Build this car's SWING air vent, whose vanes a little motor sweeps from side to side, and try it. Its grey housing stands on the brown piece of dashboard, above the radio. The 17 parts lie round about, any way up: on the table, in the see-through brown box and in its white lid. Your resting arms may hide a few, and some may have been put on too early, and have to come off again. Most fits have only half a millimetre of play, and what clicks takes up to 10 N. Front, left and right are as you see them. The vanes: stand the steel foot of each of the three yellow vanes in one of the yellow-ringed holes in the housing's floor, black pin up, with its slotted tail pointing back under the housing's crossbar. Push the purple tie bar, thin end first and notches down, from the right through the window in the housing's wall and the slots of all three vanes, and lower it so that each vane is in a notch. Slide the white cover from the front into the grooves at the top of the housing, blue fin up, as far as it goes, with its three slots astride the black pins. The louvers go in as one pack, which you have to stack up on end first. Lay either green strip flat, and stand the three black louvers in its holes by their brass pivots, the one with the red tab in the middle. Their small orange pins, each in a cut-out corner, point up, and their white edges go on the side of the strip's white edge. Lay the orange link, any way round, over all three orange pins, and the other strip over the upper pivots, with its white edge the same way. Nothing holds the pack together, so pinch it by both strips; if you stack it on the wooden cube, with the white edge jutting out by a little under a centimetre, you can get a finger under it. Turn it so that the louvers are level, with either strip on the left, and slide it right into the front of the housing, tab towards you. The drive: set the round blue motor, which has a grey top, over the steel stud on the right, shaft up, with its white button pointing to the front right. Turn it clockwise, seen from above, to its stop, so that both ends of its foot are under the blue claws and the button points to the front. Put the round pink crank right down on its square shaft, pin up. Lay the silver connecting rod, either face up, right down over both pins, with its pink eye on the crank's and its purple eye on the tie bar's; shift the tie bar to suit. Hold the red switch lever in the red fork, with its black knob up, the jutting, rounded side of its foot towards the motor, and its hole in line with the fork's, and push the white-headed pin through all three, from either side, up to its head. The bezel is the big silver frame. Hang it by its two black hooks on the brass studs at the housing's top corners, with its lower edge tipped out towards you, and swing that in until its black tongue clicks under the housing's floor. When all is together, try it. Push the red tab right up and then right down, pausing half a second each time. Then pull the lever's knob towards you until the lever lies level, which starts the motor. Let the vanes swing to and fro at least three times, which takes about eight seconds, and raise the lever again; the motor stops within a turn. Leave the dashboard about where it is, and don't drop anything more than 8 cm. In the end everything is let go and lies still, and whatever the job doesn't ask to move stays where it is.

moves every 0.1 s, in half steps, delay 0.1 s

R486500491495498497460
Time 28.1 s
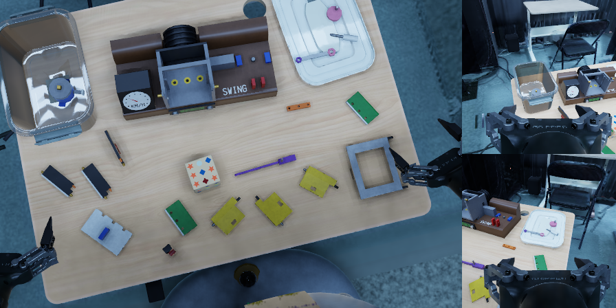C579 R582784317455555571584500554103e637696186 L419748275506557582600498494102e453698133

R471500481491496494460
R442496466484494490471
R423498452476492486490
R396494441473488486500
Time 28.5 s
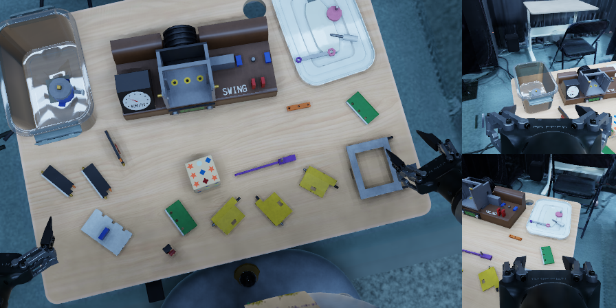C579 R574787309459568561583500556063e638697190 L419748275506557582600498494102e453698133

R385498439469486483500
R380512440471486485500
R383528445473486486500e588506735
R399556438471484481500e560514766
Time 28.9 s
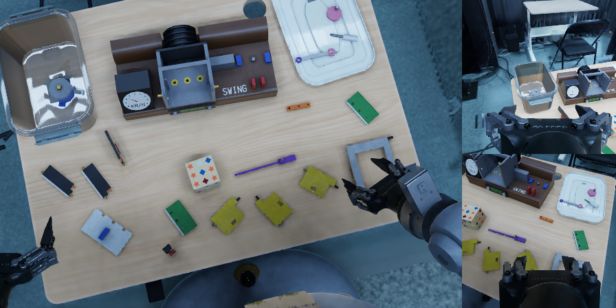C579 R552791296464584541580505560063e642703209 L419748275506557582600498494102e453698133

R415576440472482477500e501536748
R425582444472484479500e461550706
R433580454476486478500e438554673
R443562471483488484500e435548621
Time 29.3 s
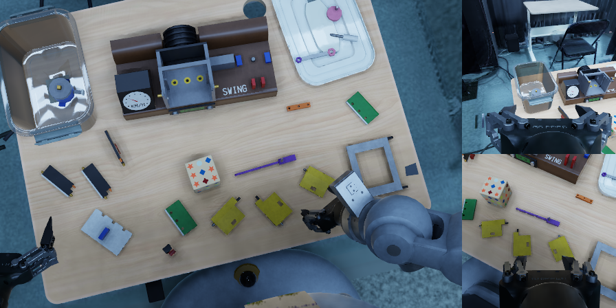C579 R538806283474594521576507565063e643709246 L419748275506557582600498494102e453698133

R449544480488492491500
R470532487493496494500
R476522490495496497500
R491512494e485502529
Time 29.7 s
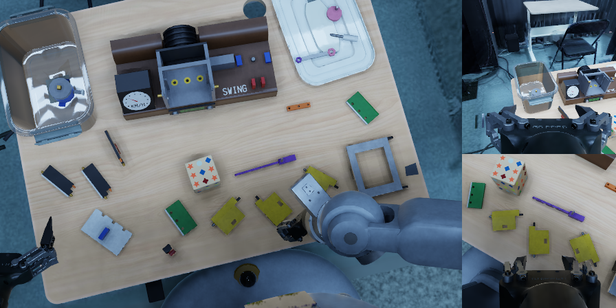C579 R530813279477597512573508567063e634716259 L419748275506557582600498494102e453698133

R495502503e494496519
hold
hold
hold
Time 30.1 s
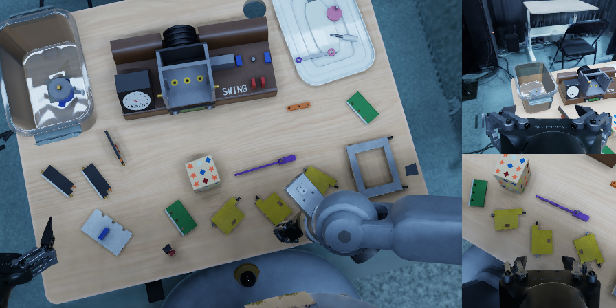C579 R529813279477597512573508568063e631717262 L419748275506557582600498494102e453698133

R494512509
R486524515
R476530517
R476534515e469502546
R481532512e473494553
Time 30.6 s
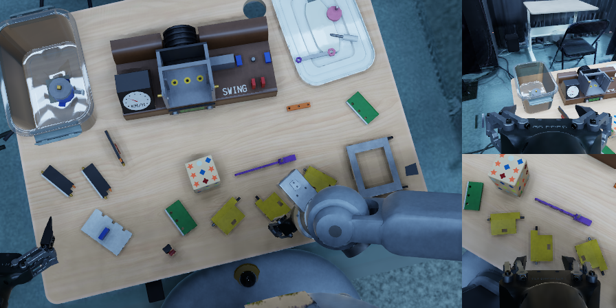C579 R526819282477597512574509567063e628718265 L419748275506557582600498494102e453698133

R488528516
R490526508
R491522502e483494531
R494516501e485486540
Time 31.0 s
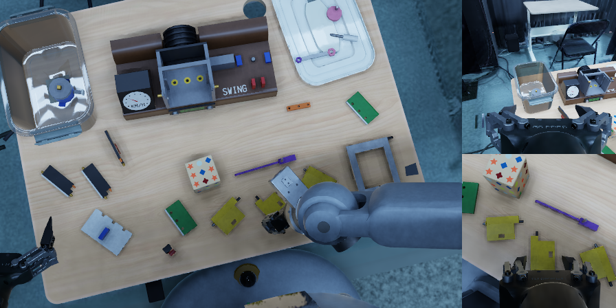C579 R524824284478597512574508567063e625718271 L419748275506557582600498494102e453698133

R495510505
R496504501
hold
R496500499e496496509
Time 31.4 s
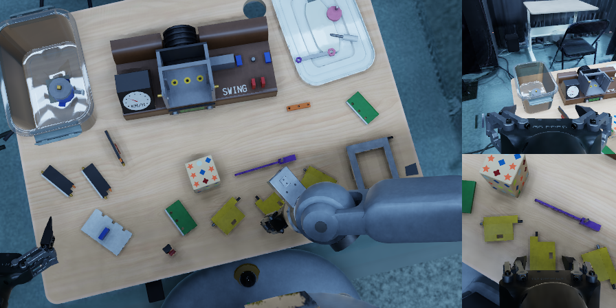C579 R524825284478597513573508568063e623716275 L419748275506557582600498494102e453698133

R496500499e496496509
R496498499
R496498499
R496498499
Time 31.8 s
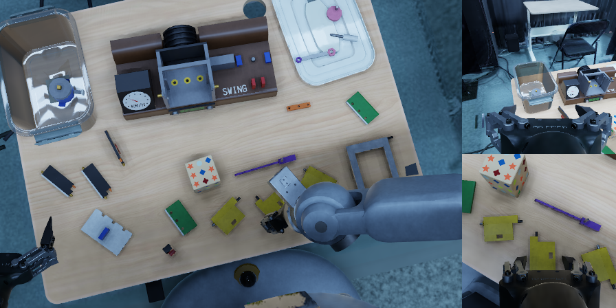C579 R524825284478597513573508568063e623716277 L419748275506557582600498494102e453698133

R496498499
R496500499
R496500499
R497500497
R496500499
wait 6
R500502500
Re494492517
Re494492517
hold
hold
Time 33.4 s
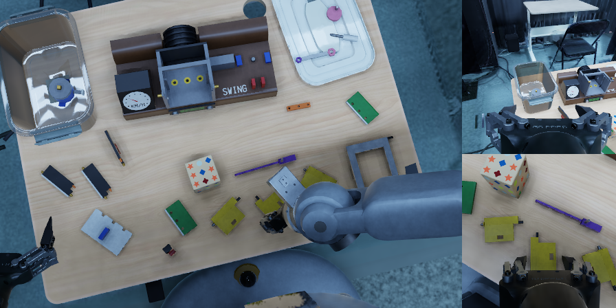C579 R524826284478597513573508568063e622715279 L419748275506557582600498494102e453698133

hold
R500502498
R500504498
R500504498
R500504498e494494515
R500504498e494494515
R500504498
R502504498
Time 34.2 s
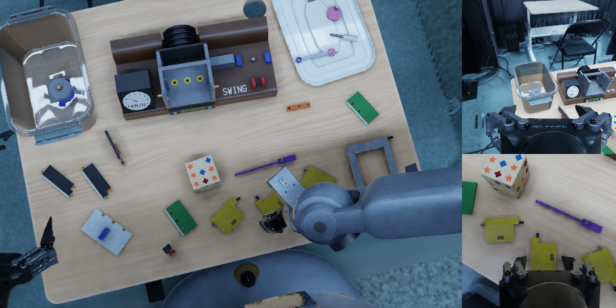C579 R523826284477597513573508568063e622714280 L419748275506557582600498494102e453698133

R502504498
R502504498
R502504498
R502500498500500500460
R502496498500500500460
R503498495498500500460
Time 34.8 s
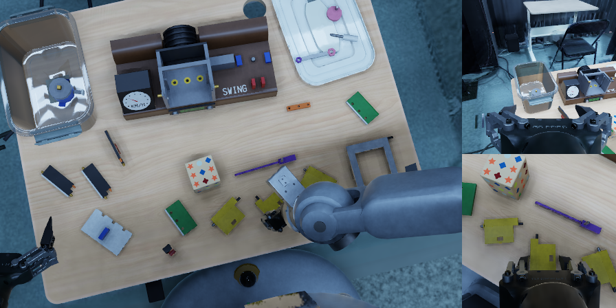C579 R523825285477596513573508568045e621714281 L419748275506557582600498494102e453698133

R503500495498500498460e497492512
R502500498500498498460e497492512
R502500500500498500460
hold
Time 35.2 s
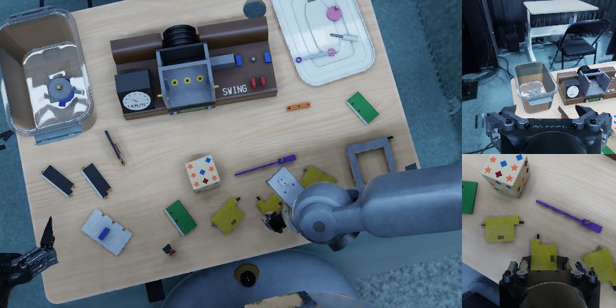C579 R523825284477597512573508568045e621713282 L419748275506557582600498494102e453698133

R504500501
R504500501
R504500501
R503482503 L515506506497500493460
R502462502502500500490 L532510513494502488460
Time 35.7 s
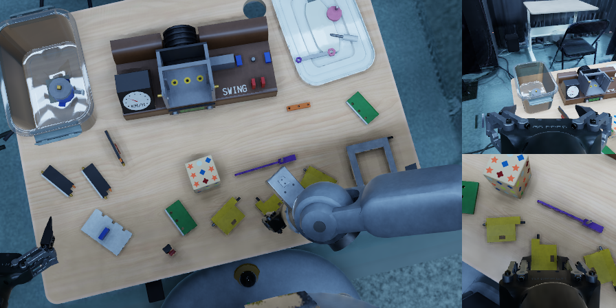C579 R524825284478597512573508568045e622712282 L420749275507558582600496495092e451699134

R467438519509488516490 L560516526493504478460e449506515
R438426529514478530490e521456525 L580522535491504469460e437512523
R423420540520472537490e520450527 L602534540486504464460
R410416543523466544490 L613536546485504458470
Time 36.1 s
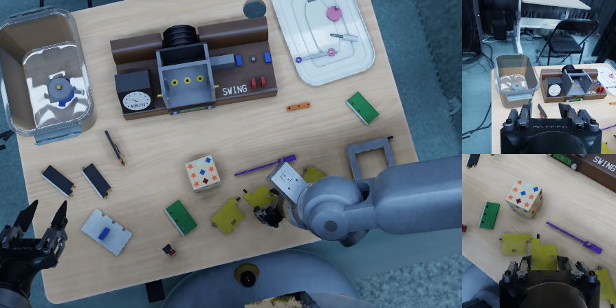C579 R511810290457589517560514579045e625706285 L436754282521560577596474494032e439701139

R410416545521466544490 L606536541484506462485e376494558
R413418550523468544490 L591538533485506466495e399502563
R410420553523468544490 L574530527488504473500
R414426552523468542490 L558526524491502477500
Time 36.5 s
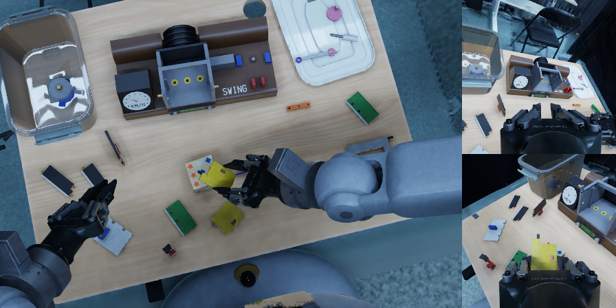C579 R490791298426566514532517593045e626700289 L457760289539560570586449495017e421703149

R418428553522470540490e483506512 L541516518493502484500e463508537
R424436546518474537490e475516511 L526514512494502490500e454488531
R437448543515480532490 L511508507
R450460532513482524490 L504504501
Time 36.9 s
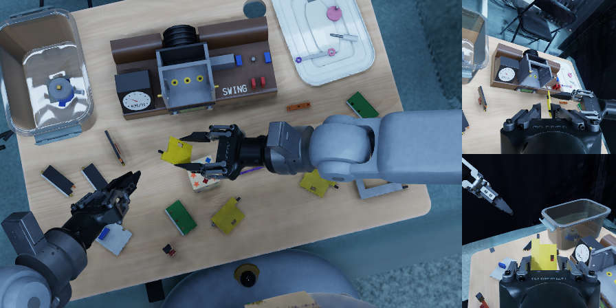C579 R473776306408540503507509599045e623700292 L463762292545558567581441496017e414704156

R465472529511488517490 Le460466511
R472478522508492512490 Le447454517
R488492509503496505490 L501506496
R495496505 L501504496
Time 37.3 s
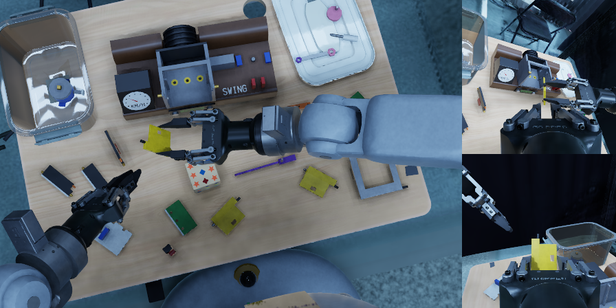C579 R468772309405532499500504600045e619701294 L463762292545558567581441496017e409700158

hold
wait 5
L505506515
L509512531498498500500
L514516544e466514560
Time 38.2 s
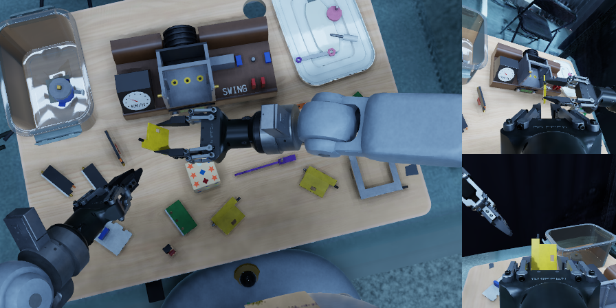C579 R468772310405532499500504600045e618701294 L464763295545559567581441497017e407701162

L517518549498498500500e459512571
L514522538
L516520530
L512516521e477498538
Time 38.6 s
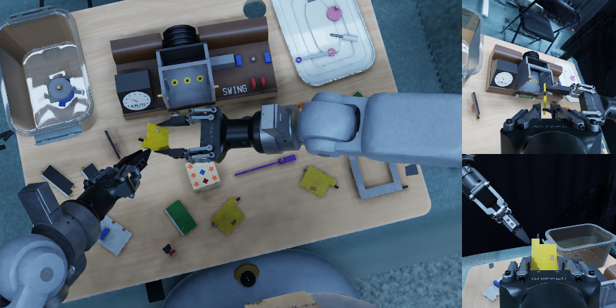C579 R468772310405532499500504600045e618701294 L467767304544559567581441499017e403704172

L509512512e467482536
L503508505
L502504500
hold
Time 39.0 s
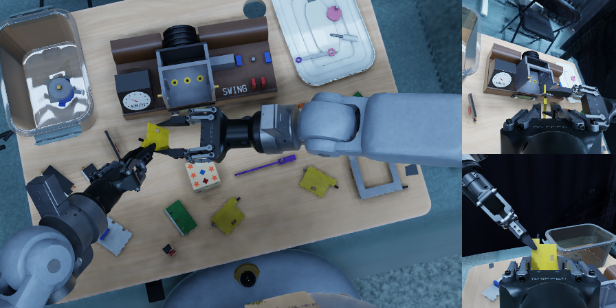C579 R468772310405532499500504600045e618701294 L468769305544559567581441499017e400704176

hold
hold
L502500500500500500483
L502500500500500500483
L502498502500500500492
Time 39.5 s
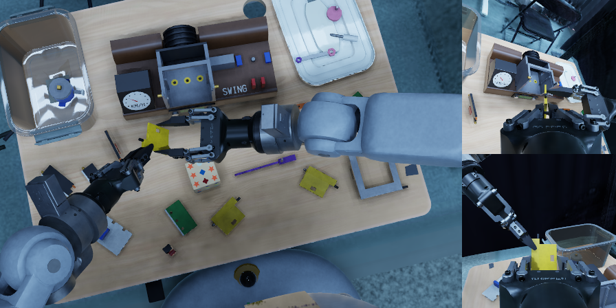C579 R467772310405532499500504600045e618701294 L468769305544560567581441499004e400704176

hold
hold
hold
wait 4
R500500500500500500514
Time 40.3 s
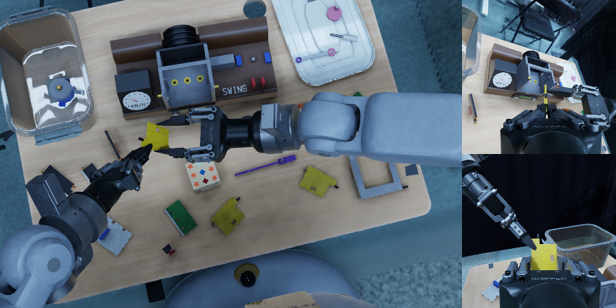C579 R467772310405532499500504600045e618701294 L468769305544560567581441499004e400704176

R500500500500500500514
R500500500500500500511
hold
hold
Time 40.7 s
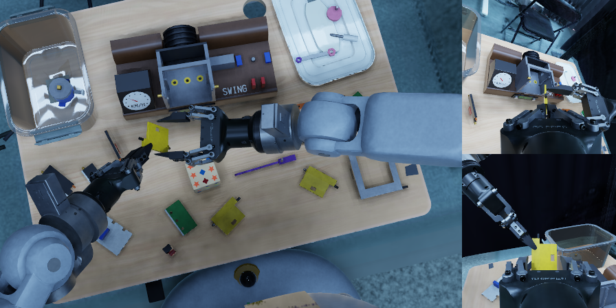C579 R467772310405532499500504600057e619701294 L468769305544560567581441499004e400704176

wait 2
R515496499
R529490498
R551496499
R562502500
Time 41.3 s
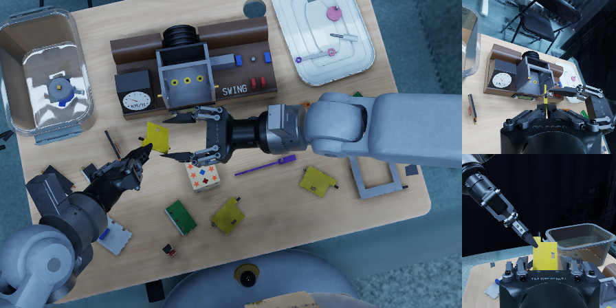C579 R473770309405531499500504600057e622699293 L468768305544560567581441499004e400704176

R557510501
R543510500
R523504499
R508502500e509504488
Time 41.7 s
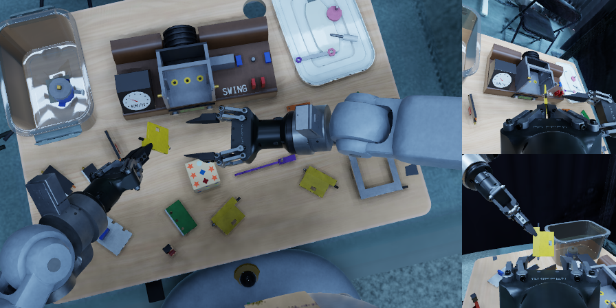C579 R481772309405532499500504600057e627697290 L468768305544560567581441499004e400704176

Re504506491
hold
R503500503
R503500503
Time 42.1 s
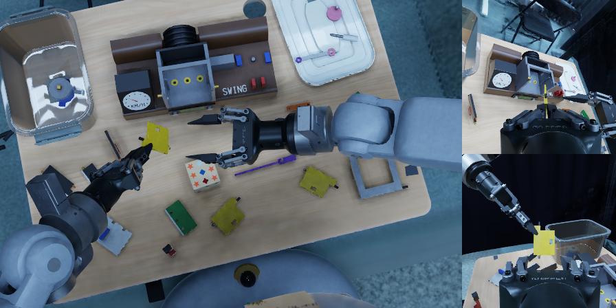C579 R481772309405532499500504600057e628698289 L468768305544560567581441499005e400704176

R503500503
hold
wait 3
R516498500498508498500 L504510509499498506497
R535498500497514493500 L510518521499496512497
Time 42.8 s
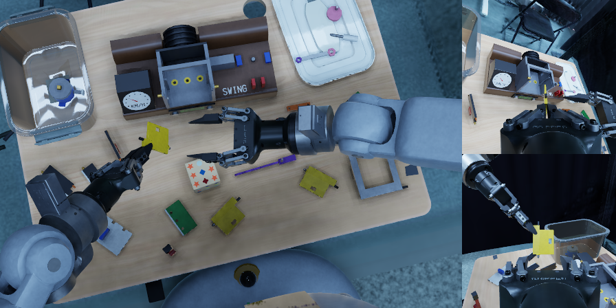C579 R483772310405532501503504600057e631696287 L468770306542561567582443500005e401707179

R566500499492526488500 L523528542501496523497e516552555
R587500497491534486500 L530540556501494531497e527570578
R611500490488542483500 L537550570502492537497
R621498491486548480500e574452417 L542562577501490541497
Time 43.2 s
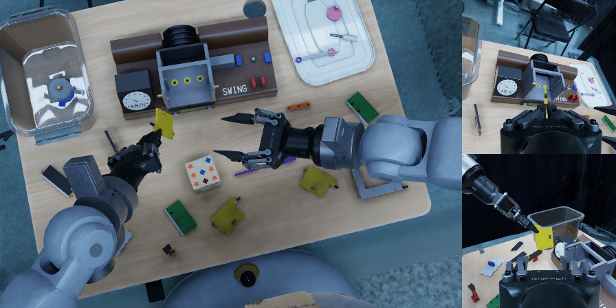C579 R501773312413543523529508596057e642689277 L473778317523568570593463505005e409719191

R626498486486550480500e565448414 L541558573500490537497
R625494490486550480500 L534556565498490534497e564552605
R625496490486550480500 L522548554497492530497e544528596
R625494494488550481500 L518538545499496524497
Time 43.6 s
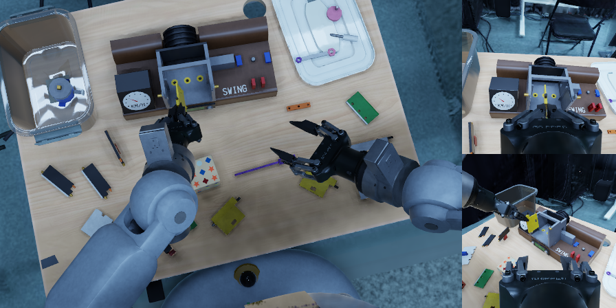C579 R529773313435559548564509576057e653678263 L481788331501571570599487511005e424734209

R611498490488544483500 L509530531500496518497
R598498492488538483500 L506524520499496514497
R579498494491532486500 L499514512498498508497e494494534
R564496496494526488500 L497504505e477486528
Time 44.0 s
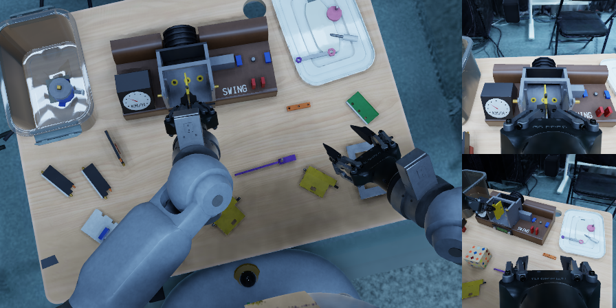C579 R551773312459570559584504553057e657670257 L484792335493571570599496514005e430736218

R546500496495518493500 L489498504
R531498499497512495500 L496502501
R516500500498506498500 L495500503
L495500503e488492509
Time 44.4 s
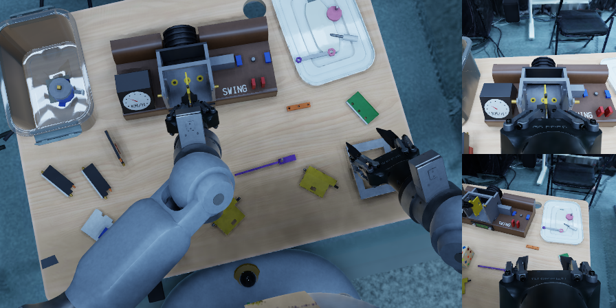C579 R558773312468573561589502545057e658668255 L483792335493571570599497514005e428735221

L495500503e488492508
L493500503
L494502501
L494502501
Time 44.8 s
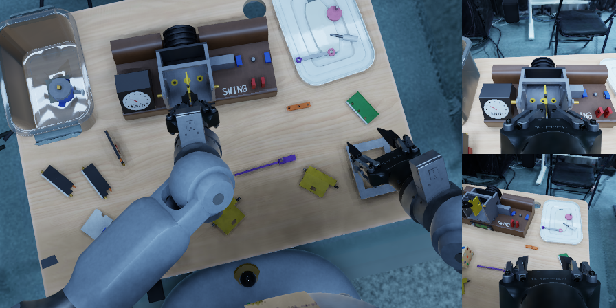C579 R558773312468572561589502545057e658668255 L483792335493571570599497514005e427735222

L494502501
L494500501
L496500501
hold
hold
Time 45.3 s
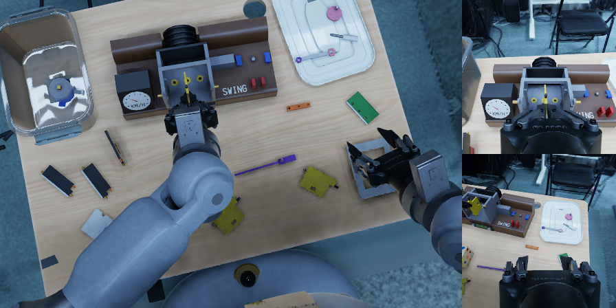C579 R558773312468572561589502545057e658668255 L483792335493571570599497514005e427734222

hold
L499504504
L500508508
L503510507
L505510507e493492515
L504510509e490492518
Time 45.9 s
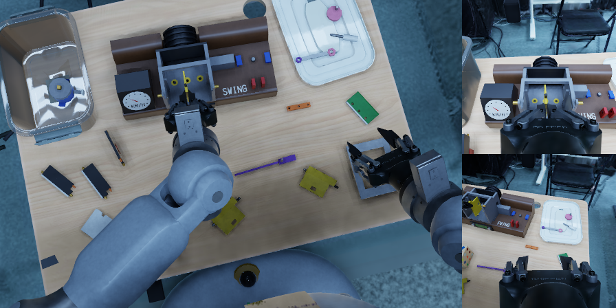C579 R558773312468572561589502545057e658668255 L483794336493571570599497514005e427734223

L498508510
L498508508
L500506510
L501502513
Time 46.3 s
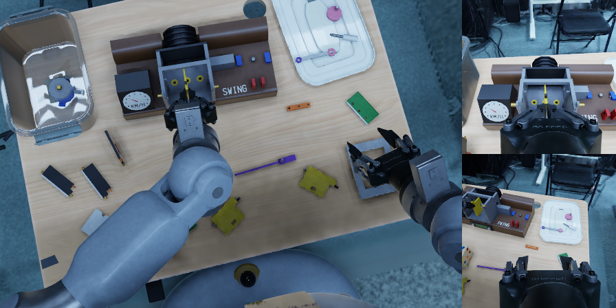C579 R558773312468573561589502545057e658668255 L482795338492571570599498514005e426733226

L503500513
L503500513e494492519
L501500513e492490519
L497500514
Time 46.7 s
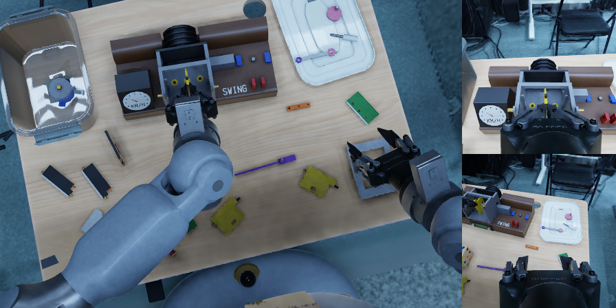C579 R558773312468573561589502545057e658668255 L482795341492571570599497514005e426733228

L497502512
L500500510
L504500511
L501500513
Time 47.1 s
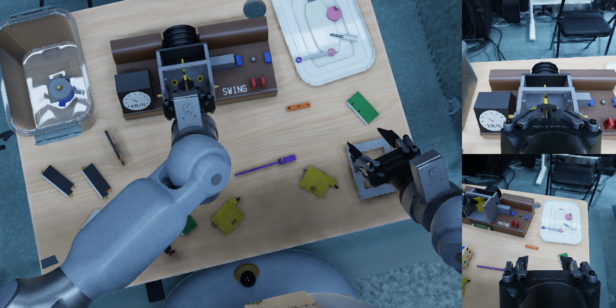C579 R558773312468573561589502545057e658668255 L481796343492571570599498514005e425732230

L501500515
L502500509e493494513
L503500503e494494509
hold
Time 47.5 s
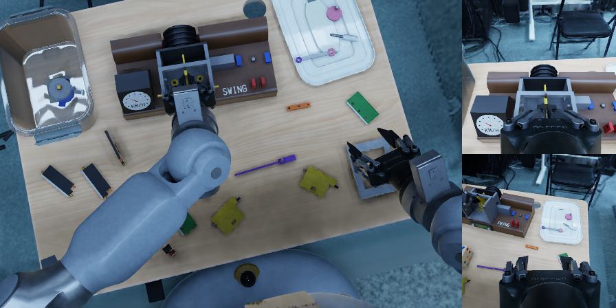C579 R558773312468573561589502545057e658668255 L482795345492571570599497514005e426731232

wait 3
L500502502
L499502504
L500504502
L502504500
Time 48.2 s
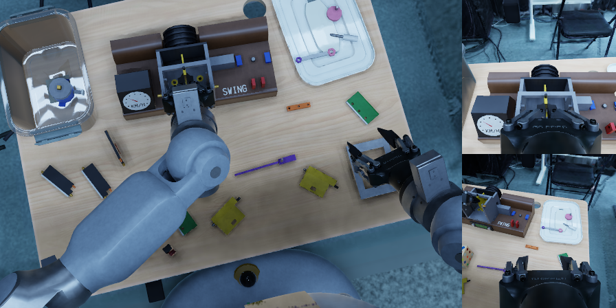C579 R558773312468573561589502545057e658668255 L481796345492571570599497514005e425731232

L502506500
L502506500
L500506500
L500508500e495494505
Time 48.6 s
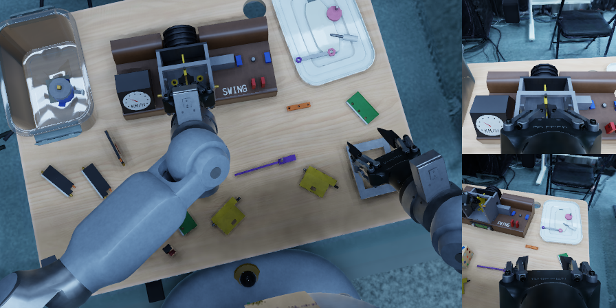C579 R558773312468573561589502545057e658668255 L481796345492571570599497514005e425731233

L500500500
L500500500
hold
hold
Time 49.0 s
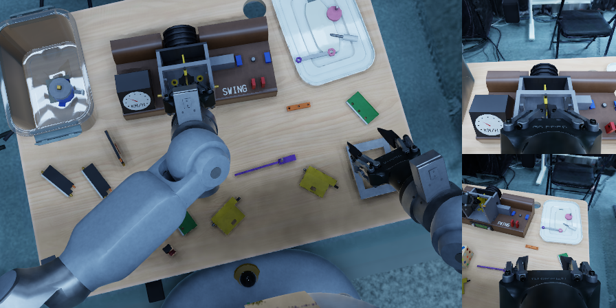C579 R558773312468573561589502545057e658668255 L481797345492571570599497514005e425730233

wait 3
L500502502
hold
L500504500
L500504500
L500506500
L500506500
L500506500
L500506500
L500504500
hold
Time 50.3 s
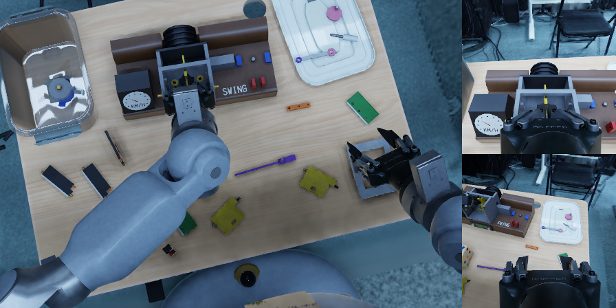C579 R558773312468573561589502545057e658668255 L481798345492571570599497514005e425730233

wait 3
L500502500502500500514
L500502500502500500506
hold
L503504497
L503504497
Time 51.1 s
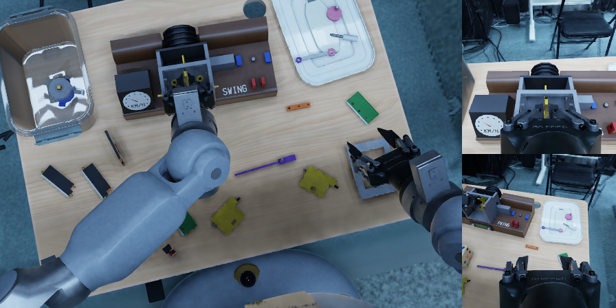C579 R558773312468573561589502545057e658668255 L481798346492570571599497514010e425731233

L502502498
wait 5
R495514495498494500505 L502488490
R492530488497488497505 L504476482
R491560477495478493500 L506460475
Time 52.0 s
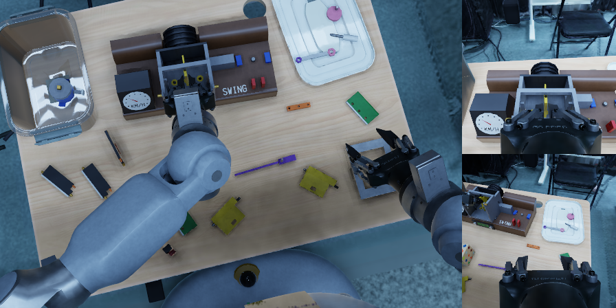C579 R558776311466573559587501549061e657669256 L481796344492571570599498514010e424730232

R484582470494468492500 L505448470
R484604462492462490500 L492430455500502498500
R483614459492458488500 L477416439500504498500
R485610458492460488500 L461406429500506500500
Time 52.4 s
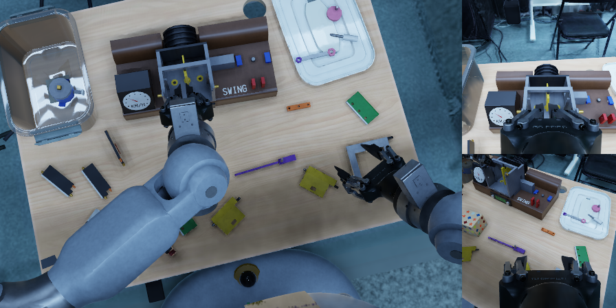C579 R553795303456578544570499571061e655676259 L478784334492571570599498513010e417727226

R487600466494464488500 L458402423500508498500
R488582473494470490500e481548510 L454402422500506498500
R490566479495476493500e485542505 L457406420500506498500
R492544488497486495500 L459428421500508498500
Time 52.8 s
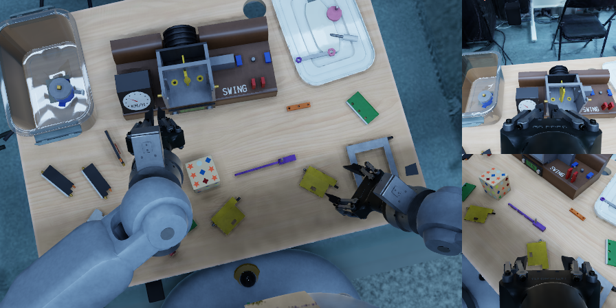C579 R551812296453583530552498586061e651684263 L467766318495572569600498509010e402715214

R494532490498490498500 L455452420500508500500
R495514497500494500500 L450488413500508500500
R498506500 L447512408498508500500e433360425
R496500499 L447530408496506501500
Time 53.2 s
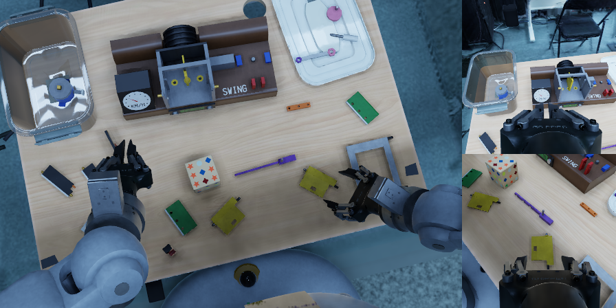C579 R551816294453584528548498588061e650687264 L456763300499572569600497504010e388693200

R496500499 L451536417498506500500
R496500501 L461538428496506499500
R496498501 L462532440
R494498501 L472522459498502502500
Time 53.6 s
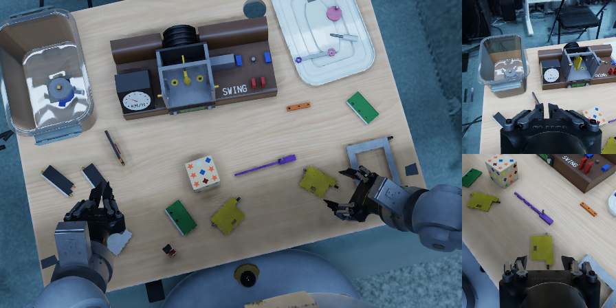C579 R551816294453584528548498588061e650687264 L447769286502573568600497500010e382672194

R494498501 L480518469
R494498501 L491508486
R496498501 L495504493
R494498501
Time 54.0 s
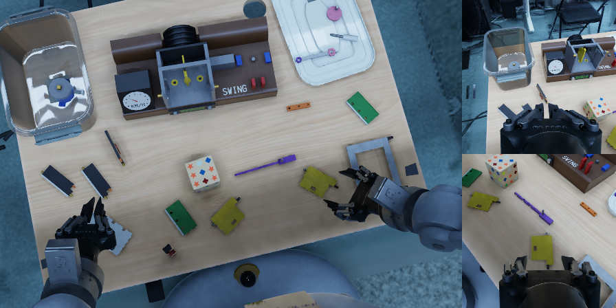C579 R551816294453584528548498588061e650688264 L445771283502574568600497500010e381666193

R496498501
R496498501
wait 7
R488508506
R476516513
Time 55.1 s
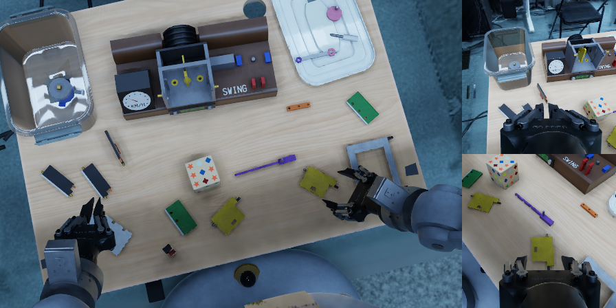C579 R549817294452584527548498588061e649689265 L445771282502574568600498500010e381666193

R471522520
R472524522
R479524520
R484524517
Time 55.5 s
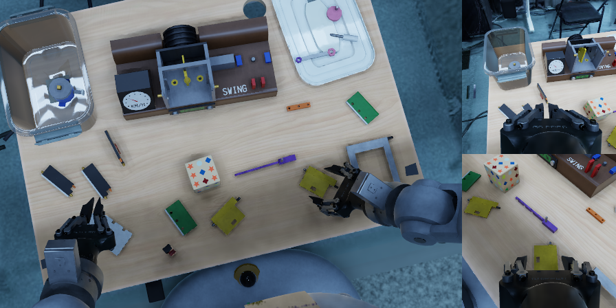C579 R543821298452583527547499588061e645695267 L445771282502574568600498500010e381666193

R491522512
R493520511
R498516508
R497510505
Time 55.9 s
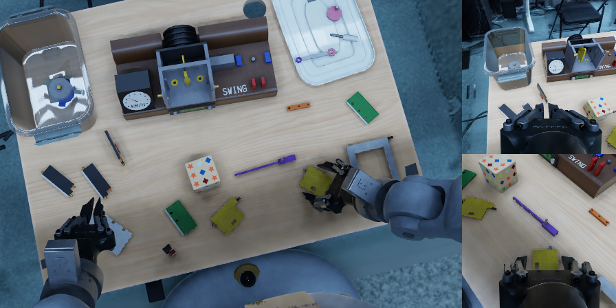C579 R541825300452583528548498588061e643698269 L445771282502574568600498500010e381666193

R500506502
hold
R504502501
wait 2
R502504500
R502506500
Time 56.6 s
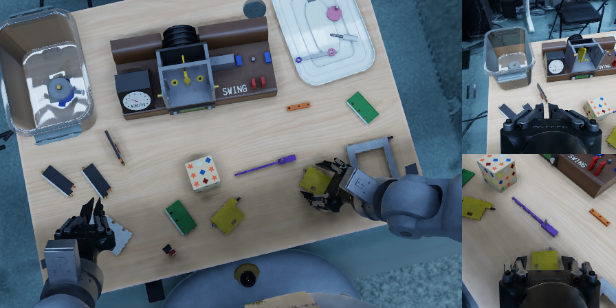C579 R541825300452583528548498588061e642699269 L445771282502574568600498500010e381666193

hold
R500504498
R503504497
R503504497
R502504498
R502504498
R503504497
R503504497
R503502497498498500460
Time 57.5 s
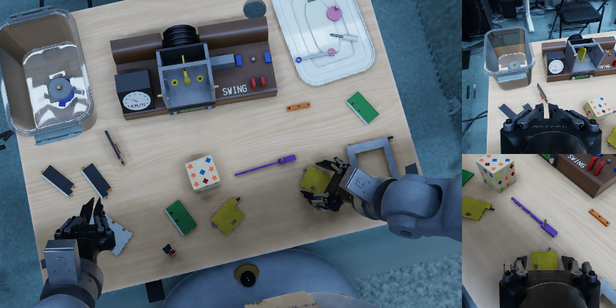C579 R540825300452583528548498588061e642699269 L445771282502574568600498500010e381666193

R503498497498498500460
R507500504500500498460
R505500503500500498460
R503500503500500498460
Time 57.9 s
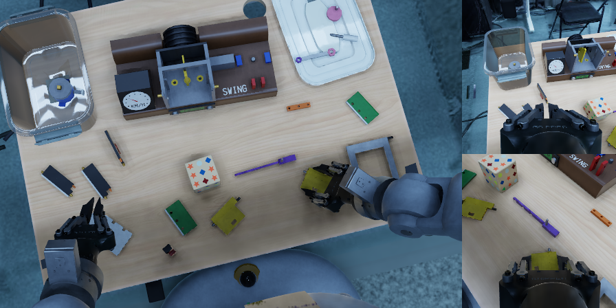C579 R540825300452583526547499588046e642699269 L445771282502574568600498500010e381666193

R503500503500500498460
hold
hold
R502482500 L518502502499500496508
R502466500500502500490 L536504504498498491508
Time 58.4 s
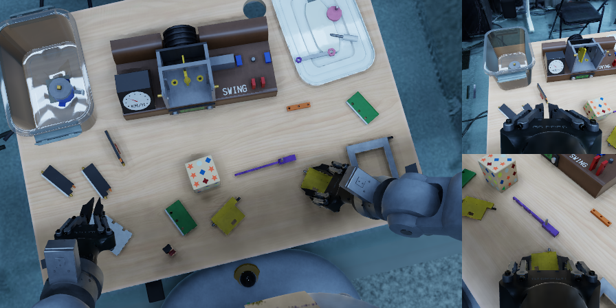C579 R541824300453584526547499588046e642698269 L446772282503574567600497500012e381669193

R487456505489518502490 L570504510496494483505
R476456507481532502490 L593504515493490478500
R459456509476540505490 L617496519491488469500
R454464504470546505490 L630490522490486465500
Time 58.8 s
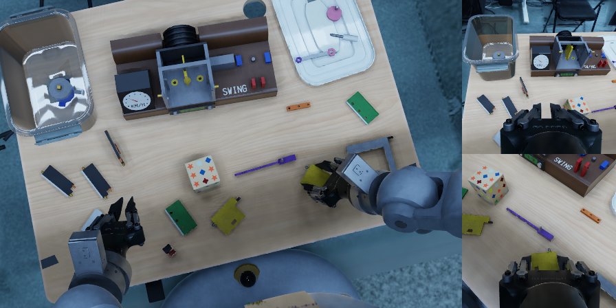C579 R539817301458587525565510575046e642698269 L464774283511577563598481508017e386686193

R452466505470548505490 L620480521488486464500e557622503
R453466508470548505490 L609474519488486462500e557604501
R454468506470548505490 L582470517491486467500
R455468508470548504490 L569472512490488471500
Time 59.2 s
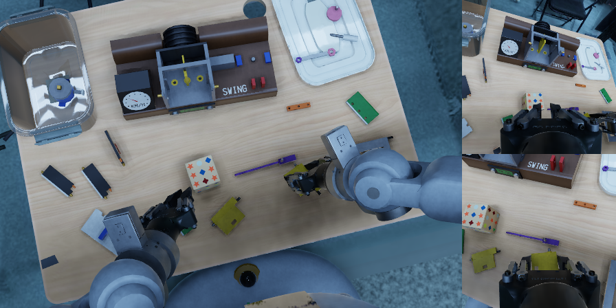C579 R530811301464592518587526541046e638704270 L488770286525579557588457520017e395706195

R455468506470548505490 L546474513493490478500
R457468511470548505490 L530480511495492485500
R462472512470548504490 L513488507499496494500
R460470513470548504490e461540501 L505494507
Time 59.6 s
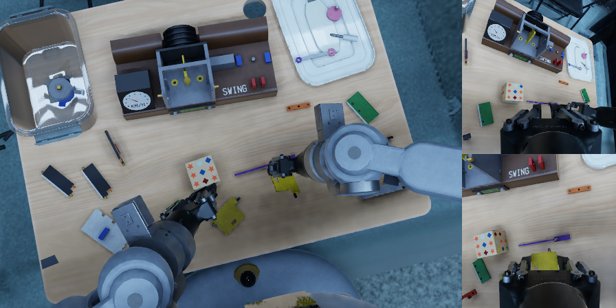C579 R522805301467594508594533500046e631711272 L495766287531578555581449527017e399712196

R460470513470550504490e459540499 L501496504
R458472511469550503490 L502496502
R461474508469550503490 L502498502
R460472513470550504490 L502498502
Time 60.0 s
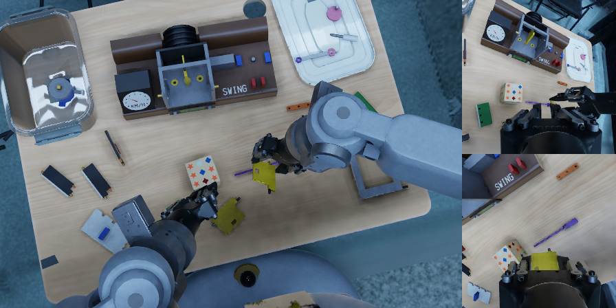C579 R514798303466594498585530458046e624718273 L495766287531578555582449527017e399712196

R463472510469548503490
R463474508469550503490
R463474510469550503490
R462474506469548503490
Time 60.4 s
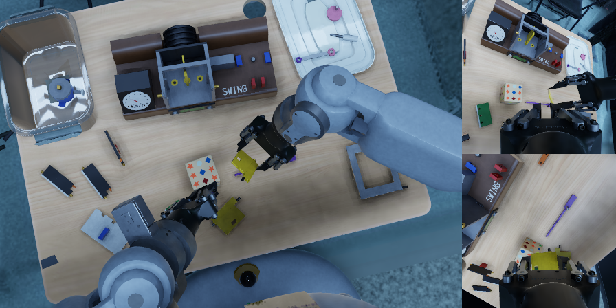C579 R506792305462592489563517424046e616723273 L495766287531577555581449527017e399712196

R465476508471544502490
R468478505473540502490e462536477
R474484504479534501490e464536471
R477486501483528504490
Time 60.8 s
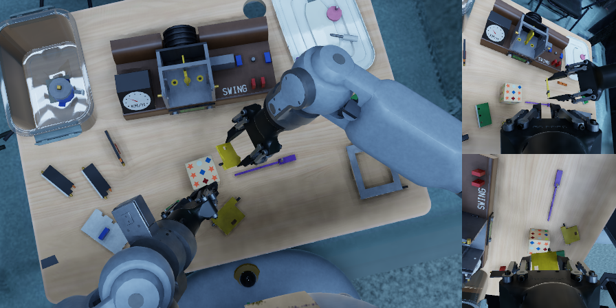C579 R500787306457589484537501407046e610728271 L495766287531577555581448527017e399712196

R485490501487518501490
R489494502492512500490
R492496500496506501490e483514484
Re489512485
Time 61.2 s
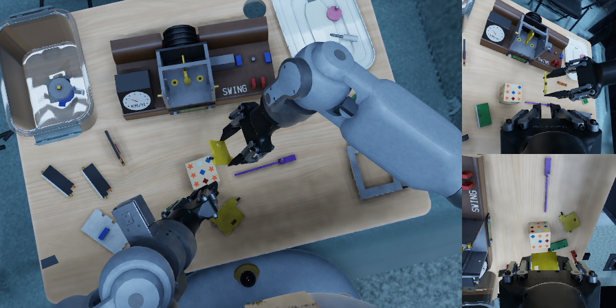C579 R498786307455587483528495404046e607731269 L495766287531577555581448527017e399712196

R497500495
hold
hold
L500506516
L501512531500498502500
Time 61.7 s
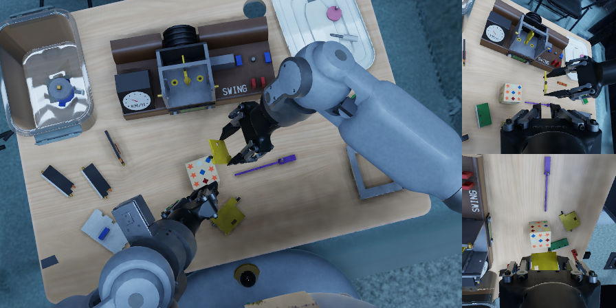C579 R498786307454587482527495404046e606732267 L495766288531577556581448526017e401714197

L499524541
L500530543498498502500
L500532535
L503530523
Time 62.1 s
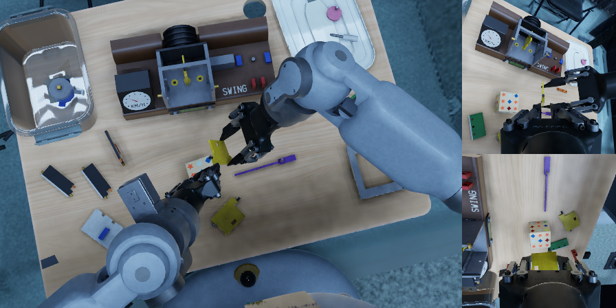C579 R498786306454587482527495404046e606732267 L496770297530577556581449528017e404719201

L505524513
L502518509e516514502
L502512502e511510498
L498508498
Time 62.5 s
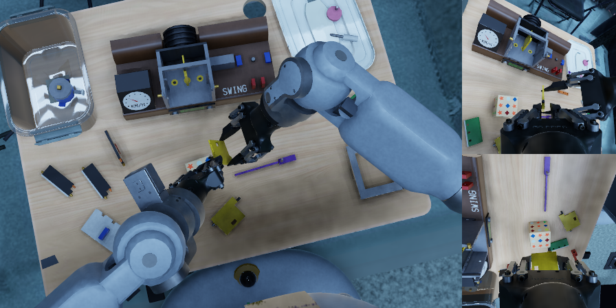C579 R498786306454587482527495404046e606732267 L497773300530578556581449528017e407721203

L498504498
L498504498
L498504498
L498504498
L498504498
L498504498
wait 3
L500500498500500500484
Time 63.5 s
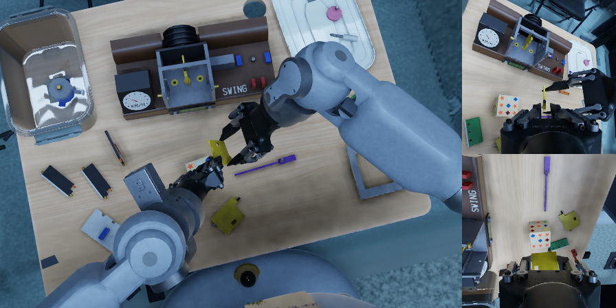C579 R498786306454587482527495404046e606732267 L497774299529578555581449528017e407721202

L500500498500500500484
L500500500500500500492
hold
hold
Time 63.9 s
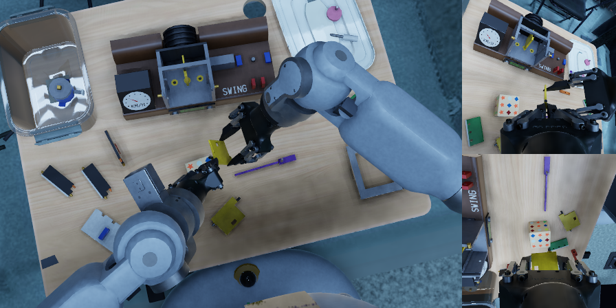C579 R498786306454587482527495404046e606732267 L497774299529578555581449528004e407721202

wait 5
R500502500500500500514
R500502500500500500513
R500500500500500500511
hold
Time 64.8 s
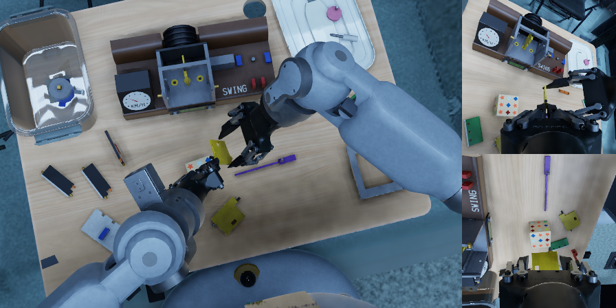C579 R498786307454587482527495404057e606732267 L497774299530578555581449528004e407721202

hold
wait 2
R507488504
R515474507
R513454513
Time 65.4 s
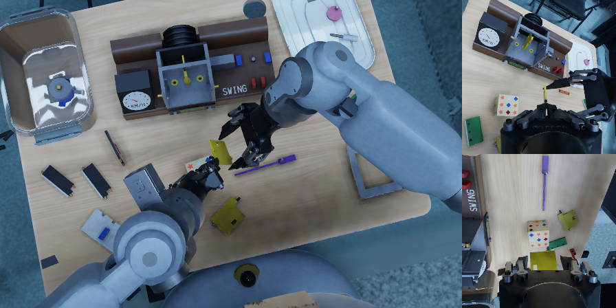C579 R499784306454587481528494404057e606731268 L497774299530578555581449528004e407721202

R509440514
R503444513
R501456513e502488519
R501476506
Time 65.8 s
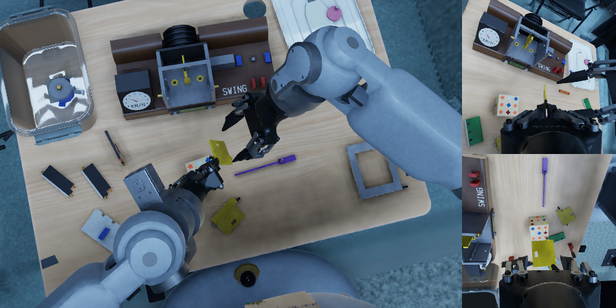C579 R500773308454587482528494404057e608729272 L497774299529578555581449528005e407721202

R501492504
R503500503
R503500503
R503500503
R503500503
hold
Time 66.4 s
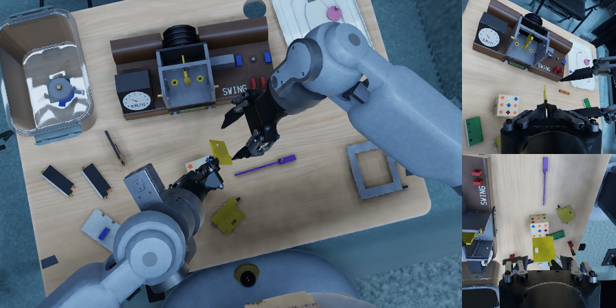C579 R500772308454587482527495404057e608728272 L497774299529578555581449528005e407722203

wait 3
R514508509507500497500 L493506513499502506497
R527516518512500494500 L486512526497504512497
R549532530521500490500 L473524547496506519497
R565542537529498488500 L463534561494508525497
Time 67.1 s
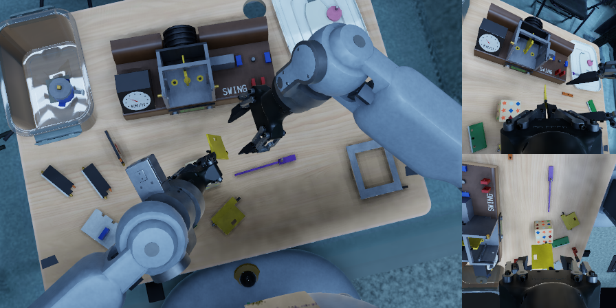C579 R505775314457590491527503404057e613727271 L494776304525581553586457526005e409723210

R586552544537496484500 L450540583495510532497
R597556551541496481500 L444548592492512535497
R606548547544490477500 L445546586492510533497
R611538544547486476500 L450542577493508531497
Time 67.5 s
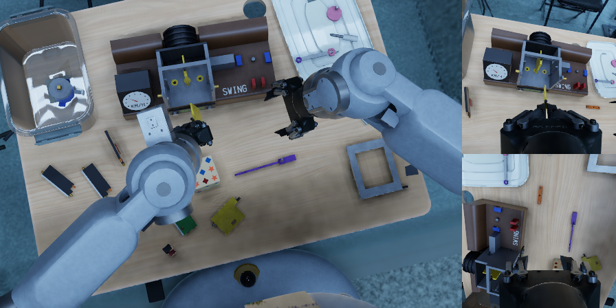C579 R525785327470593519533529410057e625721263 L484783322509587549596479519005e414725227

R616520539550480470500 L459536560494508525497e503476579
R618510531551474466500e574446447 L466530552496506519497e494466572
R601494517547464466500e568440452 L470524534496504516497
R589486504541460464500 L481518522495502511497
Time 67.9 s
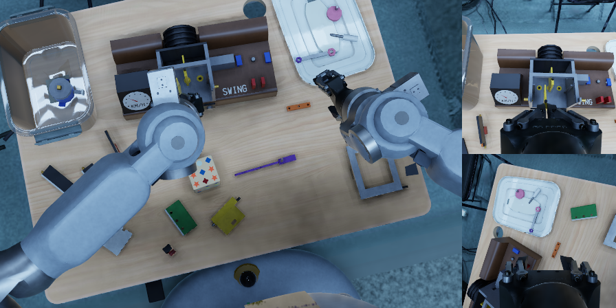C579 R549786337484585551557550435057e640709255 L478788333498589546599494515005e415721240

R567474493539456464500 L490512508497500505497e489474530
R554472478533452462500 L493506503e477466528
R530472460527446463500 L492504500
R519472453523444462500 L496504499
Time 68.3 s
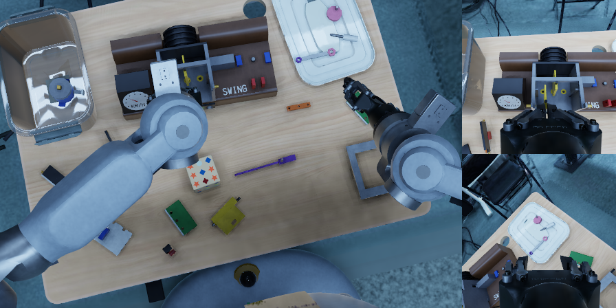C579 R561778336484572568587543475057e651693251 L477789334496589545599497514005e413717245

R504478439516442465500 L496504499e484476517
R497484432512442464500 L496504499e481468520
R492490428508446467500 L491502502
R488496427504452472500 L495504497
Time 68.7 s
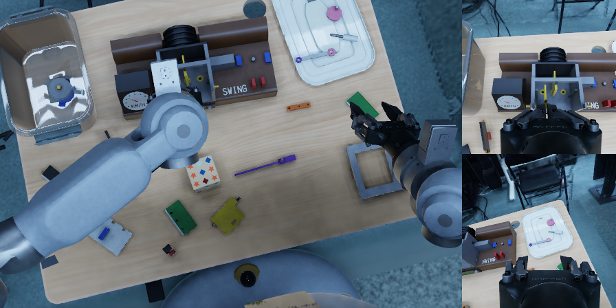C579 R560774324474569567596518519057e657678250 L477789334497589545599497514005e411713248

R491498441503462478500 L495504497
R492502447500468482500 L496504499e487478513
R494502462499478485500 L496502499e486474517
R496502472498486489500 L494500501
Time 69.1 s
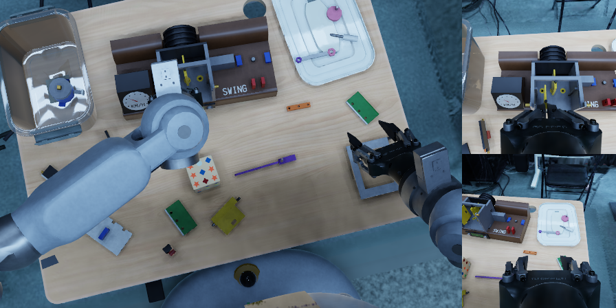C579 R559773314468572562591504541057e658671250 L477789334497589545599496514005e411711249

R497502485499492496500 L495504497
R500502492 L497504497
R501504496 L496504499
R501504496 L497504497
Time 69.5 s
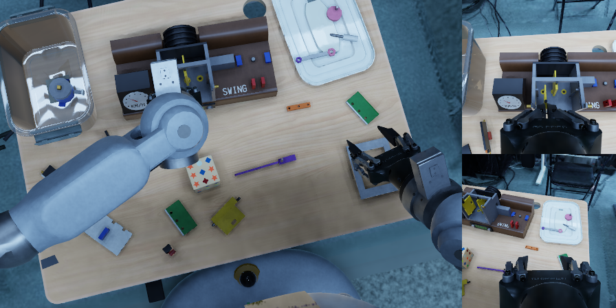C579 R558773313468573561590502544057e658670250 L477789334496589545599497514005e410710250

R499504496 L497504497
R501504496 L496504499
R501504496 L496504499
R501504496 L497504497
R501504496 L497504497
R501504496 L496504499
L496504499
L497504497
L497502497
L496504499
L496504499
L497502497
L497502497
L496504499
L496504499
L496504499
L496504499
L497502497
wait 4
L500506502
L499510504
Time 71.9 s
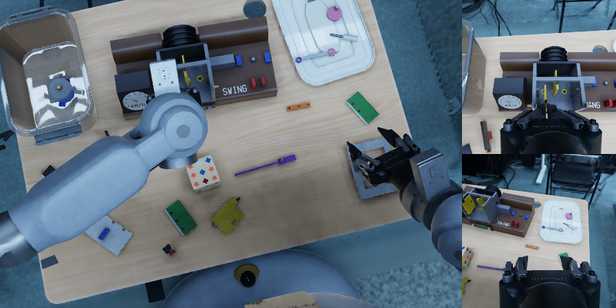C579 R558773312468573560589503545058e658670250 L477789334496589545599497515005e410710250

L499514506
L500514508
L500514508e499488514
L499512506e497484514
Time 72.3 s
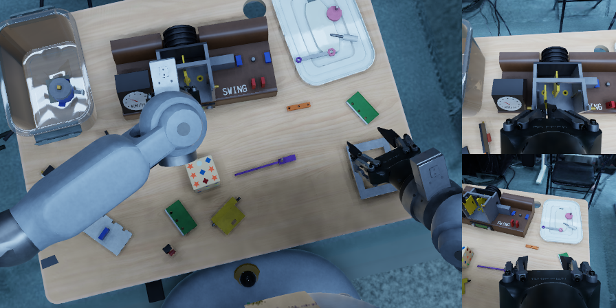C579 R558773312468573560589503545058e658670250 L477792335497589545599496515005e410710251

L497506512
L497504514
L499504514
L499502514
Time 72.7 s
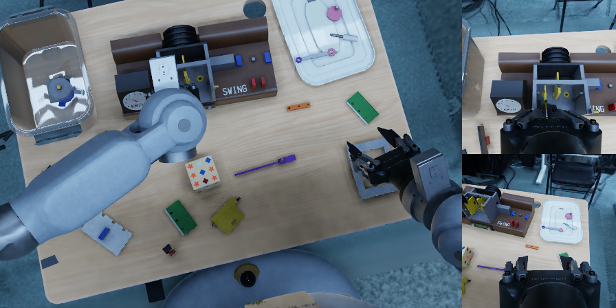C579 R558773312468573560589503545058e658670250 L476793338496589545599497515005e410708253

L499500514
L500498516e501488515
L500498516e500486516
L498500516
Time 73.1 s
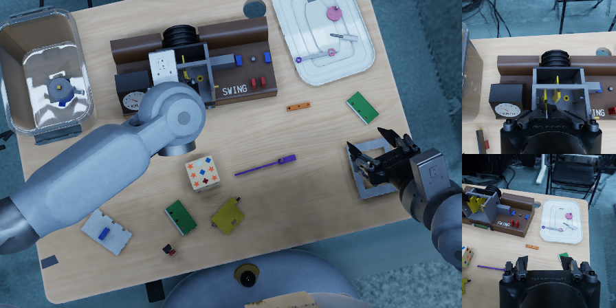C579 R558773312468573560589503545058e658670250 L475793340496589545599497515005e411707255

L499502514
L499500514
L499500514
L501500515
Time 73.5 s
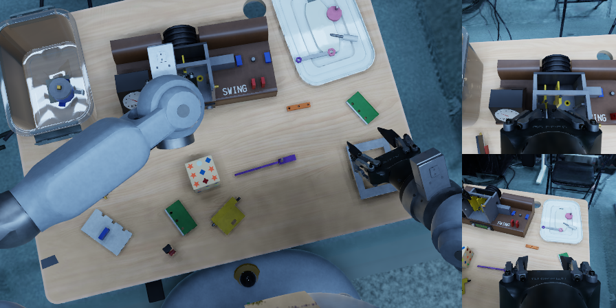C579 R558773312468573560589503545058e658670250 L475793343496589545599497515005e411706256

L502498511
L501498506e498490508
L501498504e497492505
hold
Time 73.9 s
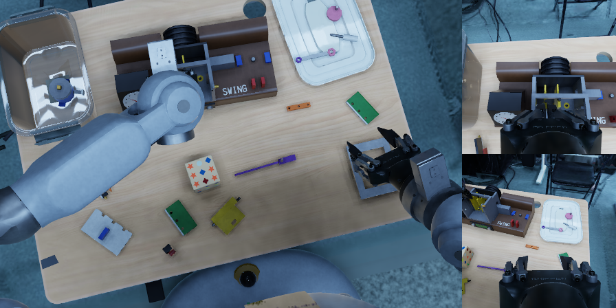C579 R558773312468573560589503545058e658670250 L475793344496589545599497515005e412706257

hold
hold
L497502503
L499502506
L499504504
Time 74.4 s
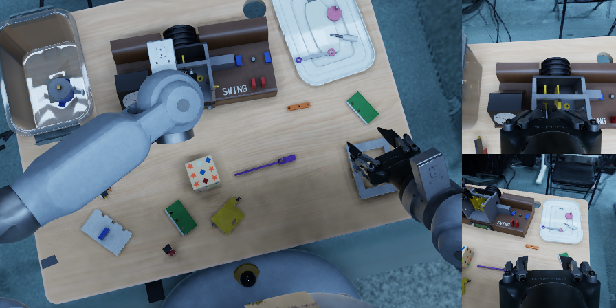C579 R558773312468573560589503545058e658670250 L475793344496589545599497515005e412705258

L502504502
L502504500
L502506500
L502508500
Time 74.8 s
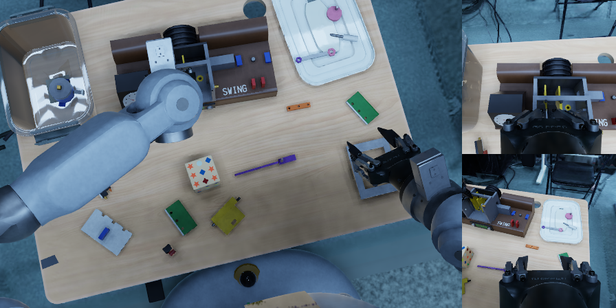C579 R558773312468573560589503545058e658670250 L475794344496589545599497515005e412705258

L502510500e499492506
L500510500e497492505
L500506500
hold
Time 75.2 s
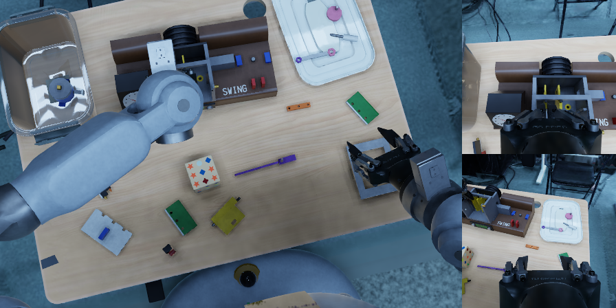C579 R558773312468573560589503545058e658670250 L475795344497589545599496515005e412705258

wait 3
L500502498500502500514
L500502498500502500506
hold
hold
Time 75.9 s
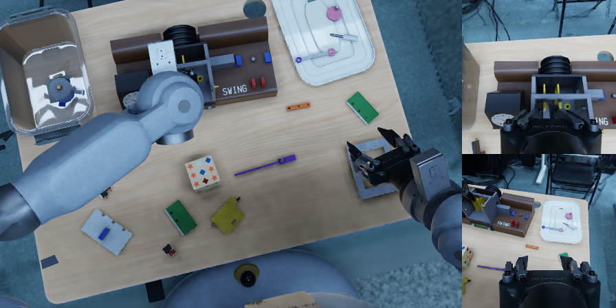C579 R558773312468573560589503545058e658670250 L475795344497589545599496514010e412705259

hold
hold
hold
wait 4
R488508491497498497512 L502488492
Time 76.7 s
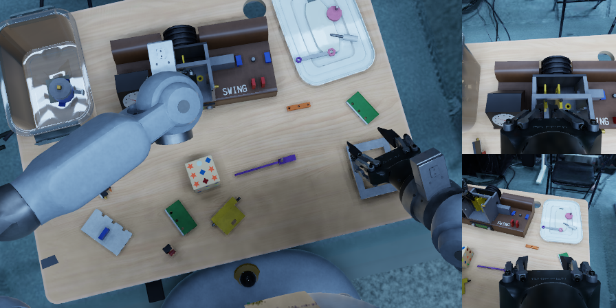C579 R558773312468573560589503545058e658672250 L475795344497589545599497514009e411704258

R475518484493496494512 L504476484
R449530472487492493508 L505458477
R433542462482488490500 L508444473
R412552453476484486500 L500426475500496508500
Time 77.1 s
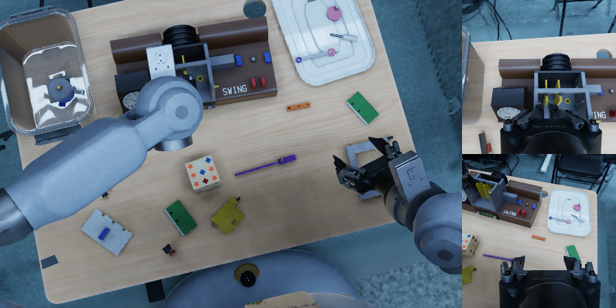C579 R550781305470581551587501550069e653686251 L475789339496590544599497514009e410703258

R402558451474484486500 L489412477496494519500
R393560449474484488500 L482422473499494522500
R397564448473482486500 L475438466503494523500
R397564448473482484500 L458460433507494524500e477394546
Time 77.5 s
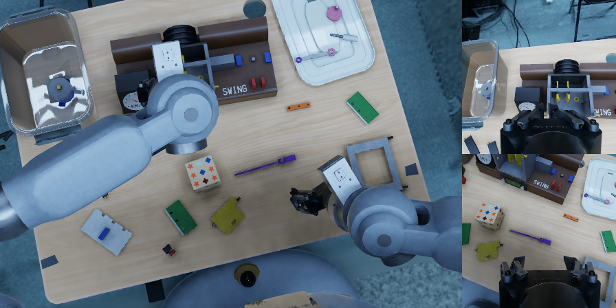C579 R531795292476593528580502560069e636711258 L469774332478588542597514520009e408694262

R401562451475484484500e379554616 L446462420513494525500e480324571
R412556461479482485500 L436468401514504518500
R425552469481484483500 L445470391515512506500
R438544474485488486500e404512570 L451482374512516492500
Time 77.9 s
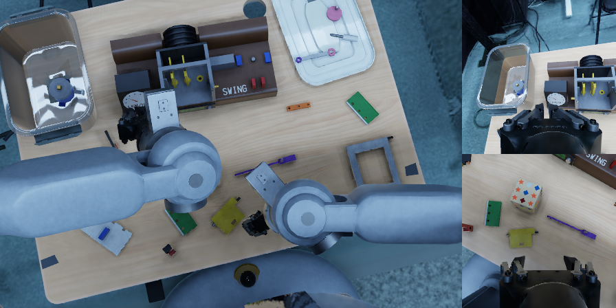C579 R513807279485599507573506568069e614723274 L456767315468579552595523523009e398674259

R447536480488490491500e420500562 L463484375514522485500e403462349
R467526490492492492500 L468500380511522480500
R477518495495494495500 L475510394507522479500
R490508500e477482536 L476522417506518481500
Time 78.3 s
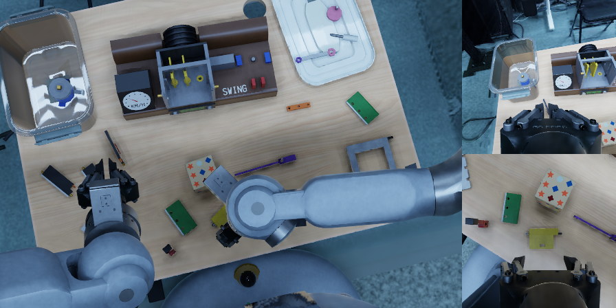C579 R505812275490599499569508572069e601724284 L448765294489575565599508508009e383667229

Re488470544 L481534430504514482500
R502498509 L482530453501508488500
R501500504 L480524469502504492500
Re493482523 L491510488
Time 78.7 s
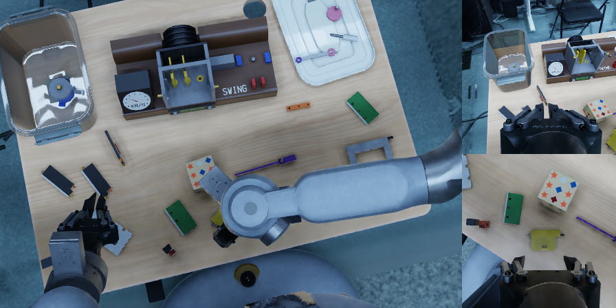C579 R505813275490599499569508572069e598721289 L446770284503573568600497499009e379661205

Re493482523 L490510490
R501498506
hold
hold
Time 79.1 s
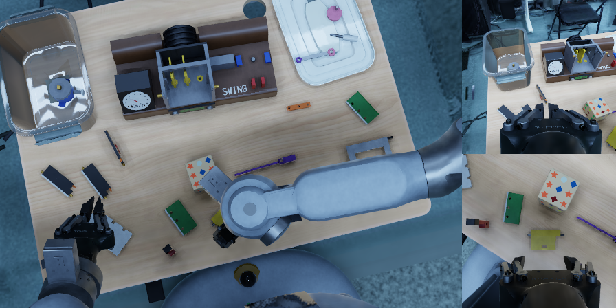C579 R505813275490599499569508572069e598719291 L445771283503573568600497499009e379661202

hold
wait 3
R494514507
R487526511
R486536515e470486524
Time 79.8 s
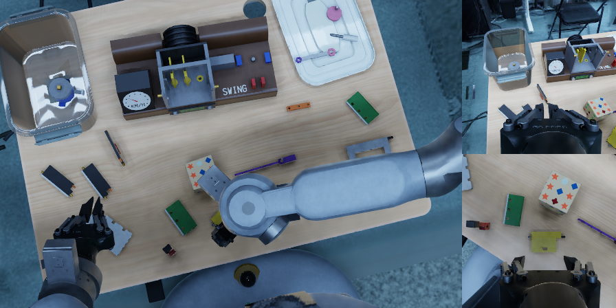C579 R503815277489599499569508572069e596719292 L445771283503573568600497499009e379661202

R487540513e466480531
R494536519
R497534514
R499530504e477484521
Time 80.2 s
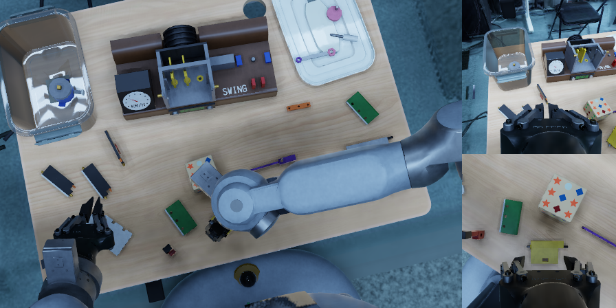C579 R500822279489599499569508572069e591717296 L445771283503573568600497499009e379661202

R500526498e475478527
R502516509
R503512505
R502508502
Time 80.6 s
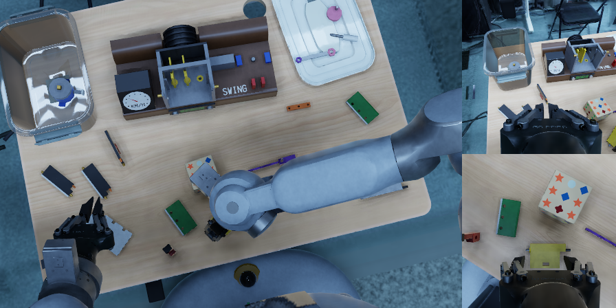C579 R500826279490599499569508572069e588715298 L445771283503573568600497499009e379661202

Re491490510
Re491490510
hold
hold
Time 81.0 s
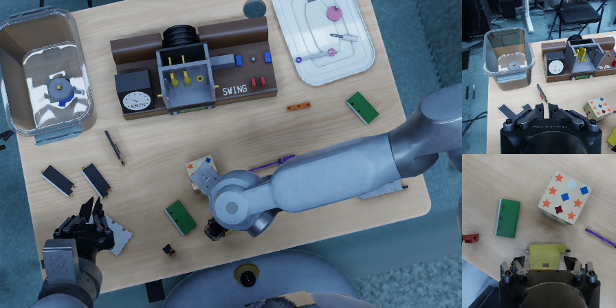C579 R500826279490599499569508572069e587713299 L445771283503573568600497499009e379661202

R502500498
R502498498
hold
Re493490511
Re493490511
hold
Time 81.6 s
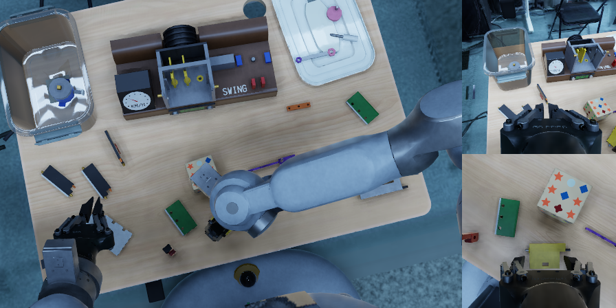C579 R501826279490600499569507572069e586713300 L445771283503573568600497499009e379661202

hold
hold
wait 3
R500498500500502500460
R500498500500502500460
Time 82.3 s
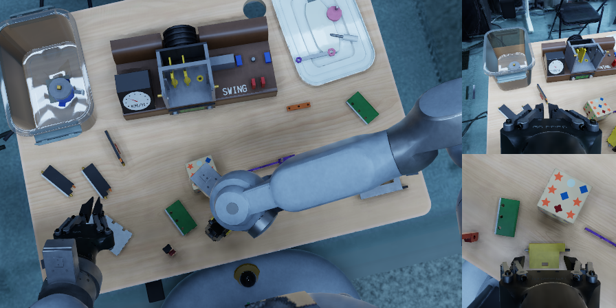C579 R501826279490600499569507572058e586712301 L445771283503573568600497499009e379661202

R500496500500502500460
R502498502500500500460
R502500502500500500460
R503500505500500500460
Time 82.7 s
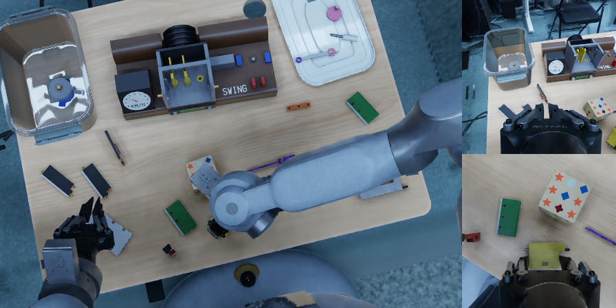C579 R500825278490599499569508572053e586712301 L445771283503573568600497499009e379661202

R503500505
R503500505
R503502503
R503502503
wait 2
R502482502 L518498504493502496508
R502464502502498500490 L533496508488502491508
R497450512511482507490 L568482526484502480506
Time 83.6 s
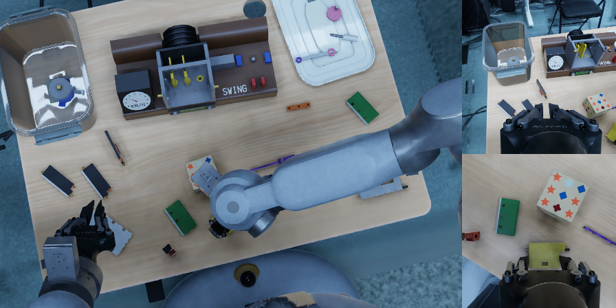C579 R501822279490599500569507572053e587709302 L447772282505577563600494500016e379661205

R496448518520468513490e513448534 L590482527477502474500
R500456516523462516490e514438538 L612474538472504469500
R504462519525458516490 L623476536467504466500
R507466516523460516490 L607474545472504469500e513522587
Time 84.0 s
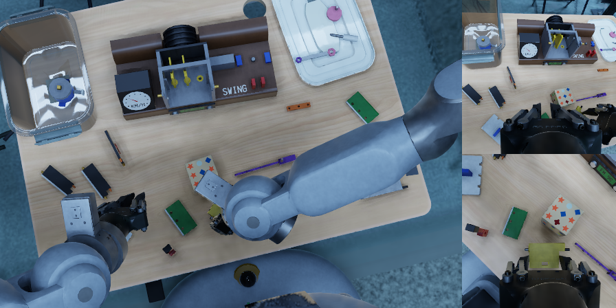C579 R499813285477596512547500588053e590700308 L470769286525587543596471504017e380663219

R507466514522460513490 L592480539473504473500e516526571
R506462518525456516490e509428531 L575488530479500477500
R505458522527454518490e509418533 L561490528484500482500
R509458525529452517490 L544496514486502489500
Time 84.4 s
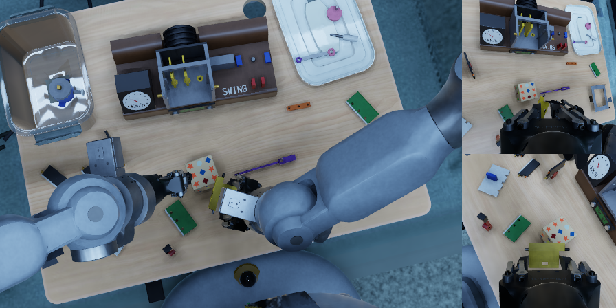C579 R498804289458589520517486598053e595688312 L487766291541587526589456510017e383666233

R509460523529452517490 L529494517492502492500
R509462523529452517490 L514494509497500495500
R511462525529452517490 L504496509
R510464527529454517490 L503496503
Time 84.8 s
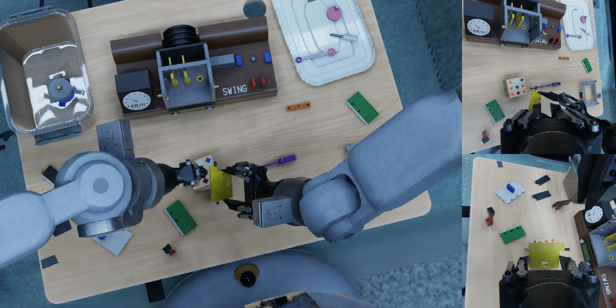C579 R497795294438576519484465592053e599675315 L490765293544587523588453511017e384667238

R510464529531454517490 L503496503
R509470531531454517490e521456499 L504496501
R510476535529454515490e521464497 L504496501
R510484537529456517490 L504496501
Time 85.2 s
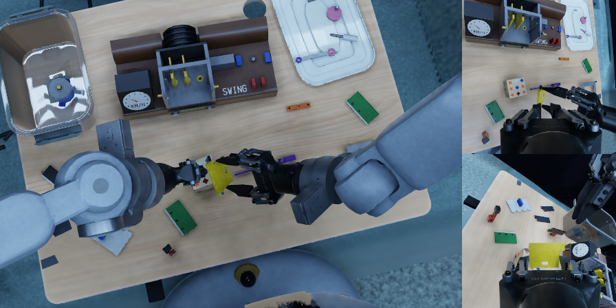C579 R497787298423563508461442572053e601665316 L490765293544587523587453511017e384667238

R508486539531456517490 L504496501
R510498535529458515490 L504496501
R505502534527462514490 L503496503
R504506528522470511490 L502498502
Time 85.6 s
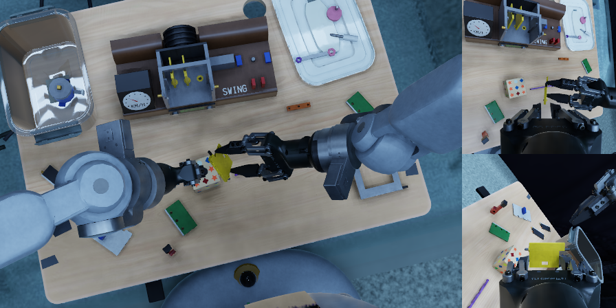C579 R497784303414551494451424543053e600662316 L490765293544587523587453511017e384667238

R503508521516476510490e496514501
R503506513511482507490e500514500
R501504515507490504490
R498500508503494503490
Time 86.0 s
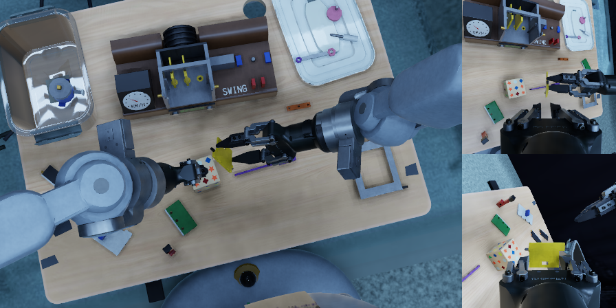C579 R498784306413548486450418529053e599664317 L490765293544587523587453511017e384667238

hold
hold
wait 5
L506510512
L513520525
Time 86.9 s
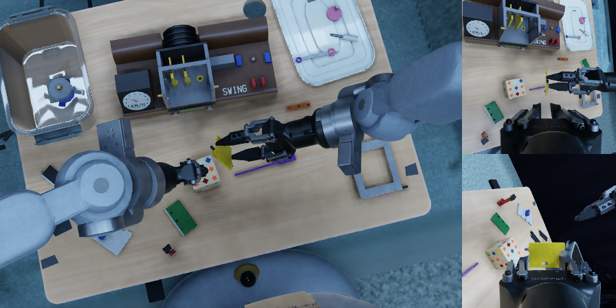C579 R497785307413547485451418528053e598664317 L491765294544587523587453510017e385668240

L515530534
L514534538
L512536527
L512534517500498500500
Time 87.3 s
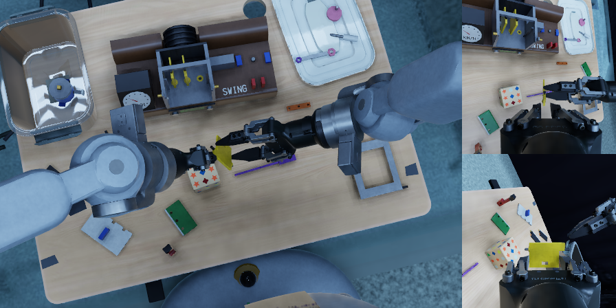C579 R497785307413547485451418528053e598664317 L494771301544586524587452510017e388670246

L509526506
L504520501e505520503
L502512498e502516498
L500506498
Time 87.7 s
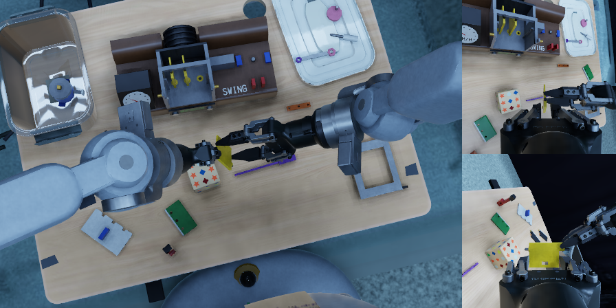C579 R497785307413547485451418528053e598664317 L496775302544586524587452511017e390673249

hold
hold
L501502496
L501502496
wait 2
L500502498500498500483
L500502498500500500483
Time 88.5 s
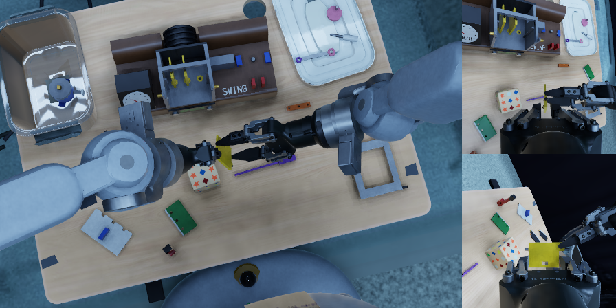C579 R497785307413547485451418528053e598664317 L496775302544586524587452511009e390674249

L500500498498500500492
hold
hold
hold
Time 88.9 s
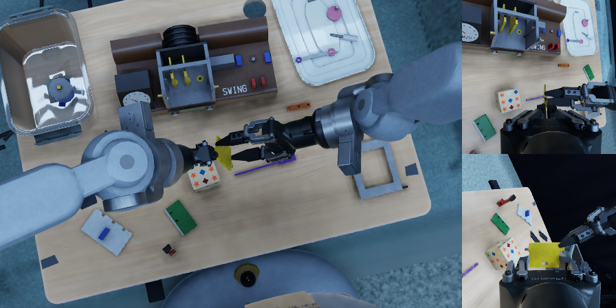C579 R497784306413547485451418528053e598664317 L496775302544586524587452512004e390674249

hold
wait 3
R502500500500500500514
R502500500500500500514
R502500500500502500511
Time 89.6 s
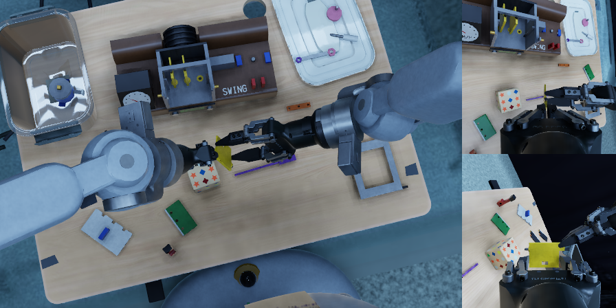C579 R497784306413547485451418528062e598664317 L496775302544587523587452512004e390674249

R502502500
hold
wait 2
R514492501
R526486502
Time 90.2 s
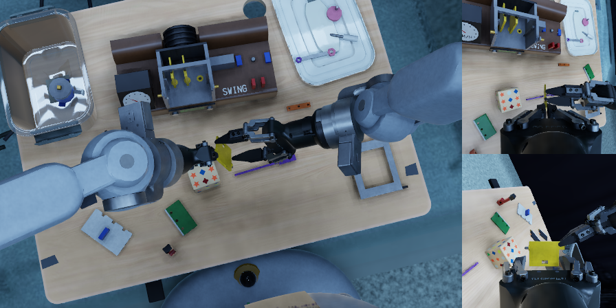C579 R498784307413547486451417528065e600663316 L496775301544587523587452512005e390674249

R543482518
R551482528
R546488533
R534492530
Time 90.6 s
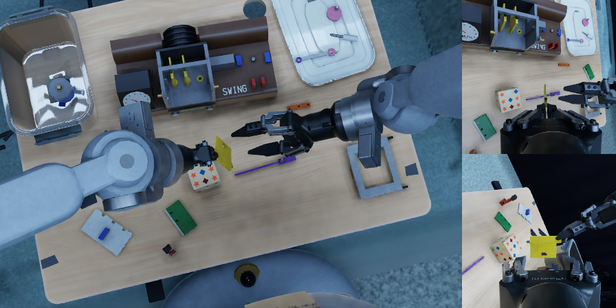C579 R507781310413547486451418528065e604660315 L496775302544587523587452512005e390674249

R519494517e520496492
R508498510e516500493
hold
hold
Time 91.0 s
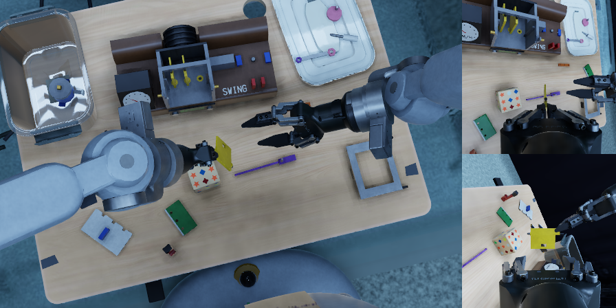C579 R509780313413547486451417528065e607659314 L496775302544587523587452512005e390674249

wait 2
R506498499496506501500 L490494508505496503497
R515498499489514502500 L479486518510490509497
R526496496481528504500 L469482530517484516497
R537494492474540504500 L464480541520482521497
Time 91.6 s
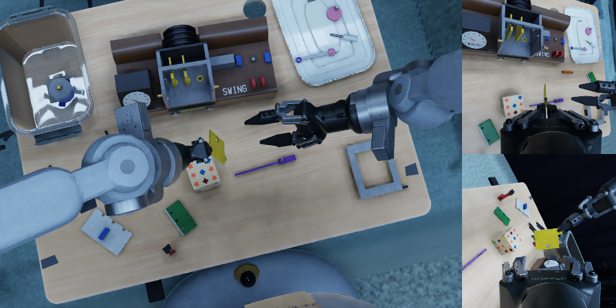C579 R511779314411545493456419539065e612660311 L491773307535587534589458515005e391674251

R548494488468550505500 L479504557516488528497
R552492487464556506500 L491528574515494534497
R555490486461558508500e588514438 L499550586513500534497e573550582
R554488488461558508500e587514432 L498564588510502535497e581556576
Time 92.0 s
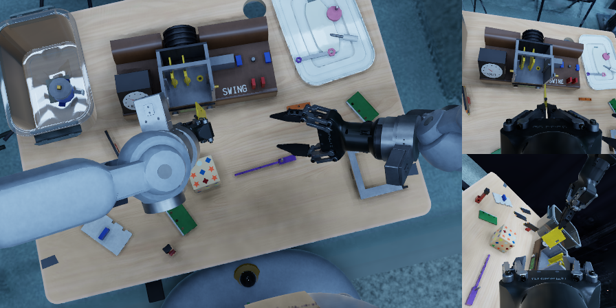C579 R523778314412543518482432571065e625662303 L489778321513588546596478515005e400677262

R551486491463558510500 L501562574505500530497
R547486490463558510500 L500548564504500526497
R550488489461558508500 L492536545504500519497
R550486487463558508500e557502431 L496528528501500513497e531522515
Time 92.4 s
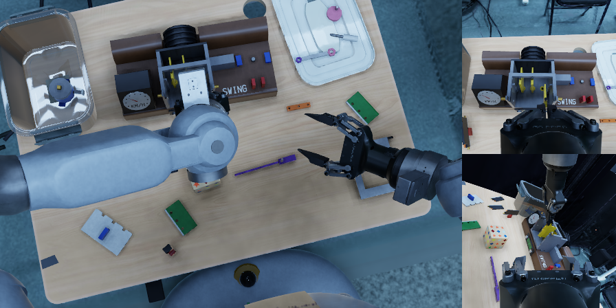C579 R535777314423547544521455587065e639663290 L490787334498587550599495513005e413684273

R550486489463558508500e555502429 L495518511501500506497e514518503
R549486491463560510500 L500506502
R545482492465558510500
R545484490465556508500
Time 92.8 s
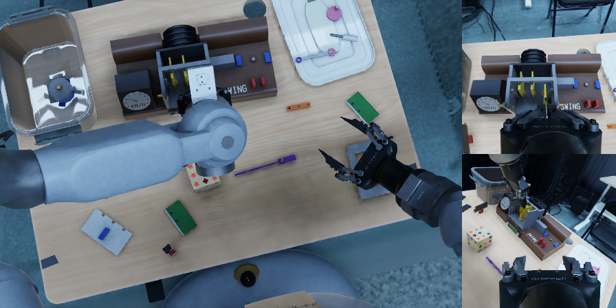C579 R547776313444558559561480577065e648663278 L489789336495586550599498513005e416686275

R538484494470550507500
R531482497473544508500e523496454
R525486500478536505500e520498459
R523488499483530504500
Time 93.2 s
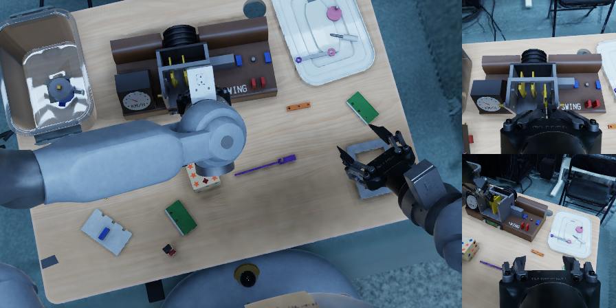C579 R556774312463569562584497554065e653662270 L489789336495586550599498513005e416686275

R513490497489520504500
R509492498491512502500
R502494500495506503500
R497494503
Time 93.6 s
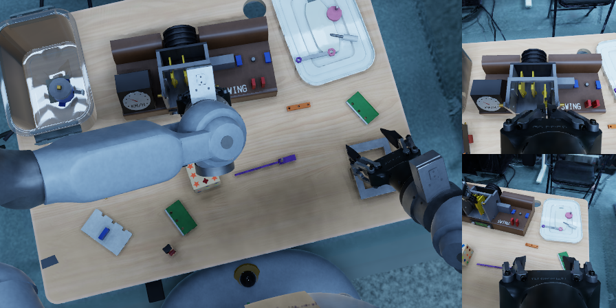C579 R559773312468573560589502545065e654661267 L489789336495586550599498513005e416686275

hold
hold
hold
L500506502
L501510504
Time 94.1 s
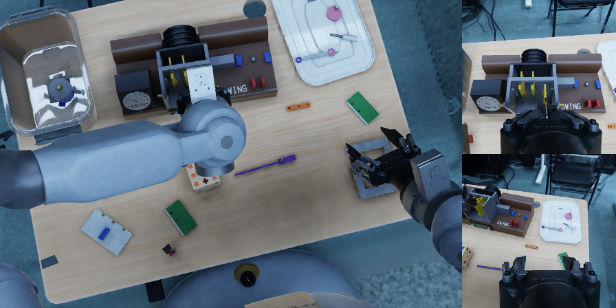C579 R559773312468573561590502544065e654661266 L489789336495586550599497513005e416686275

L498512508
L500512508
L498512508
L498512508
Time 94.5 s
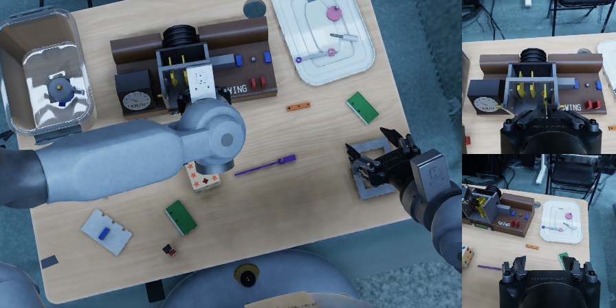C579 R558773312468573560590503545065e654661266 L489791337495586550599497514005e417687275

L498510510
L497508512
L497506512
L497504514
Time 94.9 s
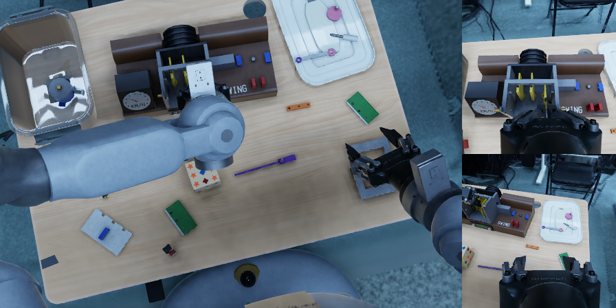C579 R558773312468573561589503545065e654661266 L489793339495586550599497514005e418688275

L497502514
L497500514
L498498516
L498498518
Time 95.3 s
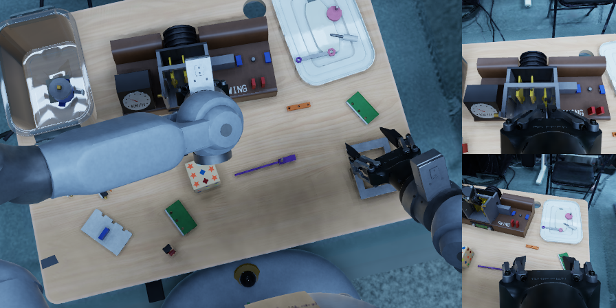C579 R558773312468573561590503545065e654661266 L488793341495587550599498513005e418688275

L496498518
L496498516e500506498
L496498516e500506498
L497500514
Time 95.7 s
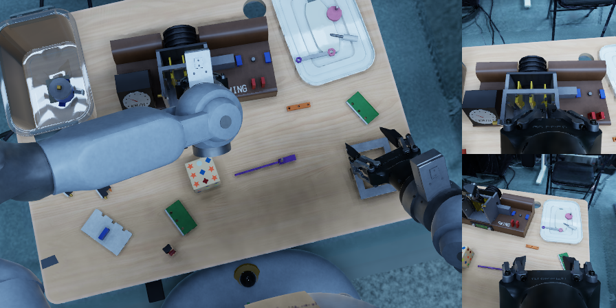C579 R558773312468573561590503545065e654661266 L488793344495586550599498513005e419688276

L498500510
L501500506
hold
hold
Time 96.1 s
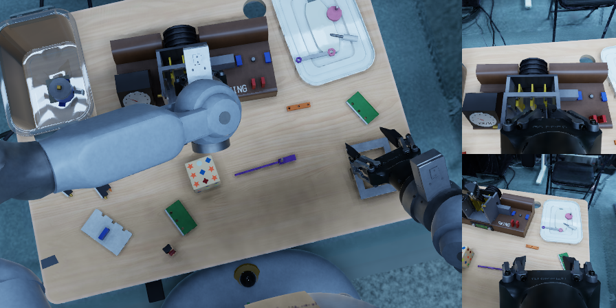C579 R558773312468573561590503545065e654661266 L488793345495586550599498513005e419688276

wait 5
L500500502
L499500504
L499502504
L500504502
L500506500
L500508500
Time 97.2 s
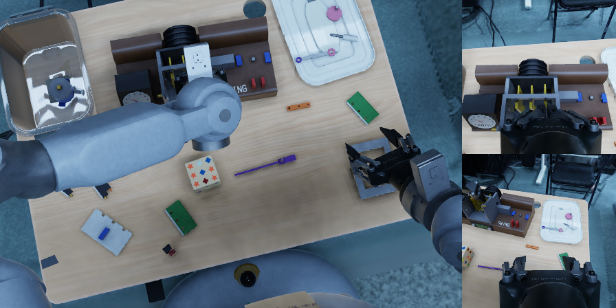C579 R558773312468573561590503545065e654661266 L488794346495586550599498513005e420689276

L498508500
L498508500
L498508498
L498508498
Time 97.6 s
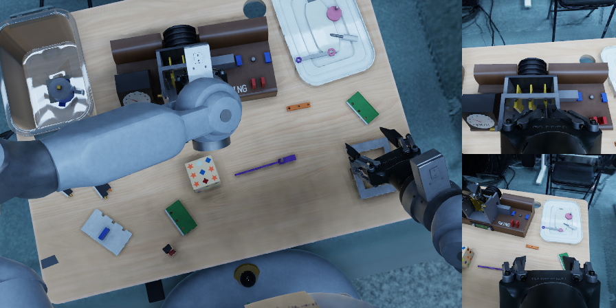C579 R558773312468573561590503545065e654661266 L488795346495586550599498513005e420689276

L498506500
L498506500
L498504498
L498504498
L498504498
L498504498
L498504498
L498504498
L498504498500500498514
L498504498500500498506
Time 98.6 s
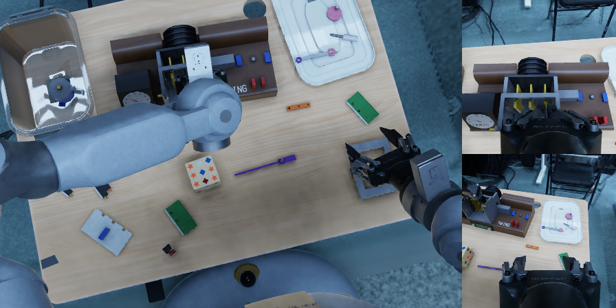C579 R558773312468573561590503545065e654661266 L488795346496586550599497513006e420689276

L497504497
hold
hold
hold
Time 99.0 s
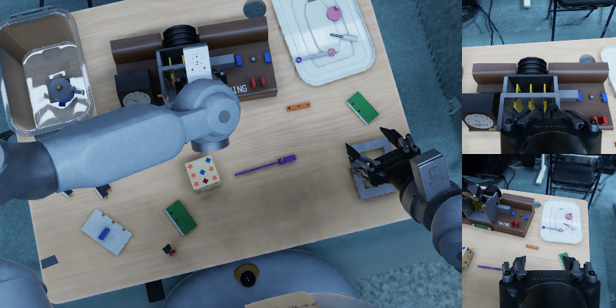C579 R558773312468573561590503545065e654661266 L488796346496586550599497513010e419689275

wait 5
L502488492
L502476484
L505460479
L507450477
L502460472500504500500
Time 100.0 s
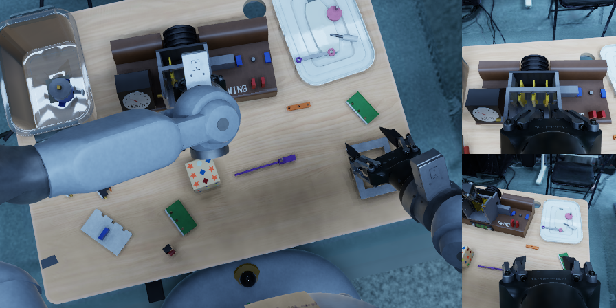C579 R558773312468573561590503545065e654661266 L488790341495586550599497514010e416687274

L495472468498506500500
L474494453496512501500e457496464
L460510440494518501500e444498450
L445526416491522502500
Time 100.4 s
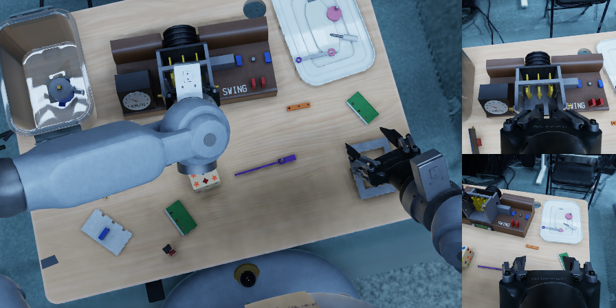C579 R558773312468573561590503545065e654661266 L482788332499588548600498506010e407684267

L438528404491528502500
L432530394489528502500
L431528400489528502500e433480407
L432528400489530502500e442482405
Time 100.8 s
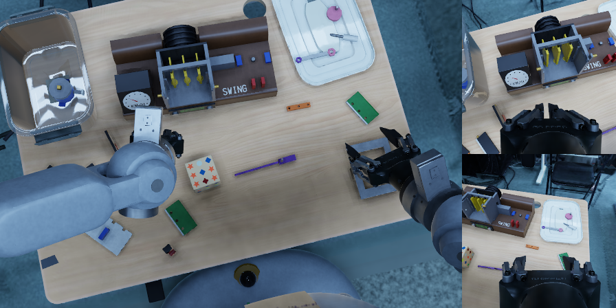C579 R558773312468573561590503545065e654661266 L467794312507591542599499484010e394680251

L431532396489528502500
L431532396489526504500
L429532398489526504500
L430528404489528502500
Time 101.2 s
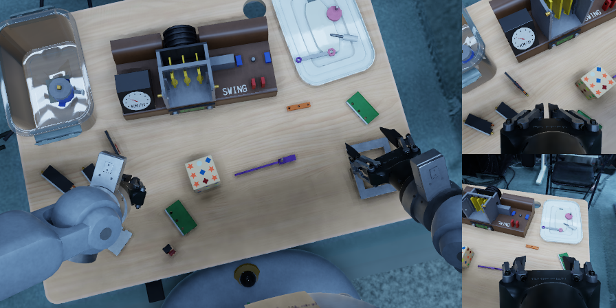C579 R558773312468573561590503545065e654661266 L452801291514593533593499464010e384674233

L426530403489526502500
L431526415491522502500e484476429
L435526424491520504500
L448522439493516503500
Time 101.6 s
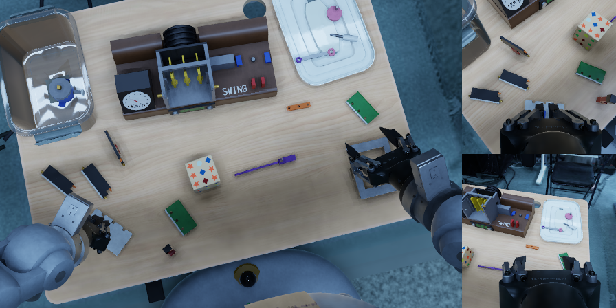C579 R558773312468573561590503545065e654661266 L439806273518595523584497446010e380668219

L456518451495512503500
L468512470497508503500
L476508480498506502500
L487502495
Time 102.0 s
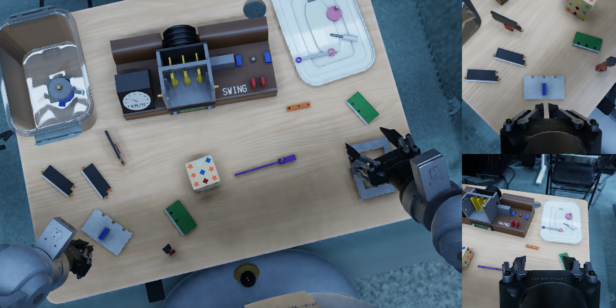C579 R558773312468573561590503545065e654661266 L433809264519596519580496440010e379666213

L489500504
L496498507
L497500505
L495500505
L495500505
L495500505
L497500505
L497500505
L497500505
L497500505
L497498505
L499498504
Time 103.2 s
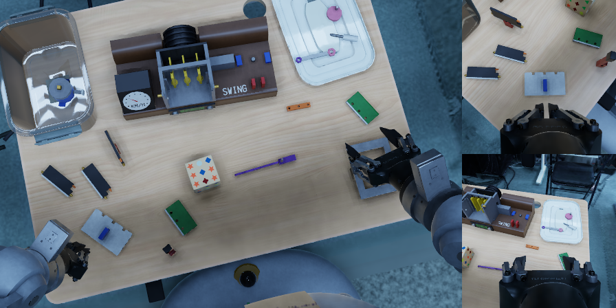C579 R558773312468573561590503545065e654661266 L431809264519596519580496440010e380666214

L499500504
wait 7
L509510512500498500515
L518520521500498500515
L523528524500500500510
L523532524500498500500
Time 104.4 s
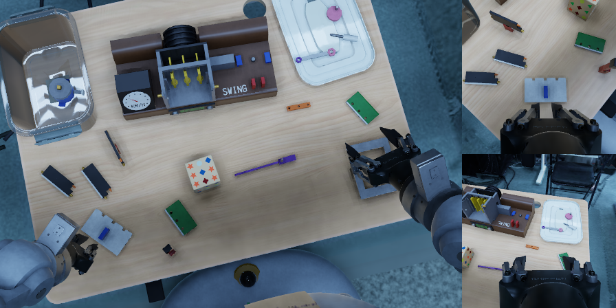C579 R558773312468573561590503545065e654661266 L435812268518596519581496441024e380669219

L518534521
L511536515
L503530507
L501522504
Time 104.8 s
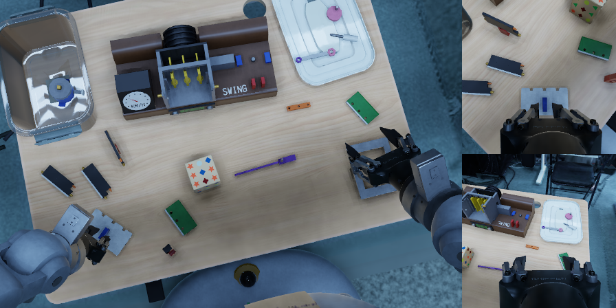C579 R558773312468573561590503545065e654661266 L438819272519596520581496441024e382674226

L498512500
hold
hold
hold
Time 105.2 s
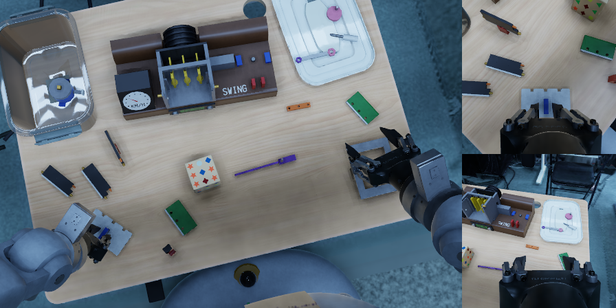C579 R558773312468573561590503545065e654661266 L438820272518596520581496442024e383675228

hold
L500500498498500500477
L500500498498500500476
L500500500500500500487
L500500500500500500494
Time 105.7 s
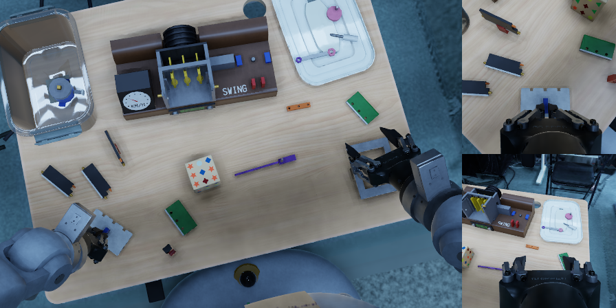C579 R558773312468573561590503545065e654661266 L438820272519596519581496442008e383675227

L500500500500500500494
L500500500500500500494
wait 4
L500484500
L500468500
L523454524500490500494
L546448543500480500493
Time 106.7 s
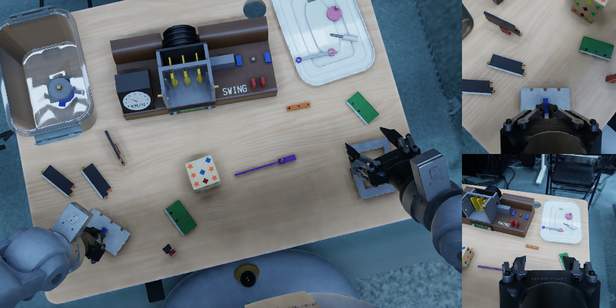C579 R558773312468573561590503545065e654661266 L438816272517597519584496445008e383674228

L572444572502474498493
L584448581502470498493
L591448586502468498494
L587450579500466498494
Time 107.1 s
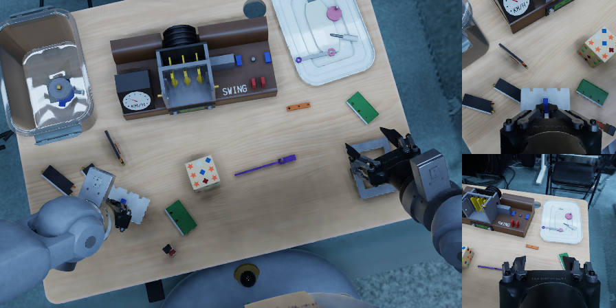C579 R558773312468573561590503545065e654661266 L453805288511597523594497467008e386677237

L586450583502466498494
L586450583502466500494
L581452584502466500494
L578452588502468500494
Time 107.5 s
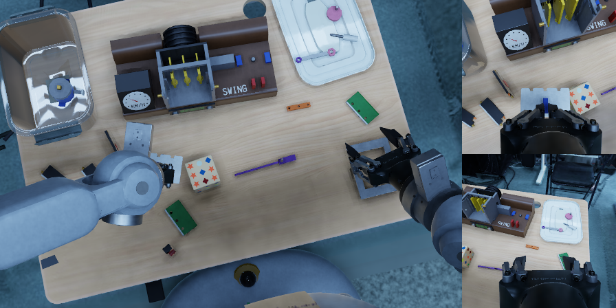C579 R558773312468573561590503545065e654661266 L471795303505597525600497493008e396684253

L566456581502470500494e560534561
L559460573504472501494e556532550
L538484558502480500494
L525496553500488498494
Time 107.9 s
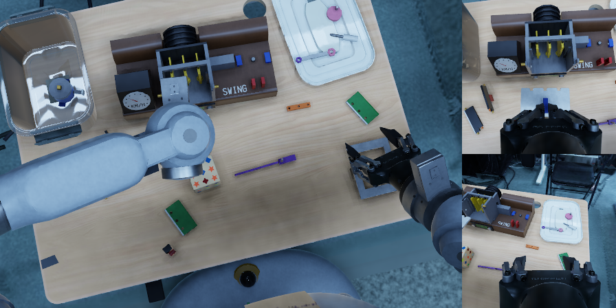C579 R558773312468573561590503545065e654661266 L485788318500596527599496512008e407689264

L500502543500492500494
L496498536
L496498518
L500498508
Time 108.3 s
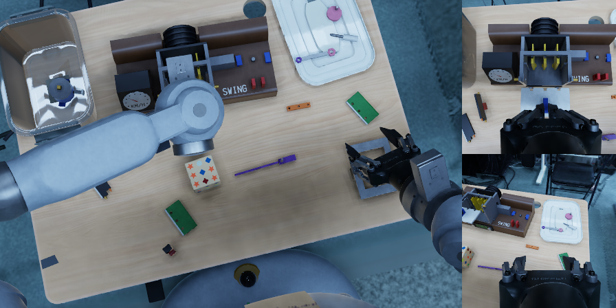C579 R558773312468573561590503545065e654661266 L484788324499596526599497516008e410690268

L503498503
L503498503
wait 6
L500500502
L499502504
L498502508502500500493
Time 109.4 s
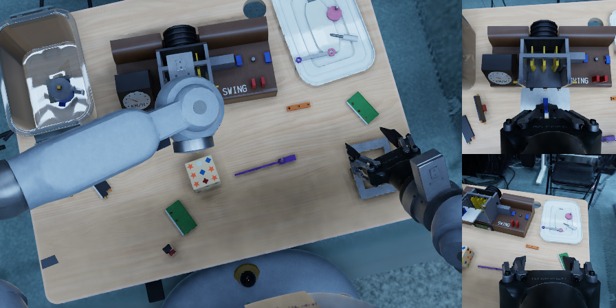C579 R558773312468573561590503545065e654661266 L485788325499596527599496515008e411690268

L496502507
L497502505
L497502503
Le500486508
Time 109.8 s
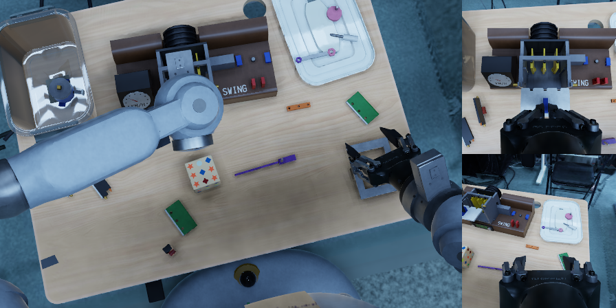C579 R558773312468573561590503545065e654661266 L484789326499596527599496515008e411690268

L502500502e500486508
hold
L498502500
L496502501
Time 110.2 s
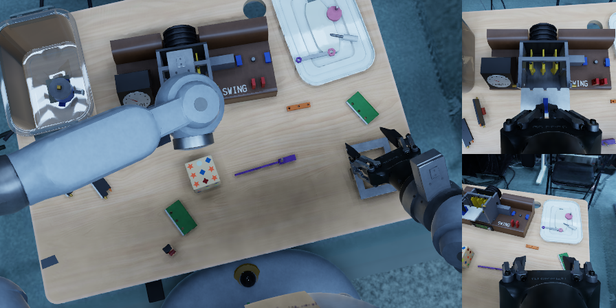C579 R558773312468573561590503545065e654661266 L485789326499596527599496515008e411688269

L494502501
L496500501
hold
L497500503
L497502503e501488506
L499502504e501488506
L499502504
L499502506
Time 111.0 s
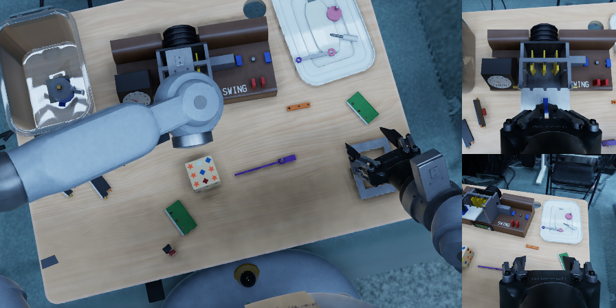C579 R558773312468573561590503545065e654661266 L484789327499596527599497515008e411687270

L498502508
L500500500
hold
hold
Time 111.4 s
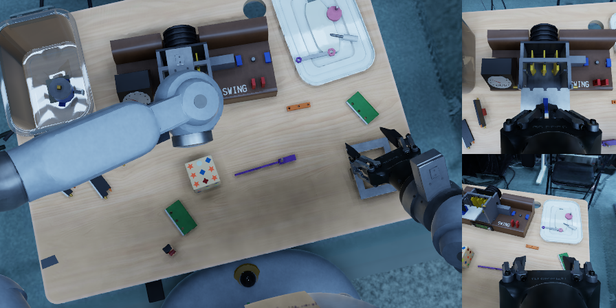C579 R558773312468573561590503545065e654661266 L484789327499596527599497515008e411687270

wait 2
L500500498
L499500496
L499500494498502500494
L500502492
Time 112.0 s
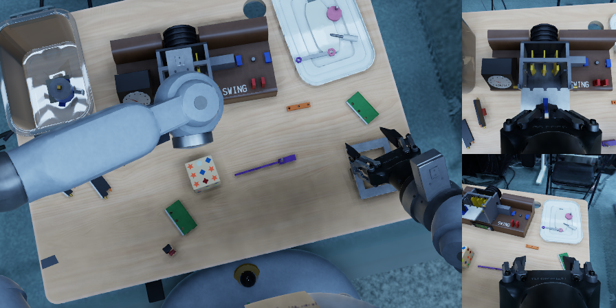C579 R558773312468573561590503545065e654661266 L485789326499596527599497515008e411687270

L499500496
hold
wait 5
L498500500502498500494
L498498500
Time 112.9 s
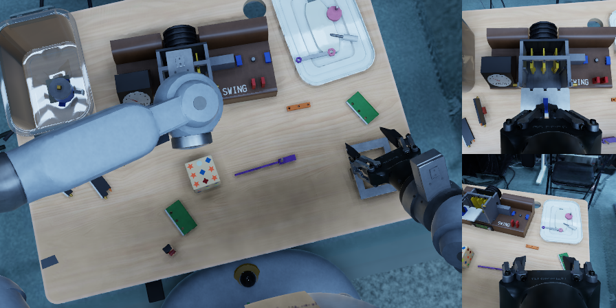C579 R558773312468573561590503545065e654661266 L484788326499596527599496515008e411687270

hold
L500500500
L500502502
L502502502
L502500502
L502500502
L498500502
L497500503e501488506
Le501488506
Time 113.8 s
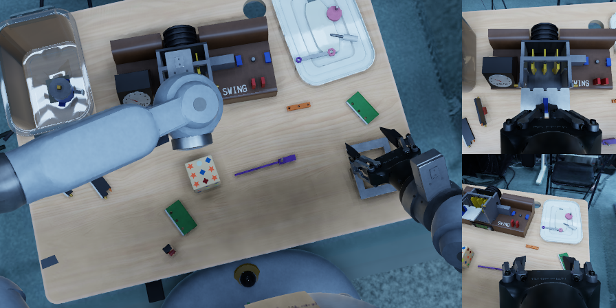C579 R558773312468573561590503545065e654661266 L484788326499596527599496515008e411686270

L499502504
L501502504
L503500505
L503500507
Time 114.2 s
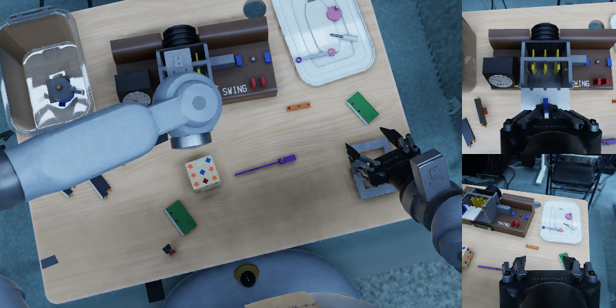C579 R558773312468573561590503545065e654661266 L484788326499596527599497515008e411685271

L500502508
L500502508
L498502508
L499502506
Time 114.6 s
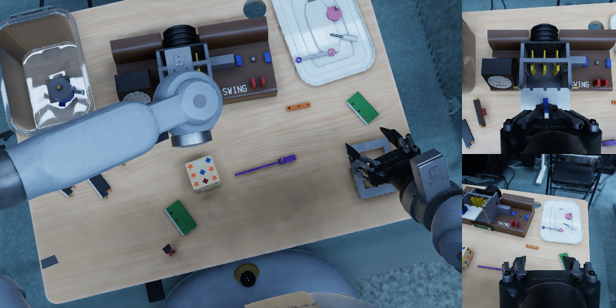C579 R558773312468573561590503545065e654661266 L484789327499596527599496515008e411685271

L499500504
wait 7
L499500506
L497500512
L497502514
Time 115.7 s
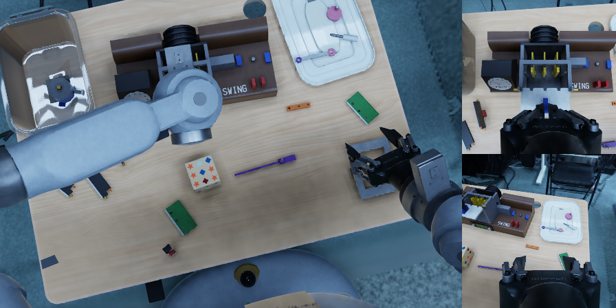C579 R558773312468573561590503545065e654661266 L484789329499596527599497515008e412685271

L497502512
L497500512
L497502512
L497502512
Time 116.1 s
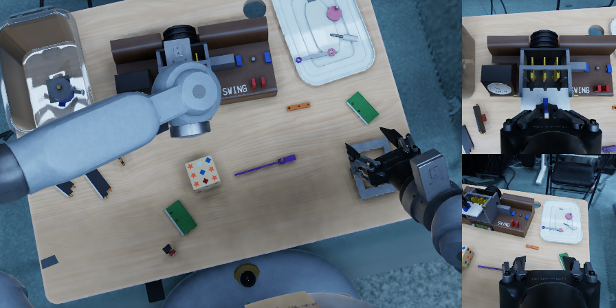C579 R558773312468573561590503545065e654661266 L483789331499596527599497515008e412685272

L498502510
L498502510
L497502512
L497502512
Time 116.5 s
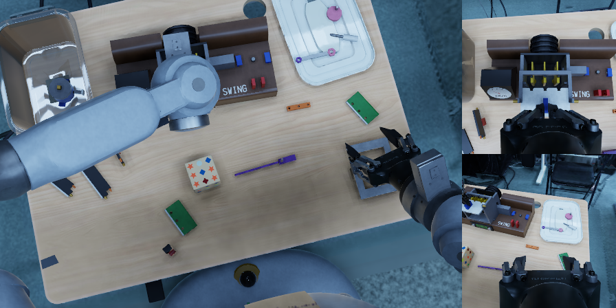C579 R558773312468573561590503545065e654661266 L483789334499596527599497515008e413685273

L498502510
L498502510
L497502512
L497502514
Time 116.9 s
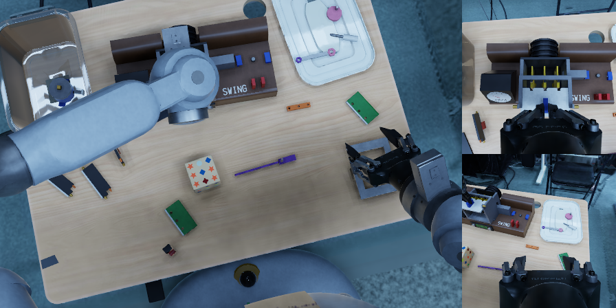C579 R558773312468573561590503545065e654661266 L483789336499596527599497515008e414685273

L497502512
L498502508
L499502506
L499502506
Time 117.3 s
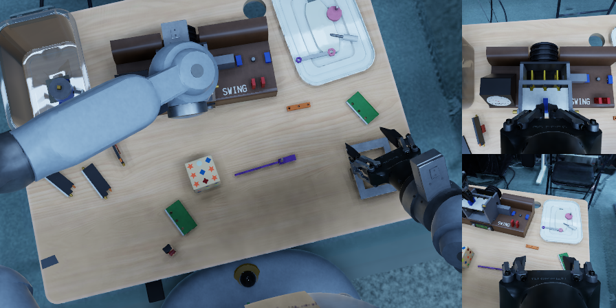C579 R558773312468573561590503545065e654661266 L482789338499596527599497515008e415685274

L499502506
L499502506
L499502506
L499502506
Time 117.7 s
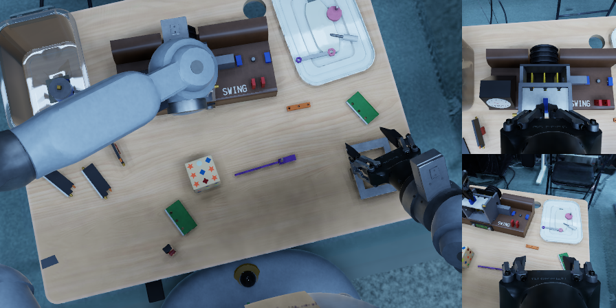C579 R558773312468573561590503545065e654661266 L482789339499596527599497515008e415685274

L499502506e501510496
L499502504e501510496
L499502504
L500500500
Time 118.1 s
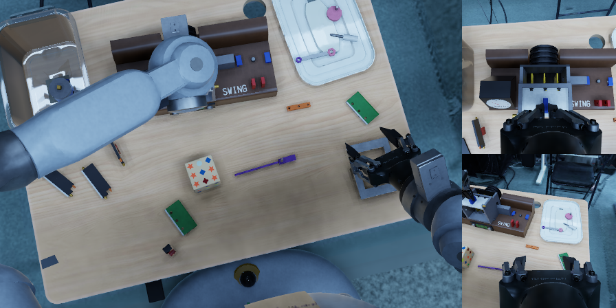C579 R558773312468573561590503545065e654661266 L482789339499596527599497515008e415686274

hold
hold
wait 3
L500500500500500500514
L500500500500500500512
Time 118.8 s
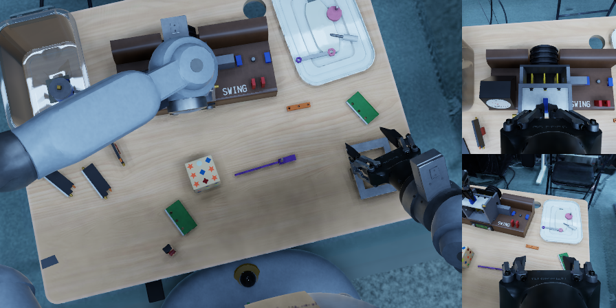C579 R558773312468573561590503545065e654661266 L482789340499596527599497515009e415686274

L500500500498500500508
hold
hold
L503500497
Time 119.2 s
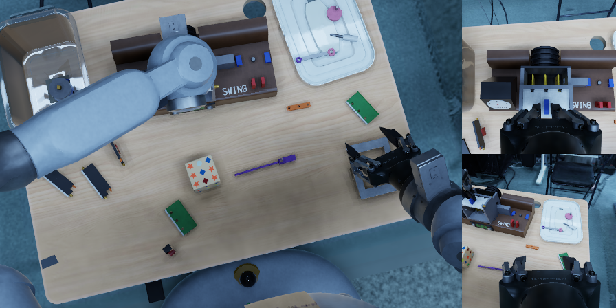C579 R558773312468573561590503545065e655661266 L482789340499596527599497515018e415686274

L503500497
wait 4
R513502513502492502463 L503488497
R527502527501486504463 L502476492
R550506542503488503474 L503472495
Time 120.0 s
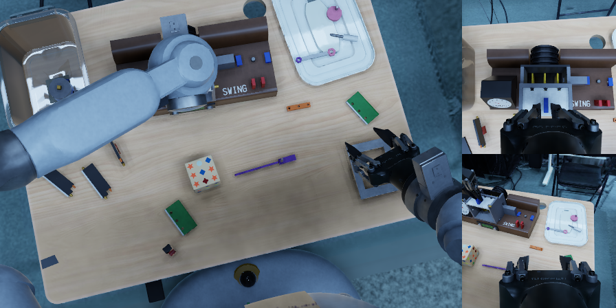C579 R559773313462572558586505551036e657660259 L482786339499597526599497515018e415685274

R549504548505486503492 L500474498
R550506548505486503500 L500482508498500500500
R550504550505486503500 L497490520496500499500
R555520558505468505500 L494502536494500499500
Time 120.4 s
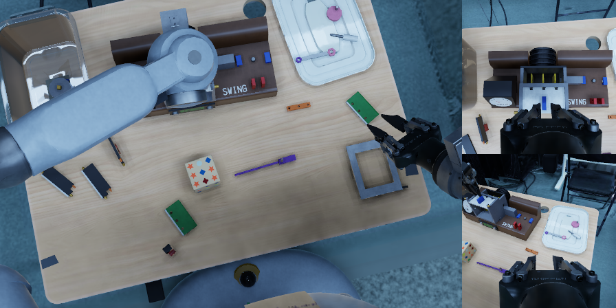C579 R566774320451569553578507562029e660659249 L483783340500597525599497514018e416683275

R557534566506452508500 L492508545492498498500
R552554561510448502500 L488512553490496500500
R525564543511444498500 L489516557490498500500
R491586510507438495500 L487514548492498498500
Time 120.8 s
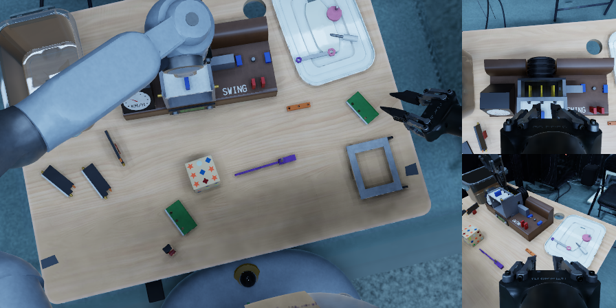C579 R570781329429562533546507588029e655661260 L483785349501598517599496514018e421683279

R475600494506434493500e433550639 L486510534494496499500
R449608470502434492500e426568616 L490504518
R432604464504442493500 L498500508e506484510
R424592456502450492500 Le503482507
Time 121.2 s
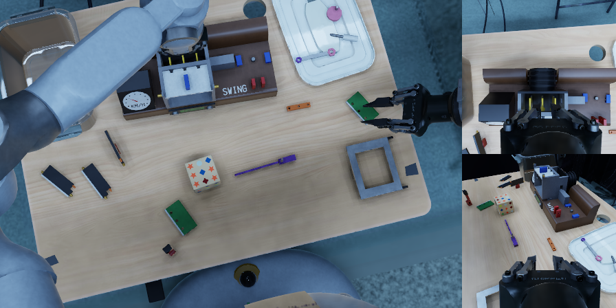C579 R559802323424565499501502600029e642670285 L481786353502599514599496515018e425683282

R428580457500456492500 L498500502
R441564464501464494500e444554540
R451552470501472494500e456548523
R470538481501484496500
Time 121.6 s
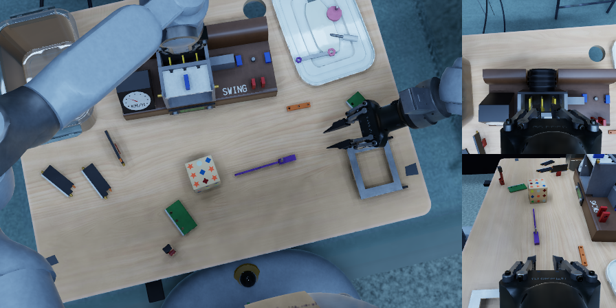C579 R547815314430568479474502596029e629680297 L481786354502599515599496515018e426681283

R476524486500488498500
R493514494500494498500
R498506500 Le501490504
R504502501 Le501490504
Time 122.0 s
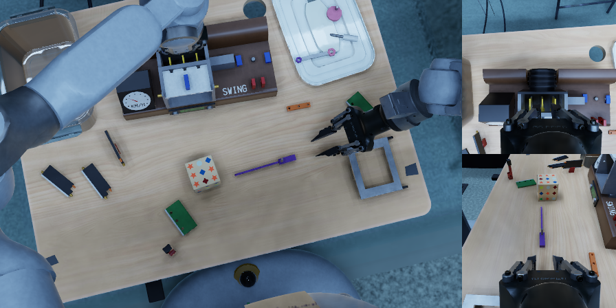C579 R543818313432569476469502595029e625683299 L481786353502599514599496516018e426681283

L497498503
hold
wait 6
R487506495
R472508489
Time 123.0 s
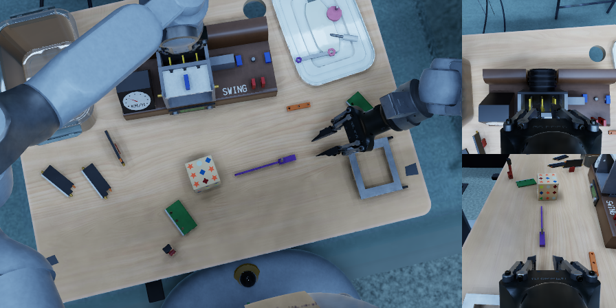C579 R544819313432570476469502595029e624684299 L481786354502599515599496515018e426680283

R453512481
R447512480
R455514482
R464516486e486526499
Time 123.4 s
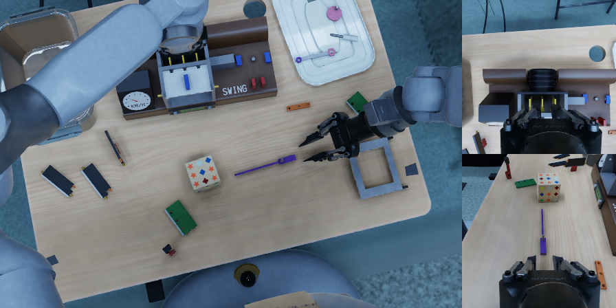C579 R535822310432569476469502595029e621687300 L481786354502599515599496515018e426680283

R475516492e491522496
R482512496
R492506500
R496500501
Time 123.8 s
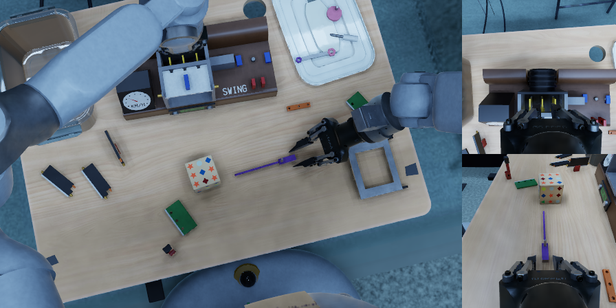C579 R532824308432569476469502595029e620690300 L481786354502599515599496515018e426680283

R496498501
R496498501
R496498501
R496498501
R496498501
R496498501
R496498501
R496498499
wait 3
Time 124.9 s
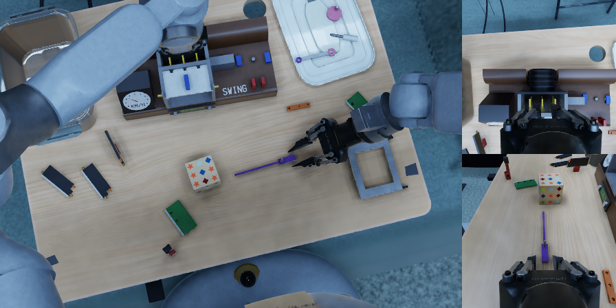C579 R532824308432569476469502595029e619690300 L481786354502599515599496515018e426680283

hold
R500500500500500500471
R500500502500500500471
R500500502500500500483
R500500500500500500489
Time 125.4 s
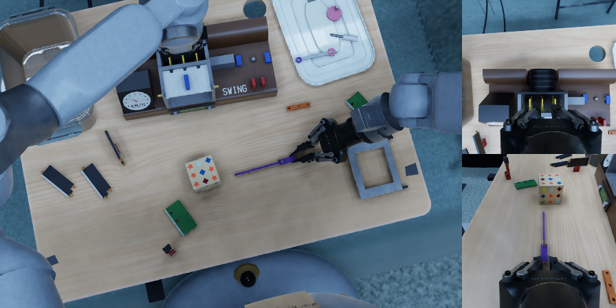C579 R532824308432569476469502595011e619690300 L481786354502599515599496515018e426680283

R500500500500500500489
R500500500500500500489
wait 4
R500482502 L500500498502500502512
R501464504 L500498498502500502512
R496450542500502500490 L500498498500500500509
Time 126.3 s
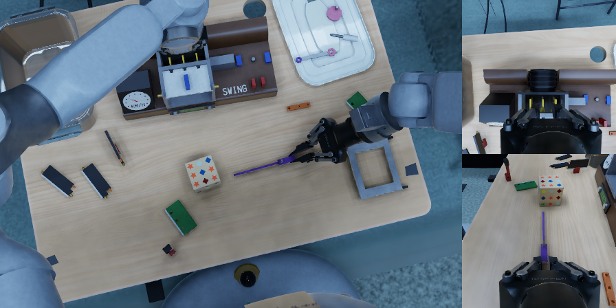C579 R531821309432569476469502595011e620688301 L481786353501599515599497515027e426680283

R493446576500504500490
R486444616502508500490
R484446632502510500490e487494511
R485452628504508499490e483504511
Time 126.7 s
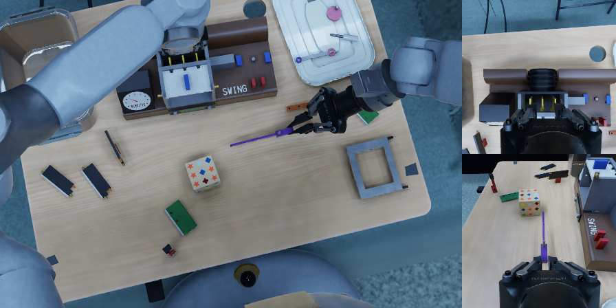C579 R529810327431569478472504596011e619684303 L481786353501599515599497515030e426679283

R485458620504510501490
R487470602502508500490
R490476596502506498490
R493486587500506498490
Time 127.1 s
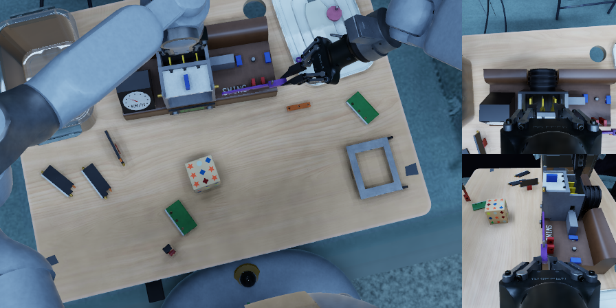C579 R526803348430569482477503597011e613685306 L481786353501599515599497516030e426679283

R493492583502506500490
R496498561e468526505
R501504541500504498490e477524501 Le503490505
R501504521 Le503490505
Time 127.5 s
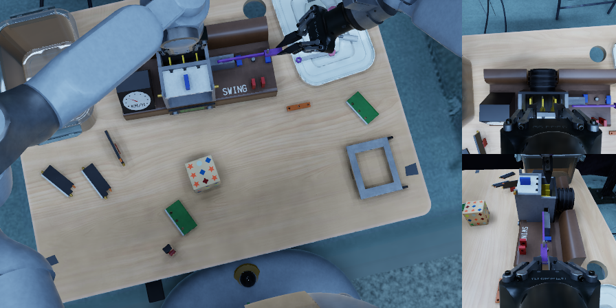C579 R524802360430569484480502598011e607688308 L481786353501599515599496516030e426679283

R500502508
hold
hold
hold
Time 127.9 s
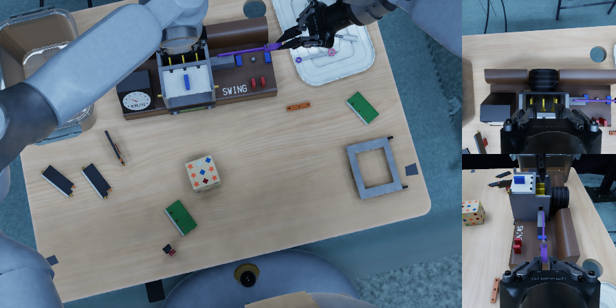C579 R524802361430569485481502598011e605689308 L481786353501599515599497516030e426678284

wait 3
R498500498 L502506500502500500492
R495500497 L502510500502500500492
R491500496 L503514497500500500494
R492500498 L501514496
R492498498500500502490 L496514499
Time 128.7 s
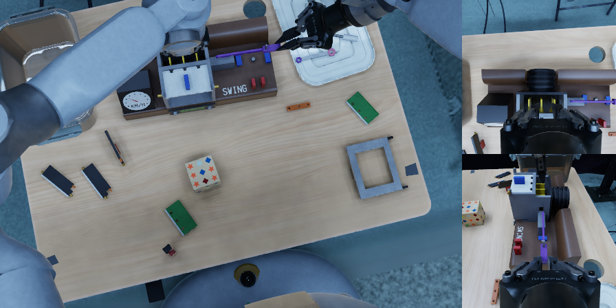C579 R523802361430569485481502598011e605689308 L482787354501599516599496516022e426679284

R492500498 L496514501
R493500496 L496516499
R493500496 L497514497
R493500496 L497514497
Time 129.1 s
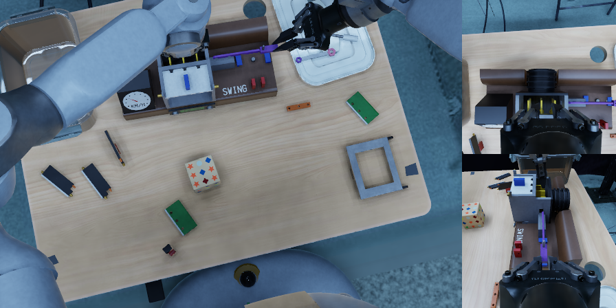C579 R522802360429569484481503598011e605689309 L481789354501599516599496516022e427680284

R492500498502498502490 L498516500
R490500498 L498518500
R494500499 L496514499
R494500499 L496514499
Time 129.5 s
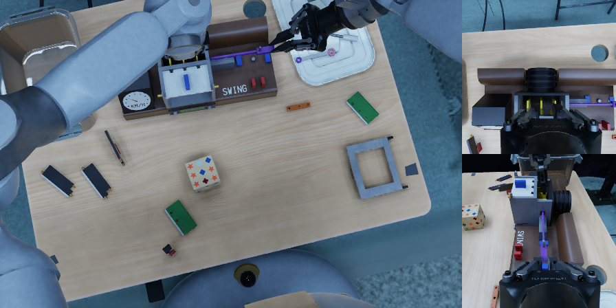C579 R520802360428568484480502598011e604690309 L482792354501599516599496516022e428681284

R492500500 L496514499
R488498497 L497518497
R492498498 L496512499
R488498497 L496512499e507496506
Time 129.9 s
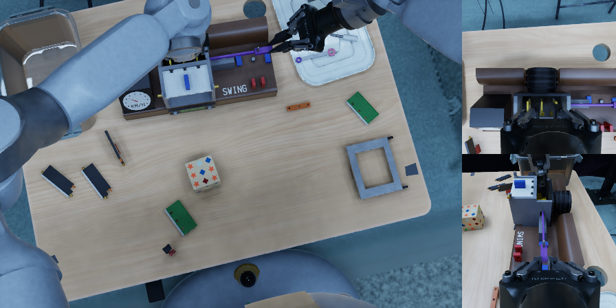C579 R520802360429568484481502598011e604690309 L481794354501599516599496516022e428682284

R484496498 L496512499e507496506
R486496497 L496506501
R488496499 L499504504
R485496501 L503506503
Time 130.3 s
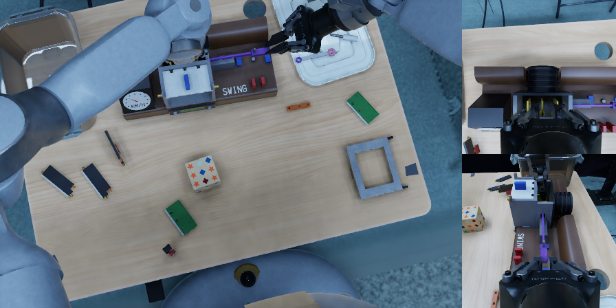C579 R518803359429568484480502598011e603690309 L482796354501599516599496516022e429682284

R488496499 L502506500
R492496500 L498506500
R498496502 L496504499
R497496503 L496504499
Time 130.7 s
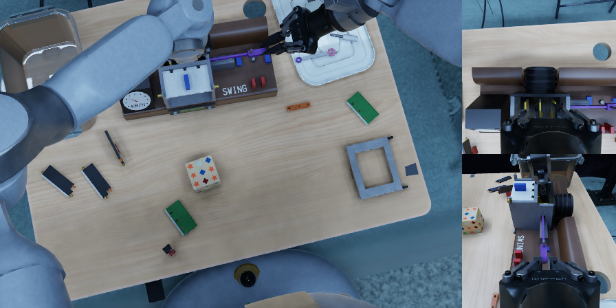C579 R516803359429568484480502598011e603690309 L482796354501599516599496516022e430682285

R497496503 L497504497
R497496503 L497504497
R500496502 L497504497
R500496502 L497504497
R500496502 L497504497
R500496502
R500496502
hold
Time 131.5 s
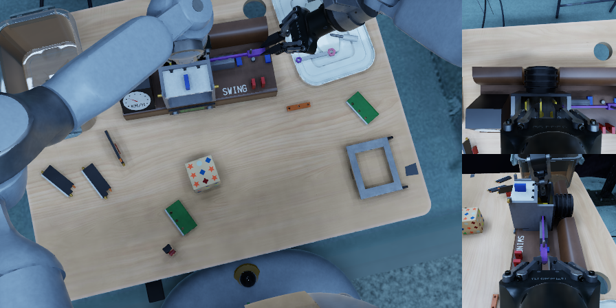C579 R516802359429568484480502598011e603690309 L482796354501599516599497516022e430682285

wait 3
R497500503
R495502503500502500490
R493502503
R492502498
R490502498
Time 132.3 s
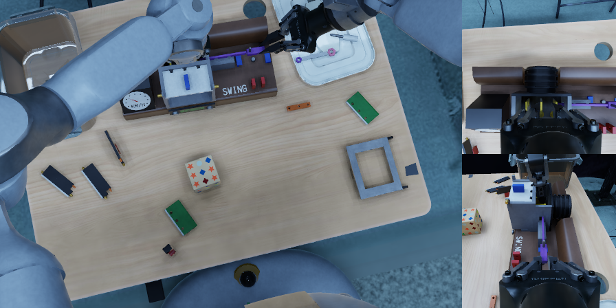C579 R515802360428568485481502598011e603690309 L482796354501599516599497516022e430682285

R490502498
R490502498
R492502498
R492502498
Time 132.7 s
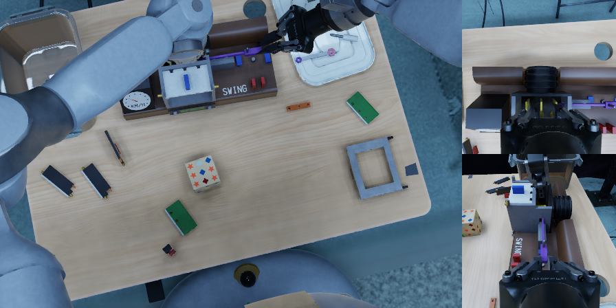C579 R514802360428568485481502598011e602690309 L482796354501599516599497516022e430682285

R493502496
R491502496
R491502496
R487502495
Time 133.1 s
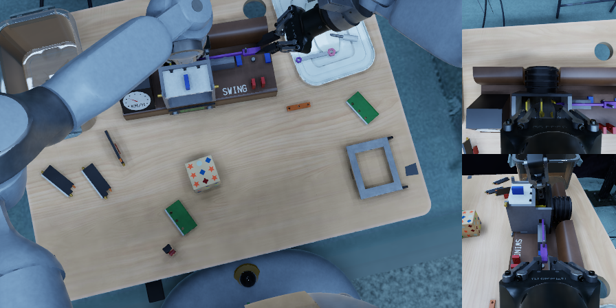C579 R513802360428568485481502598011e602690309 L482796354501599516599497516022e430682284

R482502496
R482500496
R485500494
R486502497
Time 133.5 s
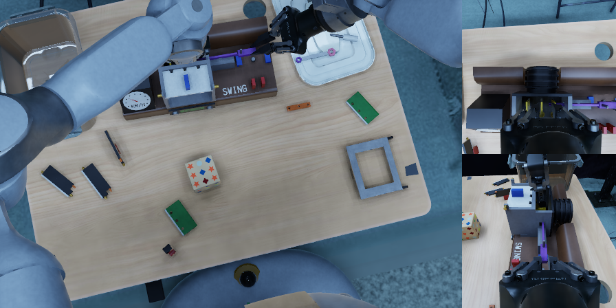C579 R511802359428568485481502598011e601690310 L482796354501599516599497516022e430682284

R486502497
R492502498
hold
hold
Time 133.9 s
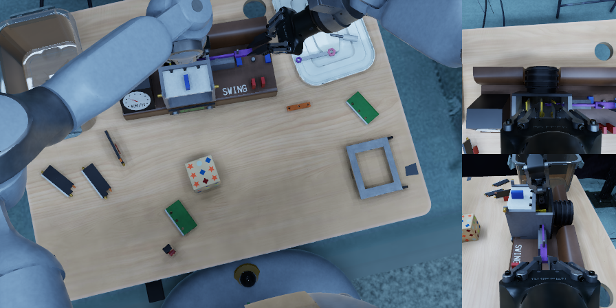C579 R509802359428568485481502598011e600690310 L482796354501599516599497516022e430682284

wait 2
R497502497
R497502497
R495504497
R495504495
R495504495
R497504495
R495504497
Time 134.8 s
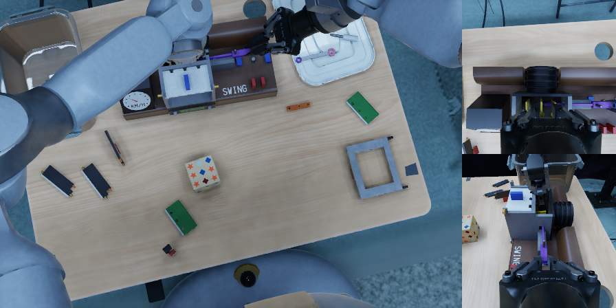C579 R508802359428568485481502598011e600690310 L482796354501599516599497516022e430682284

R495504495
R495504495
R497504495
R495504495
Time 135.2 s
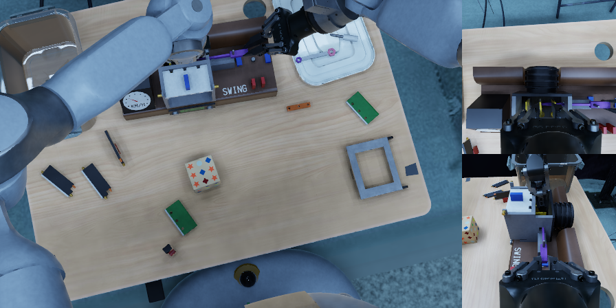C579 R507802359428568485481502598011e599690310 L482796354501599516599497516022e430682284

R495504497
R493502496
R493502494
R489502495
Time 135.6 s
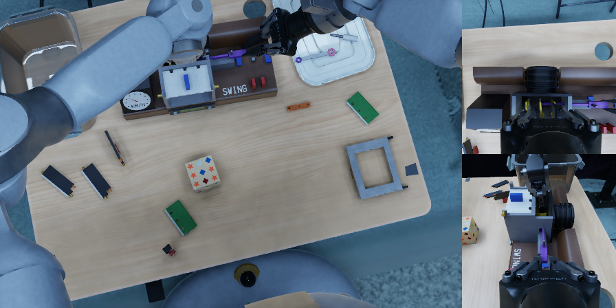C579 R506802358428568485481502598012e599691310 L482796354501599516599497516022e430682284

R487502495
R491502496
R491502496
R487502495
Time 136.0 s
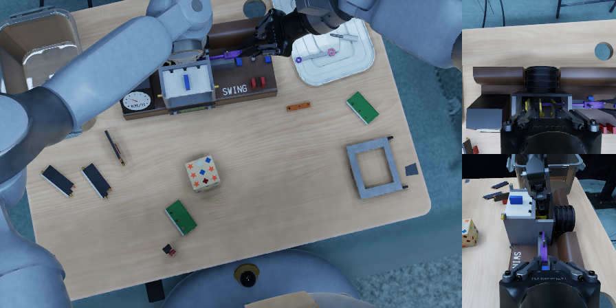C579 R504802358428568485481502598012e598691311 L482796354501599516599497516022e430682284

R489502495
R495502495
hold
hold
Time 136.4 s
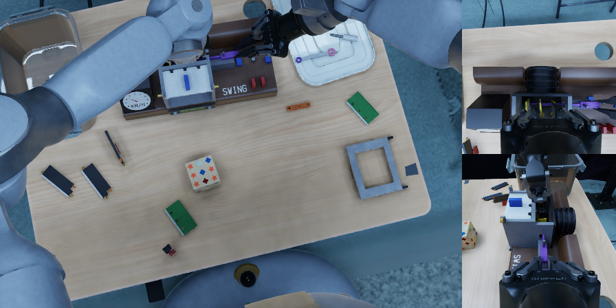C579 R503802358428568485481502598012e597691311 L482796354501599516599497516022e430682284

R502502498
R502502498
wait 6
R500502498
R498502498498500502490
R497502497
R494502499
R492500498
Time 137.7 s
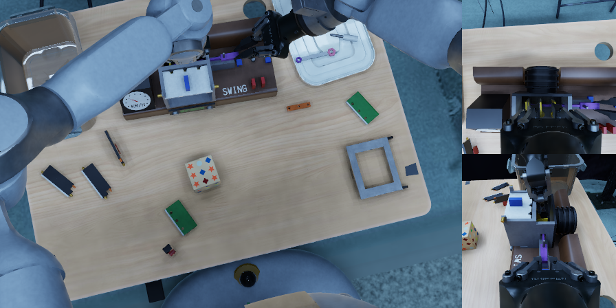C579 R503803357428568484481503598012e597691311 L482796354501599516599497516022e430682284

R492500500
R490500498
R490500498
R492500498
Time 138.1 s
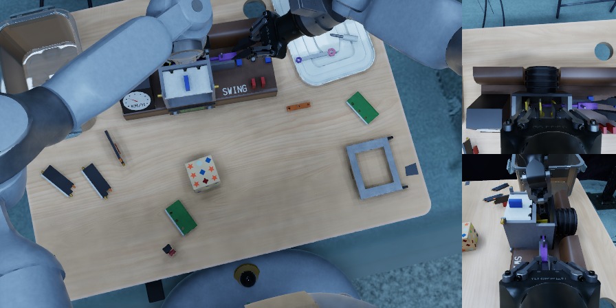C579 R502803357428568484481503598012e596691311 L482796354501599516599497516022e430682284

R490500498
R490500498
R490500498
R494500499
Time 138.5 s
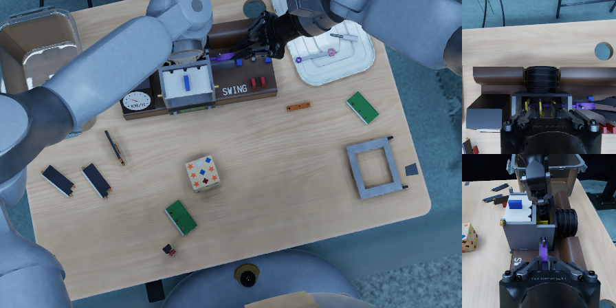C579 R501803357428568484481503598012e596692311 L482796354501599516599497516022e430682284

R494500499
R496500499
R496500499
hold
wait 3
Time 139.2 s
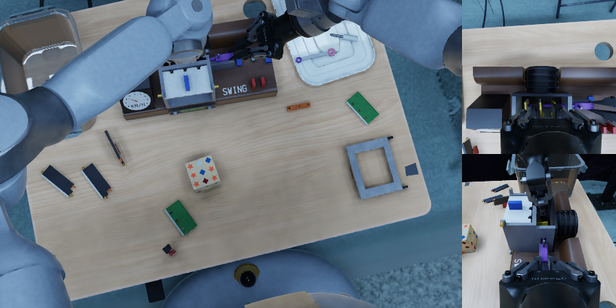C579 R500803357428568484481503598012e595692311 L482796354501599516599497516022e430682284

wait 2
R498500502
R496500501
R496502501 L500498500
R498502502502498500490 L498498500
R500502502 L494498499
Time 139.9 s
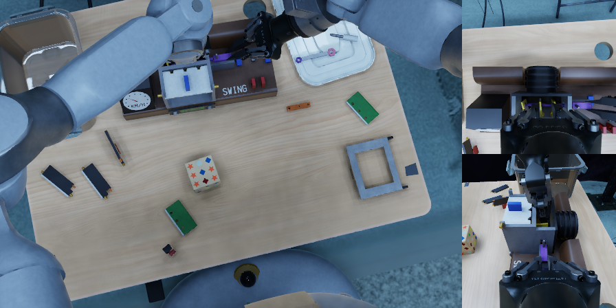C579 R499803357428567484481502598012e595692311 L482796353501599516599497516022e430682284

R502504500 L492498500500500502500
R502506500 L491498502
R502506500 L495498503
R502506498 L495498503
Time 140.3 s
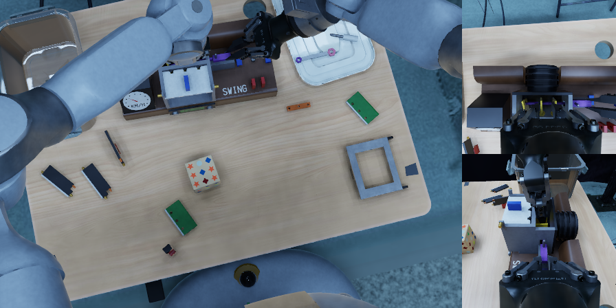C579 R499803357428567484480502598012e594692311 L482796353501599516599497516022e430682284

R504506499 L495498503
R504508499 L495498503
R504510499 L495498503
R500500500 L500500500
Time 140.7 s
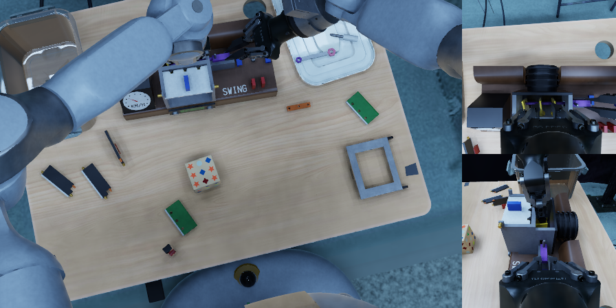C579 R498803357427567484480502598012e594693311 L481796353500599516599497516022e430682284

R500500500 L500500500
hold
hold
hold
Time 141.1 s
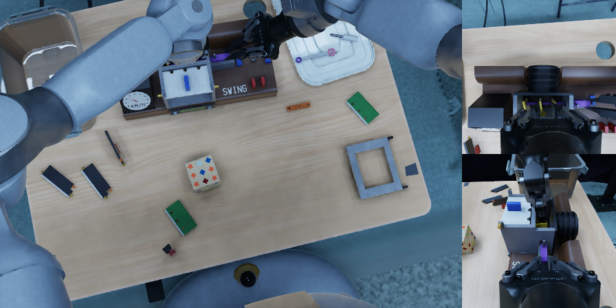C579 R498803357428567484480502598012e594693311 L481796353500599516599498516022e430682284

R502500500
R502498500
R502496498
R502496498
R502496500
R503498503
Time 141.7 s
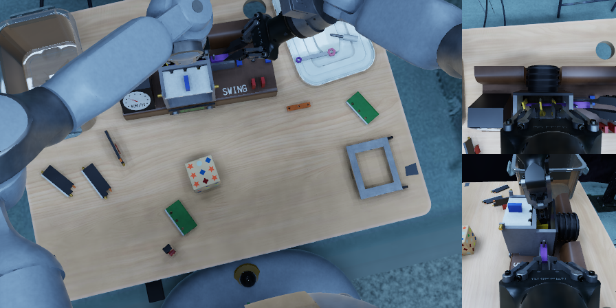C579 R498803356428567484480502598012e594692311 L481796353500599516599497516022e430682284

R505498503
R506500501
R504500501
R504498501
R504498501
R505500503
R505500503
R503500503
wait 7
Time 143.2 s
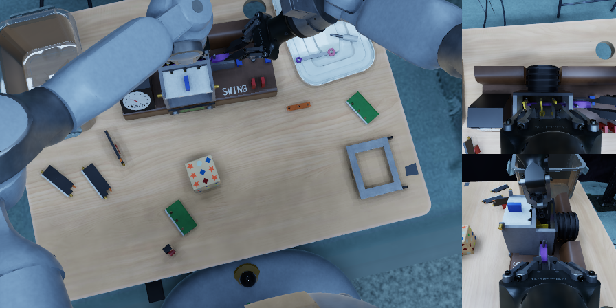C579 R498803357428567484480502598012e594692311 L481796353500599516599497516022e430682284

L500494500
L498490502
L495488503
L491486502
L494486501500500498500
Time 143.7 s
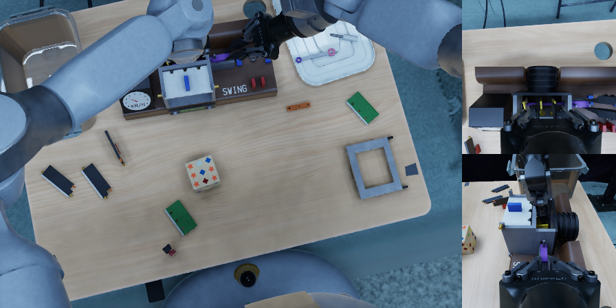C579 R498803357428567484480502598012e594692311 L481794353500599516599497516022e429681284

L496488501
L496488499
L498486500
L496486501
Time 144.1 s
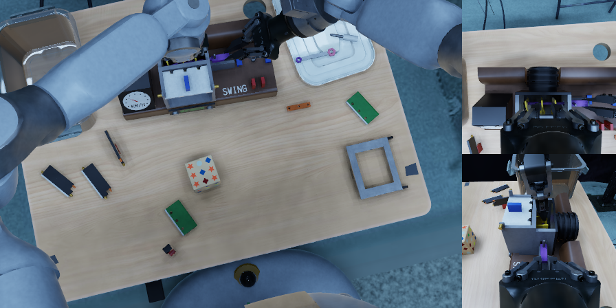C579 R498803357428567484480502598012e594692311 L481792353501599516599497516022e427680284

L494486501
L490490500
L486496499
L484498496
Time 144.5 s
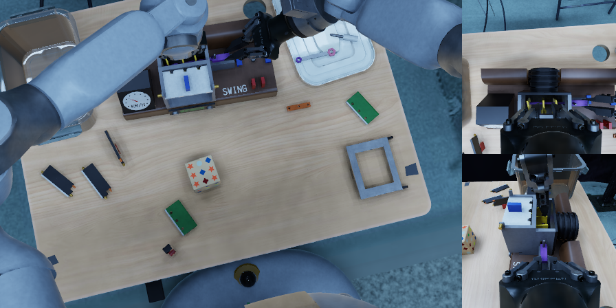C579 R498803357428567484480502598012e594692311 L480790353501599516599496516022e426679284

L484498496
L484498498
L488498499
L488498499
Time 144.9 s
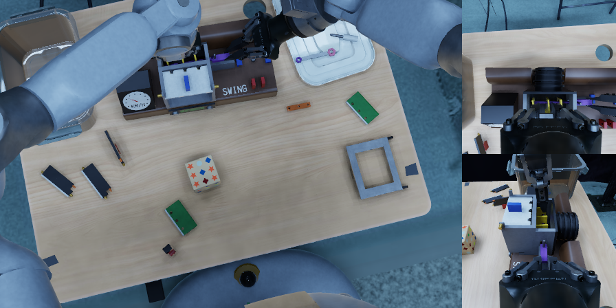C579 R498803357428567484480502598012e594692311 L478790353501599516599496516022e424678283

L486498497
L482498496
L482498496
L482498498
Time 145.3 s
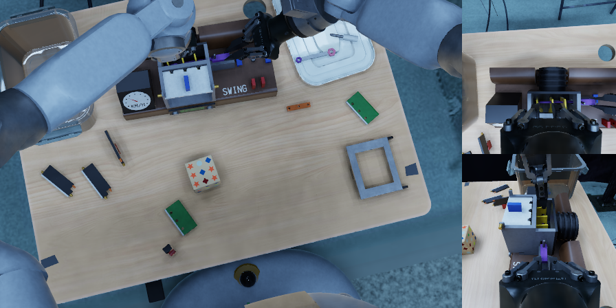C579 R498803357428567484480502598012e594692311 L475789352501599516599496516022e423677282

L488500499
L488500497e496486501
L486500497e494484501
L482498498
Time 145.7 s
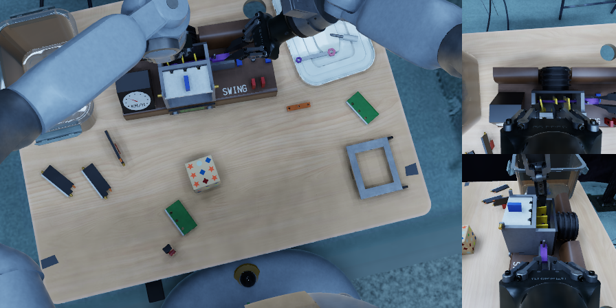C579 R498803357428567484480502598012e594692311 L473789352501599516599496515022e421676282

L482498498
L482498496
L488498497
L488500497
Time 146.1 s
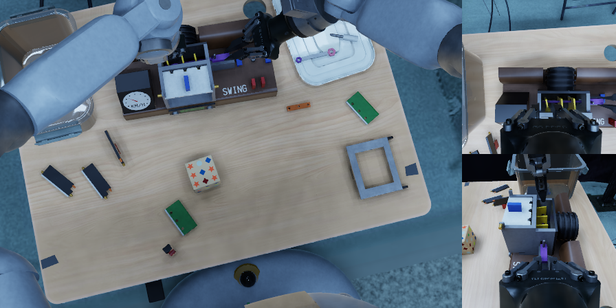C579 R498803357428567484480502598012e594692311 L471789351501599516599496516022e420675281

L486502497
L480502497
L482500498
L486500499e496486501
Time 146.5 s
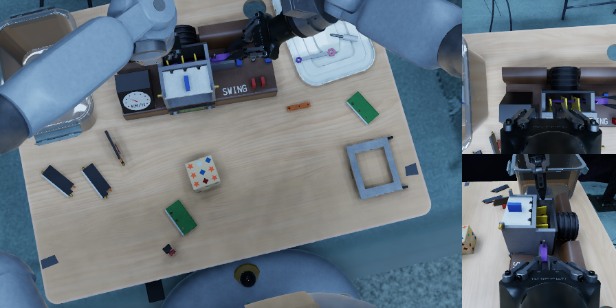C579 R498803357428567484480502598012e594692311 L469789351501599516599496516022e419674280

L490506498e502488502
L494510499
L498514500
L498516502
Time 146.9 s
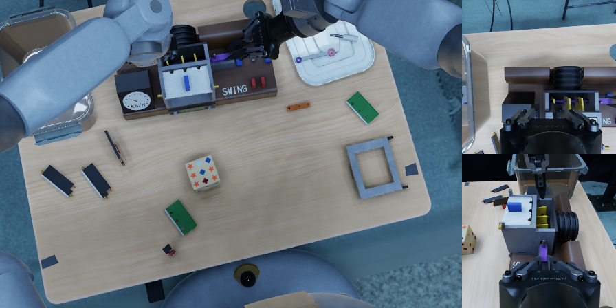C579 R498803357428567484480502598012e594692311 L468790351501599516599496515022e419673281

L494518499
L496516499
L496516499
L496514499
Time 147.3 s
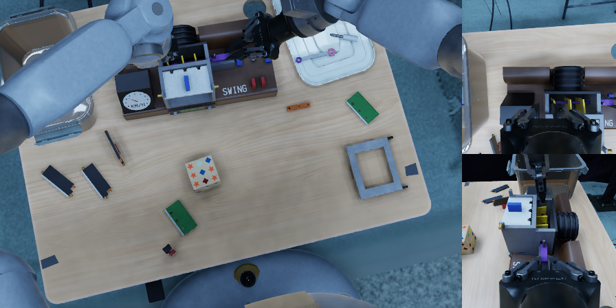C579 R498803357428567484480502598012e594692311 L468792351501599516599496515022e420674281

L498512498
L500512500e509496506
L504510499e512496509
L503504503
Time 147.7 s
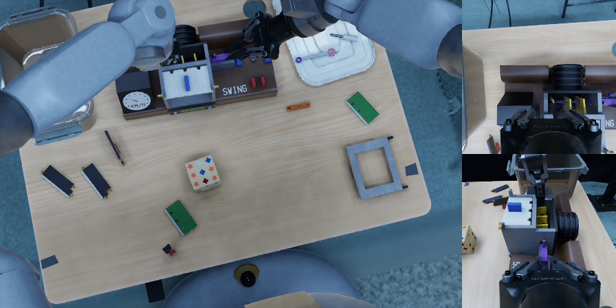C579 R498803357428567484480502598012e594692311 L469795350501599516599496515022e421675282

L503500505
hold
L495500503
L496500501
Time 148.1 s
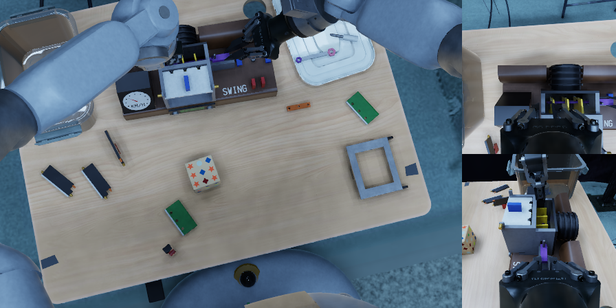C579 R498803357428567484480502598012e594692311 L469795351501599516599496515022e421675282

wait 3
R502500500
R504500501
R506500501
R506500501
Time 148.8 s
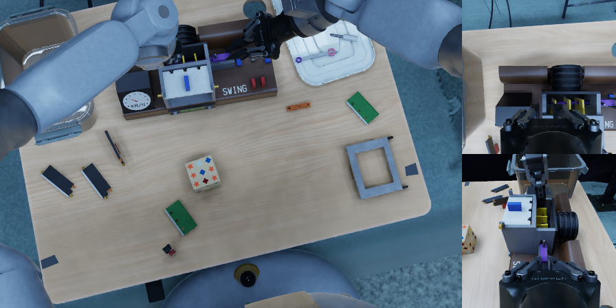C579 R499803357428567484480502598012e594692311 L469795351501599516599497516022e422675282

R504498501 L498502500
R504498501
R502500500 L496502499
R498502498 L496504499
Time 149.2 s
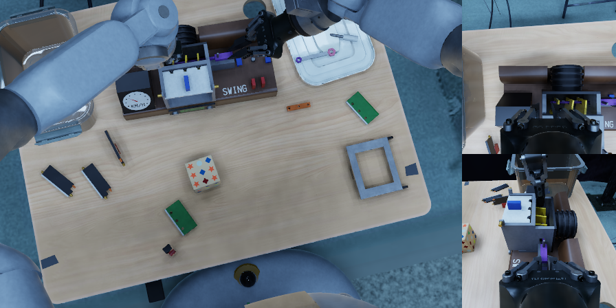C579 R500803357428567484480502598012e595692311 L469795351501599516599497516022e421675282

R498504498 L498504500
R498506498 L498502500
R498508498
R497506497
R497506497 Le505492505
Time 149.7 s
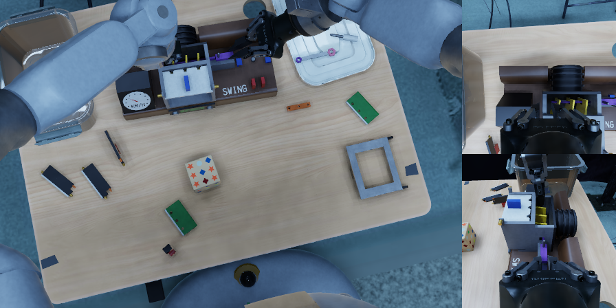C579 R500803358428567484480502598012e594692311 L469795351501599516599496516022e421674282

R497508497 Le505492505
R498506498
R499506496
R501506496
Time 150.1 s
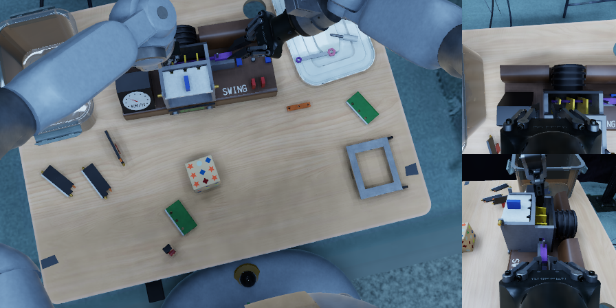C579 R499803358428567484480502598012e594693311 L469795351501599516599497516022e422674282

R501506496
R501506496
R501506496
R500500500
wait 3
R500500500500500500514
R500500500500500500509
R498498500500500502506
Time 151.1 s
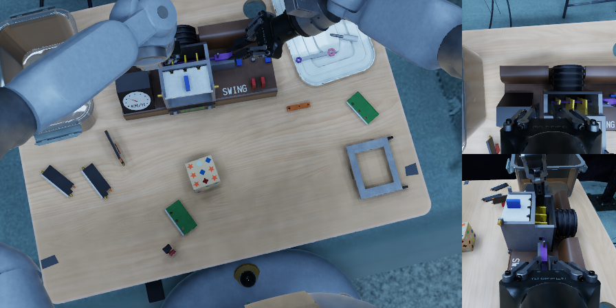C579 R500804357428568484480502598019e594693311 L469795351501599516599497516022e422673282

hold
hold
R496496501
R496496501
hold
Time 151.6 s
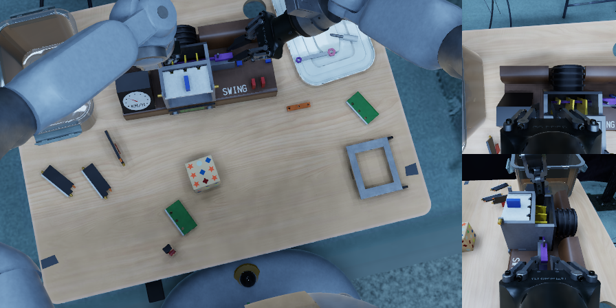C579 R500804358428567484480502598020e594693311 L469795351501599516599497516022e422673282

R496498499
R496498499
hold
R496498499
R496498499
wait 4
R512488503 L500490500
R522478503 L500478500
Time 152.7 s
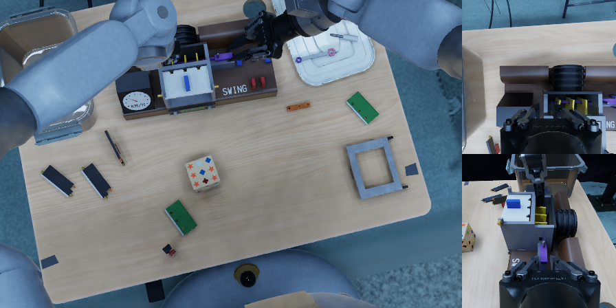C579 R500803357427567483480502598020e597691310 L469794351501599516599496516022e421673282

R546464494500512498500 L500464498
R565456478500524498500 L501458496
R579456440498540498500 L509450488
R581456416497552497500 L513446478498502500500
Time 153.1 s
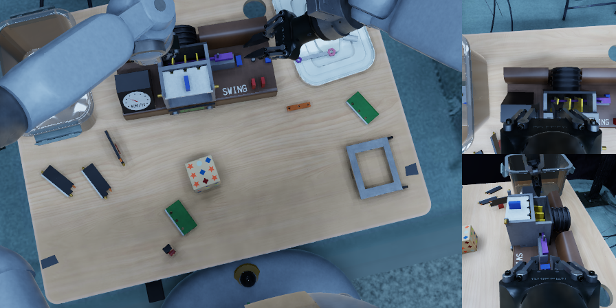C579 R512796356427568500501501600020e615684303 L469786350500599516599497516022e419669282

R580454391494552499500 L528450465494502499500e482494488
R577450395496554501500e630476380 L537456453492500500500e486506489
R577452397496556501500e611482376 L548484441490500498500
R577454399496556499500 L549506437490502498500
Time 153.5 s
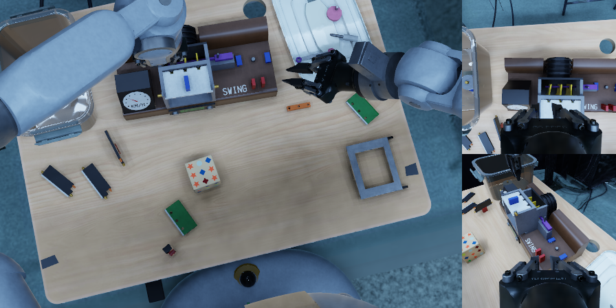C579 R531787339435570530543502590020e642676283 L475777342501599511599497517022e417668280

R576454400496554499500 L538524443490502500500
R576456402494554499500 L533532452492502500500e506550493
R570462411494548499500 L521528464494502501500e500554490
R560466419496542499500 L520520474
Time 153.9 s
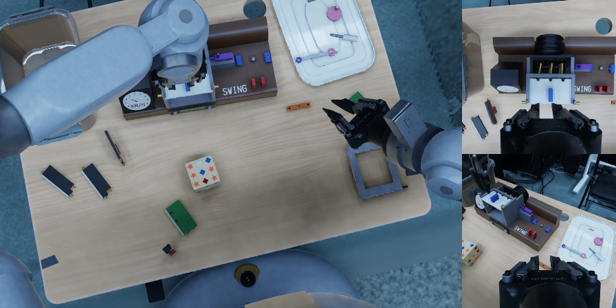C579 R548779323453571552575502566020e654670266 L482783333501600505599499516022e418673280

R550474435496536499500 L506506491
R540480443496528499500 L503504495
R529484462498520500500 L501502496
R519492471498514500500 Le497518493
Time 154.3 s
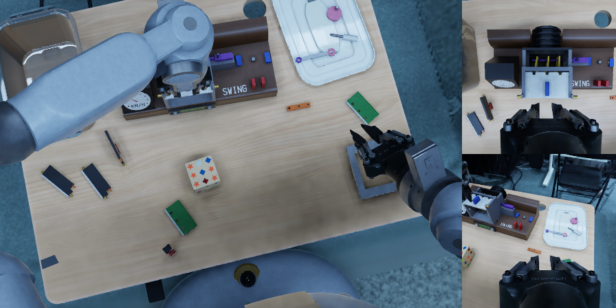C579 R557774314466572560588502548020e657667259 L483783332501600505599498516022e418676280

R511496486498508500500 Le497518493
R504500491 L501502494
hold
hold
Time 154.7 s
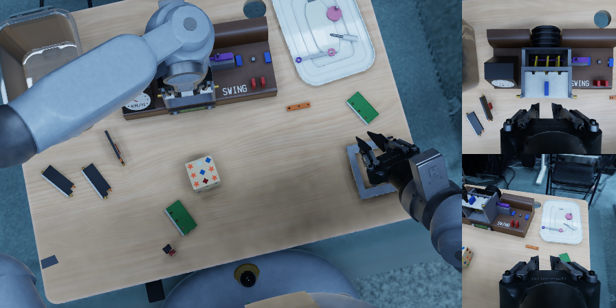C579 R558774312468573561589502545020e657666258 L483783332501600505599498516022e418677279

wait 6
L502506502498498500484
L501510504498498500484
L501508506500500500491
L503508507
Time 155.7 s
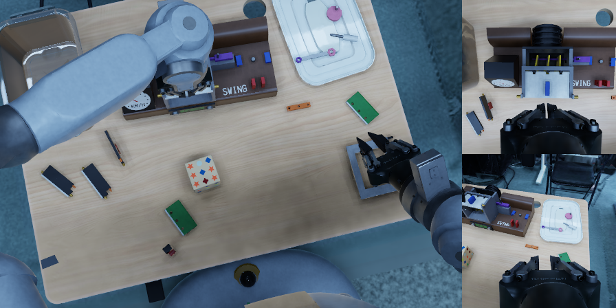C579 R559774312468573561590502545020e657666258 L482784332501600505599498516003e418679279

L505512507
L503512505e505518497
L501510504e503518497
L503510505498498498500
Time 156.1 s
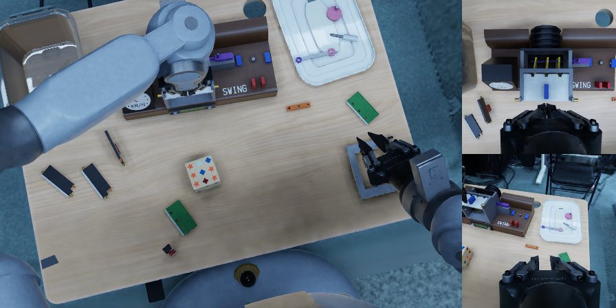C579 R559774312468573561590502545020e657666258 L483787333501600505599498516003e419680279

L503508507
L503504507
L503502507
L503502507
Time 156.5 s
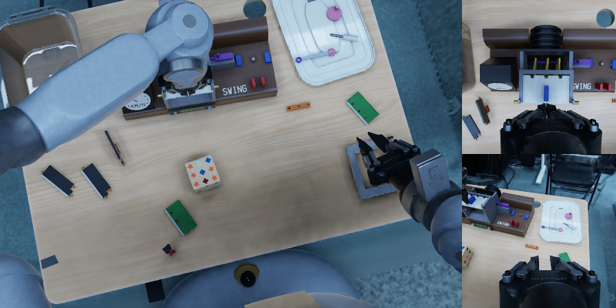C579 R559774312468573561590502545020e657666258 L483788334501600504599498517003e420682279

L503502507
L503502507
L501500506
L501500506
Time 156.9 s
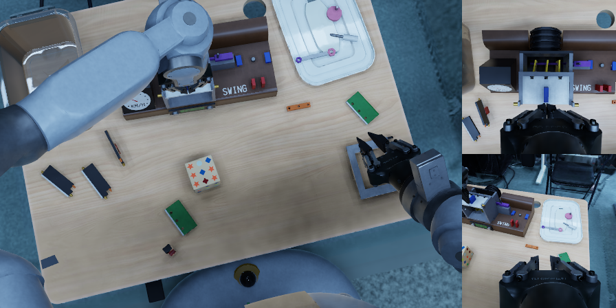C579 R559774312468573561590502545020e657666258 L483788334502600504599498516003e420682279

L501500506
L500500508
L500500510
L499498512
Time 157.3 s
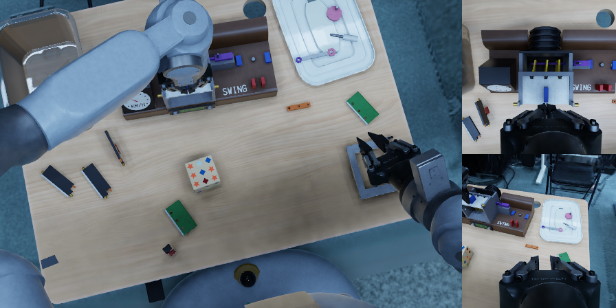C579 R559774312468573561590502545020e657666258 L483788334502600503599498516003e421682279

L499498512
L500500500500500500500
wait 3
R489504514503494503500
R476508525505490503500
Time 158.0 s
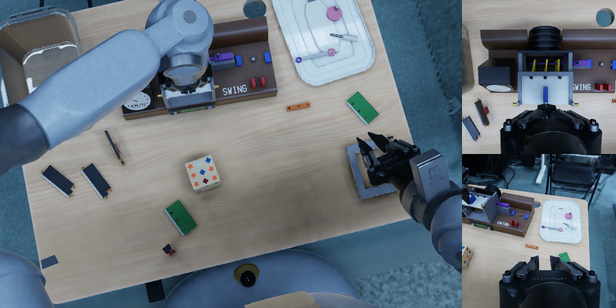C579 R557774312466572560589503546020e656667259 L483788334502600503599498516002e421682280

R460518548509482506500
R442522567512474509500
R435528588516468510500
R422530599518462512500
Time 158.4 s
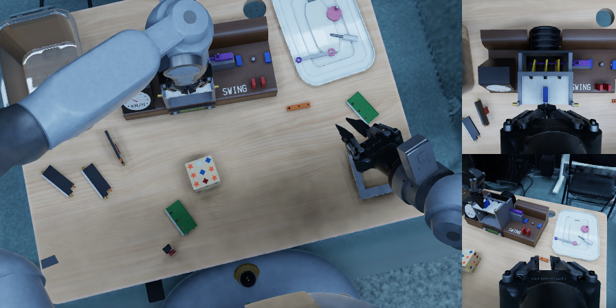C579 R545778322450565557578505563020e653672266 L483788334502600503599498516002e421682280

R421532605517460508500
R419532603517456506500e454558559
R413530601517452506500e445560561
R418538598514450503500
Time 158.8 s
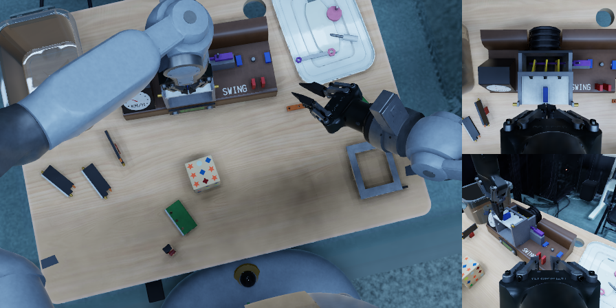C579 R526784340428555542551501586020e643682279 L483788334502600503599498516002e421682280

R418540596511442498500
R423538601510438492500
R447532588507446487500
R466530570501452486500e387526573
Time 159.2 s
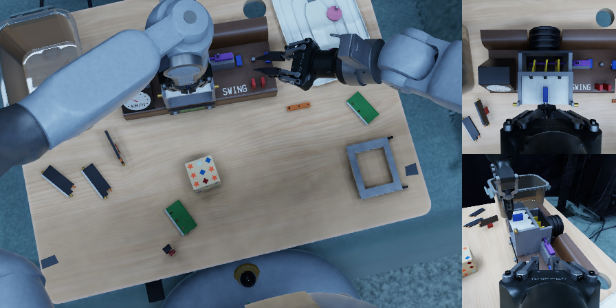C579 R510792353418557508508497600020e624690296 L483788334502600503599498516002e421682280

R485528548495460485500e402520553
R493518541495472487500
R497510530496480489500
R499508520498486491500
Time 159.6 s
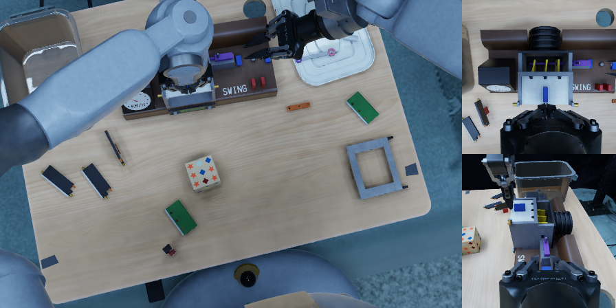C579 R508797357425564486483502599020e607693305 L483788334502600503599498516002e421682280

R499502512501494496500
R500498508
R499498504
hold
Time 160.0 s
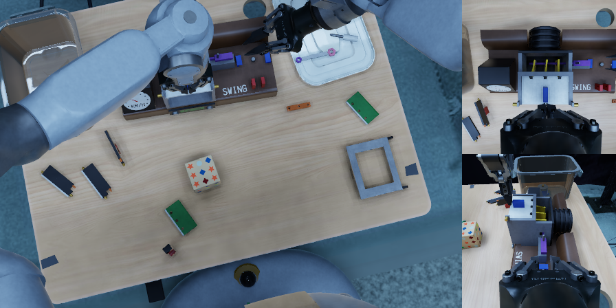C579 R508798359426565484480502598020e603694307 L483788334502600503599498516002e421682280

R499498504
R499498504
R498498502
R498498502
R498498502
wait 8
R484508496
R469518493
R463526490
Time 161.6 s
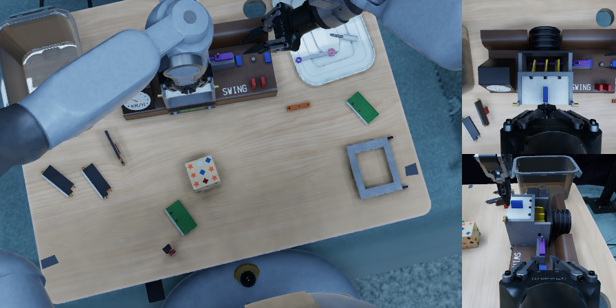C579 R505799359426565484480501598020e601694308 L483788334502600503599498516002e421682280

R468530489
R479526495
R487520495
R497512497
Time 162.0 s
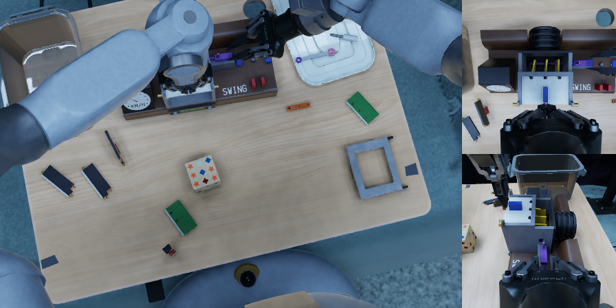C579 R499803358426565484480502598020e596697308 L483788334502600503599498516002e421682280

R500506498
hold
hold
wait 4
R500500500500500502480
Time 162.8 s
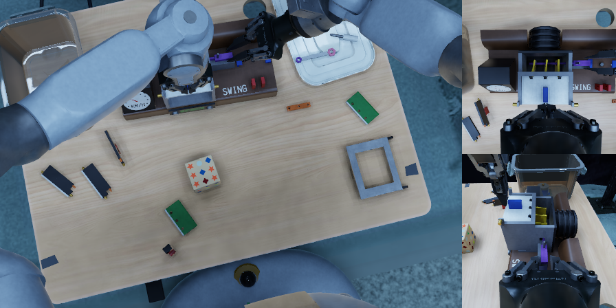C579 R499804357426565484480502598020e595698308 L483788334502600503599498516002e421682280

R500500500500500502480
R500500500500500500490
R500500500500500500490
R500500500500500500490
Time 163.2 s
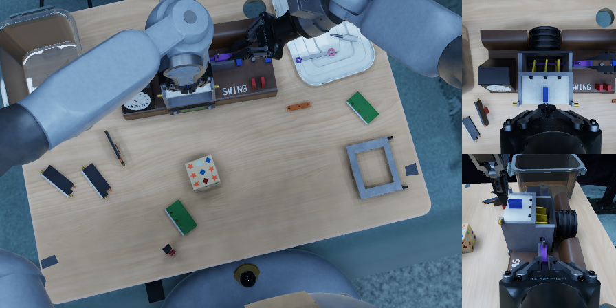C579 R500804357426565484480502598011e595698308 L483788334502600503599498516002e421682280

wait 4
R500498500
R500496498500500498490
R500494498501500496490
R500492498
R502492500501500496490
R504494501
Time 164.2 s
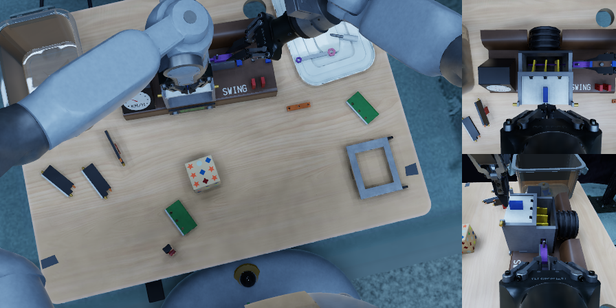C579 R499803357428567484480502598011e596697308 L483788334502600503599498516002e421682280

R504494501
R506496501
R506496501
R506496501
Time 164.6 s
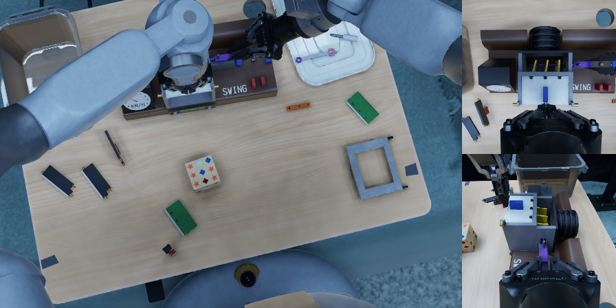C579 R500803357428567484480502598011e597696308 L483788334502600503599498516002e421682280

R504498501
R503498503
R502498502
hold
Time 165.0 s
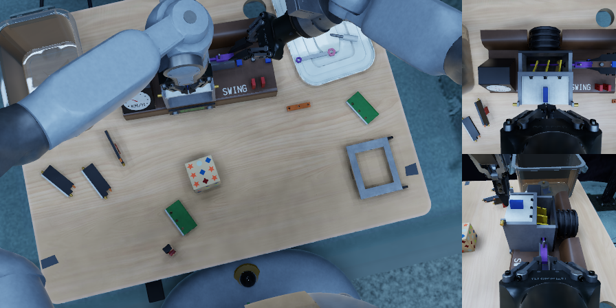C579 R500803357428567484481502598011e597696308 L483788334502600503599498516002e421681280

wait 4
L500486498
L501472494502498500500
L505466497
L509470496502502498500
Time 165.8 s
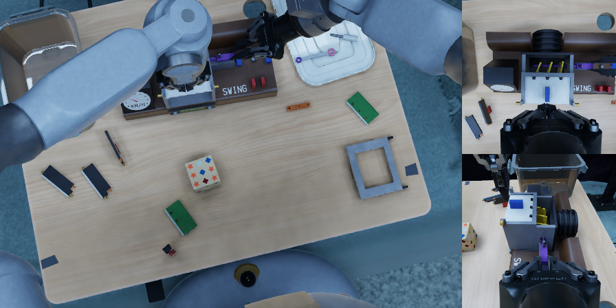C579 R500803357428567484480502598011e597696308 L482784335501600505598498517002e420680279

L505480513
L504488528504502499500
L501500549508500500500
L502510562508500500500
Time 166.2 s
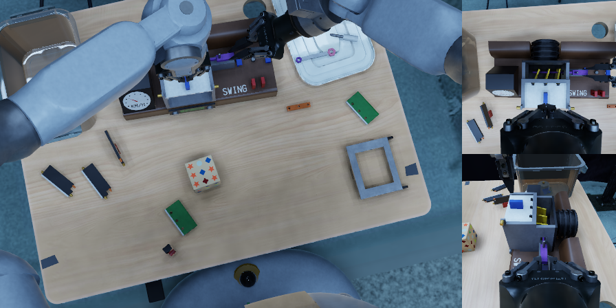C579 R500803357428567484480502598011e597696308 L482781341501600509599497517002e421679280

L501520560506500501500
L498528553506500501500e531526509
L498528534e521524505
L502522519502500500500
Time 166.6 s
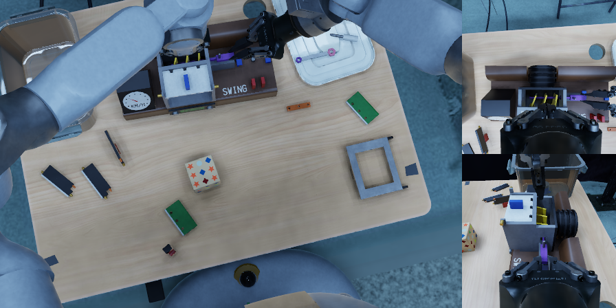C579 R500803357428567484480502598011e597696308 L481785353500599514599498517002e425681283

L504510509
L507508495
L506506493
L506506491
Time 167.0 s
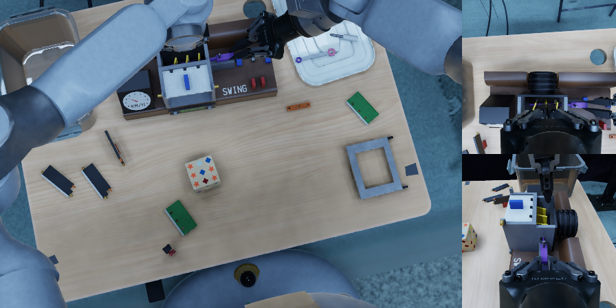C579 R500803357428567484480502598012e597696308 L481786355499599516599498517002e427682283

L506506491
L506506491
L506506491
L506506491
L506506493
L505504497
L504502499
L502500498
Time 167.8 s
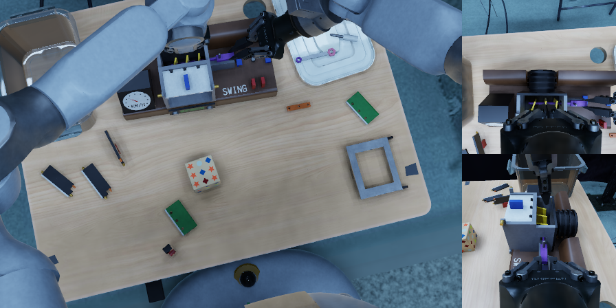C579 R500803357428567484480502598012e597696308 L482786354500599516599498516002e427682283

hold
hold
L500500498498500498520
L500500498498500498520
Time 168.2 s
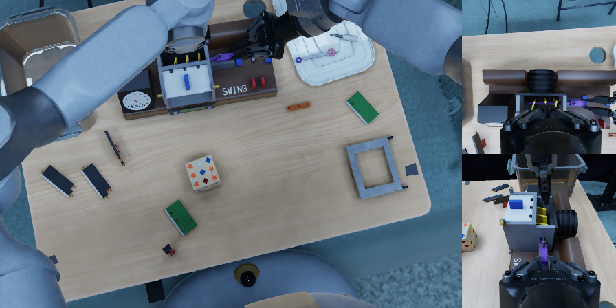C579 R500803357428567484480502598012e597696308 L482786354500599515599497516008e427682283

L498500502500500500513
hold
hold
hold
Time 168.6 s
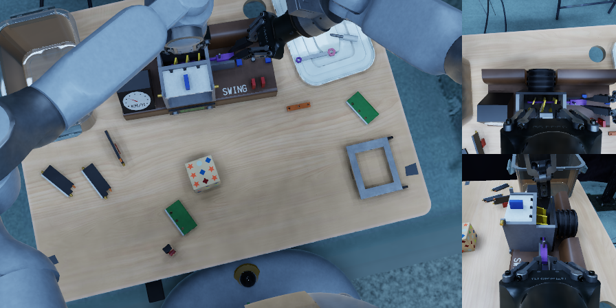C579 R500803357428567484480502598012e597696308 L482786354500599515599497516021e427682283

hold
L500506500
L502510500
L502514498
L500512498
L498512498
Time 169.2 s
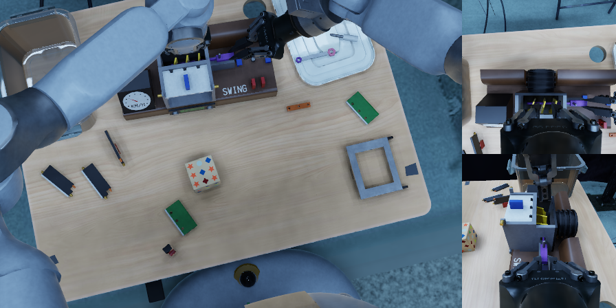C579 R500803357428567484480502598012e597696308 L482788354500599515599497516021e428683283

L500512498
L500514498e505492505
L500512498e505488507
L497508503
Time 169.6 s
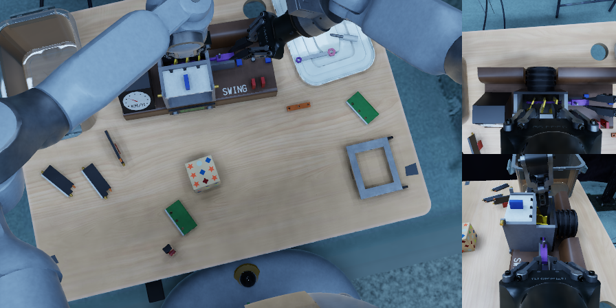C579 R500803357428567484480502598012e597696308 L482791353500599515599497516021e428683283

L499508504
L500512502
L500512498
L500512498
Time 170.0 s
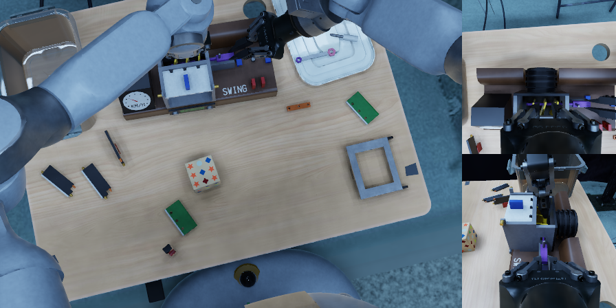C579 R500803357428567484480502598012e597696308 L482793354500599515599497516021e429683284

L500514500
L500514498
L498510498e501492504
L496508499e499488504
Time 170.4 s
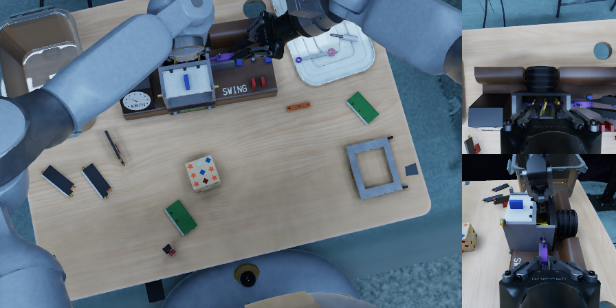C579 R500803357428567484480502598012e597696308 L482796353501599515599497516021e430684284

L491502502
L489500502
L489498502
L487498501
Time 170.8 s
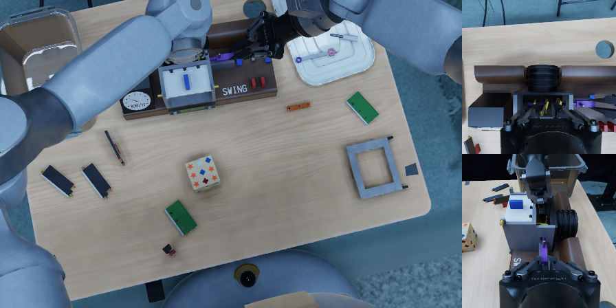C579 R500803357428567484480502598012e597696308 L480796353500599515599497516021e429683284

L494498501
L496498501
hold
hold
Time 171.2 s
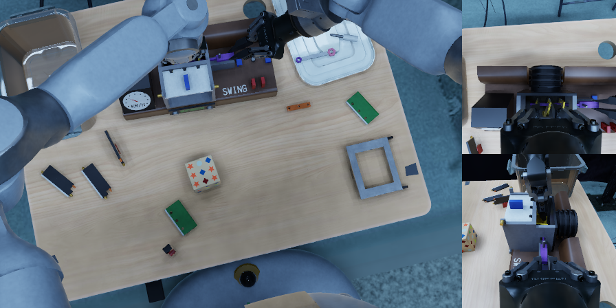C579 R500803357428567484480502598012e597696308 L480796353500599515599497516021e429683284

L498498502
L496498501
L494498499
L494500499
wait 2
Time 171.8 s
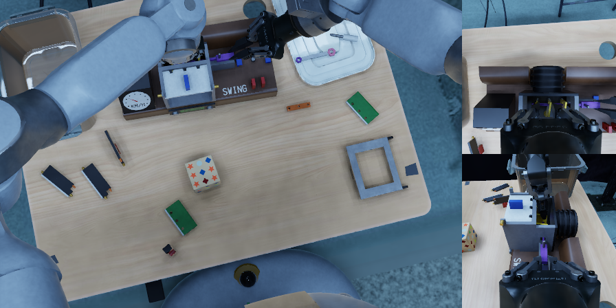C579 R500803357428567484480502598012e597696308 L479796353500599515599497516021e428683284

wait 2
R502500500
R502502500
hold
R500504500
R500506498
R501506496
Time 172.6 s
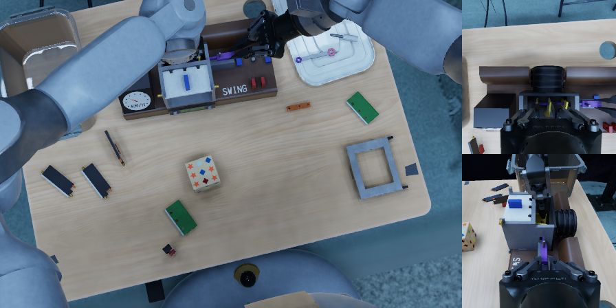C579 R500803357428567484480501598012e597696308 L479796353500599515599497516021e428683283

R501508496
R500508498
R500508498
R501508496
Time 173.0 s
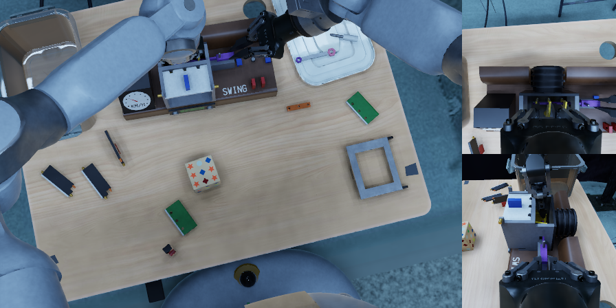C579 R500804358428567484480501598012e596697308 L479796353500599515599497516021e428683283

R503506497
R503504497
R501504496
R501504496
R501504496
R501504496
R501504496
R500504498
R500502498
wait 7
R500500500
hold
hold
hold
R498500500
R496500499
R495500497
R493500496
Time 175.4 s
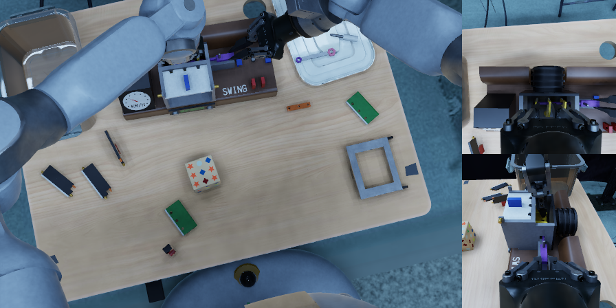C579 R500804357428567484481502598012e596697308 L479796353500599515599497516021e428683283

R495500497
hold
hold
hold
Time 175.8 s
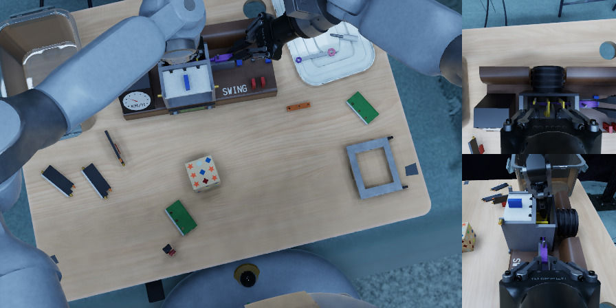C579 R500804357428567484481502598012e596697308 L479796353500599515599497516021e428683283

R498500500500500500514
R500500500500500500509
R500500500500500500506
hold
hold
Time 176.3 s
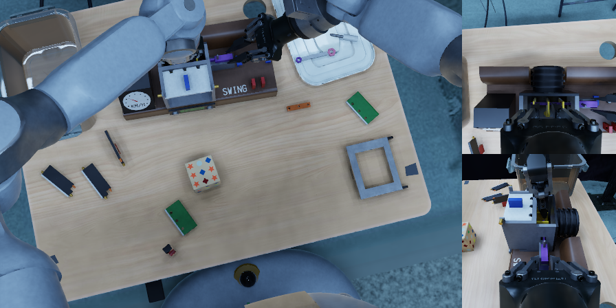C579 R500804357428567484480502598020e598696308 L479796353500599515599497516021e427682283

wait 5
R511486505 L500482500
R525474506 L498466500
R550478505514510503500 L502452500
R562488500526518504500 L505448497
R574508472536524506500 L489458493504502499500
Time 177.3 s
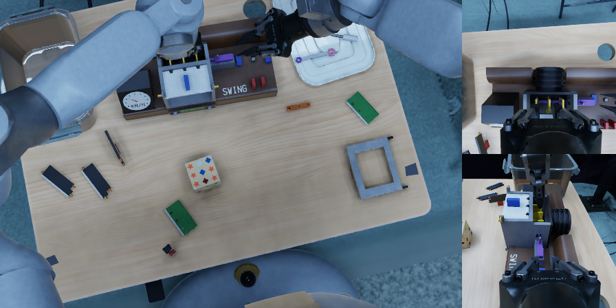C579 R508801360426568497488491599020e609694304 L478788352500599515599498516021e424679282

R571518461547528511500 L473470492508502500500
R578530444549530511500 L446488486512500503500
R580532446551534512500 L432496482518502504500
R577532450547534511500e546550416 L405502474519506506500
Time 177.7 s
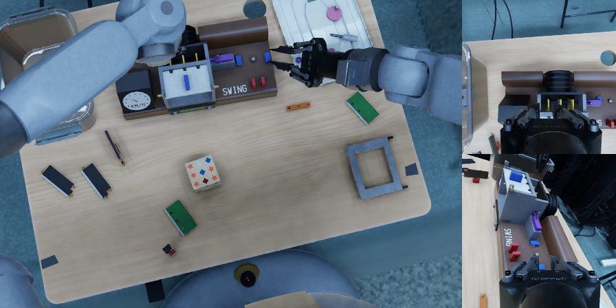C579 R524804358426553542514451586020e628696289 L466784351498597525599498515021e413675275

R575534451543530508500e521562425 L394502470519510504500
R564528470535528508500 L390500471518512502500
R555528476527522506500 L390502469516514502500
R534518485522514503500 L403504474512514501500
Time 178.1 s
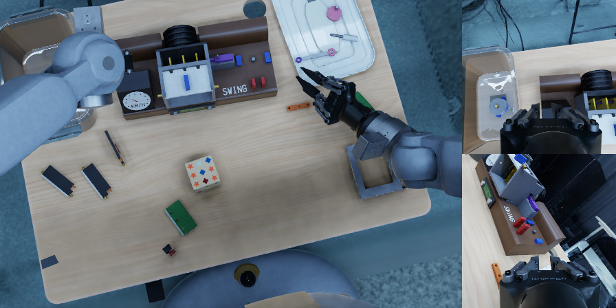C579 R537808352435533568533431564020e632705278 L442784346498592539600500506021e397672260

R527516490514510501500 L414508474509514498500
R515508499508506502500 L434518483507512497500e471498448
R504506499 L442532485502508498500
L452554485500508498500
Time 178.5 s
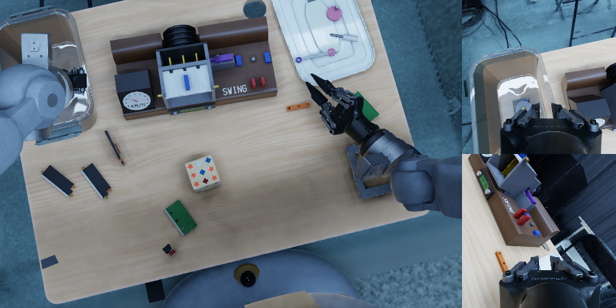C579 R540810351438527573536427558020e630710275 L428788343504590544600498496021e389671248

L442566487500506498500
L448566486500506498500
L451558491500504500500
L464542494
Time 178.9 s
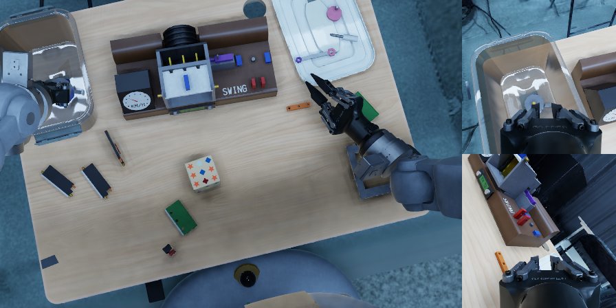C579 R540810351438527573536427558020e630710275 L418800341508589544599496490021e389673246

L476530497500502500500
L490516500
L494508499
hold
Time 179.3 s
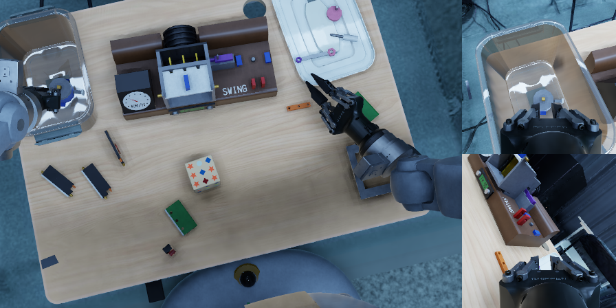C579 R540810351438527573536427558020e630710275 L415803340508589544599496490021e389675246

hold
hold
hold
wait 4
L499514504500500500539
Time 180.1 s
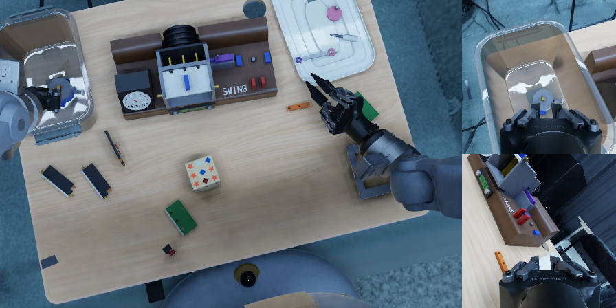C579 R540810351438527573536427558020e630710275 L415804340508589544599496490021e390675247

L498528508500502502539
L496538509500502502527
L493540513502502500509
L491536510
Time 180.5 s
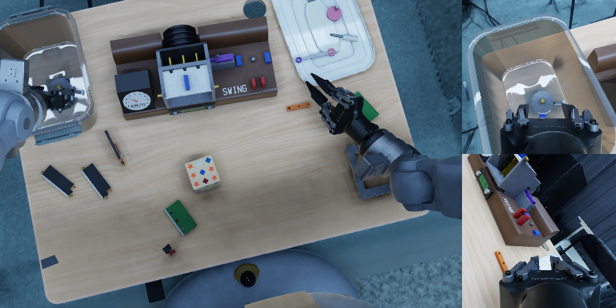C579 R540810351438527573536427558020e630710275 L416810343509589545599496488060e392678250

L493532511
L496522509
L496516507
L495508503
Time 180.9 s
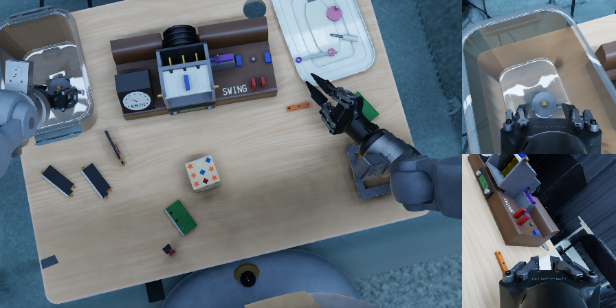C579 R540810351438527573536427558020e630710275 L415815345508589545599497488060e395682253

hold
hold
hold
L500500500498500500460
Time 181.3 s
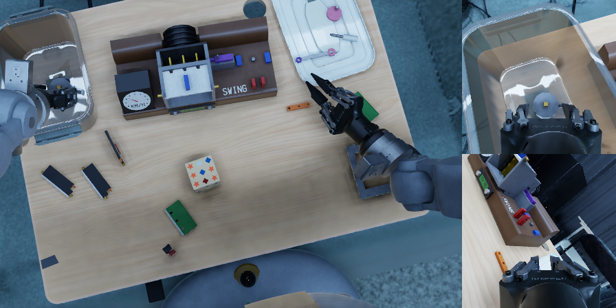C579 R540810351438527573536427558020e630710275 L415816345508589545599497488060e395682253

L500500500498500500460
L500498500500500500460
L500498500500500500460
L500498500500500500460
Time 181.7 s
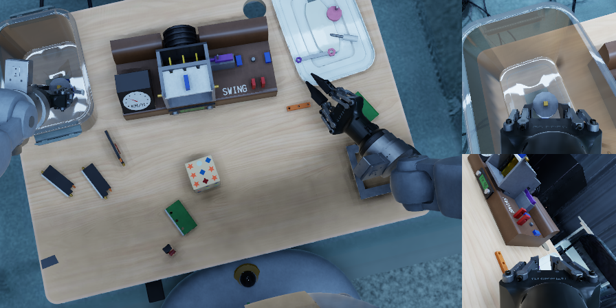C579 R540810351438527573536427558020e630710275 L415816345509589544599497488044e395682253

L500498502500500500460
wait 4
L498480500
L496462499
L498434502
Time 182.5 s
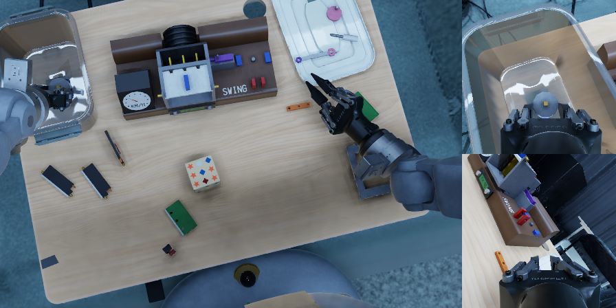C579 R540810351438527573536427558020e630710275 L414812344508589544599497488044e393679252

L506418501
L513404507
L517398506
L518394504502504498490
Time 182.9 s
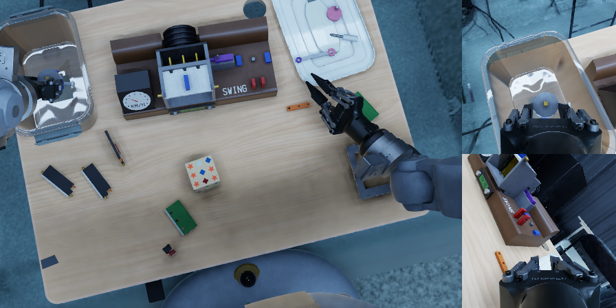C579 R540810351438527573536427558020e630710275 L414795344508590544599497488044e389671247

L519392504
L531402507502504500490
L545412510502506500490
L568436509500512498490
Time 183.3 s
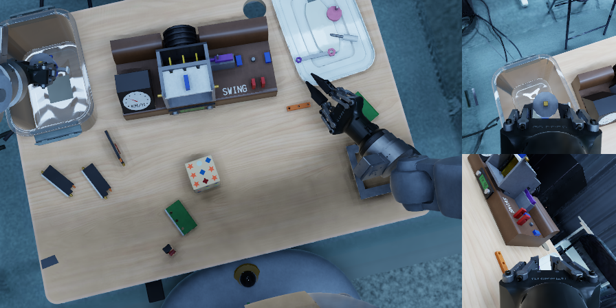C579 R540810351438527573536427558020e630710275 L419775345509590544599497485044e386664243

L579454512502514498490
L608476514500518498490
L630488515500520498490
L638494517500522500490e539492572
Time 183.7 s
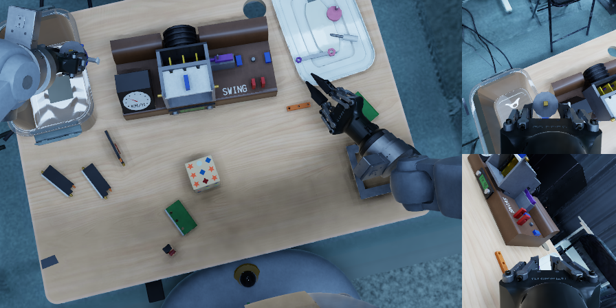C579 R540810351438527573536427558020e630710275 L439769348514589542597497474044e389662250

L640498516500524500490e544490576
L635496519502522500490
L633498518500522498490
L635498519500522498490
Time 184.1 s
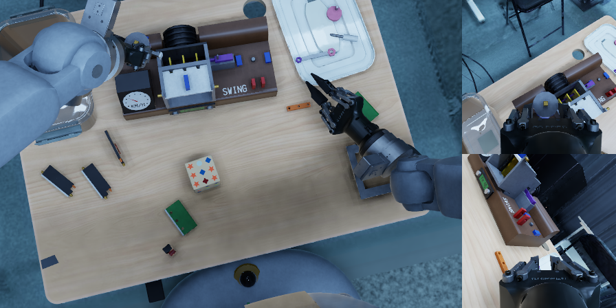C579 R540810351438527573536427558020e630710275 L468769352522589539591496458044e400662265

L631500520500520500490
L627500517500520500490e576494571
L623500518500520500490e579490565
L600510521502516500490
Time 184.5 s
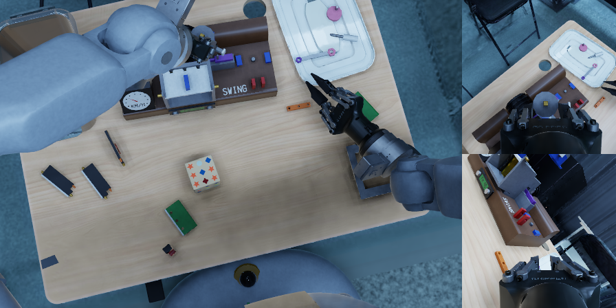C579 R540810351438527573536427558020e630710275 L495769355528589535583496444044e414663278

L584524519502512500490
L559552511500508500490
L545568508500508500490e561518530
L519592504e554528523
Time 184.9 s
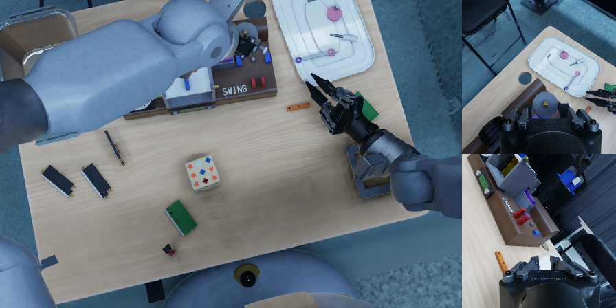C579 R540810351438527573536427558020e630710275 L510779358531589533578496438044e427667286

L509602506
L502594502
L500578502
L499550506
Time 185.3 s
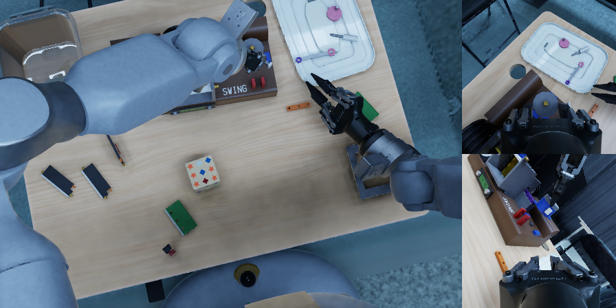C579 R540810351438527573536427558020e630710275 L512797358531589533578496437044e435675289

L497536503
L500518502
L500506500
hold
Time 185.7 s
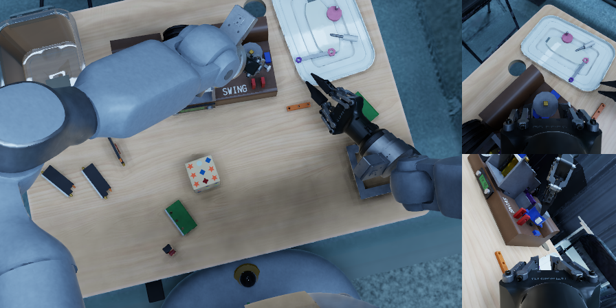C579 R540810351438527573536427558020e630710275 L512801358531589533578496438044e437678289

hold
L503504503500502500490
L505506503
L505508503
L506510501
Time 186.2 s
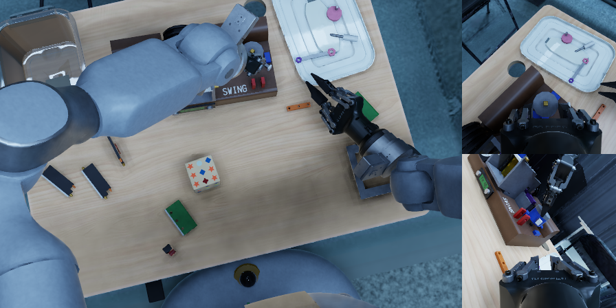C579 R540810351438527573536427558020e630710275 L512802359531589533577496437044e438679289

L504508501
L502508500
L502506500
L502504498
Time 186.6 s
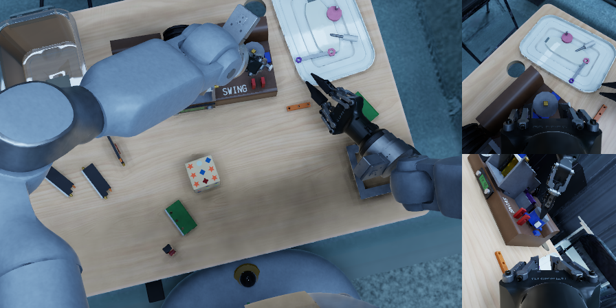C579 R540810351438527573536427558020e630710275 L513803359531589533578496437044e439680289

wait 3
L500502500
L500502500502502498490
L500504500
L498506498
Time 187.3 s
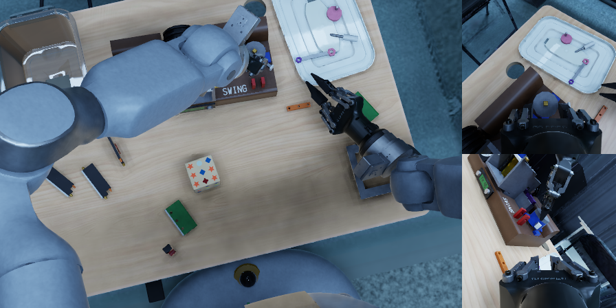C579 R540810351438527573536427558020e630710275 L513804359532589533577497436044e439680289

L498504498
L498504500
L498504500
L498506500
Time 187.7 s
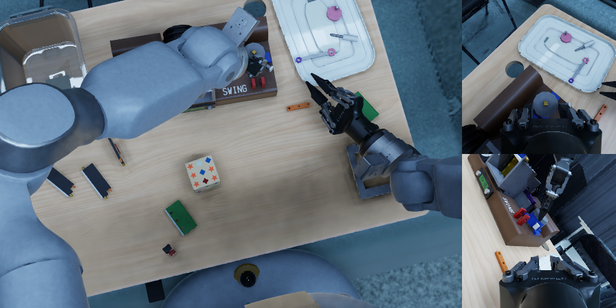C579 R540810351438527573536427558020e630710275 L513805359532589533577497436044e439681289

L500506500
L500506500
L500506500
L500506500
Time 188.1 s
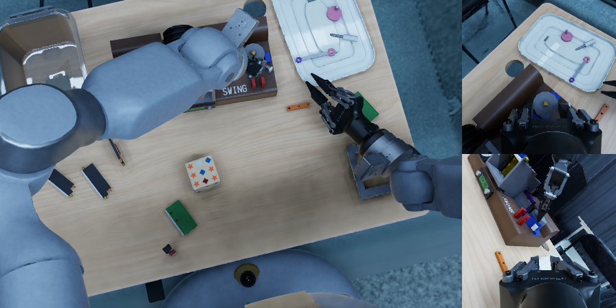C579 R540810351438527573536427558020e630710275 L513806359532589533577496436044e439681289

hold
L500500500
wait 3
L500500500500510500490
L500502500500522500490
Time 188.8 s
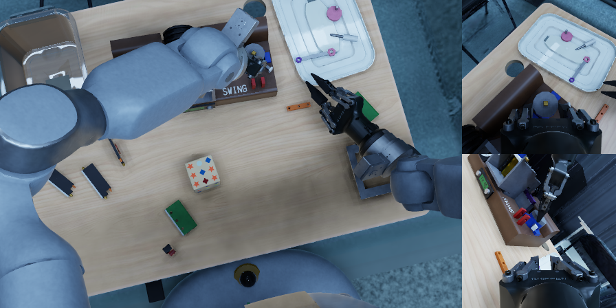C579 R540810351438527573536427558020e630710275 L513806359533589532575496434044e440681289

L500502500500524500490
L500500502500524500490
L500502502500526500490
L498502502500524500490e506504501
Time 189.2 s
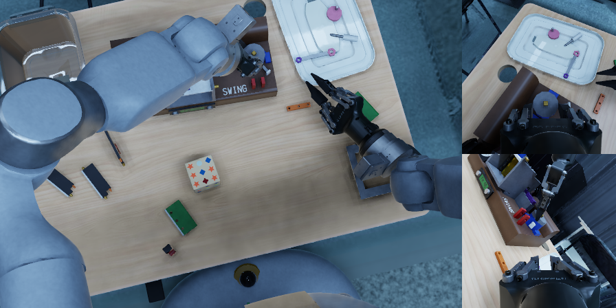C579 R540810351438527573536427558020e630710275 L513806360539589525561496420044e441679290

L498502502500524500490e504508499
L500500500500522500490
L500500502500522500490
L500502502500524500490
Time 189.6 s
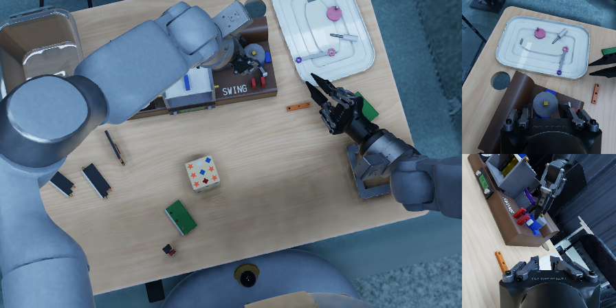C579 R540810351438527573536427558020e630710275 L513806360543589518545496411044e443680290

L500502502500522500490e511514498
L500502502500522502490e507518497
L500500500500518500490
L500502502500518500490
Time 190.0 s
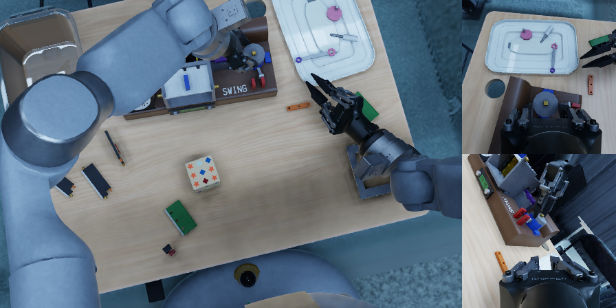C579 R540810351438527573536427558020e630710275 L512806361545589510530496405044e447681291

L500502500500516500490
L498502502500512500490
L500502502500514500490e505518495
L500502502500514500490e507522495
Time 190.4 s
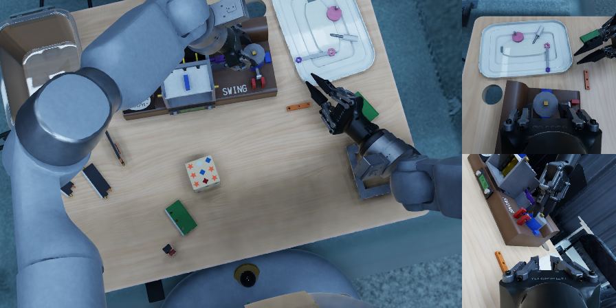C579 R540810351438527573536427558020e630710275 L512806361545589505517497402044e450683291

L500502502500510498490
L500502500500510500490
hold
L500500500500500500490
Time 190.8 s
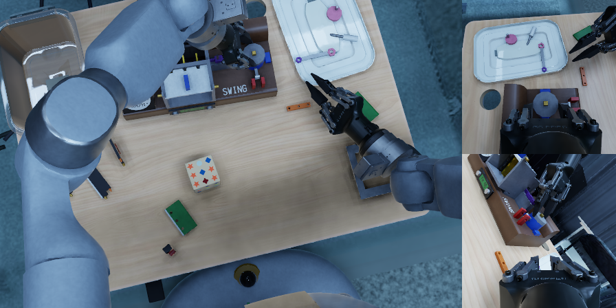C579 R540810351438527573536427558020e630710275 L513806361546589502511496401044e451685291

hold
hold
hold
hold
L500500500500500500514
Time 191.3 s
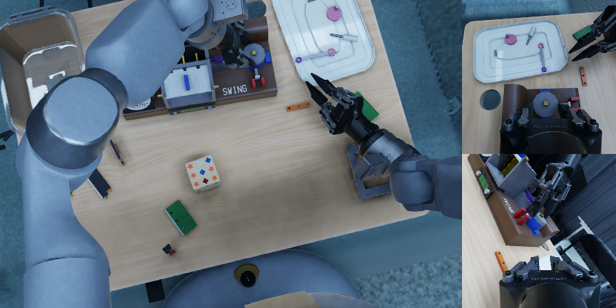C579 R540810351438527573536427558020e630710275 L513806361546589502511496401044e452685291

L500500500500500500511
L500500500500500500509
hold
hold
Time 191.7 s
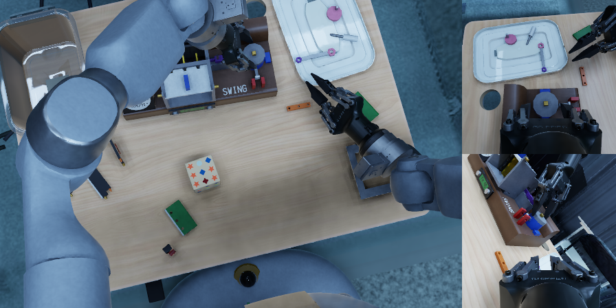C579 R540810351438527573536427558020e630710275 L513806361546589502511496401054e451685291

hold
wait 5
R509502512491504502528 L494486499
R519506523483508504528 L486472499
R535502545469516511519 L475448502508506500500
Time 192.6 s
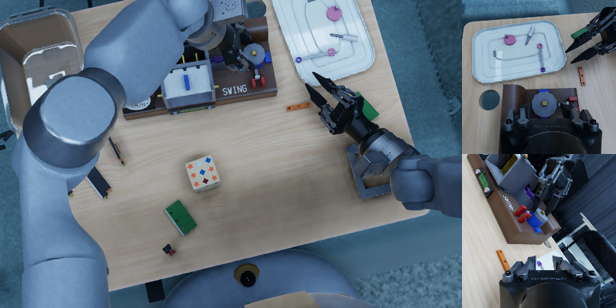C579 R542811352439532573539432562043e631709275 L511803361546589501511496401054e447682290

R546504560458522515505 L473432502515512499500
R554500576450528519500 L467414499531528497500e396440478
R561504584444530522500 L466402498544540496500e383438465
R557500583448528519500 L471416493546542494500
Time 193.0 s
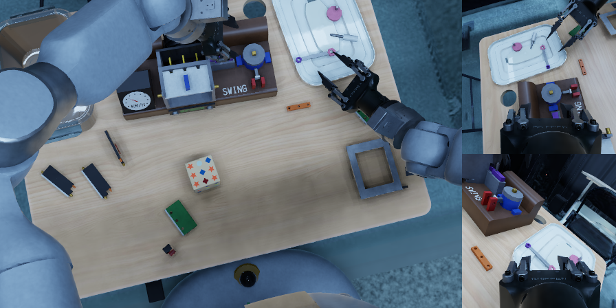C579 R553816364447553567560467573047e634703277 L501787364547587514493519402054e432671288

R559498581454526514500 L477436495550546495500
R549500565462520512500e498494508 L464470488548546495500
R544498557471518510500e492502506 L456484494548544497500
R531504536477514509500 L453494498550542497500e448516459
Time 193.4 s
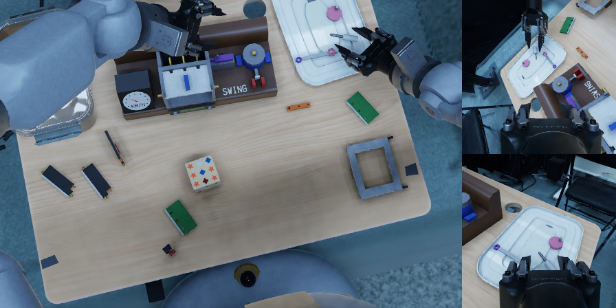C579 R563817376451567556573496568047e634700280 L495778366557577528463555425054e416665280

R518502527485508505500 L454496502550542495500e456530461
R511500517493504503500 L452504501548540495500
R504496511 L451502507550540497500
L449502509544534498500
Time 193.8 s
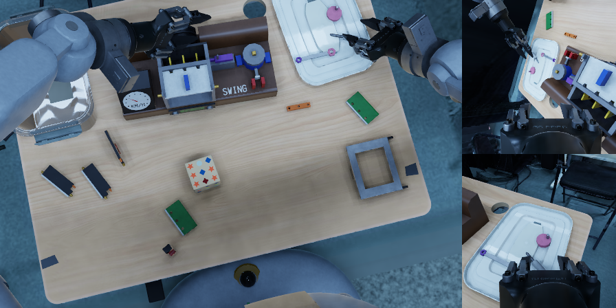C579 R565818379452569553575502566047e633700281 L487775366570562534447578468054e410670274

L451504509537528498500
L459504509531522499500
L465504508525518500500
L478502507519514498500
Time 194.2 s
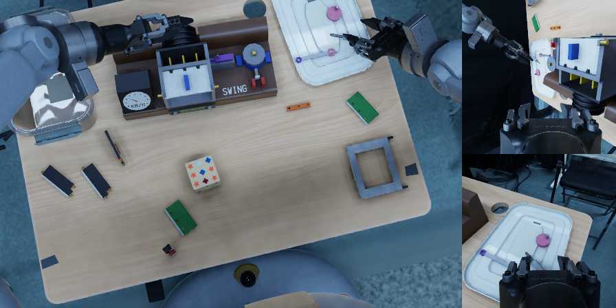C579 R565818379452569553575502566047e633700281 L481775367578552533445583498054e410675273

L480502508515508499500
L488504506508504502500
L495502503
hold
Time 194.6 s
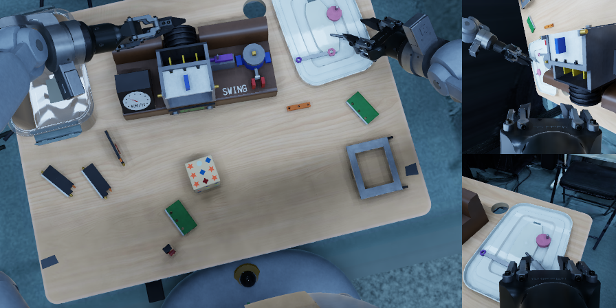C579 R565818379451569553575502566047e633700282 L478776367579551534445583505054e411677274

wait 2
R489502512500506500500
R478506524500512500500
R466512531500516500500
R467516536500516500500
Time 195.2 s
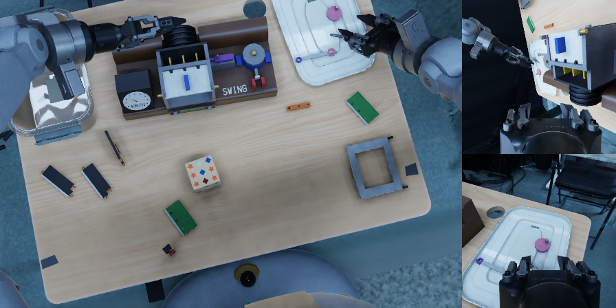C579 R561818384456569557581502559047e629703283 L478776367579551534445583505054e411677274

R473520527500510500500
R485522521
R496518516
R499512512
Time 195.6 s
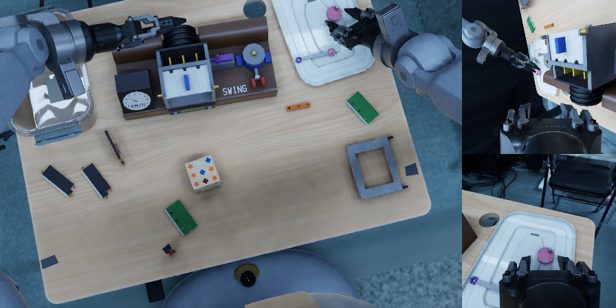C579 R557822389458569559583503556047e623707286 L478775368579551534445583505054e411677274

R500506508
hold
hold
hold
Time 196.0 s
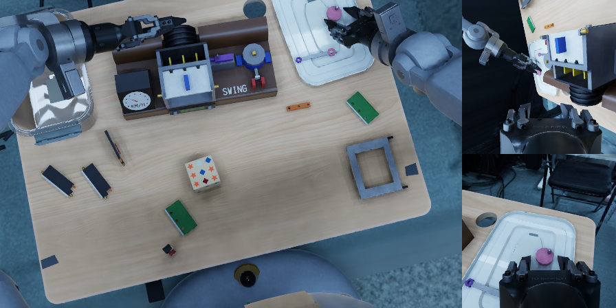C579 R557823390459569559583502555047e622708286 L478775368579551534445583505054e411677274

hold
R500498500500500500460
R500500500500500500460
R500500500500500500465
R500500500500500500470
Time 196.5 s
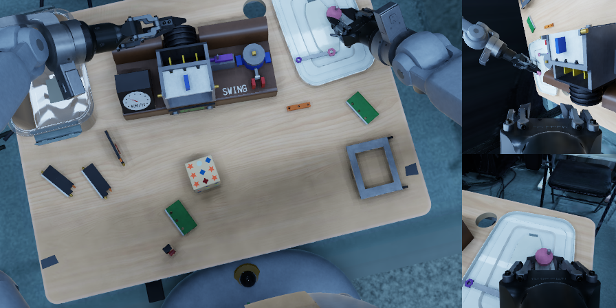C579 R557823390459569559583502556031e622708286 L478775368579551534445583505054e411677274

R500500500500500500470
R500500500500500500470
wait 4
R498482498 L496500491493494496500
R497462497 L492498482485488494500
R468446480500484500490 L488498462473478492500
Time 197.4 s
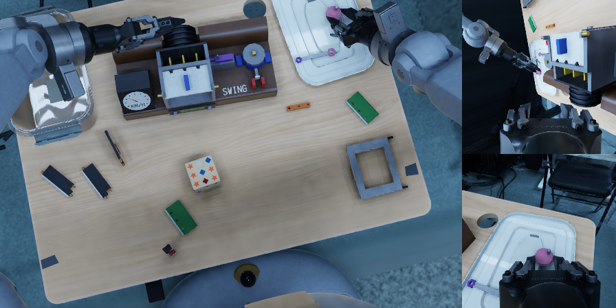C579 R556820389459569559583502556031e624706286 L476776366579551535446584498054e408676271

R437440461500470500490 L489492450466472488500
R409440442500460500490 L487492429456466484500
R395440431500452500490 L487490423449460480500
R396444433500454502490e507484506 L488490417450460478500
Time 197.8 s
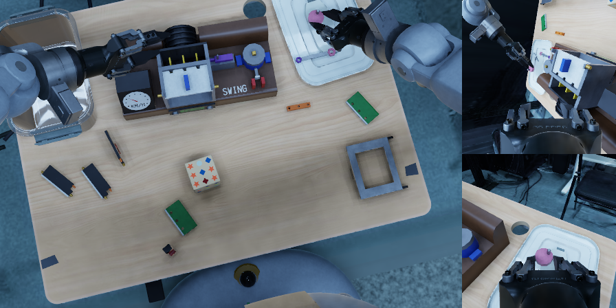C579 R539808378444570545564502577031e628700287 L469776355573555540461582458054e398670261

R407446440500458500490e501492506 L489490415450460478500
R412450443500462500490 L485492414453454479500
R414450447500462502490 L484490418458452478500
R426470456500468502490 L487492413463450475500e456500398
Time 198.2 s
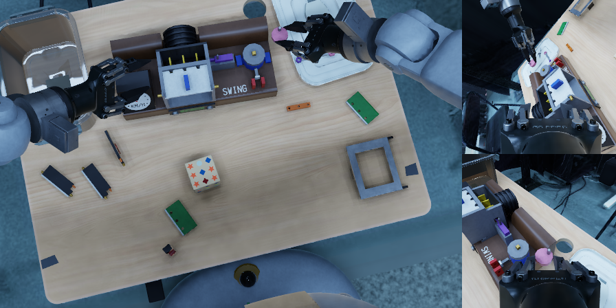C579 R521798365433569526538502592031e627697290 L463775338567559546495565424054e387665244

R441488464502474500490 L484490418469446474500e460506388
R468512478500486500490 L487490415473442473500
R493526494 L488488419477440476500
R506522499 L490490418477440474500
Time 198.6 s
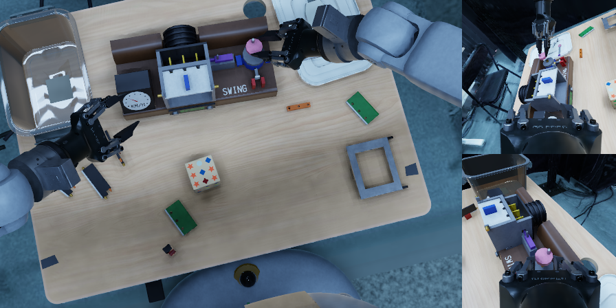C579 R513798361430569519528502596031e623697293 L455774322552559562541546421054e381665224

R505514495 L491492416477440474500
R500504498 L486494417477440476500
L488490419479442477500
L488492419479442477500e500498445
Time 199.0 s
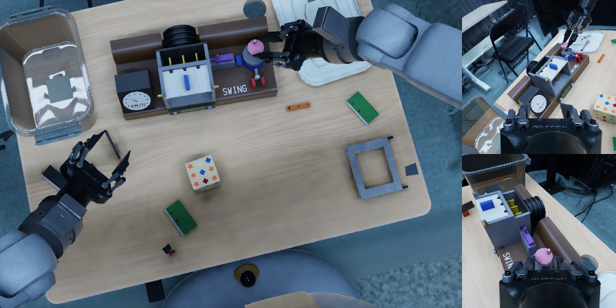C579 R513800361430569519528502596031e623698293 L450773305530562572580525445054e379663209

L486494419477440476500e502498453
L487490431481446477500
L491490442484454480500
L490494453487462485500
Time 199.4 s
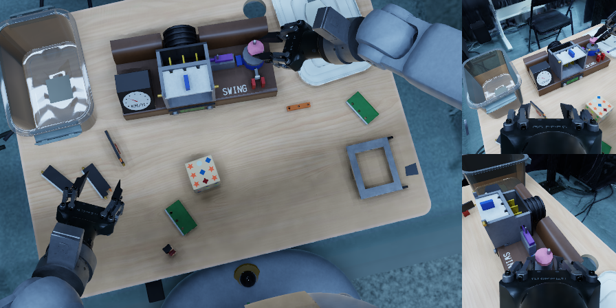C579 R513800361430569519528502596031e623698293 L446772290510570571598505481054e379663202

L495494460491470488500
L496496470492478492500
L497498479493484494500
L500498492497492495500
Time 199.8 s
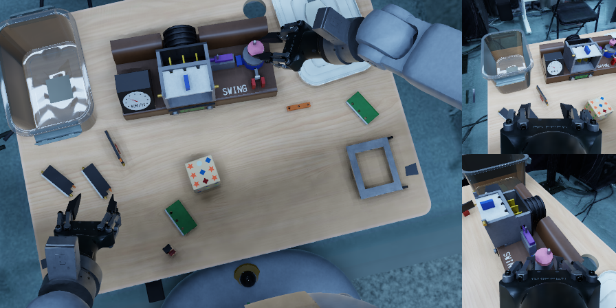C579 R513800361430569518528502596031e623698293 L445771283502574567600499498054e379662200

hold
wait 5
R497502497
R495506495502498500490
R497508495
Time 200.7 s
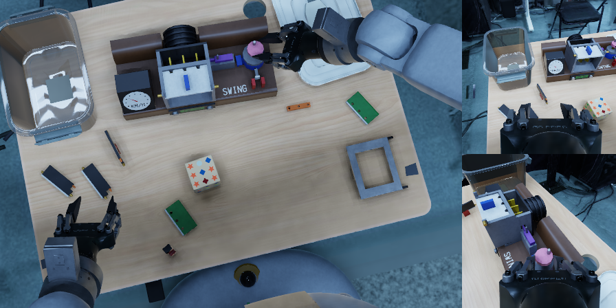C579 R513800360430569518527502596031e623698293 L445771283502574567600497499054e380662200

R500508498
R500504500
R500502502
hold
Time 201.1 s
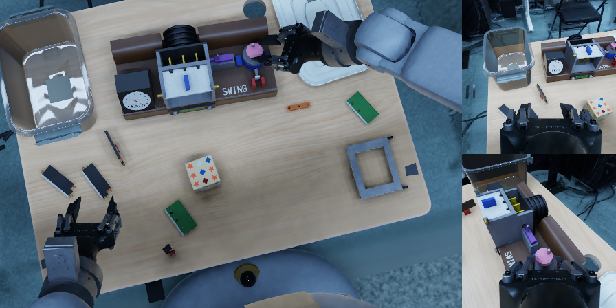C579 R513801360430569518527502596031e622699293 L445771283502574567600497499054e380662200

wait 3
R500502498
hold
R500504498
R500504500
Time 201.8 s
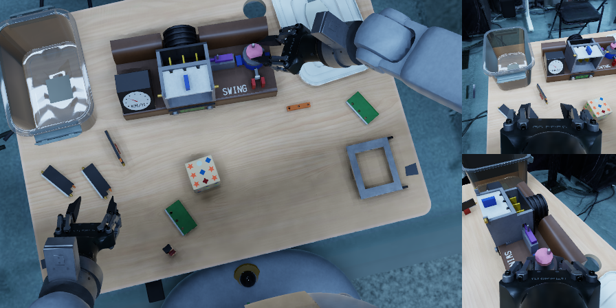C579 R513802360430569518527502596031e622699293 L445771283502574567600497499054e380662200

R500504500
R500504502
R500504500
R500504500
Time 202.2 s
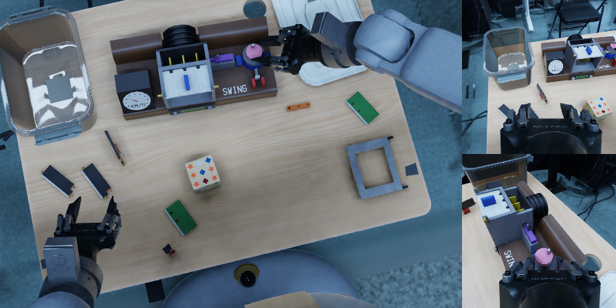C579 R513802360430569518527502596031e622699293 L445771283502574567600497499054e380662200

R502504500
R502506500
R500506500
R500506498
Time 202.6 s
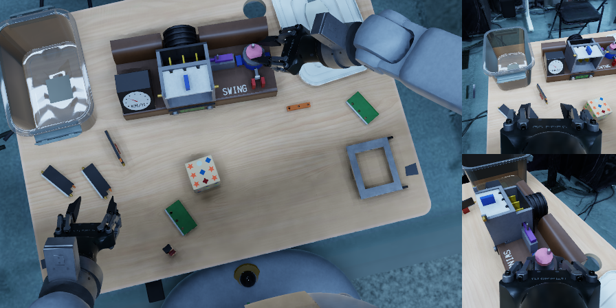C579 R513803360430569519527501596031e621700293 L445771283502574567600497499054e380662200

R500506498
R500506498
R500504500
hold
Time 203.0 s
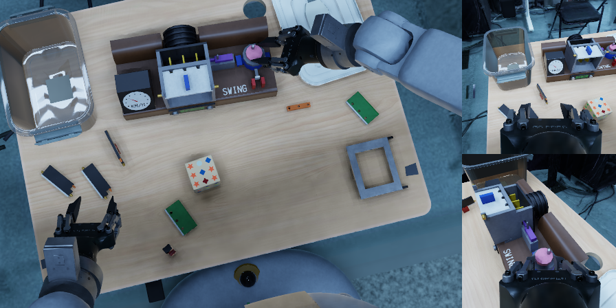C579 R513804360430569519527501596031e621700293 L445771283502574567600497499054e380662200

hold
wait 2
R500500498500500500514
R500500498500500500511
R500500498500500500508
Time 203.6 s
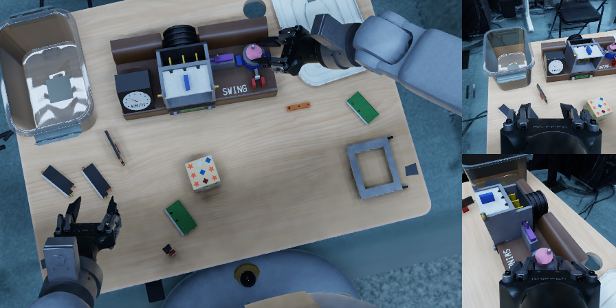C579 R513804360430569518527502596039e621700293 L445771283502574567600497499054e380662200

hold
hold
hold
hold
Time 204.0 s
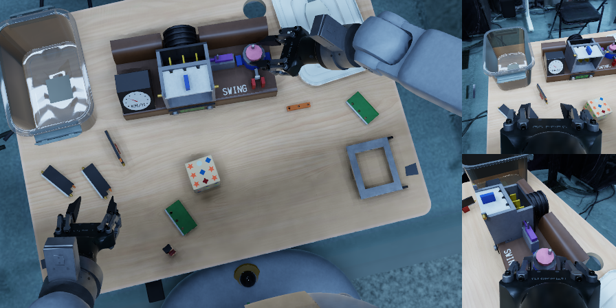C579 R513804360430569519527501596040e622699293 L445771283502574567600497499054e380662200

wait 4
R513488497
R524478493
R537478498499496496500
R542480504500492492500
R562496516500484482500
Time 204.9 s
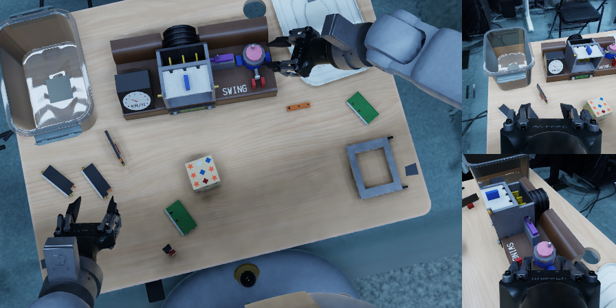C579 R520801358432571516524501597040e625696293 L445771283502574567600497499054e380662200

R579514520500476475500
R604524538499468467500
R618530541499462461500
R610526548503466462500e459488536
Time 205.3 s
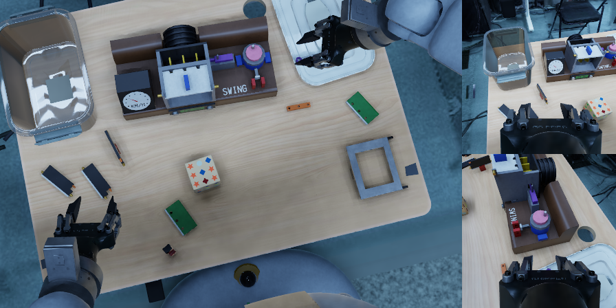C579 R541807361448586499499501600040e622690298 L445771283502574567600497499054e380662200

R599524543502470466500e458496529
R575520531500476473500
R565516529501480478500
R547510519500486484500
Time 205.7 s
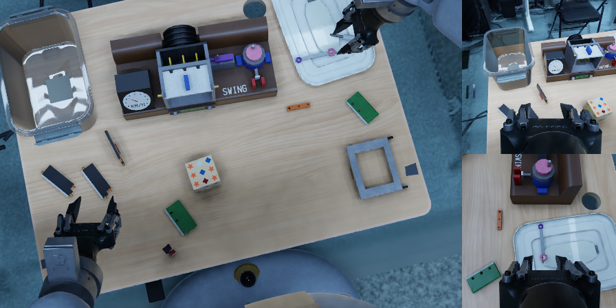C579 R560812367469595491479502598040e615689304 L445771283502574567600497499054e380662200

R531506515498490489500
R512502511499494496500
R502500509
R499498504
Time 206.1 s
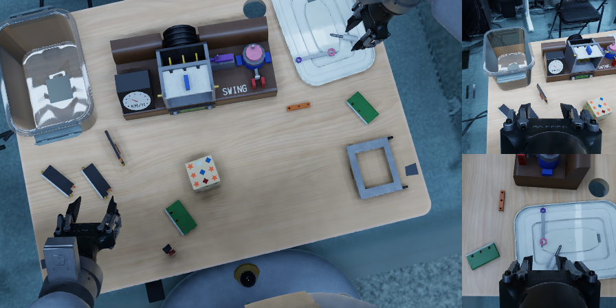C579 R564813368474596489475504597040e612689306 L445771283502574567600497499054e380662200

R498496502
R498496502
R497496503
R499498504
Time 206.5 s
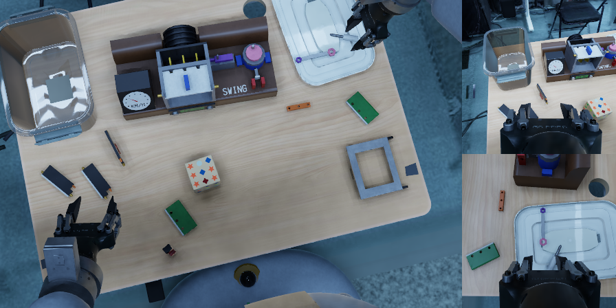C579 R564813368474596489475504597040e612689306 L445771283502574567600497499054e380662200

R499498504
R498498502
R498498502
R498498502
R498498502
R498498502
R498498502
R498498502
R498498502
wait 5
R490510498500500500491
R479522493500500500491
R474532488500500500494
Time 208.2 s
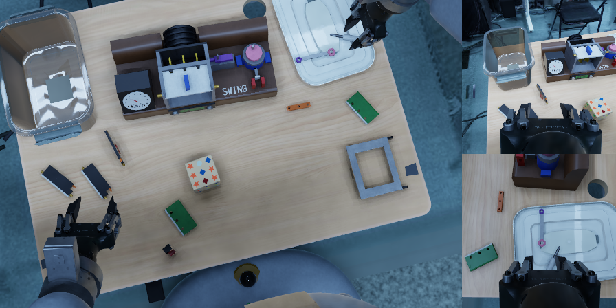C579 R561814368474596490475504597033e610690306 L445771283502574567600497499054e380662200

R478536487
R484534490
R487532493
R495528497
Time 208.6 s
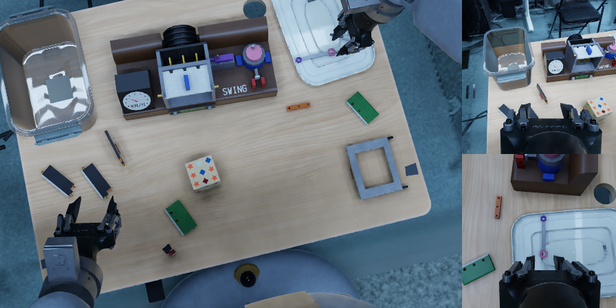C579 R557820366474596489475504597032e606693306 L445771283502574567600497499054e380662200

R498524498
R500518498
R500514498
R500510498
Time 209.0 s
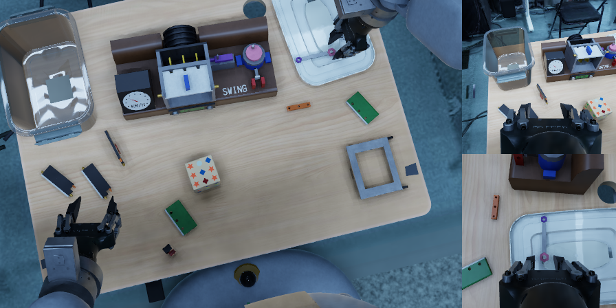C579 R556824366474596489475504597032e604695306 L445771283502574567600497499054e380662200

R502506498
R502504498
hold
hold
hold
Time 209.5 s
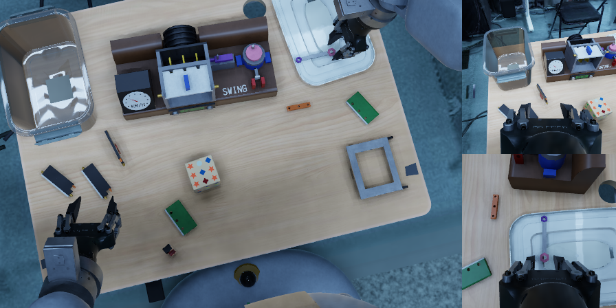C579 R556824366474596489475504597032e603696306 L445771283502574567600497499054e380662200

hold
hold
hold
R500504500
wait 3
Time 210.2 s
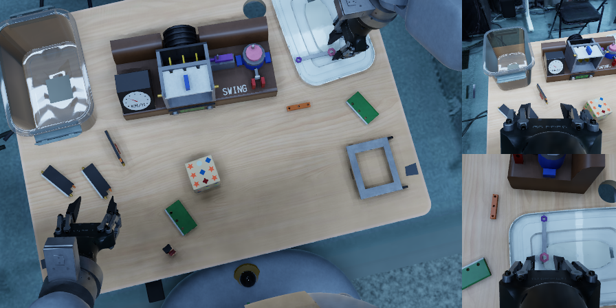C579 R556824366474596489475504597032e603696306 L445771283502574567600497499054e380662200

hold
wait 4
R500500498500498500468
R500498498500498500468
R502498498500500500480
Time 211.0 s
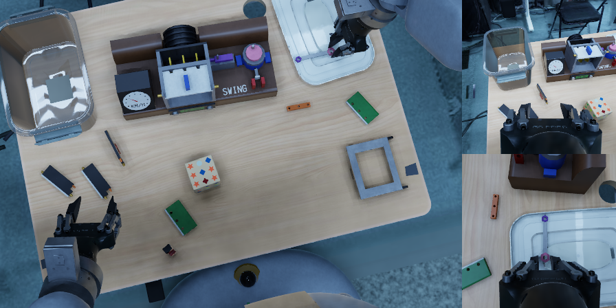C579 R556824366474596489474504597015e603696306 L445771283502574567600497499054e380662200

R502498500500500500486
R504498501500500498486
R503498503500500498486
R502498502
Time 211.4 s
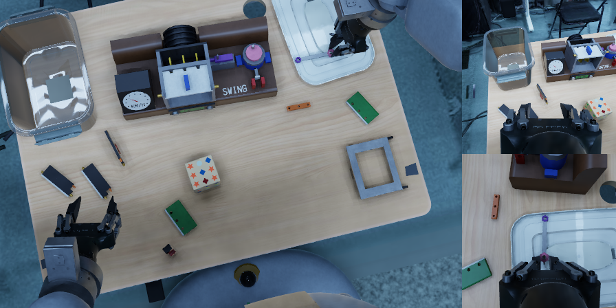C579 R556824366474596489474504597015e604695306 L445771283502574567600497499054e379662201

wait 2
R502480502 L514504509501498496500
R500462502 L527506518501496494500
R477434501 L552510534503492488500
R454416496 L567516548502488482500
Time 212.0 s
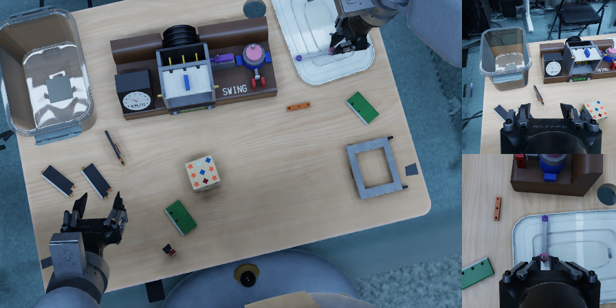C579 R556818366475596489475505597015e606691307 L450773287503573568600492504054e380668210

R423398495502496502490 L587520561503486478500
R410390492501494504490 L593520570503482476500
R395398490501494504490 L600522574503482476500e545598590
R391412492502494502490e476484517 L598522576503482476500e553600572
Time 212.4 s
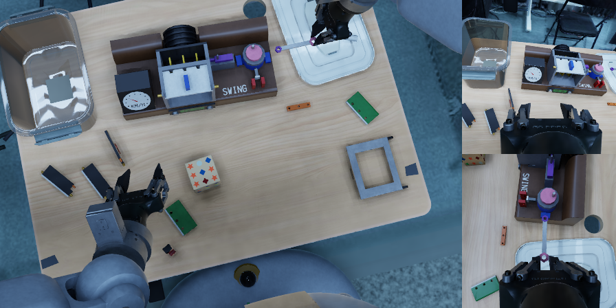C579 R539798364475596489473504596015e607684309 L470777301507571570596475516054e386683230

R384446488502494502490e455504518 L598526574502480474500
R382472487501494504490 L598524576504480474500
R410500488 L596524575503480476500
R431512495 L592526572501480476500e579598522
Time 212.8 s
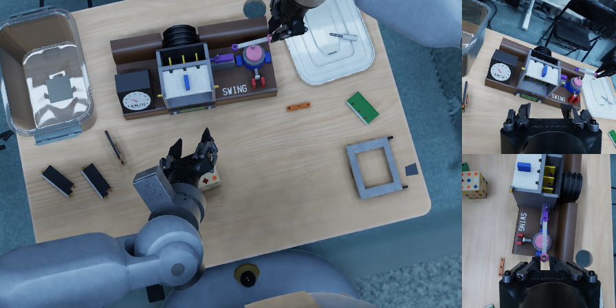C579 R517792361474596488469503595015e600684312 L492781315511568573585456528054e400702243

R467524499 L583522566503482478500e576596499
R488528499 L571524555503482480500
R502518502 L559518548502486484500
R500506500 L548514540501490488500e557554493
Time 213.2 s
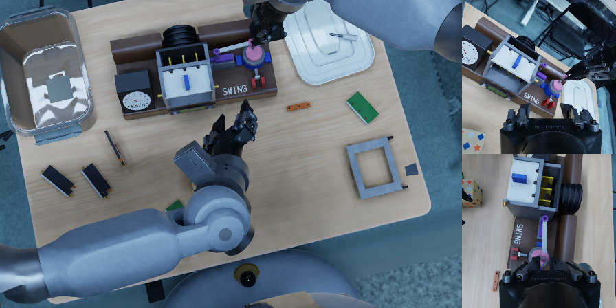C579 R513796361474596488470503595015e594686313 L509785328512565575574444537054e414717246

L533510528500492492500e544548477
L525512516499494494500
L512504511
L503500503
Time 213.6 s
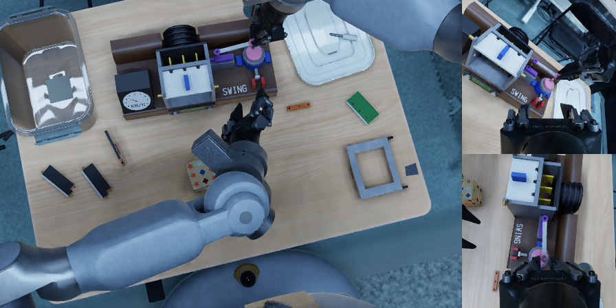C579 R513796361474596489470503595015e594687313 L514787332512564576570441540054e420723245

hold
hold
R500502500500494498490
R500504502502490498490
R500504502500494500490
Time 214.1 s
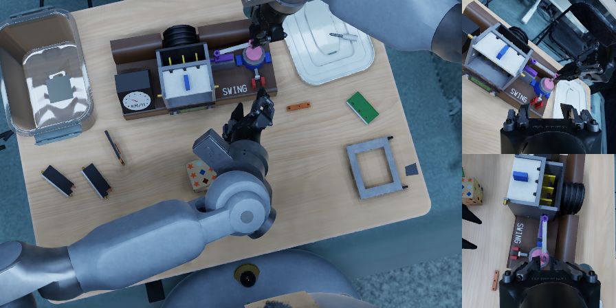C579 R513797361475596488466503594015e593687313 L514787332512564576570441540054e421723245

R503504505
R503504503
hold
hold
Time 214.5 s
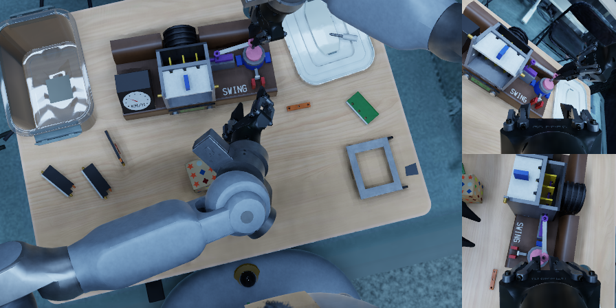C579 R513798362475596488465503594015e592687314 L514787332512564576570440540054e421723245

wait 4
R500502500
R500504500
hold
R500504500
hold
R500504500
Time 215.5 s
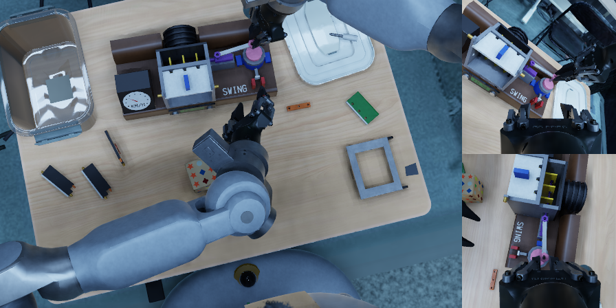C579 R513798361475596487465503594015e592687313 L514787332512564576570440540054e421723245

hold
R500504500
R500504502
R500506502
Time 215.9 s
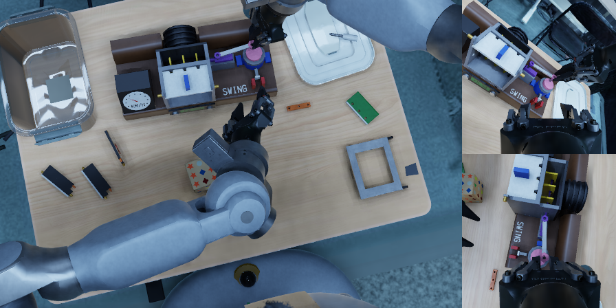C579 R513799361475596487465503594015e592688313 L514787332512564576570440540054e421723245

hold
hold
hold
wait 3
R502500500502502500490
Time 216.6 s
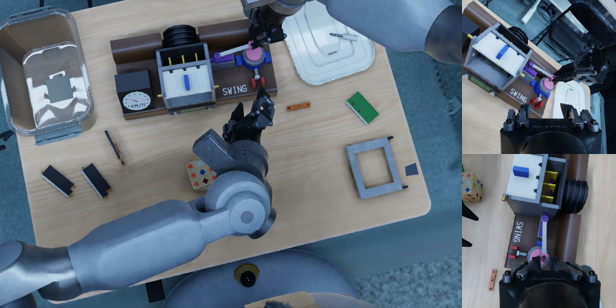C579 R513800362475596488465503594015e592688313 L514787332512564576570440540054e421723245

R504500501
R505500497
R504500501
R502502500
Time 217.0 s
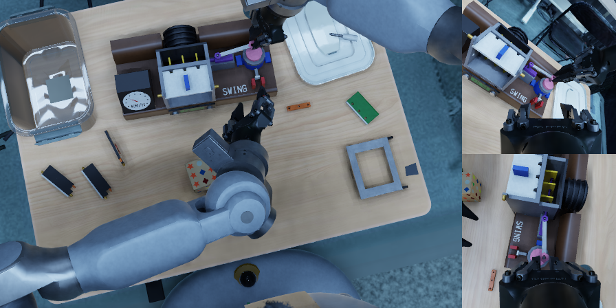C579 R513800362475596488466502594015e592688313 L514787332512564576570440540054e421723245

R502504500
R502504500
hold
R500502502
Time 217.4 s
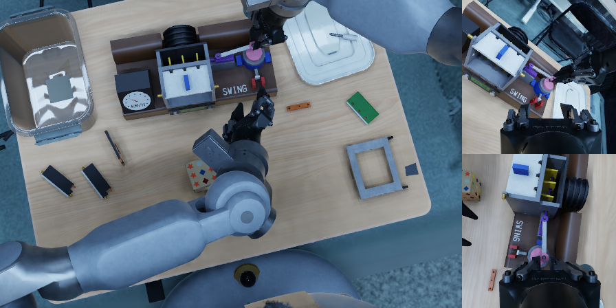C579 R514801362475596489466502594015e592688313 L514787332512564576570440540054e421723245

R500502502
R500504500
R500504500
R500506500
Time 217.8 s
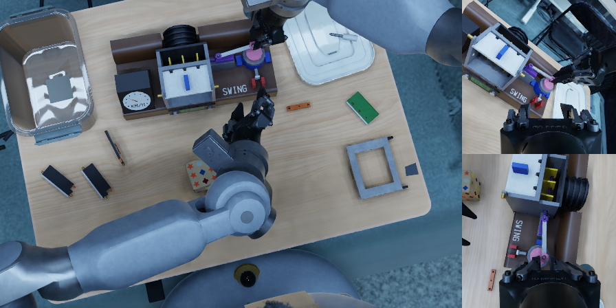C579 R514801362475596489466502594015e592689313 L514787332512564576570440540054e421723245

R500506500
R500506500
R500506500
R500506500
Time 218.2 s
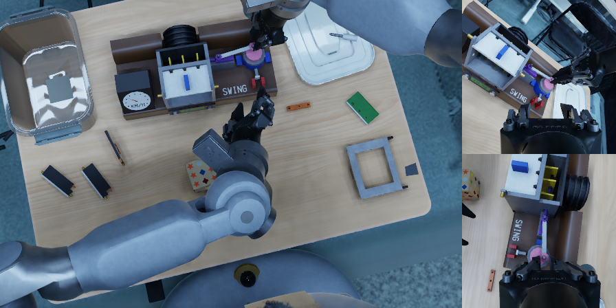C579 R514803362475596489466502594015e591689313 L514787332512564576570440540054e421723245

R500506500
hold
hold
hold
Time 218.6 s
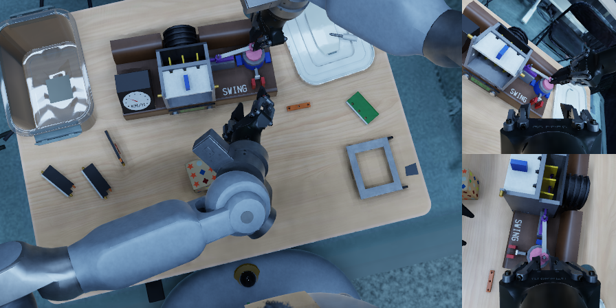C579 R514803362474596489466502594015e591690313 L514787332512564576570440540054e421723245

hold
R500500500500500500514
R500500500500500500511
R500500500500500500508
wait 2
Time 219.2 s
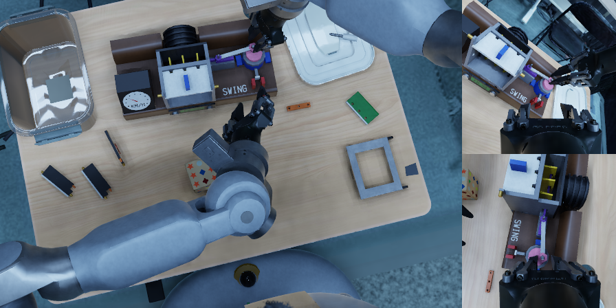C579 R514803362474596489466502594024e591689313 L514787332512564576570440540054e421723245

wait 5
R504488499 L510486502506504499474
R508474502 L519470504512508501474
R517466508 L536448506520514503482
R522464513502504502500 L549426511530518503495e507516479
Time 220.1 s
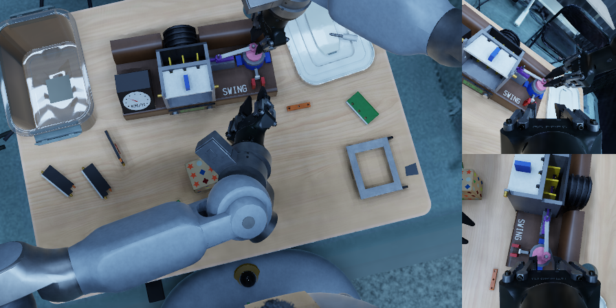C579 R516800361475596488466503594024e594688312 L518781333516557581572438530029e421724244

R540484513501512506500 L563406512537524500500e511522472
R554498514500516508500 L572402506539526501500
R585518515500522510500 L573390515543526502500
R599526516501526513500 L575392511542528504500
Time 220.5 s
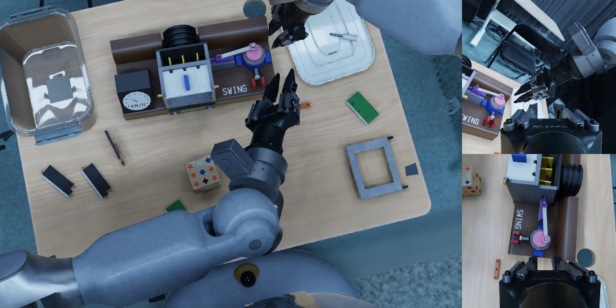C579 R526800363469595491476502597024e605688309 L531760337531531590576435496028e422725242

R617532519499530514500 L573392511542528504500e512506503
R619532517498530516500e576528444 L575394511542528504500e514510501
R624534522501532515500e566528443 L572404490544528504500
R624536522501534515500 L572406471548532505500
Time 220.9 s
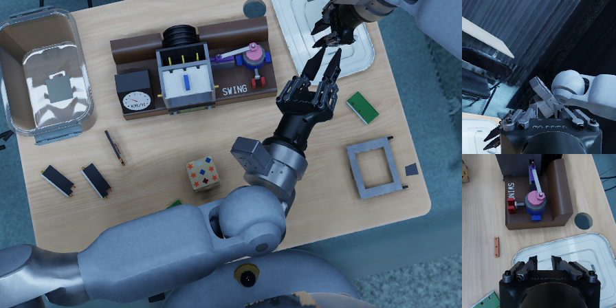C579 R550807366458591498496501600024e619692299 L547736338550501587572444459028e423725245

R610530521499530512500 L573426441544536506500
R602526519500526510500 L567438423543534510500e491496496
R581520521500522508500 L564446408541534509500e494502490
R572518516501518504500 L563448404539536509500
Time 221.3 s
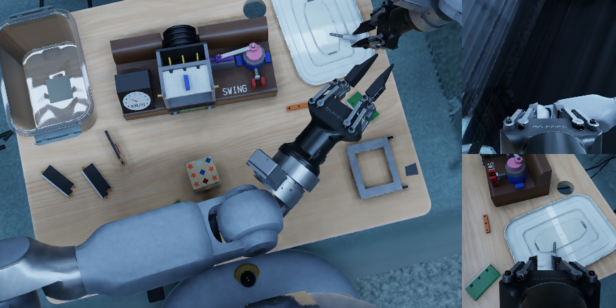C579 R569813369451587505515503599024e626695292 L562721323571478566559467426028e422722247

R548510513501512504500 L563448404541536509500
R536506512501510504500 L565444406541534507500e507494516
R518500510502506502500 L557458404539534507500e508500510
R508496508 L546470408537534508500
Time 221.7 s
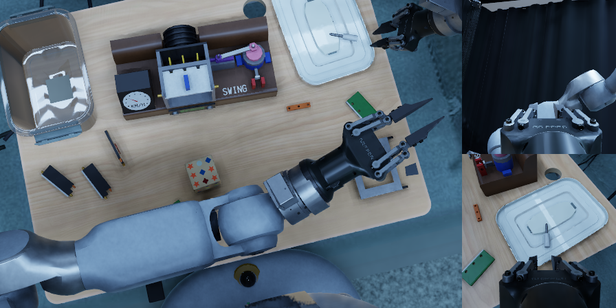C579 R576816370449586508520503598024e627696291 L575710302587466536537497407028e422720251

R502494509 L528496406538534513500
R500494508 L517512397540536513500
R500494508 L503540390538536515500e487494495
R500494508 L495552388539536517500e489502485
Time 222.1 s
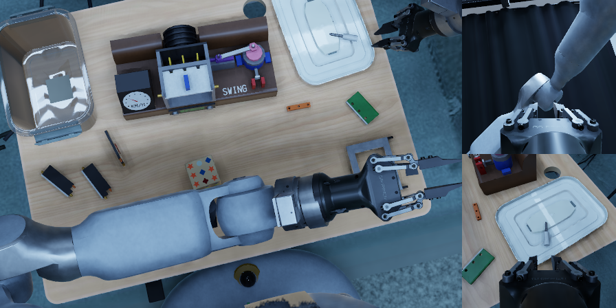C579 R576816370449586508520503598024e627697290 L580710280595469500509528404028e421717254

R500494508 L490558389537536517500
R500494508 L490552389538536515500
R501494506 L493534439523520509500
R501496504 L497508485505504503500e499506494
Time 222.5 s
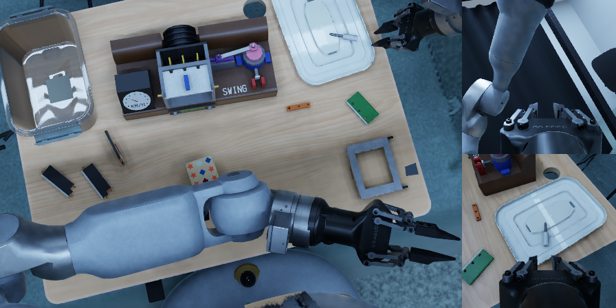C579 R576815370449586508521503598024e627697290 L578720260595482473485549414028e419716254

R502496502 Le500508490
R500496502
R499498504
R499498504
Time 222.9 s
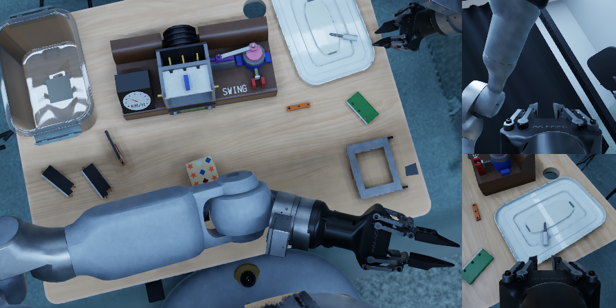C579 R576815370449586508521503598024e627696290 L578720260595482473485550415028e419716254

hold
R497498503
R498498502
R498498502
R498498502
hold
R498498502
R498498502
hold
L493524451517518506500
L487548403534534514500
L474558408536536514500
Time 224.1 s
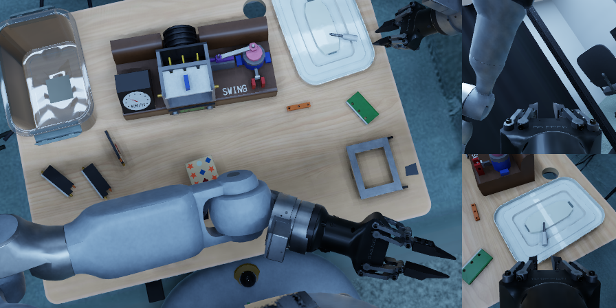C579 R576815371449586509521503598024e627696290 L577725251591492460472558424028e419715255

L462558424534534514500e501490513
L476538462520520511500e500500500
L495502493
L502496500
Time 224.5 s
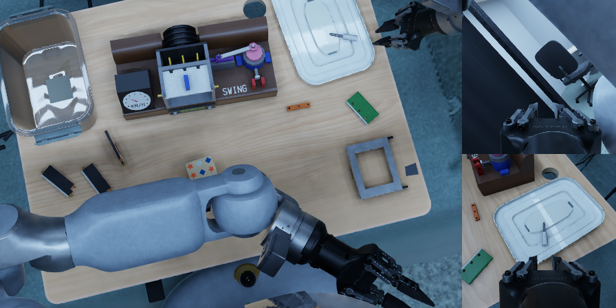C579 R576815371449586509521503598024e627696290 L572733241584505446457566439028e420713258

hold
hold
hold
hold
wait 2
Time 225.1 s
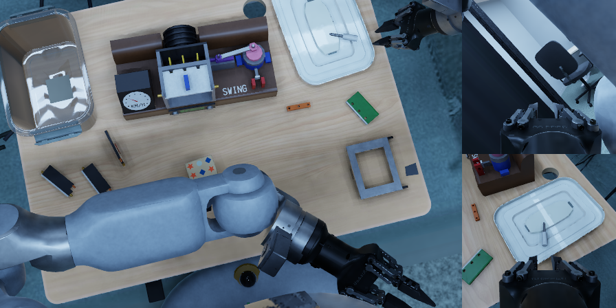C579 R576815371449586509521503598024e627696290 L572732241584505446457566439028e419712258

hold
L500470500
L500440500
L498422500
L497426497e492490500
L497456497e495502493
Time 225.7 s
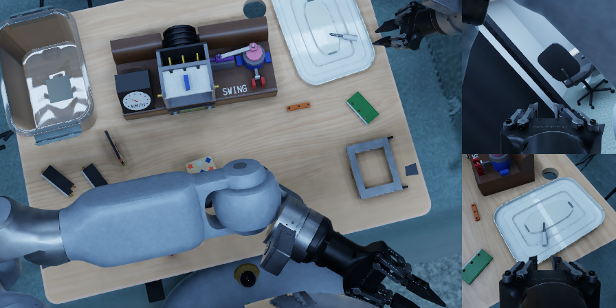C579 R576815371449586509521503598024e627696290 L572719242584506446456566439028e419710260

L498484498
hold
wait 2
L498470500
L498440500
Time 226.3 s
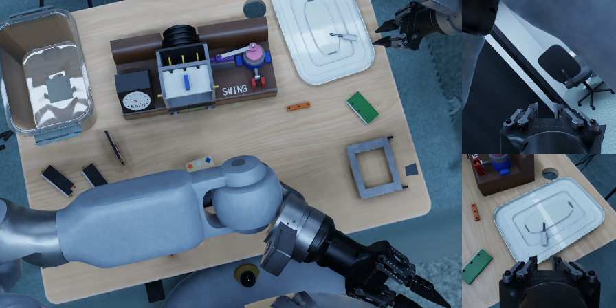C579 R576815371449586509521503598024e627696290 L572716241584505446456565438028e418710260

L498422500
L498426498e500490510
L499456496e502500500
L499482494
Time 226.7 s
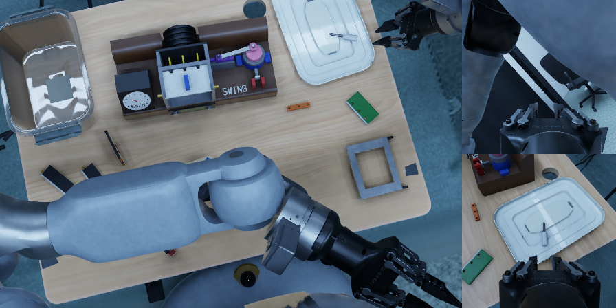C579 R576815371449586509521503598024e627696290 L572702242584505446457567439028e418707262

L501500496
hold
hold
L500470498
L500440498
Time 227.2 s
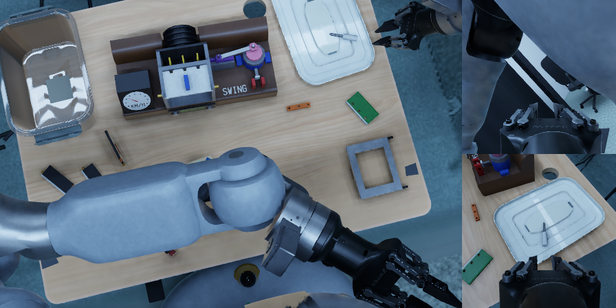C579 R576815371449586509521503598024e627696290 L572701242584505446456565438028e418707263

L498422498
L498424498e509488516
L498456498e507500506
L499484496
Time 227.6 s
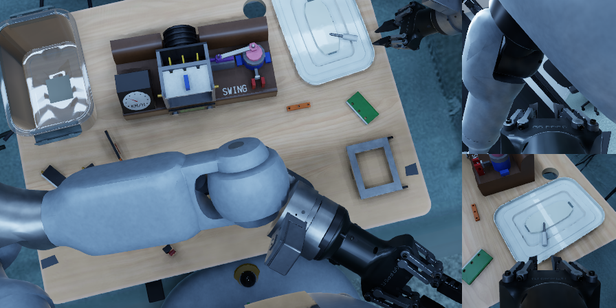C579 R576815371449586509521503598024e627696290 L572687242584505446457566439028e419704266

hold
hold
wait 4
L500470500
L500440500
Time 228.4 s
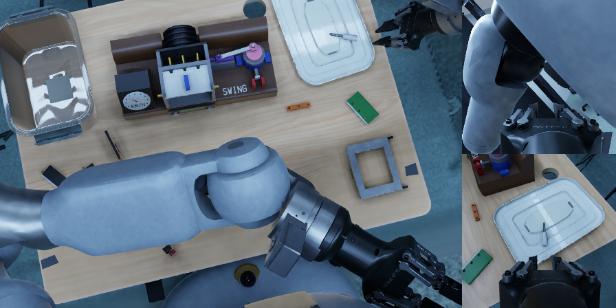C579 R576815371449586509521503598024e627696290 L572686242584505446456565438028e420704267

L498454500
L498488498e502504498
Le501508494
hold
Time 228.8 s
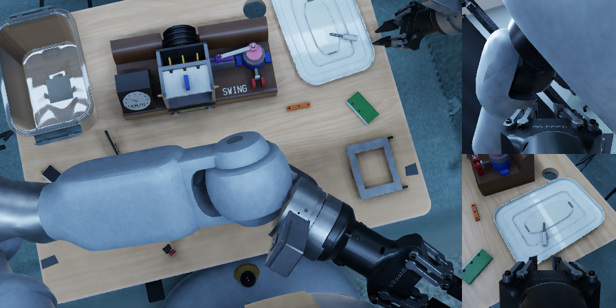C579 R576815371449586509521503598024e627696290 L572680241584505446457566439028e421702269

hold
hold
L489512504500500502500
L478526507501498506500
L455554516499498512500
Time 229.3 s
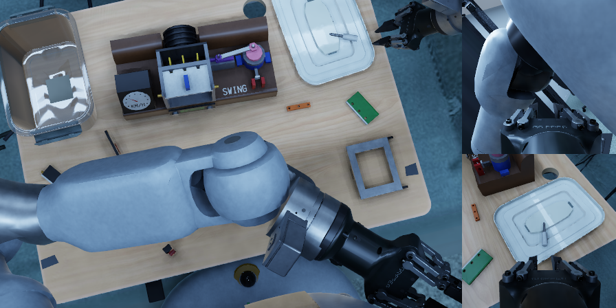C579 R576815371449586509521503598024e627696290 L570682242584507447456566439028e417702266

L438572519500500516500
L424590526499498522500
L417598530500498525500e441492437
L415604532500498525500e447496435
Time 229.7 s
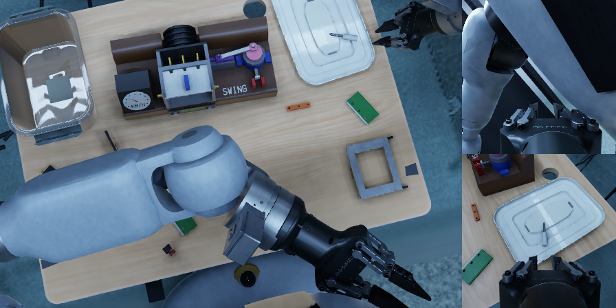C579 R576815371449586509521503598024e627696290 L554700246582520446446559440028e406698257

L416600534499496524500
L414602534500496525500
L413604531500498525500
L413604531498498526500
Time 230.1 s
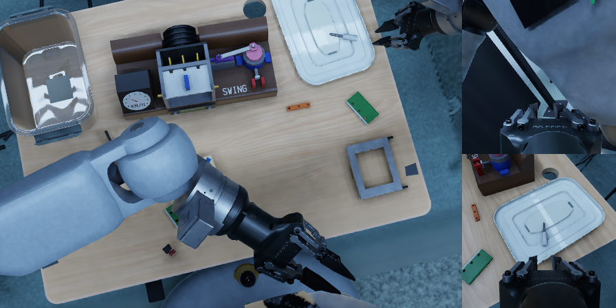C579 R576815371449586509521503598024e627696290 L536721252577535447437549440028e397696246

L412606533498498526500e480498461
L412606533500498525500e484500463
L414602536500496525500
L410602533500496525500
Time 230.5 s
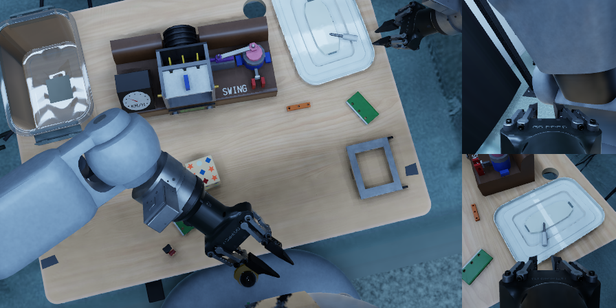C579 R576815371449586509521503598024e627696290 L517742258570549448429537440028e393694239

L409604530499496524500
L409606530498496526500
L409606530500498527500
L409604530500498525500
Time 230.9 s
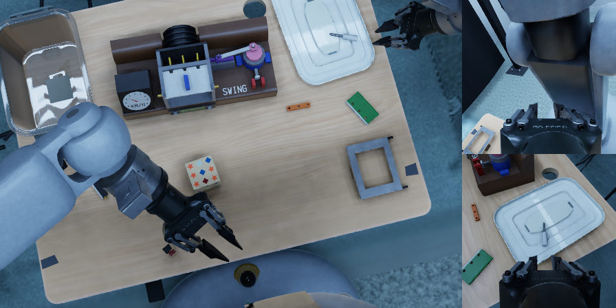C579 R576815371449586509521503598024e627696290 L499764264560562449424524439028e391693237

L409604530499496524500
L409606529498496526500
L410606527500498527500e508500518
L417594524499498522500e507498522
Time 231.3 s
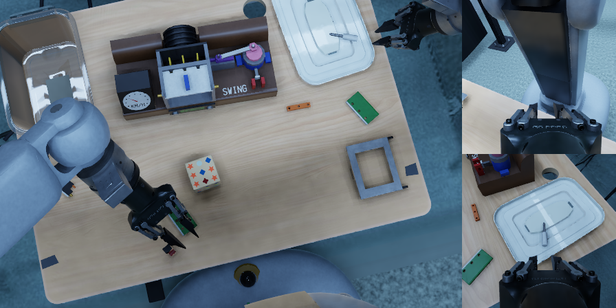C579 R576815371449586509521503598024e627696290 L480785270548572450422510438028e392694238

L422584527499498520500
L437570525500498516500
L448558519501498515500
L463542510500498510500
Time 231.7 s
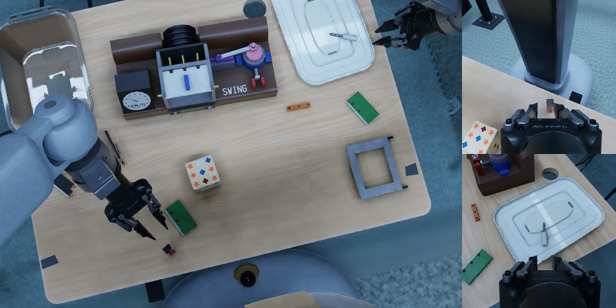C579 R576815371449586509521503598024e627696290 L467800275539578451422500438028e394695241

L474530506499498506500e504490517
L487516503e501488515
L493504505
hold
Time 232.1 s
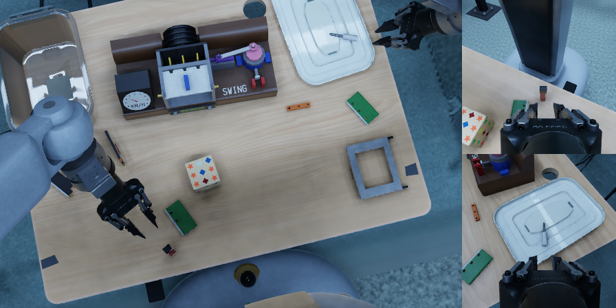C579 R576815371449586509521503598024e627696290 L464803275537578451422498437028e395694243

hold
hold
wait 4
L511506488
L523510479
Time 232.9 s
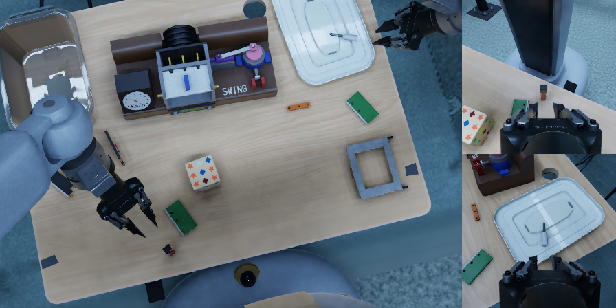C579 R576815371449586509521503598024e627696290 L464804275538579451422498437028e395695243

L533516464
L538520461498498500500
L530524466
L523524472
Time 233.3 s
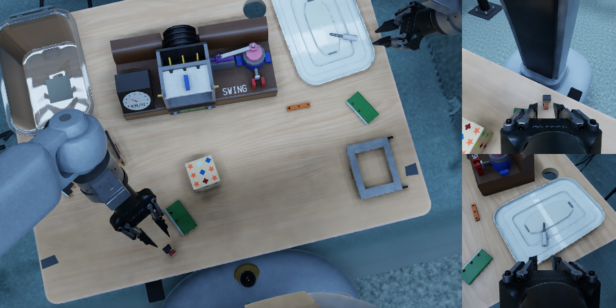C579 R576815371449586509521503598024e627696290 L471808269538578451423498436028e396697243

L514518483e503502505
L509514486e503500505
L503506495
hold
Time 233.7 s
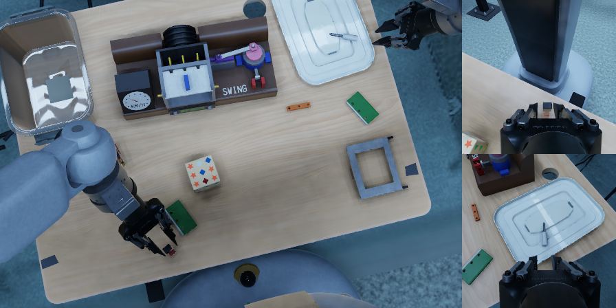C579 R576815371449586509521503598024e627696290 L473810267538578451423498436028e396698243

hold
hold
L498502498500500500472
L500502498500500500472
L500500498500500500484
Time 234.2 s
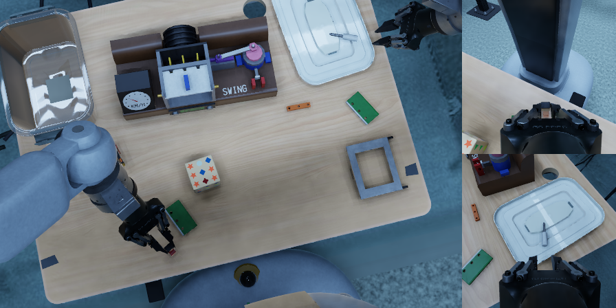C579 R576815371449586509521503598024e627696290 L473810267538578451423498436016e397698243

L500500498500500500486
L500500500500500500486
L500500500500500500486
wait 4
R485506505
R471514510
R460522513
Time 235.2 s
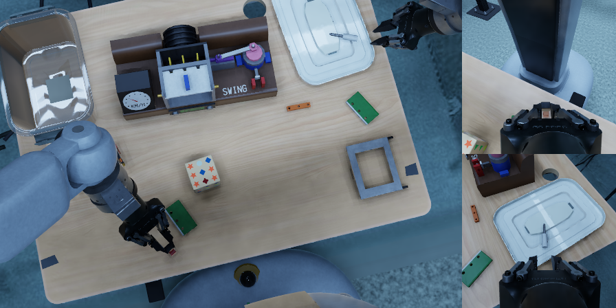C579 R573816372448585508521503598024e625698292 L473810267538578451423498436016e397698243

R462526516
R473528512
R482528508
R495524505
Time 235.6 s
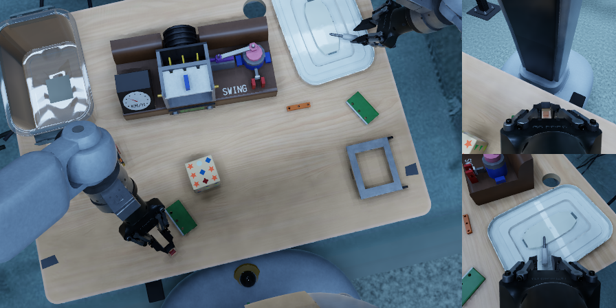C579 R565821374448585509521502598024e618701294 L473810267538578451423497436016e397698243

R498520500
R504512499
R507508497
R507506497
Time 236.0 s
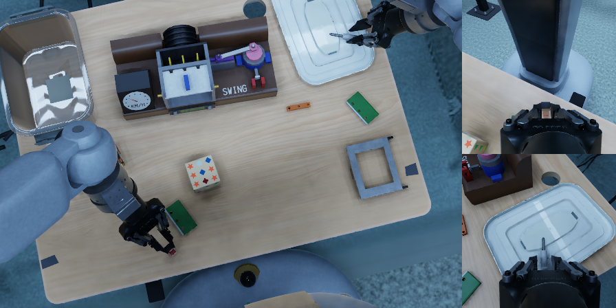C579 R564823375448585509521503598024e616703295 L473810267538578451423498436016e397698243

R505504497
R505504497
R505504497
R505504497
R505504497
R505504497
R504504499
hold
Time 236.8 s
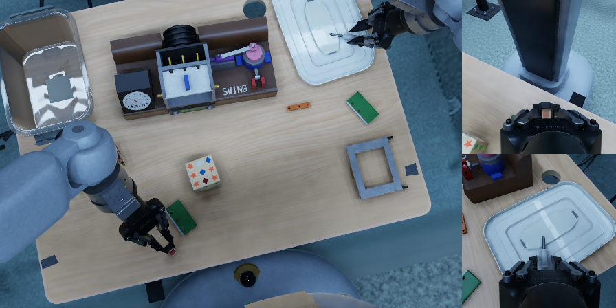C579 R565823374449585509521503598024e616703295 L473810267538578451423497436016e397698243

hold
hold
hold
R498500498500500502475
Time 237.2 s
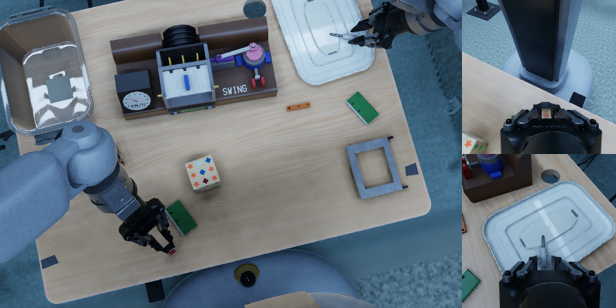C579 R565823375449585509521503598024e616703295 L473810267538578451423497436016e397698243

R500500498500500502475
R500500500500500500486
R500500502500500500490
R500500502500500500490
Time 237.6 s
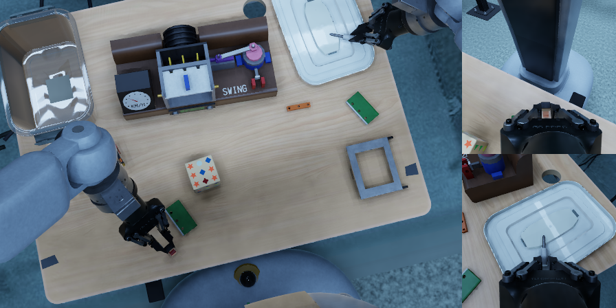C579 R565823374448585509521503598011e616703295 L473810267538578451423497436016e396698243

R500498502500500500490
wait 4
R498482500 L500484500
R498464500 L500466500
R471456481509488504490 L511454525500482498490
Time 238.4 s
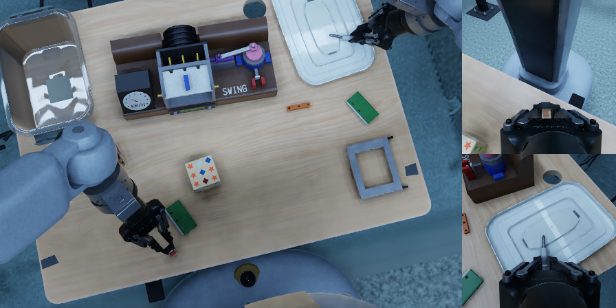C579 R565821373449585508521503598011e619701294 L473808266538578451423497436016e395696242

R444456458517478508490 L522452546502464498490
R412464427520468513490 L528460558502452500490
R399470411522462513490 L537462564500446500490
R405476413520464511490 L537466564500444500490
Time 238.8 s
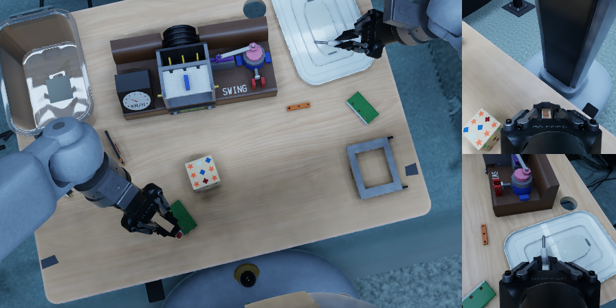C579 R550813363442581509500489599011e627698289 L478799277552579467449497414016e392693237

R413476423518468510490e520506474 L535466561500442498490
R430484439514474509490e511512480 L536466557500444498490e491506459
R439488453510482509490 L536466557500448500490e496512464
R459498474505492503490 L540464558500446498490
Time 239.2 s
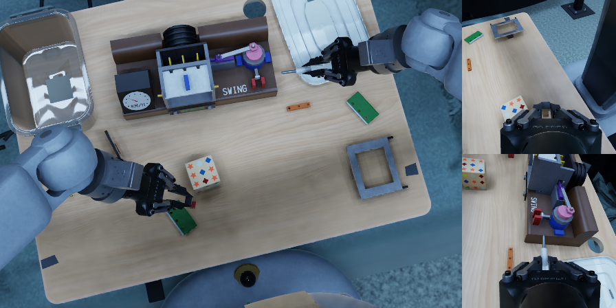C579 R535810351436576507483477596011e630699286 L484793290561579492490497400016e390694230

R469508485 L538464560500446498490
R483508492 L538470556500446498490
R495504497 L541472561500444498490
L544476557498446498490
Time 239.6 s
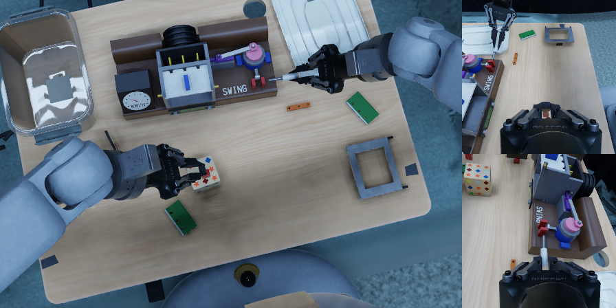C579 R531811349435576506482476595011e629700286 L490788303558579519534498406016e391698227

L544478559500446498490
L542484559500444498490
L544488557501444496490
L537494562502446500490
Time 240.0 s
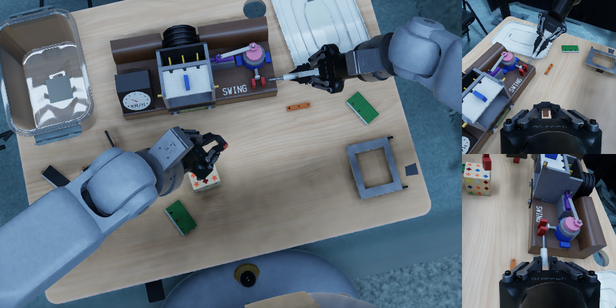C579 R531811349435576506482476595011e629700286 L498785316545578543571498429015e399709230

L542496559500446500490e569562549
L539496562500444500490
L537500562500444498490
L535504561498444498490
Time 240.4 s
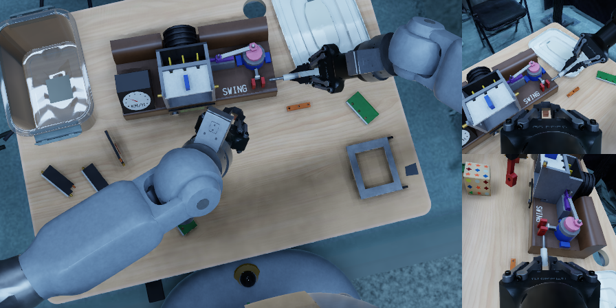C579 R531811349435576506482476595011e629700286 L507784328524578558593498464015e416721240

L533506561498442498490e617548553
L530506558498448498490e603524562
L523506552500456502490
L514516544500464502490
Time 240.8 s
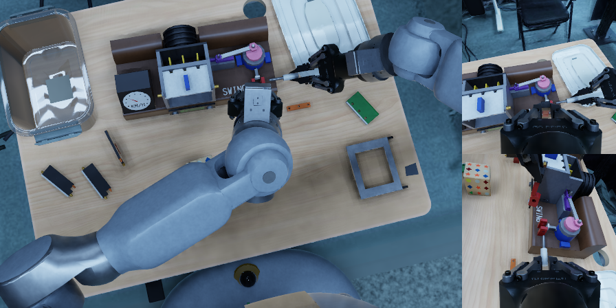C579 R531811349435576506482476595011e629700286 L515784339501578563600497502015e438730248

L512526538498472500490
L499532524498484502490e527492527
L497530514e501488521
L494518507
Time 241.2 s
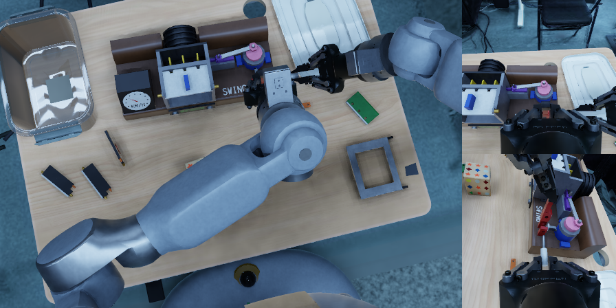C579 R531811349435576506482476595011e629700286 L517789344493578562599497514015e448731252

L495508503
hold
hold
hold
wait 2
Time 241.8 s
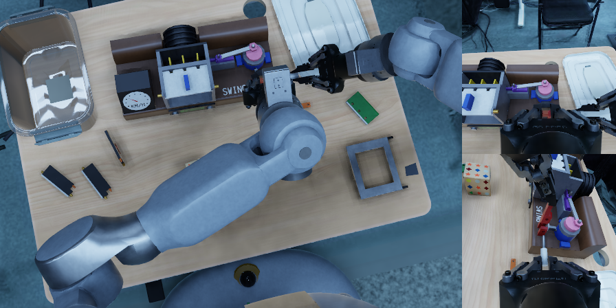C579 R531811349435576506482476595011e629700286 L517790344493578562599498515015e448731253

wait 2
L500504500498500502490
L500506502493502503490
L502506502
L501504504
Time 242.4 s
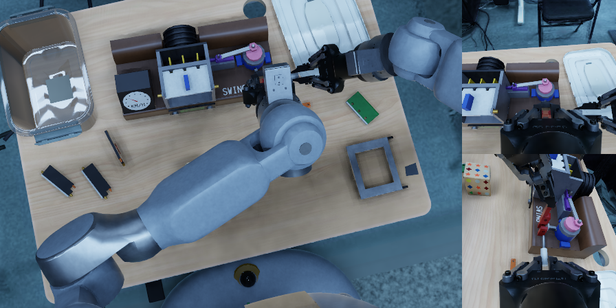C579 R531811349435576506482476595011e629700286 L516791344492580560599499514015e448730254

L502504500e495490513
Le495490513
hold
hold
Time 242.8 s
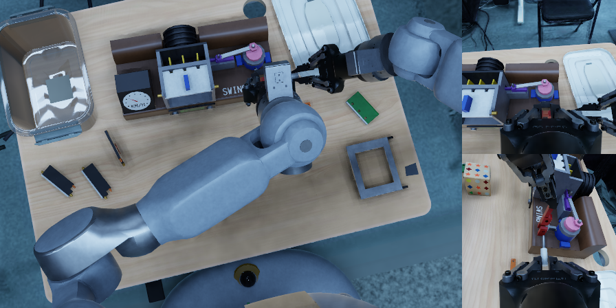C579 R531811349435576506482476595011e629700286 L517791345493580560599499514015e447729256

hold
L500502498
L500504498
L500504498
L500504500
L500504498e497490514
Le494488515
L498500502
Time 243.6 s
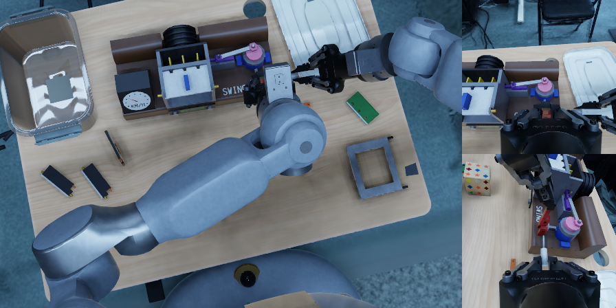C579 R531811349435576506482476595011e629700286 L517792344493580559599499514015e447728257

L498500502
L500500502
hold
L502502500
Le498488516
Le496486518
L498498502
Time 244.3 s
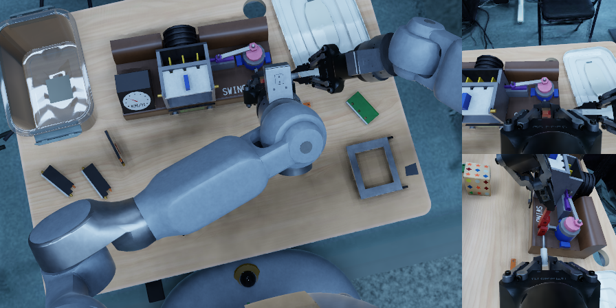C579 R531811349435576506482476595011e629700286 L517792344493580560599499514015e446726259

hold
L498502500
hold
Le499490512
L500502500e499488514
L500502502
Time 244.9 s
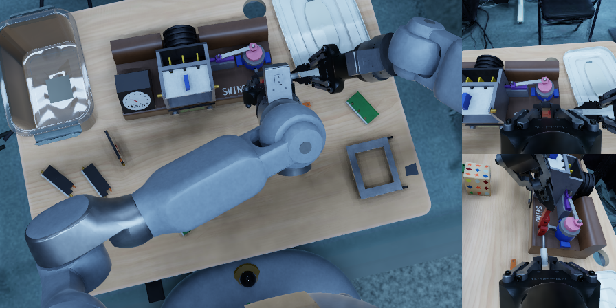C579 R531811349435576506482476595011e629700286 L517793344493580560599499514015e445725260

L500506502
L500508502
L500510500
L498510500
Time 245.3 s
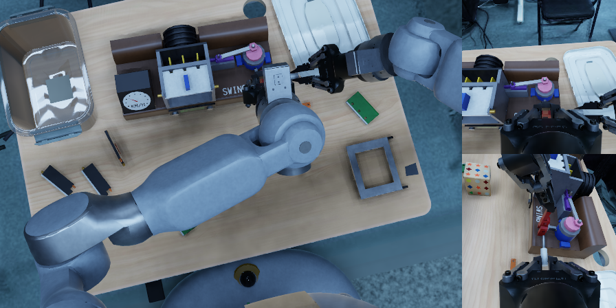C579 R531811349435576506482476595011e629700286 L517794345493580560599499514015e445724261

L498512500e502494509
L500514498e502492511
L498510502
L498508502
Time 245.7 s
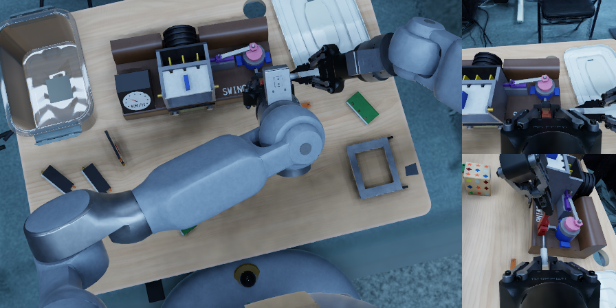C579 R531811349435576506482476595011e629700286 L517796344493580560599499514015e445724262

L500508502
L500508500
L498506500
L498506500
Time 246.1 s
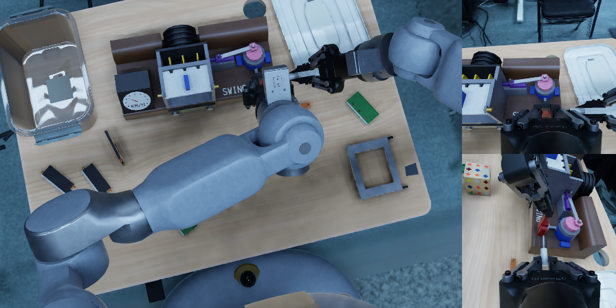C579 R531811349435576506482476595011e629700286 L517797345493580560599499514015e445723262

L500506500e502494509
L500504498e502494509
hold
hold
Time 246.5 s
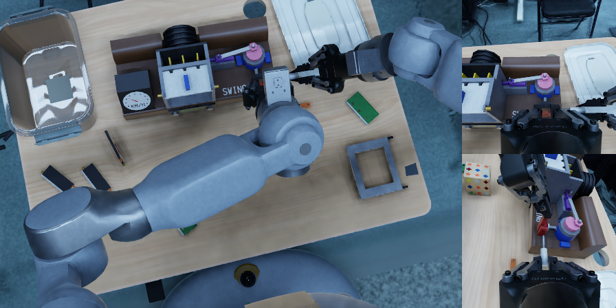C579 R531811349435576506482476595011e629700286 L517798344493580559599499514015e445723263

hold
L498500502500498502490
hold
hold
hold
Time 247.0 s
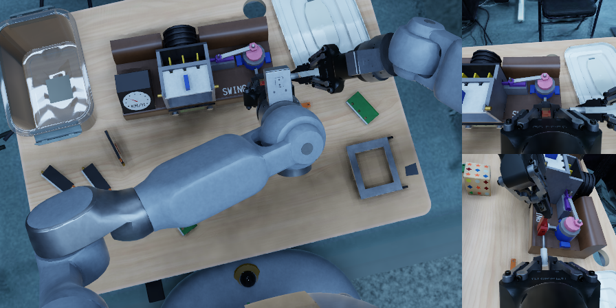C579 R531811349435576506482476595011e629700286 L517798345492580559599499514015e445723263

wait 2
R497500497
R493500496
R491500496
R489500495
R491500496
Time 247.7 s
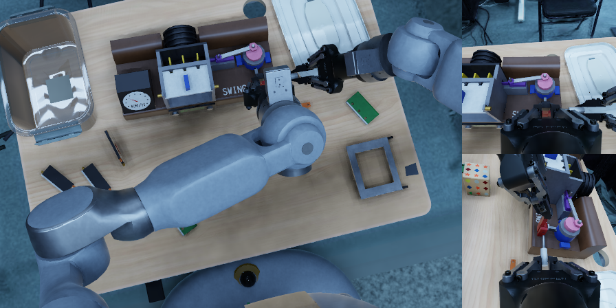C579 R531811349435576507482476595011e629700286 L517798345492580559599500514015e445723263

R495500497
R497500497
R497500497
hold
hold
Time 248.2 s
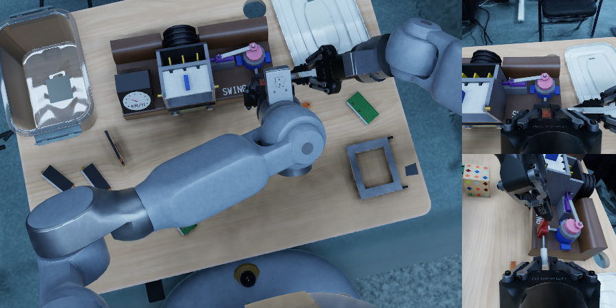C579 R530811349435576506482476595011e629700286 L517798345492580559599500514015e445723263

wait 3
R496502499
R496502499
R496500499
hold
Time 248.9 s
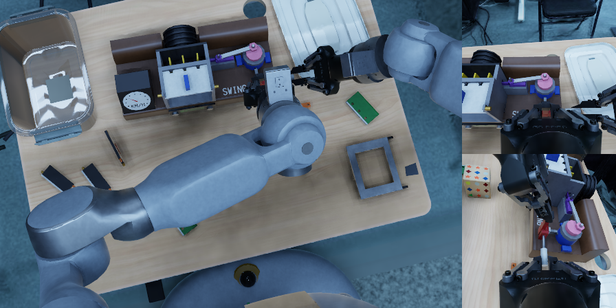C579 R529811349435576506482476595011e628701286 L517798345492580559599500514015e445723263

R498500500
R496500501
R496500499
R496498499
R496498499
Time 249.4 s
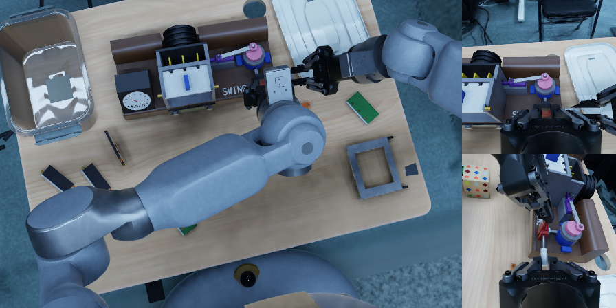C579 R529811349435576507482476595011e628701286 L517798345492580559599500514015e445723263

R494498499
R494498499
R494498499
R494498499
R494498499
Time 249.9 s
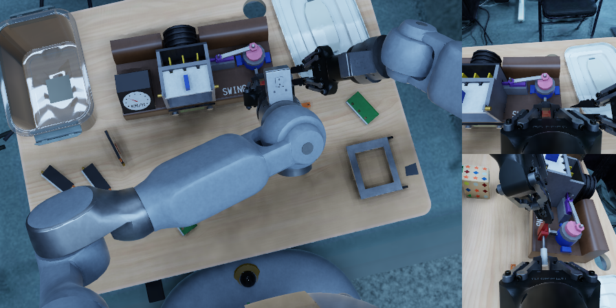C579 R528811349435576507482476595011e628701286 L517798345492580559599500514015e445723263

R498500498
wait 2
R498500498
R498500498
R496500499
R494500499
R495500497
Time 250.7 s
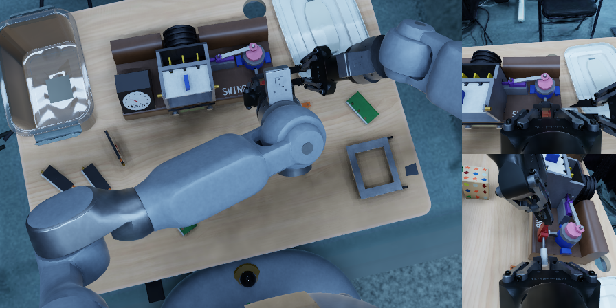C579 R527811349435576507482476595011e628701287 L517798345492580559599500514015e445723263

R497500497
R497500497
R497500497
R492500498
R490500498
R486500497
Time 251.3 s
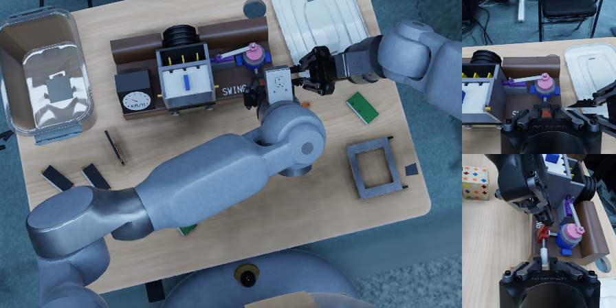C579 R527811348435576507482476595011e627701287 L517798345492580559599500514015e445723263

R484500496
R484500496
R486498497
R486498497
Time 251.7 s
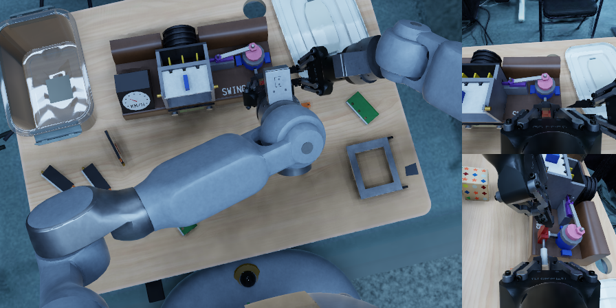C579 R526811348436576507482477596011e627701287 L517798345492580559599500515015e445723263

R484498496
R484498496
R482498496
R493498496
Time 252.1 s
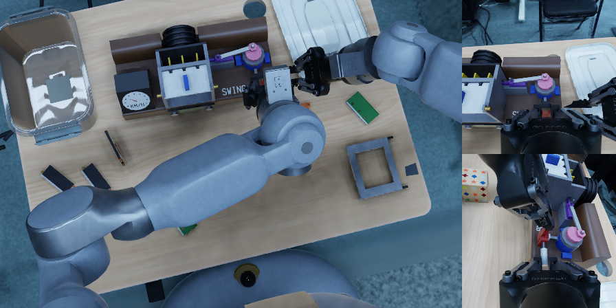C579 R524811348435576507482476595011e626702287 L517798345492580559599500515015e445723263

R495498497
R492498498
R488498497
R488498497
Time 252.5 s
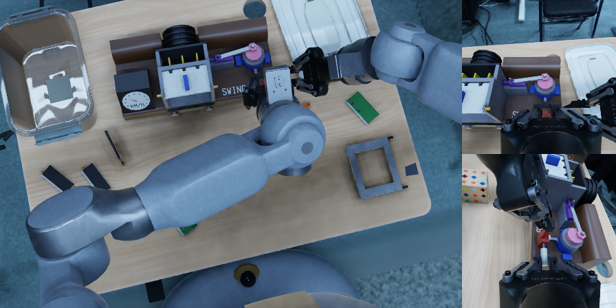C579 R524811348436576507482476595011e626702287 L517798345492580559599500515015e445723263

R488498497
R486498497
R484498496
R486498497
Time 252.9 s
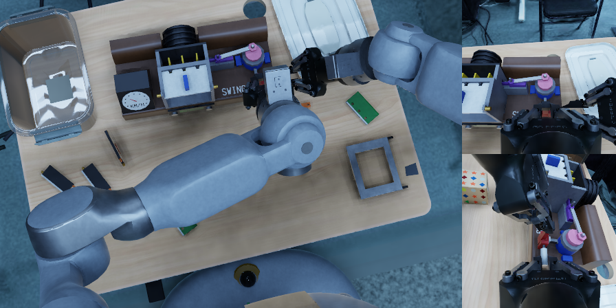C579 R523811348436576507482476596011e626702288 L516798345491580559599500515015e445723263

R488498497
R490498498
R490498498
R490498498
R490498498
R490498498
R490498498
R488498497
R484498496
R482498496
R482498496
R484498496
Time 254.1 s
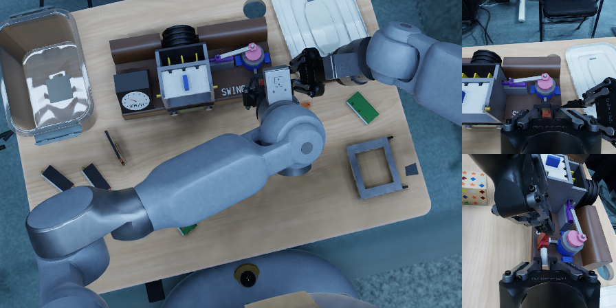C579 R522811348436576507482477596011e626702288 L516798345491580559599500515015e445723263

R484498496
R484498496
R484498496
R484498496
R484498496
R484498496
R484498496
R485498494
R485496494 L502502500
R485496494
R485494493
R485494494
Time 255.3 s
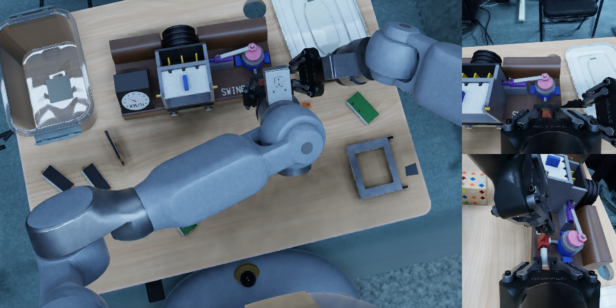C579 R522811348436577507482476596011e625702288 L516798345491580559599500515015e445723263

R485494494
R487494495
R487494495
R487494495
R487496495
R487496495
R489496493
R489496493
R489496495
R487496495
R487496495
R485496494
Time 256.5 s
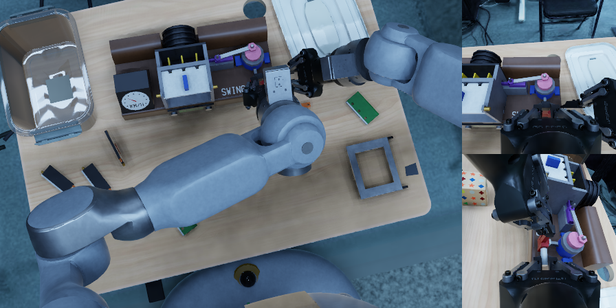C579 R521811348436577507482476595011e625703288 L516798345491580559599500515015e445723263

R485496494
R487496495
R487496495
R487496495
R487496495
R487496495
R487496495
R487496495
R487496495
R489496495500496502514 L500500500500500500514
R493496496500496502511 L500500500500500500511
R497498497500498502508 L500500500500500500508
R517504508
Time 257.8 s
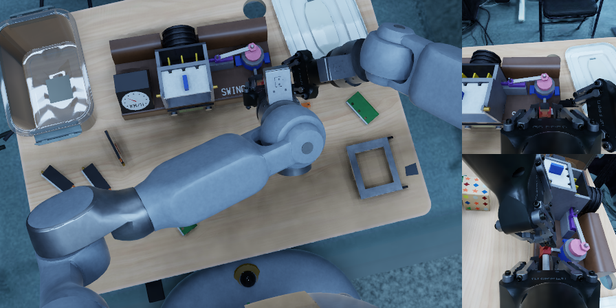C579 R519810346435576505480476595021e625703288 L517798345492580559599500515025e445723263

R515502507
R515504507
R515504507
R513504507
R513504507
R513504507
R513504507
R513504507
R511504507
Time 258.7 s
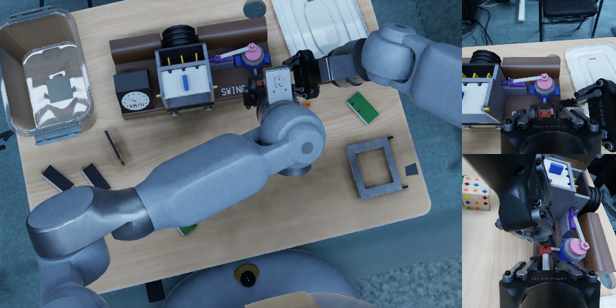C579 R520810346435576505480476595021e625703288 L517798345492580559599500514025e445723263

R507502506
R503500503
R503500503
R503500503
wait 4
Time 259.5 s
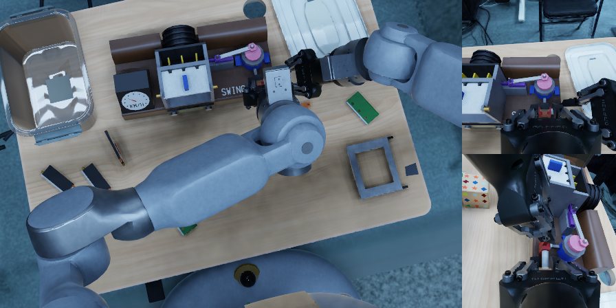C579 R521811347435576506481476595021e625702288 L517798345492580559599500514025e445723263

hold
hold
R511488498500500500540 L500490492
R521476497500500500540 L501480486
R550474497500492492540 L504478484
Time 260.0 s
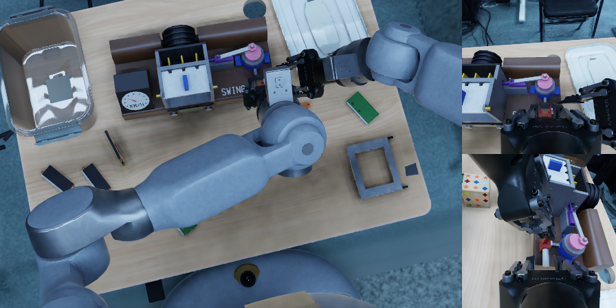C579 R524809346435576506481477595052e627700288 L517796344491580559599500515025e445723263

R573478494499486485530 L502482484
R601496498499478477518 L494484482
R618514494496470470508 L488484479498498498500
R625518500495470468500 L469486472497496495500
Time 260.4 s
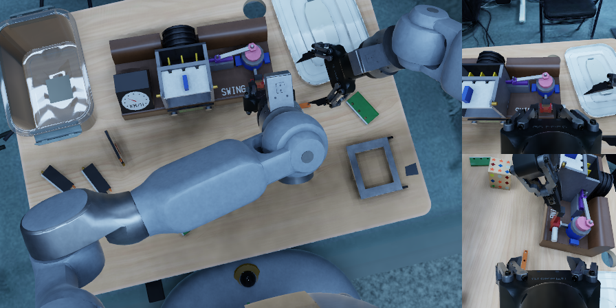C579 R543808344448585494462483591081e631694288 L516793340491580559599500515025e441723261

R627520502495470468500e500488508 L456486467495494493500
R613518501496472470500e497496505 L429486453494490490500
R594516501498478475500 L414482444493490486500
R572512500498480481500 L400482436493488486500
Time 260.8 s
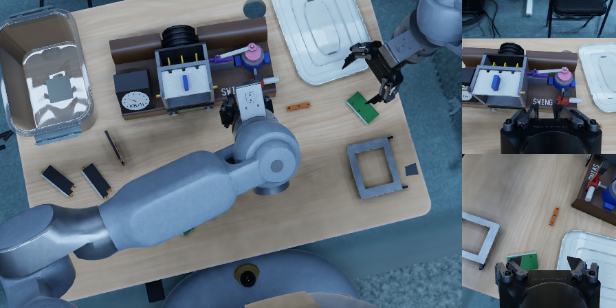C579 R569812343471594483442497581081e631691290 L501791331493584554597494522025e427721253

R562510500498484483500 L398476434493488484500
R543508500499488487500 L394488433489488485500
R525504500500492492500 L389498440489486487500
R510502500 L387522454485486493500e433468425
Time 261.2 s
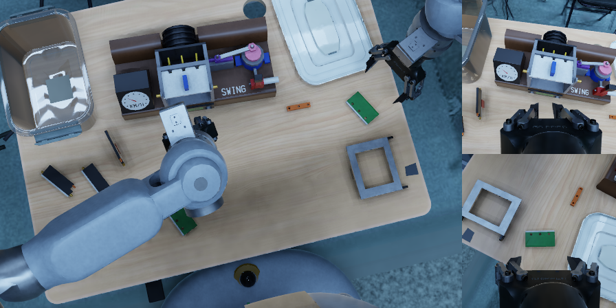C579 R580814343482596480435504576081e631690291 L478789317496588547594487532025e408715238

L386542462481486496500e453474438
L395552474480488499500
R496500499 L397556485481488504500
R496500499 L421550488483490502500
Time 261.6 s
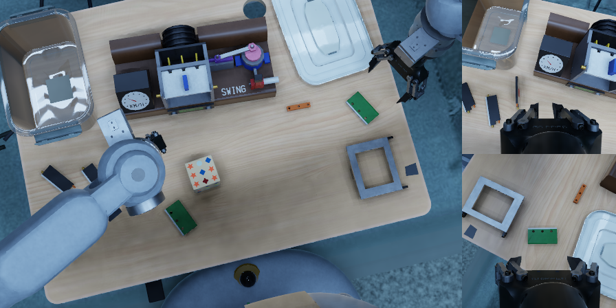C579 R580814343482596480435504576081e631690291 L458799311494594534591491541025e399710228

L428540492485492501500
L449526497490494500500
L459516501495494503500
L481508502
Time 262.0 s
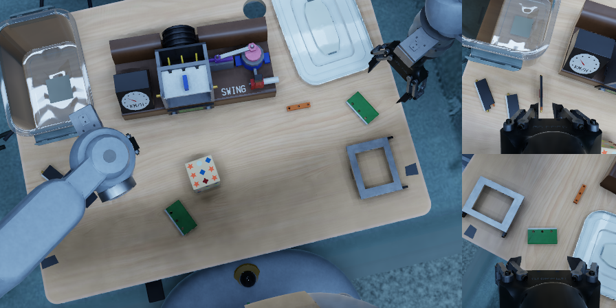C579 R580814343482596480435504576081e631690291 L448805309492596526589495546025e398708227

L492502500
hold
hold
hold
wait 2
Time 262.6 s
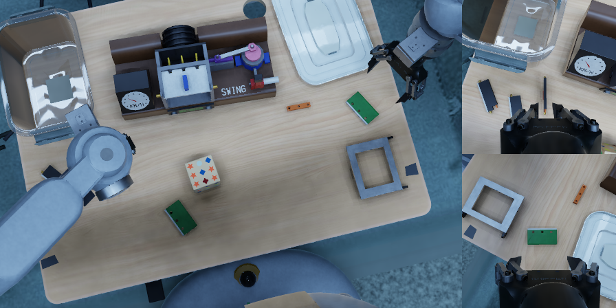C579 R580814343482596480434504575081e630690291 L447805309492596526588495547025e398708227

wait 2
R492512492
R485526484
R479536475498498502500
R480538473
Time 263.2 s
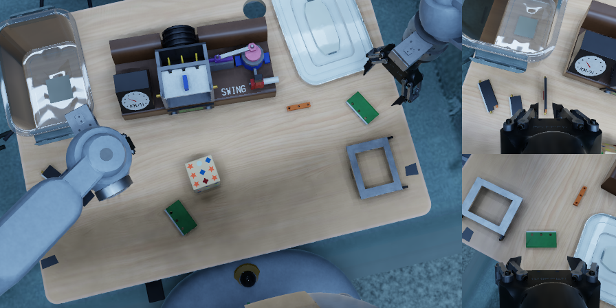C579 R577818341482596479434504575081e629692291 L446805309492596526588495547025e397708227

R486534480
R491534486
R496530491
R498526491
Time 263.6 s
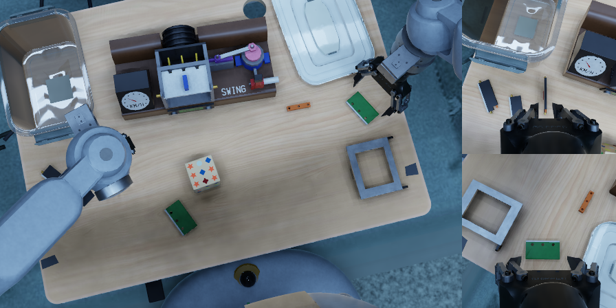C579 R573824338482596479433504574081e627695292 L446805309492596526588495547025e397708227

R501520496
R503514497
R502508498
R504506499
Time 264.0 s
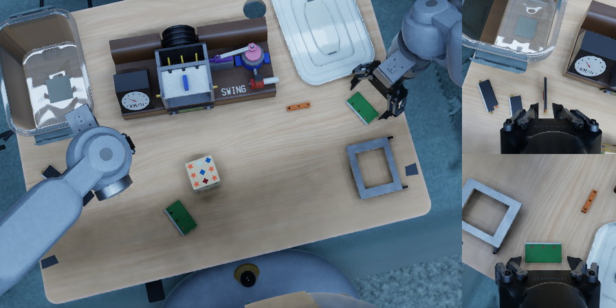C579 R573826337482596479433504575081e626696292 L446805309492596526588495547025e397708227

R502504498
R502504498
R502504498
R503504497
R505502497
R504502499
R504502499
R504502499
R504502499
R504502499
R504502499
R504502499
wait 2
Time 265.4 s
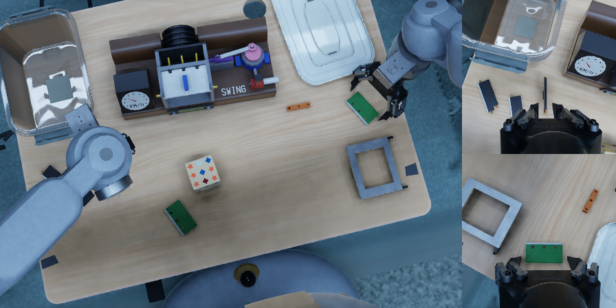C579 R573827337482596479434504575081e626697292 L446805309492596526588495547025e397708227

hold
R500502500
R500504500
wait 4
R498498500
R498494500
R498494500
R498496502
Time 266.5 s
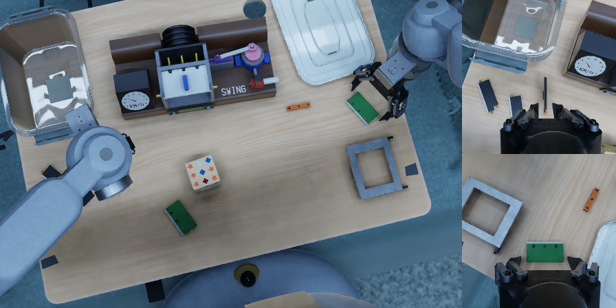C579 R574827337482596479434504575082e626697292 L446805309492596526588495547025e397708227

R498496502
R498496502
R498496502
R498496502
R498496502
R500496502
hold
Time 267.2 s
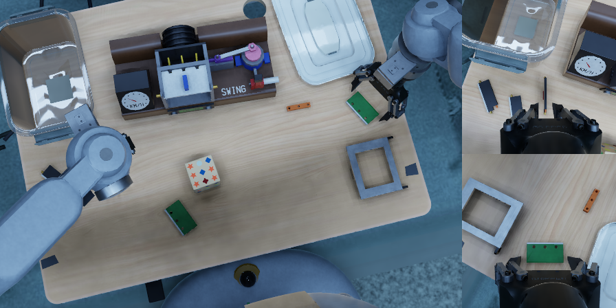C579 R574826337482596479434504575082e626696292 L446805309492596526588495547025e397708227

hold
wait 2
R498500502500500500460
R498500502500500500460
R498500502500500500460
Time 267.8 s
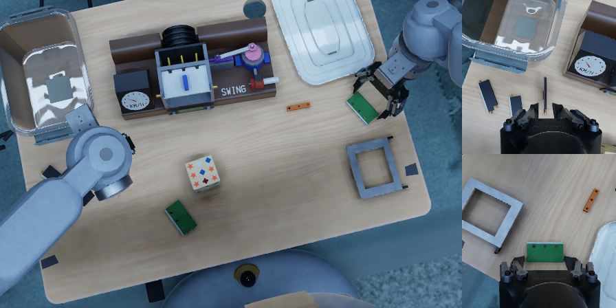C579 R574826337482596479434504575065e626696292 L446805309492596526588495547025e397708227

R500502498500500500460
R500502498500500500460
R500502500500500500460
hold
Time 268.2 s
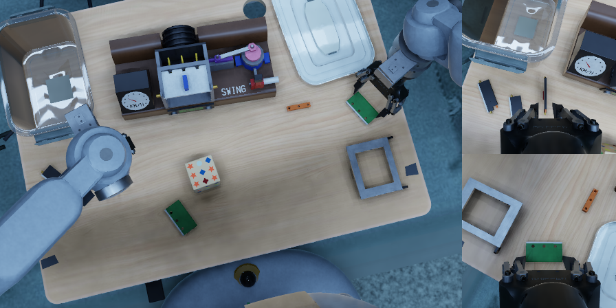C579 R574826337482596479434504575065e627696291 L446805309492596526588495547025e397708227

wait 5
R498484498
R497466497
R473448484500510500490
R449440470502522500490
R420450447502528502490
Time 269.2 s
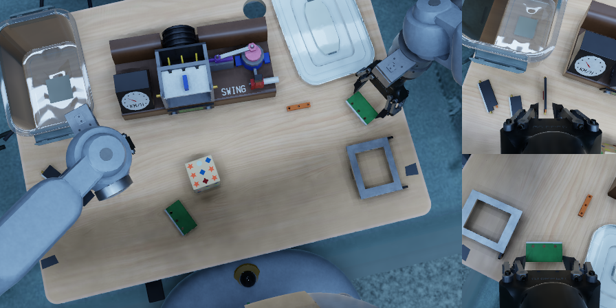C579 R569818334481596481441505581065e630694289 L446805309492596526588495547025e397708227

R406464435500532502490
R393488420499536504490
R389504419499540504490e495548470
R389514411498540502490e483566467
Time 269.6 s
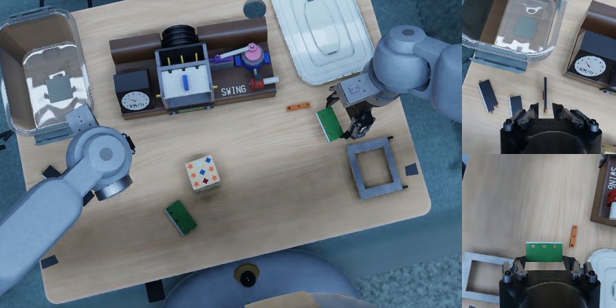C579 R550815321477597488467504594065e632696286 L446805309492596526588495547025e397708227

R380514413499540504490
R391514420499534504490
R406514427497532503490
R452526460503526495490e422428616
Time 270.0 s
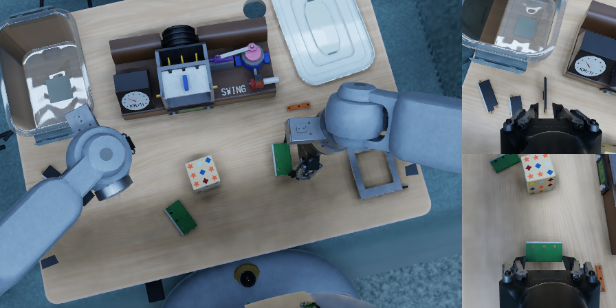C579 R526817306468595493492505600065e624702289 L446805309492596526588495547025e397708227

R474542463502522490490e431474570
R493542476502508492490e453498534
R499534494
R505518507
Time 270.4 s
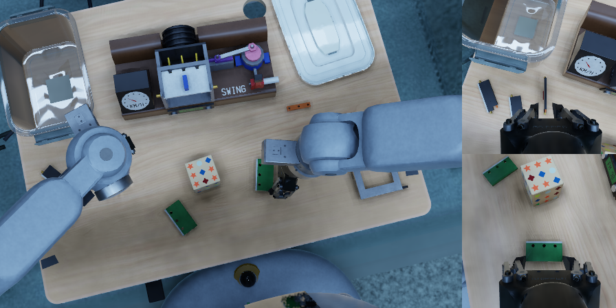C579 R522825301472596497502504600065e615696300 L446805309492596526588495547025e397708227

R502506502
hold
hold
R500500500500500500514
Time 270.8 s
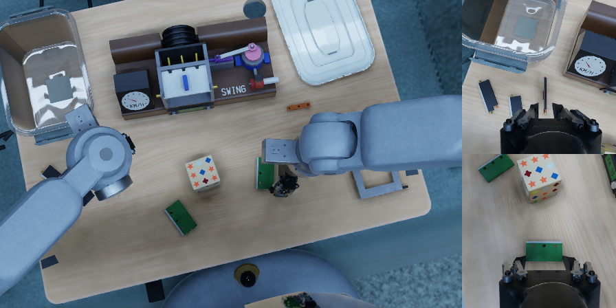C579 R522826302472596497502503600065e614697300 L446805309492596526588495547025e397708227

R500500500500500500514
R500500500500500500511
hold
hold
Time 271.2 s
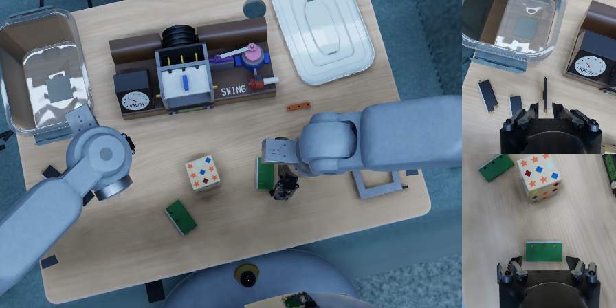C579 R522826302472596497502503600077e614697300 L446805309492596526588495547025e398708228

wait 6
L495510511
L489522522
L483532531
L480540532
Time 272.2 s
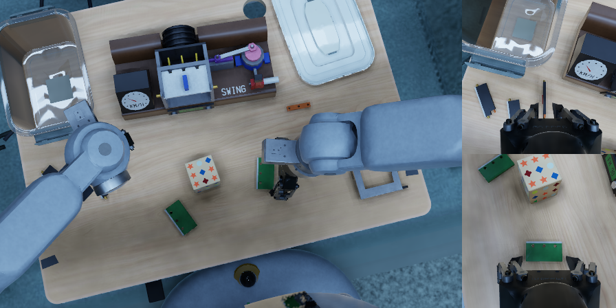C579 R522826302472596497502503600077e614697300 L445808313492596526588494546025e399709229

L484538525
L486536515498500502500
L494528507
L495520505
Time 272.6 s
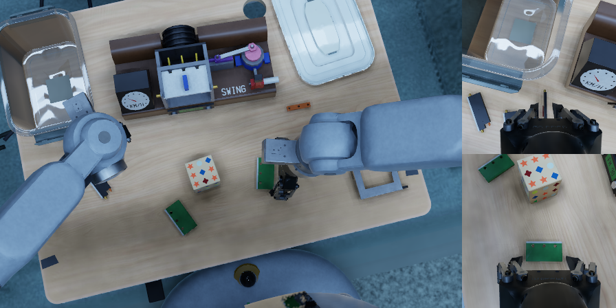C579 R522826302472596497502503600077e614697300 L443815317492596525589495546025e401711232

L498510502
L500504500
hold
hold
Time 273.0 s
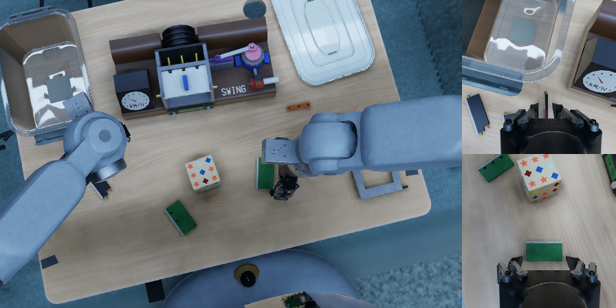C579 R522826302472596497502503600077e614697300 L443816317492596525589495546025e402712232

L500502500500500502476
L500502500500500502476
L500502500500500500486
hold
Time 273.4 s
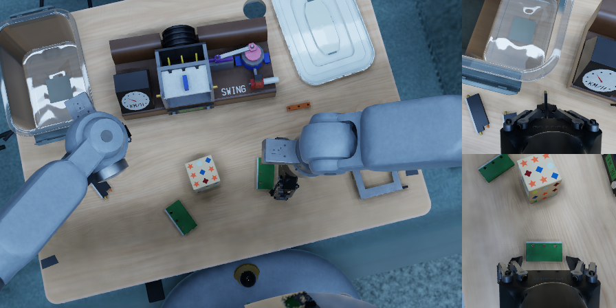C579 R522826302472596497502503600077e615696300 L443816317492596525589496546005e402712232

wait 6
R504484499 L500482500
R508466500 L500466500500498498497
R494438499498508510500 L515452497507488485497
R474418496496514519500e537452500 L528450492514476474496
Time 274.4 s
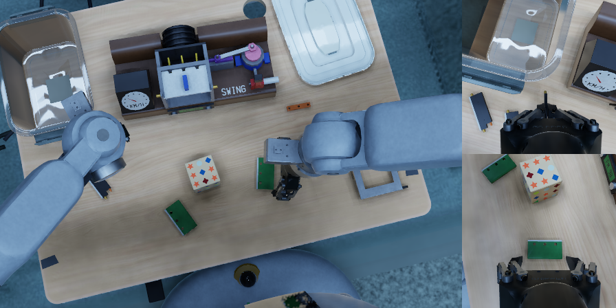C579 R522820301470595497504505600077e618694299 L443811317495596527586491550005e400710229

R449402490495522532500e543456491 L537460480518470465497
R433394489495526538500 L546464478520466459497
R429392480493528541500 L543464475519464461496
R425392479492528543500 L546462478520464459497
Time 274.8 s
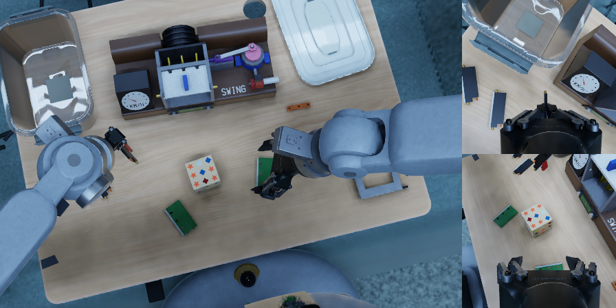C579 R508798299445584501521512597077e627689295 L451804314511590541564462567005e394706215

R435404481492526537500 L547464474520464459496e492490416
R443414481492522533500 L541466474519464461497e498492418
R452430485496518528500 L546464471518464459497
R462444485495516521500 L541464474520464459497
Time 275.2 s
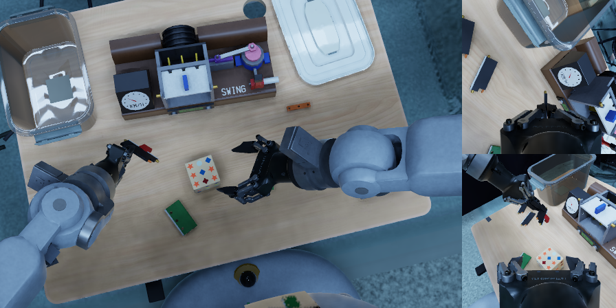C579 R495781297427568509533523592077e632690290 L460797310523578559528437572005e393704199

R474460490496510516500 L543464475520464459497
R481470494497506512500 L541468472518462459497
R492486498499504506500 L540466476520462459497
R498494500 L543466473518464459497e555534414
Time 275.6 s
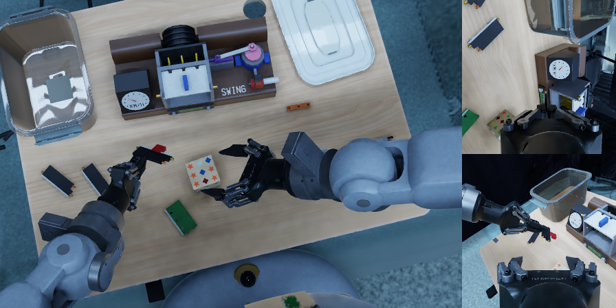C579 R490774295422562512536528589077e633691288 L468789306524559577487424563005e397705185

R502498500 L538470476515468462497e565538412
L533472481516470467497
L524476485513474472497
L522484485509480477496
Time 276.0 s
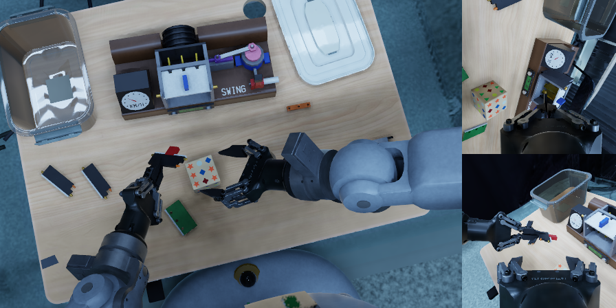C579 R490774295422562512536528589077e633691288 L475783302519545587456425548005e409711171

L512486492507486485497e556520453
L510494494503490488497e555518455
L501496496501494494496
hold
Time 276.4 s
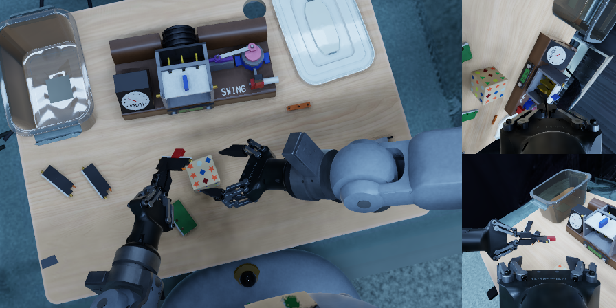C579 R491774295422562512536528589077e633691287 L477782301516540590446427542005e417714164

hold
hold
R485502505500500500465
R471504510500500500465
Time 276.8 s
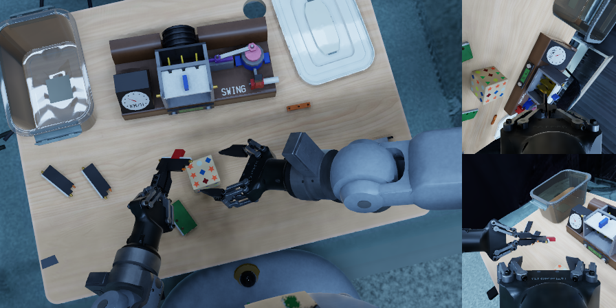C579 R490774296422562512536528589066e632692288 L476781301516540590446427542005e417714164

R458508515500500502476
R455510518500500502493
R460516515
R465520510
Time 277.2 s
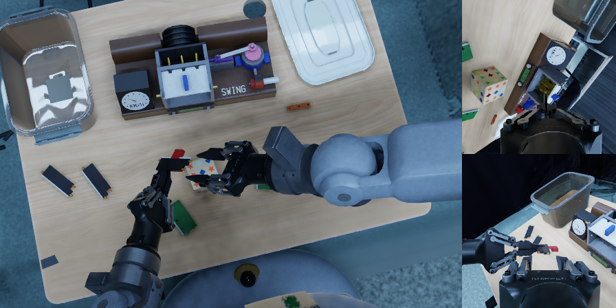C579 R481776298421561512535528589043e626696292 L476781301516540590446427542005e417714164

R476520507
R485514505
R493508505
R496504501
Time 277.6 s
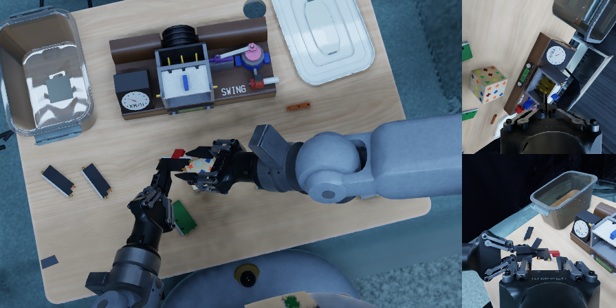C579 R478778299422561512535528589043e622699293 L477781301516540590446427542005e417714163

Re499508494
hold
hold
hold
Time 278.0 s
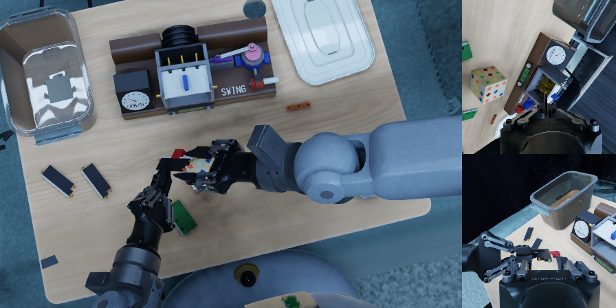C579 R478778299421561512535528589043e622699293 L477781301516540590446427542005e417714163

hold
R500502500500500500460
R500500500500500500460
R500500500500500500471
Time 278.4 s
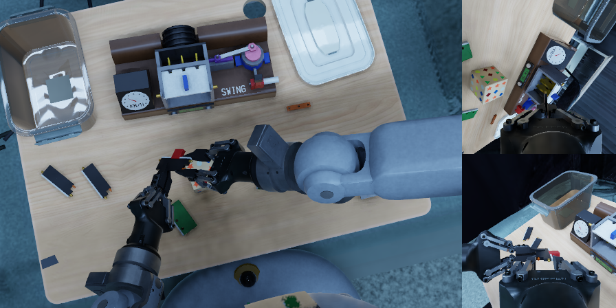C579 R478779299422561512536528589028e622699293 L477781301516540590446427542005e417714163

R500500500500500500473
R500500500500500500473
R500500500500500500473
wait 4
L500500502500500500514
L500500502500500500513
L500500500500500500510
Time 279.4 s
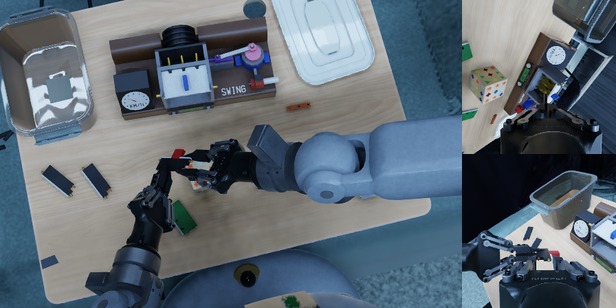C579 R478779299422561512536528589028e622699293 L477781301516540590446427542014e417714163

hold
hold
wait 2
L497494487
L496488474
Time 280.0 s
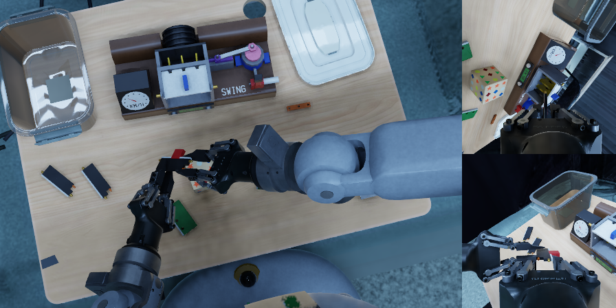C579 R478779299422561512536528589028e622699293 L476781300516540590446427541016e417712162

L503476460
L509464453e509464453
L513466460e517470455
L511472472
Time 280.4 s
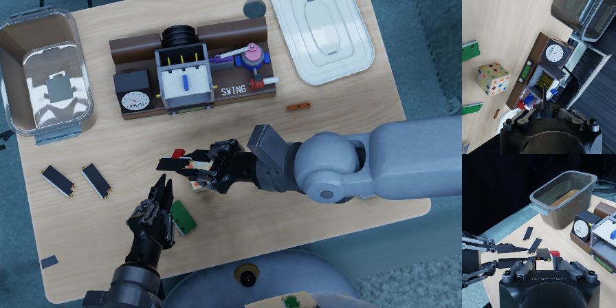C579 R478779299422561512536528589028e622699293 L478775292516540590446427542016e417707157

L505484487
L501496496
hold
hold
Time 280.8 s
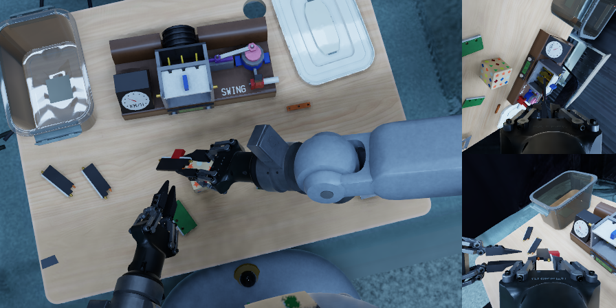C579 R478779299422561512536528589028e622699293 L479773290516540590446427542016e417705155

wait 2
R504502501503492497490 L507510495503508503500
R508506500505486495490 L516518493505518503500
R517510506510476492490 L530540486509532506500
R528516504513468487490 L540550485514544509500
R536518514520460484490 L549570476516554510500
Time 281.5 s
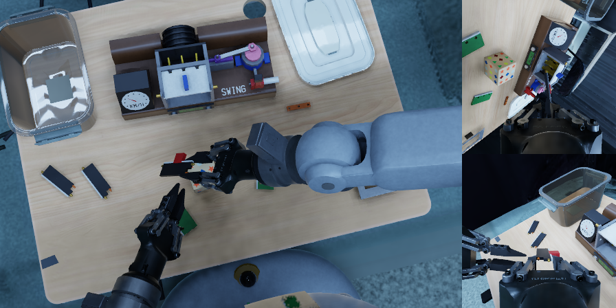C579 R481781298424565502520521596028e622694296 L485778287535533588459421546016e413706160

R539520511522452483490 L555576476520560513500e489540559
R540524513523452481490 L551584475519562515500e497550565
R537522510521452480490 L550582477520560513500
R537520508521452480490 L545574484518554510500
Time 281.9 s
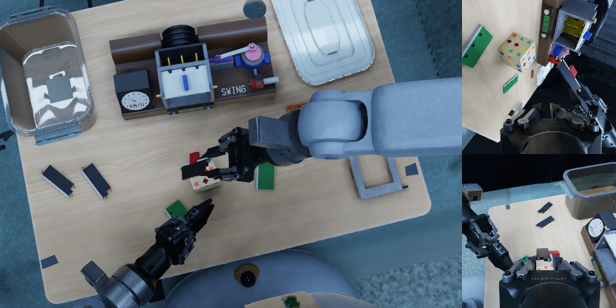C579 R489786298436575486485505599028e618685303 L498792281570524567489411544016e410714174

R537520510522452483490 L541566483514548509500
R535520508522450483490 L532554487512540509500e493530587
R537522508521450482490 L527544490511532507500e489520584
R535520508521450482490 L519534490507524506500
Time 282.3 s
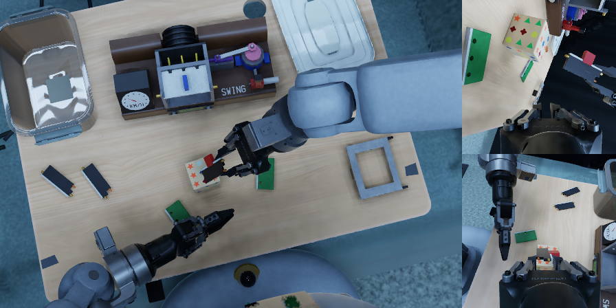C579 R498790299453585478450494586028e610676310 L505802278587522545506406534016e410721189

R537520508523450481490 L512526492503516503500
R534518506522450483490e456474523 L509512496502508500500
R534518506521452482490e457480517 L502506500e480488532
R534520504519452482490 Le474482535
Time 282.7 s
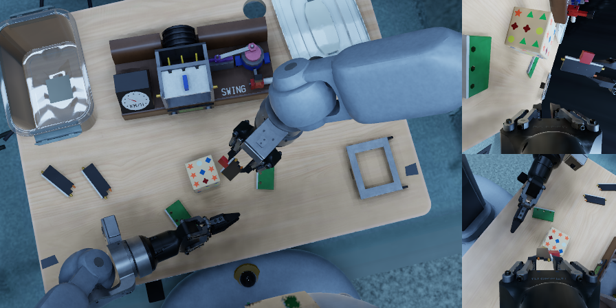C579 R507795301473594479421491561028e600669316 L507805277589522540509406532016e410723196

R534520504521450482490 L498504498
R536520504522450483490
R537520500521450482490
R533516497516454483490 Le484488525
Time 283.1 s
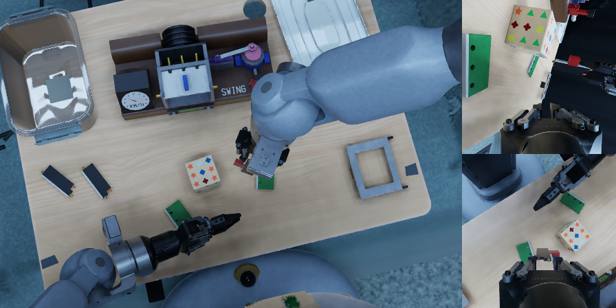C579 R514799303492599488404496526028e589664319 L507805277589522539510406532016e407721200

R529516498516460485490e462496506 Le481484529
R523524499513470489490e473512502 L498502498
R516534491508478492490
R512534494503488495490
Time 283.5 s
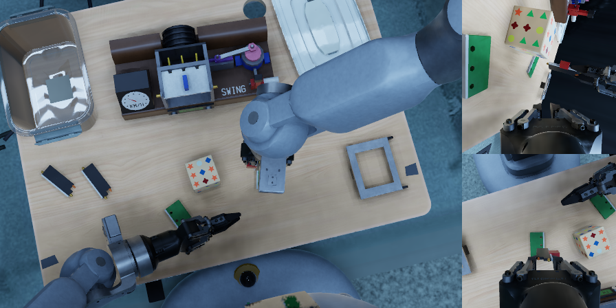C579 R519804304503600498400503503028e582664320 L507805277589522539510406532016e405719204

R505530497 Le488490518
R500518500e509526498 Le488490518
R500506498e511518496
hold
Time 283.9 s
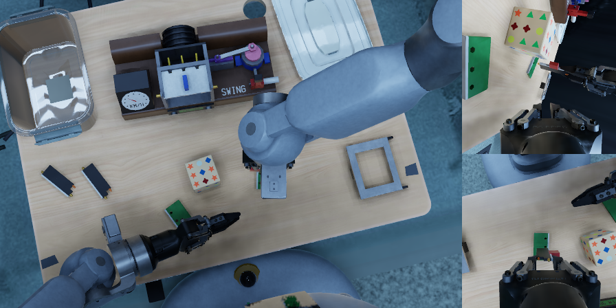C579 R520808303504600498400504501028e580667320 L507805277589522539510406532016e404718205

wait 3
R502504498
R504508501
R502510500
R502510500
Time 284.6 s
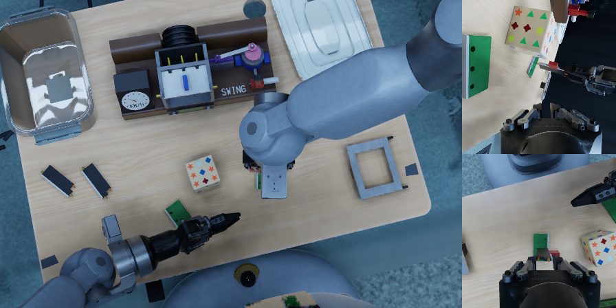C579 R520809304503600498400503501028e582668320 L507805277589522539510406532016e404718205

R502506498e511516496
Re511514498
hold
hold
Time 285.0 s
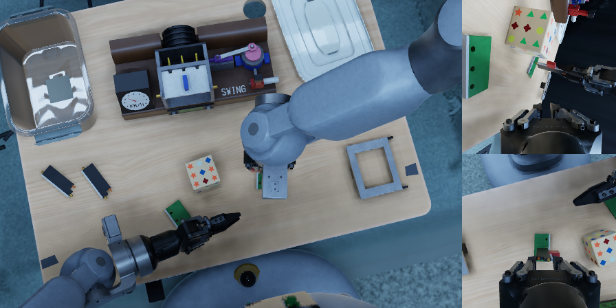C579 R521809304504600498400504501028e583670319 L507805277589522539510406532016e404718205

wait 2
R500502500
hold
R500504502
R498504502
Re509514496
R498502500e511516496
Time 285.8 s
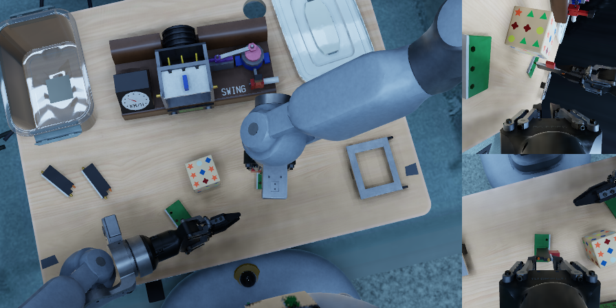C579 R520810304504600498400504501028e583671319 L507805277589522539510406532016e404718205

R500504500
R500504502
R500504502
R500504500
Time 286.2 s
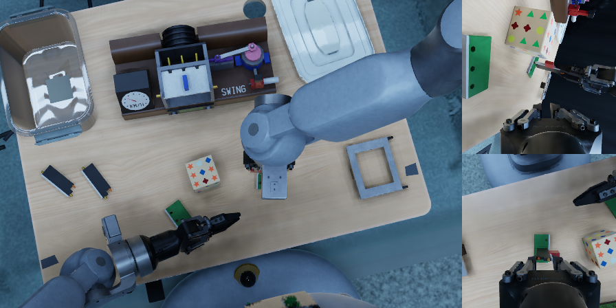C579 R521811303504600498400504502028e584673319 L507805277589522539510406532016e404718205

R500504500
R500506502e507514495
R500506502e509516496
R500506500
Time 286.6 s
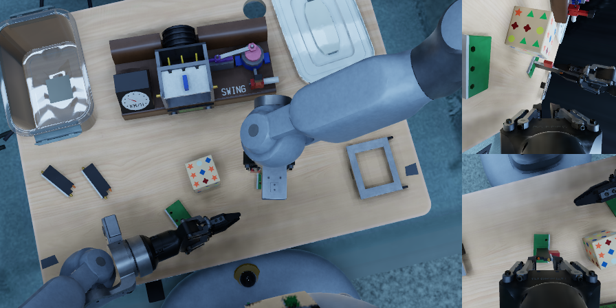C579 R521812303504600498400504501028e585674318 L507805277589522539510406532016e404718205

hold
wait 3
R500502502500500500514
R500502502500500500508
R500502502500500500506
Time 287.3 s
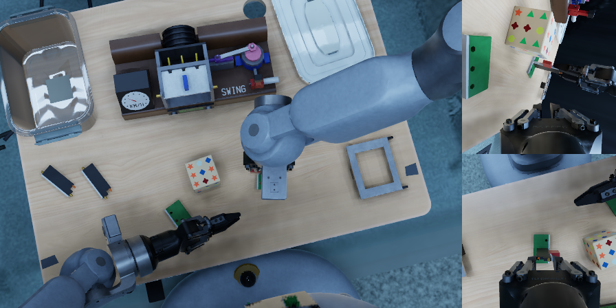C579 R521812303504600498400504501035e585675318 L507805277589522539510406532016e404718205

hold
hold
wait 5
R498484498 L485502503498498510528
R498470498 L468504507497496520528
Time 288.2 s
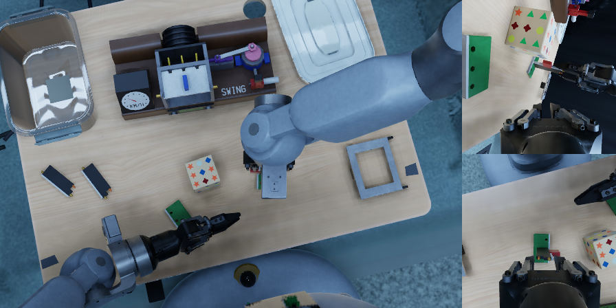C579 R521811303504600497400504501035e586674318 L505807278588526539513407533025e402716205

R502448502506496501500 L445500514498492534518
R507436504510492502500 L430500519496490546505
R517432498525476506500 L415494522495488556500
R530432496543462508500e518448500 L408492526495486565500
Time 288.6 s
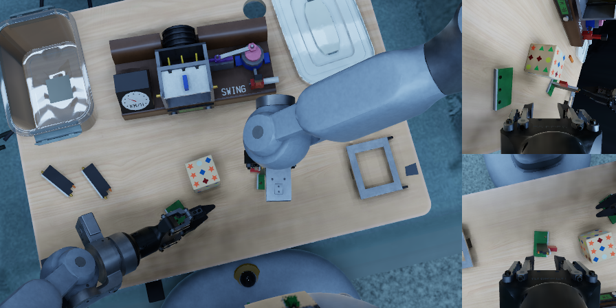C579 R521800306501600509400502493035e588666319 L487811282569557545542418539044e394705201

R540432478546454506500e510454500 L409490522494486564500
R541432474546452506500 L412488527496488563500
R542432477548450507500 L407492532495488565500
R545434475548450505500e472482504 L403496531495486567500e520536513
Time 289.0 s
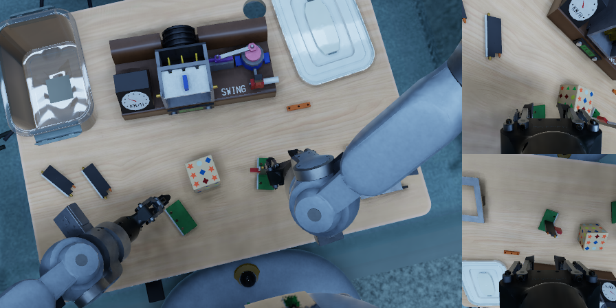C579 R526784306484588544409504460035e587659319 L463812286525585546572452550044e390700202

R544442477543456502500e500512500 L416498528494488560500e531554517
R542450479538462505500 L425500524494488552500
R539462480530470503500 L433500524498490545500
R537474484523476499500e545530492 L445504518498492536500
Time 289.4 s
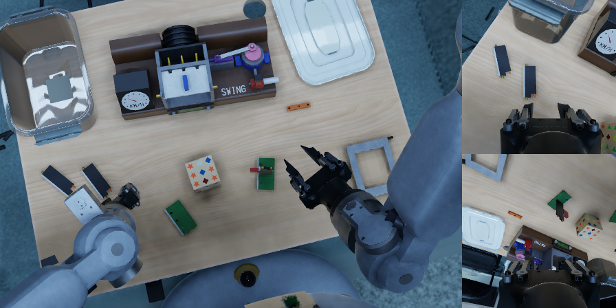C579 R531772305465570562424517438035e586659319 L445812292484589543580486558044e395708206

R523482491516484500500e573528488 L461506510496494526500
R528490496510494500500 L473502510498496516500
R511494496 L487502505500498508500
R510500500e520504494 Le507508497
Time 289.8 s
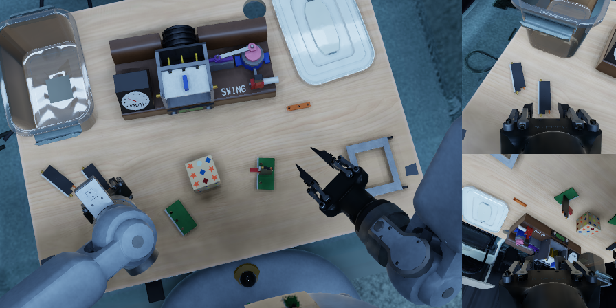C579 R534768304458564564430522433035e593663318 L439813293471586541580498560044e398713210

R504500501e517504496
hold
hold
hold
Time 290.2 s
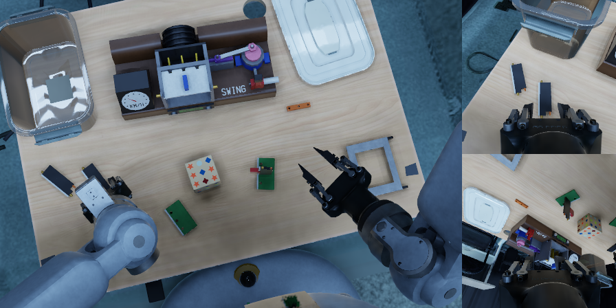C579 R534768304459564565429522433035e595663318 L439813293471586541580498561044e399713210

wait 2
L493508511
L485516521
L477518530
L474520533
L477522528
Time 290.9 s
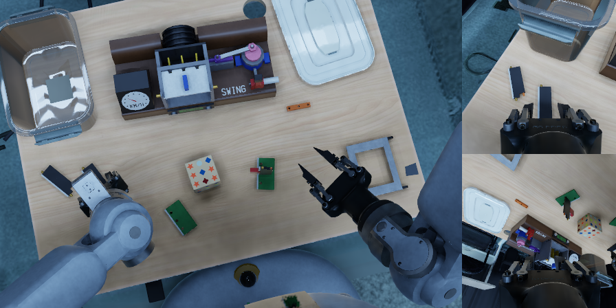C579 R534768304459564565429522433035e595663318 L436817298471586541580498560044e400714211

L481522522
L486520515
L491516514
L493512511
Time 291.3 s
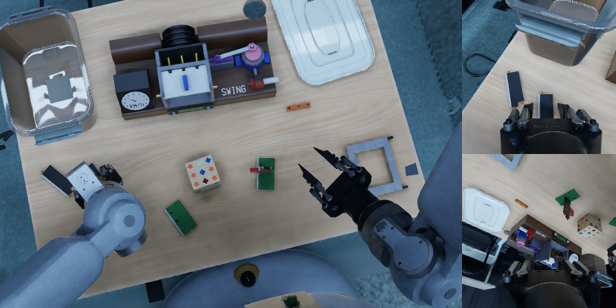C579 R534768304459564564429522433035e595663318 L433822301470586541580499560044e401715213

L496508507
L499504506
L501500504
L501498504
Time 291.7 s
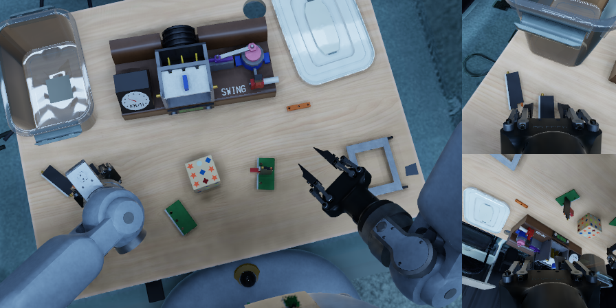C579 R534768304459564564429522433035e595663318 L432823301470586541579499561044e402716213

L501498504
L501498504
L501498504
hold
hold
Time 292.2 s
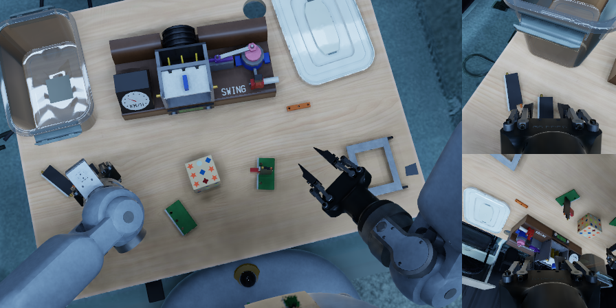C579 R534768304459564565429522433035e595663318 L432823302471586541580498560044e402716214

hold
L500502498
L500504500
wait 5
L500504498
hold
hold
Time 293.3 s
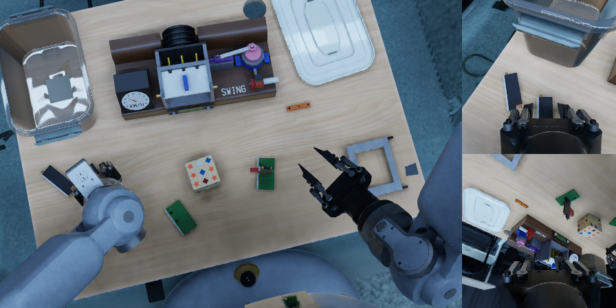C579 R534768304459564565429522433035e595663318 L432823302471586541580498560044e402716214

hold
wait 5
L498500498498500500460
L498498498498500500460
L497500495498500500468
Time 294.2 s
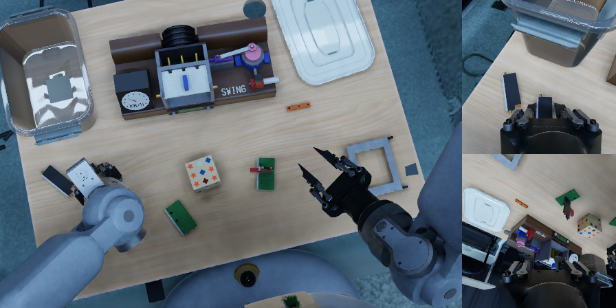C579 R534768304459564565429522433035e595663318 L433823302471586541580498560027e402716214

L497500497500500500474
L497500497500500500474
L497500497500500502474
L497500495
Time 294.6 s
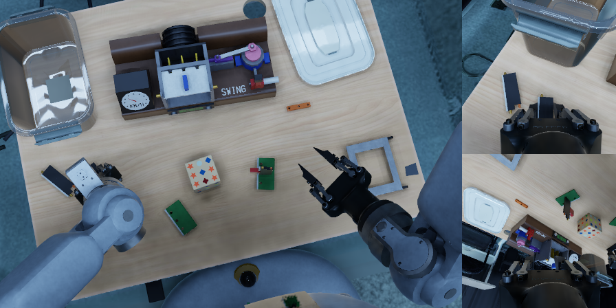C579 R534768304459564565429522433035e595663318 L433823302471586541580498560027e402716214

L498500498
hold
hold
R498498500500500500507 L500482498
R498496500500500500507 L502464498
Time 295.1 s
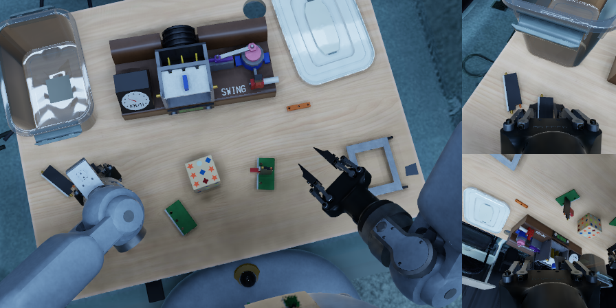C579 R534768304459564565429522433037e597663317 L432822302470586541580499560027e402716214

R498496500500500500505e551512485 L540450505496498491490
Re568516479 L575446511493498484490
R503500503 L610444521492500480490
L627450517489500477490e544542531
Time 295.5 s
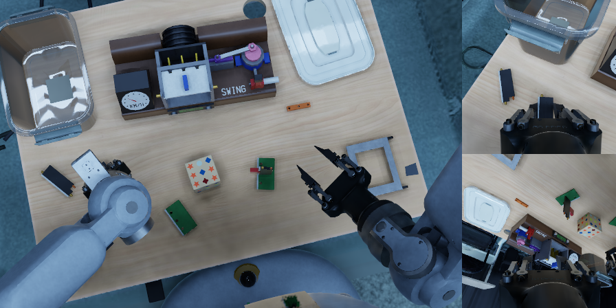C579 R534768304459564565429522433041e605664314 L445813302478591534579496562027e404718217

Re548516478 L632448522489500477490e554546535
Re564520472 L629452517487498476490
R504502501 L627450517489498477490
L625450518489498477490
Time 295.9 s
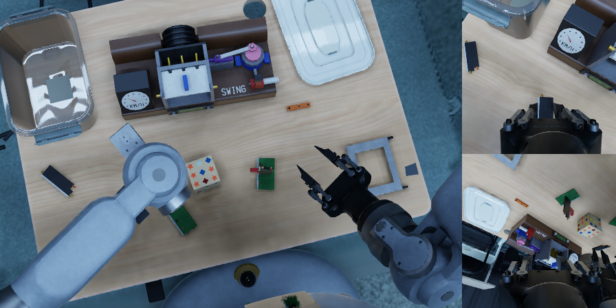C579 R534768304459564565429522433041e613666311 L473803305494597525577489563027e415725227

Re543516475 L626452516486498478490
Re555518467 L621454519486496478490
R505502503 L621456517486496478490e523476596
L615456516488498481490e526472592
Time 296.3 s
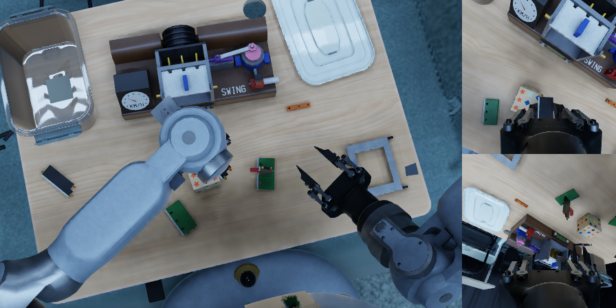C579 R534768303459564565429522433041e619668307 L501793307510599514573483567027e425728240

Re524512483 L607460516490500481490
Re532514479 L597466514489498483490
L580474510491498486490
L565476511492498488490e523482544
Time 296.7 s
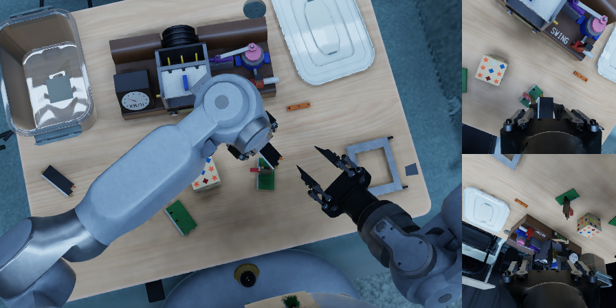C579 R534768304459564565429522433041e623669304 L522785309523597506570479568027e433725253

Re520510484 L543484508494498492490e505474540
Re525512479 L524488510499498496490
L512496503
L504500499e498492510
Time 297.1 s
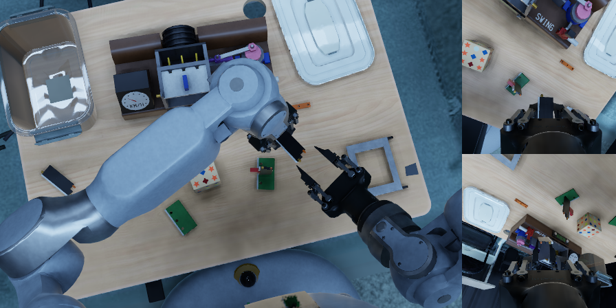C579 R534768303459564564429522433041e626670302 L529782310528596504568477569027e435722259

Le496490509
L495500503
L495500503
L496500501
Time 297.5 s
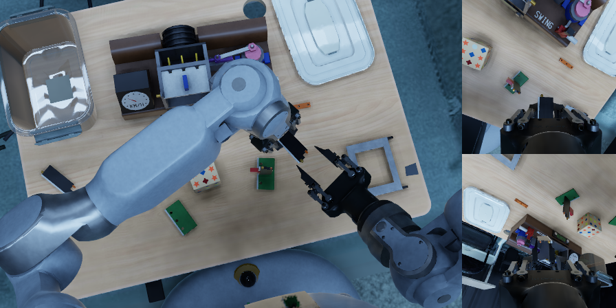C579 R534768304459564565429522433041e626672302 L529783310528596504568477569027e435721260

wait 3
R499514504502502498500
R496530507
R491544510e495540493
R493548515502500498500e501544488
R496540519
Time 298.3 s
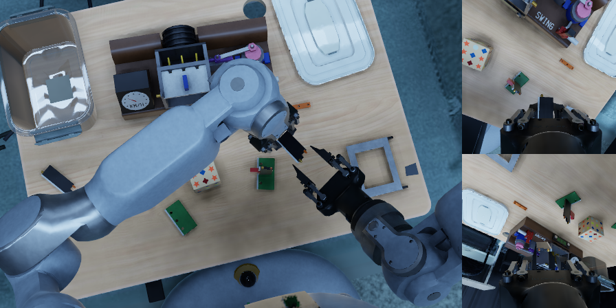C579 R533775306460564566429524434041e624676302 L529783310528596504568477569027e434721259

R490530518
R486516515
R489510512e504516493
R495506505e509512490
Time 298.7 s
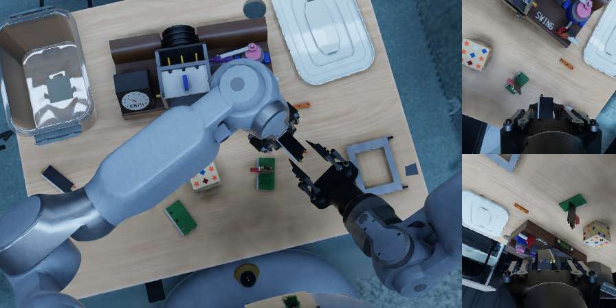C579 R531780309460563566429524434041e623680301 L529783310528596504568477569027e434721259

R502502502
hold
hold
R500500500500502500460
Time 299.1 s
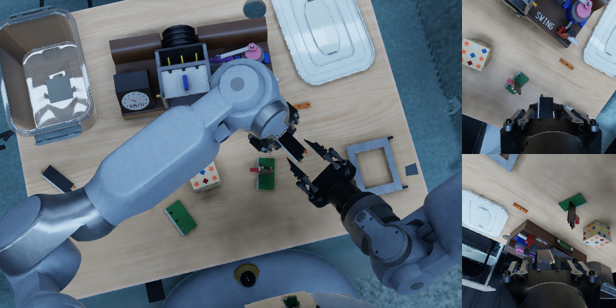C579 R531780309460563566429524434041e624681301 L529783310528596504568477569027e434721260

R500500500500502500460
R500500500500500500471
R500500500500500500473
R500500500500500500473
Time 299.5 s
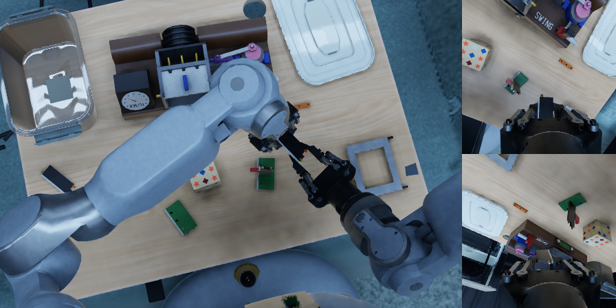C579 R531780309460563566429524434028e624681301 L529782310528596504568477570027e434721260

R500500500500500500473
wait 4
L500500500500502500514
L500500500500502500514
L502500500500500500511
hold
hold
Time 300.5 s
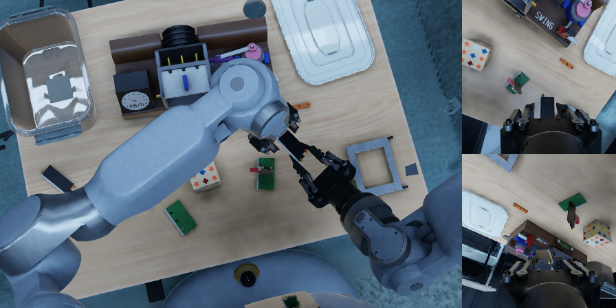C579 R531780309460563566429524434028e624681301 L529782310528596504569477569039e434721260

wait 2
L498486502
L494470501
L497450493e477464528
L503438486e474456533
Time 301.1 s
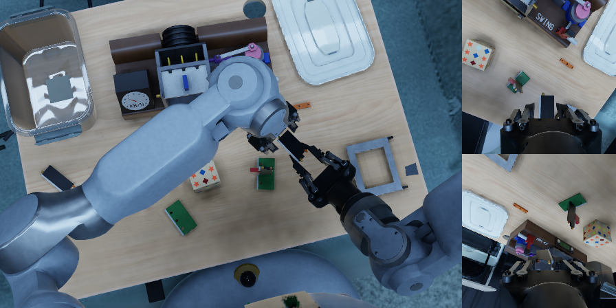C579 R531780309460563566429524434028e624681301 L528777309528596503568478570039e433719261

L503446486
L506462483
L503480488e490478516
L502492498e491480514
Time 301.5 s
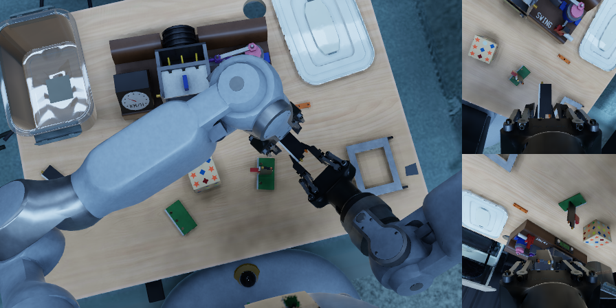C579 R531780309460563566429524434028e624681301 L529769306528596504568477569039e430714265

hold
hold
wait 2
R498492500496506499490 L484496498
R497484497490510498490 L468490497
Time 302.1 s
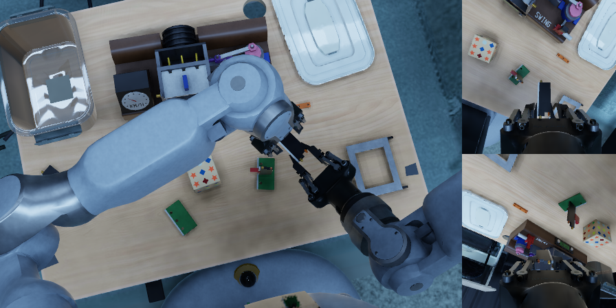C579 R532780309463565566428524435027e624681301 L528769307528596504569478569039e426711265

R483470494480516499490 L448482496e449468490
R479462491473524500490 L433476495e438462486
R469460491469530499490e488506506 L434486491505500497500
R468470489464534498490e479512512 L451498483507502489500
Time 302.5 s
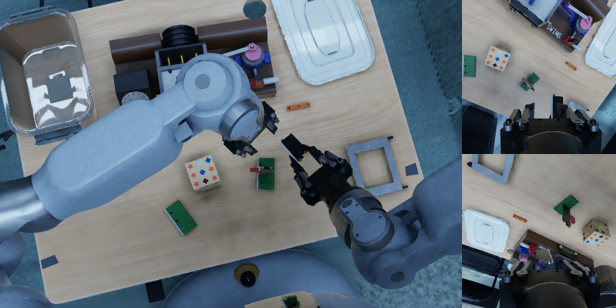C579 R531777307477579557418515446027e621680303 L515766306528596505568476570039e415707259

R463478490463536500490 L471524465511502478500
R465484492463536500490 L486542456517500469500
R466494496464538498490 L493568431524504456500
R469502501464538498490 L495578423530504447500
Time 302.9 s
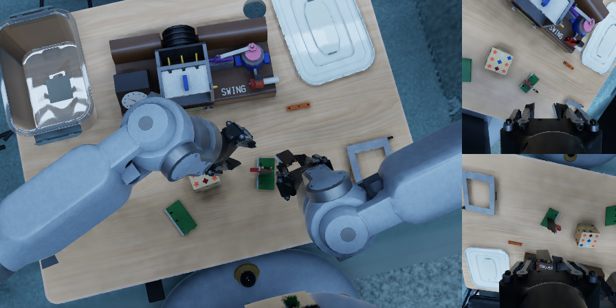C579 R527776302493594535405505468027e615682306 L511774300551584519560450563039e402708237

R469528499464538498490e458502521 L491574424522502460500e459492349
R474552498464538496490e457506519 L495558441515500469500e486498400
R482572506472530496490 L495548460515498471500
R488586506480524497490 L485556458514500473500
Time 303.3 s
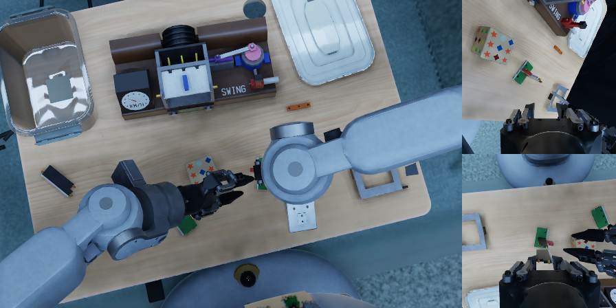C579 R521785300500599510400501491027e607685309 L510786288572562530542426552039e395707212

R497590495482518496490 L488568446518502465500
R495584495484514496490e472534498 L486582437522500460500
R497572497488510497490e476526499 L483586439516500467500
R502566500493506496490 L483574451510500474500
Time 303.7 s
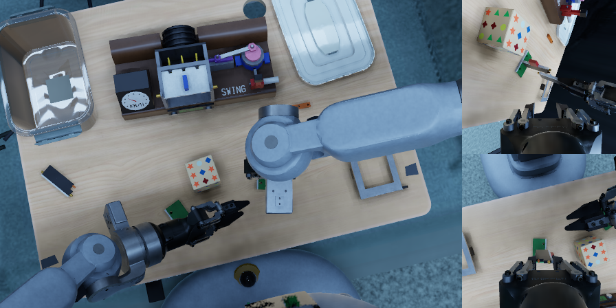C579 R520802299502600499400502501027e603692308 L509799276587534537519409537039e397711204

R503550497497504497490 L483550474508498481500
R505536497 L489542477505498489500
R503518497 L495522487
R503506497 L500512492
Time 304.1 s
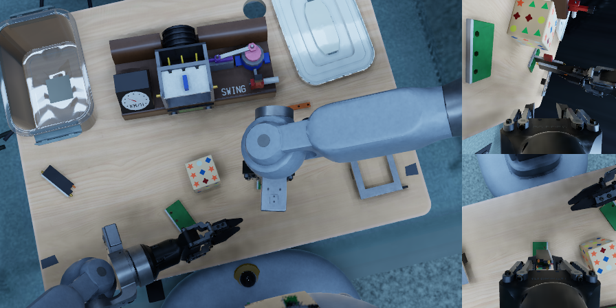C579 R520809298503600498400503503027e601695308 L507806273589523540509406532039e402717204

L501502496
L503500497
L503500497
L503500497
L503500497
L503500497
L503500497
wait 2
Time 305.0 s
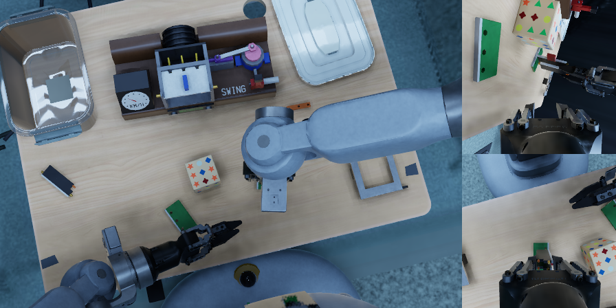C579 R520809298503600498400503503027e600695308 L507806272589523539510406533039e403717204

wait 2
R500502498500496500490
R501504496500490500490
R501506496500492500490
R500506502
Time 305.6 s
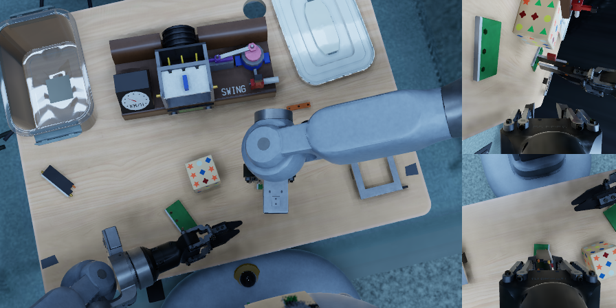C579 R520810297504600498400504499027e600695308 L507806272589523539509406533039e403717203

R499502504
hold
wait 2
R500504502500502500490
R502504502500504500490
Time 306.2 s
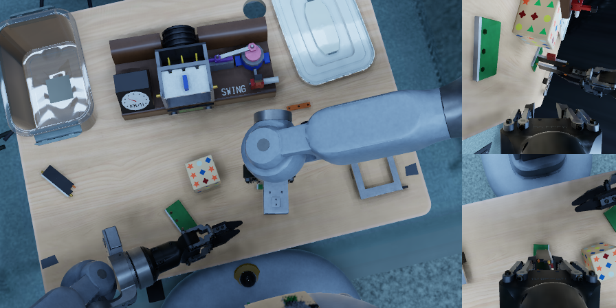C579 R520810298503600498400503499027e600695308 L507806272589523539509406533039e403717203

R500504502
R500504502
R500504502
hold
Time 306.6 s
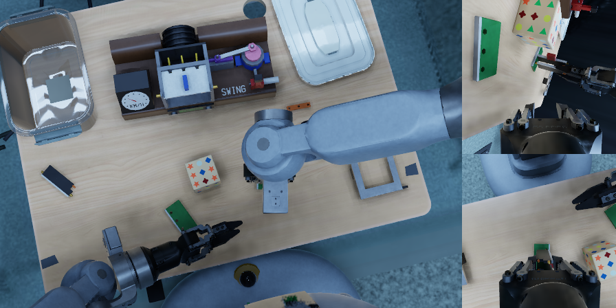C579 R521811298503600498400503500027e600696307 L507806272589523539509406533039e403717203

R498504500
R498506500
R500506500
R500504500
R500504500
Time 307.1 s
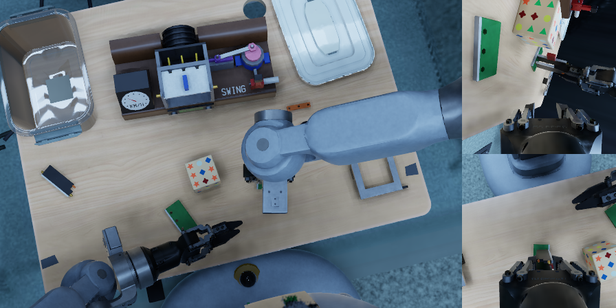C579 R520812298503600498400503500027e600696307 L507806272589523539509406533039e403717203

R500506500
R500504500
hold
hold
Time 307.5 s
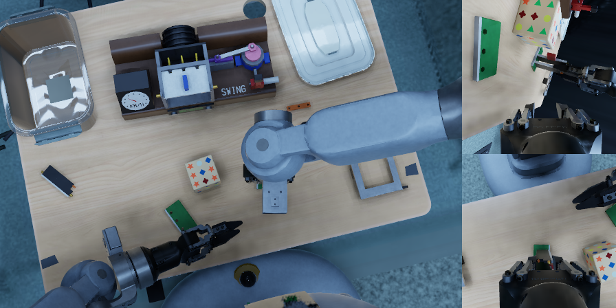C579 R520813298503600498400503500027e600696307 L507806272589523539509406533039e403717203

hold
R500502500500500500514
R500502500500500500508
R500500500500500500506
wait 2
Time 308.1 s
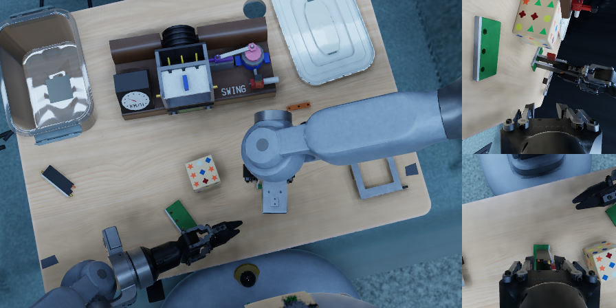C579 R520813298503600498400503500035e600696307 L507806272589523539509406533039e402716203

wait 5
R500484500 L483502504498498508505
R500468500 L465504510494496515505
R499454504499506504500 L432502521490492526500
R499448506499510506500 L412500527488490536500
R500446508498526516500 L392494533486488544500
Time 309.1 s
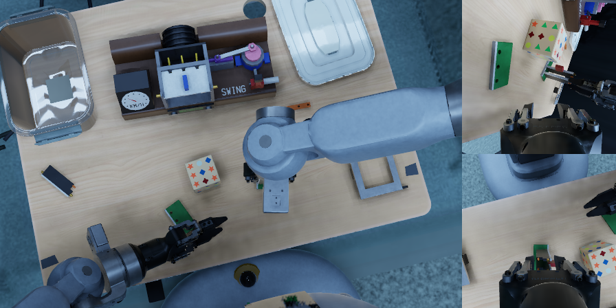C579 R520805297502600496400502503035e605693306 L493809275580543541526413541044e396708202

R498448510496542528500 L385492535483488547500
R506450510492554535500 L382490543485488550500
R506448510489560539500 L382492543484486552500
R508448510489562539500 L380492540482486551500
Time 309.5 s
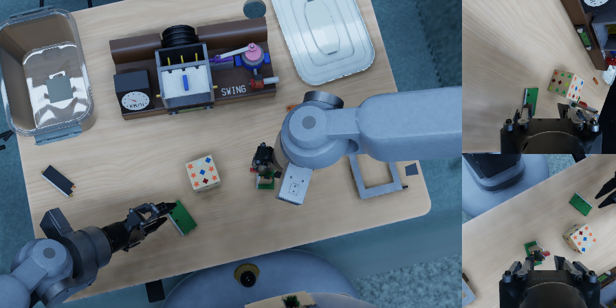C579 R519794299475597495411479540035e623691296 L467810282552576539551436557044e388695201

R506448510489564539500 L378492542483488549500
R507448506489562539500e589500399 L375494543485486550500e504512511
R508448508490562537500e577496399 L373498543484486552500e512530517
R509454506490556533500 L393500537483486545500
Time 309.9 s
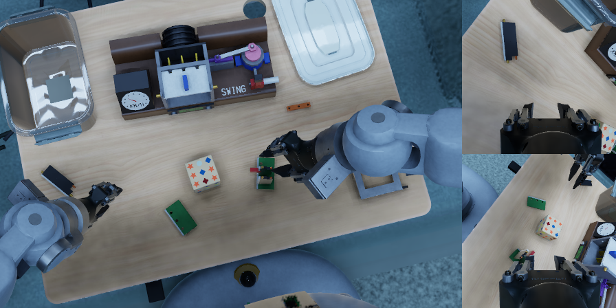C579 R518783302448585506448463577035e641689279 L441810289515594529564468569044e387694205

R509460506493550531500 L399500538486486542500
R508468502492542525500 L411500531488490534500
R510476500494532519500 L428502520490492526500
R503480503497522514500 L445502514493494521500
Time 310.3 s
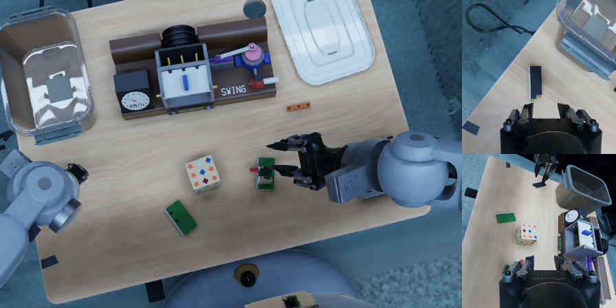C579 R518775303436574521482460590035e649687267 L423810295488597520564492576044e390700211

R506490499496516507500 L462502512495494513500e513520513
R504494501499508504500 L482502506499496506500e509514504
R504500501 L491502502
L497504497
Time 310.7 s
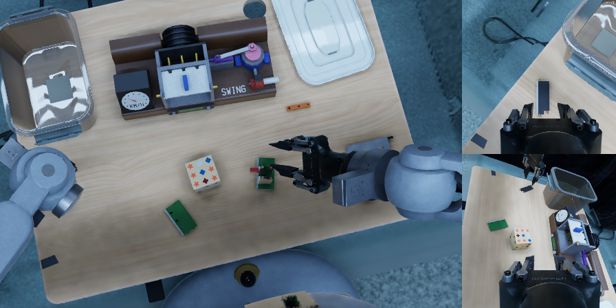C579 R518774303435572524490460591035e650686264 L419810296482597518563497578044e392703213

hold
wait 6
L490510508
L480522514
L475528519
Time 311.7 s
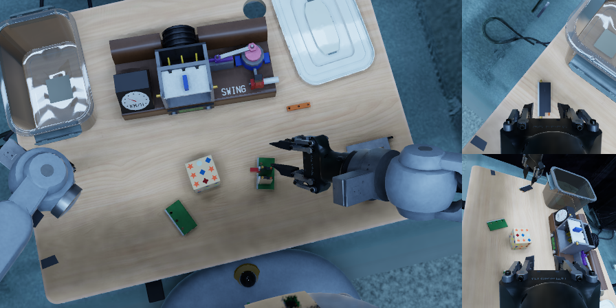C579 R519774303435572524490460591035e650686264 L417813298482597518563497578044e392704214

L473528520
L478528517
L482528514
L490524510
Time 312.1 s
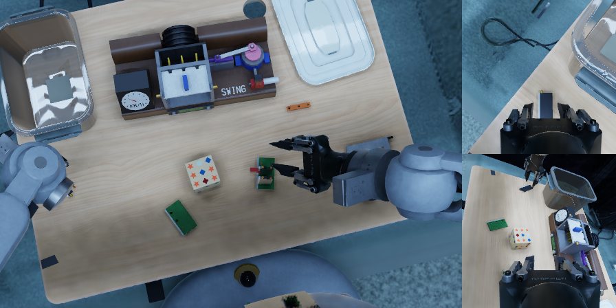C579 R519774303435572524490460591035e650686264 L413819301482597518563497578044e394706216

L492520506
L497514505
L499510504
L501504504
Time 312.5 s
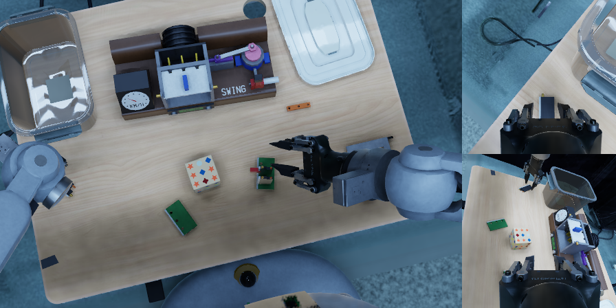C579 R519774303435572524490460591035e650686264 L412822301482597518562497578044e395707217

L503500505
L503498505
L503498503
hold
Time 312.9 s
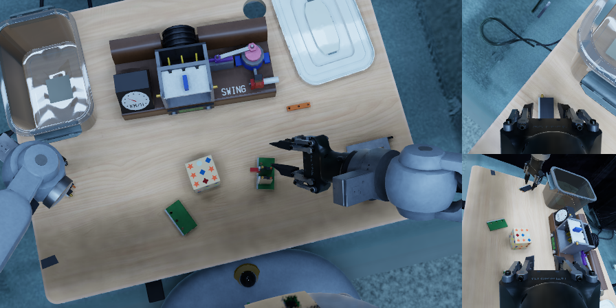C579 R519774303435572524490460591035e650686264 L412823302482597518563497578044e395708217

hold
L502500500
L502502500
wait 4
L500500500500500500460
L500498500500500500460
L502500500500500500468
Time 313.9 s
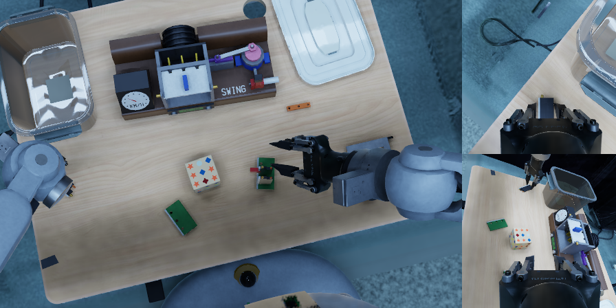C579 R519774303435572524490460591035e650686264 L412823302481597518563497578027e395708217

L502500500500500500474
L502500500500500500474
L500500500500500500474
hold
R498498500500500500507 L500484500
R498496500500500500507 L502468498
R498496498500500500505 L509462504500500498490
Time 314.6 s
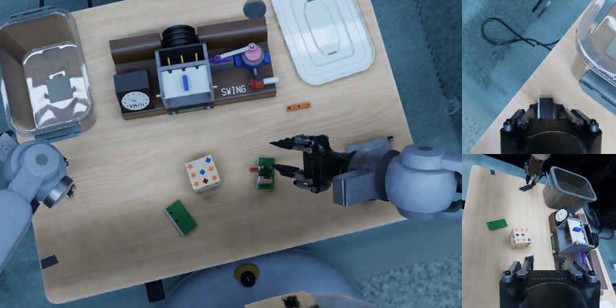C579 R519774303435572525490460591040e650686264 L412820301481597518563498578027e395707217

R497496497 L517466508501498494490
L534470506503494488490
L546470504503492486490
L573466502505490479490
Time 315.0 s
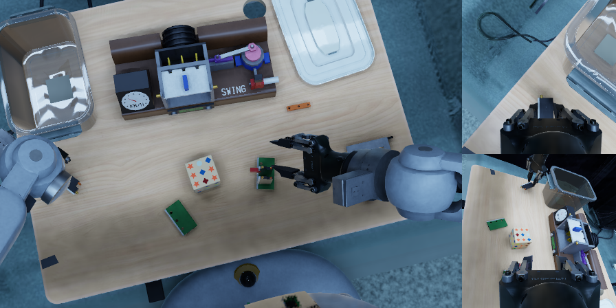C579 R519774303436572525490460591041e650686264 L419814302488598518559492580027e394706216

L592464501504486472490
L608456504505484468490e512520476
L622452505506482464490e516528473
L632452506507482461490
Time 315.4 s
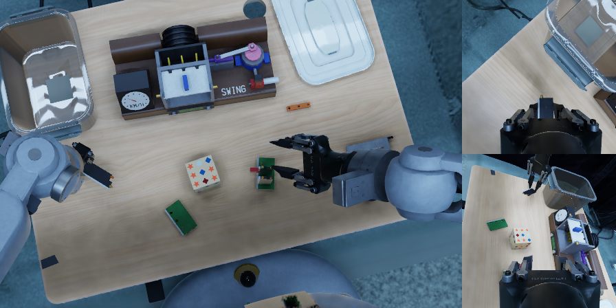C579 R519773303435572525490460591041e650686264 L441806303508597521545477586027e395708212

L628450507507482461490
L628450507505482462490
L628450505505482462490e538546470
L628448505507482463490e548554460
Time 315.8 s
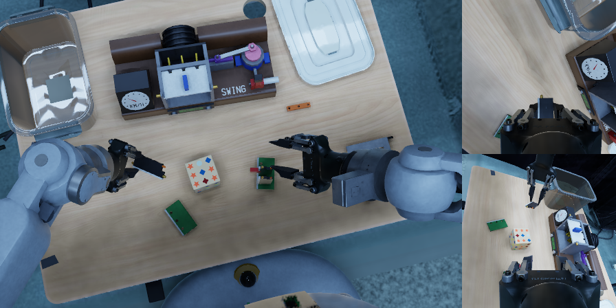C579 R518773303435572525490460591041e650686264 L468796305532591528524464590027e400714208

L627450502507480461490
L616452504506482464490
L602458501505486470490e564552463
L584464503504488474490e568552462
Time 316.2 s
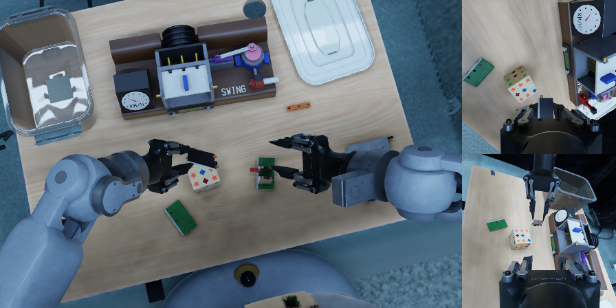C579 R518773303435572525490460591041e650686264 L492786306549579537502457590027e410723201

L570472500503490478490
L544478504503492486490
L533484499500494490490e539522480
L515492499499498494490e530518484
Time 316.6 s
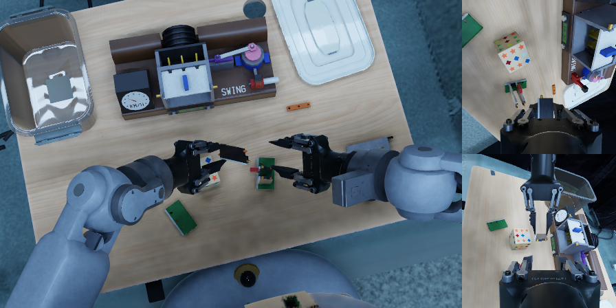C579 R518773303435572525490460591041e650686264 L503782306556572541492456589027e419730196

L504496499
L495498503
hold
hold
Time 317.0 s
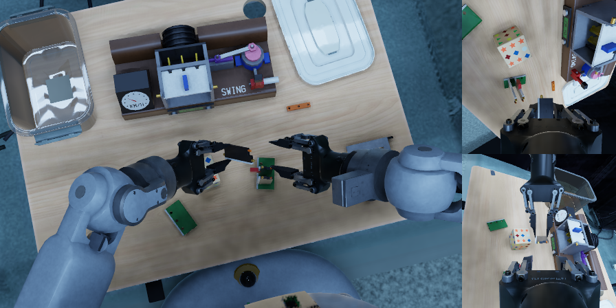C579 R518773303435572525490460591041e649687265 L504782306557572540492456590027e422731195

R485506501
R469512499500500502500
R457518500
R455526500498498502500
R463526502
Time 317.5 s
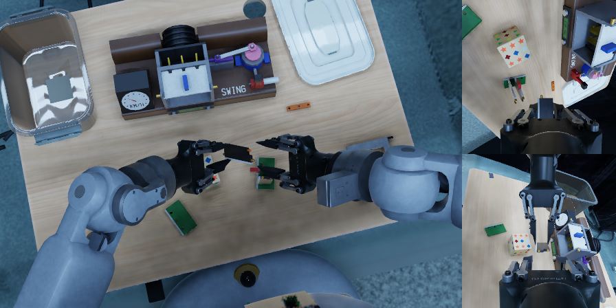C579 R510776303434571523490461591041e646693268 L503782306557572540492456590027e422731195

R475526509
R484522509
R490518506
R497510503
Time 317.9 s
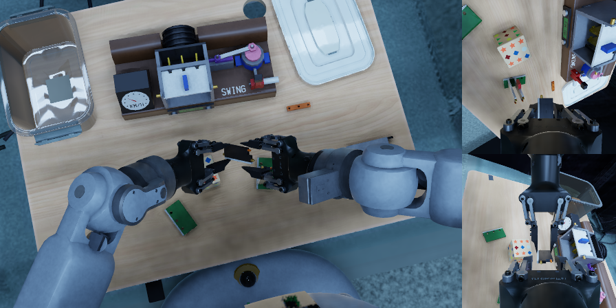C579 R506780304434571523490461591041e642698270 L503782306557572540492456590027e422731195

R502506502
R502504500
R502504500
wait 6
R500500500500500500460
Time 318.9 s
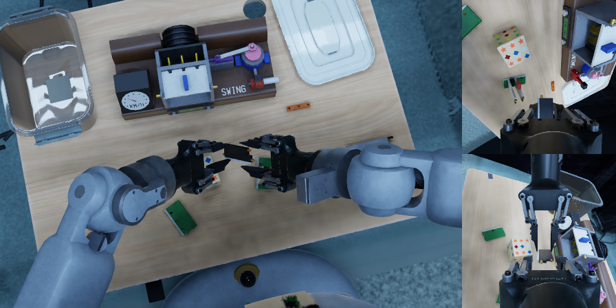C579 R506780304434571523490461591041e641699271 L503782306557572540492456590027e422731195

R500500500500500500460
R500500500500500500472
R500500498500500500473
R500500498500500500473
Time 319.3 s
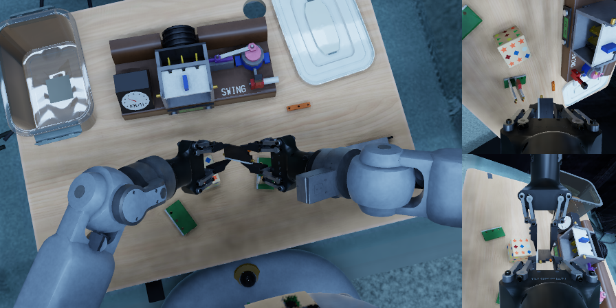C579 R506780305434571524490460591028e641699271 L503782306557572540492456590027e422731195

R500500498500500500473
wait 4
L500500500502500500514
L500500500502500500514
L500500498500500500512
hold
hold
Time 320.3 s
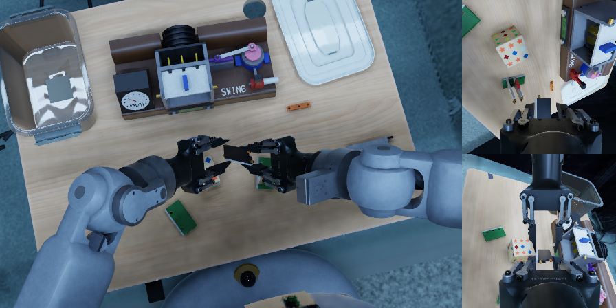C579 R506780304434571523490461591028e641699270 L503781306557571541491455589040e421731195

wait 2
L492490492
L482480488
L482460481
L487448475e511500468
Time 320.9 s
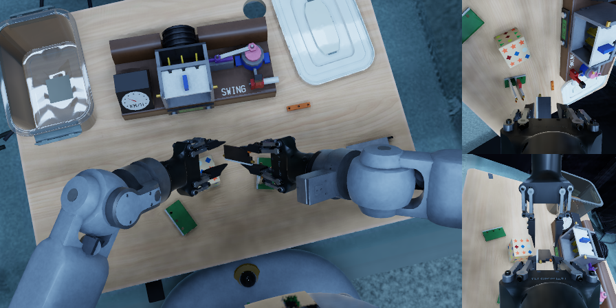C579 R506780304434571523490461591028e641699270 L500778303557572540491456590040e421730192

L497450479e525508471
L503458486
L502476492
L501492496
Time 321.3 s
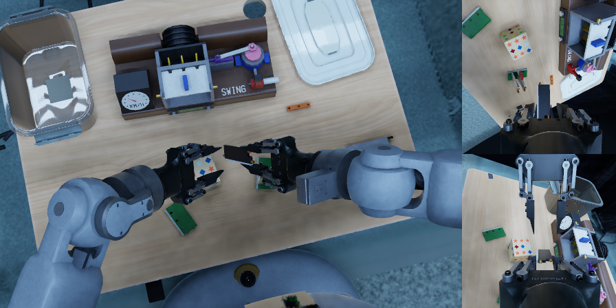C579 R506780304434571523490461591028e641699270 L500769300557571541492456589040e422730189

hold
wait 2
R500500498495508503490 L482496496
R501500496491514504490 L467490492
R501500486482524506490 L455488492e507496471
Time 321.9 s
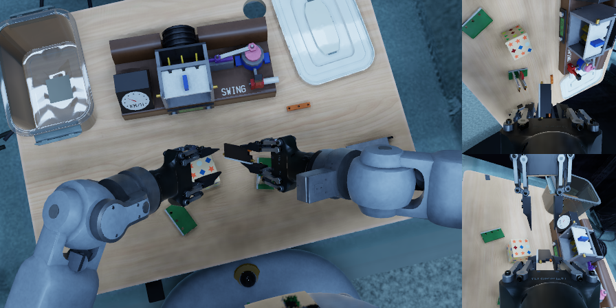C579 R506780304434571525495464593028e641700269 L496769299557571541491456589040e421729186

R498496481475534511490 L454488487504500501500e517498463
R494494474470542514490 L475508484513502499500
R496496472468548513490 L497526479521506497500
R496500474467548511490 L523556470528510496500e540488425
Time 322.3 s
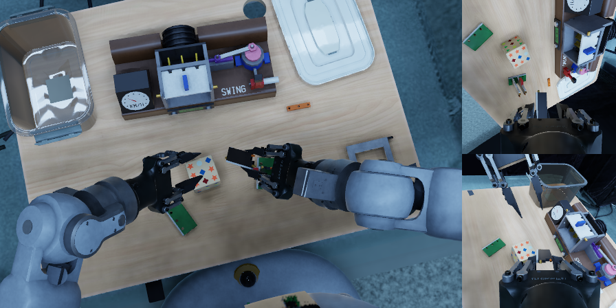C579 R507780301437572530528484595028e640706263 L492769296559566546493447585040e424727177

R499504479467548509490e480542469 L540574468534512495500e551492428
R502510490469550503490e471538491 L561590457541516491500
R506518493467550499490 L567604450547518492500
R506524501467548492490 L563608447541516491500
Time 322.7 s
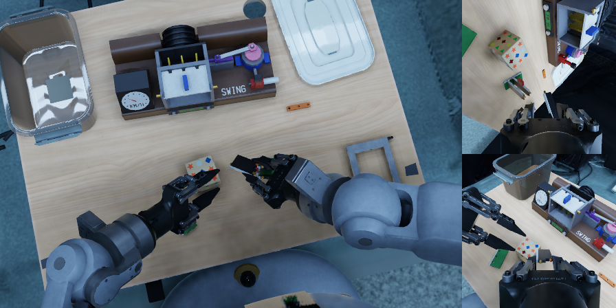C579 R509783299448579534562507578028e635715258 L502785289567545558500421561040e431725166

R510532509468548489490e441552515 L558600452537514492500e498510518
R511534523471546485490 L543584463530512495500e473512539
R514542522469546483490 L534572467525512498500
R513538524473540484490e435534532 L523552479517508498500
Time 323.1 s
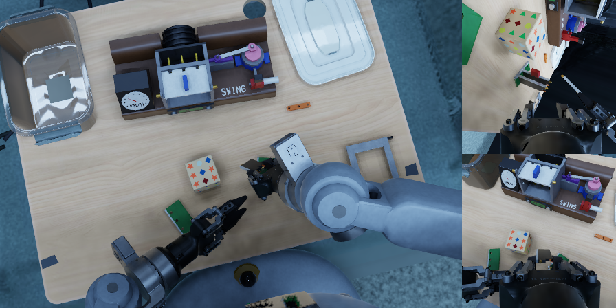C579 R513791301470591527586514548028e623725260 L511801282575526561501408538040e432727169

R510536519474536486490e448514548 L518538486511504498500e479510538
R515532524479532485490 L509520496e465500535
R511532517478530487490 L503512495
R510530519478532487490e471478573
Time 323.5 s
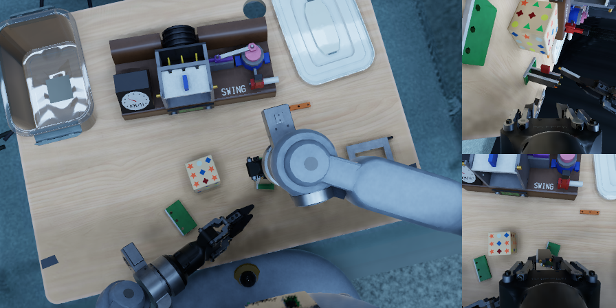C579 R516798304485598515597511523028e613728268 L514806280576523561501406534040e428728174

R512528519478532487490e484450605 Le475494519
R520534527485524484490 Le468494523
R518546521487520487490
R505544503491510494490
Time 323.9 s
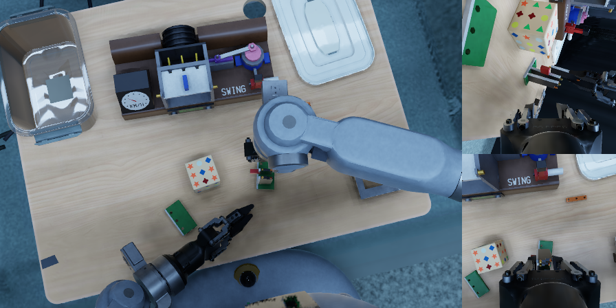C579 R518805306495600503600505502028e608723280 L514806280576523561501406534040e425727177

R503536503e498480526
R501520496e502478527 Le482496514
R507506504 Le482496514
hold
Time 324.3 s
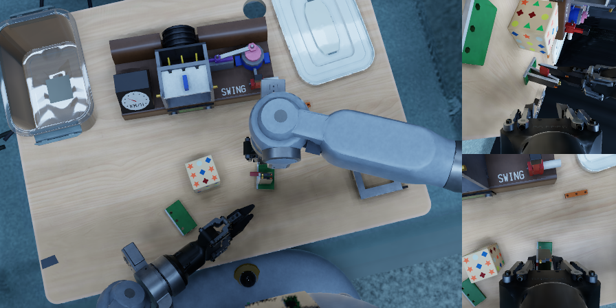C579 R519809307496600503600504500028e607722282 L514806280576523561501406534040e423727178

hold
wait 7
R500504502
R499508506
R499508506e500478529
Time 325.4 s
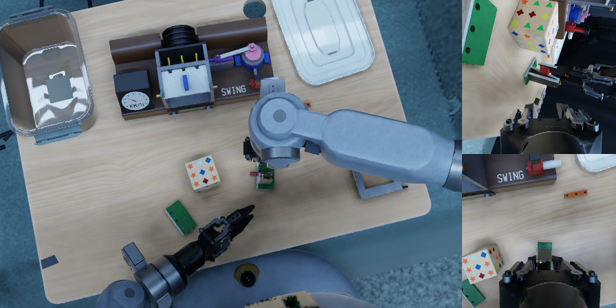C579 R519810307496600502600504500028e607721284 L514806280576523561501406534040e423727178

R500508502e502470535
R506504508
R507502504
hold
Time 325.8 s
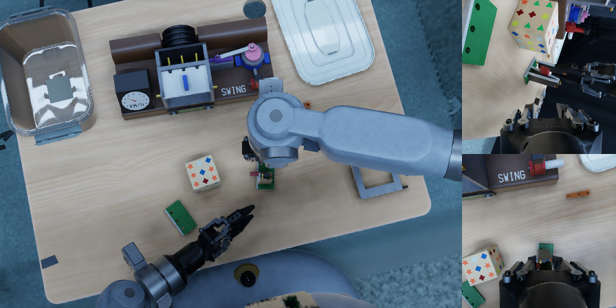C579 R518811307496600502600504501028e607718287 L514806280576523561501406534040e423727178

hold
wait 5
R500502500
R500502500498498500490
R500504500e499480522
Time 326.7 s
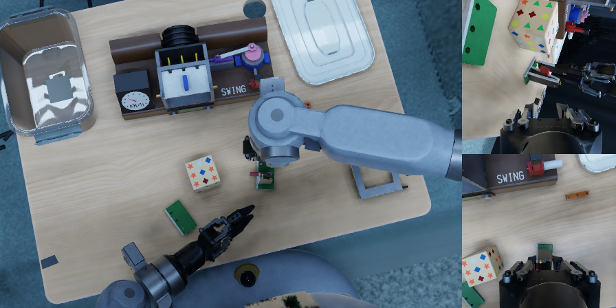C579 R519811307496600502600504501028e607717288 L514806280576523561501406534040e423727178

R502504502e500474529
R505504505
R505504503
R502504500
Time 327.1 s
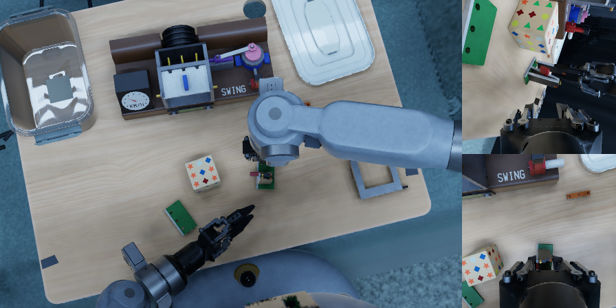C579 R519812307496600501600504502028e607714291 L514806280576523561501406534040e423727178

R502504500e499478522
R502506500e498472526
R505506505
R503506503
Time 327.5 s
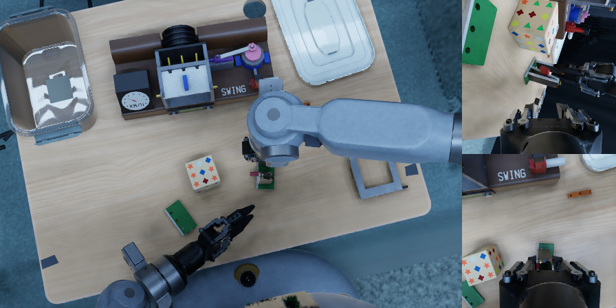C579 R518812307495600501600505502028e607712294 L514806280576523561501406534040e423727178

R503508503
R500500500
hold
hold
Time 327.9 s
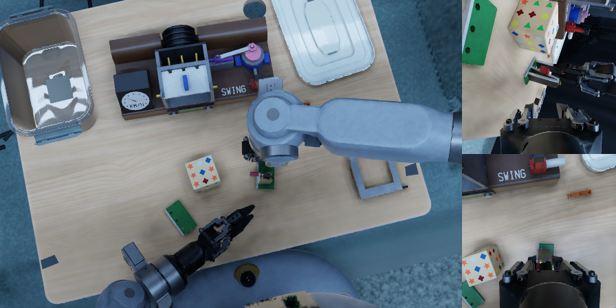C579 R518812307496600501600504501028e606711295 L514806280576523561501406534040e423727178

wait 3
R502500500
hold
Re502478517
Re501474521
R505502503
R503502503
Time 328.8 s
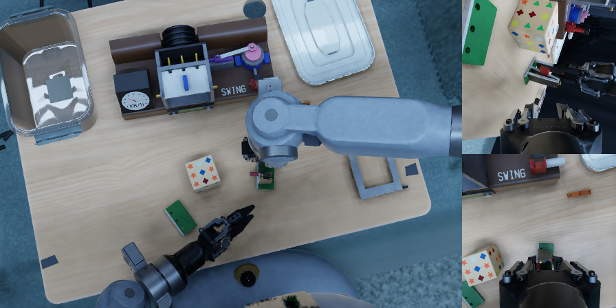C579 R518812307496600502600504502028e606708297 L514806280576523561501406534040e423727178

R503502503
R503504503e501484513
R504504501e498480516
R504506501
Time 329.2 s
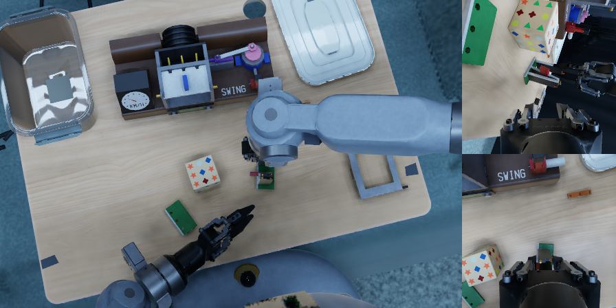C579 R518812307496600501600504501028e605707298 L514806280576523561501406534040e423727178

R500500500
hold
hold
hold
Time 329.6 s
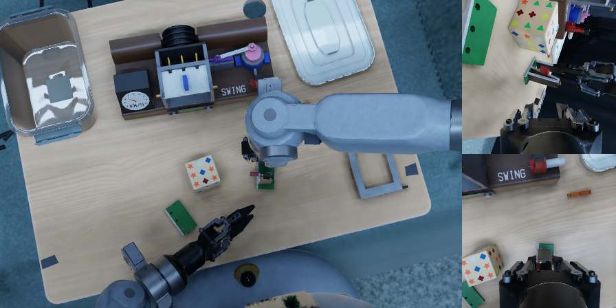C579 R518812307496600502600504501028e605706299 L514806280576523561501406534040e423727178

hold
R500498500
R500494500
R502492500
R502490502
R503496503e501480513
R502500502e498480516
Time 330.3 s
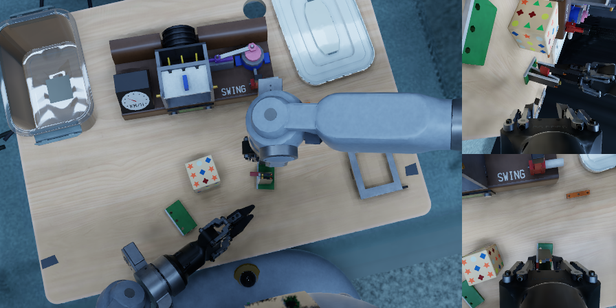C579 R518811307496600501600504501028e605705300 L514806280576523561501406534040e423727178

hold
hold
hold
hold
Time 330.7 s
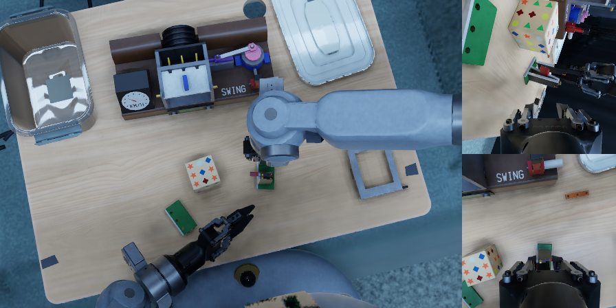C579 R519811307496600502600504501028e605703301 L514806280576523561501406534040e423727178

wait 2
R498502500
R498504500502498502490
R498504500
R503504497
R503504495e496490507
R505506495e496488509
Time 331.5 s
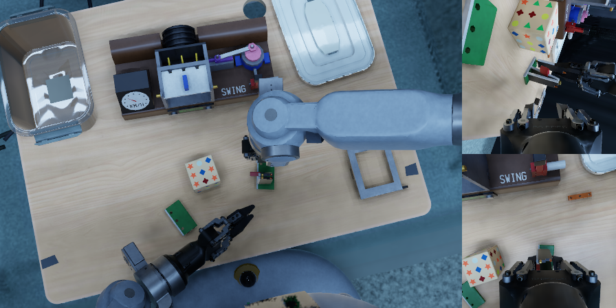C579 R518812307495600502600505502028e605703301 L514806280576523561501406534040e423727178

R504504501
R502504500
R502506500
R502508500
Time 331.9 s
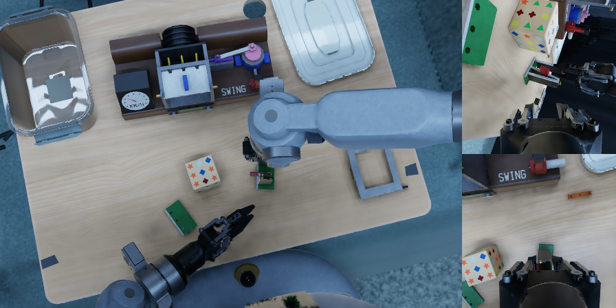C579 R518812307495600502600505502028e605701303 L514806280576523561501406534040e423727178

R500500500
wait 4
R502500498
R504500499
R504500499
R505500497
R507500497500500498490e496490507
R505500497e494490509
R500502498
hold
R498502500
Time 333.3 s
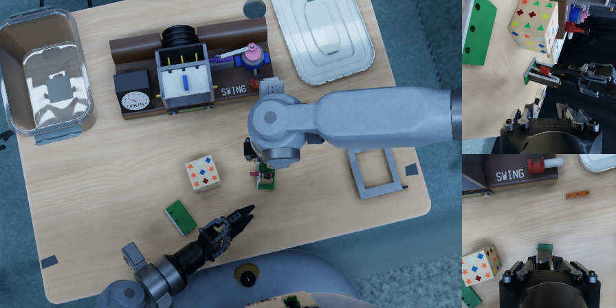C579 R519812307496600502600504502028e604700303 L514806280576523561501406534040e423727178

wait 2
R498504500
R498506500
R500506498
R500506498
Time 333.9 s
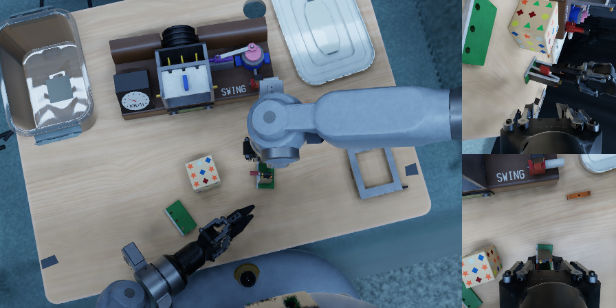C579 R519813308496600503600504502028e604700303 L514806280576523561501406534040e423727178

R500504498
hold
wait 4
R500502498500500500514
R500502498500500500508
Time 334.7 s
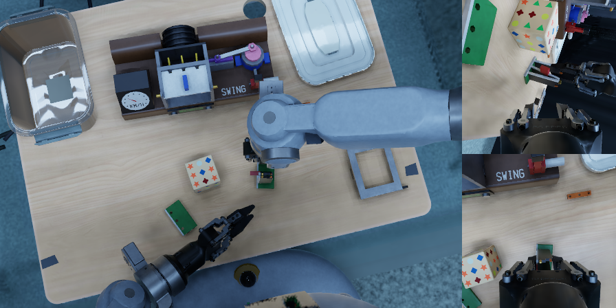C579 R519813308496600503600504502028e604700303 L514806280576523561501406534040e423727178

R500500498500500500506
hold
hold
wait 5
R500482502500500500531 L500498502507506506479
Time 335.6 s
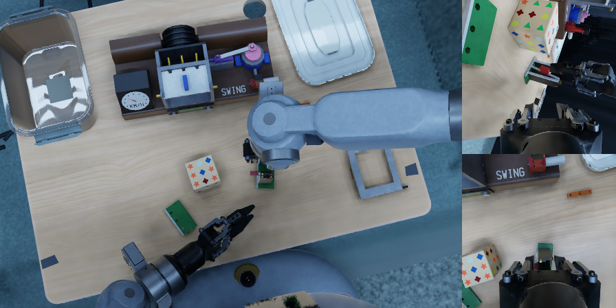C579 R519814307496600502600504502035e604700303 L514806280576523561501406534040e422727179

R500466502500500500531 L497496505514512509479
R502448509502500500521 L493490513525522516486
R506438512504498501505 L493490515533528524500
R515446526508496502500 L489486520542534530500e455490562
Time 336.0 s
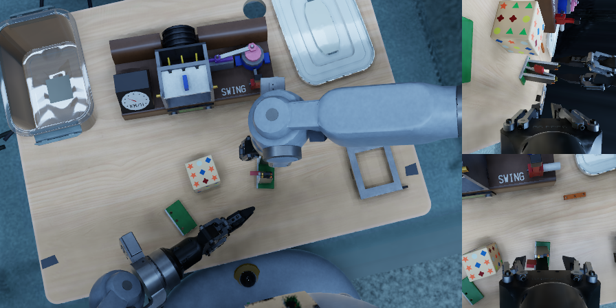C579 R520805308497600503600503503065e607697304 L513805281582522553517403515020e418726185

R525458534510494502500 L492484519548540532500e454486567
R539488544514492501500 L491482523550542532500
R542514549516490502500 L491484523550540534500
R553542547516488502500 L491486523550540534500
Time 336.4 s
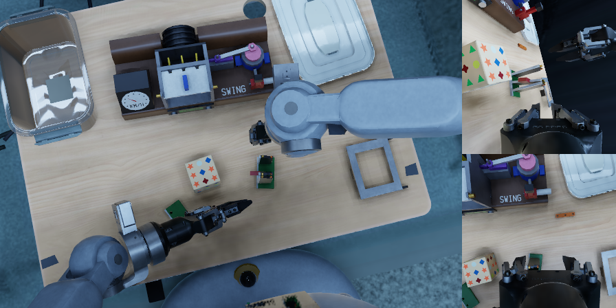C579 R526801317494599513599505510065e613692303 L510803285589528535539412472020e411724198

R557556554516488502500 L495484523550542532500
R558558544513492499500 L495492521550542532500
R547548537513494499500 L493498521550542532500
R532534524509494498500 L494504519550542532500
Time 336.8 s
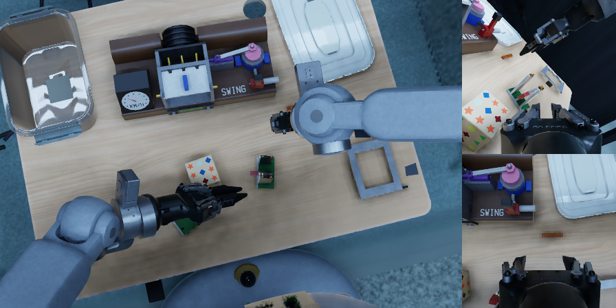C579 R535811328491596525598505518065e619692300 L507803291589541520542442430020e406721209

R526526514504498499500 L493508523550542532500e495494538
R513514507 L496512519550542532500e498496534
R510508500 L499510524550540532500
R502504498 L499508520545536529500
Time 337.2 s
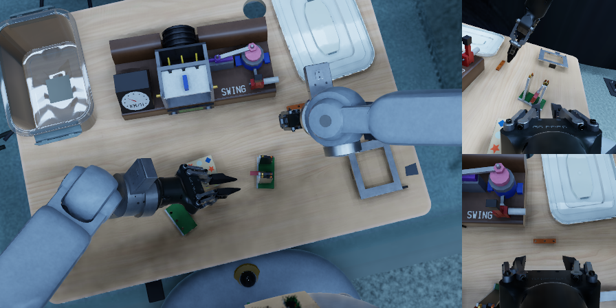C579 R538814330491596527598504520065e620692299 L504807296581558511525483405020e404719217

L500506516539534525500
L499508512532528522500
L501504513527522516500
L503502507518516510500
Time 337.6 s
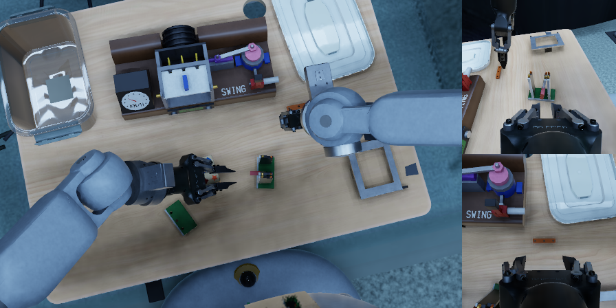C579 R538814330491596527598504519065e620692299 L502809300572568511505510401020e404717223

L503498505513512507500
L503498503507506504500
L506496501e503506495
Le504506493
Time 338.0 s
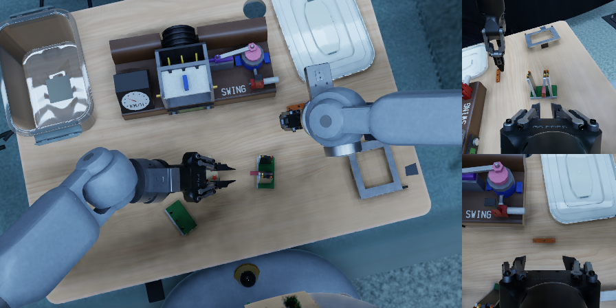C579 R538814330491596527598504519065e620692299 L502809301571570511500516401020e403716224

L504498499
hold
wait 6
L514506503500502500500
L528514504500506500500
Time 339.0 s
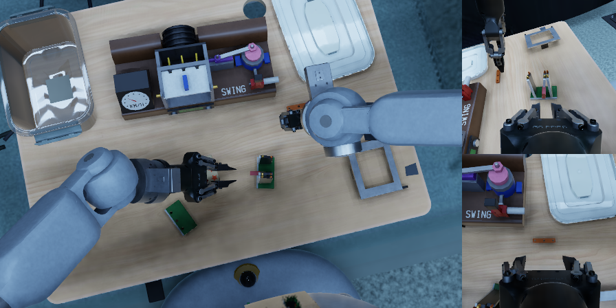C579 R538814330491596527598504519065e620692299 L504809301571570511499516401020e405718224

L533518508500506502500
L529522509502506502500
L523522507
L515522506
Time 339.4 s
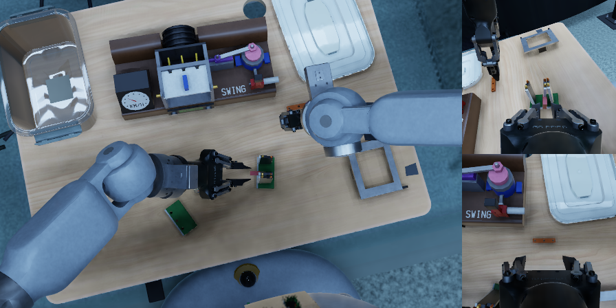C579 R538814330491596527598504519065e620692299 L512812302571570508494516402020e409721228

L507516506
L505512505
L501508504
L499504504
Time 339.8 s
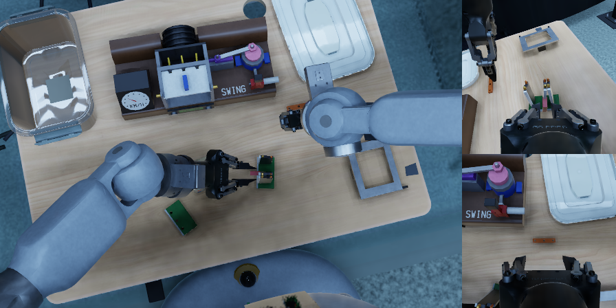C579 R538814330491596527598504519065e620692299 L513814303571570508495516401020e411722229

L497502503
L497502503
L497502503
L497502503
L497500503
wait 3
L498500502500500500480
L498502502500500500480
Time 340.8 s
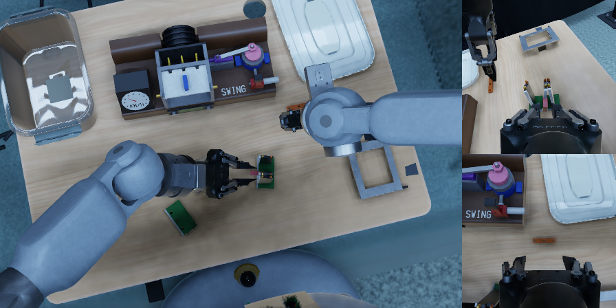C579 R538814330491596527598504519065e620692299 L513814303571570508495516402011e411723229

L498502500500500500490
L498502500500498502494
L498502500500498502494
L498502500500500500494
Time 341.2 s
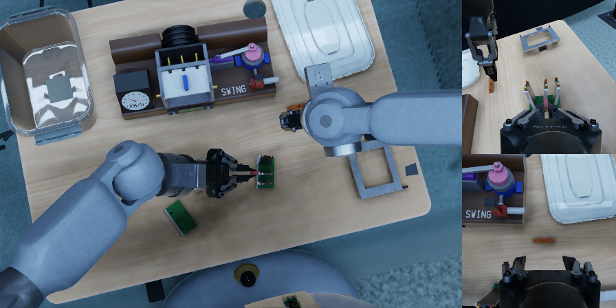C579 R538814330491596527598504519065e620692299 L513814303571570508495517402008e411723229

hold
hold
hold
hold
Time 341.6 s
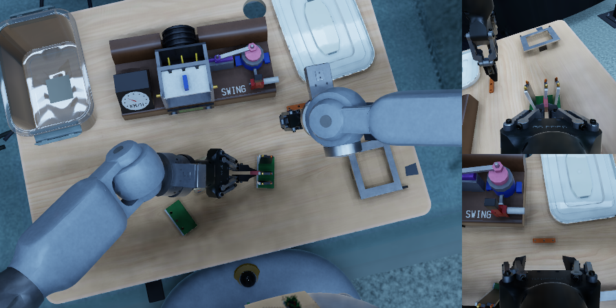C579 R538814330491596527598504519065e620692299 L513814303571570508495517402008e412723230

L498502500494498501494
L498500500488498499494
L499500504485498501494
L498500508487496501494
L498500508487496501493
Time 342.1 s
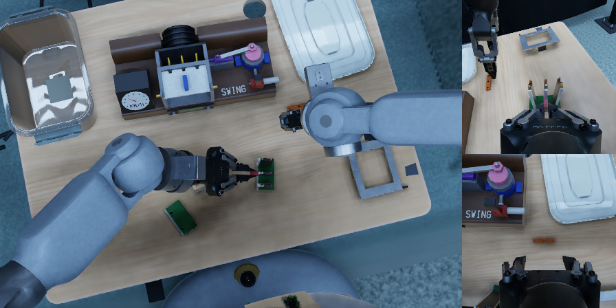C579 R538814330491596527598504519065e620692299 L513814303571570503496507400008e413723232

L498502508487496501494
L498502508487496501494
L498502508487496501493
L497502505494498501493
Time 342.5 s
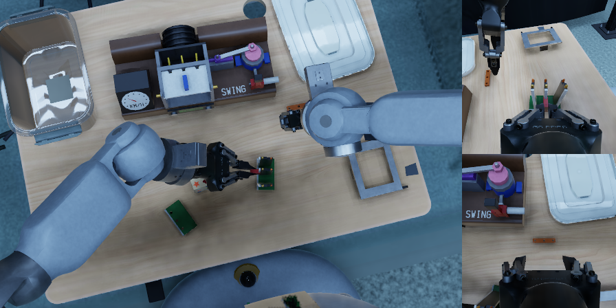C579 R538814330491596527598504519065e620692299 L513814304571571497499498400008e415723235

L497500503
hold
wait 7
L500500500500500500514
L500500500500500500508
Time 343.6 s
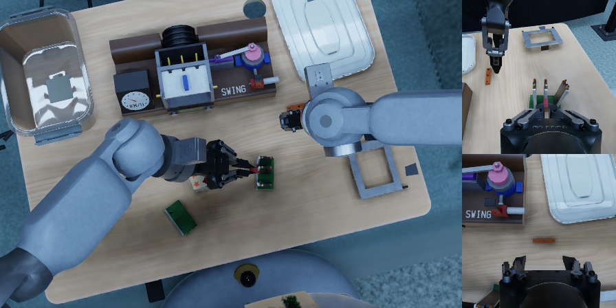C579 R538814330491596527598504519065e620692299 L513814304571571497499497400009e415723235

L500500500500500500505
hold
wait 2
L492490500
L482480500
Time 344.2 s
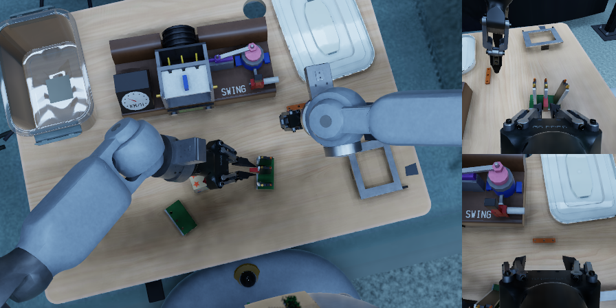C579 R538814330491596527598504519065e620692299 L512814304571571497499497400015e414723235

L479474501
L483472502
L494476492506502499500
L504480484511502498500
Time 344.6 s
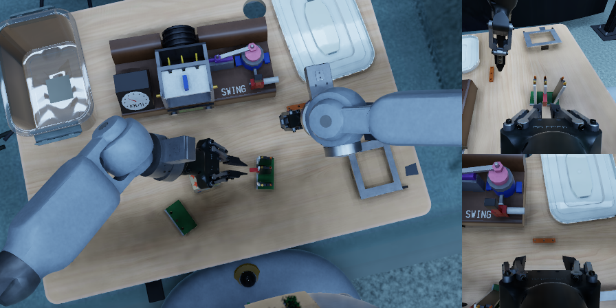C579 R538814330491596527598504519065e620692299 L508810304570571499499499400015e410721232

L515482469515502497500
L521480462519504498500
L523480462516504500500
L524480468513504499500
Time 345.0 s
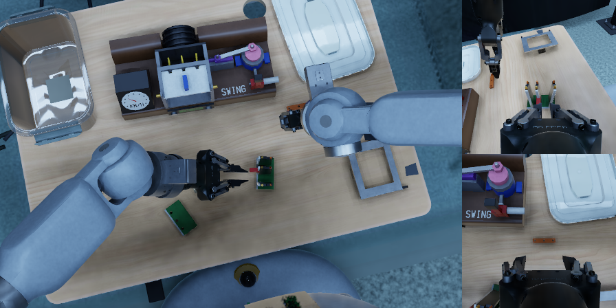C579 R538814330491596527598504519065e620692299 L510806299570571507498511401015e407719226

L518488475509504498500
L513492480507502497500
L507496487
L504498491
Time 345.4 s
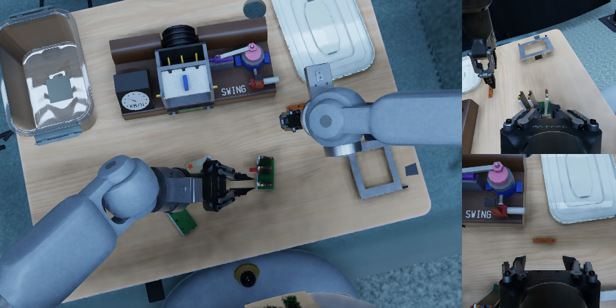C579 R538814330491596527598504519065e620692299 L512805296571570510498516401015e405718223

L503498497
L503500497
L503500497
L503500497
L503500497
L503500497
L511508498
L518516502502498500500
L520520503
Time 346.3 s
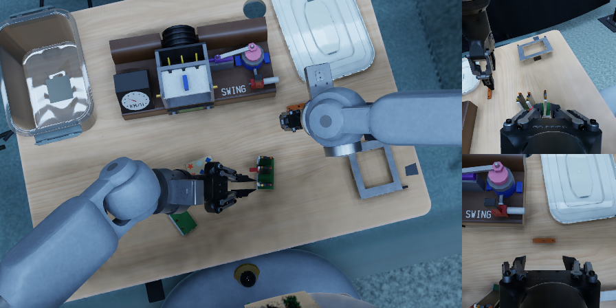C579 R538814330491596527598504519065e620692299 L514806296571570511498518402015e406719223

L517520498
L512516501
L508512500
L504508499
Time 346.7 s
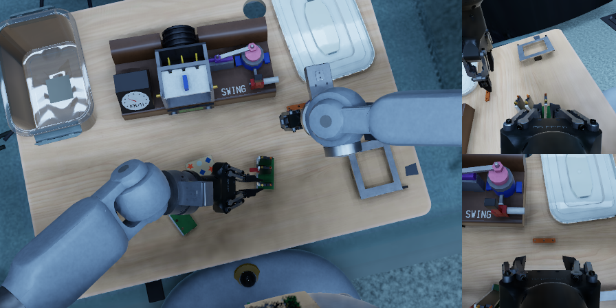C579 R538814330491596527598504519065e620692299 L516808296571570511498518402015e408721223

L502504498
hold
hold
L500502498498500500485
L500500500498500500485
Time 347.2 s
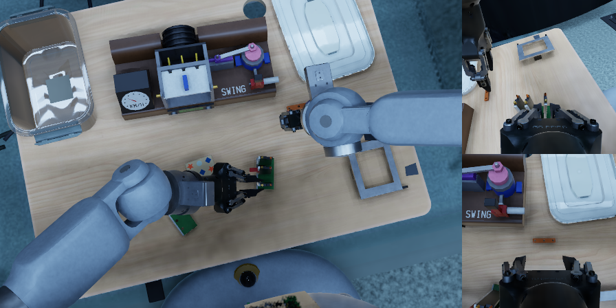C579 R538814330491596527598504519065e620692299 L516809296571570511498517402007e408721224

L500500500500500500493
hold
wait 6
L500498502496500499497
L502498502
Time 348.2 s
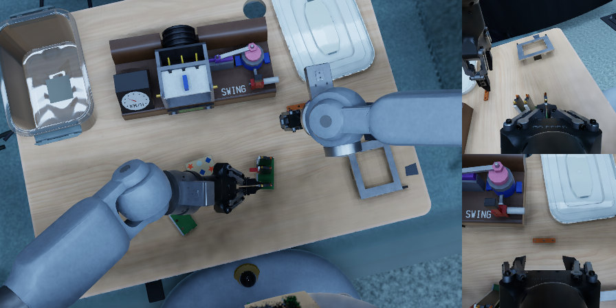C579 R538814330491596527598504519065e620692299 L517809296571570510498516401004e409721224

L500500508492500500497
L498498510490500500497
L495498511490498500497
L495500511490498500497
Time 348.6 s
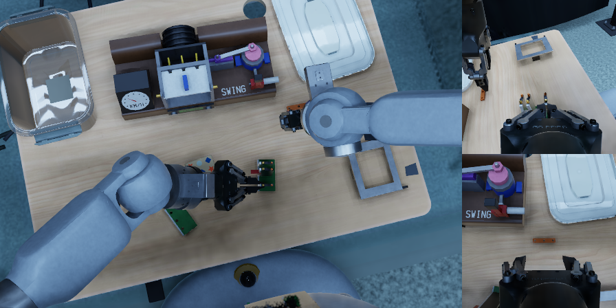C579 R538814330491596527598504519065e620692299 L517809296571570505498510400004e410722227

L497500512490500500497
L497498512489500502497
L497500512489498502497
L497500512492498500497
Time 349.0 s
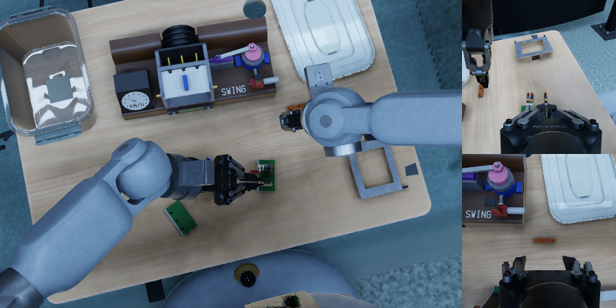C579 R538814330491596527598504519065e620692299 L517809297571570500498502400004e411722230

L498500510494500501497
L498498510494500501497
L498498508
L499500506
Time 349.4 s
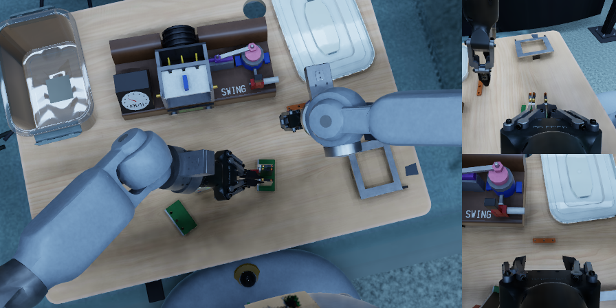C579 R538814330491596527598504519065e620692299 L517809298571571497498498400005e413723232

L499498506
L499498504
L497498503
L497498503
L499498504
L499498504
L497498503
L497498503
R497500495503490503460 L499498504
R496500491506482508460 L499498504
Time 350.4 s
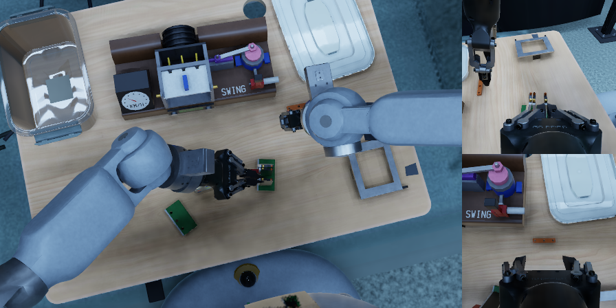C579 R537814330489595528597505522054e621691298 L517809298571570497498498400005e413723232

R498500475509468512460 L497498503
R495498468514458518477 L497498503
R494500455517448522489 L499498504
R493500451521442525500 L499498504
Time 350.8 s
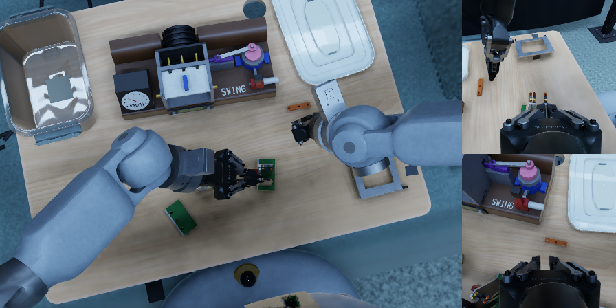C579 R533813326466588532584513553013e628689294 L517809298571570497498498400005e413723232

R497504448519440523500e549488456 L497498503
R497504450519440523500e539494462 L497498503
R499504459521444525500 L499498504
R501508461521442523500 L499498504
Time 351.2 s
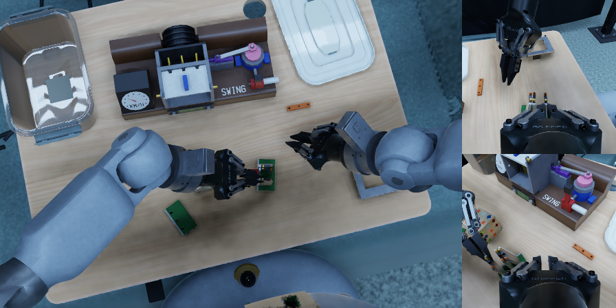C579 R528811315435573523547515587013e636686288 L517809298571570497498498400005e413723232

R502510464520448521500 L497498503
R502508472518454519500 L497498503
R500508475513462515500 L499498504
R500508484512470511500e492520498 L499498504
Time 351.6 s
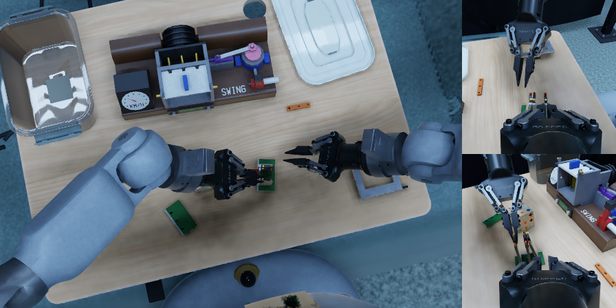C579 R527811307420560505511507599013e635688288 L517809298571570497498498400005e413723232

R499506487510478509500e495518495 L497498503
R497502493506486508500 L497498503
R500502498502492502500 L499498504
R502502502 L499498504
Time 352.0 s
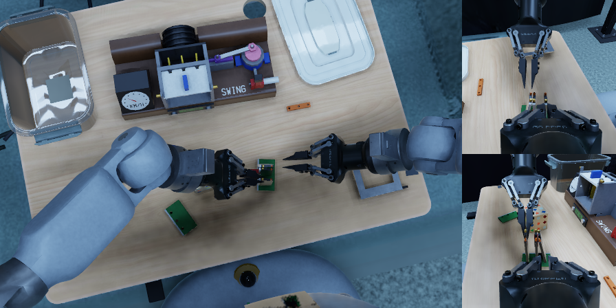C579 R526812304417556497498502600013e634690288 L517809298571570497498498400005e413723232

R499500504 L497498503
R499498504 L497498503
R499498504 L499498504
L499498504
L497498503
L497498503
R491506502502502500500 L499498504
R484512500 L499498504
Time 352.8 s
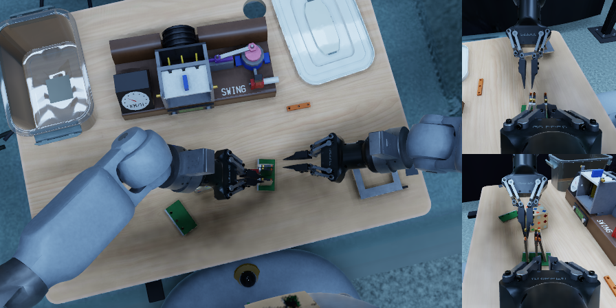C579 R526812306417556498499501600013e633691288 L517809298571570497498498400005e413723232

R481516494 L497498503
R484516496 L497498503
R490512498500502500500 L499498504
R494508499 L499498504
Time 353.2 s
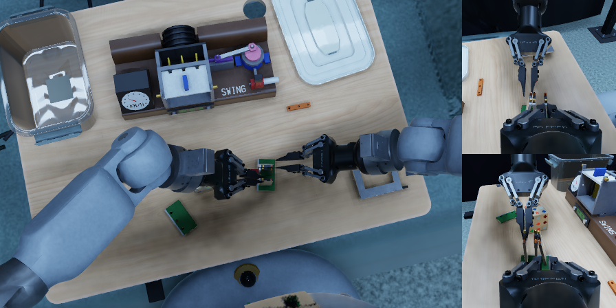C579 R522814305417556499499501600013e631693289 L517809298571570497498498400005e413723232

R498506498 L497498503
L497498503
L499498504
L499498504
L497498503
L497498503
L499498504
L499498504
R496500499 L497498503
R494502501 L497498503
R492502500 L499498504
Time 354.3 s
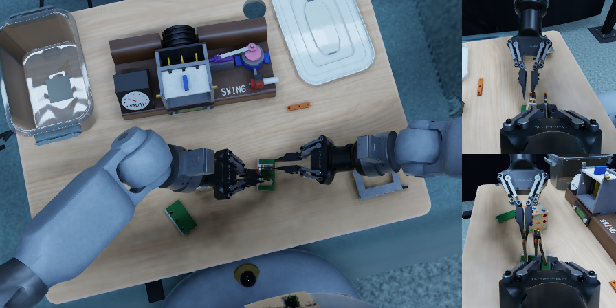C579 R521815305417556499500501600013e630694289 L517809298571570497498498400005e413723232

R492502500 L499498504
R492500500 L497498503
R492500500 L497498503
R496500499 L499498504
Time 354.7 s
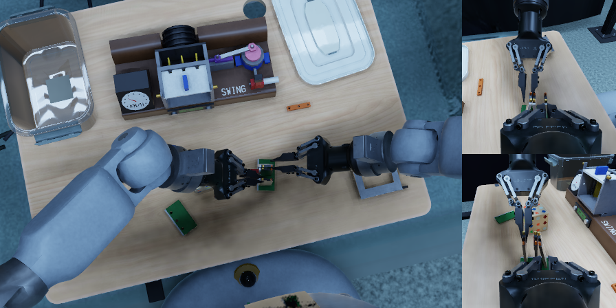C579 R520816305417556499500501600013e629694290 L517809298571570497498498400005e413723232

L499498504
L497498503
L497498503
L499498504
L499498504
L497498503
L497498503
L499498504
R500500500 L499498504
R500498502 L497500503
R500496502 L497498503
R500492502 L499498504
R499490504 L499498504
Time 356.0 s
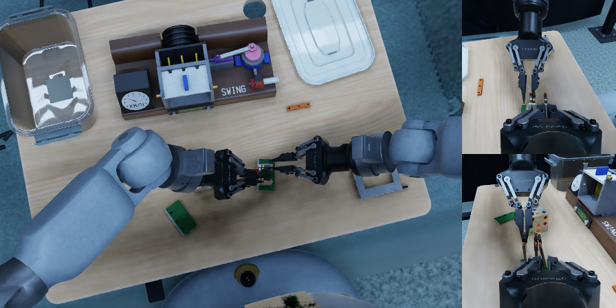C579 R520815305417556499500502600013e629694290 L517809298571570497498498400005e413723232

R499490506 L497498503
R499490506 L497498503
R499490506 L499498504
R499490506 L499498504
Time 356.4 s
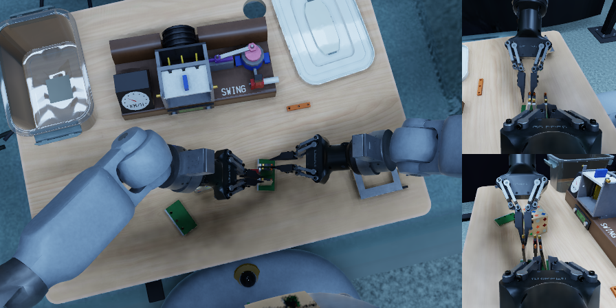C579 R520814305417556499500502600013e630693290 L517809298571570497498498400005e413723232

R499490504 L499498504
R501492504 L499498504
R501494504 L497498503
R499494506 L499500504
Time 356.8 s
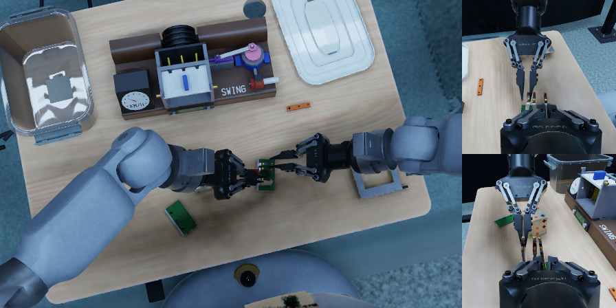C579 R520813306417556499500502600013e630693290 L517809298571570497498498400005e413723232

R499494504 L499500504
R499496504
hold
hold
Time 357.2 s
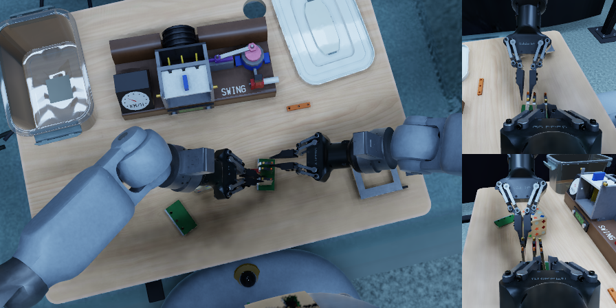C579 R520812306417556499500502600013e631692290 L516809299571570497498498400005e413723232

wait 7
R500500502
R499500504
R501500504
hold
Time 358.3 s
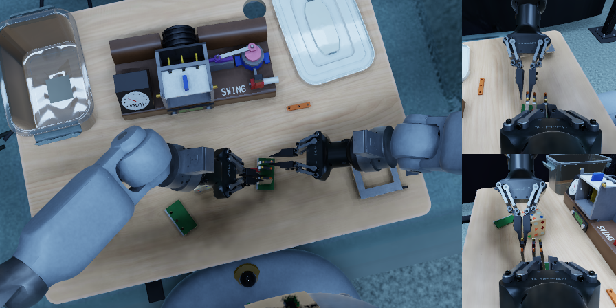C579 R520812306417556499500502600013e631692290 L516809299571570497498498400005e413722233

R499500504
R499500504
R499500504
hold
hold
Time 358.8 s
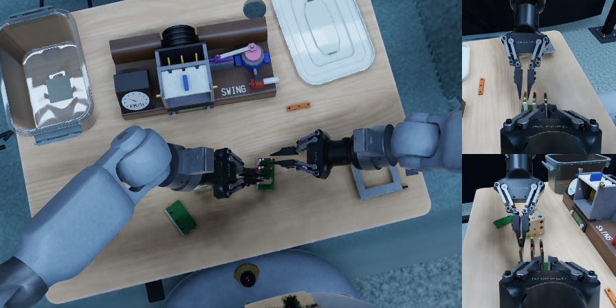C579 R520812307417556499500501600013e631692290 L516809299571570497498498400005e413722233

hold
hold
hold
hold
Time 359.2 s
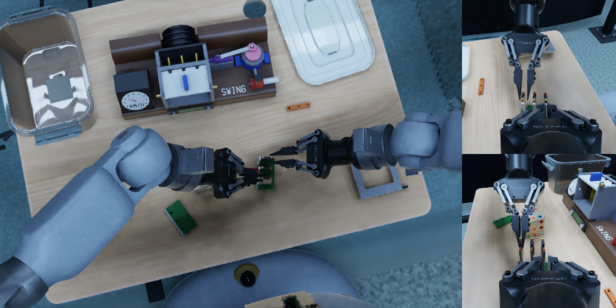C579 R520812307417556499500501600013e630692290 L516809299571570497498498400005e413722233

L500500500498500500514
L500500500498500500512
L500500500500500500508
hold
hold
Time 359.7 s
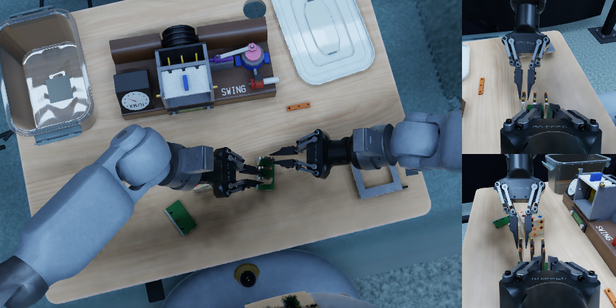C579 R520812307417556499500501600013e631692290 L516809299571570497498497400015e413722233

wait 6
R513492499 L490492498
R523484497 L480482497
R536482506495514493500 L473474500
R540484511490524490500 L473470502498498500500
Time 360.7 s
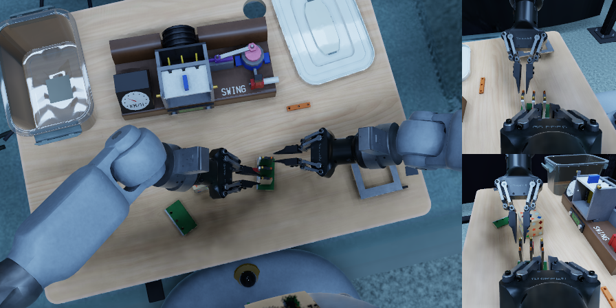C579 R524810309418558502504502600013e633689288 L513806298571570496498497400015e410721231

R529490517485538484500 L476476497492488492500
R522500530481552477500 L480484487485482484500
R509496525478556479500 L482500471476474478500
R510498527479556477500e508512483 L484506470473466475500
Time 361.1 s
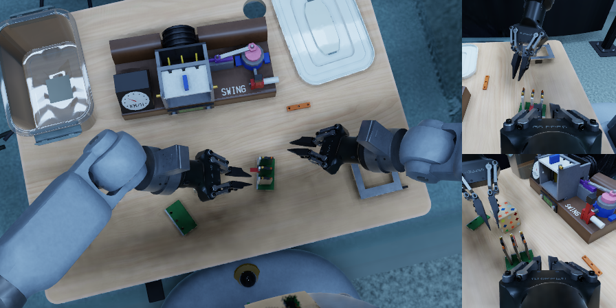C579 R530811316433571521541512590013e638687285 L510802296579561499509486401015e407720224

R511502525477556476500e499524487 L481516465465460472500
R508502527476558478500 L484514462462456467500
R504502526478556479500 L478518462461454466500e512516412
R504502526479552477500 L479518458461454466500e518514412
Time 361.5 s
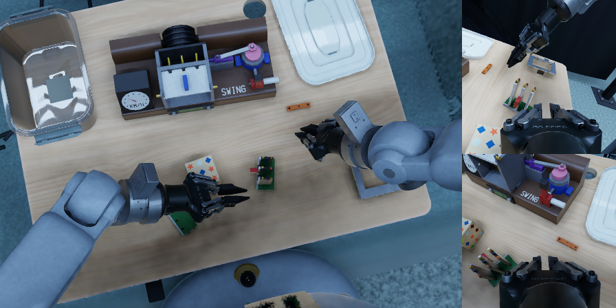C579 R535813323461586532579514560013e635691285 L508804287590542512531456416015e407722209

R505502524482546479500 L484514463466458470500
R502500527486542482500e458542515 L487514466469464472500
R508506520487536485500e463538510 L489510477476472478500
R502504517488530489500 L491510477480476481500
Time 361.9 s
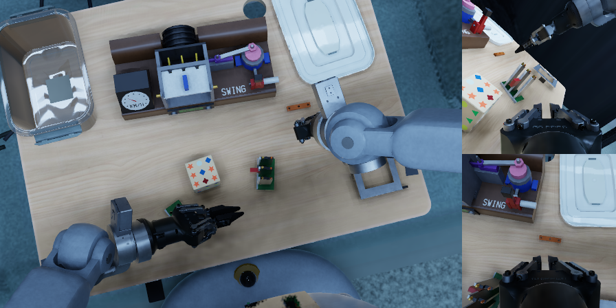C579 R537813328484594530595507531013e628698289 L506806279592527529540432438015e410723196

R506504512492520492500 L495506487485482486500
R503502513495514495500 L497508487490490491500
R505502507499508496500 L497502497495494495500
R499500504
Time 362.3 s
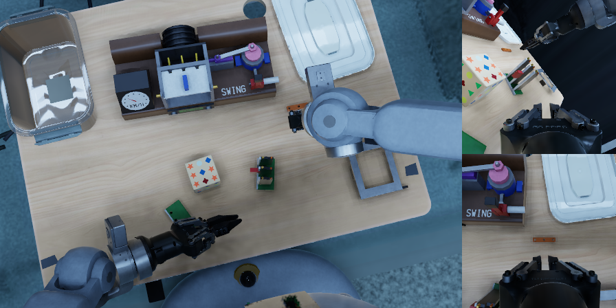C579 R538814330491596527598504519013e623701291 L505806277591523535540425447015e412724191

hold
hold
hold
hold
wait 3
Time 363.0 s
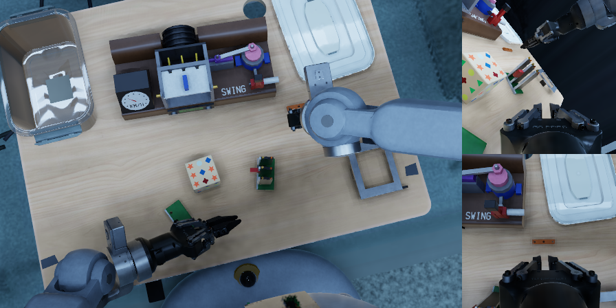C579 R538814330492596527598503519013e623701291 L505806277591523536540425447015e412724191

hold
hold
R501506506498498500540
R499514514498498500540
R501518521500500500540
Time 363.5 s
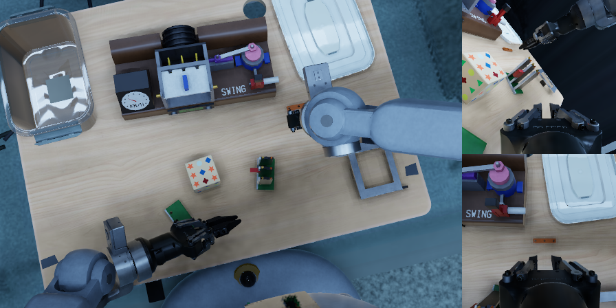C579 R538815331491596526598503520043e622701291 L505806277591523536540425447015e412724191

R501516523502500500523
R501518521500500500511
R500518518
R500518518
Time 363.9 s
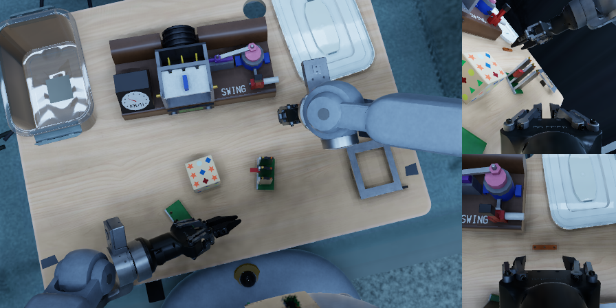C579 R537819334491596526598504520065e620703292 L505806277591523536540425447015e412724191

R500520518
R501522515
R504524511
R502522509
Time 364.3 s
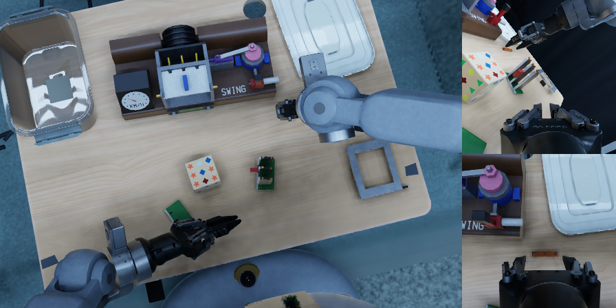C579 R537823337491596527598504520065e618704293 L505806277591523536540425447015e412724191

R503520507
R501516504
R503512503
R502506502
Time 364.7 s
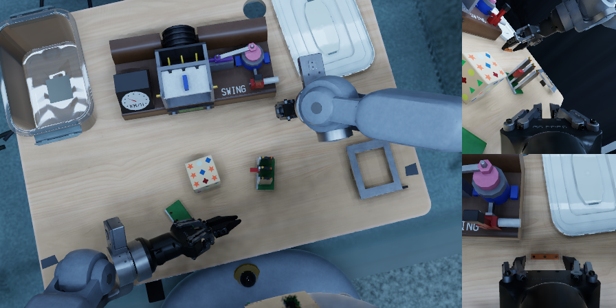C579 R537826338491596526598504520065e616705293 L505806277591523536540425447015e412724191

R502502502e501508494
Re501508494
hold
hold
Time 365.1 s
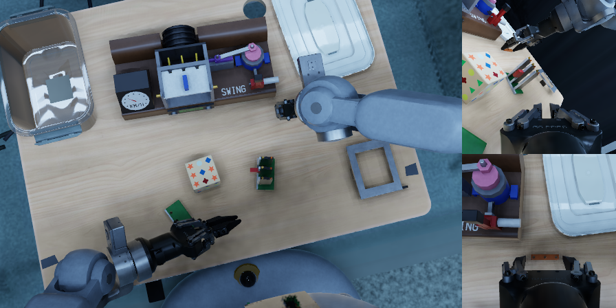C579 R537826338491596526598504520065e616706292 L505806277591523536540425447015e412724191

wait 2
R502502500
R502504500
R502504500
R502504498
R502504498
R502504498
R502504498
R502504498
R502504498
R502504498
R502500498
R502496498
R502496498
hold
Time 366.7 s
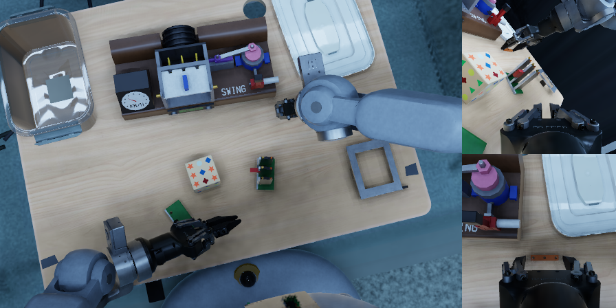C579 R537826338491596526598504520066e616706292 L505806277591523536540425447015e412724191

hold
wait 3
R500500502500500500460
R500500502500500500460
R502500502502500500460
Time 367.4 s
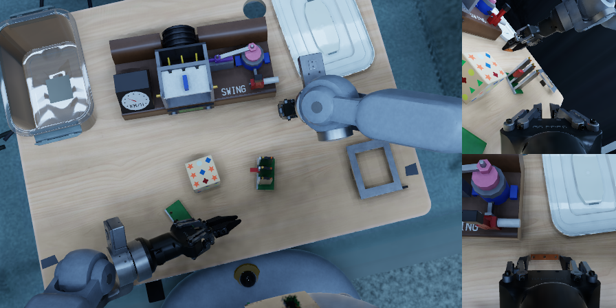C579 R537826338491596526598504520049e616706292 L505806277591523536540425447015e412724191

R502500500500500500460
R500502498500500500460
R498502498500500500460
hold
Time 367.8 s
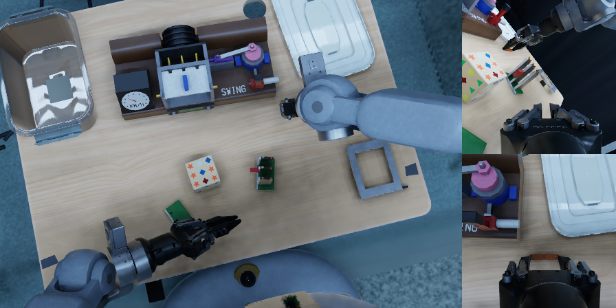C579 R537825339491596527598504520049e617705292 L505806277591523536539425447015e412724191

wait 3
R498484498
R499466496500498500490
R489448485502478500490
R482442471502460500490
R476446453500448500490
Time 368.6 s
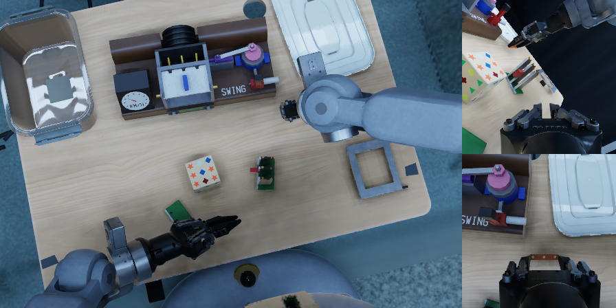C579 R535817334487596525594503535049e620701293 L505806277591523536539425447015e412724191

R473450447500442500490
R474450445500440502490
R474450443500440500490
R478452446500442500490e503438531
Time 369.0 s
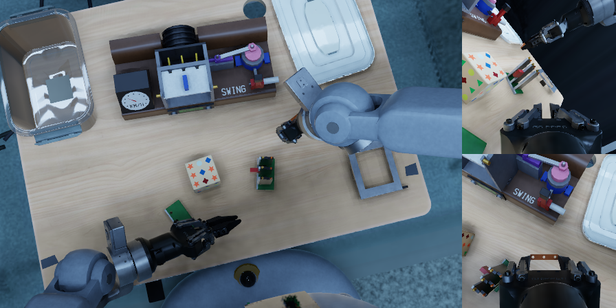C579 R530807322478596517570503572049e624692296 L505806277591523536539425447015e412724191

R472454442500440502490e489418547
R481460448502440498490
R478464446500440498490
R477476448500444498490e458430548
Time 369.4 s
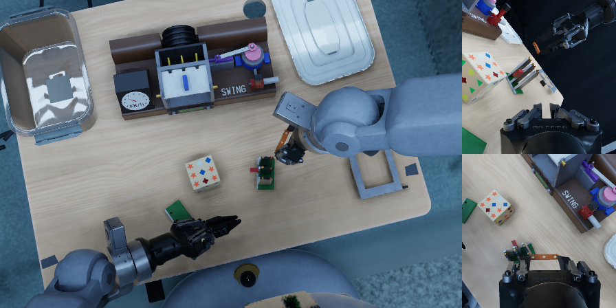C579 R525800309472596505532504594049e621679303 L505806277591523536539425447015e412724191

R483486459502450498490e454442541
R486506464500460498490
R490520473500470500490
R494528488500484500490
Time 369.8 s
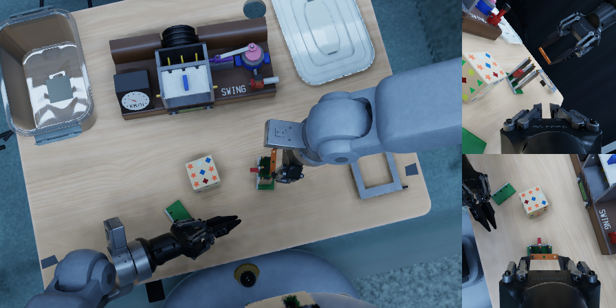C579 R521800301472596497502504600049e613670310 L505806277591523536539425447015e412724191

R502530500e458482523
R502518502e465480519
R506506508
R501500506
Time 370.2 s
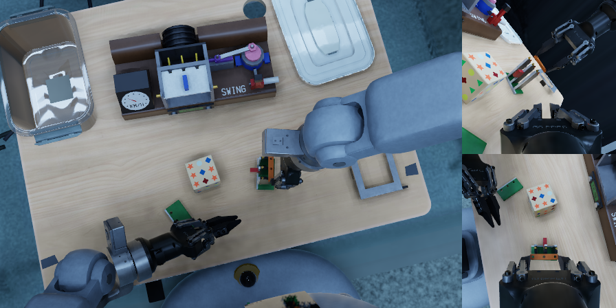C579 R522804301472596496501504600049e608669313 L505806277591523536539425447015e412724191

hold
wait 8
R502506500500504500490
R502512500500508502490
R501512496e477486511
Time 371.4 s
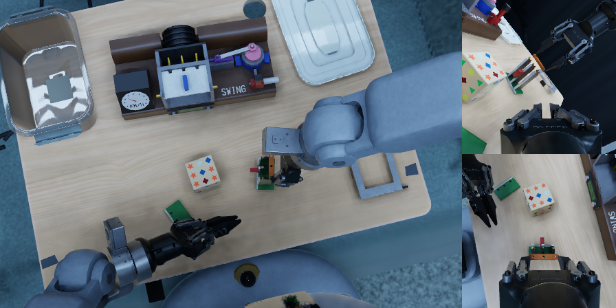C579 R521804302472596498503503600049e607668313 L505806277591523536539425447015e412724191

R502510498e465474517
R503504505
R504502501
hold
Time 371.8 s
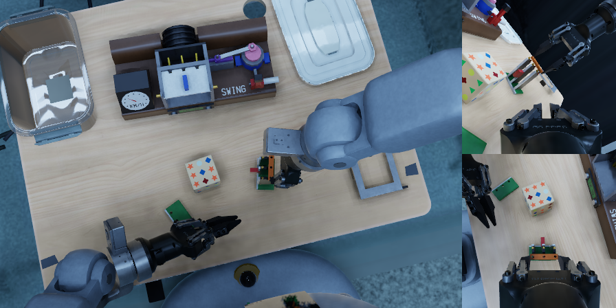C579 R522806302471596498504504600049e603666315 L505806277591523536539425447015e412724191

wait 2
R500502498
R500502500498498498490
R500504500e471480512
Re468476513
R503504503
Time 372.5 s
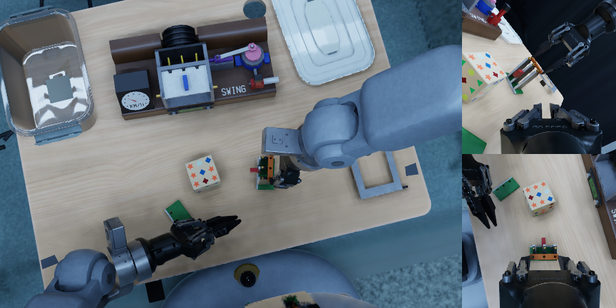C579 R521806301472596497503504600049e601665316 L505806277591523536539425447015e412724191

R504506501
R500500500
R500500500
hold
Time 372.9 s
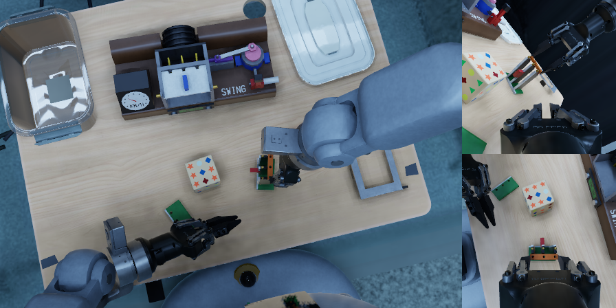C579 R521806302472596497503504600049e599663316 L505806277591523536539425447015e412724191

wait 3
R500498500
R500496500
R502496498
R503498497502500502490e487482505
R503500497e482480506
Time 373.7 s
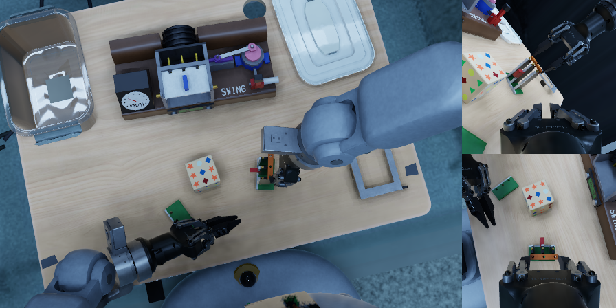C579 R521806302471596497504504600049e599663317 L505806277591523536539425447015e412724191

R503502497
hold
hold
hold
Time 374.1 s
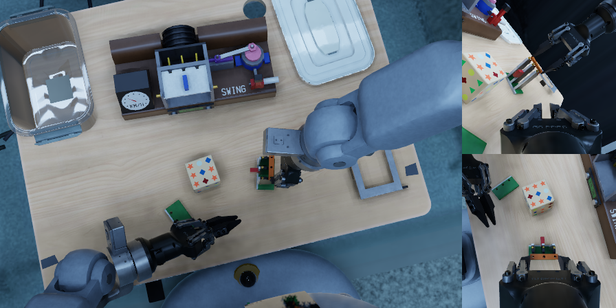C579 R522806302472596498503503600049e596661317 L505806277591523536539425447015e412724191

Re489492504
Re489492504
hold
hold
hold
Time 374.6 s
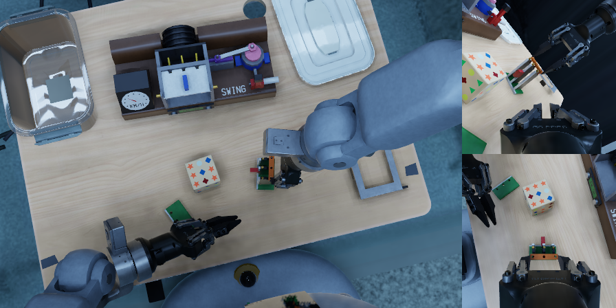C579 R522806301472596497503504600049e595660318 L505806277591523536539425447015e412724191

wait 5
R502502500
R502506500
R502508500
R502508500
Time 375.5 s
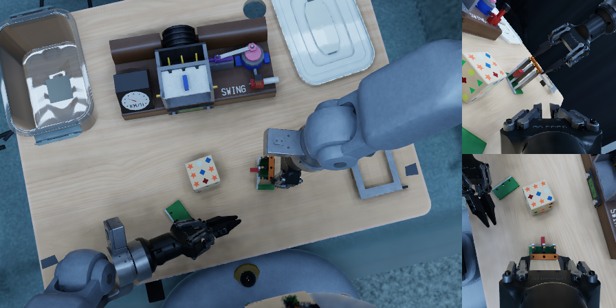C579 R522806302471596498503503600049e595660318 L505806277591523536539425447015e412724191

R500508500e485498503
R500508500e485498505
R501506504
R501504506
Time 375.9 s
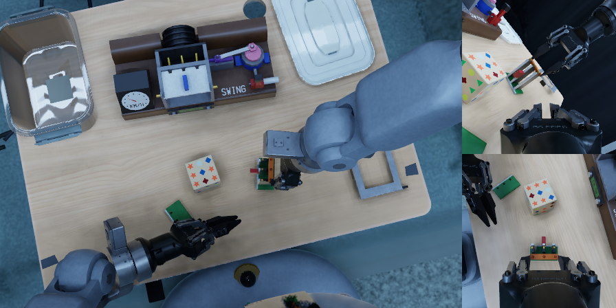C579 R522808301471596497503504600049e593660318 L505806277591523536539425447015e412724191

R500502502
R500502500
hold
hold
R500502500498500500514
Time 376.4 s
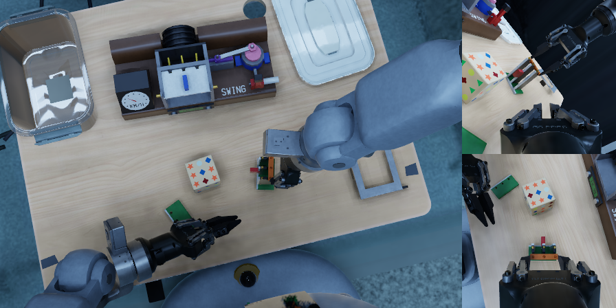C579 R522808302472596498503503600049e593660318 L505806277591523536539425447015e412724191

R500502500498500500514
R500500502500500500511
R500500500
hold
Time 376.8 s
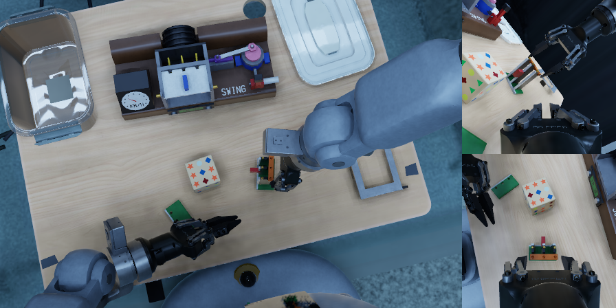C579 R522808302472596497503504600061e593660318 L505806277591523536539425447015e412724191

hold
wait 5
R506482499500500500519 L486504499504504511540
R510464500500500500519 L472508496505506522540
R516462504501500506513 L448508494510512537540
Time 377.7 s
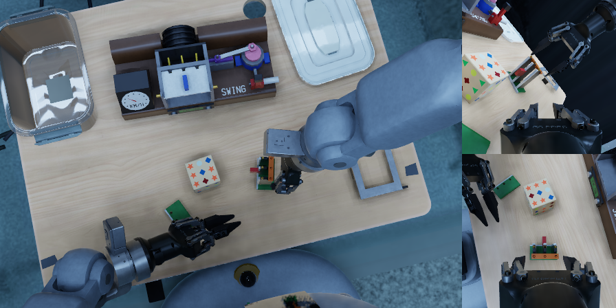C579 R522805301471596497503504600077e596658317 L502808277589530534545429445045e408720191

R520468501501500513500 L432510491514518548537
R531498497500502525500 L418510490517522559525
R531520497500502537500 L412510490520524566513
R551548493500504545500 L420504490519524562500
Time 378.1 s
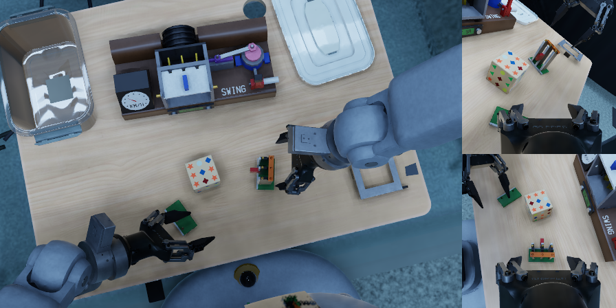C579 R524802301453588498501503600079e608659313 L482813275572563528561460431081e398709191

R554558498501504551500 L430504490516522557500e474458496
R560560497498504543500e574588447 L446504492512518546500e485474494
R552552506502504535500e552584452 L457502492510514535500
R533536510502504527500 L467502492506510526500
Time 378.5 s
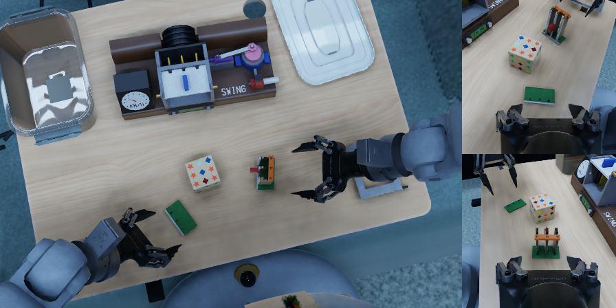C579 R531810300424565499501502600079e621673305 L468814273549583527560490421082e393701191

R527530506500502516500 L479500495504506517500
R512514509503500507500 L492498500504504509500
R507508506e511508488
R501500504e510504490
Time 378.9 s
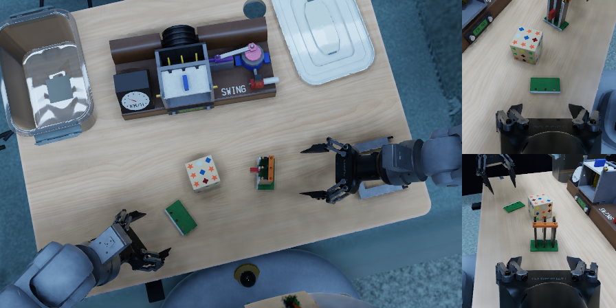C579 R534814300420560499500502600079e624680301 L465814273543586527559496419082e392700191

R502500502
hold
hold
L510508510
L525518518
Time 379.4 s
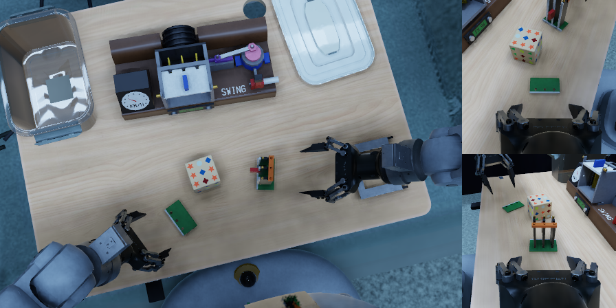C579 R534814301420560500501502600079e625680300 L465815274542587527558497419082e393702191

L534524520
L532526520498502500500
L527526518
L521526517
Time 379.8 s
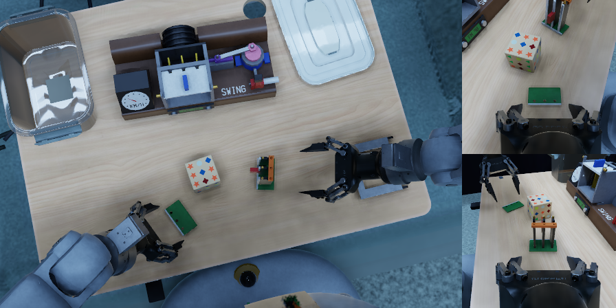C579 R534814301420560500501502600079e625680300 L472819278543586527558497418082e397709194

L515526507
L511524507
L505518503
L505512503
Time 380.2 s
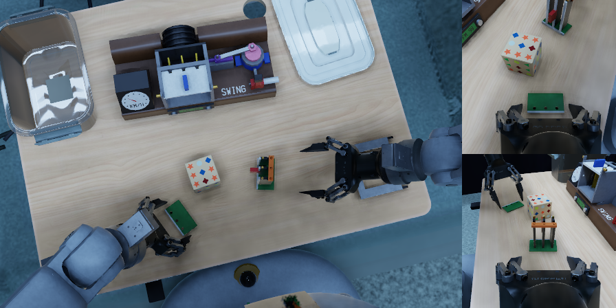C579 R534814301420560500501502600079e625680300 L475823280543587526558496418082e400713196

L504508501e499500512
L504504501e497498512
hold
hold
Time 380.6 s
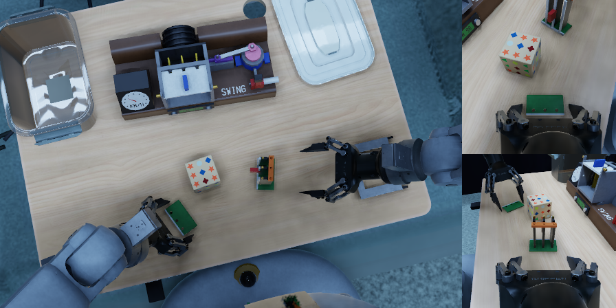C579 R534814301420560500501502600079e625680300 L476824280543586526557496418082e400713198

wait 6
L498498498
L498496498
L498496498
L502496498
L504496501
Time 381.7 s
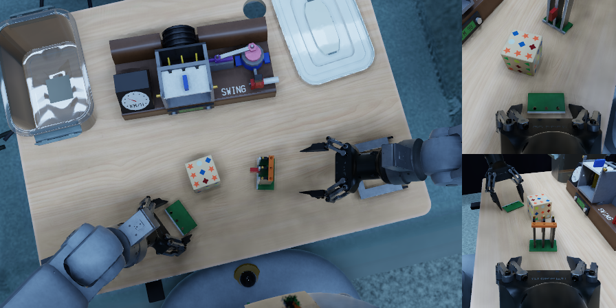C579 R534814301420560500501502600080e625680300 L475824280542587526558496418082e399713198

L506496499
L506496499
L506496501
L506496501
L504496499
L504496499
L506496501
L506496501
L506496499
L506496499
L506496501
L506496501
L506496499
L506496499
L506496501
L506496501
L506496499
L506496501
L506496501
L506496499
L506496501
L506496501
L506496499500500500460
L506496499500500500460
L507498497498502500460
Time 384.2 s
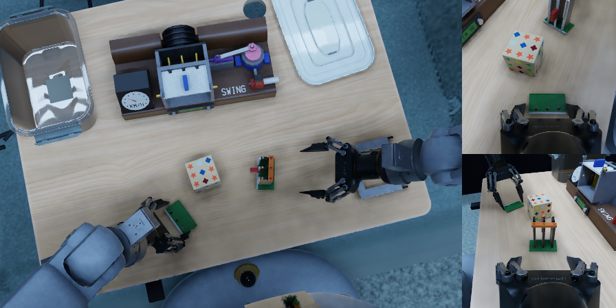C579 R534814301420560500501502600080e625680300 L475823280542587527558497418065e399713198

L503498497498502500460
L502496498500500500460
L503496497500500500460
L505496497
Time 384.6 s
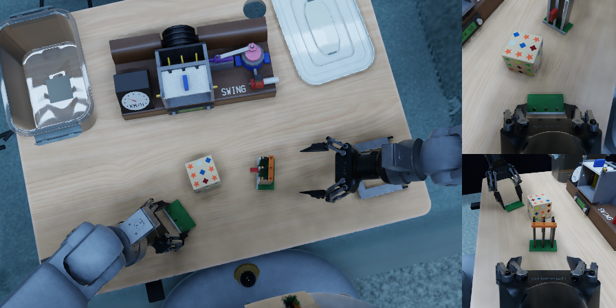C579 R534814301420560500501502600080e625680300 L474823280542587526558497418065e399712198

L506496499
L506496499
L506496499
L506496499
L506496499
L504498499
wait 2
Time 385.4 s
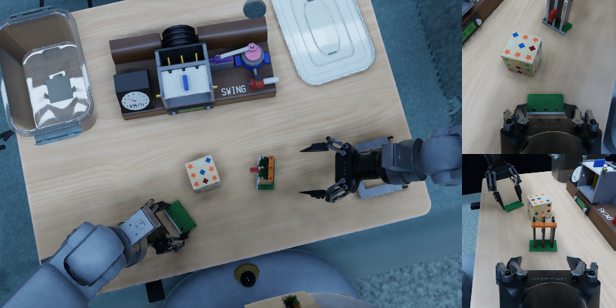C579 R534814301420560500501502600080e625680300 L475823280542587526557496418065e399712198

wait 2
L504480501
L503462503
L512434509502508498490
L522414513502514500490
L533404528502518500490
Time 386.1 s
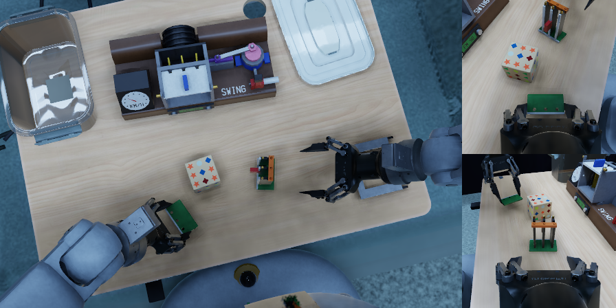C579 R534814301420560500501502600080e625680300 L477812280543587523554496416065e397709200

L542406532502524498490
L557426540502534498490
L569444547502542500490
L578470555502546500490
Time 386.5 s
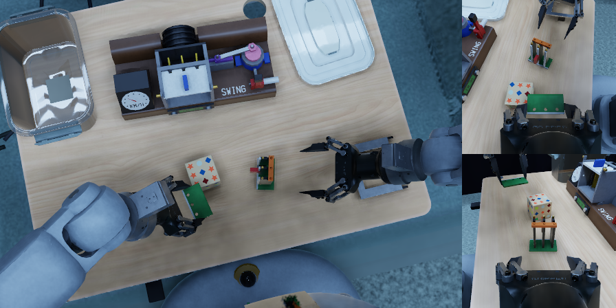C579 R534814301420560500501502600080e625680300 L489796288549586512531496405065e397709214

L573492556502546500490
L559502548502538502490
L544506541502532502490
L530506529500522502490
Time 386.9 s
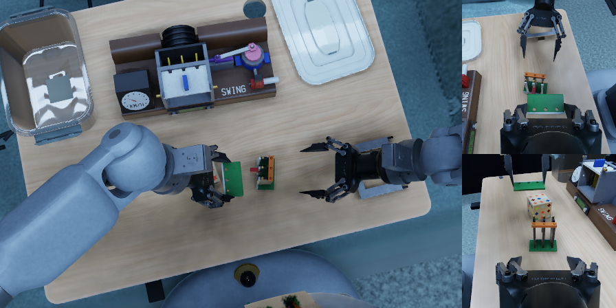C579 R534814301420560500501502600080e625680300 L504794298551586498501497400065e404713235

L519506523500514502490
L508504512500506502490
L499504506
L496504501
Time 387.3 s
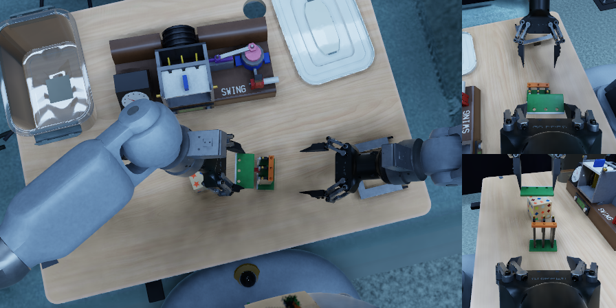C579 R534814301420560500501502600080e625680300 L507794301550586495495497400065e408713242

L498502502
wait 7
L516502504
L533506508500502500490
L545508508
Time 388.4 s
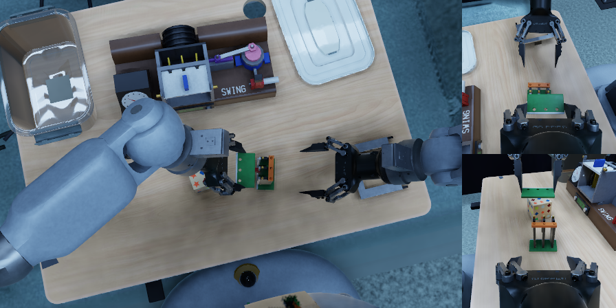C579 R534814301420560500501502600080e625680300 L510795302550587494494497400065e410714244

L545510508
L537516507500502500490
L529522507
L513522505
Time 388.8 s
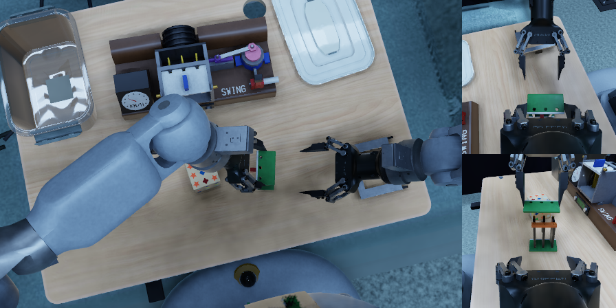C579 R534814301420560500501502600080e625680300 L518798303549587494493497400065e415717248

L506518501
L500512498
L501506496e502508490
hold
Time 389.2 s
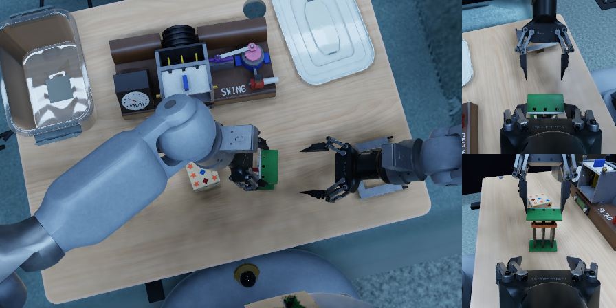C579 R534814301420560500501502600080e625680300 L518800304549587494493497400065e417718248

L503500497
hold
hold
L500502498
L500504500501500496490
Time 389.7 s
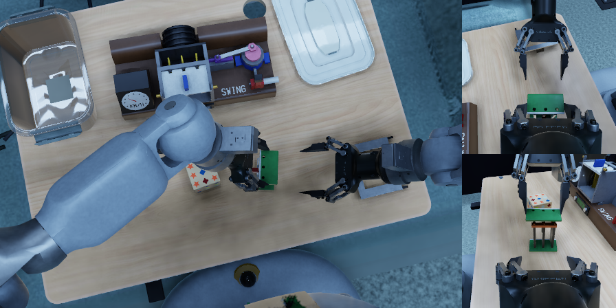C579 R534814301420560500501502600080e625680300 L519800303549587494493497400065e417719247

L500504500
L496506501
hold
hold
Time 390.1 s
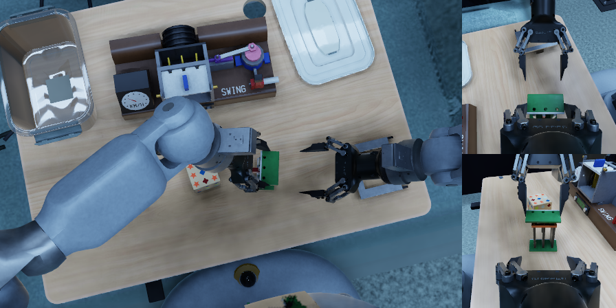C579 R534814301420560500501502600080e625680300 L519801303551586494493497400065e417719247

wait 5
L498502500
L500504500
L500506500
L500506500
L502506498
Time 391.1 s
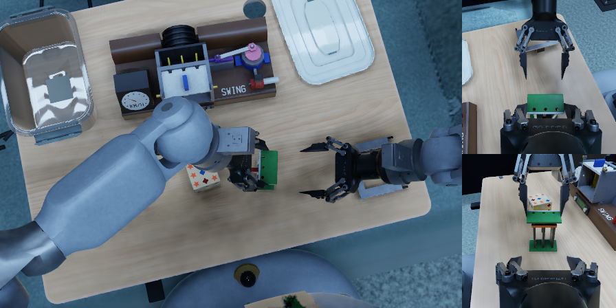C579 R534814301420560500501502600080e625680300 L518802304551586494494497400065e417720246

L502506498
L503506497
L502504498
hold
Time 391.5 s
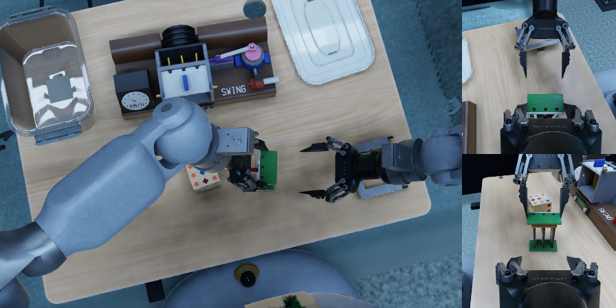C579 R534814301420560500501502600080e625680300 L518803304551586494494497400065e418720246

hold
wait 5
L500498500500500500514
L500498500500500500514
L500500500500500500512
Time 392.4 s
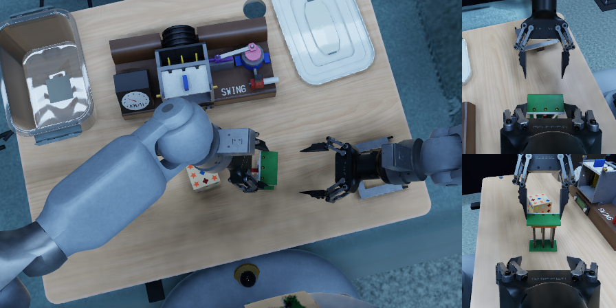C579 R534814301420560500501502600080e625680300 L518803303551586494493497400074e418720246

hold
hold
hold
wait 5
R489508502498500498500 L492486500500500500524
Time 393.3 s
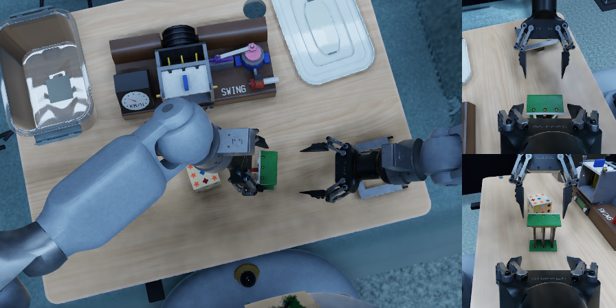C579 R534814301420560500501502600080e624681301 L518803303551586494493497400078e417719246

R477518503499500496500 L485472501500500500524
R463522502501498496500 L474460504511500498517
R459524501499500494500e483526502 L470454504522502495505
R461524499499500494500e485526501 L481474494537506492500
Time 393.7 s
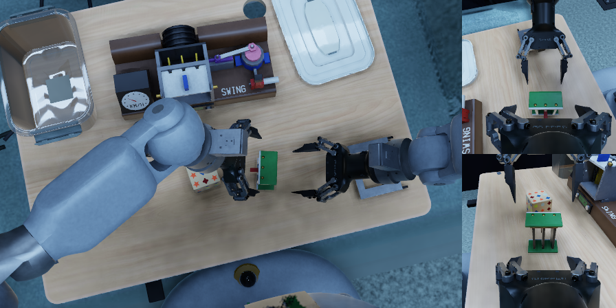C579 R529819301423564499501502600080e621683302 L513797304552586500493505400102e412717241

R463520502501500496500 L492494488547508490500
R469520501 L498504475552508489500
R473518500 L495504478556508490500e466494398
R480518499 L498504475552510489500e474494406
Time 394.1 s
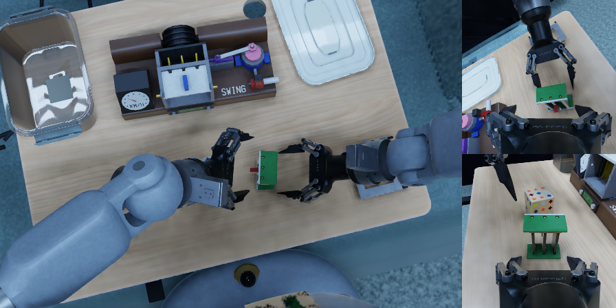C579 R523822301424565500501502600080e617687303 L511796304558575531489545411102e403715224

R484516500 L494506480550508489500
R487510503 L487508487554506490500
R489508502 L484518480556506490500
R494504501 L483522478558506491500
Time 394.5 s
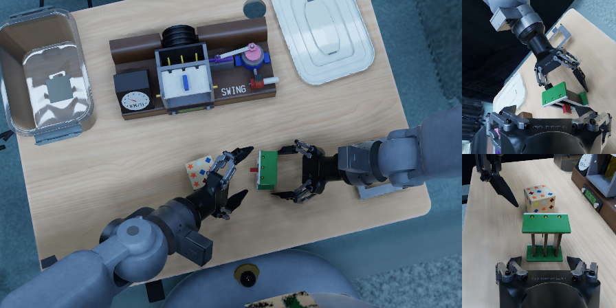C579 R520825302424565500501502600080e615690303 L511794302567550555490579440102e401715211

R496502499 L478526479558508491500
L481528483551506491500
L478530487546504494500e544542487
L482526488538504496500
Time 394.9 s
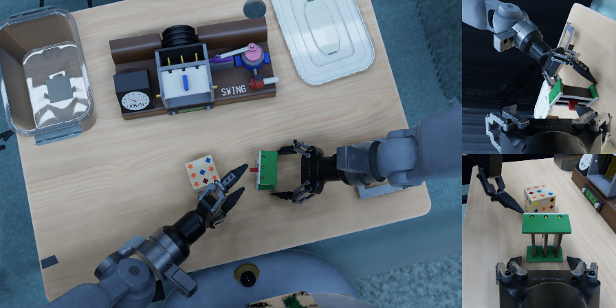C579 R520825301424565500501502600080e614690303 L510795299573517566496598479102e406720206

L479524495530502496500
L484516500523502499500
L488516499514500501500
L491508502508500500500
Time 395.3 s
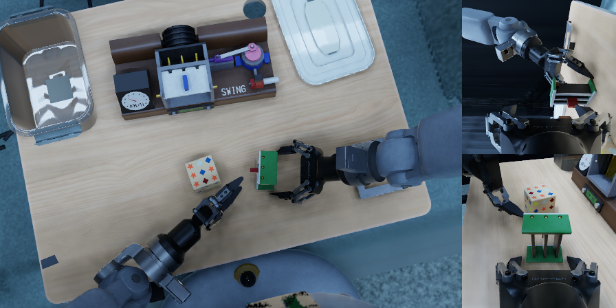C579 R520825301424565500501502600080e614690303 L507798298575504567498600496102e412726206

L498504502
hold
hold
hold
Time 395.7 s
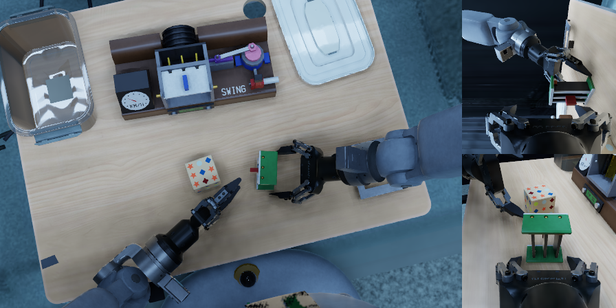C579 R520825301424565500501502600080e614690303 L507798298575503566498600497102e413727207

R500500500498500500460
R500500500498500500460
R500500502500500500460
R500500502502500500460
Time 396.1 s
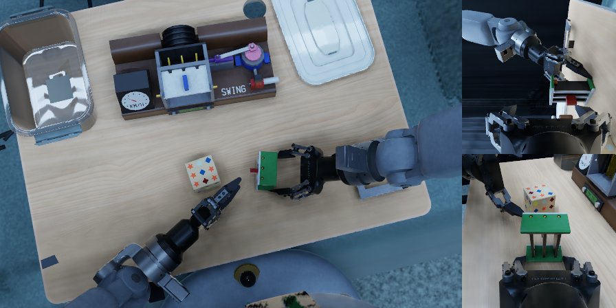C579 R520825301424565499501503600065e614690303 L507798298575503566498600498102e413727207

R500500500500500500460
R500500500500500500460
hold
hold
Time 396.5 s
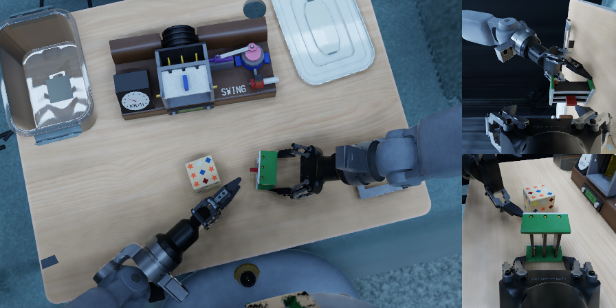C579 R520825302424565500501502600065e614690304 L507798298575503566498600498102e413727207

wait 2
R500498500
R500496500
R500490500
R500486500
R502480500
R502476498
R502470500
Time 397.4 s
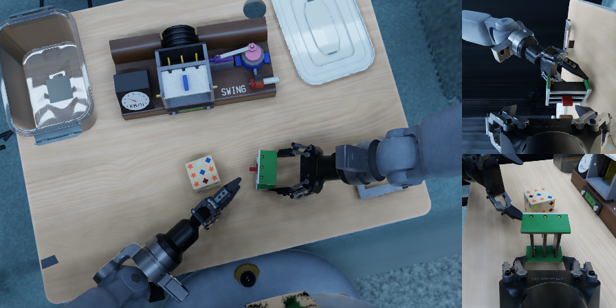C579 R520822301424565500501502600065e616688304 L507798298575503566498600498102e413727207

R500468500
R500468500
R500468498
R502472500
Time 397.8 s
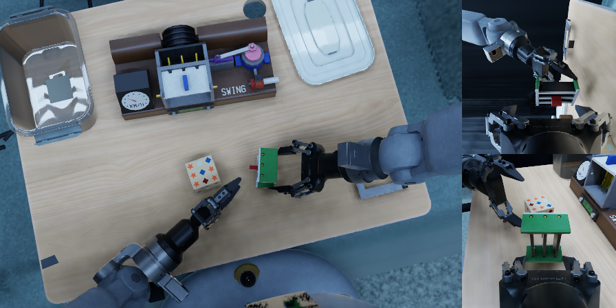C579 R520816301424565500501502600065e618684304 L507798298575503566498600498102e413727207

R502476500e521486490
R500482498e519490490
R498484500
R498490500
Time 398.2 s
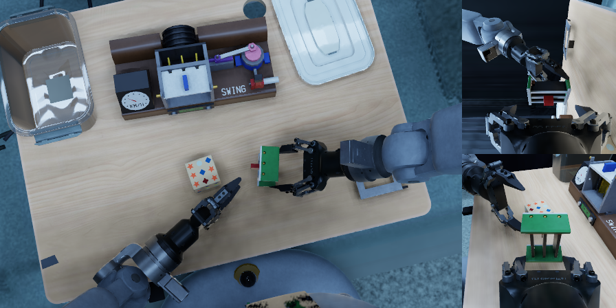C579 R520813301424565500501502600065e621681303 L507798298575503566498600498102e413727207

R500494502
R500496500
R500496500
R500496502
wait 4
L512500509
L527502516
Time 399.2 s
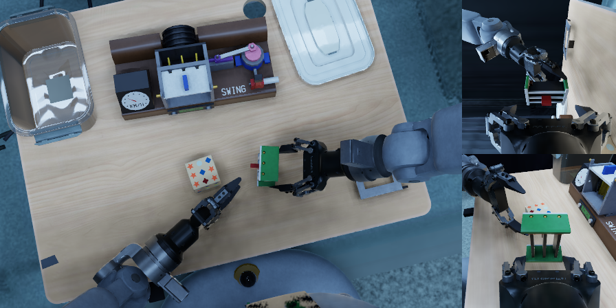C579 R520812301424565500501502600065e621681303 L508799298575503566498600498102e414727208

L534500522
L530502521
L522502519
L519502517
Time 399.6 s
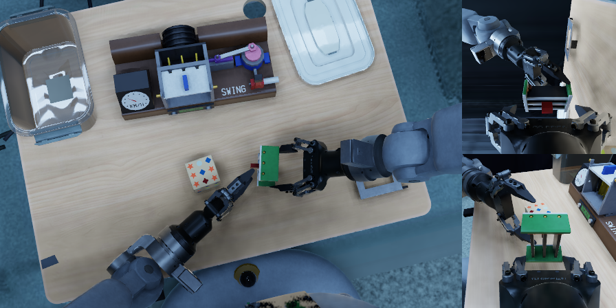C579 R520812302424565500501502600065e621681303 L514798303575503566498600498102e417730210

L513502513
L510502509
L503502505
hold
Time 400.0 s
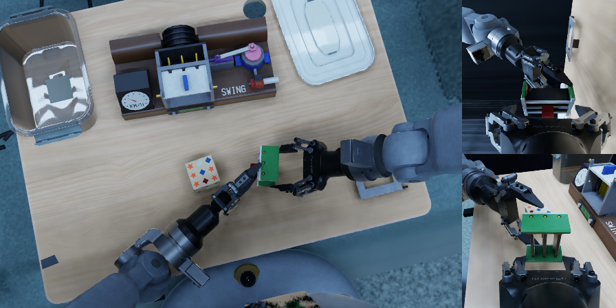C579 R520812302424565500501502600065e621681303 L516798305575503566498600498102e419731211

hold
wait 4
L498502500500500500460
L498502498500500500460
L498500498500500500460
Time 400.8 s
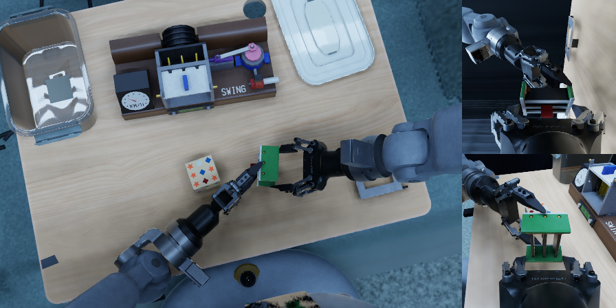C579 R520812302424565500501502600065e621681303 L516799305575503567497600498084e419731211

L500498498500500500460
L500498498500500500460
L500498498500500500460
R500500498500500500518
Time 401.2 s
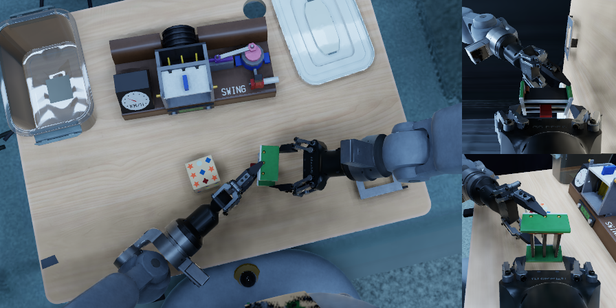C579 R520812302424565500501502600065e621681303 L516799305575504566497600498084e419731211

R500500498500500500518
R500500498500500500515
R502500500500500500505
hold
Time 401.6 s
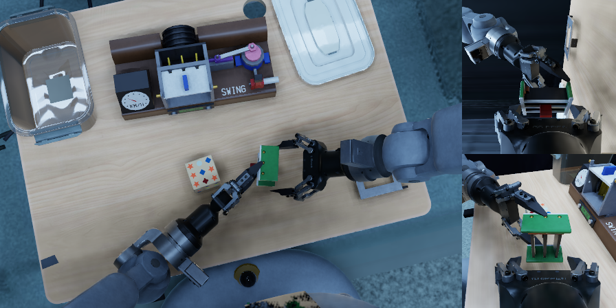C579 R520812301424565500501502600081e622680302 L516799305575504567497600498084e418731211

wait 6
R515490499 L497486505498500491490
R527478498 L492472508496498483490
R534468504493502503500 L484450517493496470490
R533464508487504505500 L479434520491494459490
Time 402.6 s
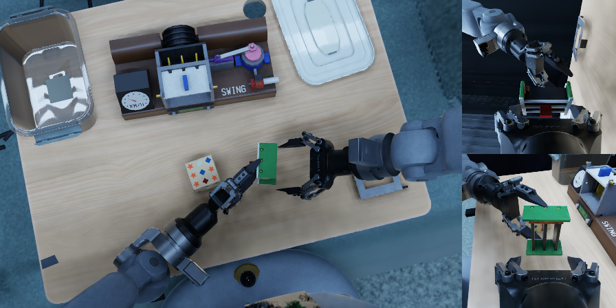C579 R524808301423564498501505600082e625678301 L515793306574496567511599494084e419731211

R518478531477508511500 L473434527484492451490
R499494541465512519500 L471442528480492446490
R490506563453516524500e478558499 L471456528475492447490
R486512569445518526500e466582496 L469474526471492448490
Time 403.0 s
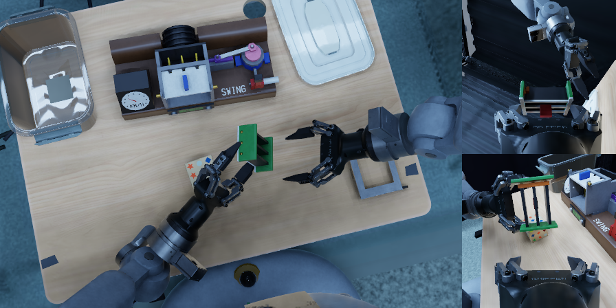C579 R524803307415551488506533594082e625681300 L508782311565480574548586482084e420731209

R489514575449520525500 L470486524468492450490
R489516567454518522500 L474492525466494451490
R492518552461514518500 L472494524464494453490
R492516543468510515500 L470492522464492453490
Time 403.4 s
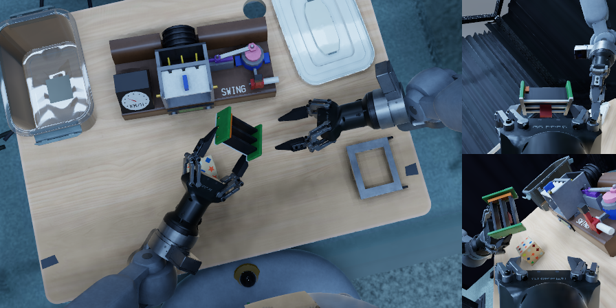C579 R521802320405529485508566575082e617696299 L501782316552479583576556467084e420731206

R495512530477508509500 L471492518463490457490
R497512524487506505500 L474492517460488460490
R498506510493504505500 L476488515456484467490
R498506502 L479486512453482473490
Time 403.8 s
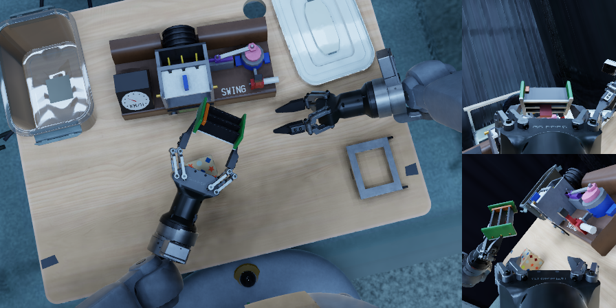C579 R520803325403521486507575566082e611704297 L494785319537496593591520465084e415728202

R497502497 L484480509450482476490e471472465
L484478507451480483490e479478466
L485480505452478487490
L485486505449476488490
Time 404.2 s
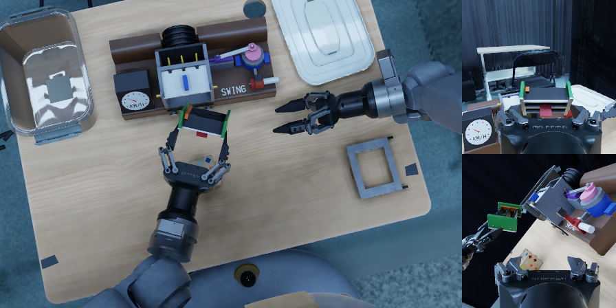C579 R520803325403521486507575566082e610705297 L489785319522530593597497477084e411724198

L485500505452476493490
L490510508458474496490
L490538506462472504490e575556511
L491560504467472509490e593562515
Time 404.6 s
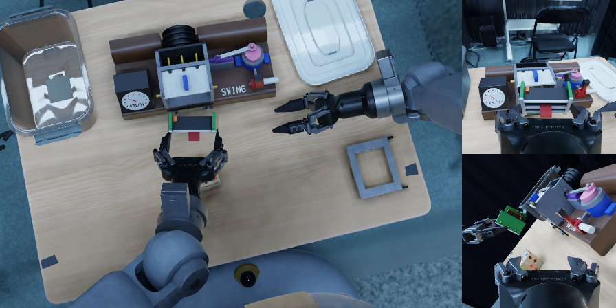C579 R520803325403521486507575566082e610705297 L485789318505560580600492499084e417729200

L490570510474476506490
L488560524482484506490
Re506504493 L484534535491490504490
Re508504494 L490518533
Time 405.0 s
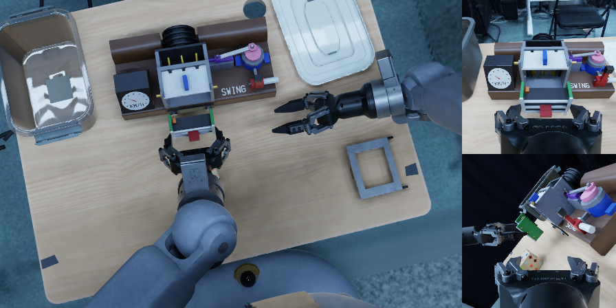C579 R519803324403521485506575566082e610706297 L484801320493571570599497513084e430737204

R503500503 L493506521
R506502501 L500502510e495498511
R506502501 L503500505
R506502501
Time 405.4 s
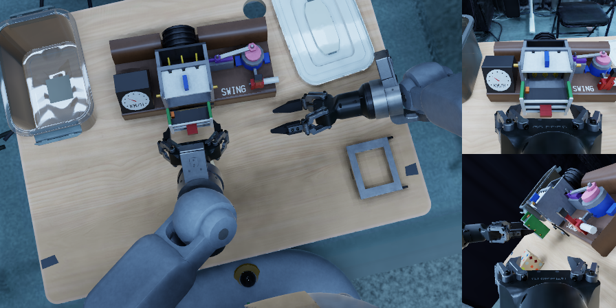C579 R519803324403521486506575566082e610706296 L484801323493571570599497513084e431737207

R506500501
R504500499
hold
hold
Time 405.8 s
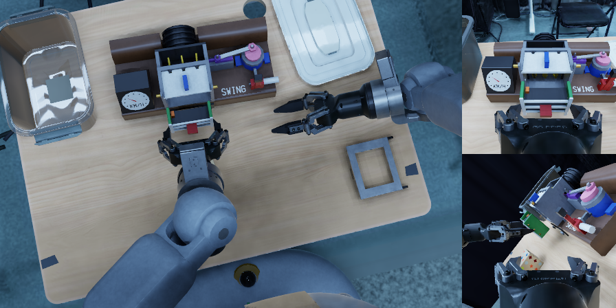C579 R520803324403521486507575566082e611706296 L483801323492571570599497513084e431737207

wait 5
L501500504
L500500508
L502498511502502500490
L506498512
L504498511e489494520
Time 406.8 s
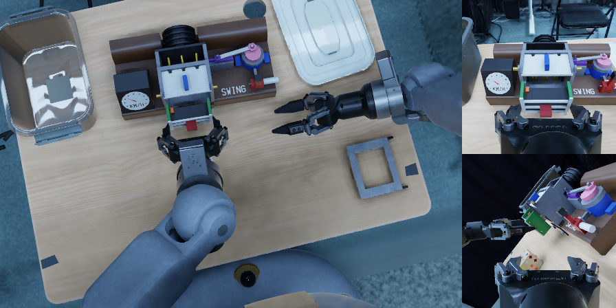C579 R520803324403521486507575566082e611706296 L483801325493571570599498513084e430737209

L502498511e487494522
L496498507
hold
hold
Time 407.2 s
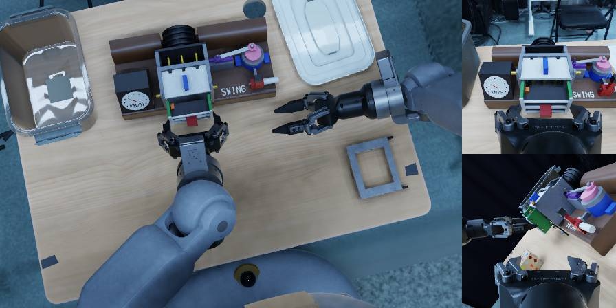C579 R520803324403521486507575566082e611706296 L484801326493571570599498513084e429737211

hold
hold
L502502500
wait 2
L504500501
L503500503e491496512
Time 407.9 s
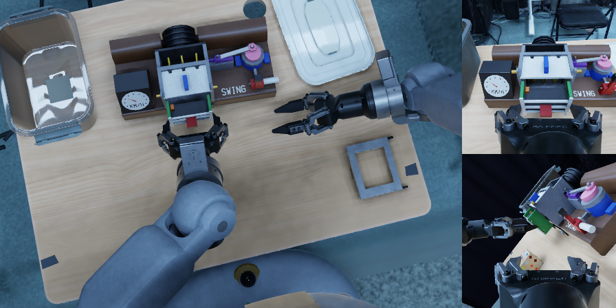C579 R520803324403521486507575566082e611706296 L483802326493571570599498513084e429736212

L501500504e489494514
L495498505
L498500502
L500500502
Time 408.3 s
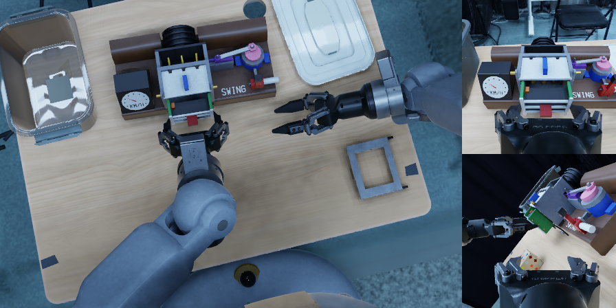C579 R520803324403521486507575566082e611706296 L484801327493571570599498513084e428736213

L499500504
L499500504
L499500504
Le491494510
L501500504e491494512
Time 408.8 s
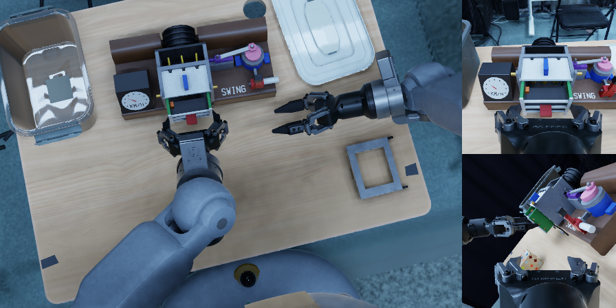C579 R520803324403521486507575566082e611706296 L484801327493571570599497513084e427736214

L498500508
L498500510
L497500512
L497500514
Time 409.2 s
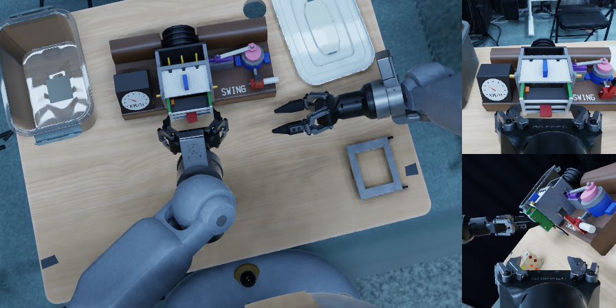C579 R520803324403521486507575566082e611706296 L483801329493571570599498513084e427735216

L497500514
L497500514
L497500514
L500500500
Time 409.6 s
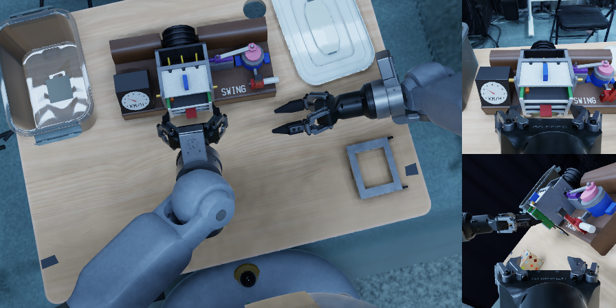C579 R520803324403521486507575566082e611706296 L483802331493571570599498512084e427735217

L500500500
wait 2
L500500502
L499500506
L498500508
L498500508
L498500508
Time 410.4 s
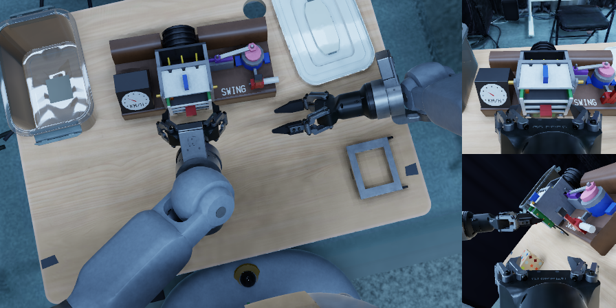C579 R520803324403521486507575566082e611706296 L483802332493571570599498513084e427735218

L498500510
L498500510
L500500500
L500500500
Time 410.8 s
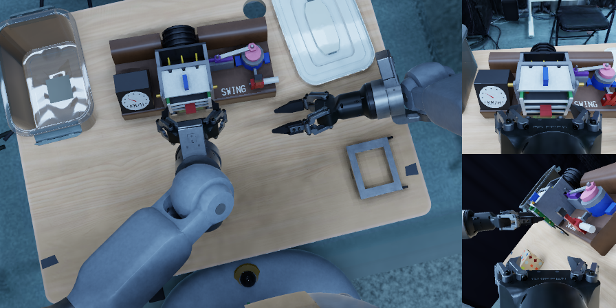C579 R520803324403521486507575566082e611706296 L483802333493571570599498513084e428735219

hold
hold
L500500500500500500514
L500500500500500500512
L500500500500500500509
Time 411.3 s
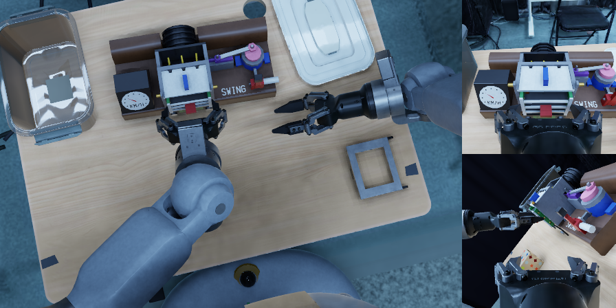C579 R520803324403521486507575566082e611706296 L483801333493571570599498513093e428735219

hold
hold
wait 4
L501500494
L503500488
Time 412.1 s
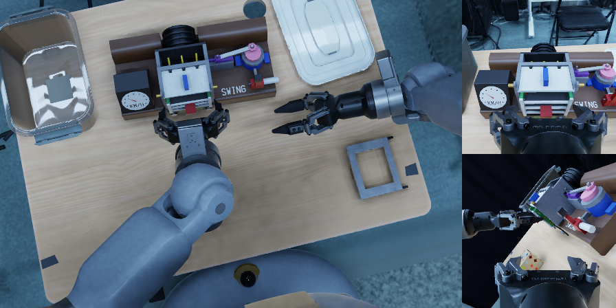C579 R520803324403521486507575566082e611706296 L483802333493571570599498513095e428735218

L503500486
L501500486
L499500487
L500498492
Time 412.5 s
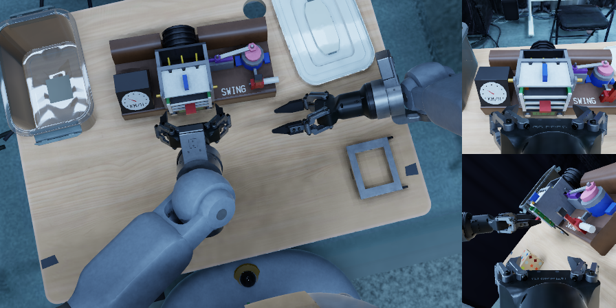C579 R520803324403521486507575566082e611706296 L483802330493571570599497513095e428735217

hold
hold
hold
hold
L498500500500500500481
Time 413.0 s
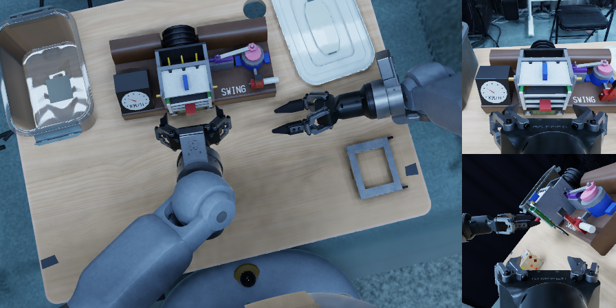C579 R520803324403521486507575566082e611706296 L483801330493571570599498513095e427735217

L498500500500500500481
L500500500500500500486
hold
hold
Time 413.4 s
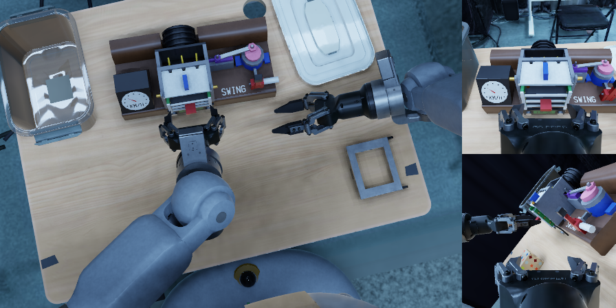C579 R520803324403521486507575566082e611706296 L483801330493571570599498513076e427735217

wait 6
L499500504
L499500506
L498500510
L499500512
L497500512
L497498514
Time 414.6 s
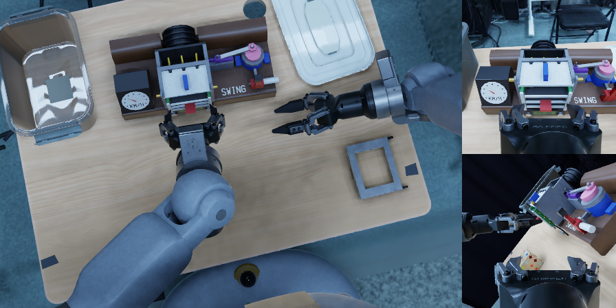C579 R520803324403521486507575566082e611706296 L483802331493571570599498512075e427735218

L496498516
L496496516
L497496514
L495496513e492494517
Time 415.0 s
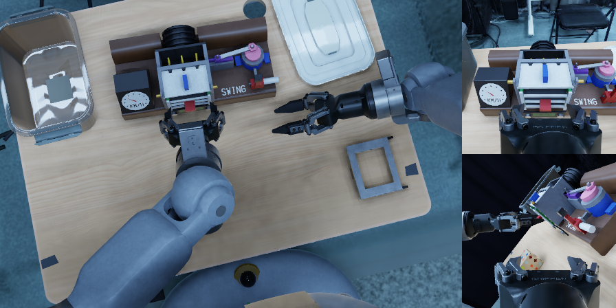C579 R520803324403521486507575566082e611706296 L483802332493571570599498512075e427735219

L495496513e492494517
L493496511
L492498508
L491498510
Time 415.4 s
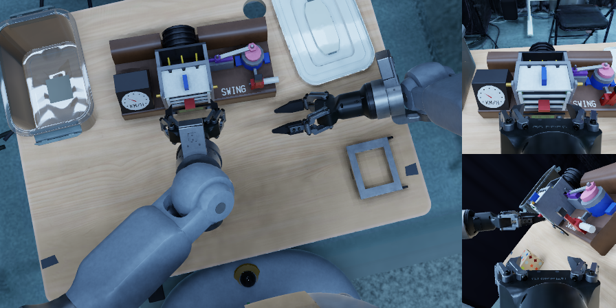C579 R520803324403521486507575566082e611706296 L483802333493571570599497512075e427735220

L493498511
L494498509
L494498507
L493498505
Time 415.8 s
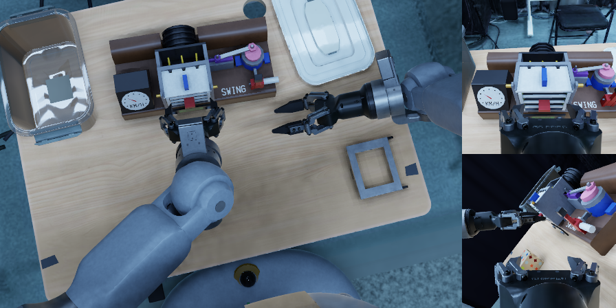C579 R520803324403521486507575566082e611706296 L483802334493571570599497512075e427735221

L493498505
L495498505
L495498505
L495498505
L495498505
L495498505
L495498503
L495498503
L495498503
L495498503
L495498503
L496498501
R516502493505496495460 L499496485
R534504487510492492460 L502492472
R563506477521484488464 L502478457498502498500
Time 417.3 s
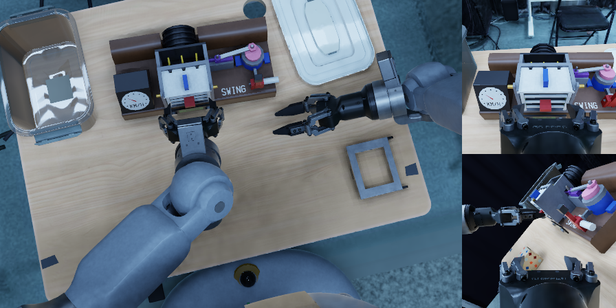C579 R523804323404524484507572569051e614703296 L481801332492570571599498513075e424733219

R581510467528480484482 L510466447498508491500
R604510460534476479493 L494466454498518481500
R614510452538472476500 L483474457496528470500
R618508451538472476500e580426471 L452474460496536464500
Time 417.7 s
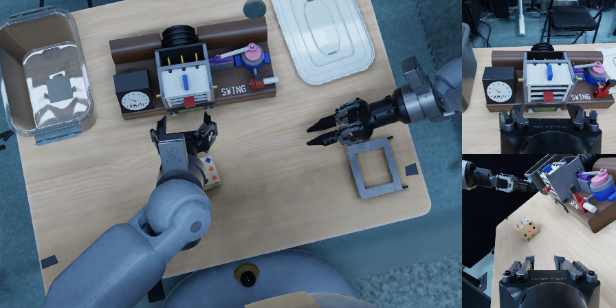C579 R545809314414545476502551586035e625691295 L478795324509571569599486502075e411724211

R616506449538472476500e582432457 L446472457494544455500
R611504454540474478500 L430474455494544455500
R608502451540472478500 L426478454492546455500
R599504453535476481500 L423484458491542457500
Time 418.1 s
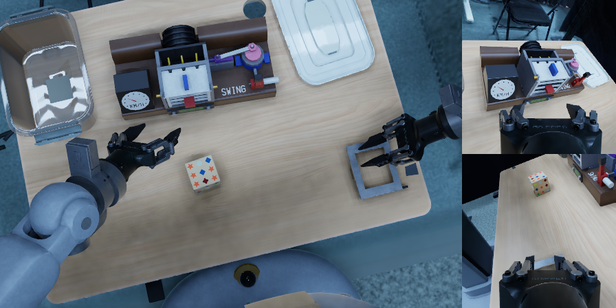C579 R572813304431568475488523597035e639678287 L468788316554563556584454471075e392703205

R588502457530478484500 L423488460491540459500
R572504465524482485500e547472439 L430496466491532467500
R558502472519488488500e540480441 L441502472491524475500
R537500484516492493500 L463506481493514484500
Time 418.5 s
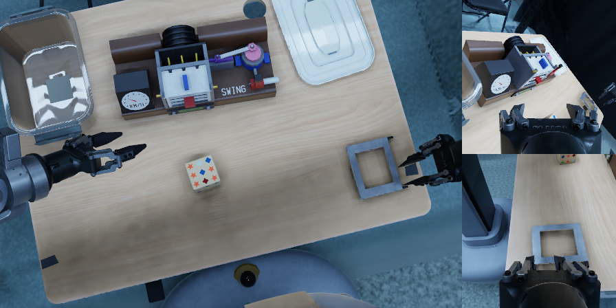C579 R589815297443580481476506597035e648670277 L455784311580548537560435454075e388697208

R526502485510494494500 L479508485494510488500
R512500494 L495508487497506493500
L501508494
L508506492
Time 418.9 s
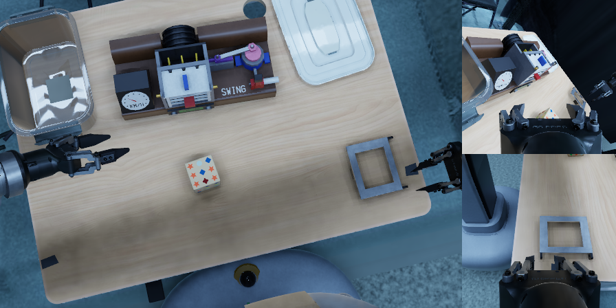C579 R592815295445582483473502596035e651668273 L452784310583544534556432453075e389698211

L509506490
L509506490
L509506490
L509506490
L509506490
L508504494
L507502495
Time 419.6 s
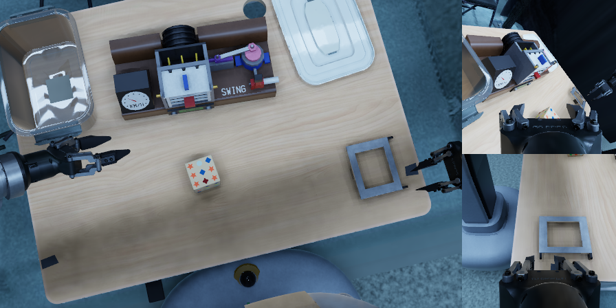C579 R592815295445582483473502596035e651668273 L452785309583544533555431453075e389698211

L505500497
L503500497
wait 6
R484506496
R471514493
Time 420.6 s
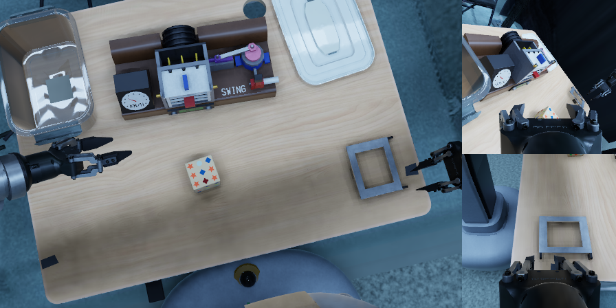C579 R592815296446582484474502597035e650669274 L453785309583544533555431453075e389698211

R454520487497498503500
R450524485
R464526488
R474526490
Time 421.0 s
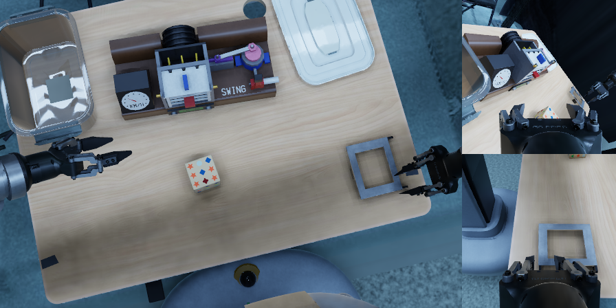C579 R583820293445581482473503596035e647672278 L453785309583544533555431453075e389698211

R483522494
R488516497
R494508501
R497504503
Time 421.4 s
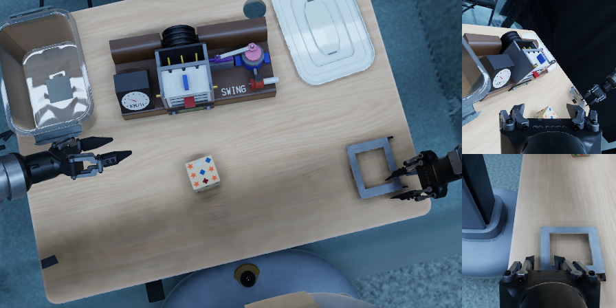C579 R581823292445581482473503596035e646674280 L453785309583544533555431453075e389698211

R499502504
hold
hold
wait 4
R498500500500500500465
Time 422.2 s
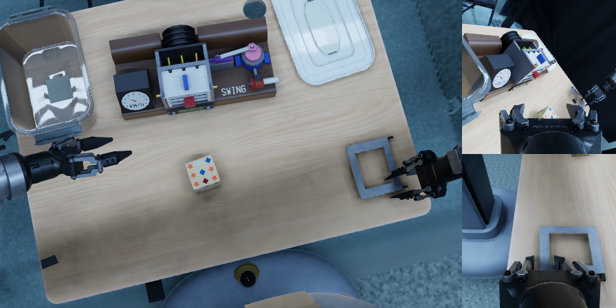C579 R581823293445581482473503596035e645675280 L453785309583544533555431453075e389698211

R498500500500500500465
R500500500500500500478
R500500500500500500483
R498500500500500500483
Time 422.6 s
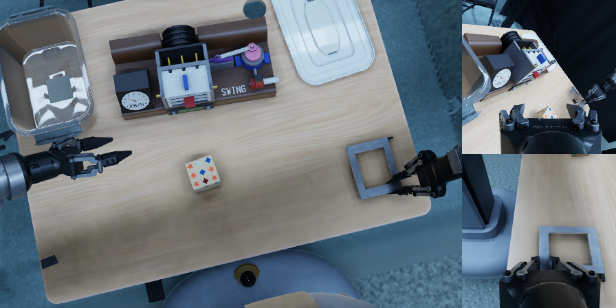C579 R581823293445581482473503596018e646674279 L453785309583544533555431453075e389698211

R498500500500500500483
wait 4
R498482500
R498466500
R474450515512490492490
R447446525524478485490
R407436532532468485490
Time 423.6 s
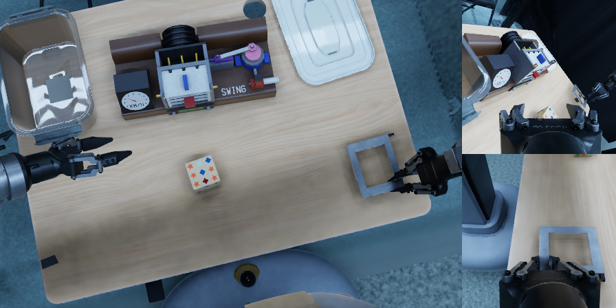C579 R578816295453587485465498594018e647670278 L453785309583544533555431453075e389698211

R395438536537464482490
R385438535537462482490e477502536
R386440531537460480490e461510553
R389446530537462480490
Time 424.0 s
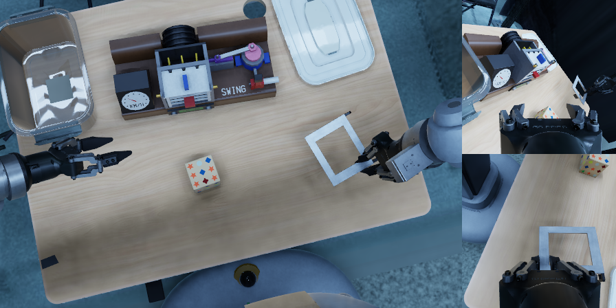C579 R559805305472596501440482578018e641668286 L453785309583544533555431453075e389698211

R389450526536460477490
R392460531536460477490
R395468529536460477490e378520593
R401480529536460475490e407582547
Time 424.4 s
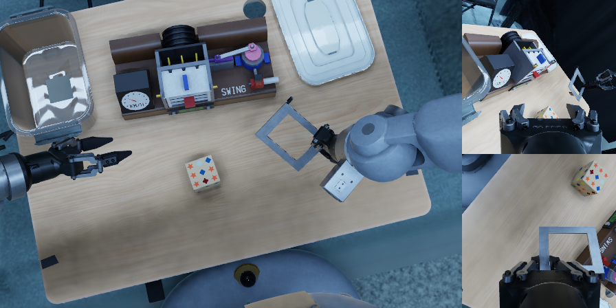C579 R539797313487597522418477552018e624674302 L453785309583544533555431453075e389698211

R395486529536460475490
R398494526536466477490
R395494527536466477490e379566528
R405496532536464475490
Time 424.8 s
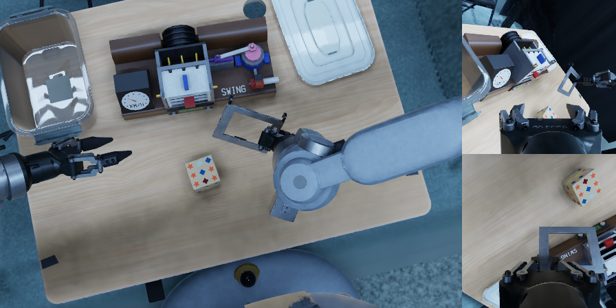C579 R519793321494588547403483520018e602688309 L453785309583544533555431453075e389698211

R404496533536462475490
R418494537534466475490e394528507
R424494538532470479490e420540490
R448506537520482484490
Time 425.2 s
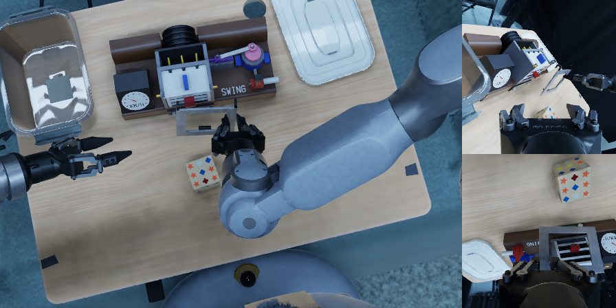C579 R500791329493575566400498492018e580694313 L453785309583544533555431453075e389698211

R463508547515488489490
R485508550509496496490e507528485
R495506540e527536482
R508510518
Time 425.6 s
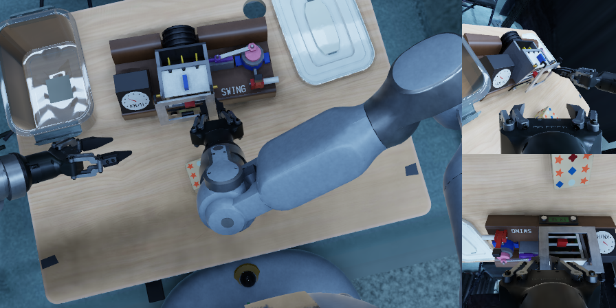C579 R494793336492571570401503486018e576698311 L453785309583544533555431453075e389698211

R506502510
R505500505
R505500505
R503500505
R503500505
R503500505
R503500503
R503500503
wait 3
R503502505
R503504505
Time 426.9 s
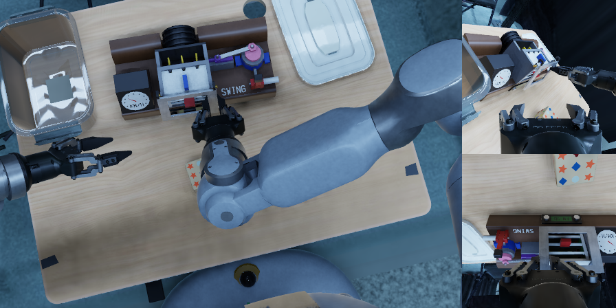C579 R495793338493571570401503487018e578700309 L453785309583544533555431453075e389698211

R503506505502500500490
R503506505e521526482
R503508503e523532481
R506512499
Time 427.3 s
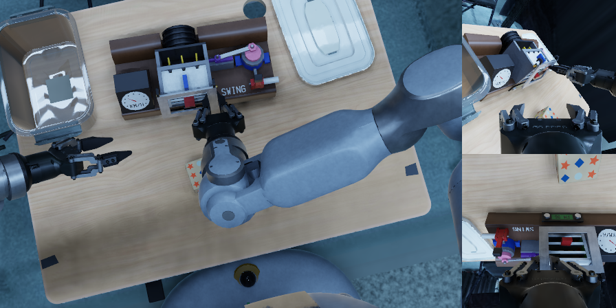C579 R495794339493570571401503487018e579703308 L453785309583544533555431453075e389698211

R500506500
hold
hold
hold
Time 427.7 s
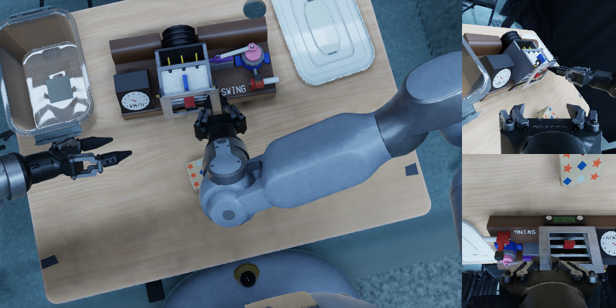C579 R496795339493570571401503487018e581705307 L453785309583544533555431453075e389698211

hold
R496500501500498502490
R496502501
R500504502e510514490
R503504503e513516489
R507504504
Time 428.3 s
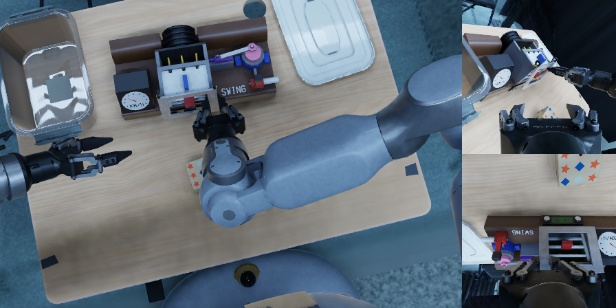C579 R494795338492570570401502486018e581706306 L453785309583544533555431453075e389698211

R500500500
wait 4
R502500500
R504500501498500500490
R504500501
R504500501
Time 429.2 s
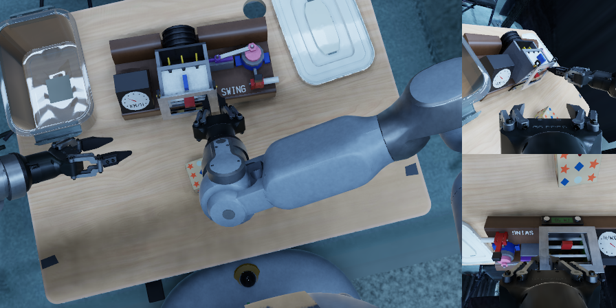C579 R495795338492571570401502486018e582706305 L453785309583544533555431453075e389698211

hold
Re507506495
Re505506495
hold
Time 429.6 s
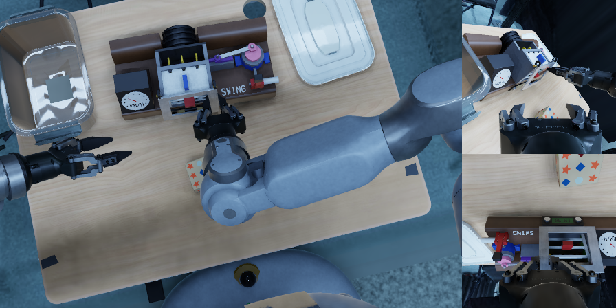C579 R495795338492571570401502486018e583707305 L453785309583544533555431453075e389698211

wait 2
R502502502
R503502503
R502504502
R502506502
R502508502
R502508502
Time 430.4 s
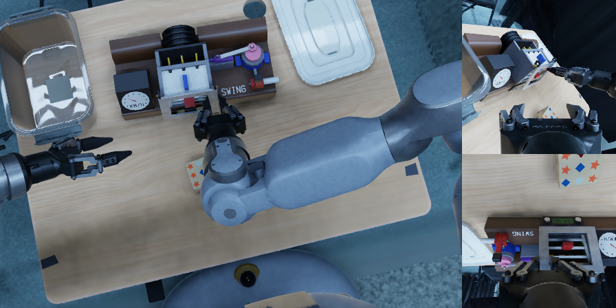C579 R495796338491571570401502486018e583707305 L453785309583544533555431453075e389698211

R502508502
R502508502
R502506502e504510493
R500500500
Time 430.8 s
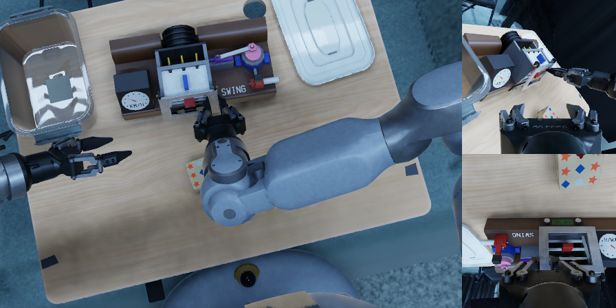C579 R495797338492571570401502486018e583708304 L453785309583544533555431453075e389698211

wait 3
R500502500
R500504500
R500506502504500501490
R500506502506500501490
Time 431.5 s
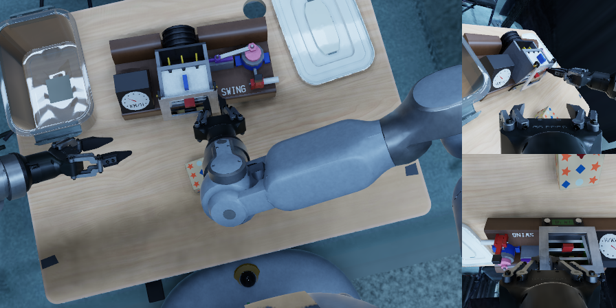C579 R495797338491570571401502486018e583709303 L453785309583544533555431453075e389698211

R502506502506500501490
R502506502508500500490e504520484
R502506502e504518484
R502506500
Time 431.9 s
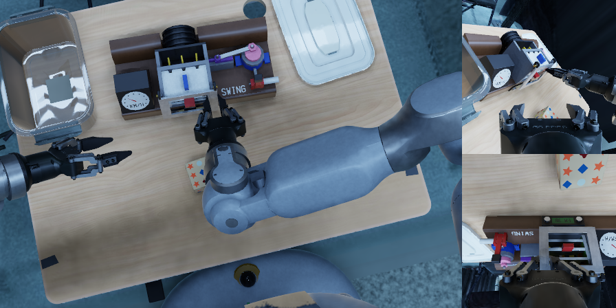C579 R495797339491567574401502486018e583711302 L453785309583544533555431453075e389698211

R500504500
hold
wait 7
R500500500500500500514
R500500500500500500510
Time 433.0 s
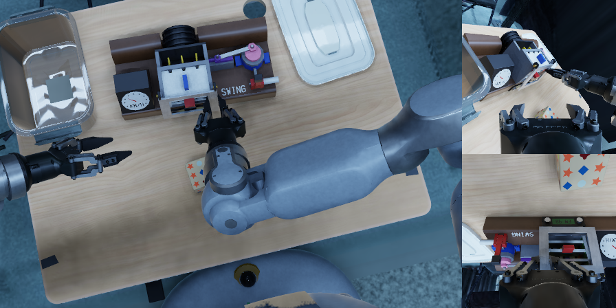C579 R495797339491567574401502486019e583712301 L453785309583544533555431453075e389698211

R500500500500500500507
hold
hold
hold
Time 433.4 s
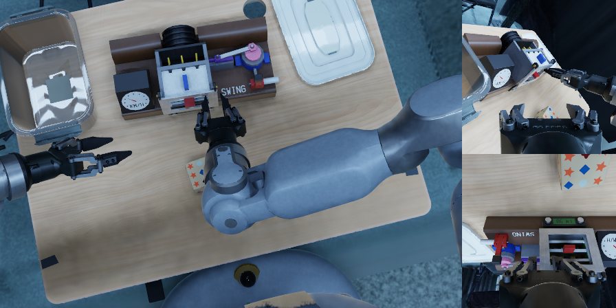C579 R495797339491567574401502487026e583712301 L453785309583544533555431453075e389698211

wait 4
R503490488 L500500500500500500460
R503480476 L500500500500500500460
R510476476494498501500 L510510509505492507460
R515476481490498500500e531494499 L521520515508486512464
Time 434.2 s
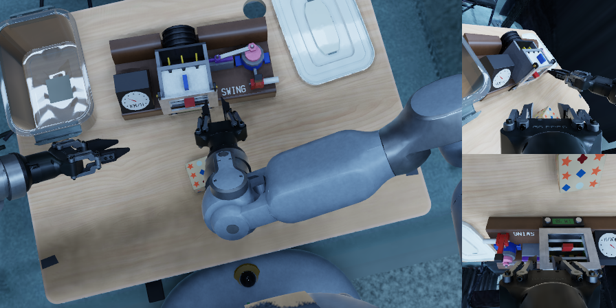C579 R496795335491569572401502486026e585711302 L452786310581546536559433454033e389698209

R525478506480500497500e544480506 L551530520515478522475
R533488516468502495500 L564542533521468532488
R542480540464502494500 L591544533526464537500
R545482545460500495500 L599550541529460542500
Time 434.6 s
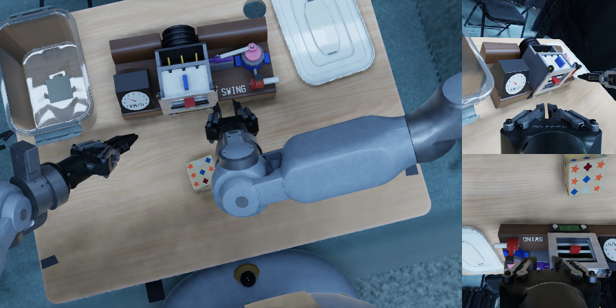C579 R503794335495584554401504485026e594705304 L460797318556556561583458463007e394704204

R553480553458502495500 L600546537528462537500
R559482557455504492500 L593544532525464532500
R549482554463504493500 L566540527520468527500e609604500
R542486551470504495500 L553540520515474522500e606586502
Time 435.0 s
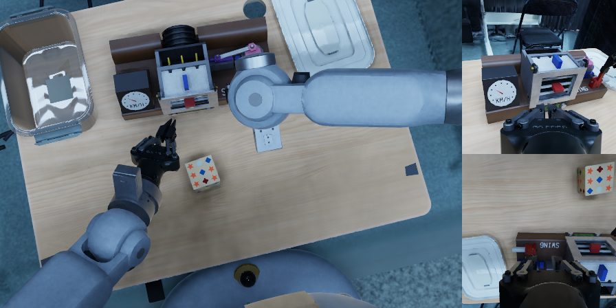C579 R513791342499597524401503483026e601695307 L479805326522552583598488482007e409723204

R532494532479502495500e498466516 L526536514508480518500
R524494530486504497500e494468515 L521526509506488512500
R513498515495502497500 L505514505503494507500
R504500509 L502508500
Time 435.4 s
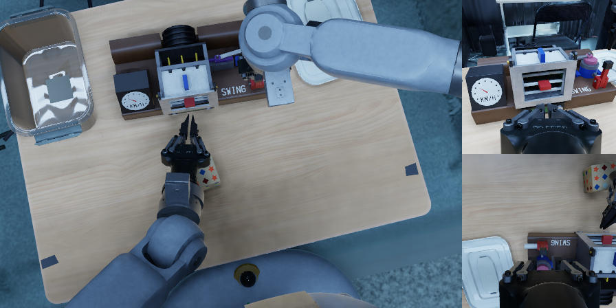C579 R518790347502599512401504485026e601690310 L483810328508549587600498492007e422733204

L496504501
hold
hold
hold
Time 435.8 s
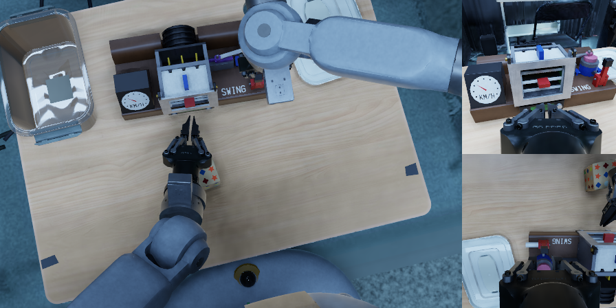C579 R518790346502599512401504484026e601690310 L483810328508549587600498492007e423733205

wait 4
L501500506
L500502510
L500502510
L500504510
L500504510
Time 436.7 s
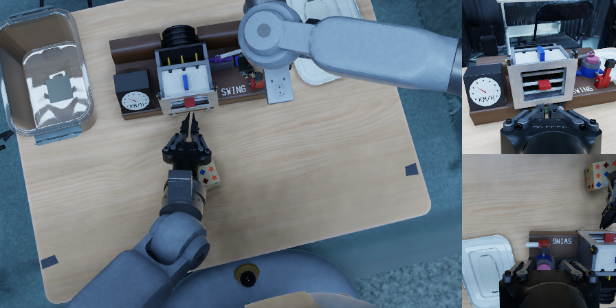C579 R518790346502599512401504484026e601690310 L483811330508549587600499492007e423734206

L500504510
L499502506
L499500506
L498500508
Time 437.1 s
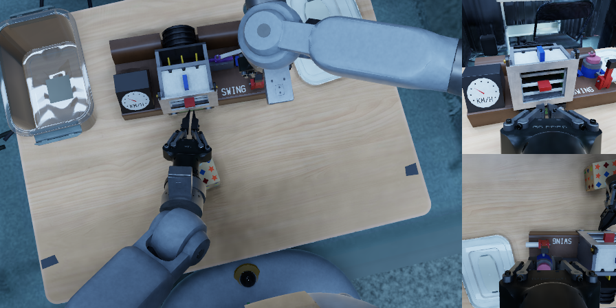C579 R518790346502599512401504484026e601690310 L483811332508549587600498492007e424734207

L498500510
L498498508
L499500506
L498498508
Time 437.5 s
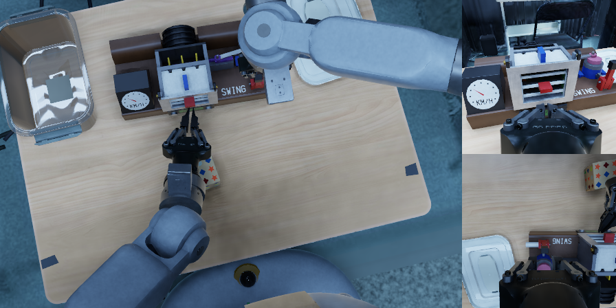C579 R518790346502599512401504484026e601690310 L483812333508549587600498492006e424734208

L497496512
L498496510
L496494509
L500500500
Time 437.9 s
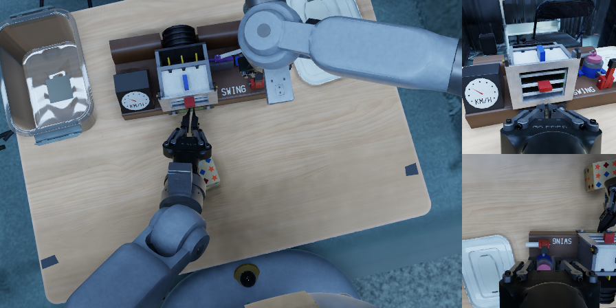C579 R518790346502599512401504484026e601690310 L483812333508550586600498492006e424734208

hold
hold
hold
hold
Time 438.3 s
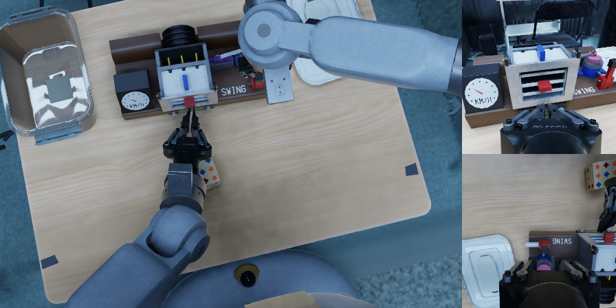C579 R518790346502599512401504484026e601690310 L483812333508549587600498492006e424734208

L498496498
L497494495
L497492493
L496494491
L500492492
L499490496
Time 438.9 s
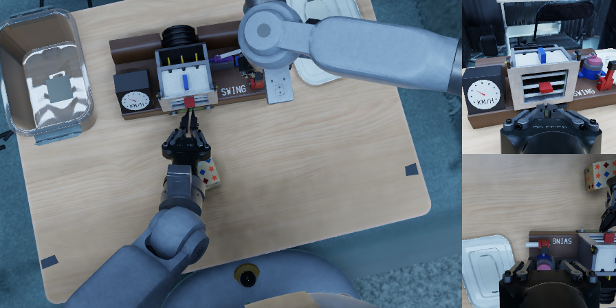C579 R518790346502599512401504484026e601690310 L482810332508549587600498492006e424734207

L500490498
L498492500
L500490500
L498488502
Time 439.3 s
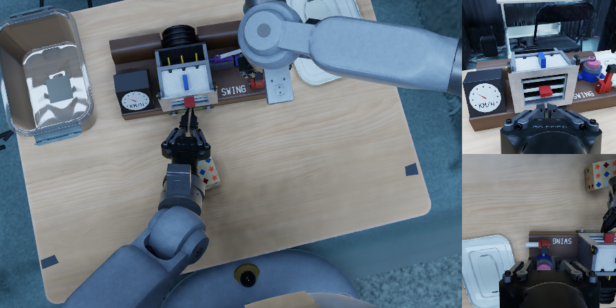C579 R518790346502599512401504484026e601690310 L482808332508549587600499492006e423733207

L499488504
L497490503
L499488504
L499490504
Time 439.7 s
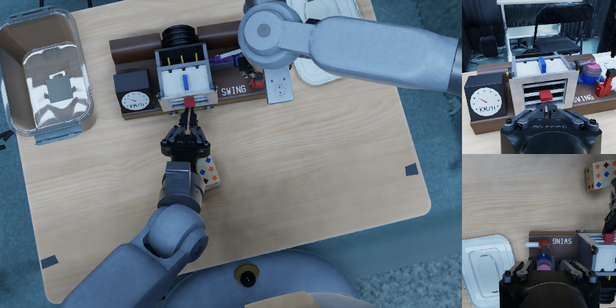C579 R518790346502599512401504484026e601690310 L482806333508549587600498492006e422733207

L500486502
L498486500
L498484500
L500486500
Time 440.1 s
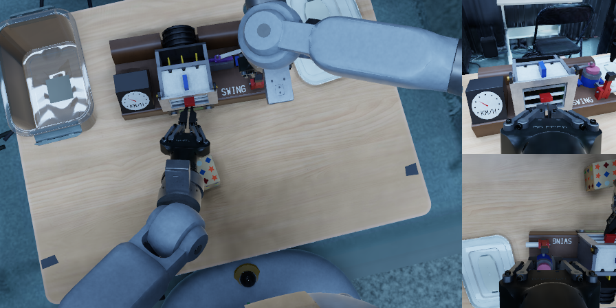C579 R518790346502599512401504484026e601690310 L482804333508549587600499492006e422733207

L500486498
L500486498
L500486498
L500488498
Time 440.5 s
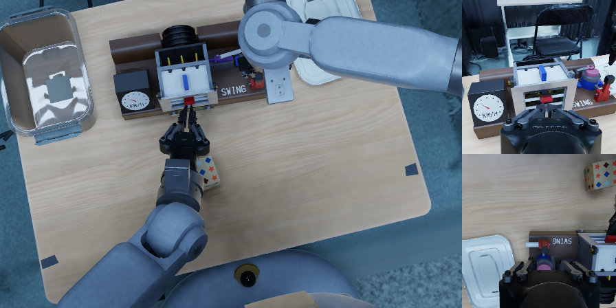C579 R518790346502599512401504484026e601690310 L482802333508550586600499492006e421732207

L500488500
L500488502
L500488502
L500488502
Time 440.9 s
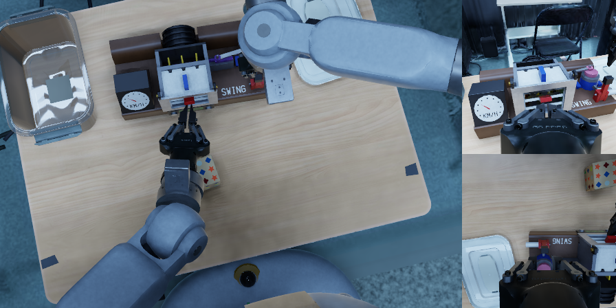C579 R518790346502599512401504484026e601690310 L482802332508550586600499492006e421732206

L500486502
L500484502
L499486504
L499488506
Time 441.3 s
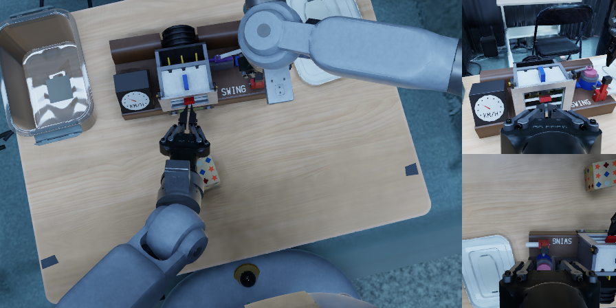C579 R518790346502599512401504484026e601690310 L482801332508550586600499492006e420732206

L499488506e506502493
L499488506e506502493
L499488506
L499488506
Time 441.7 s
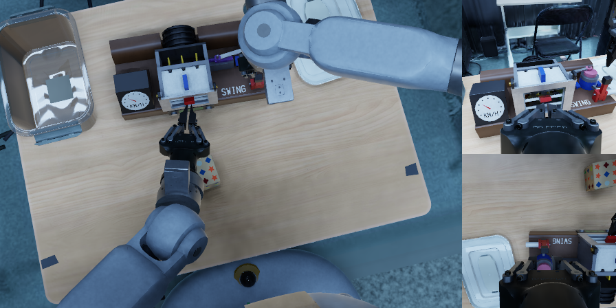C579 R518790346502599512401504484026e601690310 L482801332508550586600499492006e421732205

L499490506
L499490506
L499490506
L499492506
L499492506500500500500
L499492506
L501492506
L500494500
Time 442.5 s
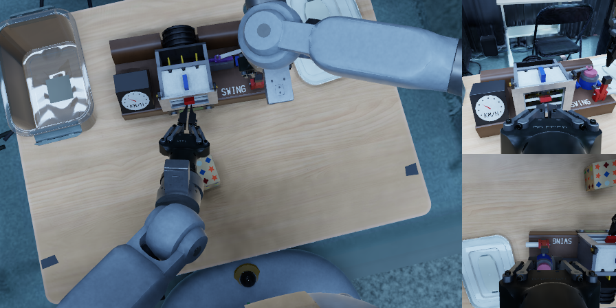C579 R518790346502599512401504484026e601690310 L482801331508551586600499492006e421732205

L502496492
L503496486
L504500484
L505496489
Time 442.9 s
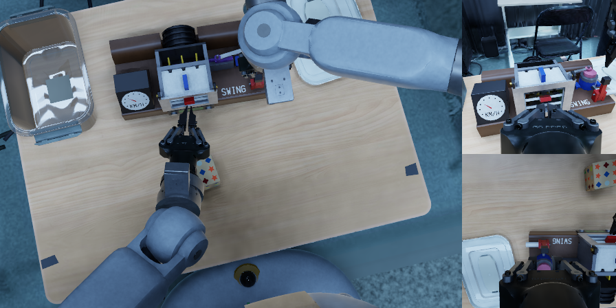C579 R518790346502599512401504484026e601690310 L482800330507550587600498492006e421732204

L502492490
L502492490
L502492490
L502496490
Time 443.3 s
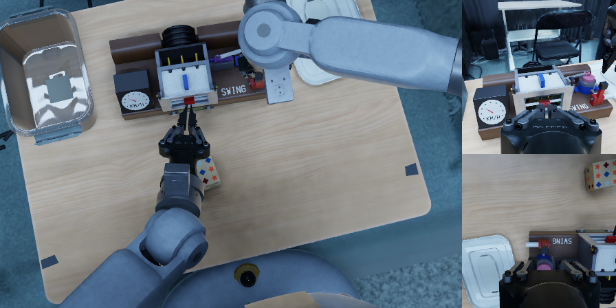C579 R518790346502599512401504484026e601690310 L483796330507549587600499492006e420731203

L501500494
L499504496
L501502496
L500502500
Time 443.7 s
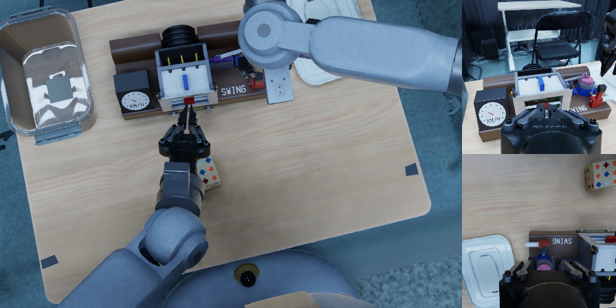C579 R518790346502599512401504484026e601690310 L483794330508549587600498492006e419731204

L500504502
L500508502
L500510502
L500510498
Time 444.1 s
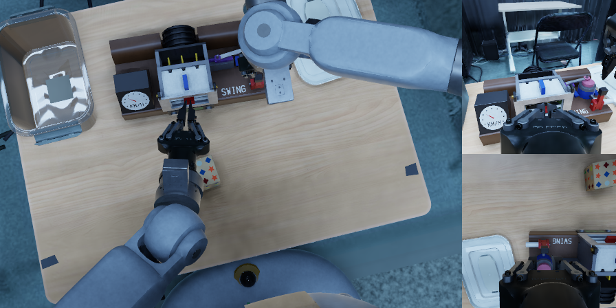C579 R518790346502599512401504484026e601690310 L482794332508549587600499492006e419731204

L501510496
L503510495
L503510495
L503510495
L503510495
L503510495
L503508495
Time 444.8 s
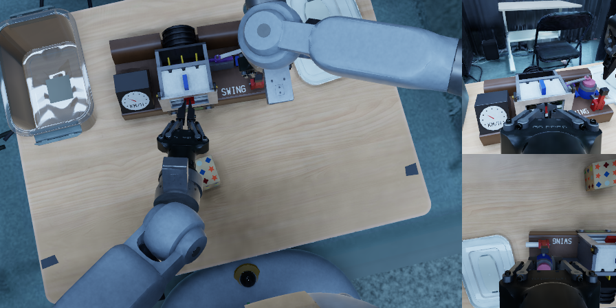C579 R518790346502599512401504484026e601690310 L482794332507550587600499492006e419731204

L503506497
L501504496
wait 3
L500506500500500498500
L499510504
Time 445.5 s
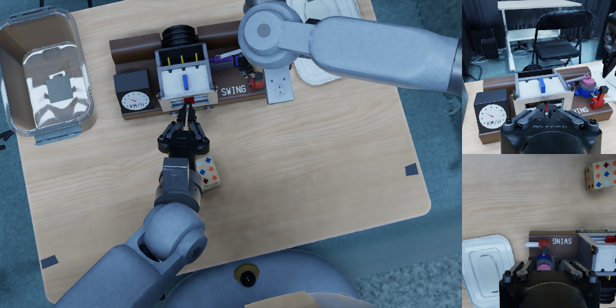C579 R518790346502599512401504484026e601690310 L483795332508549587600498492006e420731204

L497510503
L499504506
L501500506
L499502506
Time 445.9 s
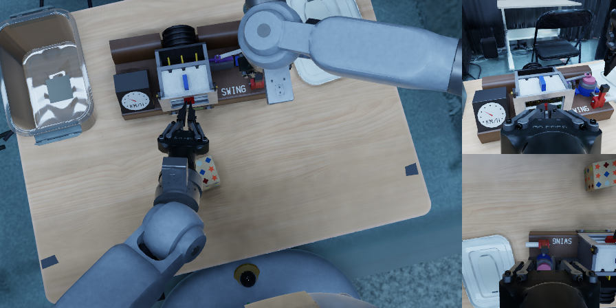C579 R518790346502599512401504484026e601690310 L482796332508550586600498492006e420731205

L499504506
L499506504
L500508502
L500510500
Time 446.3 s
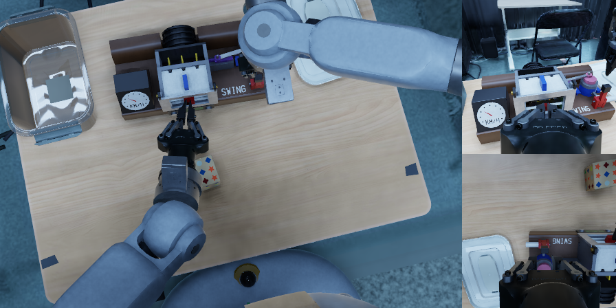C579 R518790346502599512401504484026e601690310 L482798333508550586600498492006e420732205

L500510500
L500510498
L500510498
L501512496
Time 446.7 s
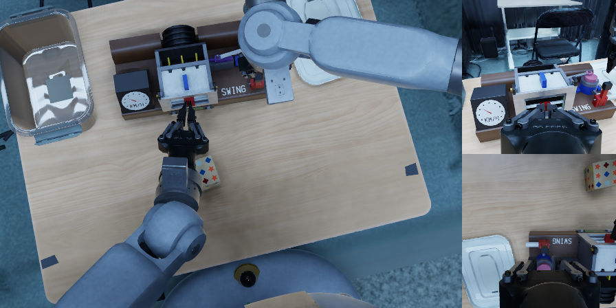C579 R518790346502599512401504484026e601690310 L482799333508550586600498492006e421732205

L501512496
L501512494
L501514494
L501514494
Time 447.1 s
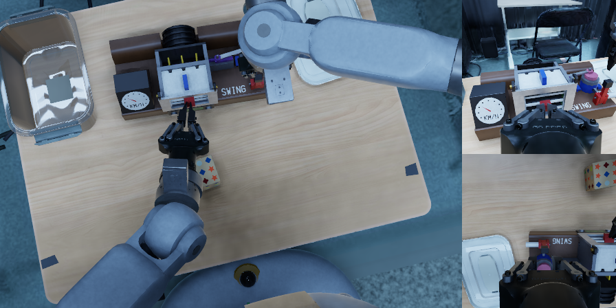C579 R518790346502599512401504484026e601690310 L482801333508549587600498492006e421732205

L501512494
L501510496
L501510496
L501510496
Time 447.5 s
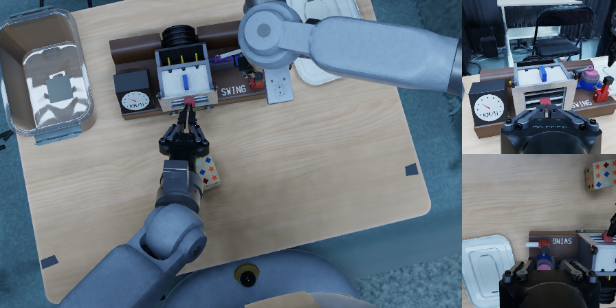C579 R518790346502599512401504484026e601690310 L482802332508549587600498492006e421732205

L501508496
L501510496
L501510496
L501510496
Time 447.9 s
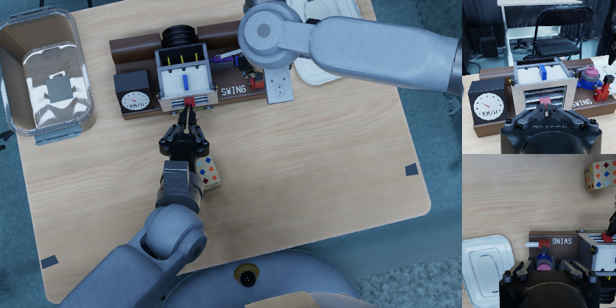C579 R518790346502599512401504484026e601690310 L482803332508549587600498492006e422733205

L501510496e510504492
L501508496e510504492
L501508496
L500500500500500500500
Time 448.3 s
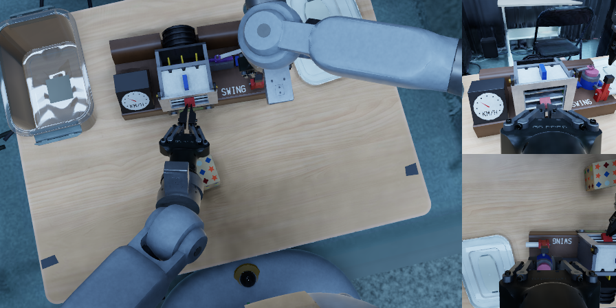C579 R518790346502599512401504484026e601690310 L482803332508549587600498492006e422733204

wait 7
L502494490
L503488480
R498514500 L497478467498500502500
R498526500 L495472460496502501500
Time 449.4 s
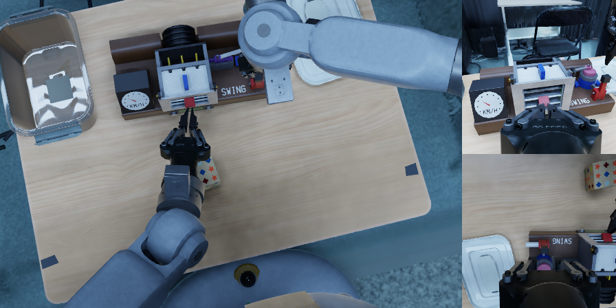C579 R518791347502599513401504484026e600690310 L482801328508550586600498492006e419731201

R499536496e491504502 L477452450490508500500
R501536496e489504502 L456436443485512503500
R502530502 L448424447487512503500e425430460
R500524502 L459424446485512501500e433426462
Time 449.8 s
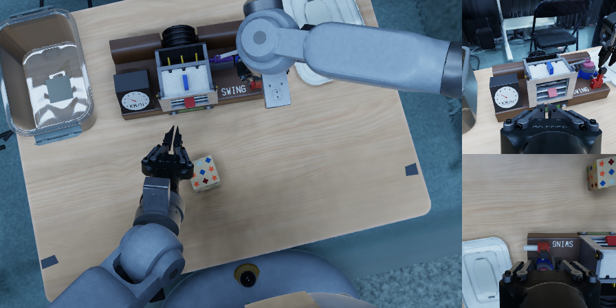C579 R517797347502599513401504484026e599691310 L474791317513559580599499485006e408721195

R500520498 L464438453488510499500
R500516498 L471444467492510500500
R500508498 L482466473494508501500
R500504498 L488472483496504501500
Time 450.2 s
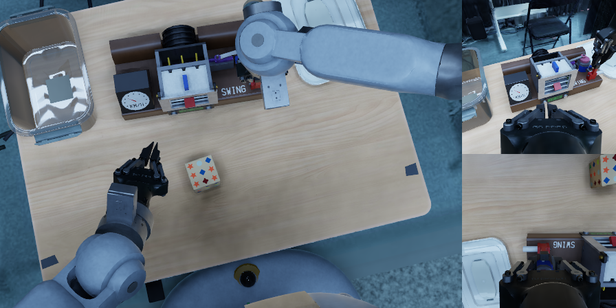C579 R517800347502599513401504485026e598692310 L467781309517565574598498479006e398709191

L494488488
L498492500
hold
hold
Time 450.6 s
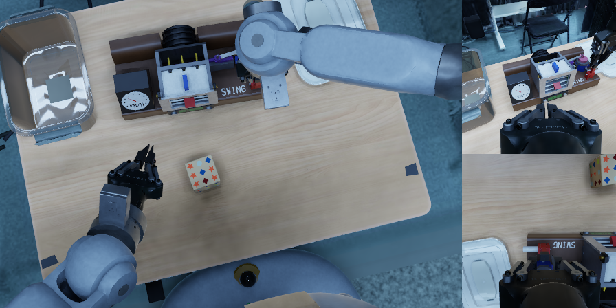C579 R517800347502599513401504485026e598692310 L466780307518567572598498478006e396706191

hold
R500502498500498500495
R500502498500500500495
R500500498500500500495
R500500500500500500495
R500500500500500500495
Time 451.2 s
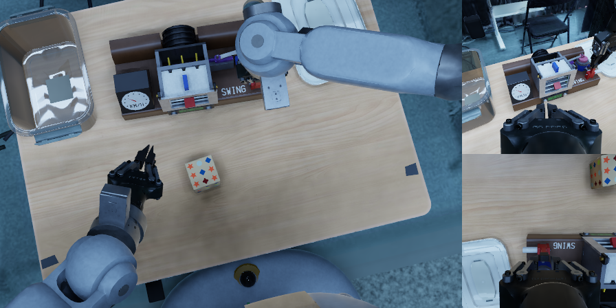C579 R517800347502599513401504484020e598693310 L466780307518567573598498478006e396706191

R500500500500500500495
R500500500500500500495
R500500500500500500495
R500500500500500500495
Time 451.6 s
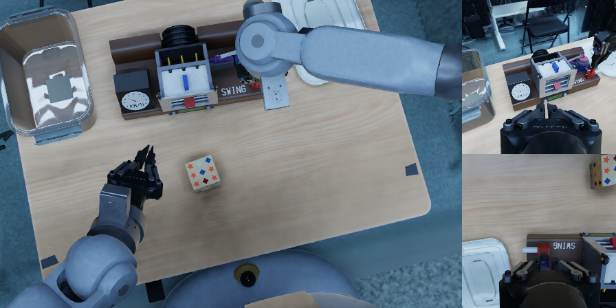C579 R517800347502599513401504484016e598693310 L466780307518567573598498478006e396706191

R500500500500500500495
R500500500500500500495
R500500500500500500508
hold
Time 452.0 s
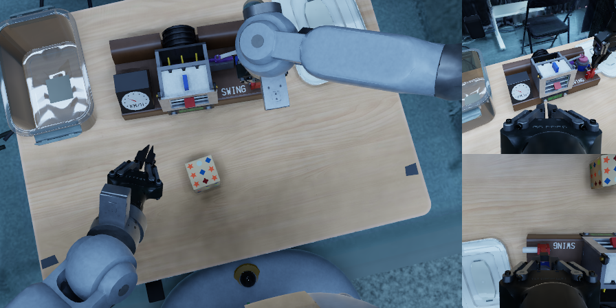C579 R517800347502599513401504484016e598693310 L466780307518567573598498478006e396706191

hold
hold
R501500494504500501500
R502500490510500502500
R504502482516500504500
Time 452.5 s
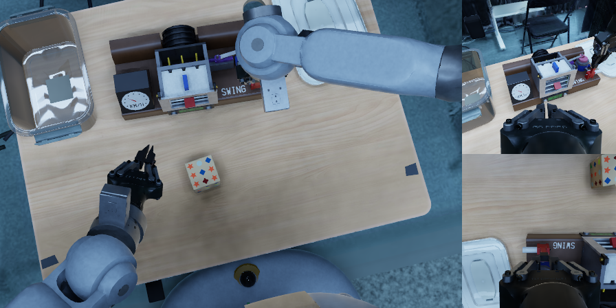C579 R517800347501599516401504484016e599693309 L466780307518567573598498478006e396706191

R505506477520500503500
R504510472524498503500
R505514468526498504500
R506518464523500505500
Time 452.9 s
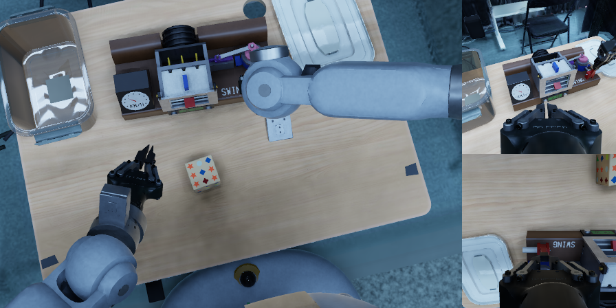C579 R517801345499593536401504485016e603696306 L466780307518567573598498478006e396706191

R507522463523500505500
R508528463524498503500
R508534463522498501500
R508536467522498503500
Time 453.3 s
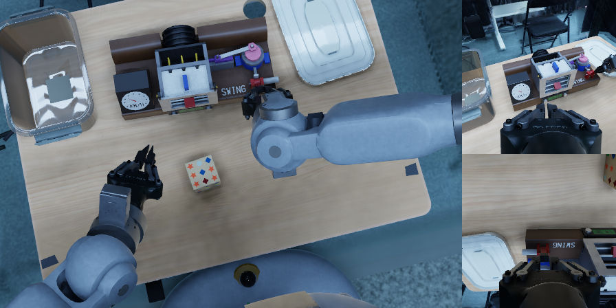C579 R518803342495584554401503486016e604701303 L466780307518567573598498478006e396706191

R506532475524500503500
R507532479522500503500
R504530482518500502500
R505524487510500500500e495532476
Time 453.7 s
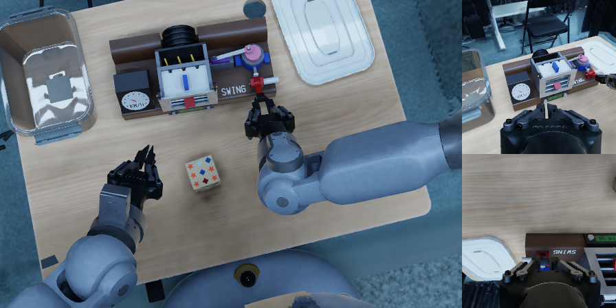C579 R518807340492572569401502487016e602708299 L466780307518567573598498478006e396706191

R504520491510500500500e500532475
R504518493512500501500
R504518493512502501500
R503518495512500501500
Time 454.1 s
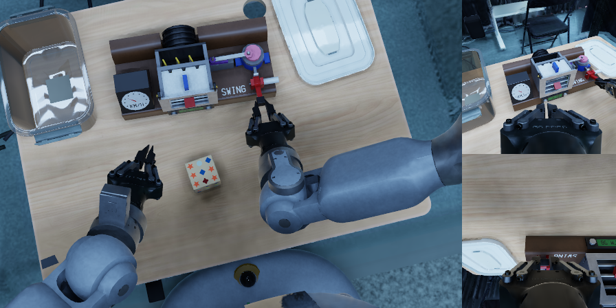C579 R518810339492565575401503487016e601714294 L466780307518567573598498478006e396706191

R503518497510500500500e504534466
R503514497506500499500e511534461
R505512497504502501500
R505508497
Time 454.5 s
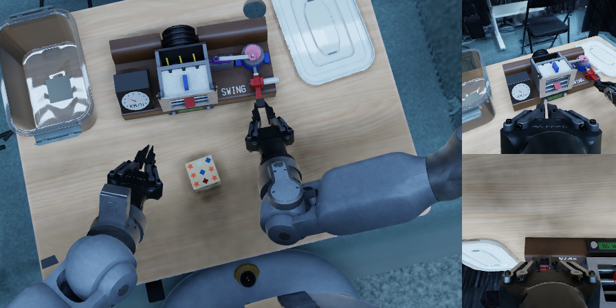C579 R518812339491560579401503487016e601718290 L466780307518567573598498478006e396706191

R503504497
R503502497
R503502497
R503502497
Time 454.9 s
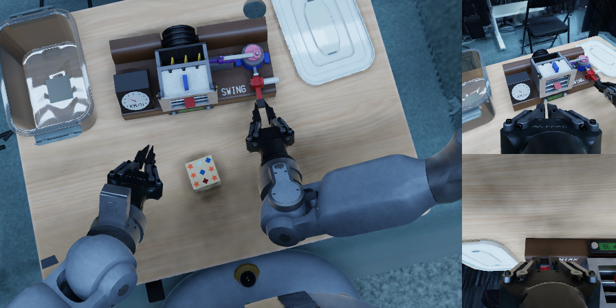C579 R518812339491560580401503487016e601719289 L466780307518567573598498478006e396706191

R503502497
R503502497
R503502497
R503502497
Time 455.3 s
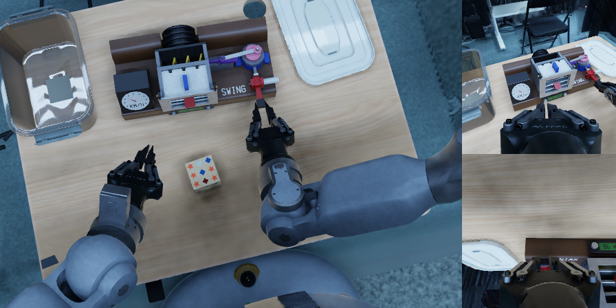C579 R518812339491560580401503487016e601719289 L466780307518567573598498478006e396706191

R501502496
R500502498
R500502498
R501502496
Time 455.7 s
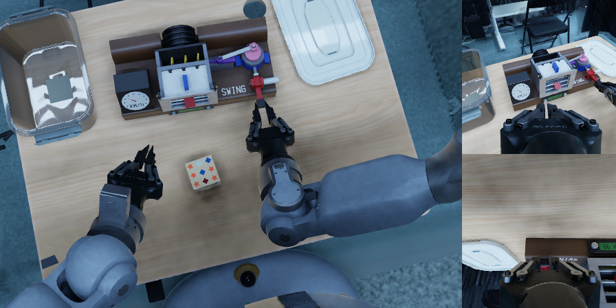C579 R518812339491560580401503487016e601719289 L466780307518567573598498478006e396706191

R501502496
R500502498
R500502498
R501502496
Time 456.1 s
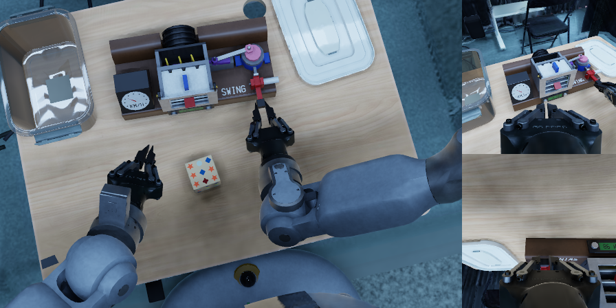C579 R518812339491560580401503487016e601719289 L466780307518567573598498478006e396706191

R501502496
R500502498
R500502498
R500502498
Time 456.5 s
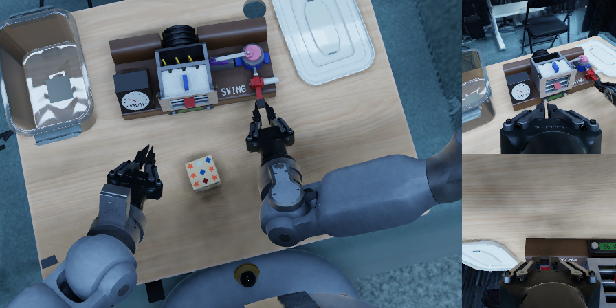C579 R518812339491560580401503487016e601719289 L466780307518567573598498478006e396706191

R500502498
R501502496
R500502498
R500502498
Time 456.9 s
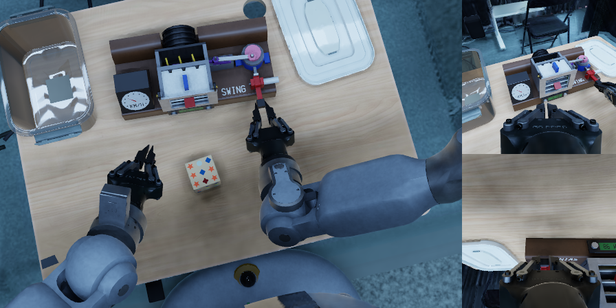C579 R518812339491560580401503487016e601719289 L466780307518567573598498478006e396706191

hold
hold
hold
hold
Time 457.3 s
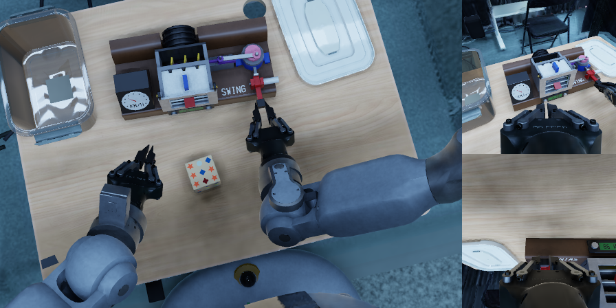C579 R518812339491560580401503487016e601719289 L466780307518567573598498478006e396706191

hold
hold
hold
hold
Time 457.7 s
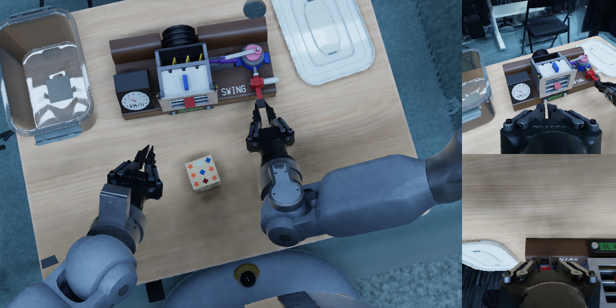C579 R518812339492560580401503487016e602718290 L466780307518567573598498478006e396706191

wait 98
R501496496492500500500
R501492496486500499500
R501484496482500498500
R500480498478500497500e525480508
R500474502474498496500e524476510
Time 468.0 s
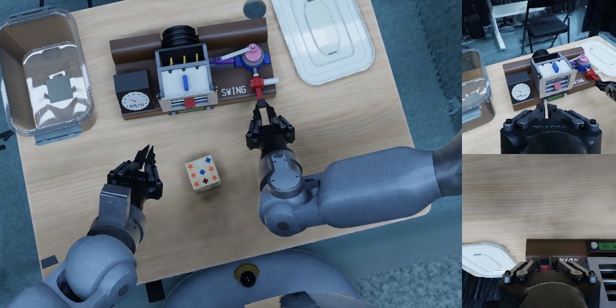C579 R519811338493571570401504487016e604715292 L466780307518567573598498478006e396706191

R499470506474500496500
R497468512474500496500
R496468516474500496500
R497466522476500499500
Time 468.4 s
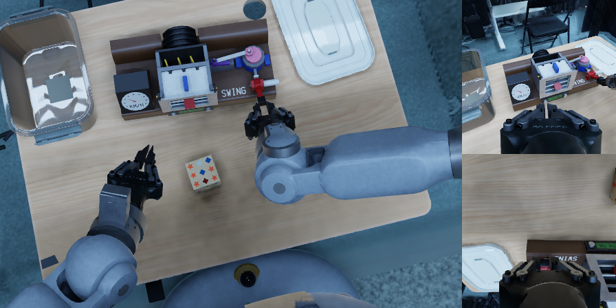C579 R519807338496585553401504486016e607710295 L466780307518567573598498478006e396706191

R496468526476500499500
R495470530478500497500
R496472534480500497500
R495476538480502497500
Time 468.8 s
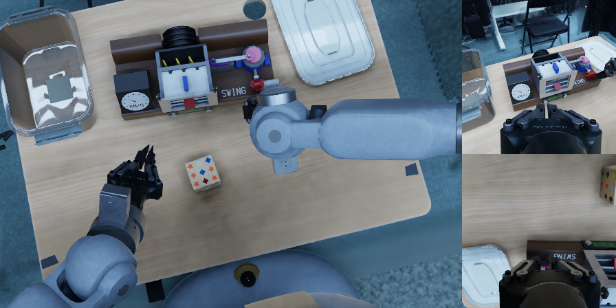C579 R518804339498594535401504484016e606705299 L466780307518567573598498478006e396706191

R495476540482502498500
R496480536492502498500
R496484536494502499500
R497488530490500498500
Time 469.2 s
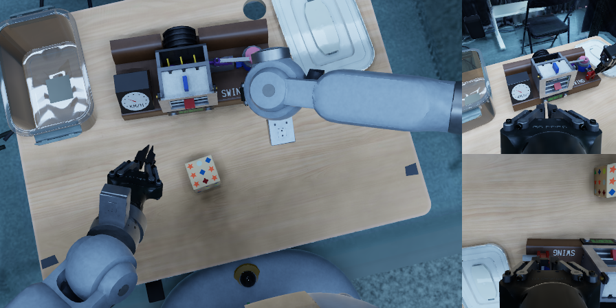C579 R518802341500597522401504484016e603702302 L466780307518567573598498478006e396706191

R497488532492502498500
R497488532492502498500
R497490530490502498500
R499492531492502498500
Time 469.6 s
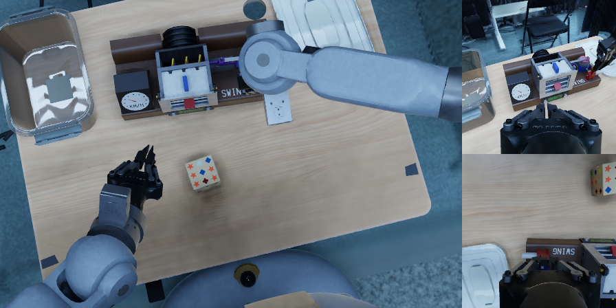C579 R517801343502599513401504484016e600700305 L466780307518567573598498478006e396706191

R498492526496502499500e486478517
R499492522e493480515
R500494518
R500494516
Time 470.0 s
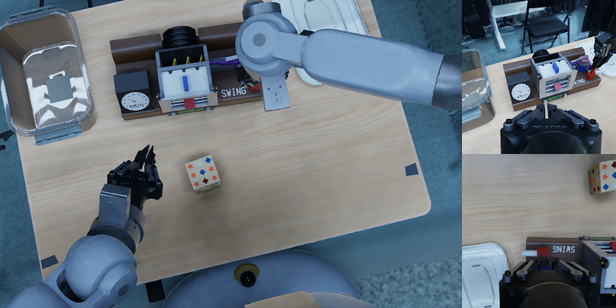C579 R517801345502600509401504484016e598698307 L466780307518567573598498478006e396706191

R500494516
R500494516
R501494515
R501494513
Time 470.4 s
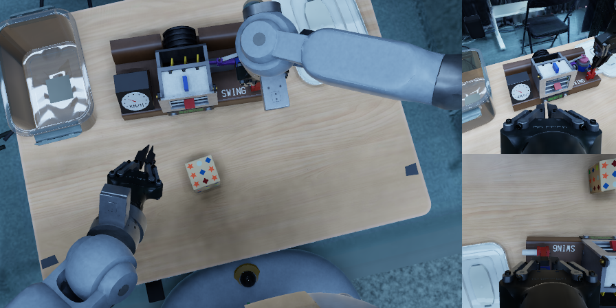C579 R517801345502599510401504484016e598698307 L466780307518567573598498478006e396706191

R500496510
R500496508
R501496506
R501496506
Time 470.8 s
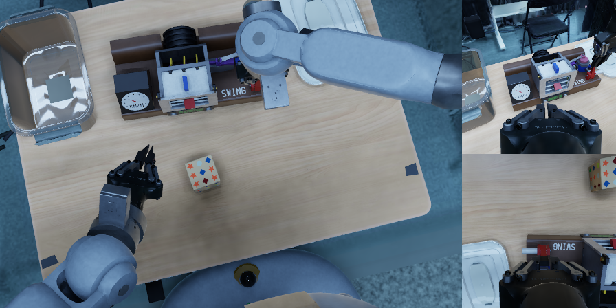C579 R517801346502599511401504484016e598698307 L466780307518567573598498478006e396706191

R501496506
R501496506
R501496504
R501496504
R499498504
R500498502
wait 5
R500498498
R501500494
R502500492
R503502488
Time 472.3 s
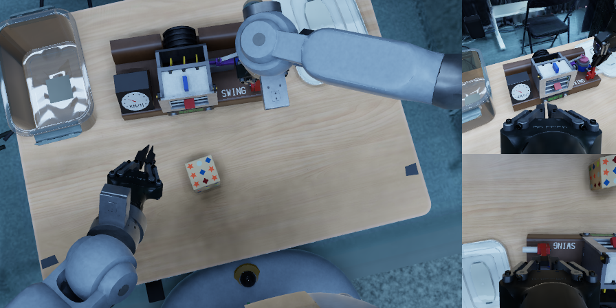C579 R517801346502599511401504484016e598698307 L466780307518567573598498478006e396706191

R503502488
R503502488e503490505
R502502490e501490504
R502502492
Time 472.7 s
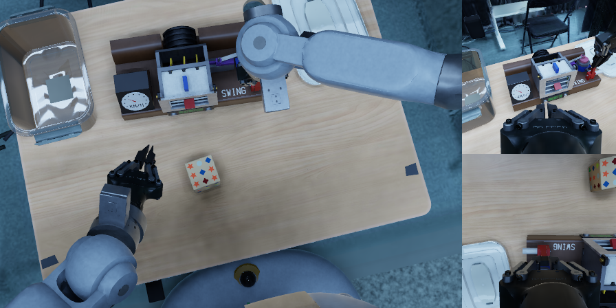C579 R517800345502599512401504485016e599697307 L466780307518567573598498478006e396706191

R501502494
R501502494
R501502494
R501502494
R501502494
R501502494
R501502496
R501502496
R501502496
R501502496498500500514
R501502496498500500514
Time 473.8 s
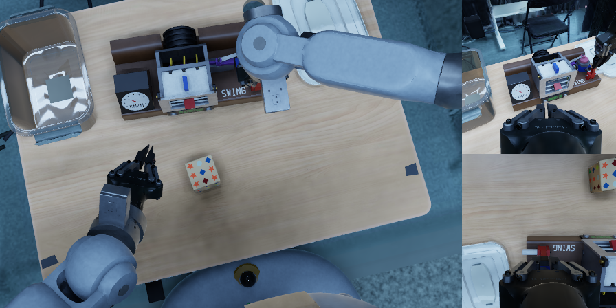C579 R518800344502599511401504484019e599697307 L466780307518567573598498478006e396706191

R500502500500500500510
hold
hold
hold
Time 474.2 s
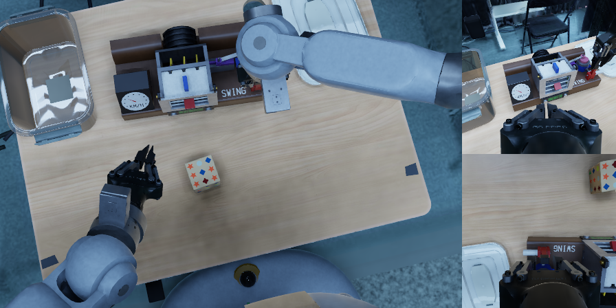C579 R518800345502599511401504484029e600696307 L466780307518567573598498478006e396706191

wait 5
R499484496
R499464494
R512450491505498503500
R525446487511498505500
R554446471518500504500
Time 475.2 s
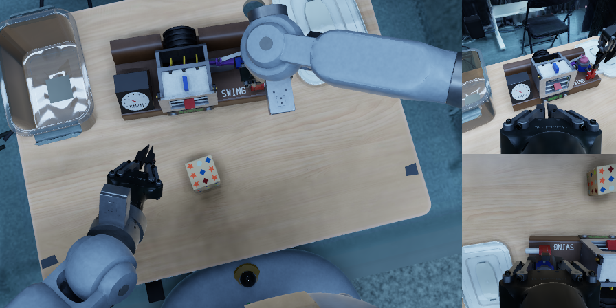C579 R521793343502599514401504485029e606693306 L466780307518567573598498478006e396706191

R569444460523500507500e600462465
R570452454521498507500e595460460
R559458456518496504500
R538468468512498503500
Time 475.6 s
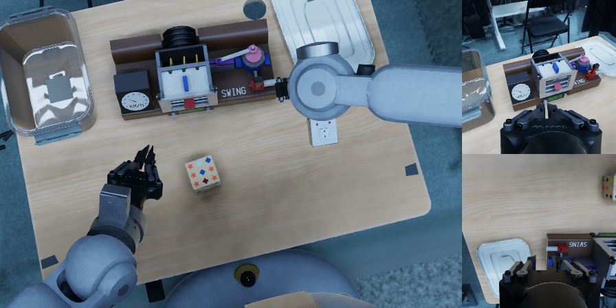C579 R535783337498595531401503485029e622687299 L466780307518567573598498478006e396706191

R526480475508498502500
R513490487
R504498491
hold
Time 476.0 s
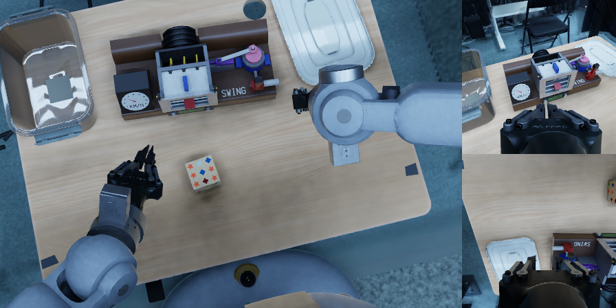C579 R538780334497594534401503485029e628685296 L466780307518567573598498478006e396706191

hold
L500500500500500500534
L500500500500500500534
L500500500500500500523
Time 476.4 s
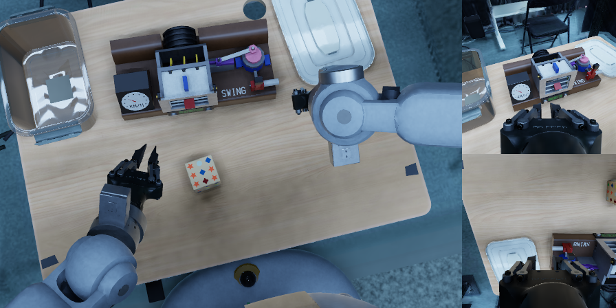C579 R538780334497594534401503485029e628685296 L466780307518567573598498478033e396706191

L500500500500500500507
hold
hold
hold
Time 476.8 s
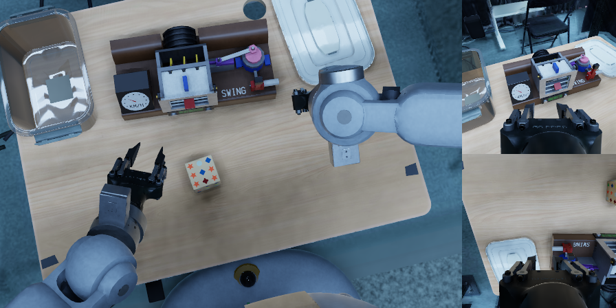C579 R538780334497594534401503485029e628685296 L466780307518567573598498478040e396706191

hold
hold
hold
hold
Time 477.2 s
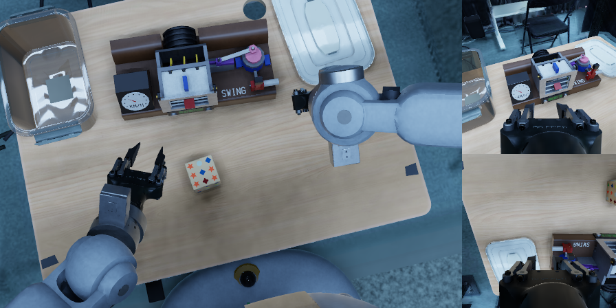C579 R538780334497594534401503485029e628685296 L466780307518567573598498478040e396706191

hold
hold
hold
hold
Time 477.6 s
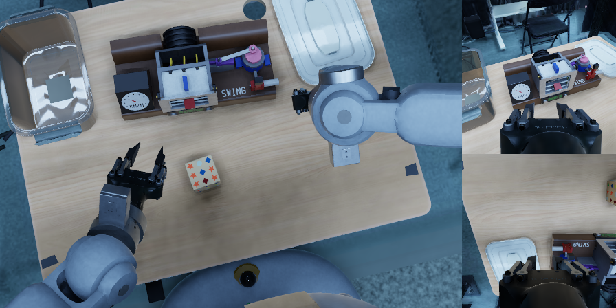C579 R538780334497594534401503485029e628685296 L466780307518567573598498478040e396706191

hold
hold
hold
hold
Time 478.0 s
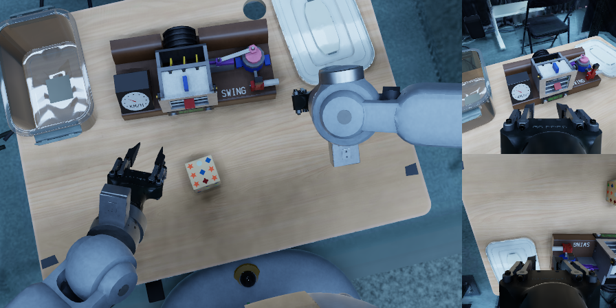C579 R538780334497594534401503485029e628685296 L466780307518567573598498478040e396706191

done
